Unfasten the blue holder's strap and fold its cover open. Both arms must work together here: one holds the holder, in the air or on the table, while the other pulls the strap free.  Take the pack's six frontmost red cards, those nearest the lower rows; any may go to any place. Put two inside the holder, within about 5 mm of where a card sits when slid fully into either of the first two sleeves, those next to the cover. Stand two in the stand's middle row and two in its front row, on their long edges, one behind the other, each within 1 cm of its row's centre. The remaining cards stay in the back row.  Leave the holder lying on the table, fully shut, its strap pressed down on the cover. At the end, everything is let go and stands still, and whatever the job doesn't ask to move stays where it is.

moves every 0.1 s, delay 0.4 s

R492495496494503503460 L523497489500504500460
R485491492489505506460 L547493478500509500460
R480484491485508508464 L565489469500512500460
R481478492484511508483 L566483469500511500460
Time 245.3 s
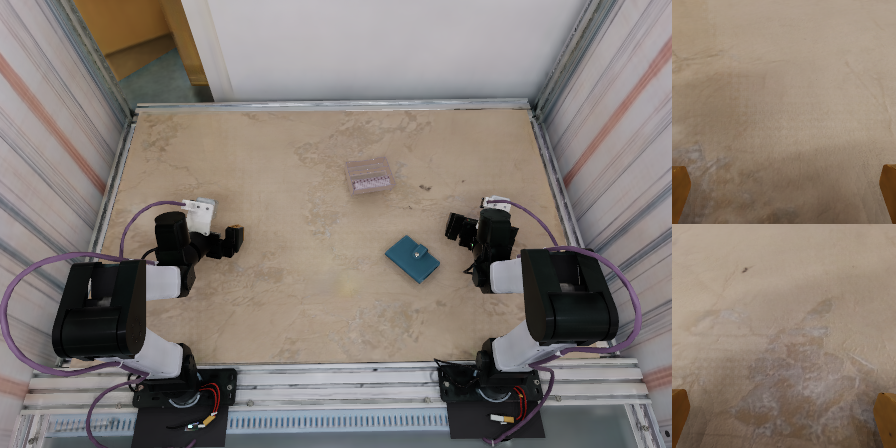C560 R582728383516556581597506477093 L428726380519556581598499479093

R484484486481513508491 L560485470499508500460
R486491479477514508500 L557490469498506500475
R487497476476515508500 L555491469497505501493
R487498476477515507500 L555489471498505500500
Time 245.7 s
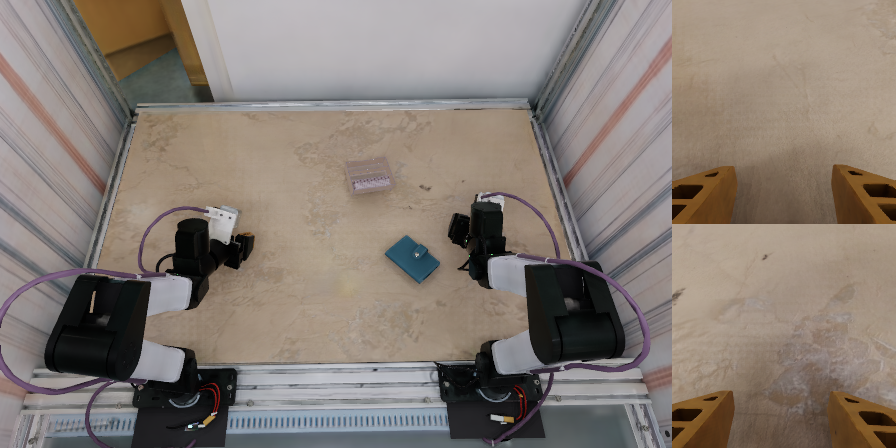C560 R575724382513564576596510475042 L445725373529556577594500465035

R486502476477514507500 L557482476500505500500
R486507475476514506500 L560475480502504498500
R485507476476514507500 L562476480502505498500
R482504476477513508500 L561481479500505499500
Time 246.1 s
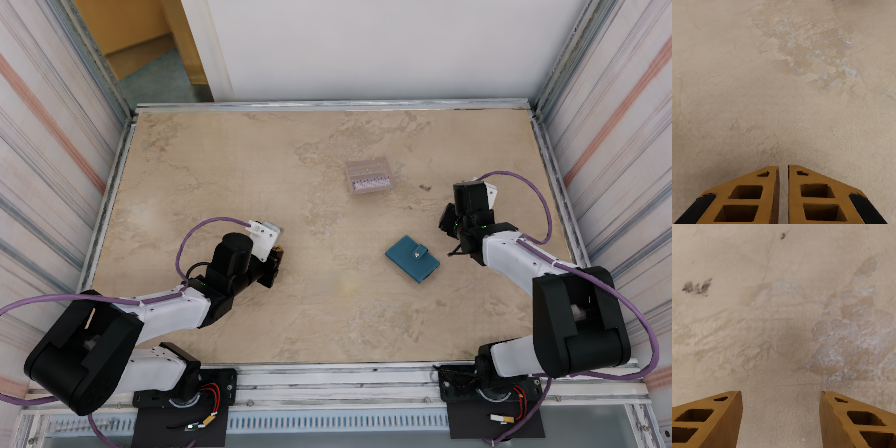C560 R568720380512577562593514465037 L467723360541559570586500449000

R480502477477512509500 L561484478500505500500
R479502476477512509500 L563483477500505499500
R478502475476511510500 L565482476500506499500
R477501474476511510500 L564482475500507499500
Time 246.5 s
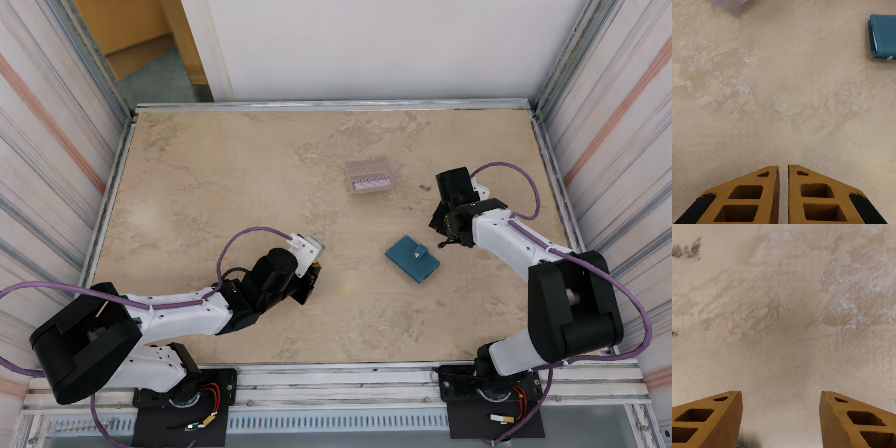C560 R562721376512589545587512452037 L489719350550559564578501438000

R476500474475511510500 L555495500
R476500473475511510500 L546510524500499499500
R476500472475511509500 L540522541500496499500
R476499471475511509500 L542521546501497497500
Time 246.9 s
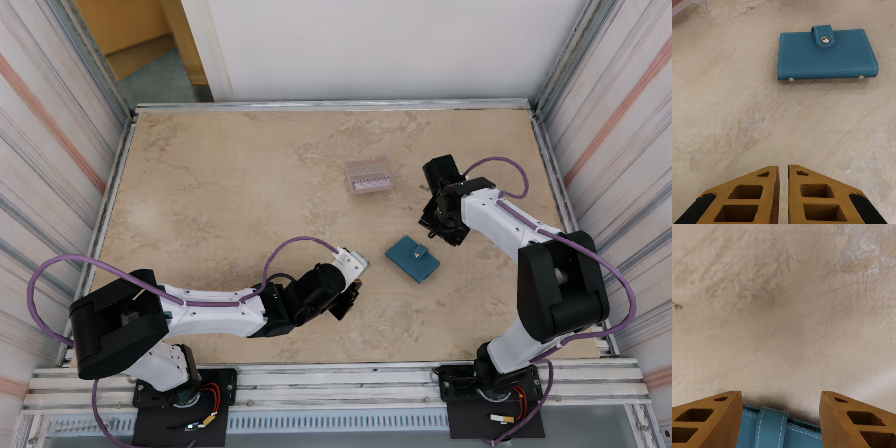C560 R556721373506596527580511442037 L511716341557560557570502429000

R483498476480508506500 L536502533502500493500
R490497480485505504500 L528487519503502492500
R496497483490503502500 L518479509503502492500
R498496486492502501500 L515480506503502493500
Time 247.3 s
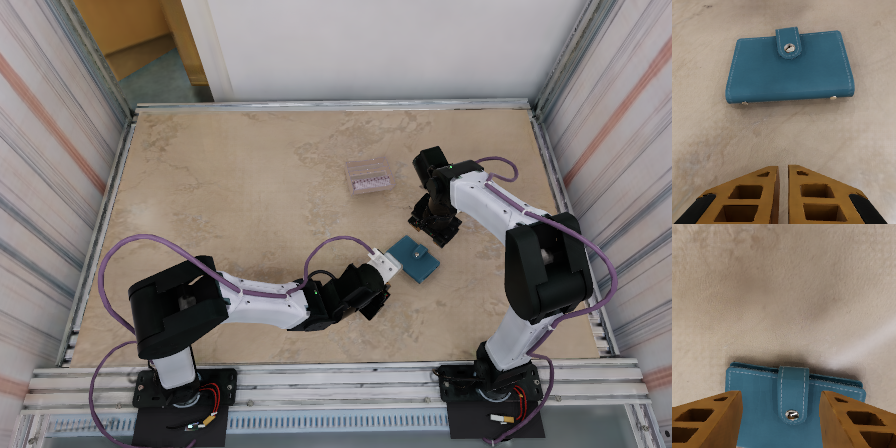C560 R549722369498600509574507433037 L524724345553564555570504428000

R499497488493501500500 L513482506503502493500
R500497489493501499500 L513483506503502494500
R500497491494501499500 L511485506502501494500
R500499492496500499500 L508489505502500496500
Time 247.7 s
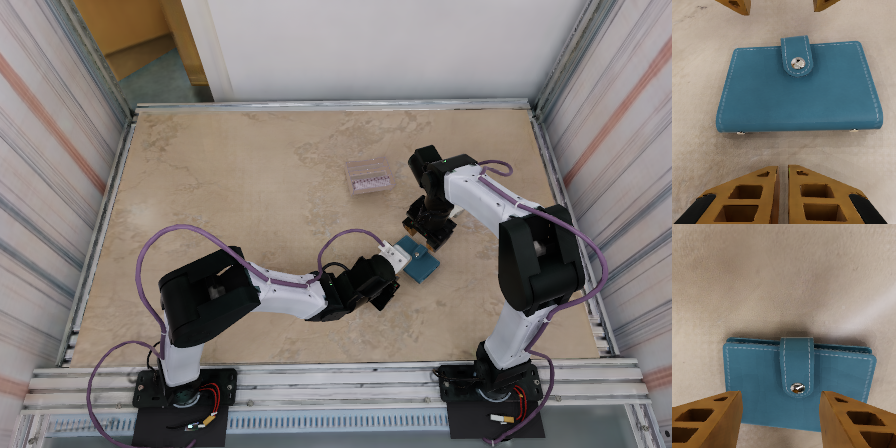C560 R546722367494600500570504429037 L529727350553564556570503429000

R500500494497500499500 L503495503
R500500496
hold
hold
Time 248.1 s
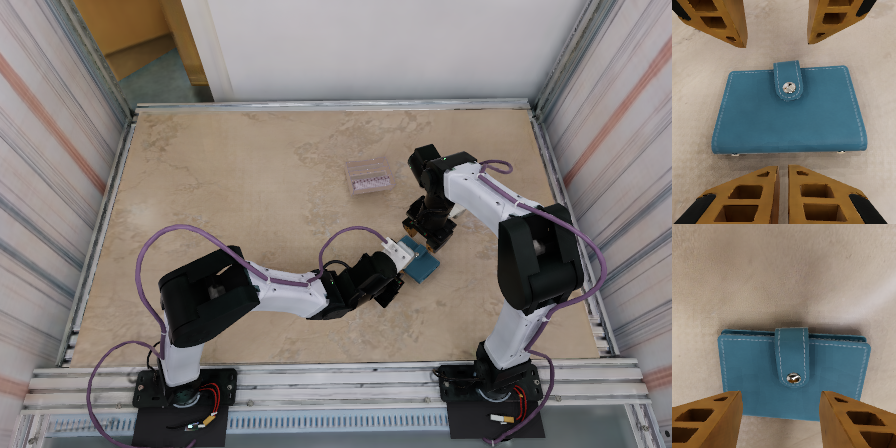C560 R545721365494600496569502428037 L532724351557560556569501428000

hold
hold
hold
hold
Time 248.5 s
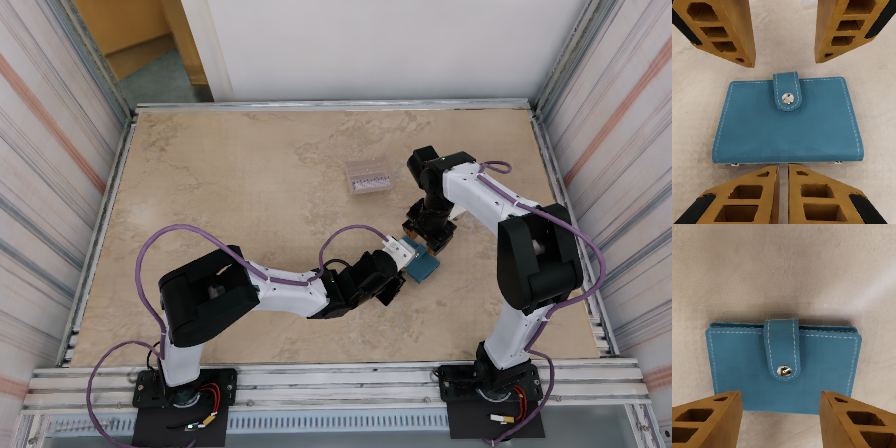C560 R545721363495600494569499428037 L532723351558559556569501428000

R499505499502499499500 L508504507500500500504
R497510496503499498500 L516506512
R497512495503499498500 L518508514
R500517496503500498500 L512513510
R503518500503501498500 L506517505
R504515502504501498500 L503515502
R504514502503500498500 L503514501
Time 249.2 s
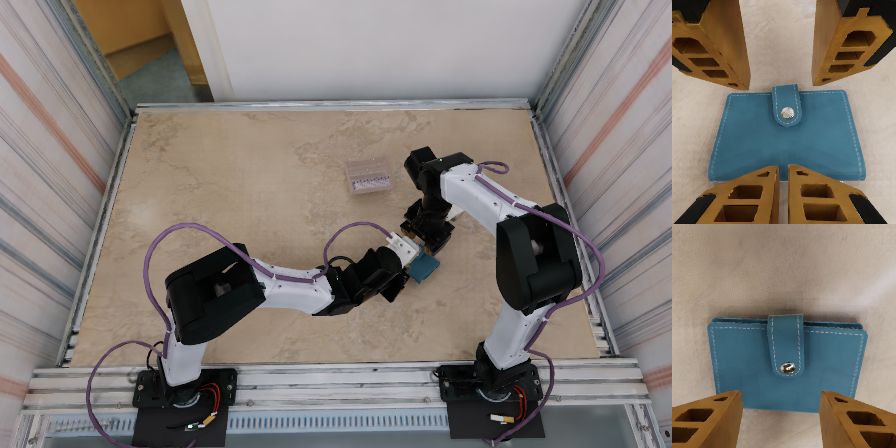C560 R544722363495600494570499429037 L536723354558558557570501429000

R505515501503500498500 L503510501
R505514501502500498500 L503507500
R506514500 L502508500
R505512501 L502510499
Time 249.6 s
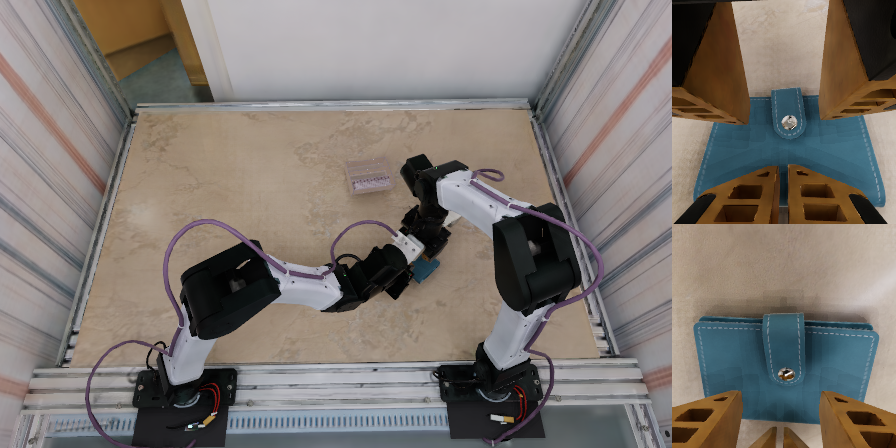C560 R543725362494600494570500429037 L537727356557559557570501429000

R506511500 L501511499
R506511499 L499513498
R506511499 L497515496
R506511498 L496515496
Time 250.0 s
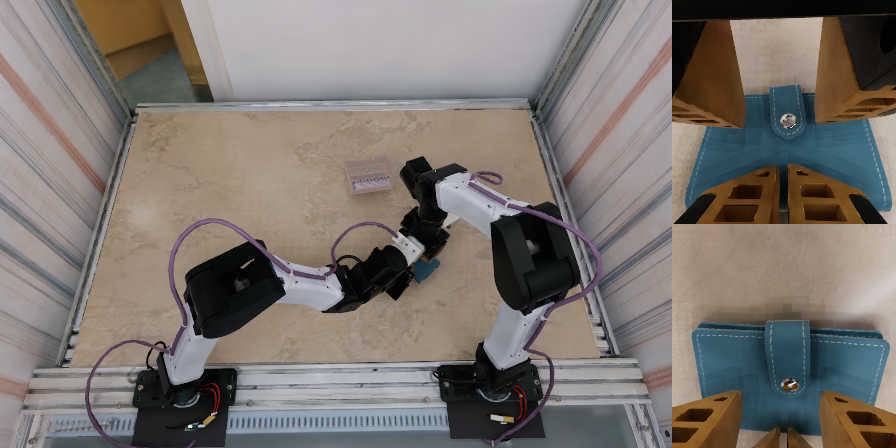C560 R543727362494600495570501429037 L538728356557559557570501429000

R506510498 L495515496498500503500
R506510498 L494515495498500503500
R506509499 L494515495498500503500
R506509498501500497494 L494515495498500503500
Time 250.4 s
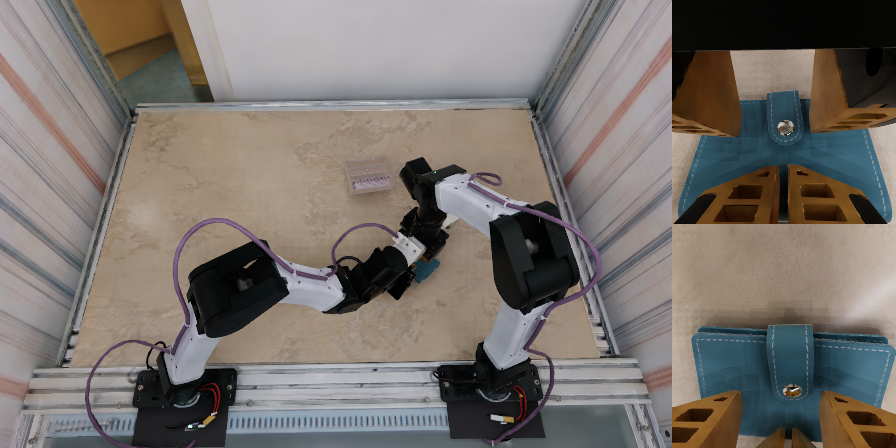C560 R543728362494600496570501429037 L539729357558557558570500429000

R506508498501500497494 L494515495498500503500
R506508498501500497488 L494514495498500504500
R506506499501500497488 L494514495498500504500
R504503501501500498488 L493514495498500504500
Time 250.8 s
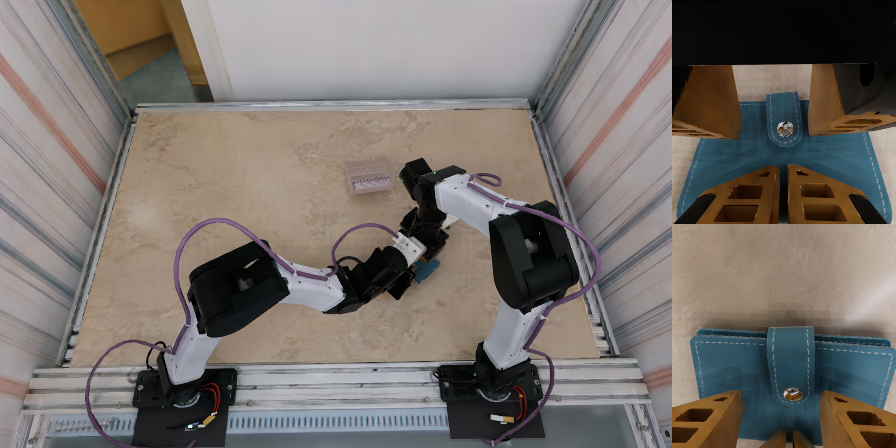C560 R543728363494600496570501429036 L539729357559557558570500429000

R502501502501500499488 L494514495498501504500
R502501502501500499488 L494513495497501504500
R502501502501500499489 L494513496497500505500
R502501502501500499504 L494513496497500505500
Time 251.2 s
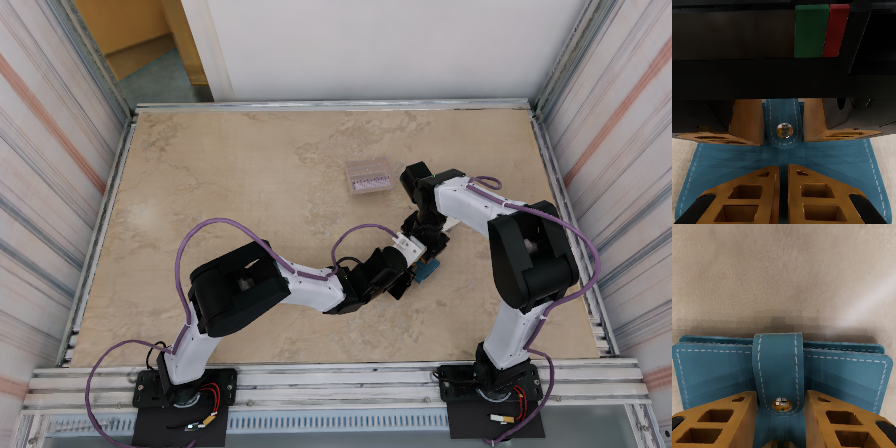C560 R544730361495600495570500429021 L539729357559556558570500429000

R502501502 L494513496497500505500
R502501502 L494513497497500505500
R502501502 L494511497498500504500
R502501502 L494511497498500504500
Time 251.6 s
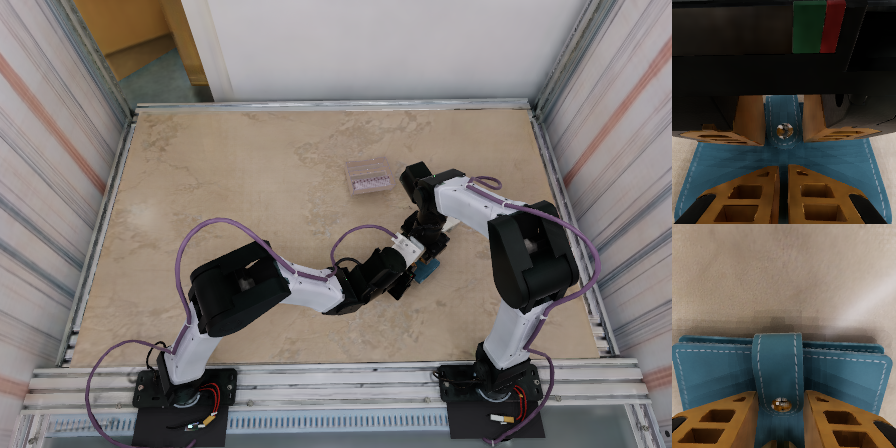C560 R544730361495600495570500429021 L539729357560555558570500429000

R502501502 L494511497498500504500
R502501502 L494512497498500504500
R502501502 L494512497498500504500
R502501502 L494512497498500504500
R502501502 L494512497498500505500
R503499503496500505500 L494512497498500505500
R505497504490501511500 L494511497498500504500
R504495504485500516500 L494511498498500504500
R504494504481500520500 L494511498498500504500
R505495505481500520500 L494512497498500505500
R506495505482500520500 L494512497498500505500
R506496506482501519500 L494511497498500504500
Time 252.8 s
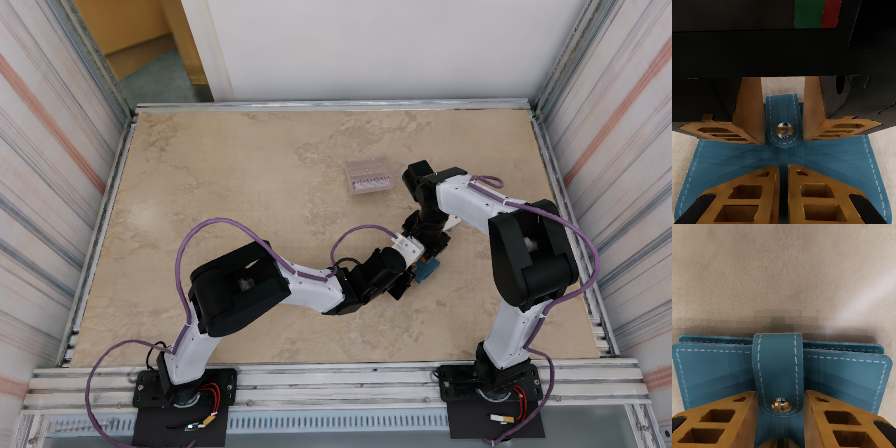C560 R544730362491599491570500429021 L539729357560555558570500429000

R507496506482501519500 L494511498498500504500
R506498506488501513500 L494512498498500505500
R505500505494501507500 L494512497498500505500
R505502504498501502500 L494511497498500504500
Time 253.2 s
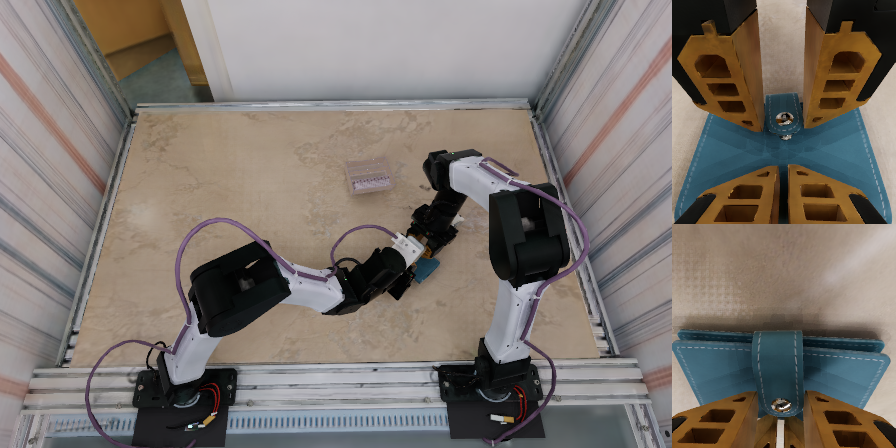C560 R544728362473593473571500429021 L539729357560555558570500429000

R505502504 L494512497498500505500
R505502505 L494512498498500505500
R505502505 L494512498498500505500
R505502504 L494512498498500504500
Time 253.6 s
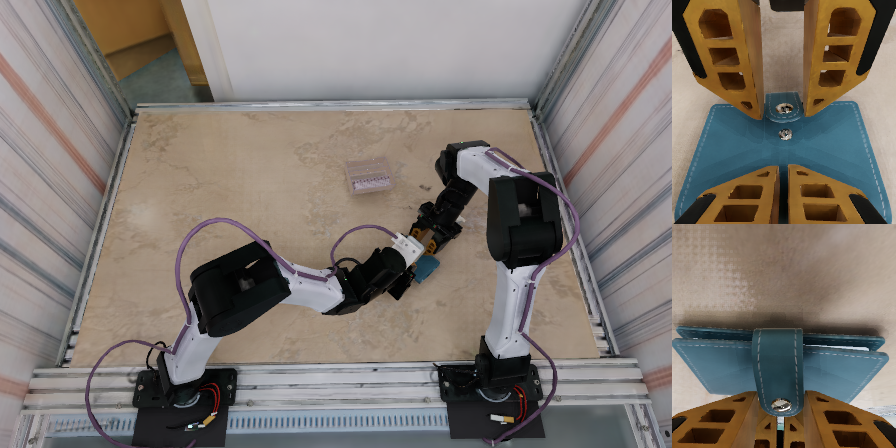C560 R545726363461583460571500429021 L539729357560555558570500429000

R505502504 L494512497498500505500
R505502504 L494511497498500505500
R506500506501501499509 L494512497498500505509
R507498507503501497500 L494512498498500505500
R510497510505501495500 L494511498498500504500
R512496513507501493500 L494512498498500505500
R516496516509500491500 L494512497498500505500
R519496519511501489500 L494512497498500505500
R523498522513501488500 L494511498498500504500
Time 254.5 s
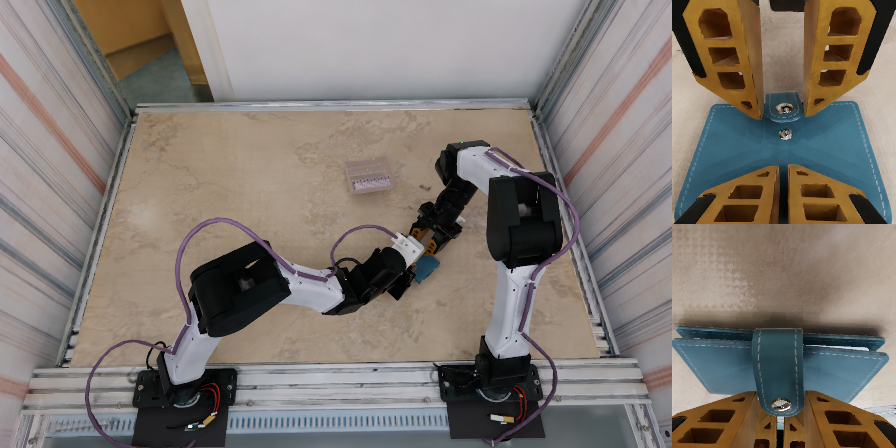C560 R545726363461583460571500429021 L539729357560555558570500429000

R527499526514501487500 L494511498498500504500
R528501528514501487500 L494512497498500505500
R529503528513501488500 L494512497497500505500
R528503527512502489518 L494512497497500505500
R528503527512502489518 L494512497497500505500
R521499520508502493510 L494512497497500505500
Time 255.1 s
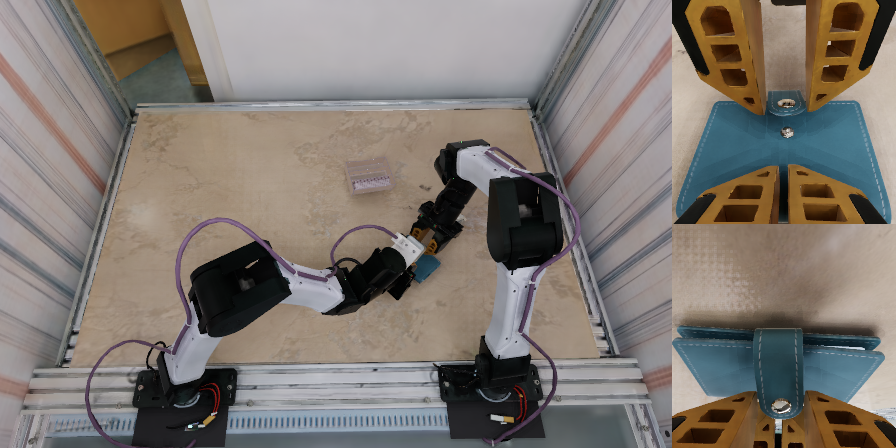C560 R546726363463585461571499430021 L539729357560555558570500429000

R508493510504502498500 L494512497497500505500
R501491506 L494512497497500505500
R500490505 L494511496497500505500
R499487505507501496500 L492510493497501505500
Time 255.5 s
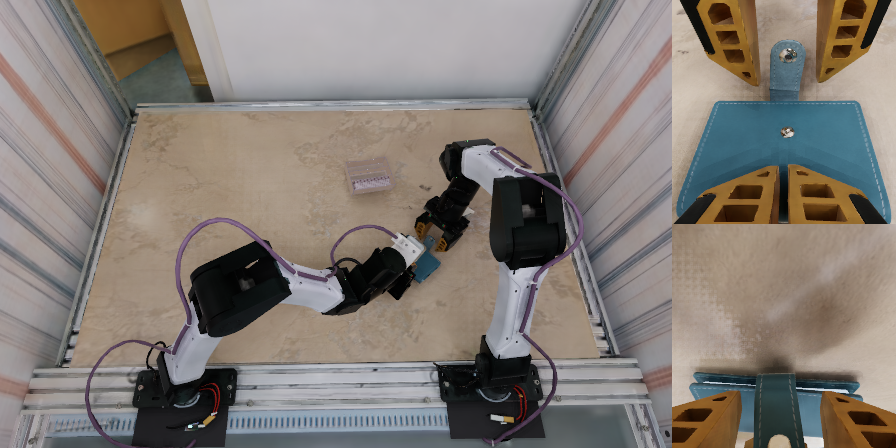C560 R552729368472591470571498430038 L539729357560555558570500429000

R498486504512501490500 L490509489497501505500
R497488501511500491500 L488507488497501505500
R494492497507499494500 L485506487497500505500
R495499495503500497500 L484504486497500506500
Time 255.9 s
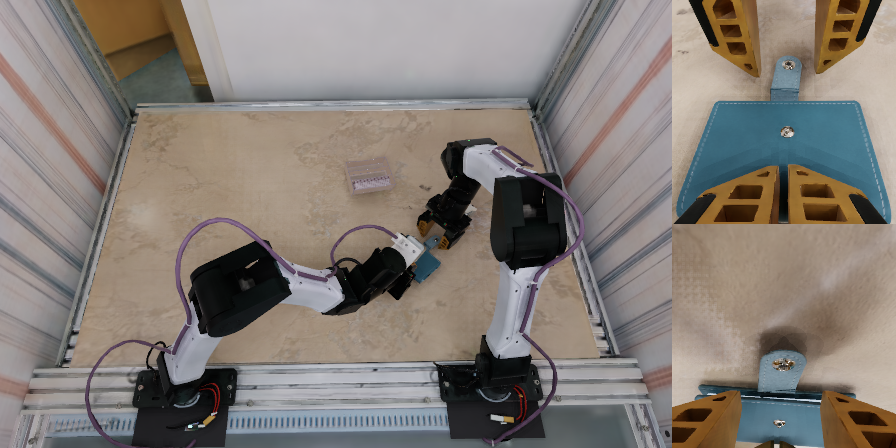C560 R553729370474592472571498429038 L539729357560555558570500429000

R497503492 L484501485497500506500
R496502492 L483498484497500506500
R496499494 L483495484497500505500
R488498488 L476489477497500504500
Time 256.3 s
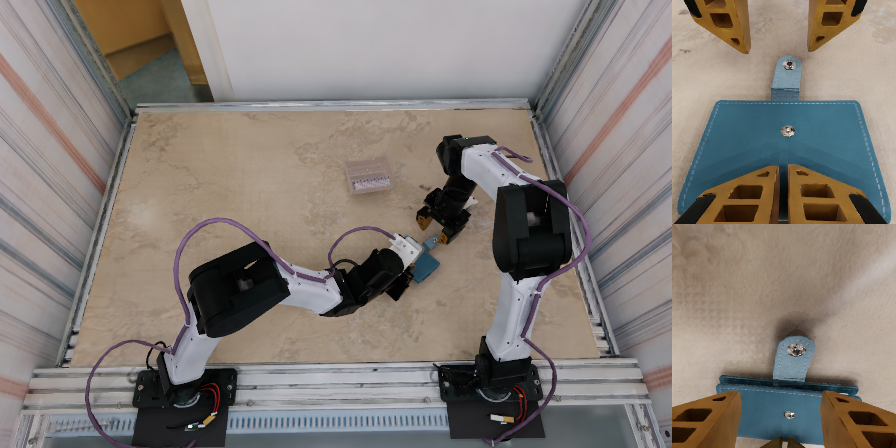C560 R553726372480596481570501429038 L539728357560554559570499429000

R481497480 L471483472498500503500
R480497478 L475479475
R477491477 L489456484503499494500
R476487476 L491450487504498491500
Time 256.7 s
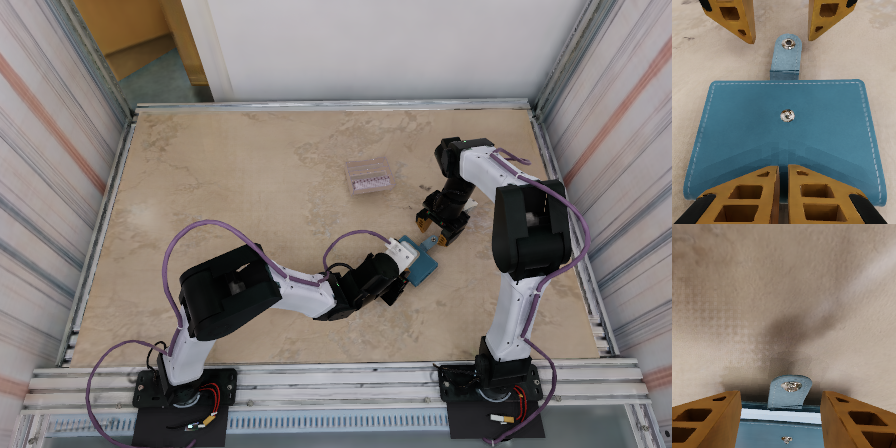C560 R553727371482597481569499428038 L535729353559557557570500428000

R473482472 L491444487505497489500
R471478470 L492440488505497488500
R471482468 L491435489506496487500
R472488465497501501500 L488434490506496488500
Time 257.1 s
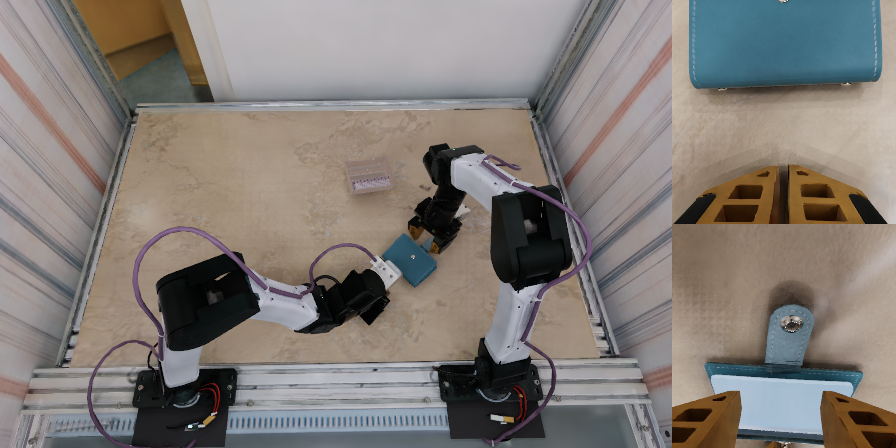C560 R548727366483597481570498429038 L524734343553567552567504426000

R480494468495501501500 L491441494506496488500
R483500470495502501500 L492445495505496489500
R485503473496502502500 L493450496505496490500
R485503474496502502500 L492452495504496490500
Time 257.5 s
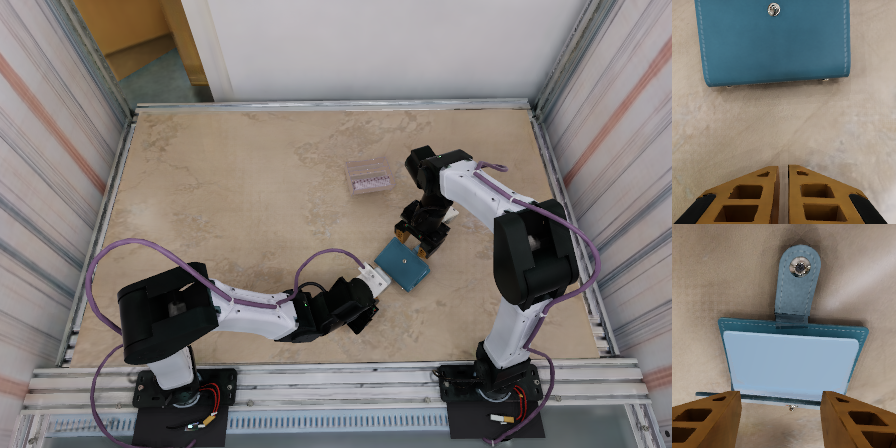C560 R538720360483598486571502430038 L516726336553567551566504425000

R483502479498501503500 L494452497505496489500
R487500486499501504500 L498457501505496489500
R488502487499501504500 L503462504505496489500
R488503488499500504500 L506465505505496489500
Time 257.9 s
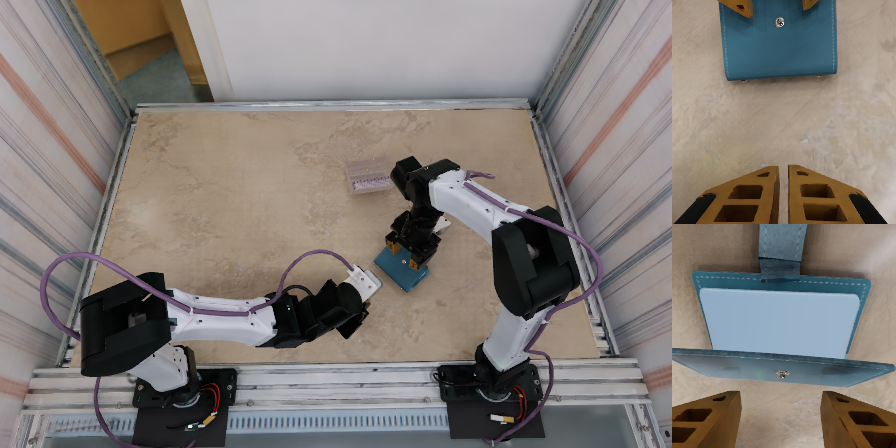C560 R534721353485597483571498429038 L512718331553567552567504426000

R487504486499500504500 L508464506505496488500
R488504486499499504500 L509463506505497488500
R489504486499500504500 L509463506505497487500
R489504487499500505500 L509465506504497488500
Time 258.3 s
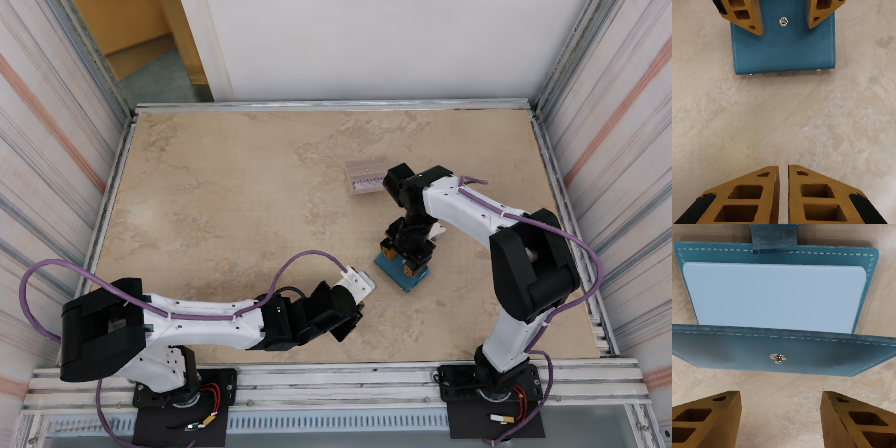C560 R532722350486597483570498428038 L509716330552567552567505426000

R489503488499500505500 L509472505503498490500
R490501489499499505500 L510481504502499493500
R491499491499499504500 L510486503502500494500
R493498491499499504500 L508488502502500495500
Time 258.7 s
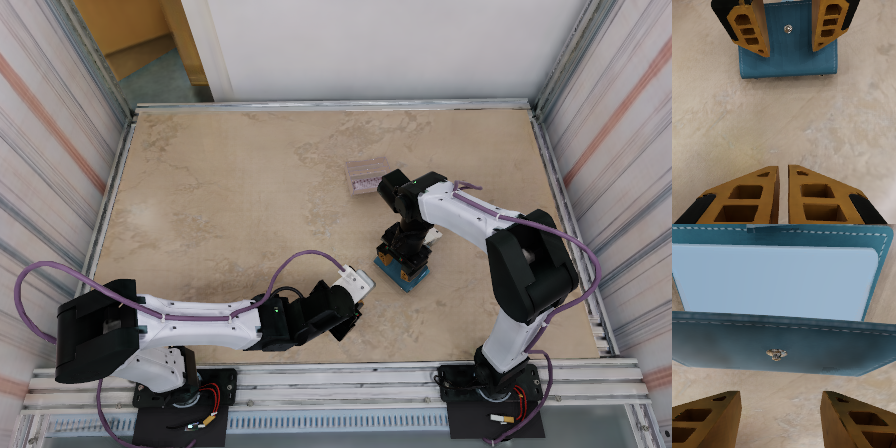C560 R530724349486597483570497428038 L508713330553565554568504427000

R494498491499499504500 L505493501501500497500
R494498491499499504500 L503496500
R494498491499499504500 L502498500
R495498492499499503500
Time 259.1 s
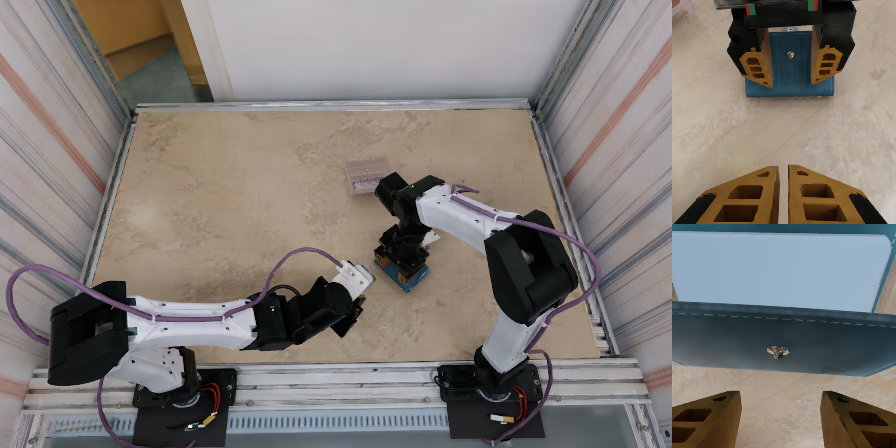C560 R529725348485597483570498428038 L510708331556561556570502428000

R496499495
R498500497 L499502499
L499502499
L499502500
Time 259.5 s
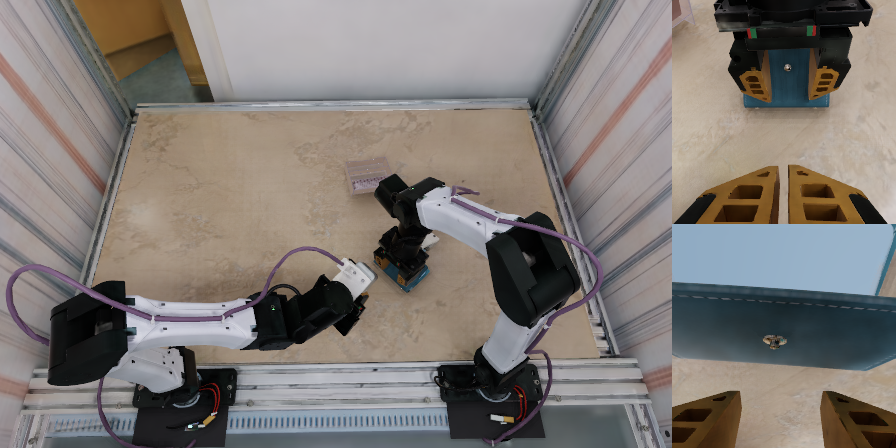C560 R528724347484597483570499429038 L511707331557559557570501428000

L499502500
L499502500
L499502500
L499502500
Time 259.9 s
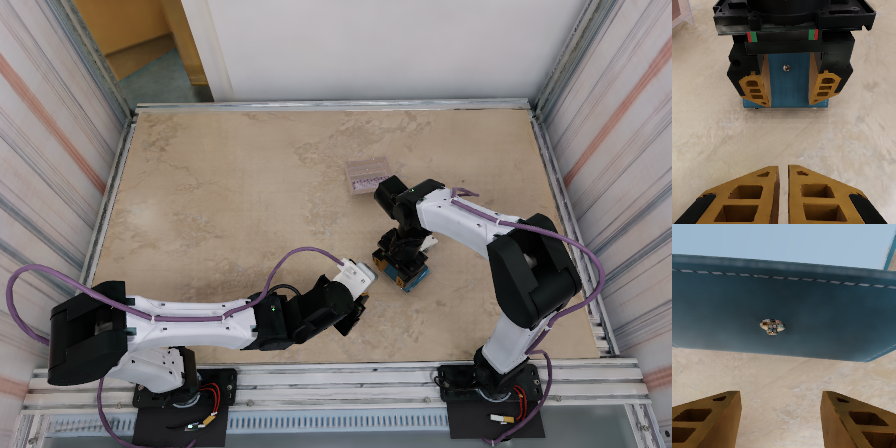C560 R527724346482597482570500429038 L511707331558559557570501428000

hold
L499502500
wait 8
R501491504
R501483508
R510475516498501502500
R519471525496501504500
R519479519495500504500
R524490517492498504500
R525499515488496505500
R528501520488496507500
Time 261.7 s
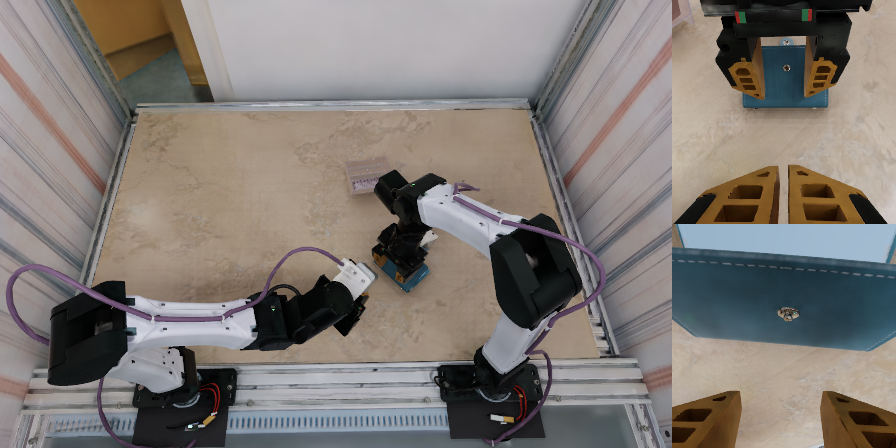C560 R527720348481597483570502428038 L511707331558559557570501428000

R523501517490497506500
R517503511491495507500
R512504508491495507500
R511506509491496507500
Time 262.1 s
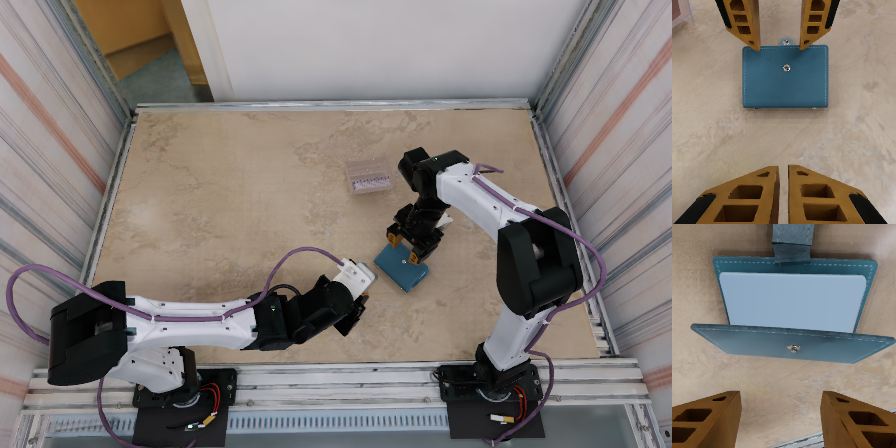C560 R535716357476595481568502426038 L511707331558559557570501428000

R513507509491498506500
R509504505493498505500
R505505501494498504500
R503507500494498504500
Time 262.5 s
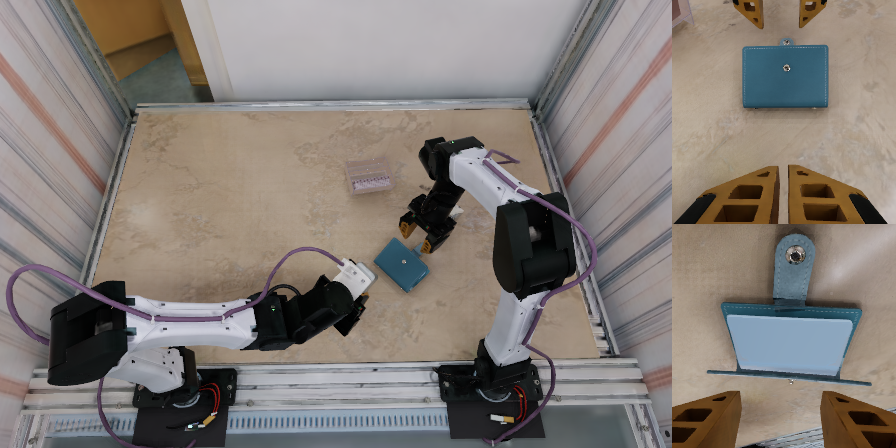C560 R541717362472593475569501427038 L511707331558559557570501428000

R503509501494499503500
R504511502494499503500
R504511503495500503500
R504510503496500503500
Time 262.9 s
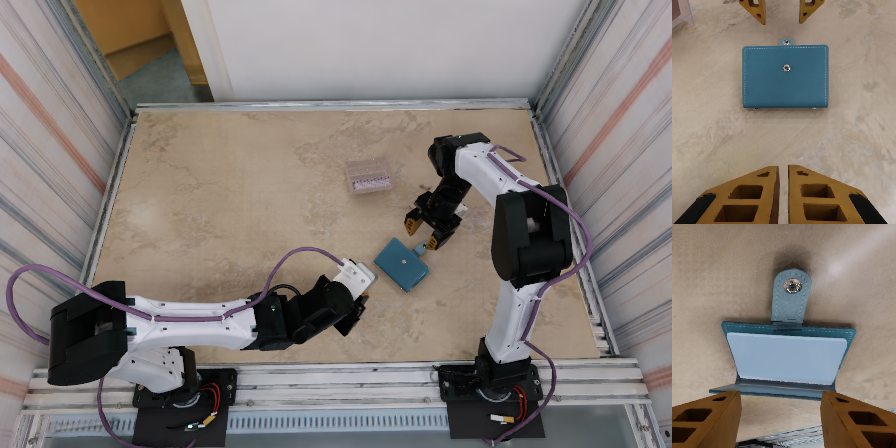C560 R543718364470591472570501428038 L511707331558559557570501428000

R503508503496500503500
R502508503497500503500
R502507503497500502500
R502507503497500502500
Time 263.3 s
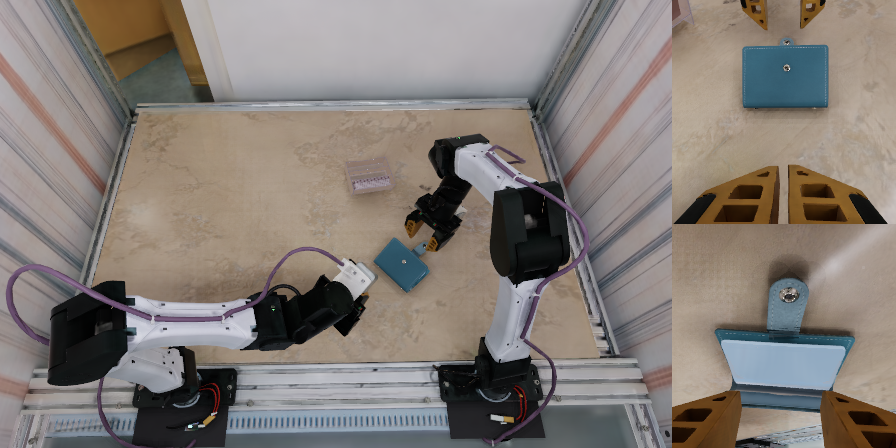C560 R544720364469590470570500429038 L511707331558559557570501428000

R502507503497500502500
R502507503497500502500
R502505503497500502500
R500500503
R499497502
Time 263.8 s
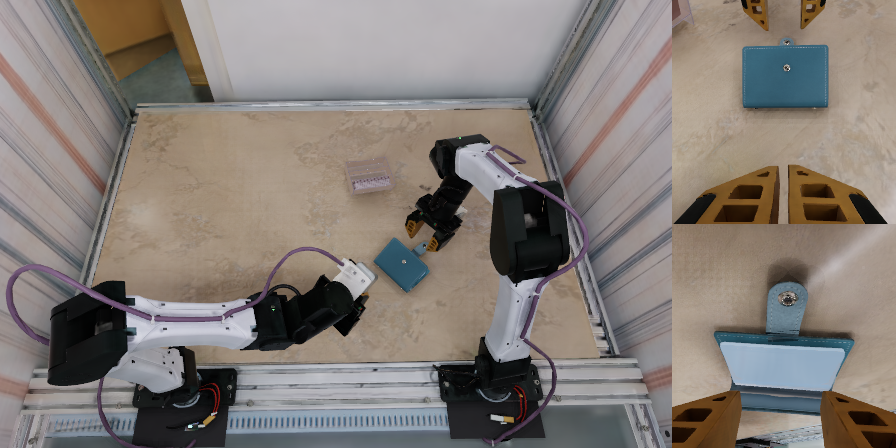C560 R544721364469590469570500429038 L511707331558559557570501428000

R499497499
R500499497
R501499496
R501499497
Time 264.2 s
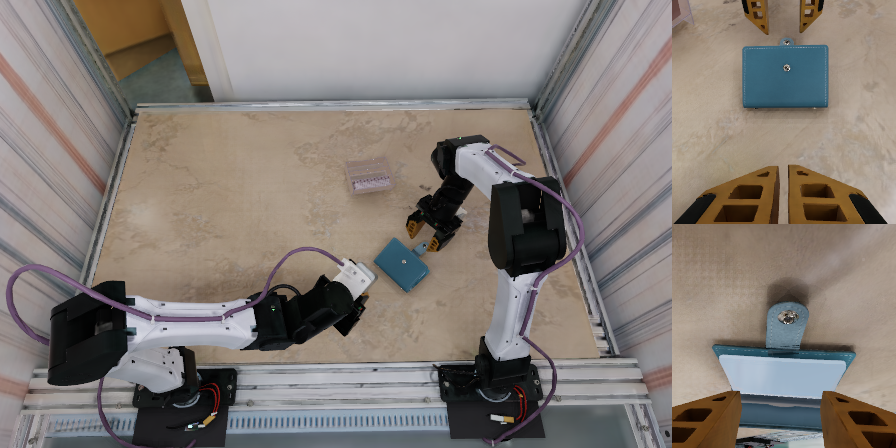C560 R545723365467589467570500429038 L511707331558559557570501428000

R501500497
hold
hold
hold
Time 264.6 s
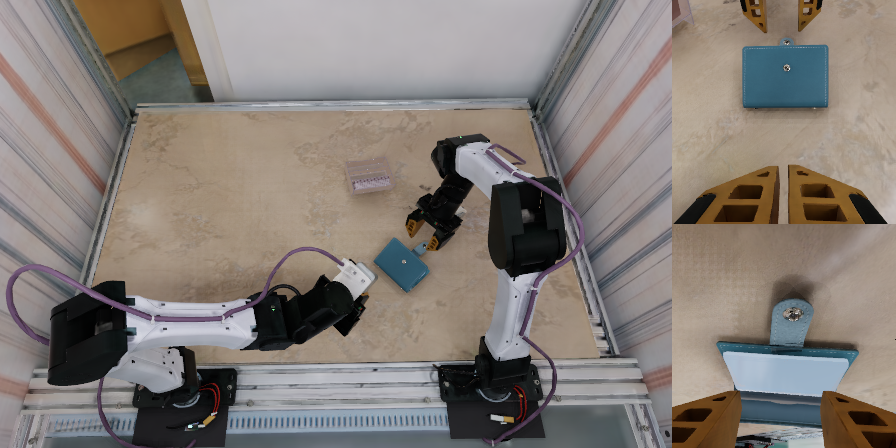C560 R545722365467589468570500429038 L511707331558559557570501428000

R496506496
R491512492
R487515488
R485516487
R482509489
R482503491504501500500
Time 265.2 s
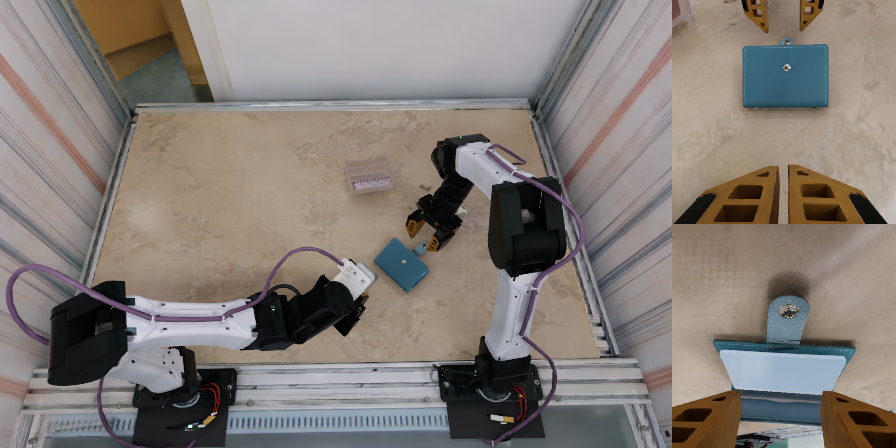C560 R545723365467588467570500429038 L511707331557559557570501428000

R482496491506501500500
R482490491507501499500
R481483491509501498500
R480481489510501496500
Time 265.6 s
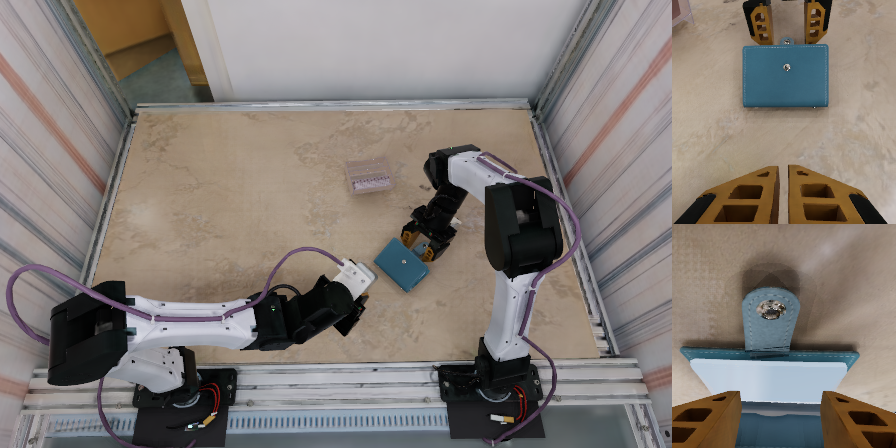C560 R542727360468587463571496430038 L511707331557559557570501428000

R479482485511502494500
R480484483511502492500
R480489482511502491500
R480494483512503490500
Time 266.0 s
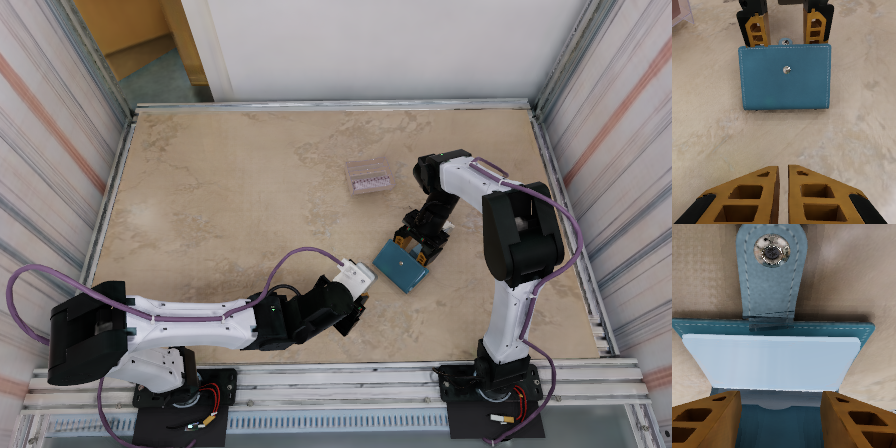C560 R537725356469588465571497430038 L511707331557559557570501428000

R488499491510504492500
R489502493510504493500
R490505496511504494500
R490506494511503494500
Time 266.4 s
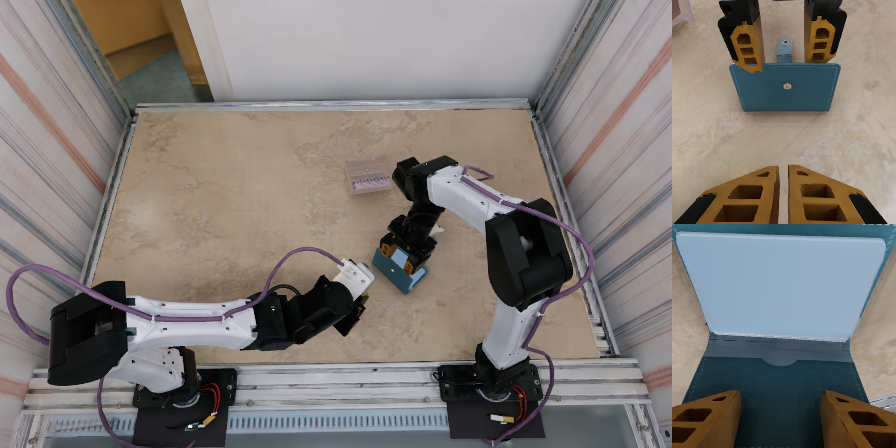C560 R529719349474592470573498431038 L511707331557559557570501428000

R491503497511502496500
R493503502510503498500
R495505504509503499500
R494506502508502499500
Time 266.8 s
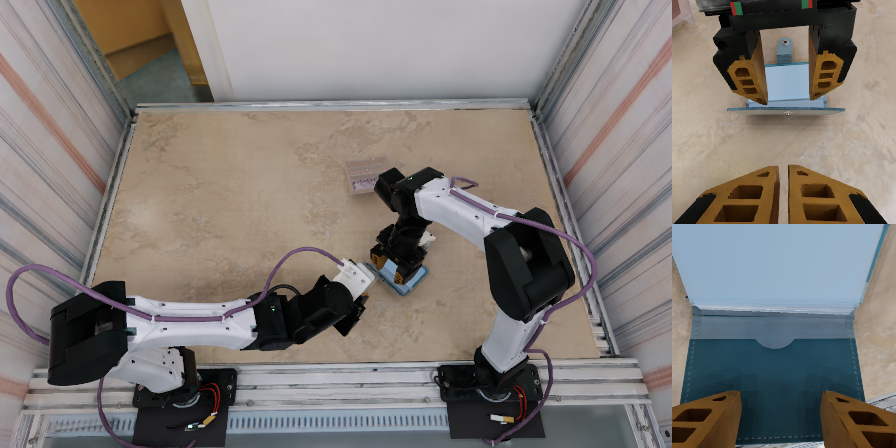C560 R525720343480594473572495431038 L511707331557559557570501428000

R494506501508501499500
R494506501508501499500
R494506501508501499500
R494506501508501500500
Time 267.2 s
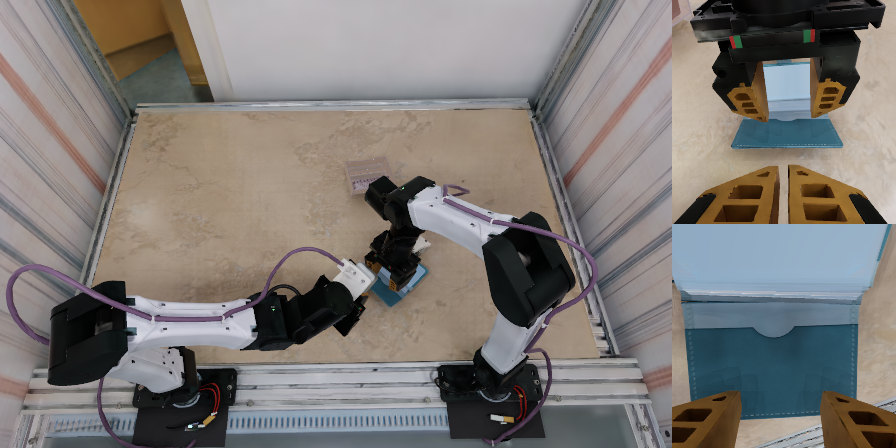C560 R523722341481595475571495430038 L511707331557559557570501428000

R496504503507501500500
R498502505507501500500
R498500506507501500500
R498500505507501500500
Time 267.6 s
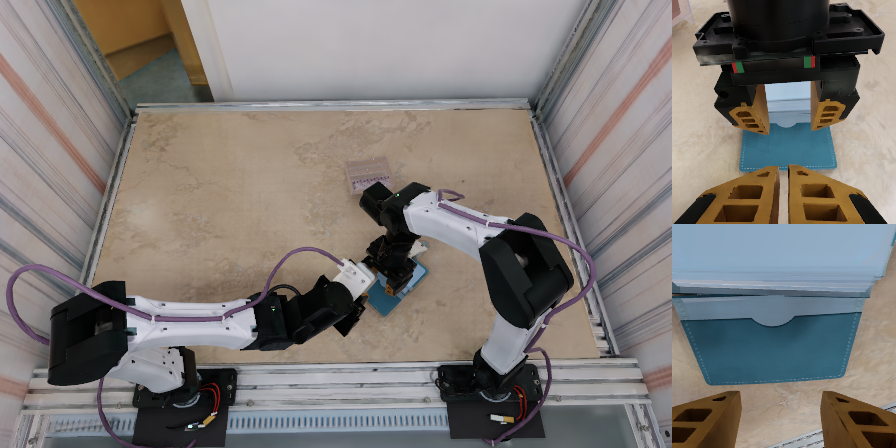C560 R521723340482595475571495430038 L511707331557559557570501428000

R498500505507501500500
R498500505507501500500
R499499505506501500500
R499499504505500500500
R500499503503500500500
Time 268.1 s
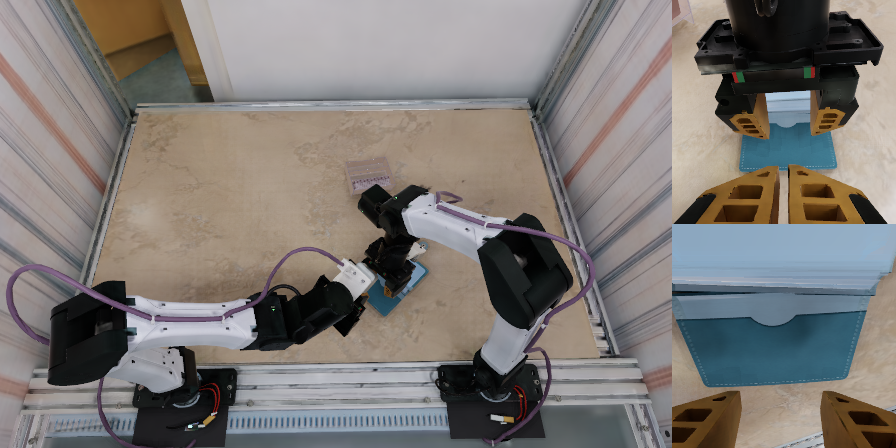C560 R520724339482595476571496429038 L511707331557559557570501428000

hold
hold
hold
hold
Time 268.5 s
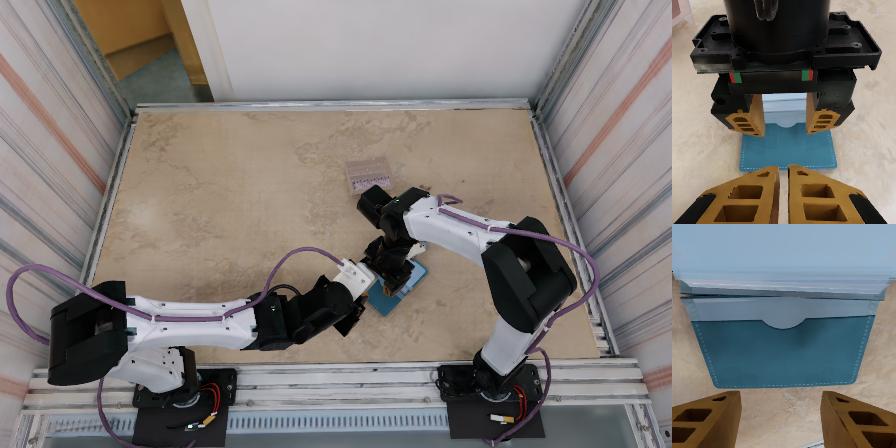C560 R520724341482596481570500429038 L511707331557559557570501428000

R500488499502502500500 L487497515493499496507
R500475500504505499500 L474493530487498492500
R500464500506507498500 L463489540481498488500
R501458500506508497500 L464481537479501484500
R497463518510512496495 L470480528478505482500
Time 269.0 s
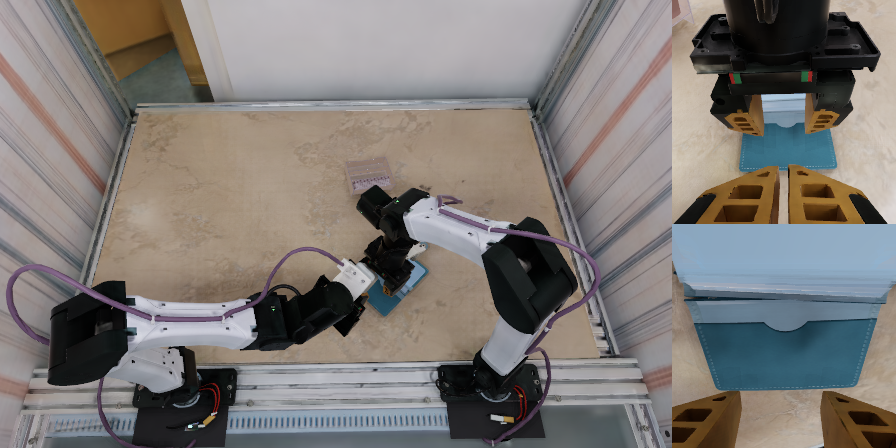C560 R520724341482597482570500429038 L511707331557560556570501428000

R494469534512515495495 L473484523477508482500
R492476547514518494494 L482486532474509479500
R491480553515519493494 L492482543472509476500
R491485555514519492494 L501480554471509473500
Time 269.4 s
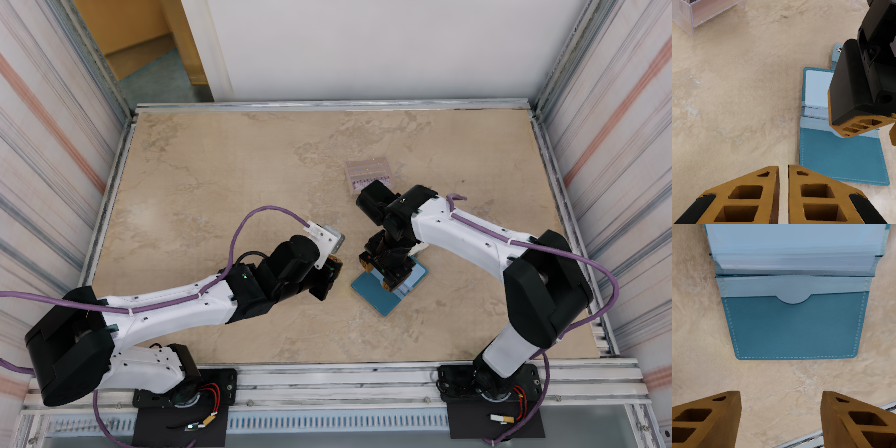C560 R519715341480598491566506425037 L497706348556563553577483439000

R491486556515520492494 L503481555471509471500
R491484557516520492494 L501481553470507470500
R491484557516520493494 L498480553469506470500
R491492560516519493494 L509484555469505471500
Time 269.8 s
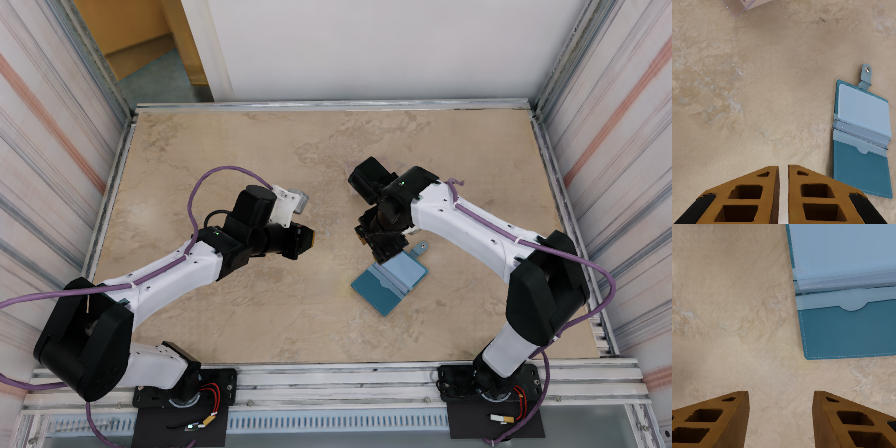C560 R515705354482598510553518417029 L485707364564566539575454453000

R493501561515519492494 L519488556470504472500
R492507563515518492494 L528494556470504473500
R491508566516518493494 L528496557469503474500
R490506567517517494495 L531494544477502481500
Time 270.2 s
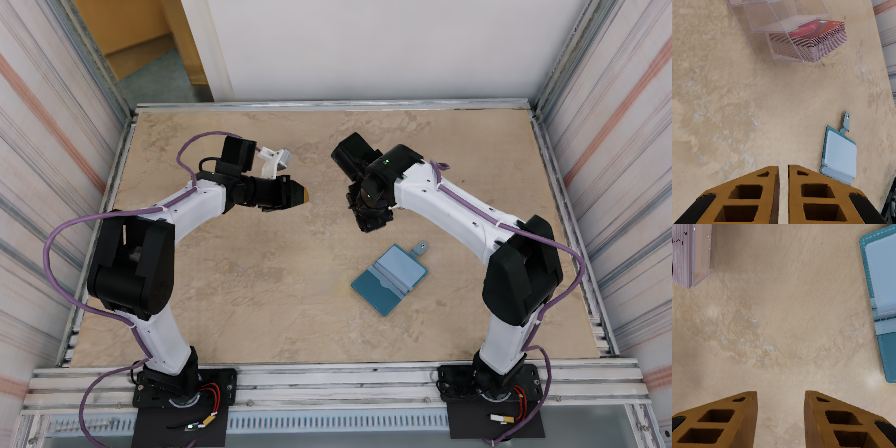C560 R511699371490595529538530413020 L482708388579558522562426473000

R490504568518517494495 L535492528484503486500
R495503550514513495495 L526488508490504491500
R501503531509509496495 L519485500494504493500
R506503516504505497500 L512487493496505494500
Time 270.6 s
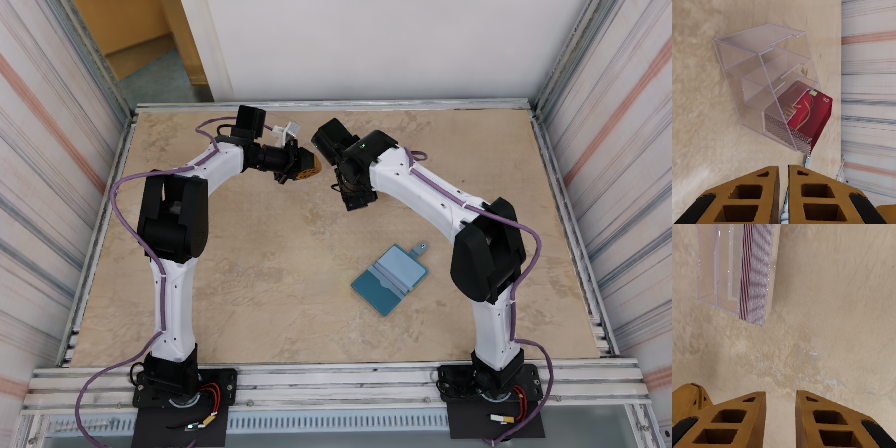C560 R507701387502591541526539412011 L490712411589544510544411495000

R505501513503503498500 L507489494497504494500
R503502512503502498500 L505489495498504495500
R503503512502502498500 L505489495499504495500
R503504510501502498500 L505490496500504495500
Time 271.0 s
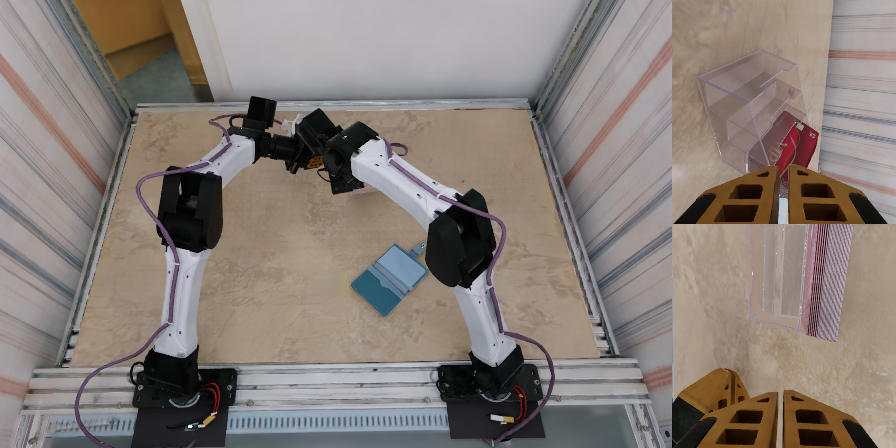C560 R503701399509586551519549415000 L495712417591540508540408504000

R504506507 L504493497500503497500
R504505503 L503495498500502498500
R501502501 L502499499
L501503499
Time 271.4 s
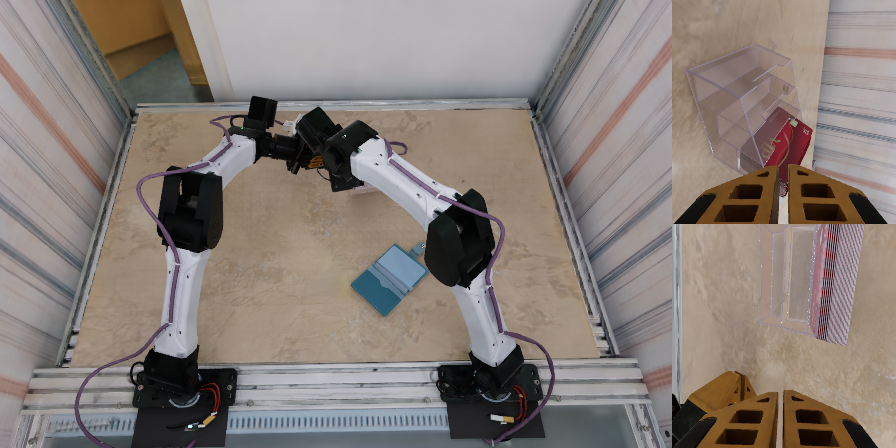C560 R504700401510584553518551416000 L496711416592538506537407505000

L500504499
L500504500
L500502500
hold
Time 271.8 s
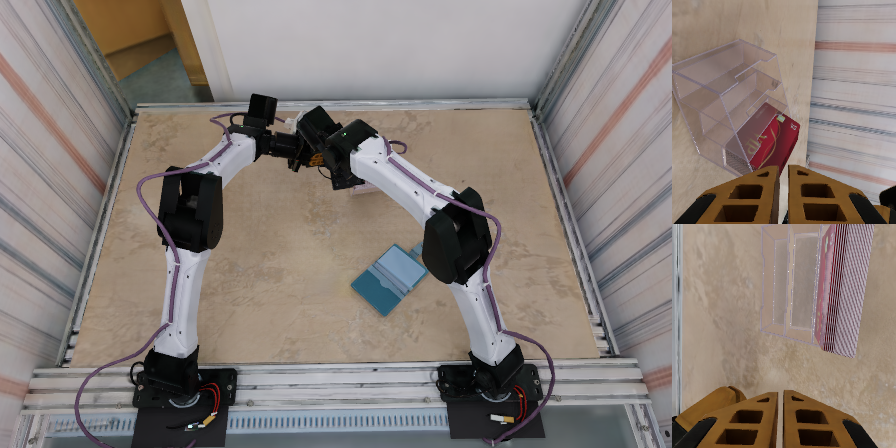C560 R505702403512584553517551416000 L497708416594535504535406504000

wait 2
R498502498 L514502501
R497506497 L529503501
R495508497500499500500 L539503502
R496512496 L538504505503499500500
R497516495 L531505510504497500500
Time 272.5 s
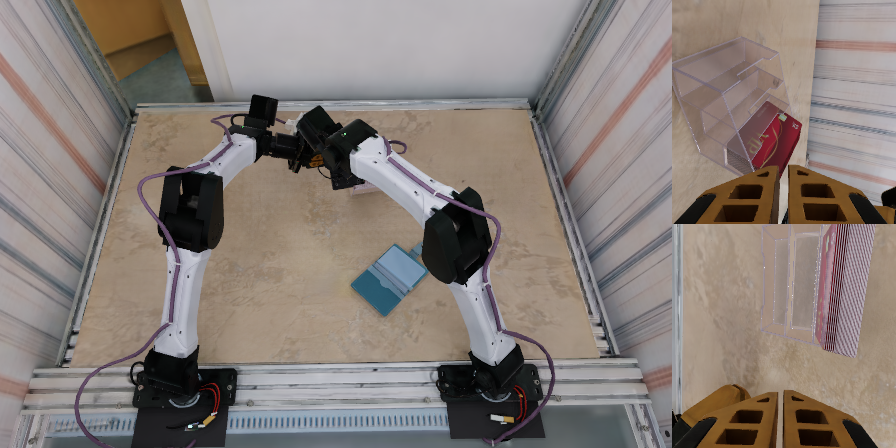C560 R504702403511584553517551416000 L497709416594535504535406505000

R497519495499498498500 L518507514505496500500
R496518495 L511508515505495500500
R494517495 L504508514505495500500
R494518494 L501507514506495500500
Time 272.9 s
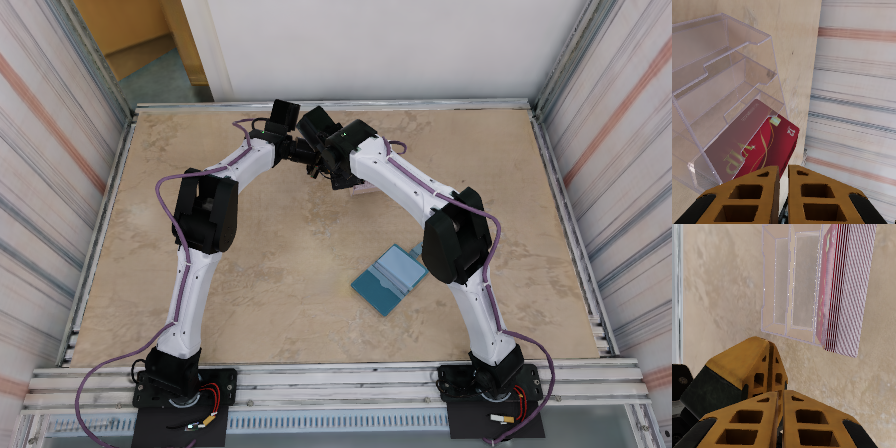C560 R504702403511584553517551416000 L509712412594535498535407507000

R494517494 L499508513506496500500
R494515495 L498512511505496500500
R495513496 L498516509504497501500
R496514495 L497517508504497501500
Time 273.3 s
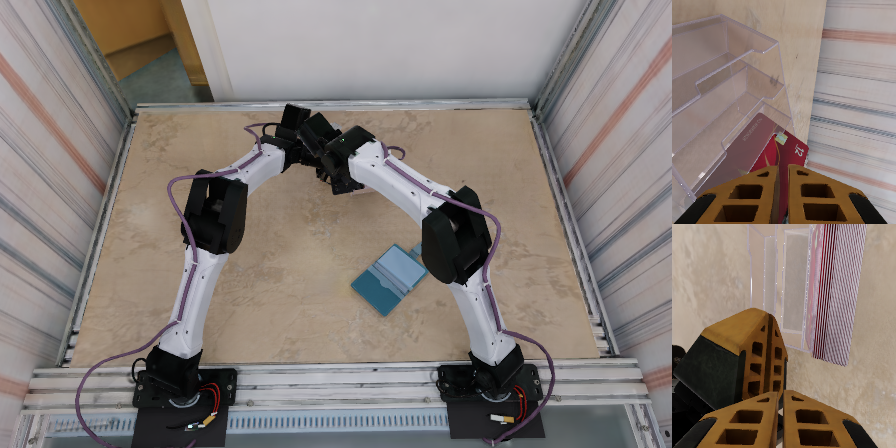C560 R505707402512584552518550415000 L513715413594535499535407508000

R496516494 L497519507503497501500
R496516494500498498500 L496522506503497501500
R497515496 L495527504502497502500
R499515497500499499500 L495530503501497502500
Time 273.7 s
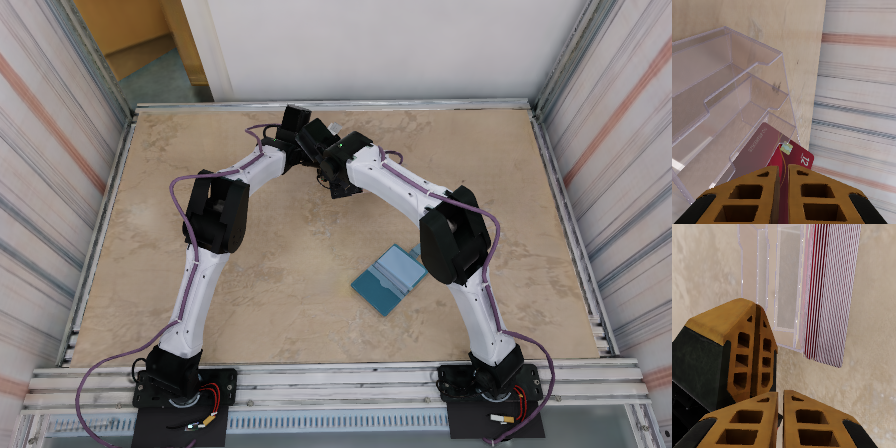C560 R504709402512584553518550415000 L514717414594534500534406506000

R501515497 L494533502500496503500
R501513497 L493533501499496504500
R501512497 L493536501497496504500
R501511498 L492539500496496505500
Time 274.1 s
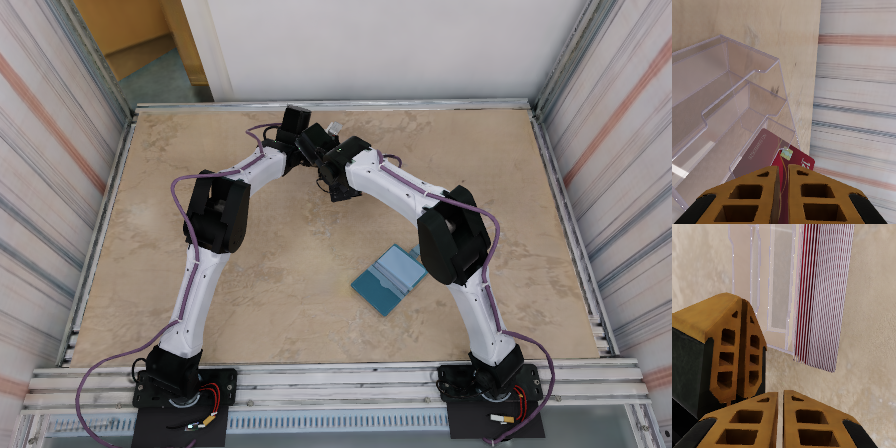C560 R504712402512584553518550416000 L514717415595533501533405502000

R502512498499500499500 L492542499495496505500
R502512498 L491543499495496506500
R502512497 L491543499494495506500
R502511497 L491543498493495506500
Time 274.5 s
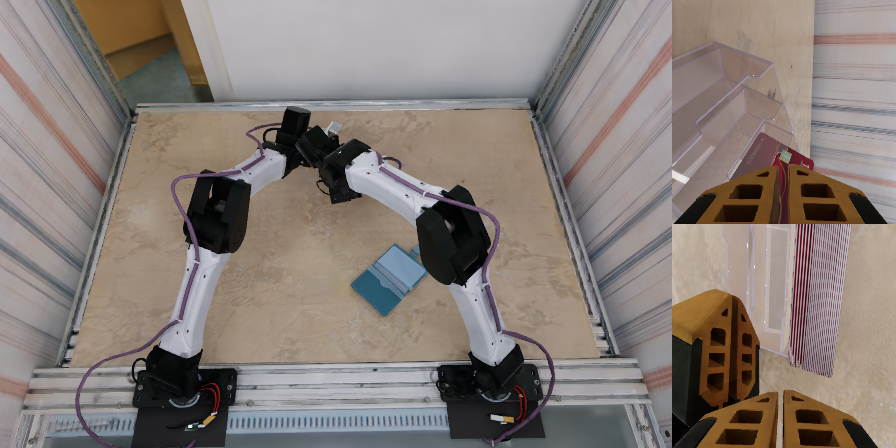C560 R503714402512584553518551416000 L514717416595531502531405499000

R502509496 L491543498493495506500
R502510496 L491544498493495507500
R502510496 L491544498492495507500
R502507497 L490544498492495507500
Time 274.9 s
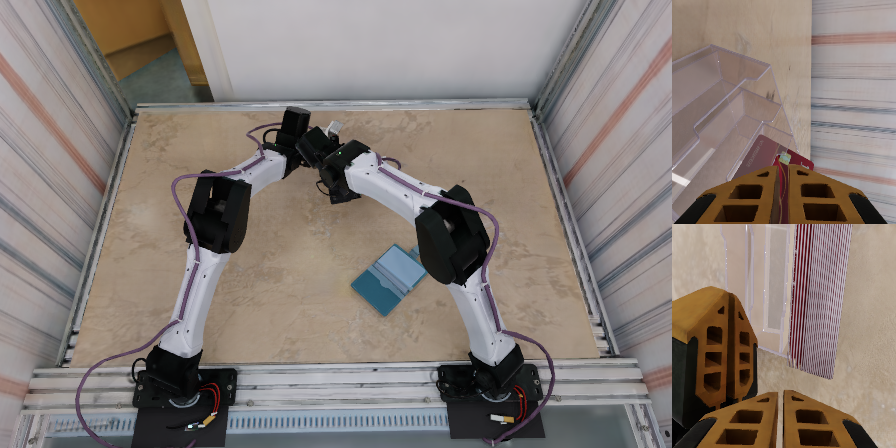C560 R503714402512584553518551416000 L515717416596530502530405497000

R500503498 L490543498492495507500
L490544498492495507500
L491544498492495507500
L491544498492495507500
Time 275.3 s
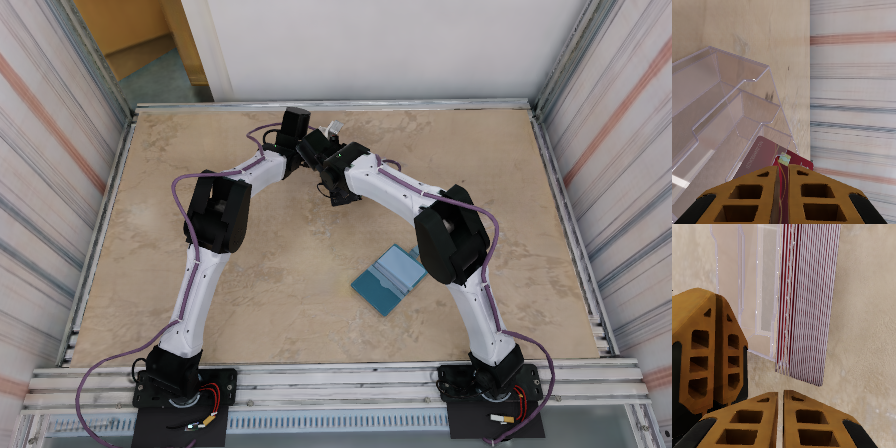C560 R504716402512584552519550415000 L515717416596529502529404496000

L491543498492495507500
R500499502 L490543498492495507500
R500499503 L490543498492495507500
R502499504500501501500 L491544498492495507500
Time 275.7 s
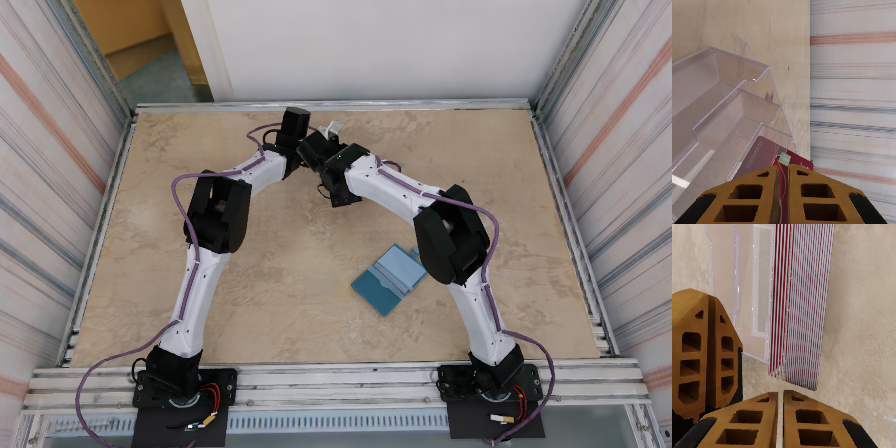C560 R504717402513584552519550415000 L515717416596529502529404496000

R504499504 L491544498492495507500
R506499504500501502500 L491544498492495507500
R509499504500502502500 L490543498492495507500
R511498504 L490544498492495507500
R510494504501502503500 L491544498492495507500
R510493503501502502500 L491543498492495507500
R511492502 L491544498492495507500
R512492501 L491544498492495507500
R512492500 L490543498492495507500
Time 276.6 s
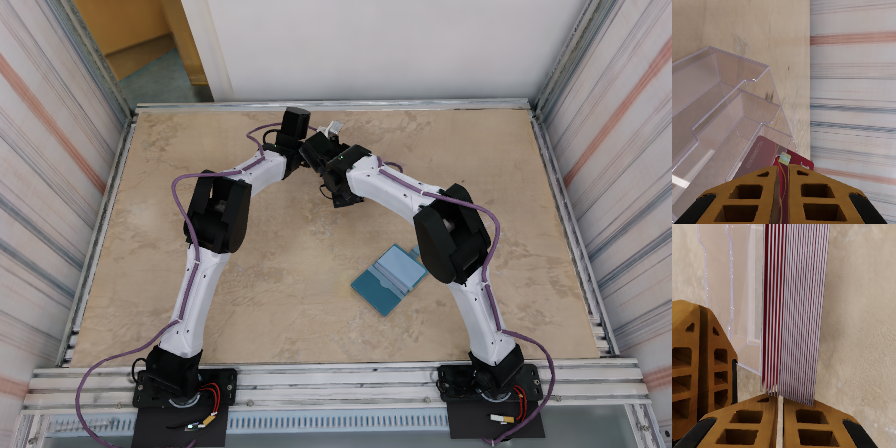C560 R505718402513584553517550415000 L515717416596529502529404496000

R512492500 L490544498492495507500
R513492499 L491544498492495507500
R512492499 L491544498492495507500
R512492499 L491544498492495507500
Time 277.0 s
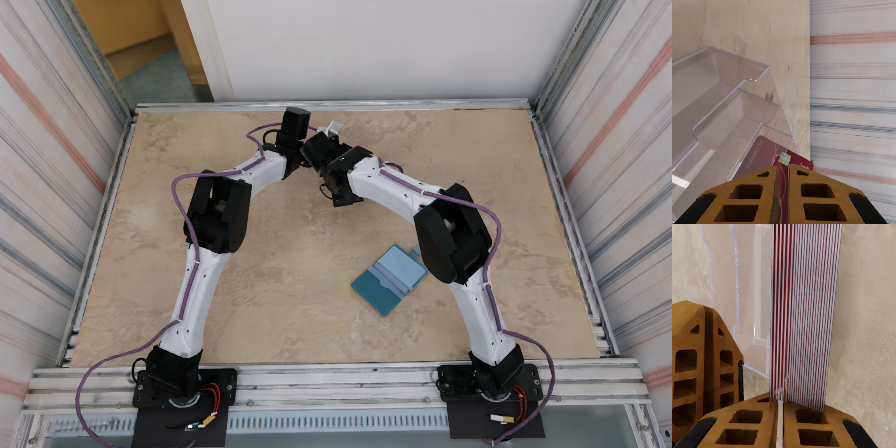C560 R505718403512583554516552416000 L515717416596529502529404496000

R511493499 L490543498492495507500
R506493497 L490544498492495507500
R501494496 L491544498492495507500
R500495497 L491542497491496507500
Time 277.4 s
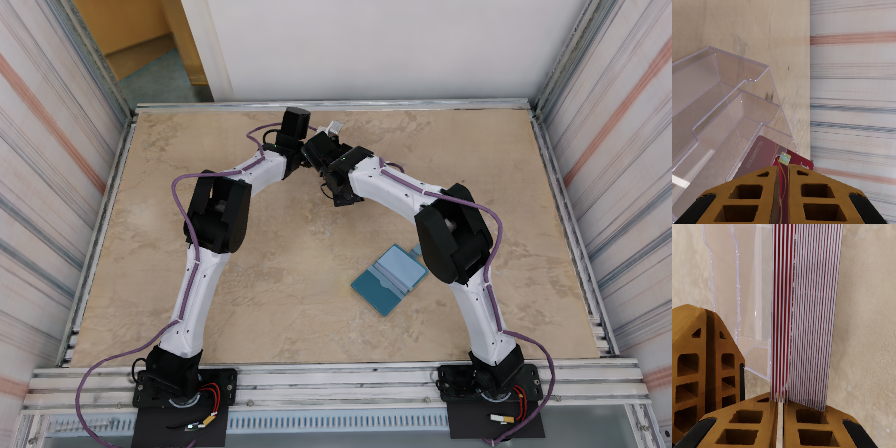C560 R506718404512583554515553416000 L515717416596529502529404496000

R500495498 L491542497491496508500
R499496500 L491543497491495508500
R499497500 L492542497491496508500
R499498501 L491542497491496508500
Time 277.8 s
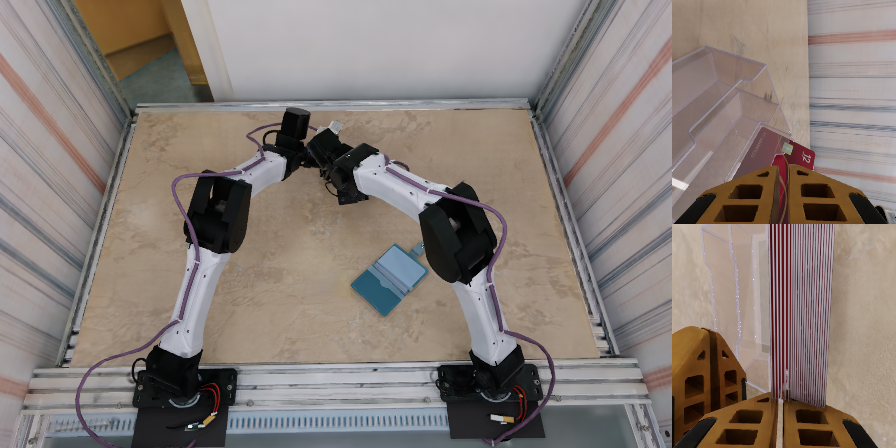C560 R508718404512584553514551415000 L515717416596528502528404495000

R499498501 L491542497491495508500
R499498501 L491542497491496508500
R499499501 L491542497491496508500
R498499501 L491542497491495508500
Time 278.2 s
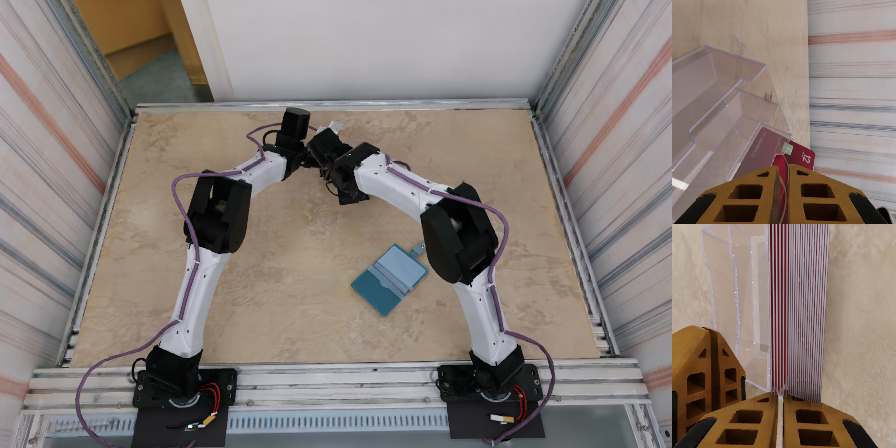C560 R508717403512584552515551415000 L515717416596528502528404495000

R498499501 L492542497491496508500
R499499501 L491542497491496508500
R499499501 L491542497491495508500
R499499501 L491542497491495508500
R499499501 L491542497491495508500
R499499501 L491542497491495508500
R499499501 L491542497491495508500
R499499501 L491542497491495508500
R495498500 L491542497491495508500
R492497499500499501500 L490542498491495508500
R492495499 L491542497491495508500
R492492499 L491542497491495508500
R491489499500499500500 L491542497491495508500
R490487498 L490542498491495508500
R488479499 L490533498491495508500
R488474498500498500500 L491525497491495508500
R491467500 L491517497491496508500
R497468500499500500500 L491508498491496508500
R506481502496490492517 L489499501491495508500
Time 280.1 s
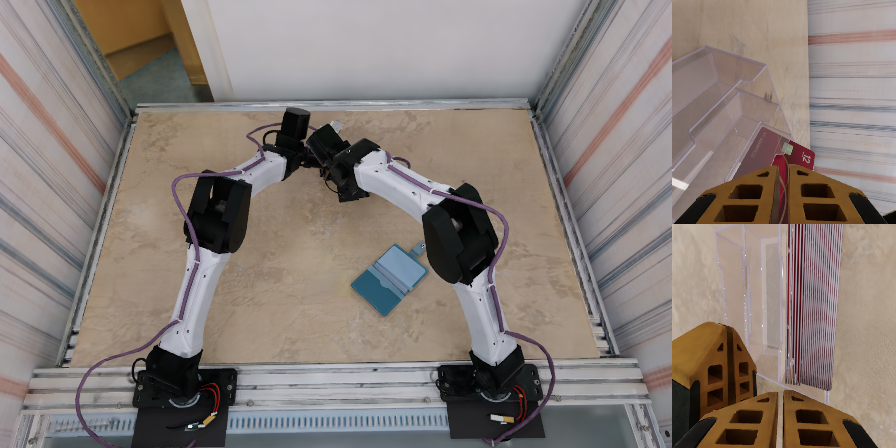C560 R508714403512584553515551415000 L515717416596528502528404495000

R513494505493480484517 L488491503493495507500
R517506507491471478511 L489484508495496506500
R520507512490467476500 L490477512498497504500
R519506514490464475500 L490474516501497502500
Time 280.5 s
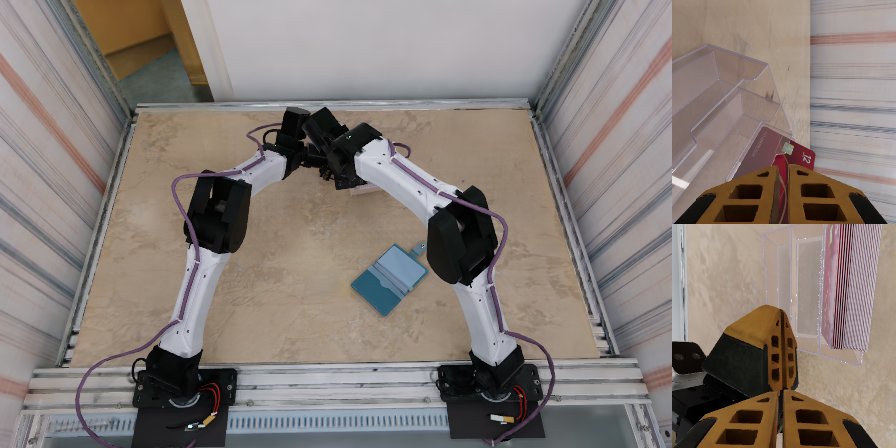C560 R506702404510583555516554417003 L515717416595530502530405498000

R516506514490462475500 L490477519503497501500
R513510513489460475500 L489485515503498501500
R513512513489460475500 L490489512503498501500
R513512515489460475500 L491490508503498501500
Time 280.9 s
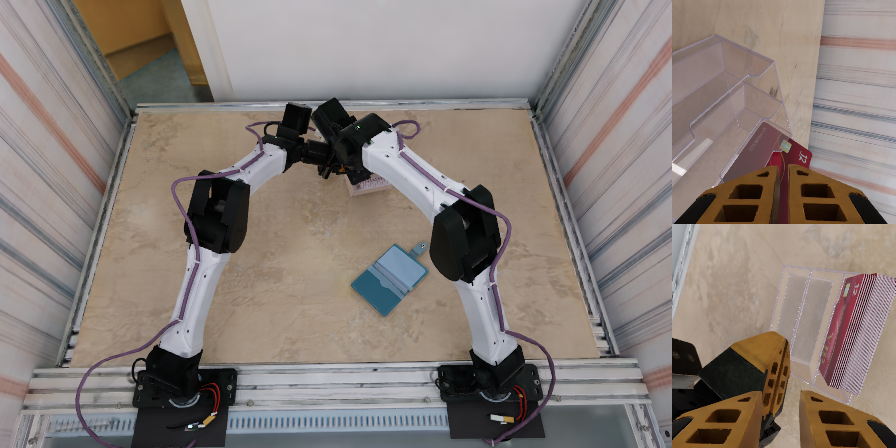C560 R512700406514583553545543422016 L514715416594535501535406506000

R512512516489460476500 L493488508505498500500
R511512516489460476500 L494486509506498499500
R511513516488460476500 L494485509506499499500
R512526516488470483500 L494485509506499499500
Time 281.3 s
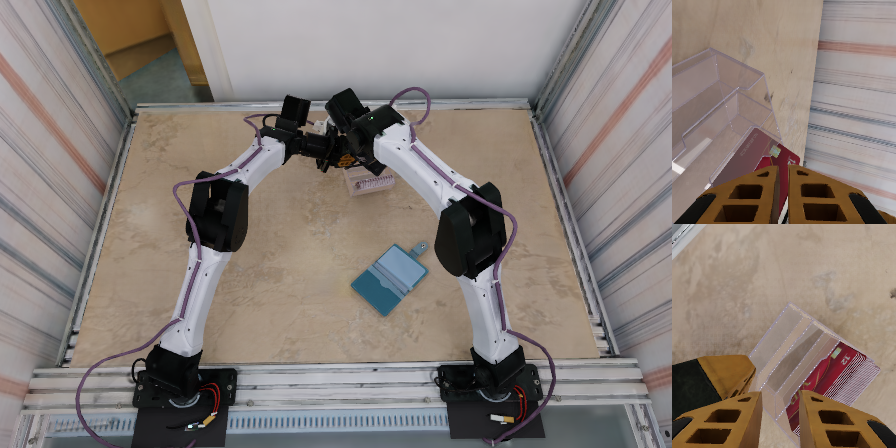C560 R519698410517583552578521441016 L513713418593536501536407508000

R514539517487480490500 L496486508506499499500
R510548511486489495500 L498491504504499499500
R504551506485493499500 L500494500
R496545499487495501500 L502494499
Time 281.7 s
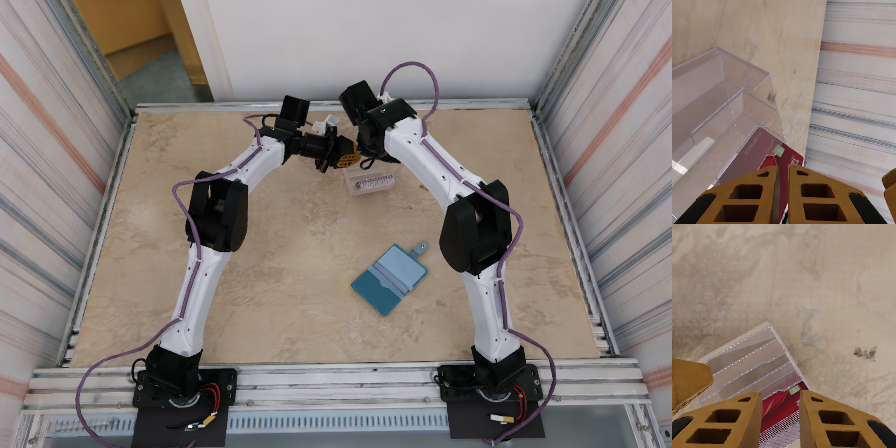C560 R526697413520583552596495472016 L512713419593536501536407508000

R492539494488496502500 L502494499
R492533493489498502500 L501495499
R493533492489499502500 L501495499
R494532494490499502500 L501493499
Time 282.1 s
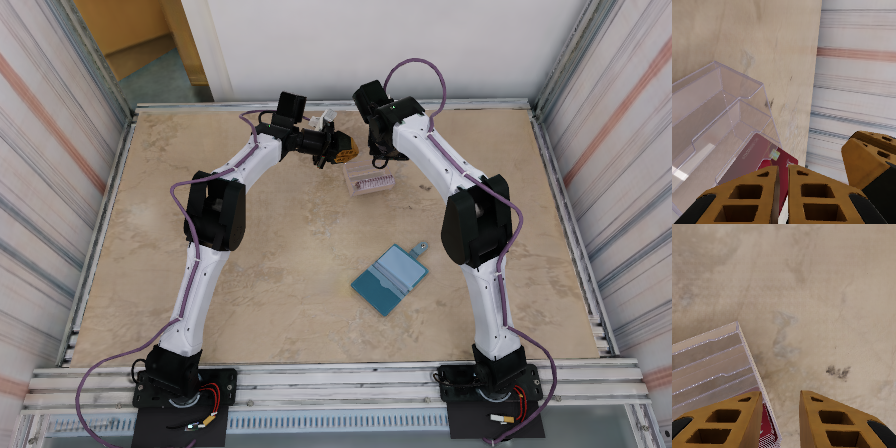C560 R533704416523586546597483483016 L511712421593536504536407506000

R493529496492499502500 L501492499
R492527498493499503500 L501492499
R492526498494499503500 L501492499
R492526498494499503500 L501494499
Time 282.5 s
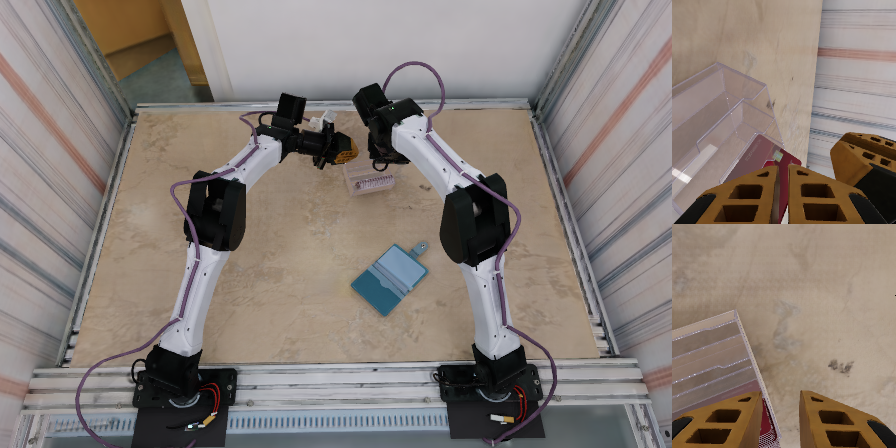C560 R533707414522588542597482485016 L511713421593536504536407505000

R493527498493499502500 L501498499
R494525498494499502500
R496518498496500501500
R497506500
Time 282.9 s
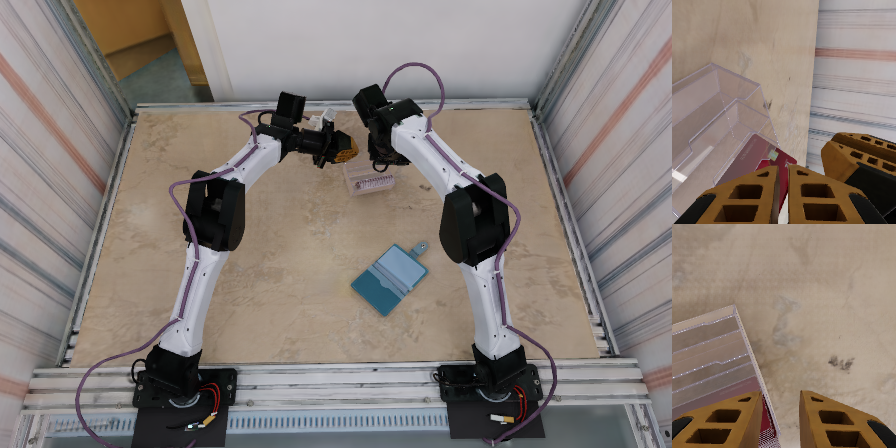C560 R532707414522588541597482486016 L511711421593535504535406504000

R499498501
R499497501
R499497502
R499497501
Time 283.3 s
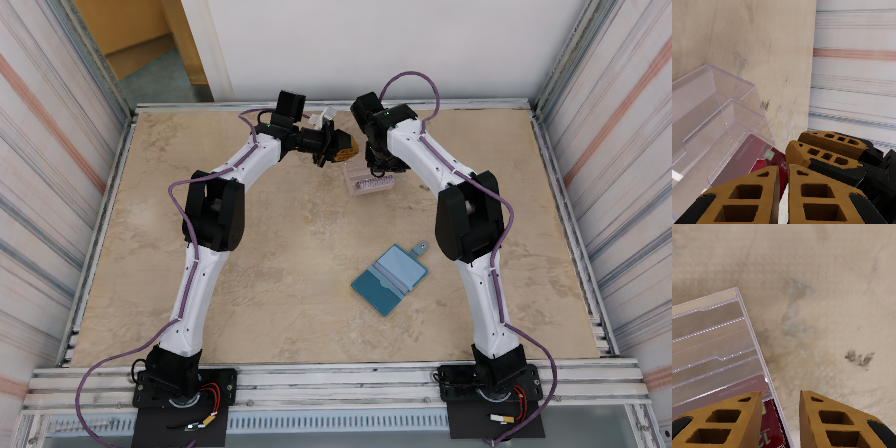C560 R531714413521591536598482488016 L511710421594535504535406504000

R499497501
R499497502
R499497501
R499497501
R500497502
R500497502
R500498502
R500498501
R500498502
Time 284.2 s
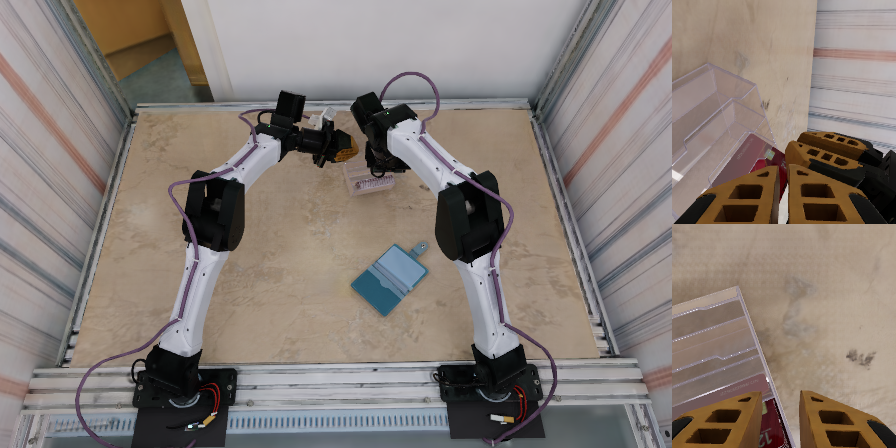C560 R531715413521591536598483487016 L511710421594535504535406504000

R500498501
R500498501
R500498501
R500498499500499500500 L502507499
R500499499500498500500 L504512497
R500499498500497500500 L505515497499501500500
R500499497500497500500 L503510499
R499500495499497500500 L504508501
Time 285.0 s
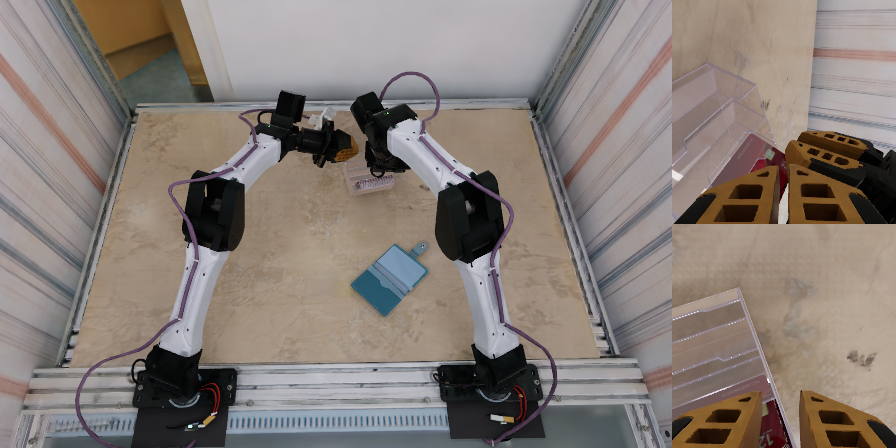C560 R531715413521591536598483487016 L511710421594535504535406504000

R497498494500496500500 L504511500
R497496495500496500500 L504512500
R499496494500497500500 L503515499
R499493493501497500500 L503517499
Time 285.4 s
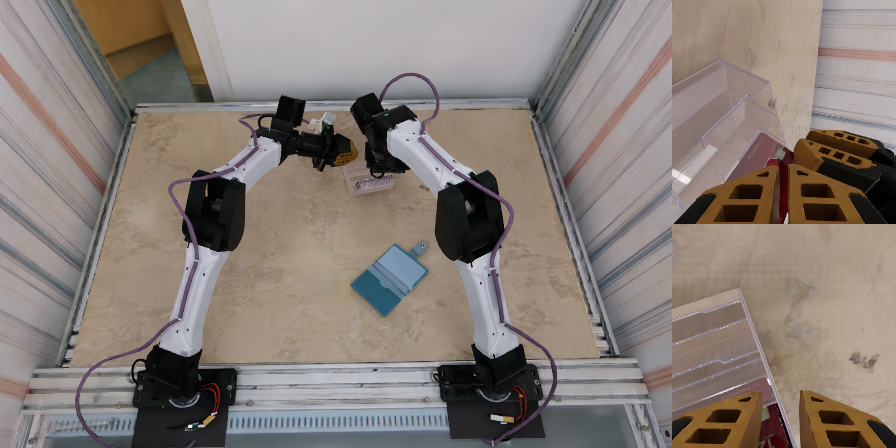C560 R531716413521591536598483487016 L511713420593535504535407505000

R499494492501497500500 L503517498
R498492493501497501500 L503517499
R498491494501497501500 L503517498
R498492494501497501500 L503517498
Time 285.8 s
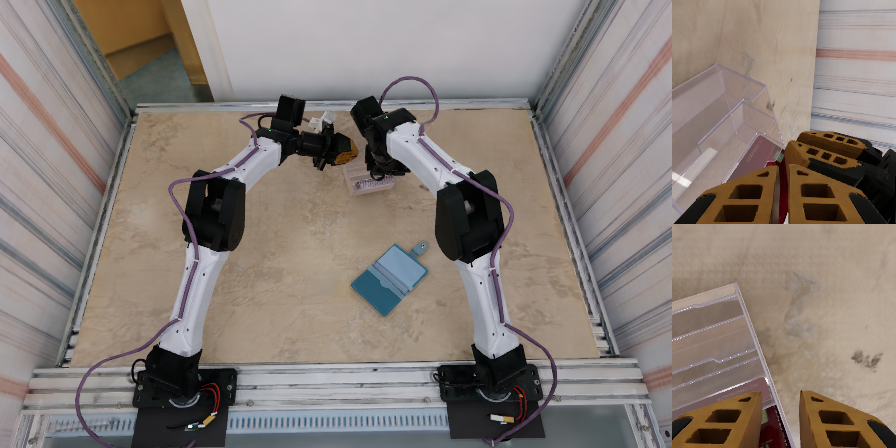C560 R531718413521591535598482488016 L511713421594535505535406504000

R498492493501497500500 L503517498
R497492494501497500500 L503516498
R497492494500497500500 L503516499
R498492494500497500500 L503516498
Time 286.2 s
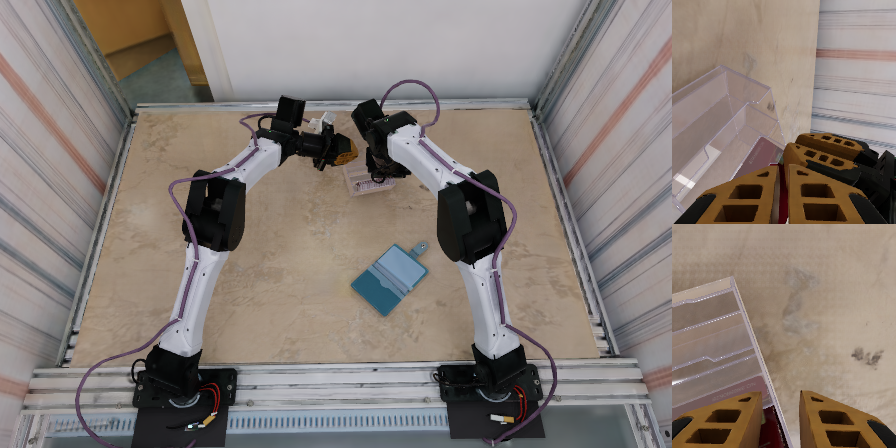C560 R532718412521591536598483488016 L511713421594535505534406503000

R498492494 L502515499
R498492495 L502513499
R498494497 L500508500
R499497498
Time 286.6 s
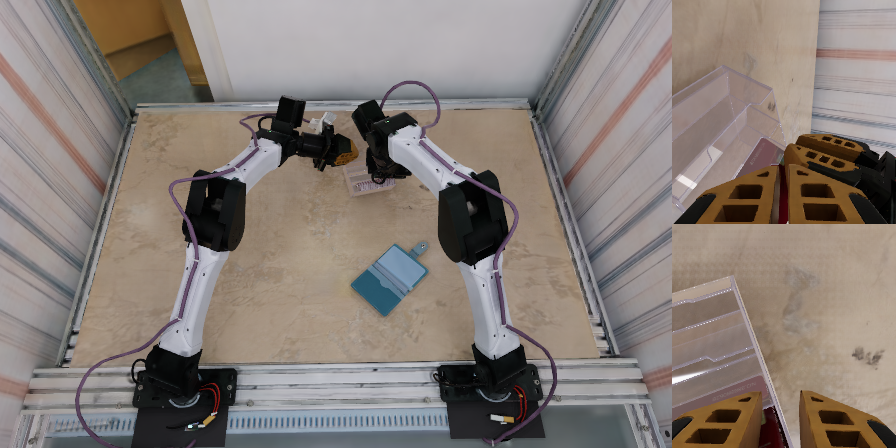C560 R532718412520591536598483488016 L511714421594534505534406503000

R501501498 L500497501
R501503498 L500497500
R501502499 L500497501
R500502499 L500497501
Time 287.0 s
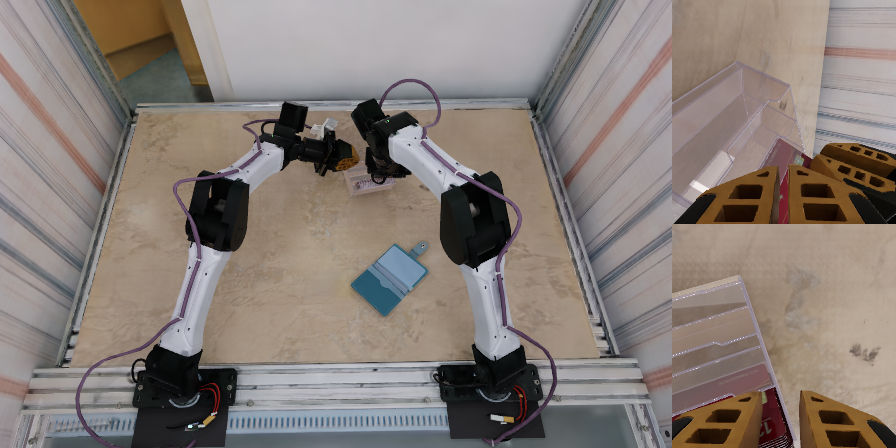C560 R531716410519591538598483490016 L512718420593535504535407505000

L500497501
L500497501
L500497501
L500497500
L500497500
L500497500
L500497500
L500498500
L500497500
L500497500
L500498500
L500498500
L500498500
L500498500
L500498500
R500501499 L500498500
R500502498 L500498500
R498502498 L500498500
R496502497 L500498500
R495502496 L500498501
R493502496
R492502496
R492502497
R493502498
R493502498
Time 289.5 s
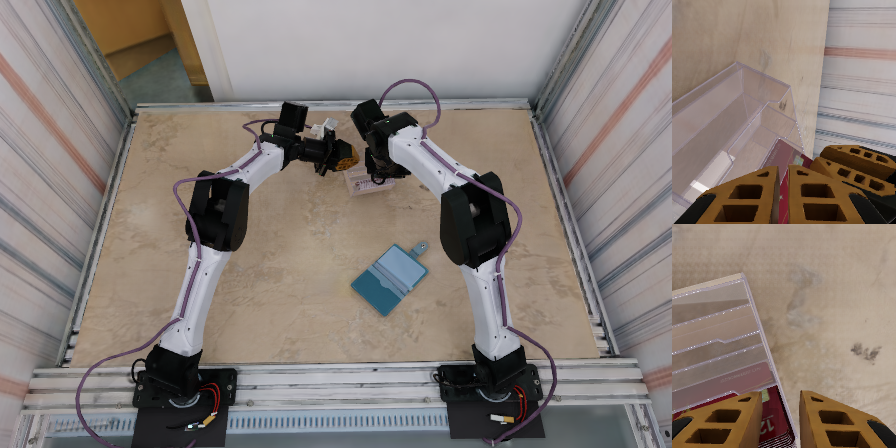C560 R530716410519591537598483491016 L512718420593535504535406505000

R492501498
R491501499
R492501500
R494502501
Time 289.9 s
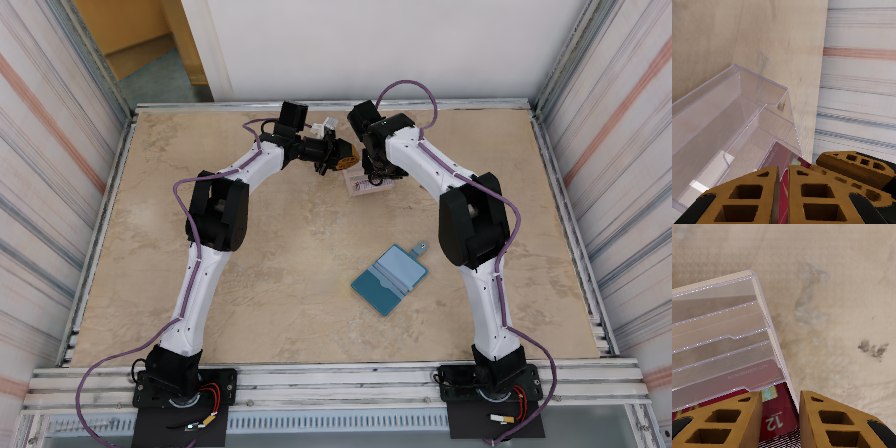C560 R529716409519591538598484491016 L512718420594535504535406504000

R497503501
R498504502
R498504502
R498504501
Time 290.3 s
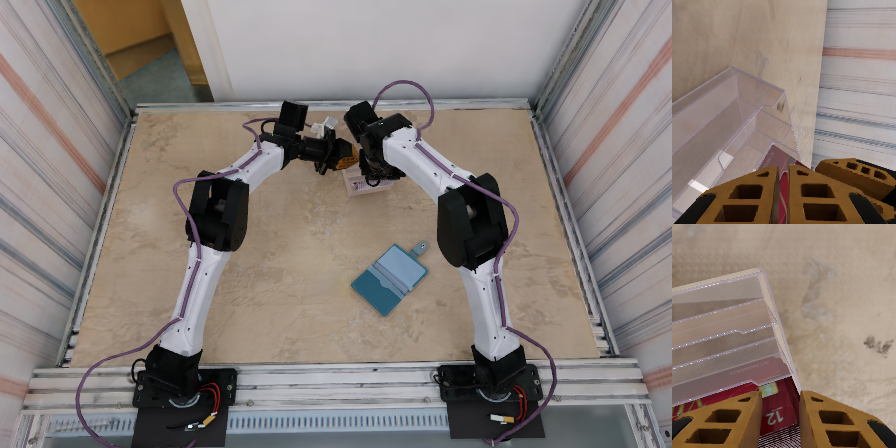C560 R527715409518591538598484491016 L512717420594535504535406504000

R498504501
R499504501
R499504501
R499504501
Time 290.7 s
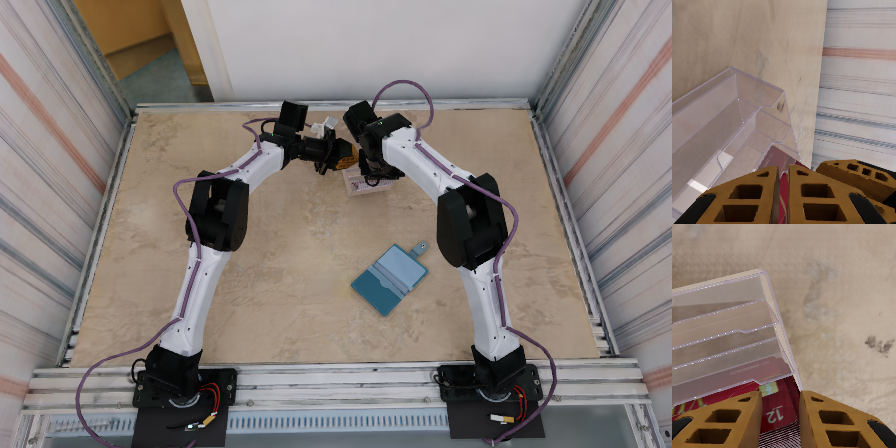C560 R527715409518591538598484491016 L512717420594535504535406504000

R500503500
R500503500
R499502500
R499502499
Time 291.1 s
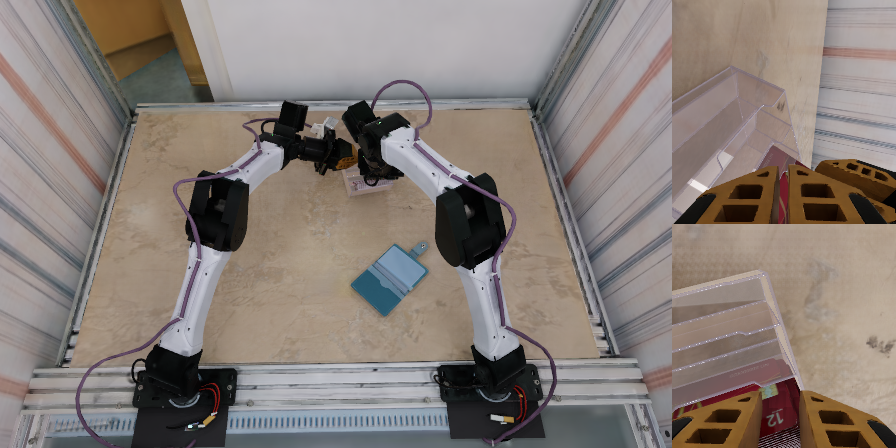C560 R526715409519591538598484490017 L512717420594535504535406505000

R500502499
R500502499
R500502499
R500502499
R500502499
R500502499
R500502499
R500502499
R500502499
R500502499
hold
R502500500
R503499502
R503498503
R503497505
R503494505
R502492505
R502489505
R501485506
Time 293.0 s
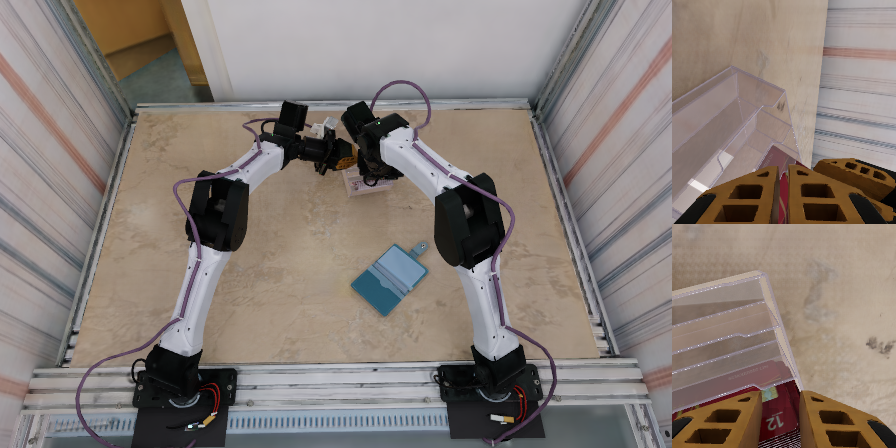C560 R526716409519591538598483490017 L512718420594535504535406505000

R497480505503509505500
R493476503506518509500
R492472501508526512500
R492472499508530513500
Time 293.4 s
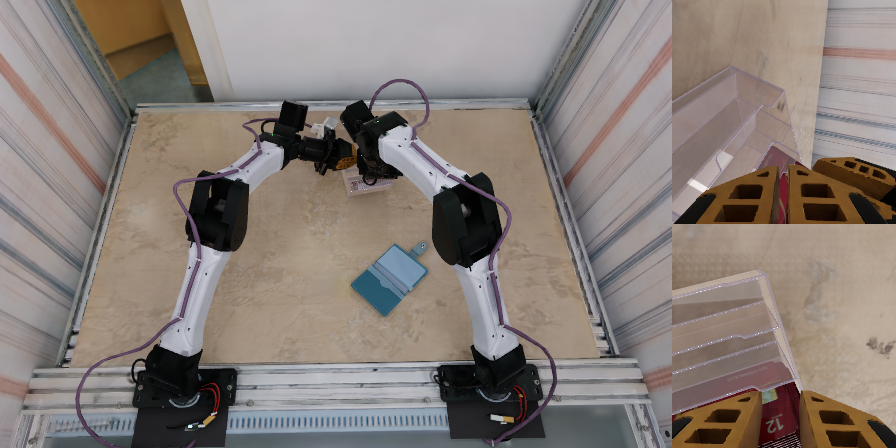C560 R526716409520591536598482490017 L512718420594535504535406505000

R489477497510533516495
R487483494511535518495
R485487491512536520495
R483486492513536522500
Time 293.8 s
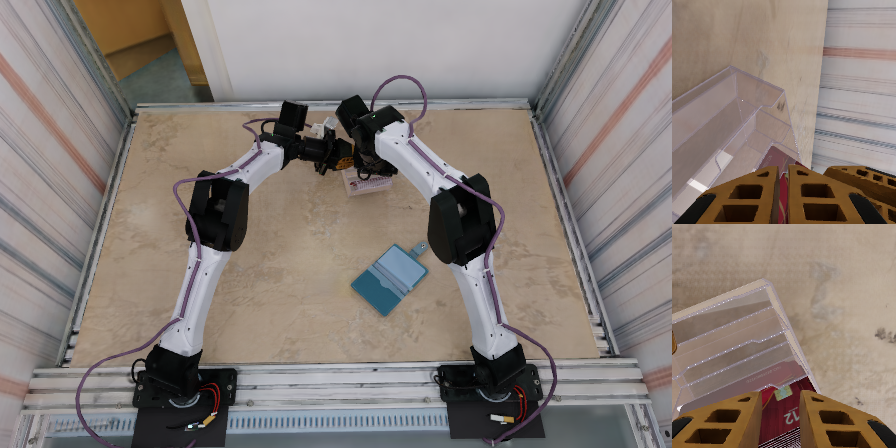C560 R524713410519591536597488479017 L512718420594535504535406505000

R481477495517537524500
R479472498519537526500
R477471497519537526500
R475472497519537526500
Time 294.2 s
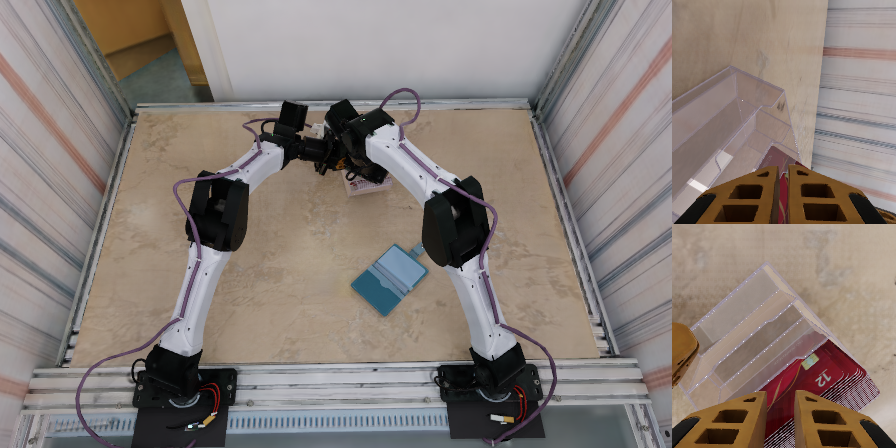C560 R518714407519592535585503447011 L512717420594535504535406505000

R476473497519537526500 L499502500
R478473496519537526500 L499502500
R487474498515528519500 L499502500
R494474502512518513500 L500502500
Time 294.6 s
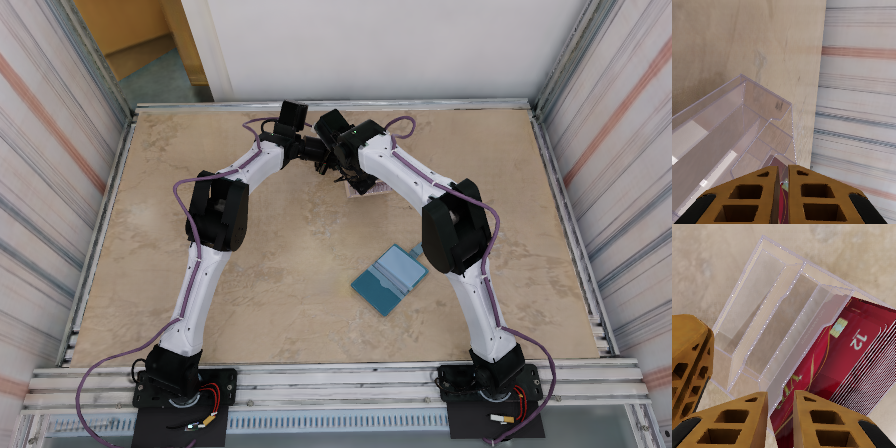C560 R511714404514590541559526424010 L512717420594535503535406504000

R502474505509511508500 L500502500
R508473508508507505500 L500502500
R509473508508505503500 L499502500
R509473508508504502500 L499502500
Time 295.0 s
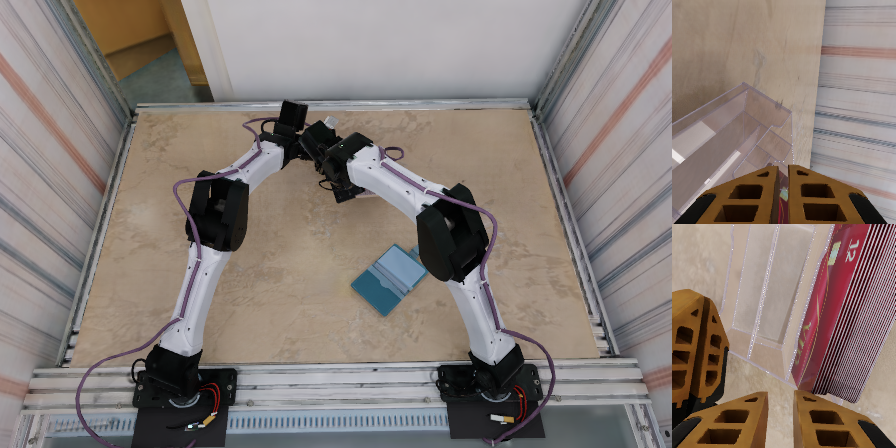C560 R504714401510588547529543414010 L512717420594535503534406504000

R507474507507503502500 L499502500
R506476507506502502500 L500502499
R505485505504501501500
R504495504 L500502499
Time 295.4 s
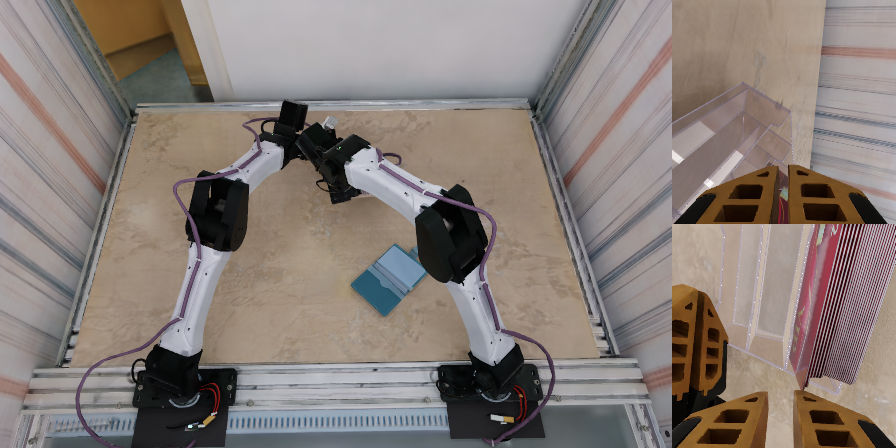C560 R503714401510587548522545414010 L512717420594535503535406504000

R503502503
R502504501
R500504500
R500504500
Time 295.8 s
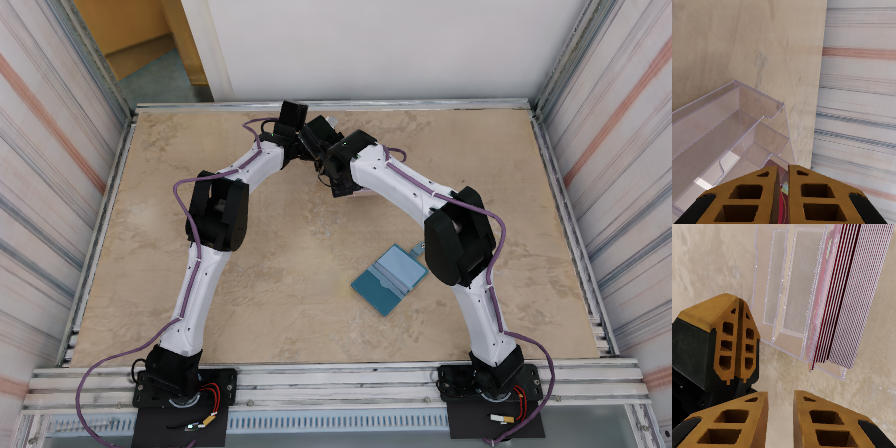C560 R504707402508584553520551416010 L512717420594535504535406505000

R500504499
R499504499
R500504499
R500503500
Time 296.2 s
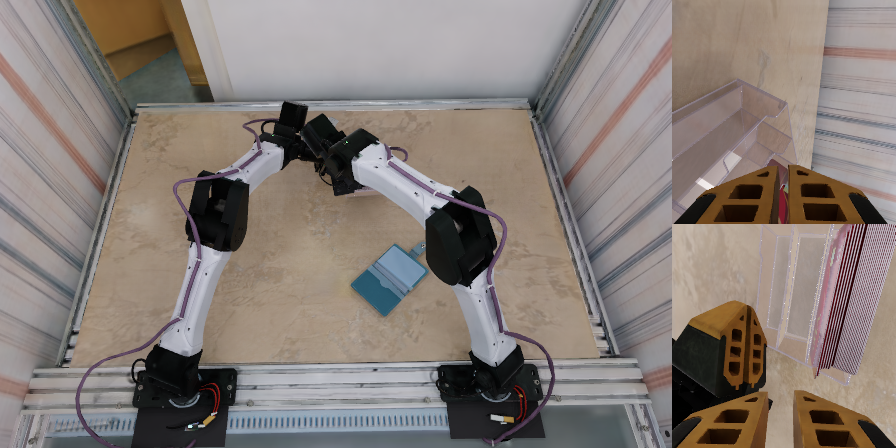C560 R504707402509584553519551416010 L512718420593535504535407505000

R499503500
R499503500
R500502500
R499503500
R499502500
R499502500
R500502500
R492508496 L500501500
R486512493 L500502500
R485513493499500499500 L500502500
R486517494 L500504501
R487516494 L500505501
R490511497 L500506501
R494511499 L500508501
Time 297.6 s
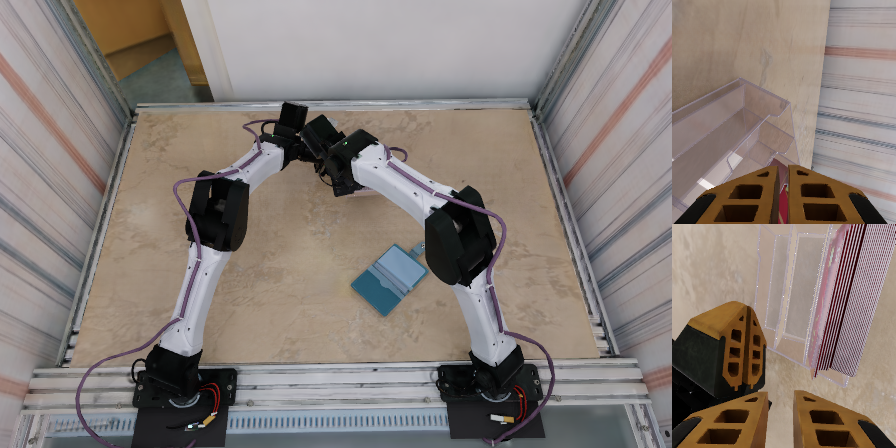C560 R504708402509584553520550416010 L512718420593536503535407505000

R497513500 L500510500
R498516500 L500512500
R499514500 L500515500
R499513500501502499500 L499518500
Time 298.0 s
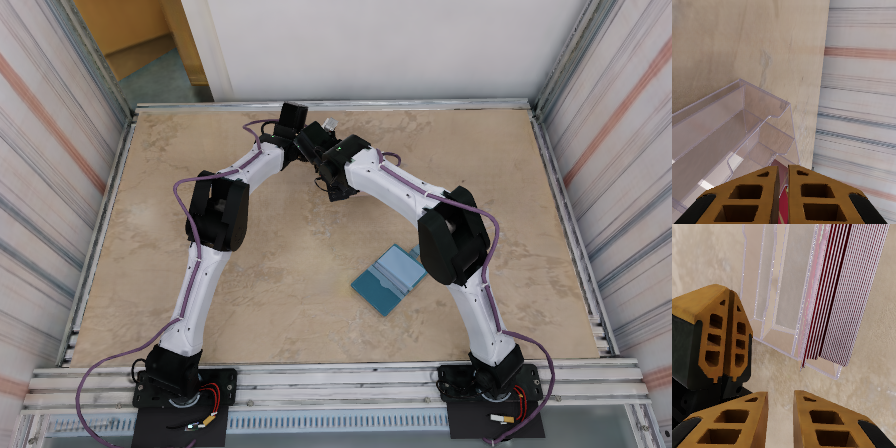C560 R502711401509585552521550416010 L512718420594535504535406505000

R500512500 L499520499
R499510499 L499520499
R499509499 L499520499
R499508498 L499520498497500502500
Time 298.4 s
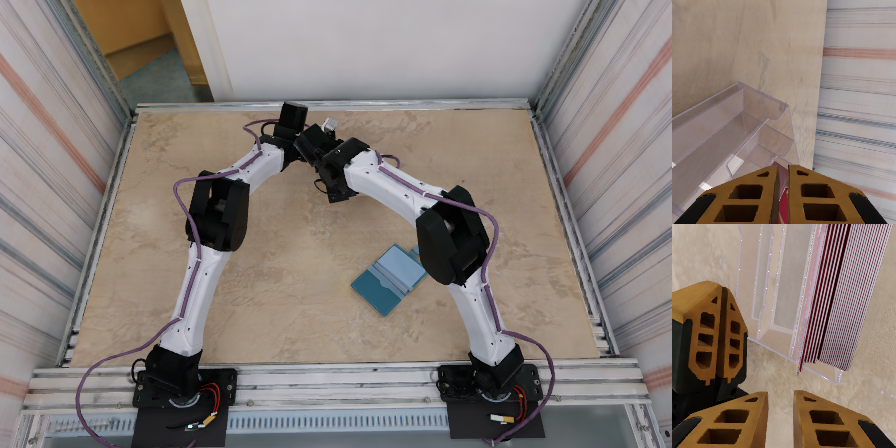C560 R501713402509585553521550416010 L512718420594534504534406503000

R499508498 L499520498497500502500
R499508498 L499520498497500502500
R500506499 L499520498497500502500
R500505499 L499519498497500502500
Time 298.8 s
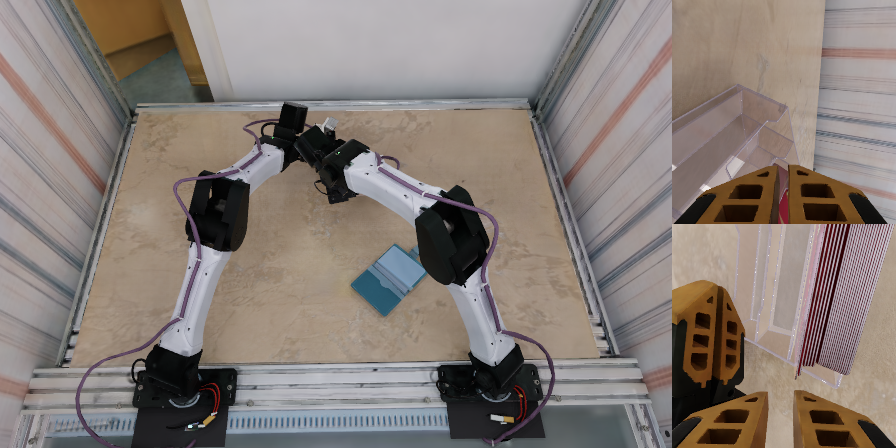C560 R501714402509584553520551416010 L512718421594534505534406502000

R499502499 L499519498497500502500
R498500499 L499519498497500502500
R498500499 L499518498497499502500
R498500499 L498518498496499503500
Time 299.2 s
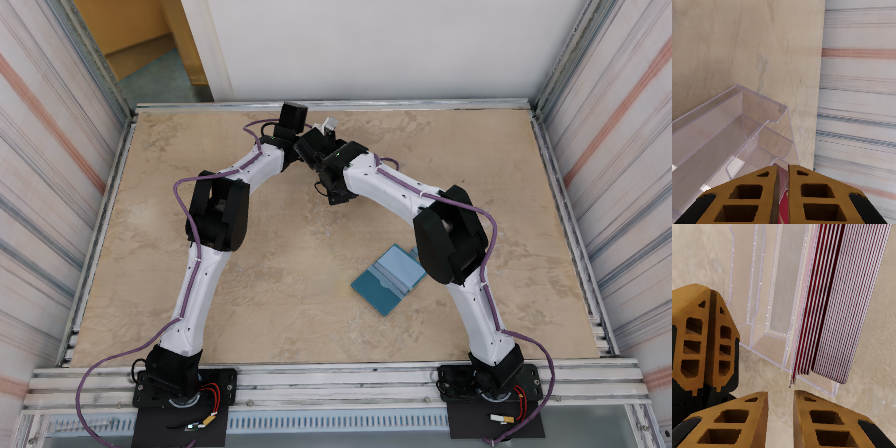C560 R502715402510584553520550416010 L512718421594534505534406502000

R498500499 L498519498496499503500
L498519497495499503500
L498518497495499503500
L498519497495499503500
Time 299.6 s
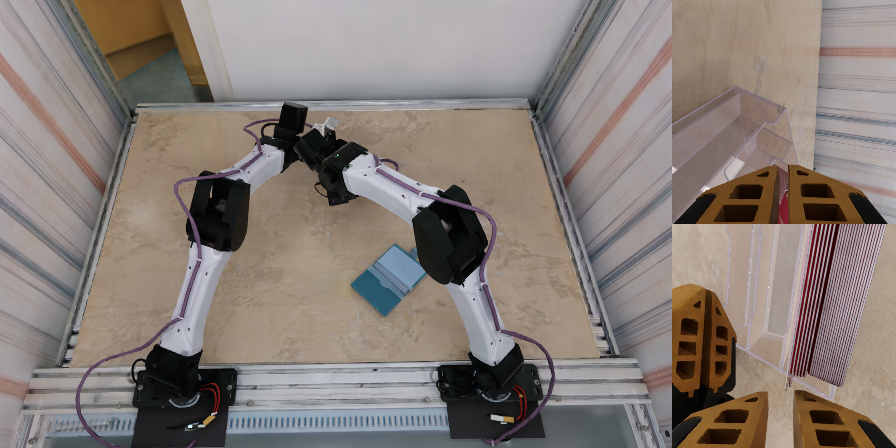C560 R502716402511584553519551416010 L512718421594533504533406500000

L498518497495499503500
R501500499 L498519497495499503500
L498519497495499503500
R503500499 L498519497495499503500
R505499499500501501500 L498518497495499503500
R507498500 L498519497495499503500
R508495501 L498519497495499503500
R509493500 L498518497495499503500
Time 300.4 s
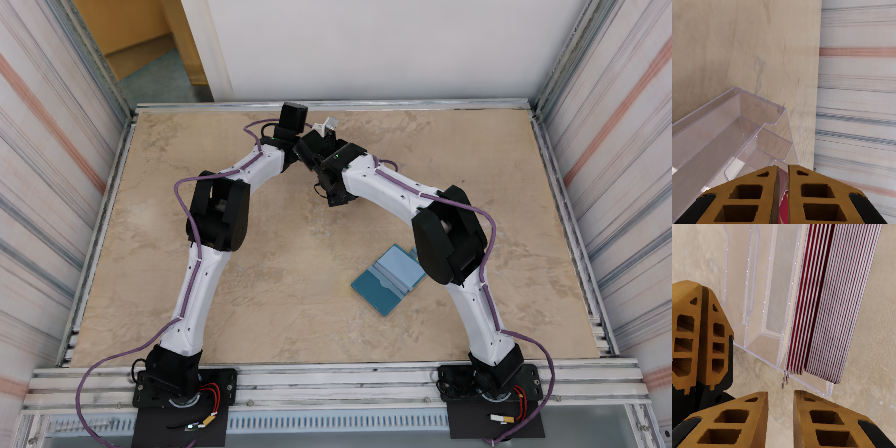C560 R502716402511584553520550416010 L512718421594533505533405500000

R510492498 L498518497495499503500
R513492498 L498519497495499503500
R515492499 L498518497495499503500
R516492499 L498519497495499503500
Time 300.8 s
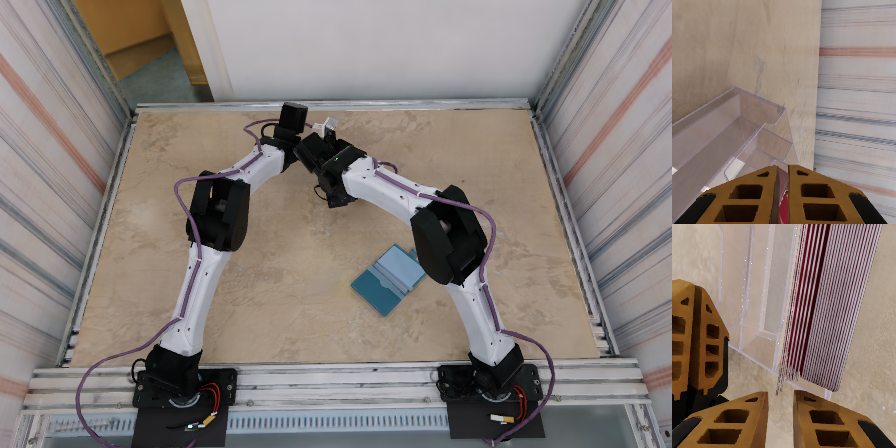C560 R501718402510584554519552417010 L512718421594533505533405500000

R518492500 L498518497495499503500
R520492500 L498518497495499503500
R521492500 L498518497495499503500
R519493499497501499500 L498519497495499503500
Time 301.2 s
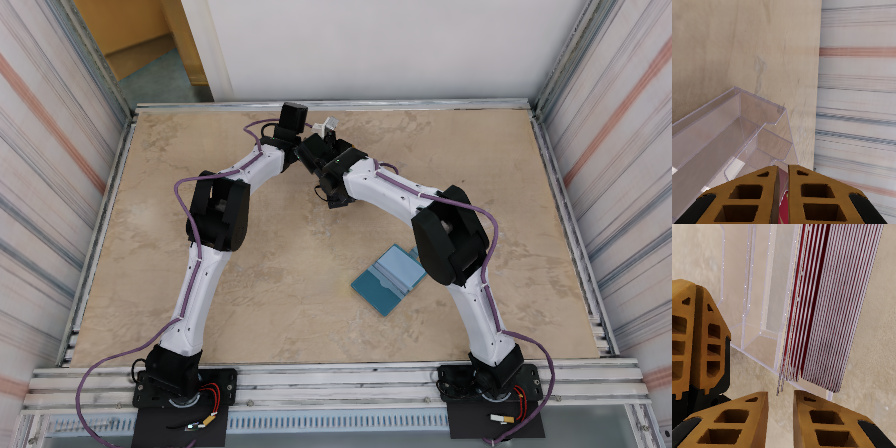C560 R501718402509583555519553417010 L512718421594533505533405500000

R516493498497500500500 L498519497495499503500
R514493497497500500500 L498518497495499503500
R514493497497500499500 L498519497495499503500
R514493497497500499500 L498519497495499503500
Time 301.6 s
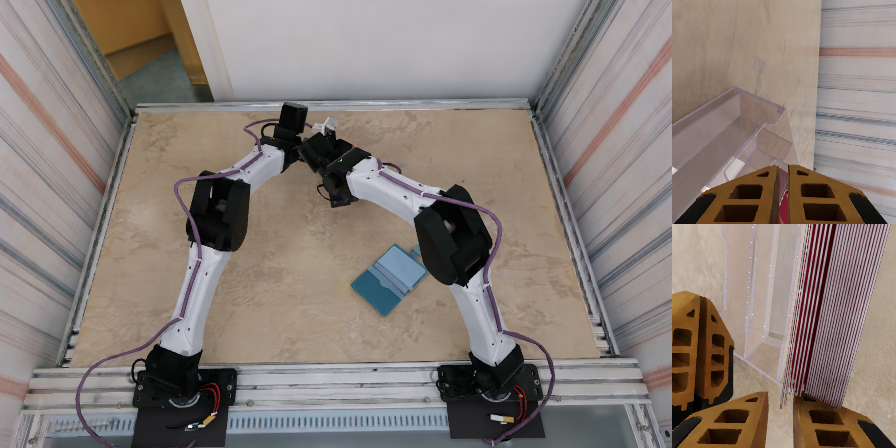C560 R503717403509583556518554417010 L512718421594533505533405500000

R514493497497500499500 L498519497495499503500
R513493497497500499500 L498518497495499503500
R511494498 L497519497495499503500
R506494498 L497518498495499503500
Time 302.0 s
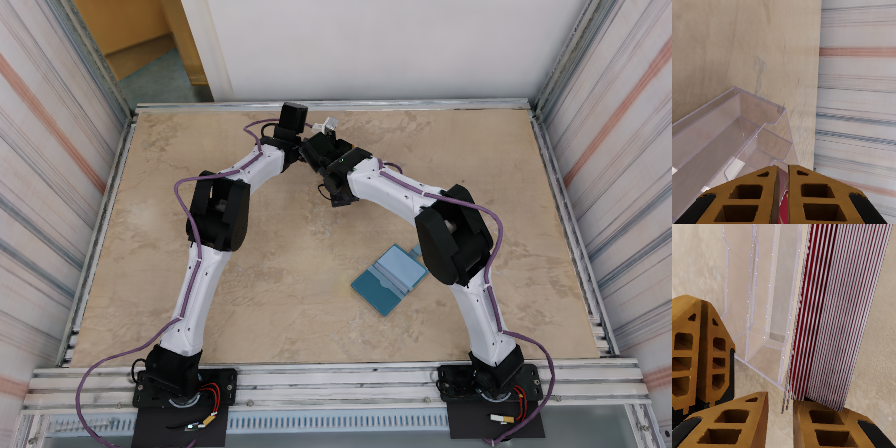C560 R503717403509583556517554418010 L512718421594533505533405500000

R502494499 L497517498495499503500
R500495500 L497517498495499504500
R499496501 L497517498495499503500
R498497502 L497516497495499503500
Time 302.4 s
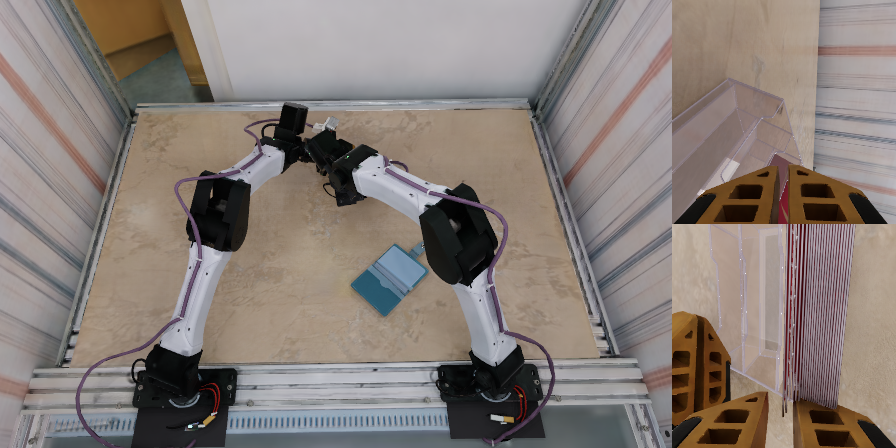C560 R507717403510584553518551416010 L513718421595532504532405499000

R498497502 L497516497495499503500
R498497502 L498516497495499503500
R498497502 L497516497495499503500
R498497502 L497516497495499503500
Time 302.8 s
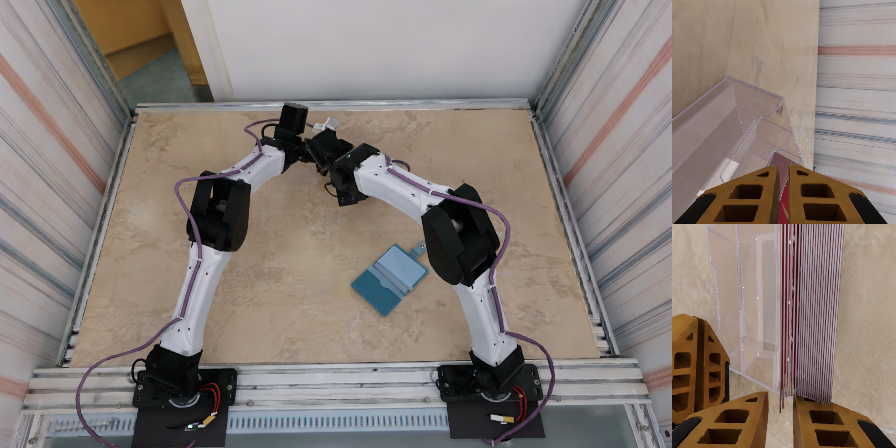C560 R507716402510585552518550415010 L513718421595532504532405499000

R498497502 L497516497495499503500
R498497502 L497517497495499503500
R498498502 L497517497495499503500
R499498502 L497517497495499503500
R499498502 L497516497495499503500
R499498502 L497516497495499503500
R499498502 L497516497495499503500
R499498502 L497516497495499503500
R498498501 L497509497495499503500
R498498501 L497503497495499503500
R496498500501499500500 L497495497495499503500
R494498499 L497487497495499503500
R494498499 L483481498495499503500
R494499498 L473476498497498503500
R495499499 L468472497498499502500
R494500499 L470472498
R494500498 L469471502
R493500498 L472469502
R494500498 L473469502
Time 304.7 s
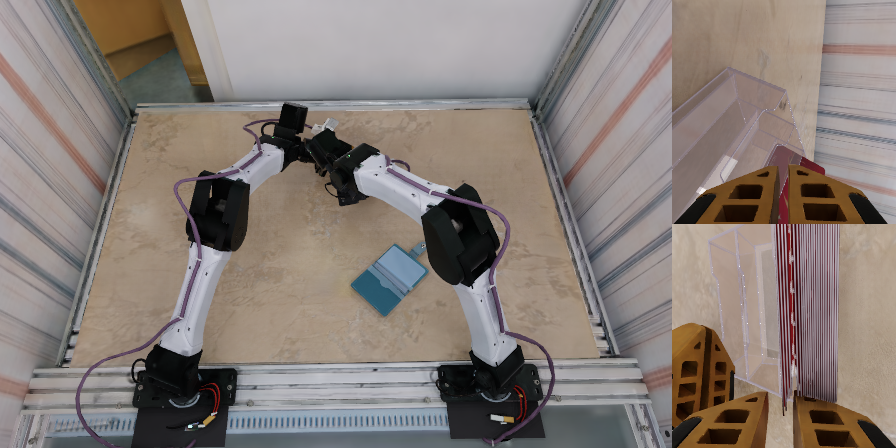C560 R508716402512584553518551416010 L511719420594534503534406503000

R494500498 L477466502504500499500
R494500498 L484461501506501498500
R495500499 L489457501508501497500
R496500499 L490455502509501496500
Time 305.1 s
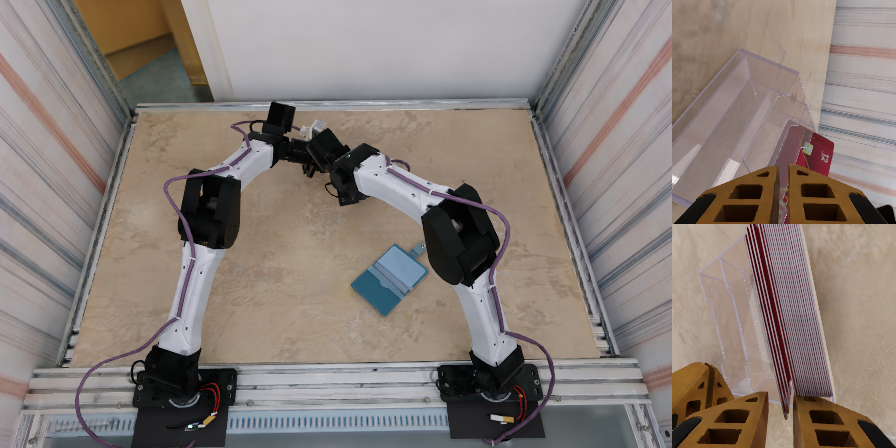C560 R508716402512584553519551416010 L503720420593537502536407508000

R497500500 L490453503509501496500
R497500500 L490448505510502495500
R497500500 L492445507512502495500
R498501500 L494443508512501494500
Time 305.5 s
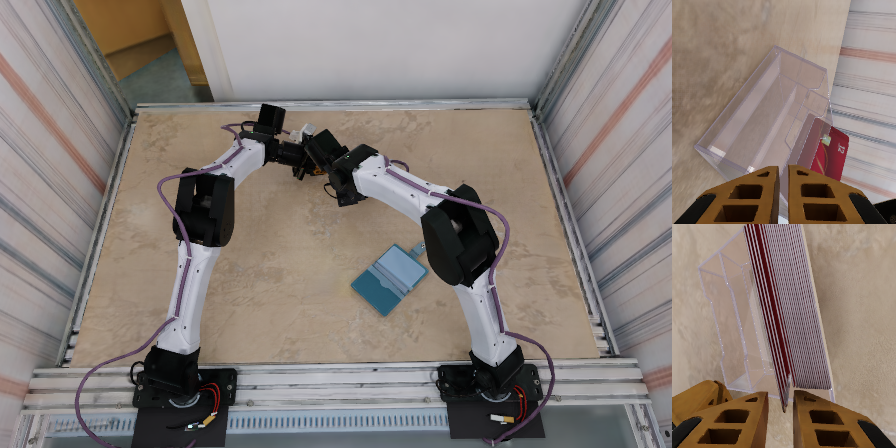C560 R507716402512584553519551416010 L498723419592539502539409512000

R498501500 L497442509513501493500
L499441509513502493500
L499441509513502493500
R500502499 L499441509513502493500
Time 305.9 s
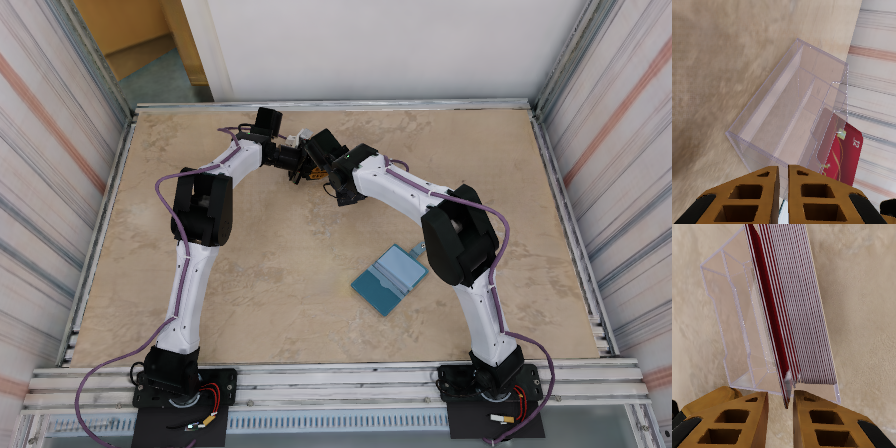C560 R507716402511584554519551416010 L495725418591541500540410515000

R501503499 L499443509513501493500
R501503499 L500447506511502494500
R501503499 L502456504510502495500
R501502499 L503471502507501497500
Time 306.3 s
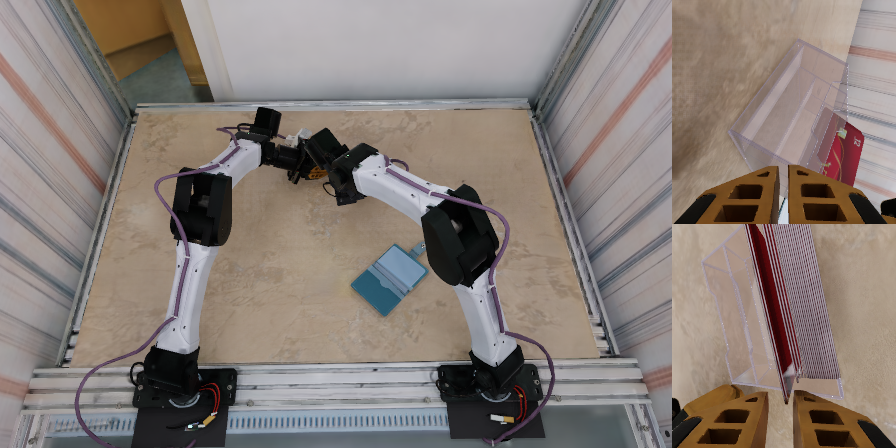C560 R506715402510584553519551416010 L495725418591541500540410515000

R501503499 L502490499
R501502499 L501503499
R501502499 L501510499
R501502500 L501510499
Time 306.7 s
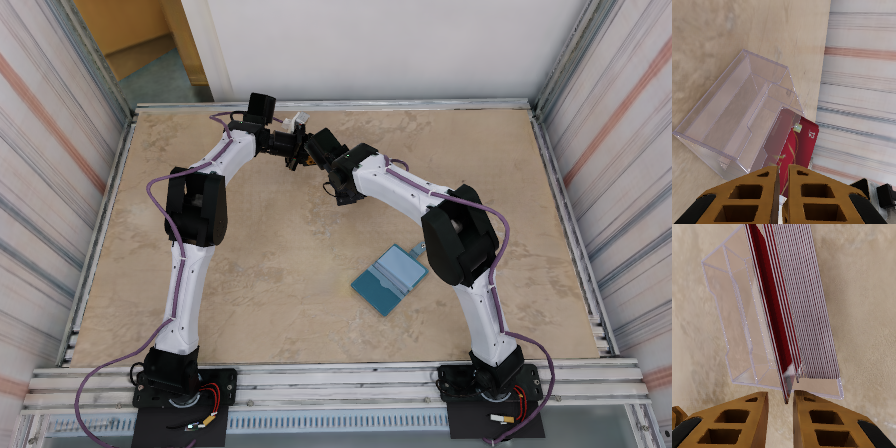C560 R506715402510584553519551416010 L494714421593537503536407507000

R501502500 L501510499
R501502499 L501509499
R501502499 L501507500
R501502500 L501506500
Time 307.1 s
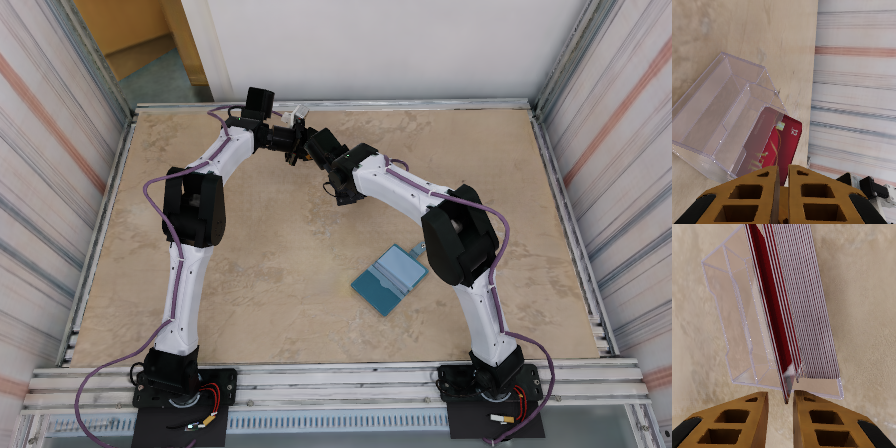C560 R506715402510584553519551416010 L495708421594535504535406503000

R501502500 L501505500
R501502500 L500505500
R501502500 L500505500
R501502499 L500505501
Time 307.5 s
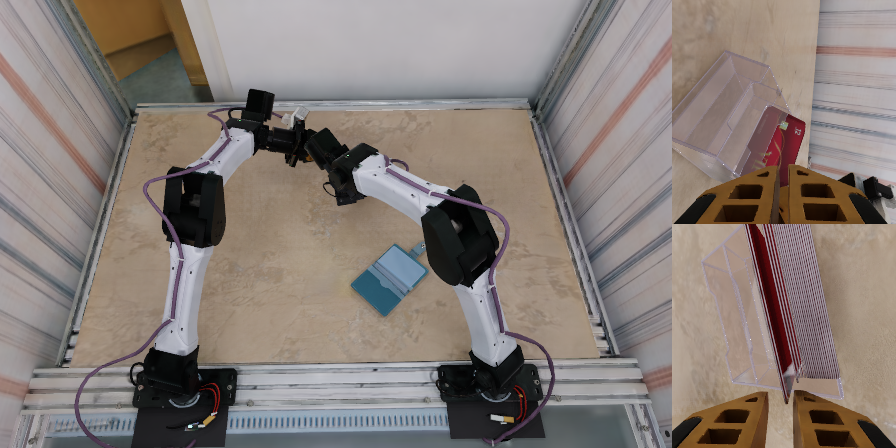C560 R506715402510584553519551416010 L494709421594535504535406503000

R501502499 L500504501
R501502499 L499504501
R501502500 L499504501
R501502499 L500504501
R502502500499498500500 L500504500
R503501500499497500500 L500503500
R502499500500495500500 L500503500
R500496501501493501500 L500503500
R500493501501492501500 L500503500
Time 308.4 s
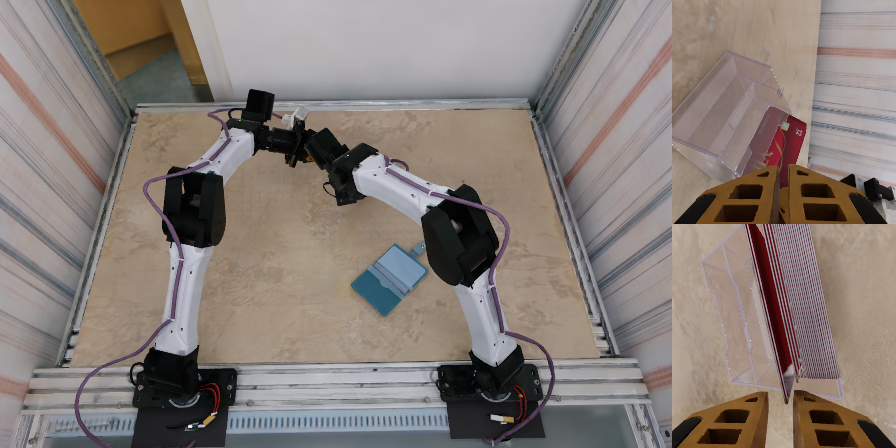C560 R506716402510584553519551416010 L494710421593535504535406504000

R500493501501491501500 L500502500
R501492501501491501500 L500502500
R501492501501491501500 L500502500
R502492502501492501500 L500502500
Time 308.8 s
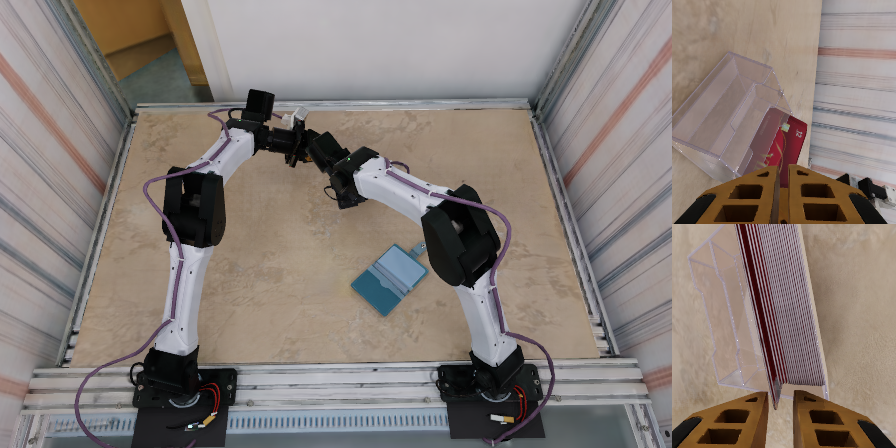C560 R506717401509585553522550416010 L494710421593535505535407504000

R502492504501492501500 L500502500
R502492504501492501500
R503492504501492502500
R503492504501492502500
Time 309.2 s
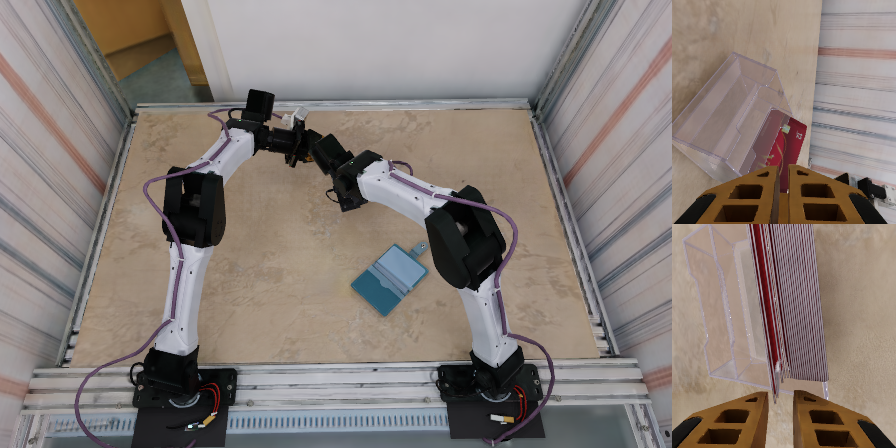C560 R506718400506585553528549418010 L494710421593535505535407504000

R503493504501492501500
R503492504502492501500
R503493504502492501500
R504493504502494501500
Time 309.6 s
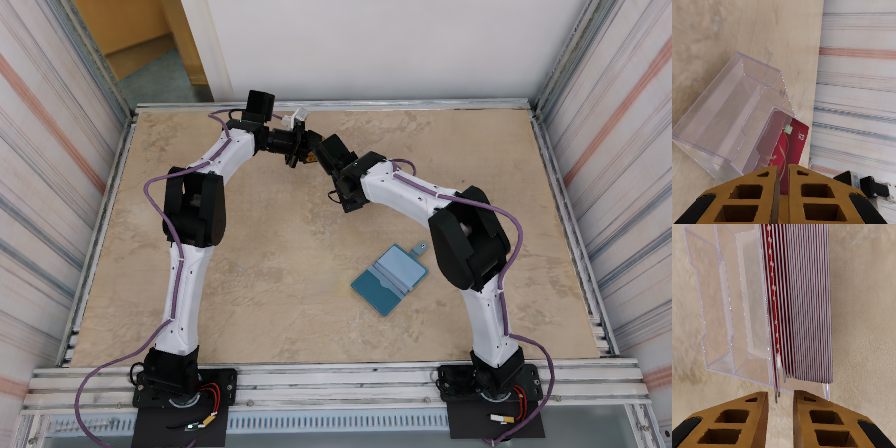C560 R506718399501585552534549420010 L494711421593536504535407505000

R504493505502496501500
R504493505502497501500
R504493505
R504493505
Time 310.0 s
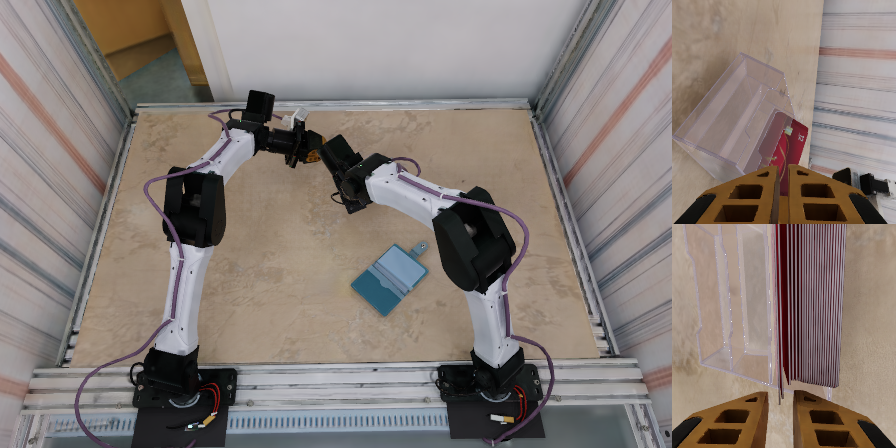C560 R506718399498585552539549422010 L494711421593536504535407505000

R504493505
R504493505
R504493504
R502494503
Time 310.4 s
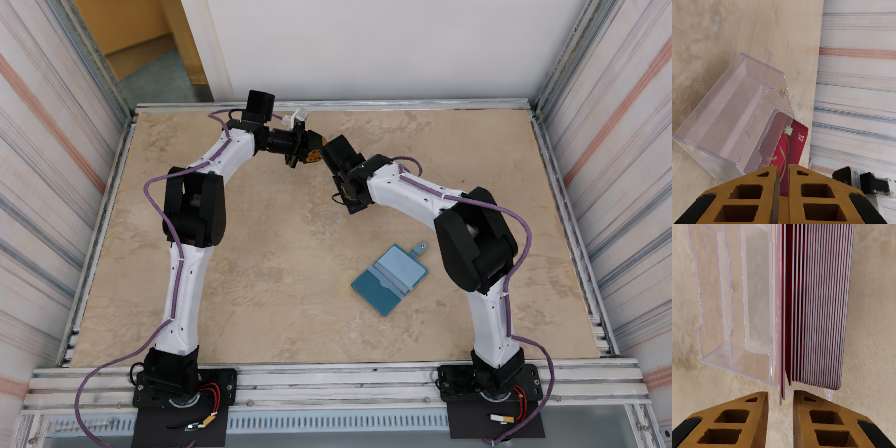C560 R506718399496585553541549423010 L494711421593536504535407505000

R499495502
R497496501
R498498501
R498498501
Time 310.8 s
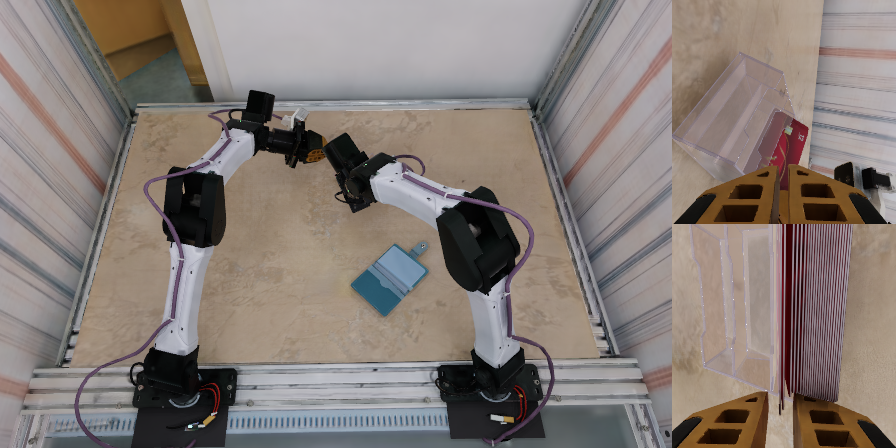C560 R508718399496585553541549423010 L494711421593536504535407505000

R498498501
R498498501
R498498501
R498498500
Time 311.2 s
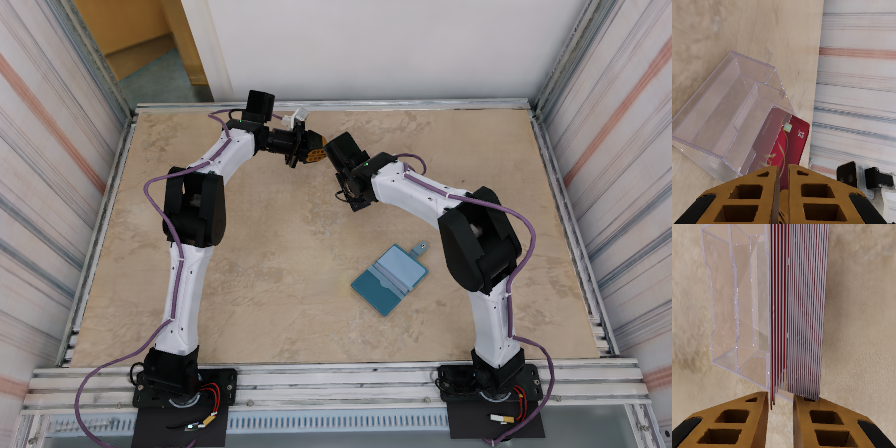C560 R508717400496584553541550424010 L494711421593536504535407505000

R498498500
R498498501
R498499500
R498498500
R499499500
R499499501
hold
R498499501
R498499502
R497499503
R497499504
R497499503
R499502502
R499504501
R500504500
R500504501
R500505500
R501506499
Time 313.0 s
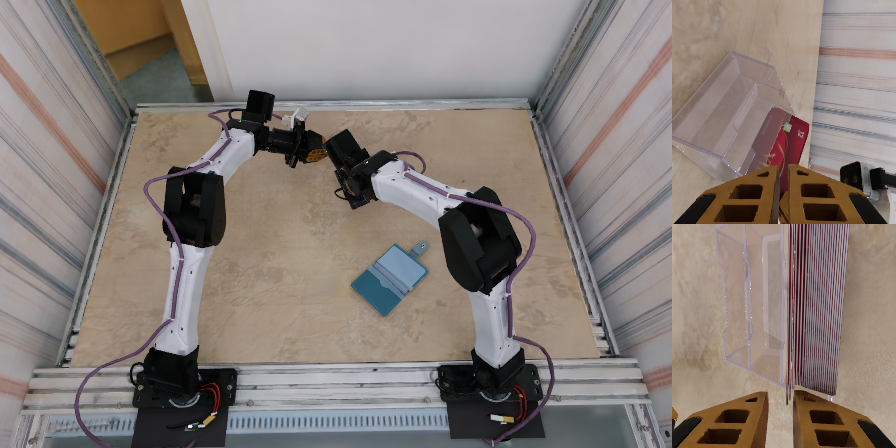C560 R507715401495584555541552425010 L494711421593536504535407505000

R501508498
R502509498497501499500
R502509498
R501508498
R501507498
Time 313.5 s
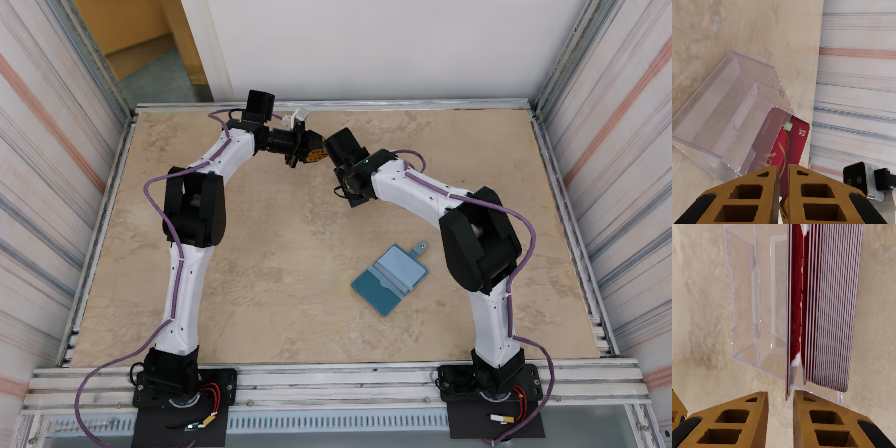C560 R507714402494583555540553425010 L494711421593536504535407505000

R500504499
hold
hold
hold
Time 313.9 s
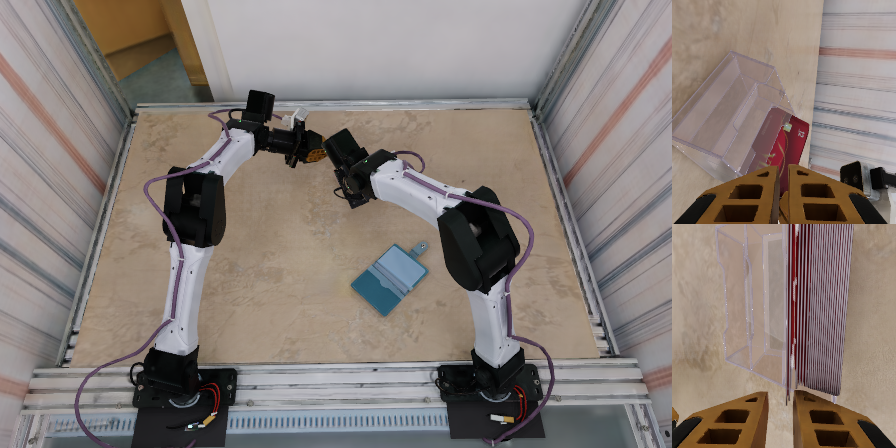C560 R507715401495584554540551424010 L494711421593536504535407505000

hold
R500499500500500500495
R500500500500500500495
R500500500500500500495
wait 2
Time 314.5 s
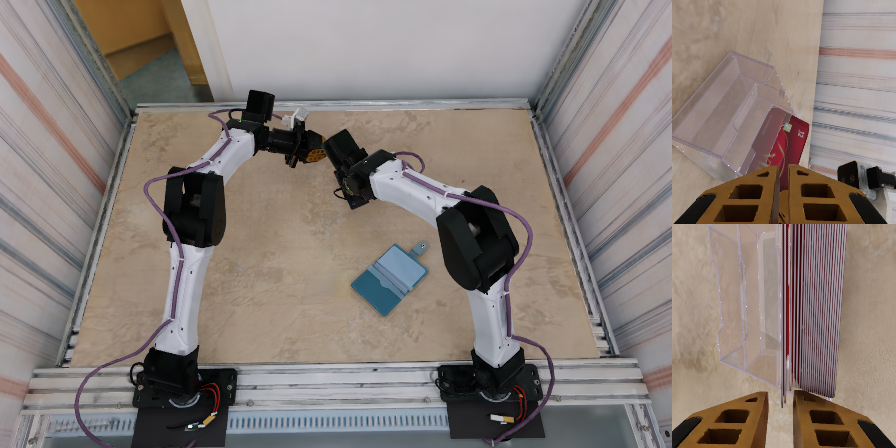C560 R507716401495585553540550424008 L494711421593536504535407505000

hold
hold
R501498499501500500506
R503496498
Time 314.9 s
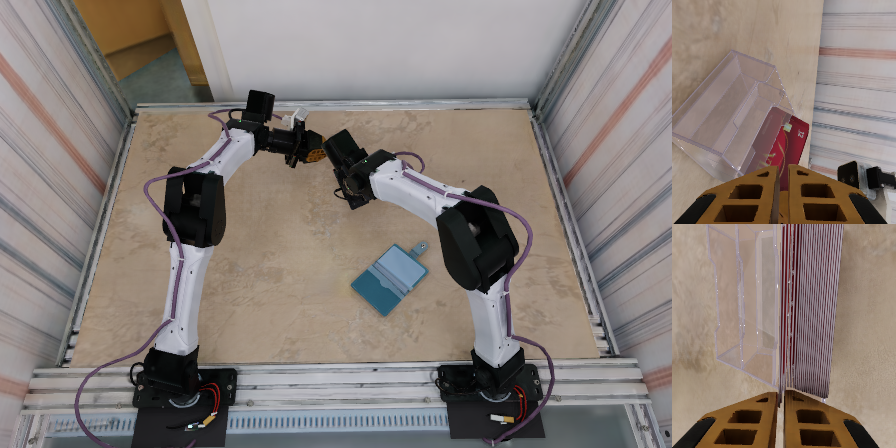C560 R507716401495585553540550423001 L494711421593536504535407505000

R504492497
R505489495
R506484493
R508479491
R509472489
R510465488
R508462491
R506462495
R503470499501500500500
R501478501499500500500
R499485502498499499500
R499495502497499498500
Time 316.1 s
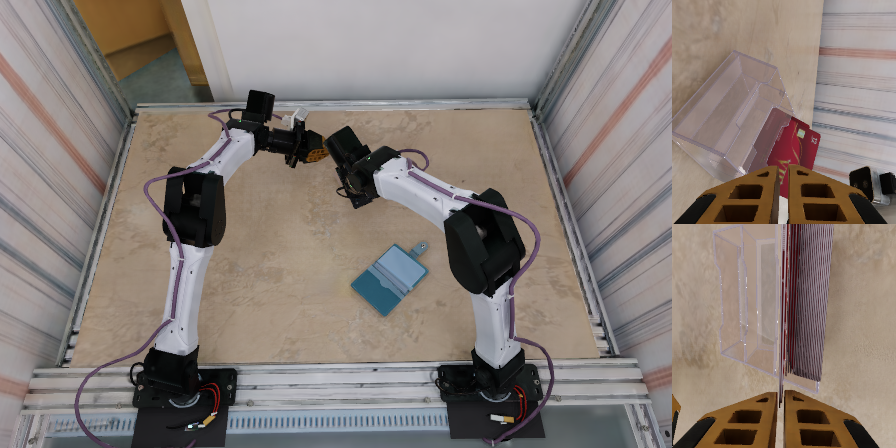C560 R509712399496585552541549423001 L494711421593536504535407505000

R501505501495500496500
R504509498495500496500
R505506497496500497500
R505502496
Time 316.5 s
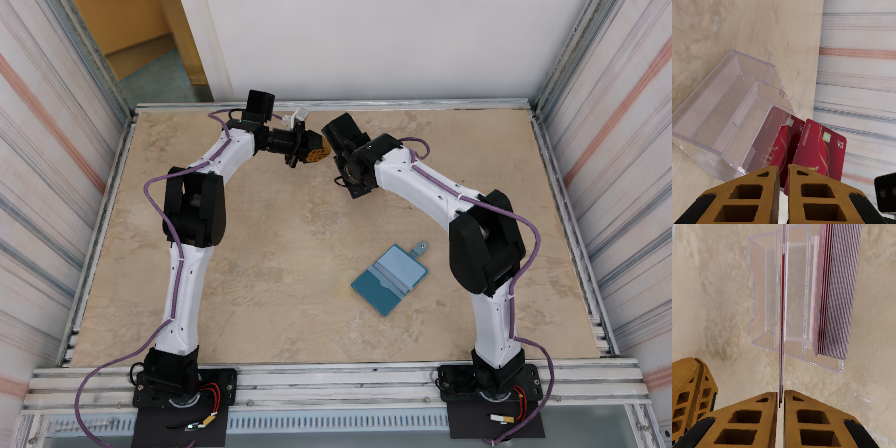C560 R507704400494585553540551424001 L494711421593536504535407505000

R504500498
R503499499
R503499499
R503499499
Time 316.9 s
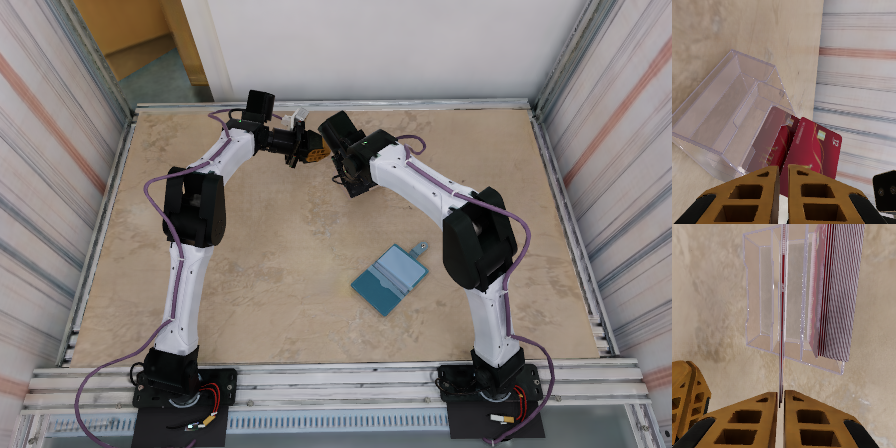C560 R507706401497587550541547422001 L494711421593536504535407505000

R503499500
R502499500
R502499500
R501499501
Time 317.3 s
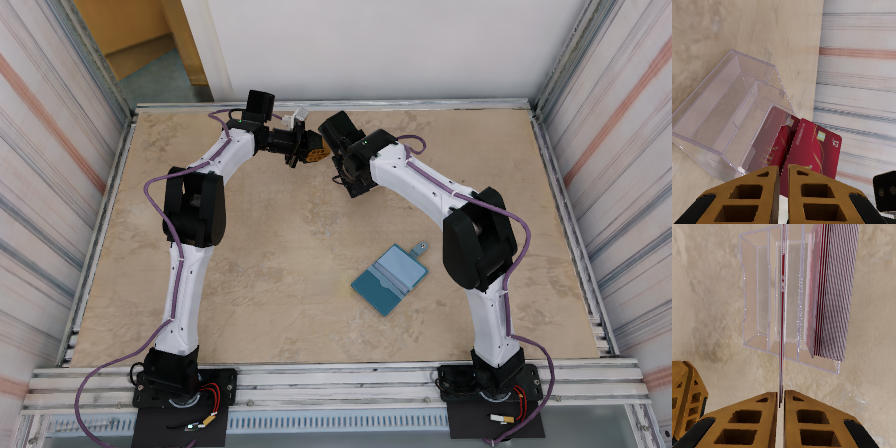C560 R507706400497587549542546422001 L494711421593536504535407505000

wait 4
L497511490500499505500
L495522479499498510500
L494522480499498510500
L499518485502496513500
L506511492507496514500
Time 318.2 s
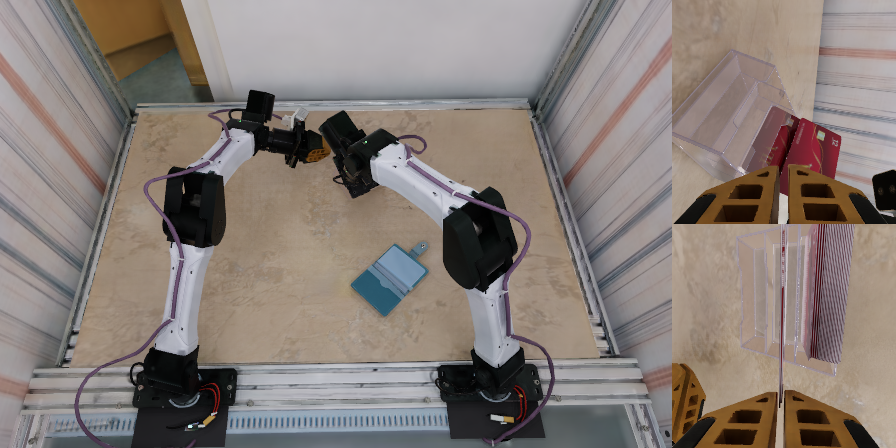C560 R507706400498587549542545421001 L494711421593536504536407505000

L511512494507497511500
L513513500508498507500
L511506506508498504500
L508504509506498502500
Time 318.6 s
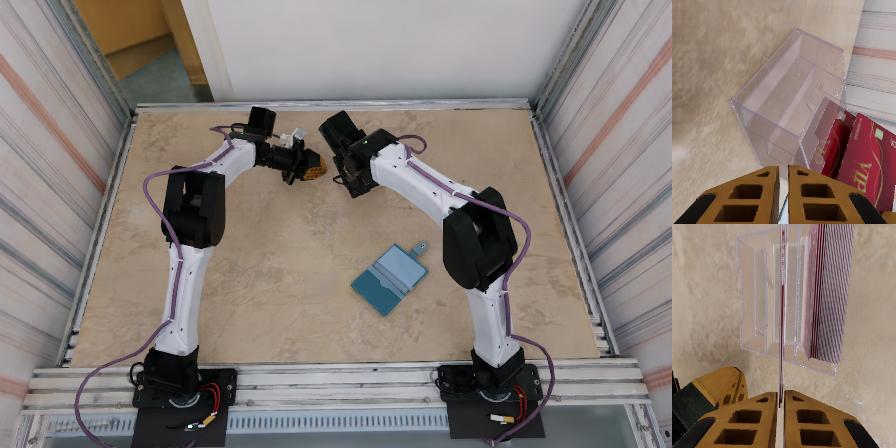C560 R507706400498587549542545421001 L492724415589546503545412513000

L507504508504498501500
L508504508502498501500
R500498503497501498500 L510504509
R499497507494502497500 L510503509
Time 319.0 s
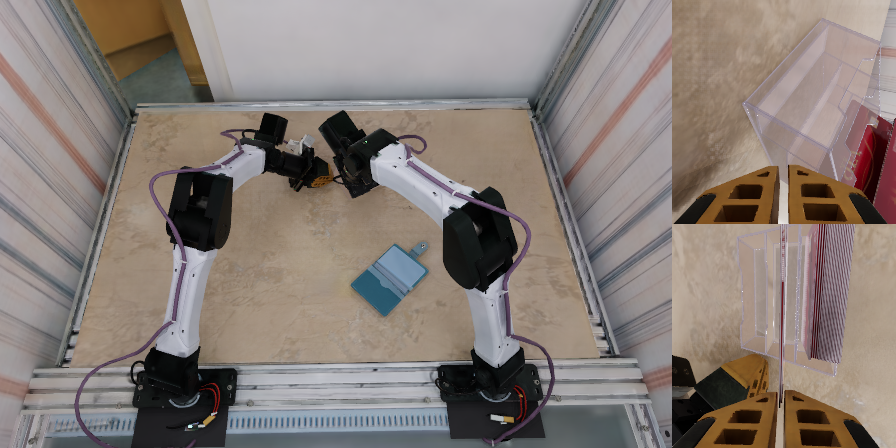C560 R507706400498587549542545421001 L496728413585552505552415510000

R499499509490503495500 L510502508
R503509505485504492500 L509502508
R508517497485506492500 L509503509
R512520490487508493500 L510503508
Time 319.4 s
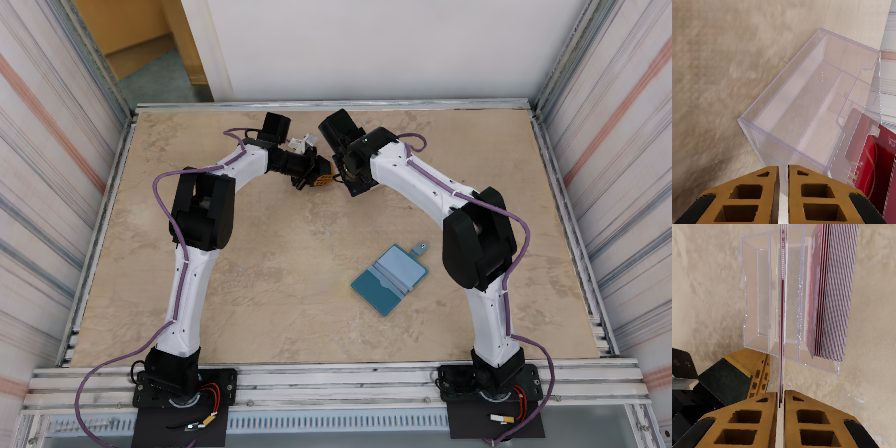C560 R507704401497587549542546421001 L498729415585552506552415508000

R514518486490510495500 L511504507
R511513491493511497500 L511505505
R509511496496512498500 L510506504
R509512498497512497500 L510506503498499501500
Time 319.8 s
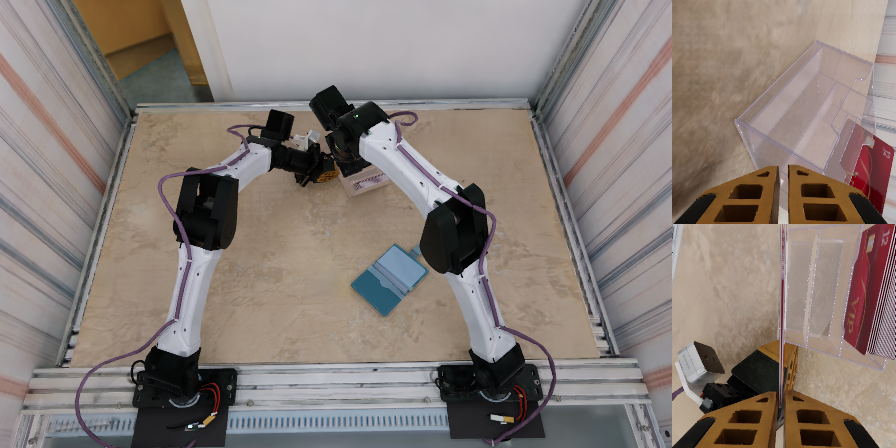C560 R504701408500589546541541419001 L500728418585552508551415507000

R509513498497511497500 L508506501497499501500
R510512499497511496500 L508506501497499502500
R511511500498512496500 L508506501497499502500
R512511501498512495500 L507506500498499502500
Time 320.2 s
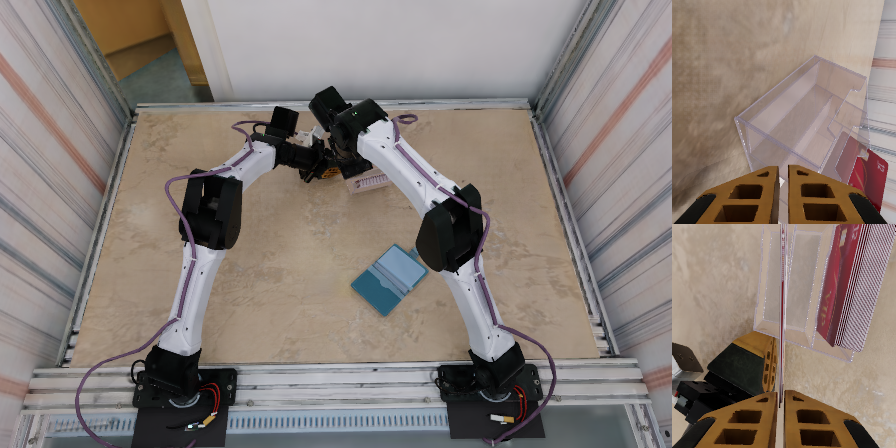C560 R506701406504591541535537414001 L502728420585551508551414506000

R513512500497512495500 L505507498497498502500
R513511499498510495500 L503507498497498502500
R513512497497508494500 L503507498497498501500
R512512497497506494500 L503507498
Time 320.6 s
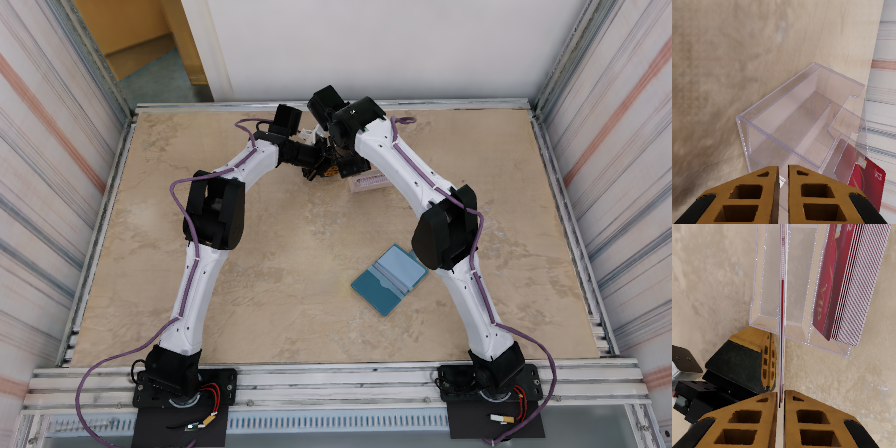C560 R506702406505592540528537411001 L504728422585551508551414505000

R510511497498504494500 L503507498
R510511498498504495500 L502506498
R508511498498503495500 L502506498
R506510498498502496500 L501505499
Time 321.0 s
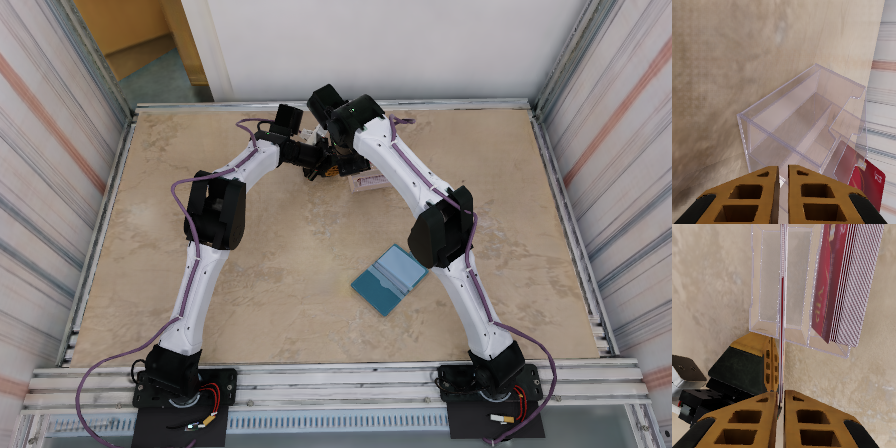C560 R506702407507592539523536410001 L504728422585552508551414506000

R504510498498501497500 L500505499
R502506498 L499503500
R501502499 L499502501
hold
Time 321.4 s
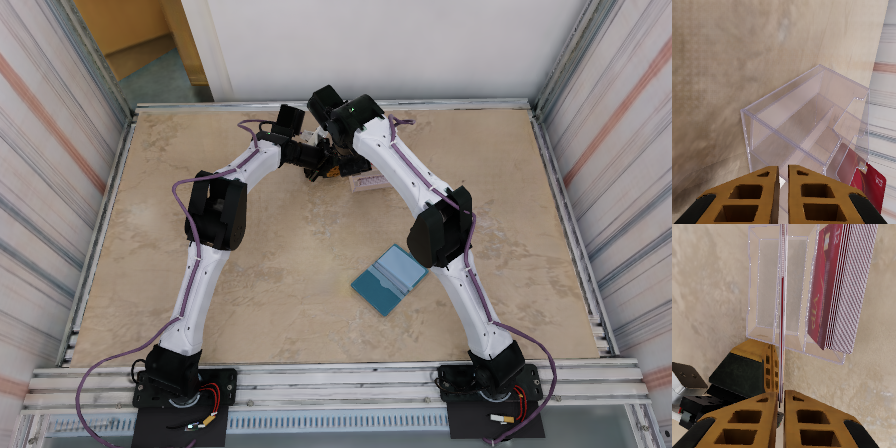C560 R508702407510592539521536409001 L505728421585552508552415508000

R499498501 L499499502
R499497501 L499499502
R499497501
R499497501
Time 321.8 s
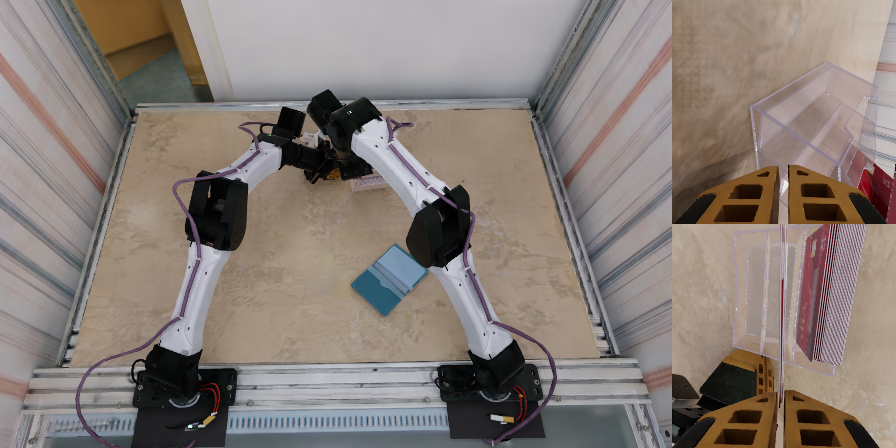C560 R509705406514592536521533408001 L505730421585553508552415509000

R499497501
R499496502 L499498501
R498495502 L499498501
R498495502 L500498501
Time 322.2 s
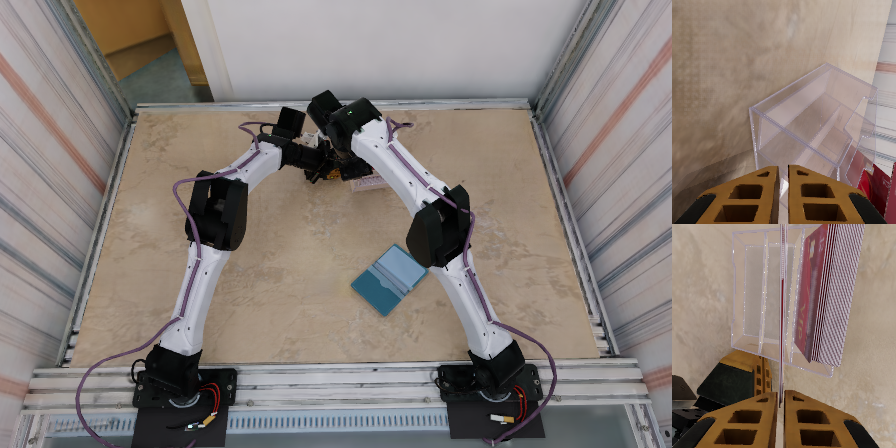C560 R509705406514592536521533408001 L505730421585553508552415509000

R498495502 L500498501
R498495502
R498495501
R498496501
R498495501 L500498500
R499496501 L500498500
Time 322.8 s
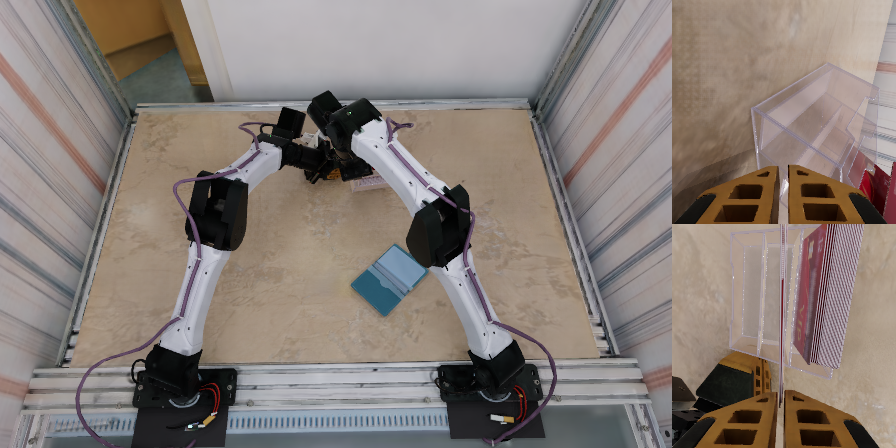C560 R509706406514592536521533408001 L505730421585553508552415509000

R499496501
R499498500
R499498500
R499505502 L494497500
R498513505 L487496500
R498520506 L482487497
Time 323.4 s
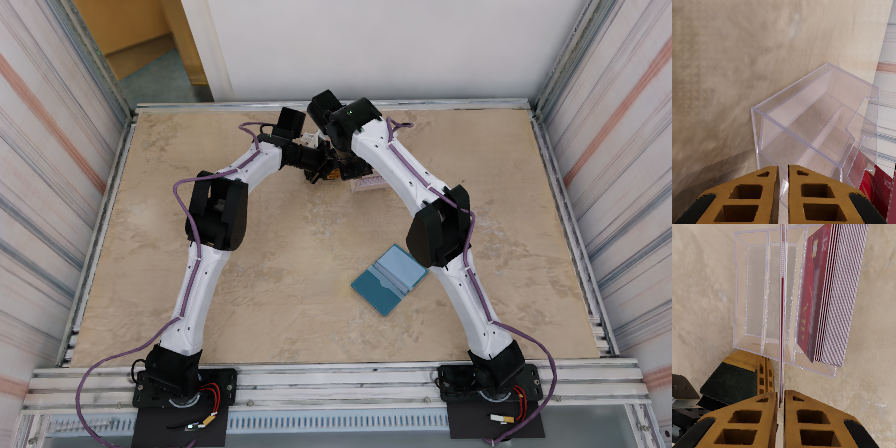C560 R509705406514592537521534408001 L505730421585553508552415509000

R500526506 L477477495
R500528506 L476463497500502495500
R500526505 L480449499501503490500
R500523504 L487444498502504488500
R500525502497499498500 L492443498503505487500
R501525501496499498500 L496446497503506488500
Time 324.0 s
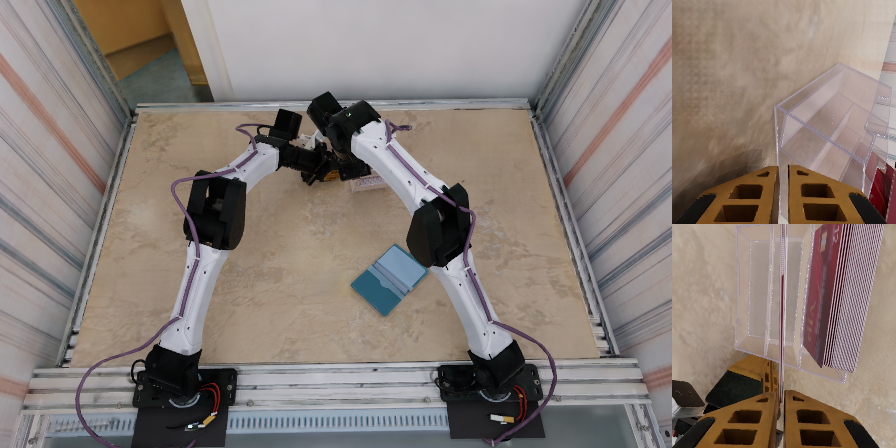C560 R508708408513592538520535408001 L502732421584554508553416509000

R501526500495499497500 L496447498503505488500
R502528499495499497500 L495450499503504489500
R501528498495499497500 L494456498502504490500
R501527499495499497500 L494456499503503491500
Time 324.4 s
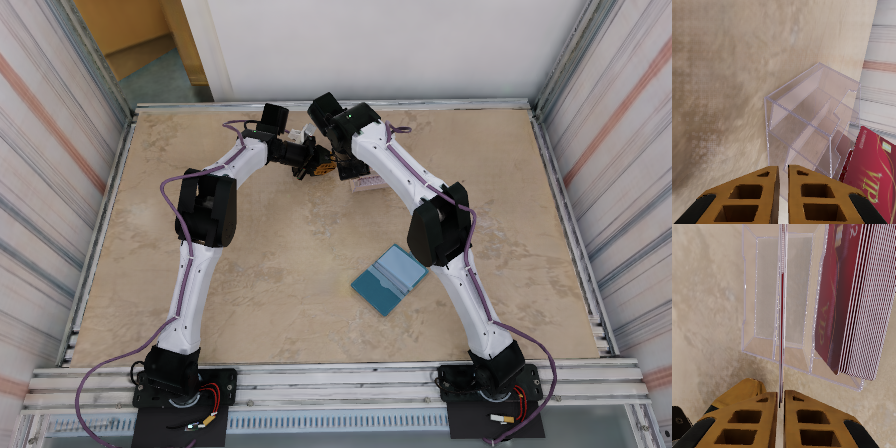C560 R508709410511591540519538409001 L497726422588547507547412509000

R502527498495499497500 L496458499503503492500
R502529498494499496500 L497463498502502494500
R501531500494499496500 L497464499503502495500
R501532500494499496500 L497466499502501496500
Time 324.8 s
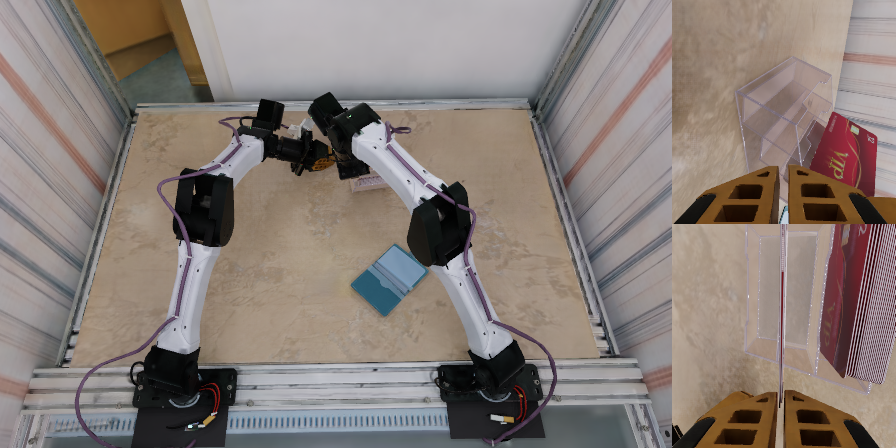C560 R508710411511591541519538410001 L497721422591541504541409507000

R501529500495499497500 L497466499502501496500
R502528499495499497500 L496469498502501496500
R502529498494499497500 L497471498502501497500
R502529498494499497500 L498476499
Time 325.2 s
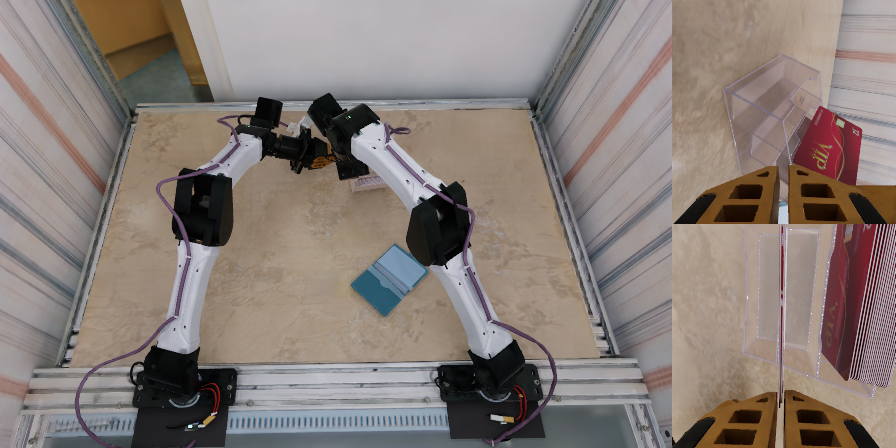C560 R507711412511591541519538410001 L497719422592539504539408507000

R502529498494499497500 L499487499
R502529498494499497500
R502529498494499497500 L500507498
R503527497494499497500 L500508499
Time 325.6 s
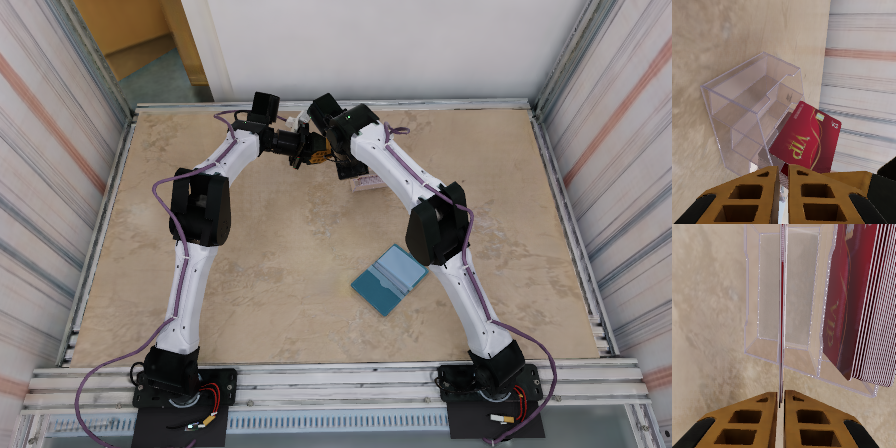C560 R507711412511591541519538410001 L496713422593536504536407504000

R503523496495500497500 L500507500
R503516496495500498500 L500507500
R503508496497500499500 L500507500
R500495497 L500507500
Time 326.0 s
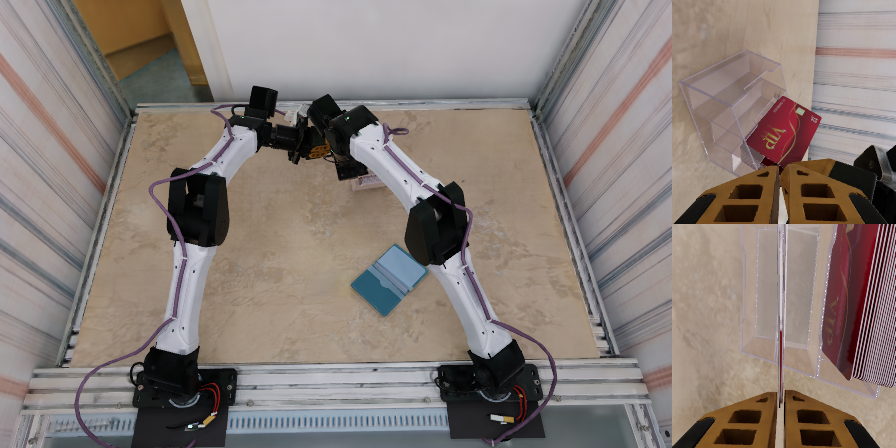C560 R507712412511591541520538410001 L496709422594535504535406503000

R500496496 L500506500
R500496496 L500506500
R500496496 L500506500
R500496496 L500506500
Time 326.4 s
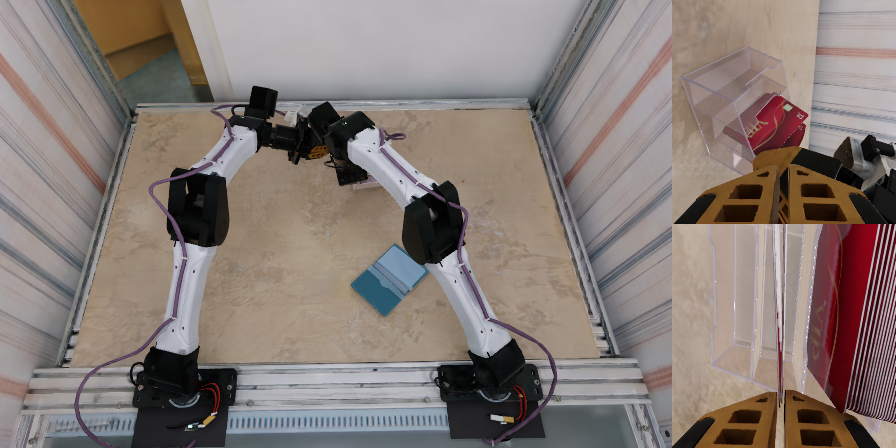C560 R508719413513592538521535408001 L496709422594535504535406503000

R500496496 L500506500
R500496496 L500506500
R500496496 L500506500
R500496496 L500506500
R500496496 L500505500
R500496496 L500505500
R500496496 L500504501
R500496496 L500503501
R500496496 L500502501
R500496497 L500502501
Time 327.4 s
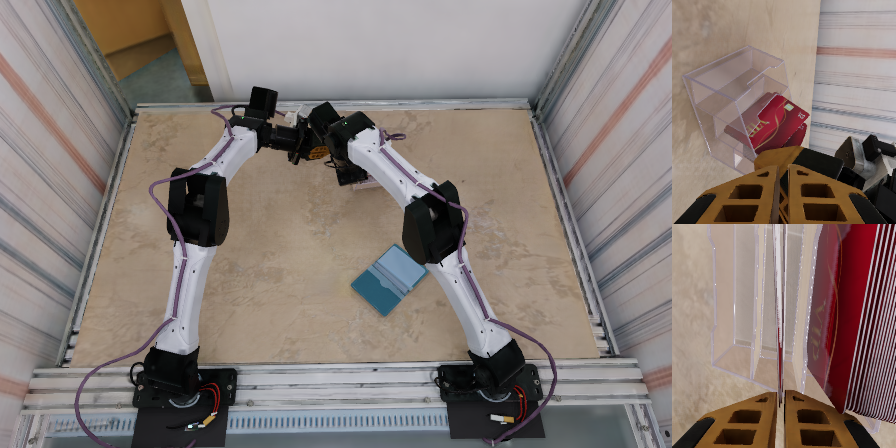C560 R507719413513592538521535409001 L496710422594535503535406504000

R500496497 L500502501
R501495498499500501500 L500502501
R501495499499500502500 L500502501
R501494501499500503500 L500502501
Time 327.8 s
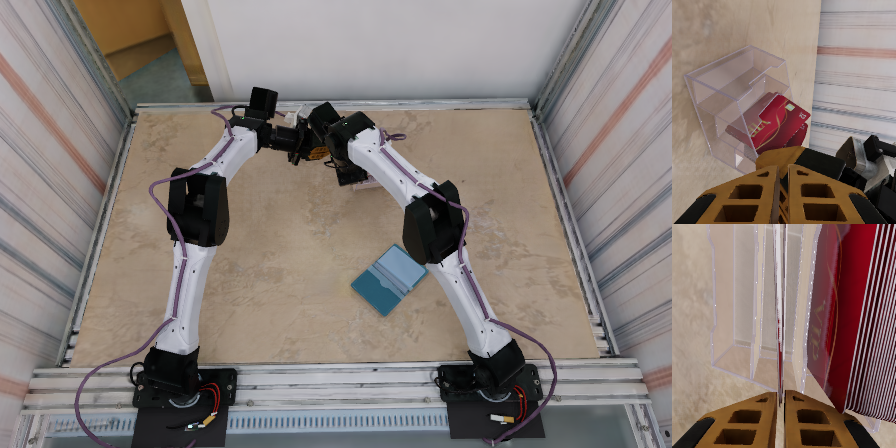C560 R508719413513592538521535408001 L496710422594535503535406504000

R501493503500501504500 L500502501
R502493505500501505500
R502493506500501505500
R503492507500501506500
R503492509501501506500
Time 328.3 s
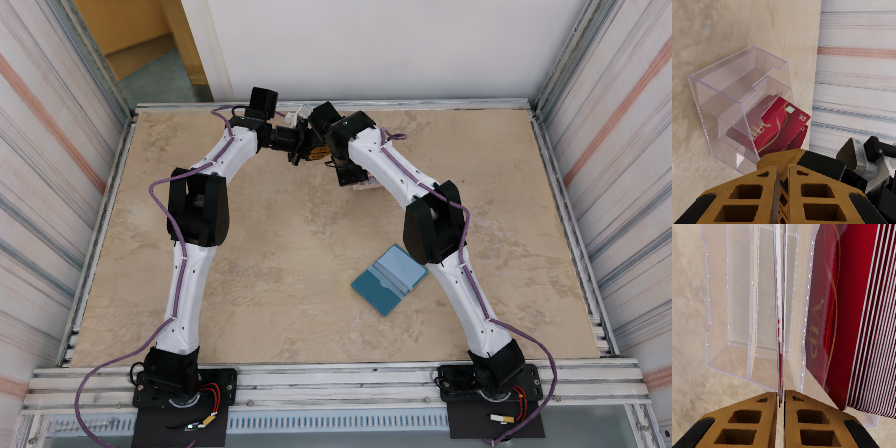C560 R508719412512592536520533408001 L496710422593535503535407504000

R504492510501501507500
R504493511502502507500
R504494511503502505500
R502494511504501504500
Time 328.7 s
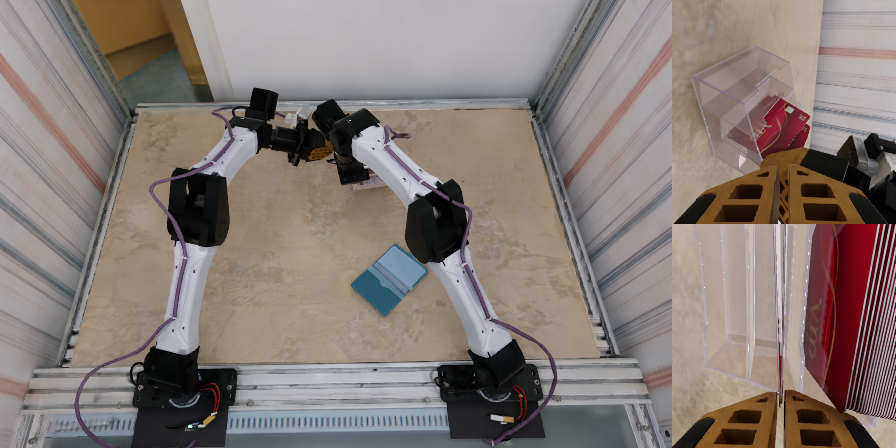C560 R508719412509594534519532407001 L496711422593536503536407504000

R501494512504501503500
R500494512505501502500
R500494512505501502500
R500494512505501502500
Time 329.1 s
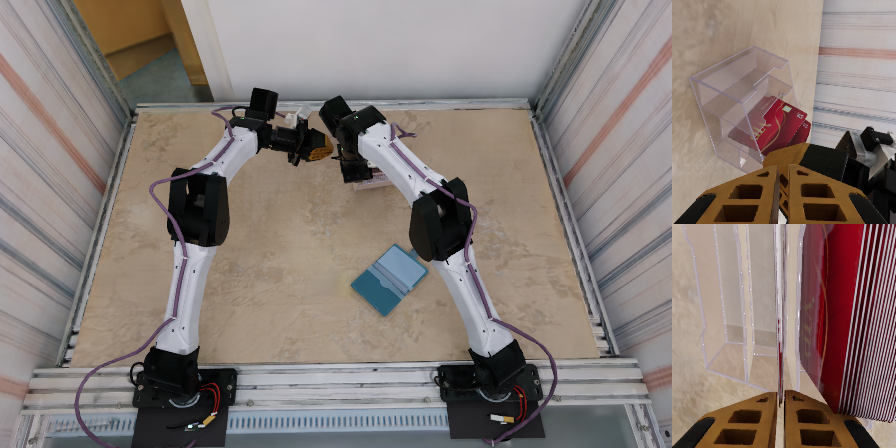C560 R509719412504595531516530406001 L496711422593536503536407504000

R500494512505501502500
R500494511504501502500
R500495510504501502500
R498495507503500501500
R496495505503500501500
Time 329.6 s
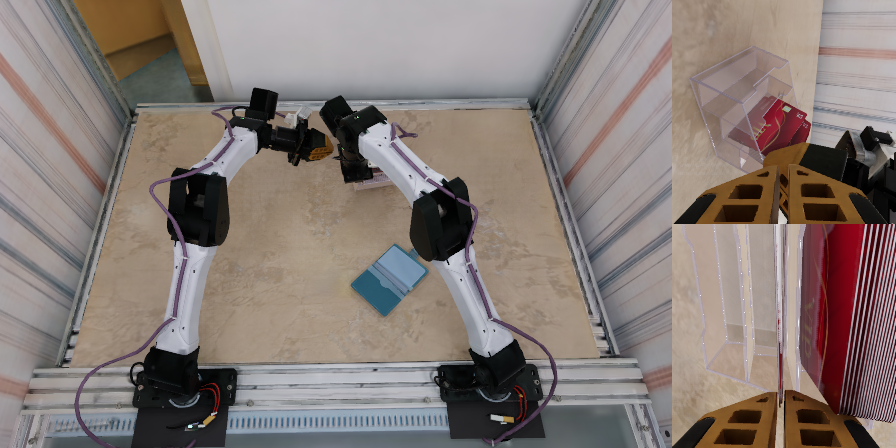C560 R509719412503595531516530406001 L496711422593536503535407504000

R496496503
R496496502
R497497501
R497497501
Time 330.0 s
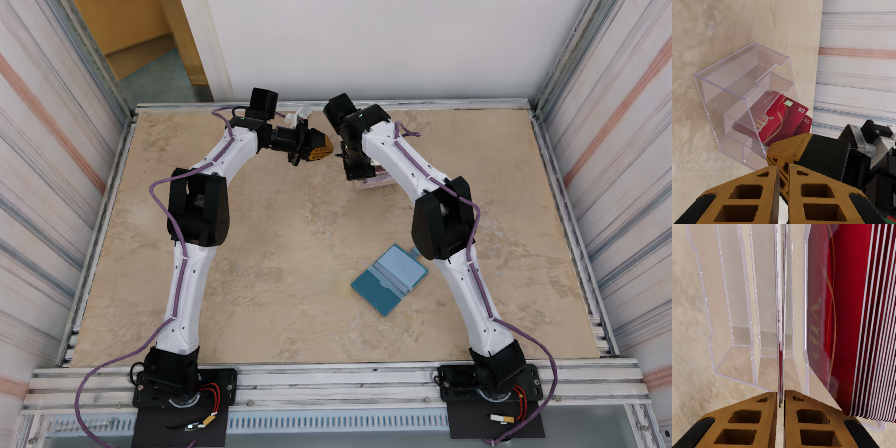C560 R510719414503595532515531406001 L496711422593536503535407504000

R498499500
hold
R501503498
R501503498
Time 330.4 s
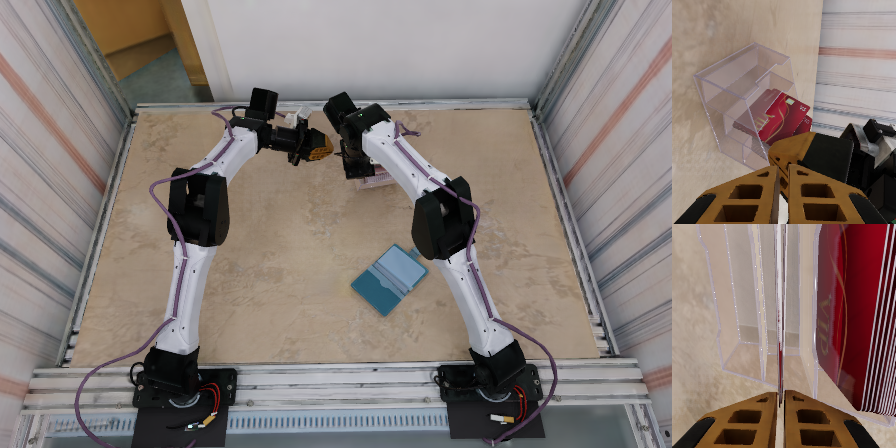C560 R510718415502594533514532406001 L496711422593536503535407504000

R502503498
R502503498
R502503498
R502503498
R502503498
R501503498
R501503498
R500502499
R500502499
hold
R500502500500499500500
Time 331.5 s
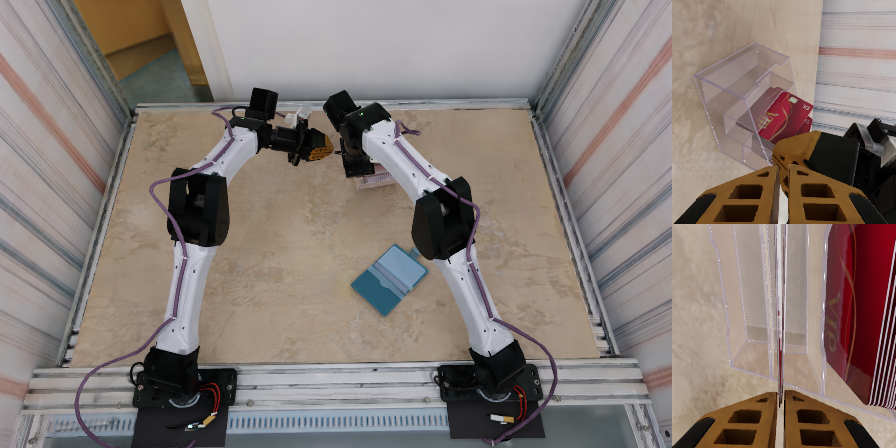C560 R509717415502594534514534407001 L496711422593536503535407504000

R501503500500497500500
R502503501500496500500
R502498503501495501500
R501497502501496501514
R500497502501496501509
R500497501500497501505
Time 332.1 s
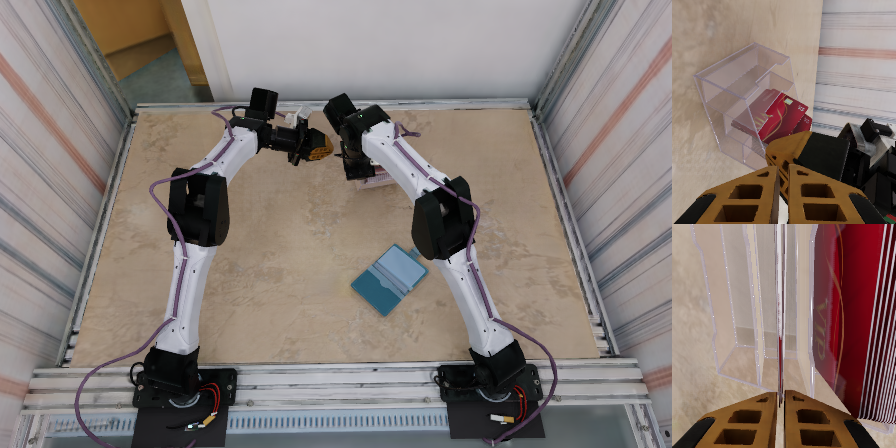C560 R510719414503594533515532406001 L496710422593536504535407504000

R501498499
R501498499
R501498499
R501498499
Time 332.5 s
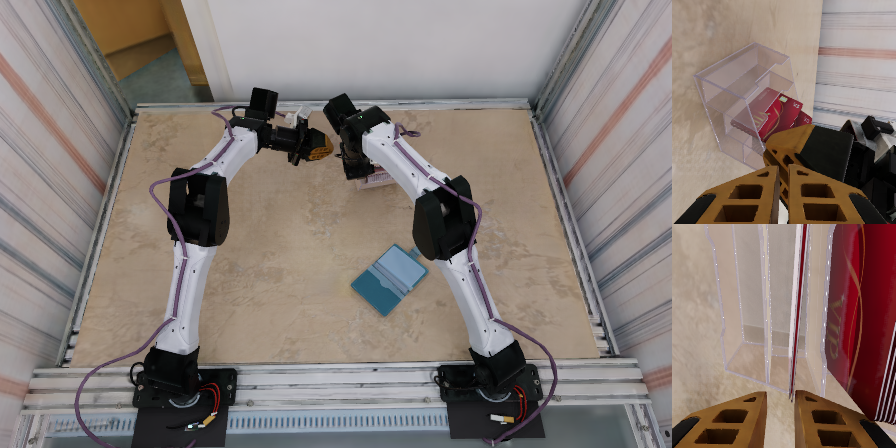C560 R510719415502594535517534408011 L496710422593536504535407504000

R501498499
R501498499
R501498499
R501498499
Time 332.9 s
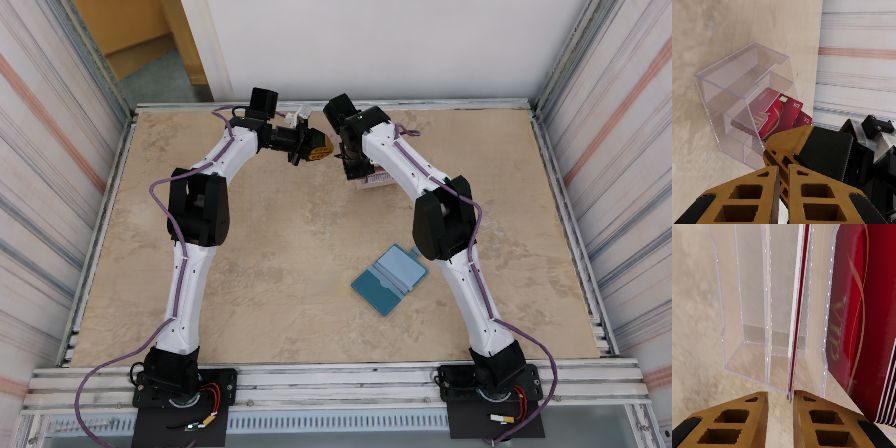C560 R510719415502594535519534408010 L496710422593536504535407504000

R501498499
R501498499
R501498500
R501498500
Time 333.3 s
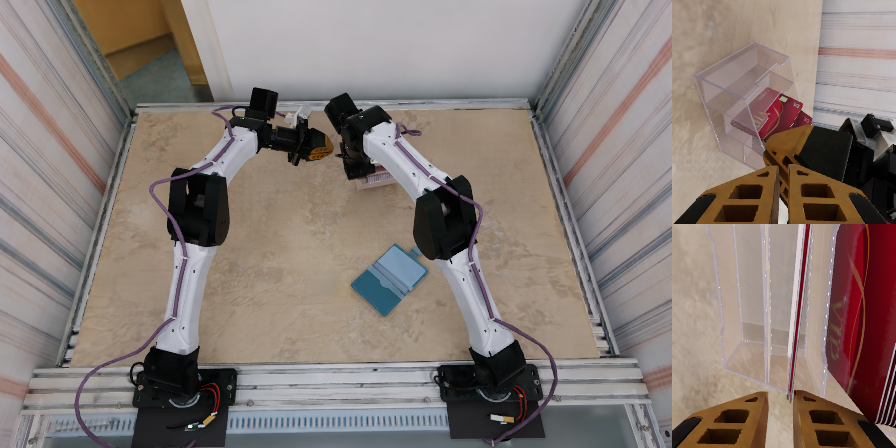C560 R510719415500594534519533408010 L496710422593536504535407504000

R501498500
R501498500
hold
hold
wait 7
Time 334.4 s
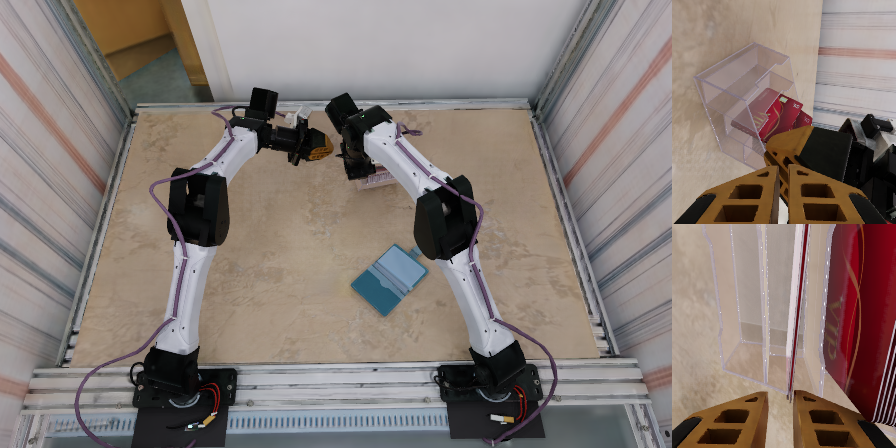C560 R510719415500594534519533408010 L496710422593536504535407504000

hold
R497497500
R494495499
R494493499502500500500
R493492500503500501500
R492491501504500501500
R492490501505500501500
R497494506505499501500
R502499510504499500500
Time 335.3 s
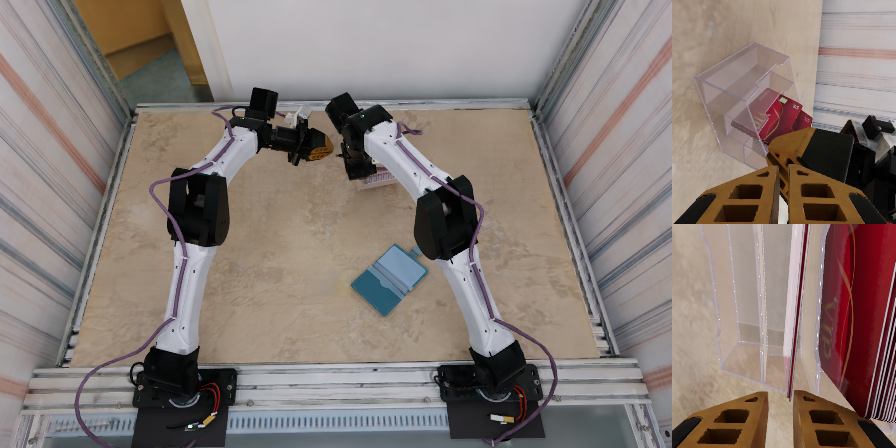C560 R510718414501594533519532407010 L496710422593536504535407504000

R503502514504499499500
R503502514504498499500
R503505513503499499500
R501507512
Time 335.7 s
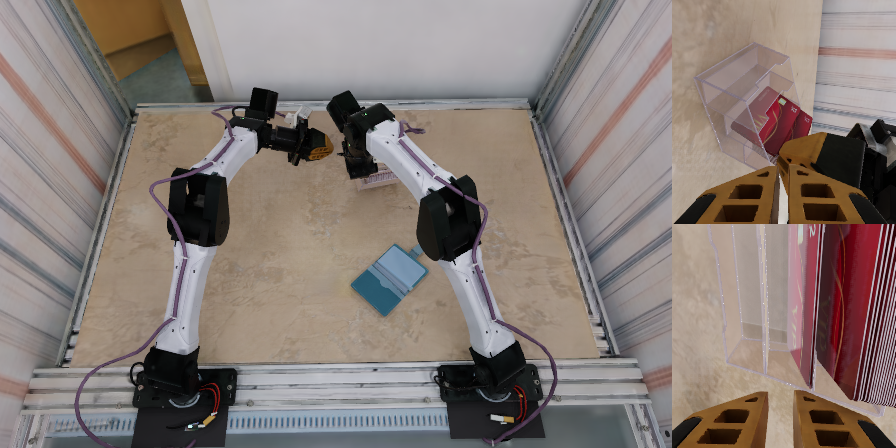C560 R511716414500594534519533408010 L496710422593536504535407504000

R499510511502499499500
R498513510
R498515510500499499500
R497516510
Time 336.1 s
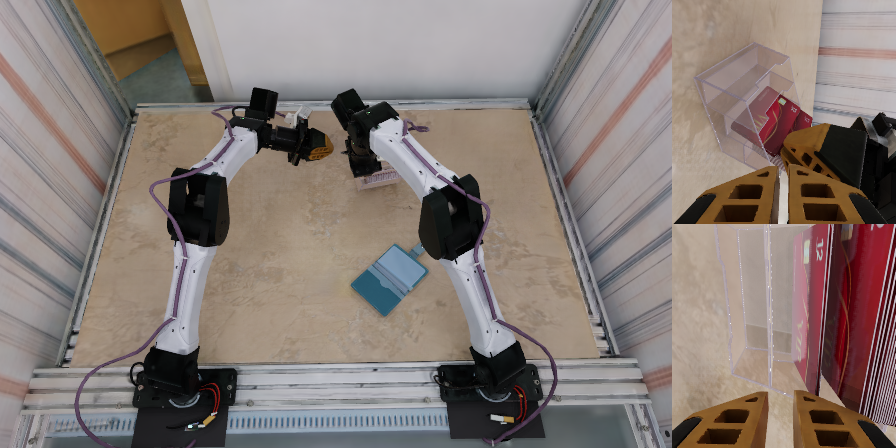C560 R513716415501594534520533408010 L496710422593536504535407504000

R496516509
R496519508
R495521507
R495521507
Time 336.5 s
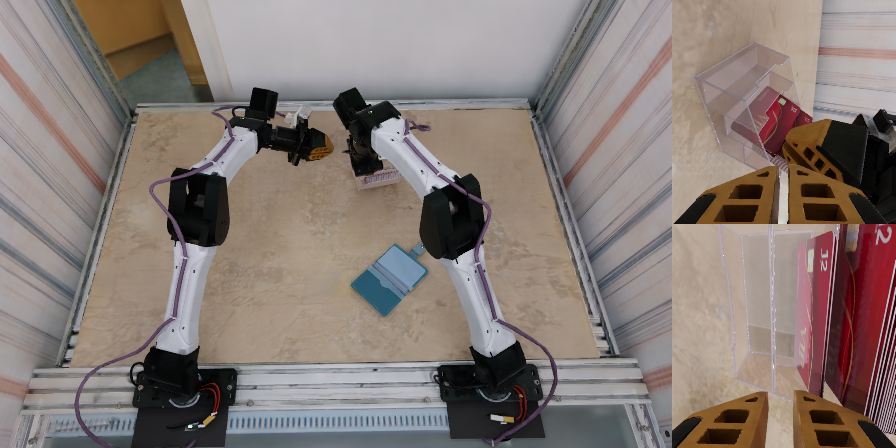C560 R514715416501594535520534408010 L496710422593536504535407504000

R495521506
R497520504
R498514502
R498505502
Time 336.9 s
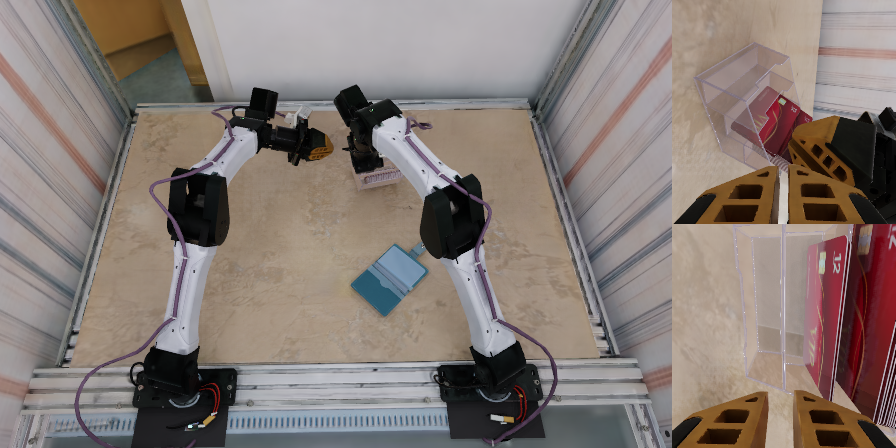C560 R513715417500593536520535409010 L496710422593536504535407504000

R498501501
R498501501
R499501501
hold
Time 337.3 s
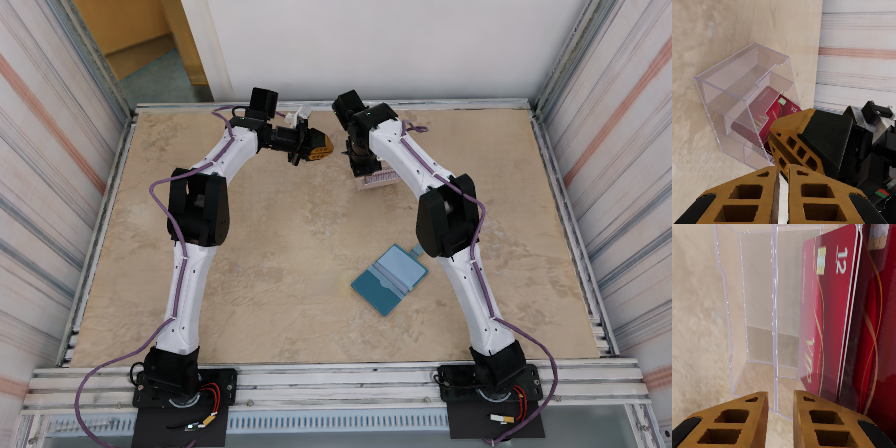C560 R513720417501594534521533408010 L496710422593536504535407504000

hold
hold
R498503501
R497505502500498500500
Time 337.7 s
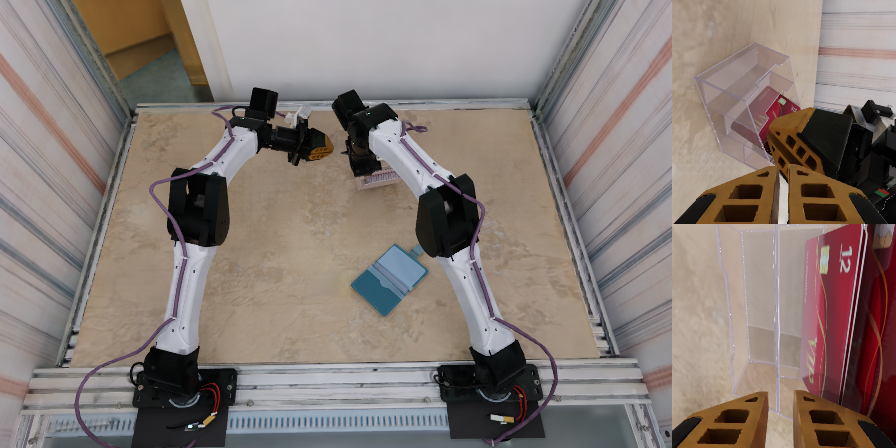C560 R513720418501594534521533408010 L496710422593536504535407504000

R497506502
R498508501
R498509501
R499511500
R500512500
R500511499498500499495
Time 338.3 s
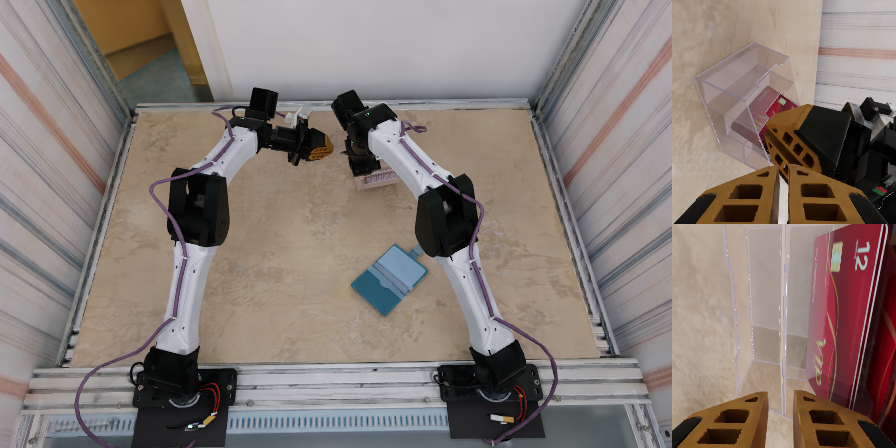C560 R512720419501594535522534409010 L496710422593536504535407504000

R500511499498500499495
R500511498498500499495
R500510498
R501510498
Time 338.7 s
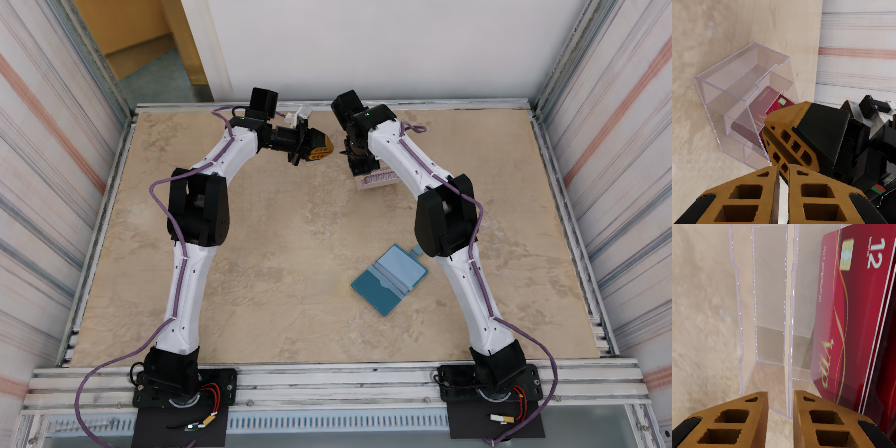C560 R512721420500593536522535409008 L496710422593536504535407504000

R501510498
R501510498
R501510497
R501510497
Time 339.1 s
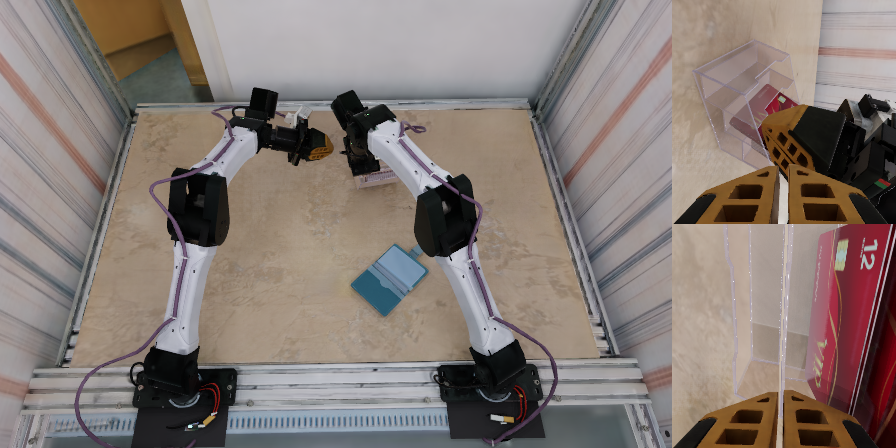C560 R512721420500593536522535409000 L496710422593536504535407504000

R501510497
R501510497
R501509497
R501509497
R501509497
R501509497
R499510495
R496509493
R495510490
R493510488
R492510485497501500500
R490510482496501501500
R490510482496501502500
R488509480495501502500
R486509478495501502500
R486509478494500503500
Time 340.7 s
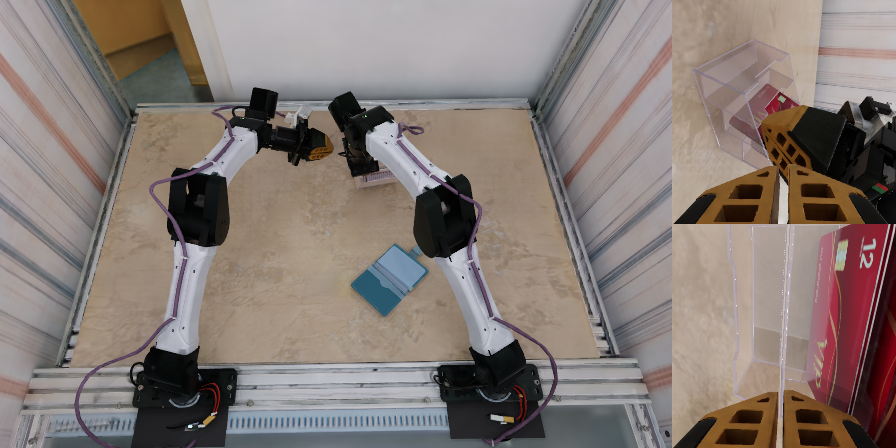C560 R512721420503592538522537410000 L496710422593536504535407504000

R485509476494500503500
R484509475493500503500
R484510475492499503500
R485509475492498503500
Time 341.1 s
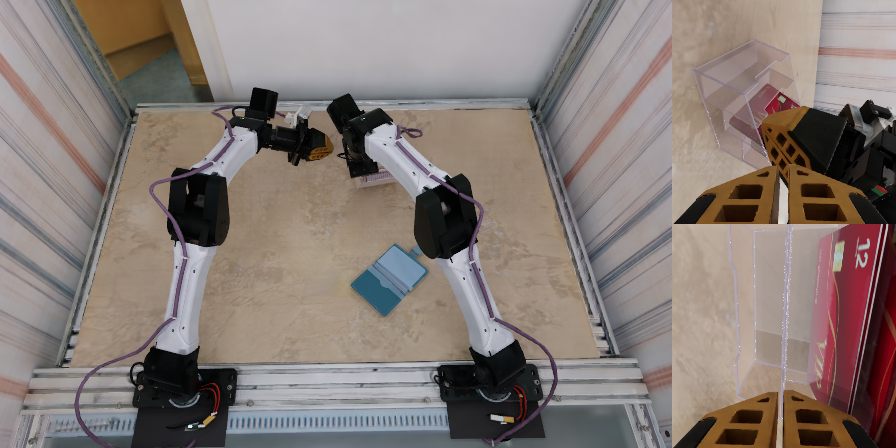C560 R512721420505591541520539410000 L496710422593536504535407504000

R486510475491498503500
R487510475491498503500
R487510475491498503500
R487510476491498503500
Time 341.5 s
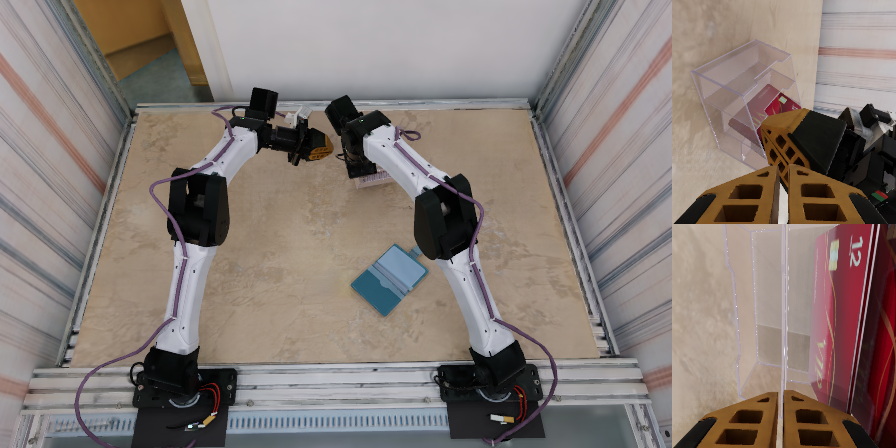C560 R511721420505591542519540411000 L496710422593536504535407504000

R487510475491498503500
R487510476491498503500
R492510481491497503500
R496510487491497503500
R498508490491496503500
R500507493491495503500
R499505492492495503500
R500502493492496503500
R501499493493497503500
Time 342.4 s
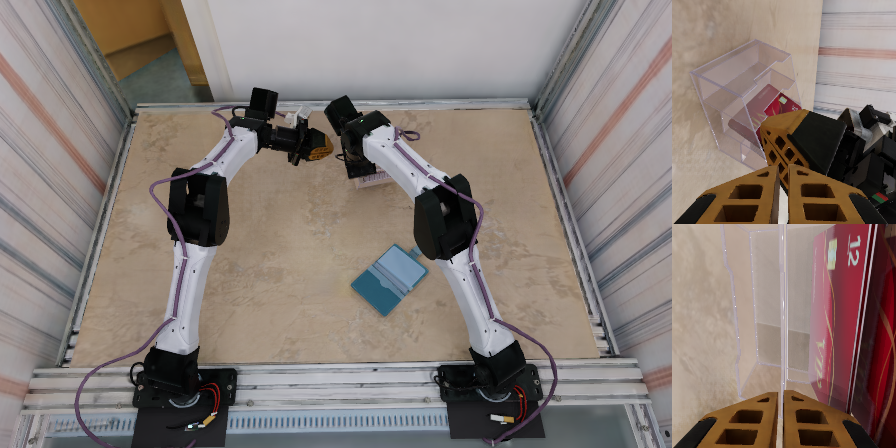C560 R511721420505591542519540411000 L496710422593536504535407504000

R501496494494497503500
R502493492494499503500
R503490491495501503500
R503492491495501502514
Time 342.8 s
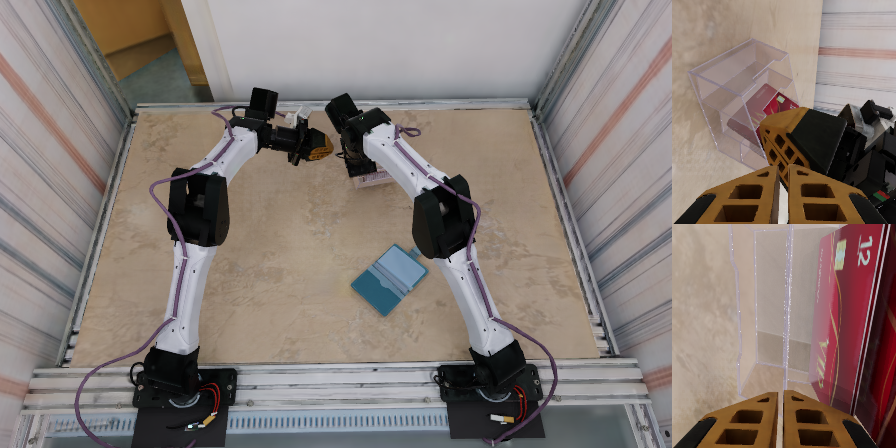C560 R511721420504592540521538410000 L496710422593536504535407504000

R503493492496501503514
R502493493497501503510
R502495491496501502500
R502495491496501502500
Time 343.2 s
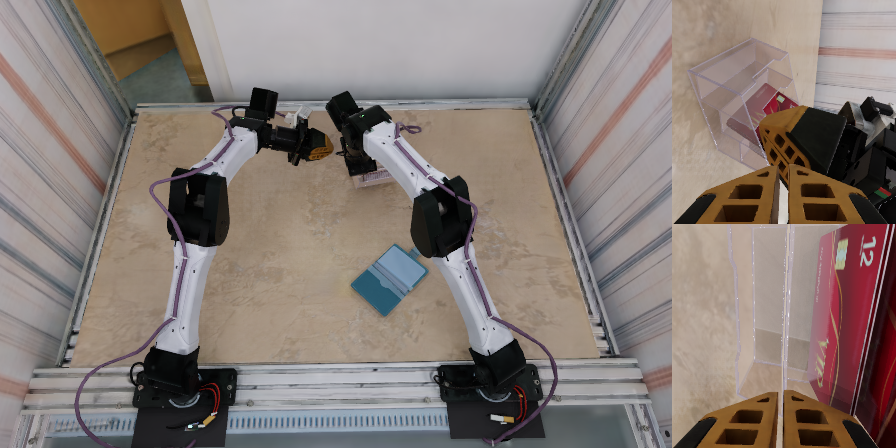C560 R511721420503592538522536410001 L496710422593536504535407504000

R502495491496501502500
R502495491496501502500
R502495491496501502500
R502495492496501502500
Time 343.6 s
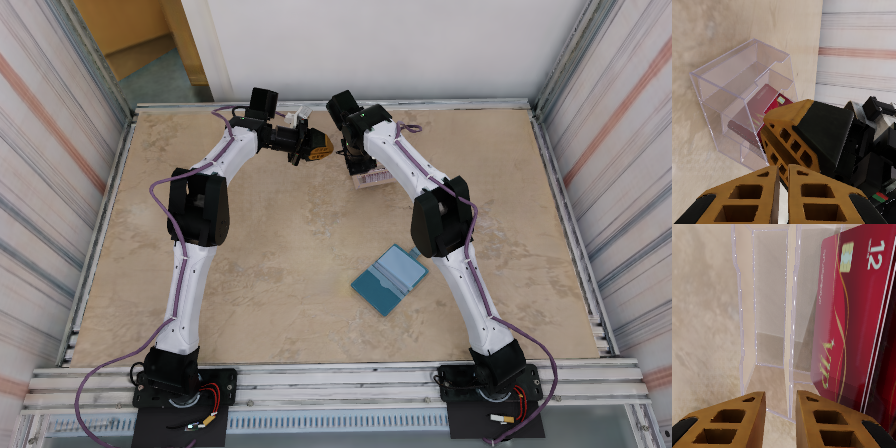C560 R511720421503592538522537410013 L496710422593536504535407504000

R502495492497500501500
R501494494
R500494496
R500494497
R500494497
R499494498
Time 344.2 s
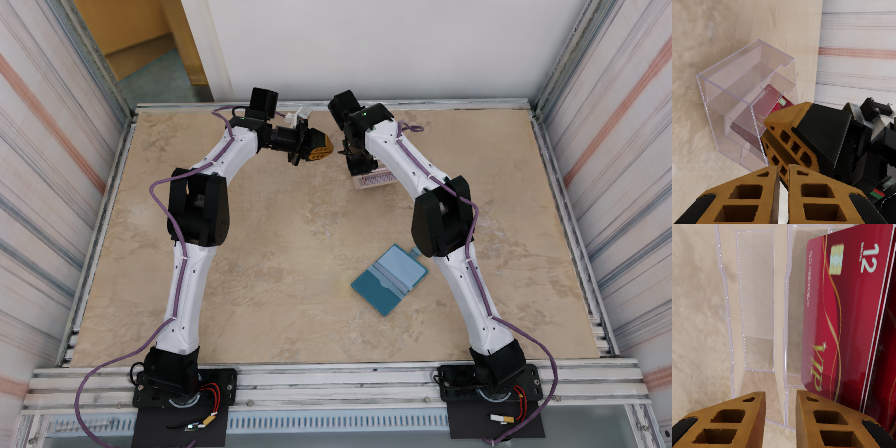C560 R512720419502593536521534408013 L496710422593536504535407504000

R499494500
R499494502
R498493503
R498493504503500501500
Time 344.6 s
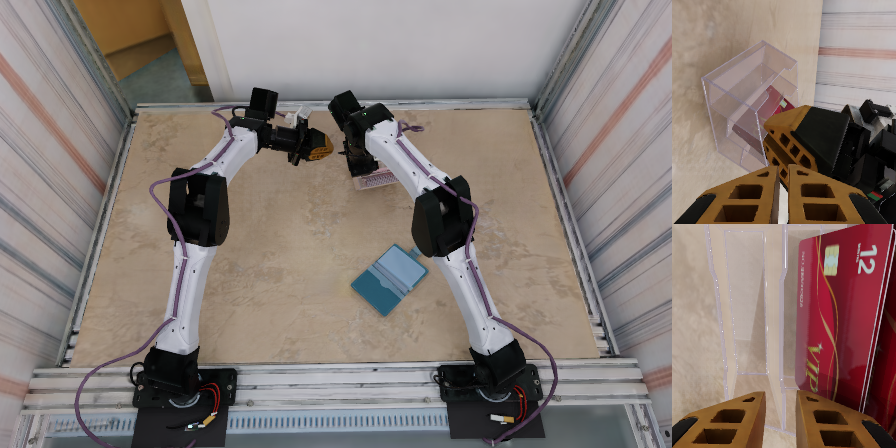C560 R512721418503594534521532408013 L496710422593536504535407504000

R498493504503500501500
R498494504503500501500
R498494504503500501500
R498494505503500501500
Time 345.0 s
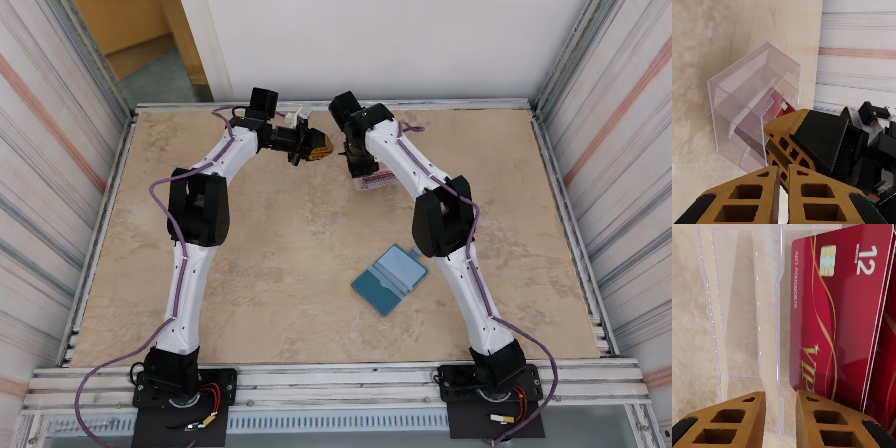C560 R512721417502595532521531407013 L496710422593536504535407504000

R498494505
R498496504
R498496504
R499496504
R499496504
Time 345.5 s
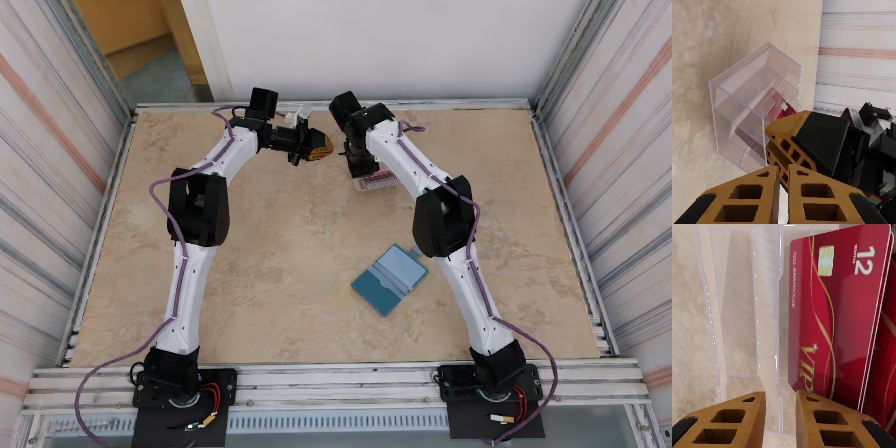C560 R512720417502595532521531407013 L496710422593536504535407504000

R499496503
R499496503
R499497502
R500497502
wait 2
R501502500
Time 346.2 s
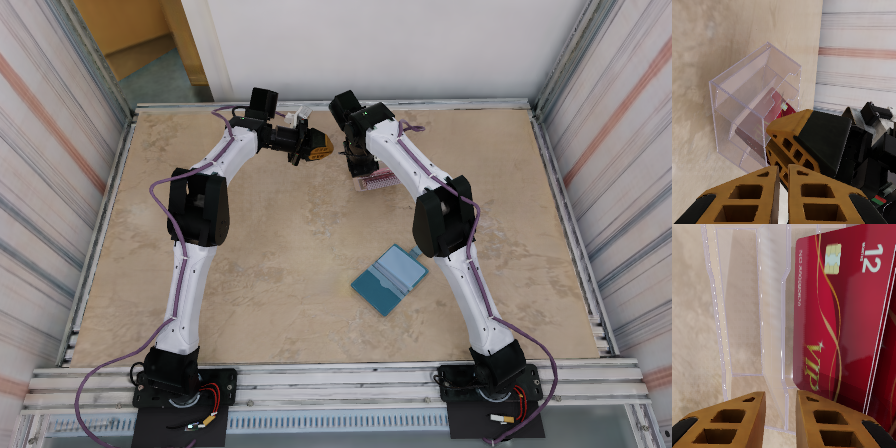C560 R512720418502594534521532408013 L496710422593536504535407504000

R501503500
R501504500
R501505501
R501506501
R501507501
R501508502
R501508502
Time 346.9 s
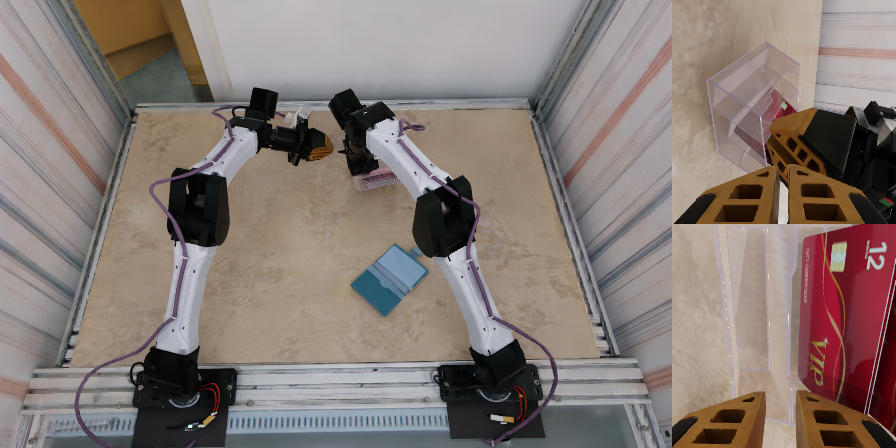C560 R511719418501594534521533408013 L496710422593536504535407504000

R500509503
R501512503
R502514502
R503519499496500498500
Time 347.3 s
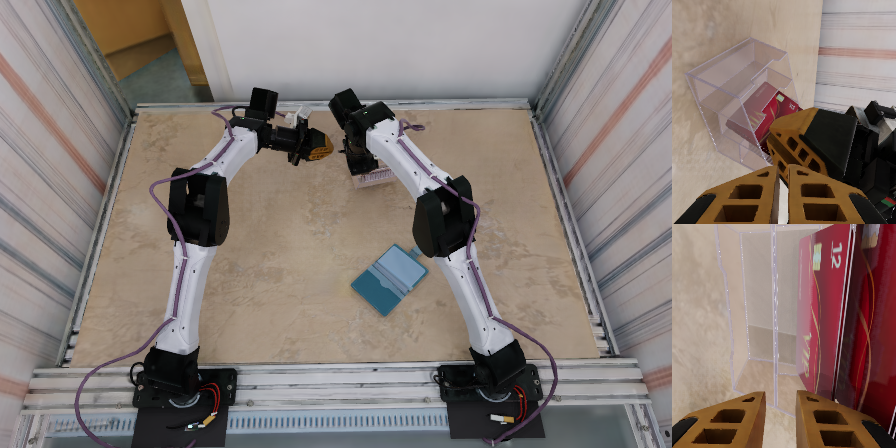C560 R511719419501594535521534408013 L496710422593536504535407504000

R504523497495500497500
R504525497494500497500
R504524497495500497500
R504524497495500497500
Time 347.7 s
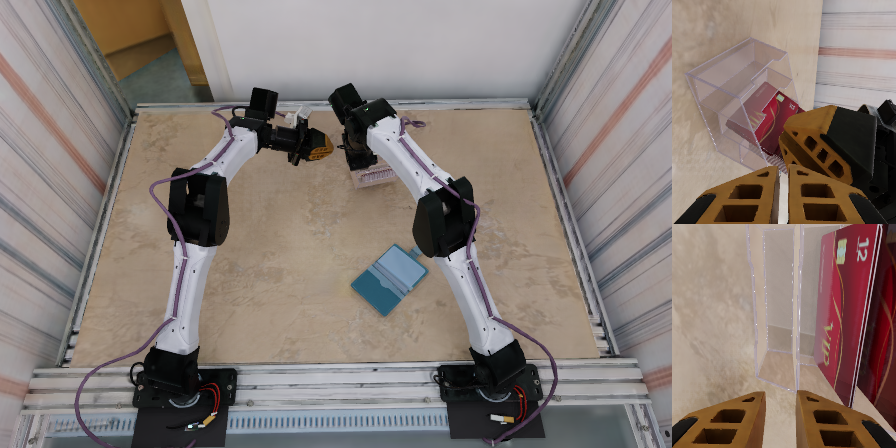C560 R510715420499592538520538410013 L496710422593536504535407504000

R504521497495500497500
R504516496496500497500
R504510497497500498500
R502502498
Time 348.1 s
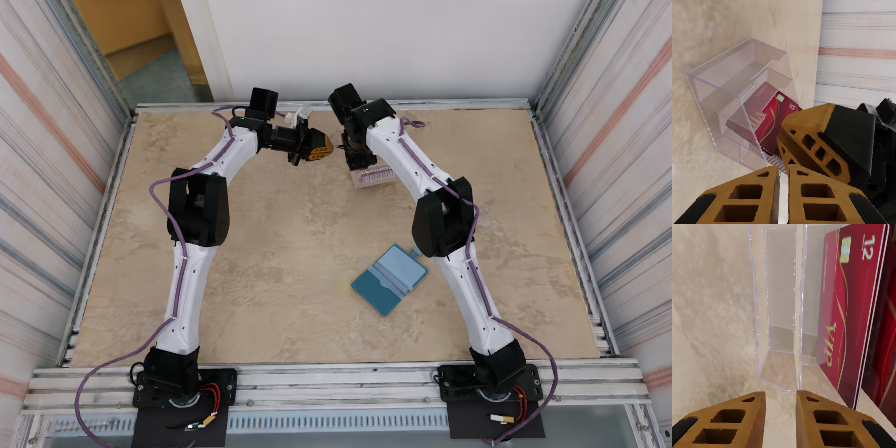C560 R510716421499592538520537409013 L496710422593536504535407504000

R502502498
R502502498
R502502498
R502502498
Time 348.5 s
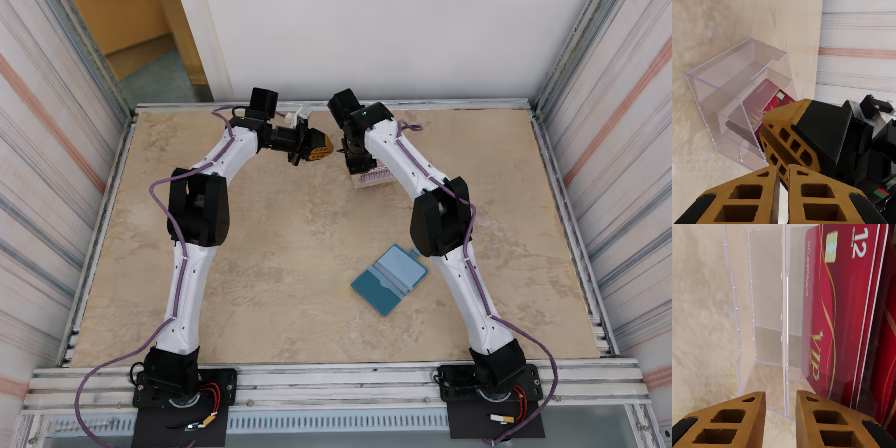C560 R511720420501593536520535409013 L496710422593536504535407504000

R501502498
R501501498
R501501498
R501501499
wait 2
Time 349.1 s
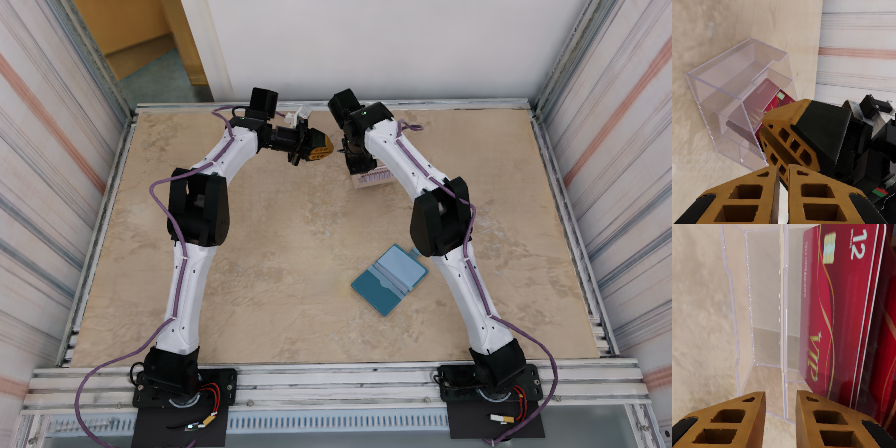C560 R511720420501594535521534408013 L496710422593536504535407504000

hold
hold
hold
hold
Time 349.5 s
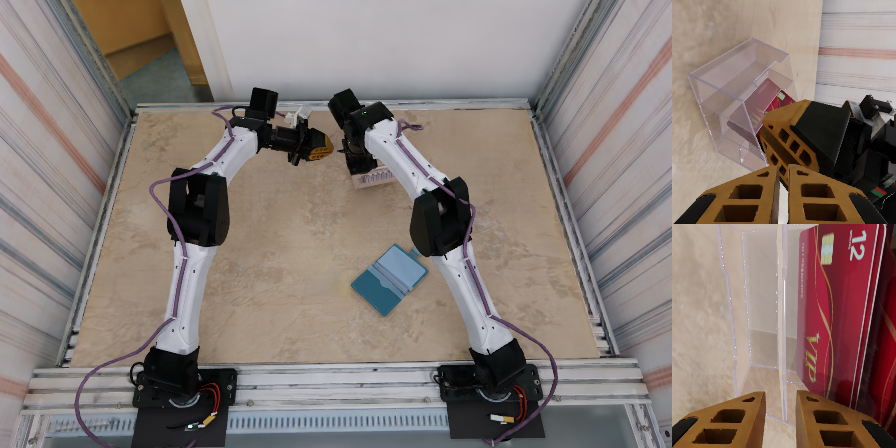C560 R511721420501594535521534408013 L496710422593536504535407504000

R499499501
R499498501
R499497501
R500496501
R500495501
R499495501501500501500
R499494502502500501500
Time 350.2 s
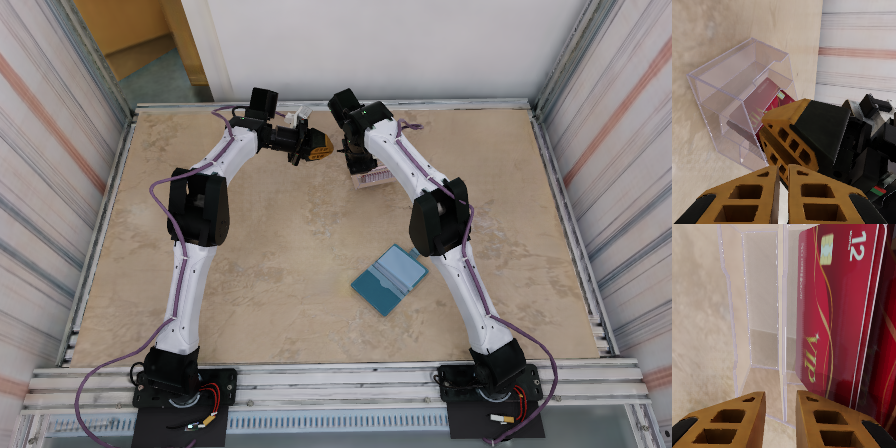C560 R511721420501594534521533408013 L496710422593536504535407504000

R499493502503500501500
R499492503504500502500
R499491503504500502500
R498489502504500501500
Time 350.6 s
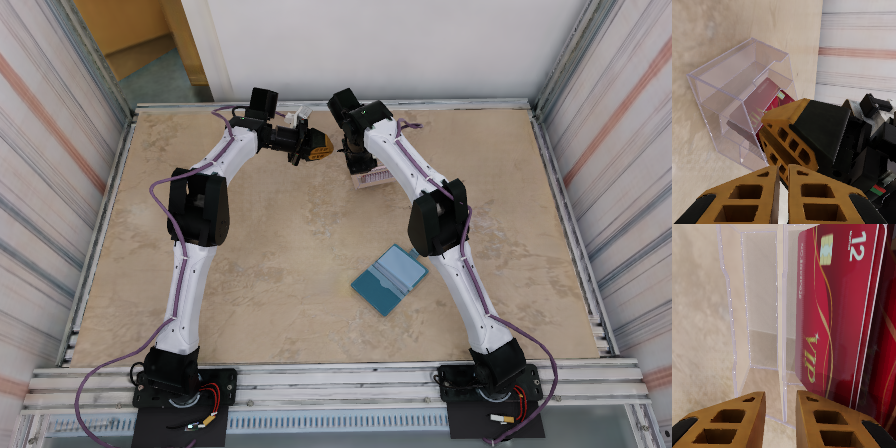C560 R511721420502594534521533408013 L496710422593536504535407504000

R498488502505500501500
R498487502505500502500
R496485502507500502500
R495483502507500502500
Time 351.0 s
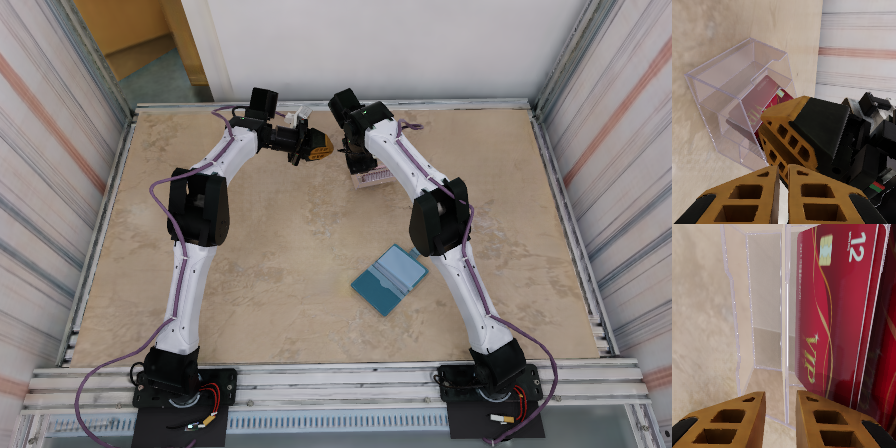C560 R511721421501594535521534408013 L496710422593536504535407504000

R495481503508500502500
R494479504509500502500
R496471504513499503500
R498463504516500504500
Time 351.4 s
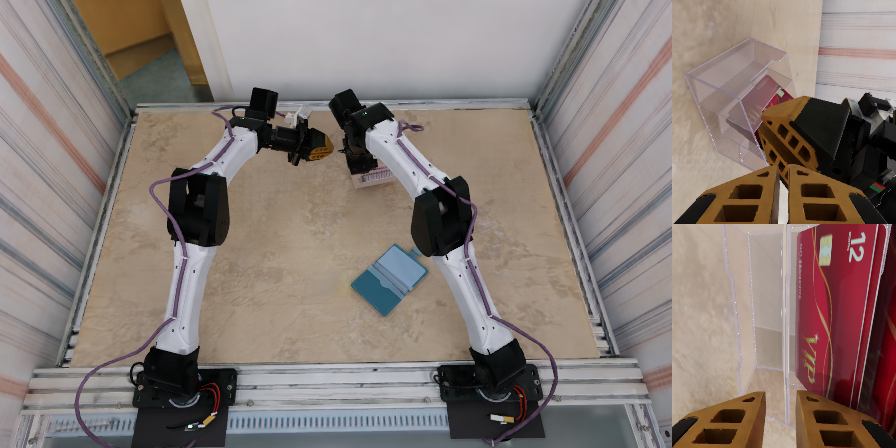C560 R511721421501593536521535409013 L496710422593536504535407504000

R505463506515488498505
R509464511515476493505
R511465516515467489500
R514465516514462487500
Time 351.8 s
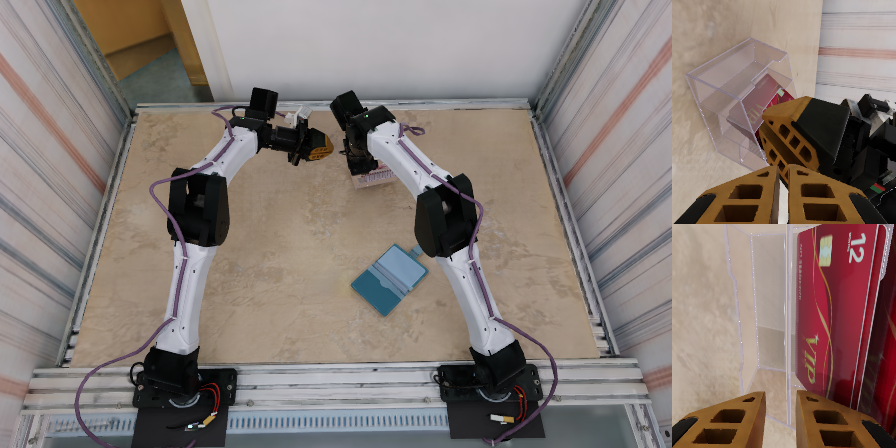C560 R512721420500592539520538410013 L496710422593536504535407504000

R513465516514460486500
R510465515513457486500
R508464514513456486500
R508464514513456487500
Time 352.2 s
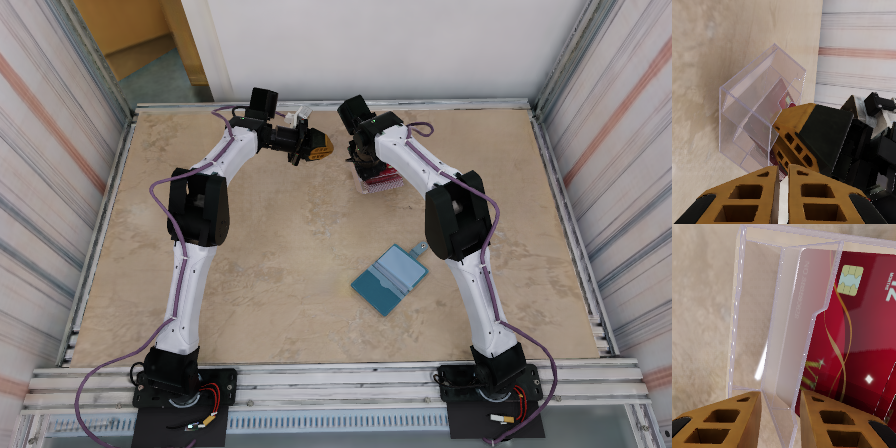C560 R515720418500592540538537416017 L496710422593536504535407504000

R508464513513456487500
R508464512513456486500
R508465511513455486500
R508466511513455486500
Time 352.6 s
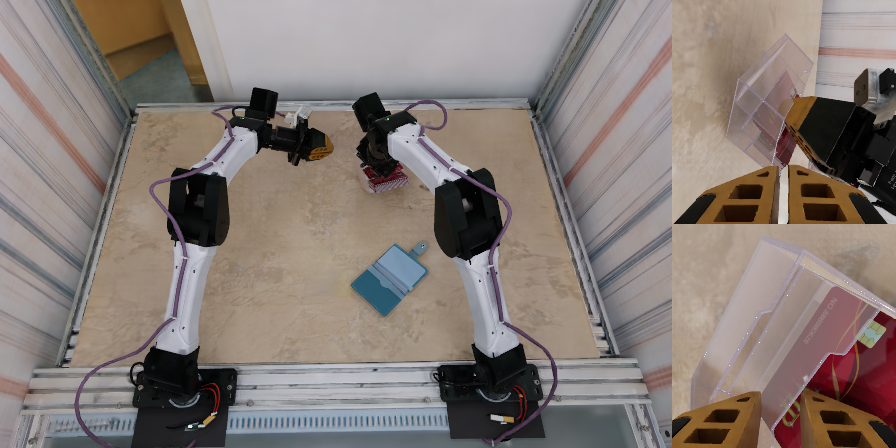C560 R521721420498591541573529438017 L496710422593536504535407504000

R509467510512455485500
R510468510512455485500
R510478513507467490500
R511487516502479494500
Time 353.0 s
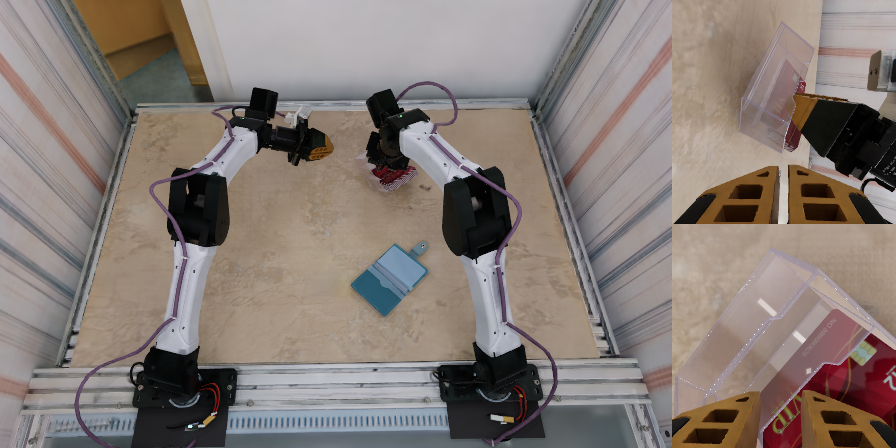C560 R527720421495592540597515479018 L496710422593536504535407504000

R506494517500489497500
R498504516498493500500
R492505507498495501500
R492504501499497502500
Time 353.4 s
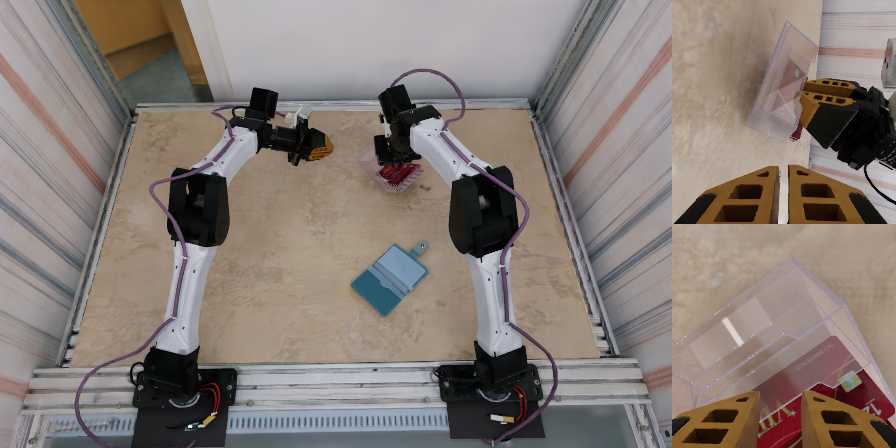C560 R531718423493592539599501517018 L496710422593536504535407504000

R494502499
R494502498
R494502498
R494502498
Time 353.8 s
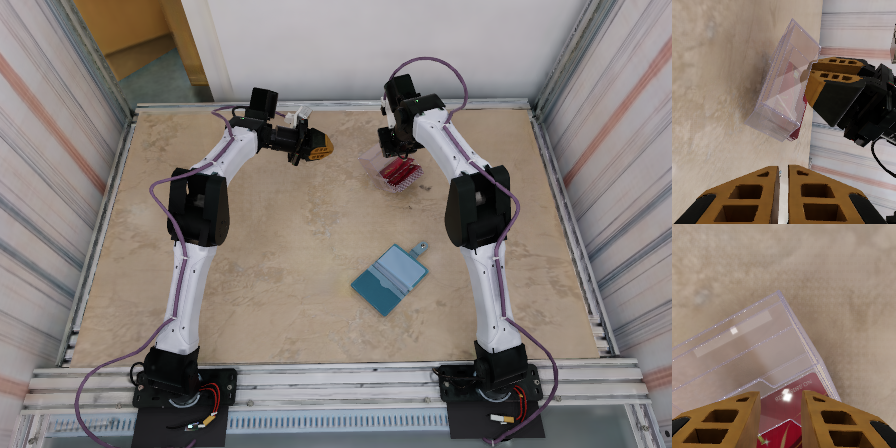C560 R533718428493592538597498523018 L496710422593536504535407504000

R494502498
R494502497
R495502497
R496501496
R498501495
R499501495
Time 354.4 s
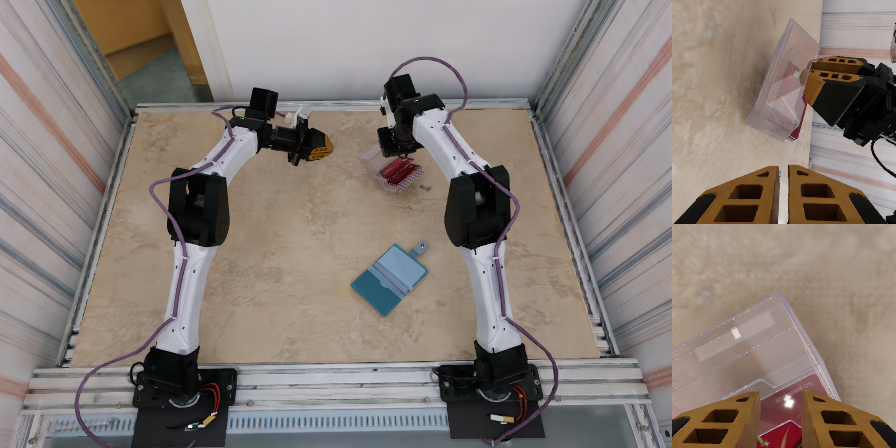C560 R533718429492592539597498524018 L496710422593536504535407504000

R499501495
R500501496498499499500
R501502498498497499500
R497502499499491497500
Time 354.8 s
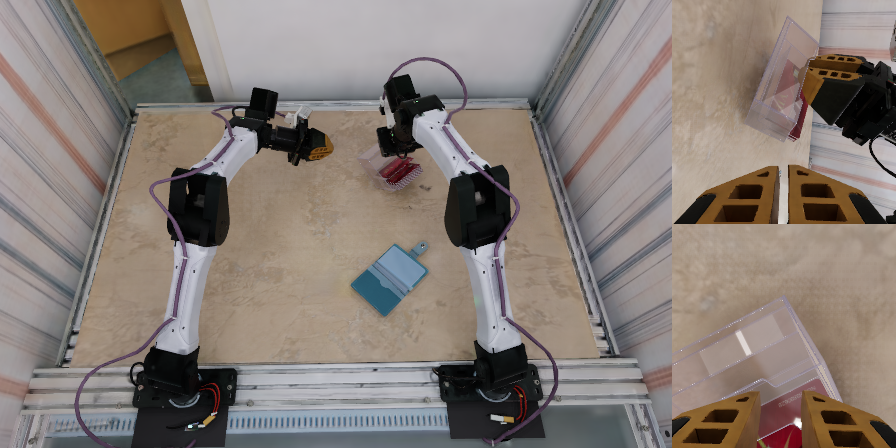C560 R532718429491591540597499524018 L496710422593536504535407504000

R494503500501486495500
R492504502502481492500
R491504504504479491500
R491504506505478490500
R490504507506478490500
R489504508506480491500
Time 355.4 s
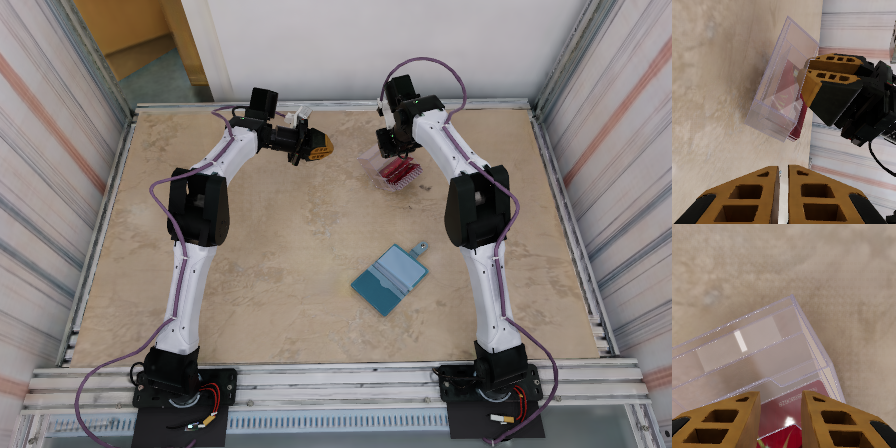C560 R532718429490592539595498530018 L496710422593536504535407504000

R489504509506482492500
R490502509506488494500
R493501508504492496500
R495500507504496497500
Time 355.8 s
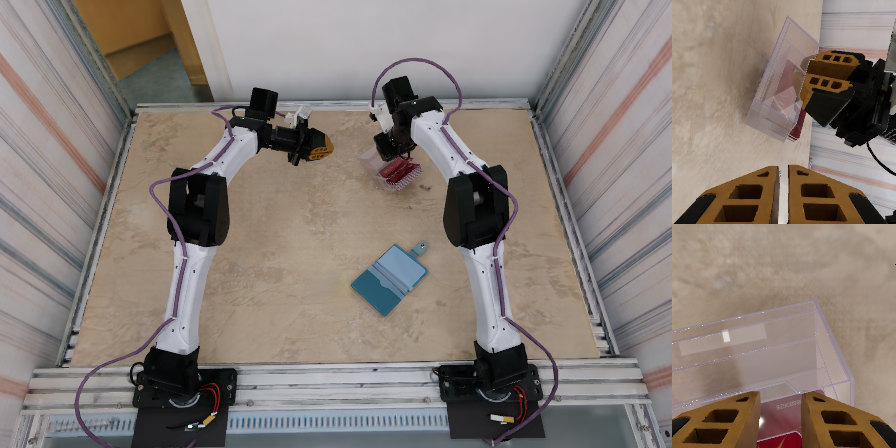C560 R531720429490592538586489550018 L496710422593536504535407504000

R496499506503497498500
R497498506503498498500
R497498506503499498500
R498497505503500498500
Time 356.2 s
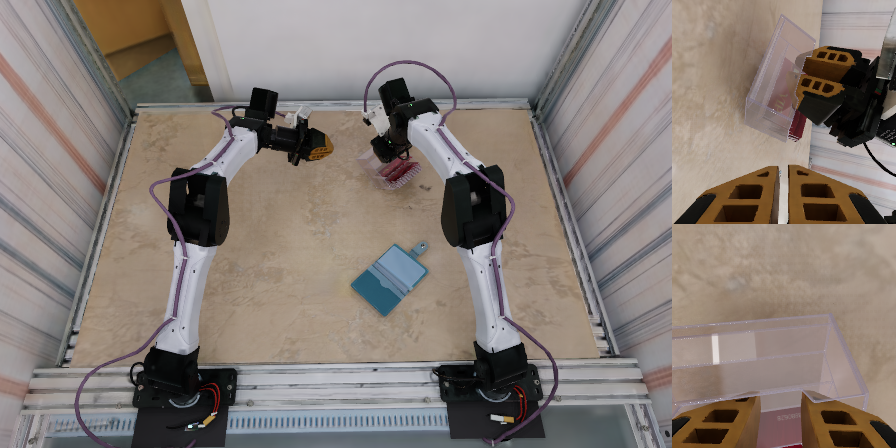C560 R529721430489591539579484559018 L496710422593536504535407504000

R499496505
R499495504
R499495504
R500495504
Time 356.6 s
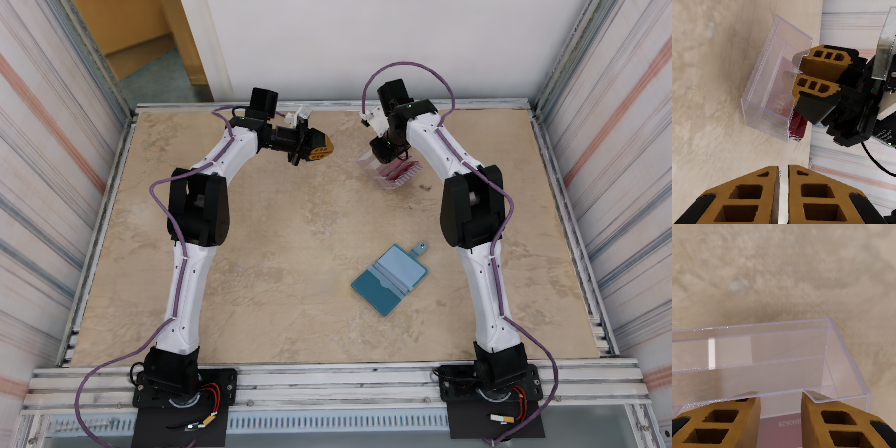C560 R528722430488591539578484561018 L496710422593536504535407504000

R500495503
R501495503
R501495502
R501495502
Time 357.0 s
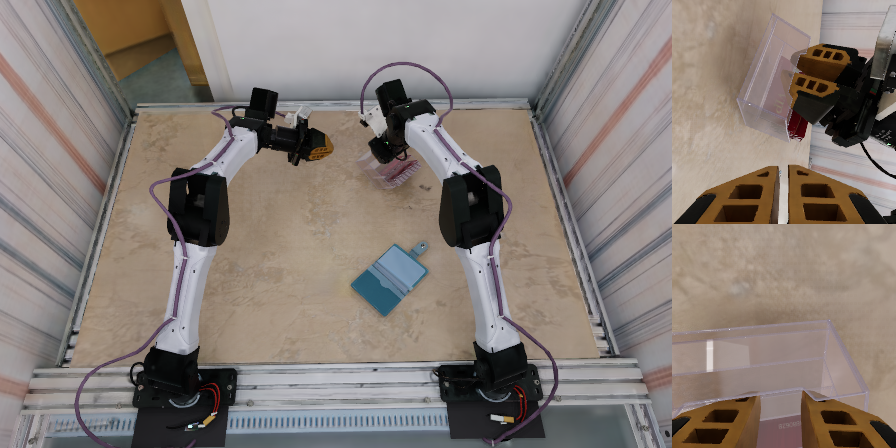C560 R528722430489591540578482561018 L496710422593536504535407504000

R501495502
R501495502
R501495502
R501495502
R501495502
R501496502
R501496502
R501496502
R500496502
R500496501
R499496501
R498497503501498501500
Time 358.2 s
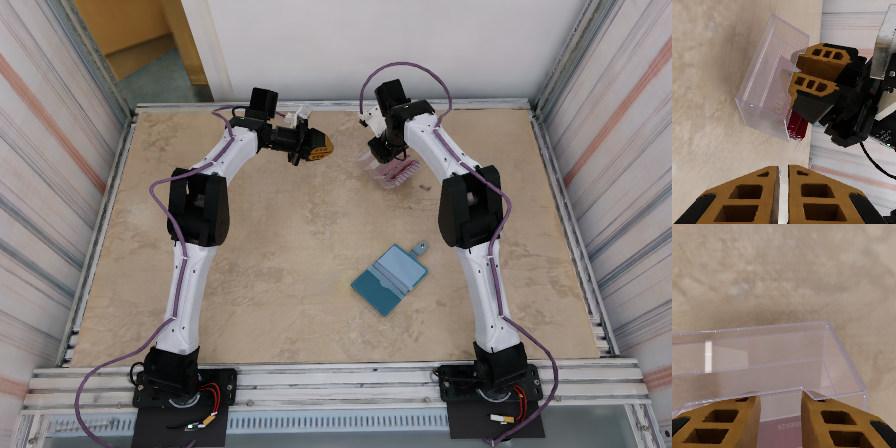C560 R528722430490591540578482560018 L496710422593536504535407504000

R496498504502497500500
R494499505502497501500
R493501506502497501500
R493502507503498501500
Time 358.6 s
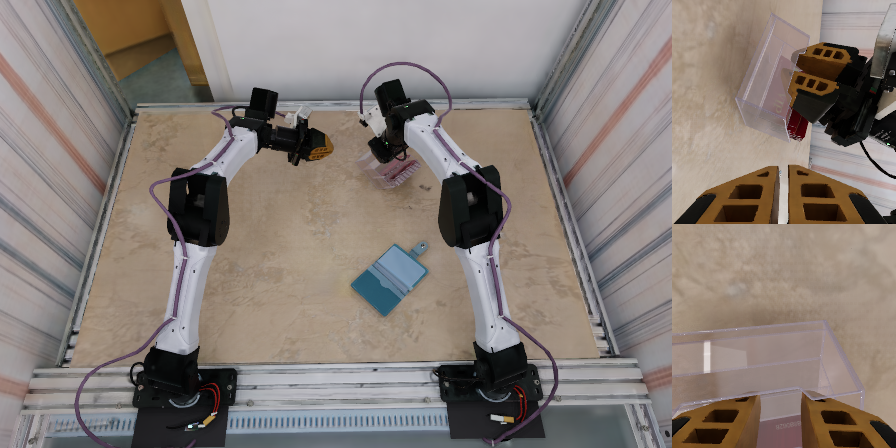C560 R528722431490591541578481560018 L496710422593536504535407504000

R492505507502498501500
R492508505
R492510504501498501500
R493513502
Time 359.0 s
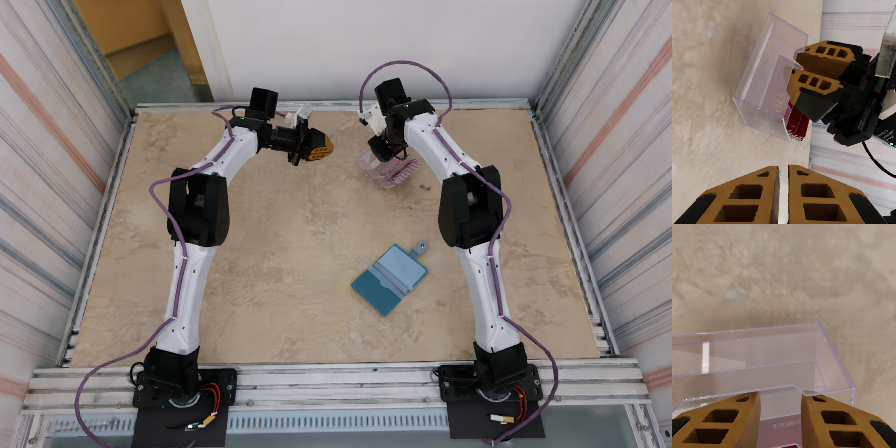C560 R528721432490590542577480560018 L496710422593536504535407504000

R494516500
R494517497498498500500
R495518496497498499500
R496519495496498499500
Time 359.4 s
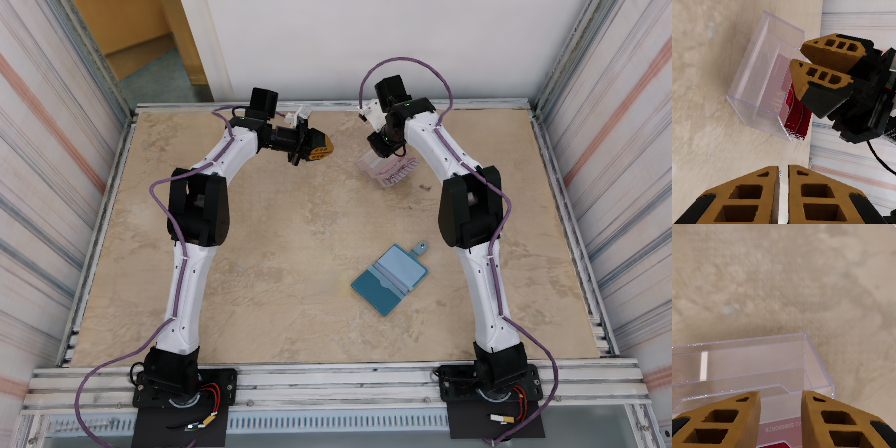C560 R527719433489589545577479560018 L496710422593536504535407504000

R496519494496498499500
R496519494496498499500
R497517495496498499500
R499512497497499500500
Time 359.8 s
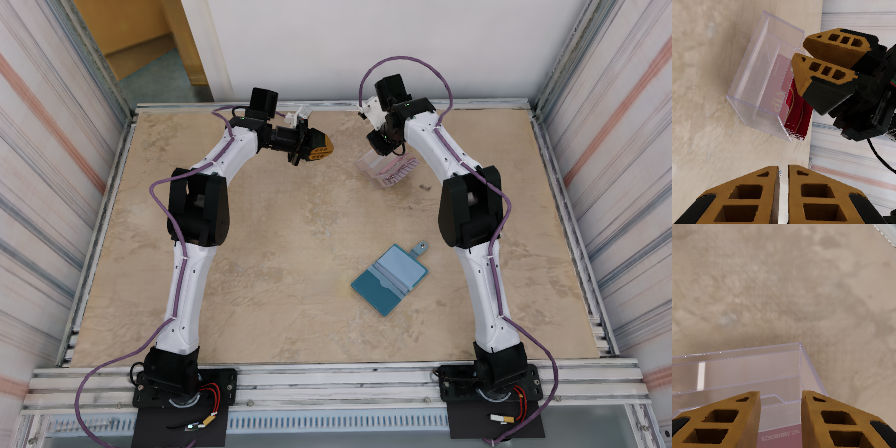C560 R527718435488587548578478559018 L496710422593536504535407504000

R500505498
hold
R500497499
R501497499
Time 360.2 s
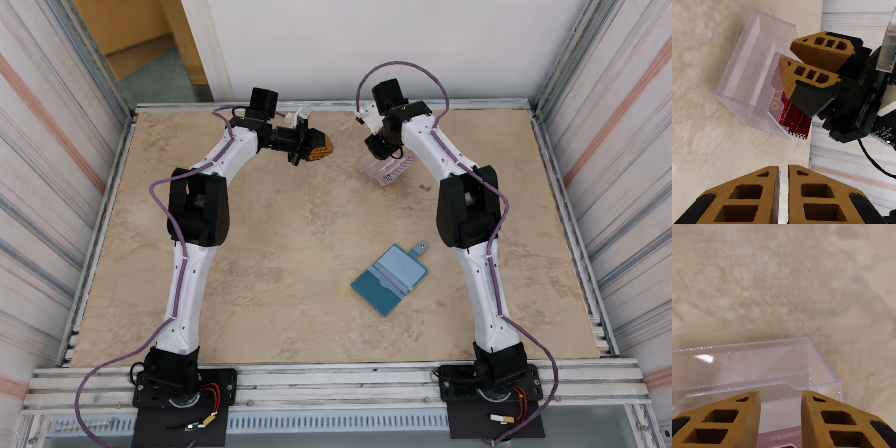C560 R526722434489589545576479561018 L496710422593536504535407504000

R501497499
R501497499
R501497499
R500497499
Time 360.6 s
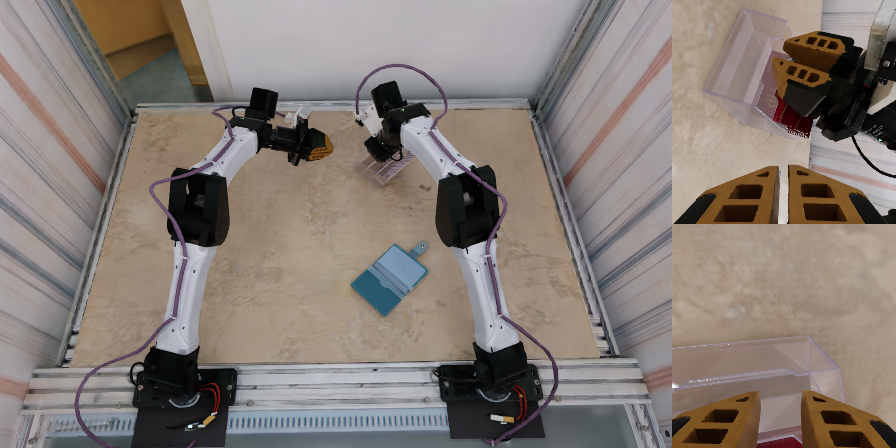C560 R526723434489589545576479561018 L496710422593536504535407504000

R500497499
R500498498
R500498499
R499498498
R500498499
R500498499
R500498499
R500498499
R501494499
R501491499
R502486498
R502482497
R504476499
R505471500
R505472502
R504474505504501501500
R503476507505501501500
R503476508505501501500
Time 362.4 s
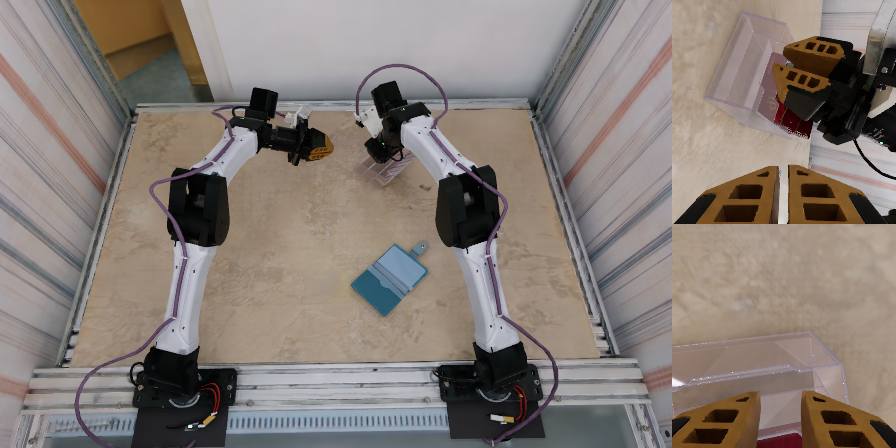C560 R526723432489590542576481562018 L496710422593536504535407504000

R503476508505501501500
R503477508506501501500
R502481508506501501500
R503486507504501501500
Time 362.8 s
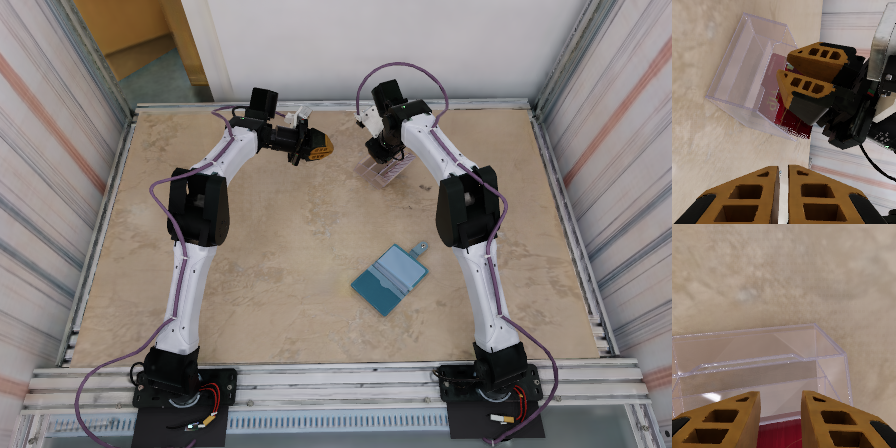C560 R526722431490591540576481563018 L496710422593536504535407504000

R502492506503500500500
R501498505
R500502502
R499503501
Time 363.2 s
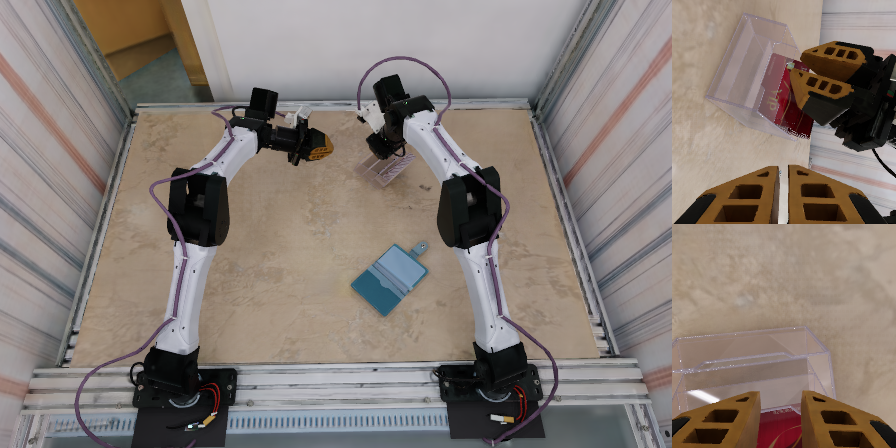C560 R526718431489590542576481562018 L496710422593536504535407504000

R499503501
R499503501
R499503501
R499503501
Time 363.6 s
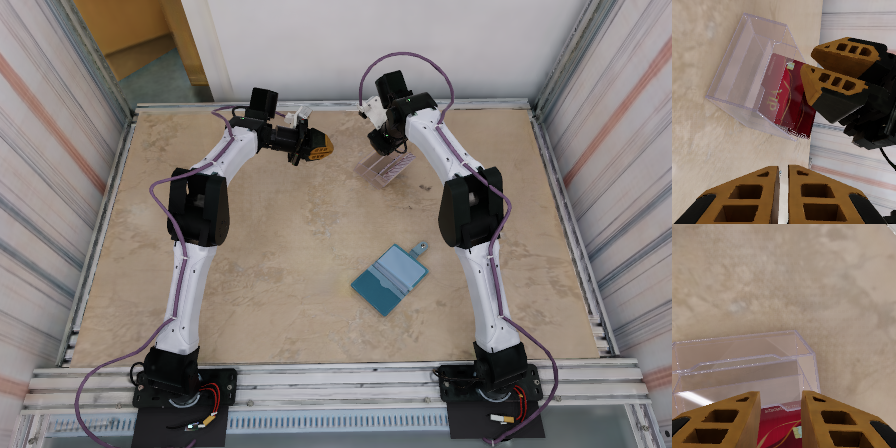C560 R527716432488589544576480561018 L496710422593536504535407504000

R499503501
R499503501
R499503501
R499503500
R499503500
R499503500
R499503499
R499503499
R499503499
R495503496496497505500
R491503492493495510500
R487503488489492515500
R487507483486490517500
R483513476486492512500
R480517470487494507500
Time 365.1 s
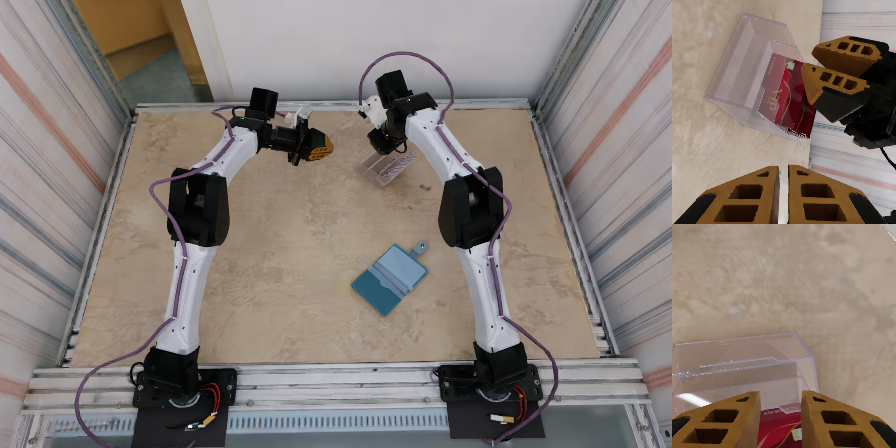C560 R526715433487589545576480562018 L496710422593536504535407504000

R477517469489496503500
R477515469489497501500
R477505474492498501500
R482500478493499501500
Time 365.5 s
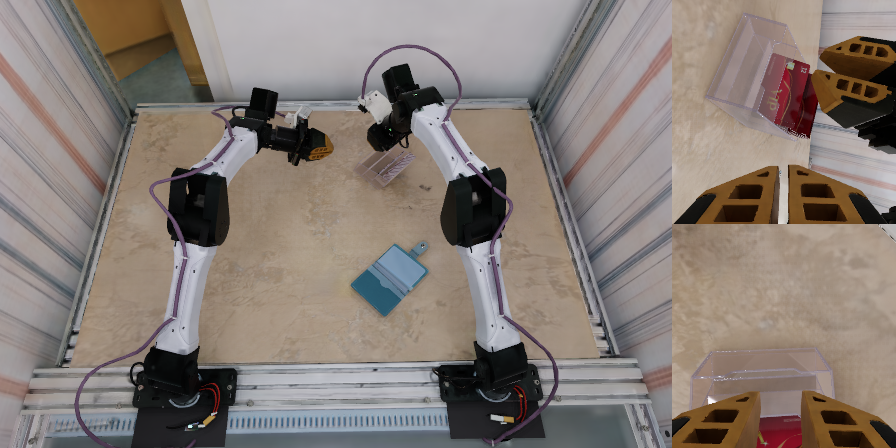C560 R523713432473588539574492567018 L496710422593536504535407504000

R488501480493501500500
R494501483494501500500
R495502485494502500500
R496505486494501499500
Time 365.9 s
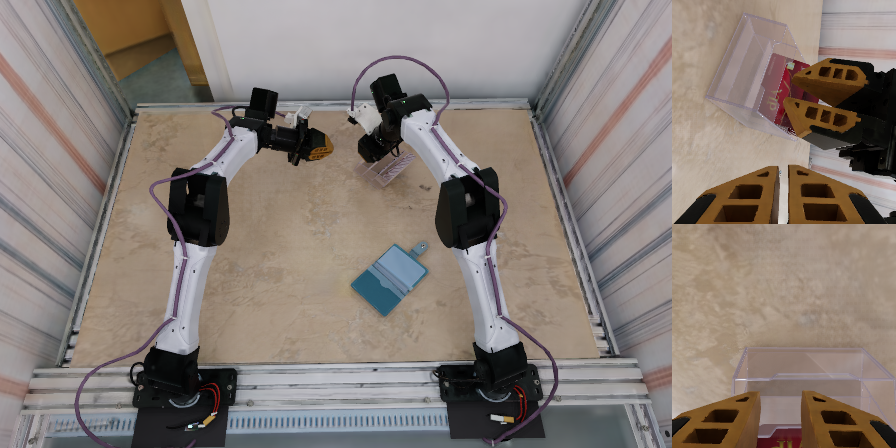C560 R517717426472590533571496571018 L496710422593536504535407504000

R496505487494501499500
R497508488494501498500
R497509490493501498500
R498510491494502498500
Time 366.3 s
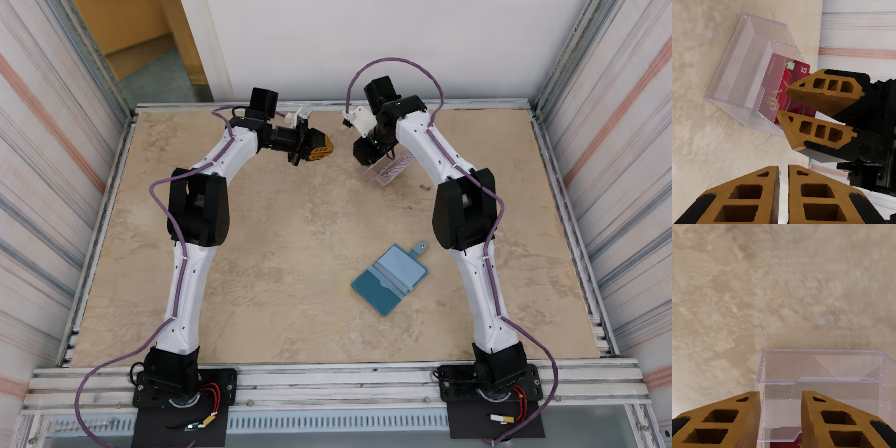C560 R515718424472591531571497571018 L496710422593536504535407504000

R499512490493502498500
R501516488492502497500
R501515488493501497500
R500515489494501497500
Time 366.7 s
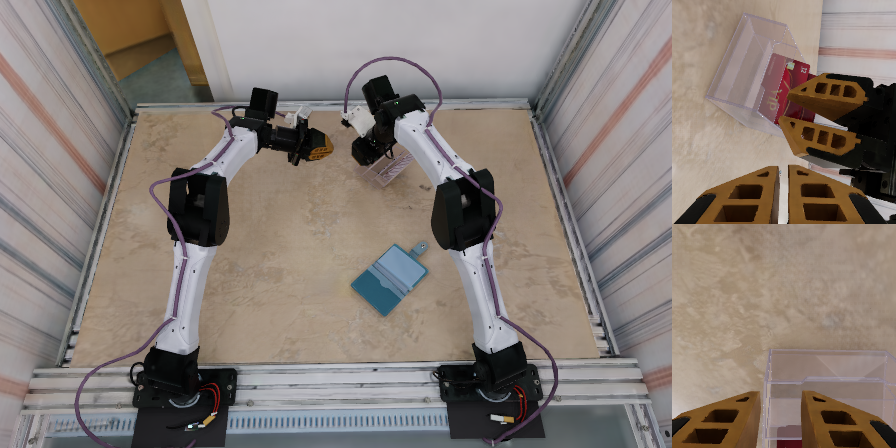C560 R514716424472591531570498571018 L496710422593536504535407504000

R500514489494501498500
R500513490494501498500
R502513492495501498500
R503510495496501498500
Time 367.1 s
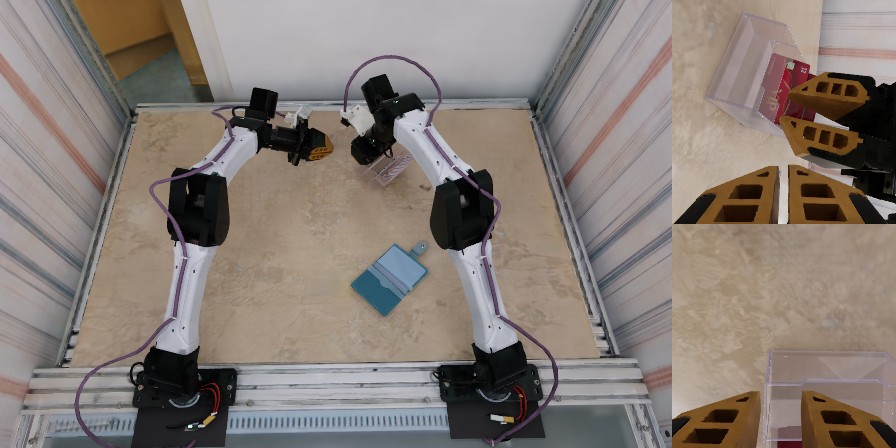C560 R513717424472591530571498571018 L496710422593536504535407504000

R502504498
hold
R500498501
R499496502
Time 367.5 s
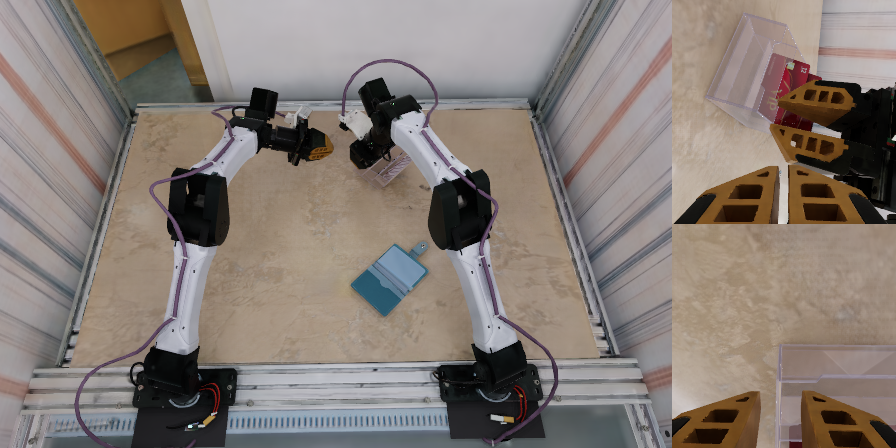C560 R513719422474593527571500570018 L496710422593536504535407504000

R499496502
R499496502
R499496502
R499496502
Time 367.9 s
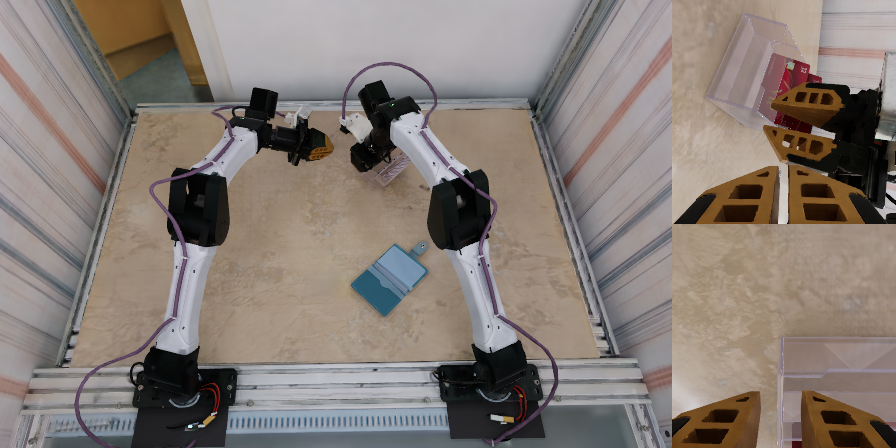C560 R514721421475594525571501570018 L496710422593536504535407504000

R499497502
R499497502
R499497502
R499497502
R499497502
R499497502
R499498501
R500498501
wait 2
R500501500
R500504500
R501507499499500500500
R502510497
R502510496497500499500
R502512496497500499500
R502512496497500499500
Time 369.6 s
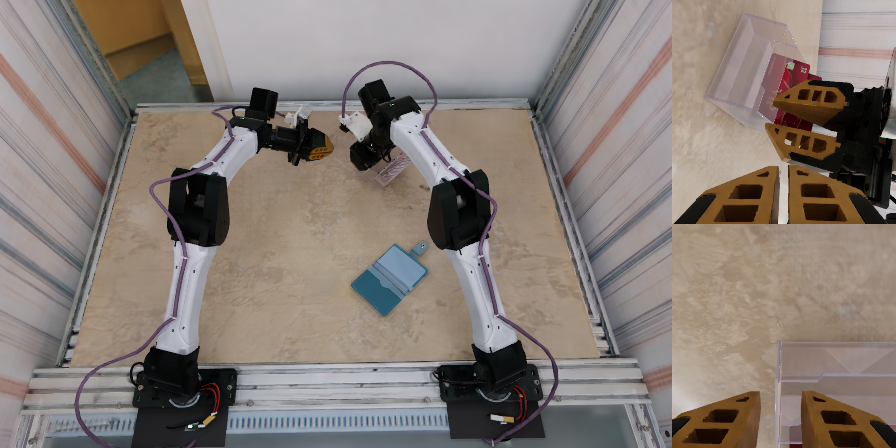C560 R513720422474593526571500570018 L496711422593536504535407504000

R502513496496500499500
R502513496496500499500
R502513496496500499500
R503513496497500499500
R503511496497500499500
R503511496497500499500
R503510496497500499500
R503510496497500499500
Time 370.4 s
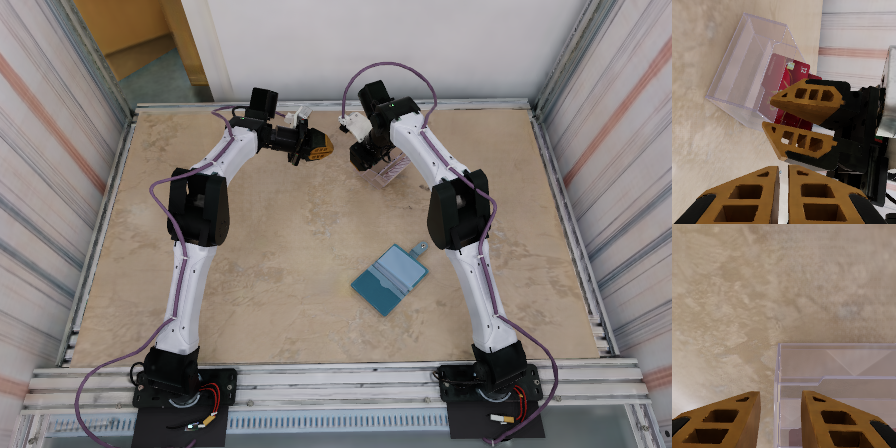C560 R513721422474593526571500570018 L496711422593536504535407504000

R502508497
R502505498
R501501498
hold
R500498499
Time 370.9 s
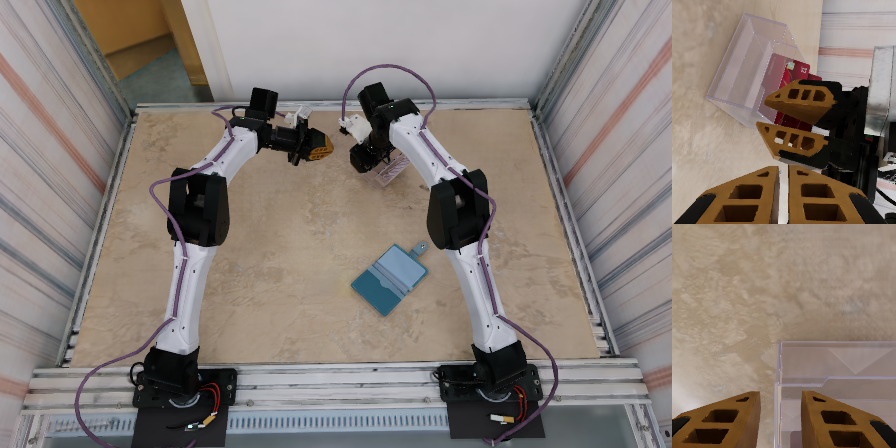C560 R513723421475594525571501570018 L496711422593536504535407504000

R500497500
R500497500
R500497500
R499497499
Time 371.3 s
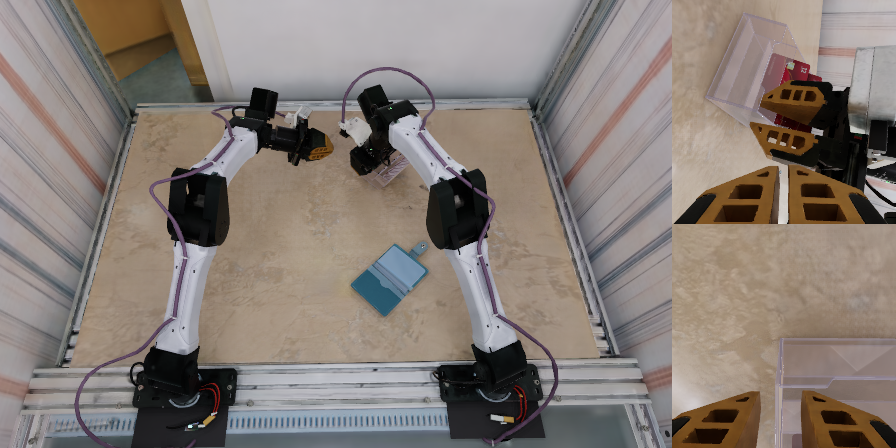C560 R514724421475594523571501570018 L496711422593536504535407504000

R499497499
R500497500
R500497500
R500497500
R499497500
R499497500
R499497501
R499497501
R500497501
R499497501501500500495
R499497501501500500495
R499497501501500500492
R501497501501500500494
R500497501501500500495
R500497501501500500495
R500498500
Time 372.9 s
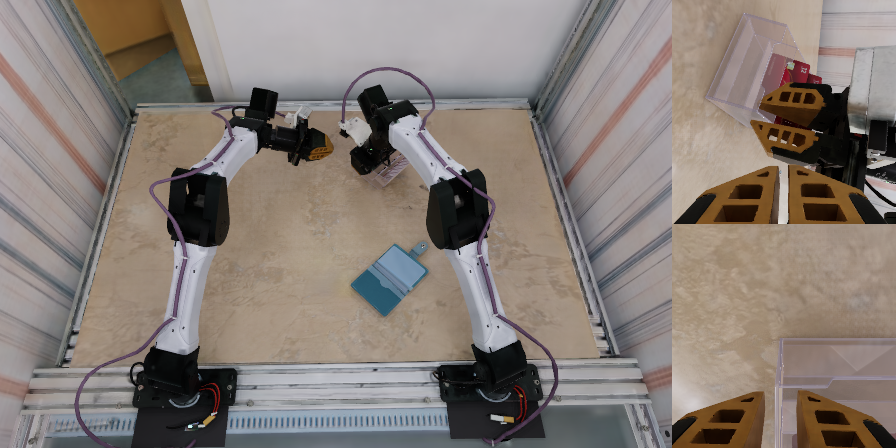C560 R514724421476594523571501570012 L496711422593536504535407504000

R501498501
R501498501
R500498501
R500498500500500500506
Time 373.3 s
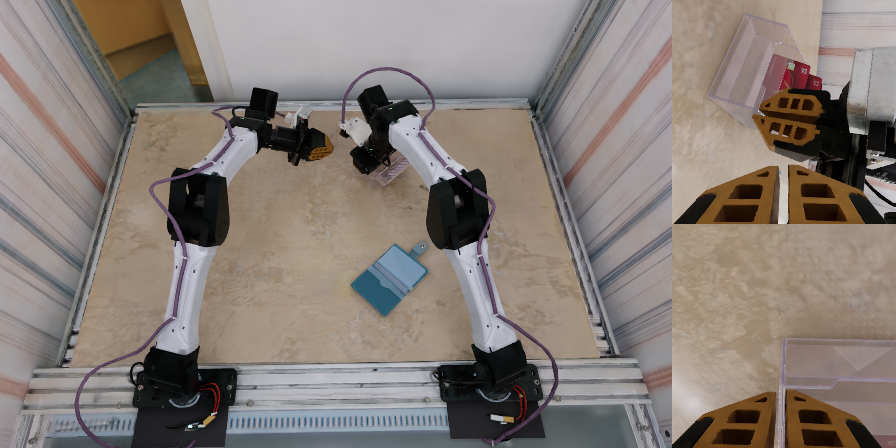C560 R514724420476594523571501570002 L496711422593536504535407504000

R500498500
R500498501
R500498500
R500498501
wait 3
R499500502
R499500502
R499501502
R499501502
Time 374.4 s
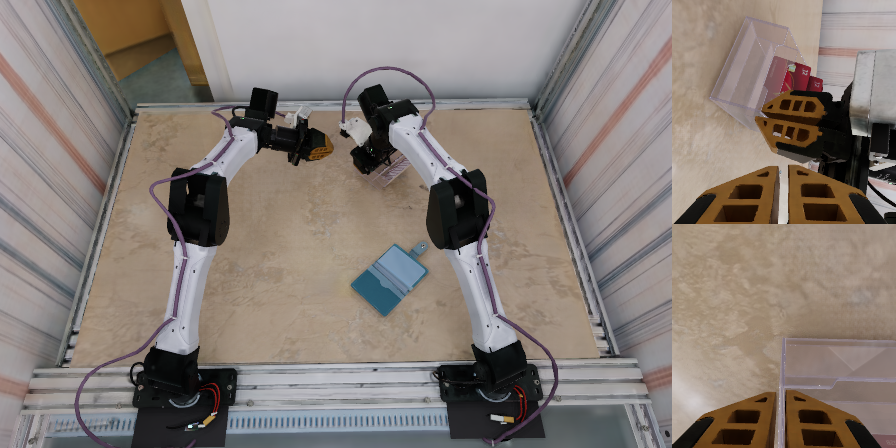C560 R514724420476594522571502570002 L496711422593536504535407504000

R499501502
R499501501
R499501501
R499502501
R500502501
R500502501
R500502501
R499502501
hold
R500502500
R500502500
R500502500
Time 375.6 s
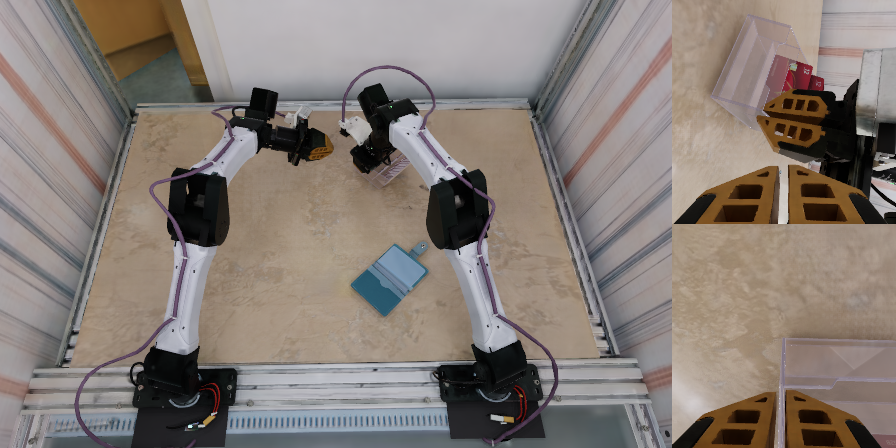C560 R514723420476594523571501570002 L496711422593536504535407504000

R500502500
R500502499 L494500500
R499502499500502500500 L488500500
R498502499500504500500 L479500500
R498502498500507500500 L470500499
R497502496499509499500 L466499498
R495500495499510499500 L467497496
R496499493499508499500 L479495494
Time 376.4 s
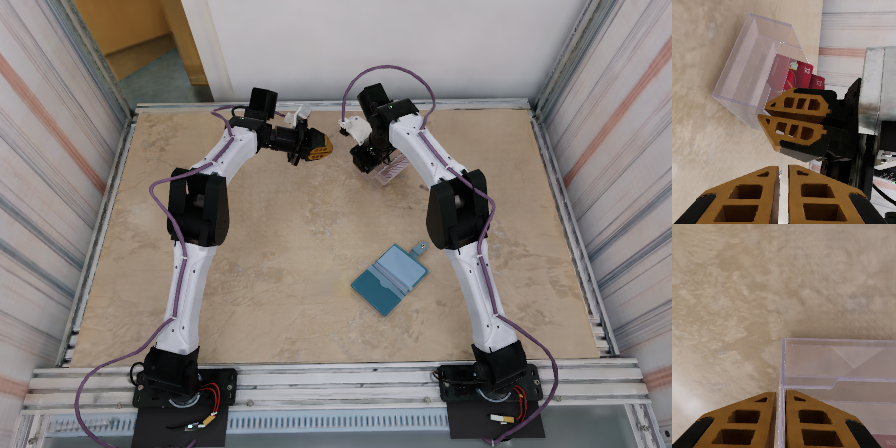C560 R513723421475594524572501570002 L495711422593536504536407504000

R496499492498510499500 L487493494500502498500
R495499491498512500500 L491491494500503497500
R493499490498514500500 L494490495500503497500
R492499488498515500500 L495490496500502497500
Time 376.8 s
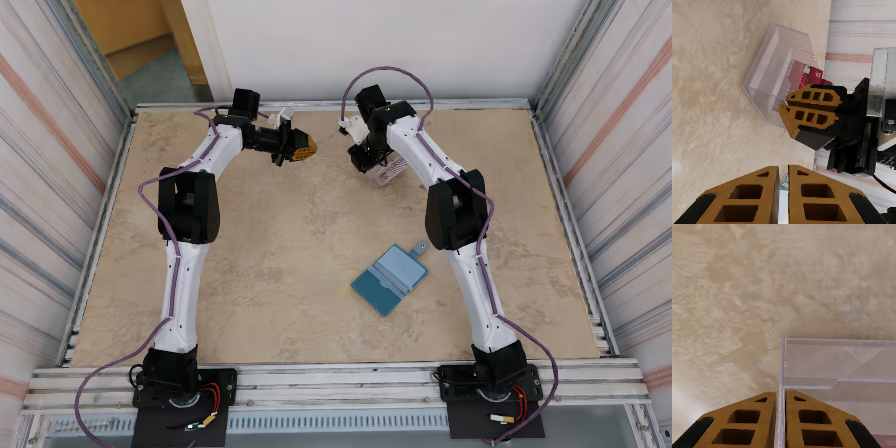C560 R513724422477594527577500564002 L485713423593537506537407505000

R490498488498516500500 L496492498
R489498487497516500500 L498495497
R489498488497516500500 L498495497
R491498490498516500500 L498495497
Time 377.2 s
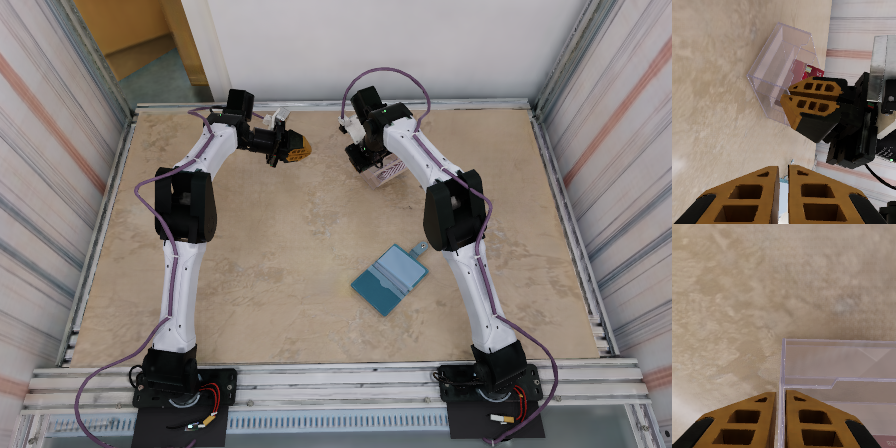C560 R512724423480593530583500556002 L482712422593537505537407504000

R494498492498516500500 L498495497
R495498493498516499500 L498496499
R495499494497515499500 L499497499
R497500495498514498500 L500497500
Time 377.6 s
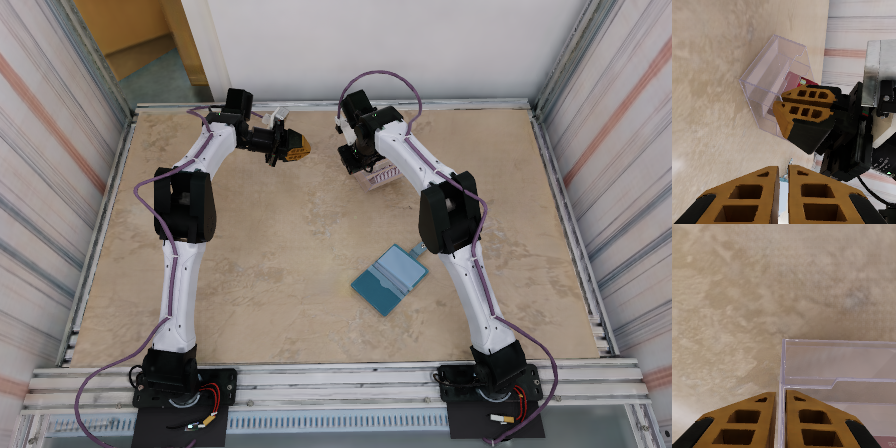C560 R508724421484593532590500544002 L482711422593536504536407504000

R501502495498512497500 L501498500
R504502494498511496500 L501498501
R504502495498510496500 L500498501
R503502495498509496500 L500498501
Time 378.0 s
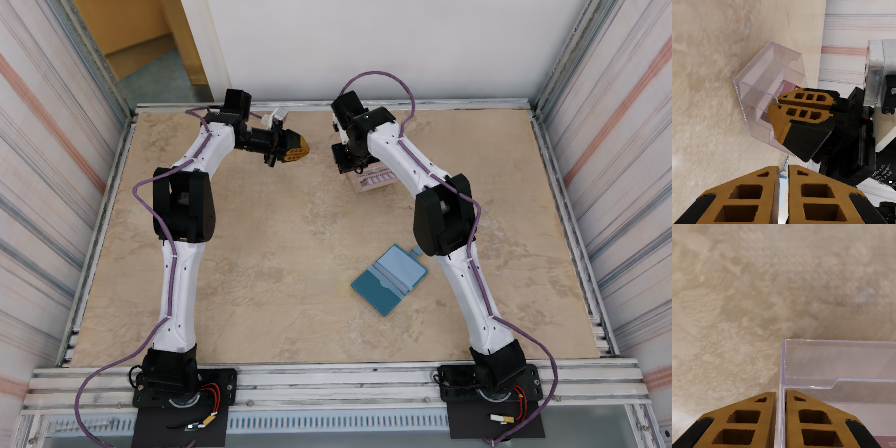C560 R505723421485593534595503532002 L481711422594535503535406505000

R503502494498506496500
R504502494498504496500
R505502493498503496500
R505502494498502496500
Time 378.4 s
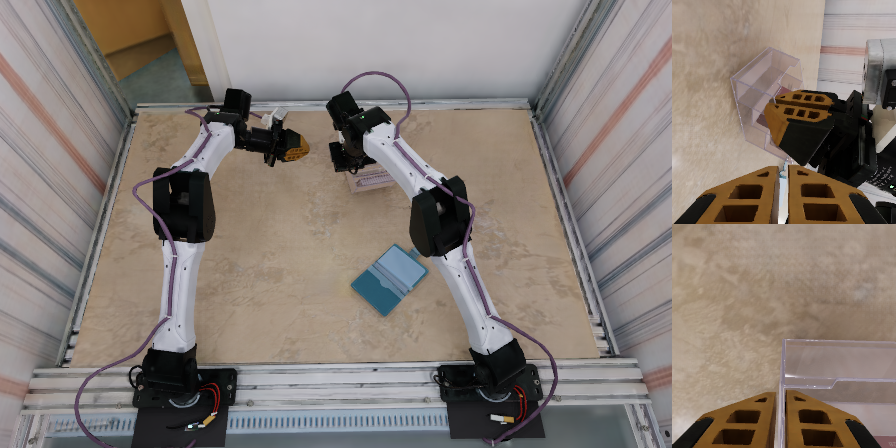C560 R504723421488593535597504523002 L482711422594535504535406505000

R505502494498502496500
R504502495498501496500
R503501497499501497500
R502500499
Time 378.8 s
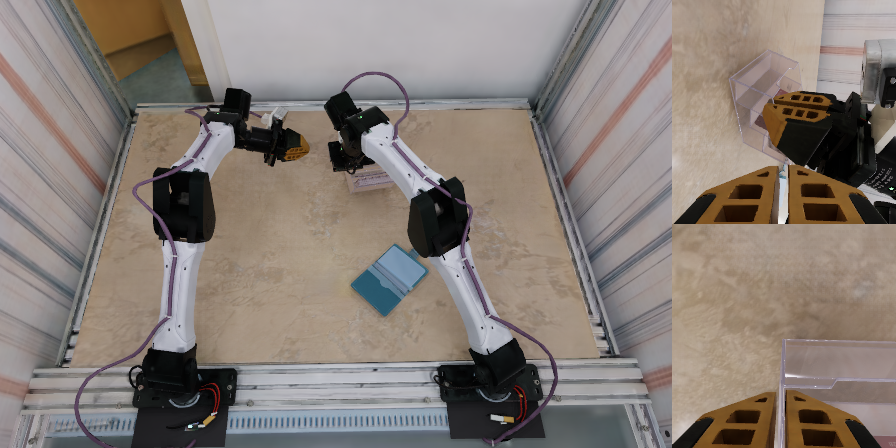C560 R504723421489593535598504520002 L482710422594535504535406505000

R502499500
hold
hold
hold
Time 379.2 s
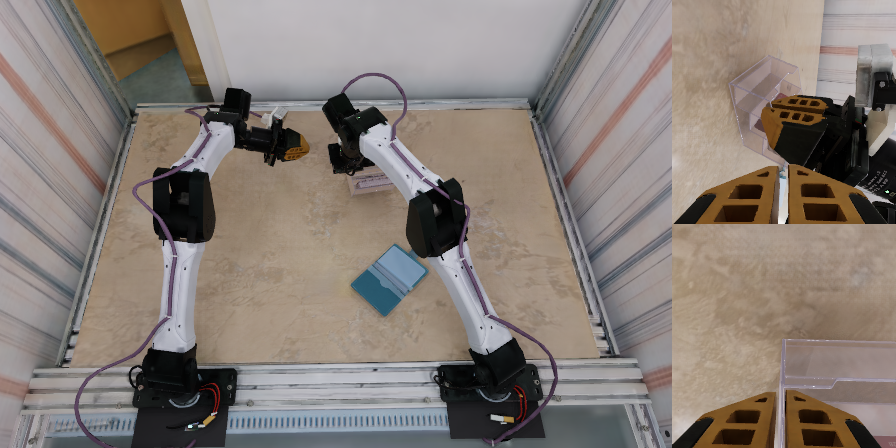C560 R504724419492594533598501519002 L482710422594535504534406504000

hold
hold
R499501501
R499502501
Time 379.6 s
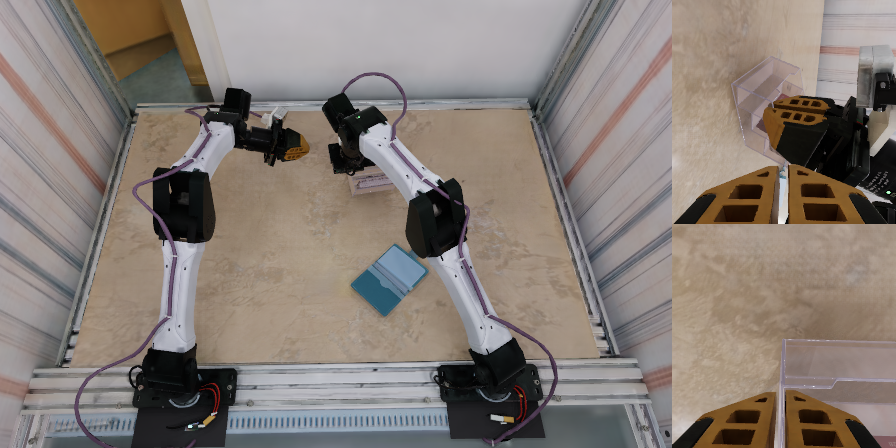C560 R505724419493594533598501518002 L482710422594535504534406504000

R499502501
R499502501
R499502501500499500515
R500501500500499500515
R500502499499499500510
R500503498
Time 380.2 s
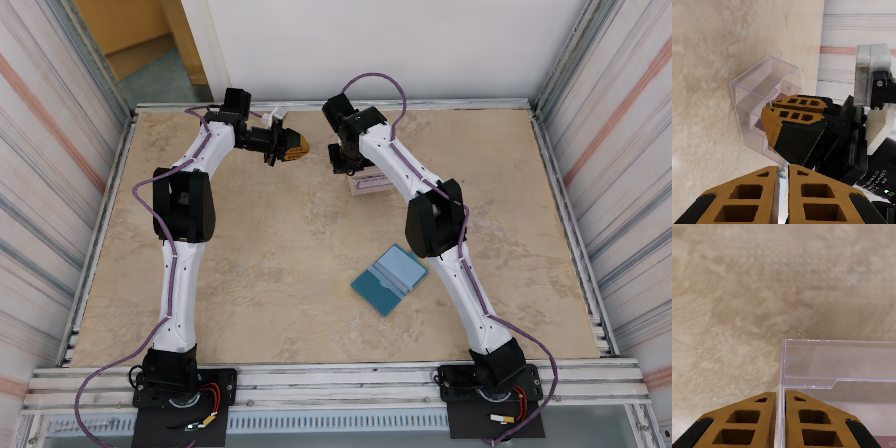C560 R505724419493594533598501518002 L482710422594535504534406504000

R500503498
R500503498
R500503498
R500503498
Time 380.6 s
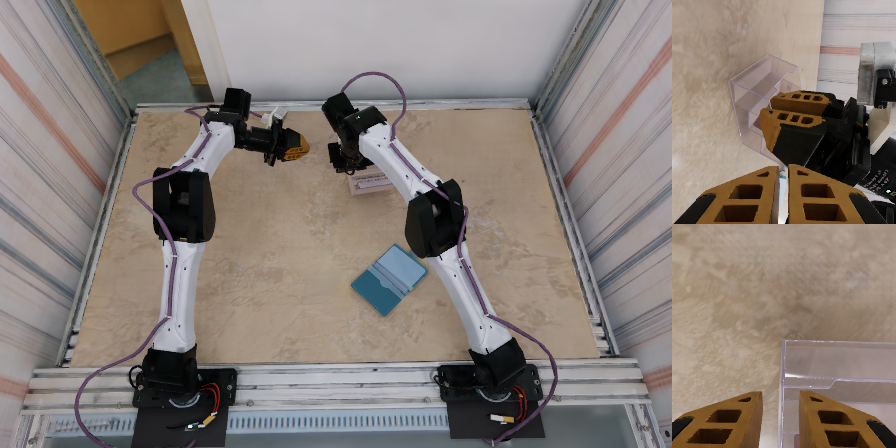C560 R505724420493594534598500518016 L482710422594535504534406504000

R500503498
R500503499
R500503499
R500503499
R499502499
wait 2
R499499500
R499496501501500501500
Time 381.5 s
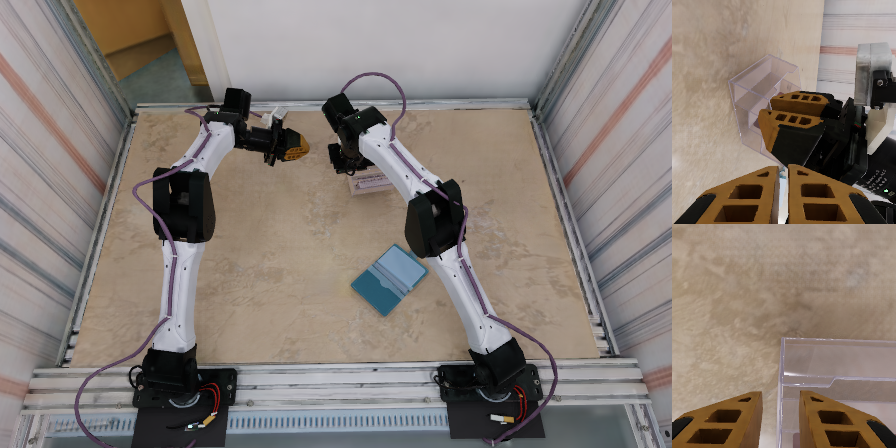C560 R505724420494594533598500519016 L482710422594535504534406504000

R499491501
R498486501503500502500
R498479502504500502500
R498473503505500503500
R498464503507500504500
R498455504508500505500
R497448504509500506500
R497442504511500506500
R497446503510500506500
R497451503509500505500
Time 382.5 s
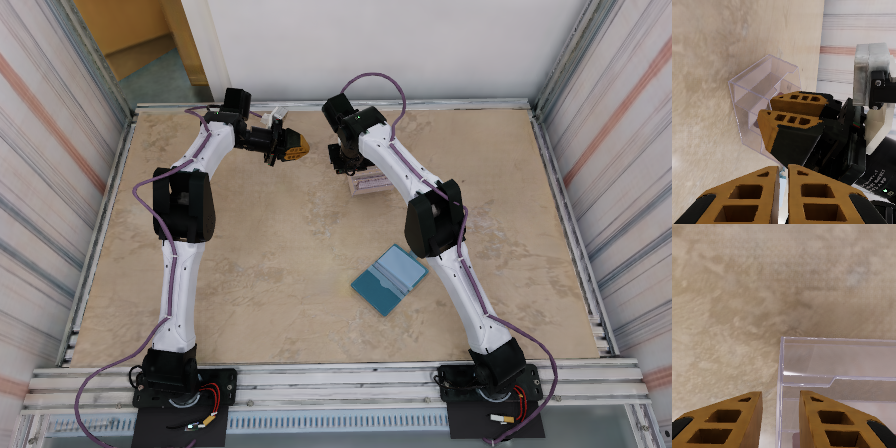C560 R505724419494594533598500519016 L482710422594535504534406504000

R498462503507500504500
R499470502506500504500
R499471502505500503500
R498471502505500503500
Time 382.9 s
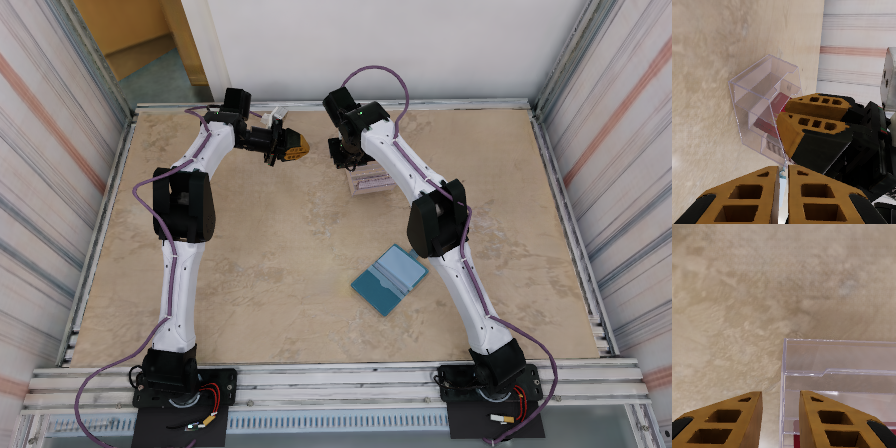C560 R504718420492593537598502519016 L482710422594535504534406504000

R498472502505500503500
R499477502505501503500
R500484500503501502500
R500495500
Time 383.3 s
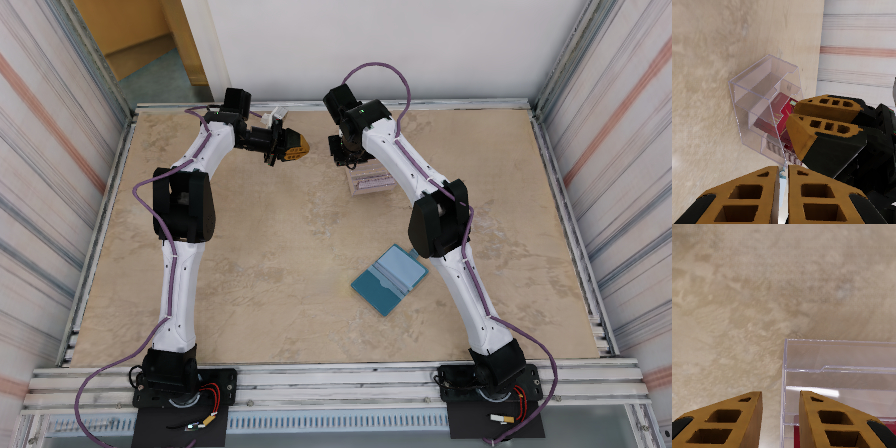C560 R504716420491592538598502519016 L482710422594535504534406504000

R500507501
R500513501
R499513501
R499513501
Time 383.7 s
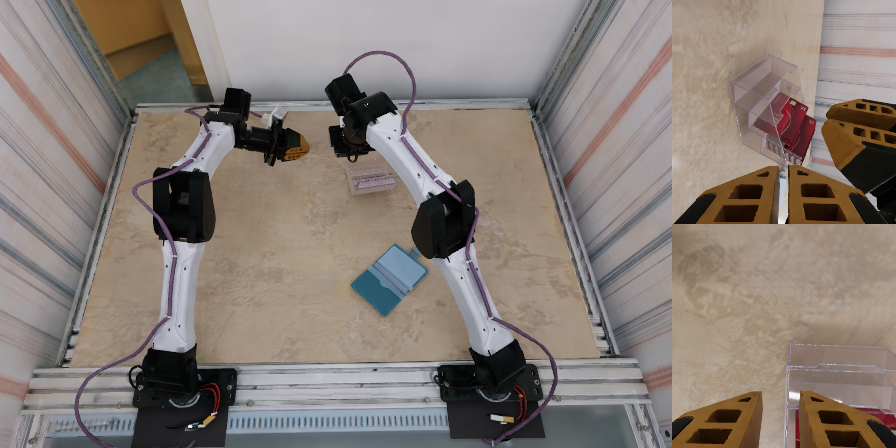C560 R504707420488590543598504519016 L482710422594535504534406504000

R499512501
R499512501
R499511501
R500511501
R500508500
R500503500
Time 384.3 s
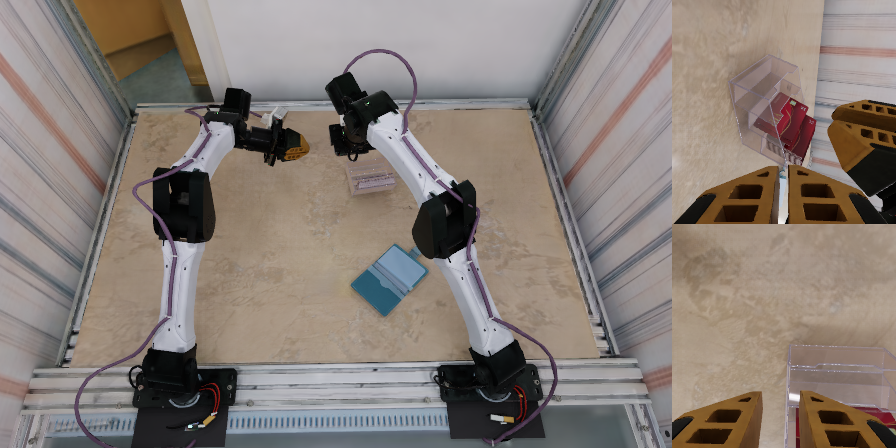C560 R504706420488589543598504519016 L482710422594535504534406504000

hold
hold
hold
R513499493497500498495
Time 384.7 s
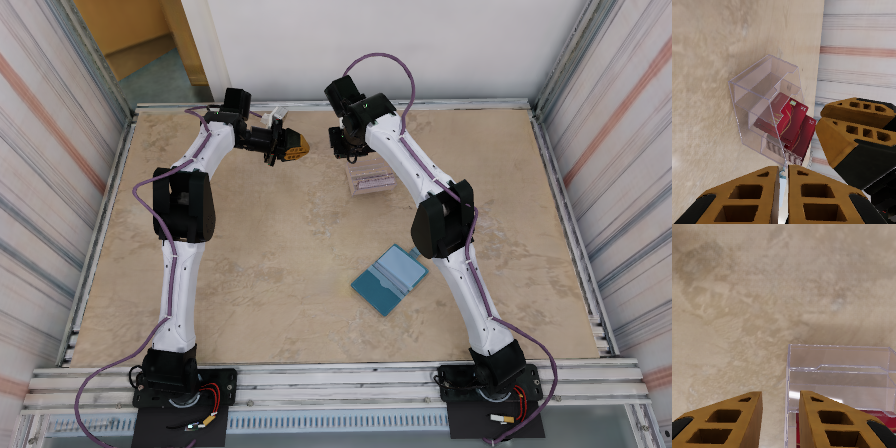C560 R504709421489590542598504518016 L482710422594535504534406504000

R526498485493500497495
R533494480492500496493
R531478485496500498494 L515500499
R526467490500500500495 L530500497
R517467492502499501495 L533500498
R515476489500498500500 L542498496
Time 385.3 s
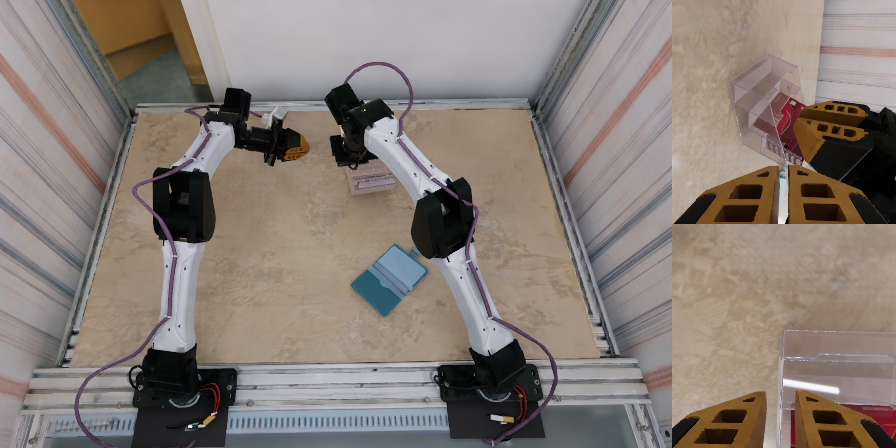C560 R507717417492594534598501518010 L482710422594535504534406504000

R515483490499498500500 L547492498
R513482493 L535491501
R515480495501498500500 L536490502
R515478495502498500506 L537492503
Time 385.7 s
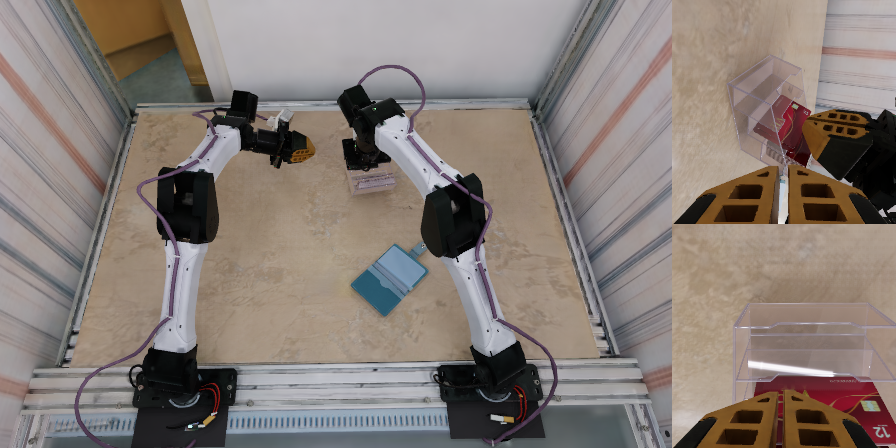C560 R513716415495595530599500516000 L487713421594535503535406506000

R513476496503498501500 L532493503
R510479499503498501500 L533494502
R507482502504498502500 L532496501
R505484503504499502500 L530498502503498500500
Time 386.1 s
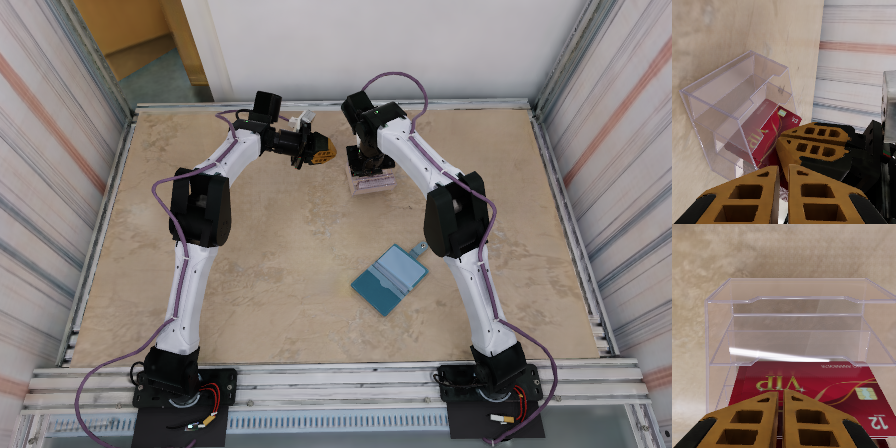C560 R516720412497597525599499516000 L499712420594535502535406506000

R505484501503499501500 L522499504503498500500
R505482502503499501500 L516505505503498500500
R505483502503499501500 L510512507
R505484502503499501500 L507518506
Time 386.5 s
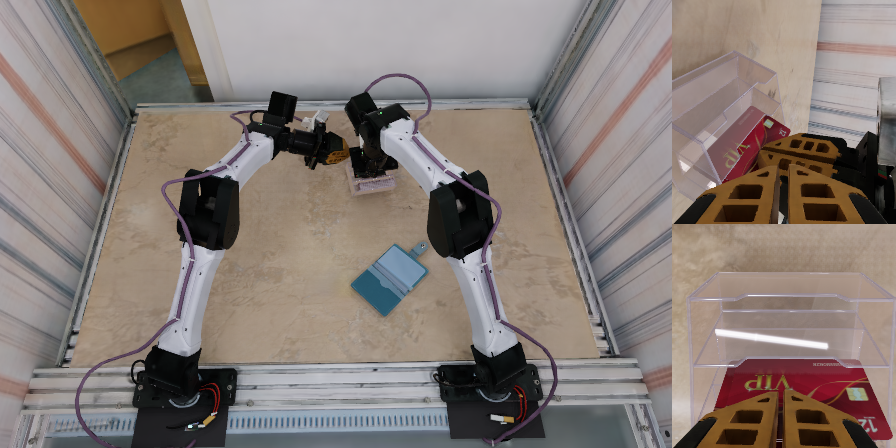C560 R518720411497597525599499517000 L507711419593536502535407506000

R505485502503499501500 L507519505
R506485501 L507520503
R506484500 L506521502
R506483500 L506521502
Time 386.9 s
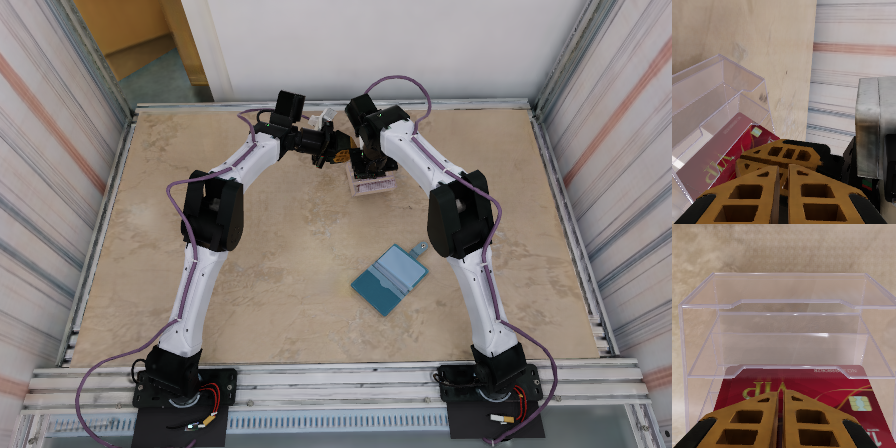C560 R518721412497597526599499517000 L511710419594535503535407504000

R506483499 L506523501
R506483499 L506525500
R506483499 L505524499
R504484500 L505523499
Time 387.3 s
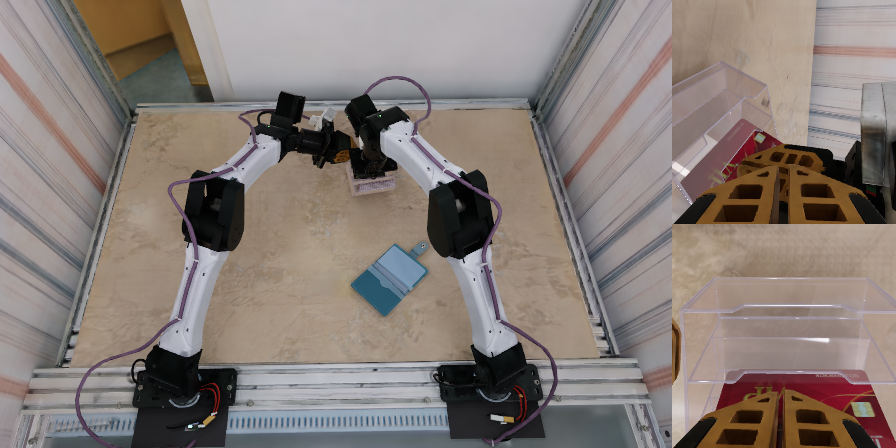C560 R517722412496596527599499517000 L511711420594535504535406503000

R502488499 L505522499
R501496497 L505521499
R500501497 L505520499
R500503497 L505521499
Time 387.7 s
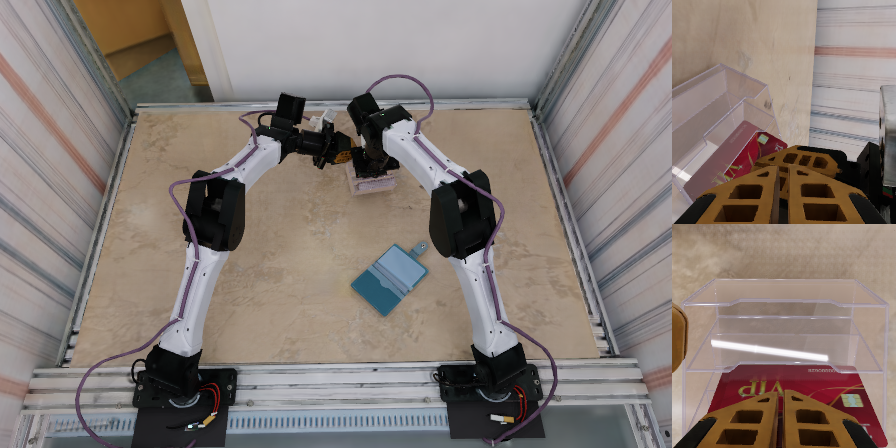C560 R519720413496596528599499517000 L511712421594535504535406502000

R500503498 L505520499
R499502499 L505520499
R499502499 L505518499
R499502500 L504511499
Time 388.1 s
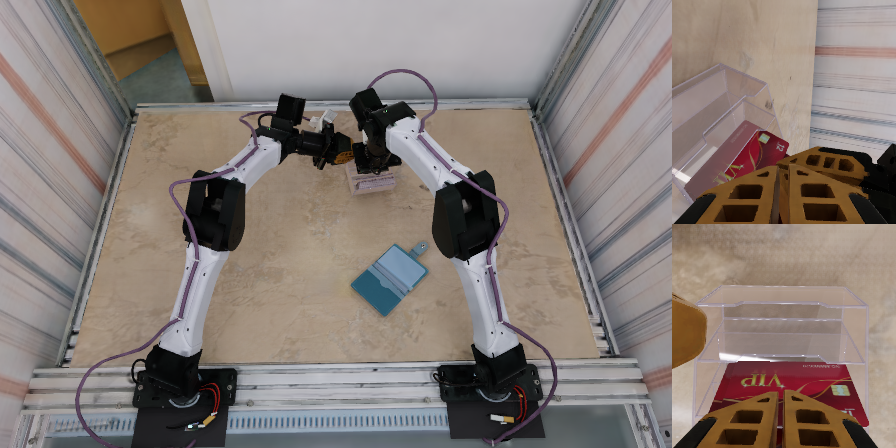C560 R519717413495595530598499517000 L511712421594535504535406502000

L503503500
R499502500 L501497501
L500496501
L499497500
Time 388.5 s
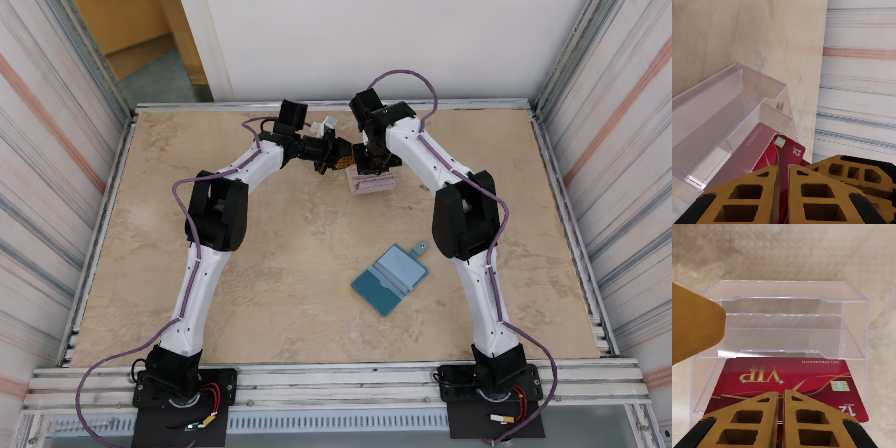C560 R519717412496596528598499517000 L512717420593536504536407505000

L499498500
L499498500
L499497500
L499497500
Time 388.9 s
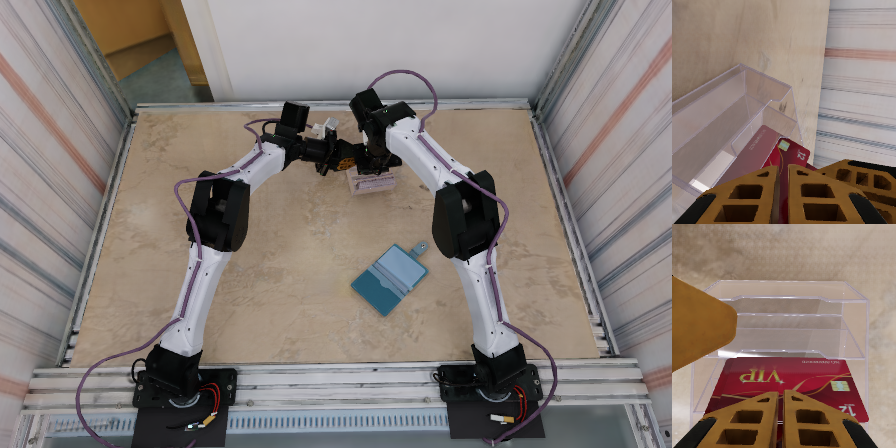C560 R519717412496596528598499517000 L513718420593536504536407504000

L499497500
L499498500
L499498500
L499498500
L500498500
L500498500
L500498500
L500498500
L500498499
L500498499
L500498500
R501504499 L500498500
R502506498
R501505499
R500501500 L500498500
R500498498
R501498496
R499495494
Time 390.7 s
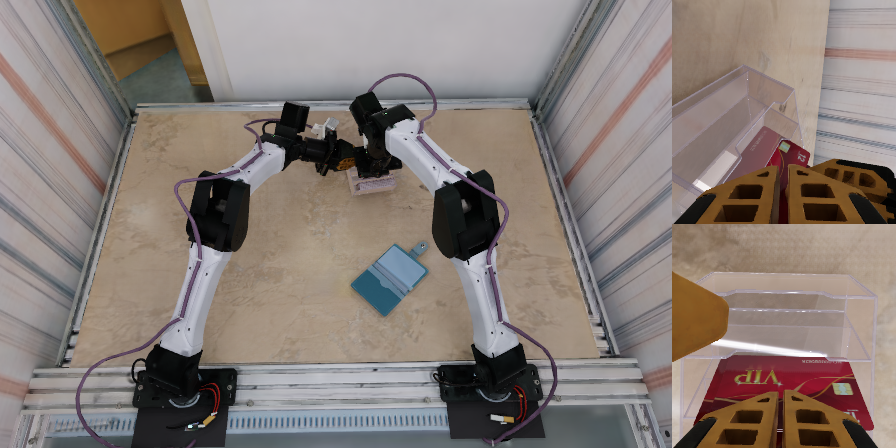C560 R520719412496596527598499517000 L513718420593536504536407504000

R498495493499499500500
R499495493
R499495493
R499495494
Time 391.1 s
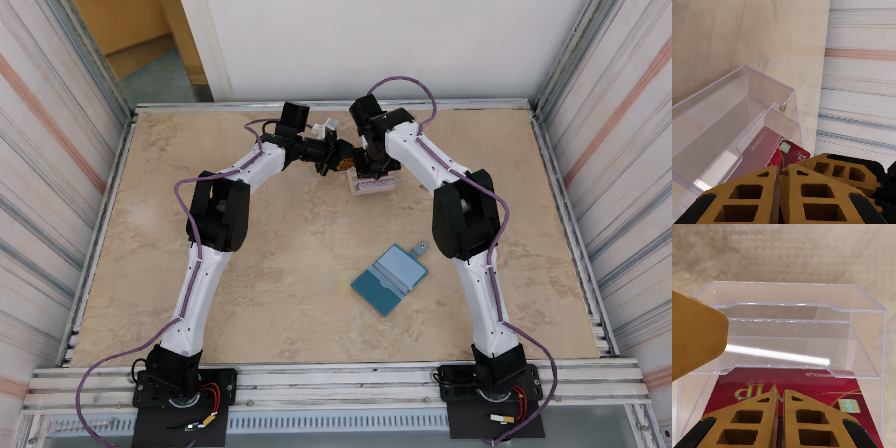C560 R519721413495595529598500517000 L513718420593536504536407504000

R499495494
R499495494
R499495494
R499495494
R499495494
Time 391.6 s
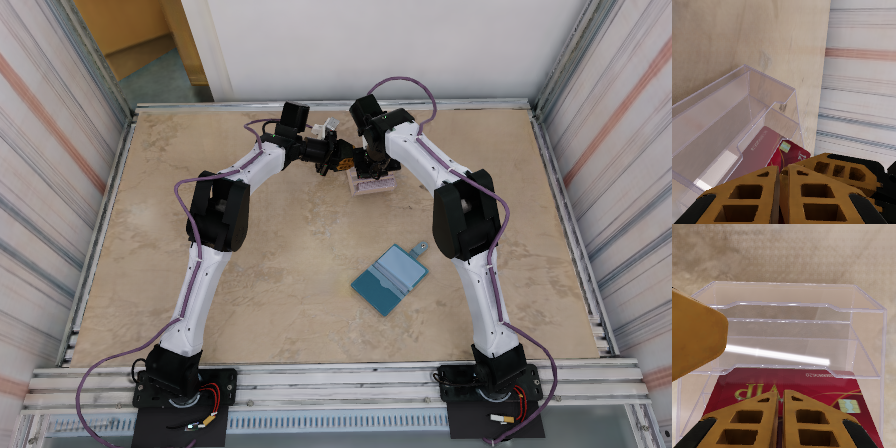C560 R519721413495595529598500517000 L512718420593536504536407505000

R499495494
R499495496
R500495499
R500497501
R500498502
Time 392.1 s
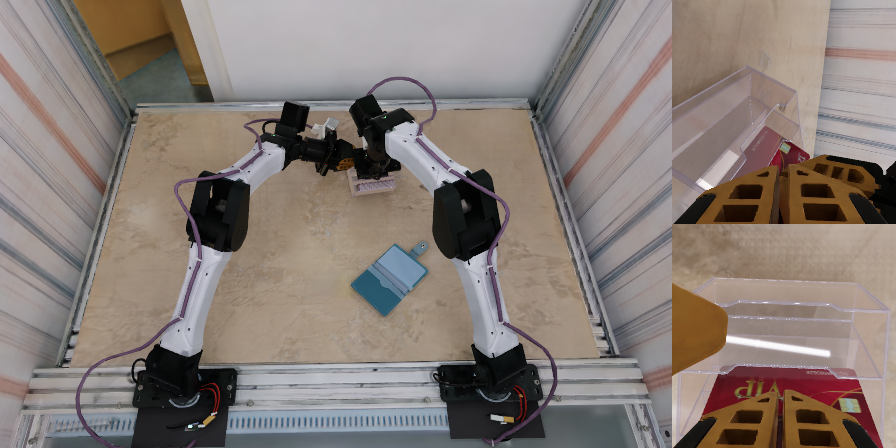C560 R519721412495596529598499518000 L512718420593536504536407505000

R500498503
R500499503
R500499503
R500499503
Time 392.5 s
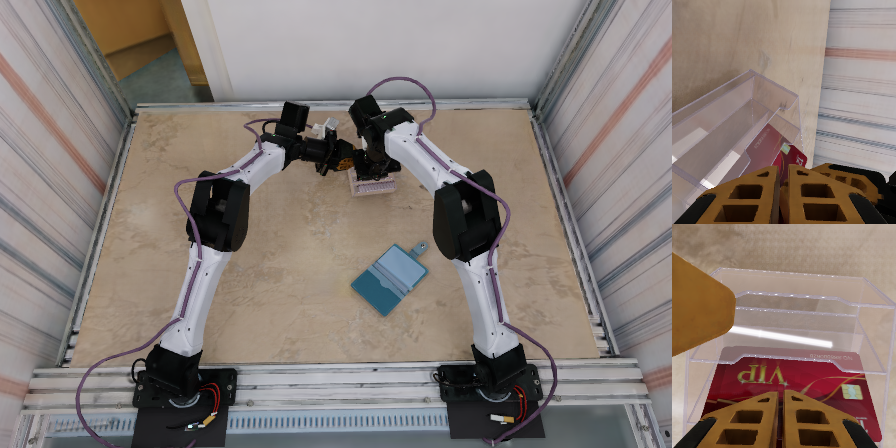C560 R519720410496596527598499518000 L512718420593536504536407505000

R500499503
R500499502
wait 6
R500500503
R498501503
R497502504
R496503505
R495503506
R494504506
R495507505
R496510502
R497511502
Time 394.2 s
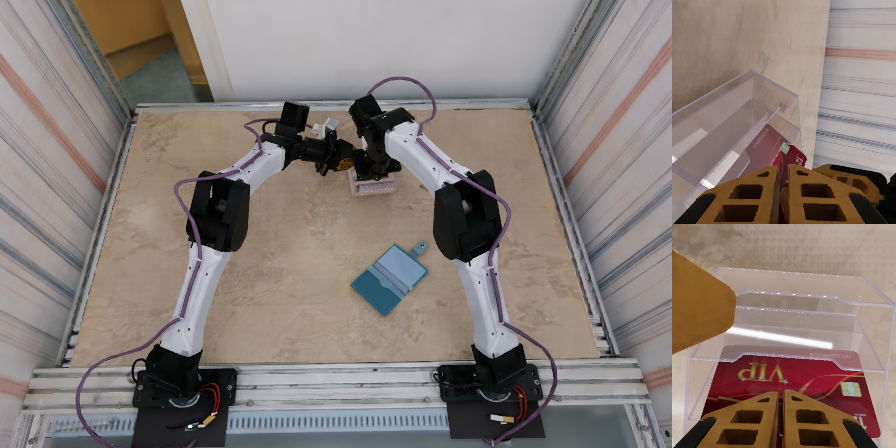C560 R519719410495596527598500518000 L512718420593536504536407505000

R497511502
R497512501
R497513500
R498514499
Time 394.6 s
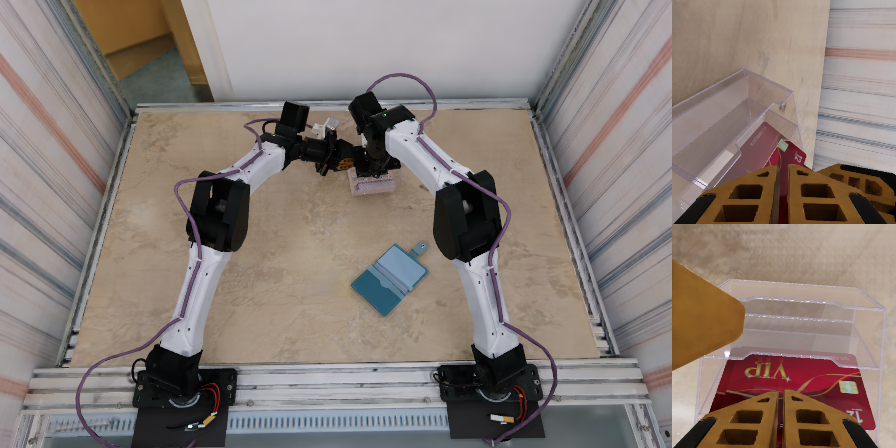C560 R518718411494596529598500518000 L512718420593536504536407505000

R499510500
R500503500
hold
hold
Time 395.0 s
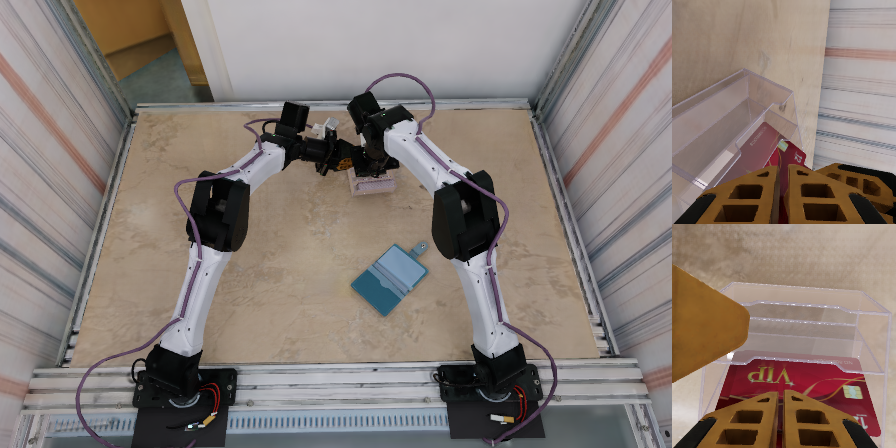C560 R517719412495596529598500518000 L512718420593536504536407505000

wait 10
R500498501
R500498502
R501496505
R502495507
R503496507
R504500504
R504502503
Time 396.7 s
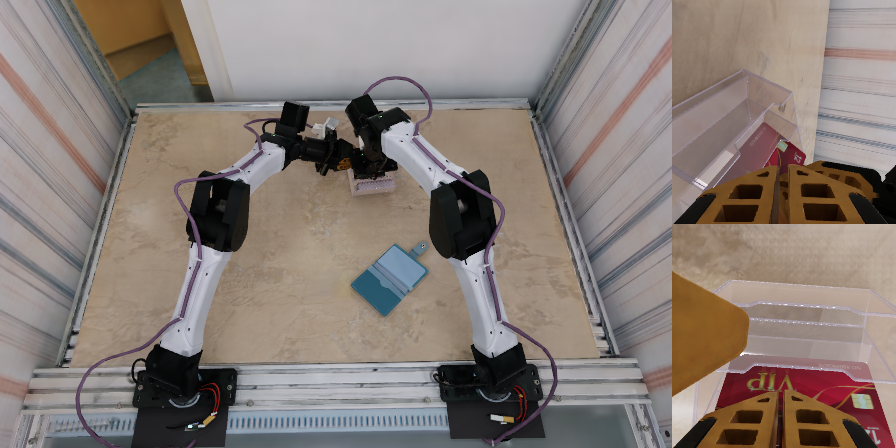C560 R517721412495596528598500518000 L513718420593536504536407504000

R504503502
R505498503
R506493503
R506495503
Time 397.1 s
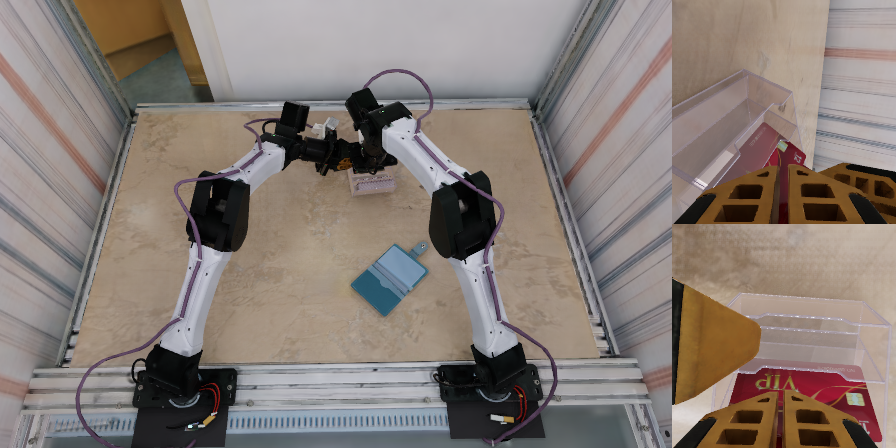C560 R516717413494595530598501518000 L513718420593536504536407504000

R507500502
R507507501
R507508502
R506507503
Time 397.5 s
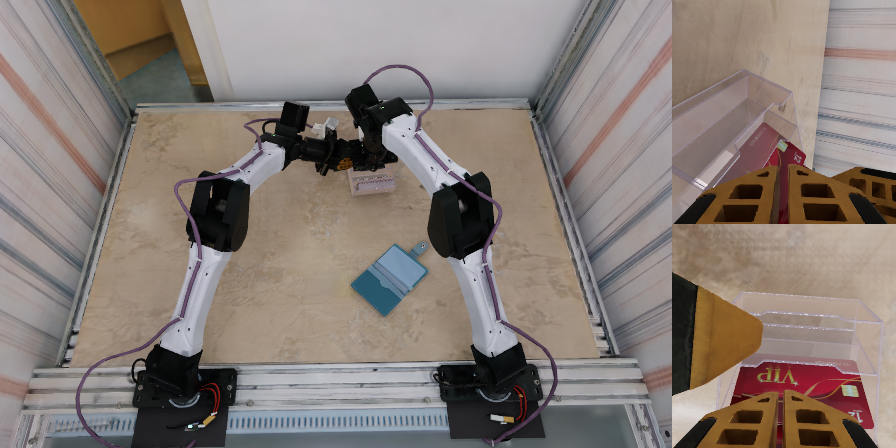C560 R516714413494595529598500518000 L513718420593536504536407504000

R506507504
R505506504
R504504503
R502500502
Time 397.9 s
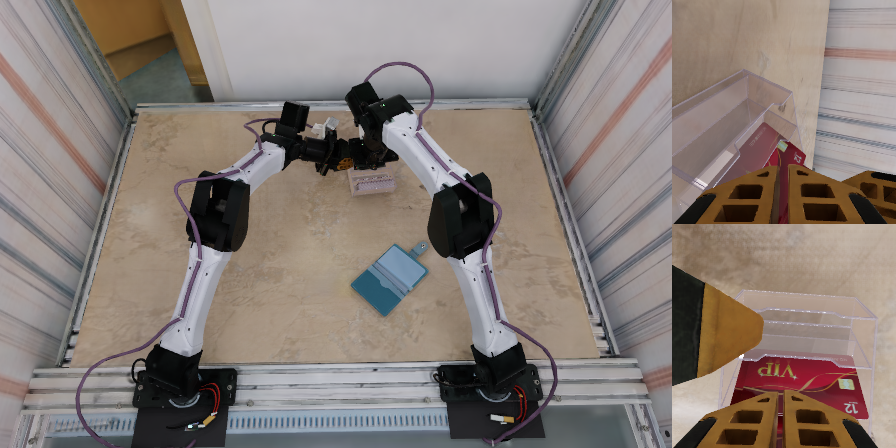C560 R517713413495596529598500518000 L513718420593536504536407504000

R500499501
hold
hold
hold
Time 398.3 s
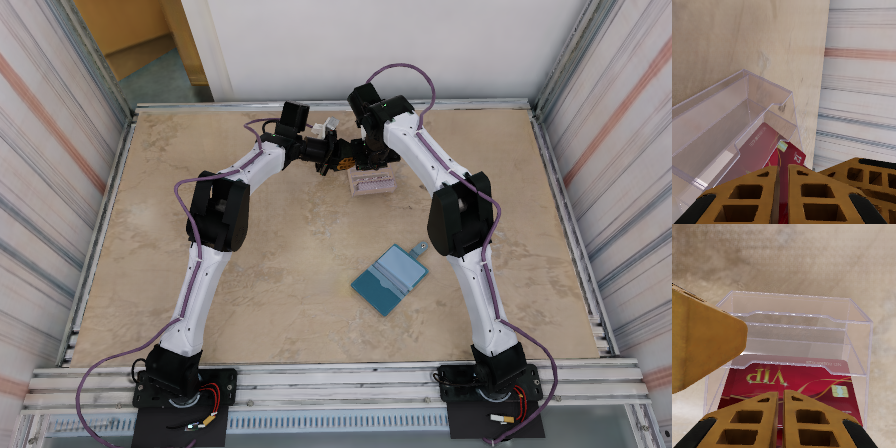C560 R518715414496596528598499518000 L513718420593536504536407504000

R505496499503506498517
R510492498505512495517
R516489499507517493511 L501500500
R520481501511520492500
R524477501513521492500 L501500500
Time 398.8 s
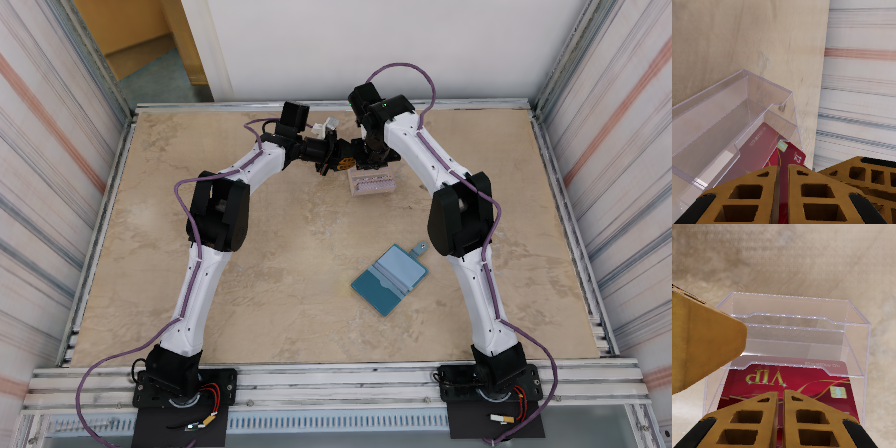C560 R518715414495596528598499518003 L513718420593536504536407504000

R525475500514520492500
R524473501515519493500 L502500500
R521474503515517494500
R519476503514515495500
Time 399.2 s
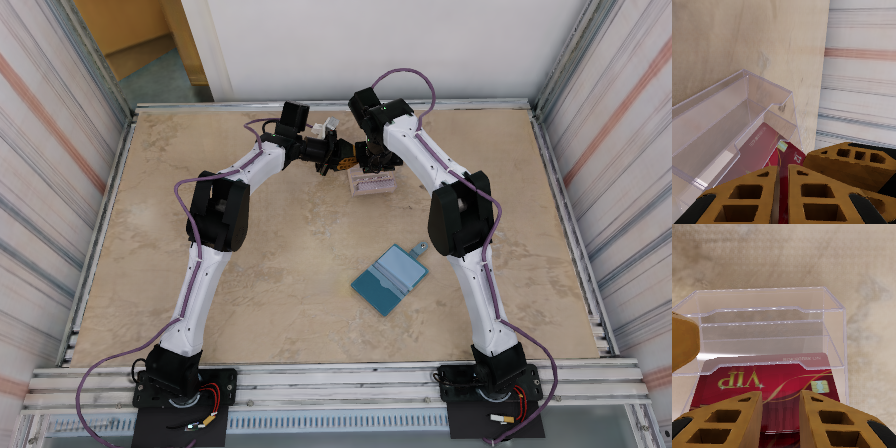C560 R522718413503596527600494508016 L513718420593536504536407504000

R515478504512511496500
R510481502510508497500 L502500500
R506483499508506498500 L502500500
R505485497506504498500 L502500500
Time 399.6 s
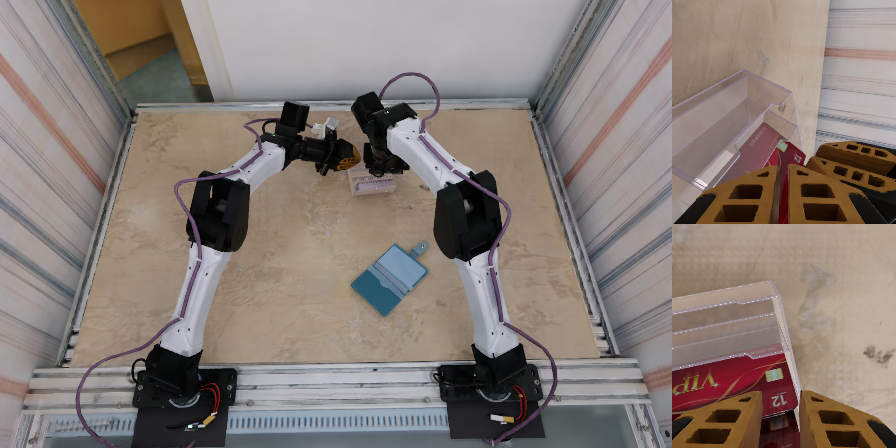C560 R530716412516593532599486490016 L513718420593536504536407504000

R504485497505504499500 L502500500
R504485497505503499500 L502500500
R504486495504503499500 L502501500
R504486495504503499500 L501502500
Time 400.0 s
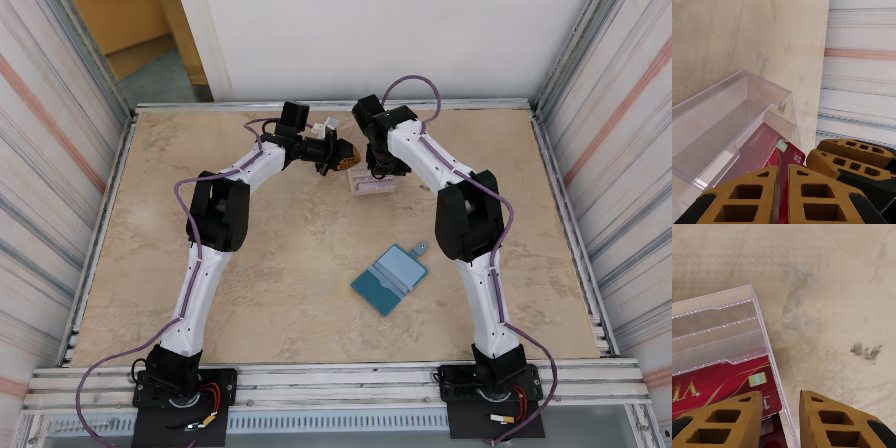C560 R532717412520592533598484485016 L513718420593536504536407504000

R503484496505503499500 L500502501
R502483496505503499500 L500502501
R503483497505502499500 L500503500
R503483497505502499500 L499504500
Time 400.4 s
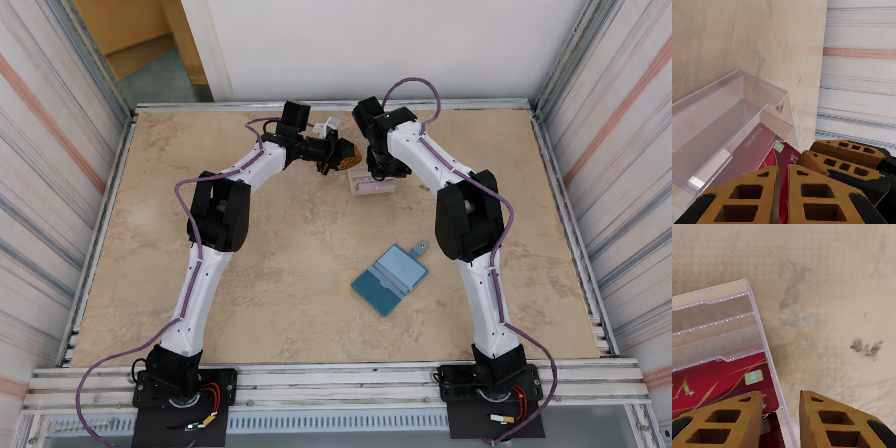C560 R532718411521593532597483485016 L513717420593535504535407504000

R503483497505502499500 L499504500
R503484499505502499500 L500504500
R501488501504502499500 L499504500
R500495501 L499504500
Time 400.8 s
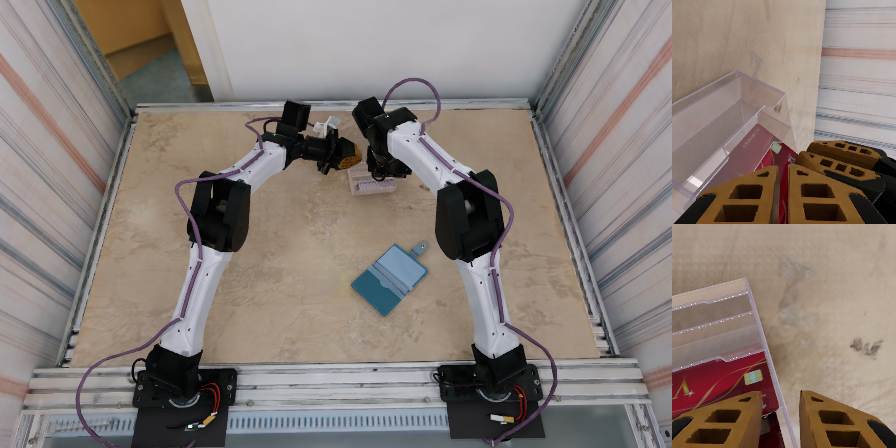C560 R532718411521593531597483484016 L513717420594535504535406504000

L500504500
R498502500 L500504500
R498503500 L500503500
R499503500 L500503499
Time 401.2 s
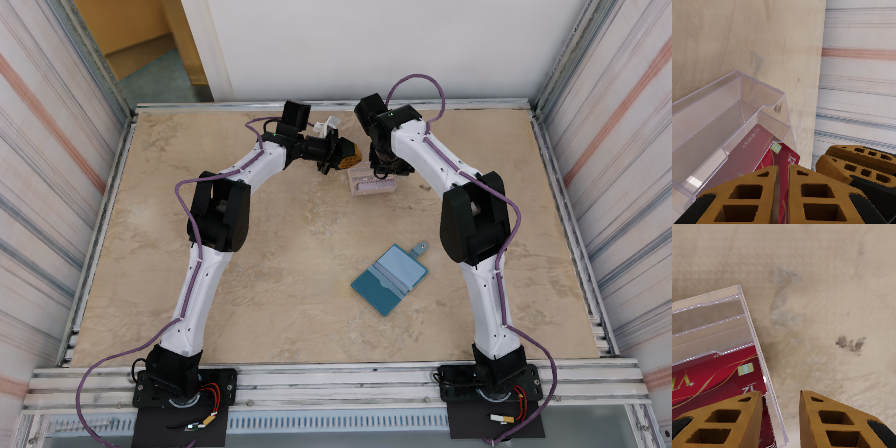C560 R533713410522591535597484481016 L513717420593535504535406504000

R500503500 L500503499
R500502500 L500503499
R500502500 L500503499
R500502500 L500503499
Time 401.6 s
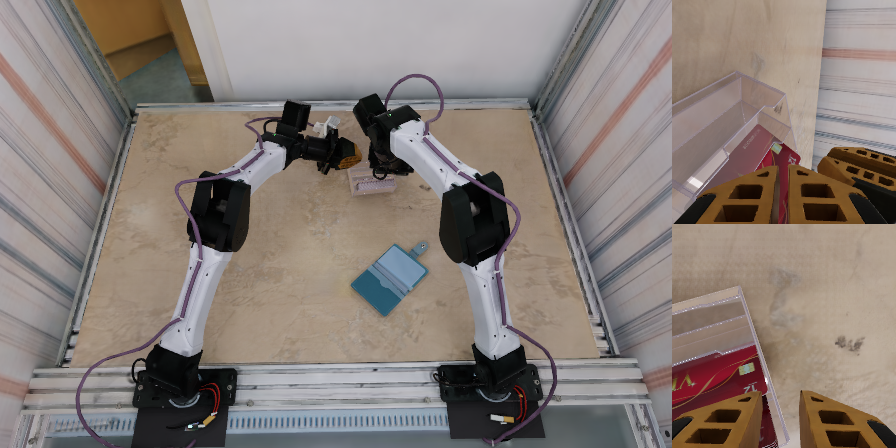C560 R533713410523591535597483481016 L513717420593535504535407504000

R500502500 L500503499
R500502500 L500503499
R500502500 L500503499
R500502500 L500503499
R500502500 L500503499
R500502500 L499503500
R500502500 L500503499
L500503499
R499502499498500500500 L499502500
R498503499497500500500 L499502499
R496503498496500499500 L500502500
R494504498496499500500 L499502500
R494505496495499499500 L500502500
R495507494494500499500 L500502500
R496507494495500500500
R497507493496500500500 L500502500
R498508491496500500500 L500502500
R499509490496500500500 L500502500
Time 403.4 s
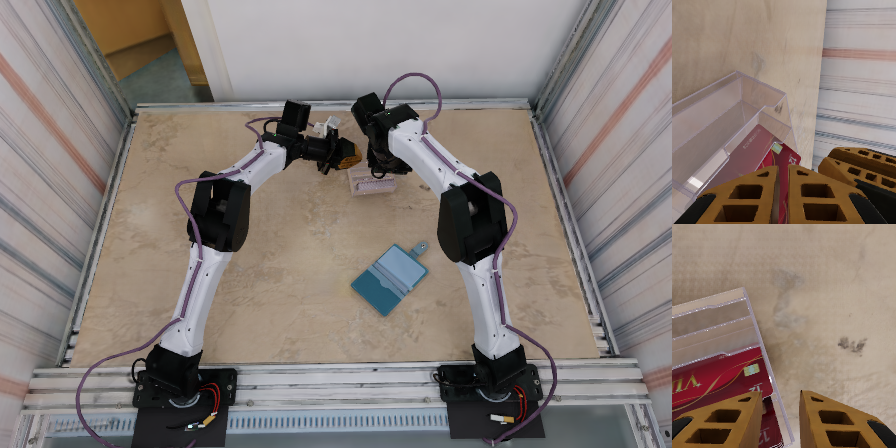C560 R532713411523591535597483482016 L513717420593536504535407504000

R499509489496500500500
R498506491
R498501493
R497499494
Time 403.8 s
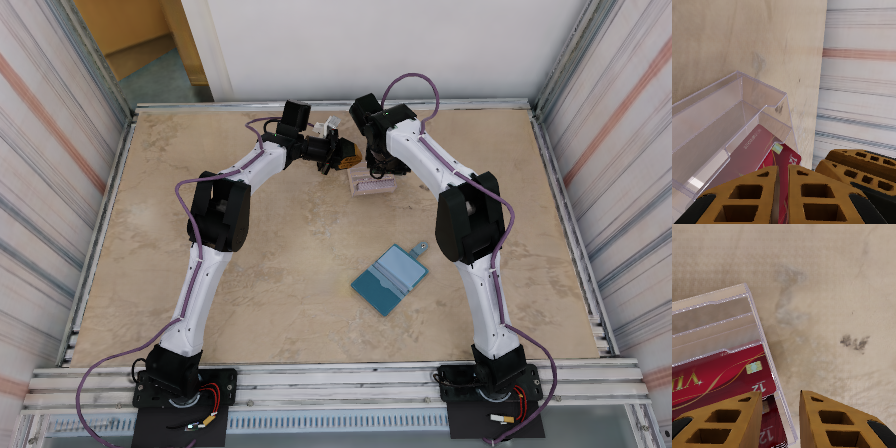C560 R532714410523591533597482482016 L513717420593536504535407504000

R497497495
R497496495
R497495494
R497495494
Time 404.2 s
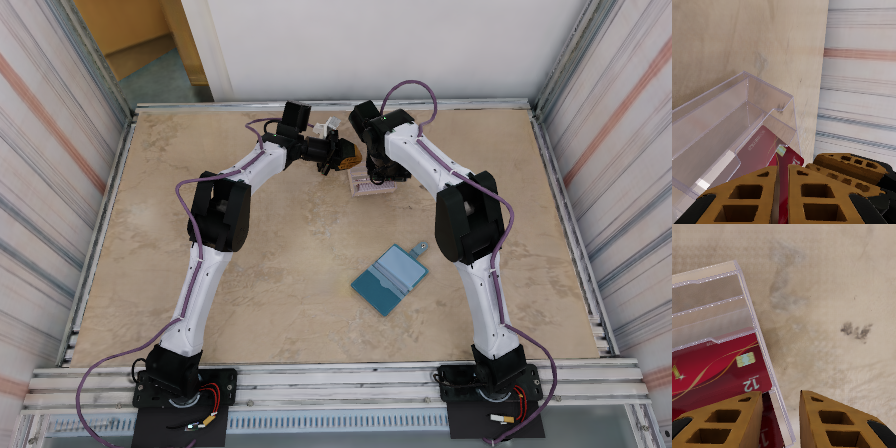C560 R533717408525592530596479483016 L513718420593536504536407504000

R497495495
R497495495
R497495495
R497495495
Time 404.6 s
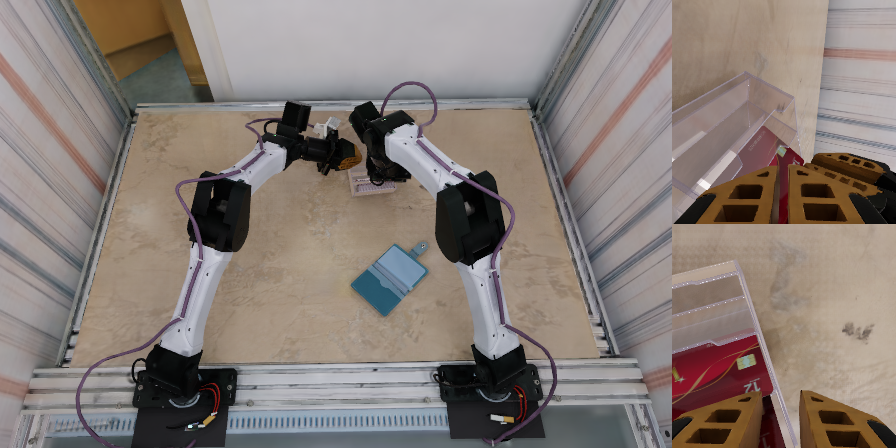C560 R532718408525592531596480483016 L513718420593536504536407504000

R497495496
R497495498
R499496499
R501497500
R501498500
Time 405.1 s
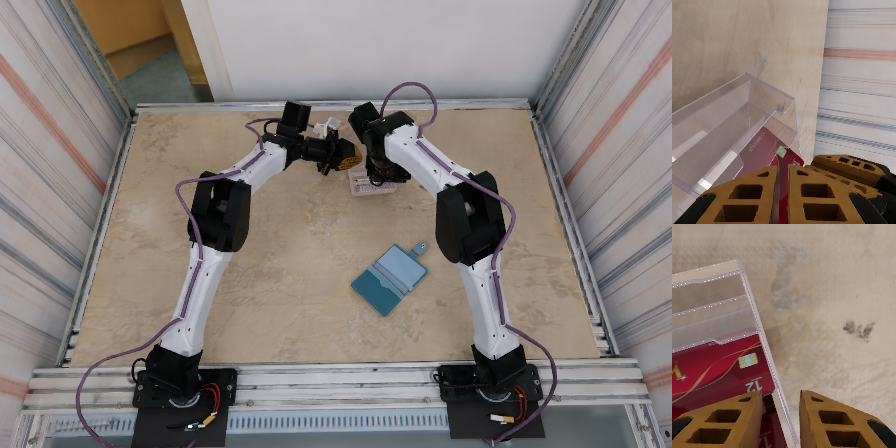C560 R532718407524592531596480482016 L513718420593536504536407504000

R501498500
R502498500
R502498500
R502498501
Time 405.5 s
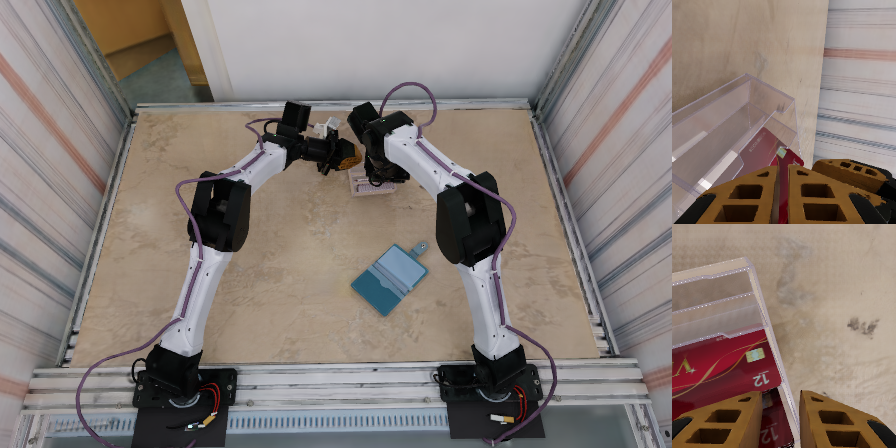C560 R531717407523592531597481483016 L513718420593536504536407504000

R501499501
hold
hold
R499499501
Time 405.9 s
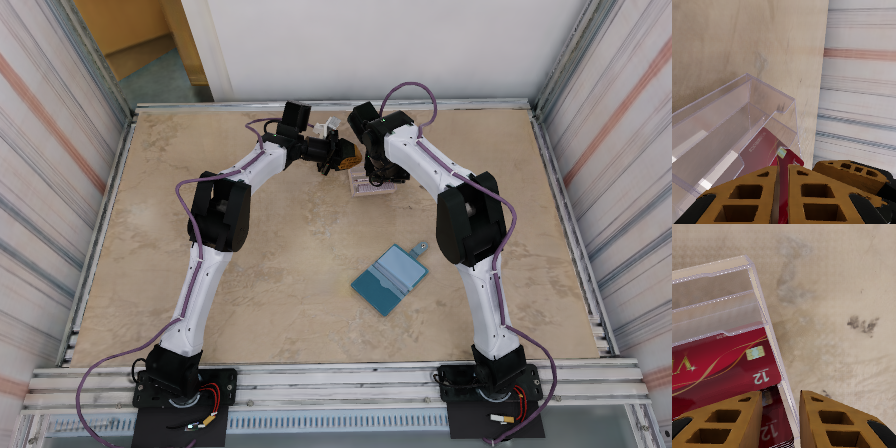C560 R531717406523592530597482483016 L513718420593536504536407504000

R498499501501502500500
R497499501
R497499502
R495500502
R494501501
R493503500
R492504500
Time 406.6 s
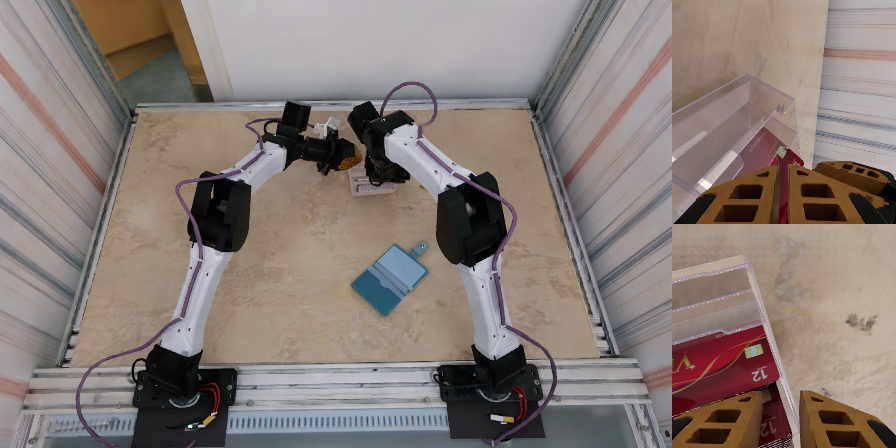C560 R531716406523592530597482481016 L513718420593536504536407504000

R492505501
R493506501
R495508501
R497510501
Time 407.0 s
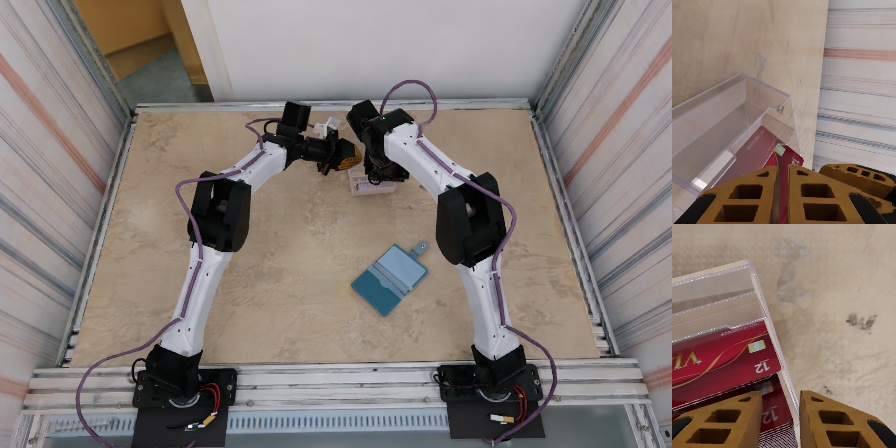C560 R530715406523592531597483481016 L513718420593536504536407504000

R497510502
R497510502
R497510502
R498510501
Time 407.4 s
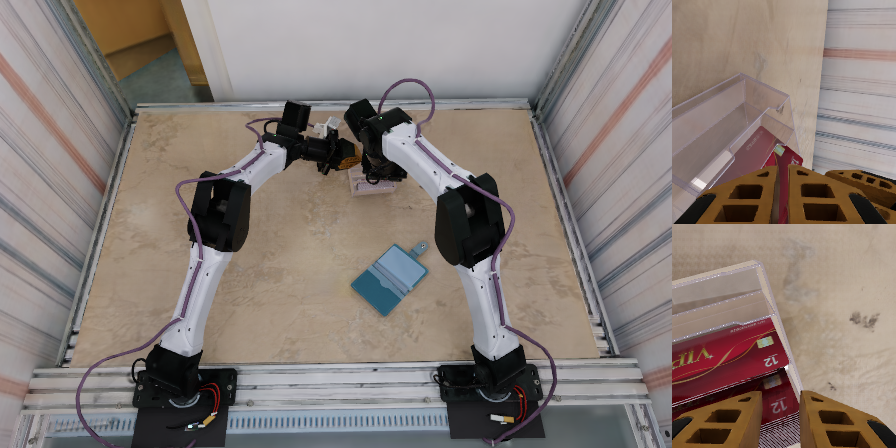C560 R529714406522592531597483480016 L513718420593536504535407504000

R499511501
R501511501
R502507501
R502503501
R501500501
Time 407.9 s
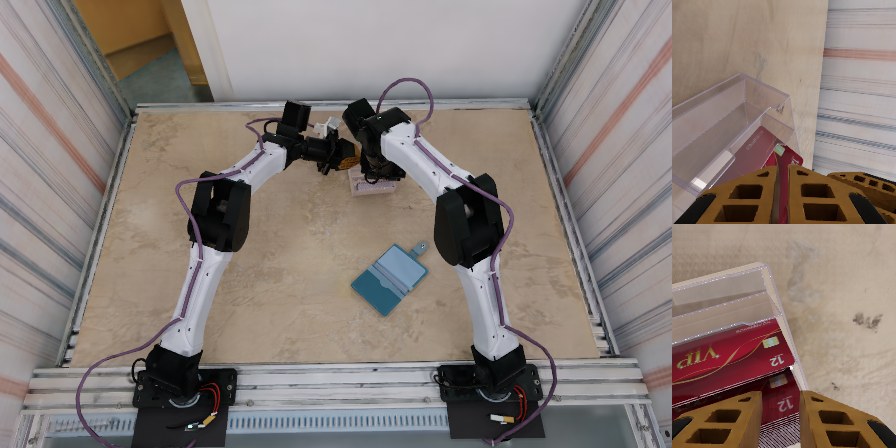C560 R528714406522592532597484481016 L513718420593536504536407504000

hold
hold
R501499502
R500498503
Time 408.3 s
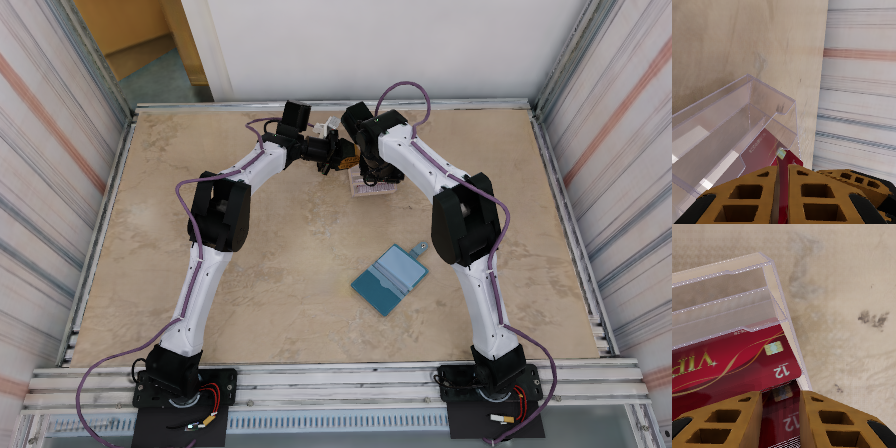C560 R528716406523593530597482481016 L513717420593536504535407504000

R503497505
R505497507
R509497506499501501500
R512498504499502501500
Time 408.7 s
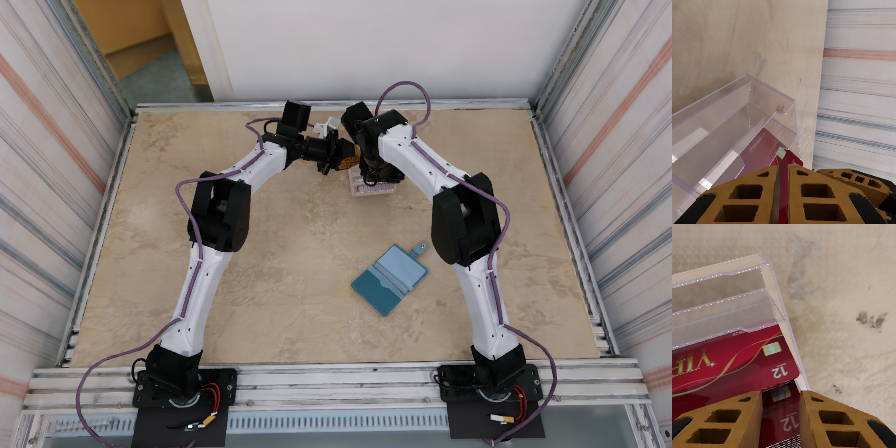C560 R528716406524592531596482481016 L513717420593536504535407504000

R515499502498503502500
R517500500498504502500
R513500499498503502500
R509501496498502502500
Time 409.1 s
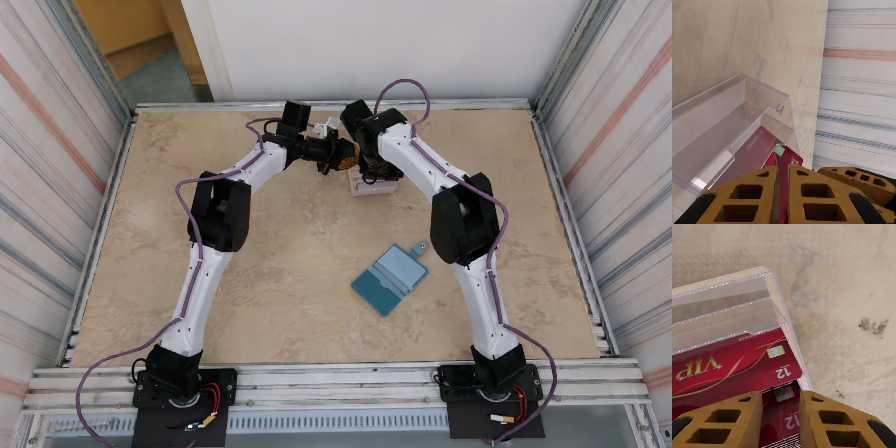C560 R528715408523592532597483480016 L513718420593536504535407504000

R507501494498501502500
R506502493498501502500
R504499494499501503500
R502496495500500503500
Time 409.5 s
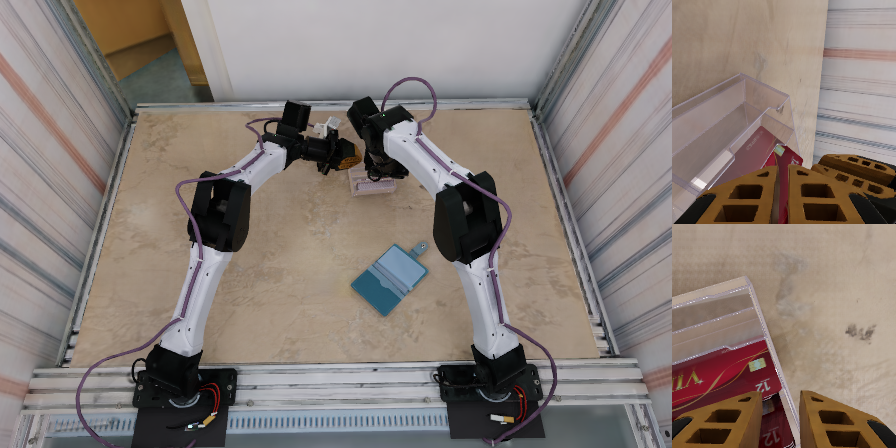C560 R531716409524592531596483478016 L513718420593536504535407504000

R500495494500500503500
R500495494500500503500
R500495494500500503500
R501495495500500503500
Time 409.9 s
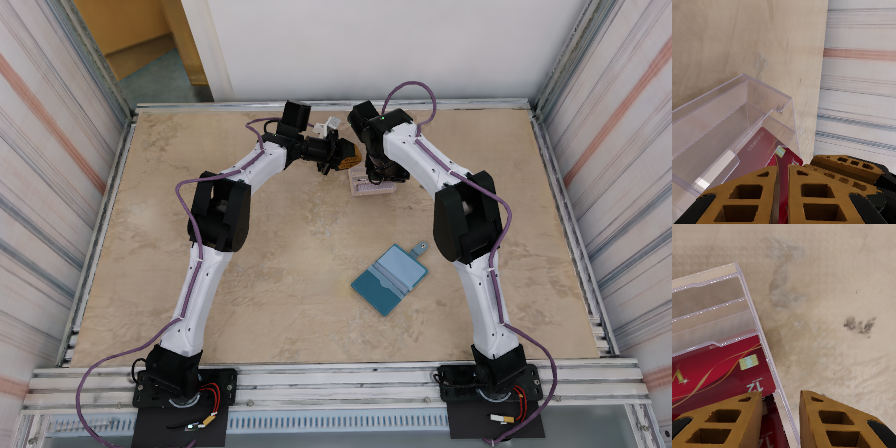C560 R532718407525592529596481478016 L513718420593536504535407504000

R502495495499500503500
R502495495499500503500
R501495495499500503500
R499494496500500503500
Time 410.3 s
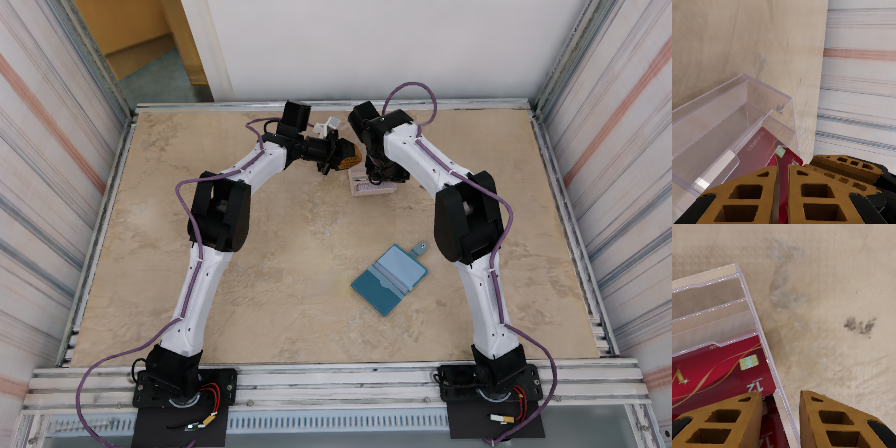C560 R532718407525592530596481478016 L513718420593536504535407504000

R499495497
R499495498
R499495500
R500495501
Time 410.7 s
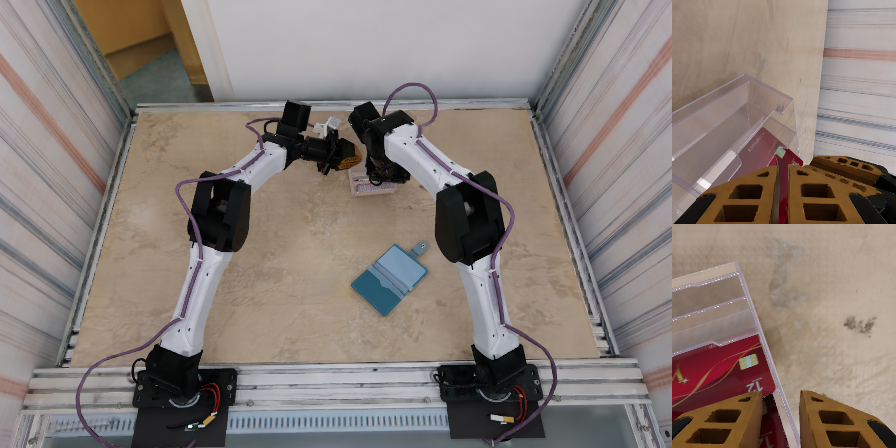C560 R532718407524592530596482478016 L513718420593536504535407504000

R501496502
R501497502
R501498502
R502499501
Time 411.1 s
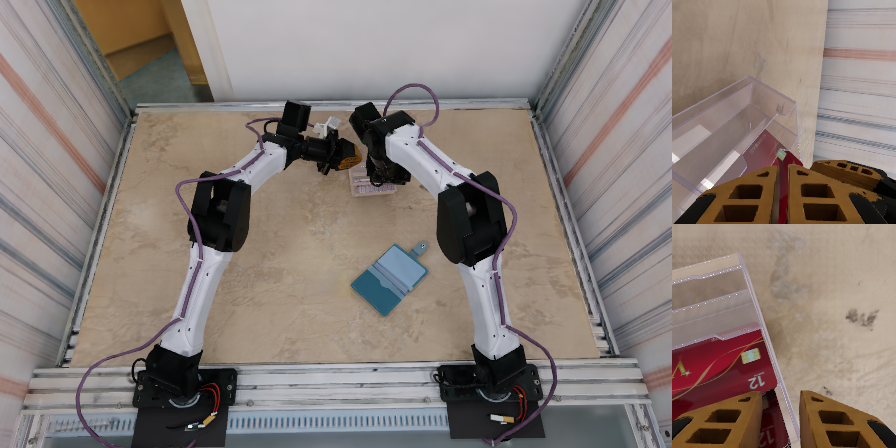C560 R532717406523593529596483478016 L513718420593536504535407504000

R501499501
R501499501
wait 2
R500499501
R499498500500501501500
R497498500
R496498500
R495498500
R493498500
R492498500
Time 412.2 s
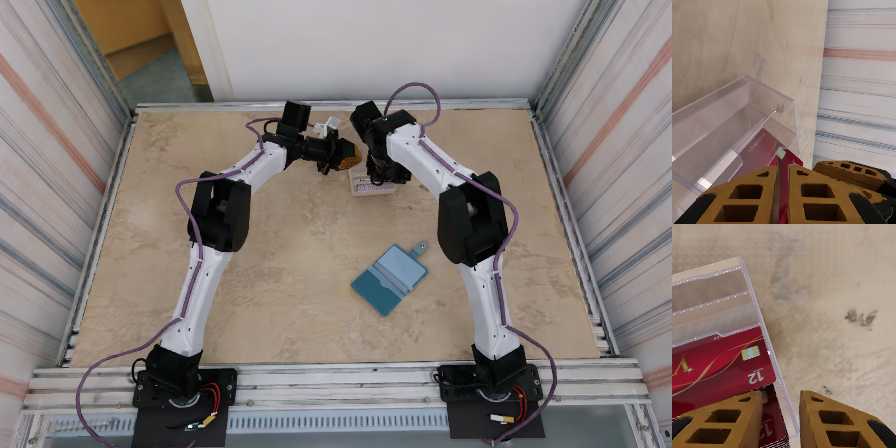C560 R532717406522593529596484478016 L513718420593536504535407504000

R491498500
R491499499
R493500498
R494501498
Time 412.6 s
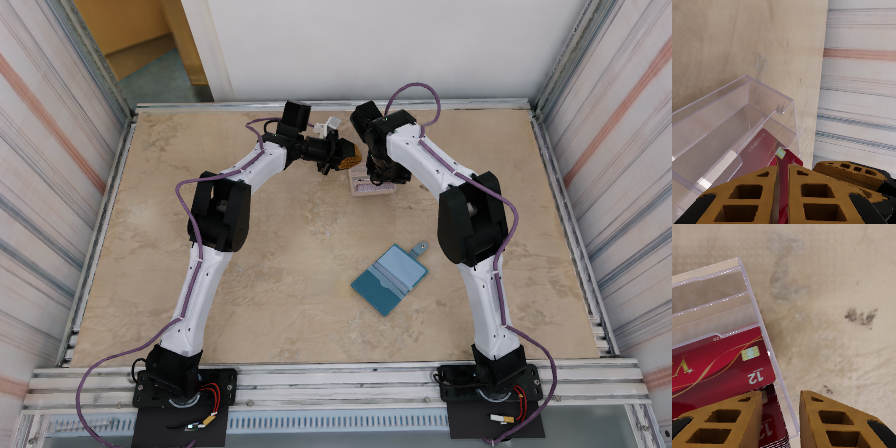C560 R532717406522593529596485476016 L513718420593536504536407504000

R494501498
R494501498
R494503498
R495506497
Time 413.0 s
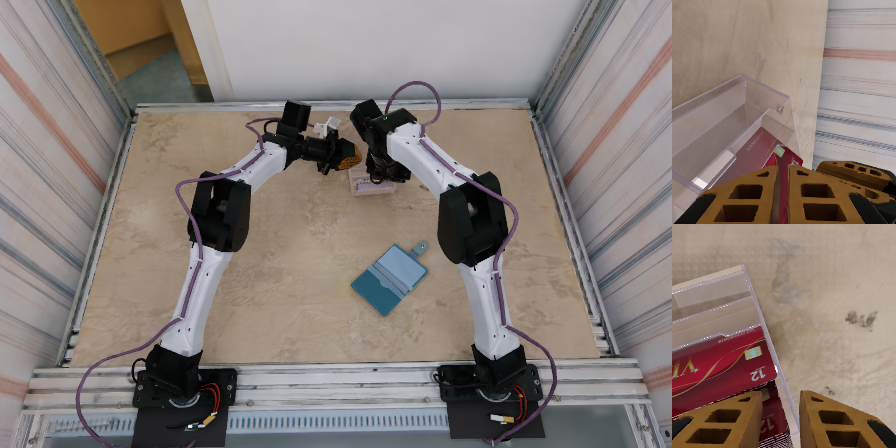C560 R532716407522593530596486475016 L513718420593536504536407504000

R497507498
R499508499
R500508500
R500508500
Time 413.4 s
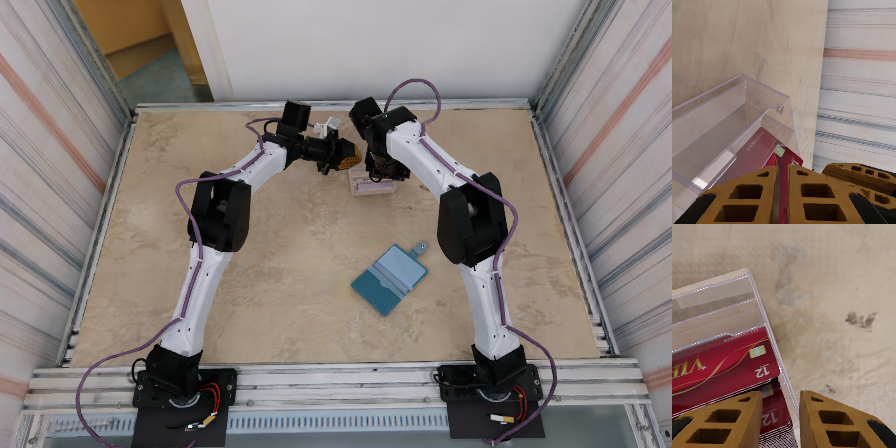C560 R531714407521593531596486476016 L513718420593536504536407504000

R500506500
R500503500
hold
hold
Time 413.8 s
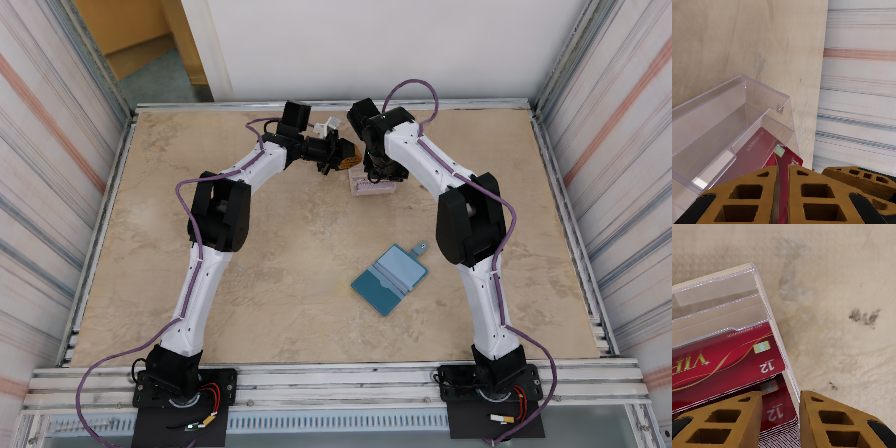C560 R530715406521593530596486476016 L513718420593536504536407504000

R499501500
R498501500
R496501500
R495501500
R496501500
R497500499
hold
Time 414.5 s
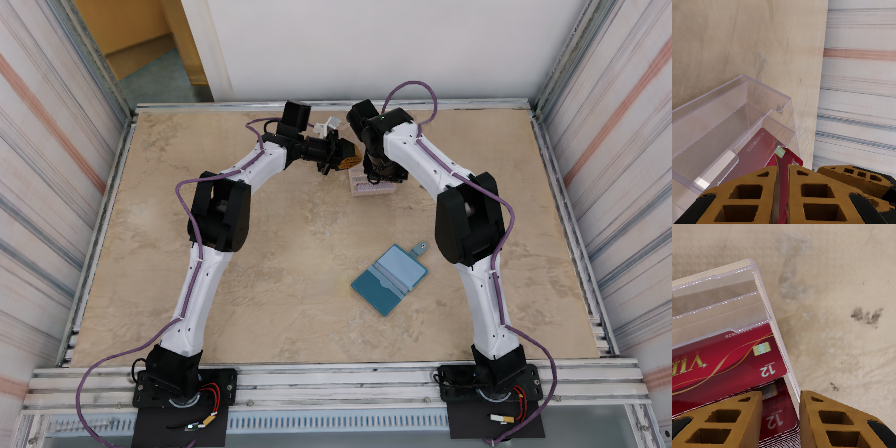C560 R530716406522593529596485477016 L513718420593536504536407504000

hold
hold
hold
hold
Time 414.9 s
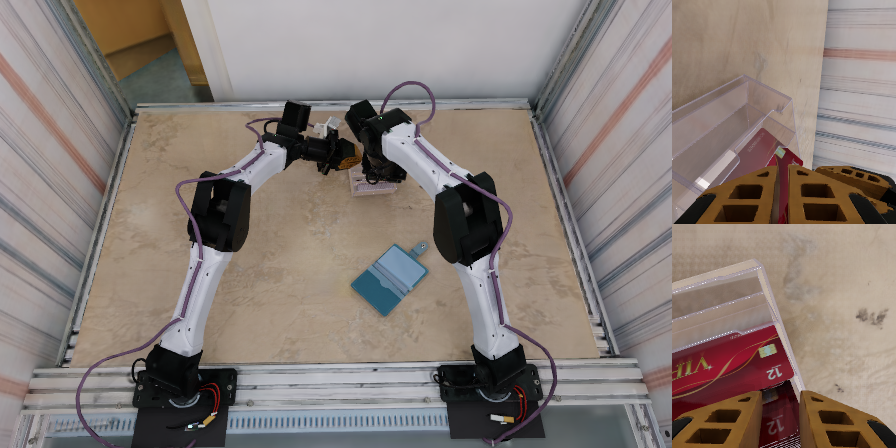C560 R529716406521593529596485477016 L513718420593536504536407504000

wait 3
R502499502
R504498504
R505498505
R506498505
R509498505499503500500
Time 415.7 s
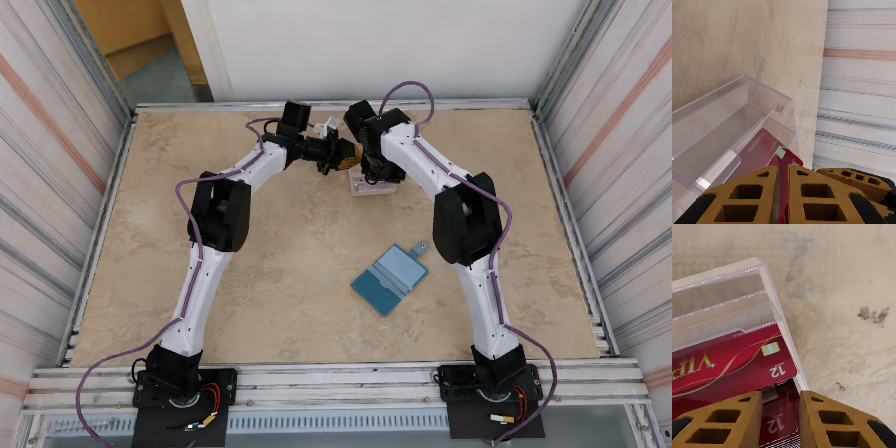C560 R529716406521593529596485477016 L513718420593536504536407504000

R511498505499505502500
R514499504500507503500
R517500502499508504500
R516501500500507503500
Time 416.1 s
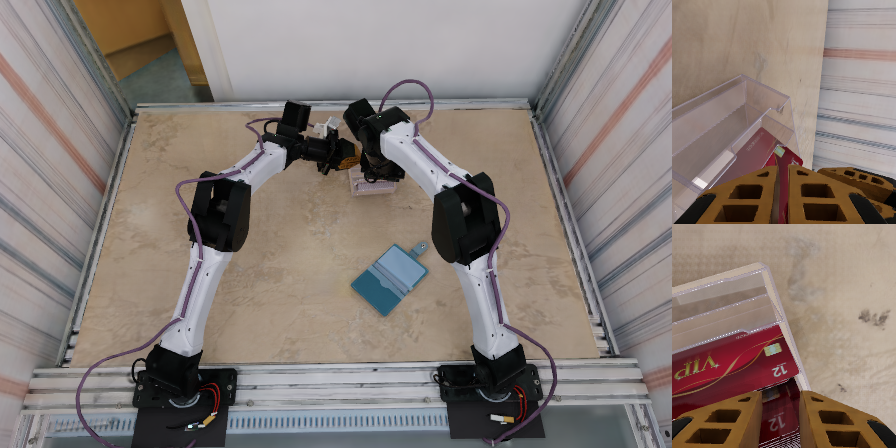C560 R528716407521593529596485477016 L513718420593536504536407504000

R513501498500504502500
R508501495
R503497496
R502494498503501502500
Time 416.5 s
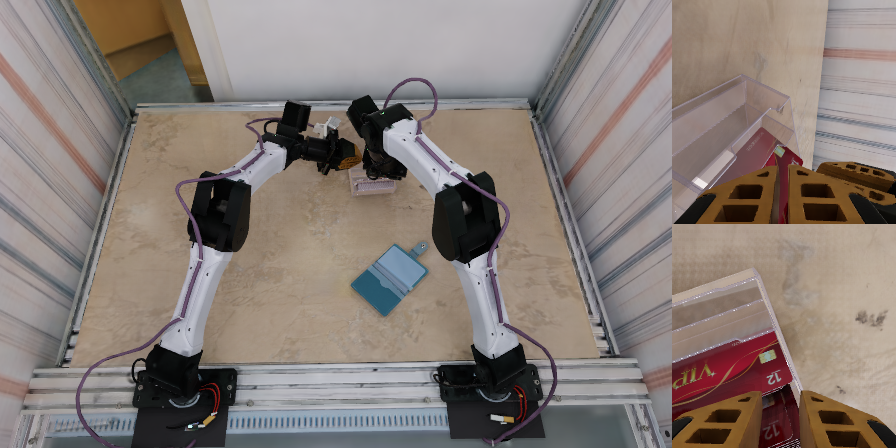C560 R529715408520594528595487473016 L513718420593536504536407504000

R502494498503501502500
R503494499503501502500
R504494499
R504494499
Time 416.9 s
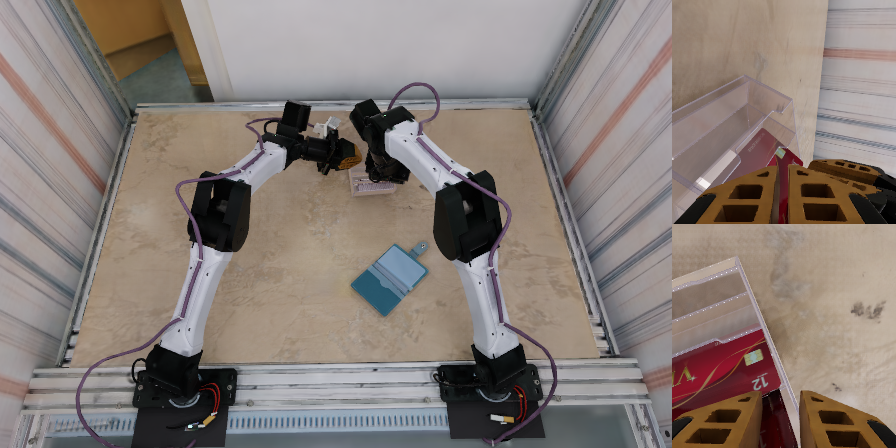C560 R531718406521594525595486471016 L513718420593536504536407504000

R503493499
R504494499
R503494499
R502494500
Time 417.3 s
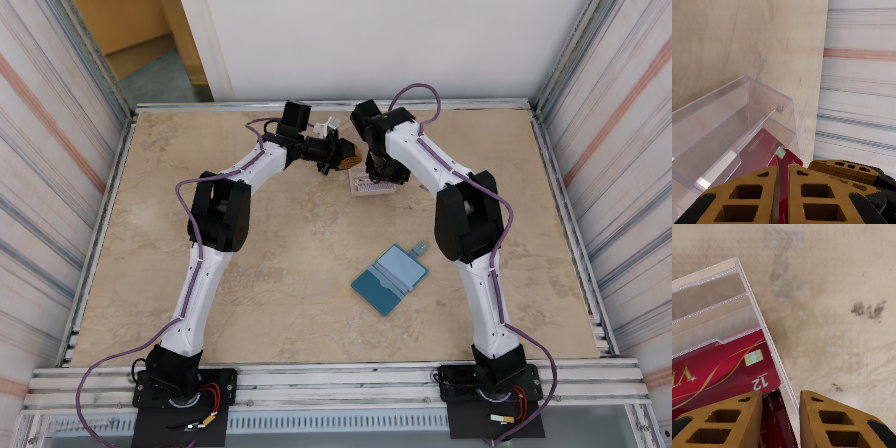C560 R531718406521594526595487470016 L513718420593536504536407504000

R501494501
R500494502
R500494502
R500495502
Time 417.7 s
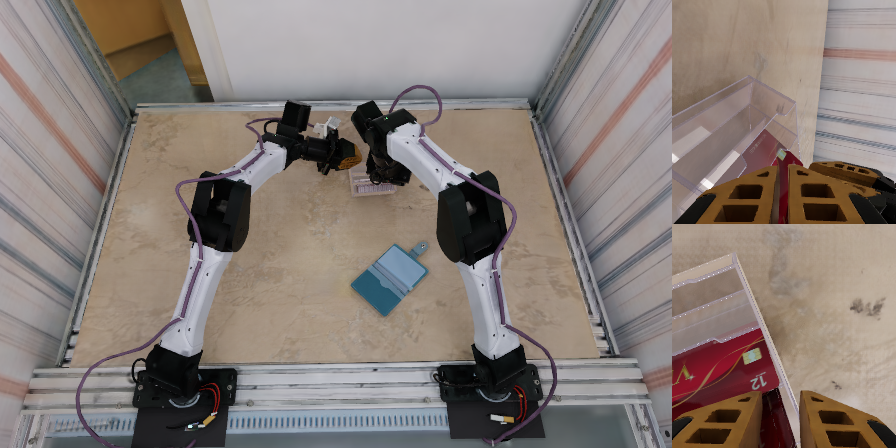C560 R532718406520594526595488470016 L513718420593536504536407504000

R501496501
R501498501
hold
hold
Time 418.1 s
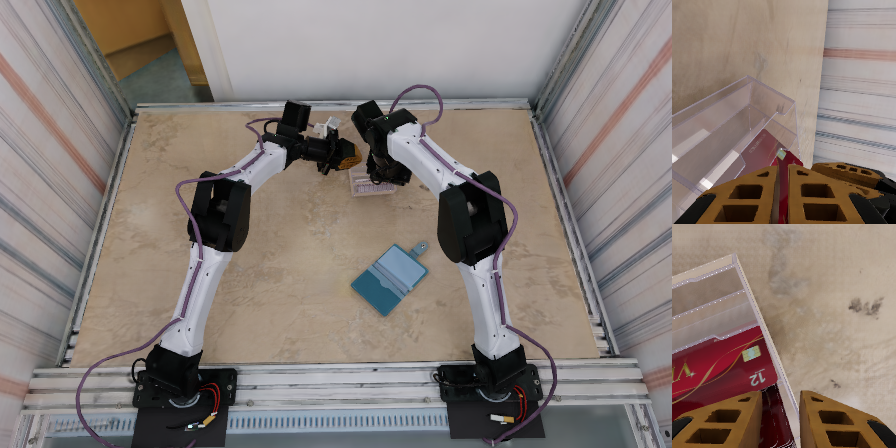C560 R532717405520594527595488470016 L513718420593536504536407504000

hold
hold
R500501500499499499500
R499501500499498498500
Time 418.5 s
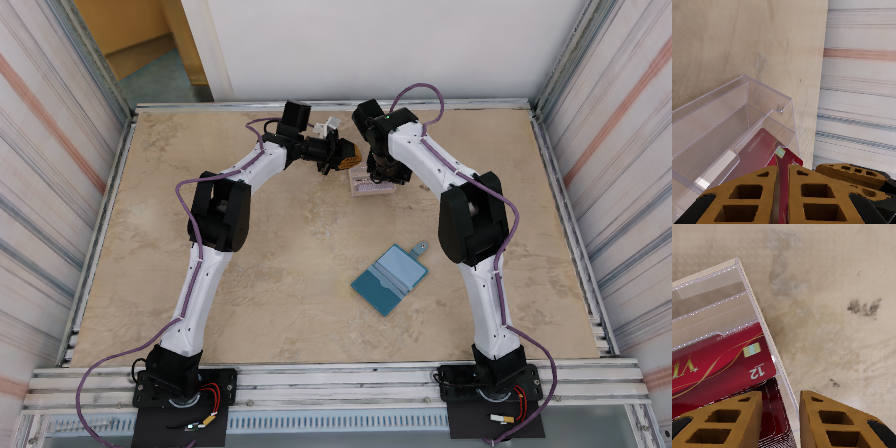C560 R531716406520594527595489470016 L513718420593536504536407504000

R497501500
R495501501
R494501501
R493501501
R492501501
R492501501
R493503500
R493505499
R494507498498499497500
R494507498498499497500
R494506499499499498500
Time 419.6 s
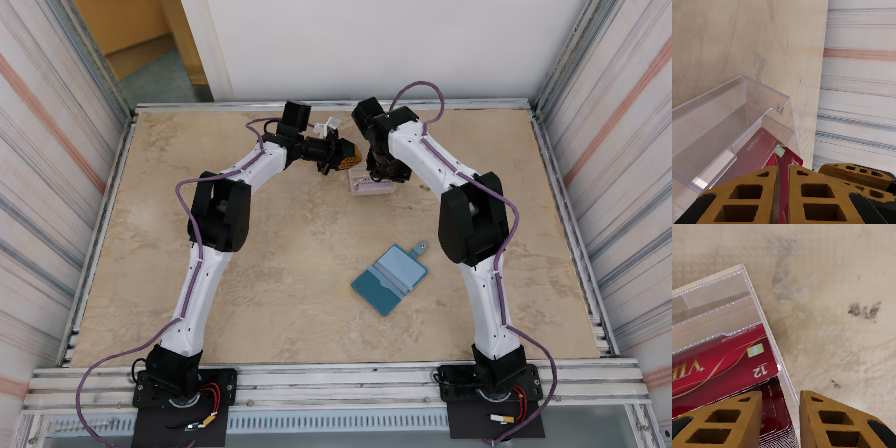C560 R531715406519594529595490470016 L513718420593536504536407504000

R495508499
R499510499498500497500
R501508500
R503504500
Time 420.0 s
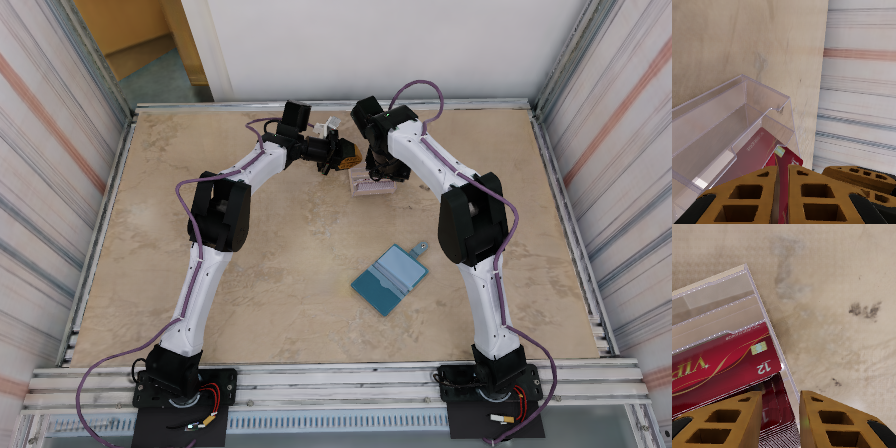C560 R530714406519594529595490471016 L513718420593536504536407504000

R502500500
R502499500
hold
hold
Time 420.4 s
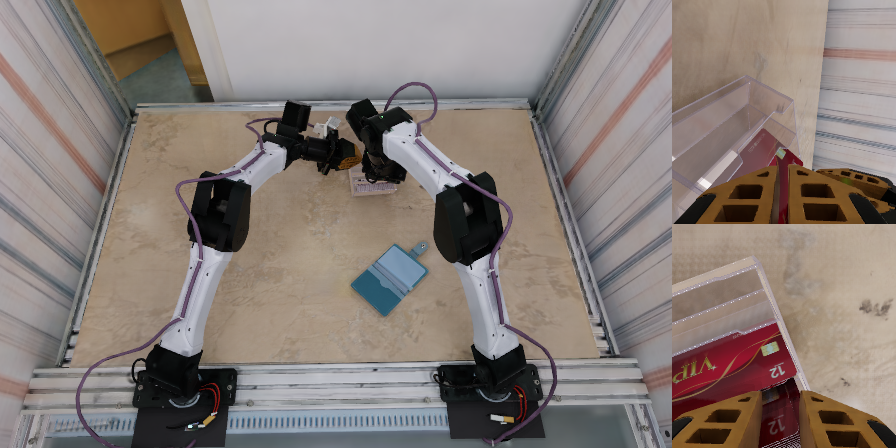C560 R529716406520594528595488471016 L513718420593536504536407504000

hold
R502498502
R503498503
R503496505501500500500
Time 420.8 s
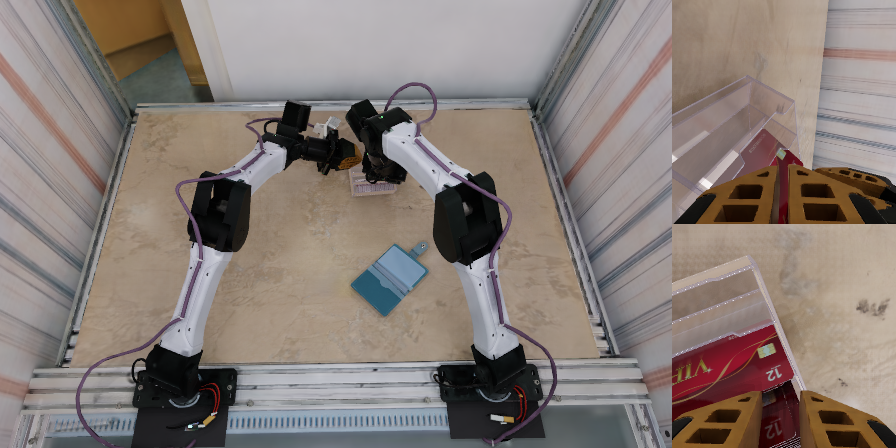C560 R529717406521594527595487471016 L513718420593536504536407504000

R504496506502499499500
R506497505503497498500
R508497505504496497500
R510498504506495496500
R511495504508494497500
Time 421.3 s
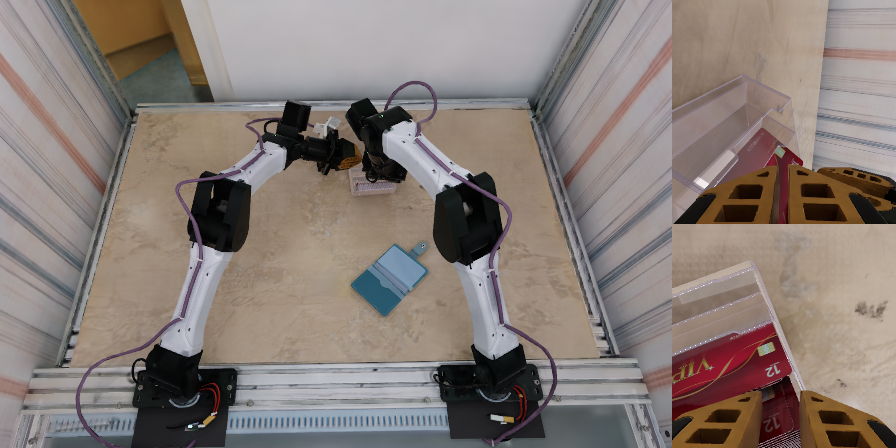C560 R529716406521594528595488471016 L513718420593536504536407504000

R508488505508495499500
R506488506506496500500
R504488507505498501500
R504489505505498501500
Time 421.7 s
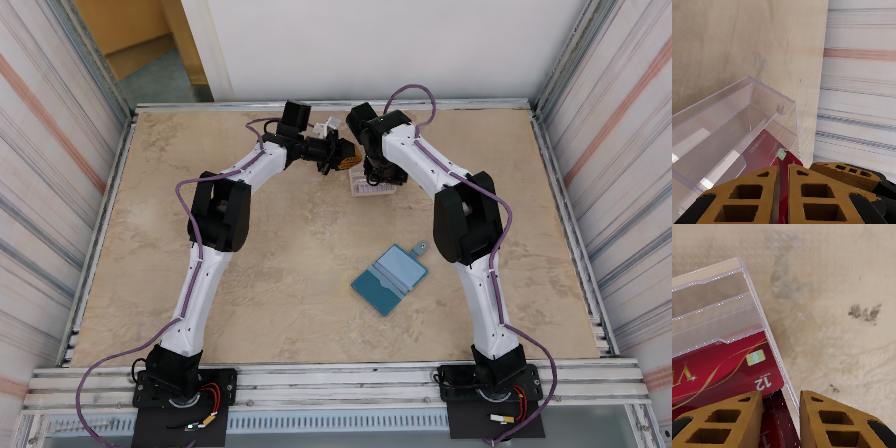C560 R531718406524593529595484473016 L513718420593536504536407504000

R505489505505499501500
R504489504504499501500
R504489504504499501500
R503490504503499501500
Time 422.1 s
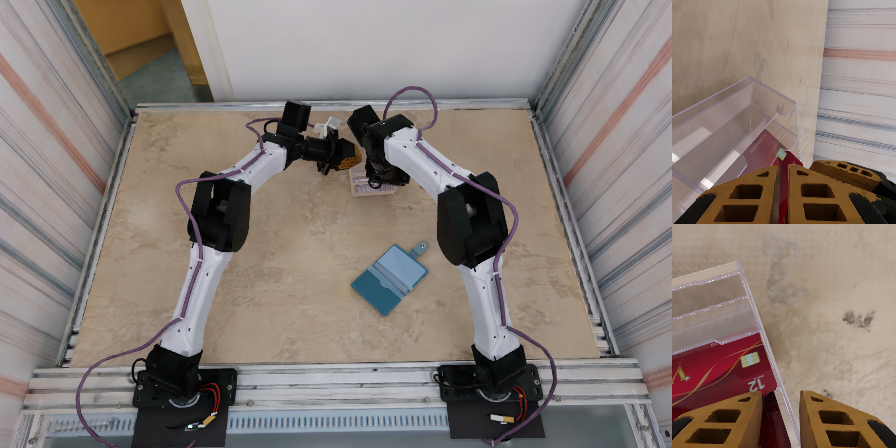C560 R532718406525591532595483475017 L513718420593536504536407504000

R503493503
R501497502
hold
hold
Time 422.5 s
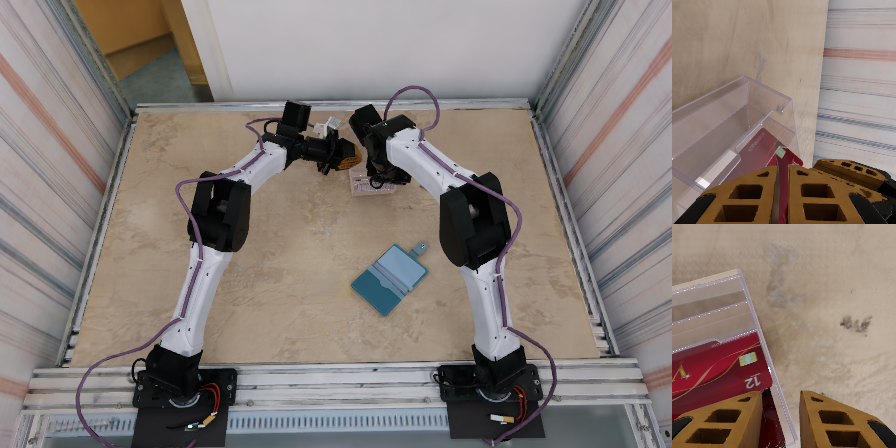C560 R533716407524591534596484476017 L513718420593536504536407504000

hold
hold
R496502499
R494503497
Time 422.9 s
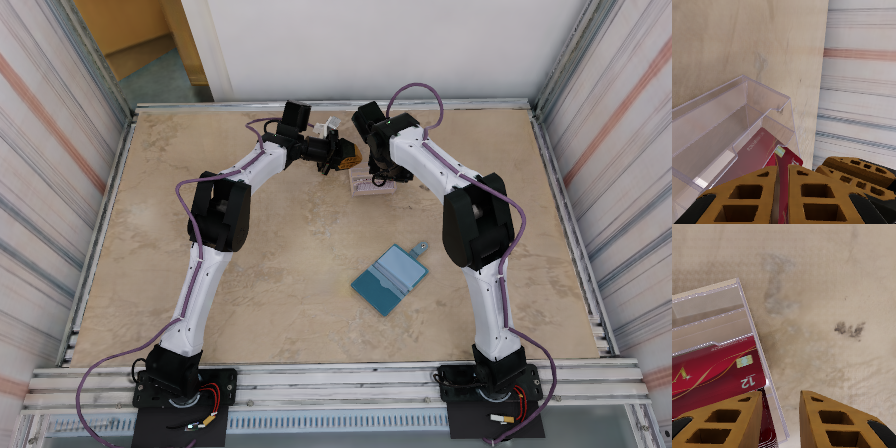C560 R533715407524590536596484476017 L513718420593536504536407504000

R493503497
R493504497500501501500
R493505496
R492506495499502501500
R492507494
R491507494498501500500
R491507493
R492507494
R493507494
R494507494
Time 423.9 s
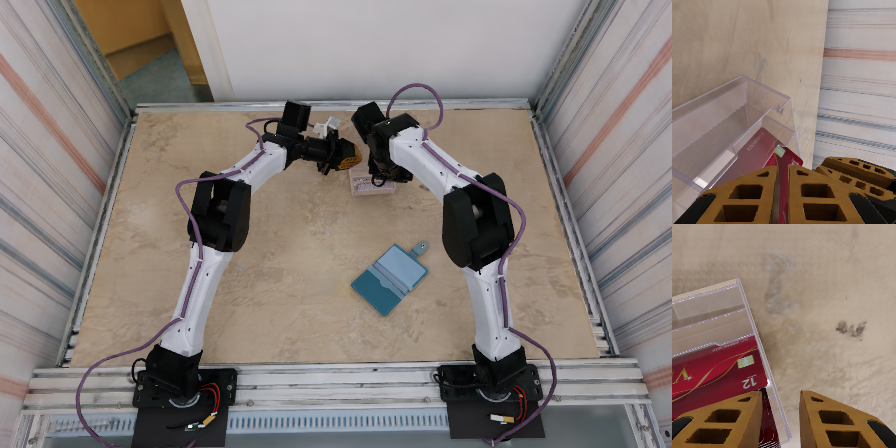C560 R533715407524590536596485475017 L513718420593536504536407504000

R495507495
R495507495
R495506495
R497506497
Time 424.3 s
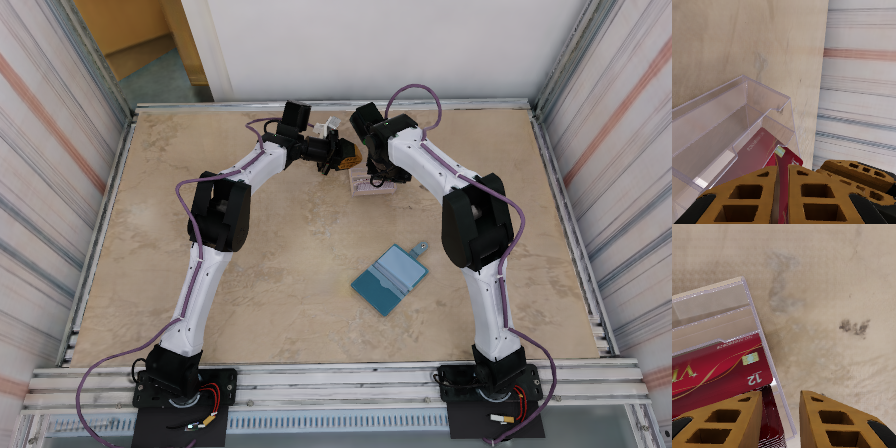C560 R532715407523590536596485475017 L513718420593536504536407504000

R499506498
R501506499
R501506499
R501504500
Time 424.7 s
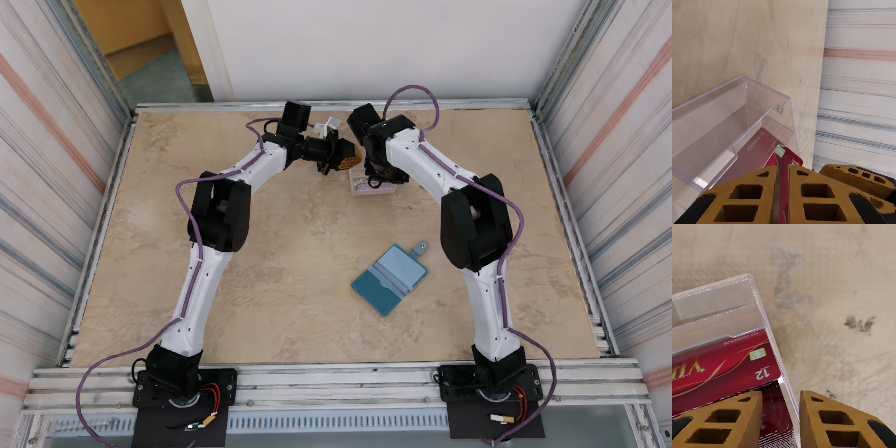C560 R531715406523590536596486475017 L514718420593536504536407504000

R501502500
hold
hold
hold
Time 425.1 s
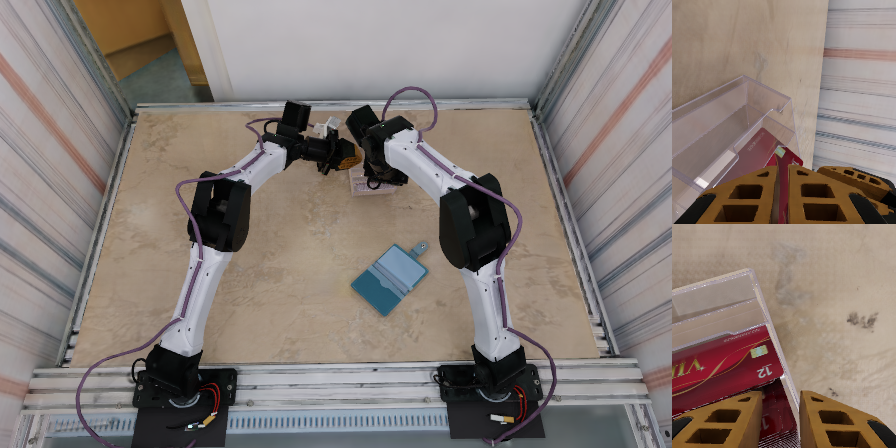C560 R531716406523591535596485475017 L514718420593536504536407504000

R499499500
R498499500
R497500500500499500500
R497500499
R496500499
R496500498
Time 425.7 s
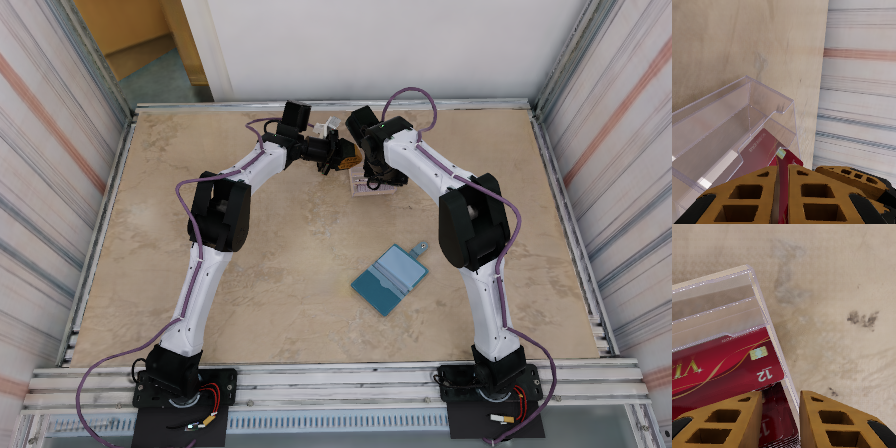C560 R531717406524591535596485475017 L514718420593536504536407504000

R496500499
R496500499
R496500499
R496500499
R497500499
R498500499
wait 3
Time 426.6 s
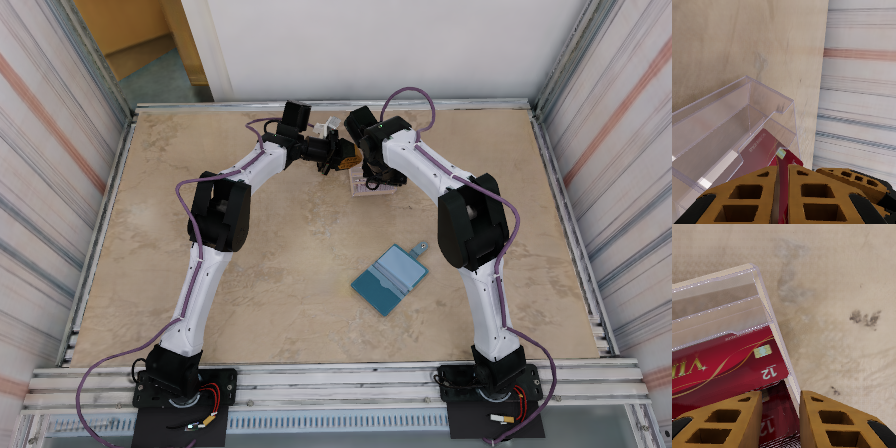C560 R530716405524591535596484475017 L514718420593536504536407504000

R499500500
R498500499
R497500499501499501500
R496500499
R496500499
R497500498
R498500498
hold
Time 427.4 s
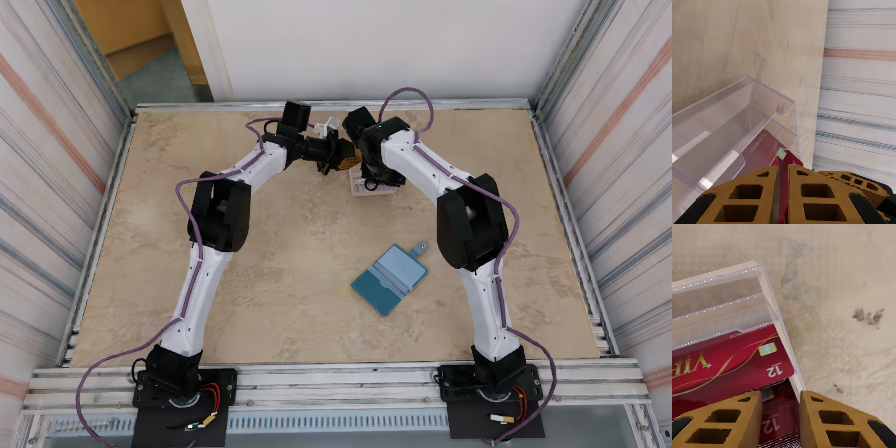C560 R529716405523591535596485476017 L514718420593536504536407504000

hold
hold
R502500501 L500495500
R505499502501501501500 L500490500501500499500
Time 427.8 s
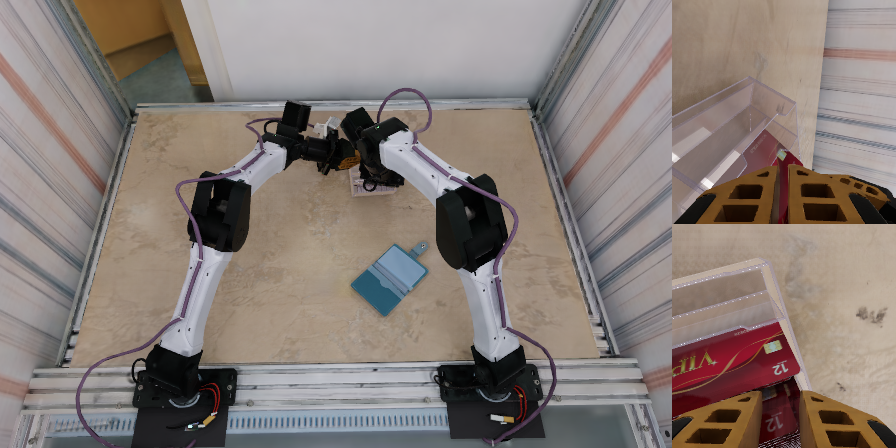C560 R528716405523591535596485476017 L514718420593536504536407504000

R505497504 L500486500502500499500
R505496505502502502500 L500482500503500499500
R503494506503502502500 L500478500504500498500
R502493506503501502500 L500475500504500498500
R502487507505501503500 L485472503504500498500
R502481507506501504500 L471470506504500498500
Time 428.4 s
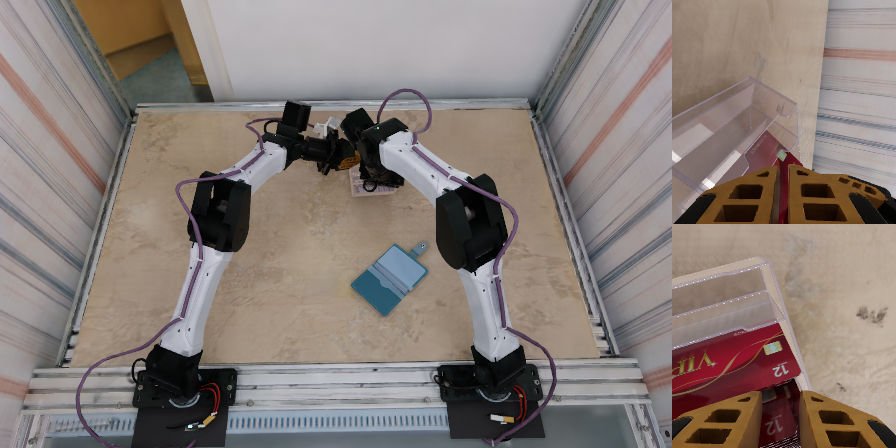C560 R528717405523591535596484476017 L514718420593536504536407504000

R502481507506501504500 L472469504504500498500
R502478506506501504500 L464465500504500498500
R502475505506501504500 L463462494505501498500
R502474505506501504500 L466462489505502497500
R503475505506501504500 L477465490505503497500
R503476504506501504500 L481469490504503497500
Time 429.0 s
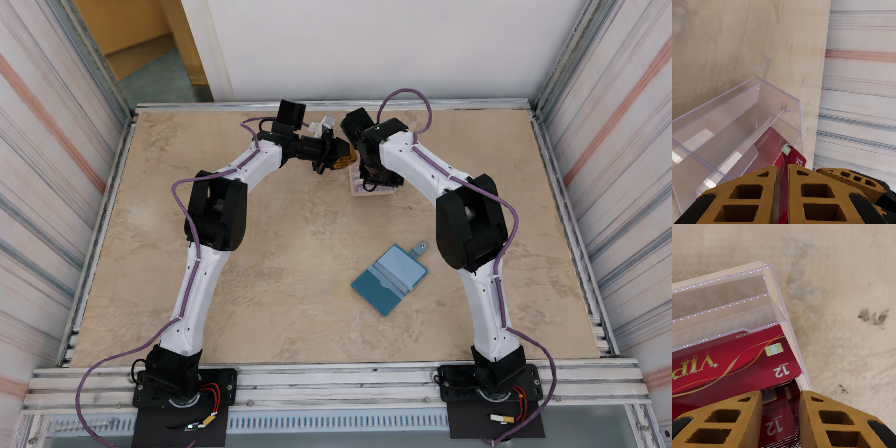C560 R528717405523590536596485476017 L510718421593536504536407505000

R503476504506501504500 L483473490504503497500
R503477504506501504500 L482474490503502497500
R503478505505501504500 L481473492503502497500
R503480504505501503500 L482471494504501497500
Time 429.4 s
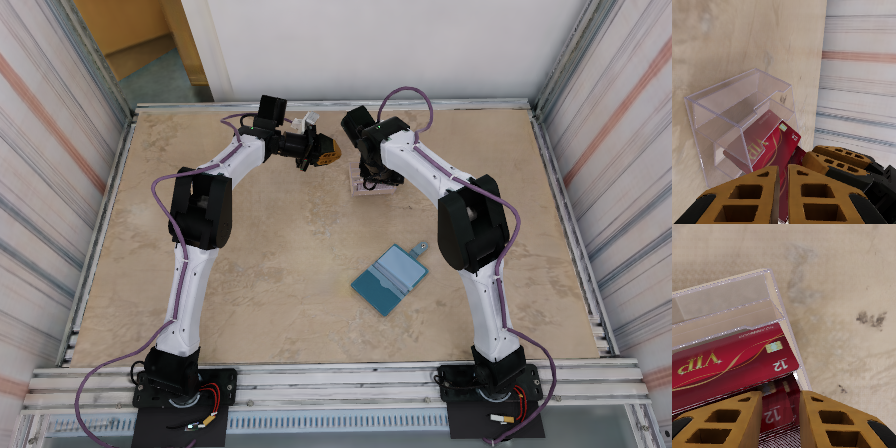C560 R528715406522590537596486476017 L500713420593536506536407504000

R503480504505501503500 L484471494504502497500
R503479504505501503500 L485472493504502497500
R503478504505501503500 L486472493504502497500
R503478505505501503500 L487473493503502497500
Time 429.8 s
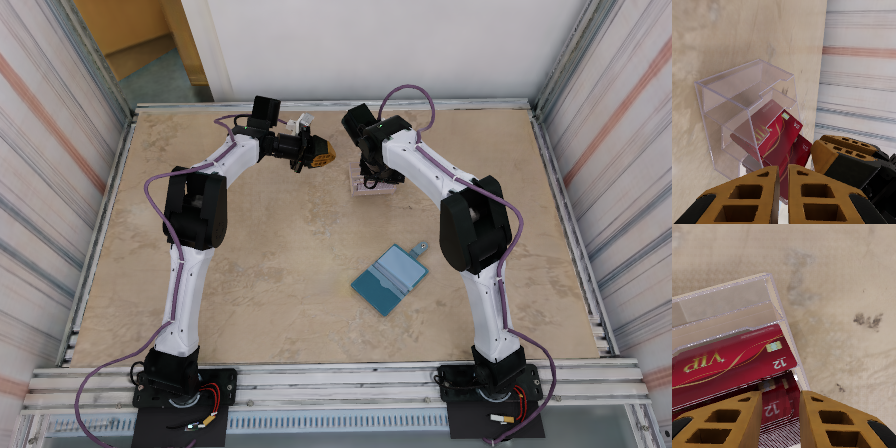C560 R528713406521590538596487476017 L497712418593536505536407505000

R503478504505501503500 L489474494503501497500
R503478504505501503500 L491475494503501497500
R503478504505501503500 L493476495503501497500
R503478504505501504500 L494475496504502497500
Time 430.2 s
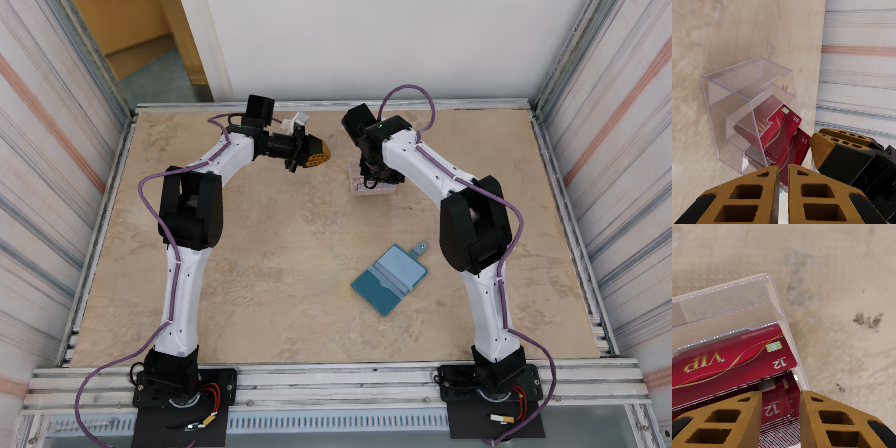C560 R528713406521590538596488476017 L494711418593536505536407504000

R503481504505501503500 L494475497504502497500
R503488504503501502500 L494475497504501497500
R502497504 L495476498504501497500
R501503503 L496482499503501498500
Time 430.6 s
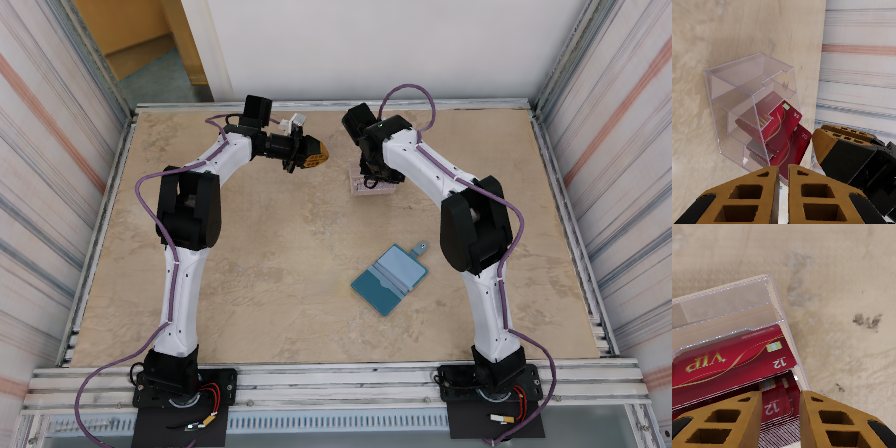C560 R528712406521590539596488475017 L493711417593537505536407504000

R500503503 L498494499
R499504502 L500504499
R498503502 L501506500
R498503502 L501505501
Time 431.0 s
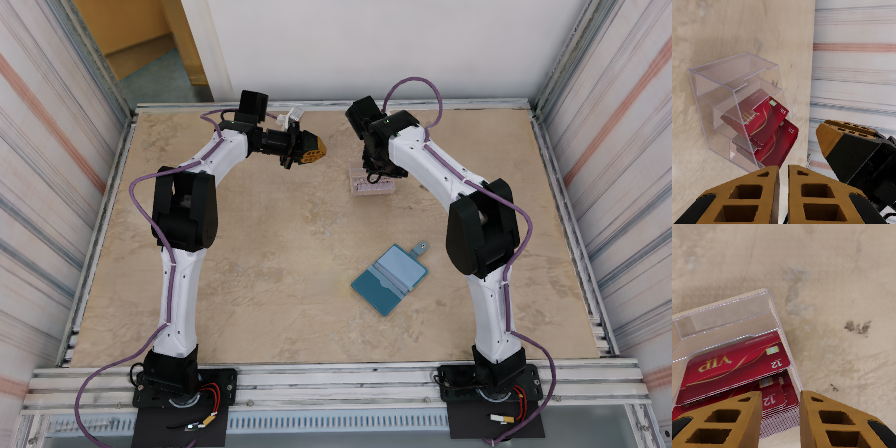C560 R529707406519588543596491474017 L492705417594534506534406501000

R498503502 L501505501
R499505501 L501505502
R499506500 L501504502
R499506500 L501504502
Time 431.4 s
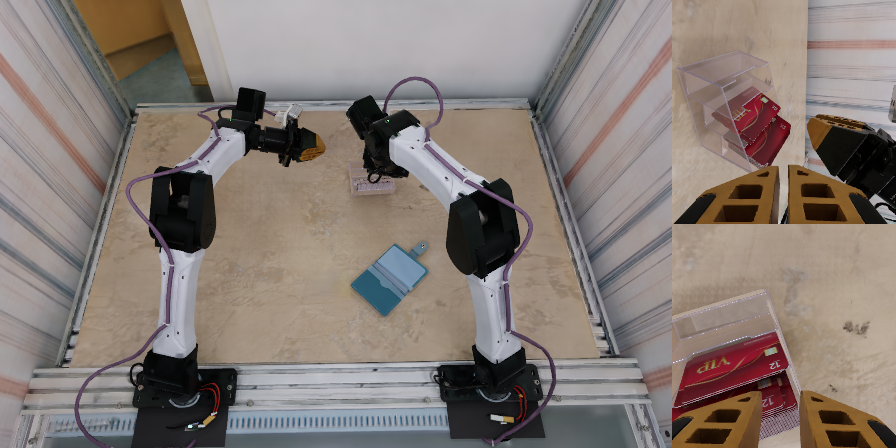C560 R529706406519588543596492474017 L491703416594533505534406500000

R499506500 L501504502
R499505500 L501504502
R499503500 L501505501
L500506501
L500506501
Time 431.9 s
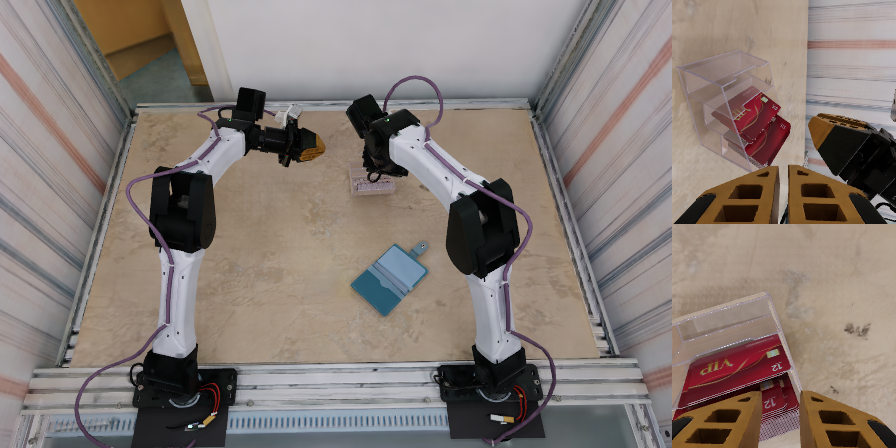C560 R529706407519588543596492474017 L491703416594534505534406500000

L500506500
L500503500
hold
hold
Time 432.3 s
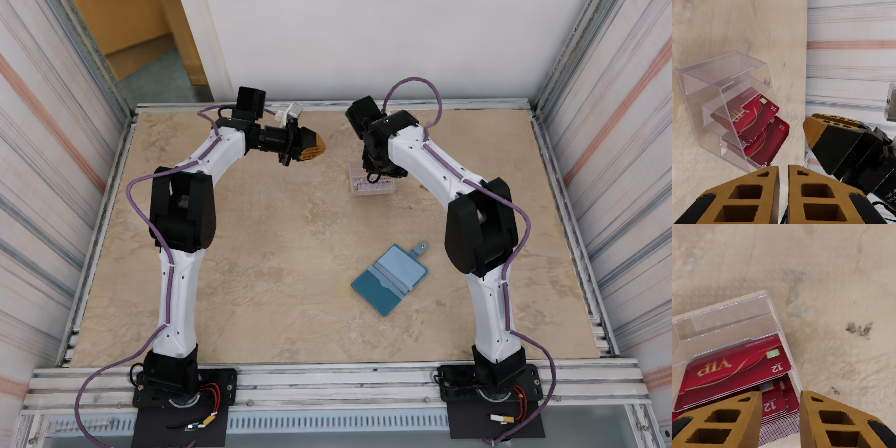C560 R529707407519588542596491474017 L491703416594533505533406500000

R495499498501505503495 L496500490507502500500
R489498497502510507495 L491498480515504501500
R486498496503514509495 L487496471522506501500
R485498496503516510500 L485480471530507500500
R484499493503517510500 L484465476537507498500
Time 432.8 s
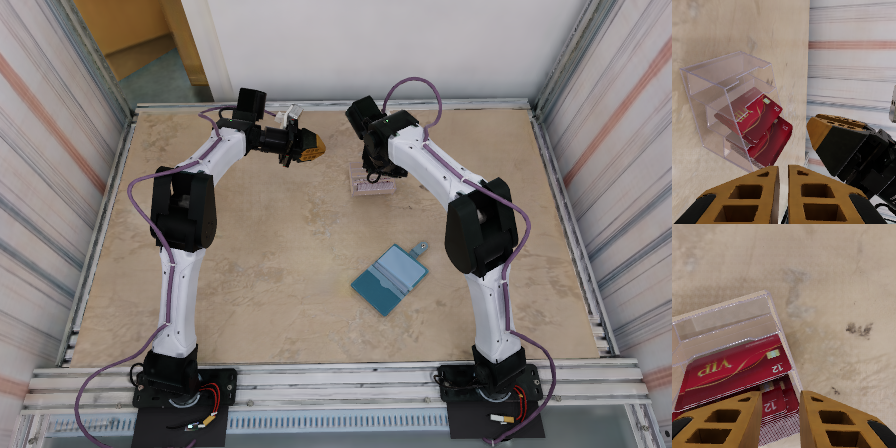C560 R529707407519588542596492474016 L491704416594534505534406500000

R483499492502518510500 L483462477540507498500
R485499491502518510500 L483468475539508498500
R486499491502519510500 L484474474537508499500
R487500490501519510500 L485477473536508499500
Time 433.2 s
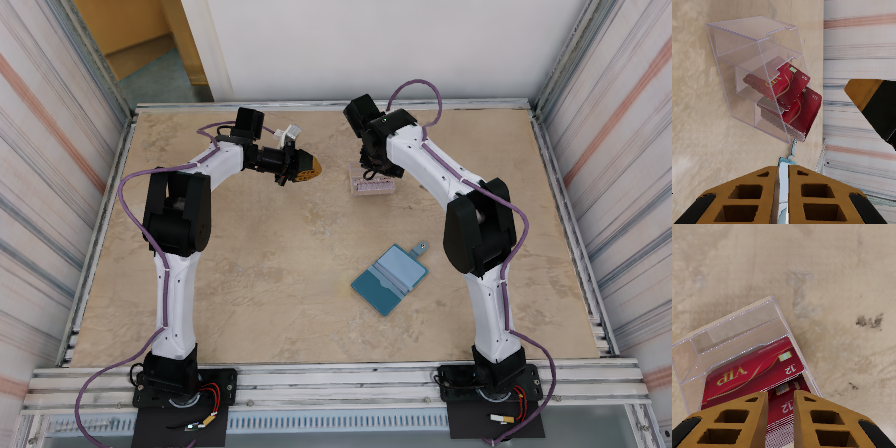C560 R526706408518588544592501460010 L488711406593536502536407490000

R487500491501519510500 L485477471536509499500
R487500490501518510500 L485476471536509498500
R487500489501518510500 L485475471536509498500
R486502489501519510500 L484477470536509498500
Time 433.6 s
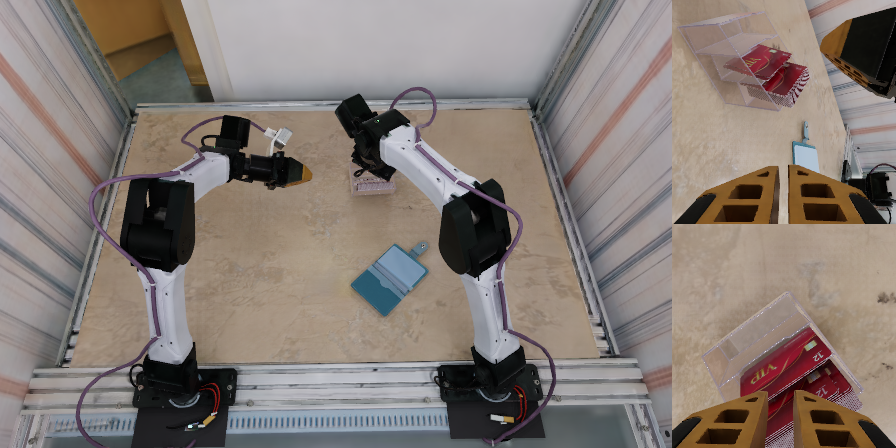C560 R522705408516588546582514445010 L483707398593535506535414461000

R485503489501520511500 L485478469535509498500
R485505489501521511500 L485479468535510498500
R485505489501522511500 L485480467534510499500
R485504489502523511500 L485481466534510499500
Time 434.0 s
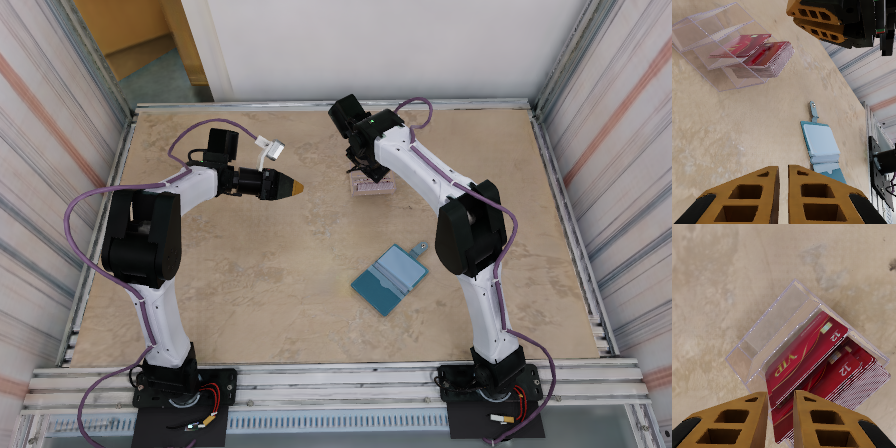C560 R518704407514587546569525432010 L479705389594534508531428438000

R485504489502523511500 L485483464532509499500
R488504489502521510500 L486486463529509499500
R490504491501519509500 L488488466525508499500
R493503492501517507500 L490489470521507499500
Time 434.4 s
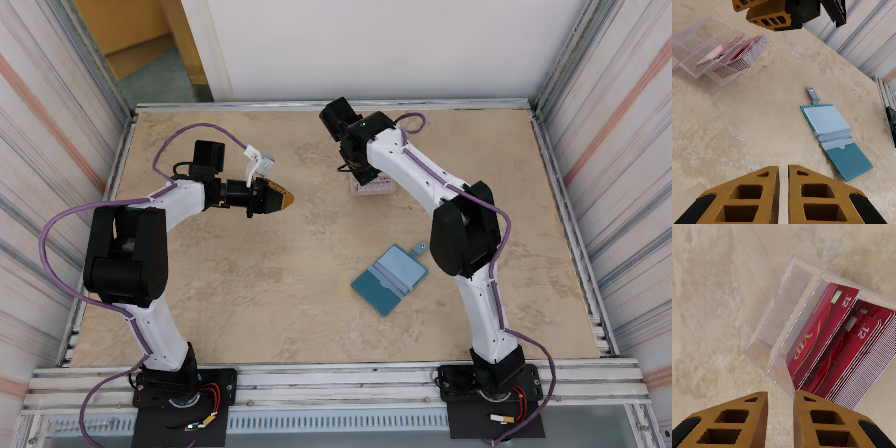C560 R513705407512587547549536421010 L474702380594532510526451417000

R495503493500512504500 L494491476514506498500
R496503492500507501500 L495492478511505498500
R497502492499504499500 L495493479509504498500
R497502492499502498500 L494493478508503498500
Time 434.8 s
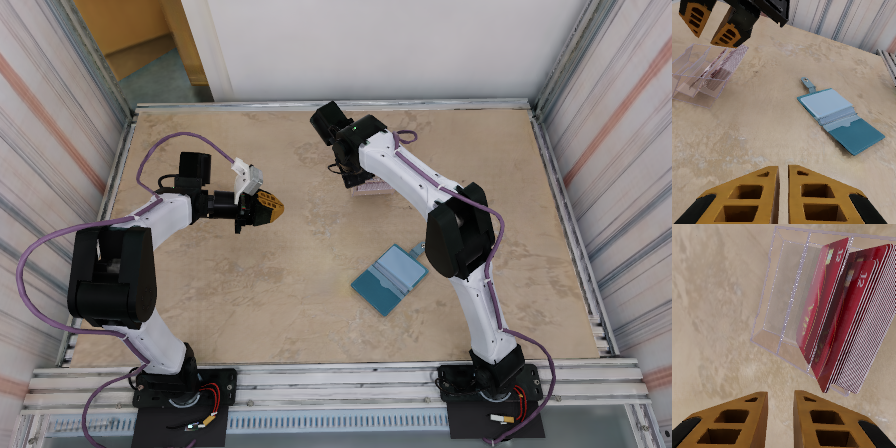C560 R509706405510587548527543414010 L470699372595530511519476405000

R497502493499502498500 L495492479508503498500
R498503492499501497500 L495492480507503498500
R497503492499501497500 L495492480507503498500
R498503492499501497500 L496493480505503498500
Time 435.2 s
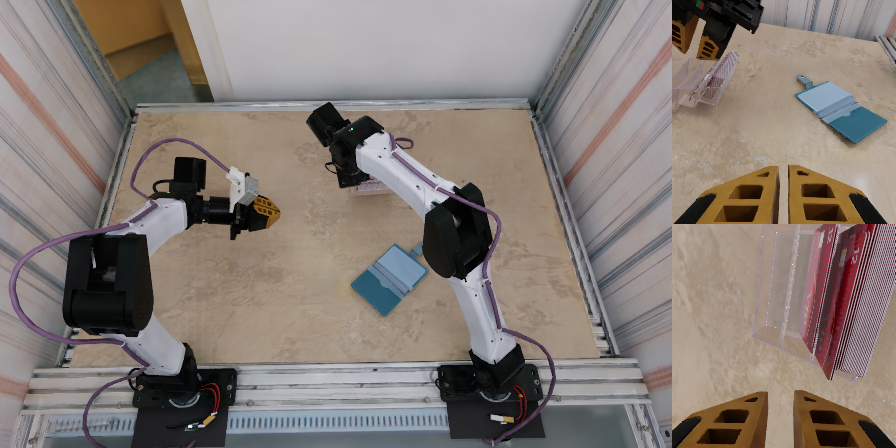C560 R507706405510587548518546413010 L469699369595529511515488402000

R499503493499501497500 L497494482503503498500
R501502494499500496500 L499494484501502498500
R502501494499500496500 L499495486
R502501494499500496500 L499494488
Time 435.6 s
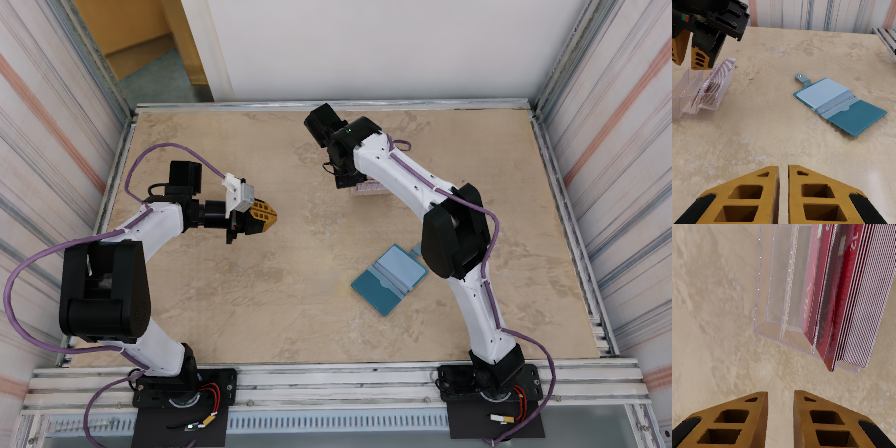C560 R506706405509587548515546413010 L467698367595529511513497401000

R502501494499499496500 L499494488
R502501495499499496500 L499494488499500497500
R503501496499500496500 L499494490
R503501498500500497500 L500496494
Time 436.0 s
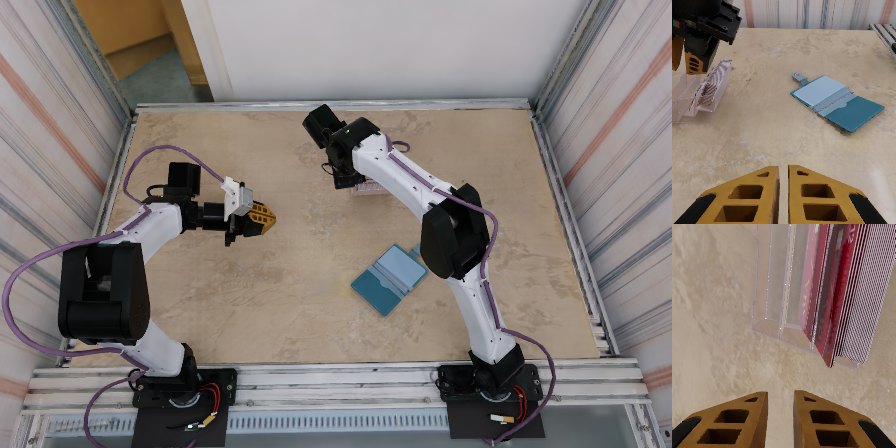C560 R505706405509587548514546413010 L467698366595529511511499401000

R503501499 L500499498
R502500499
hold
hold
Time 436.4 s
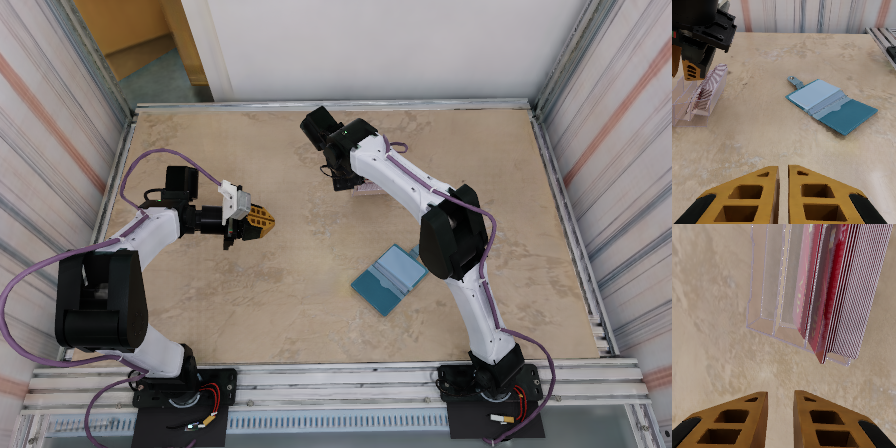C560 R505707403511587547516545412010 L467696363596527511511500401000

hold
hold
hold
hold
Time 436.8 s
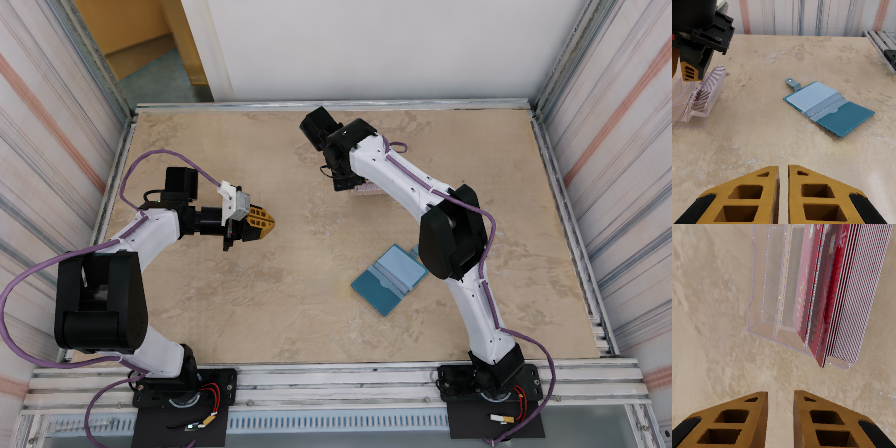C560 R506706403512587548516546413010 L467696362596527510511499401000

R499498500
R499497501
R499497501
R499496501
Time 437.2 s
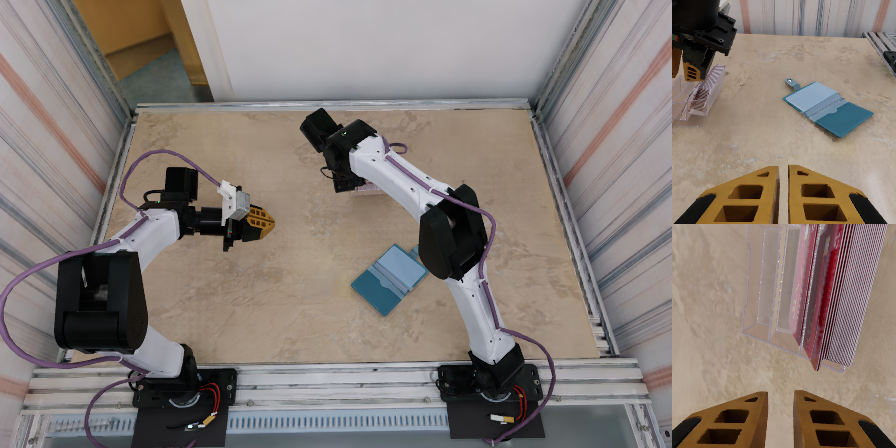C560 R506707403513587547516545412010 L467696362596527510511498401000

R499496501
R500496501
R500496501
R498500499502500500500
R497503497504499500500
R496505497506499500500
R494502498508499501500
R493498503508499502500
R494497505507500502500
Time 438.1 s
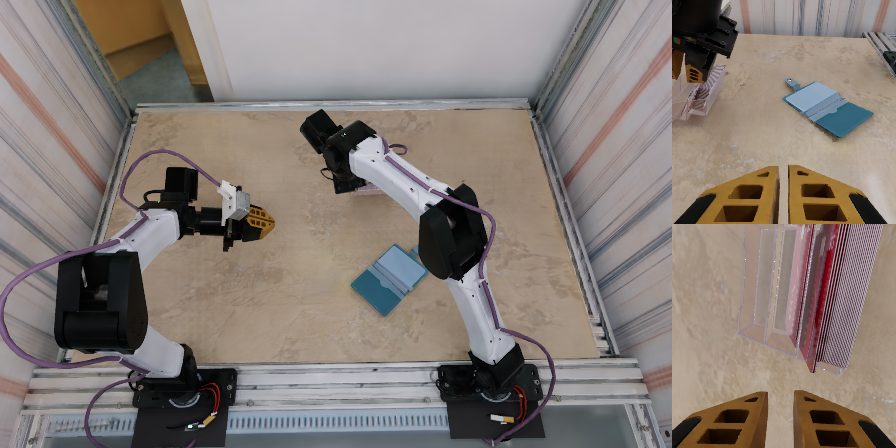C560 R506709402513588546517544412010 L467696362596527510511498401000

R495498506506500502500
R497499505504500502500
R497500503503500501500
R497500503503500501500
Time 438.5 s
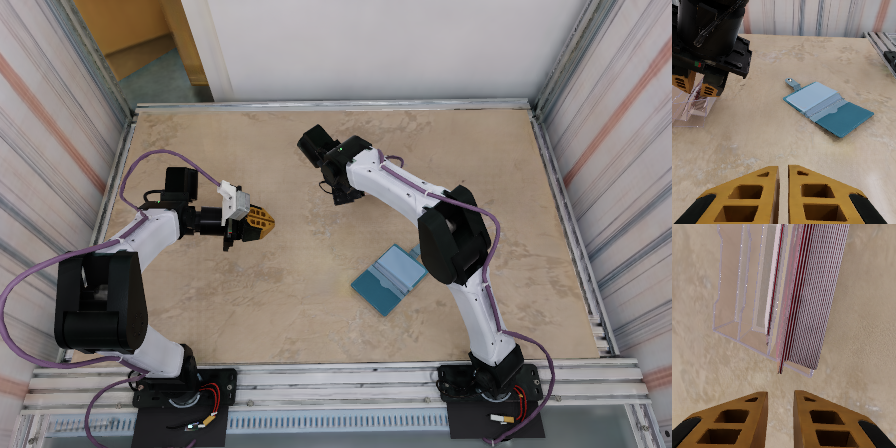C560 R505713400514586549520546413010 L467696362596527510511498401000

R498499503503500501500
R500500502
R500499503
R500497503
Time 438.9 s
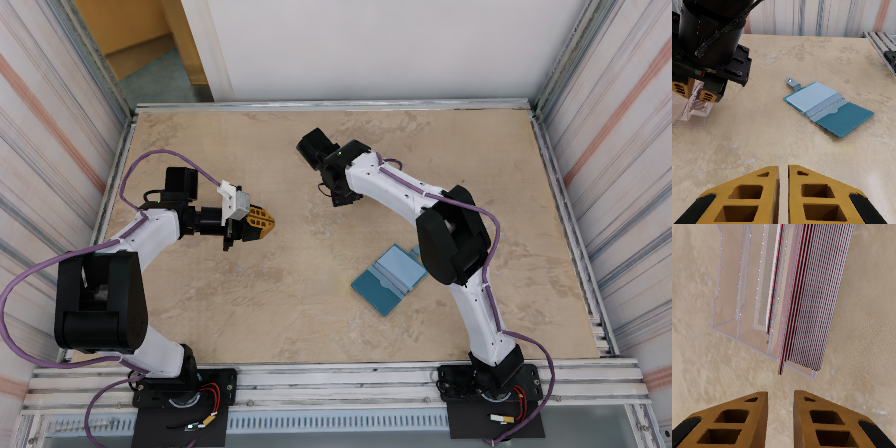C560 R505715400513585550519548414010 L467696362596527510511498401000

R500495504
R500495503
R500495503
R501495502
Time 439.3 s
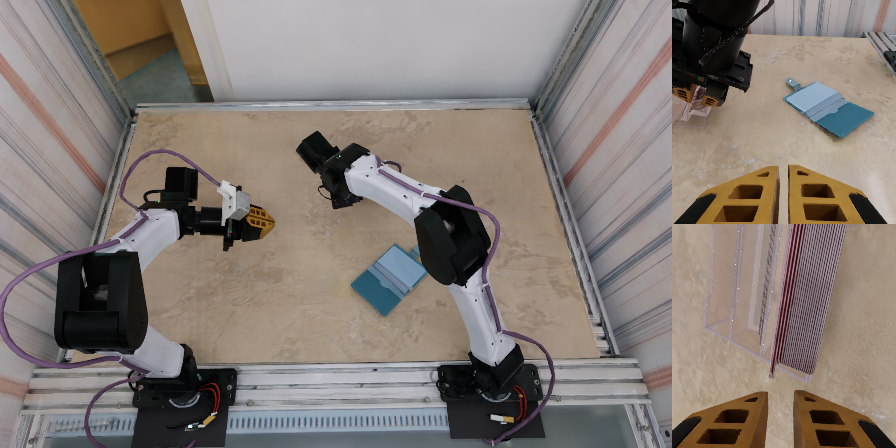C560 R504717400513585551520548414010 L467696362596527510511498401000

R501494503
R501494502
R500495502
R500496502
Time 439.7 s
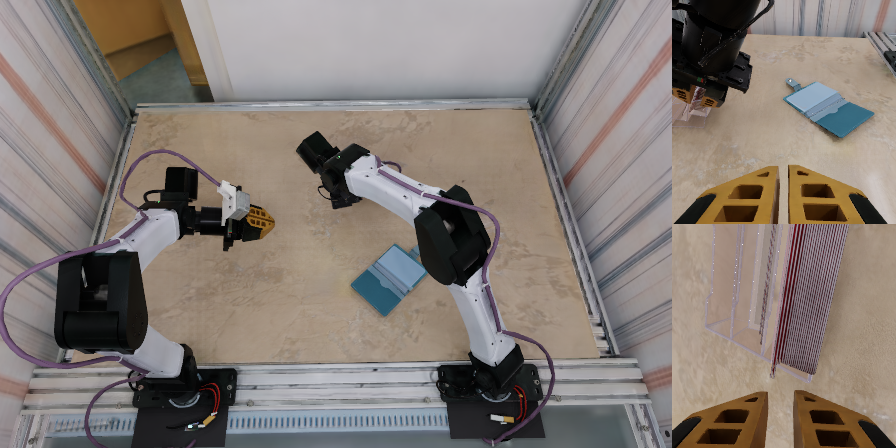C560 R504717400513585551519548415010 L467696362596527510511498401000

hold
hold
hold
R503500502
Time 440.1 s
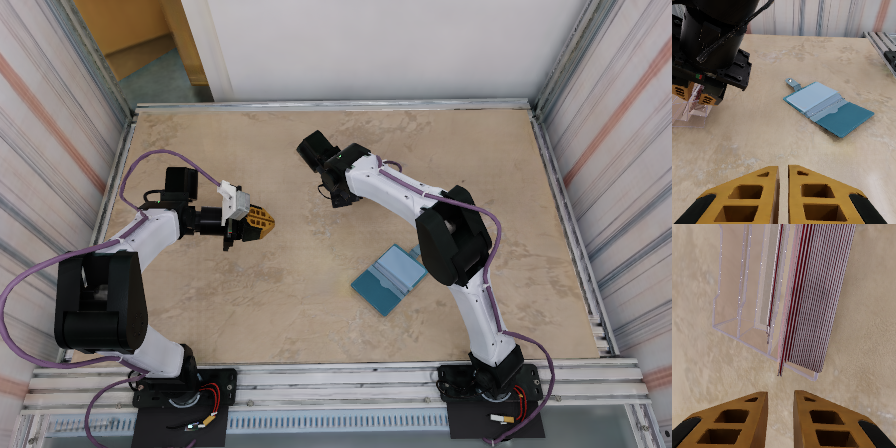C560 R504716401513584552519550415010 L467696362596527510511498401000

R505501503500502500500
R505501503
R505502503
R506502504
R507502504
R507502504
R506503503
R505502502
R505503501
R505503501
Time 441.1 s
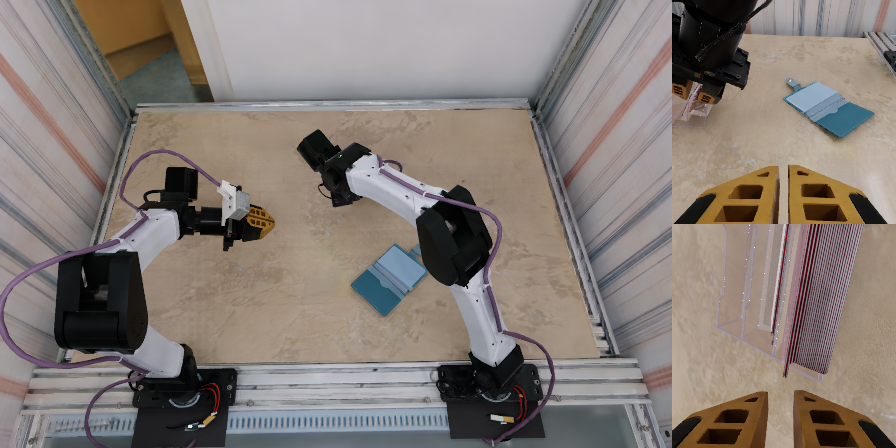C560 R505715401513584553519550416010 L467696362596527510511498401000

R504502501
R503500502
hold
hold
hold
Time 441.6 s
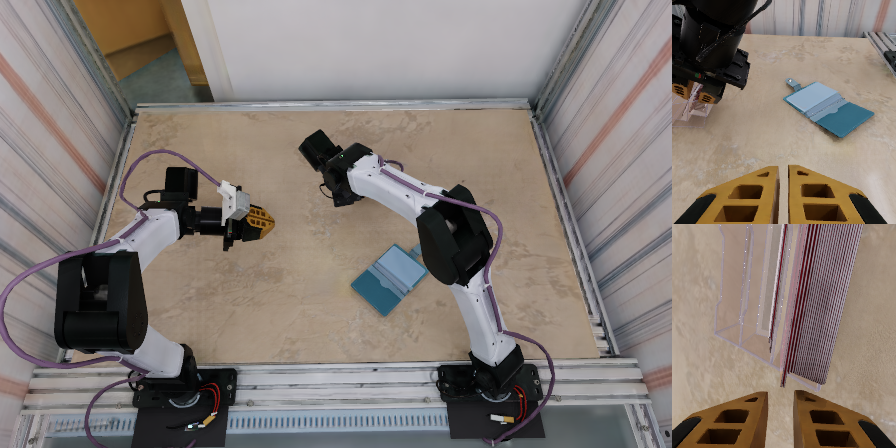C560 R506716401513584552519550415010 L467696362596527510511498401000

hold
R500500500499501500500
R501500500
R502500500
R502499500
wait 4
R501499500
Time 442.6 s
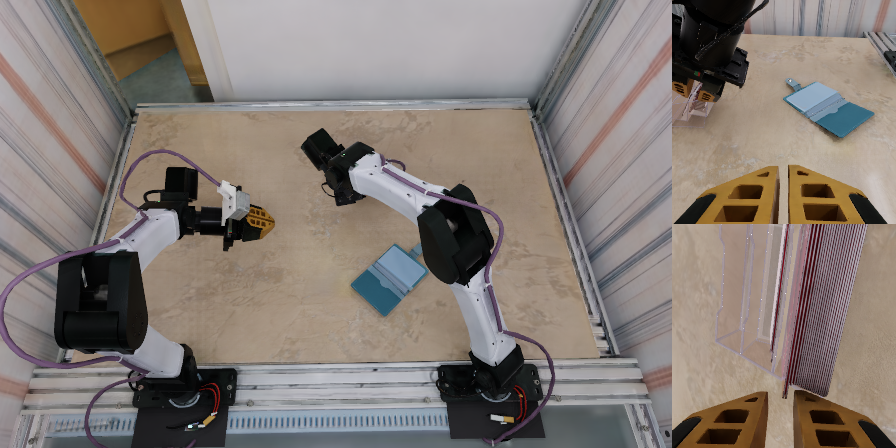C560 R507716402514584552518550415010 L467696362596527510511498401000

R502499500
hold
hold
R501500499499501500500
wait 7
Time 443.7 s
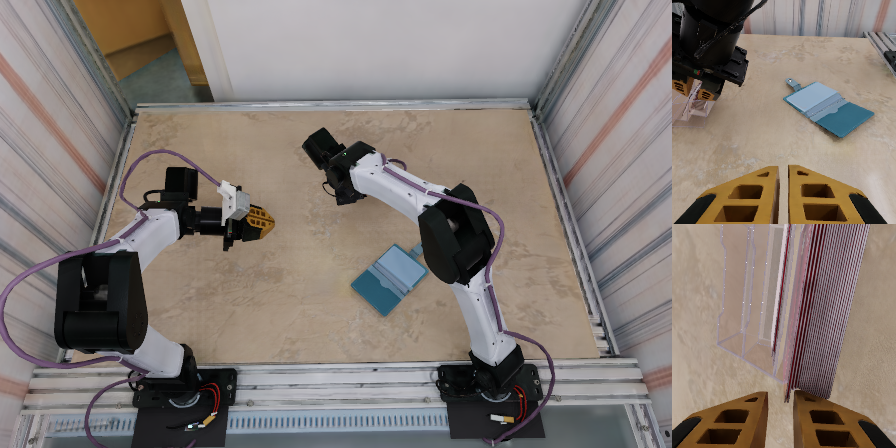C560 R507716402514584552517550415010 L467696362596527510511498401000

hold
hold
hold
R499502500
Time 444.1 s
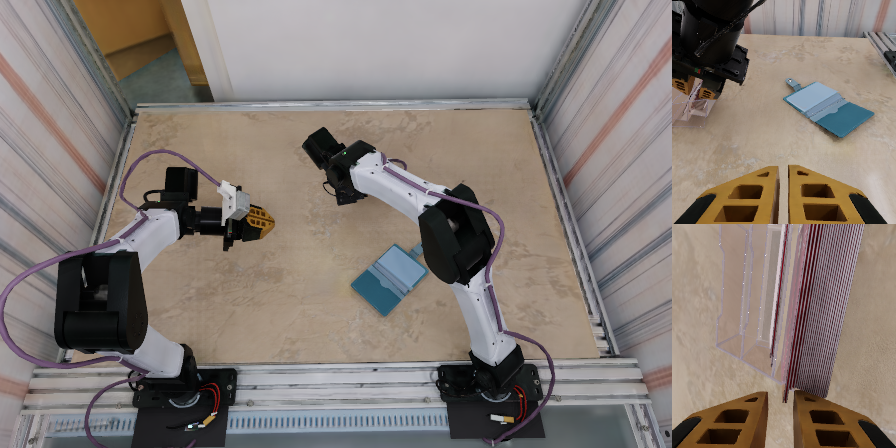C560 R508715402515584552517549415010 L467696362596527510511498401000

R499503500
R499503500
R499503500
R499503500
R499503500
R499503500
R500503500
R500504499
R500504499
R500504499
R500504499
R501504499
R500504499
R500504499
R501503499
R501503499
R501503499
R501502499
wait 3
R501501499499500499495
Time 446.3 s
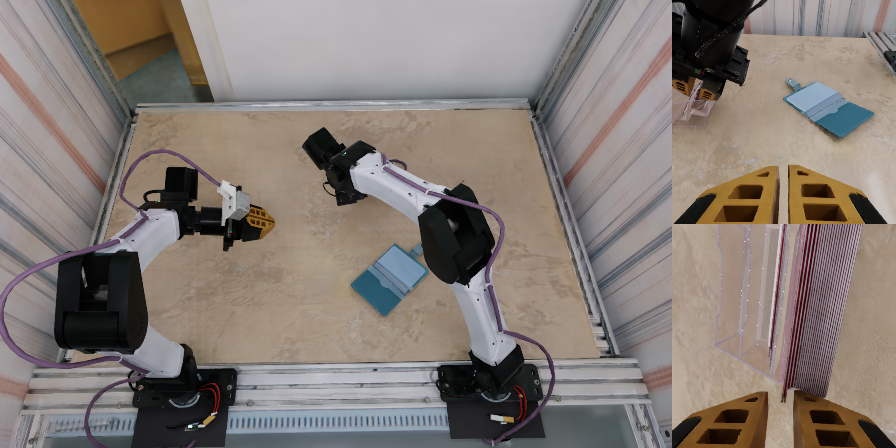C560 R507716402514585551517549415010 L467696362596527510511498401000

R501501500499500499495
R500500500500500499495
hold
hold
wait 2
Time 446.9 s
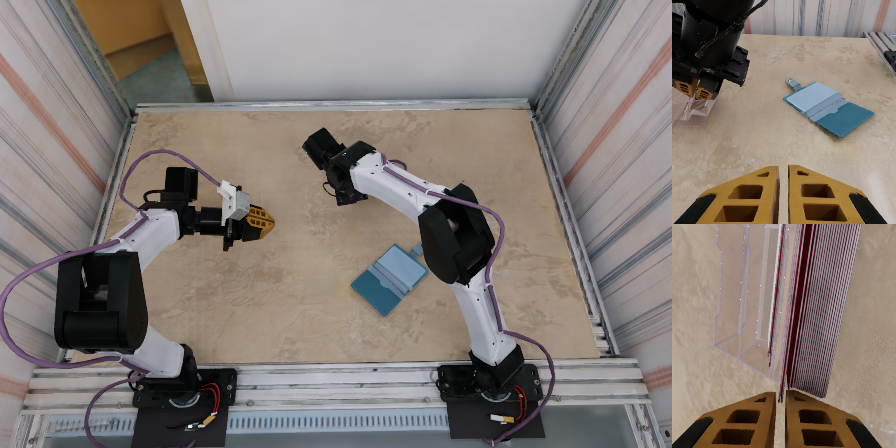C560 R507716402514585551517549415002 L467696362596527510511498401000

R500500500500499499506
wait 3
R500498499
R501497498
R500494496
R499491494
R500488493
R502484492499499499500
R502480491
R502475490
R500471490501498500500
R499467491502498501500
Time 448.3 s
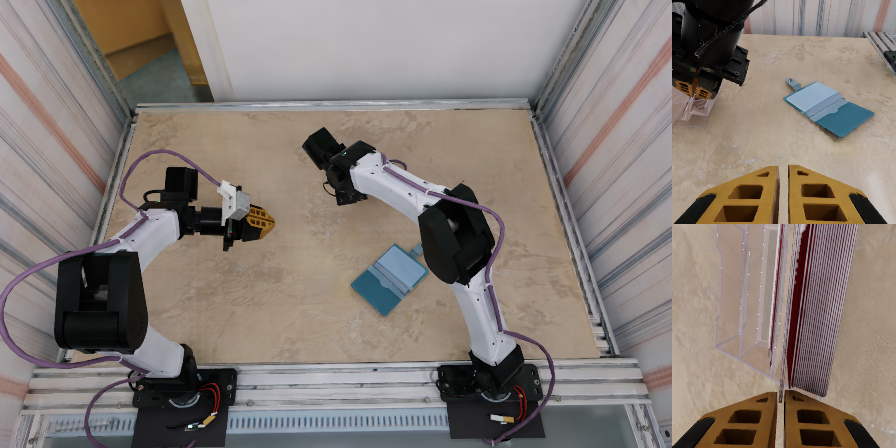C560 R508716402514585551517549414001 L467696362596527510511498401000

R500463494503498502500
R501458498504499503500
R500460499504500503500
R499464500505500503500
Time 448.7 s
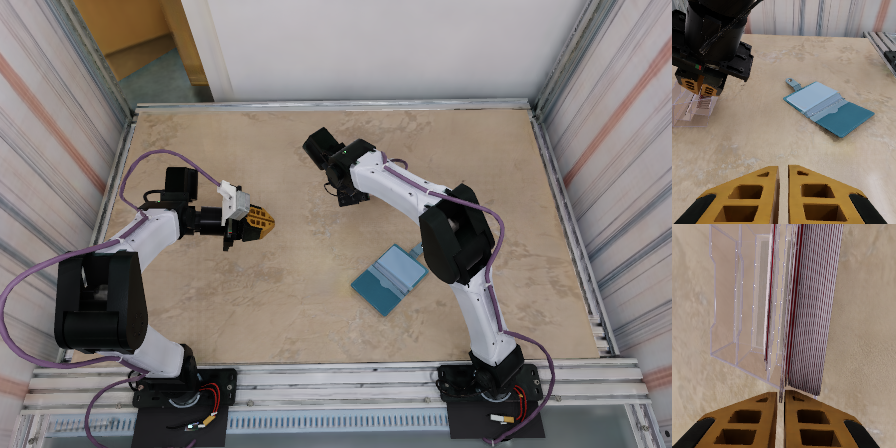C560 R509715400517586549518546413001 L467696362596527510511498401000

R499470499504500503500
R500474499504500503500
R499473499505500504500
R499474500505500504500
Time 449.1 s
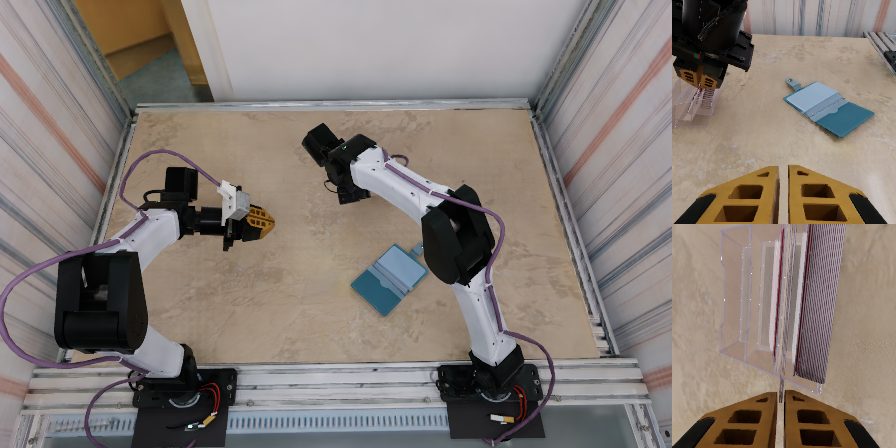C560 R509712399517586548519545413001 L467696362596527510511498401000

R499476500505500504500
R499483501504500503500
R499493501
R499501501
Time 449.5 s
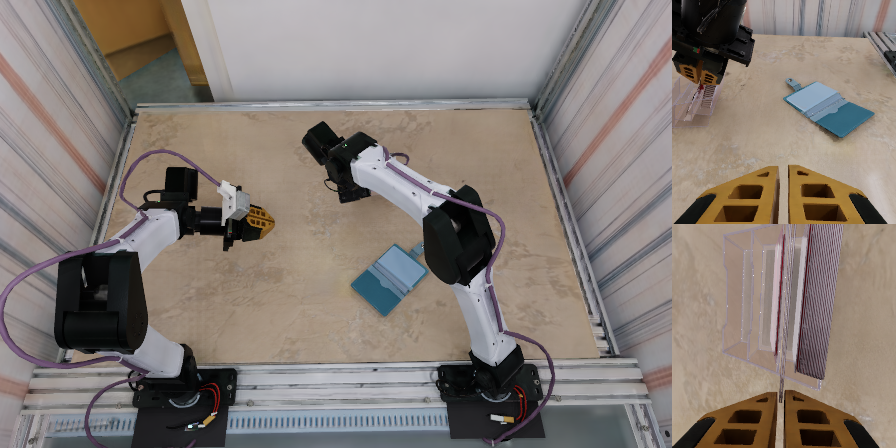C560 R509710399517586548519545413001 L467696362596527510511498401000

R498504501
R499504501
R499504501
R499504501
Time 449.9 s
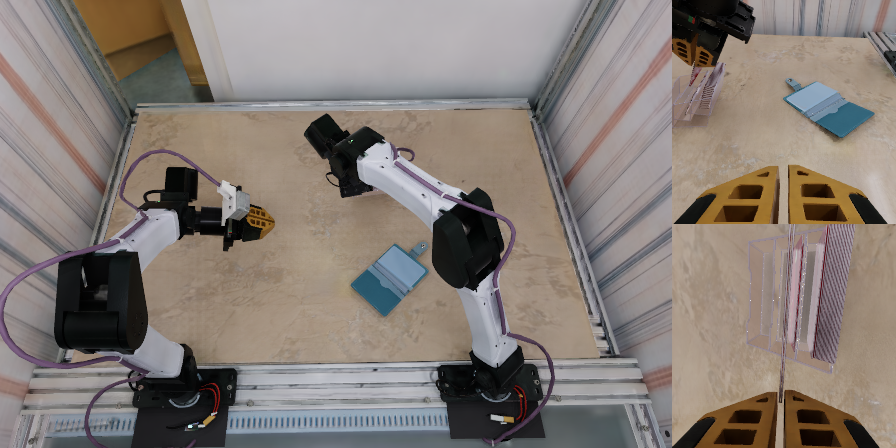C560 R509704399514585551517549414001 L467696362596527510511498401000

R499504500
R500504500
R500504500
R500504499
R500504500
R500504500
R500504500
R500504500
R500504500
R500504500
R500504500
R500502507
R500500514499500500500
R500496520499500501500
R501492522499500502500
R506496521
R507502519497500501500
R506507515496499500500
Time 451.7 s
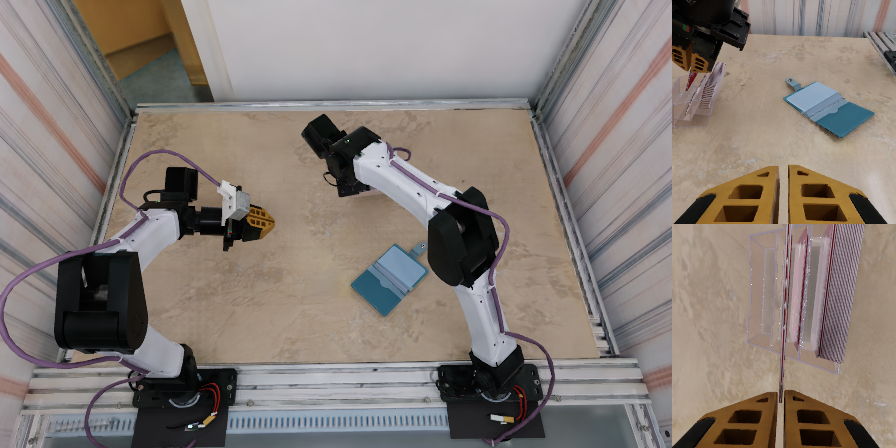C560 R508705401514584552518549415001 L467696362596527510511498401000

R504508512496499500500
R503506510496499501500
R503502506496499502500
R504502504497499502500
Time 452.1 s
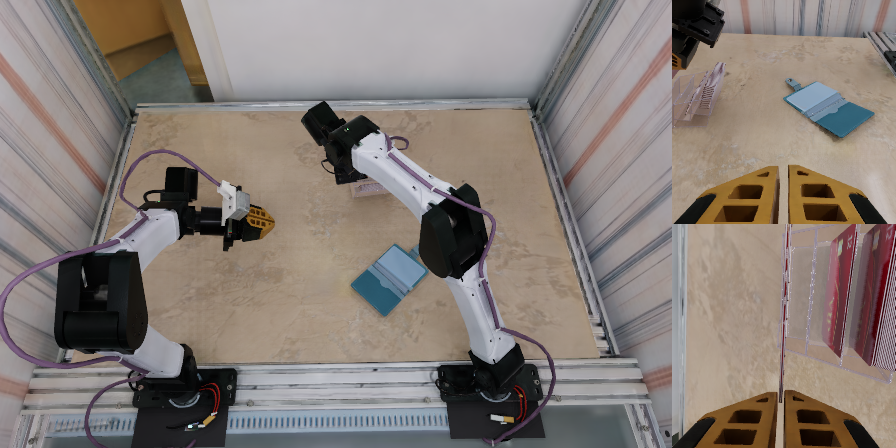C560 R507704408514583553516551416001 L467696362596527510511498401000

R504504502497499502500
R503507503497499502500
R503510503497499502500
R504511503496499502500
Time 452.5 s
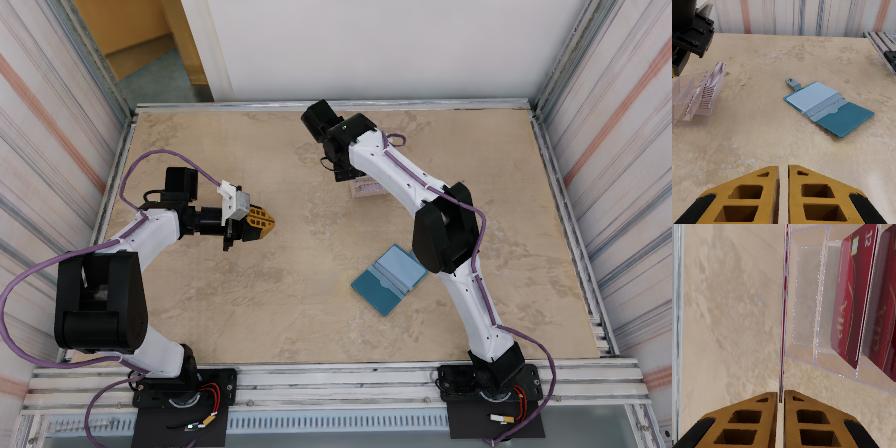C560 R507707411515584552516550415001 L467696362596527510511498401000

R504510502496499502500
R503509502496499502500
R503508502497499502500
R502507502497499502500
R503506502497499502500
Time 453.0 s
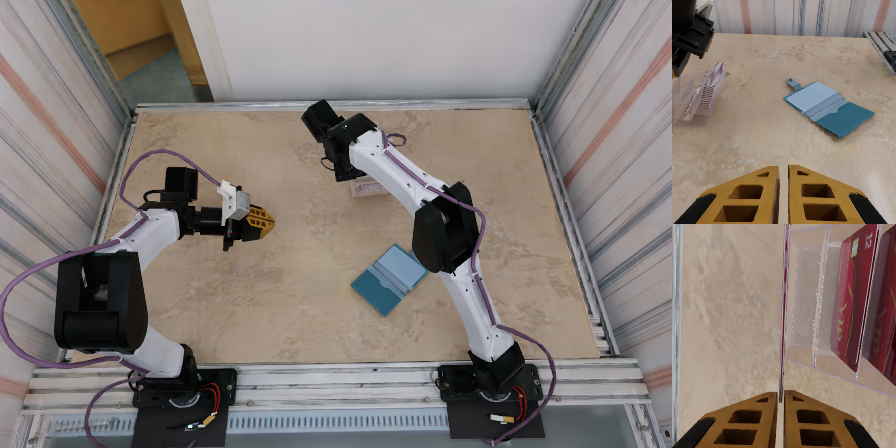C560 R507707412516584552517550415001 L467696362596527510511498401000

R502506501497499502500
R501505501
R499503500
R499502499
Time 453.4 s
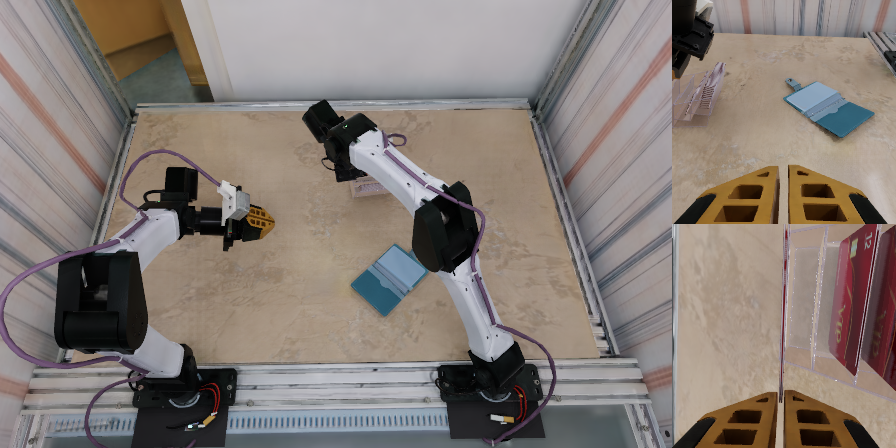C560 R508708412515585551517549414001 L467696362596527510511498401000

hold
hold
hold
hold
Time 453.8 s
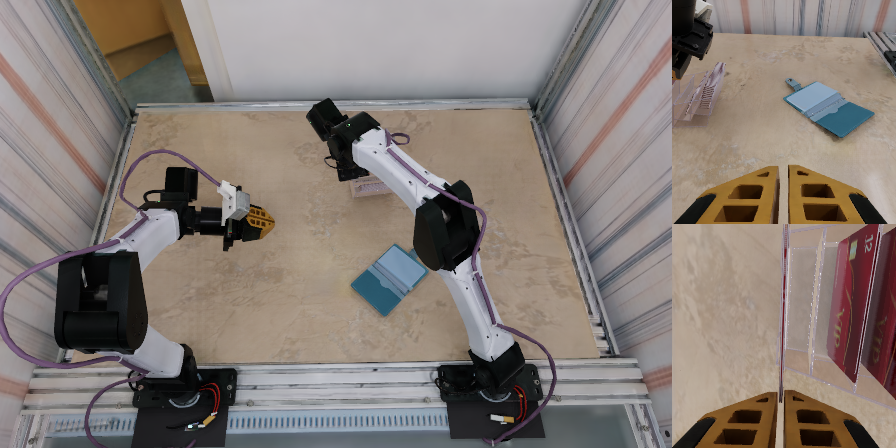C560 R508709412514586549517547413001 L467696362596527510511498401000

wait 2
R500504502500502500500
R501509504500503501500
R501514505500503501500
R501516507500503501500
R501512506500503501500
R501512505500503501500
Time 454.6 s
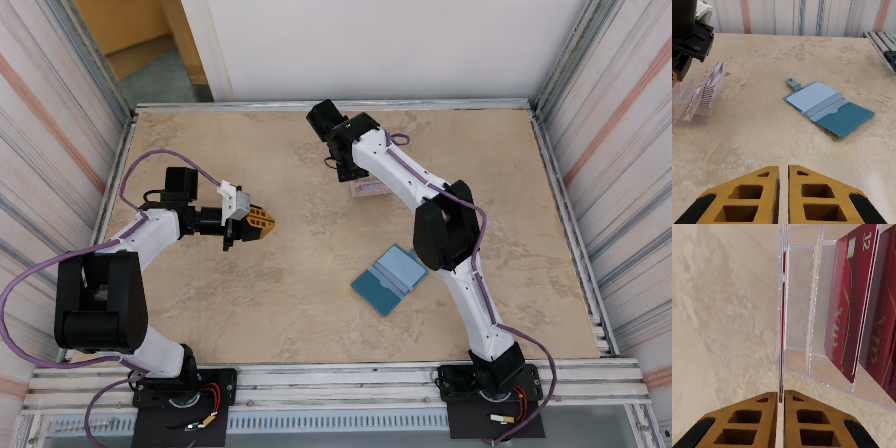C560 R508710412514586549517547413001 L467696362596527510511498401000

R500510505
R500509505
R500510505
R501511504
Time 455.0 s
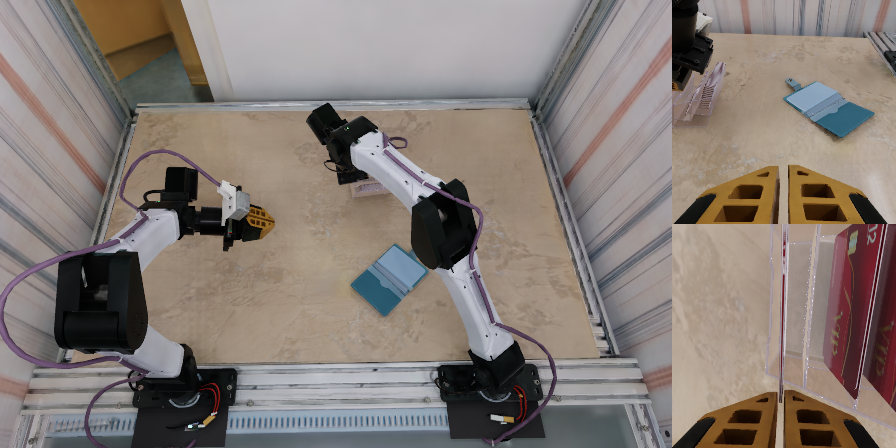C560 R508714413514586548517546413001 L467696362596527510511498401000

R501511504
R502510503
R501508503
R501506502
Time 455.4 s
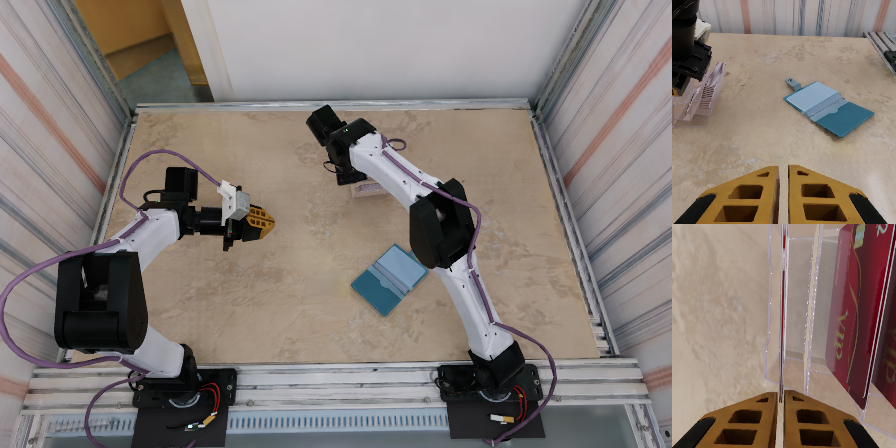C560 R508716414514586549516546413001 L467696362596527510511498401000

R501504502
R501504502
R501503501
R501503501
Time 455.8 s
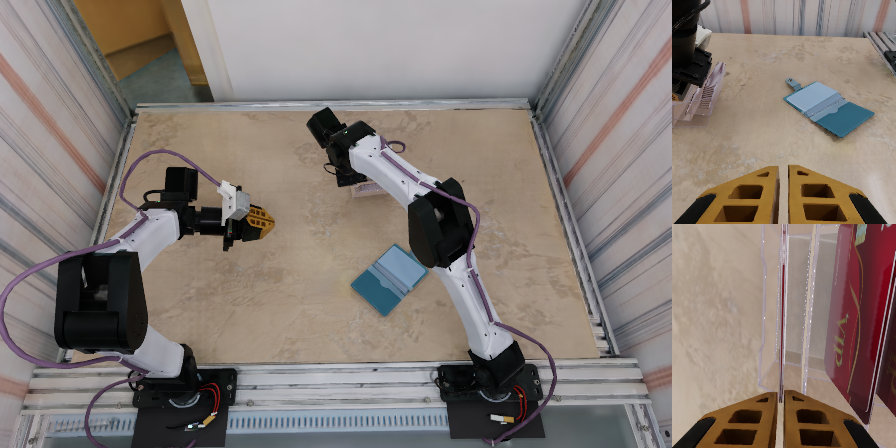C560 R508719415514586548516546413001 L467696362596527510511498401000

R501502501
hold
hold
hold
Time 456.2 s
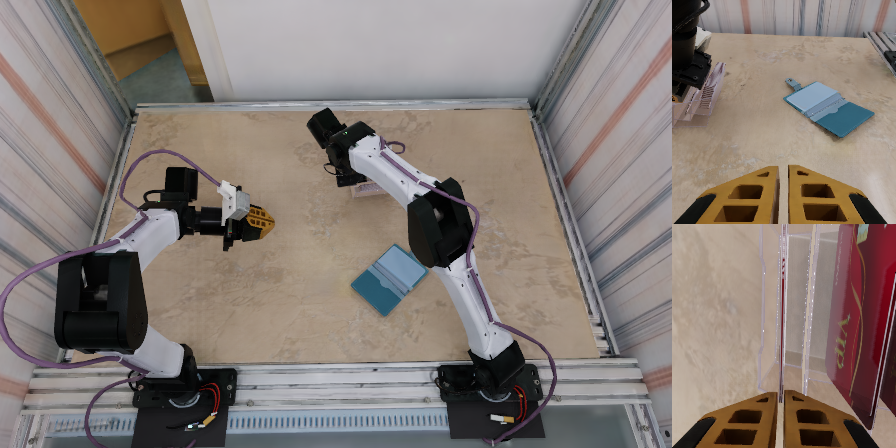C560 R508719415514586548515546413001 L467696362596527510511498401000

hold
R499499502
R499499503
R499498503500500500514
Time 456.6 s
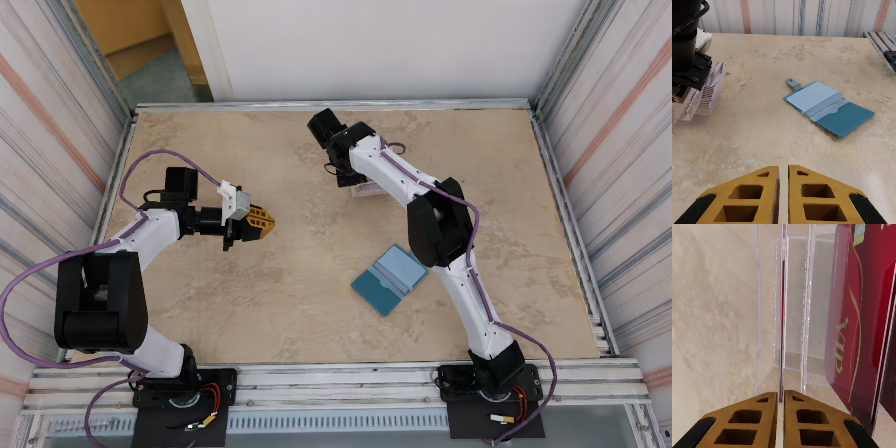C560 R508720415515586548514546412001 L467696362596527510511498401000

R499497503501499501509
R499498501
hold
hold
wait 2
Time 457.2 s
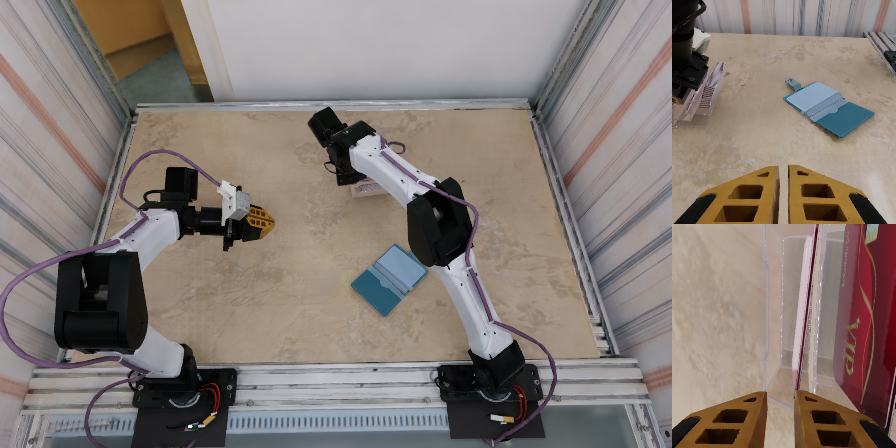C560 R508720417514586549513547413010 L467696362596527510511498401000

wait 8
R500496499
R500493499
R499489499501499501500
R499485500
R499479500503499502500
R499473500504499503500
R498466501505499503500
R499460501506499504500
R499461501506500504500
R499461501506500504500
R499465501506500503500
R500470501505500502500
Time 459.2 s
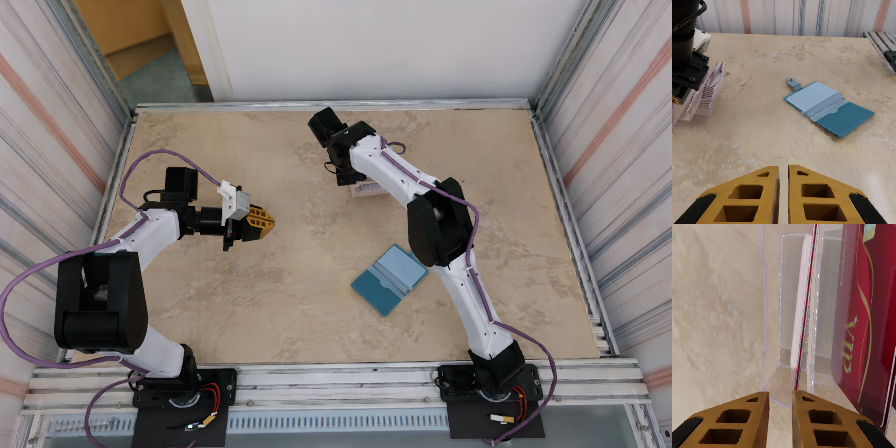C560 R508720416514586549513547413009 L467696362596527510511498401000

R500471501505500502500
R500471501505500502500
R500473501504500502500
R500480501503500501500
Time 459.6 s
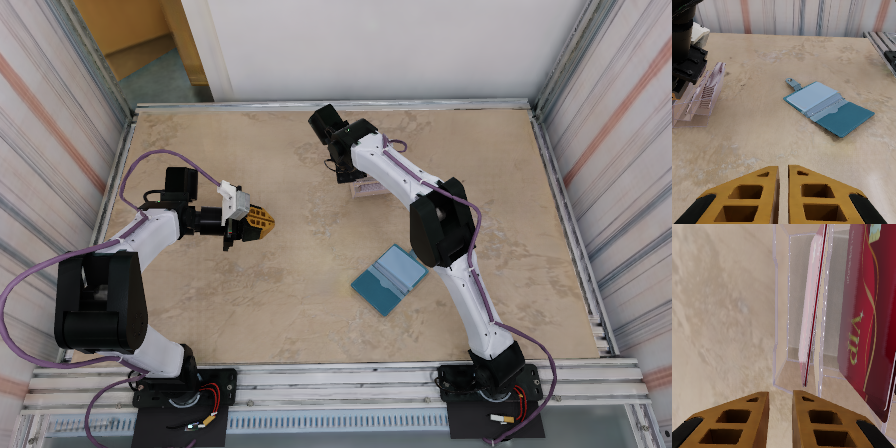C560 R508717417512586550513549413009 L467696362596527510511498401000

R500490501
R500498501
hold
hold
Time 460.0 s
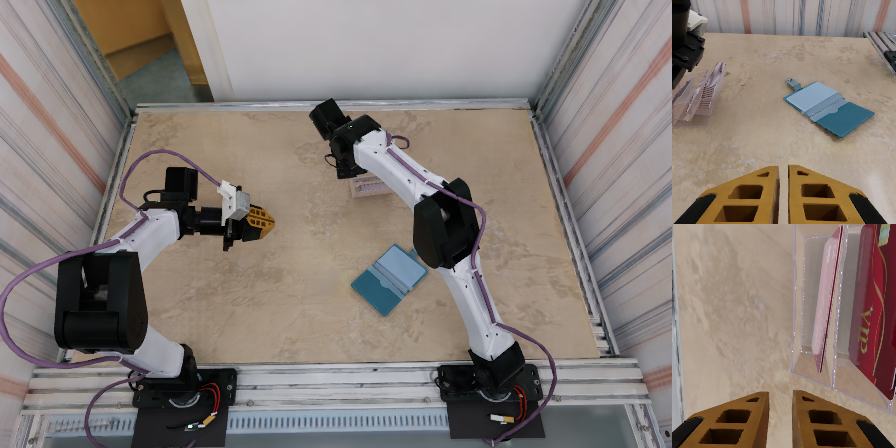C560 R507711417510584553511552415009 L467696362596527510511498401000

R500503501
R500504500
R500505500
R501505500
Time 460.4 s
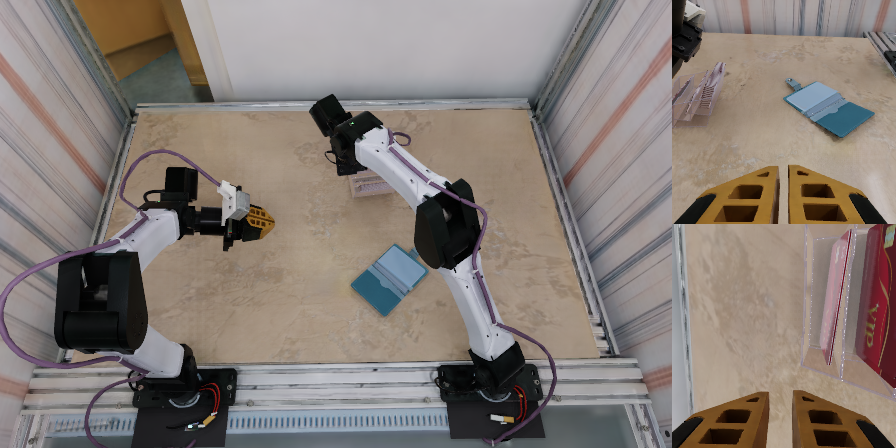C560 R507709417510584554511553416009 L467696362596527510511498401000

R500505500
R500505500
R500505500
R501505500
R501505500
R501505500
R500505499
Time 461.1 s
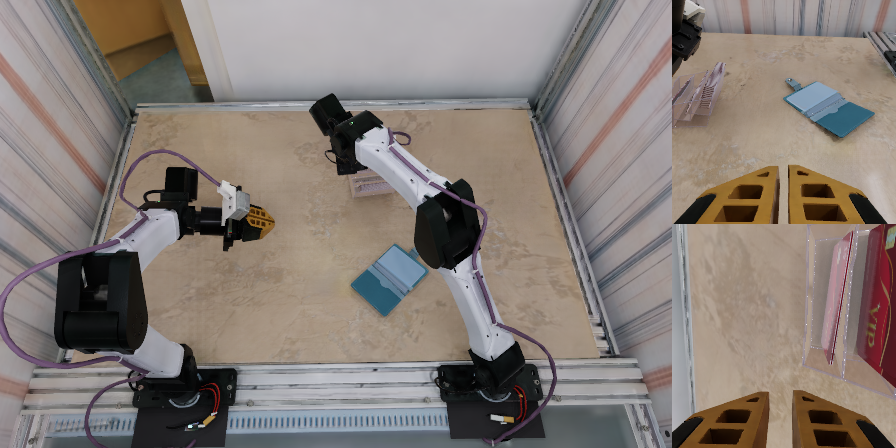C560 R507708417510584554511553416009 L467696362596527510511498401000

R500505499
R500505499
R504504498498494495508
R508502497497488491508
R511501495496483487500
R514497494495480486500
R515489496496479486500
R517483497497479487500
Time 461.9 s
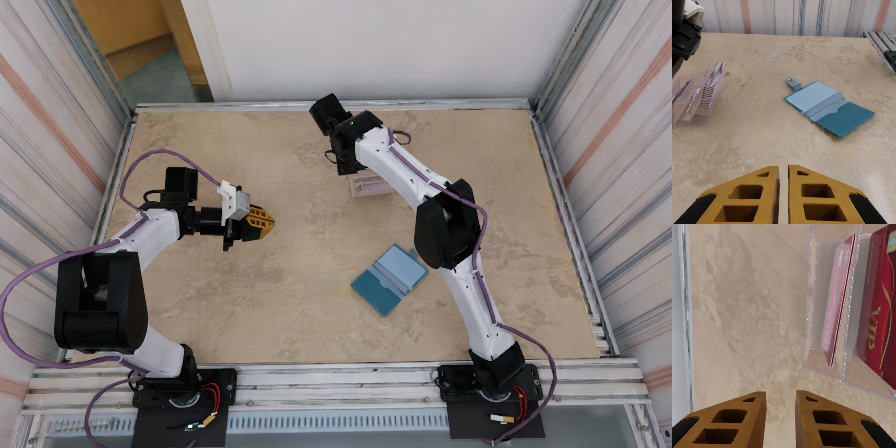C560 R508709417511584554515552416014 L467696362596527510511498401000

R517478497498478487500
R517475496498478487500
R515472496499478488500
R516472496499478488500
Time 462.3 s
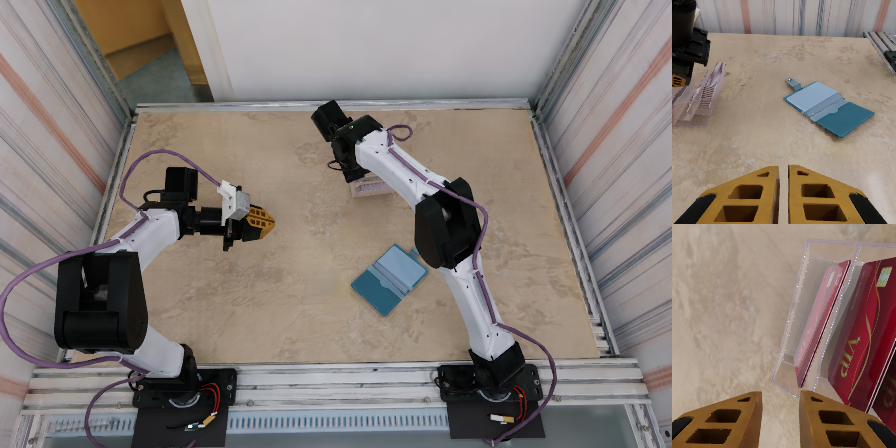C560 R510713415514586550538542418016 L467696362596527510511498401000

R517474495499478487500
R517475496499478487500
R517475496499478487500
R517475496499478487500
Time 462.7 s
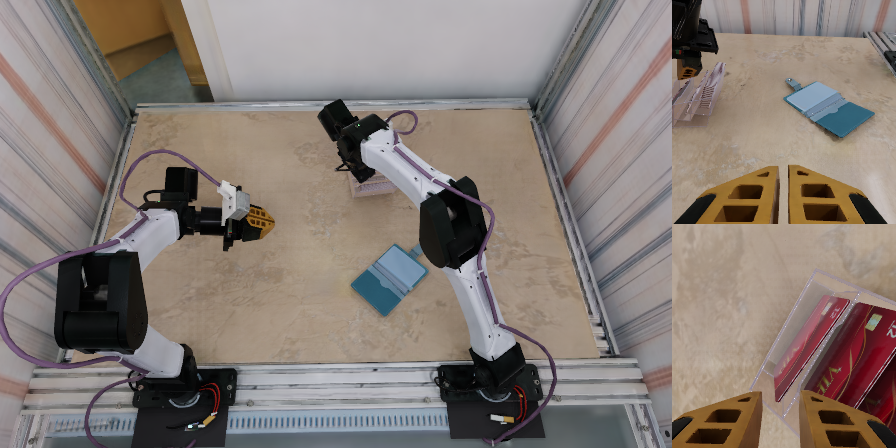C560 R514712414515586549560531427016 L467696362596527510511498401000

R518475496499479487500
R518474496499479487500
R517474497499479487500
R517475496499478487500
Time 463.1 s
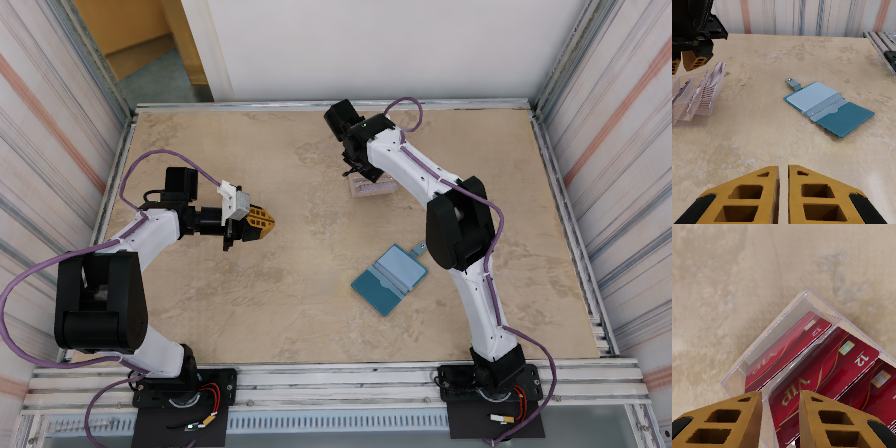C560 R518711412517586547579517441016 L467696362596527510511498401000

R517475496499478487500
R518476496499479487500
R521483503499485491500
R523490508498491495500
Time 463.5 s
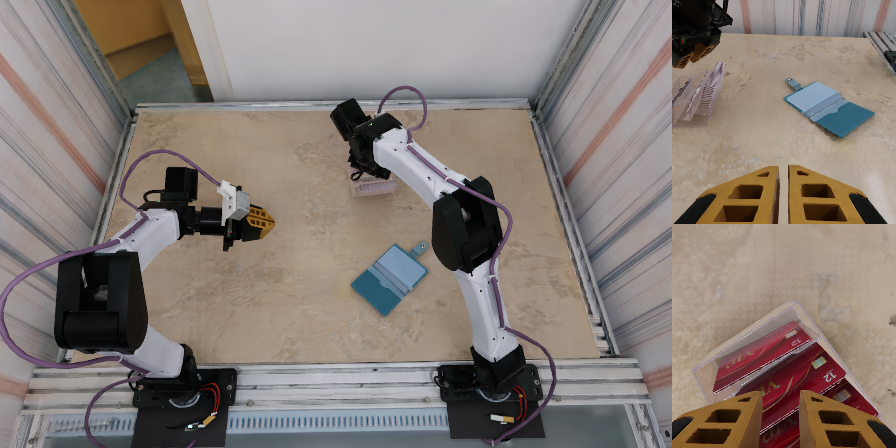C560 R522710411519586547591502459016 L467696362596527510511498401000

R520493509498496499500
R515498505497498501500
R507503500496498502500
R502506497495498503500
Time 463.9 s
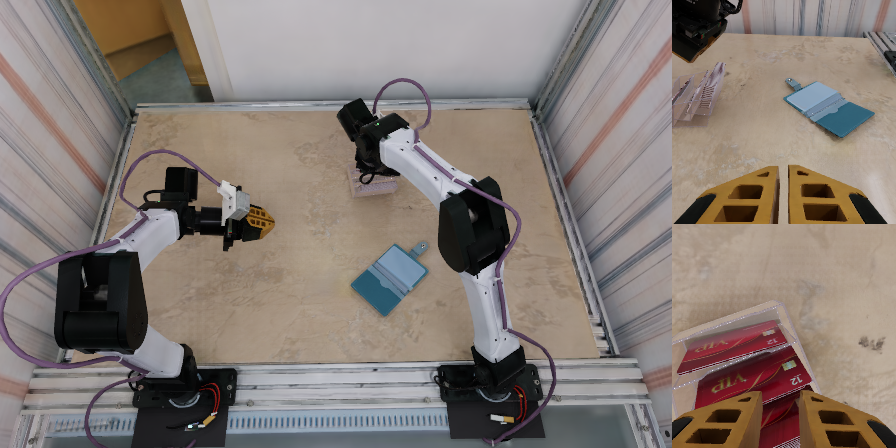C560 R526709410521586546597488478016 L467696362596527510511498401000

R500506497496499503500
R500508496495500503500
R500510495495500503500
R500512494494500503500
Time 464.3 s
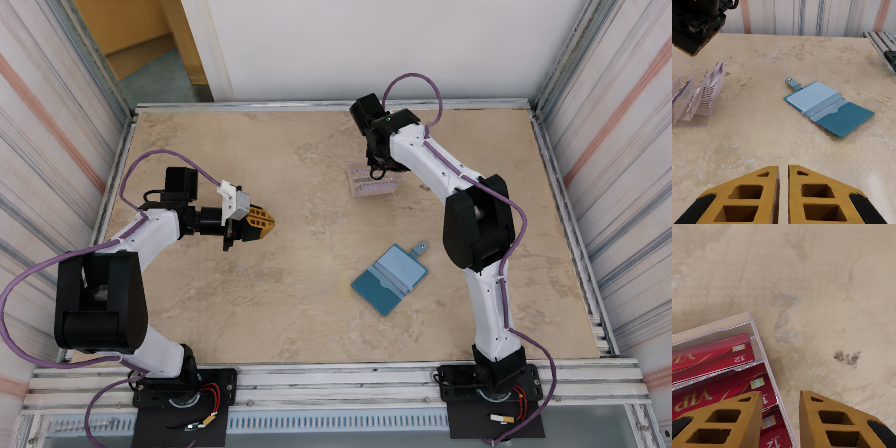C560 R532709412524586545597484479016 L467696362596527510511498401000

R499510494495500504500
R499511493494500504500
R500512492494501503500
R500511493494501503500
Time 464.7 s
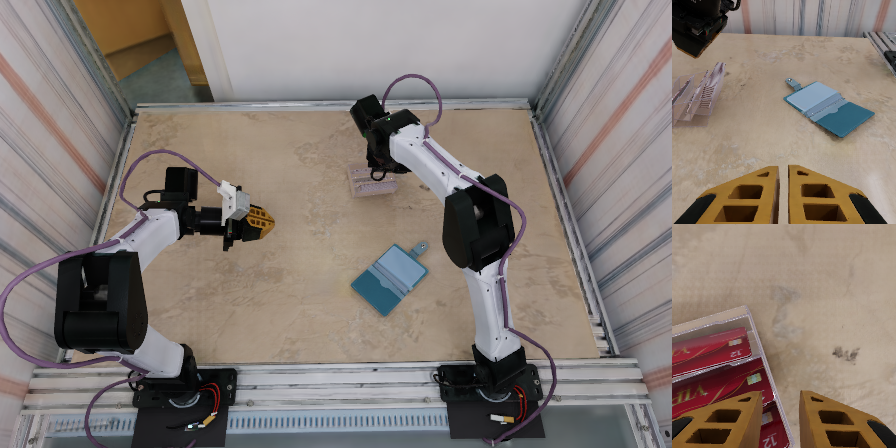C560 R532710411524587543597483481016 L467696362596527510511498401000

R500510494495501503500
R499508495496501504500
R499506496497501504500
R499506497497501504500
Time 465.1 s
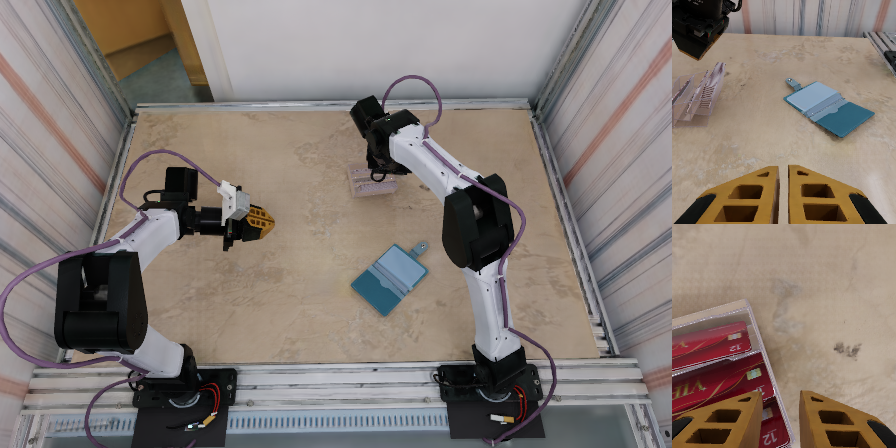C560 R532711410524588541597483482016 L467696362596527510511498401000

R499506497497501504500
R500505497497501503500
R500505497
R500504497
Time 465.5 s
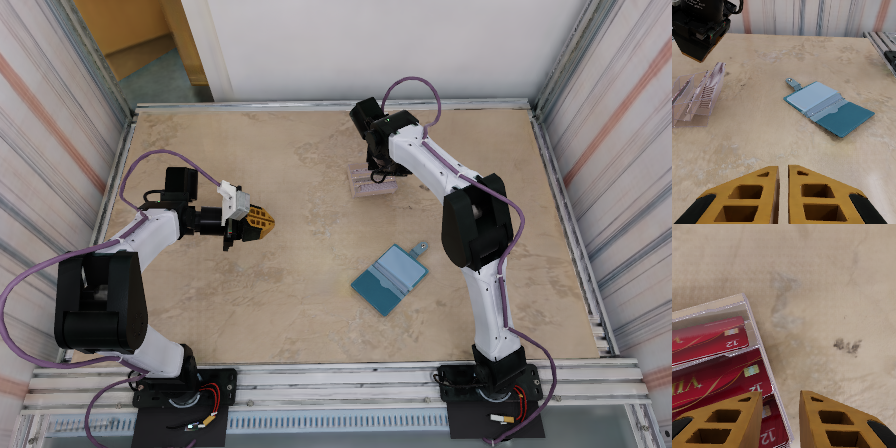C560 R532712410524588540597482482016 L467696362596527510511498401000

R500503498
R500502499
hold
hold
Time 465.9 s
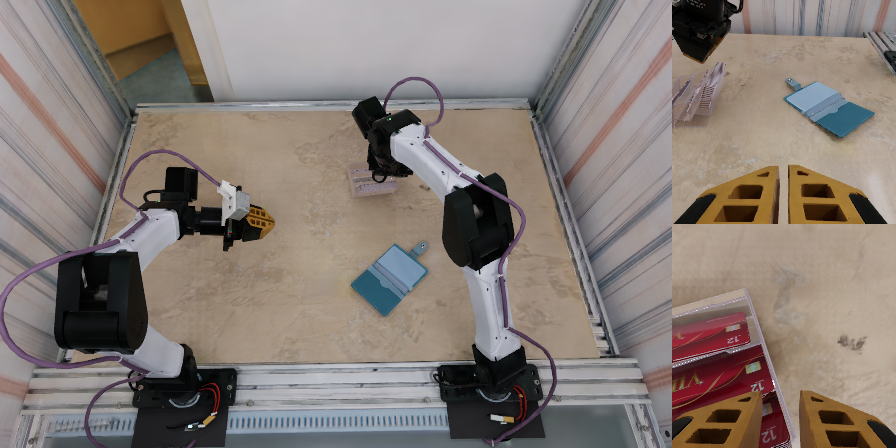C560 R532713409521590538597484482016 L467696362596527510511498401000

hold
hold
hold
R498500499
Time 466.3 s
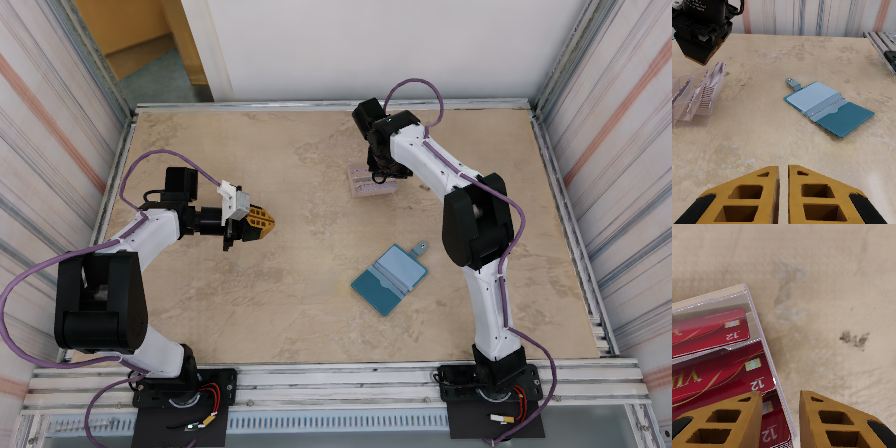C560 R532714409521591537597484482016 L467696362596527510511498401000

R497502498
R496503496499499499500
R496505496
R496505496498499499500
R497505495
R497504496
R496502497
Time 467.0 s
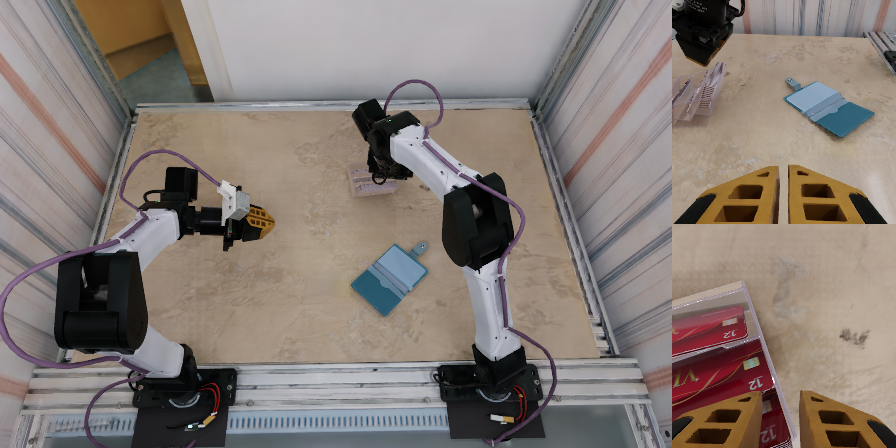C560 R532714408522591536597484481016 L467696362596527510511498401000

R496501497
R496501497
R496501497
R496501497
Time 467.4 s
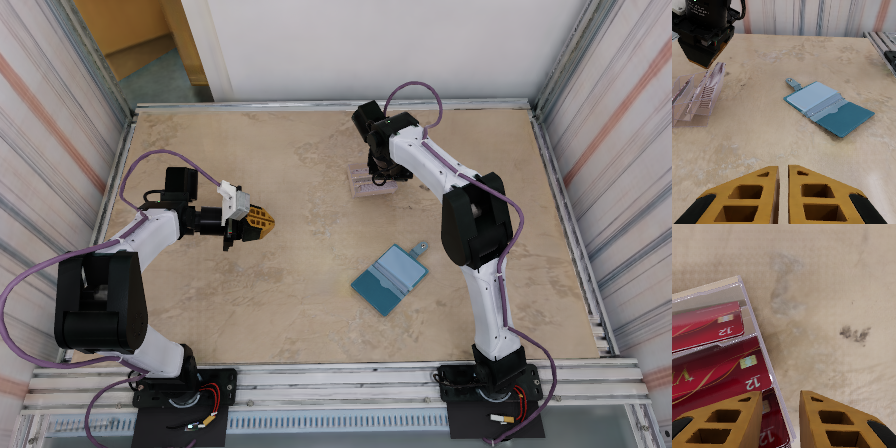C560 R533716408522591535597483481016 L467696362596527510511498401000

R496500498
R496500498
R497499499
hold
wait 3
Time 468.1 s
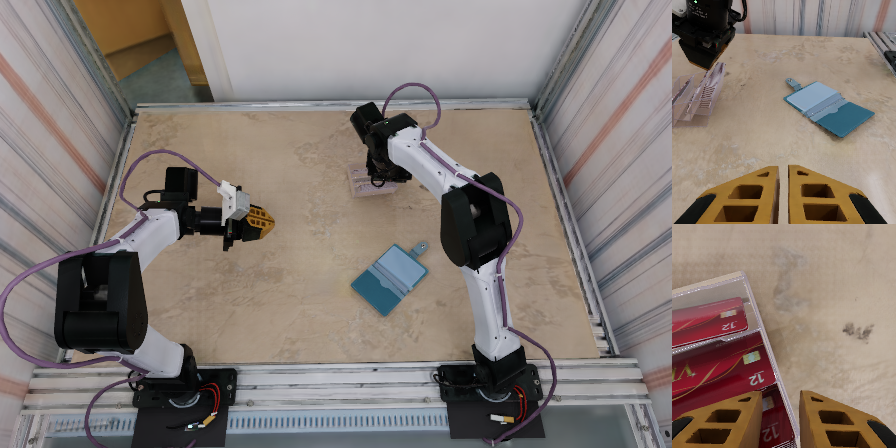C560 R532716407522591535597483482016 L467696362596527510511498401000

R501500499500501499500
R501501498499501499500
R501501497
R501502496498501499500
R501502496
R501503496498501499500
R501503497
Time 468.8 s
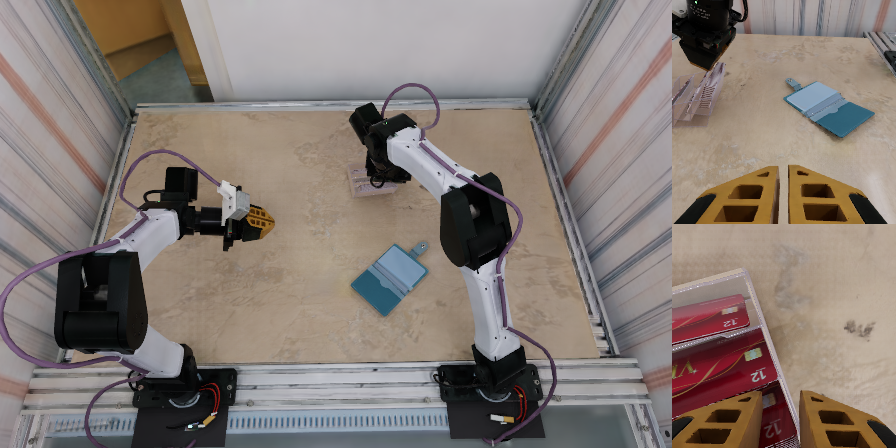C560 R532716407523591534597483482016 L467696362596527510511498401000

R501503497
R501503498
R501502498
R501503498
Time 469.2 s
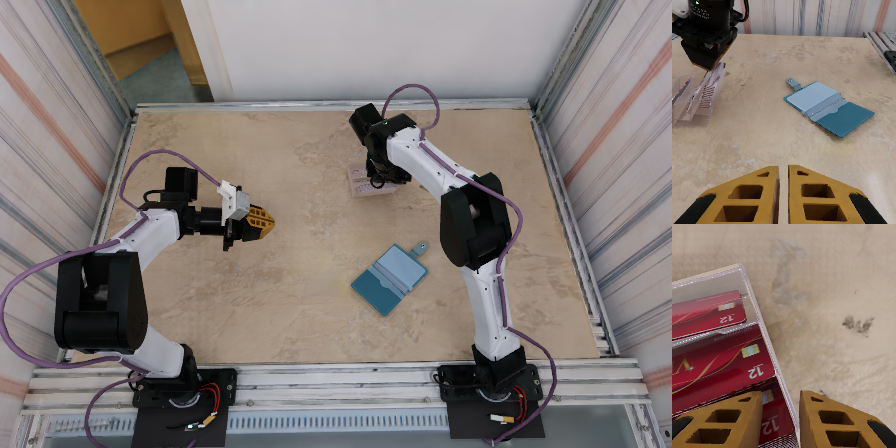C560 R532716406523592533597483481016 L467696362596527510511498401000

R501503498
R500502498
hold
hold
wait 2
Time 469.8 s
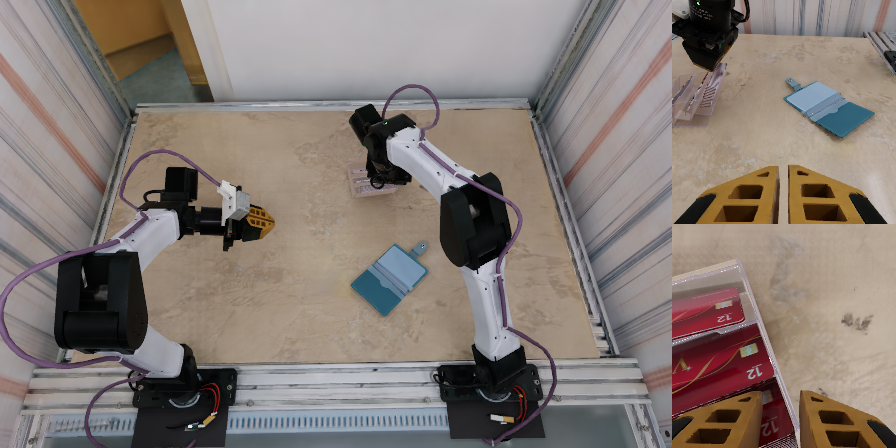C560 R532717405524592532596482481016 L467696362596527510511498401000

R500498502
R500498502
R500498502
R500499502
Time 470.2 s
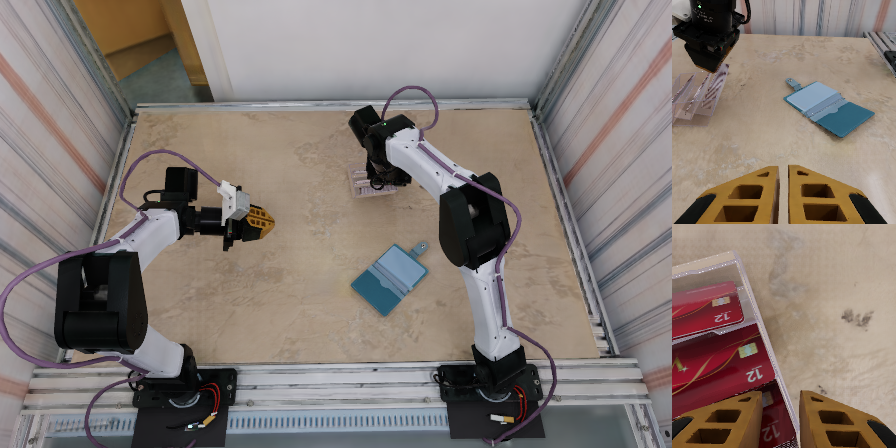C560 R532717405524592531596481481016 L467696362596527510511498401000

R500499502
R500499502
R500498502
R500499502
R500499501
R499499501
R500499501
R500499501
R500499501
hold
R499499501
R498499501
R497499500
R496499500
R495499500
R494499499
R495499500
R496499500
R498499500
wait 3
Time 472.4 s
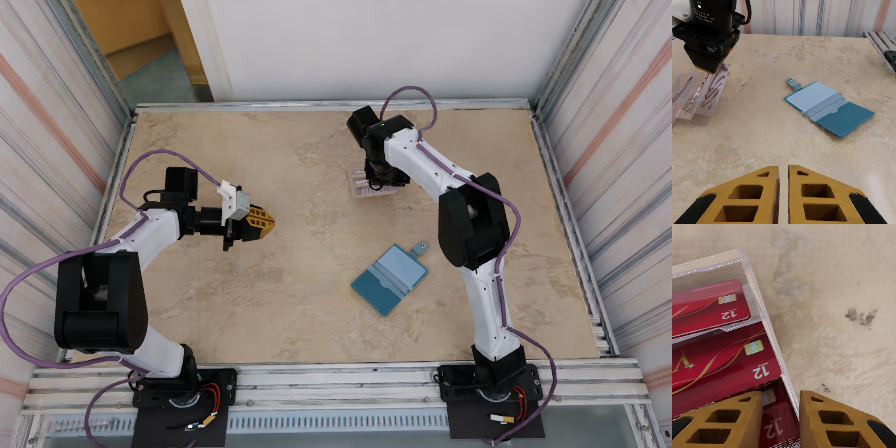C560 R531717405524592531597481482016 L467696362596527510511498401000

R498500500500499500500
R497500499
R497500499
R497500498
R497501498
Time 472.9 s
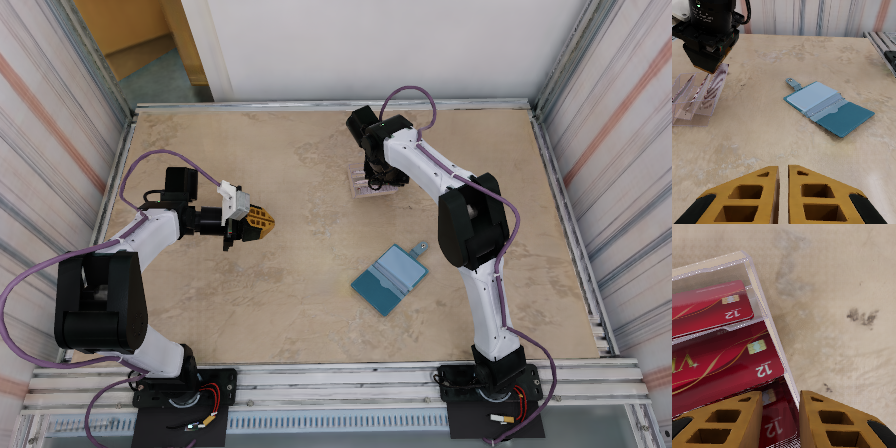C560 R531717405523592532597482481016 L467696362596527510511498401000

R497501498
R498501498
hold
R501500498
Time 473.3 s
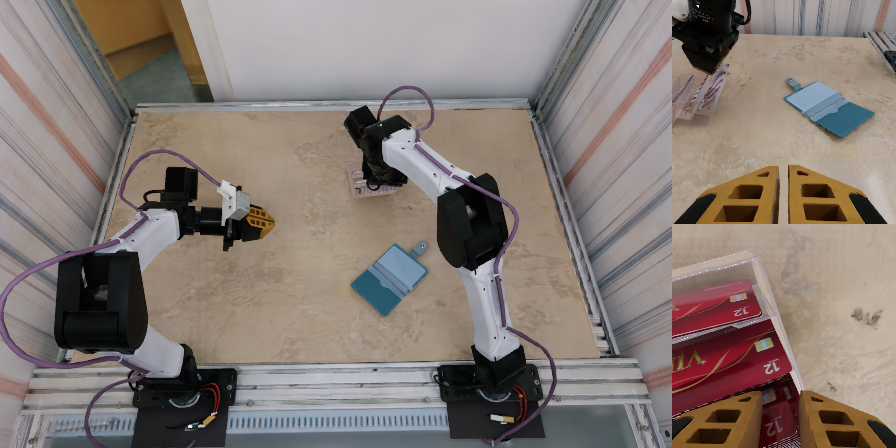C560 R530717404523592532597482482016 L467696362596527510511498401000

hold
R501500498
R501500498
hold
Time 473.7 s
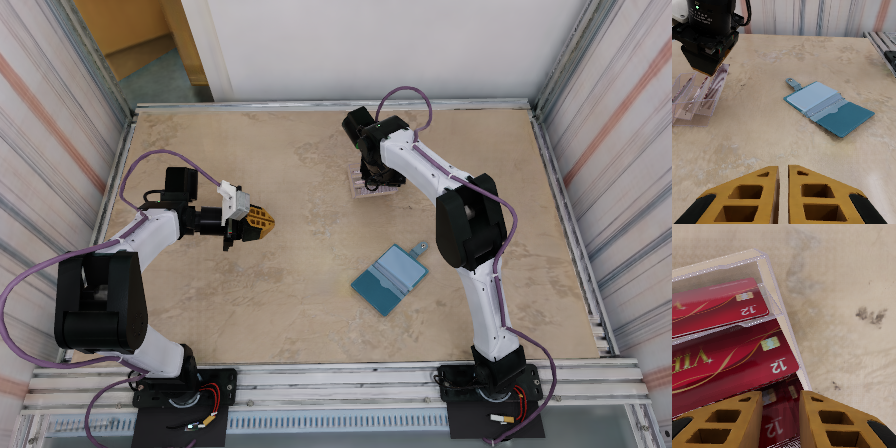C560 R529717404523592532597482482016 L467696362596527510511498401000

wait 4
R501499501
R501498502501500500500
R502497504502500501500
R503497506
R503496507503500501500
R503495508503500501500
R502494508504499502500
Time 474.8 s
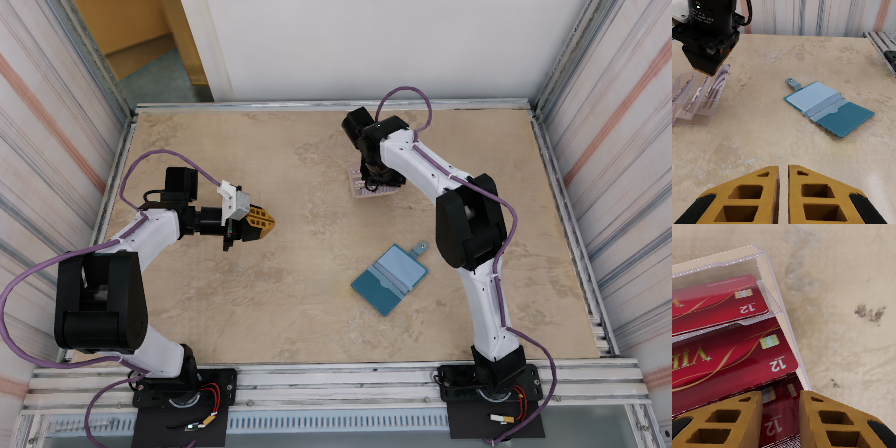C560 R529717404523592532597482482016 L467696362596527510511498401000

R501493509504499502500
R502492510505499502500
R502492510505499502500
R502487510506499502500
R502483509506499503500
R502477509507499503500
R502470509509499504500
R502464509510499505500
R502459509511499505500
R502463509510499505500
R503470508509499504500
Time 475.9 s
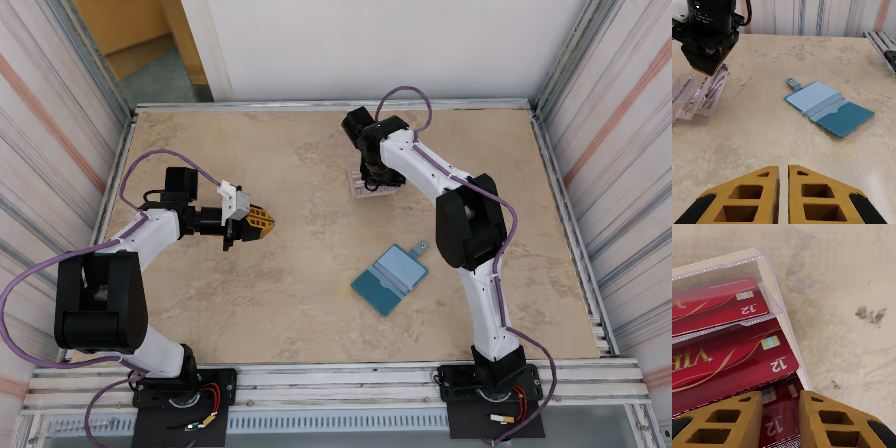C560 R529717404523592532597482482016 L467696362596527510511498401000

R503476508507499503500
R503478508507499503500
R503478508507499503500
R503478508507499503500
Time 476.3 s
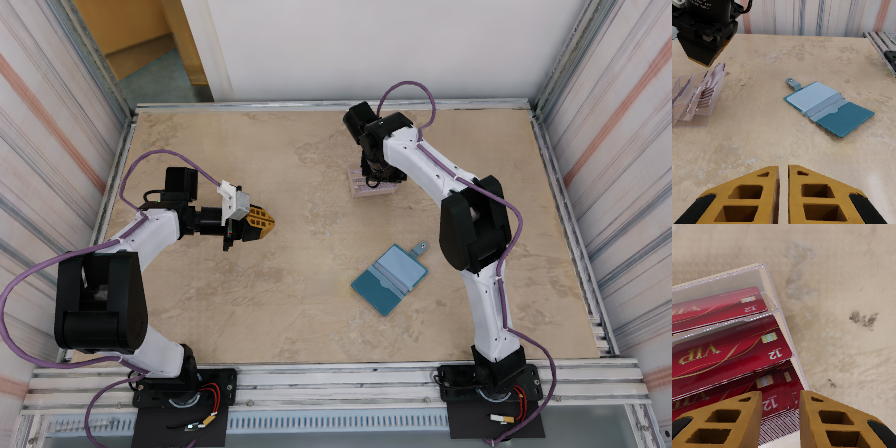C560 R528712405521591535597484482016 L467696362596527510511498401000

R503480507506500503500
R503487505504500502500
R502497503
R500503501
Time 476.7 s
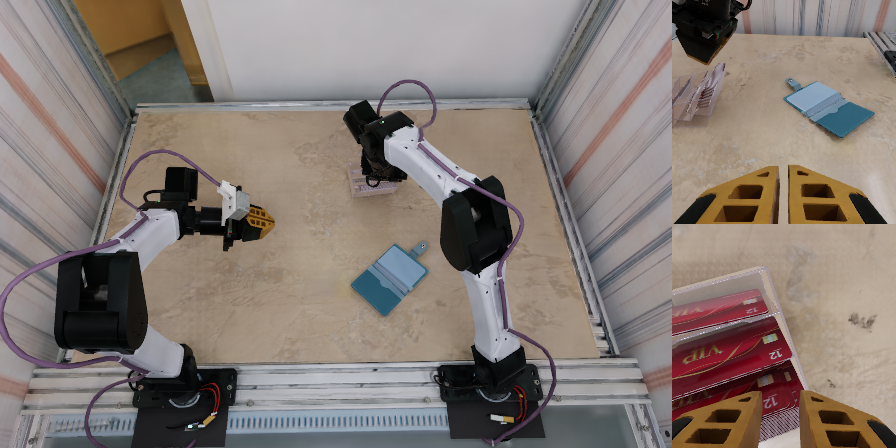C560 R528710405520591537597485482016 L467696362596527510511498401000

R500505500
R500505499
R500505499
R500505499
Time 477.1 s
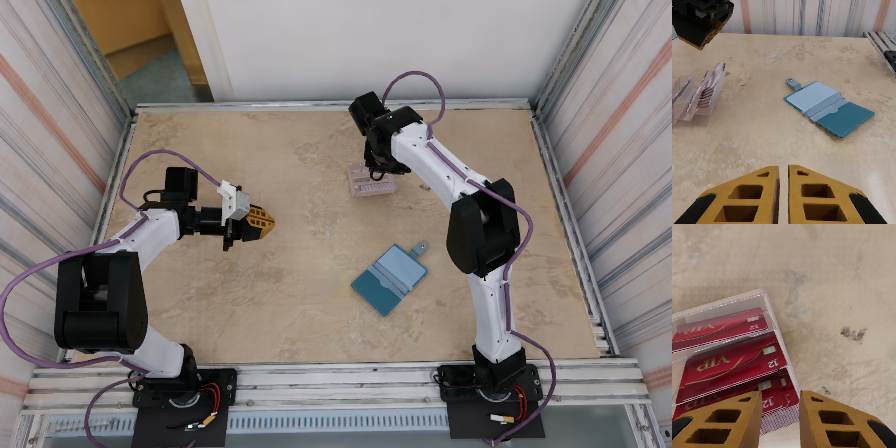C560 R529705407518589542598489481016 L467696362596527510511498401000

R500505499
R500505499
R500505499
R500505499
R500505499
R500504499
R500503499
R500503499
R500503499
R500503499
R500503500
R500503500
R494502498501506504495
R489502497503512508495
R486502496504517511495
R484501496505520514500
R480499496506521515500
R479498495507522516500
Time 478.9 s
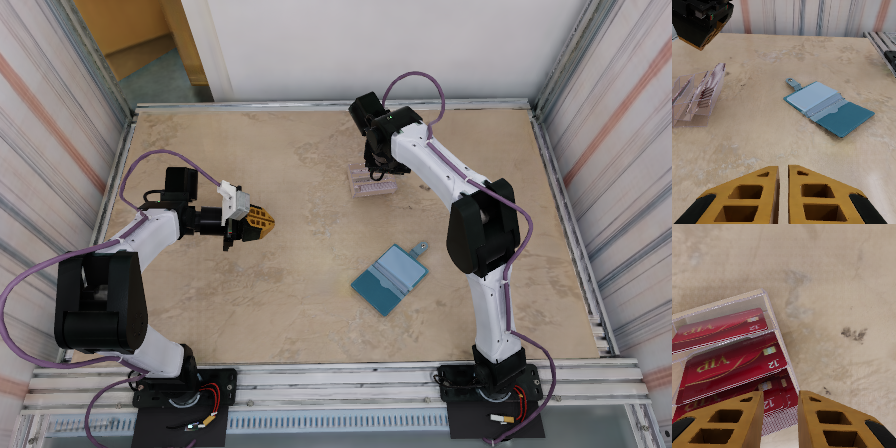C560 R529705407518589542597490479014 L467696362596527510511498401000

R478496496507522517500
R479495495507522517500
R479493496508522518500
R479492496508522518500
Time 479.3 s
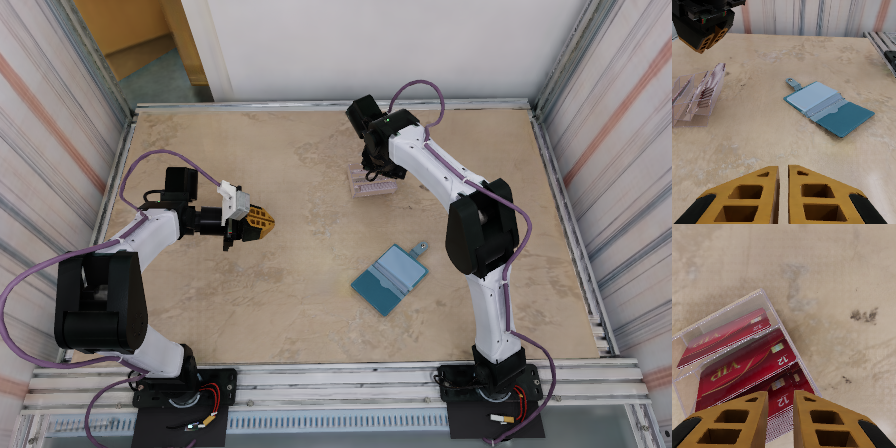C560 R527707406517589542592500461010 L467696362596527510511498401000

R478490496508522519500
R478486496509522519500
R477487495509522519500
R475487494509522519500
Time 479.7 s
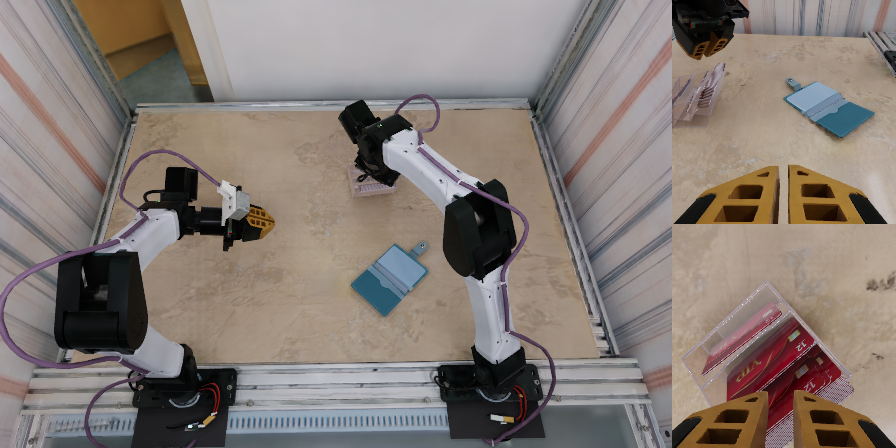C560 R524708405516589543581513442010 L467696362596527510511498401000

R473485494510523519500
R473484495510523519500
R476485495510522517500
R481486496509520515500
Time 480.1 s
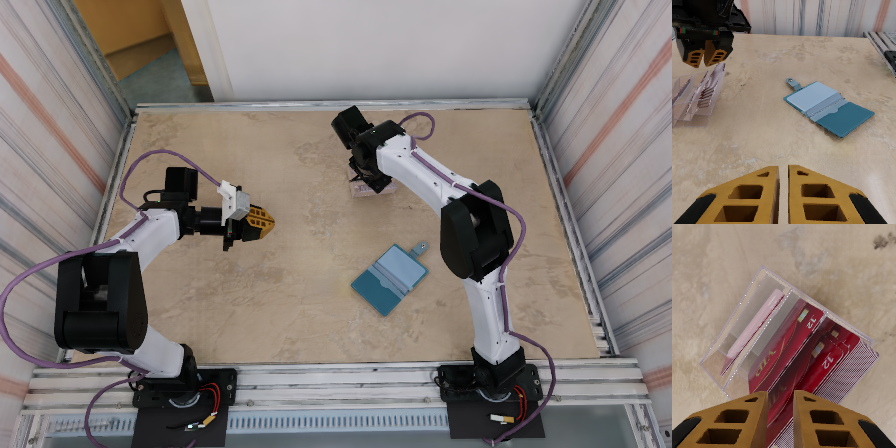C560 R519710404514589544564526428010 L467696362596527510511498401000

R485487497508517512500
R490487499507513509500
R491487499507511508500
R491488499507511507500
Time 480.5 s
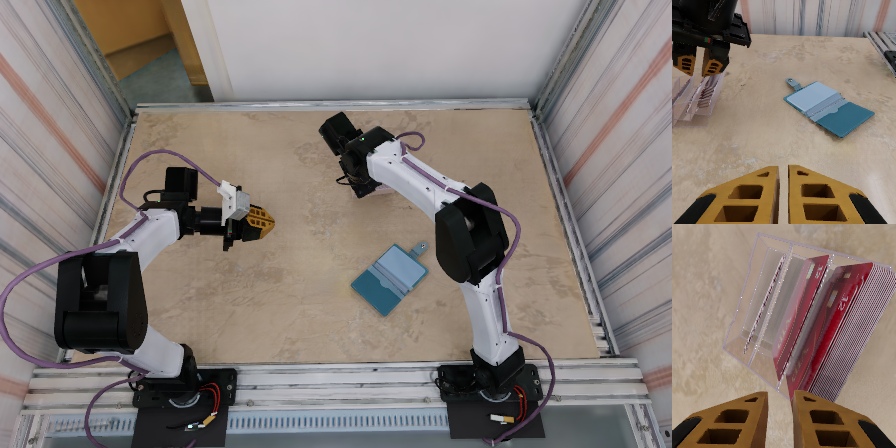C560 R512710402510588547543539419010 L467696362596527510511498401000

R489489497507511507500
R487488497507512508500
R490489498506509506500
R494489499505506504500
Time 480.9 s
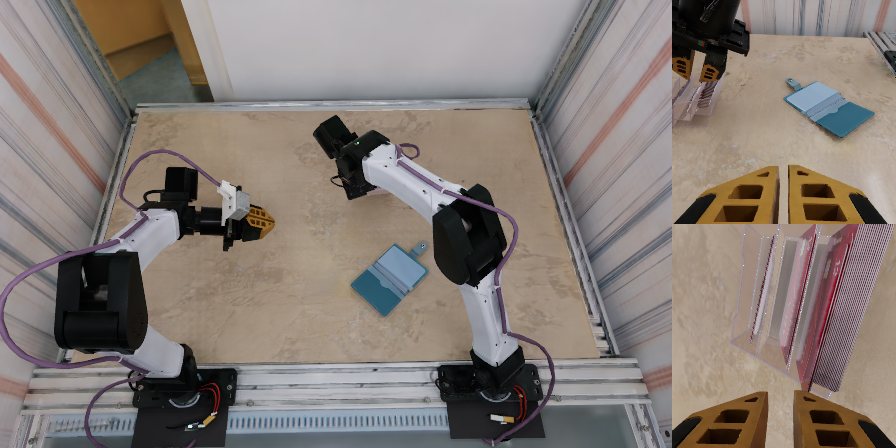C560 R510710401508587549529545415010 L467696362596527510511498401000

R497489500504503502500
R498490500504502501500
R498490500503501500500
R498490500503501500500
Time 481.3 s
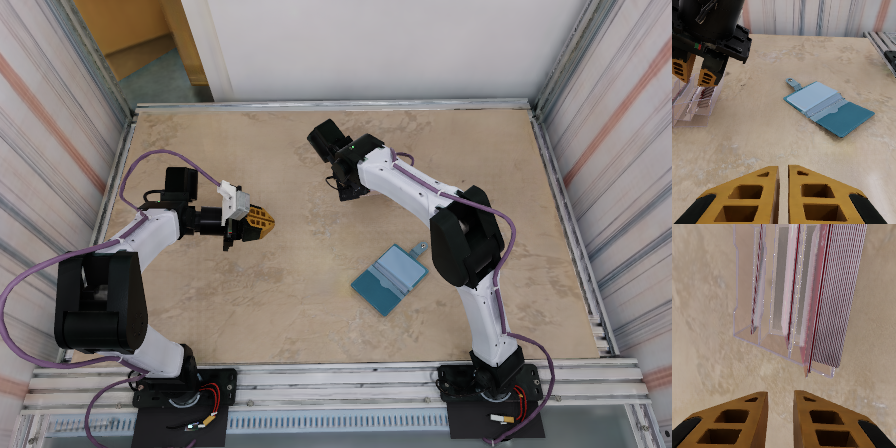C560 R507710400508586551518549415010 L467696362596527510511498401000

R497490499503501500500
R497491499
R498491500
R500492501
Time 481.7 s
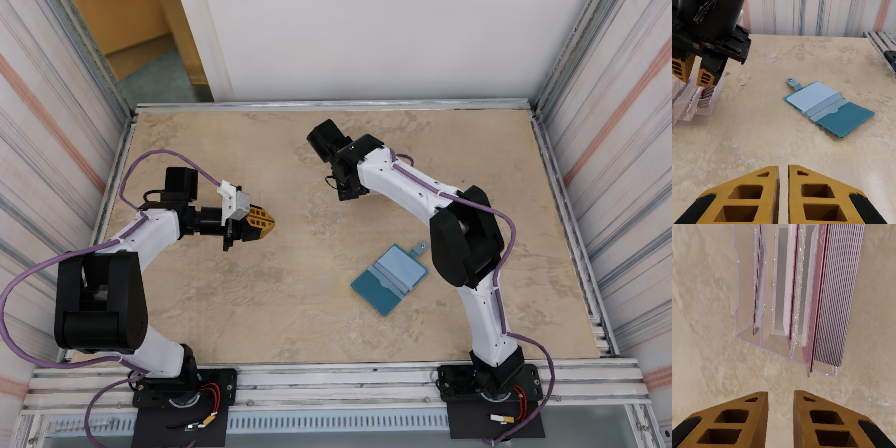C560 R507710401508585551516550415010 L467696362596527510511498401000

R501492501
R500492501
R500493501
R500493501
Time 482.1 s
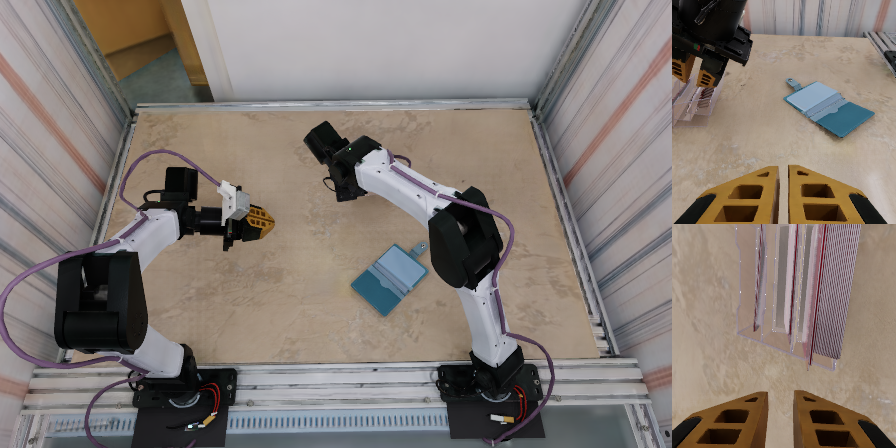C560 R506709400509585552516551415010 L467696362596527510511498401000

R500493501
R500494501
R500497501
hold
R501502500
R500502500
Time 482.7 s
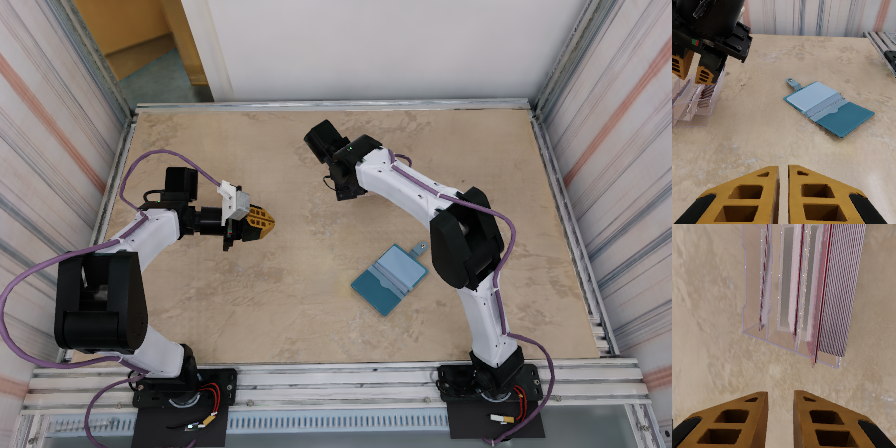C560 R506708400509584553515552416010 L467696362596527510511498401000

R500502500
R500502500
R500502500
R500502500
R500502500
R498509496499499499500
R497515493
R499517492499498498500
R499521491499498498500
R498518493
R497514496
R497509497
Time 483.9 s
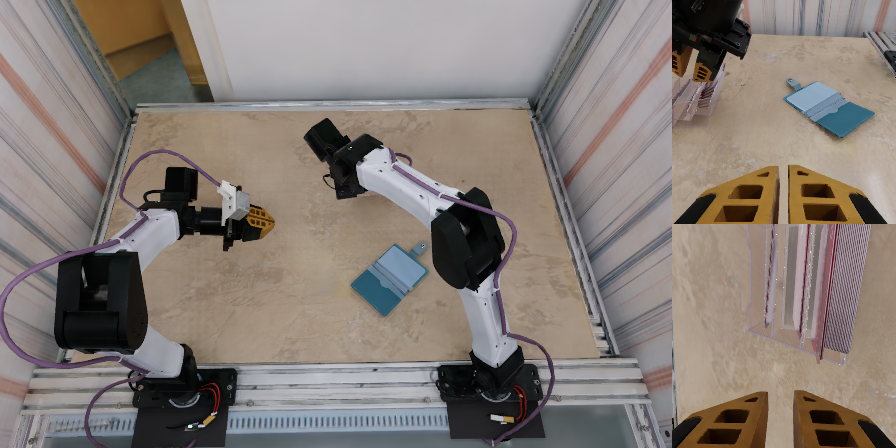C560 R506707401508584554515552416010 L467696362596527510511498401000

R499508499
R500510500
R502511500500500499500
R503511501
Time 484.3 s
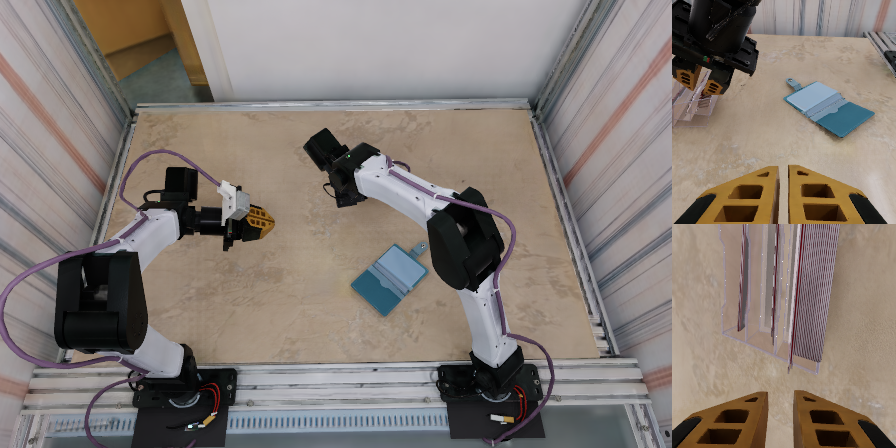C560 R506713399509585552517551415010 L467696362596527510511498401000

R505512502500501499500
R504512501
R503512500
R504513499
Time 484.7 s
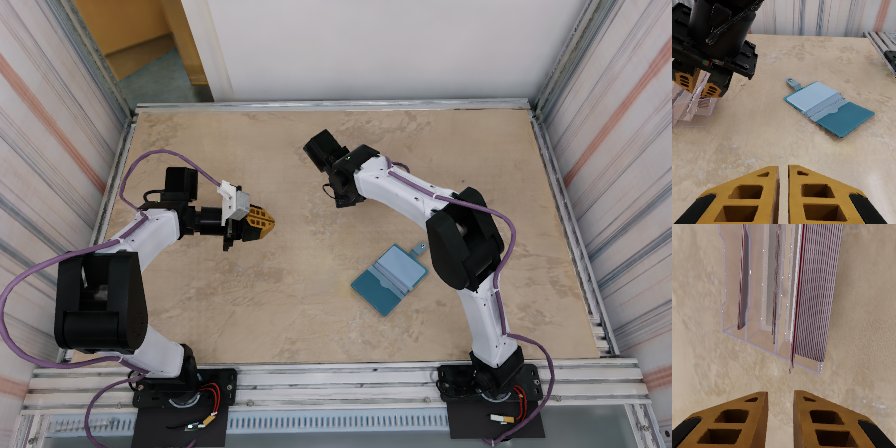C560 R506713399508584553516552416010 L467696362596527510511498401000

R504513498
R505513498
R505513498
R504510499
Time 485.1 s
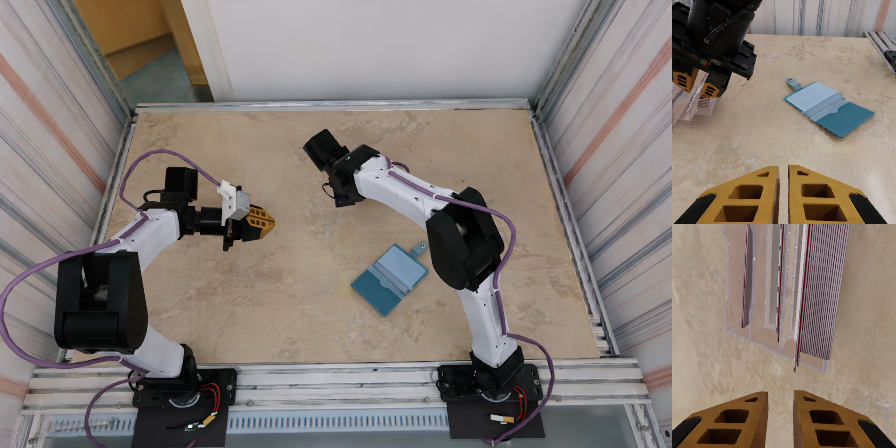C560 R505713400507584554516553416010 L467696362596527510511498401000

R502506501
R501504501
R501505500
R502504500
R501504500
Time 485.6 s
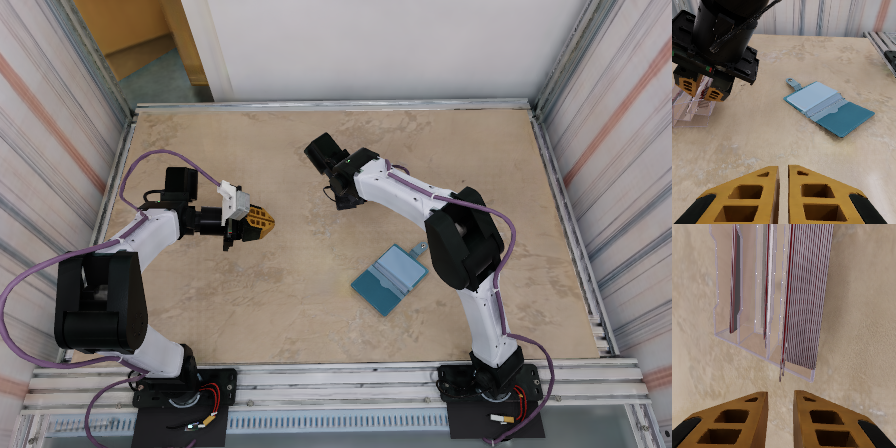C560 R506715399508584554516552416010 L467696362596527510511498401000

R501503500
R501503500
R501503500
R501503500
R501503500
R501503500
R501503500
R501503500
R500502499
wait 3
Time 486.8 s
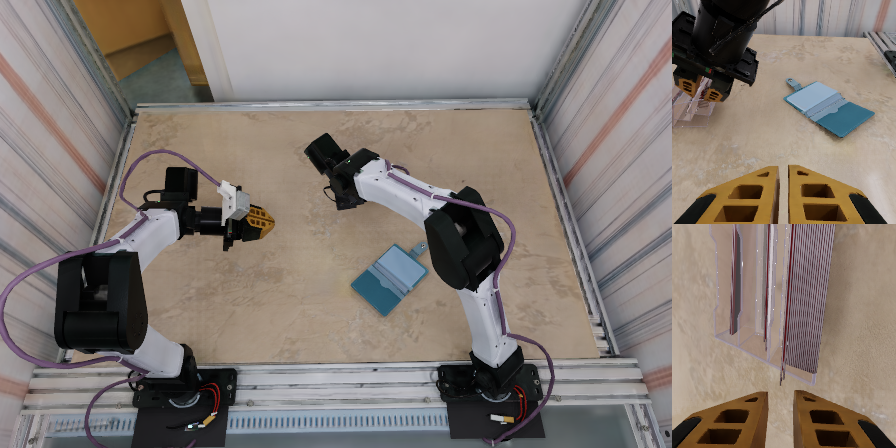C560 R506716399509584554516552416010 L467696362596527510511498401000

R501501500
R503501500
R504501501499501500500
R506501502
R506501502
R505501501499501499500
R503502500
R501501499
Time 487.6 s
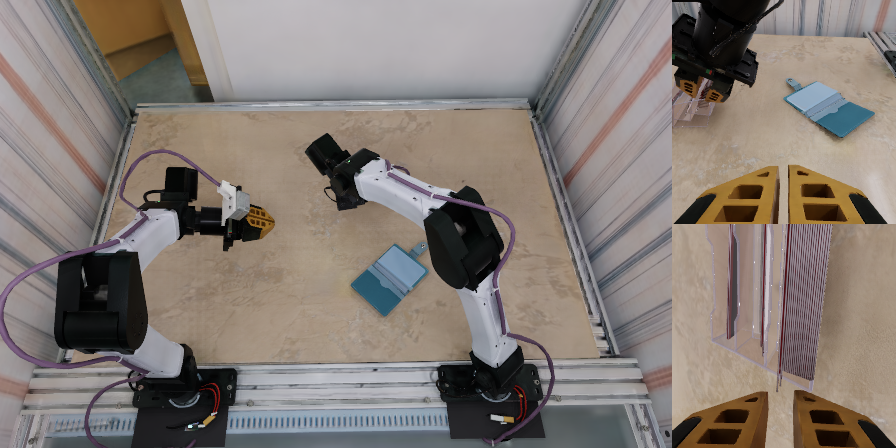C560 R507716400509584553516552416010 L467696362596527510511498401000

hold
hold
hold
hold
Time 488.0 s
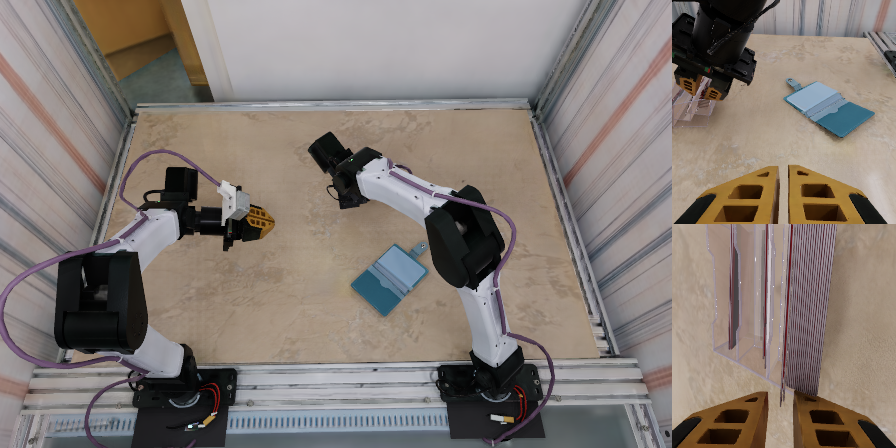C560 R508717400510584553515551416010 L467696362596527510511498401000

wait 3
R500498500
R500498501
hold
R499498501
R499498501
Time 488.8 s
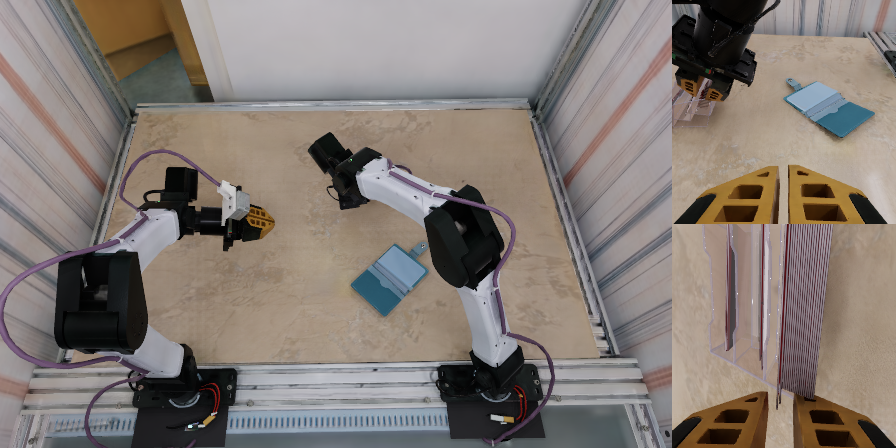C560 R508717400510584553515551415010 L467696362596527510511498401000

hold
hold
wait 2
R500500500500500501495
R500500500500500501495
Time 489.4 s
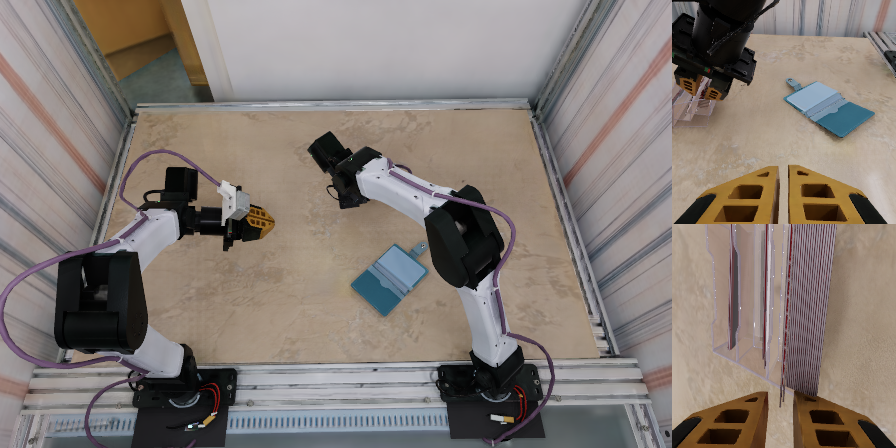C560 R508716400510584553515551415010 L467696362596527510511498401000

R500500500500500501495
hold
hold
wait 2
R500499498500500500507
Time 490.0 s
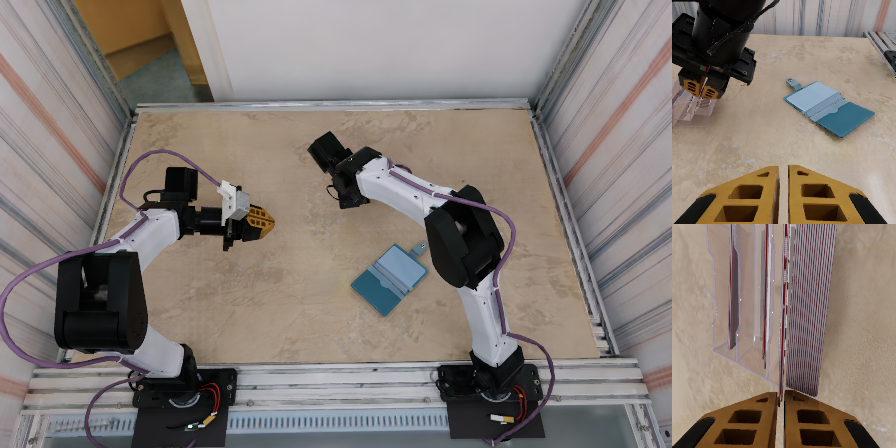C560 R508716400510584553515551415001 L467696362596527510511498401000

R501497496
R500494494499499500500
R499491492
R499487490
R500482489500498500500
R500476487
R501471485
R501467486
R499465487
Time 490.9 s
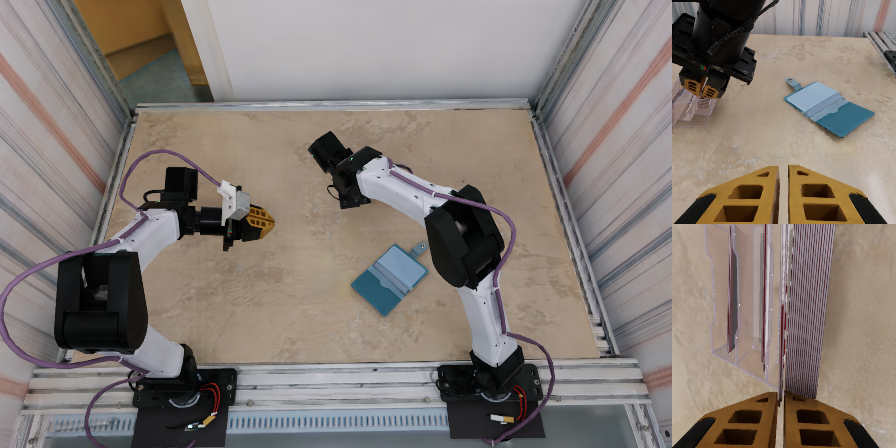C560 R509716400511584552515551415001 L467696362596527510511498401000

R497463489502498501500
R496461491502498501500
R495465492503498502500
R495470492503498502500
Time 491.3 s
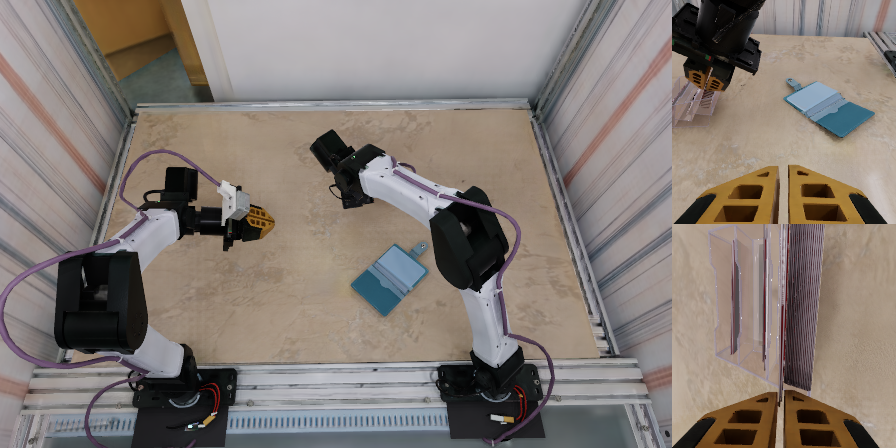C560 R510714398512585551516549414001 L467696362596527510511498401000

R495476492502498502500
R495479493502498502500
R494479494503498502500
R493480495503498502500
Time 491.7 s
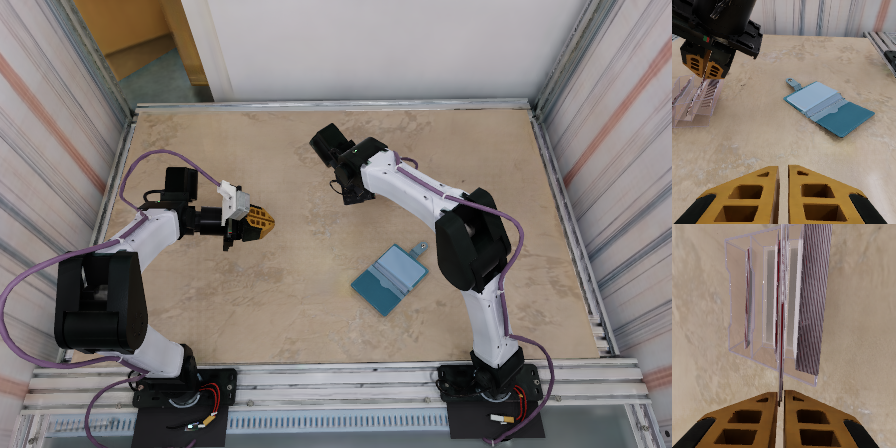C560 R511709398512585551516549414001 L467696362596527510511498401000

R494481496503498502500
R496486498502499502500
R500494500
hold
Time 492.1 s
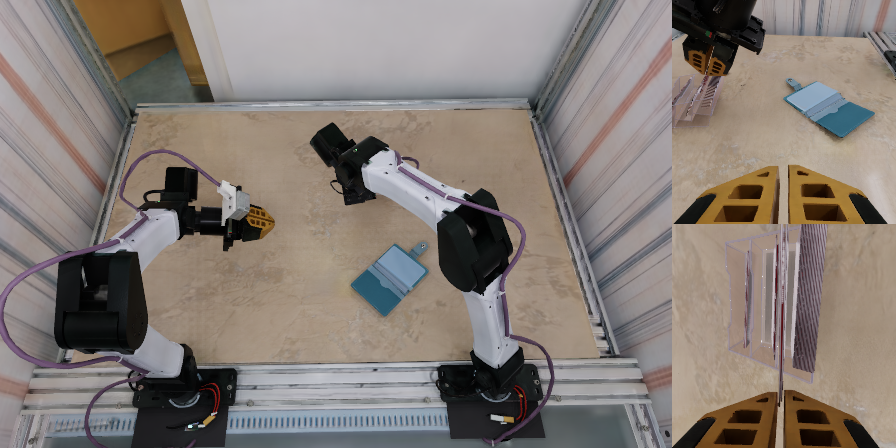C560 R511707396512585551517548414001 L467696362596527510511498401000

R501503500
R501503501
R500503501
R500503501
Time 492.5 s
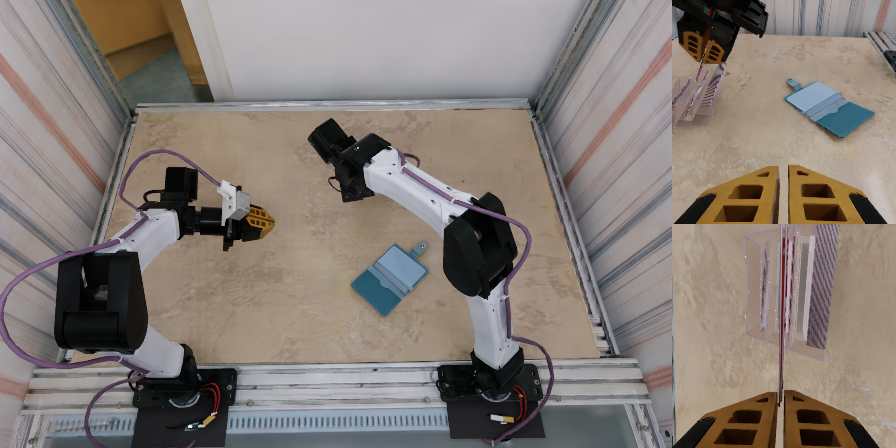C560 R509702396509584553517551416001 L467696362596527510511498401000

R500503501
R500503501
R500503500
R500503500
R500503500
R500503500
R500503500
R499503500
R499503500
R500503500
R500502500
R499496500
R498491499
R497485500
R498483500500499499500
R503489492500493501500 L507500501500501500540
R508495485501487503500 L514500501500501500540
R511494478503482506500 L519500503500501500540
R506480481508479511500 L522501503500500501540
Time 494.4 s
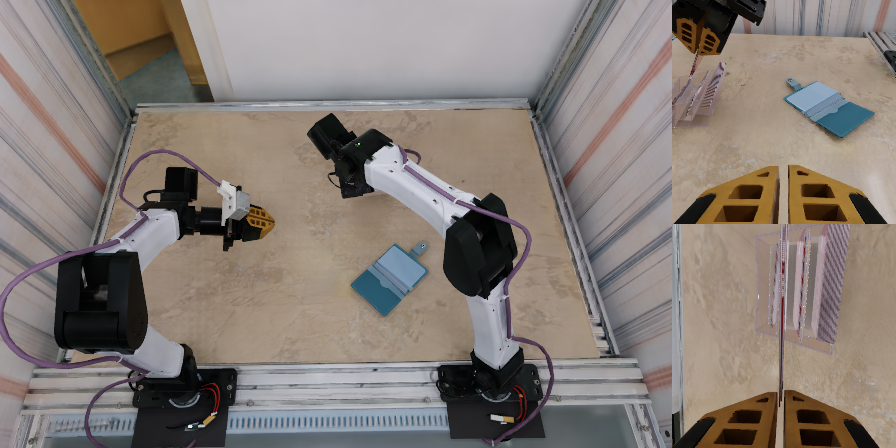C560 R509699396509584554516552416001 L467696362596527510511498401000

R501472488511477515500 L521501505500499501540
R499474490511476515500 L520501507501498501525
R497480488510475514500 L520500507502498501510
R496482486510474514500 L520500508502498501500
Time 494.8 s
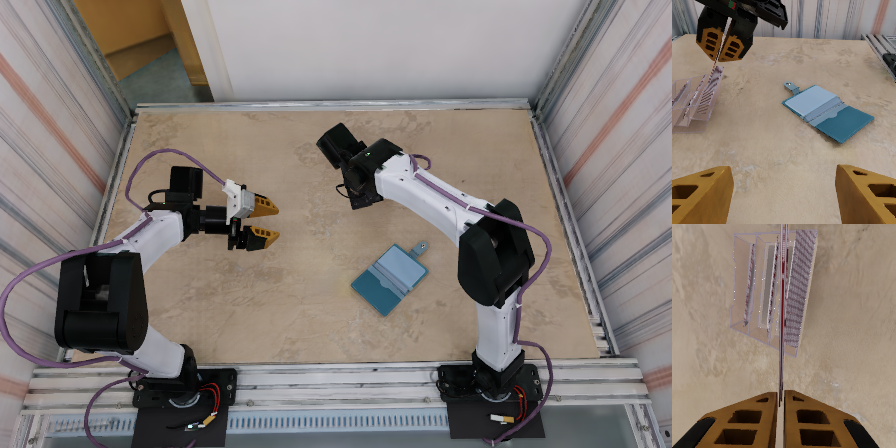C560 R513700389504586552527549417001 L470696363596526509510497401058

R496481485510474515500 L520501508
R496478485511474515500 L520502509501497501500
R495481487511473515500 L520504508500497501500
R493486487511472515500 L521506509500497501500
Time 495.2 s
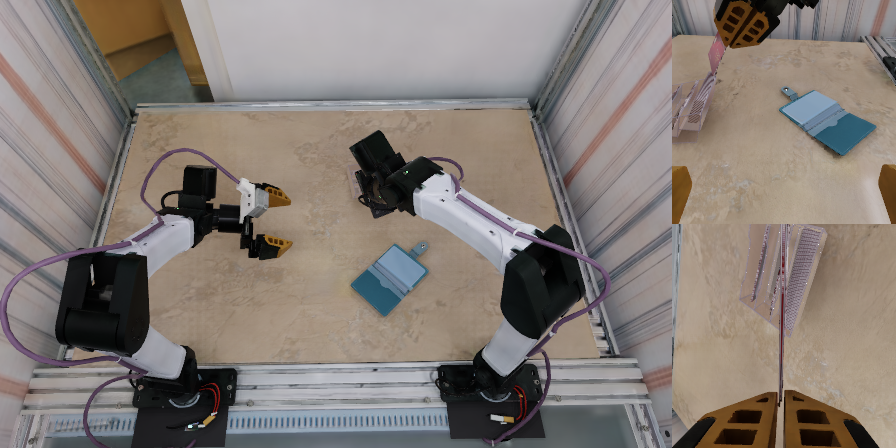C560 R516696384486582556536557426001 L475696363596526508509497400092

R492490487511471516500 L521507509500497501500
R491491486512470516500 L521507509500497501500
R491488486513470517500 L520505510501497501500
R491485485514469517500 L521504510501497501500
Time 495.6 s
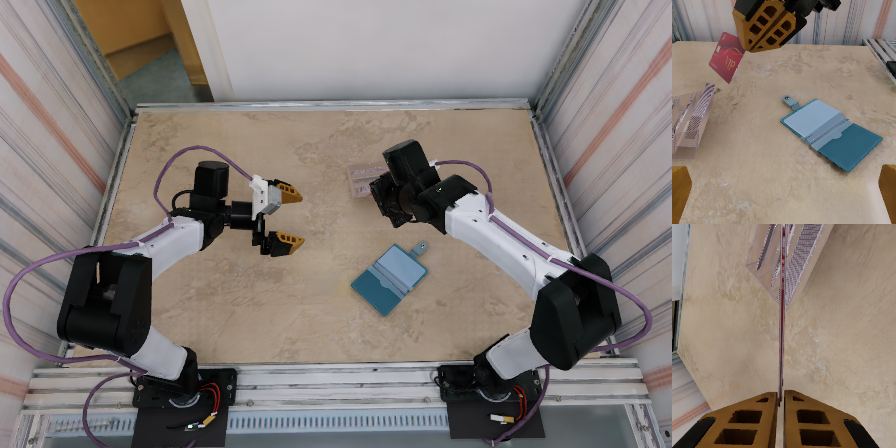C560 R519694378466577554544564437001 L482695364596526508509498400092

R491484484515469517500 L521502511502497501500
R491484482515469517500 L522499512503497500500
R492485481515468517500 L523496514504496500500
R493484480515468517500 L523494516505496499500
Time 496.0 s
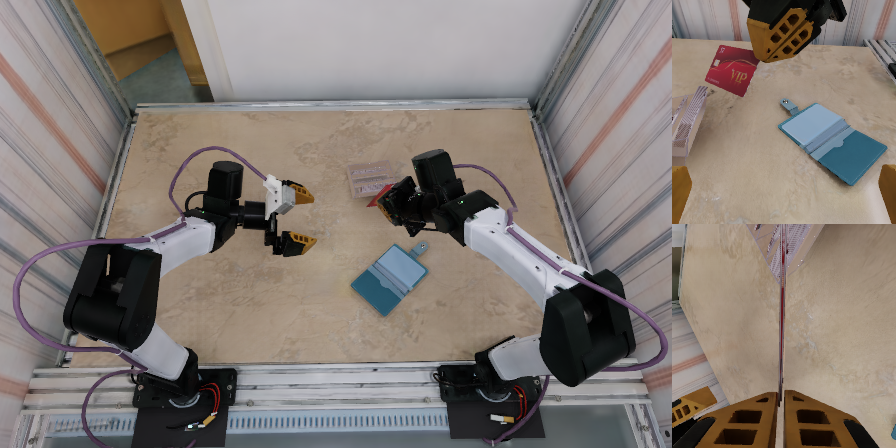C560 R521697373445570546551572452001 L488697364596527507508496400092

R494485480514470517500 L523493517505496499500
R494490480512472515500 L520493516505496499500
R495495481509476513500 L518493515505497499500
R495497484507482510500 L513492513505497499500
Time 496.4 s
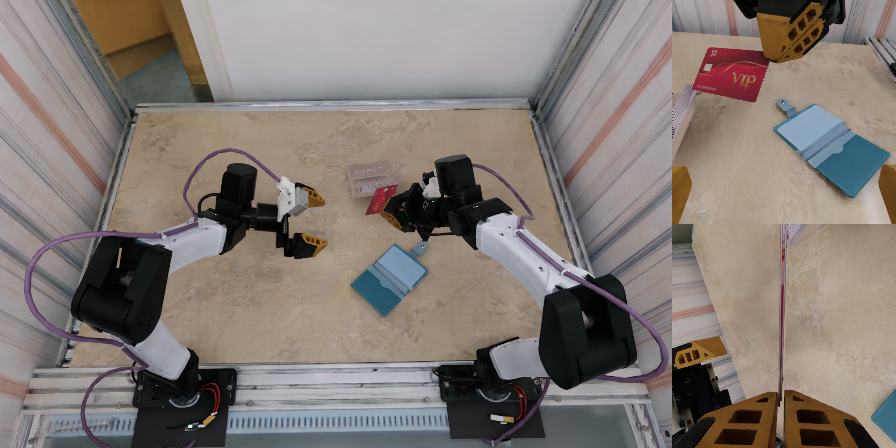C560 R522697369427559534551580470001 L494699364596529506508494401092

R496497484505484510500 L513493513505497499500
R498497484504484510500 L513494512505497499500
R500500483503484510500 L515494512505497499500
R500499483502484510500 L516494512505497499500
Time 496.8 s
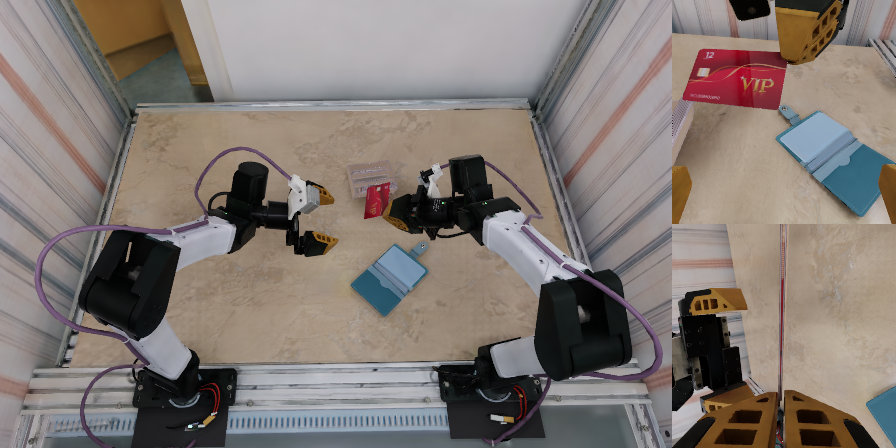C560 R522695366416549523548587488001 L498699366596529507509494401092

R499495486503486509500 L513493512505497498500
R498492490503490508500 L510493512505497498500
R497488494503493507500 L508493512505498498500
R497486497503495507500 L507493511505498499500
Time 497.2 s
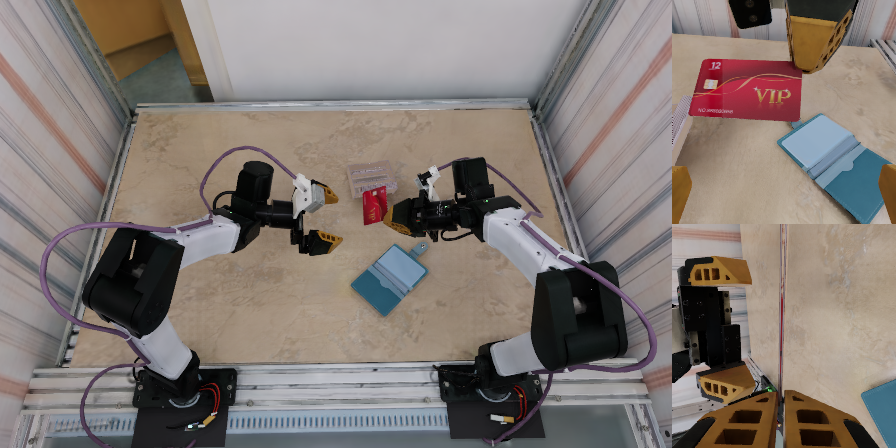C560 R522696364412545514545589497001 L501699366595529507509494401092

R497486498502496507500 L507493510505498499500
R497486499502497507500 L506493509504498499500
R498489499501497506500 L505495508504498499500
R499492499501498504500 L504497506502499499500
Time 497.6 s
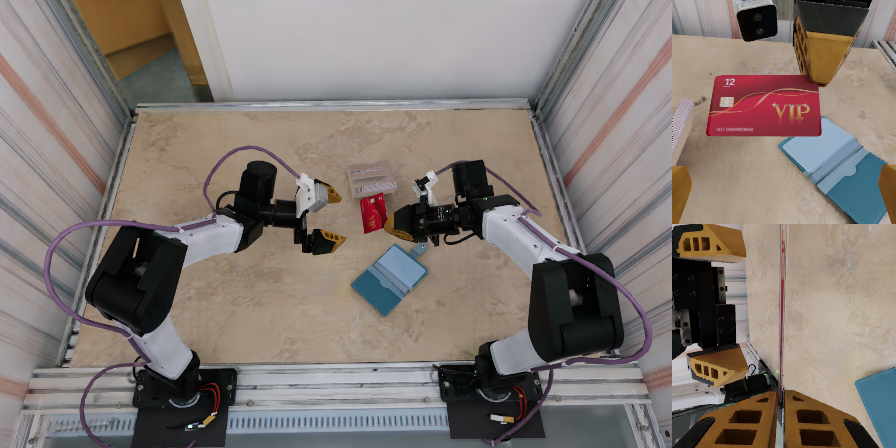C560 R523698361410543508543590500001 L502699367595529507509494401092

R499495500501499503500 L502498503
R499498499 L501499501
hold
hold
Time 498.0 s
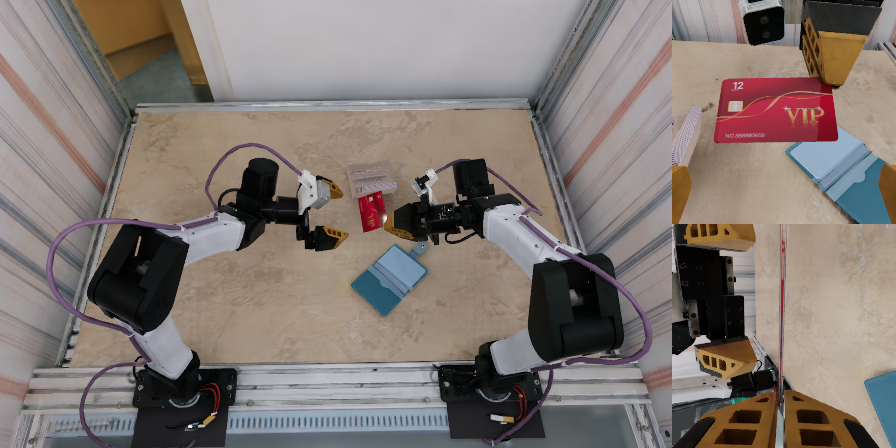C560 R522696361408539506539592503001 L503698369596528509511497401092

hold
hold
L505498501500499499500
L510497501501498499500
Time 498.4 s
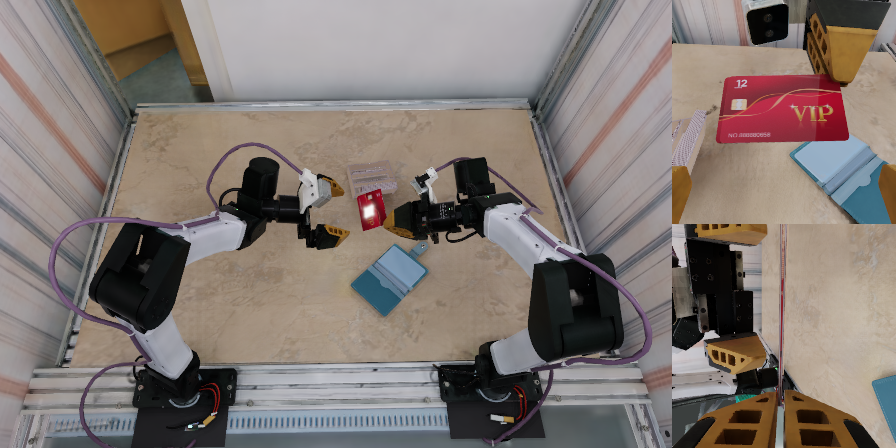C560 R522694361407537505537593503001 L504697370596528510511498401092

R500502499 L512496502
R501502499 L511498503
R501503498 L508499506
R501503498 L506501505
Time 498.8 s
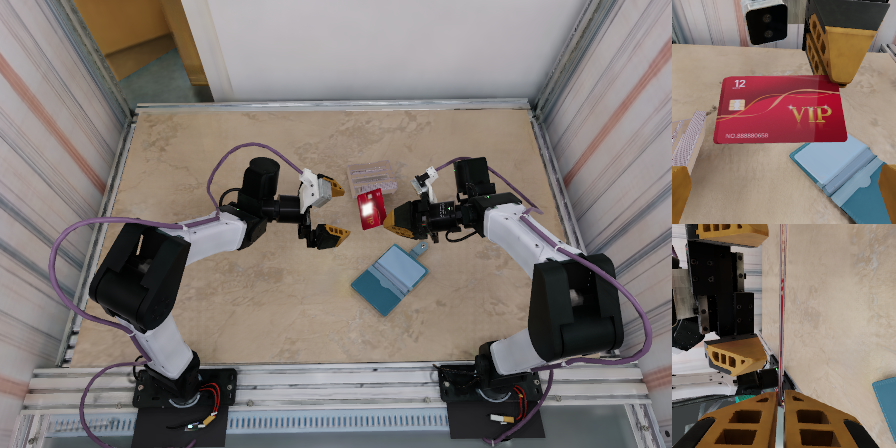C560 R522694361407537506537593504001 L504697369596527510511498401092

R501502498 L507502504
R500501499 L508502503
L508501503
L505500503
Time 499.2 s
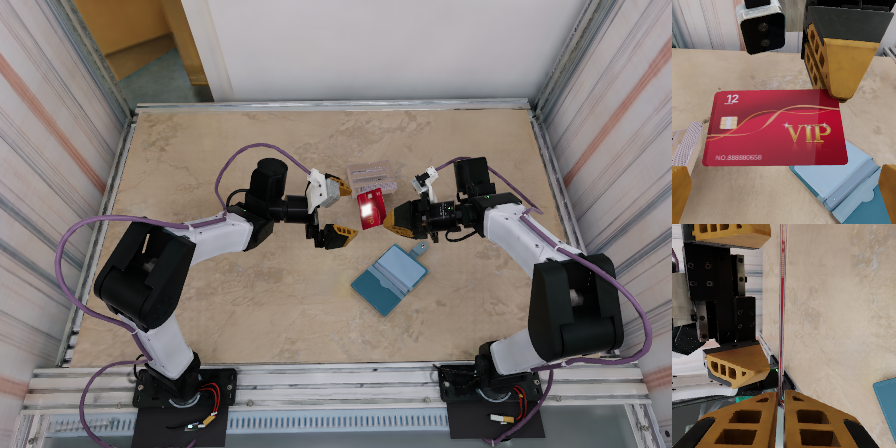C560 R522694361407537506537593503001 L508697370596527511512498401092

L502499503
L500499503
L500500503
L500500502
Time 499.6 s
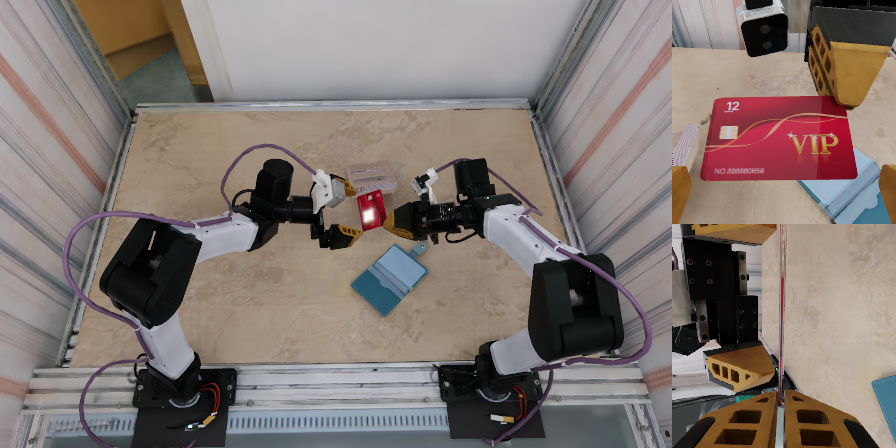C560 R522695361407537506537593503001 L510697370596527511512498401092

hold
hold
hold
hold
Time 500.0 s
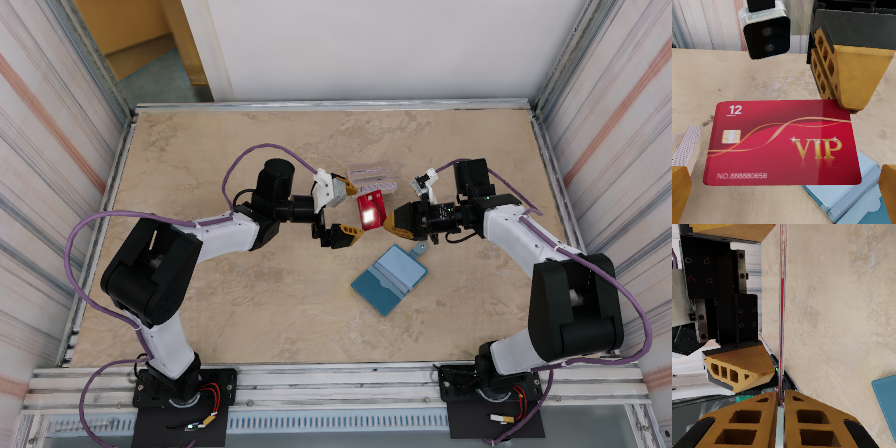C560 R522695360407537506537593503001 L511697370596527512512499401092

hold
L501501501500500498500
L502503502500501496500
L504504501500501497500
L504503499
L505501497
L506501497
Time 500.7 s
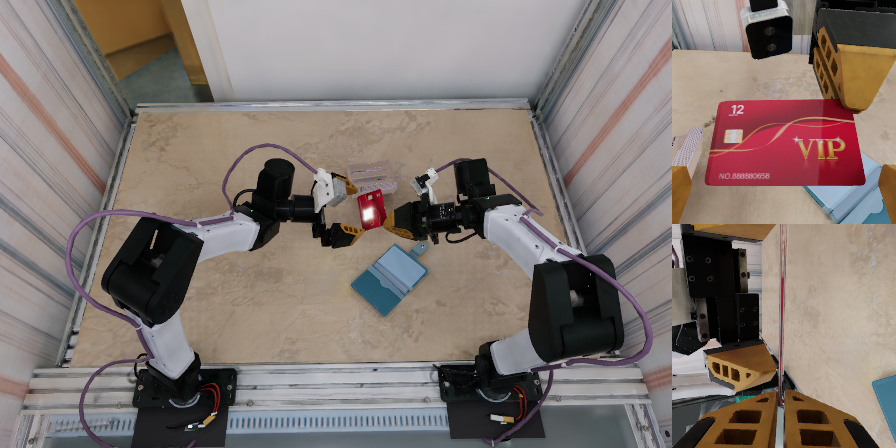C560 R522695361407537506537593503001 L511697371596526512513499401092

L507502497
L508503498
L508504498
R500498500 L507504498
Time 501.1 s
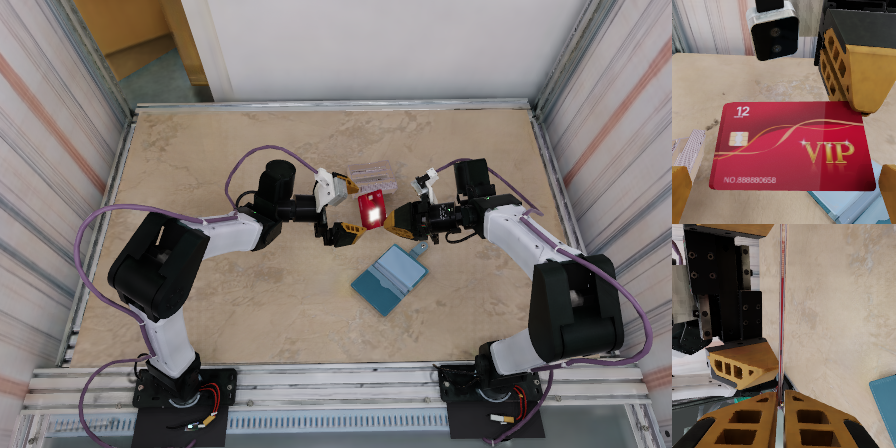C560 R522695361408538506538592503001 L512698372596524513513499401092

R500498499 L505505497
R499498499 L504505497
R499498499 L503506497
R499498499 L502506498
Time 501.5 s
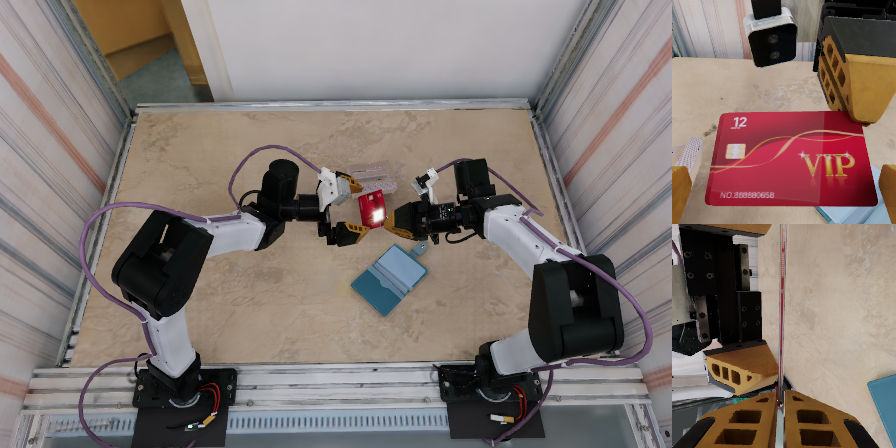C560 R522695361408538507539592503001 L514698372597523512512499401092

R499498499 L502506498
R499498499 L502506498
R499498499 L502506498
R499498499 L502506498
R499498499 L501505498
R499498500 L501505497
R500498500 L501505497
R500498500 L500505497
R499497500 L500505498
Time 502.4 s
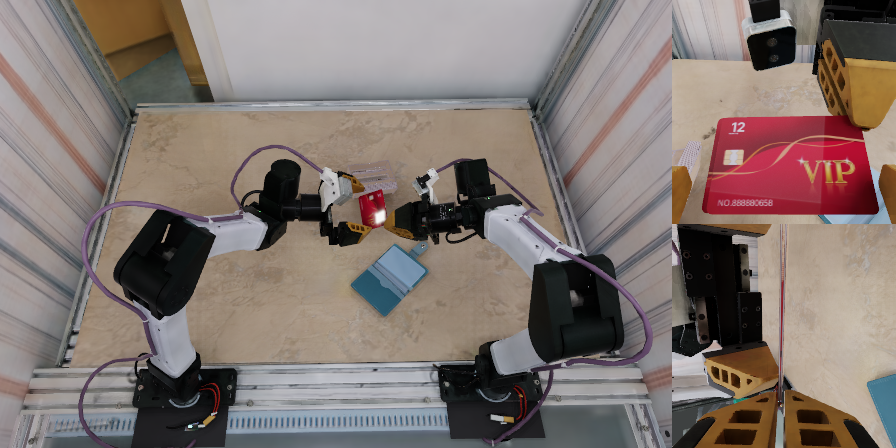C560 R522695361408538507539592503001 L515698372597523512512500401092

R499497500 L499505498
R499497500 L499504498
R499497500 L499504499
R499497500 L499504499
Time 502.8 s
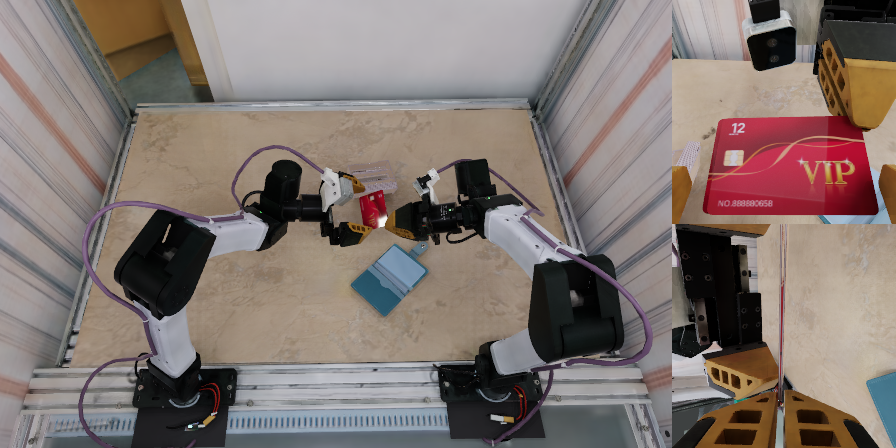C560 R523696361408539507539592502001 L515698372597523512512500401092

R499497500 L499504499
R499497500 L499504499
R499497500 L499501498
R499497500 L499499498499500500500
R499498500 L499496498
R499498500 L498494498500500499500
R499498500 L499494497
R499498500 L499494497
R499498500 L499494497
R499498500 L499494497
R499498501 L499494497
R499498500 L499494497
R499498500 L499494497
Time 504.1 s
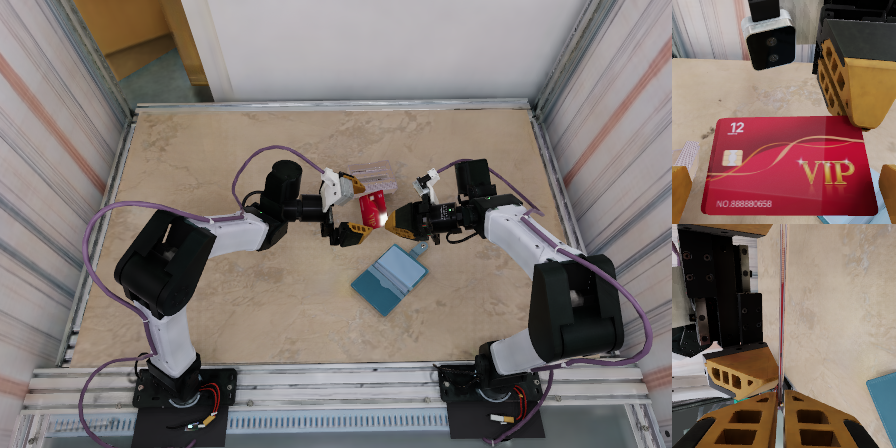C560 R523695361408538507539592502001 L515698372597523512512499401092

R499498501 L499494497
R499498501 L499494497
R499498500 L499494497
R499498501 L496493498
L493492499
L492491499
L490490499
L487489499
L486488499
L486488499
R501502502 L488489498
R501503502 L489491498
R501504502499501497500 L489492498
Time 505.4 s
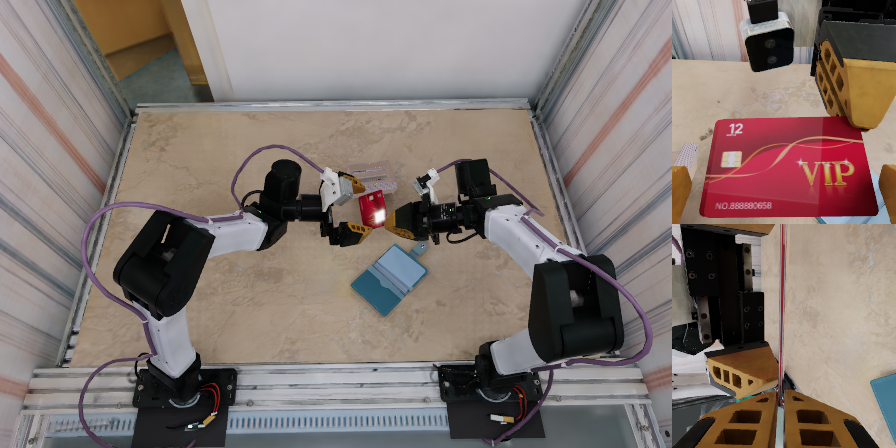C560 R522695360407537506537593503001 L515697371597522511512499401092

R502504503499501497500 L490492499
R502505502499501497500 L490493499
R502505501499502497500 L490493498
R503506501499502497500 L491494497
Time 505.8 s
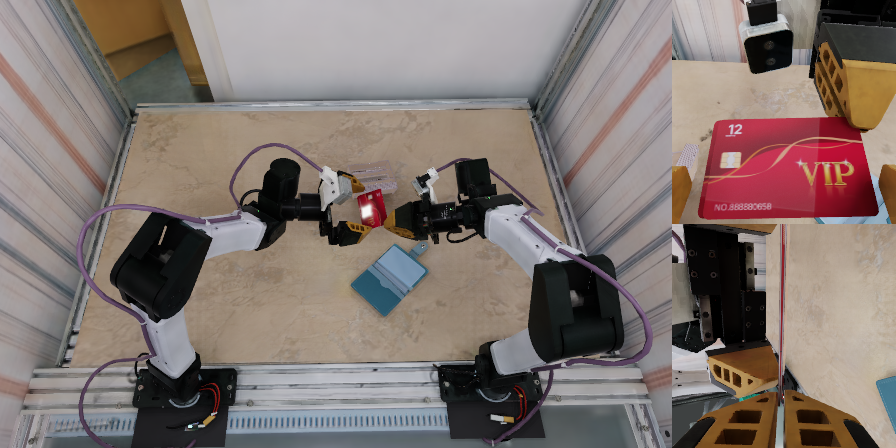C560 R522694360407535505535593503001 L515696371597522511512498401092

R503506501499502497500 L494494498
R504508500498502497500 L497488501504501498500
R504508500498502497500 L500484501505501497500
R503508500498502497500 L501485501505501497500
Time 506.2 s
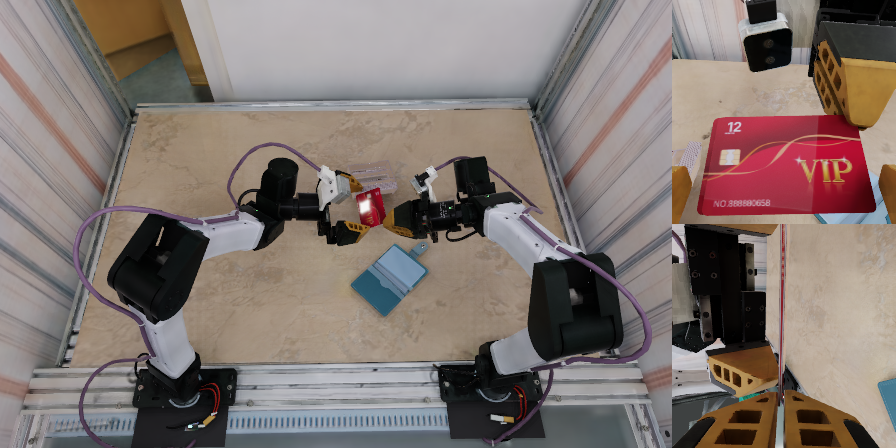C560 R522693361407535505535593504001 L514696371597523512512498401092

R503508499498502497500 L502488501504501497500
R503508499498502497500 L502491501503501498500
R503508499498502497500 L502492501503500498500
R502508499498502497500 L502492501503500498500
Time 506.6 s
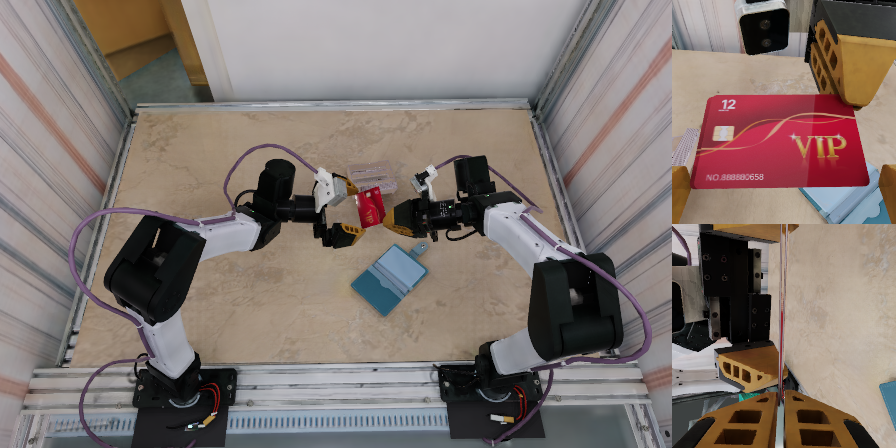C560 R521693361406535505535594505001 L511697370596525511512497401092

R502507499498502497500 L502492502503500498500
R502507499498501497500 L502493502503500498500
R502506499498501498500 L502493501
R500502497 L502497502
R499500497 L501500502
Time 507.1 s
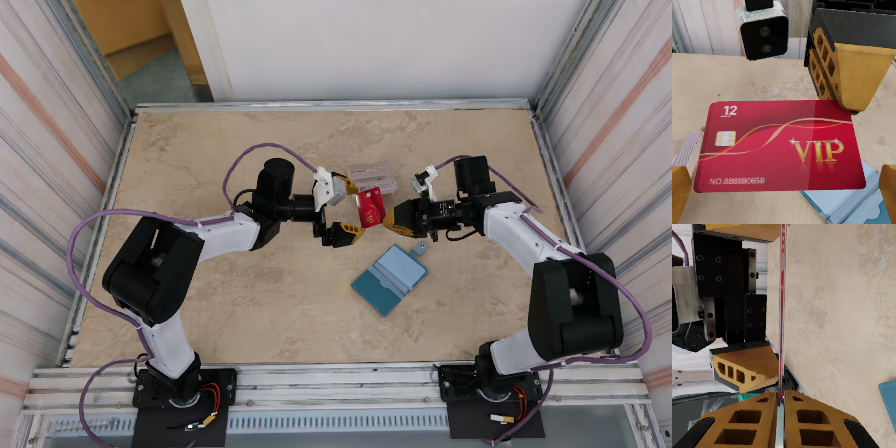C560 R522693361407535505535593505001 L511696370596524511512498401092

R499499497 L501502502
R499498498 L501502502
R499497498 L501502501
R499497499 L501502502
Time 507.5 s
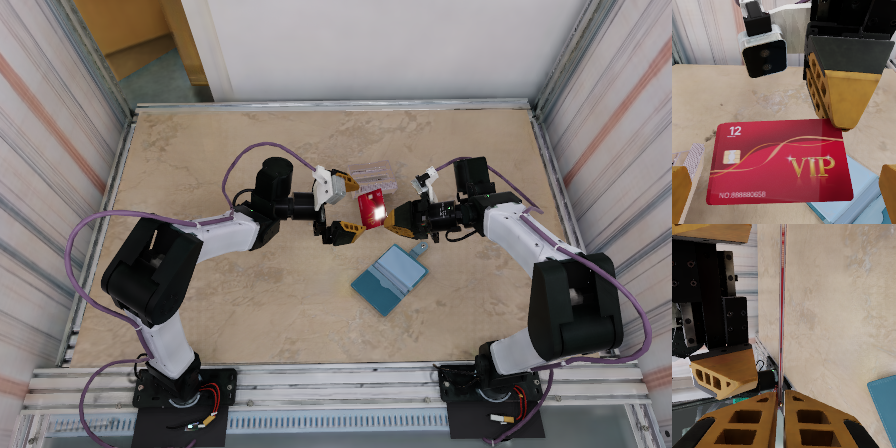C560 R522695361408539506539592503001 L512694371597522511511501401092

R499497499 L500502502
R499497499 L500503502
R499497499 L500504501
R499498499 L500504501
L500504501
L499504502
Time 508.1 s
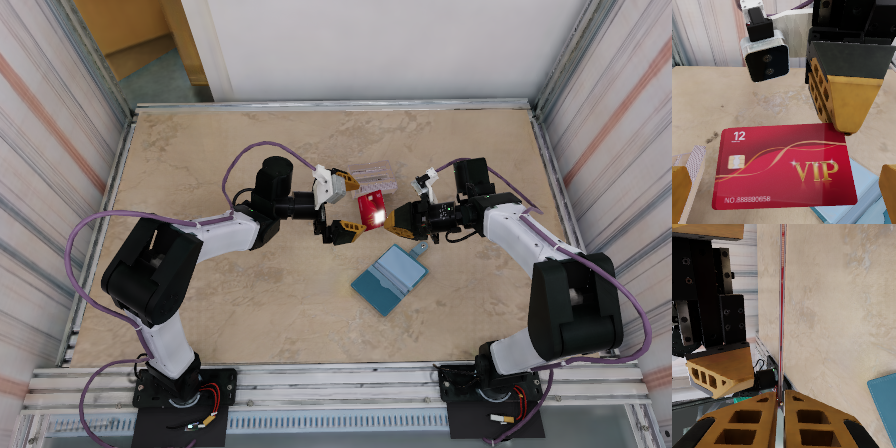C560 R522695361408539506539592502001 L512693371597522511511501401092

L499504501
L500504501
L500503500
L503504500492499500500
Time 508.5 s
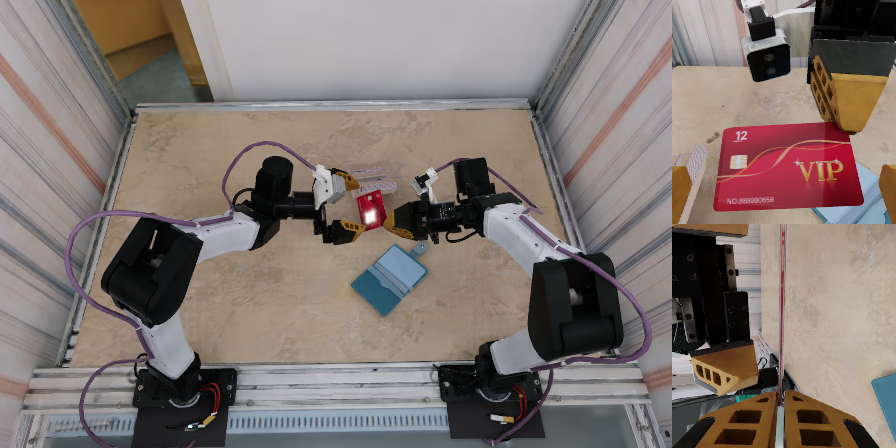C560 R522695361407537505538593503001 L512693371597522512512501401092

L507504500486497500500
L506504501487497500500
L507507501487497500500
L507512500487498500500
L507514500488499500500
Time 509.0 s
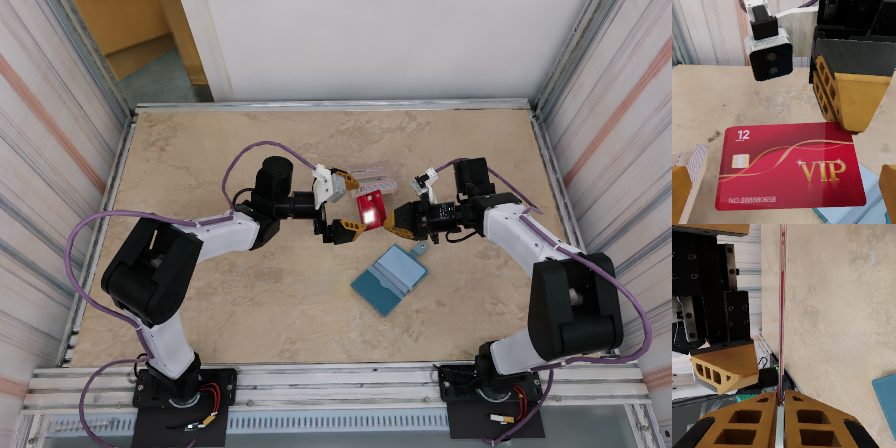C560 R522695360407537505537593503001 L512693371597522512513499401092

L507513500490499500500
L507509500494499500500
L507506500
L506505501
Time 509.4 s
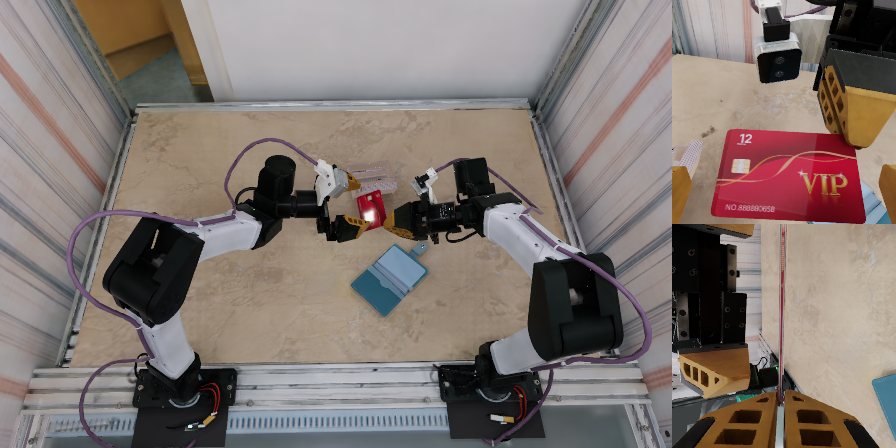C560 R522695360407537505537593503001 L513693372597522513516489402092

L505505501
L504504501
L504502501
L504501500
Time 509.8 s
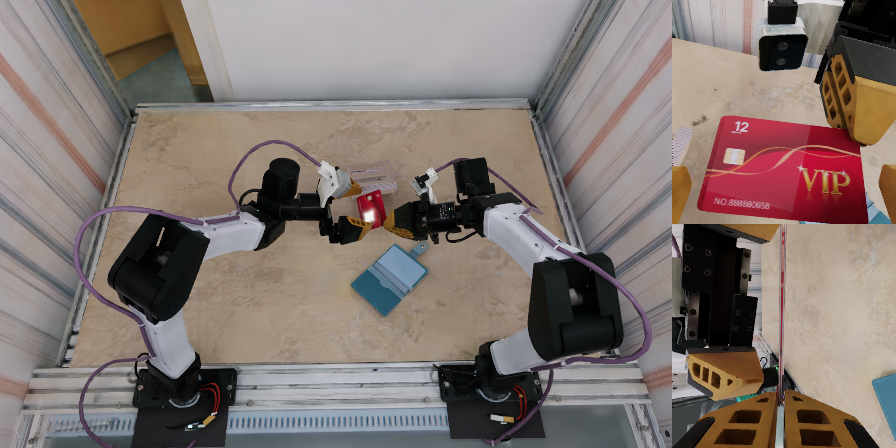C560 R522695360407537505537593503001 L514696372596524513517482403092

L504501500
L503501500
hold
hold
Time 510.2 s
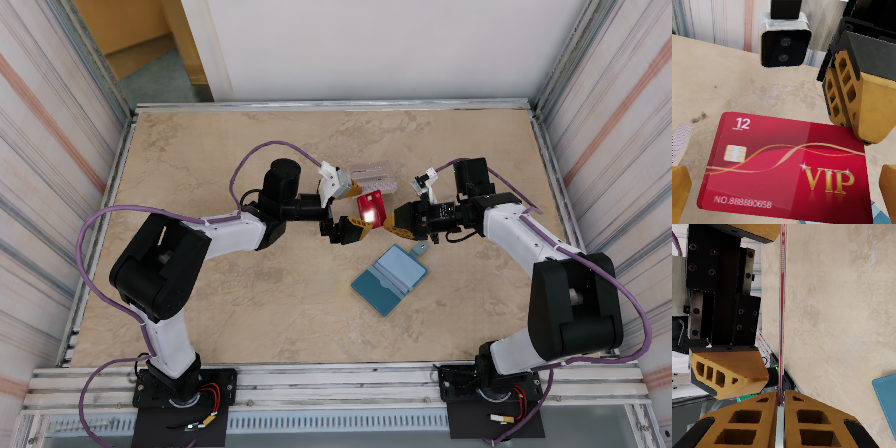C560 R522695360407537505537593503001 L514697372596524513518482403092

hold
hold
hold
hold
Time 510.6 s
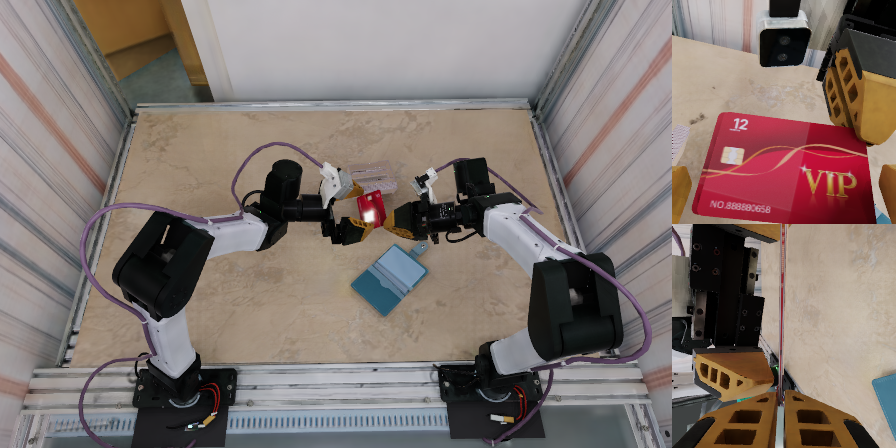C560 R522695360407537505537593503001 L515697372596523513517482403092

hold
L501501499
L501501499
L501501498
L501501498500501500500
L501502498
L501502498
L501501498
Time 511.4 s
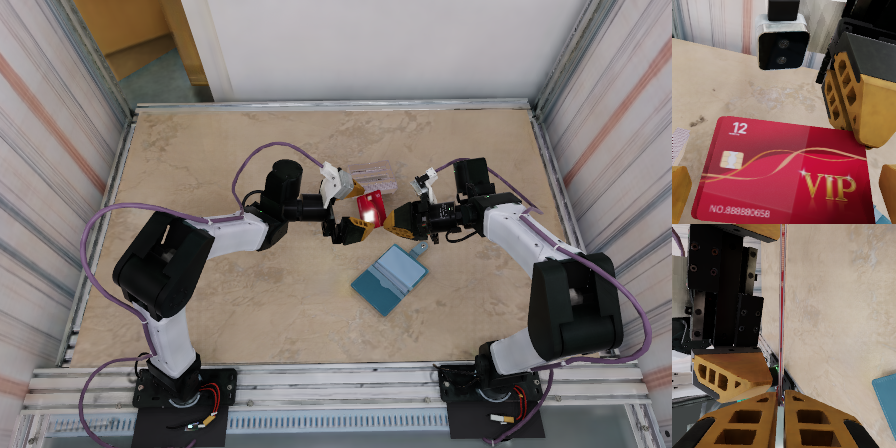C560 R522695360407537505537593503001 L515697372597523513517482403092

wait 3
L501500499
L501501498
L501501498502501500500
L501502498504502501500
L501503498506502501500
L501503498508503502500
L501504498510503502500
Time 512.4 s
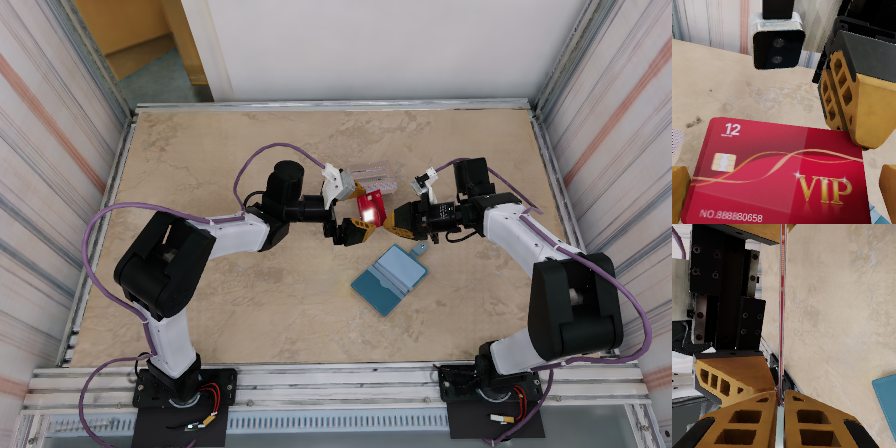C560 R522695361407537505537593503001 L516697371597523512516482403092

L500503499510503502500
L500503499509503502500
L500503499508503502500
L500503499506502501500
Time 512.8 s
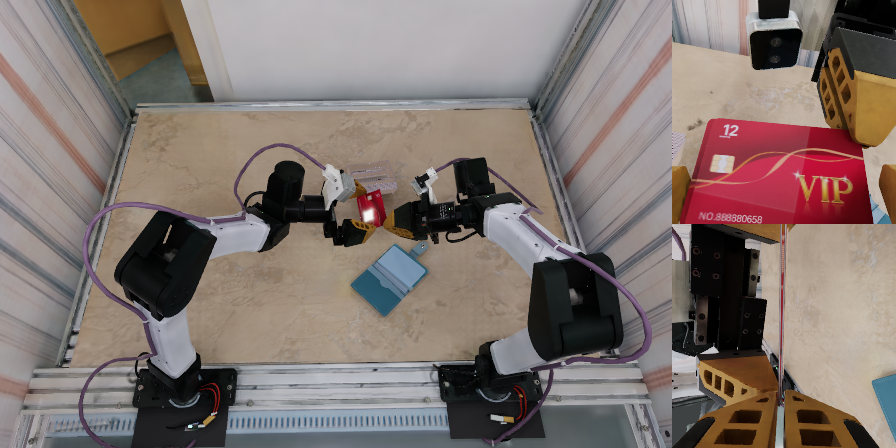C560 R522695361407537505537593503001 L516697371597523512515485402092

L500503499504502501500
L500502499
hold
hold
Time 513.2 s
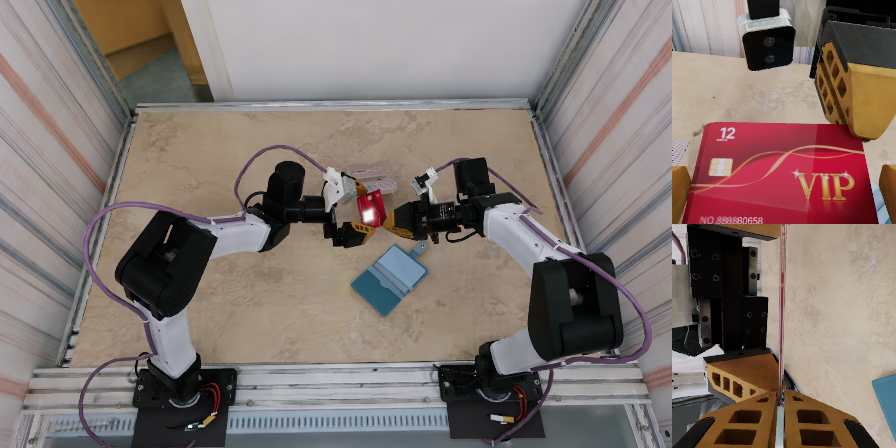C560 R522695361407537505537593503001 L516698371597523512513493401092

hold
hold
hold
hold
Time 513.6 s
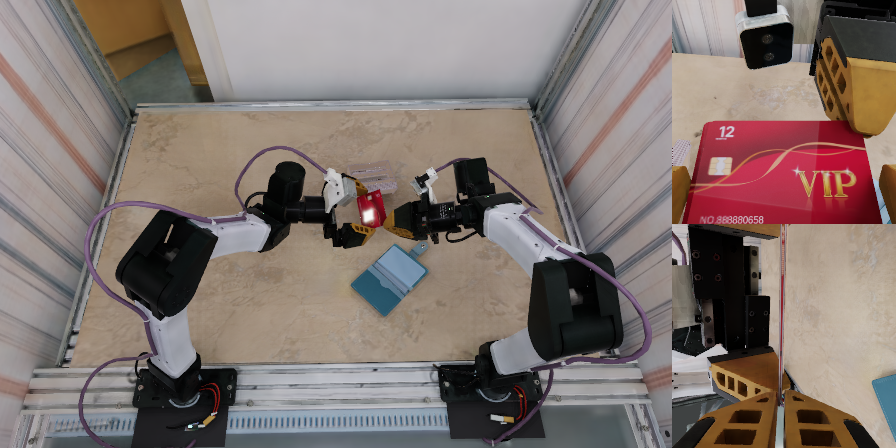C560 R522695361407537505537593503001 L516698371597523512513496401092

hold
hold
hold
hold
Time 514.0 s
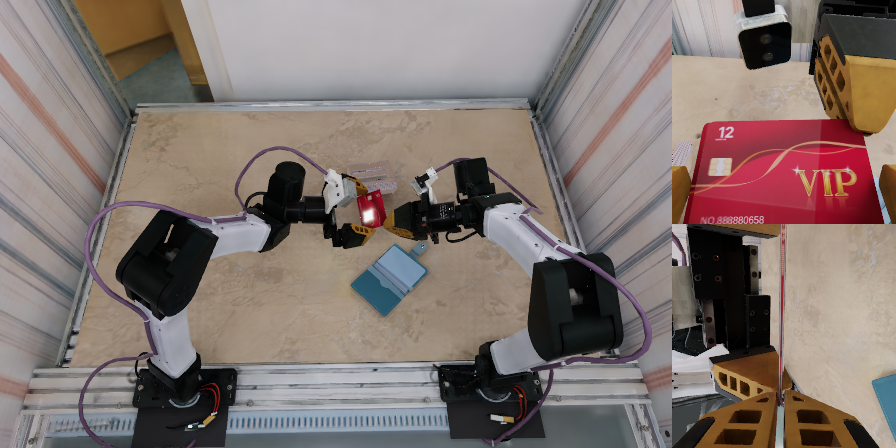C560 R522695361407537505537593503001 L516698371597523511512497401092

hold
hold
L499501500499500500495
L499501500499500500495
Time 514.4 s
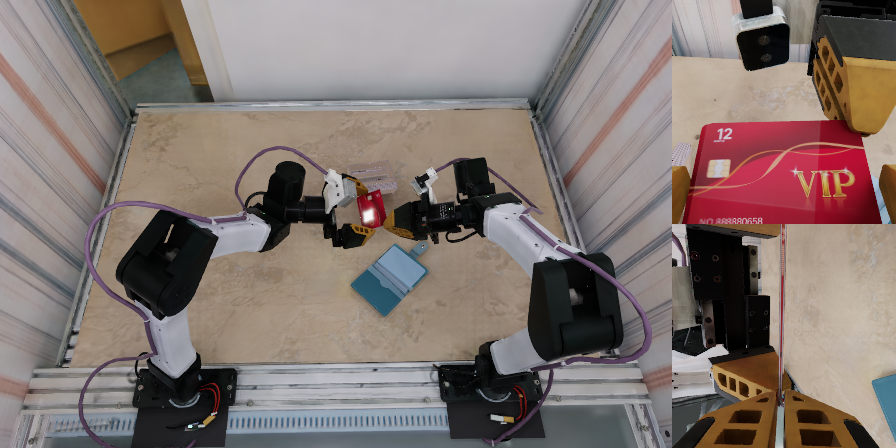C560 R522695361407537505537593503001 L517698371597523511512497401092

hold
hold
hold
hold
L500501499499500500495
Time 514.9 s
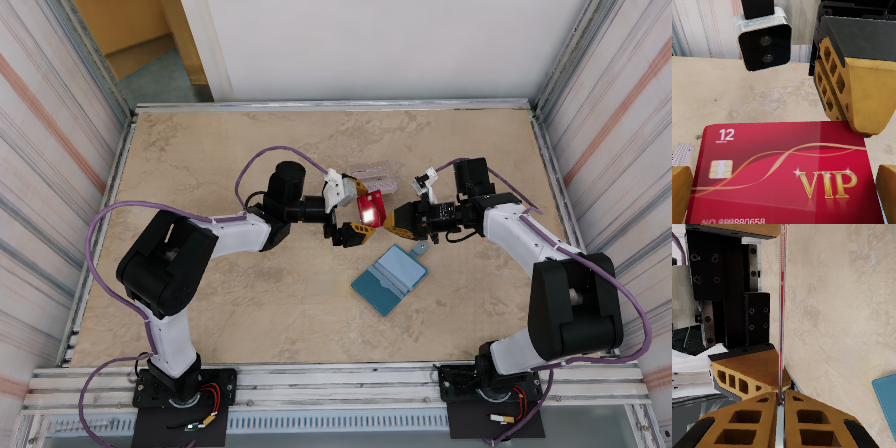C560 R522695360407537505537593503001 L517698371597523511512497401089

L500501498499500500495
hold
L500501498
L500501498
L500501498
hold
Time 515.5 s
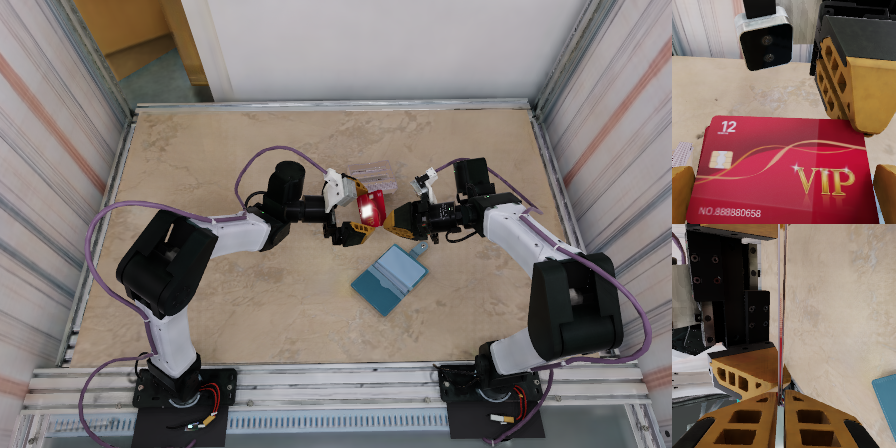C560 R522695360407537505537593503001 L516698371597523511512497401086

hold
hold
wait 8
R500500501501500500514
R500500501501500500512
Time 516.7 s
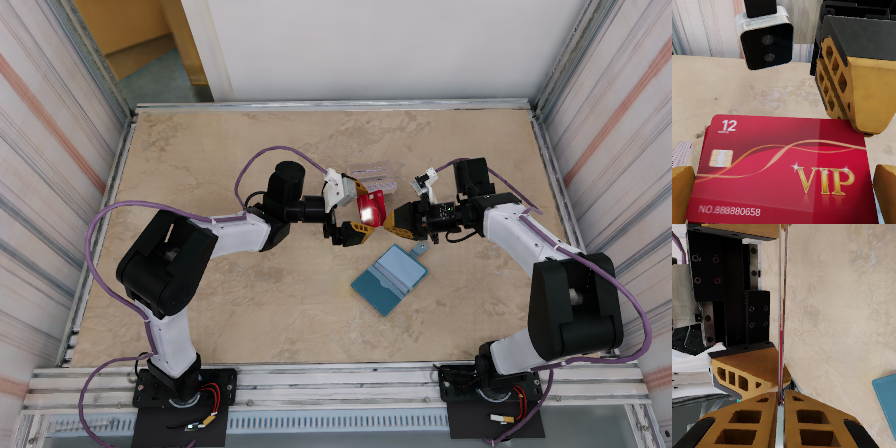C560 R522695360407537505537593503001 L516698371597523511512497401086

R500500501500500500507
L499498504
L499497506
L499497506
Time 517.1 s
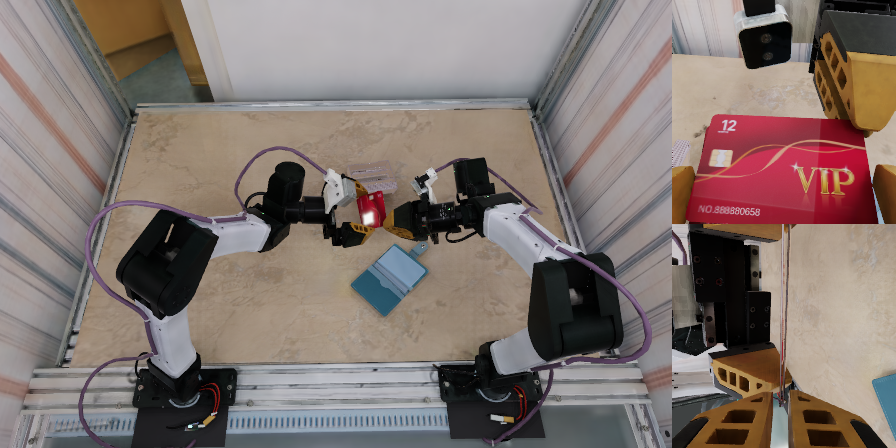C560 R522695360407537505537593503009 L516699370597523510512496401086

R505499500 L499497505
R508497500 L499498505
R510496499 L500497504
R510494499 L500498504
R509492499 L500498503
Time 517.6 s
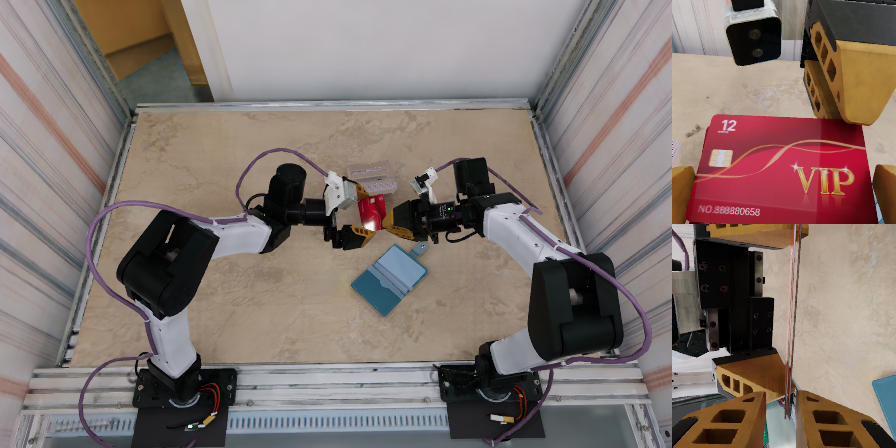C560 R522695361407537505537593503012 L517699369597523509511495401086

R509491499 L500497503
R509491498 L501497503
R505492498 L501497503
R502493498 L500497502
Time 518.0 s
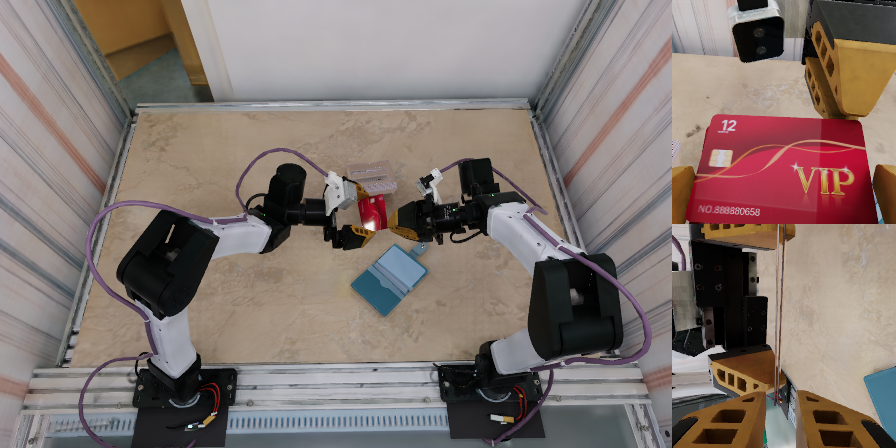C560 R525695361408538506539592503012 L517699369597523509511495401086

R500494498499499502500 L500498502
R500493499
R500493499
R500493499
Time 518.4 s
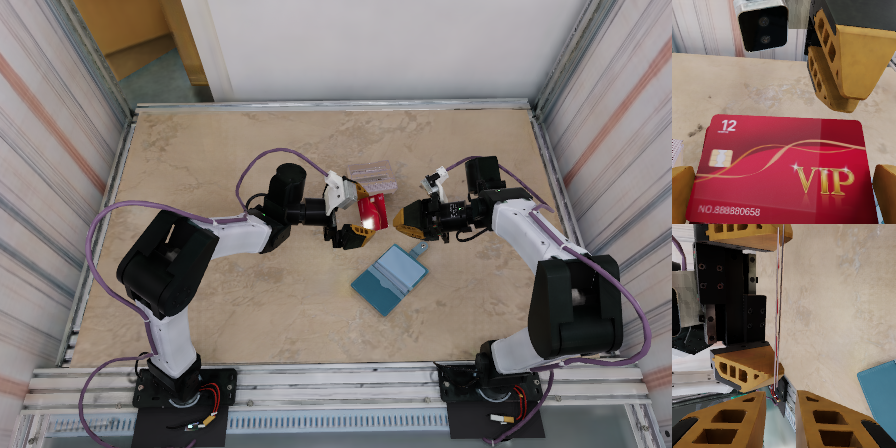C560 R527694361408539507540592504012 L517699370597523510511496401086

R500495499
R500497499
R500498500
hold
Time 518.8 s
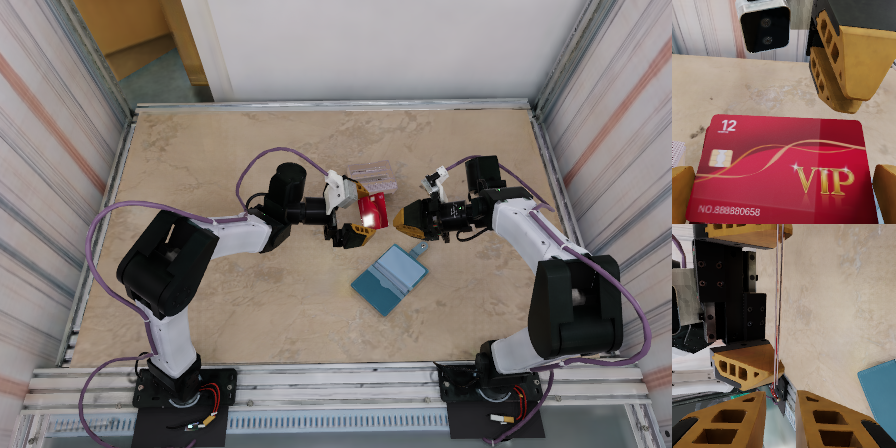C560 R527694361408539507540592504012 L517699370597523510511496401086

hold
hold
hold
R511496500
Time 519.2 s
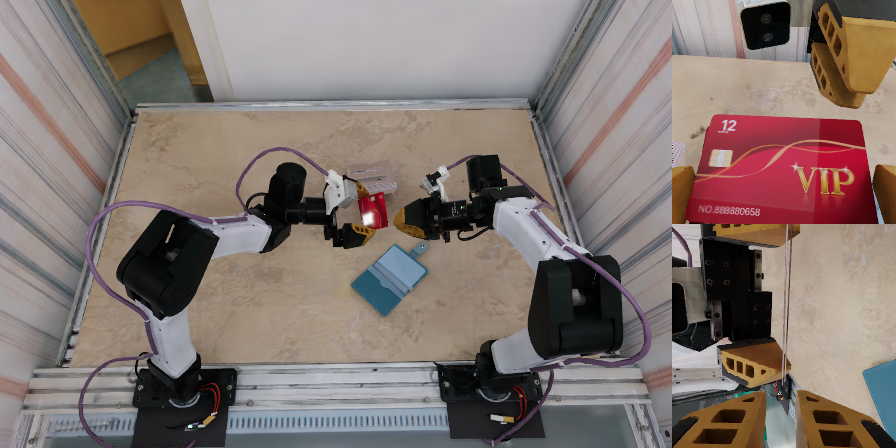C560 R527693360408538506538592504012 L517698370597523510511496401086

R522491499
R530489497 L502505490498494504500
R532491492498498500500 L504510481497488508500
R527508494496493494515 L504514473495483511500
R524523499496489488515 L503516468494481512500
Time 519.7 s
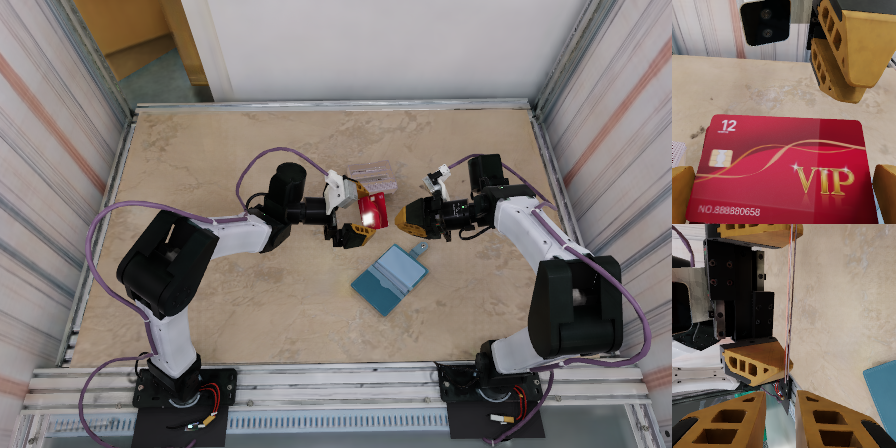C560 R529691361408538507538592505012 L517698370597523510511496401086

R514525497496489488508 L498514481494483509500
R517532498496488483500 L494518486493480510500
R521534501496487480500 L494521484492478511500
R519530502496489482500 L492519487493481509500
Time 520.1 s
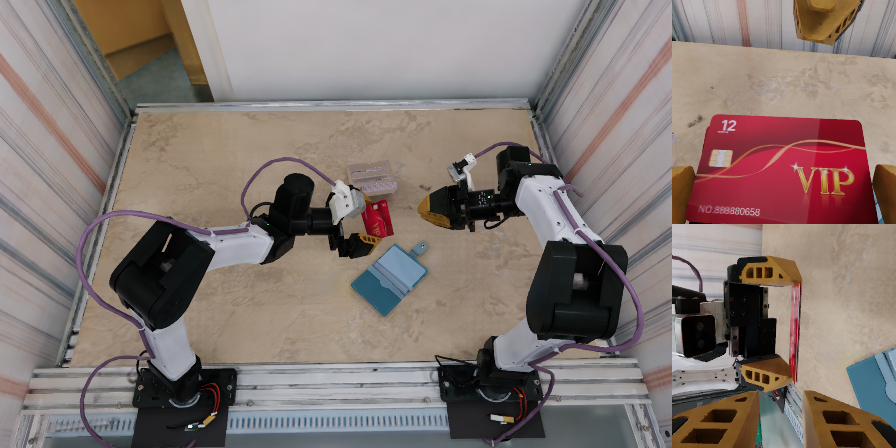C560 R540688365408539509540592507023 L520700364594530518520497402086

R522535501495489481500 L495517482494482509500
R524537501495488479500 L493518483494479510500
R521531501495490482500 L491516487494481508500
R523536502495489480500 L492517482494480509500
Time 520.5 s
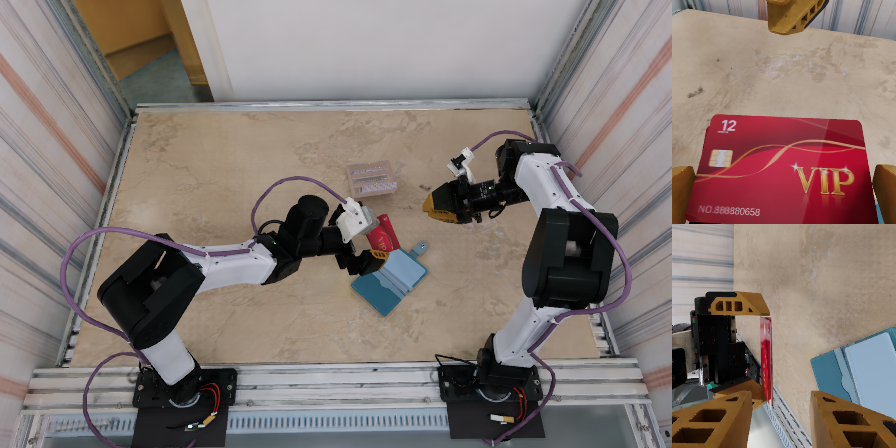C560 R544695370413550500550586513027 L521704357586540530534497406086

R525538502494487477500 L490519482494478510500
R521532500495489481500 L489516488495480508500
R523535501494489480500 L492513485495480508500
R524536500494488478500 L493509487496478508500
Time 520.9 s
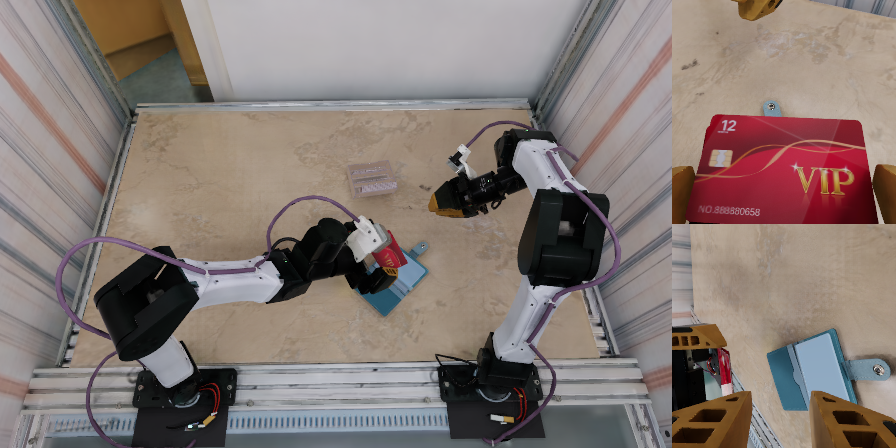C560 R549702374421561495560578518027 L523706351579548538544497410086

R521531501494489481500 L494505491497480506500
R515524494493492486500 L499511501498485503500
R508515488493495490500 L498521513498488502500
R504510486493496493500 L499527519499491501500
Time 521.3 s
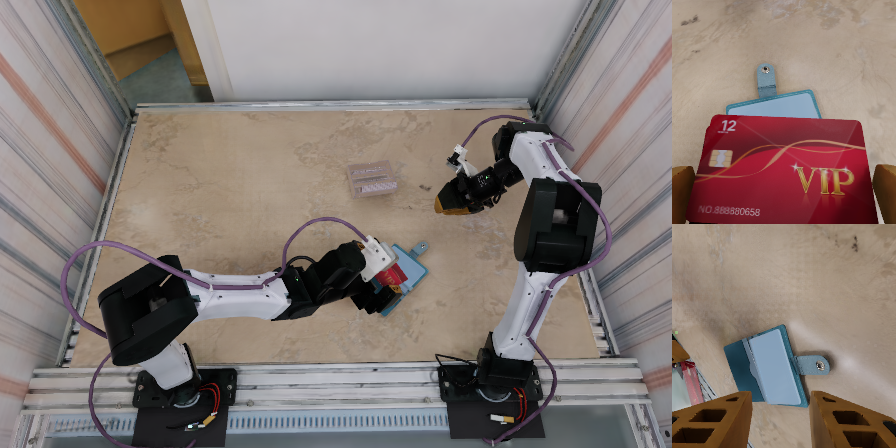C560 R555709378432573490569568524027 L523713344568558545556499417086

R503508487493497494500 L500520516499493500500
R502508487493497495500 L504510516501494497500
R502508487493497495500 L507505514502495495500
R500507489494497496500 L508505514502495494500
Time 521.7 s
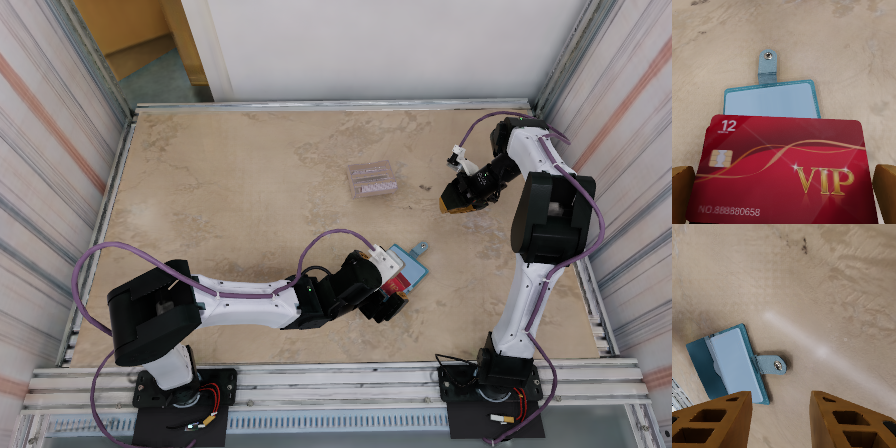C560 R560715382442580487575559529027 L524716341558563551565502424086

R500506491495498497500 L507505514501495495500
R500504494497499499500 L507504514501495495500
R501503497 L507503514501496495500
R500502498 L507503514502496495500
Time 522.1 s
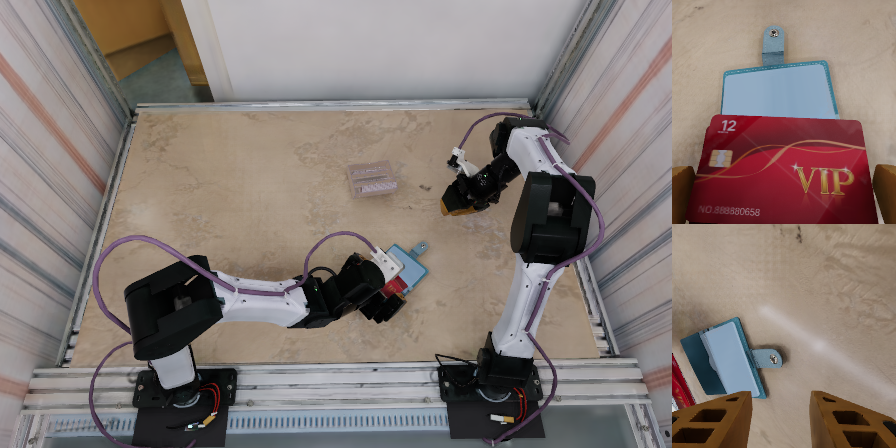C560 R560716380445582484577558528027 L524722342555566552566503425086

R500502499 L506503512501496495500
L505501511501497495500
L505499509501497495500
L504498509501497495500
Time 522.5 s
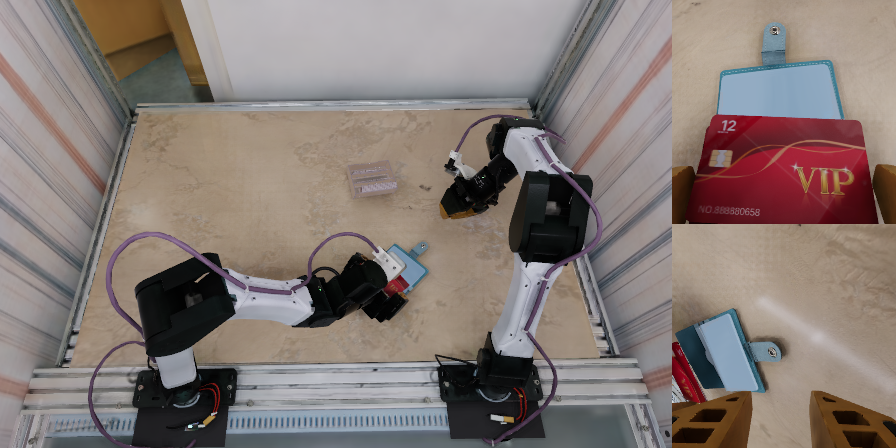C560 R560716379447582481577557528027 L525724344555566552567503426086

L504498508501497496500
L504499508501497496500
L503499507501497496500
L502500506501497497500
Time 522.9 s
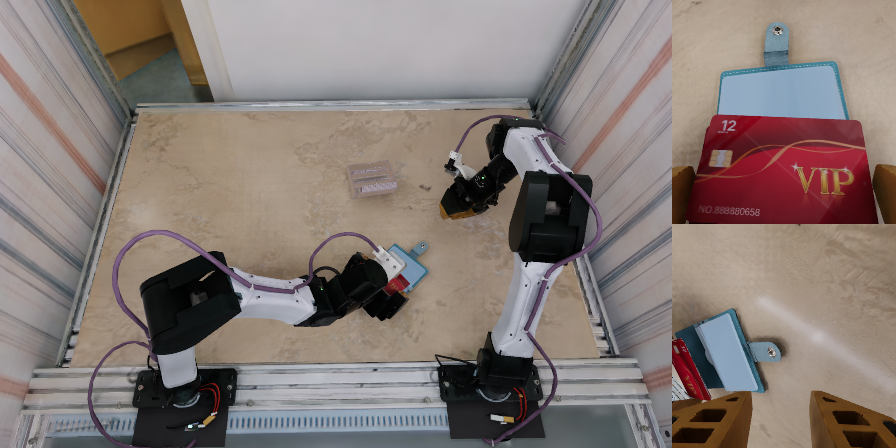C560 R560717379447582481577557528027 L526725345555565553567503426086

L501499505501498497500
L500499503
L499500502
L498502500
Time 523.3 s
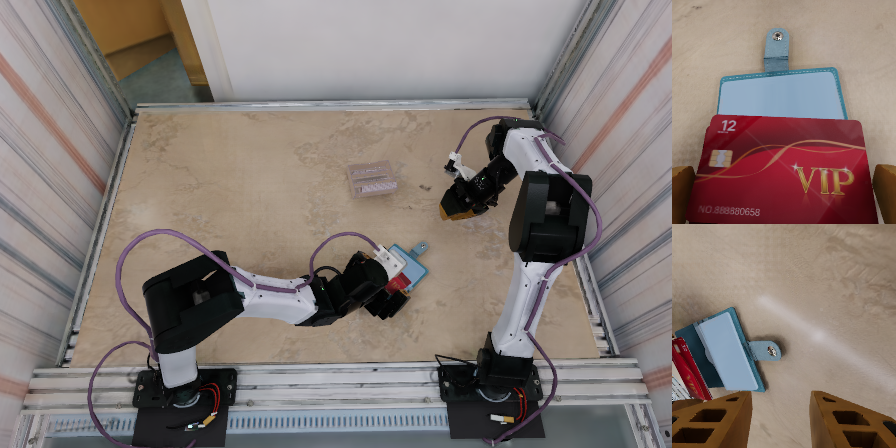C560 R560717378447582480577557528027 L527725346556564553568502427086

L497503499
L497504499
L497504499
L497504499
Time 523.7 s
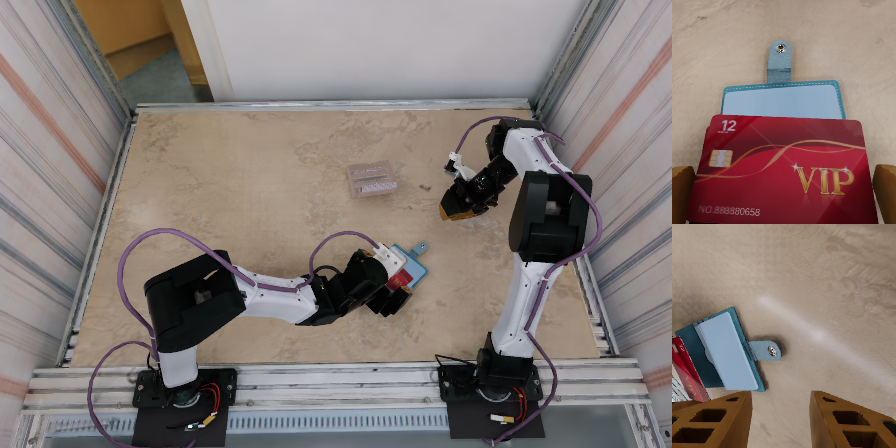C560 R560717378447582480577557528027 L527724347557561555569501428086

L497504499
L497504499
L497504499
L497503499
L498502499
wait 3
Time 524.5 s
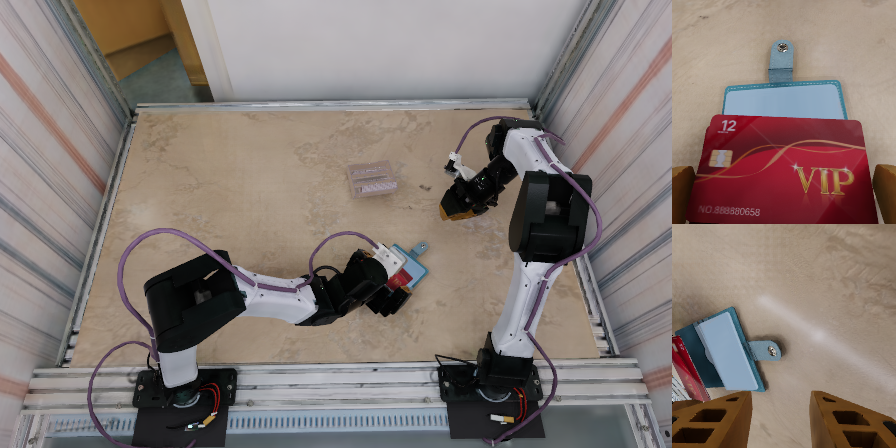C560 R560717378447582480577557528027 L527724347557561555569501428086

L508502507500497500500
L515503512500494499500
L520502517501492498500
L522495518502492496500
L517490513502494496500
L514492511501496496500
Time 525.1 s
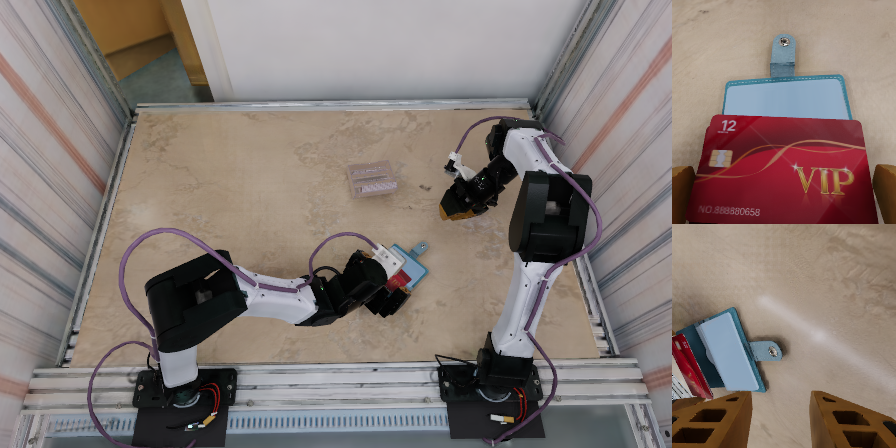C560 R560717378446582480577557527027 L527726347555563555570501428086

L513494509501498497500
L513496510501499497500
L513496510501499497500
L513492509501499496500
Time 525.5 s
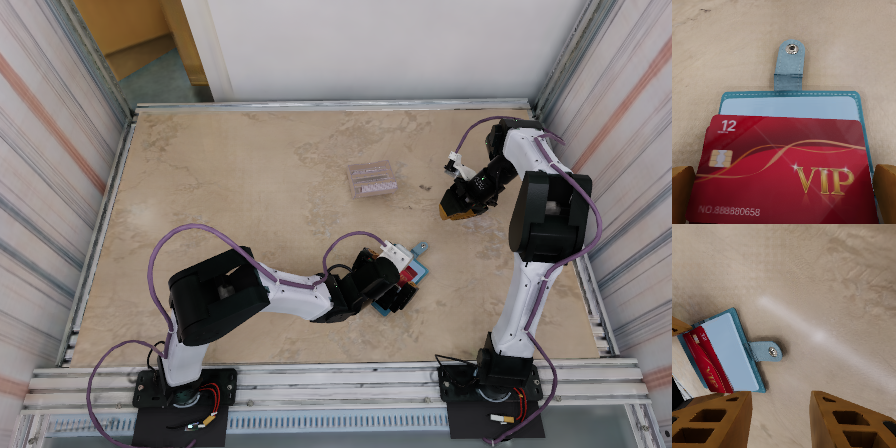C560 R560717378446582480577557528027 L531728351552562559574502433086

L514492508501499496500
L514494508501500497500
L513494507501500497500
L511495506
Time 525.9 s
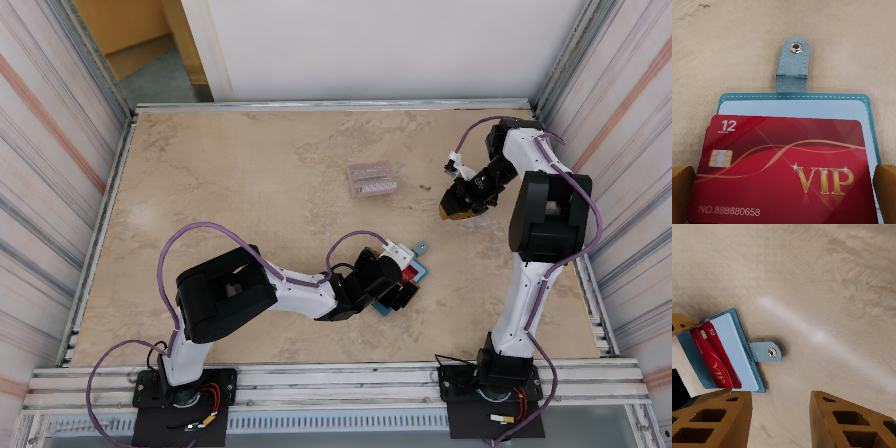C560 R560717378446582480577557528027 L532730353551562559575502434086

L509495504
L508495503
L508495503
L508495503
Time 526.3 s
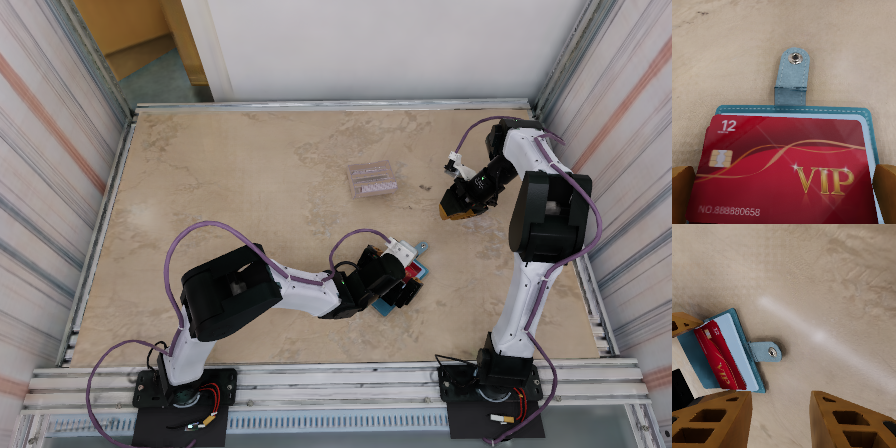C560 R560717378446582480577557528027 L534731354551562560575501434086

L506495502
L504496501
L502497501
L501498500
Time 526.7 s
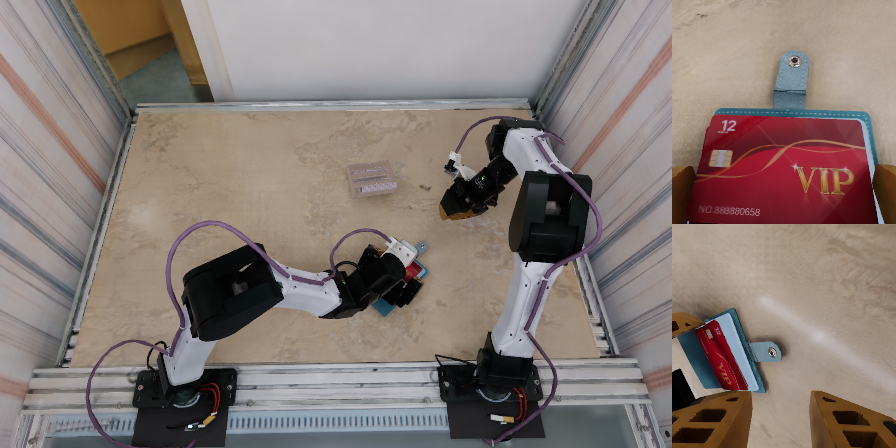C560 R560717378446582480577557528027 L534731355552561560575501434086

hold
hold
hold
L501500499
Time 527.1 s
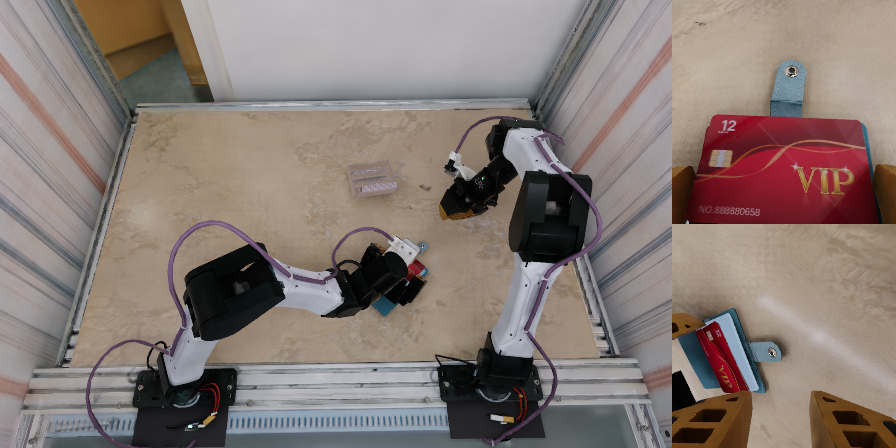C560 R560717378446582480577557528027 L535730355552560560575500434086

L500502499
L500503499
L500504499
L500503499
L500503499
L500503499
L500503499
L500503499
L500502499
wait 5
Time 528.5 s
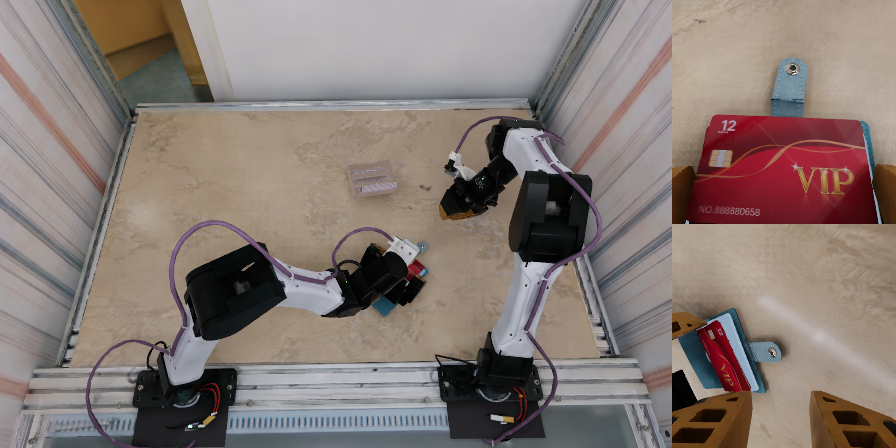C560 R560717378446582480577557528027 L535730355552561560575501434086

L499502499
L499502499
L498503499
L498503498
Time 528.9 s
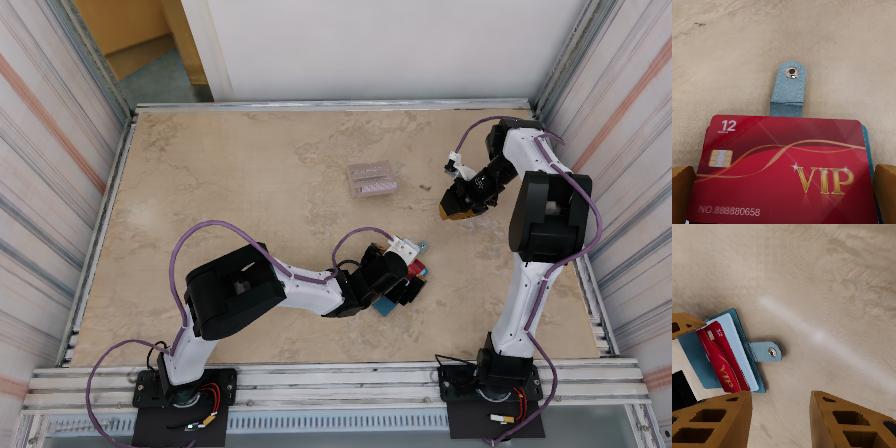C560 R560717378446582480577557528027 L536730356553560560575500434086

L497504498
L497505497
L498504498
L499503498
L499502498
L499502498
L499502498
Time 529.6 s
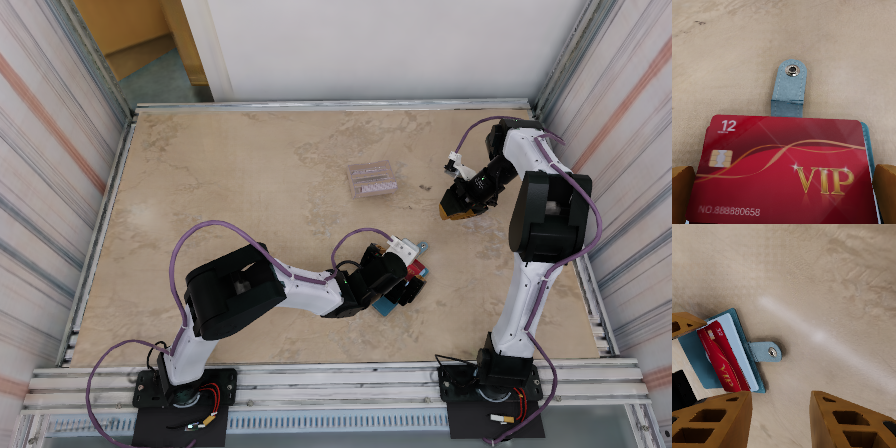C560 R560717378446582480577557528027 L535730355553560560575500434086

L499502498
L500501498
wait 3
L499501499499500501507
L499501500499500501507
L499501500500500501505
hold
hold
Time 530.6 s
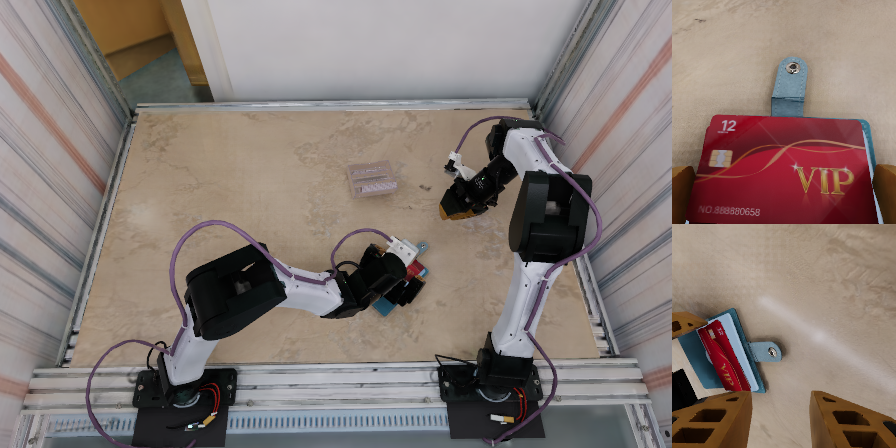C560 R560717378446582480577557528027 L535731355553560560575500434086

hold
L499497500
L499494499
L497486495
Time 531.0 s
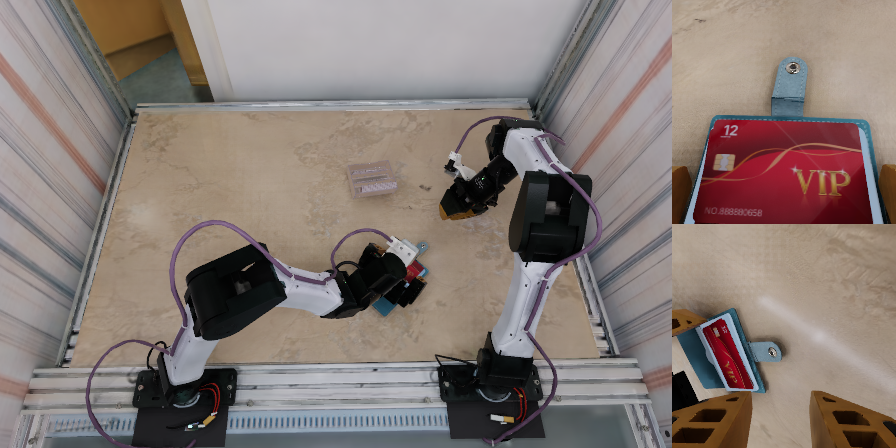C560 R560717378446582480577557528027 L535731355553560560575500434092

L495479491
L494480493
L496481494
L499483497
L499485498
L499484499
L500483499
L500484499
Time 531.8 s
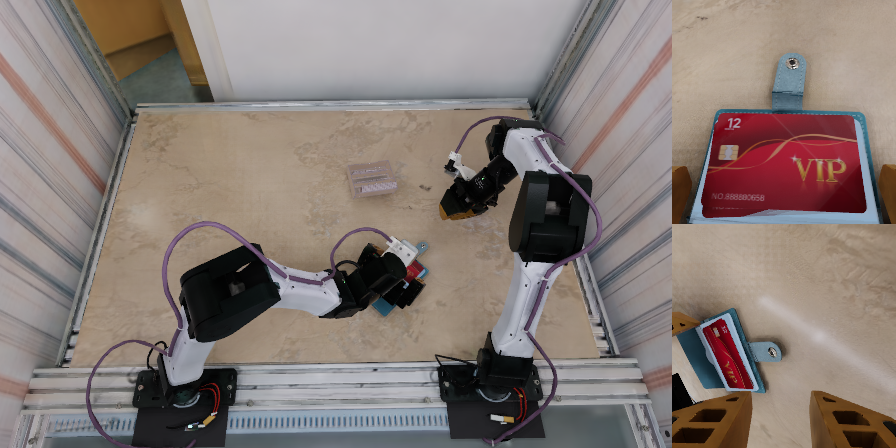C560 R560717378446582480577557528027 L534730354551562559575501434092

L500488500
L499495501
L498501502
L498502501
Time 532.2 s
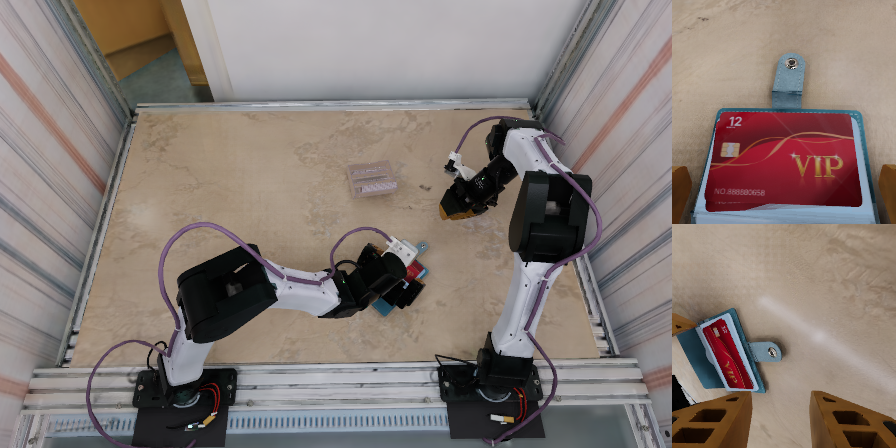C560 R560717378446582480577557528027 L534729354551562559575501434092

L499502501
L499502501
hold
hold
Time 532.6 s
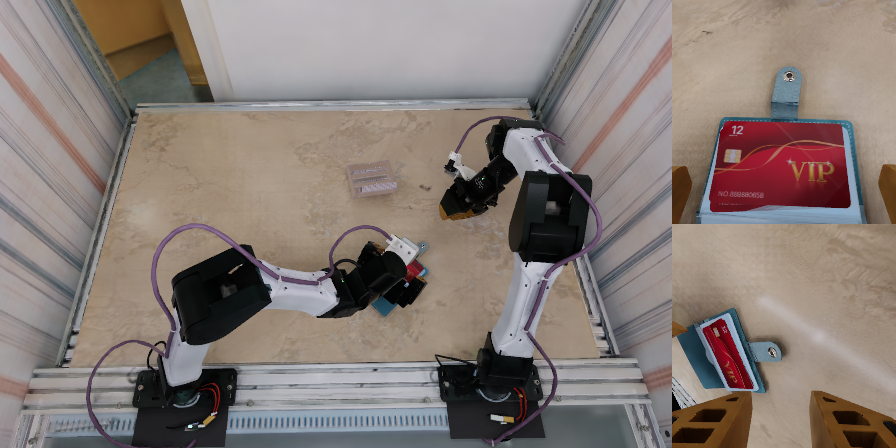C560 R560717378446582480577557528027 L534725353552560560575500434092

R496504490498500504495 L496499495503506505495
R492509481497499508495 L492497490506511510495
R487513474496498512495 L489494485510516514495
R485510476499498514495 L491489483512520515495
R483510477502499511495 L492488483512521515495
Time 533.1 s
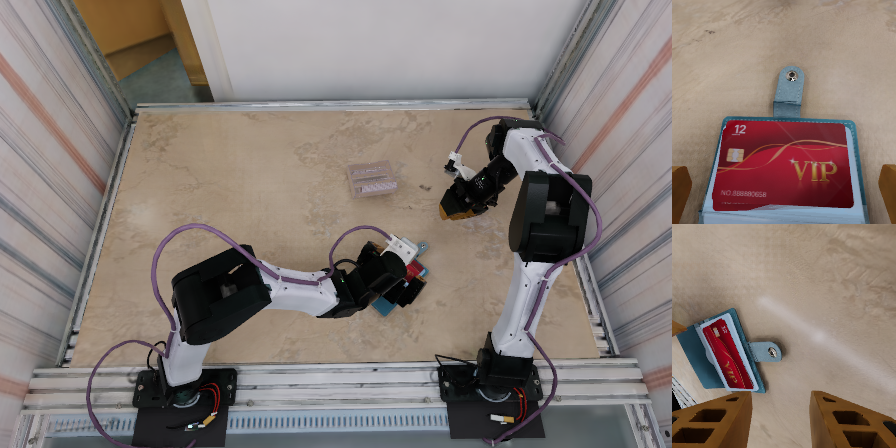C560 R560717378446582480577557528027 L534725353552560560576501434092

R482512476505500507495 L493491483511521515495
R485508482507500503495 L495494485509518513495
R486504492510500501495 L495496483509519514495
R486504500510500501495 L493495482509520515495
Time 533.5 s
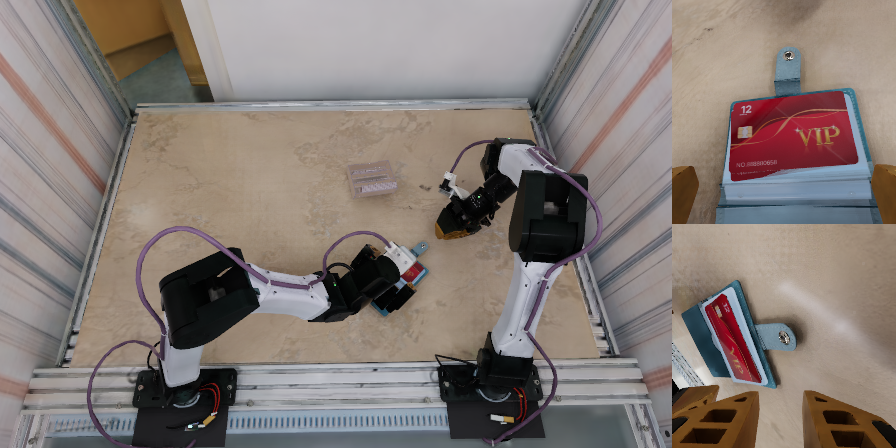C560 R556724368439574471570567522019 L529724350551562559567515427084

R488506500508501501495 L493496482510522516495
R490505501506501501495 L494497483510522517495
R491501504506502500495 L496499483510523517495
R492500505506502500500 L496501482510523518495
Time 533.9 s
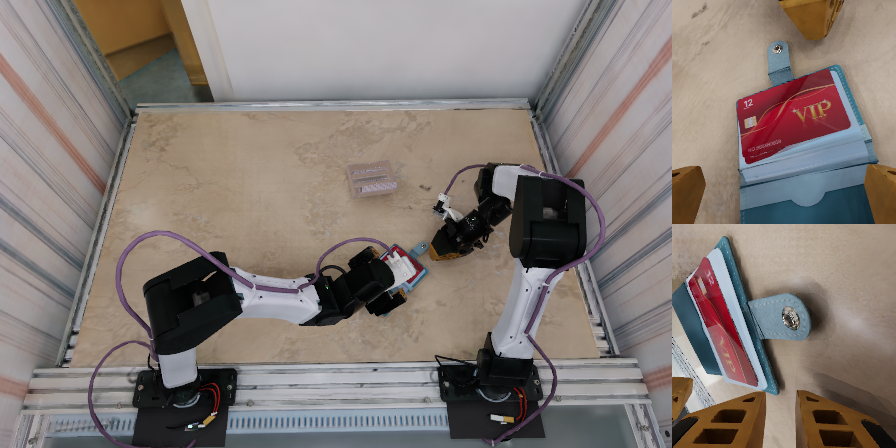C560 R553730359436571469568570522012 L527722347551563558555528421078

R493500503505501500500 L495502482510523518495
R494501503504501499500 L495501483510523518495
R496501502503500499500 L495501483510523518495
R496502502503500498500 L494501484510523518495
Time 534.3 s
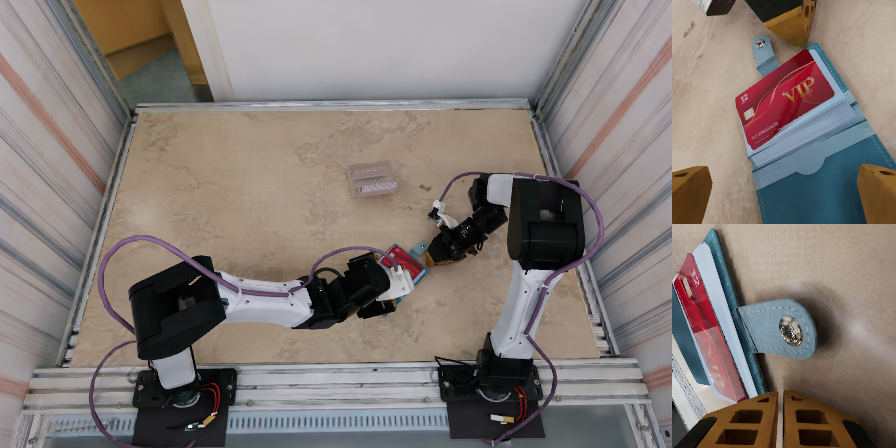C560 R550733357435571472567571524000 L523721343551566556533545417070

R497502502503500498500 L494501483510523518495
R498502502503500498500 L493501483510523518495
R498502502503499497500 L493501483510523518495
R499502502503499497500 L493502484510522518495
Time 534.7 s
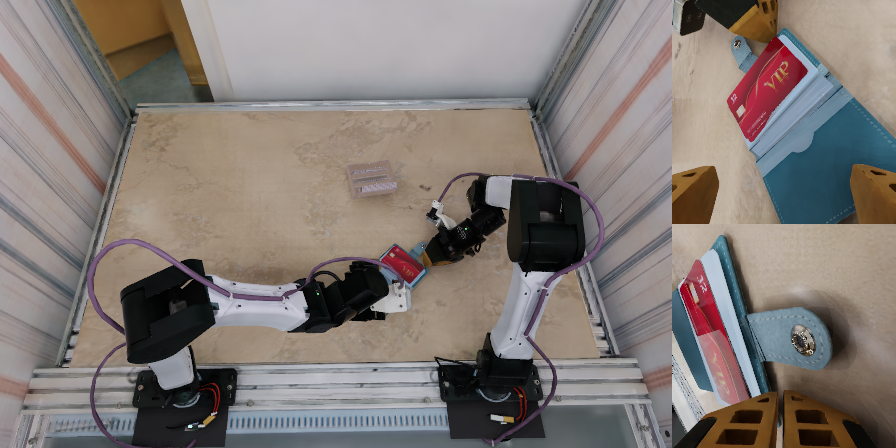C560 R549733357434570473566571524000 L521720339549568554509557418063

R499502502503499497500 L493502484510522518495
R500502501503499497500 L492502484510522518495
R500502502503499497500 L491502485511522518495
R500502501503499497500 L490501487511521519495
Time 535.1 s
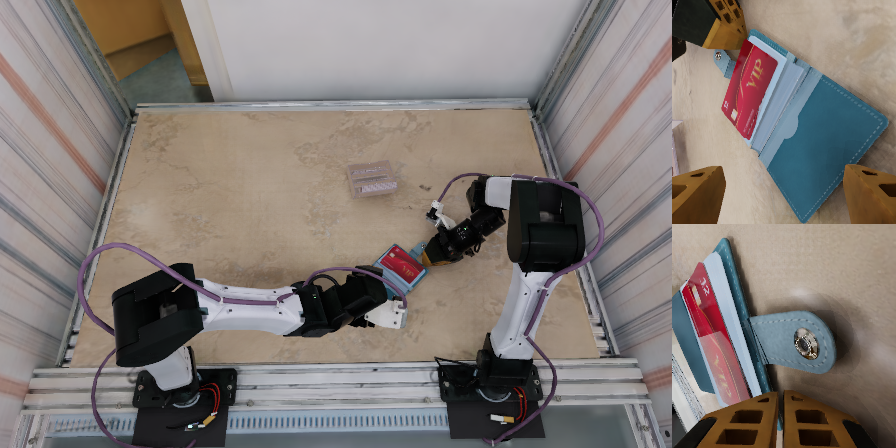C560 R548733357433570474566572524000 L519720336548571551484564425055

R500502501502499497500 L494513494508515514495
R500502501502499497500 L498524502505509510495
R500502501502499497500 L500522504503505506500
R500502501502499497500 L504525505502504504500
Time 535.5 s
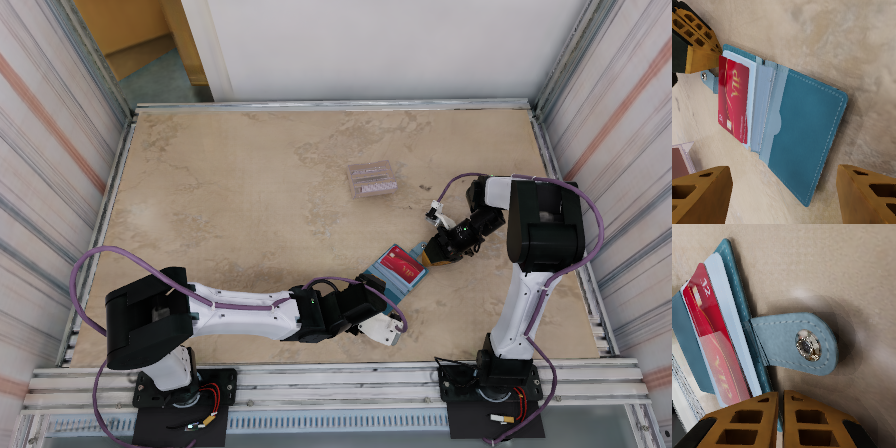C560 R548733357433570474566572524000 L518720331547574549461567437048

R500502501502499497500 L507523504502503501500
R500502501502499497500 L508521505
R500502502502499497500 L508520506
R500502502502499497500 L510514508
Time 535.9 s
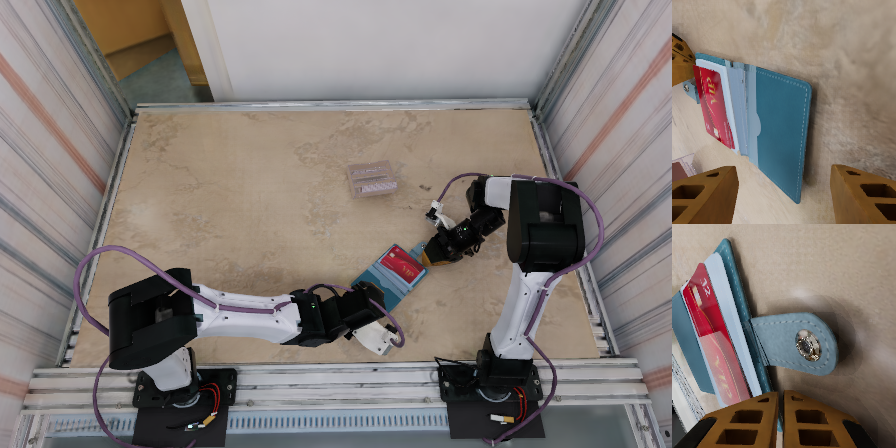C560 R548733357433570474566572524000 L516723330544576548449565443043

R500502501502499497500 L511511509
R500502502502499497500 L511508511
R500502502503499497500 L512506513
R500502501503499497500 L514504514
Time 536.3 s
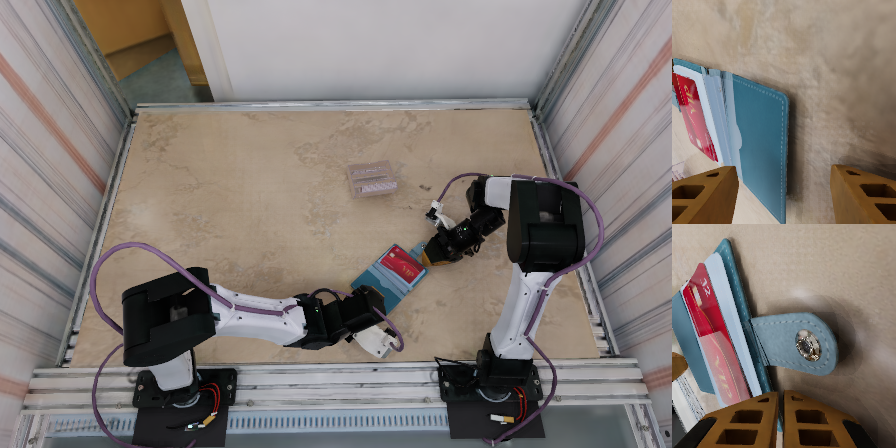C560 R548733357433570474566572524000 L517729330543576548448565445043

R500502501502499497500 L513504511
R500502501502499497500 L513504510
R501501501502499497500 L513504510
R501501501502499497500 L514504512
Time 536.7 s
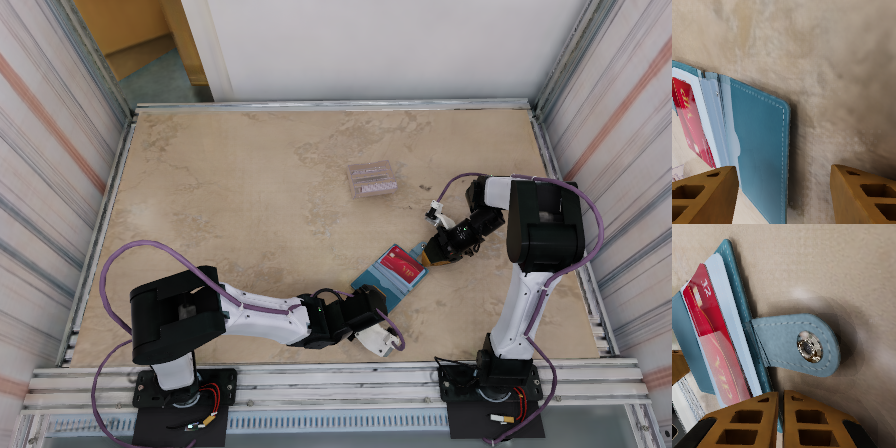C560 R548733357434570474566571524000 L518731332544576549448565445043

R501501501502499497500 L513504510
R501501501502500497500 L511504507
R502501501502500497500 L510504504498503500500
R502501501 L509504504498503500500
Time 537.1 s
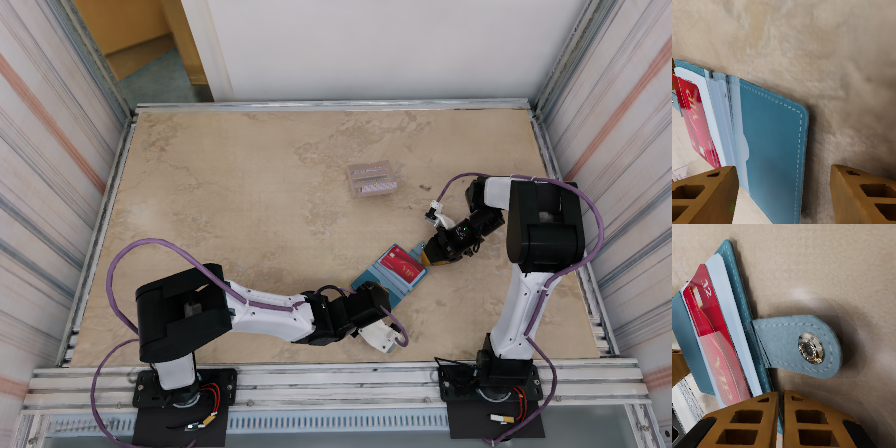C560 R548733357434570474566571524000 L519731334544575550448566445042

R502501501 L509504504
R502501501 L507504503
R502501501 L504504500
R502501501 L502504499
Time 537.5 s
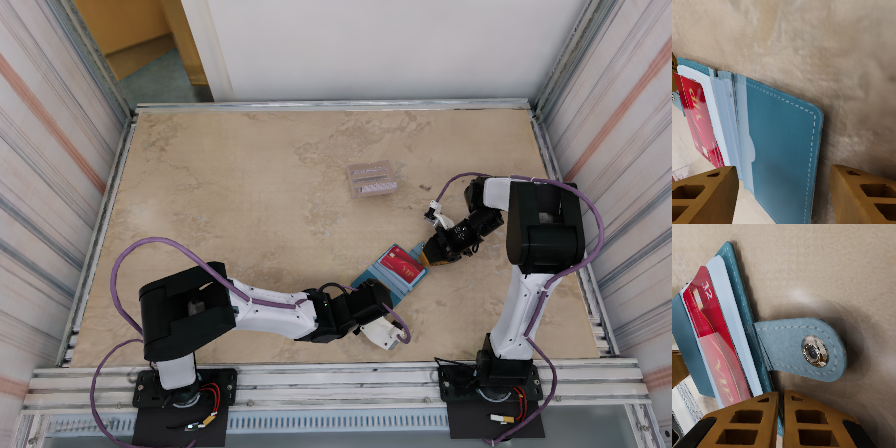C560 R547733357434571475566571525000 L520731335543575550448566446042

R502501501 L500504499
R502501501 L500504499
R501501501 L499504499
R501501501 L498504498
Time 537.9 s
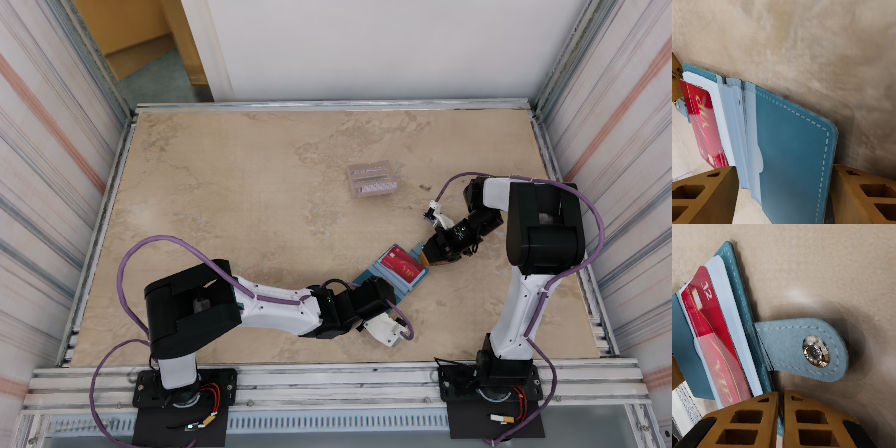C560 R547733357435572475567570525000 L522731336544575549448566446042

R501501501 L498503498
R501501501 L497504498
R501501501 L497503499
L498503499
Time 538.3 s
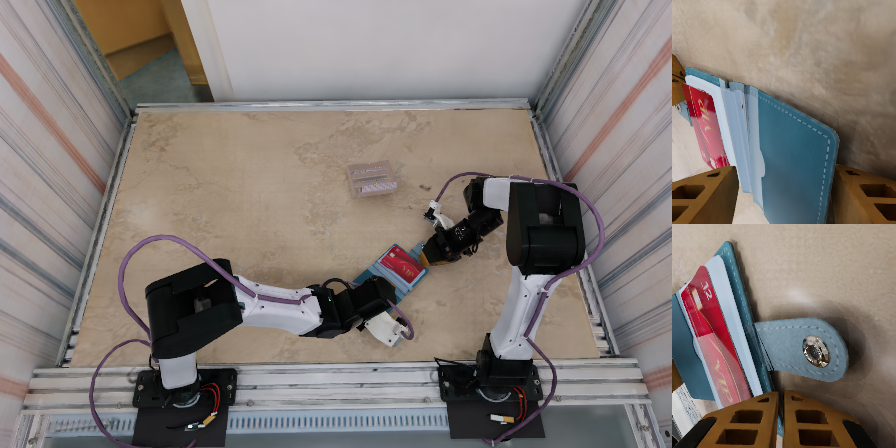C560 R547733357435572475567570525000 L523731336545575548448566446042

L497503498
L499501500
L499499501
L500495501
L500492502
L501486503
L503480505
L506472508
L509465511
L513461515503499498500
L514460517503499498500
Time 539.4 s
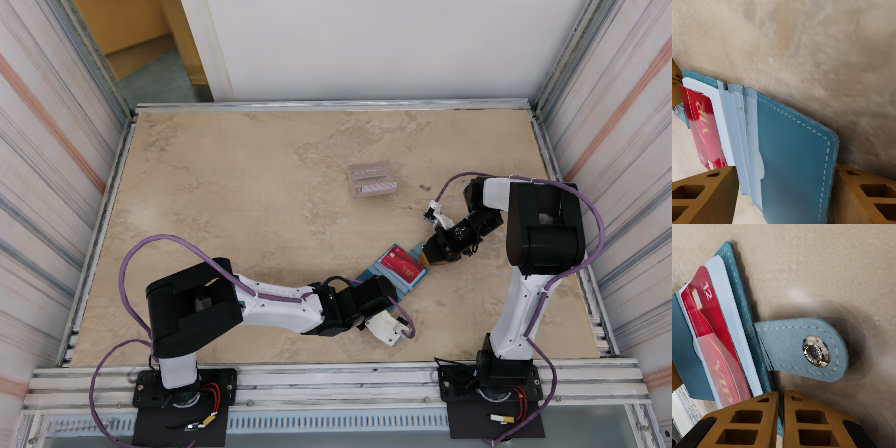C560 R547733357435572475567570525000 L523731336544577547446564445042

L516463520503499498500
L517470522
L517479522
L515484520
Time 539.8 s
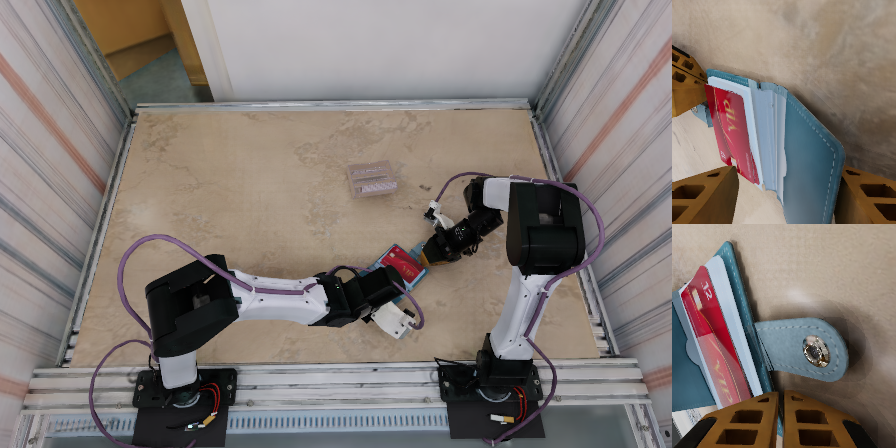C560 R547733357435572475567570525000 L526725339544577546446563445042

L513486517
L508486512
L507488510
L507490509
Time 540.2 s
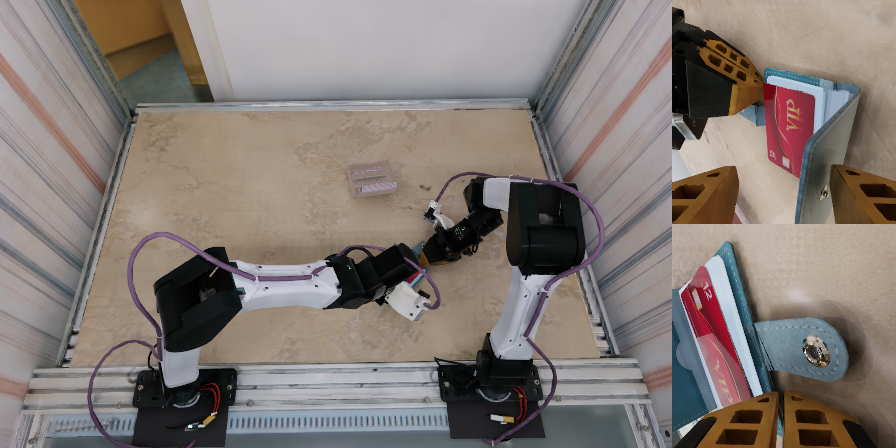C560 R547733357435572475567570525000 L533718346545576547448565445042

L508490510
L508490510
L507489510
L507488510
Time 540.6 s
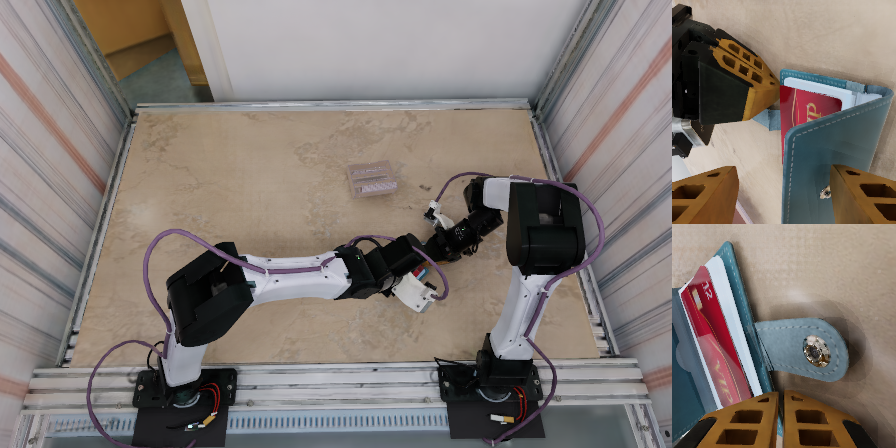C560 R547733357435572475567570525000 L535718349544577547447564445042

L507488510
L505488508
L504487506
L502487504
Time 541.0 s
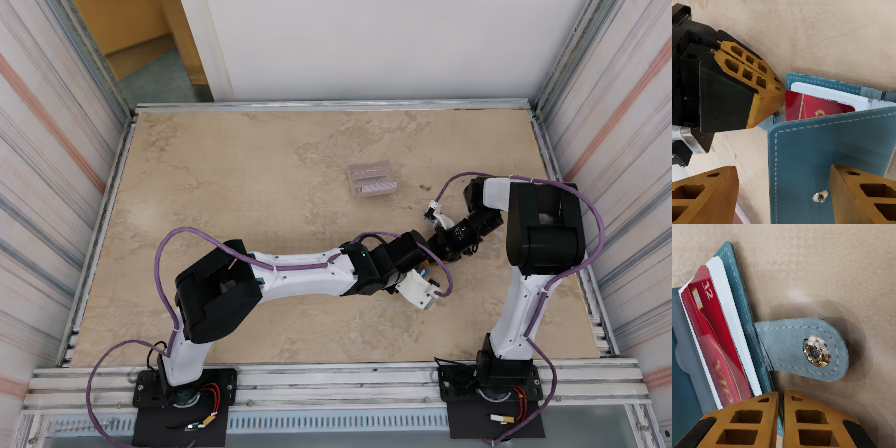C560 R547733357435572475567570525000 L538719351543577546446563444042

L503486504
L503486504
L503486504
L502487503
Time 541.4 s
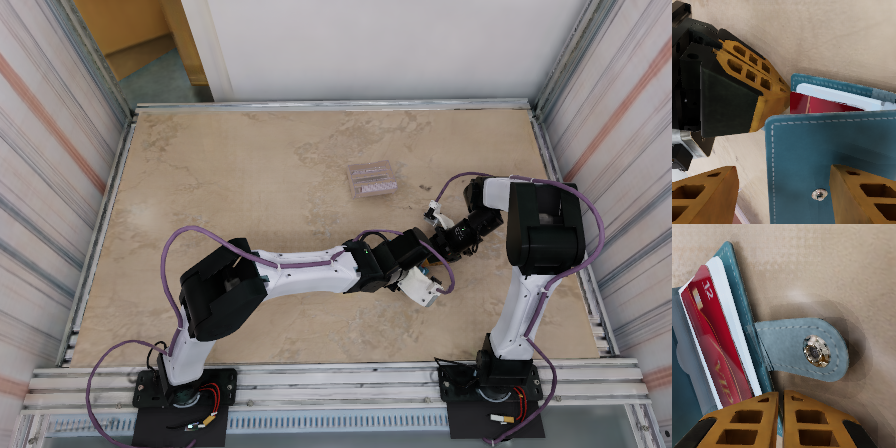C560 R547733357435572475567570525000 L538720353543577546446563444042

L500490503
L499493502
L499493502
L500493502
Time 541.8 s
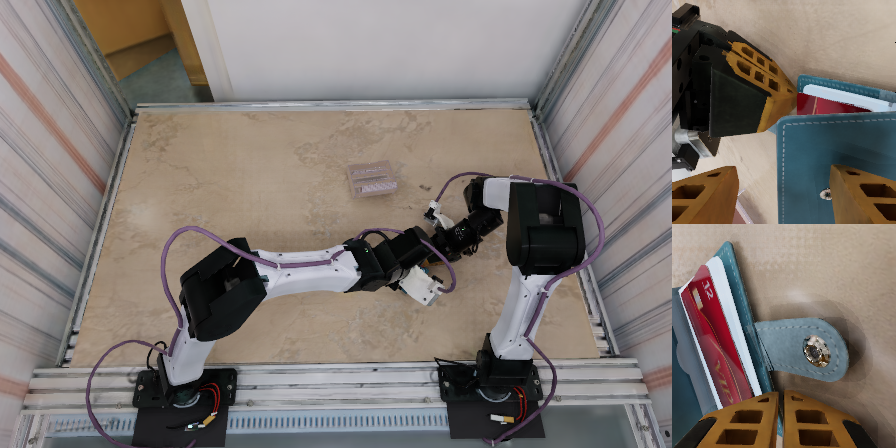C560 R547733357435572475567570525000 L539719353544577547447564445042

L500493501
L500493501
L499494501
L499494501
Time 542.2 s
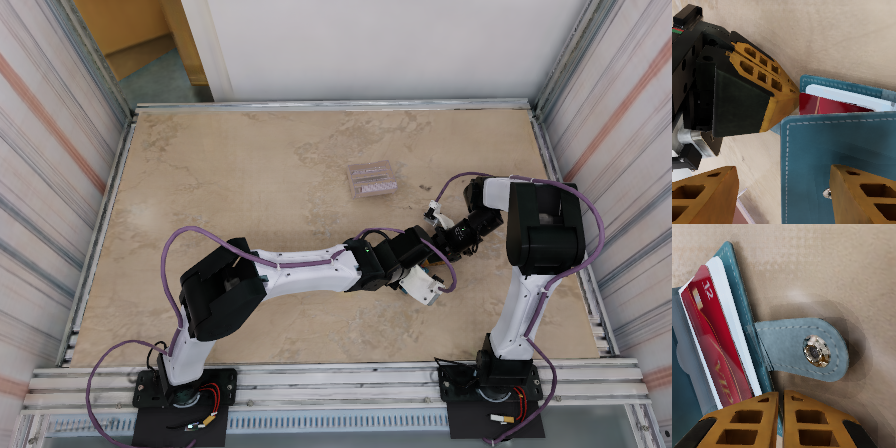C560 R547733357435572475567570525000 L539718353544577547446564445042

L500494501
L500495501
L500495500
L500497500
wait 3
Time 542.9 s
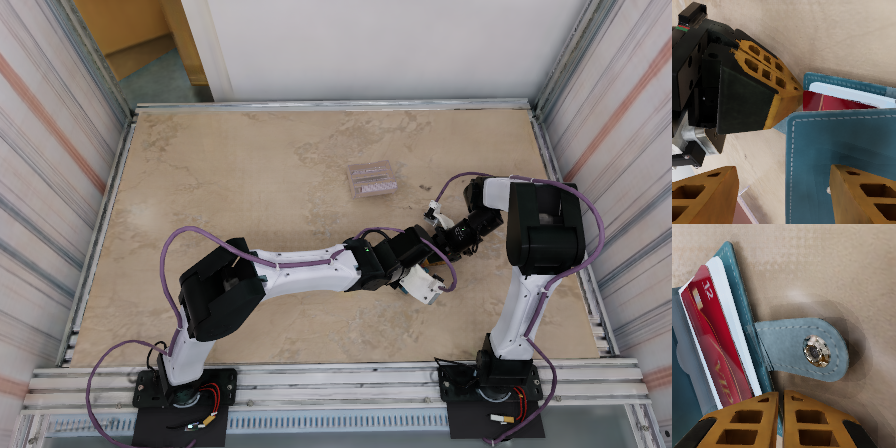C560 R547733357435572475567570525000 L539717353544576547447565445042

hold
L503506503
L506509506
L508511508
L510514509
L508519507
L507526505498501503500
L506528504498501503500
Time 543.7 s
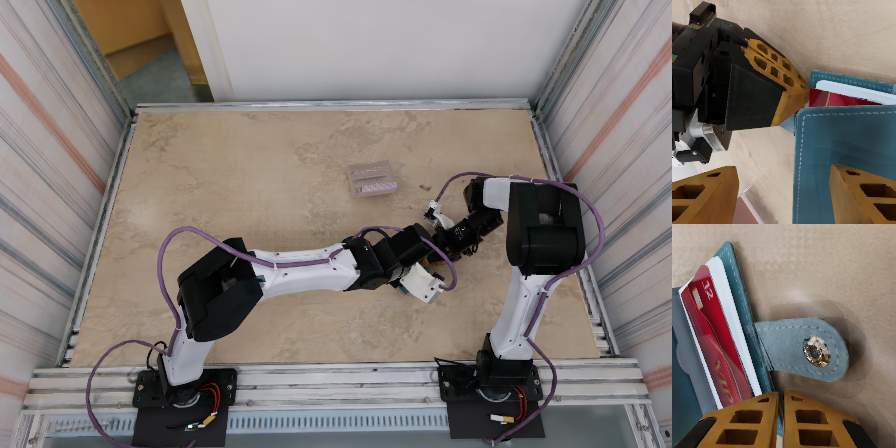C560 R547733357435572475567570525000 L540716354545575548448566446042

L507527504
L507527503
L507524503
L507521502
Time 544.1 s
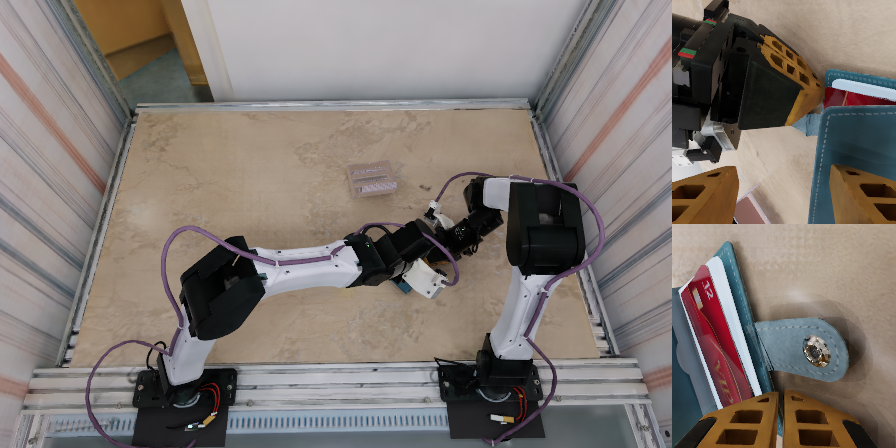C560 R547733357435572475567570525000 L541716356545575549448566446042

L507519502
L507518502
L506519502
L506519502
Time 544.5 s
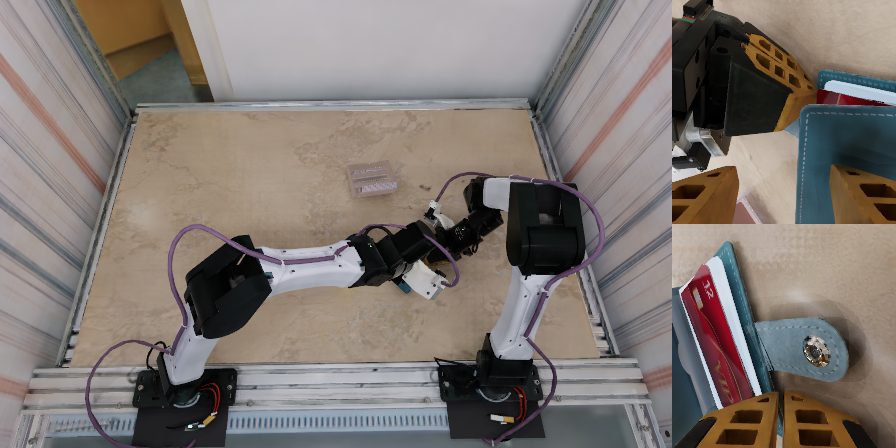C560 R547733357435572475567570525000 L541718356544576548447565446042

L505517501
L503509500
L503501500
L503498499
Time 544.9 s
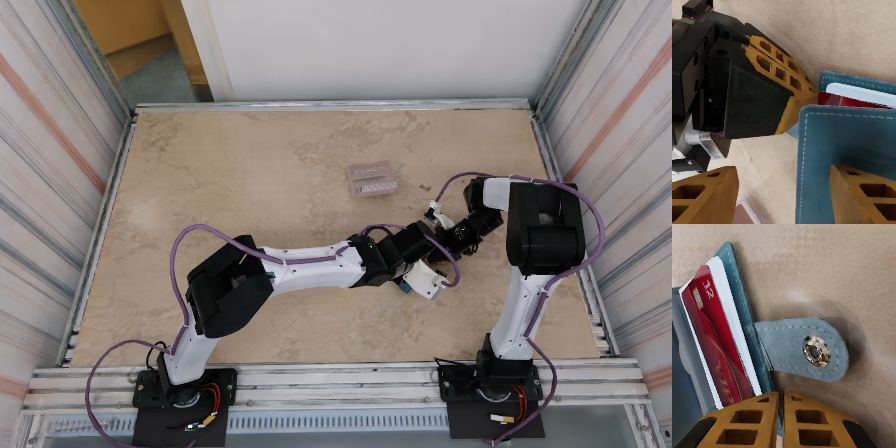C560 R547733357435572475567570525000 L541719357544575548447566446042

L502499499
hold
hold
hold
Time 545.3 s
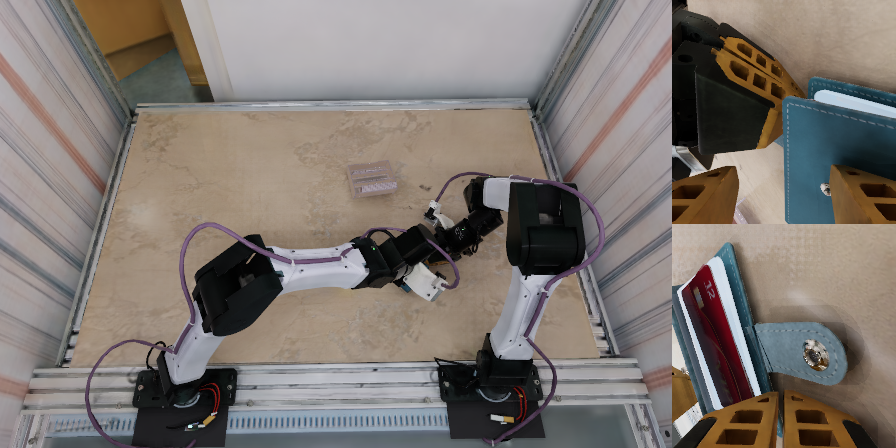C560 R547733357435572475567570525000 L542723357543576548447564445042

hold
R504497503 L500505499
R508494505 L499510498
R510486510 L494511491500500500495
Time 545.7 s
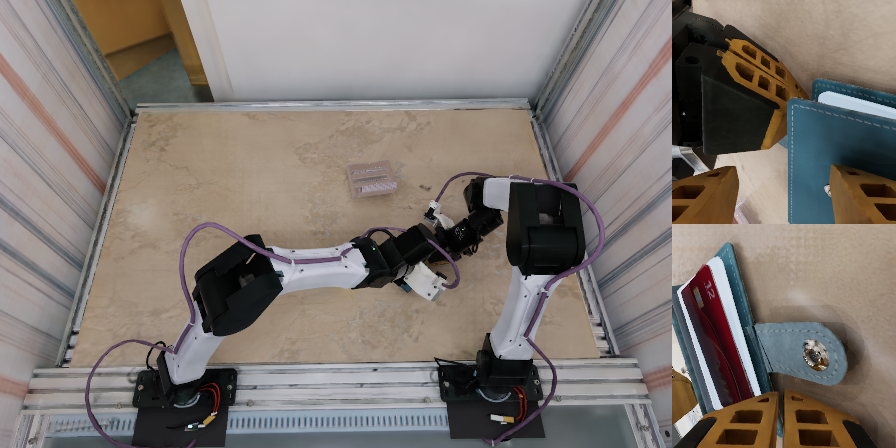C560 R547733357435572475567570525000 L542723357544576548447565446042

R513478514 L488512484500500501495
R508476516500500499528 L482516477499501502495
R500476510498500499528 L482511475500500501495
R494480502496500501517 L486503477500500500495
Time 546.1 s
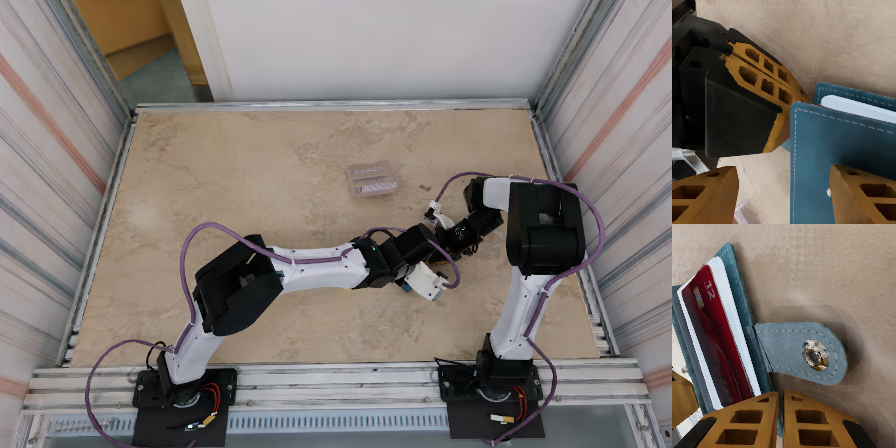C560 R547733357435572475567570525000 L543723357544576548447565446042

R492480501495501500500 L486506477499499502495
R490479503496501500500 L487508478498499502495
R490477505496502500500 L486510478498499503495
R491479502496502501500 L487509479498499503495
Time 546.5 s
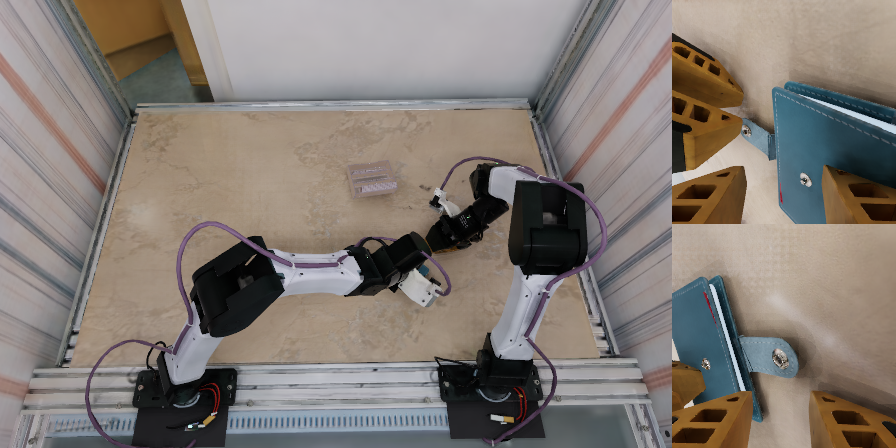C560 R552731364441578479572563531026 L540727356545575548448566446034

R492479501496502501500 L487512480497499504495
R491479500496502501500 L487514482497500504495
R490478502497502501500 L488516482496500504495
R490477503498502501500 L488518482496500504495
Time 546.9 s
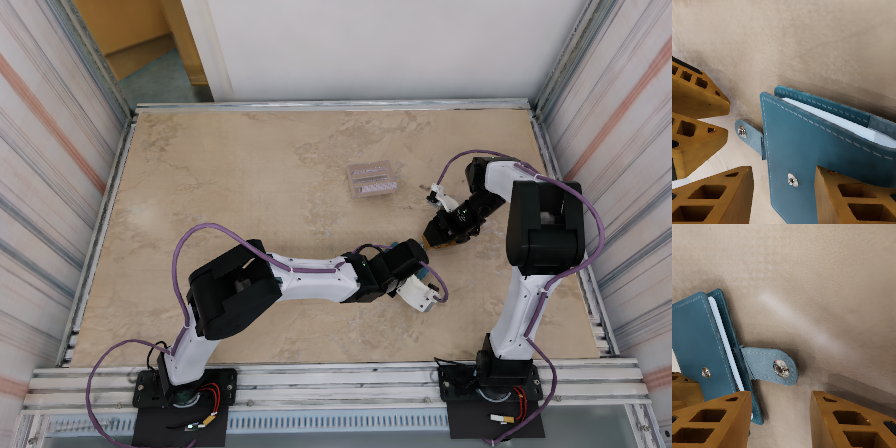C560 R552730367445581480575558532027 L539727353546573550449568448026

R491478501497502502500 L488517483496500504495
R492479499497501503500 L489517483496500504495
R492480497497501504500 L489516483496500504495
R492481496497501505500 L489515483496500504495
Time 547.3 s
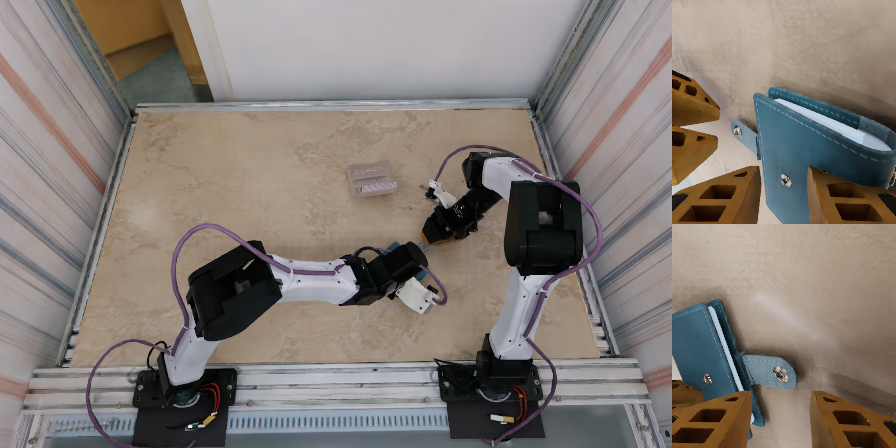C560 R551729368449584480577555532027 L539728353546573550449569448018

R492481496497501505500 L489515484497500504495
R491481496497501505500 L490514485497500504495
R491483496497501505500 L491512486497500504495
R492487495497501505500 L492511487497500503500
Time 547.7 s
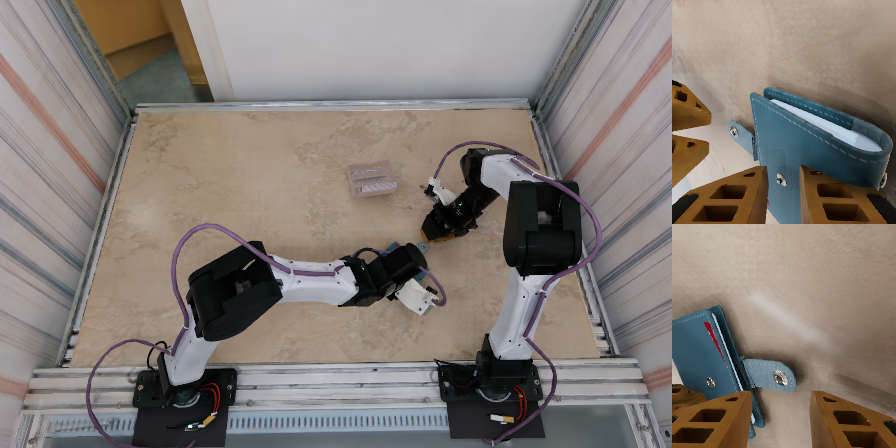C560 R551728370451585481579553532027 L539729352546573550449568448010

R494493495497501504500 L492511487497500503500
R496497496497501503500 L492511488497501504500
R498499499 L493510489496501504508
L493510490496501504500
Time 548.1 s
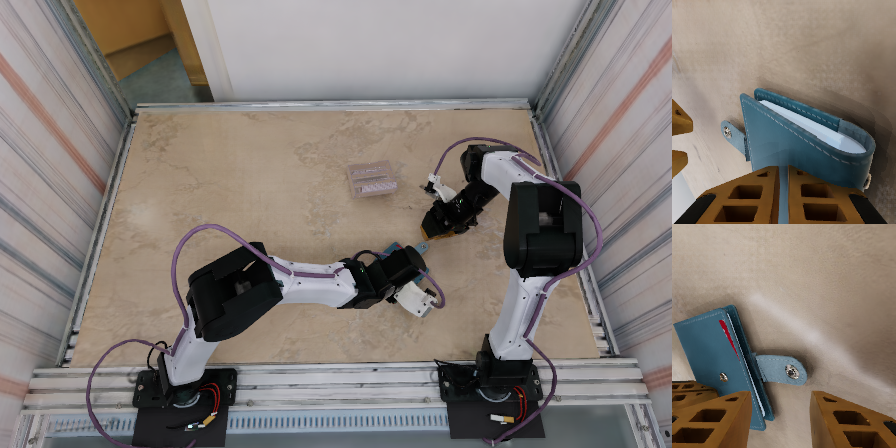C560 R550725370450584481578554532027 L538729351546573551449568447000

L494509491496501504500
R500502501 L494509492497501504500
R501502501 L494509494497501504500
R501502501 L494509494497502504500
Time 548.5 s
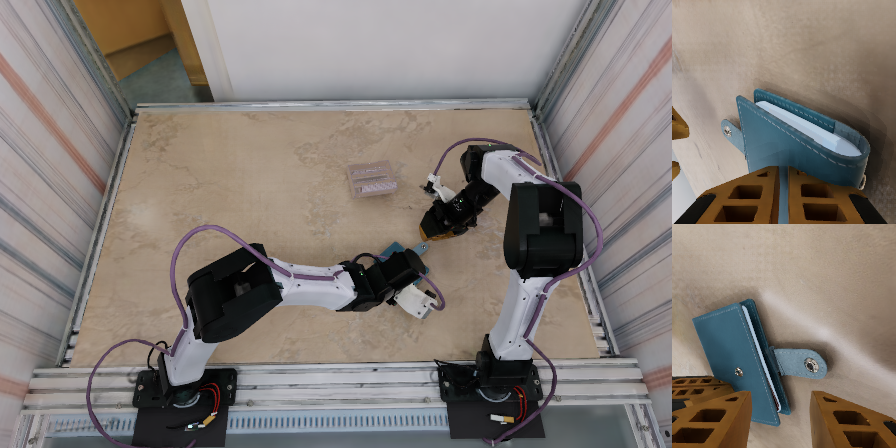C560 R549723368447582479577557529027 L538729351546572551451569447000

R501502501 L494509494497502504500
R501502501 L494509494497502504500
R501502501 L494509494497501504500
R501502501 L494509494497501504500
R501502500 L494509494497502504500
R501502500 L494509494497502504500
R501502500 L494509494497502504500
R501502500 L494509494497501504500
R500502500 L494509494497501504500
R500502500 L494509494497502504500
R505509505498501506500 L494509495497502504500
R509515511495502513500 L494509495497502504500
R508521509495501512500 L494509495497501504500
R505521503497500509500 L494509494497502504500
R498513497500498506500 L494509494497502504500
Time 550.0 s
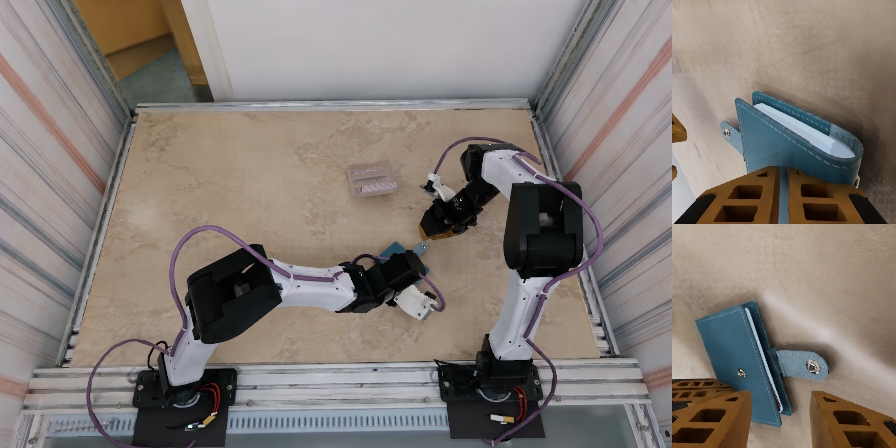C560 R549723369447582479577557529027 L538729350546572551451569447000

R495510497502498505500 L494509495497502504500
R494511496501498504500 L494509495497501504500
R493512493500498503500 L494509494497502504500
R492511490499498503500 L494509495497502504500
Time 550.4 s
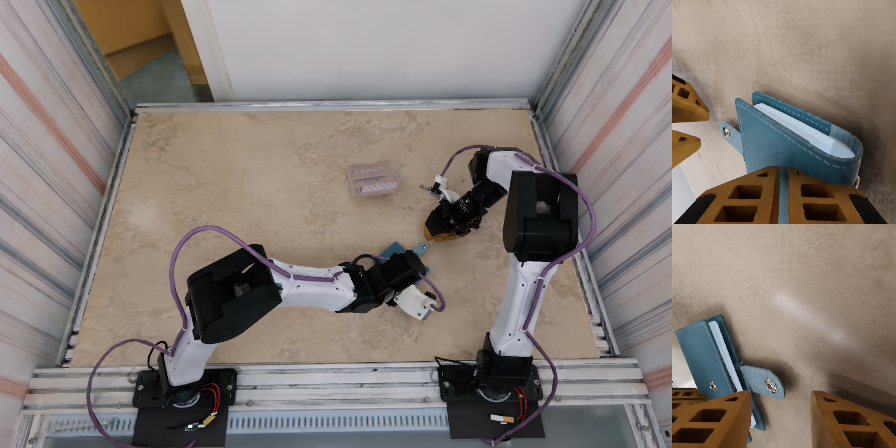C560 R552729372440577476573564524027 L538729350546572551451569447000

R490509488499498502500 L494509495497502504500
R488507487 L494509495497501504500
R488505486 L494509495497502504500
R488505485 L494509494497502504500
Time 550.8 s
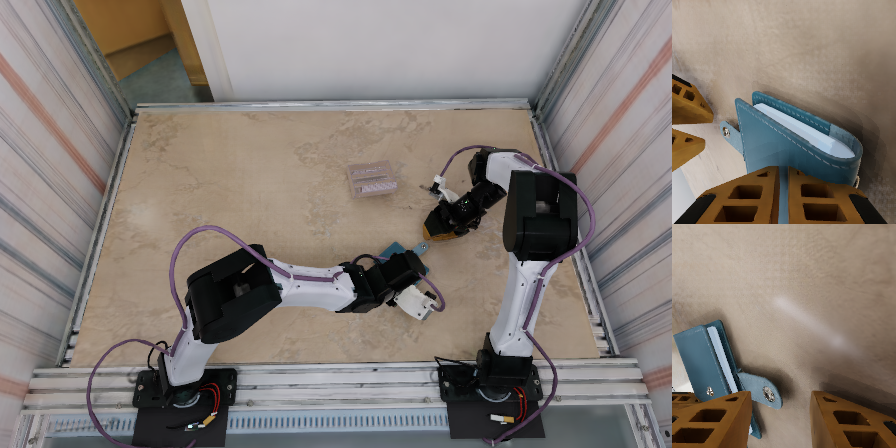C560 R552730372439576478572565525027 L538729350546572551451569447000

R489504485 L494509495497502504500
R491499488 L494509495497502504500
R494495489 L494509495497501504500
R494489489 L494509495497501504500
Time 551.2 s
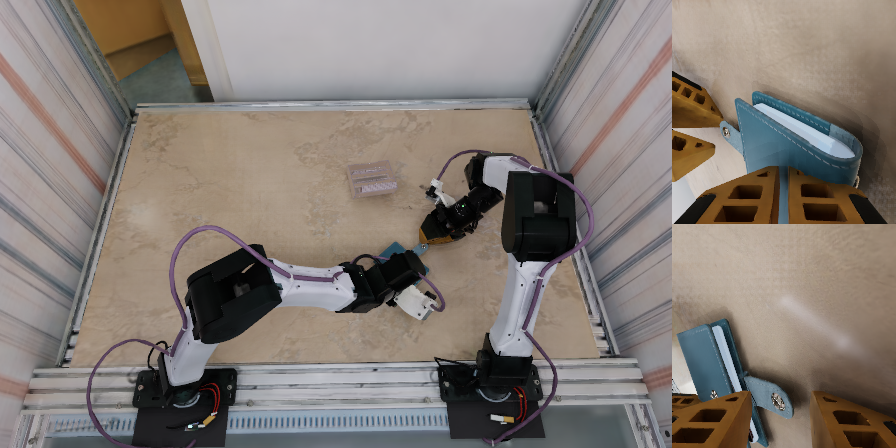C560 R549731370437574477570567525027 L538729350546572551451569447000

R494483488 L494509495497501504500
R490479486 L494509495497502504500
R487477482501499497500 L494509495497502504500
R484481476501500495500 L494509495497502504500
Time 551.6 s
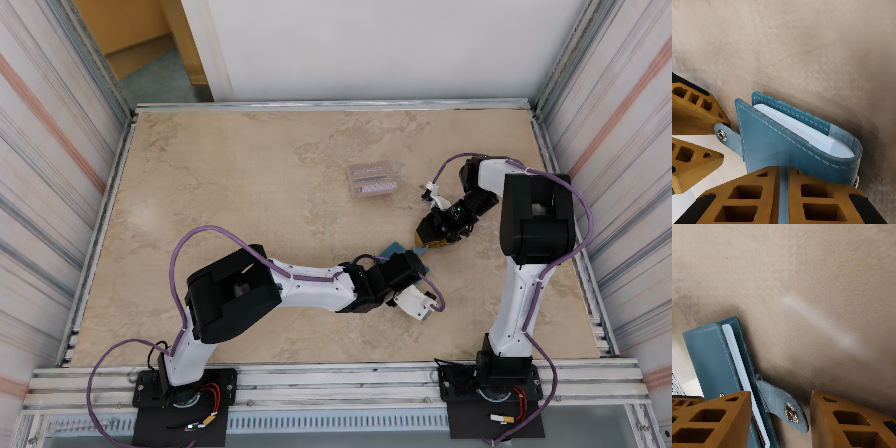C560 R546731368437574476570568524027 L538729350546572551451569447000

R483485473501500492500 L494509495497501504500
R484492474502500490500 L494509495497501504500
R484498479503501489500 L494509495497502504500
R487504483504502489500 L494509495497502504500
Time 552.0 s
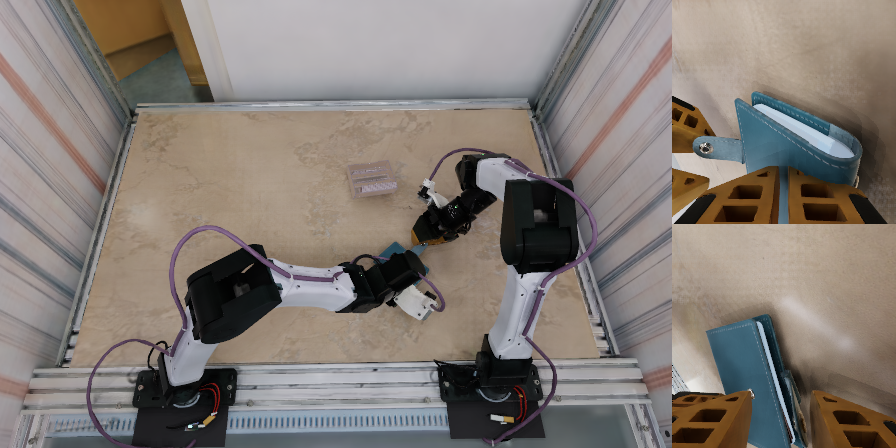C560 R543726366438575478570566527027 L538729350546572551451569447000

R489507485503502491500 L494509495497501504500
R492507488502502494500 L494509496497501504500
R495509489501501495500 L494509496497501504500
R497510490502501495500 L494509496497501504500
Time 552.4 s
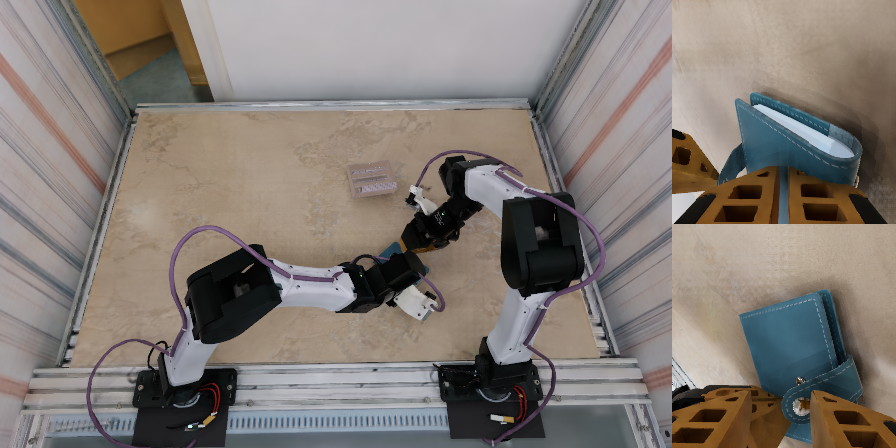C560 R537722359444580478574560529027 L538729350546572551451569447000

R499508493503500496500 L494509495497501504500
R501508493503500496500 L494509496497501504500
R502510492502499496500 L494509496497501504500
R503509492501499496500 L494509496497501504500
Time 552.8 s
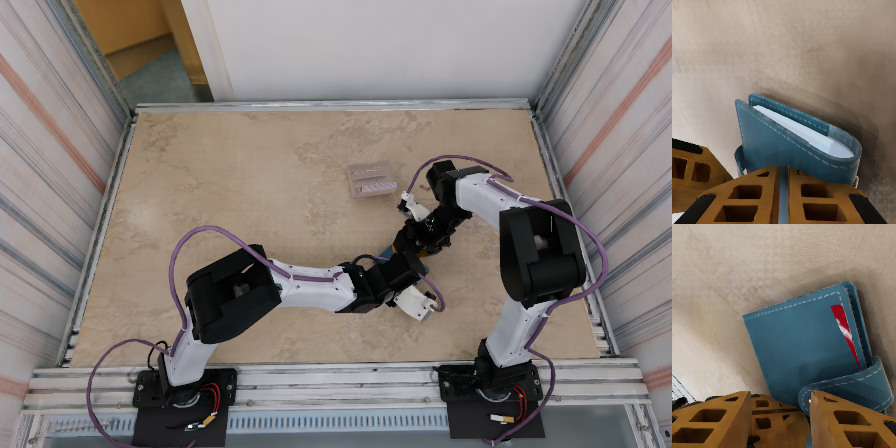C560 R533724356448583479578556528027 L538729350546572551451569447000

R503510491501498496500 L494509496497501504500
R504512491500498496500 L494509496497501504500
R504513491500498497500 L494509496497501504500
R504512490500498497500 L494509496497501504500
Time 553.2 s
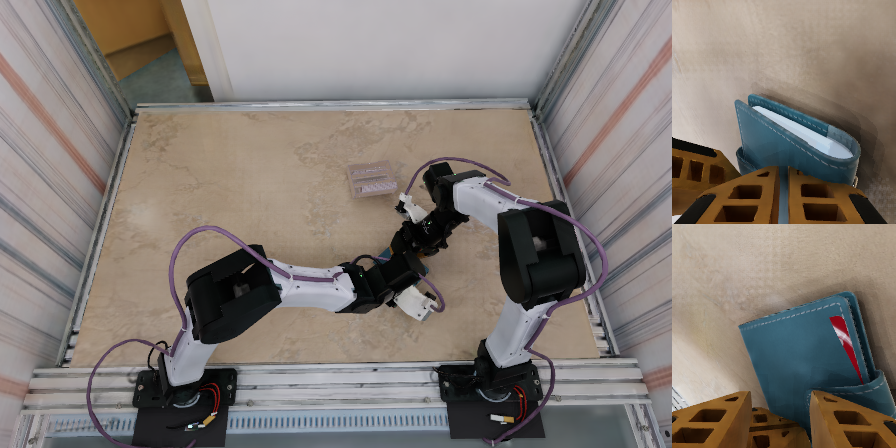C560 R532725357448583482578555528027 L538729350546572551451569447000

R504511490500498497500 L494509496497501504500
R505510490499498496500 L494509496497501504500
R505510490499498496500 L494509497497501504500
R504509490499498496500 L494509497497501504500
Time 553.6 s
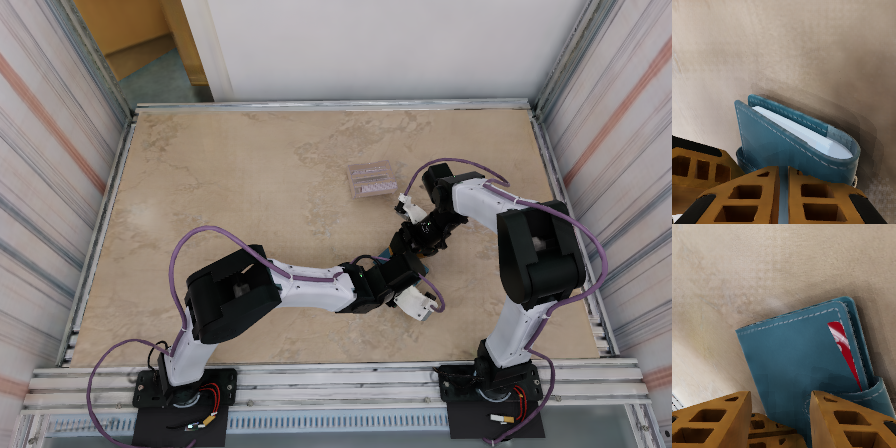C560 R532726357448583483579555528027 L538729349547572551451569447000

R504509490499498497500 L494509497497501504500
R504509490499498496500 L494509497497501504500
R504509490498498496500 L494509498497501504500
R504508490498498496500 L494509498497501504500
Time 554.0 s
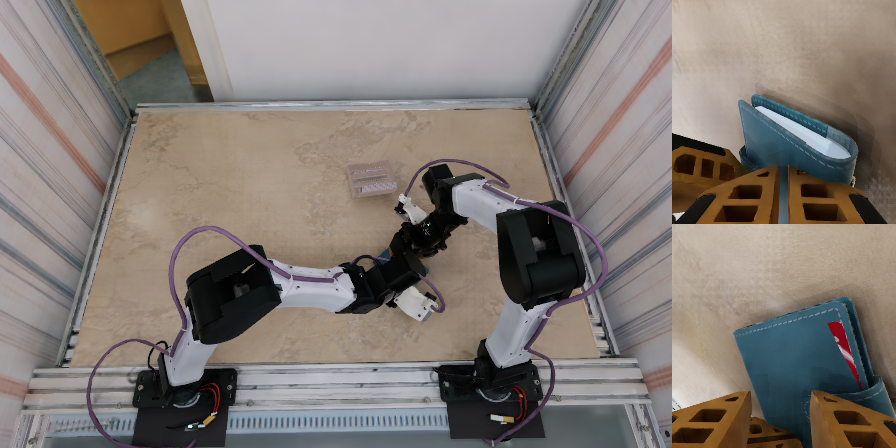C560 R532726357448584483579555529027 L538729349547572551451569447000

R504508490498498496500 L494509498497501504500
R504508490498498496500 L494506498497501504500
R504508490498498496500 L494503498497501504500
R504508490498498496500 L494500498497501504500
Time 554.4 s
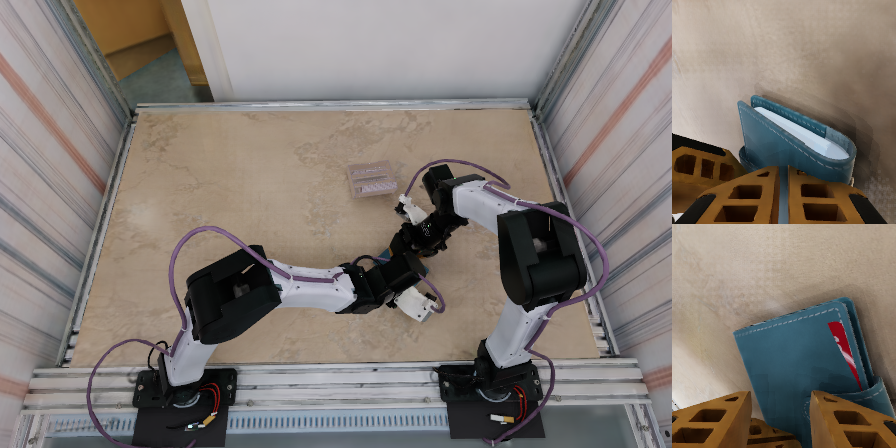C560 R532727357447584484578555529027 L538729349547573551450569447000

R504508490498498496500 L494497498498501504500
R504504490498498496500 L493492498498501504500
R504499490498498496500 L493487498499500503500
R506493491498498496500 L489477494
R508487493498499497500 L486466492
R511477498498499497500 L486465497497491493500
R512467505 L489465506494482483500
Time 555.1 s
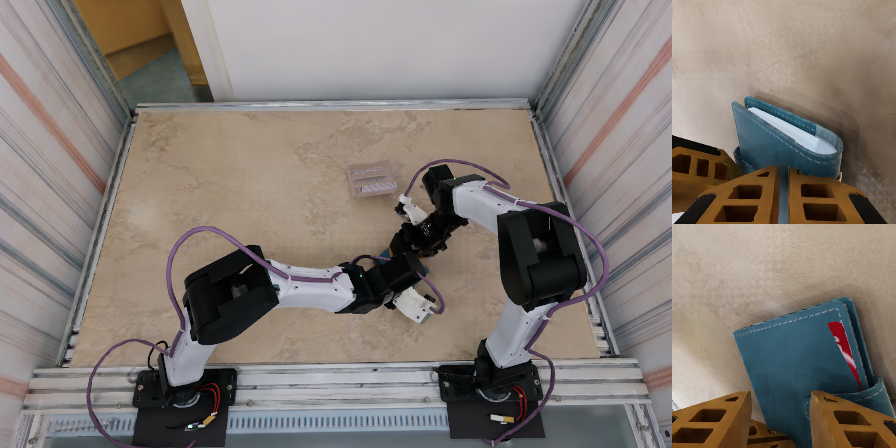C560 R532727357448584484578555529027 L537729347546575548448567446000

R511468512501508495509 L496465514492475475500
R512476513500518490509 L499465515491471470500
R513484509498526486505 L505461516491470467500
R513486511497530484500 L509456519492468463500
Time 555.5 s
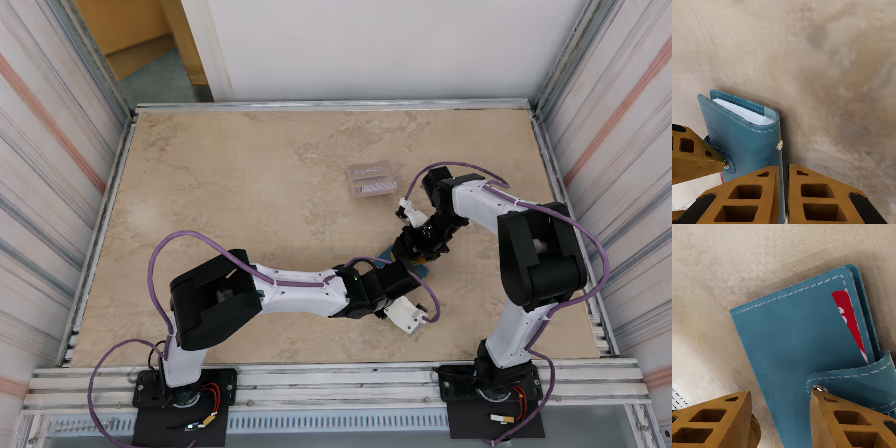C560 R533725354451584479580554527027 L531728341541581543445559441000

R513488512496533483500 L513452521493468461500
R512490513496534483500 L513451521493467461500
R508490511497534483500 L517453525493467461500
R505488510498533483500 L519456529493467461500
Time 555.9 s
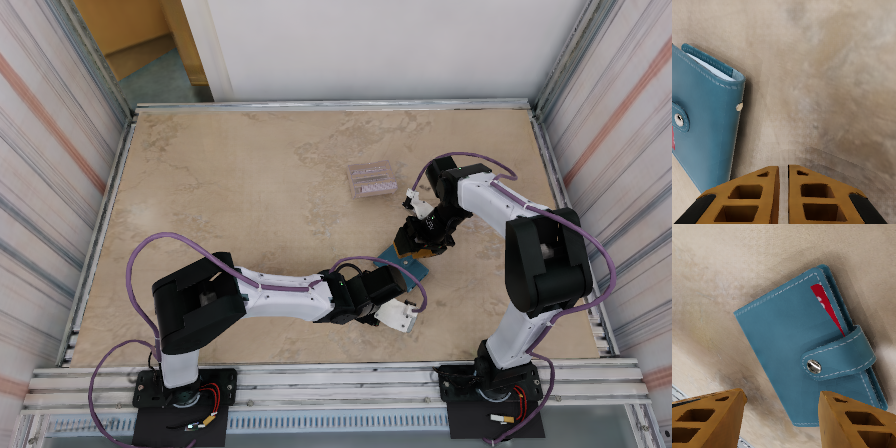C560 R536720356456588484587547514036 L524730337540583540468553422000

R501487509500533483500 L521458531493466460500
R501486509500533484500 L521458533493466461500
R502487509500534483500 L520457535493465460500
R502486509500534483500 L520457537494465460500
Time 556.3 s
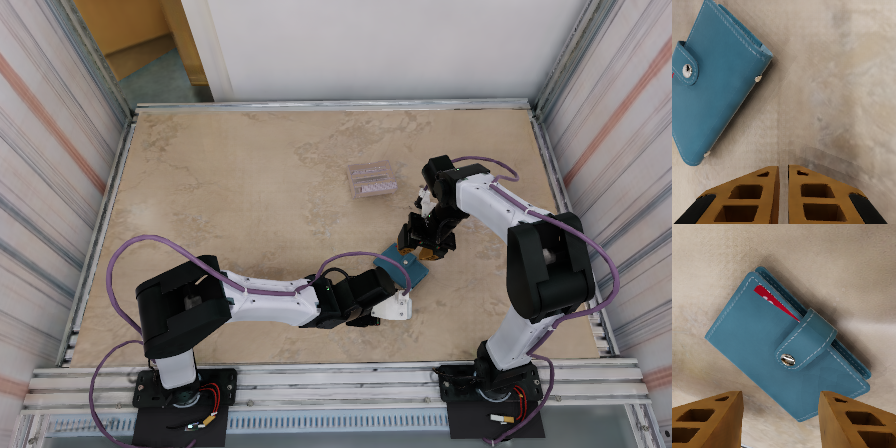C560 R539721357467594488594531484036 L521729336545579541503545411000

R502487509500534483500 L518460537494465461500
R503490506499534483500 L516461539494464462500
R505494506499526487500 L515461538499471469500
R506497506499517490500 L513464536503479477500
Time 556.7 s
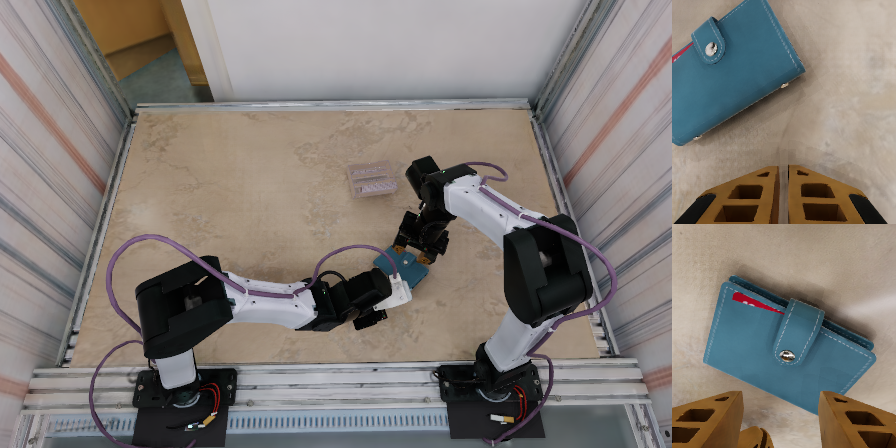C560 R537720356479597491589515458036 L523729337550575543537526411000

R507497506500510494500 L511467534507485483500
R505495507502506496500 L510468532509488486500
R504495507502504497500 L510468532510490487500
R503495507502503497500 L510468532511491488500
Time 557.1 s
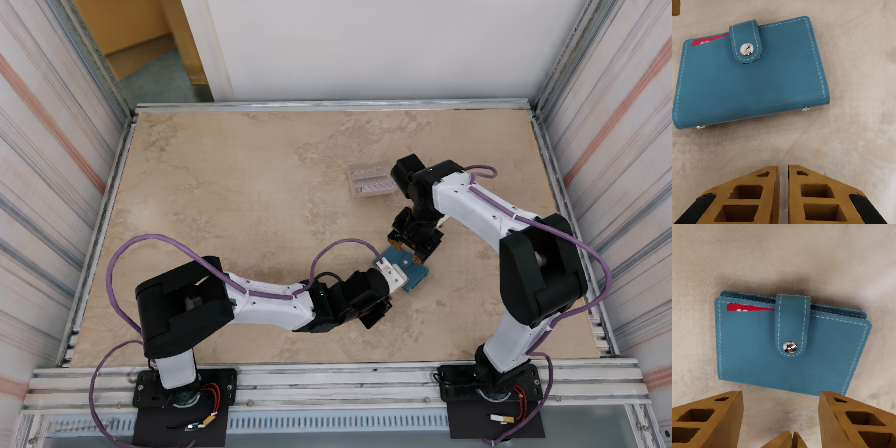C560 R536719356489599492577503436036 L524727338553571546562505421000

R503495506502502498500 L511470528510492489500
R502497504 L512473521509494490500
R502500501 L513477513507497491500
L512481509505499493500
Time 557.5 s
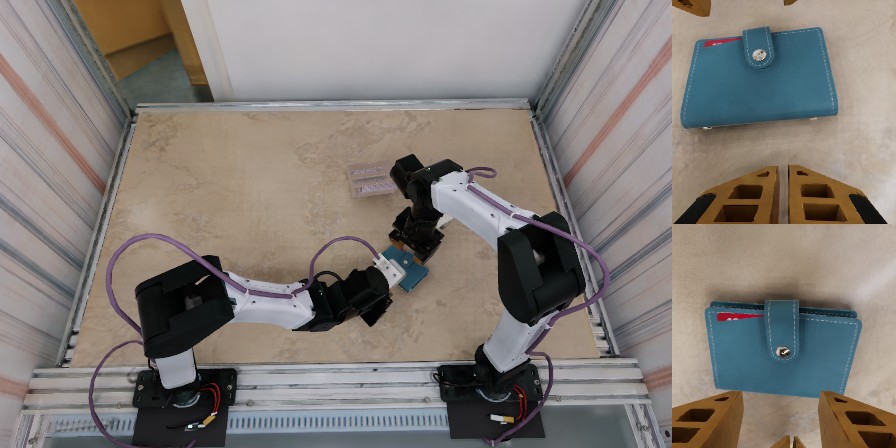C560 R537719357492599492573501431036 L524726340553569549566501425000

L508488505503500495500
L505494502
hold
hold
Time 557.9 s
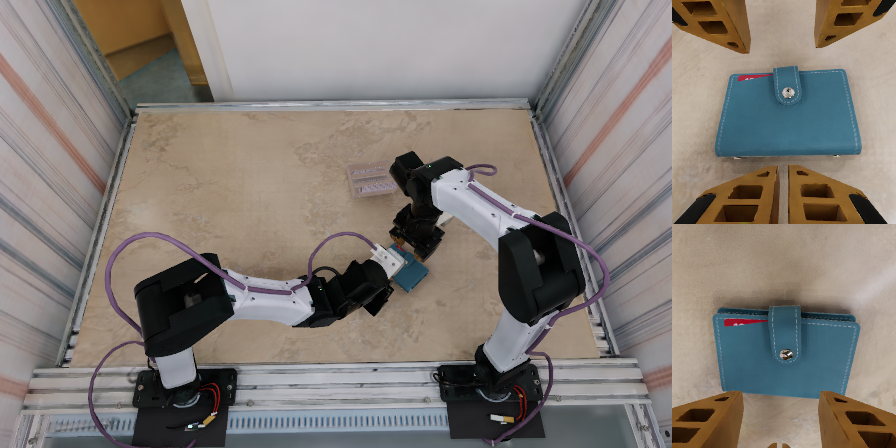C560 R538718358493600494572501430036 L525721345554562556571502429000

L499502499
L499502499
L499502499
L500502499
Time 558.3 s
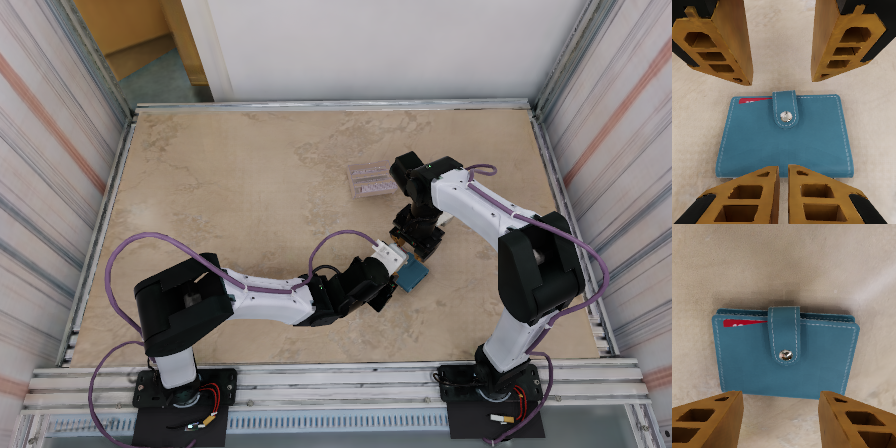C560 R538718358493600494572500430036 L527718347557559558571500430000

L500502499
L500502498
L500502499
L500502499
L500502499
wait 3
R500509499501501499500 L506510505499500501504
R500517497502501498500 L510518510
R501522496503501497500 L512521512
R502525495502501497500 L510518510
R501523499502501498500 L511510507501501496500
R501517502503501499500 L511501505502501495500
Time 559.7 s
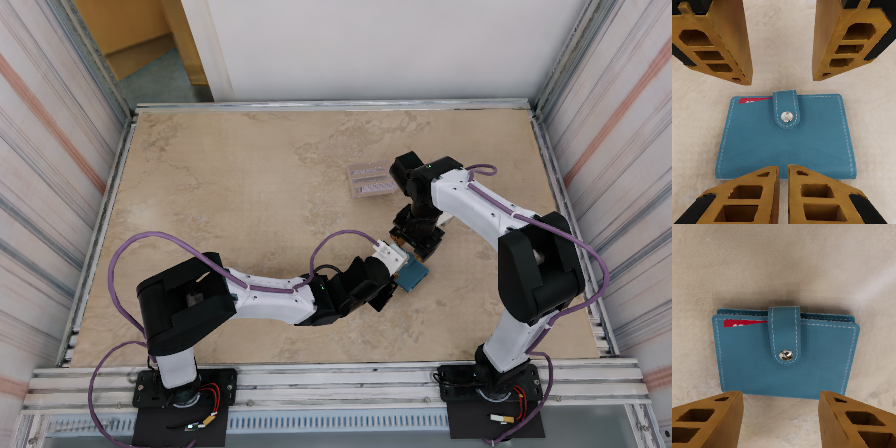C560 R538718358493600494572501430036 L528720348556560558571501430000

R501517501 L509499503502501495500
R501516500 L506503502501501497500
R501515499 L504505501
R502514498 L502508500
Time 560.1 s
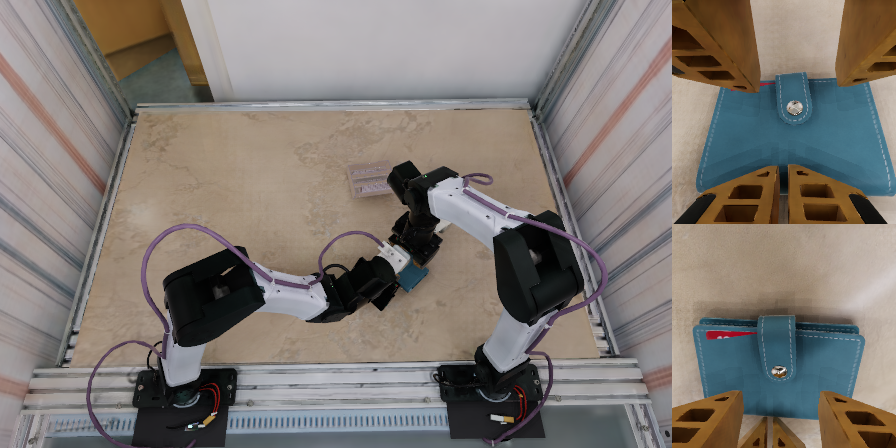C560 R538723357495600495572500430036 L529728351553562557572503430000

R502512498 L501509499
R502511497 L499511496
R502510497 L498514494
R503510496 L497514493
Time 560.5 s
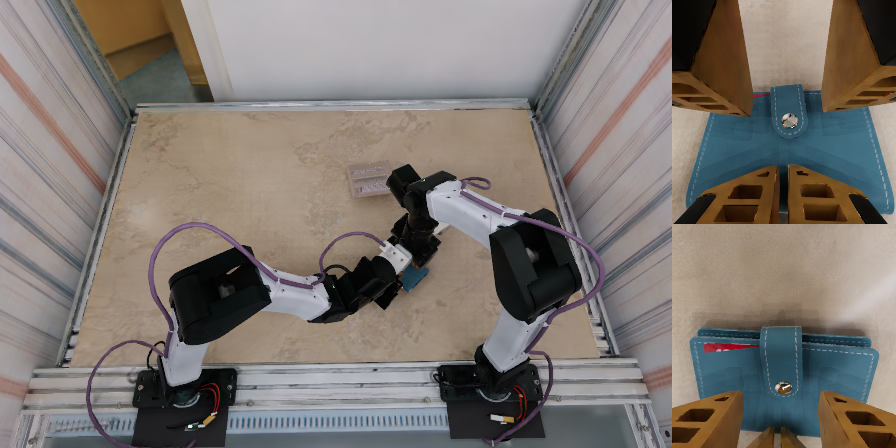C560 R538726357495600496572501430036 L531728352555560558572501430000

R503509496 L496514493
R503509496 L495514492499501502500
R503509496 L495514492498501503500
R503509496 L494514492498502503500
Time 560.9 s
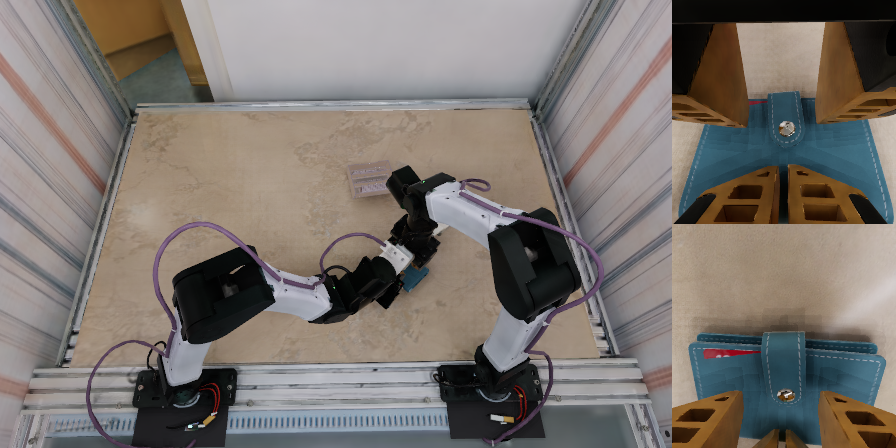C560 R537727358494600497572502430036 L532729352557558559572500430000

R502507496499501498494 L493514493498501503500
R500503499500501499494 L493513494498501504500
R500501500500501500488 L493513494498501504500
R500500500500500500488 L493513495498501505500
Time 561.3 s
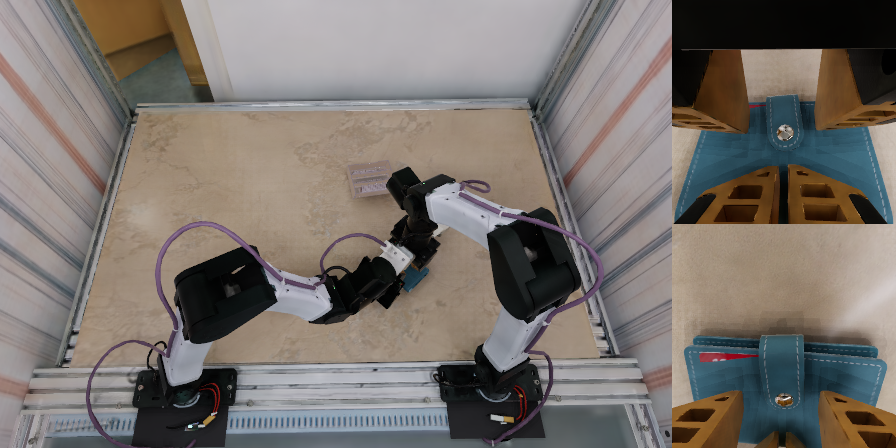C560 R538728357495600496571501430036 L533729352557557559572500430000

R501500500500500500488 L493513495498501505500
R502500498499500499488 L493513495498500505500
R502500498499500499494 L493513496498500505500
R501500498499500499494 L494511496498500505500
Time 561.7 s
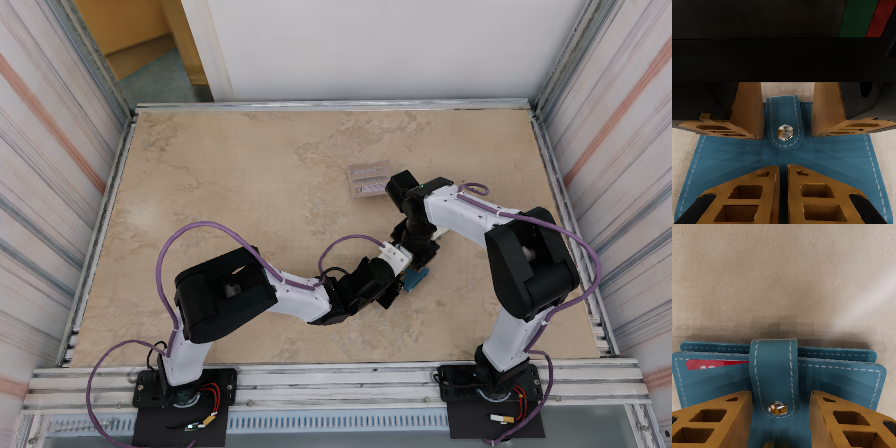C560 R538730357496600496571500430027 L533729352558556559572499430000

R501500498499500499494 L494511496498500505500
R501500498499500500504 L494511496498500505500
R501500498 L494511496498500505500
R501500498 L494511496498500505500
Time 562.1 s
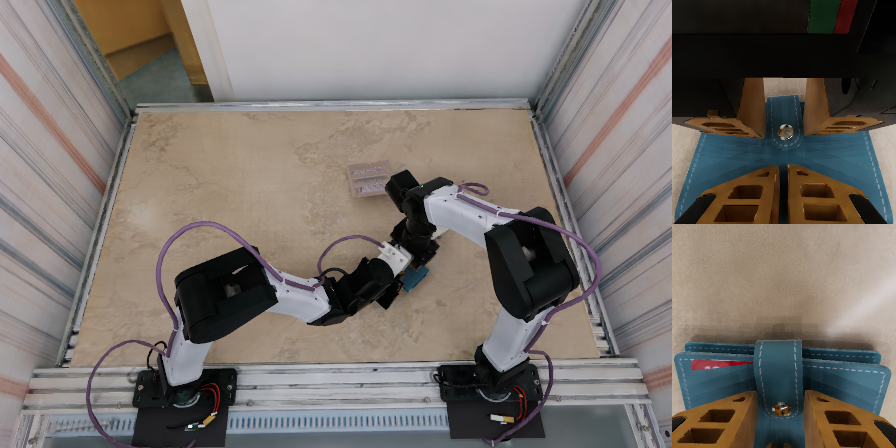C560 R538730357495600497571501430021 L533729352559555559572499430000

R501500498 L494511496498500505500
R501500498 L494511496498500505500
R501500498 L494511496498500505500
R501500498 L494511496498500505500
R501500498 L494511496498500505500
R501500498 L494511496498500505500
R501500498 L494511496498500505500
R501500498 L494511496498500505500
R501500498 L494511496498500505500
R500500498 L494511496498500505500
R500500498 L494511496498500505500
R500500498 L494511496498500505500
R501500498 L494511496498500505500
R500500498 L494511496498500505500
L494511496498500505500
R500500498 L494511496498500505500
L494511496498500505500
L494511496498500505500
L494511496498500505500
L494511496498500505500
L494511496498500505500
R502498499494500505500 L494511496498500505500
R503496500488501511500 L494511496498500505500
R504494501483501516500 L494511496498500505500
R503493501481500518500 L494511496498500505500
R504493502481500518500 L494511496498500505500
R504493503481499518500 L494511496498500505500
R505493503481499518500 L494511496498500505500
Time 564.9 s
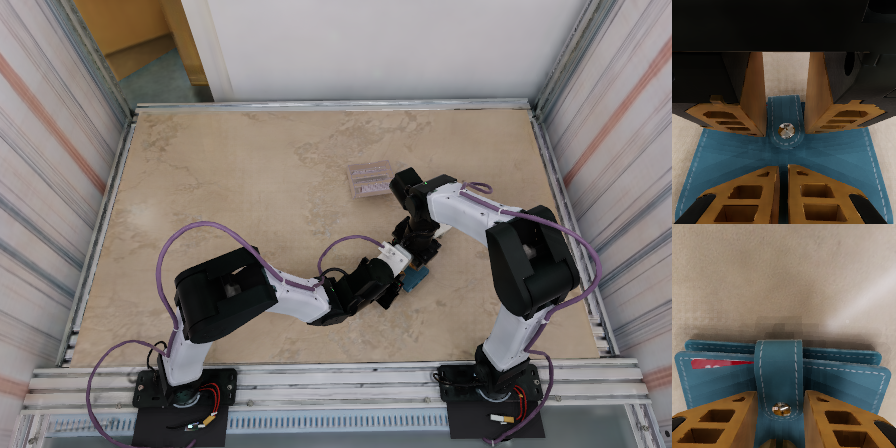C560 R538729357489599491571502429021 L533729352559555559572499430000

R506493503481499518500 L494511496498500505500
R505495503487500512500 L494511496498500505500
R504497502493500506500 L494511496498500505500
R504498502 L494511496498500505500
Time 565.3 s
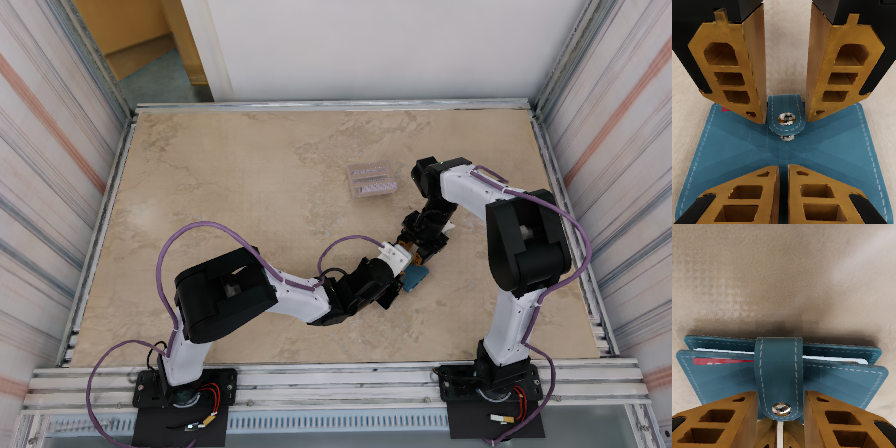C560 R538728358470591472571501429021 L533729352559555559572499430000

R504499502 L494511496498500505500
R504499502 L494511496498500505500
R504499502 L494511496498500505500
R504499502 L494511496498500505500
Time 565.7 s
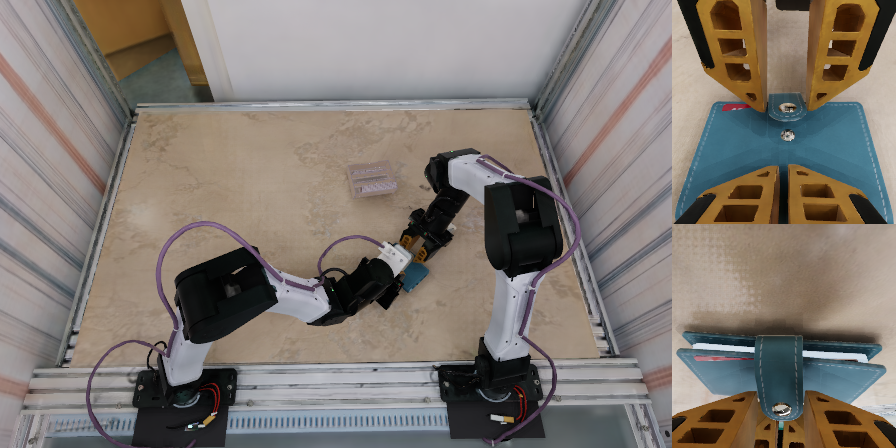C560 R539727358459582461570501429021 L533729352559555559572499430000

R503499502 L494511496498500505500
R503499502 L494511497498500505500
R503499502 L494511497498500505500
R503500501 L494511496498500505500
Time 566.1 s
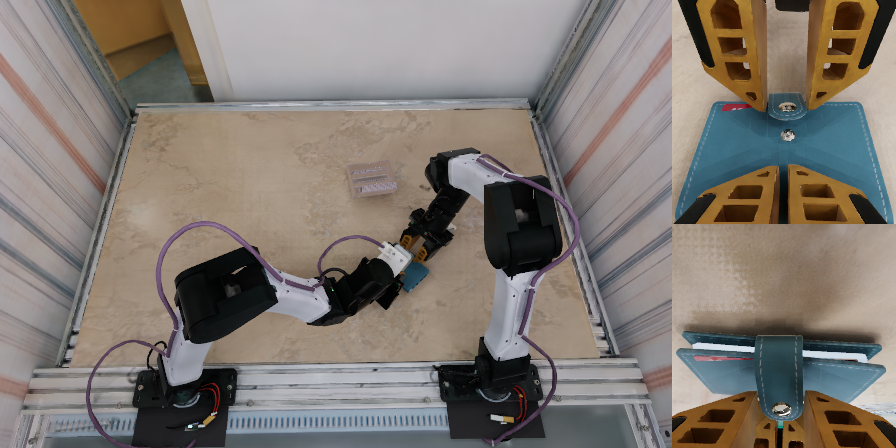C560 R539726358458582460571501429021 L533729352559555559572499430000

R502500502 L494511497498500505500
R501501502 L494511497498500505500
R501501502 L494511497498500505500
R501501502 L494511497498500505500
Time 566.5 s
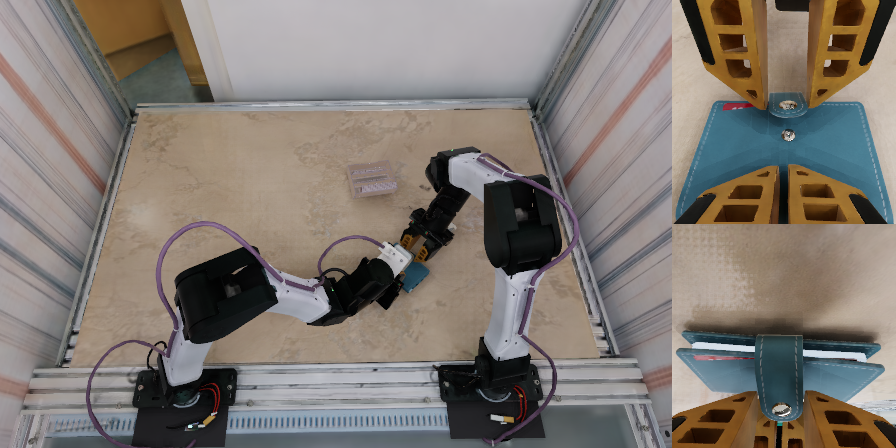C560 R539726358458581459571501429021 L533728352559555559571499430000

R501501502 L494511497498500505500
R501501502 L494511497498500505500
R501501502 L494511497498500505500
R501501502 L494511497498500505500
R501501502 L494511497498500505500
R501501502 L494511497498500505500
R501501502 L494511497498500505500
R501501502 L494511497498500505500
R501501502 L494511497498500505500
R501501502 L494511497498500505500
R502499503503499497500 L494511497498500505500
R503497505506499495500 L494511497498500505500
R505496507508499493500 L494511497498500505500
R507494510510499492500 L494511497498500505500
R510494514512499491500 L493511497498500505500
R512495517513499491500 L493511497498500505500
R514498520514499492500 L493512497498500505500
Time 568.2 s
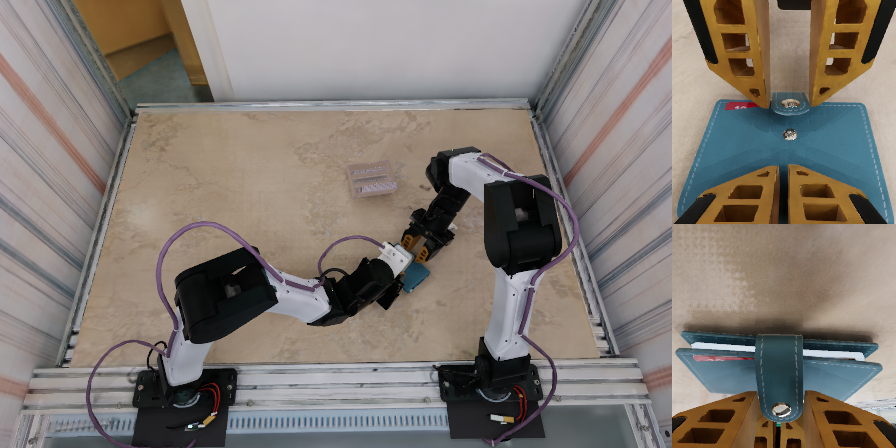C560 R540726358460582459571499429021 L533728352559555559571499430000

R515500523514499492500 L493512497498500505500
R516503526514499493500 L493512497498500505500
R517504528515499493500 L493512497498500505500
R515503527514499494500 L491510495498500505500
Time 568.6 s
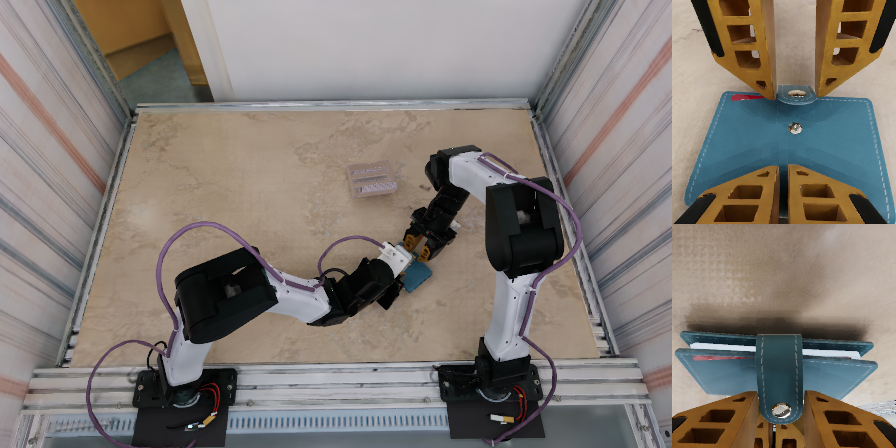C560 R541725358464585460570496429021 L533728352559555559571499430000

R514503526514499495500 L488508493498500505500
R513502526514499495500 L486507491498500505500
R513502526514499495500 L485505489498500505500
R513502526514499496500 L485502488498500505500
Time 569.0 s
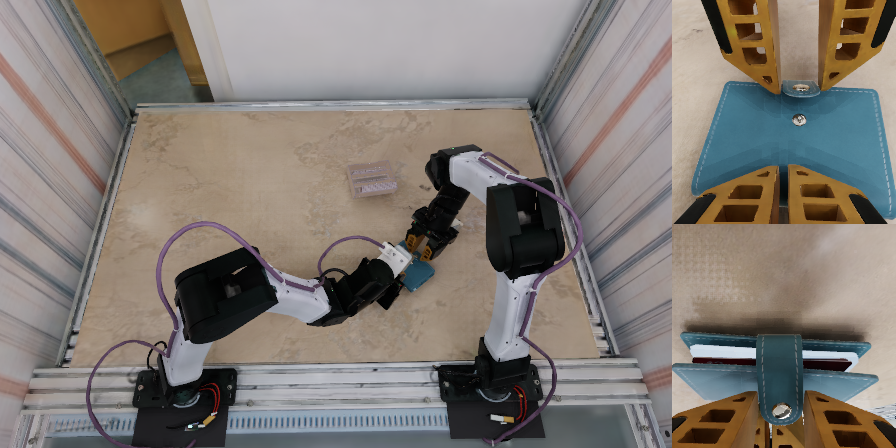C560 R543726359468587462571495429021 L533728352559555559571499430000

R507501523512500498500 L493490493
R500500500500500500500 L500500500500500500500
R500500500500500500500 L500500500
L502499501
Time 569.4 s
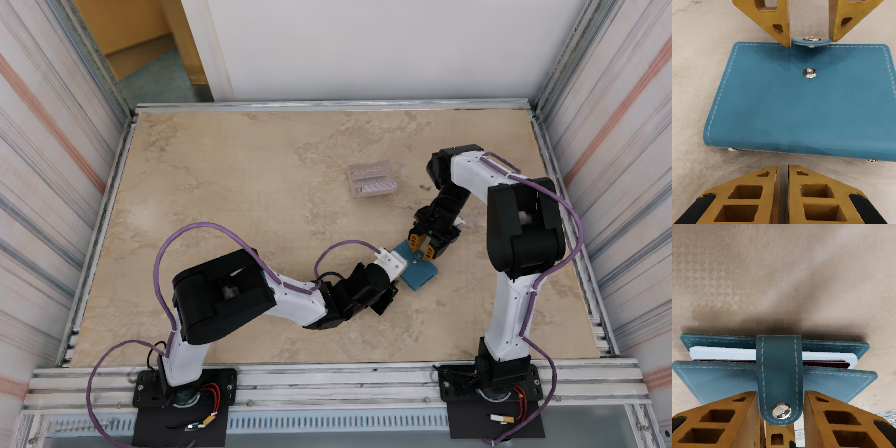C560 R546726360472589464570494429021 L529733349556559558571502430000

L502499501
R498500499 L502499501
R497500498 L502499501
R497500499 L502499501
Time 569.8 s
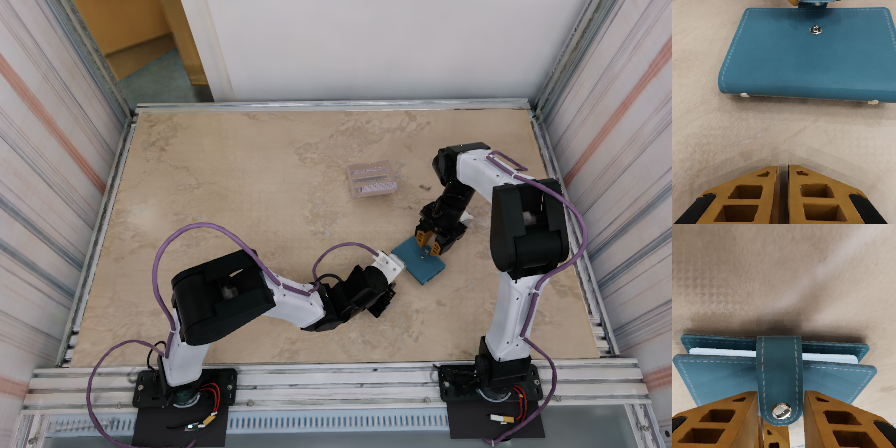C560 R549727363475591468569493428021 L528733349555560557571502429000

R497500499 L502494501
R497500499 L502489501
R497500498 L502481501
R498500499 L502474501
R498500499 L514465509500506498500
R497500499 L530456518501513494500
R498500499 L543458523502512491500
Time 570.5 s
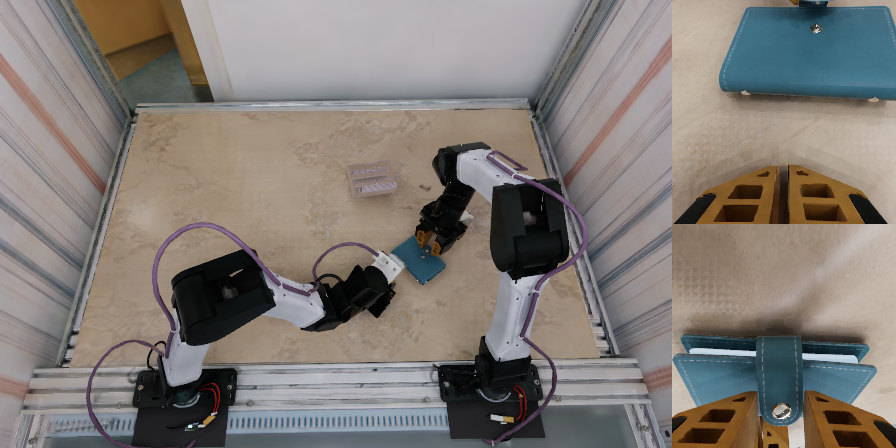C560 R550727363476591468569493428021 L528733349555561557571502429000

R498500499 L547461526504509488500
R498500499 L546462525506505486500
R498500499 L538467522506503487500
R498500499 L531472521506501487500
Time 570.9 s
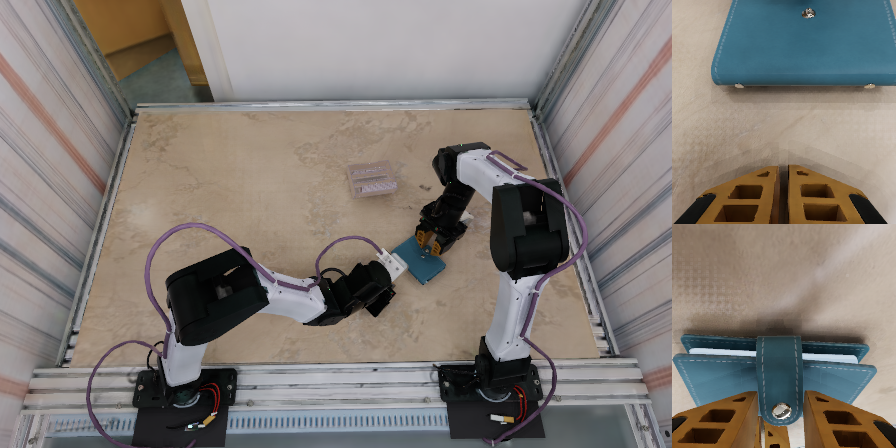C560 R550727363476591468569493428021 L527734348553567553567505426000

R498500499 L526472520506500487500
R498500499 L522476519506499488500
L520480517506499489500
L519480517506499489500
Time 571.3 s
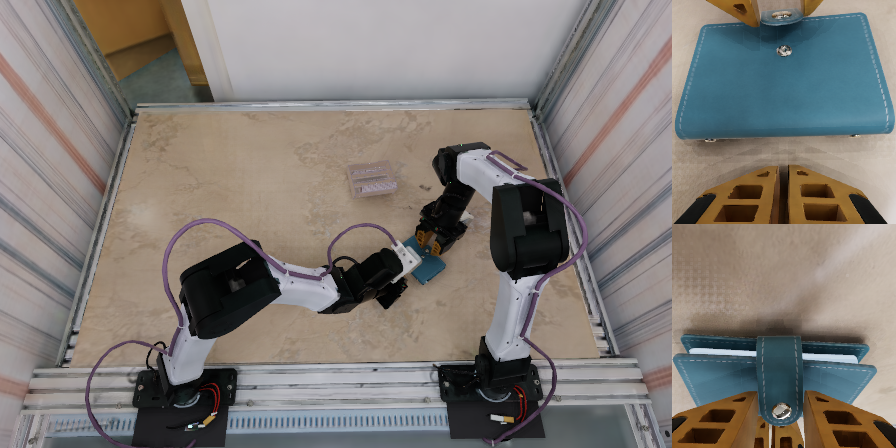C560 R550727363476591468569493428021 L535734351557568547562503421000

L517483516505499490500
L514486515505499491500
L513487514504499491500
R498500499 L512490513504499492500
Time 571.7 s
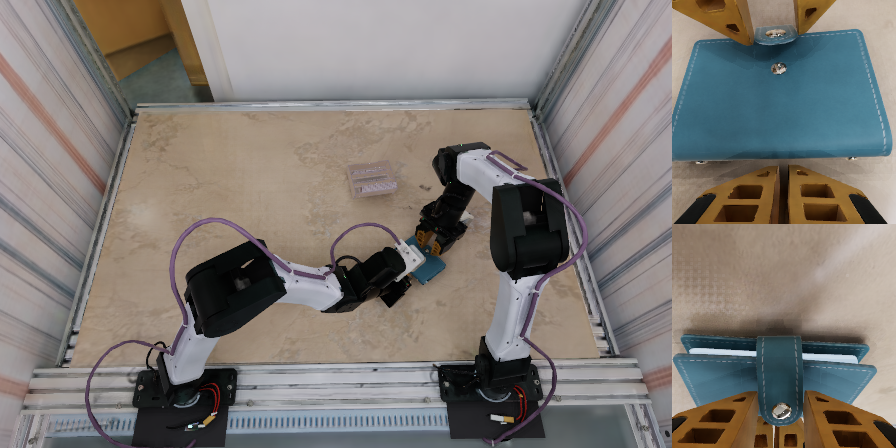C560 R550727363476591468569493428021 L537734352558566547561502421000

R498500498 L510492512504499492500
R498500498 L510492512504499492500
R498500498 L510492512504499493500
R497500498 L510492512504499493500
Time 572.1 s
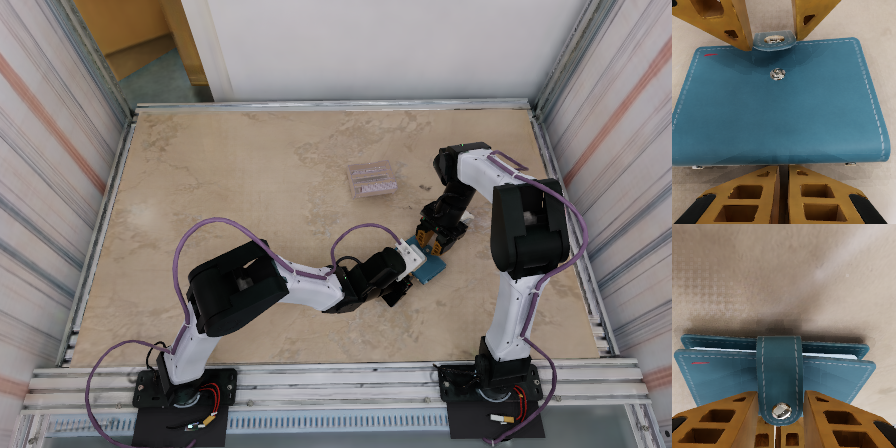C560 R550727363476592468569493428021 L538734352560565548561502421000

R498500498 L509492512503499493500
R498500498 L509492512503499493500
R498500498 L509492512503499494500
R499500498 L510492512503499494500
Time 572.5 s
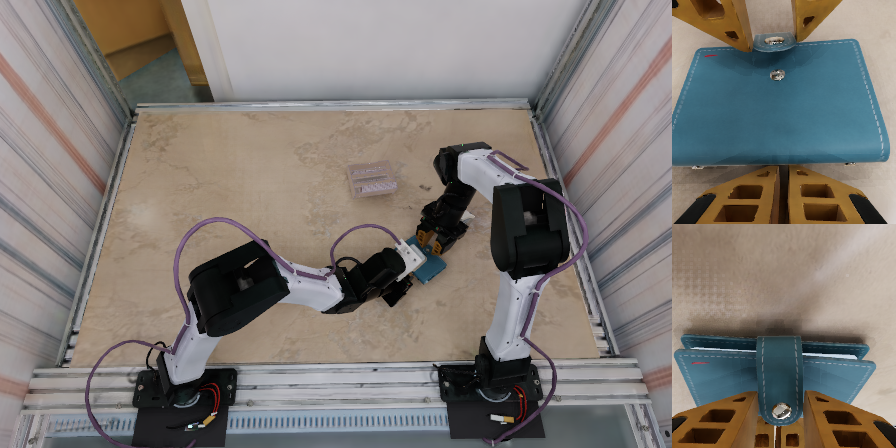C560 R550727363476592468569493428021 L538734352560564548561501421000

R499500498 L510492512503499494500
R498500498 L510492512503499493500
R499500498 L510492512503499493500
R499500498 L509492512503499494500
R499500498 L509492512503499494500
R499500498 L509492512503499494500
R499500498 L509492512503499494500
R499500498 L509492512503499494500
R499500498 L510492512503499493500
L510492512503499494500
L509492512503499494500
L510492512503499493500
R499500499 L510492512503499493500
L509492512503499494500
L509492512503499494500
L510492512503499494500
L510492512503499494500
L509492512503499494500
L503491505503499494500
L498490499503500494500
L494487496503500494500
L491484494503499495500
R502501500 L492476496502499497500
R505502501501499496500 L495468498502499497500
R506502501501499496500 L500459501502499496500
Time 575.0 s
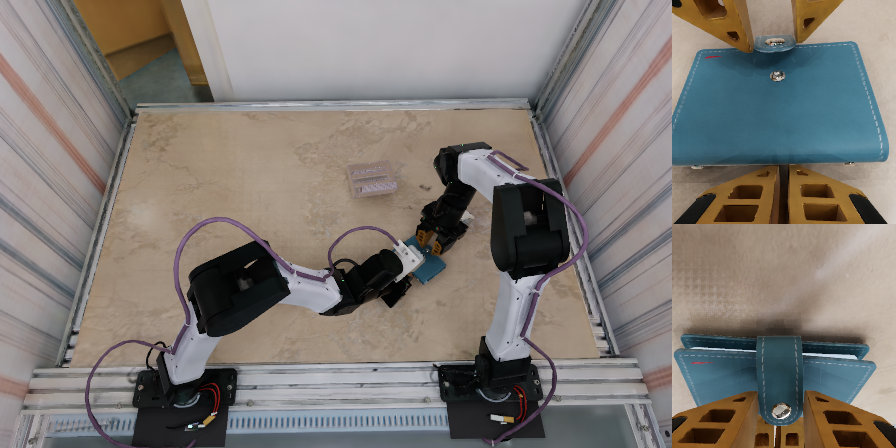C560 R549727363474591468569494428021 L538734352562562549561501421000

R506502501501499496500 L505450504503499494500
R506502501501499496500 L511447509504498492500
R506502501501499496500 L517442515505498490500
R505502501501499497500 L522441517506498487500
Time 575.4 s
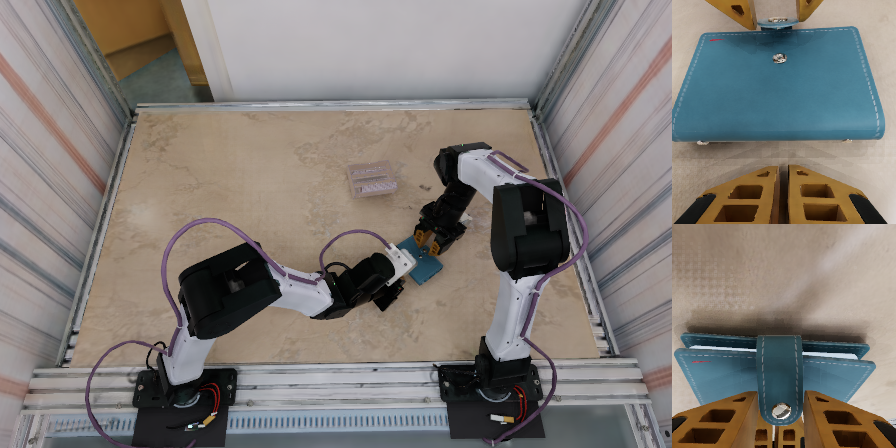C560 R548726362471590467568495427021 L533734350560564548561501421000

R505502501501499497500 L523441516507498485500
R504502501501499497500 L524441515508499484500
R503501501 L525441515508499483500
R502501501 L524441515508499483500
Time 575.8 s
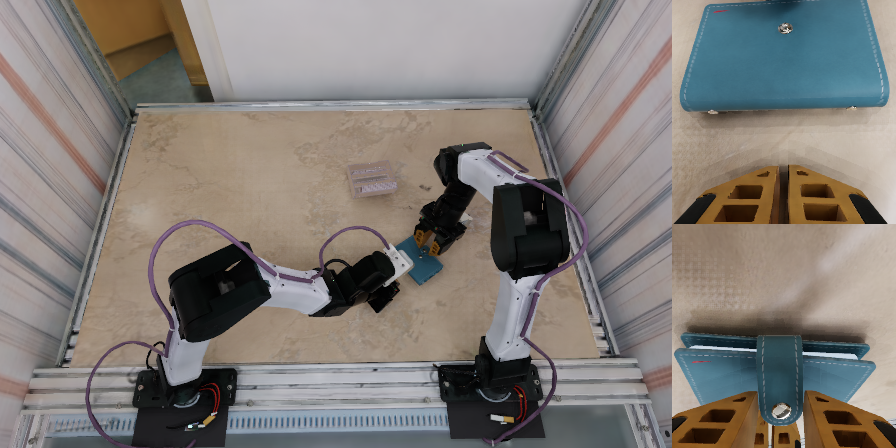C560 R548726362471590467568495427021 L530734348555570546561503421000

L525441515508499483500
L525442514509499483500
L522449513508499484500
L515466510506499488500
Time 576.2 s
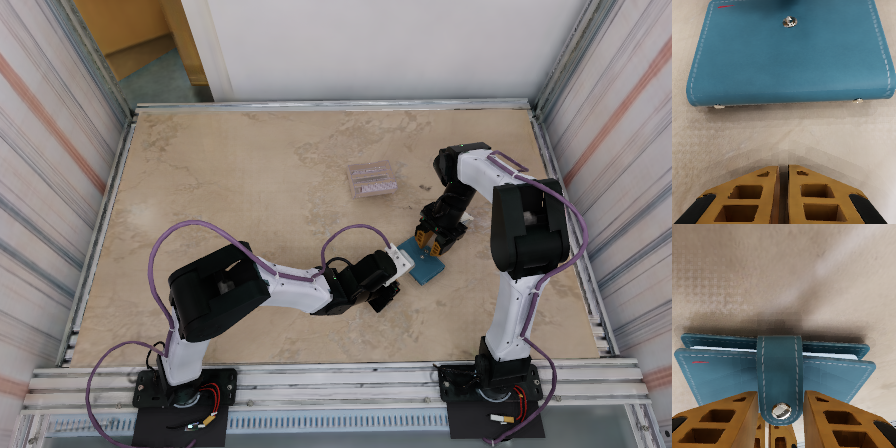C560 R549726362474591467569493428020 L530734348554572545561504421000

L510483507504499492500
L506493505502499495500
L504496504502499497500
L503498503
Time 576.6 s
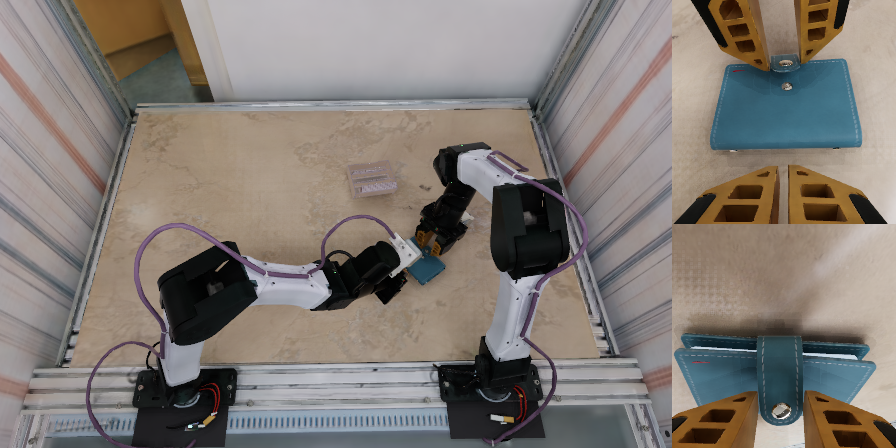C560 R549727362474591467569493428020 L534722350560564548561502421000

L501500502
L500502502
L499503501
L499504501
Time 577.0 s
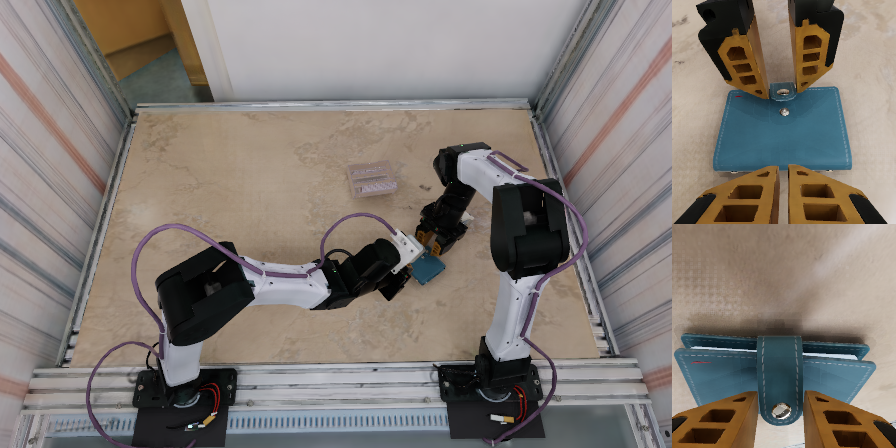C560 R549727362474591467569493428020 L536719351563560549561500421000

L499504501
L499504501
L499504501
L499504500
L499504500
L499504500
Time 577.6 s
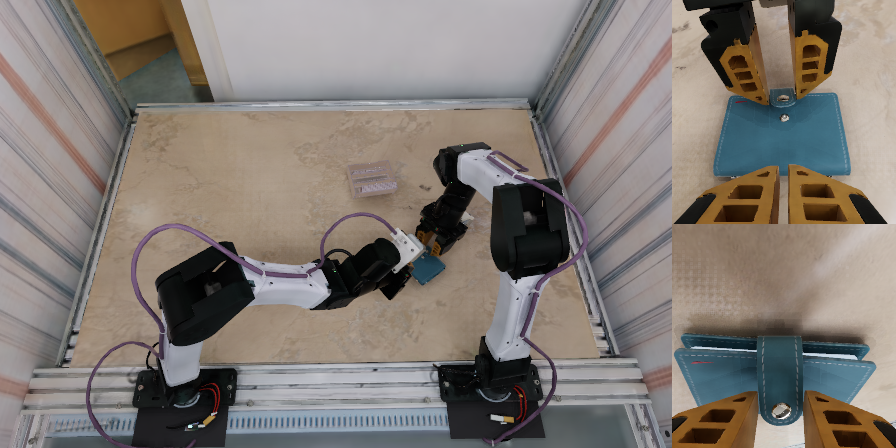C560 R549727362475591467569493428020 L537718352564559550561500421000

L499504500
L499504499
L500503499
hold
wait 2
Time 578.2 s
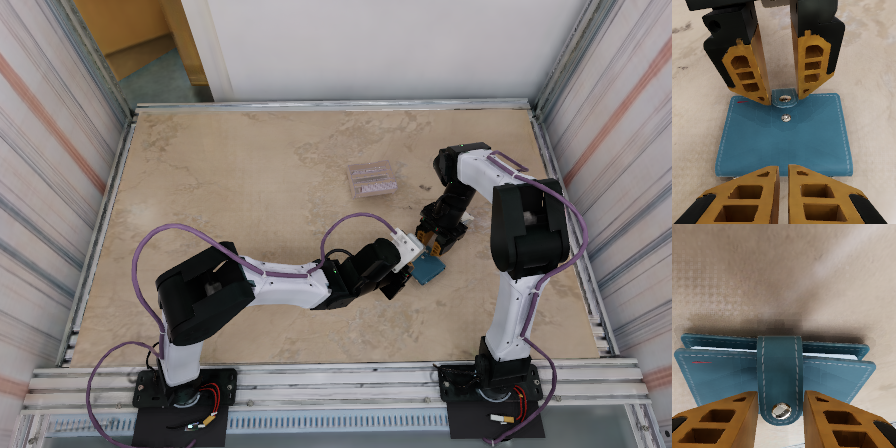C560 R549727362475591467569493428020 L536718352563559550562501421000

hold
L510507507
L519513513
L520514515499501500500
L515515513
L511511512
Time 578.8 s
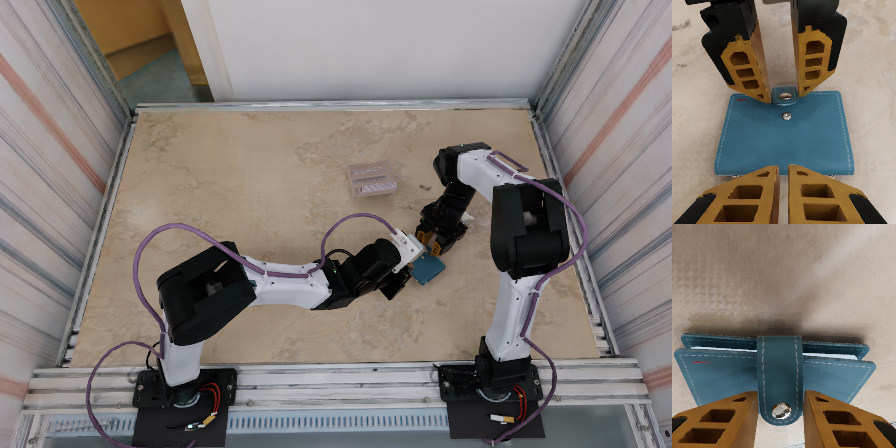C560 R549727362475591467569493428020 L537719352563559550562501421000

L509507508
L507507505
L506506503
L505506503501502498500
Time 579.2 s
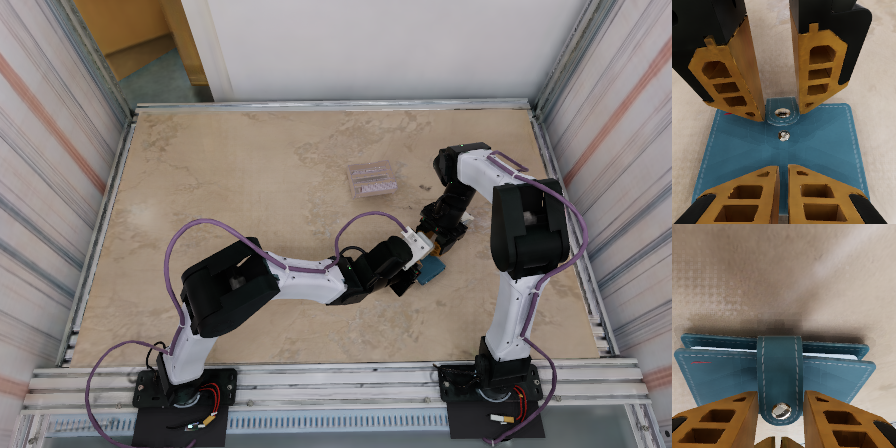C560 R549727362475591467569493428020 L542725356562561550563501422000

L504506502
L501505501
L499507499
L498508496
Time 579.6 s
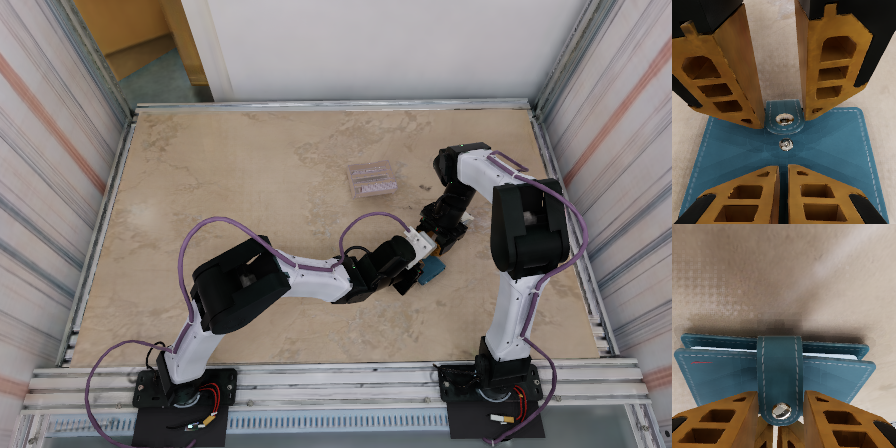C560 R549727362475591467569493428020 L544728358561561551563501422000

L496511493
L494513492499503501500
L494514492498503502500
L494513492498503502500
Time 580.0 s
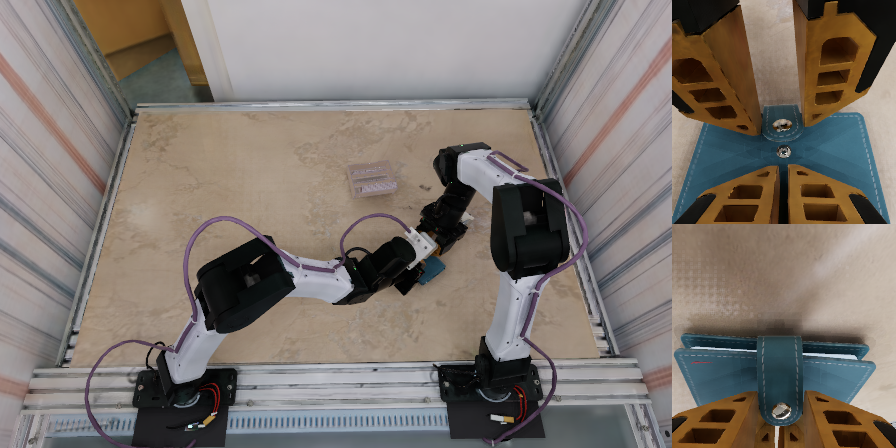C560 R549727362475591467569493428020 L545728358562559551563501422000

L495511493499503502500
L495511493499503502500
L495512493499503502500
L495510493499502502500
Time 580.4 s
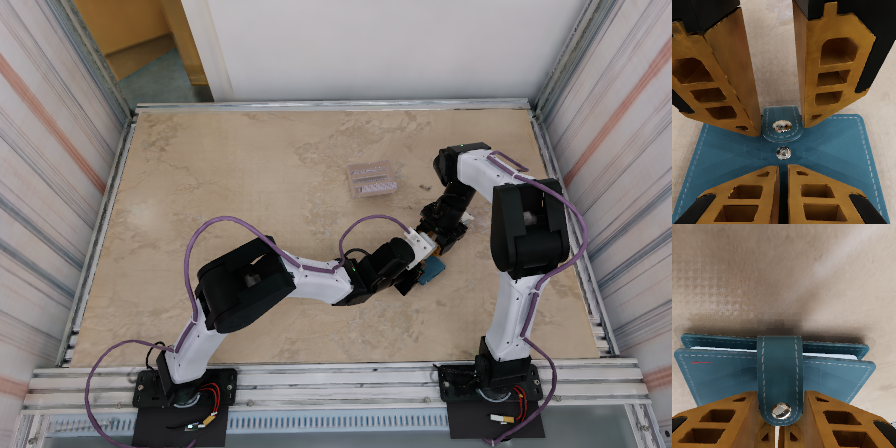C560 R549727362475591467569493428020 L545728358563558552563500422000

L496510494498502502500
L496510494497502503500
L496510494497502503500
L496510494497502503500
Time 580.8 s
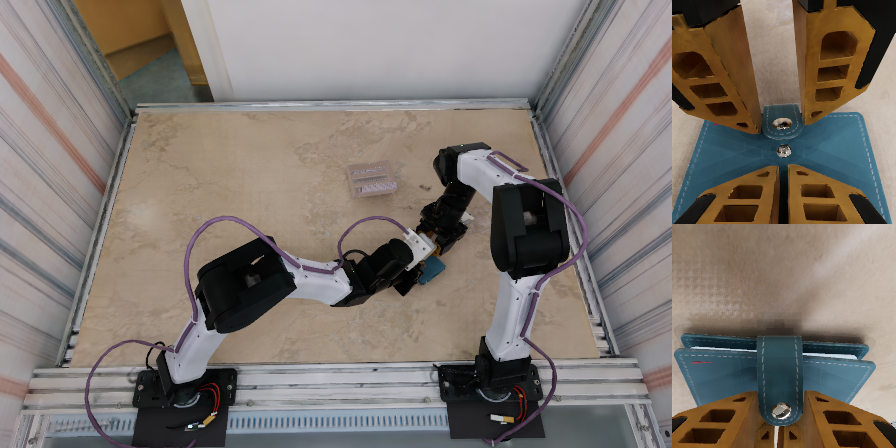C560 R549727362475591467569493428020 L545729358564557552563501422000

L496510494497502503500
L496509495497501504500
L496509495497501504500
L496509495497501504500
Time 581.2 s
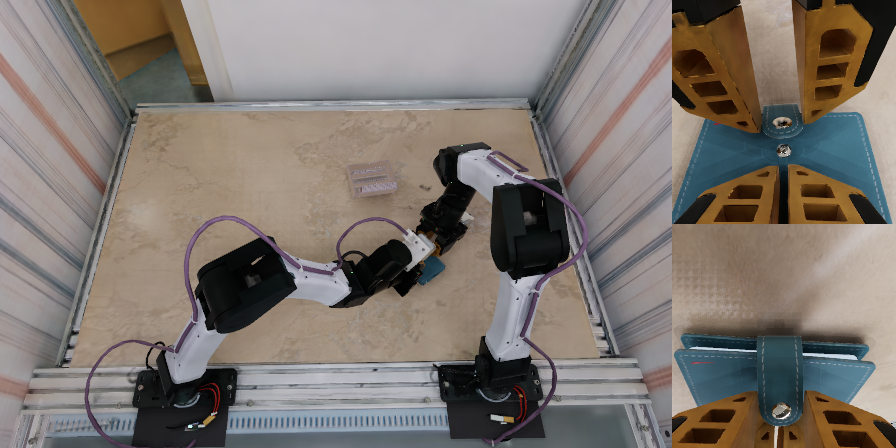C560 R549727362475591467569493428020 L545729358565556552562501422000

L495509495497501503500
L494509495498501503500
L492510494498501503500
L491510493498501504500
L490510493497500504500
L490510493497500505500
L490510494497500505500
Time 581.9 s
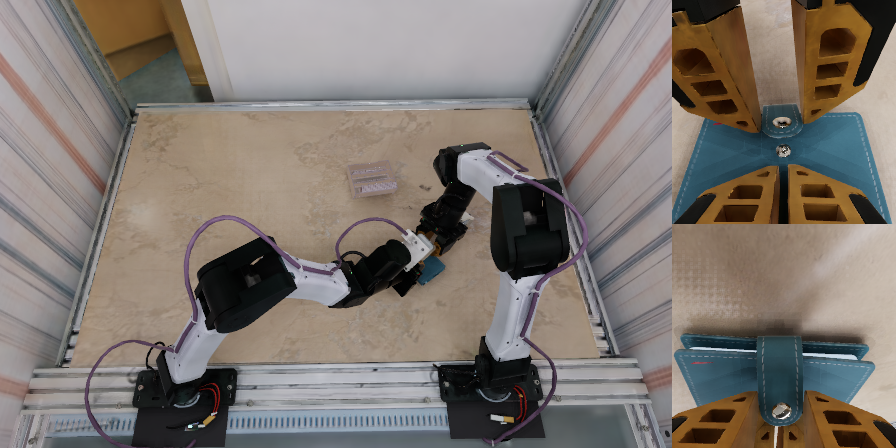C560 R549727362475591467569493428020 L545729358565555552562500422000

L490510495497500506500
L490510496497500506500
L490510496497500506500
L490510495497500506500
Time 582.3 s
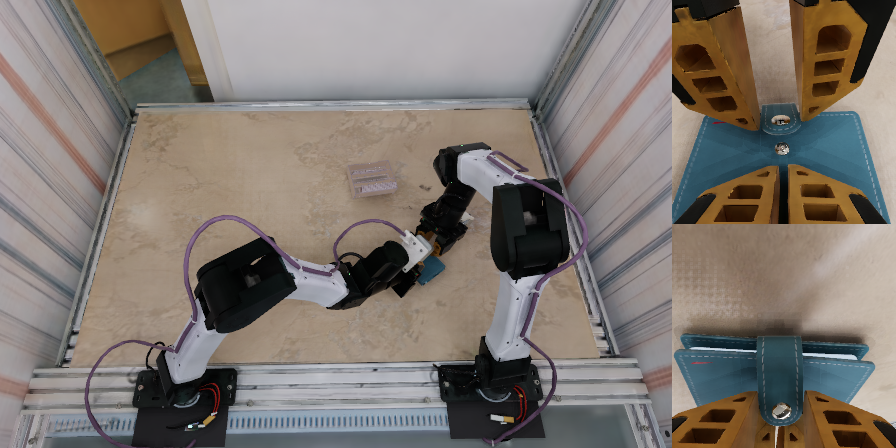C560 R549727362475591467569493428020 L544729358567554552562499421000

L490510494497500506500
L491510494497500506500
L490510495497500506500
L489512496497499506500
L488514495497499506500
L487516494497499506500
L486518493497499506500
L485518493497499506500
L484519493496499507500
L484519493496499508500
L485519494496499508500
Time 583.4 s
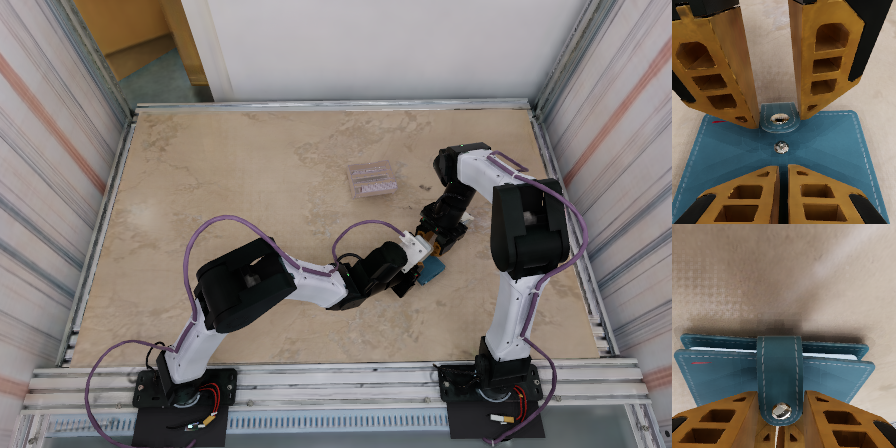C560 R549727362475591467569493428020 L544729357567553551561499421000

L485519495496499509500
L485519495496499509500
L486519494496499509500
L486519494496499509500
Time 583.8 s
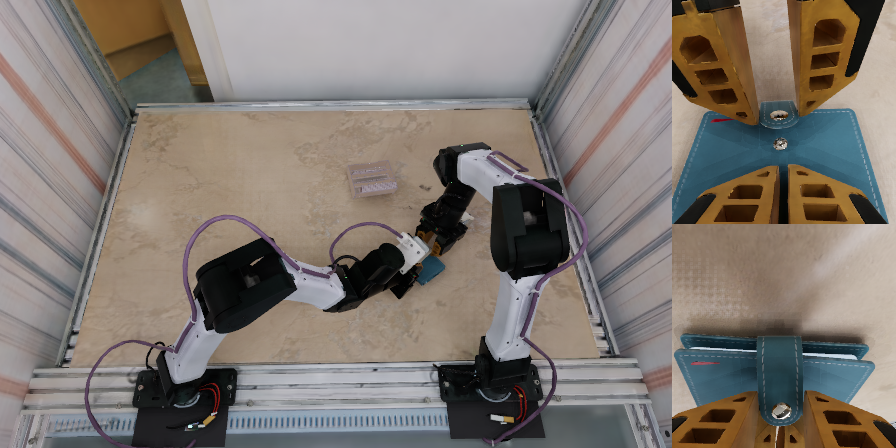C560 R549727362475591467569493428020 L544729357568552552561498421000

L486519494496499509500
L485519495496499509500
R498501500503499497507 L486518495496499509507
R495503498505499494500 L488516495496499509500
R494504497508499491500 L489515495496499509500
R494505497508499490500 L489514497496499509500
R493506497508499490500 L489514497496498509500
R493507496507499490500 L489514496496499509500
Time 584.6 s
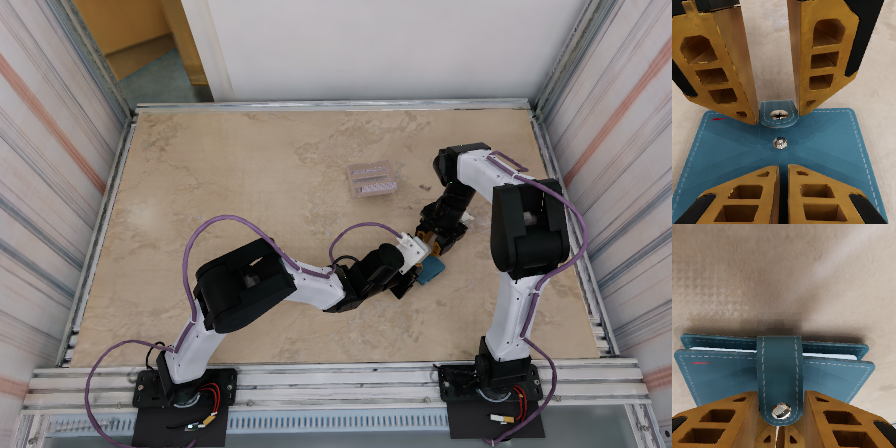C560 R549727362476592468569493428021 L544729357569551552561498421000

R493507496507499492500 L489514496496499509500
R493508496505499493500 L489514497496499509500
R494507497503500496500 L489514497496499509500
R494506497502500498500 L489514496496499509500
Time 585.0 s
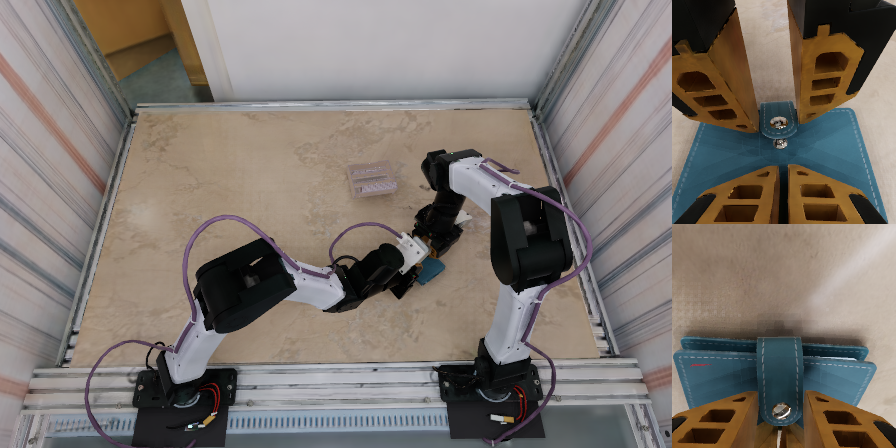C560 R549727362486596476568492427021 L544729357569551551561498421000

R495504497 L490514496496499509500
R495502497 L490514496496499509500
R495501497 L489514496496499509500
R495501496 L489514496496499509500
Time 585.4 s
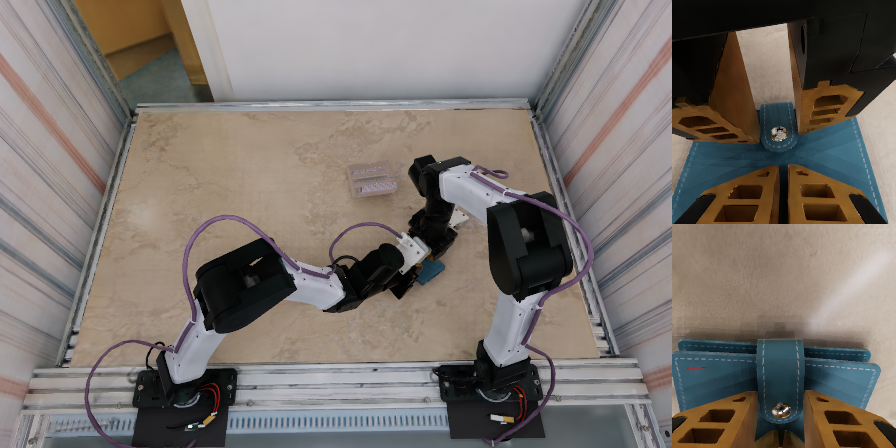C560 R548729361497599484568490427021 L544729357569551551561498421000

R495501496 L489514496496499509500
R495501496 L489514497496498509500
R495501496 L489514497496498509500
R495501496 L489514497496498509500
R495501496499500502514 L489514497496499509500
R495501496499500502511 L489514496496499509500
R495502496499499502506 L489514497496498509500
R494502498499498503500 L489514496496499509500
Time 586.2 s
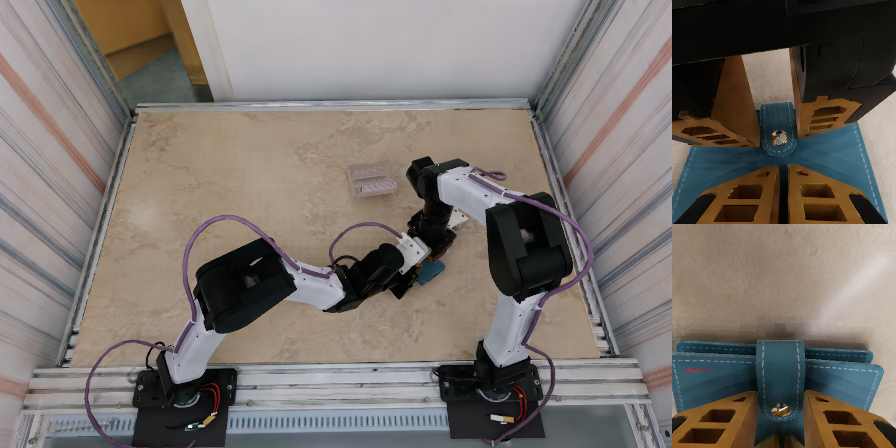C560 R548729361499599485567490427021 L544729357569551551561498421000

R494502498499498503500 L489514497496498509500
R494502498499498503500 L489514497496498509500
R494498497499498503500 L489514497496499509500
R494495497499498503500 L489514497496499509500
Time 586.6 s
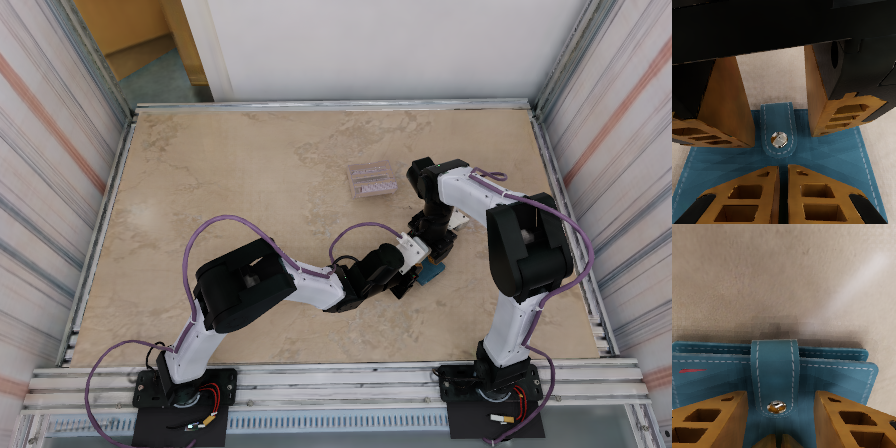C560 R548729361499599485566489426031 L544729357569551551561498421000

R495493498499501507500 L489514496496499509500
R495491498499504511500 L490514496496499509500
R495489499500506515500 L489514496496499509500
R496487496499508517500 L489514496496498509500
R497487494498506514500 L489514496496499509500
R495489493498502510500 L489514497496498509500
R494491492497500507500 L489514497496498509500
R496492491497500506500 L489514497496498509500
R497491491497499505500 L489514497496499509500
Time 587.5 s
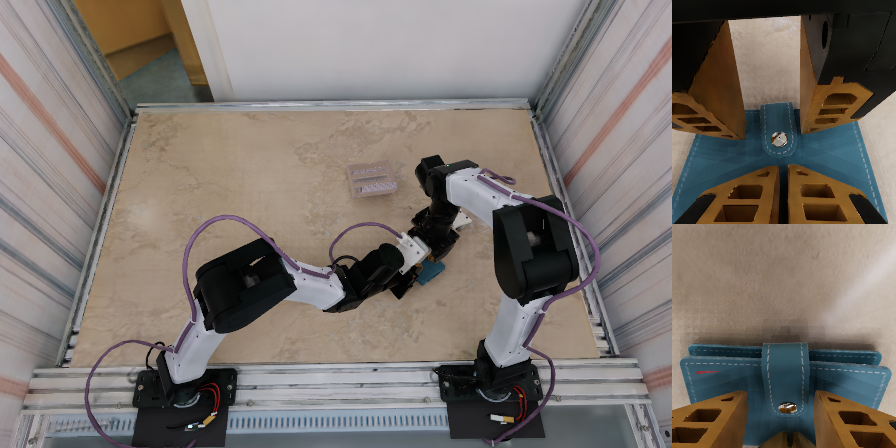C560 R548729362489599488562497422031 L544729357569552551561498421000

R497491491497499505500 L489514497496498509500
R499492492497500504500 L489514496496499509500
R500494492496499502500 L489514496496499509500
R501497493496499501500 L489514497496498509500
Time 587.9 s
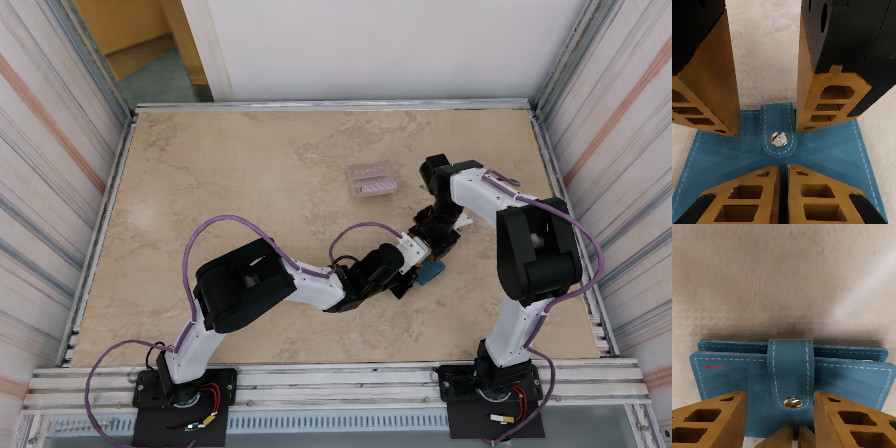C560 R547728363485598489561500421031 L544729357569552551561498421000

R501499495 L489514496496499509500
L489514497496498509500
L489514497496498509500
L489514497496498509500
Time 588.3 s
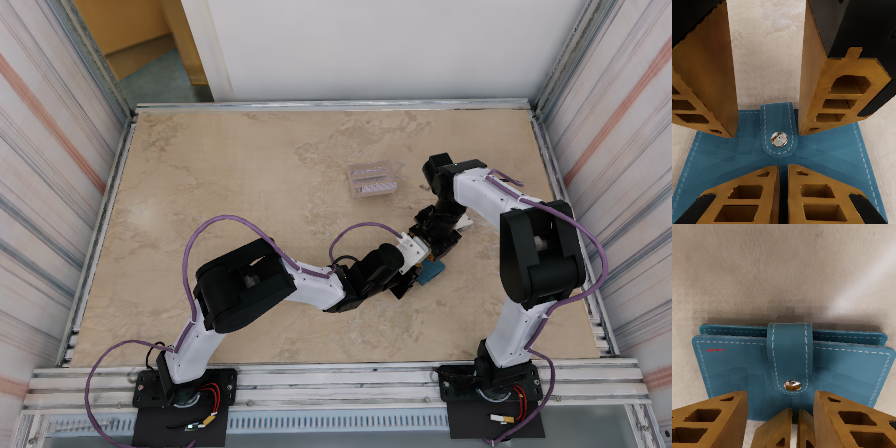C560 R547726362481598488560502420031 L544729357569552551561498421000

R500500503 L489514497496499509500
R500500503 L489514497496499509500
R500500503 L489514497496498509500
R500500503 L490514496496499509500
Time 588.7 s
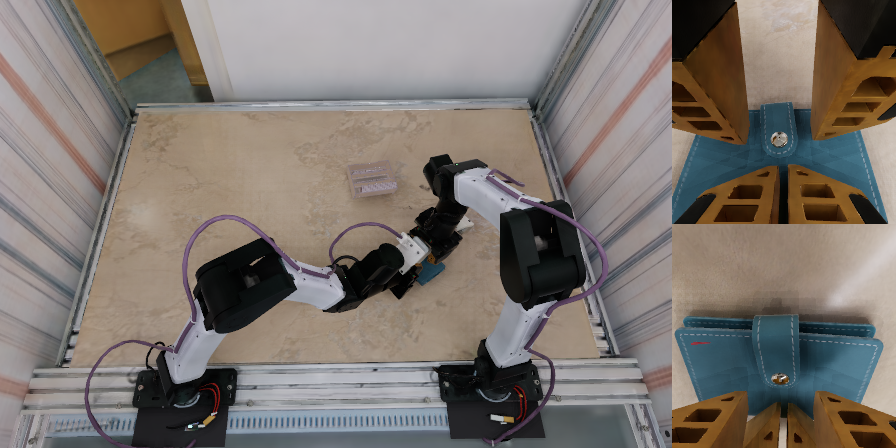C560 R547726360481597485561500421031 L544729357569552551561498421000

R500500503 L489514496496499509500
R500500502 L489514497496498509500
L489514497496498509500
L489514496496499509500
L489514497496499509500
R500501501500500499495 L489514497496498509500
R500501500500500499495 L489514496496498509500
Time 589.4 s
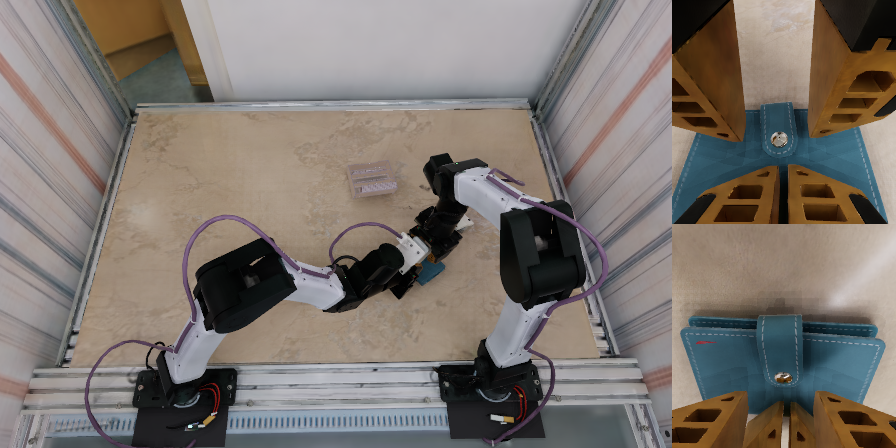C560 R547726360481597485561500421031 L544729357569552551561498421000

R500501500500500499494 L489514496496499509500
R500502500500500499494 L489514497496498509500
R500501500500500499494 L489514497496498509500
R500502500500500499494 L489514497496498509500
R500501500500500500494 L489514497496498509500
R500501499500500500494 L489514497496498509500
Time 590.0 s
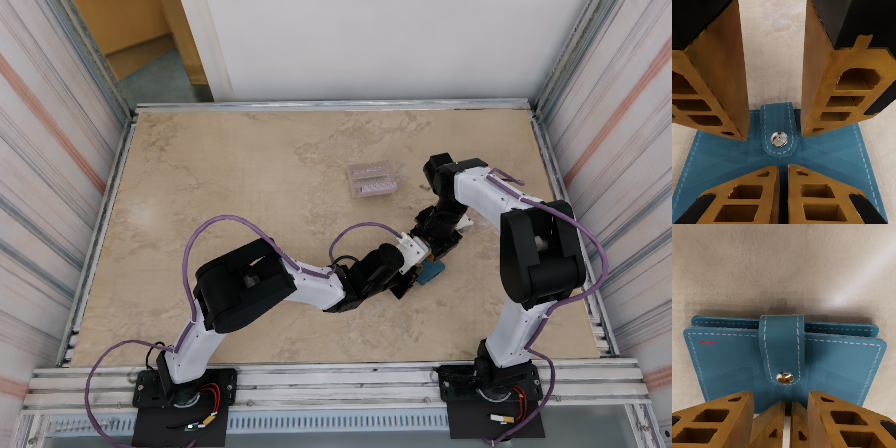C560 R547726361481597486561500421024 L544729357569552551561498421000

R500501499500500500494 L489514497496498509500
R500501500500500500495 L489514497496498509500
R500501500500500500495 L489514497496498509500
R500501500500500500495 L489514497496498509500
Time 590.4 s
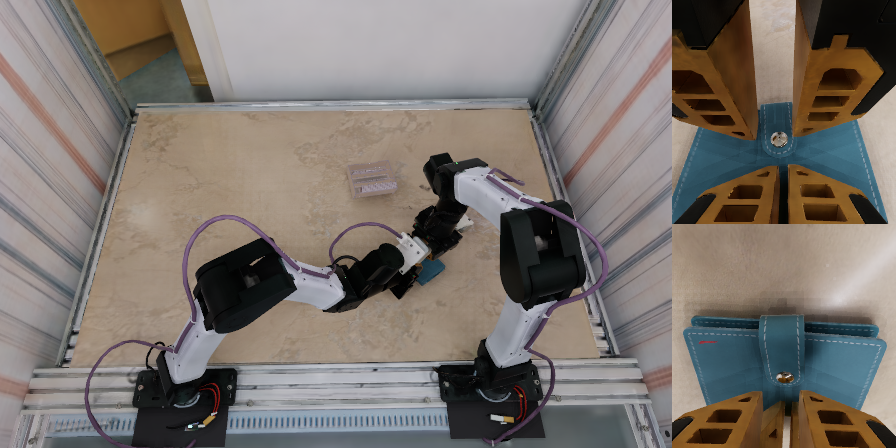C560 R547726361481597486561500421015 L544729357569552551561498421000

R500501500500500500495 L489514497496498509500
L489514497496498509500
L489514497496498509500
L489514497496498509500
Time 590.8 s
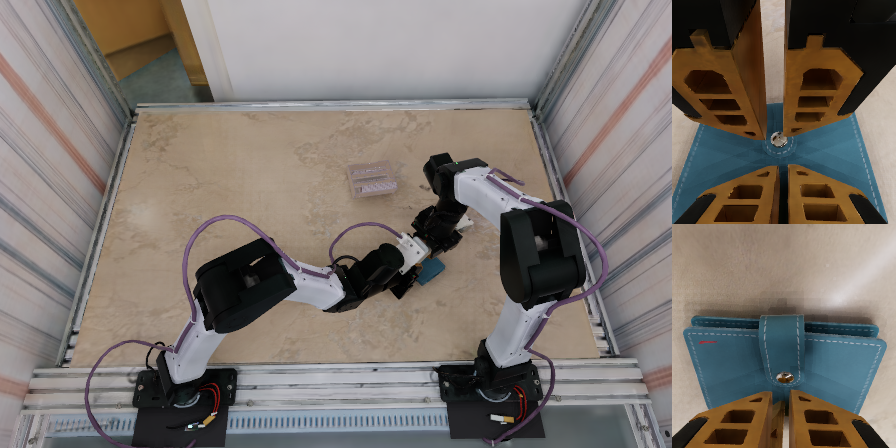C560 R547726361481597486561500421004 L544729357569552551561498421000

L489514497496498509500
R500504500 L489514497496498509500
R501508500 L489514497496499509500
R501510500 L489514497496499509500
R501511498 L489514497496498509500
R502511496 L490514496496499509500
R502511496 L489514496496499509500
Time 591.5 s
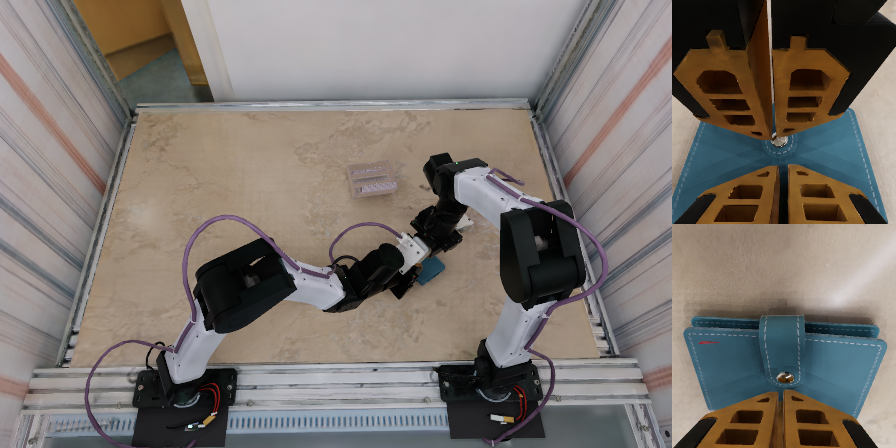C560 R547726361481597486561501421000 L544729357569552551561498421000

R502511495 L489514497496498509500
R503511495 L489514497496498509500
R503510495 L489514497496498509500
R503510495 L489514497496498509500
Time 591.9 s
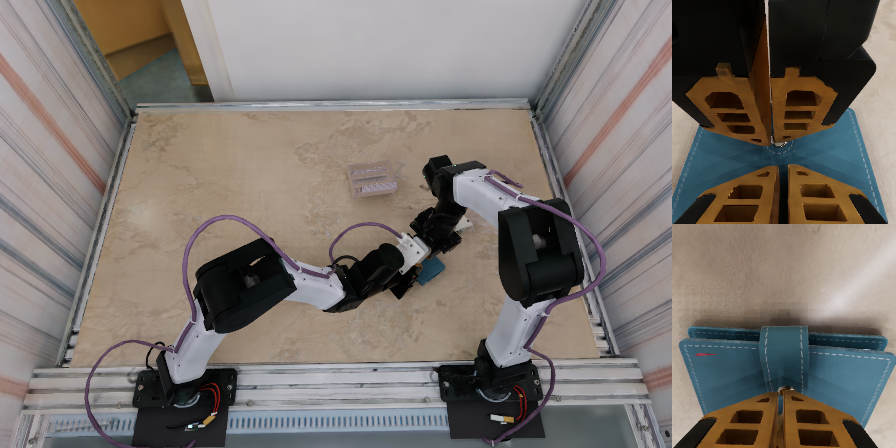C560 R547728361481597486561501421000 L544729357569552551561498421000

R503510495 L489514497496498509500
R503510495 L489514497496498509500
R503510495 L489514497496498509500
R503509495 L489514497496498509500
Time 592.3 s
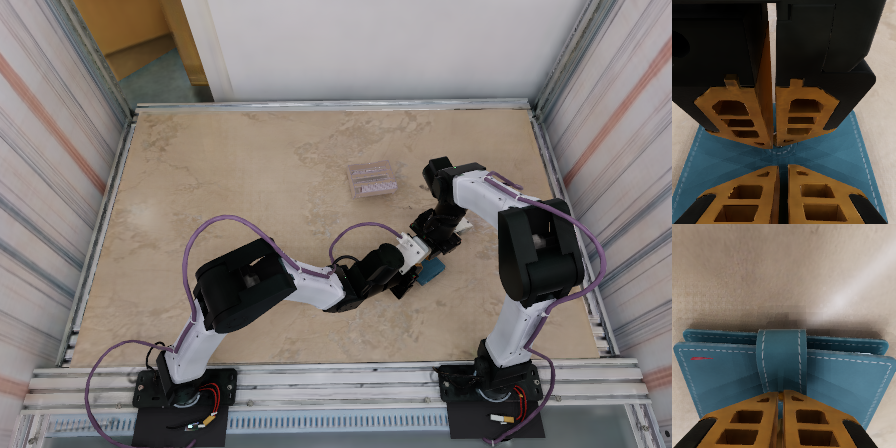C560 R547729361481597486561501421000 L544729357569552551561498421000

R503510495 L489514497496498509500
R502510495 L489514497496498509500
R502507496 L492511497496498509500
R501504497 L494508498496498509500
R500501497 L496505500496498509500
R499498497 L498501501497498508500
R499494498 L497498503497498506500
R500490499 L497494505498498505500
R503483501 L496488503498498504500
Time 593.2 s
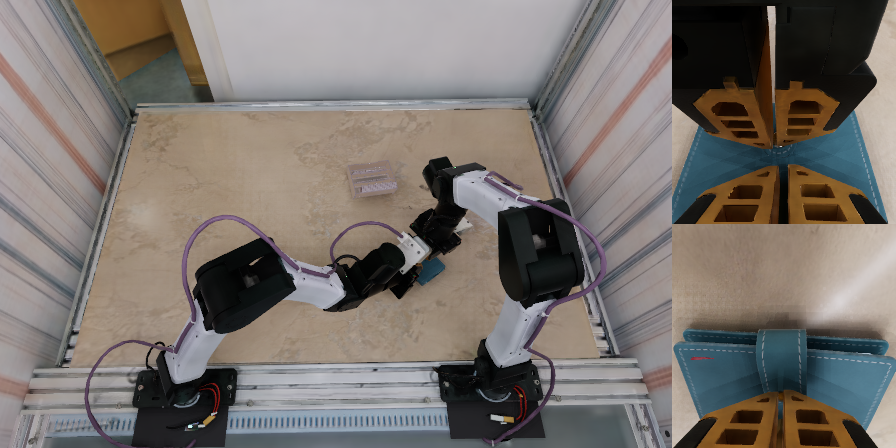C560 R547729361481597486561501421000 L544729357568553551561499421000

R506477503 L495482500499498503500
R509469505499500500540 L492472494499499503500
R513465504499500499540 L489463491
R518459505499500499530 L482452488
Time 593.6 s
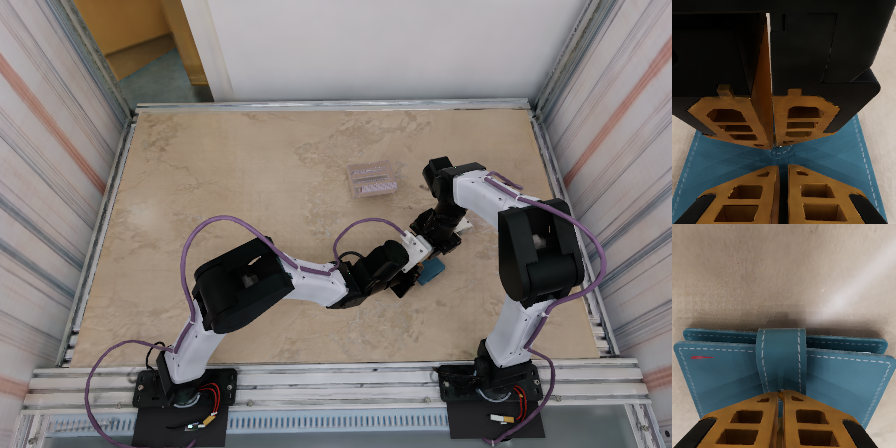C560 R547728361481597486561501421000 L544729357566556550561499421000

R520457504498499499508 L479440487503497496500
R521457503 L478430483505497493500
R521460502497498499500 L477425482506497491500
R516475495496497498500 L485439490506496491500
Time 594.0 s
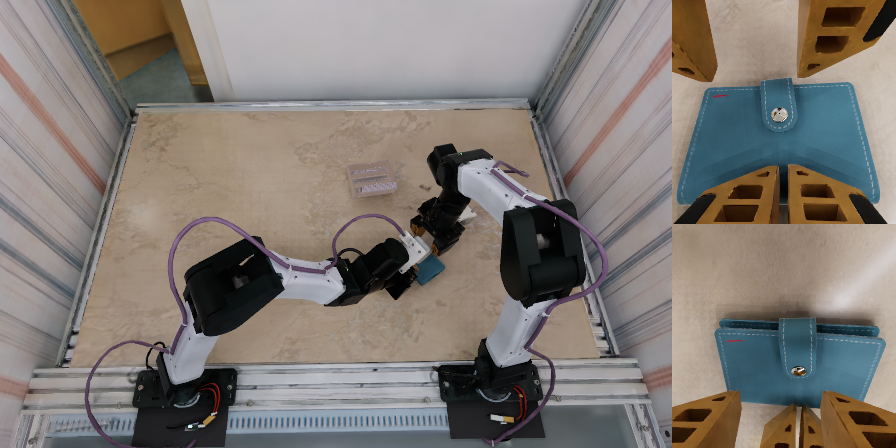C560 R548721364480597487560502420040 L539728354561564546560500420000

R511488491495497498500 L494455500505495492500
R507497488495498498500 L502469507504494493500
R505498492496498499500 L503474509504494493500
R505498495497499499500 L505471510505494492500
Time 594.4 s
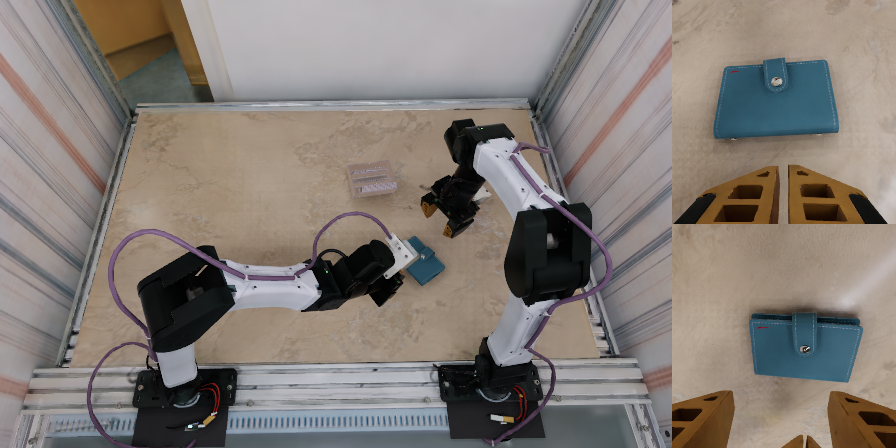C560 R552709369479597490559505420046 L531718346561566544558501419000

R505498495 L506469510506494491500
R504497497 L506470510506495491500
R503497499 L507471509505496492500
R502498500 L507475507504497493500
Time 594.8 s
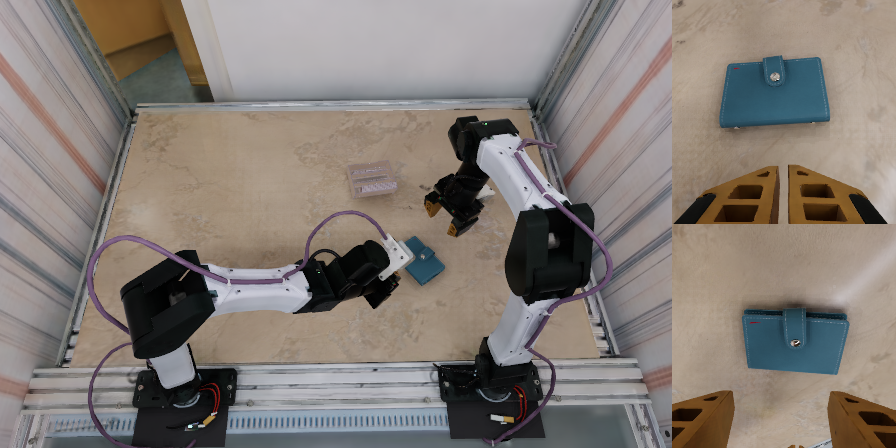C560 R554707368480597487560502420046 L528714344561566543558501418000

L507482505503498494500
L507487504503500496500
L506492502502501497500
L504495501
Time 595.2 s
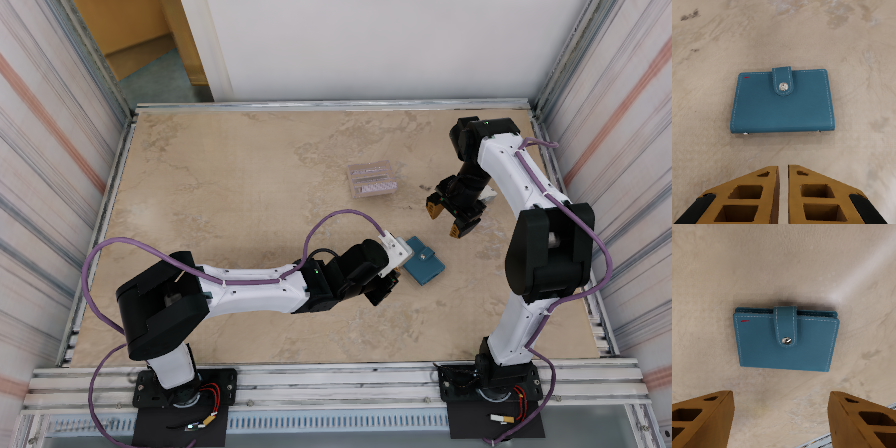C560 R555706367481597485561500421046 L528712345561564547560501420000

L502497500
hold
hold
hold
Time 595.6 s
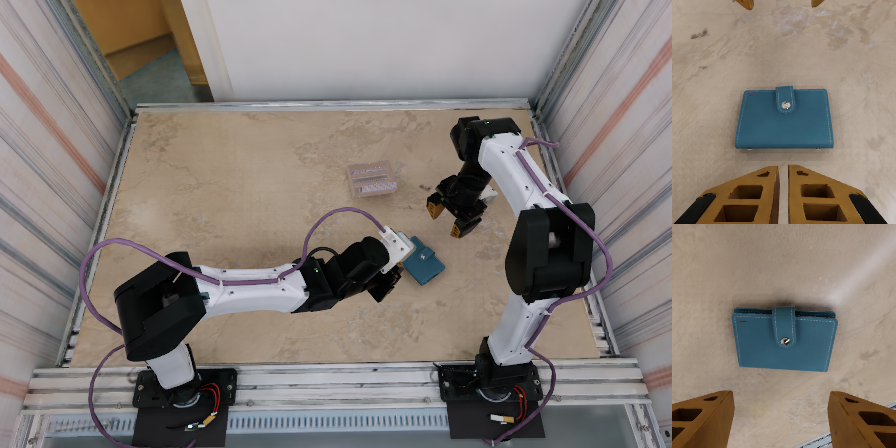C560 R555706367481597485561500421046 L530707346563560550562500421000

L500501499500501501540
L500501499500501501540
L500501499500501501528
L499502499500500501507
L499502499
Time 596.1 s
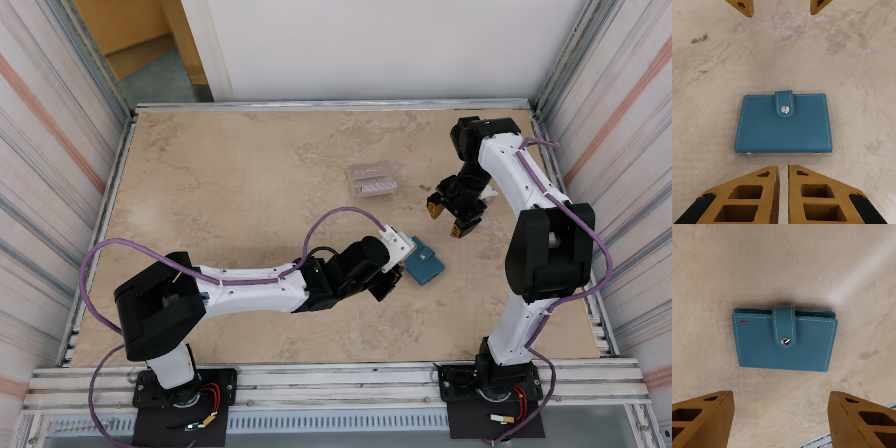C560 R555706367481597485561500421046 L530707347563559550562500421009

L499502499
L499502499
L499502499
L499502499
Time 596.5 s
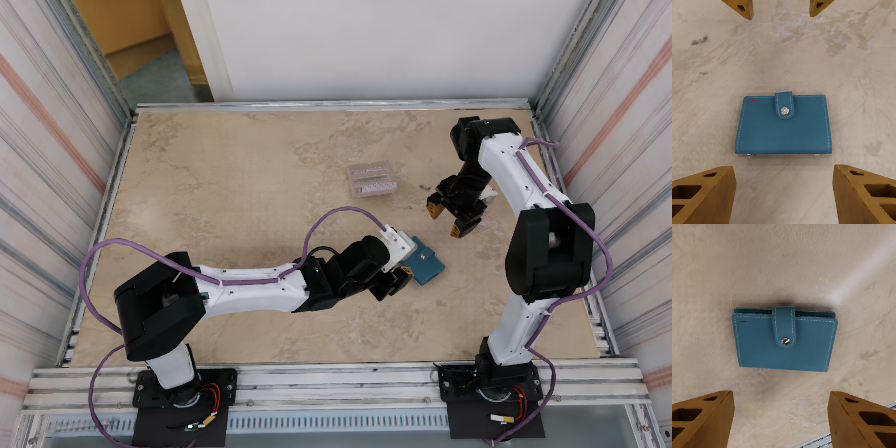C560 R555706367481597485561500421046 L530706347564559550562500421045

L499502500
L499502500
L499502500
L499502500
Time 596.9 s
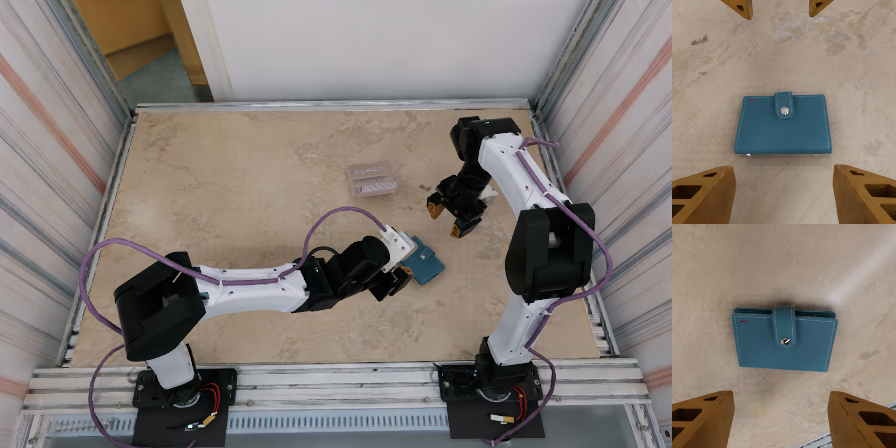C560 R555706367481597485561500421046 L530706347564559550562500421045

L499502500
L499502500
L499502500
L499502500
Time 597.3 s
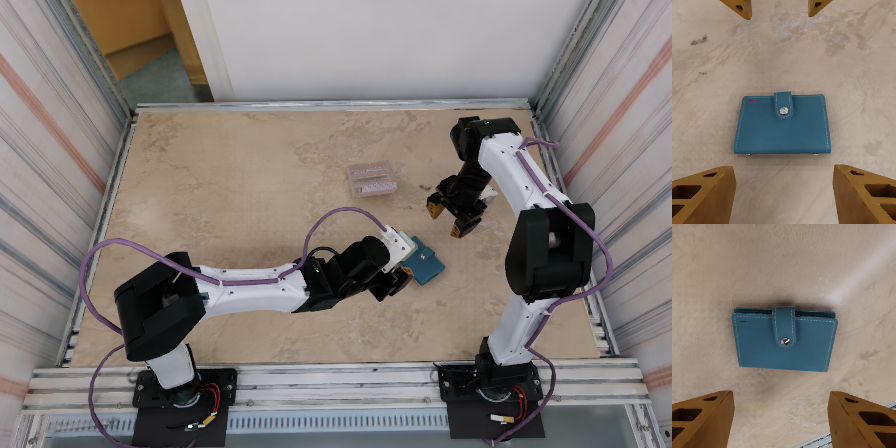C560 R555706367481597485561500421046 L530706346564559550562500421045

L499502500
hold
hold
hold
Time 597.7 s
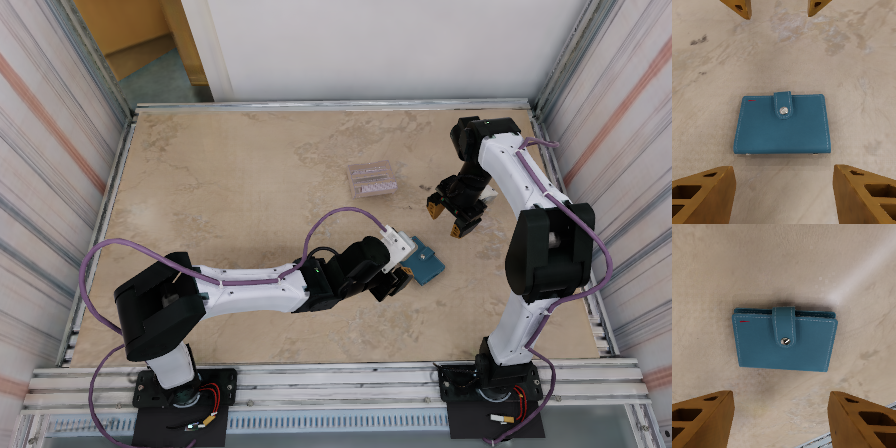C560 R555706367481597485561500421046 L530707346564559550561500421046

done
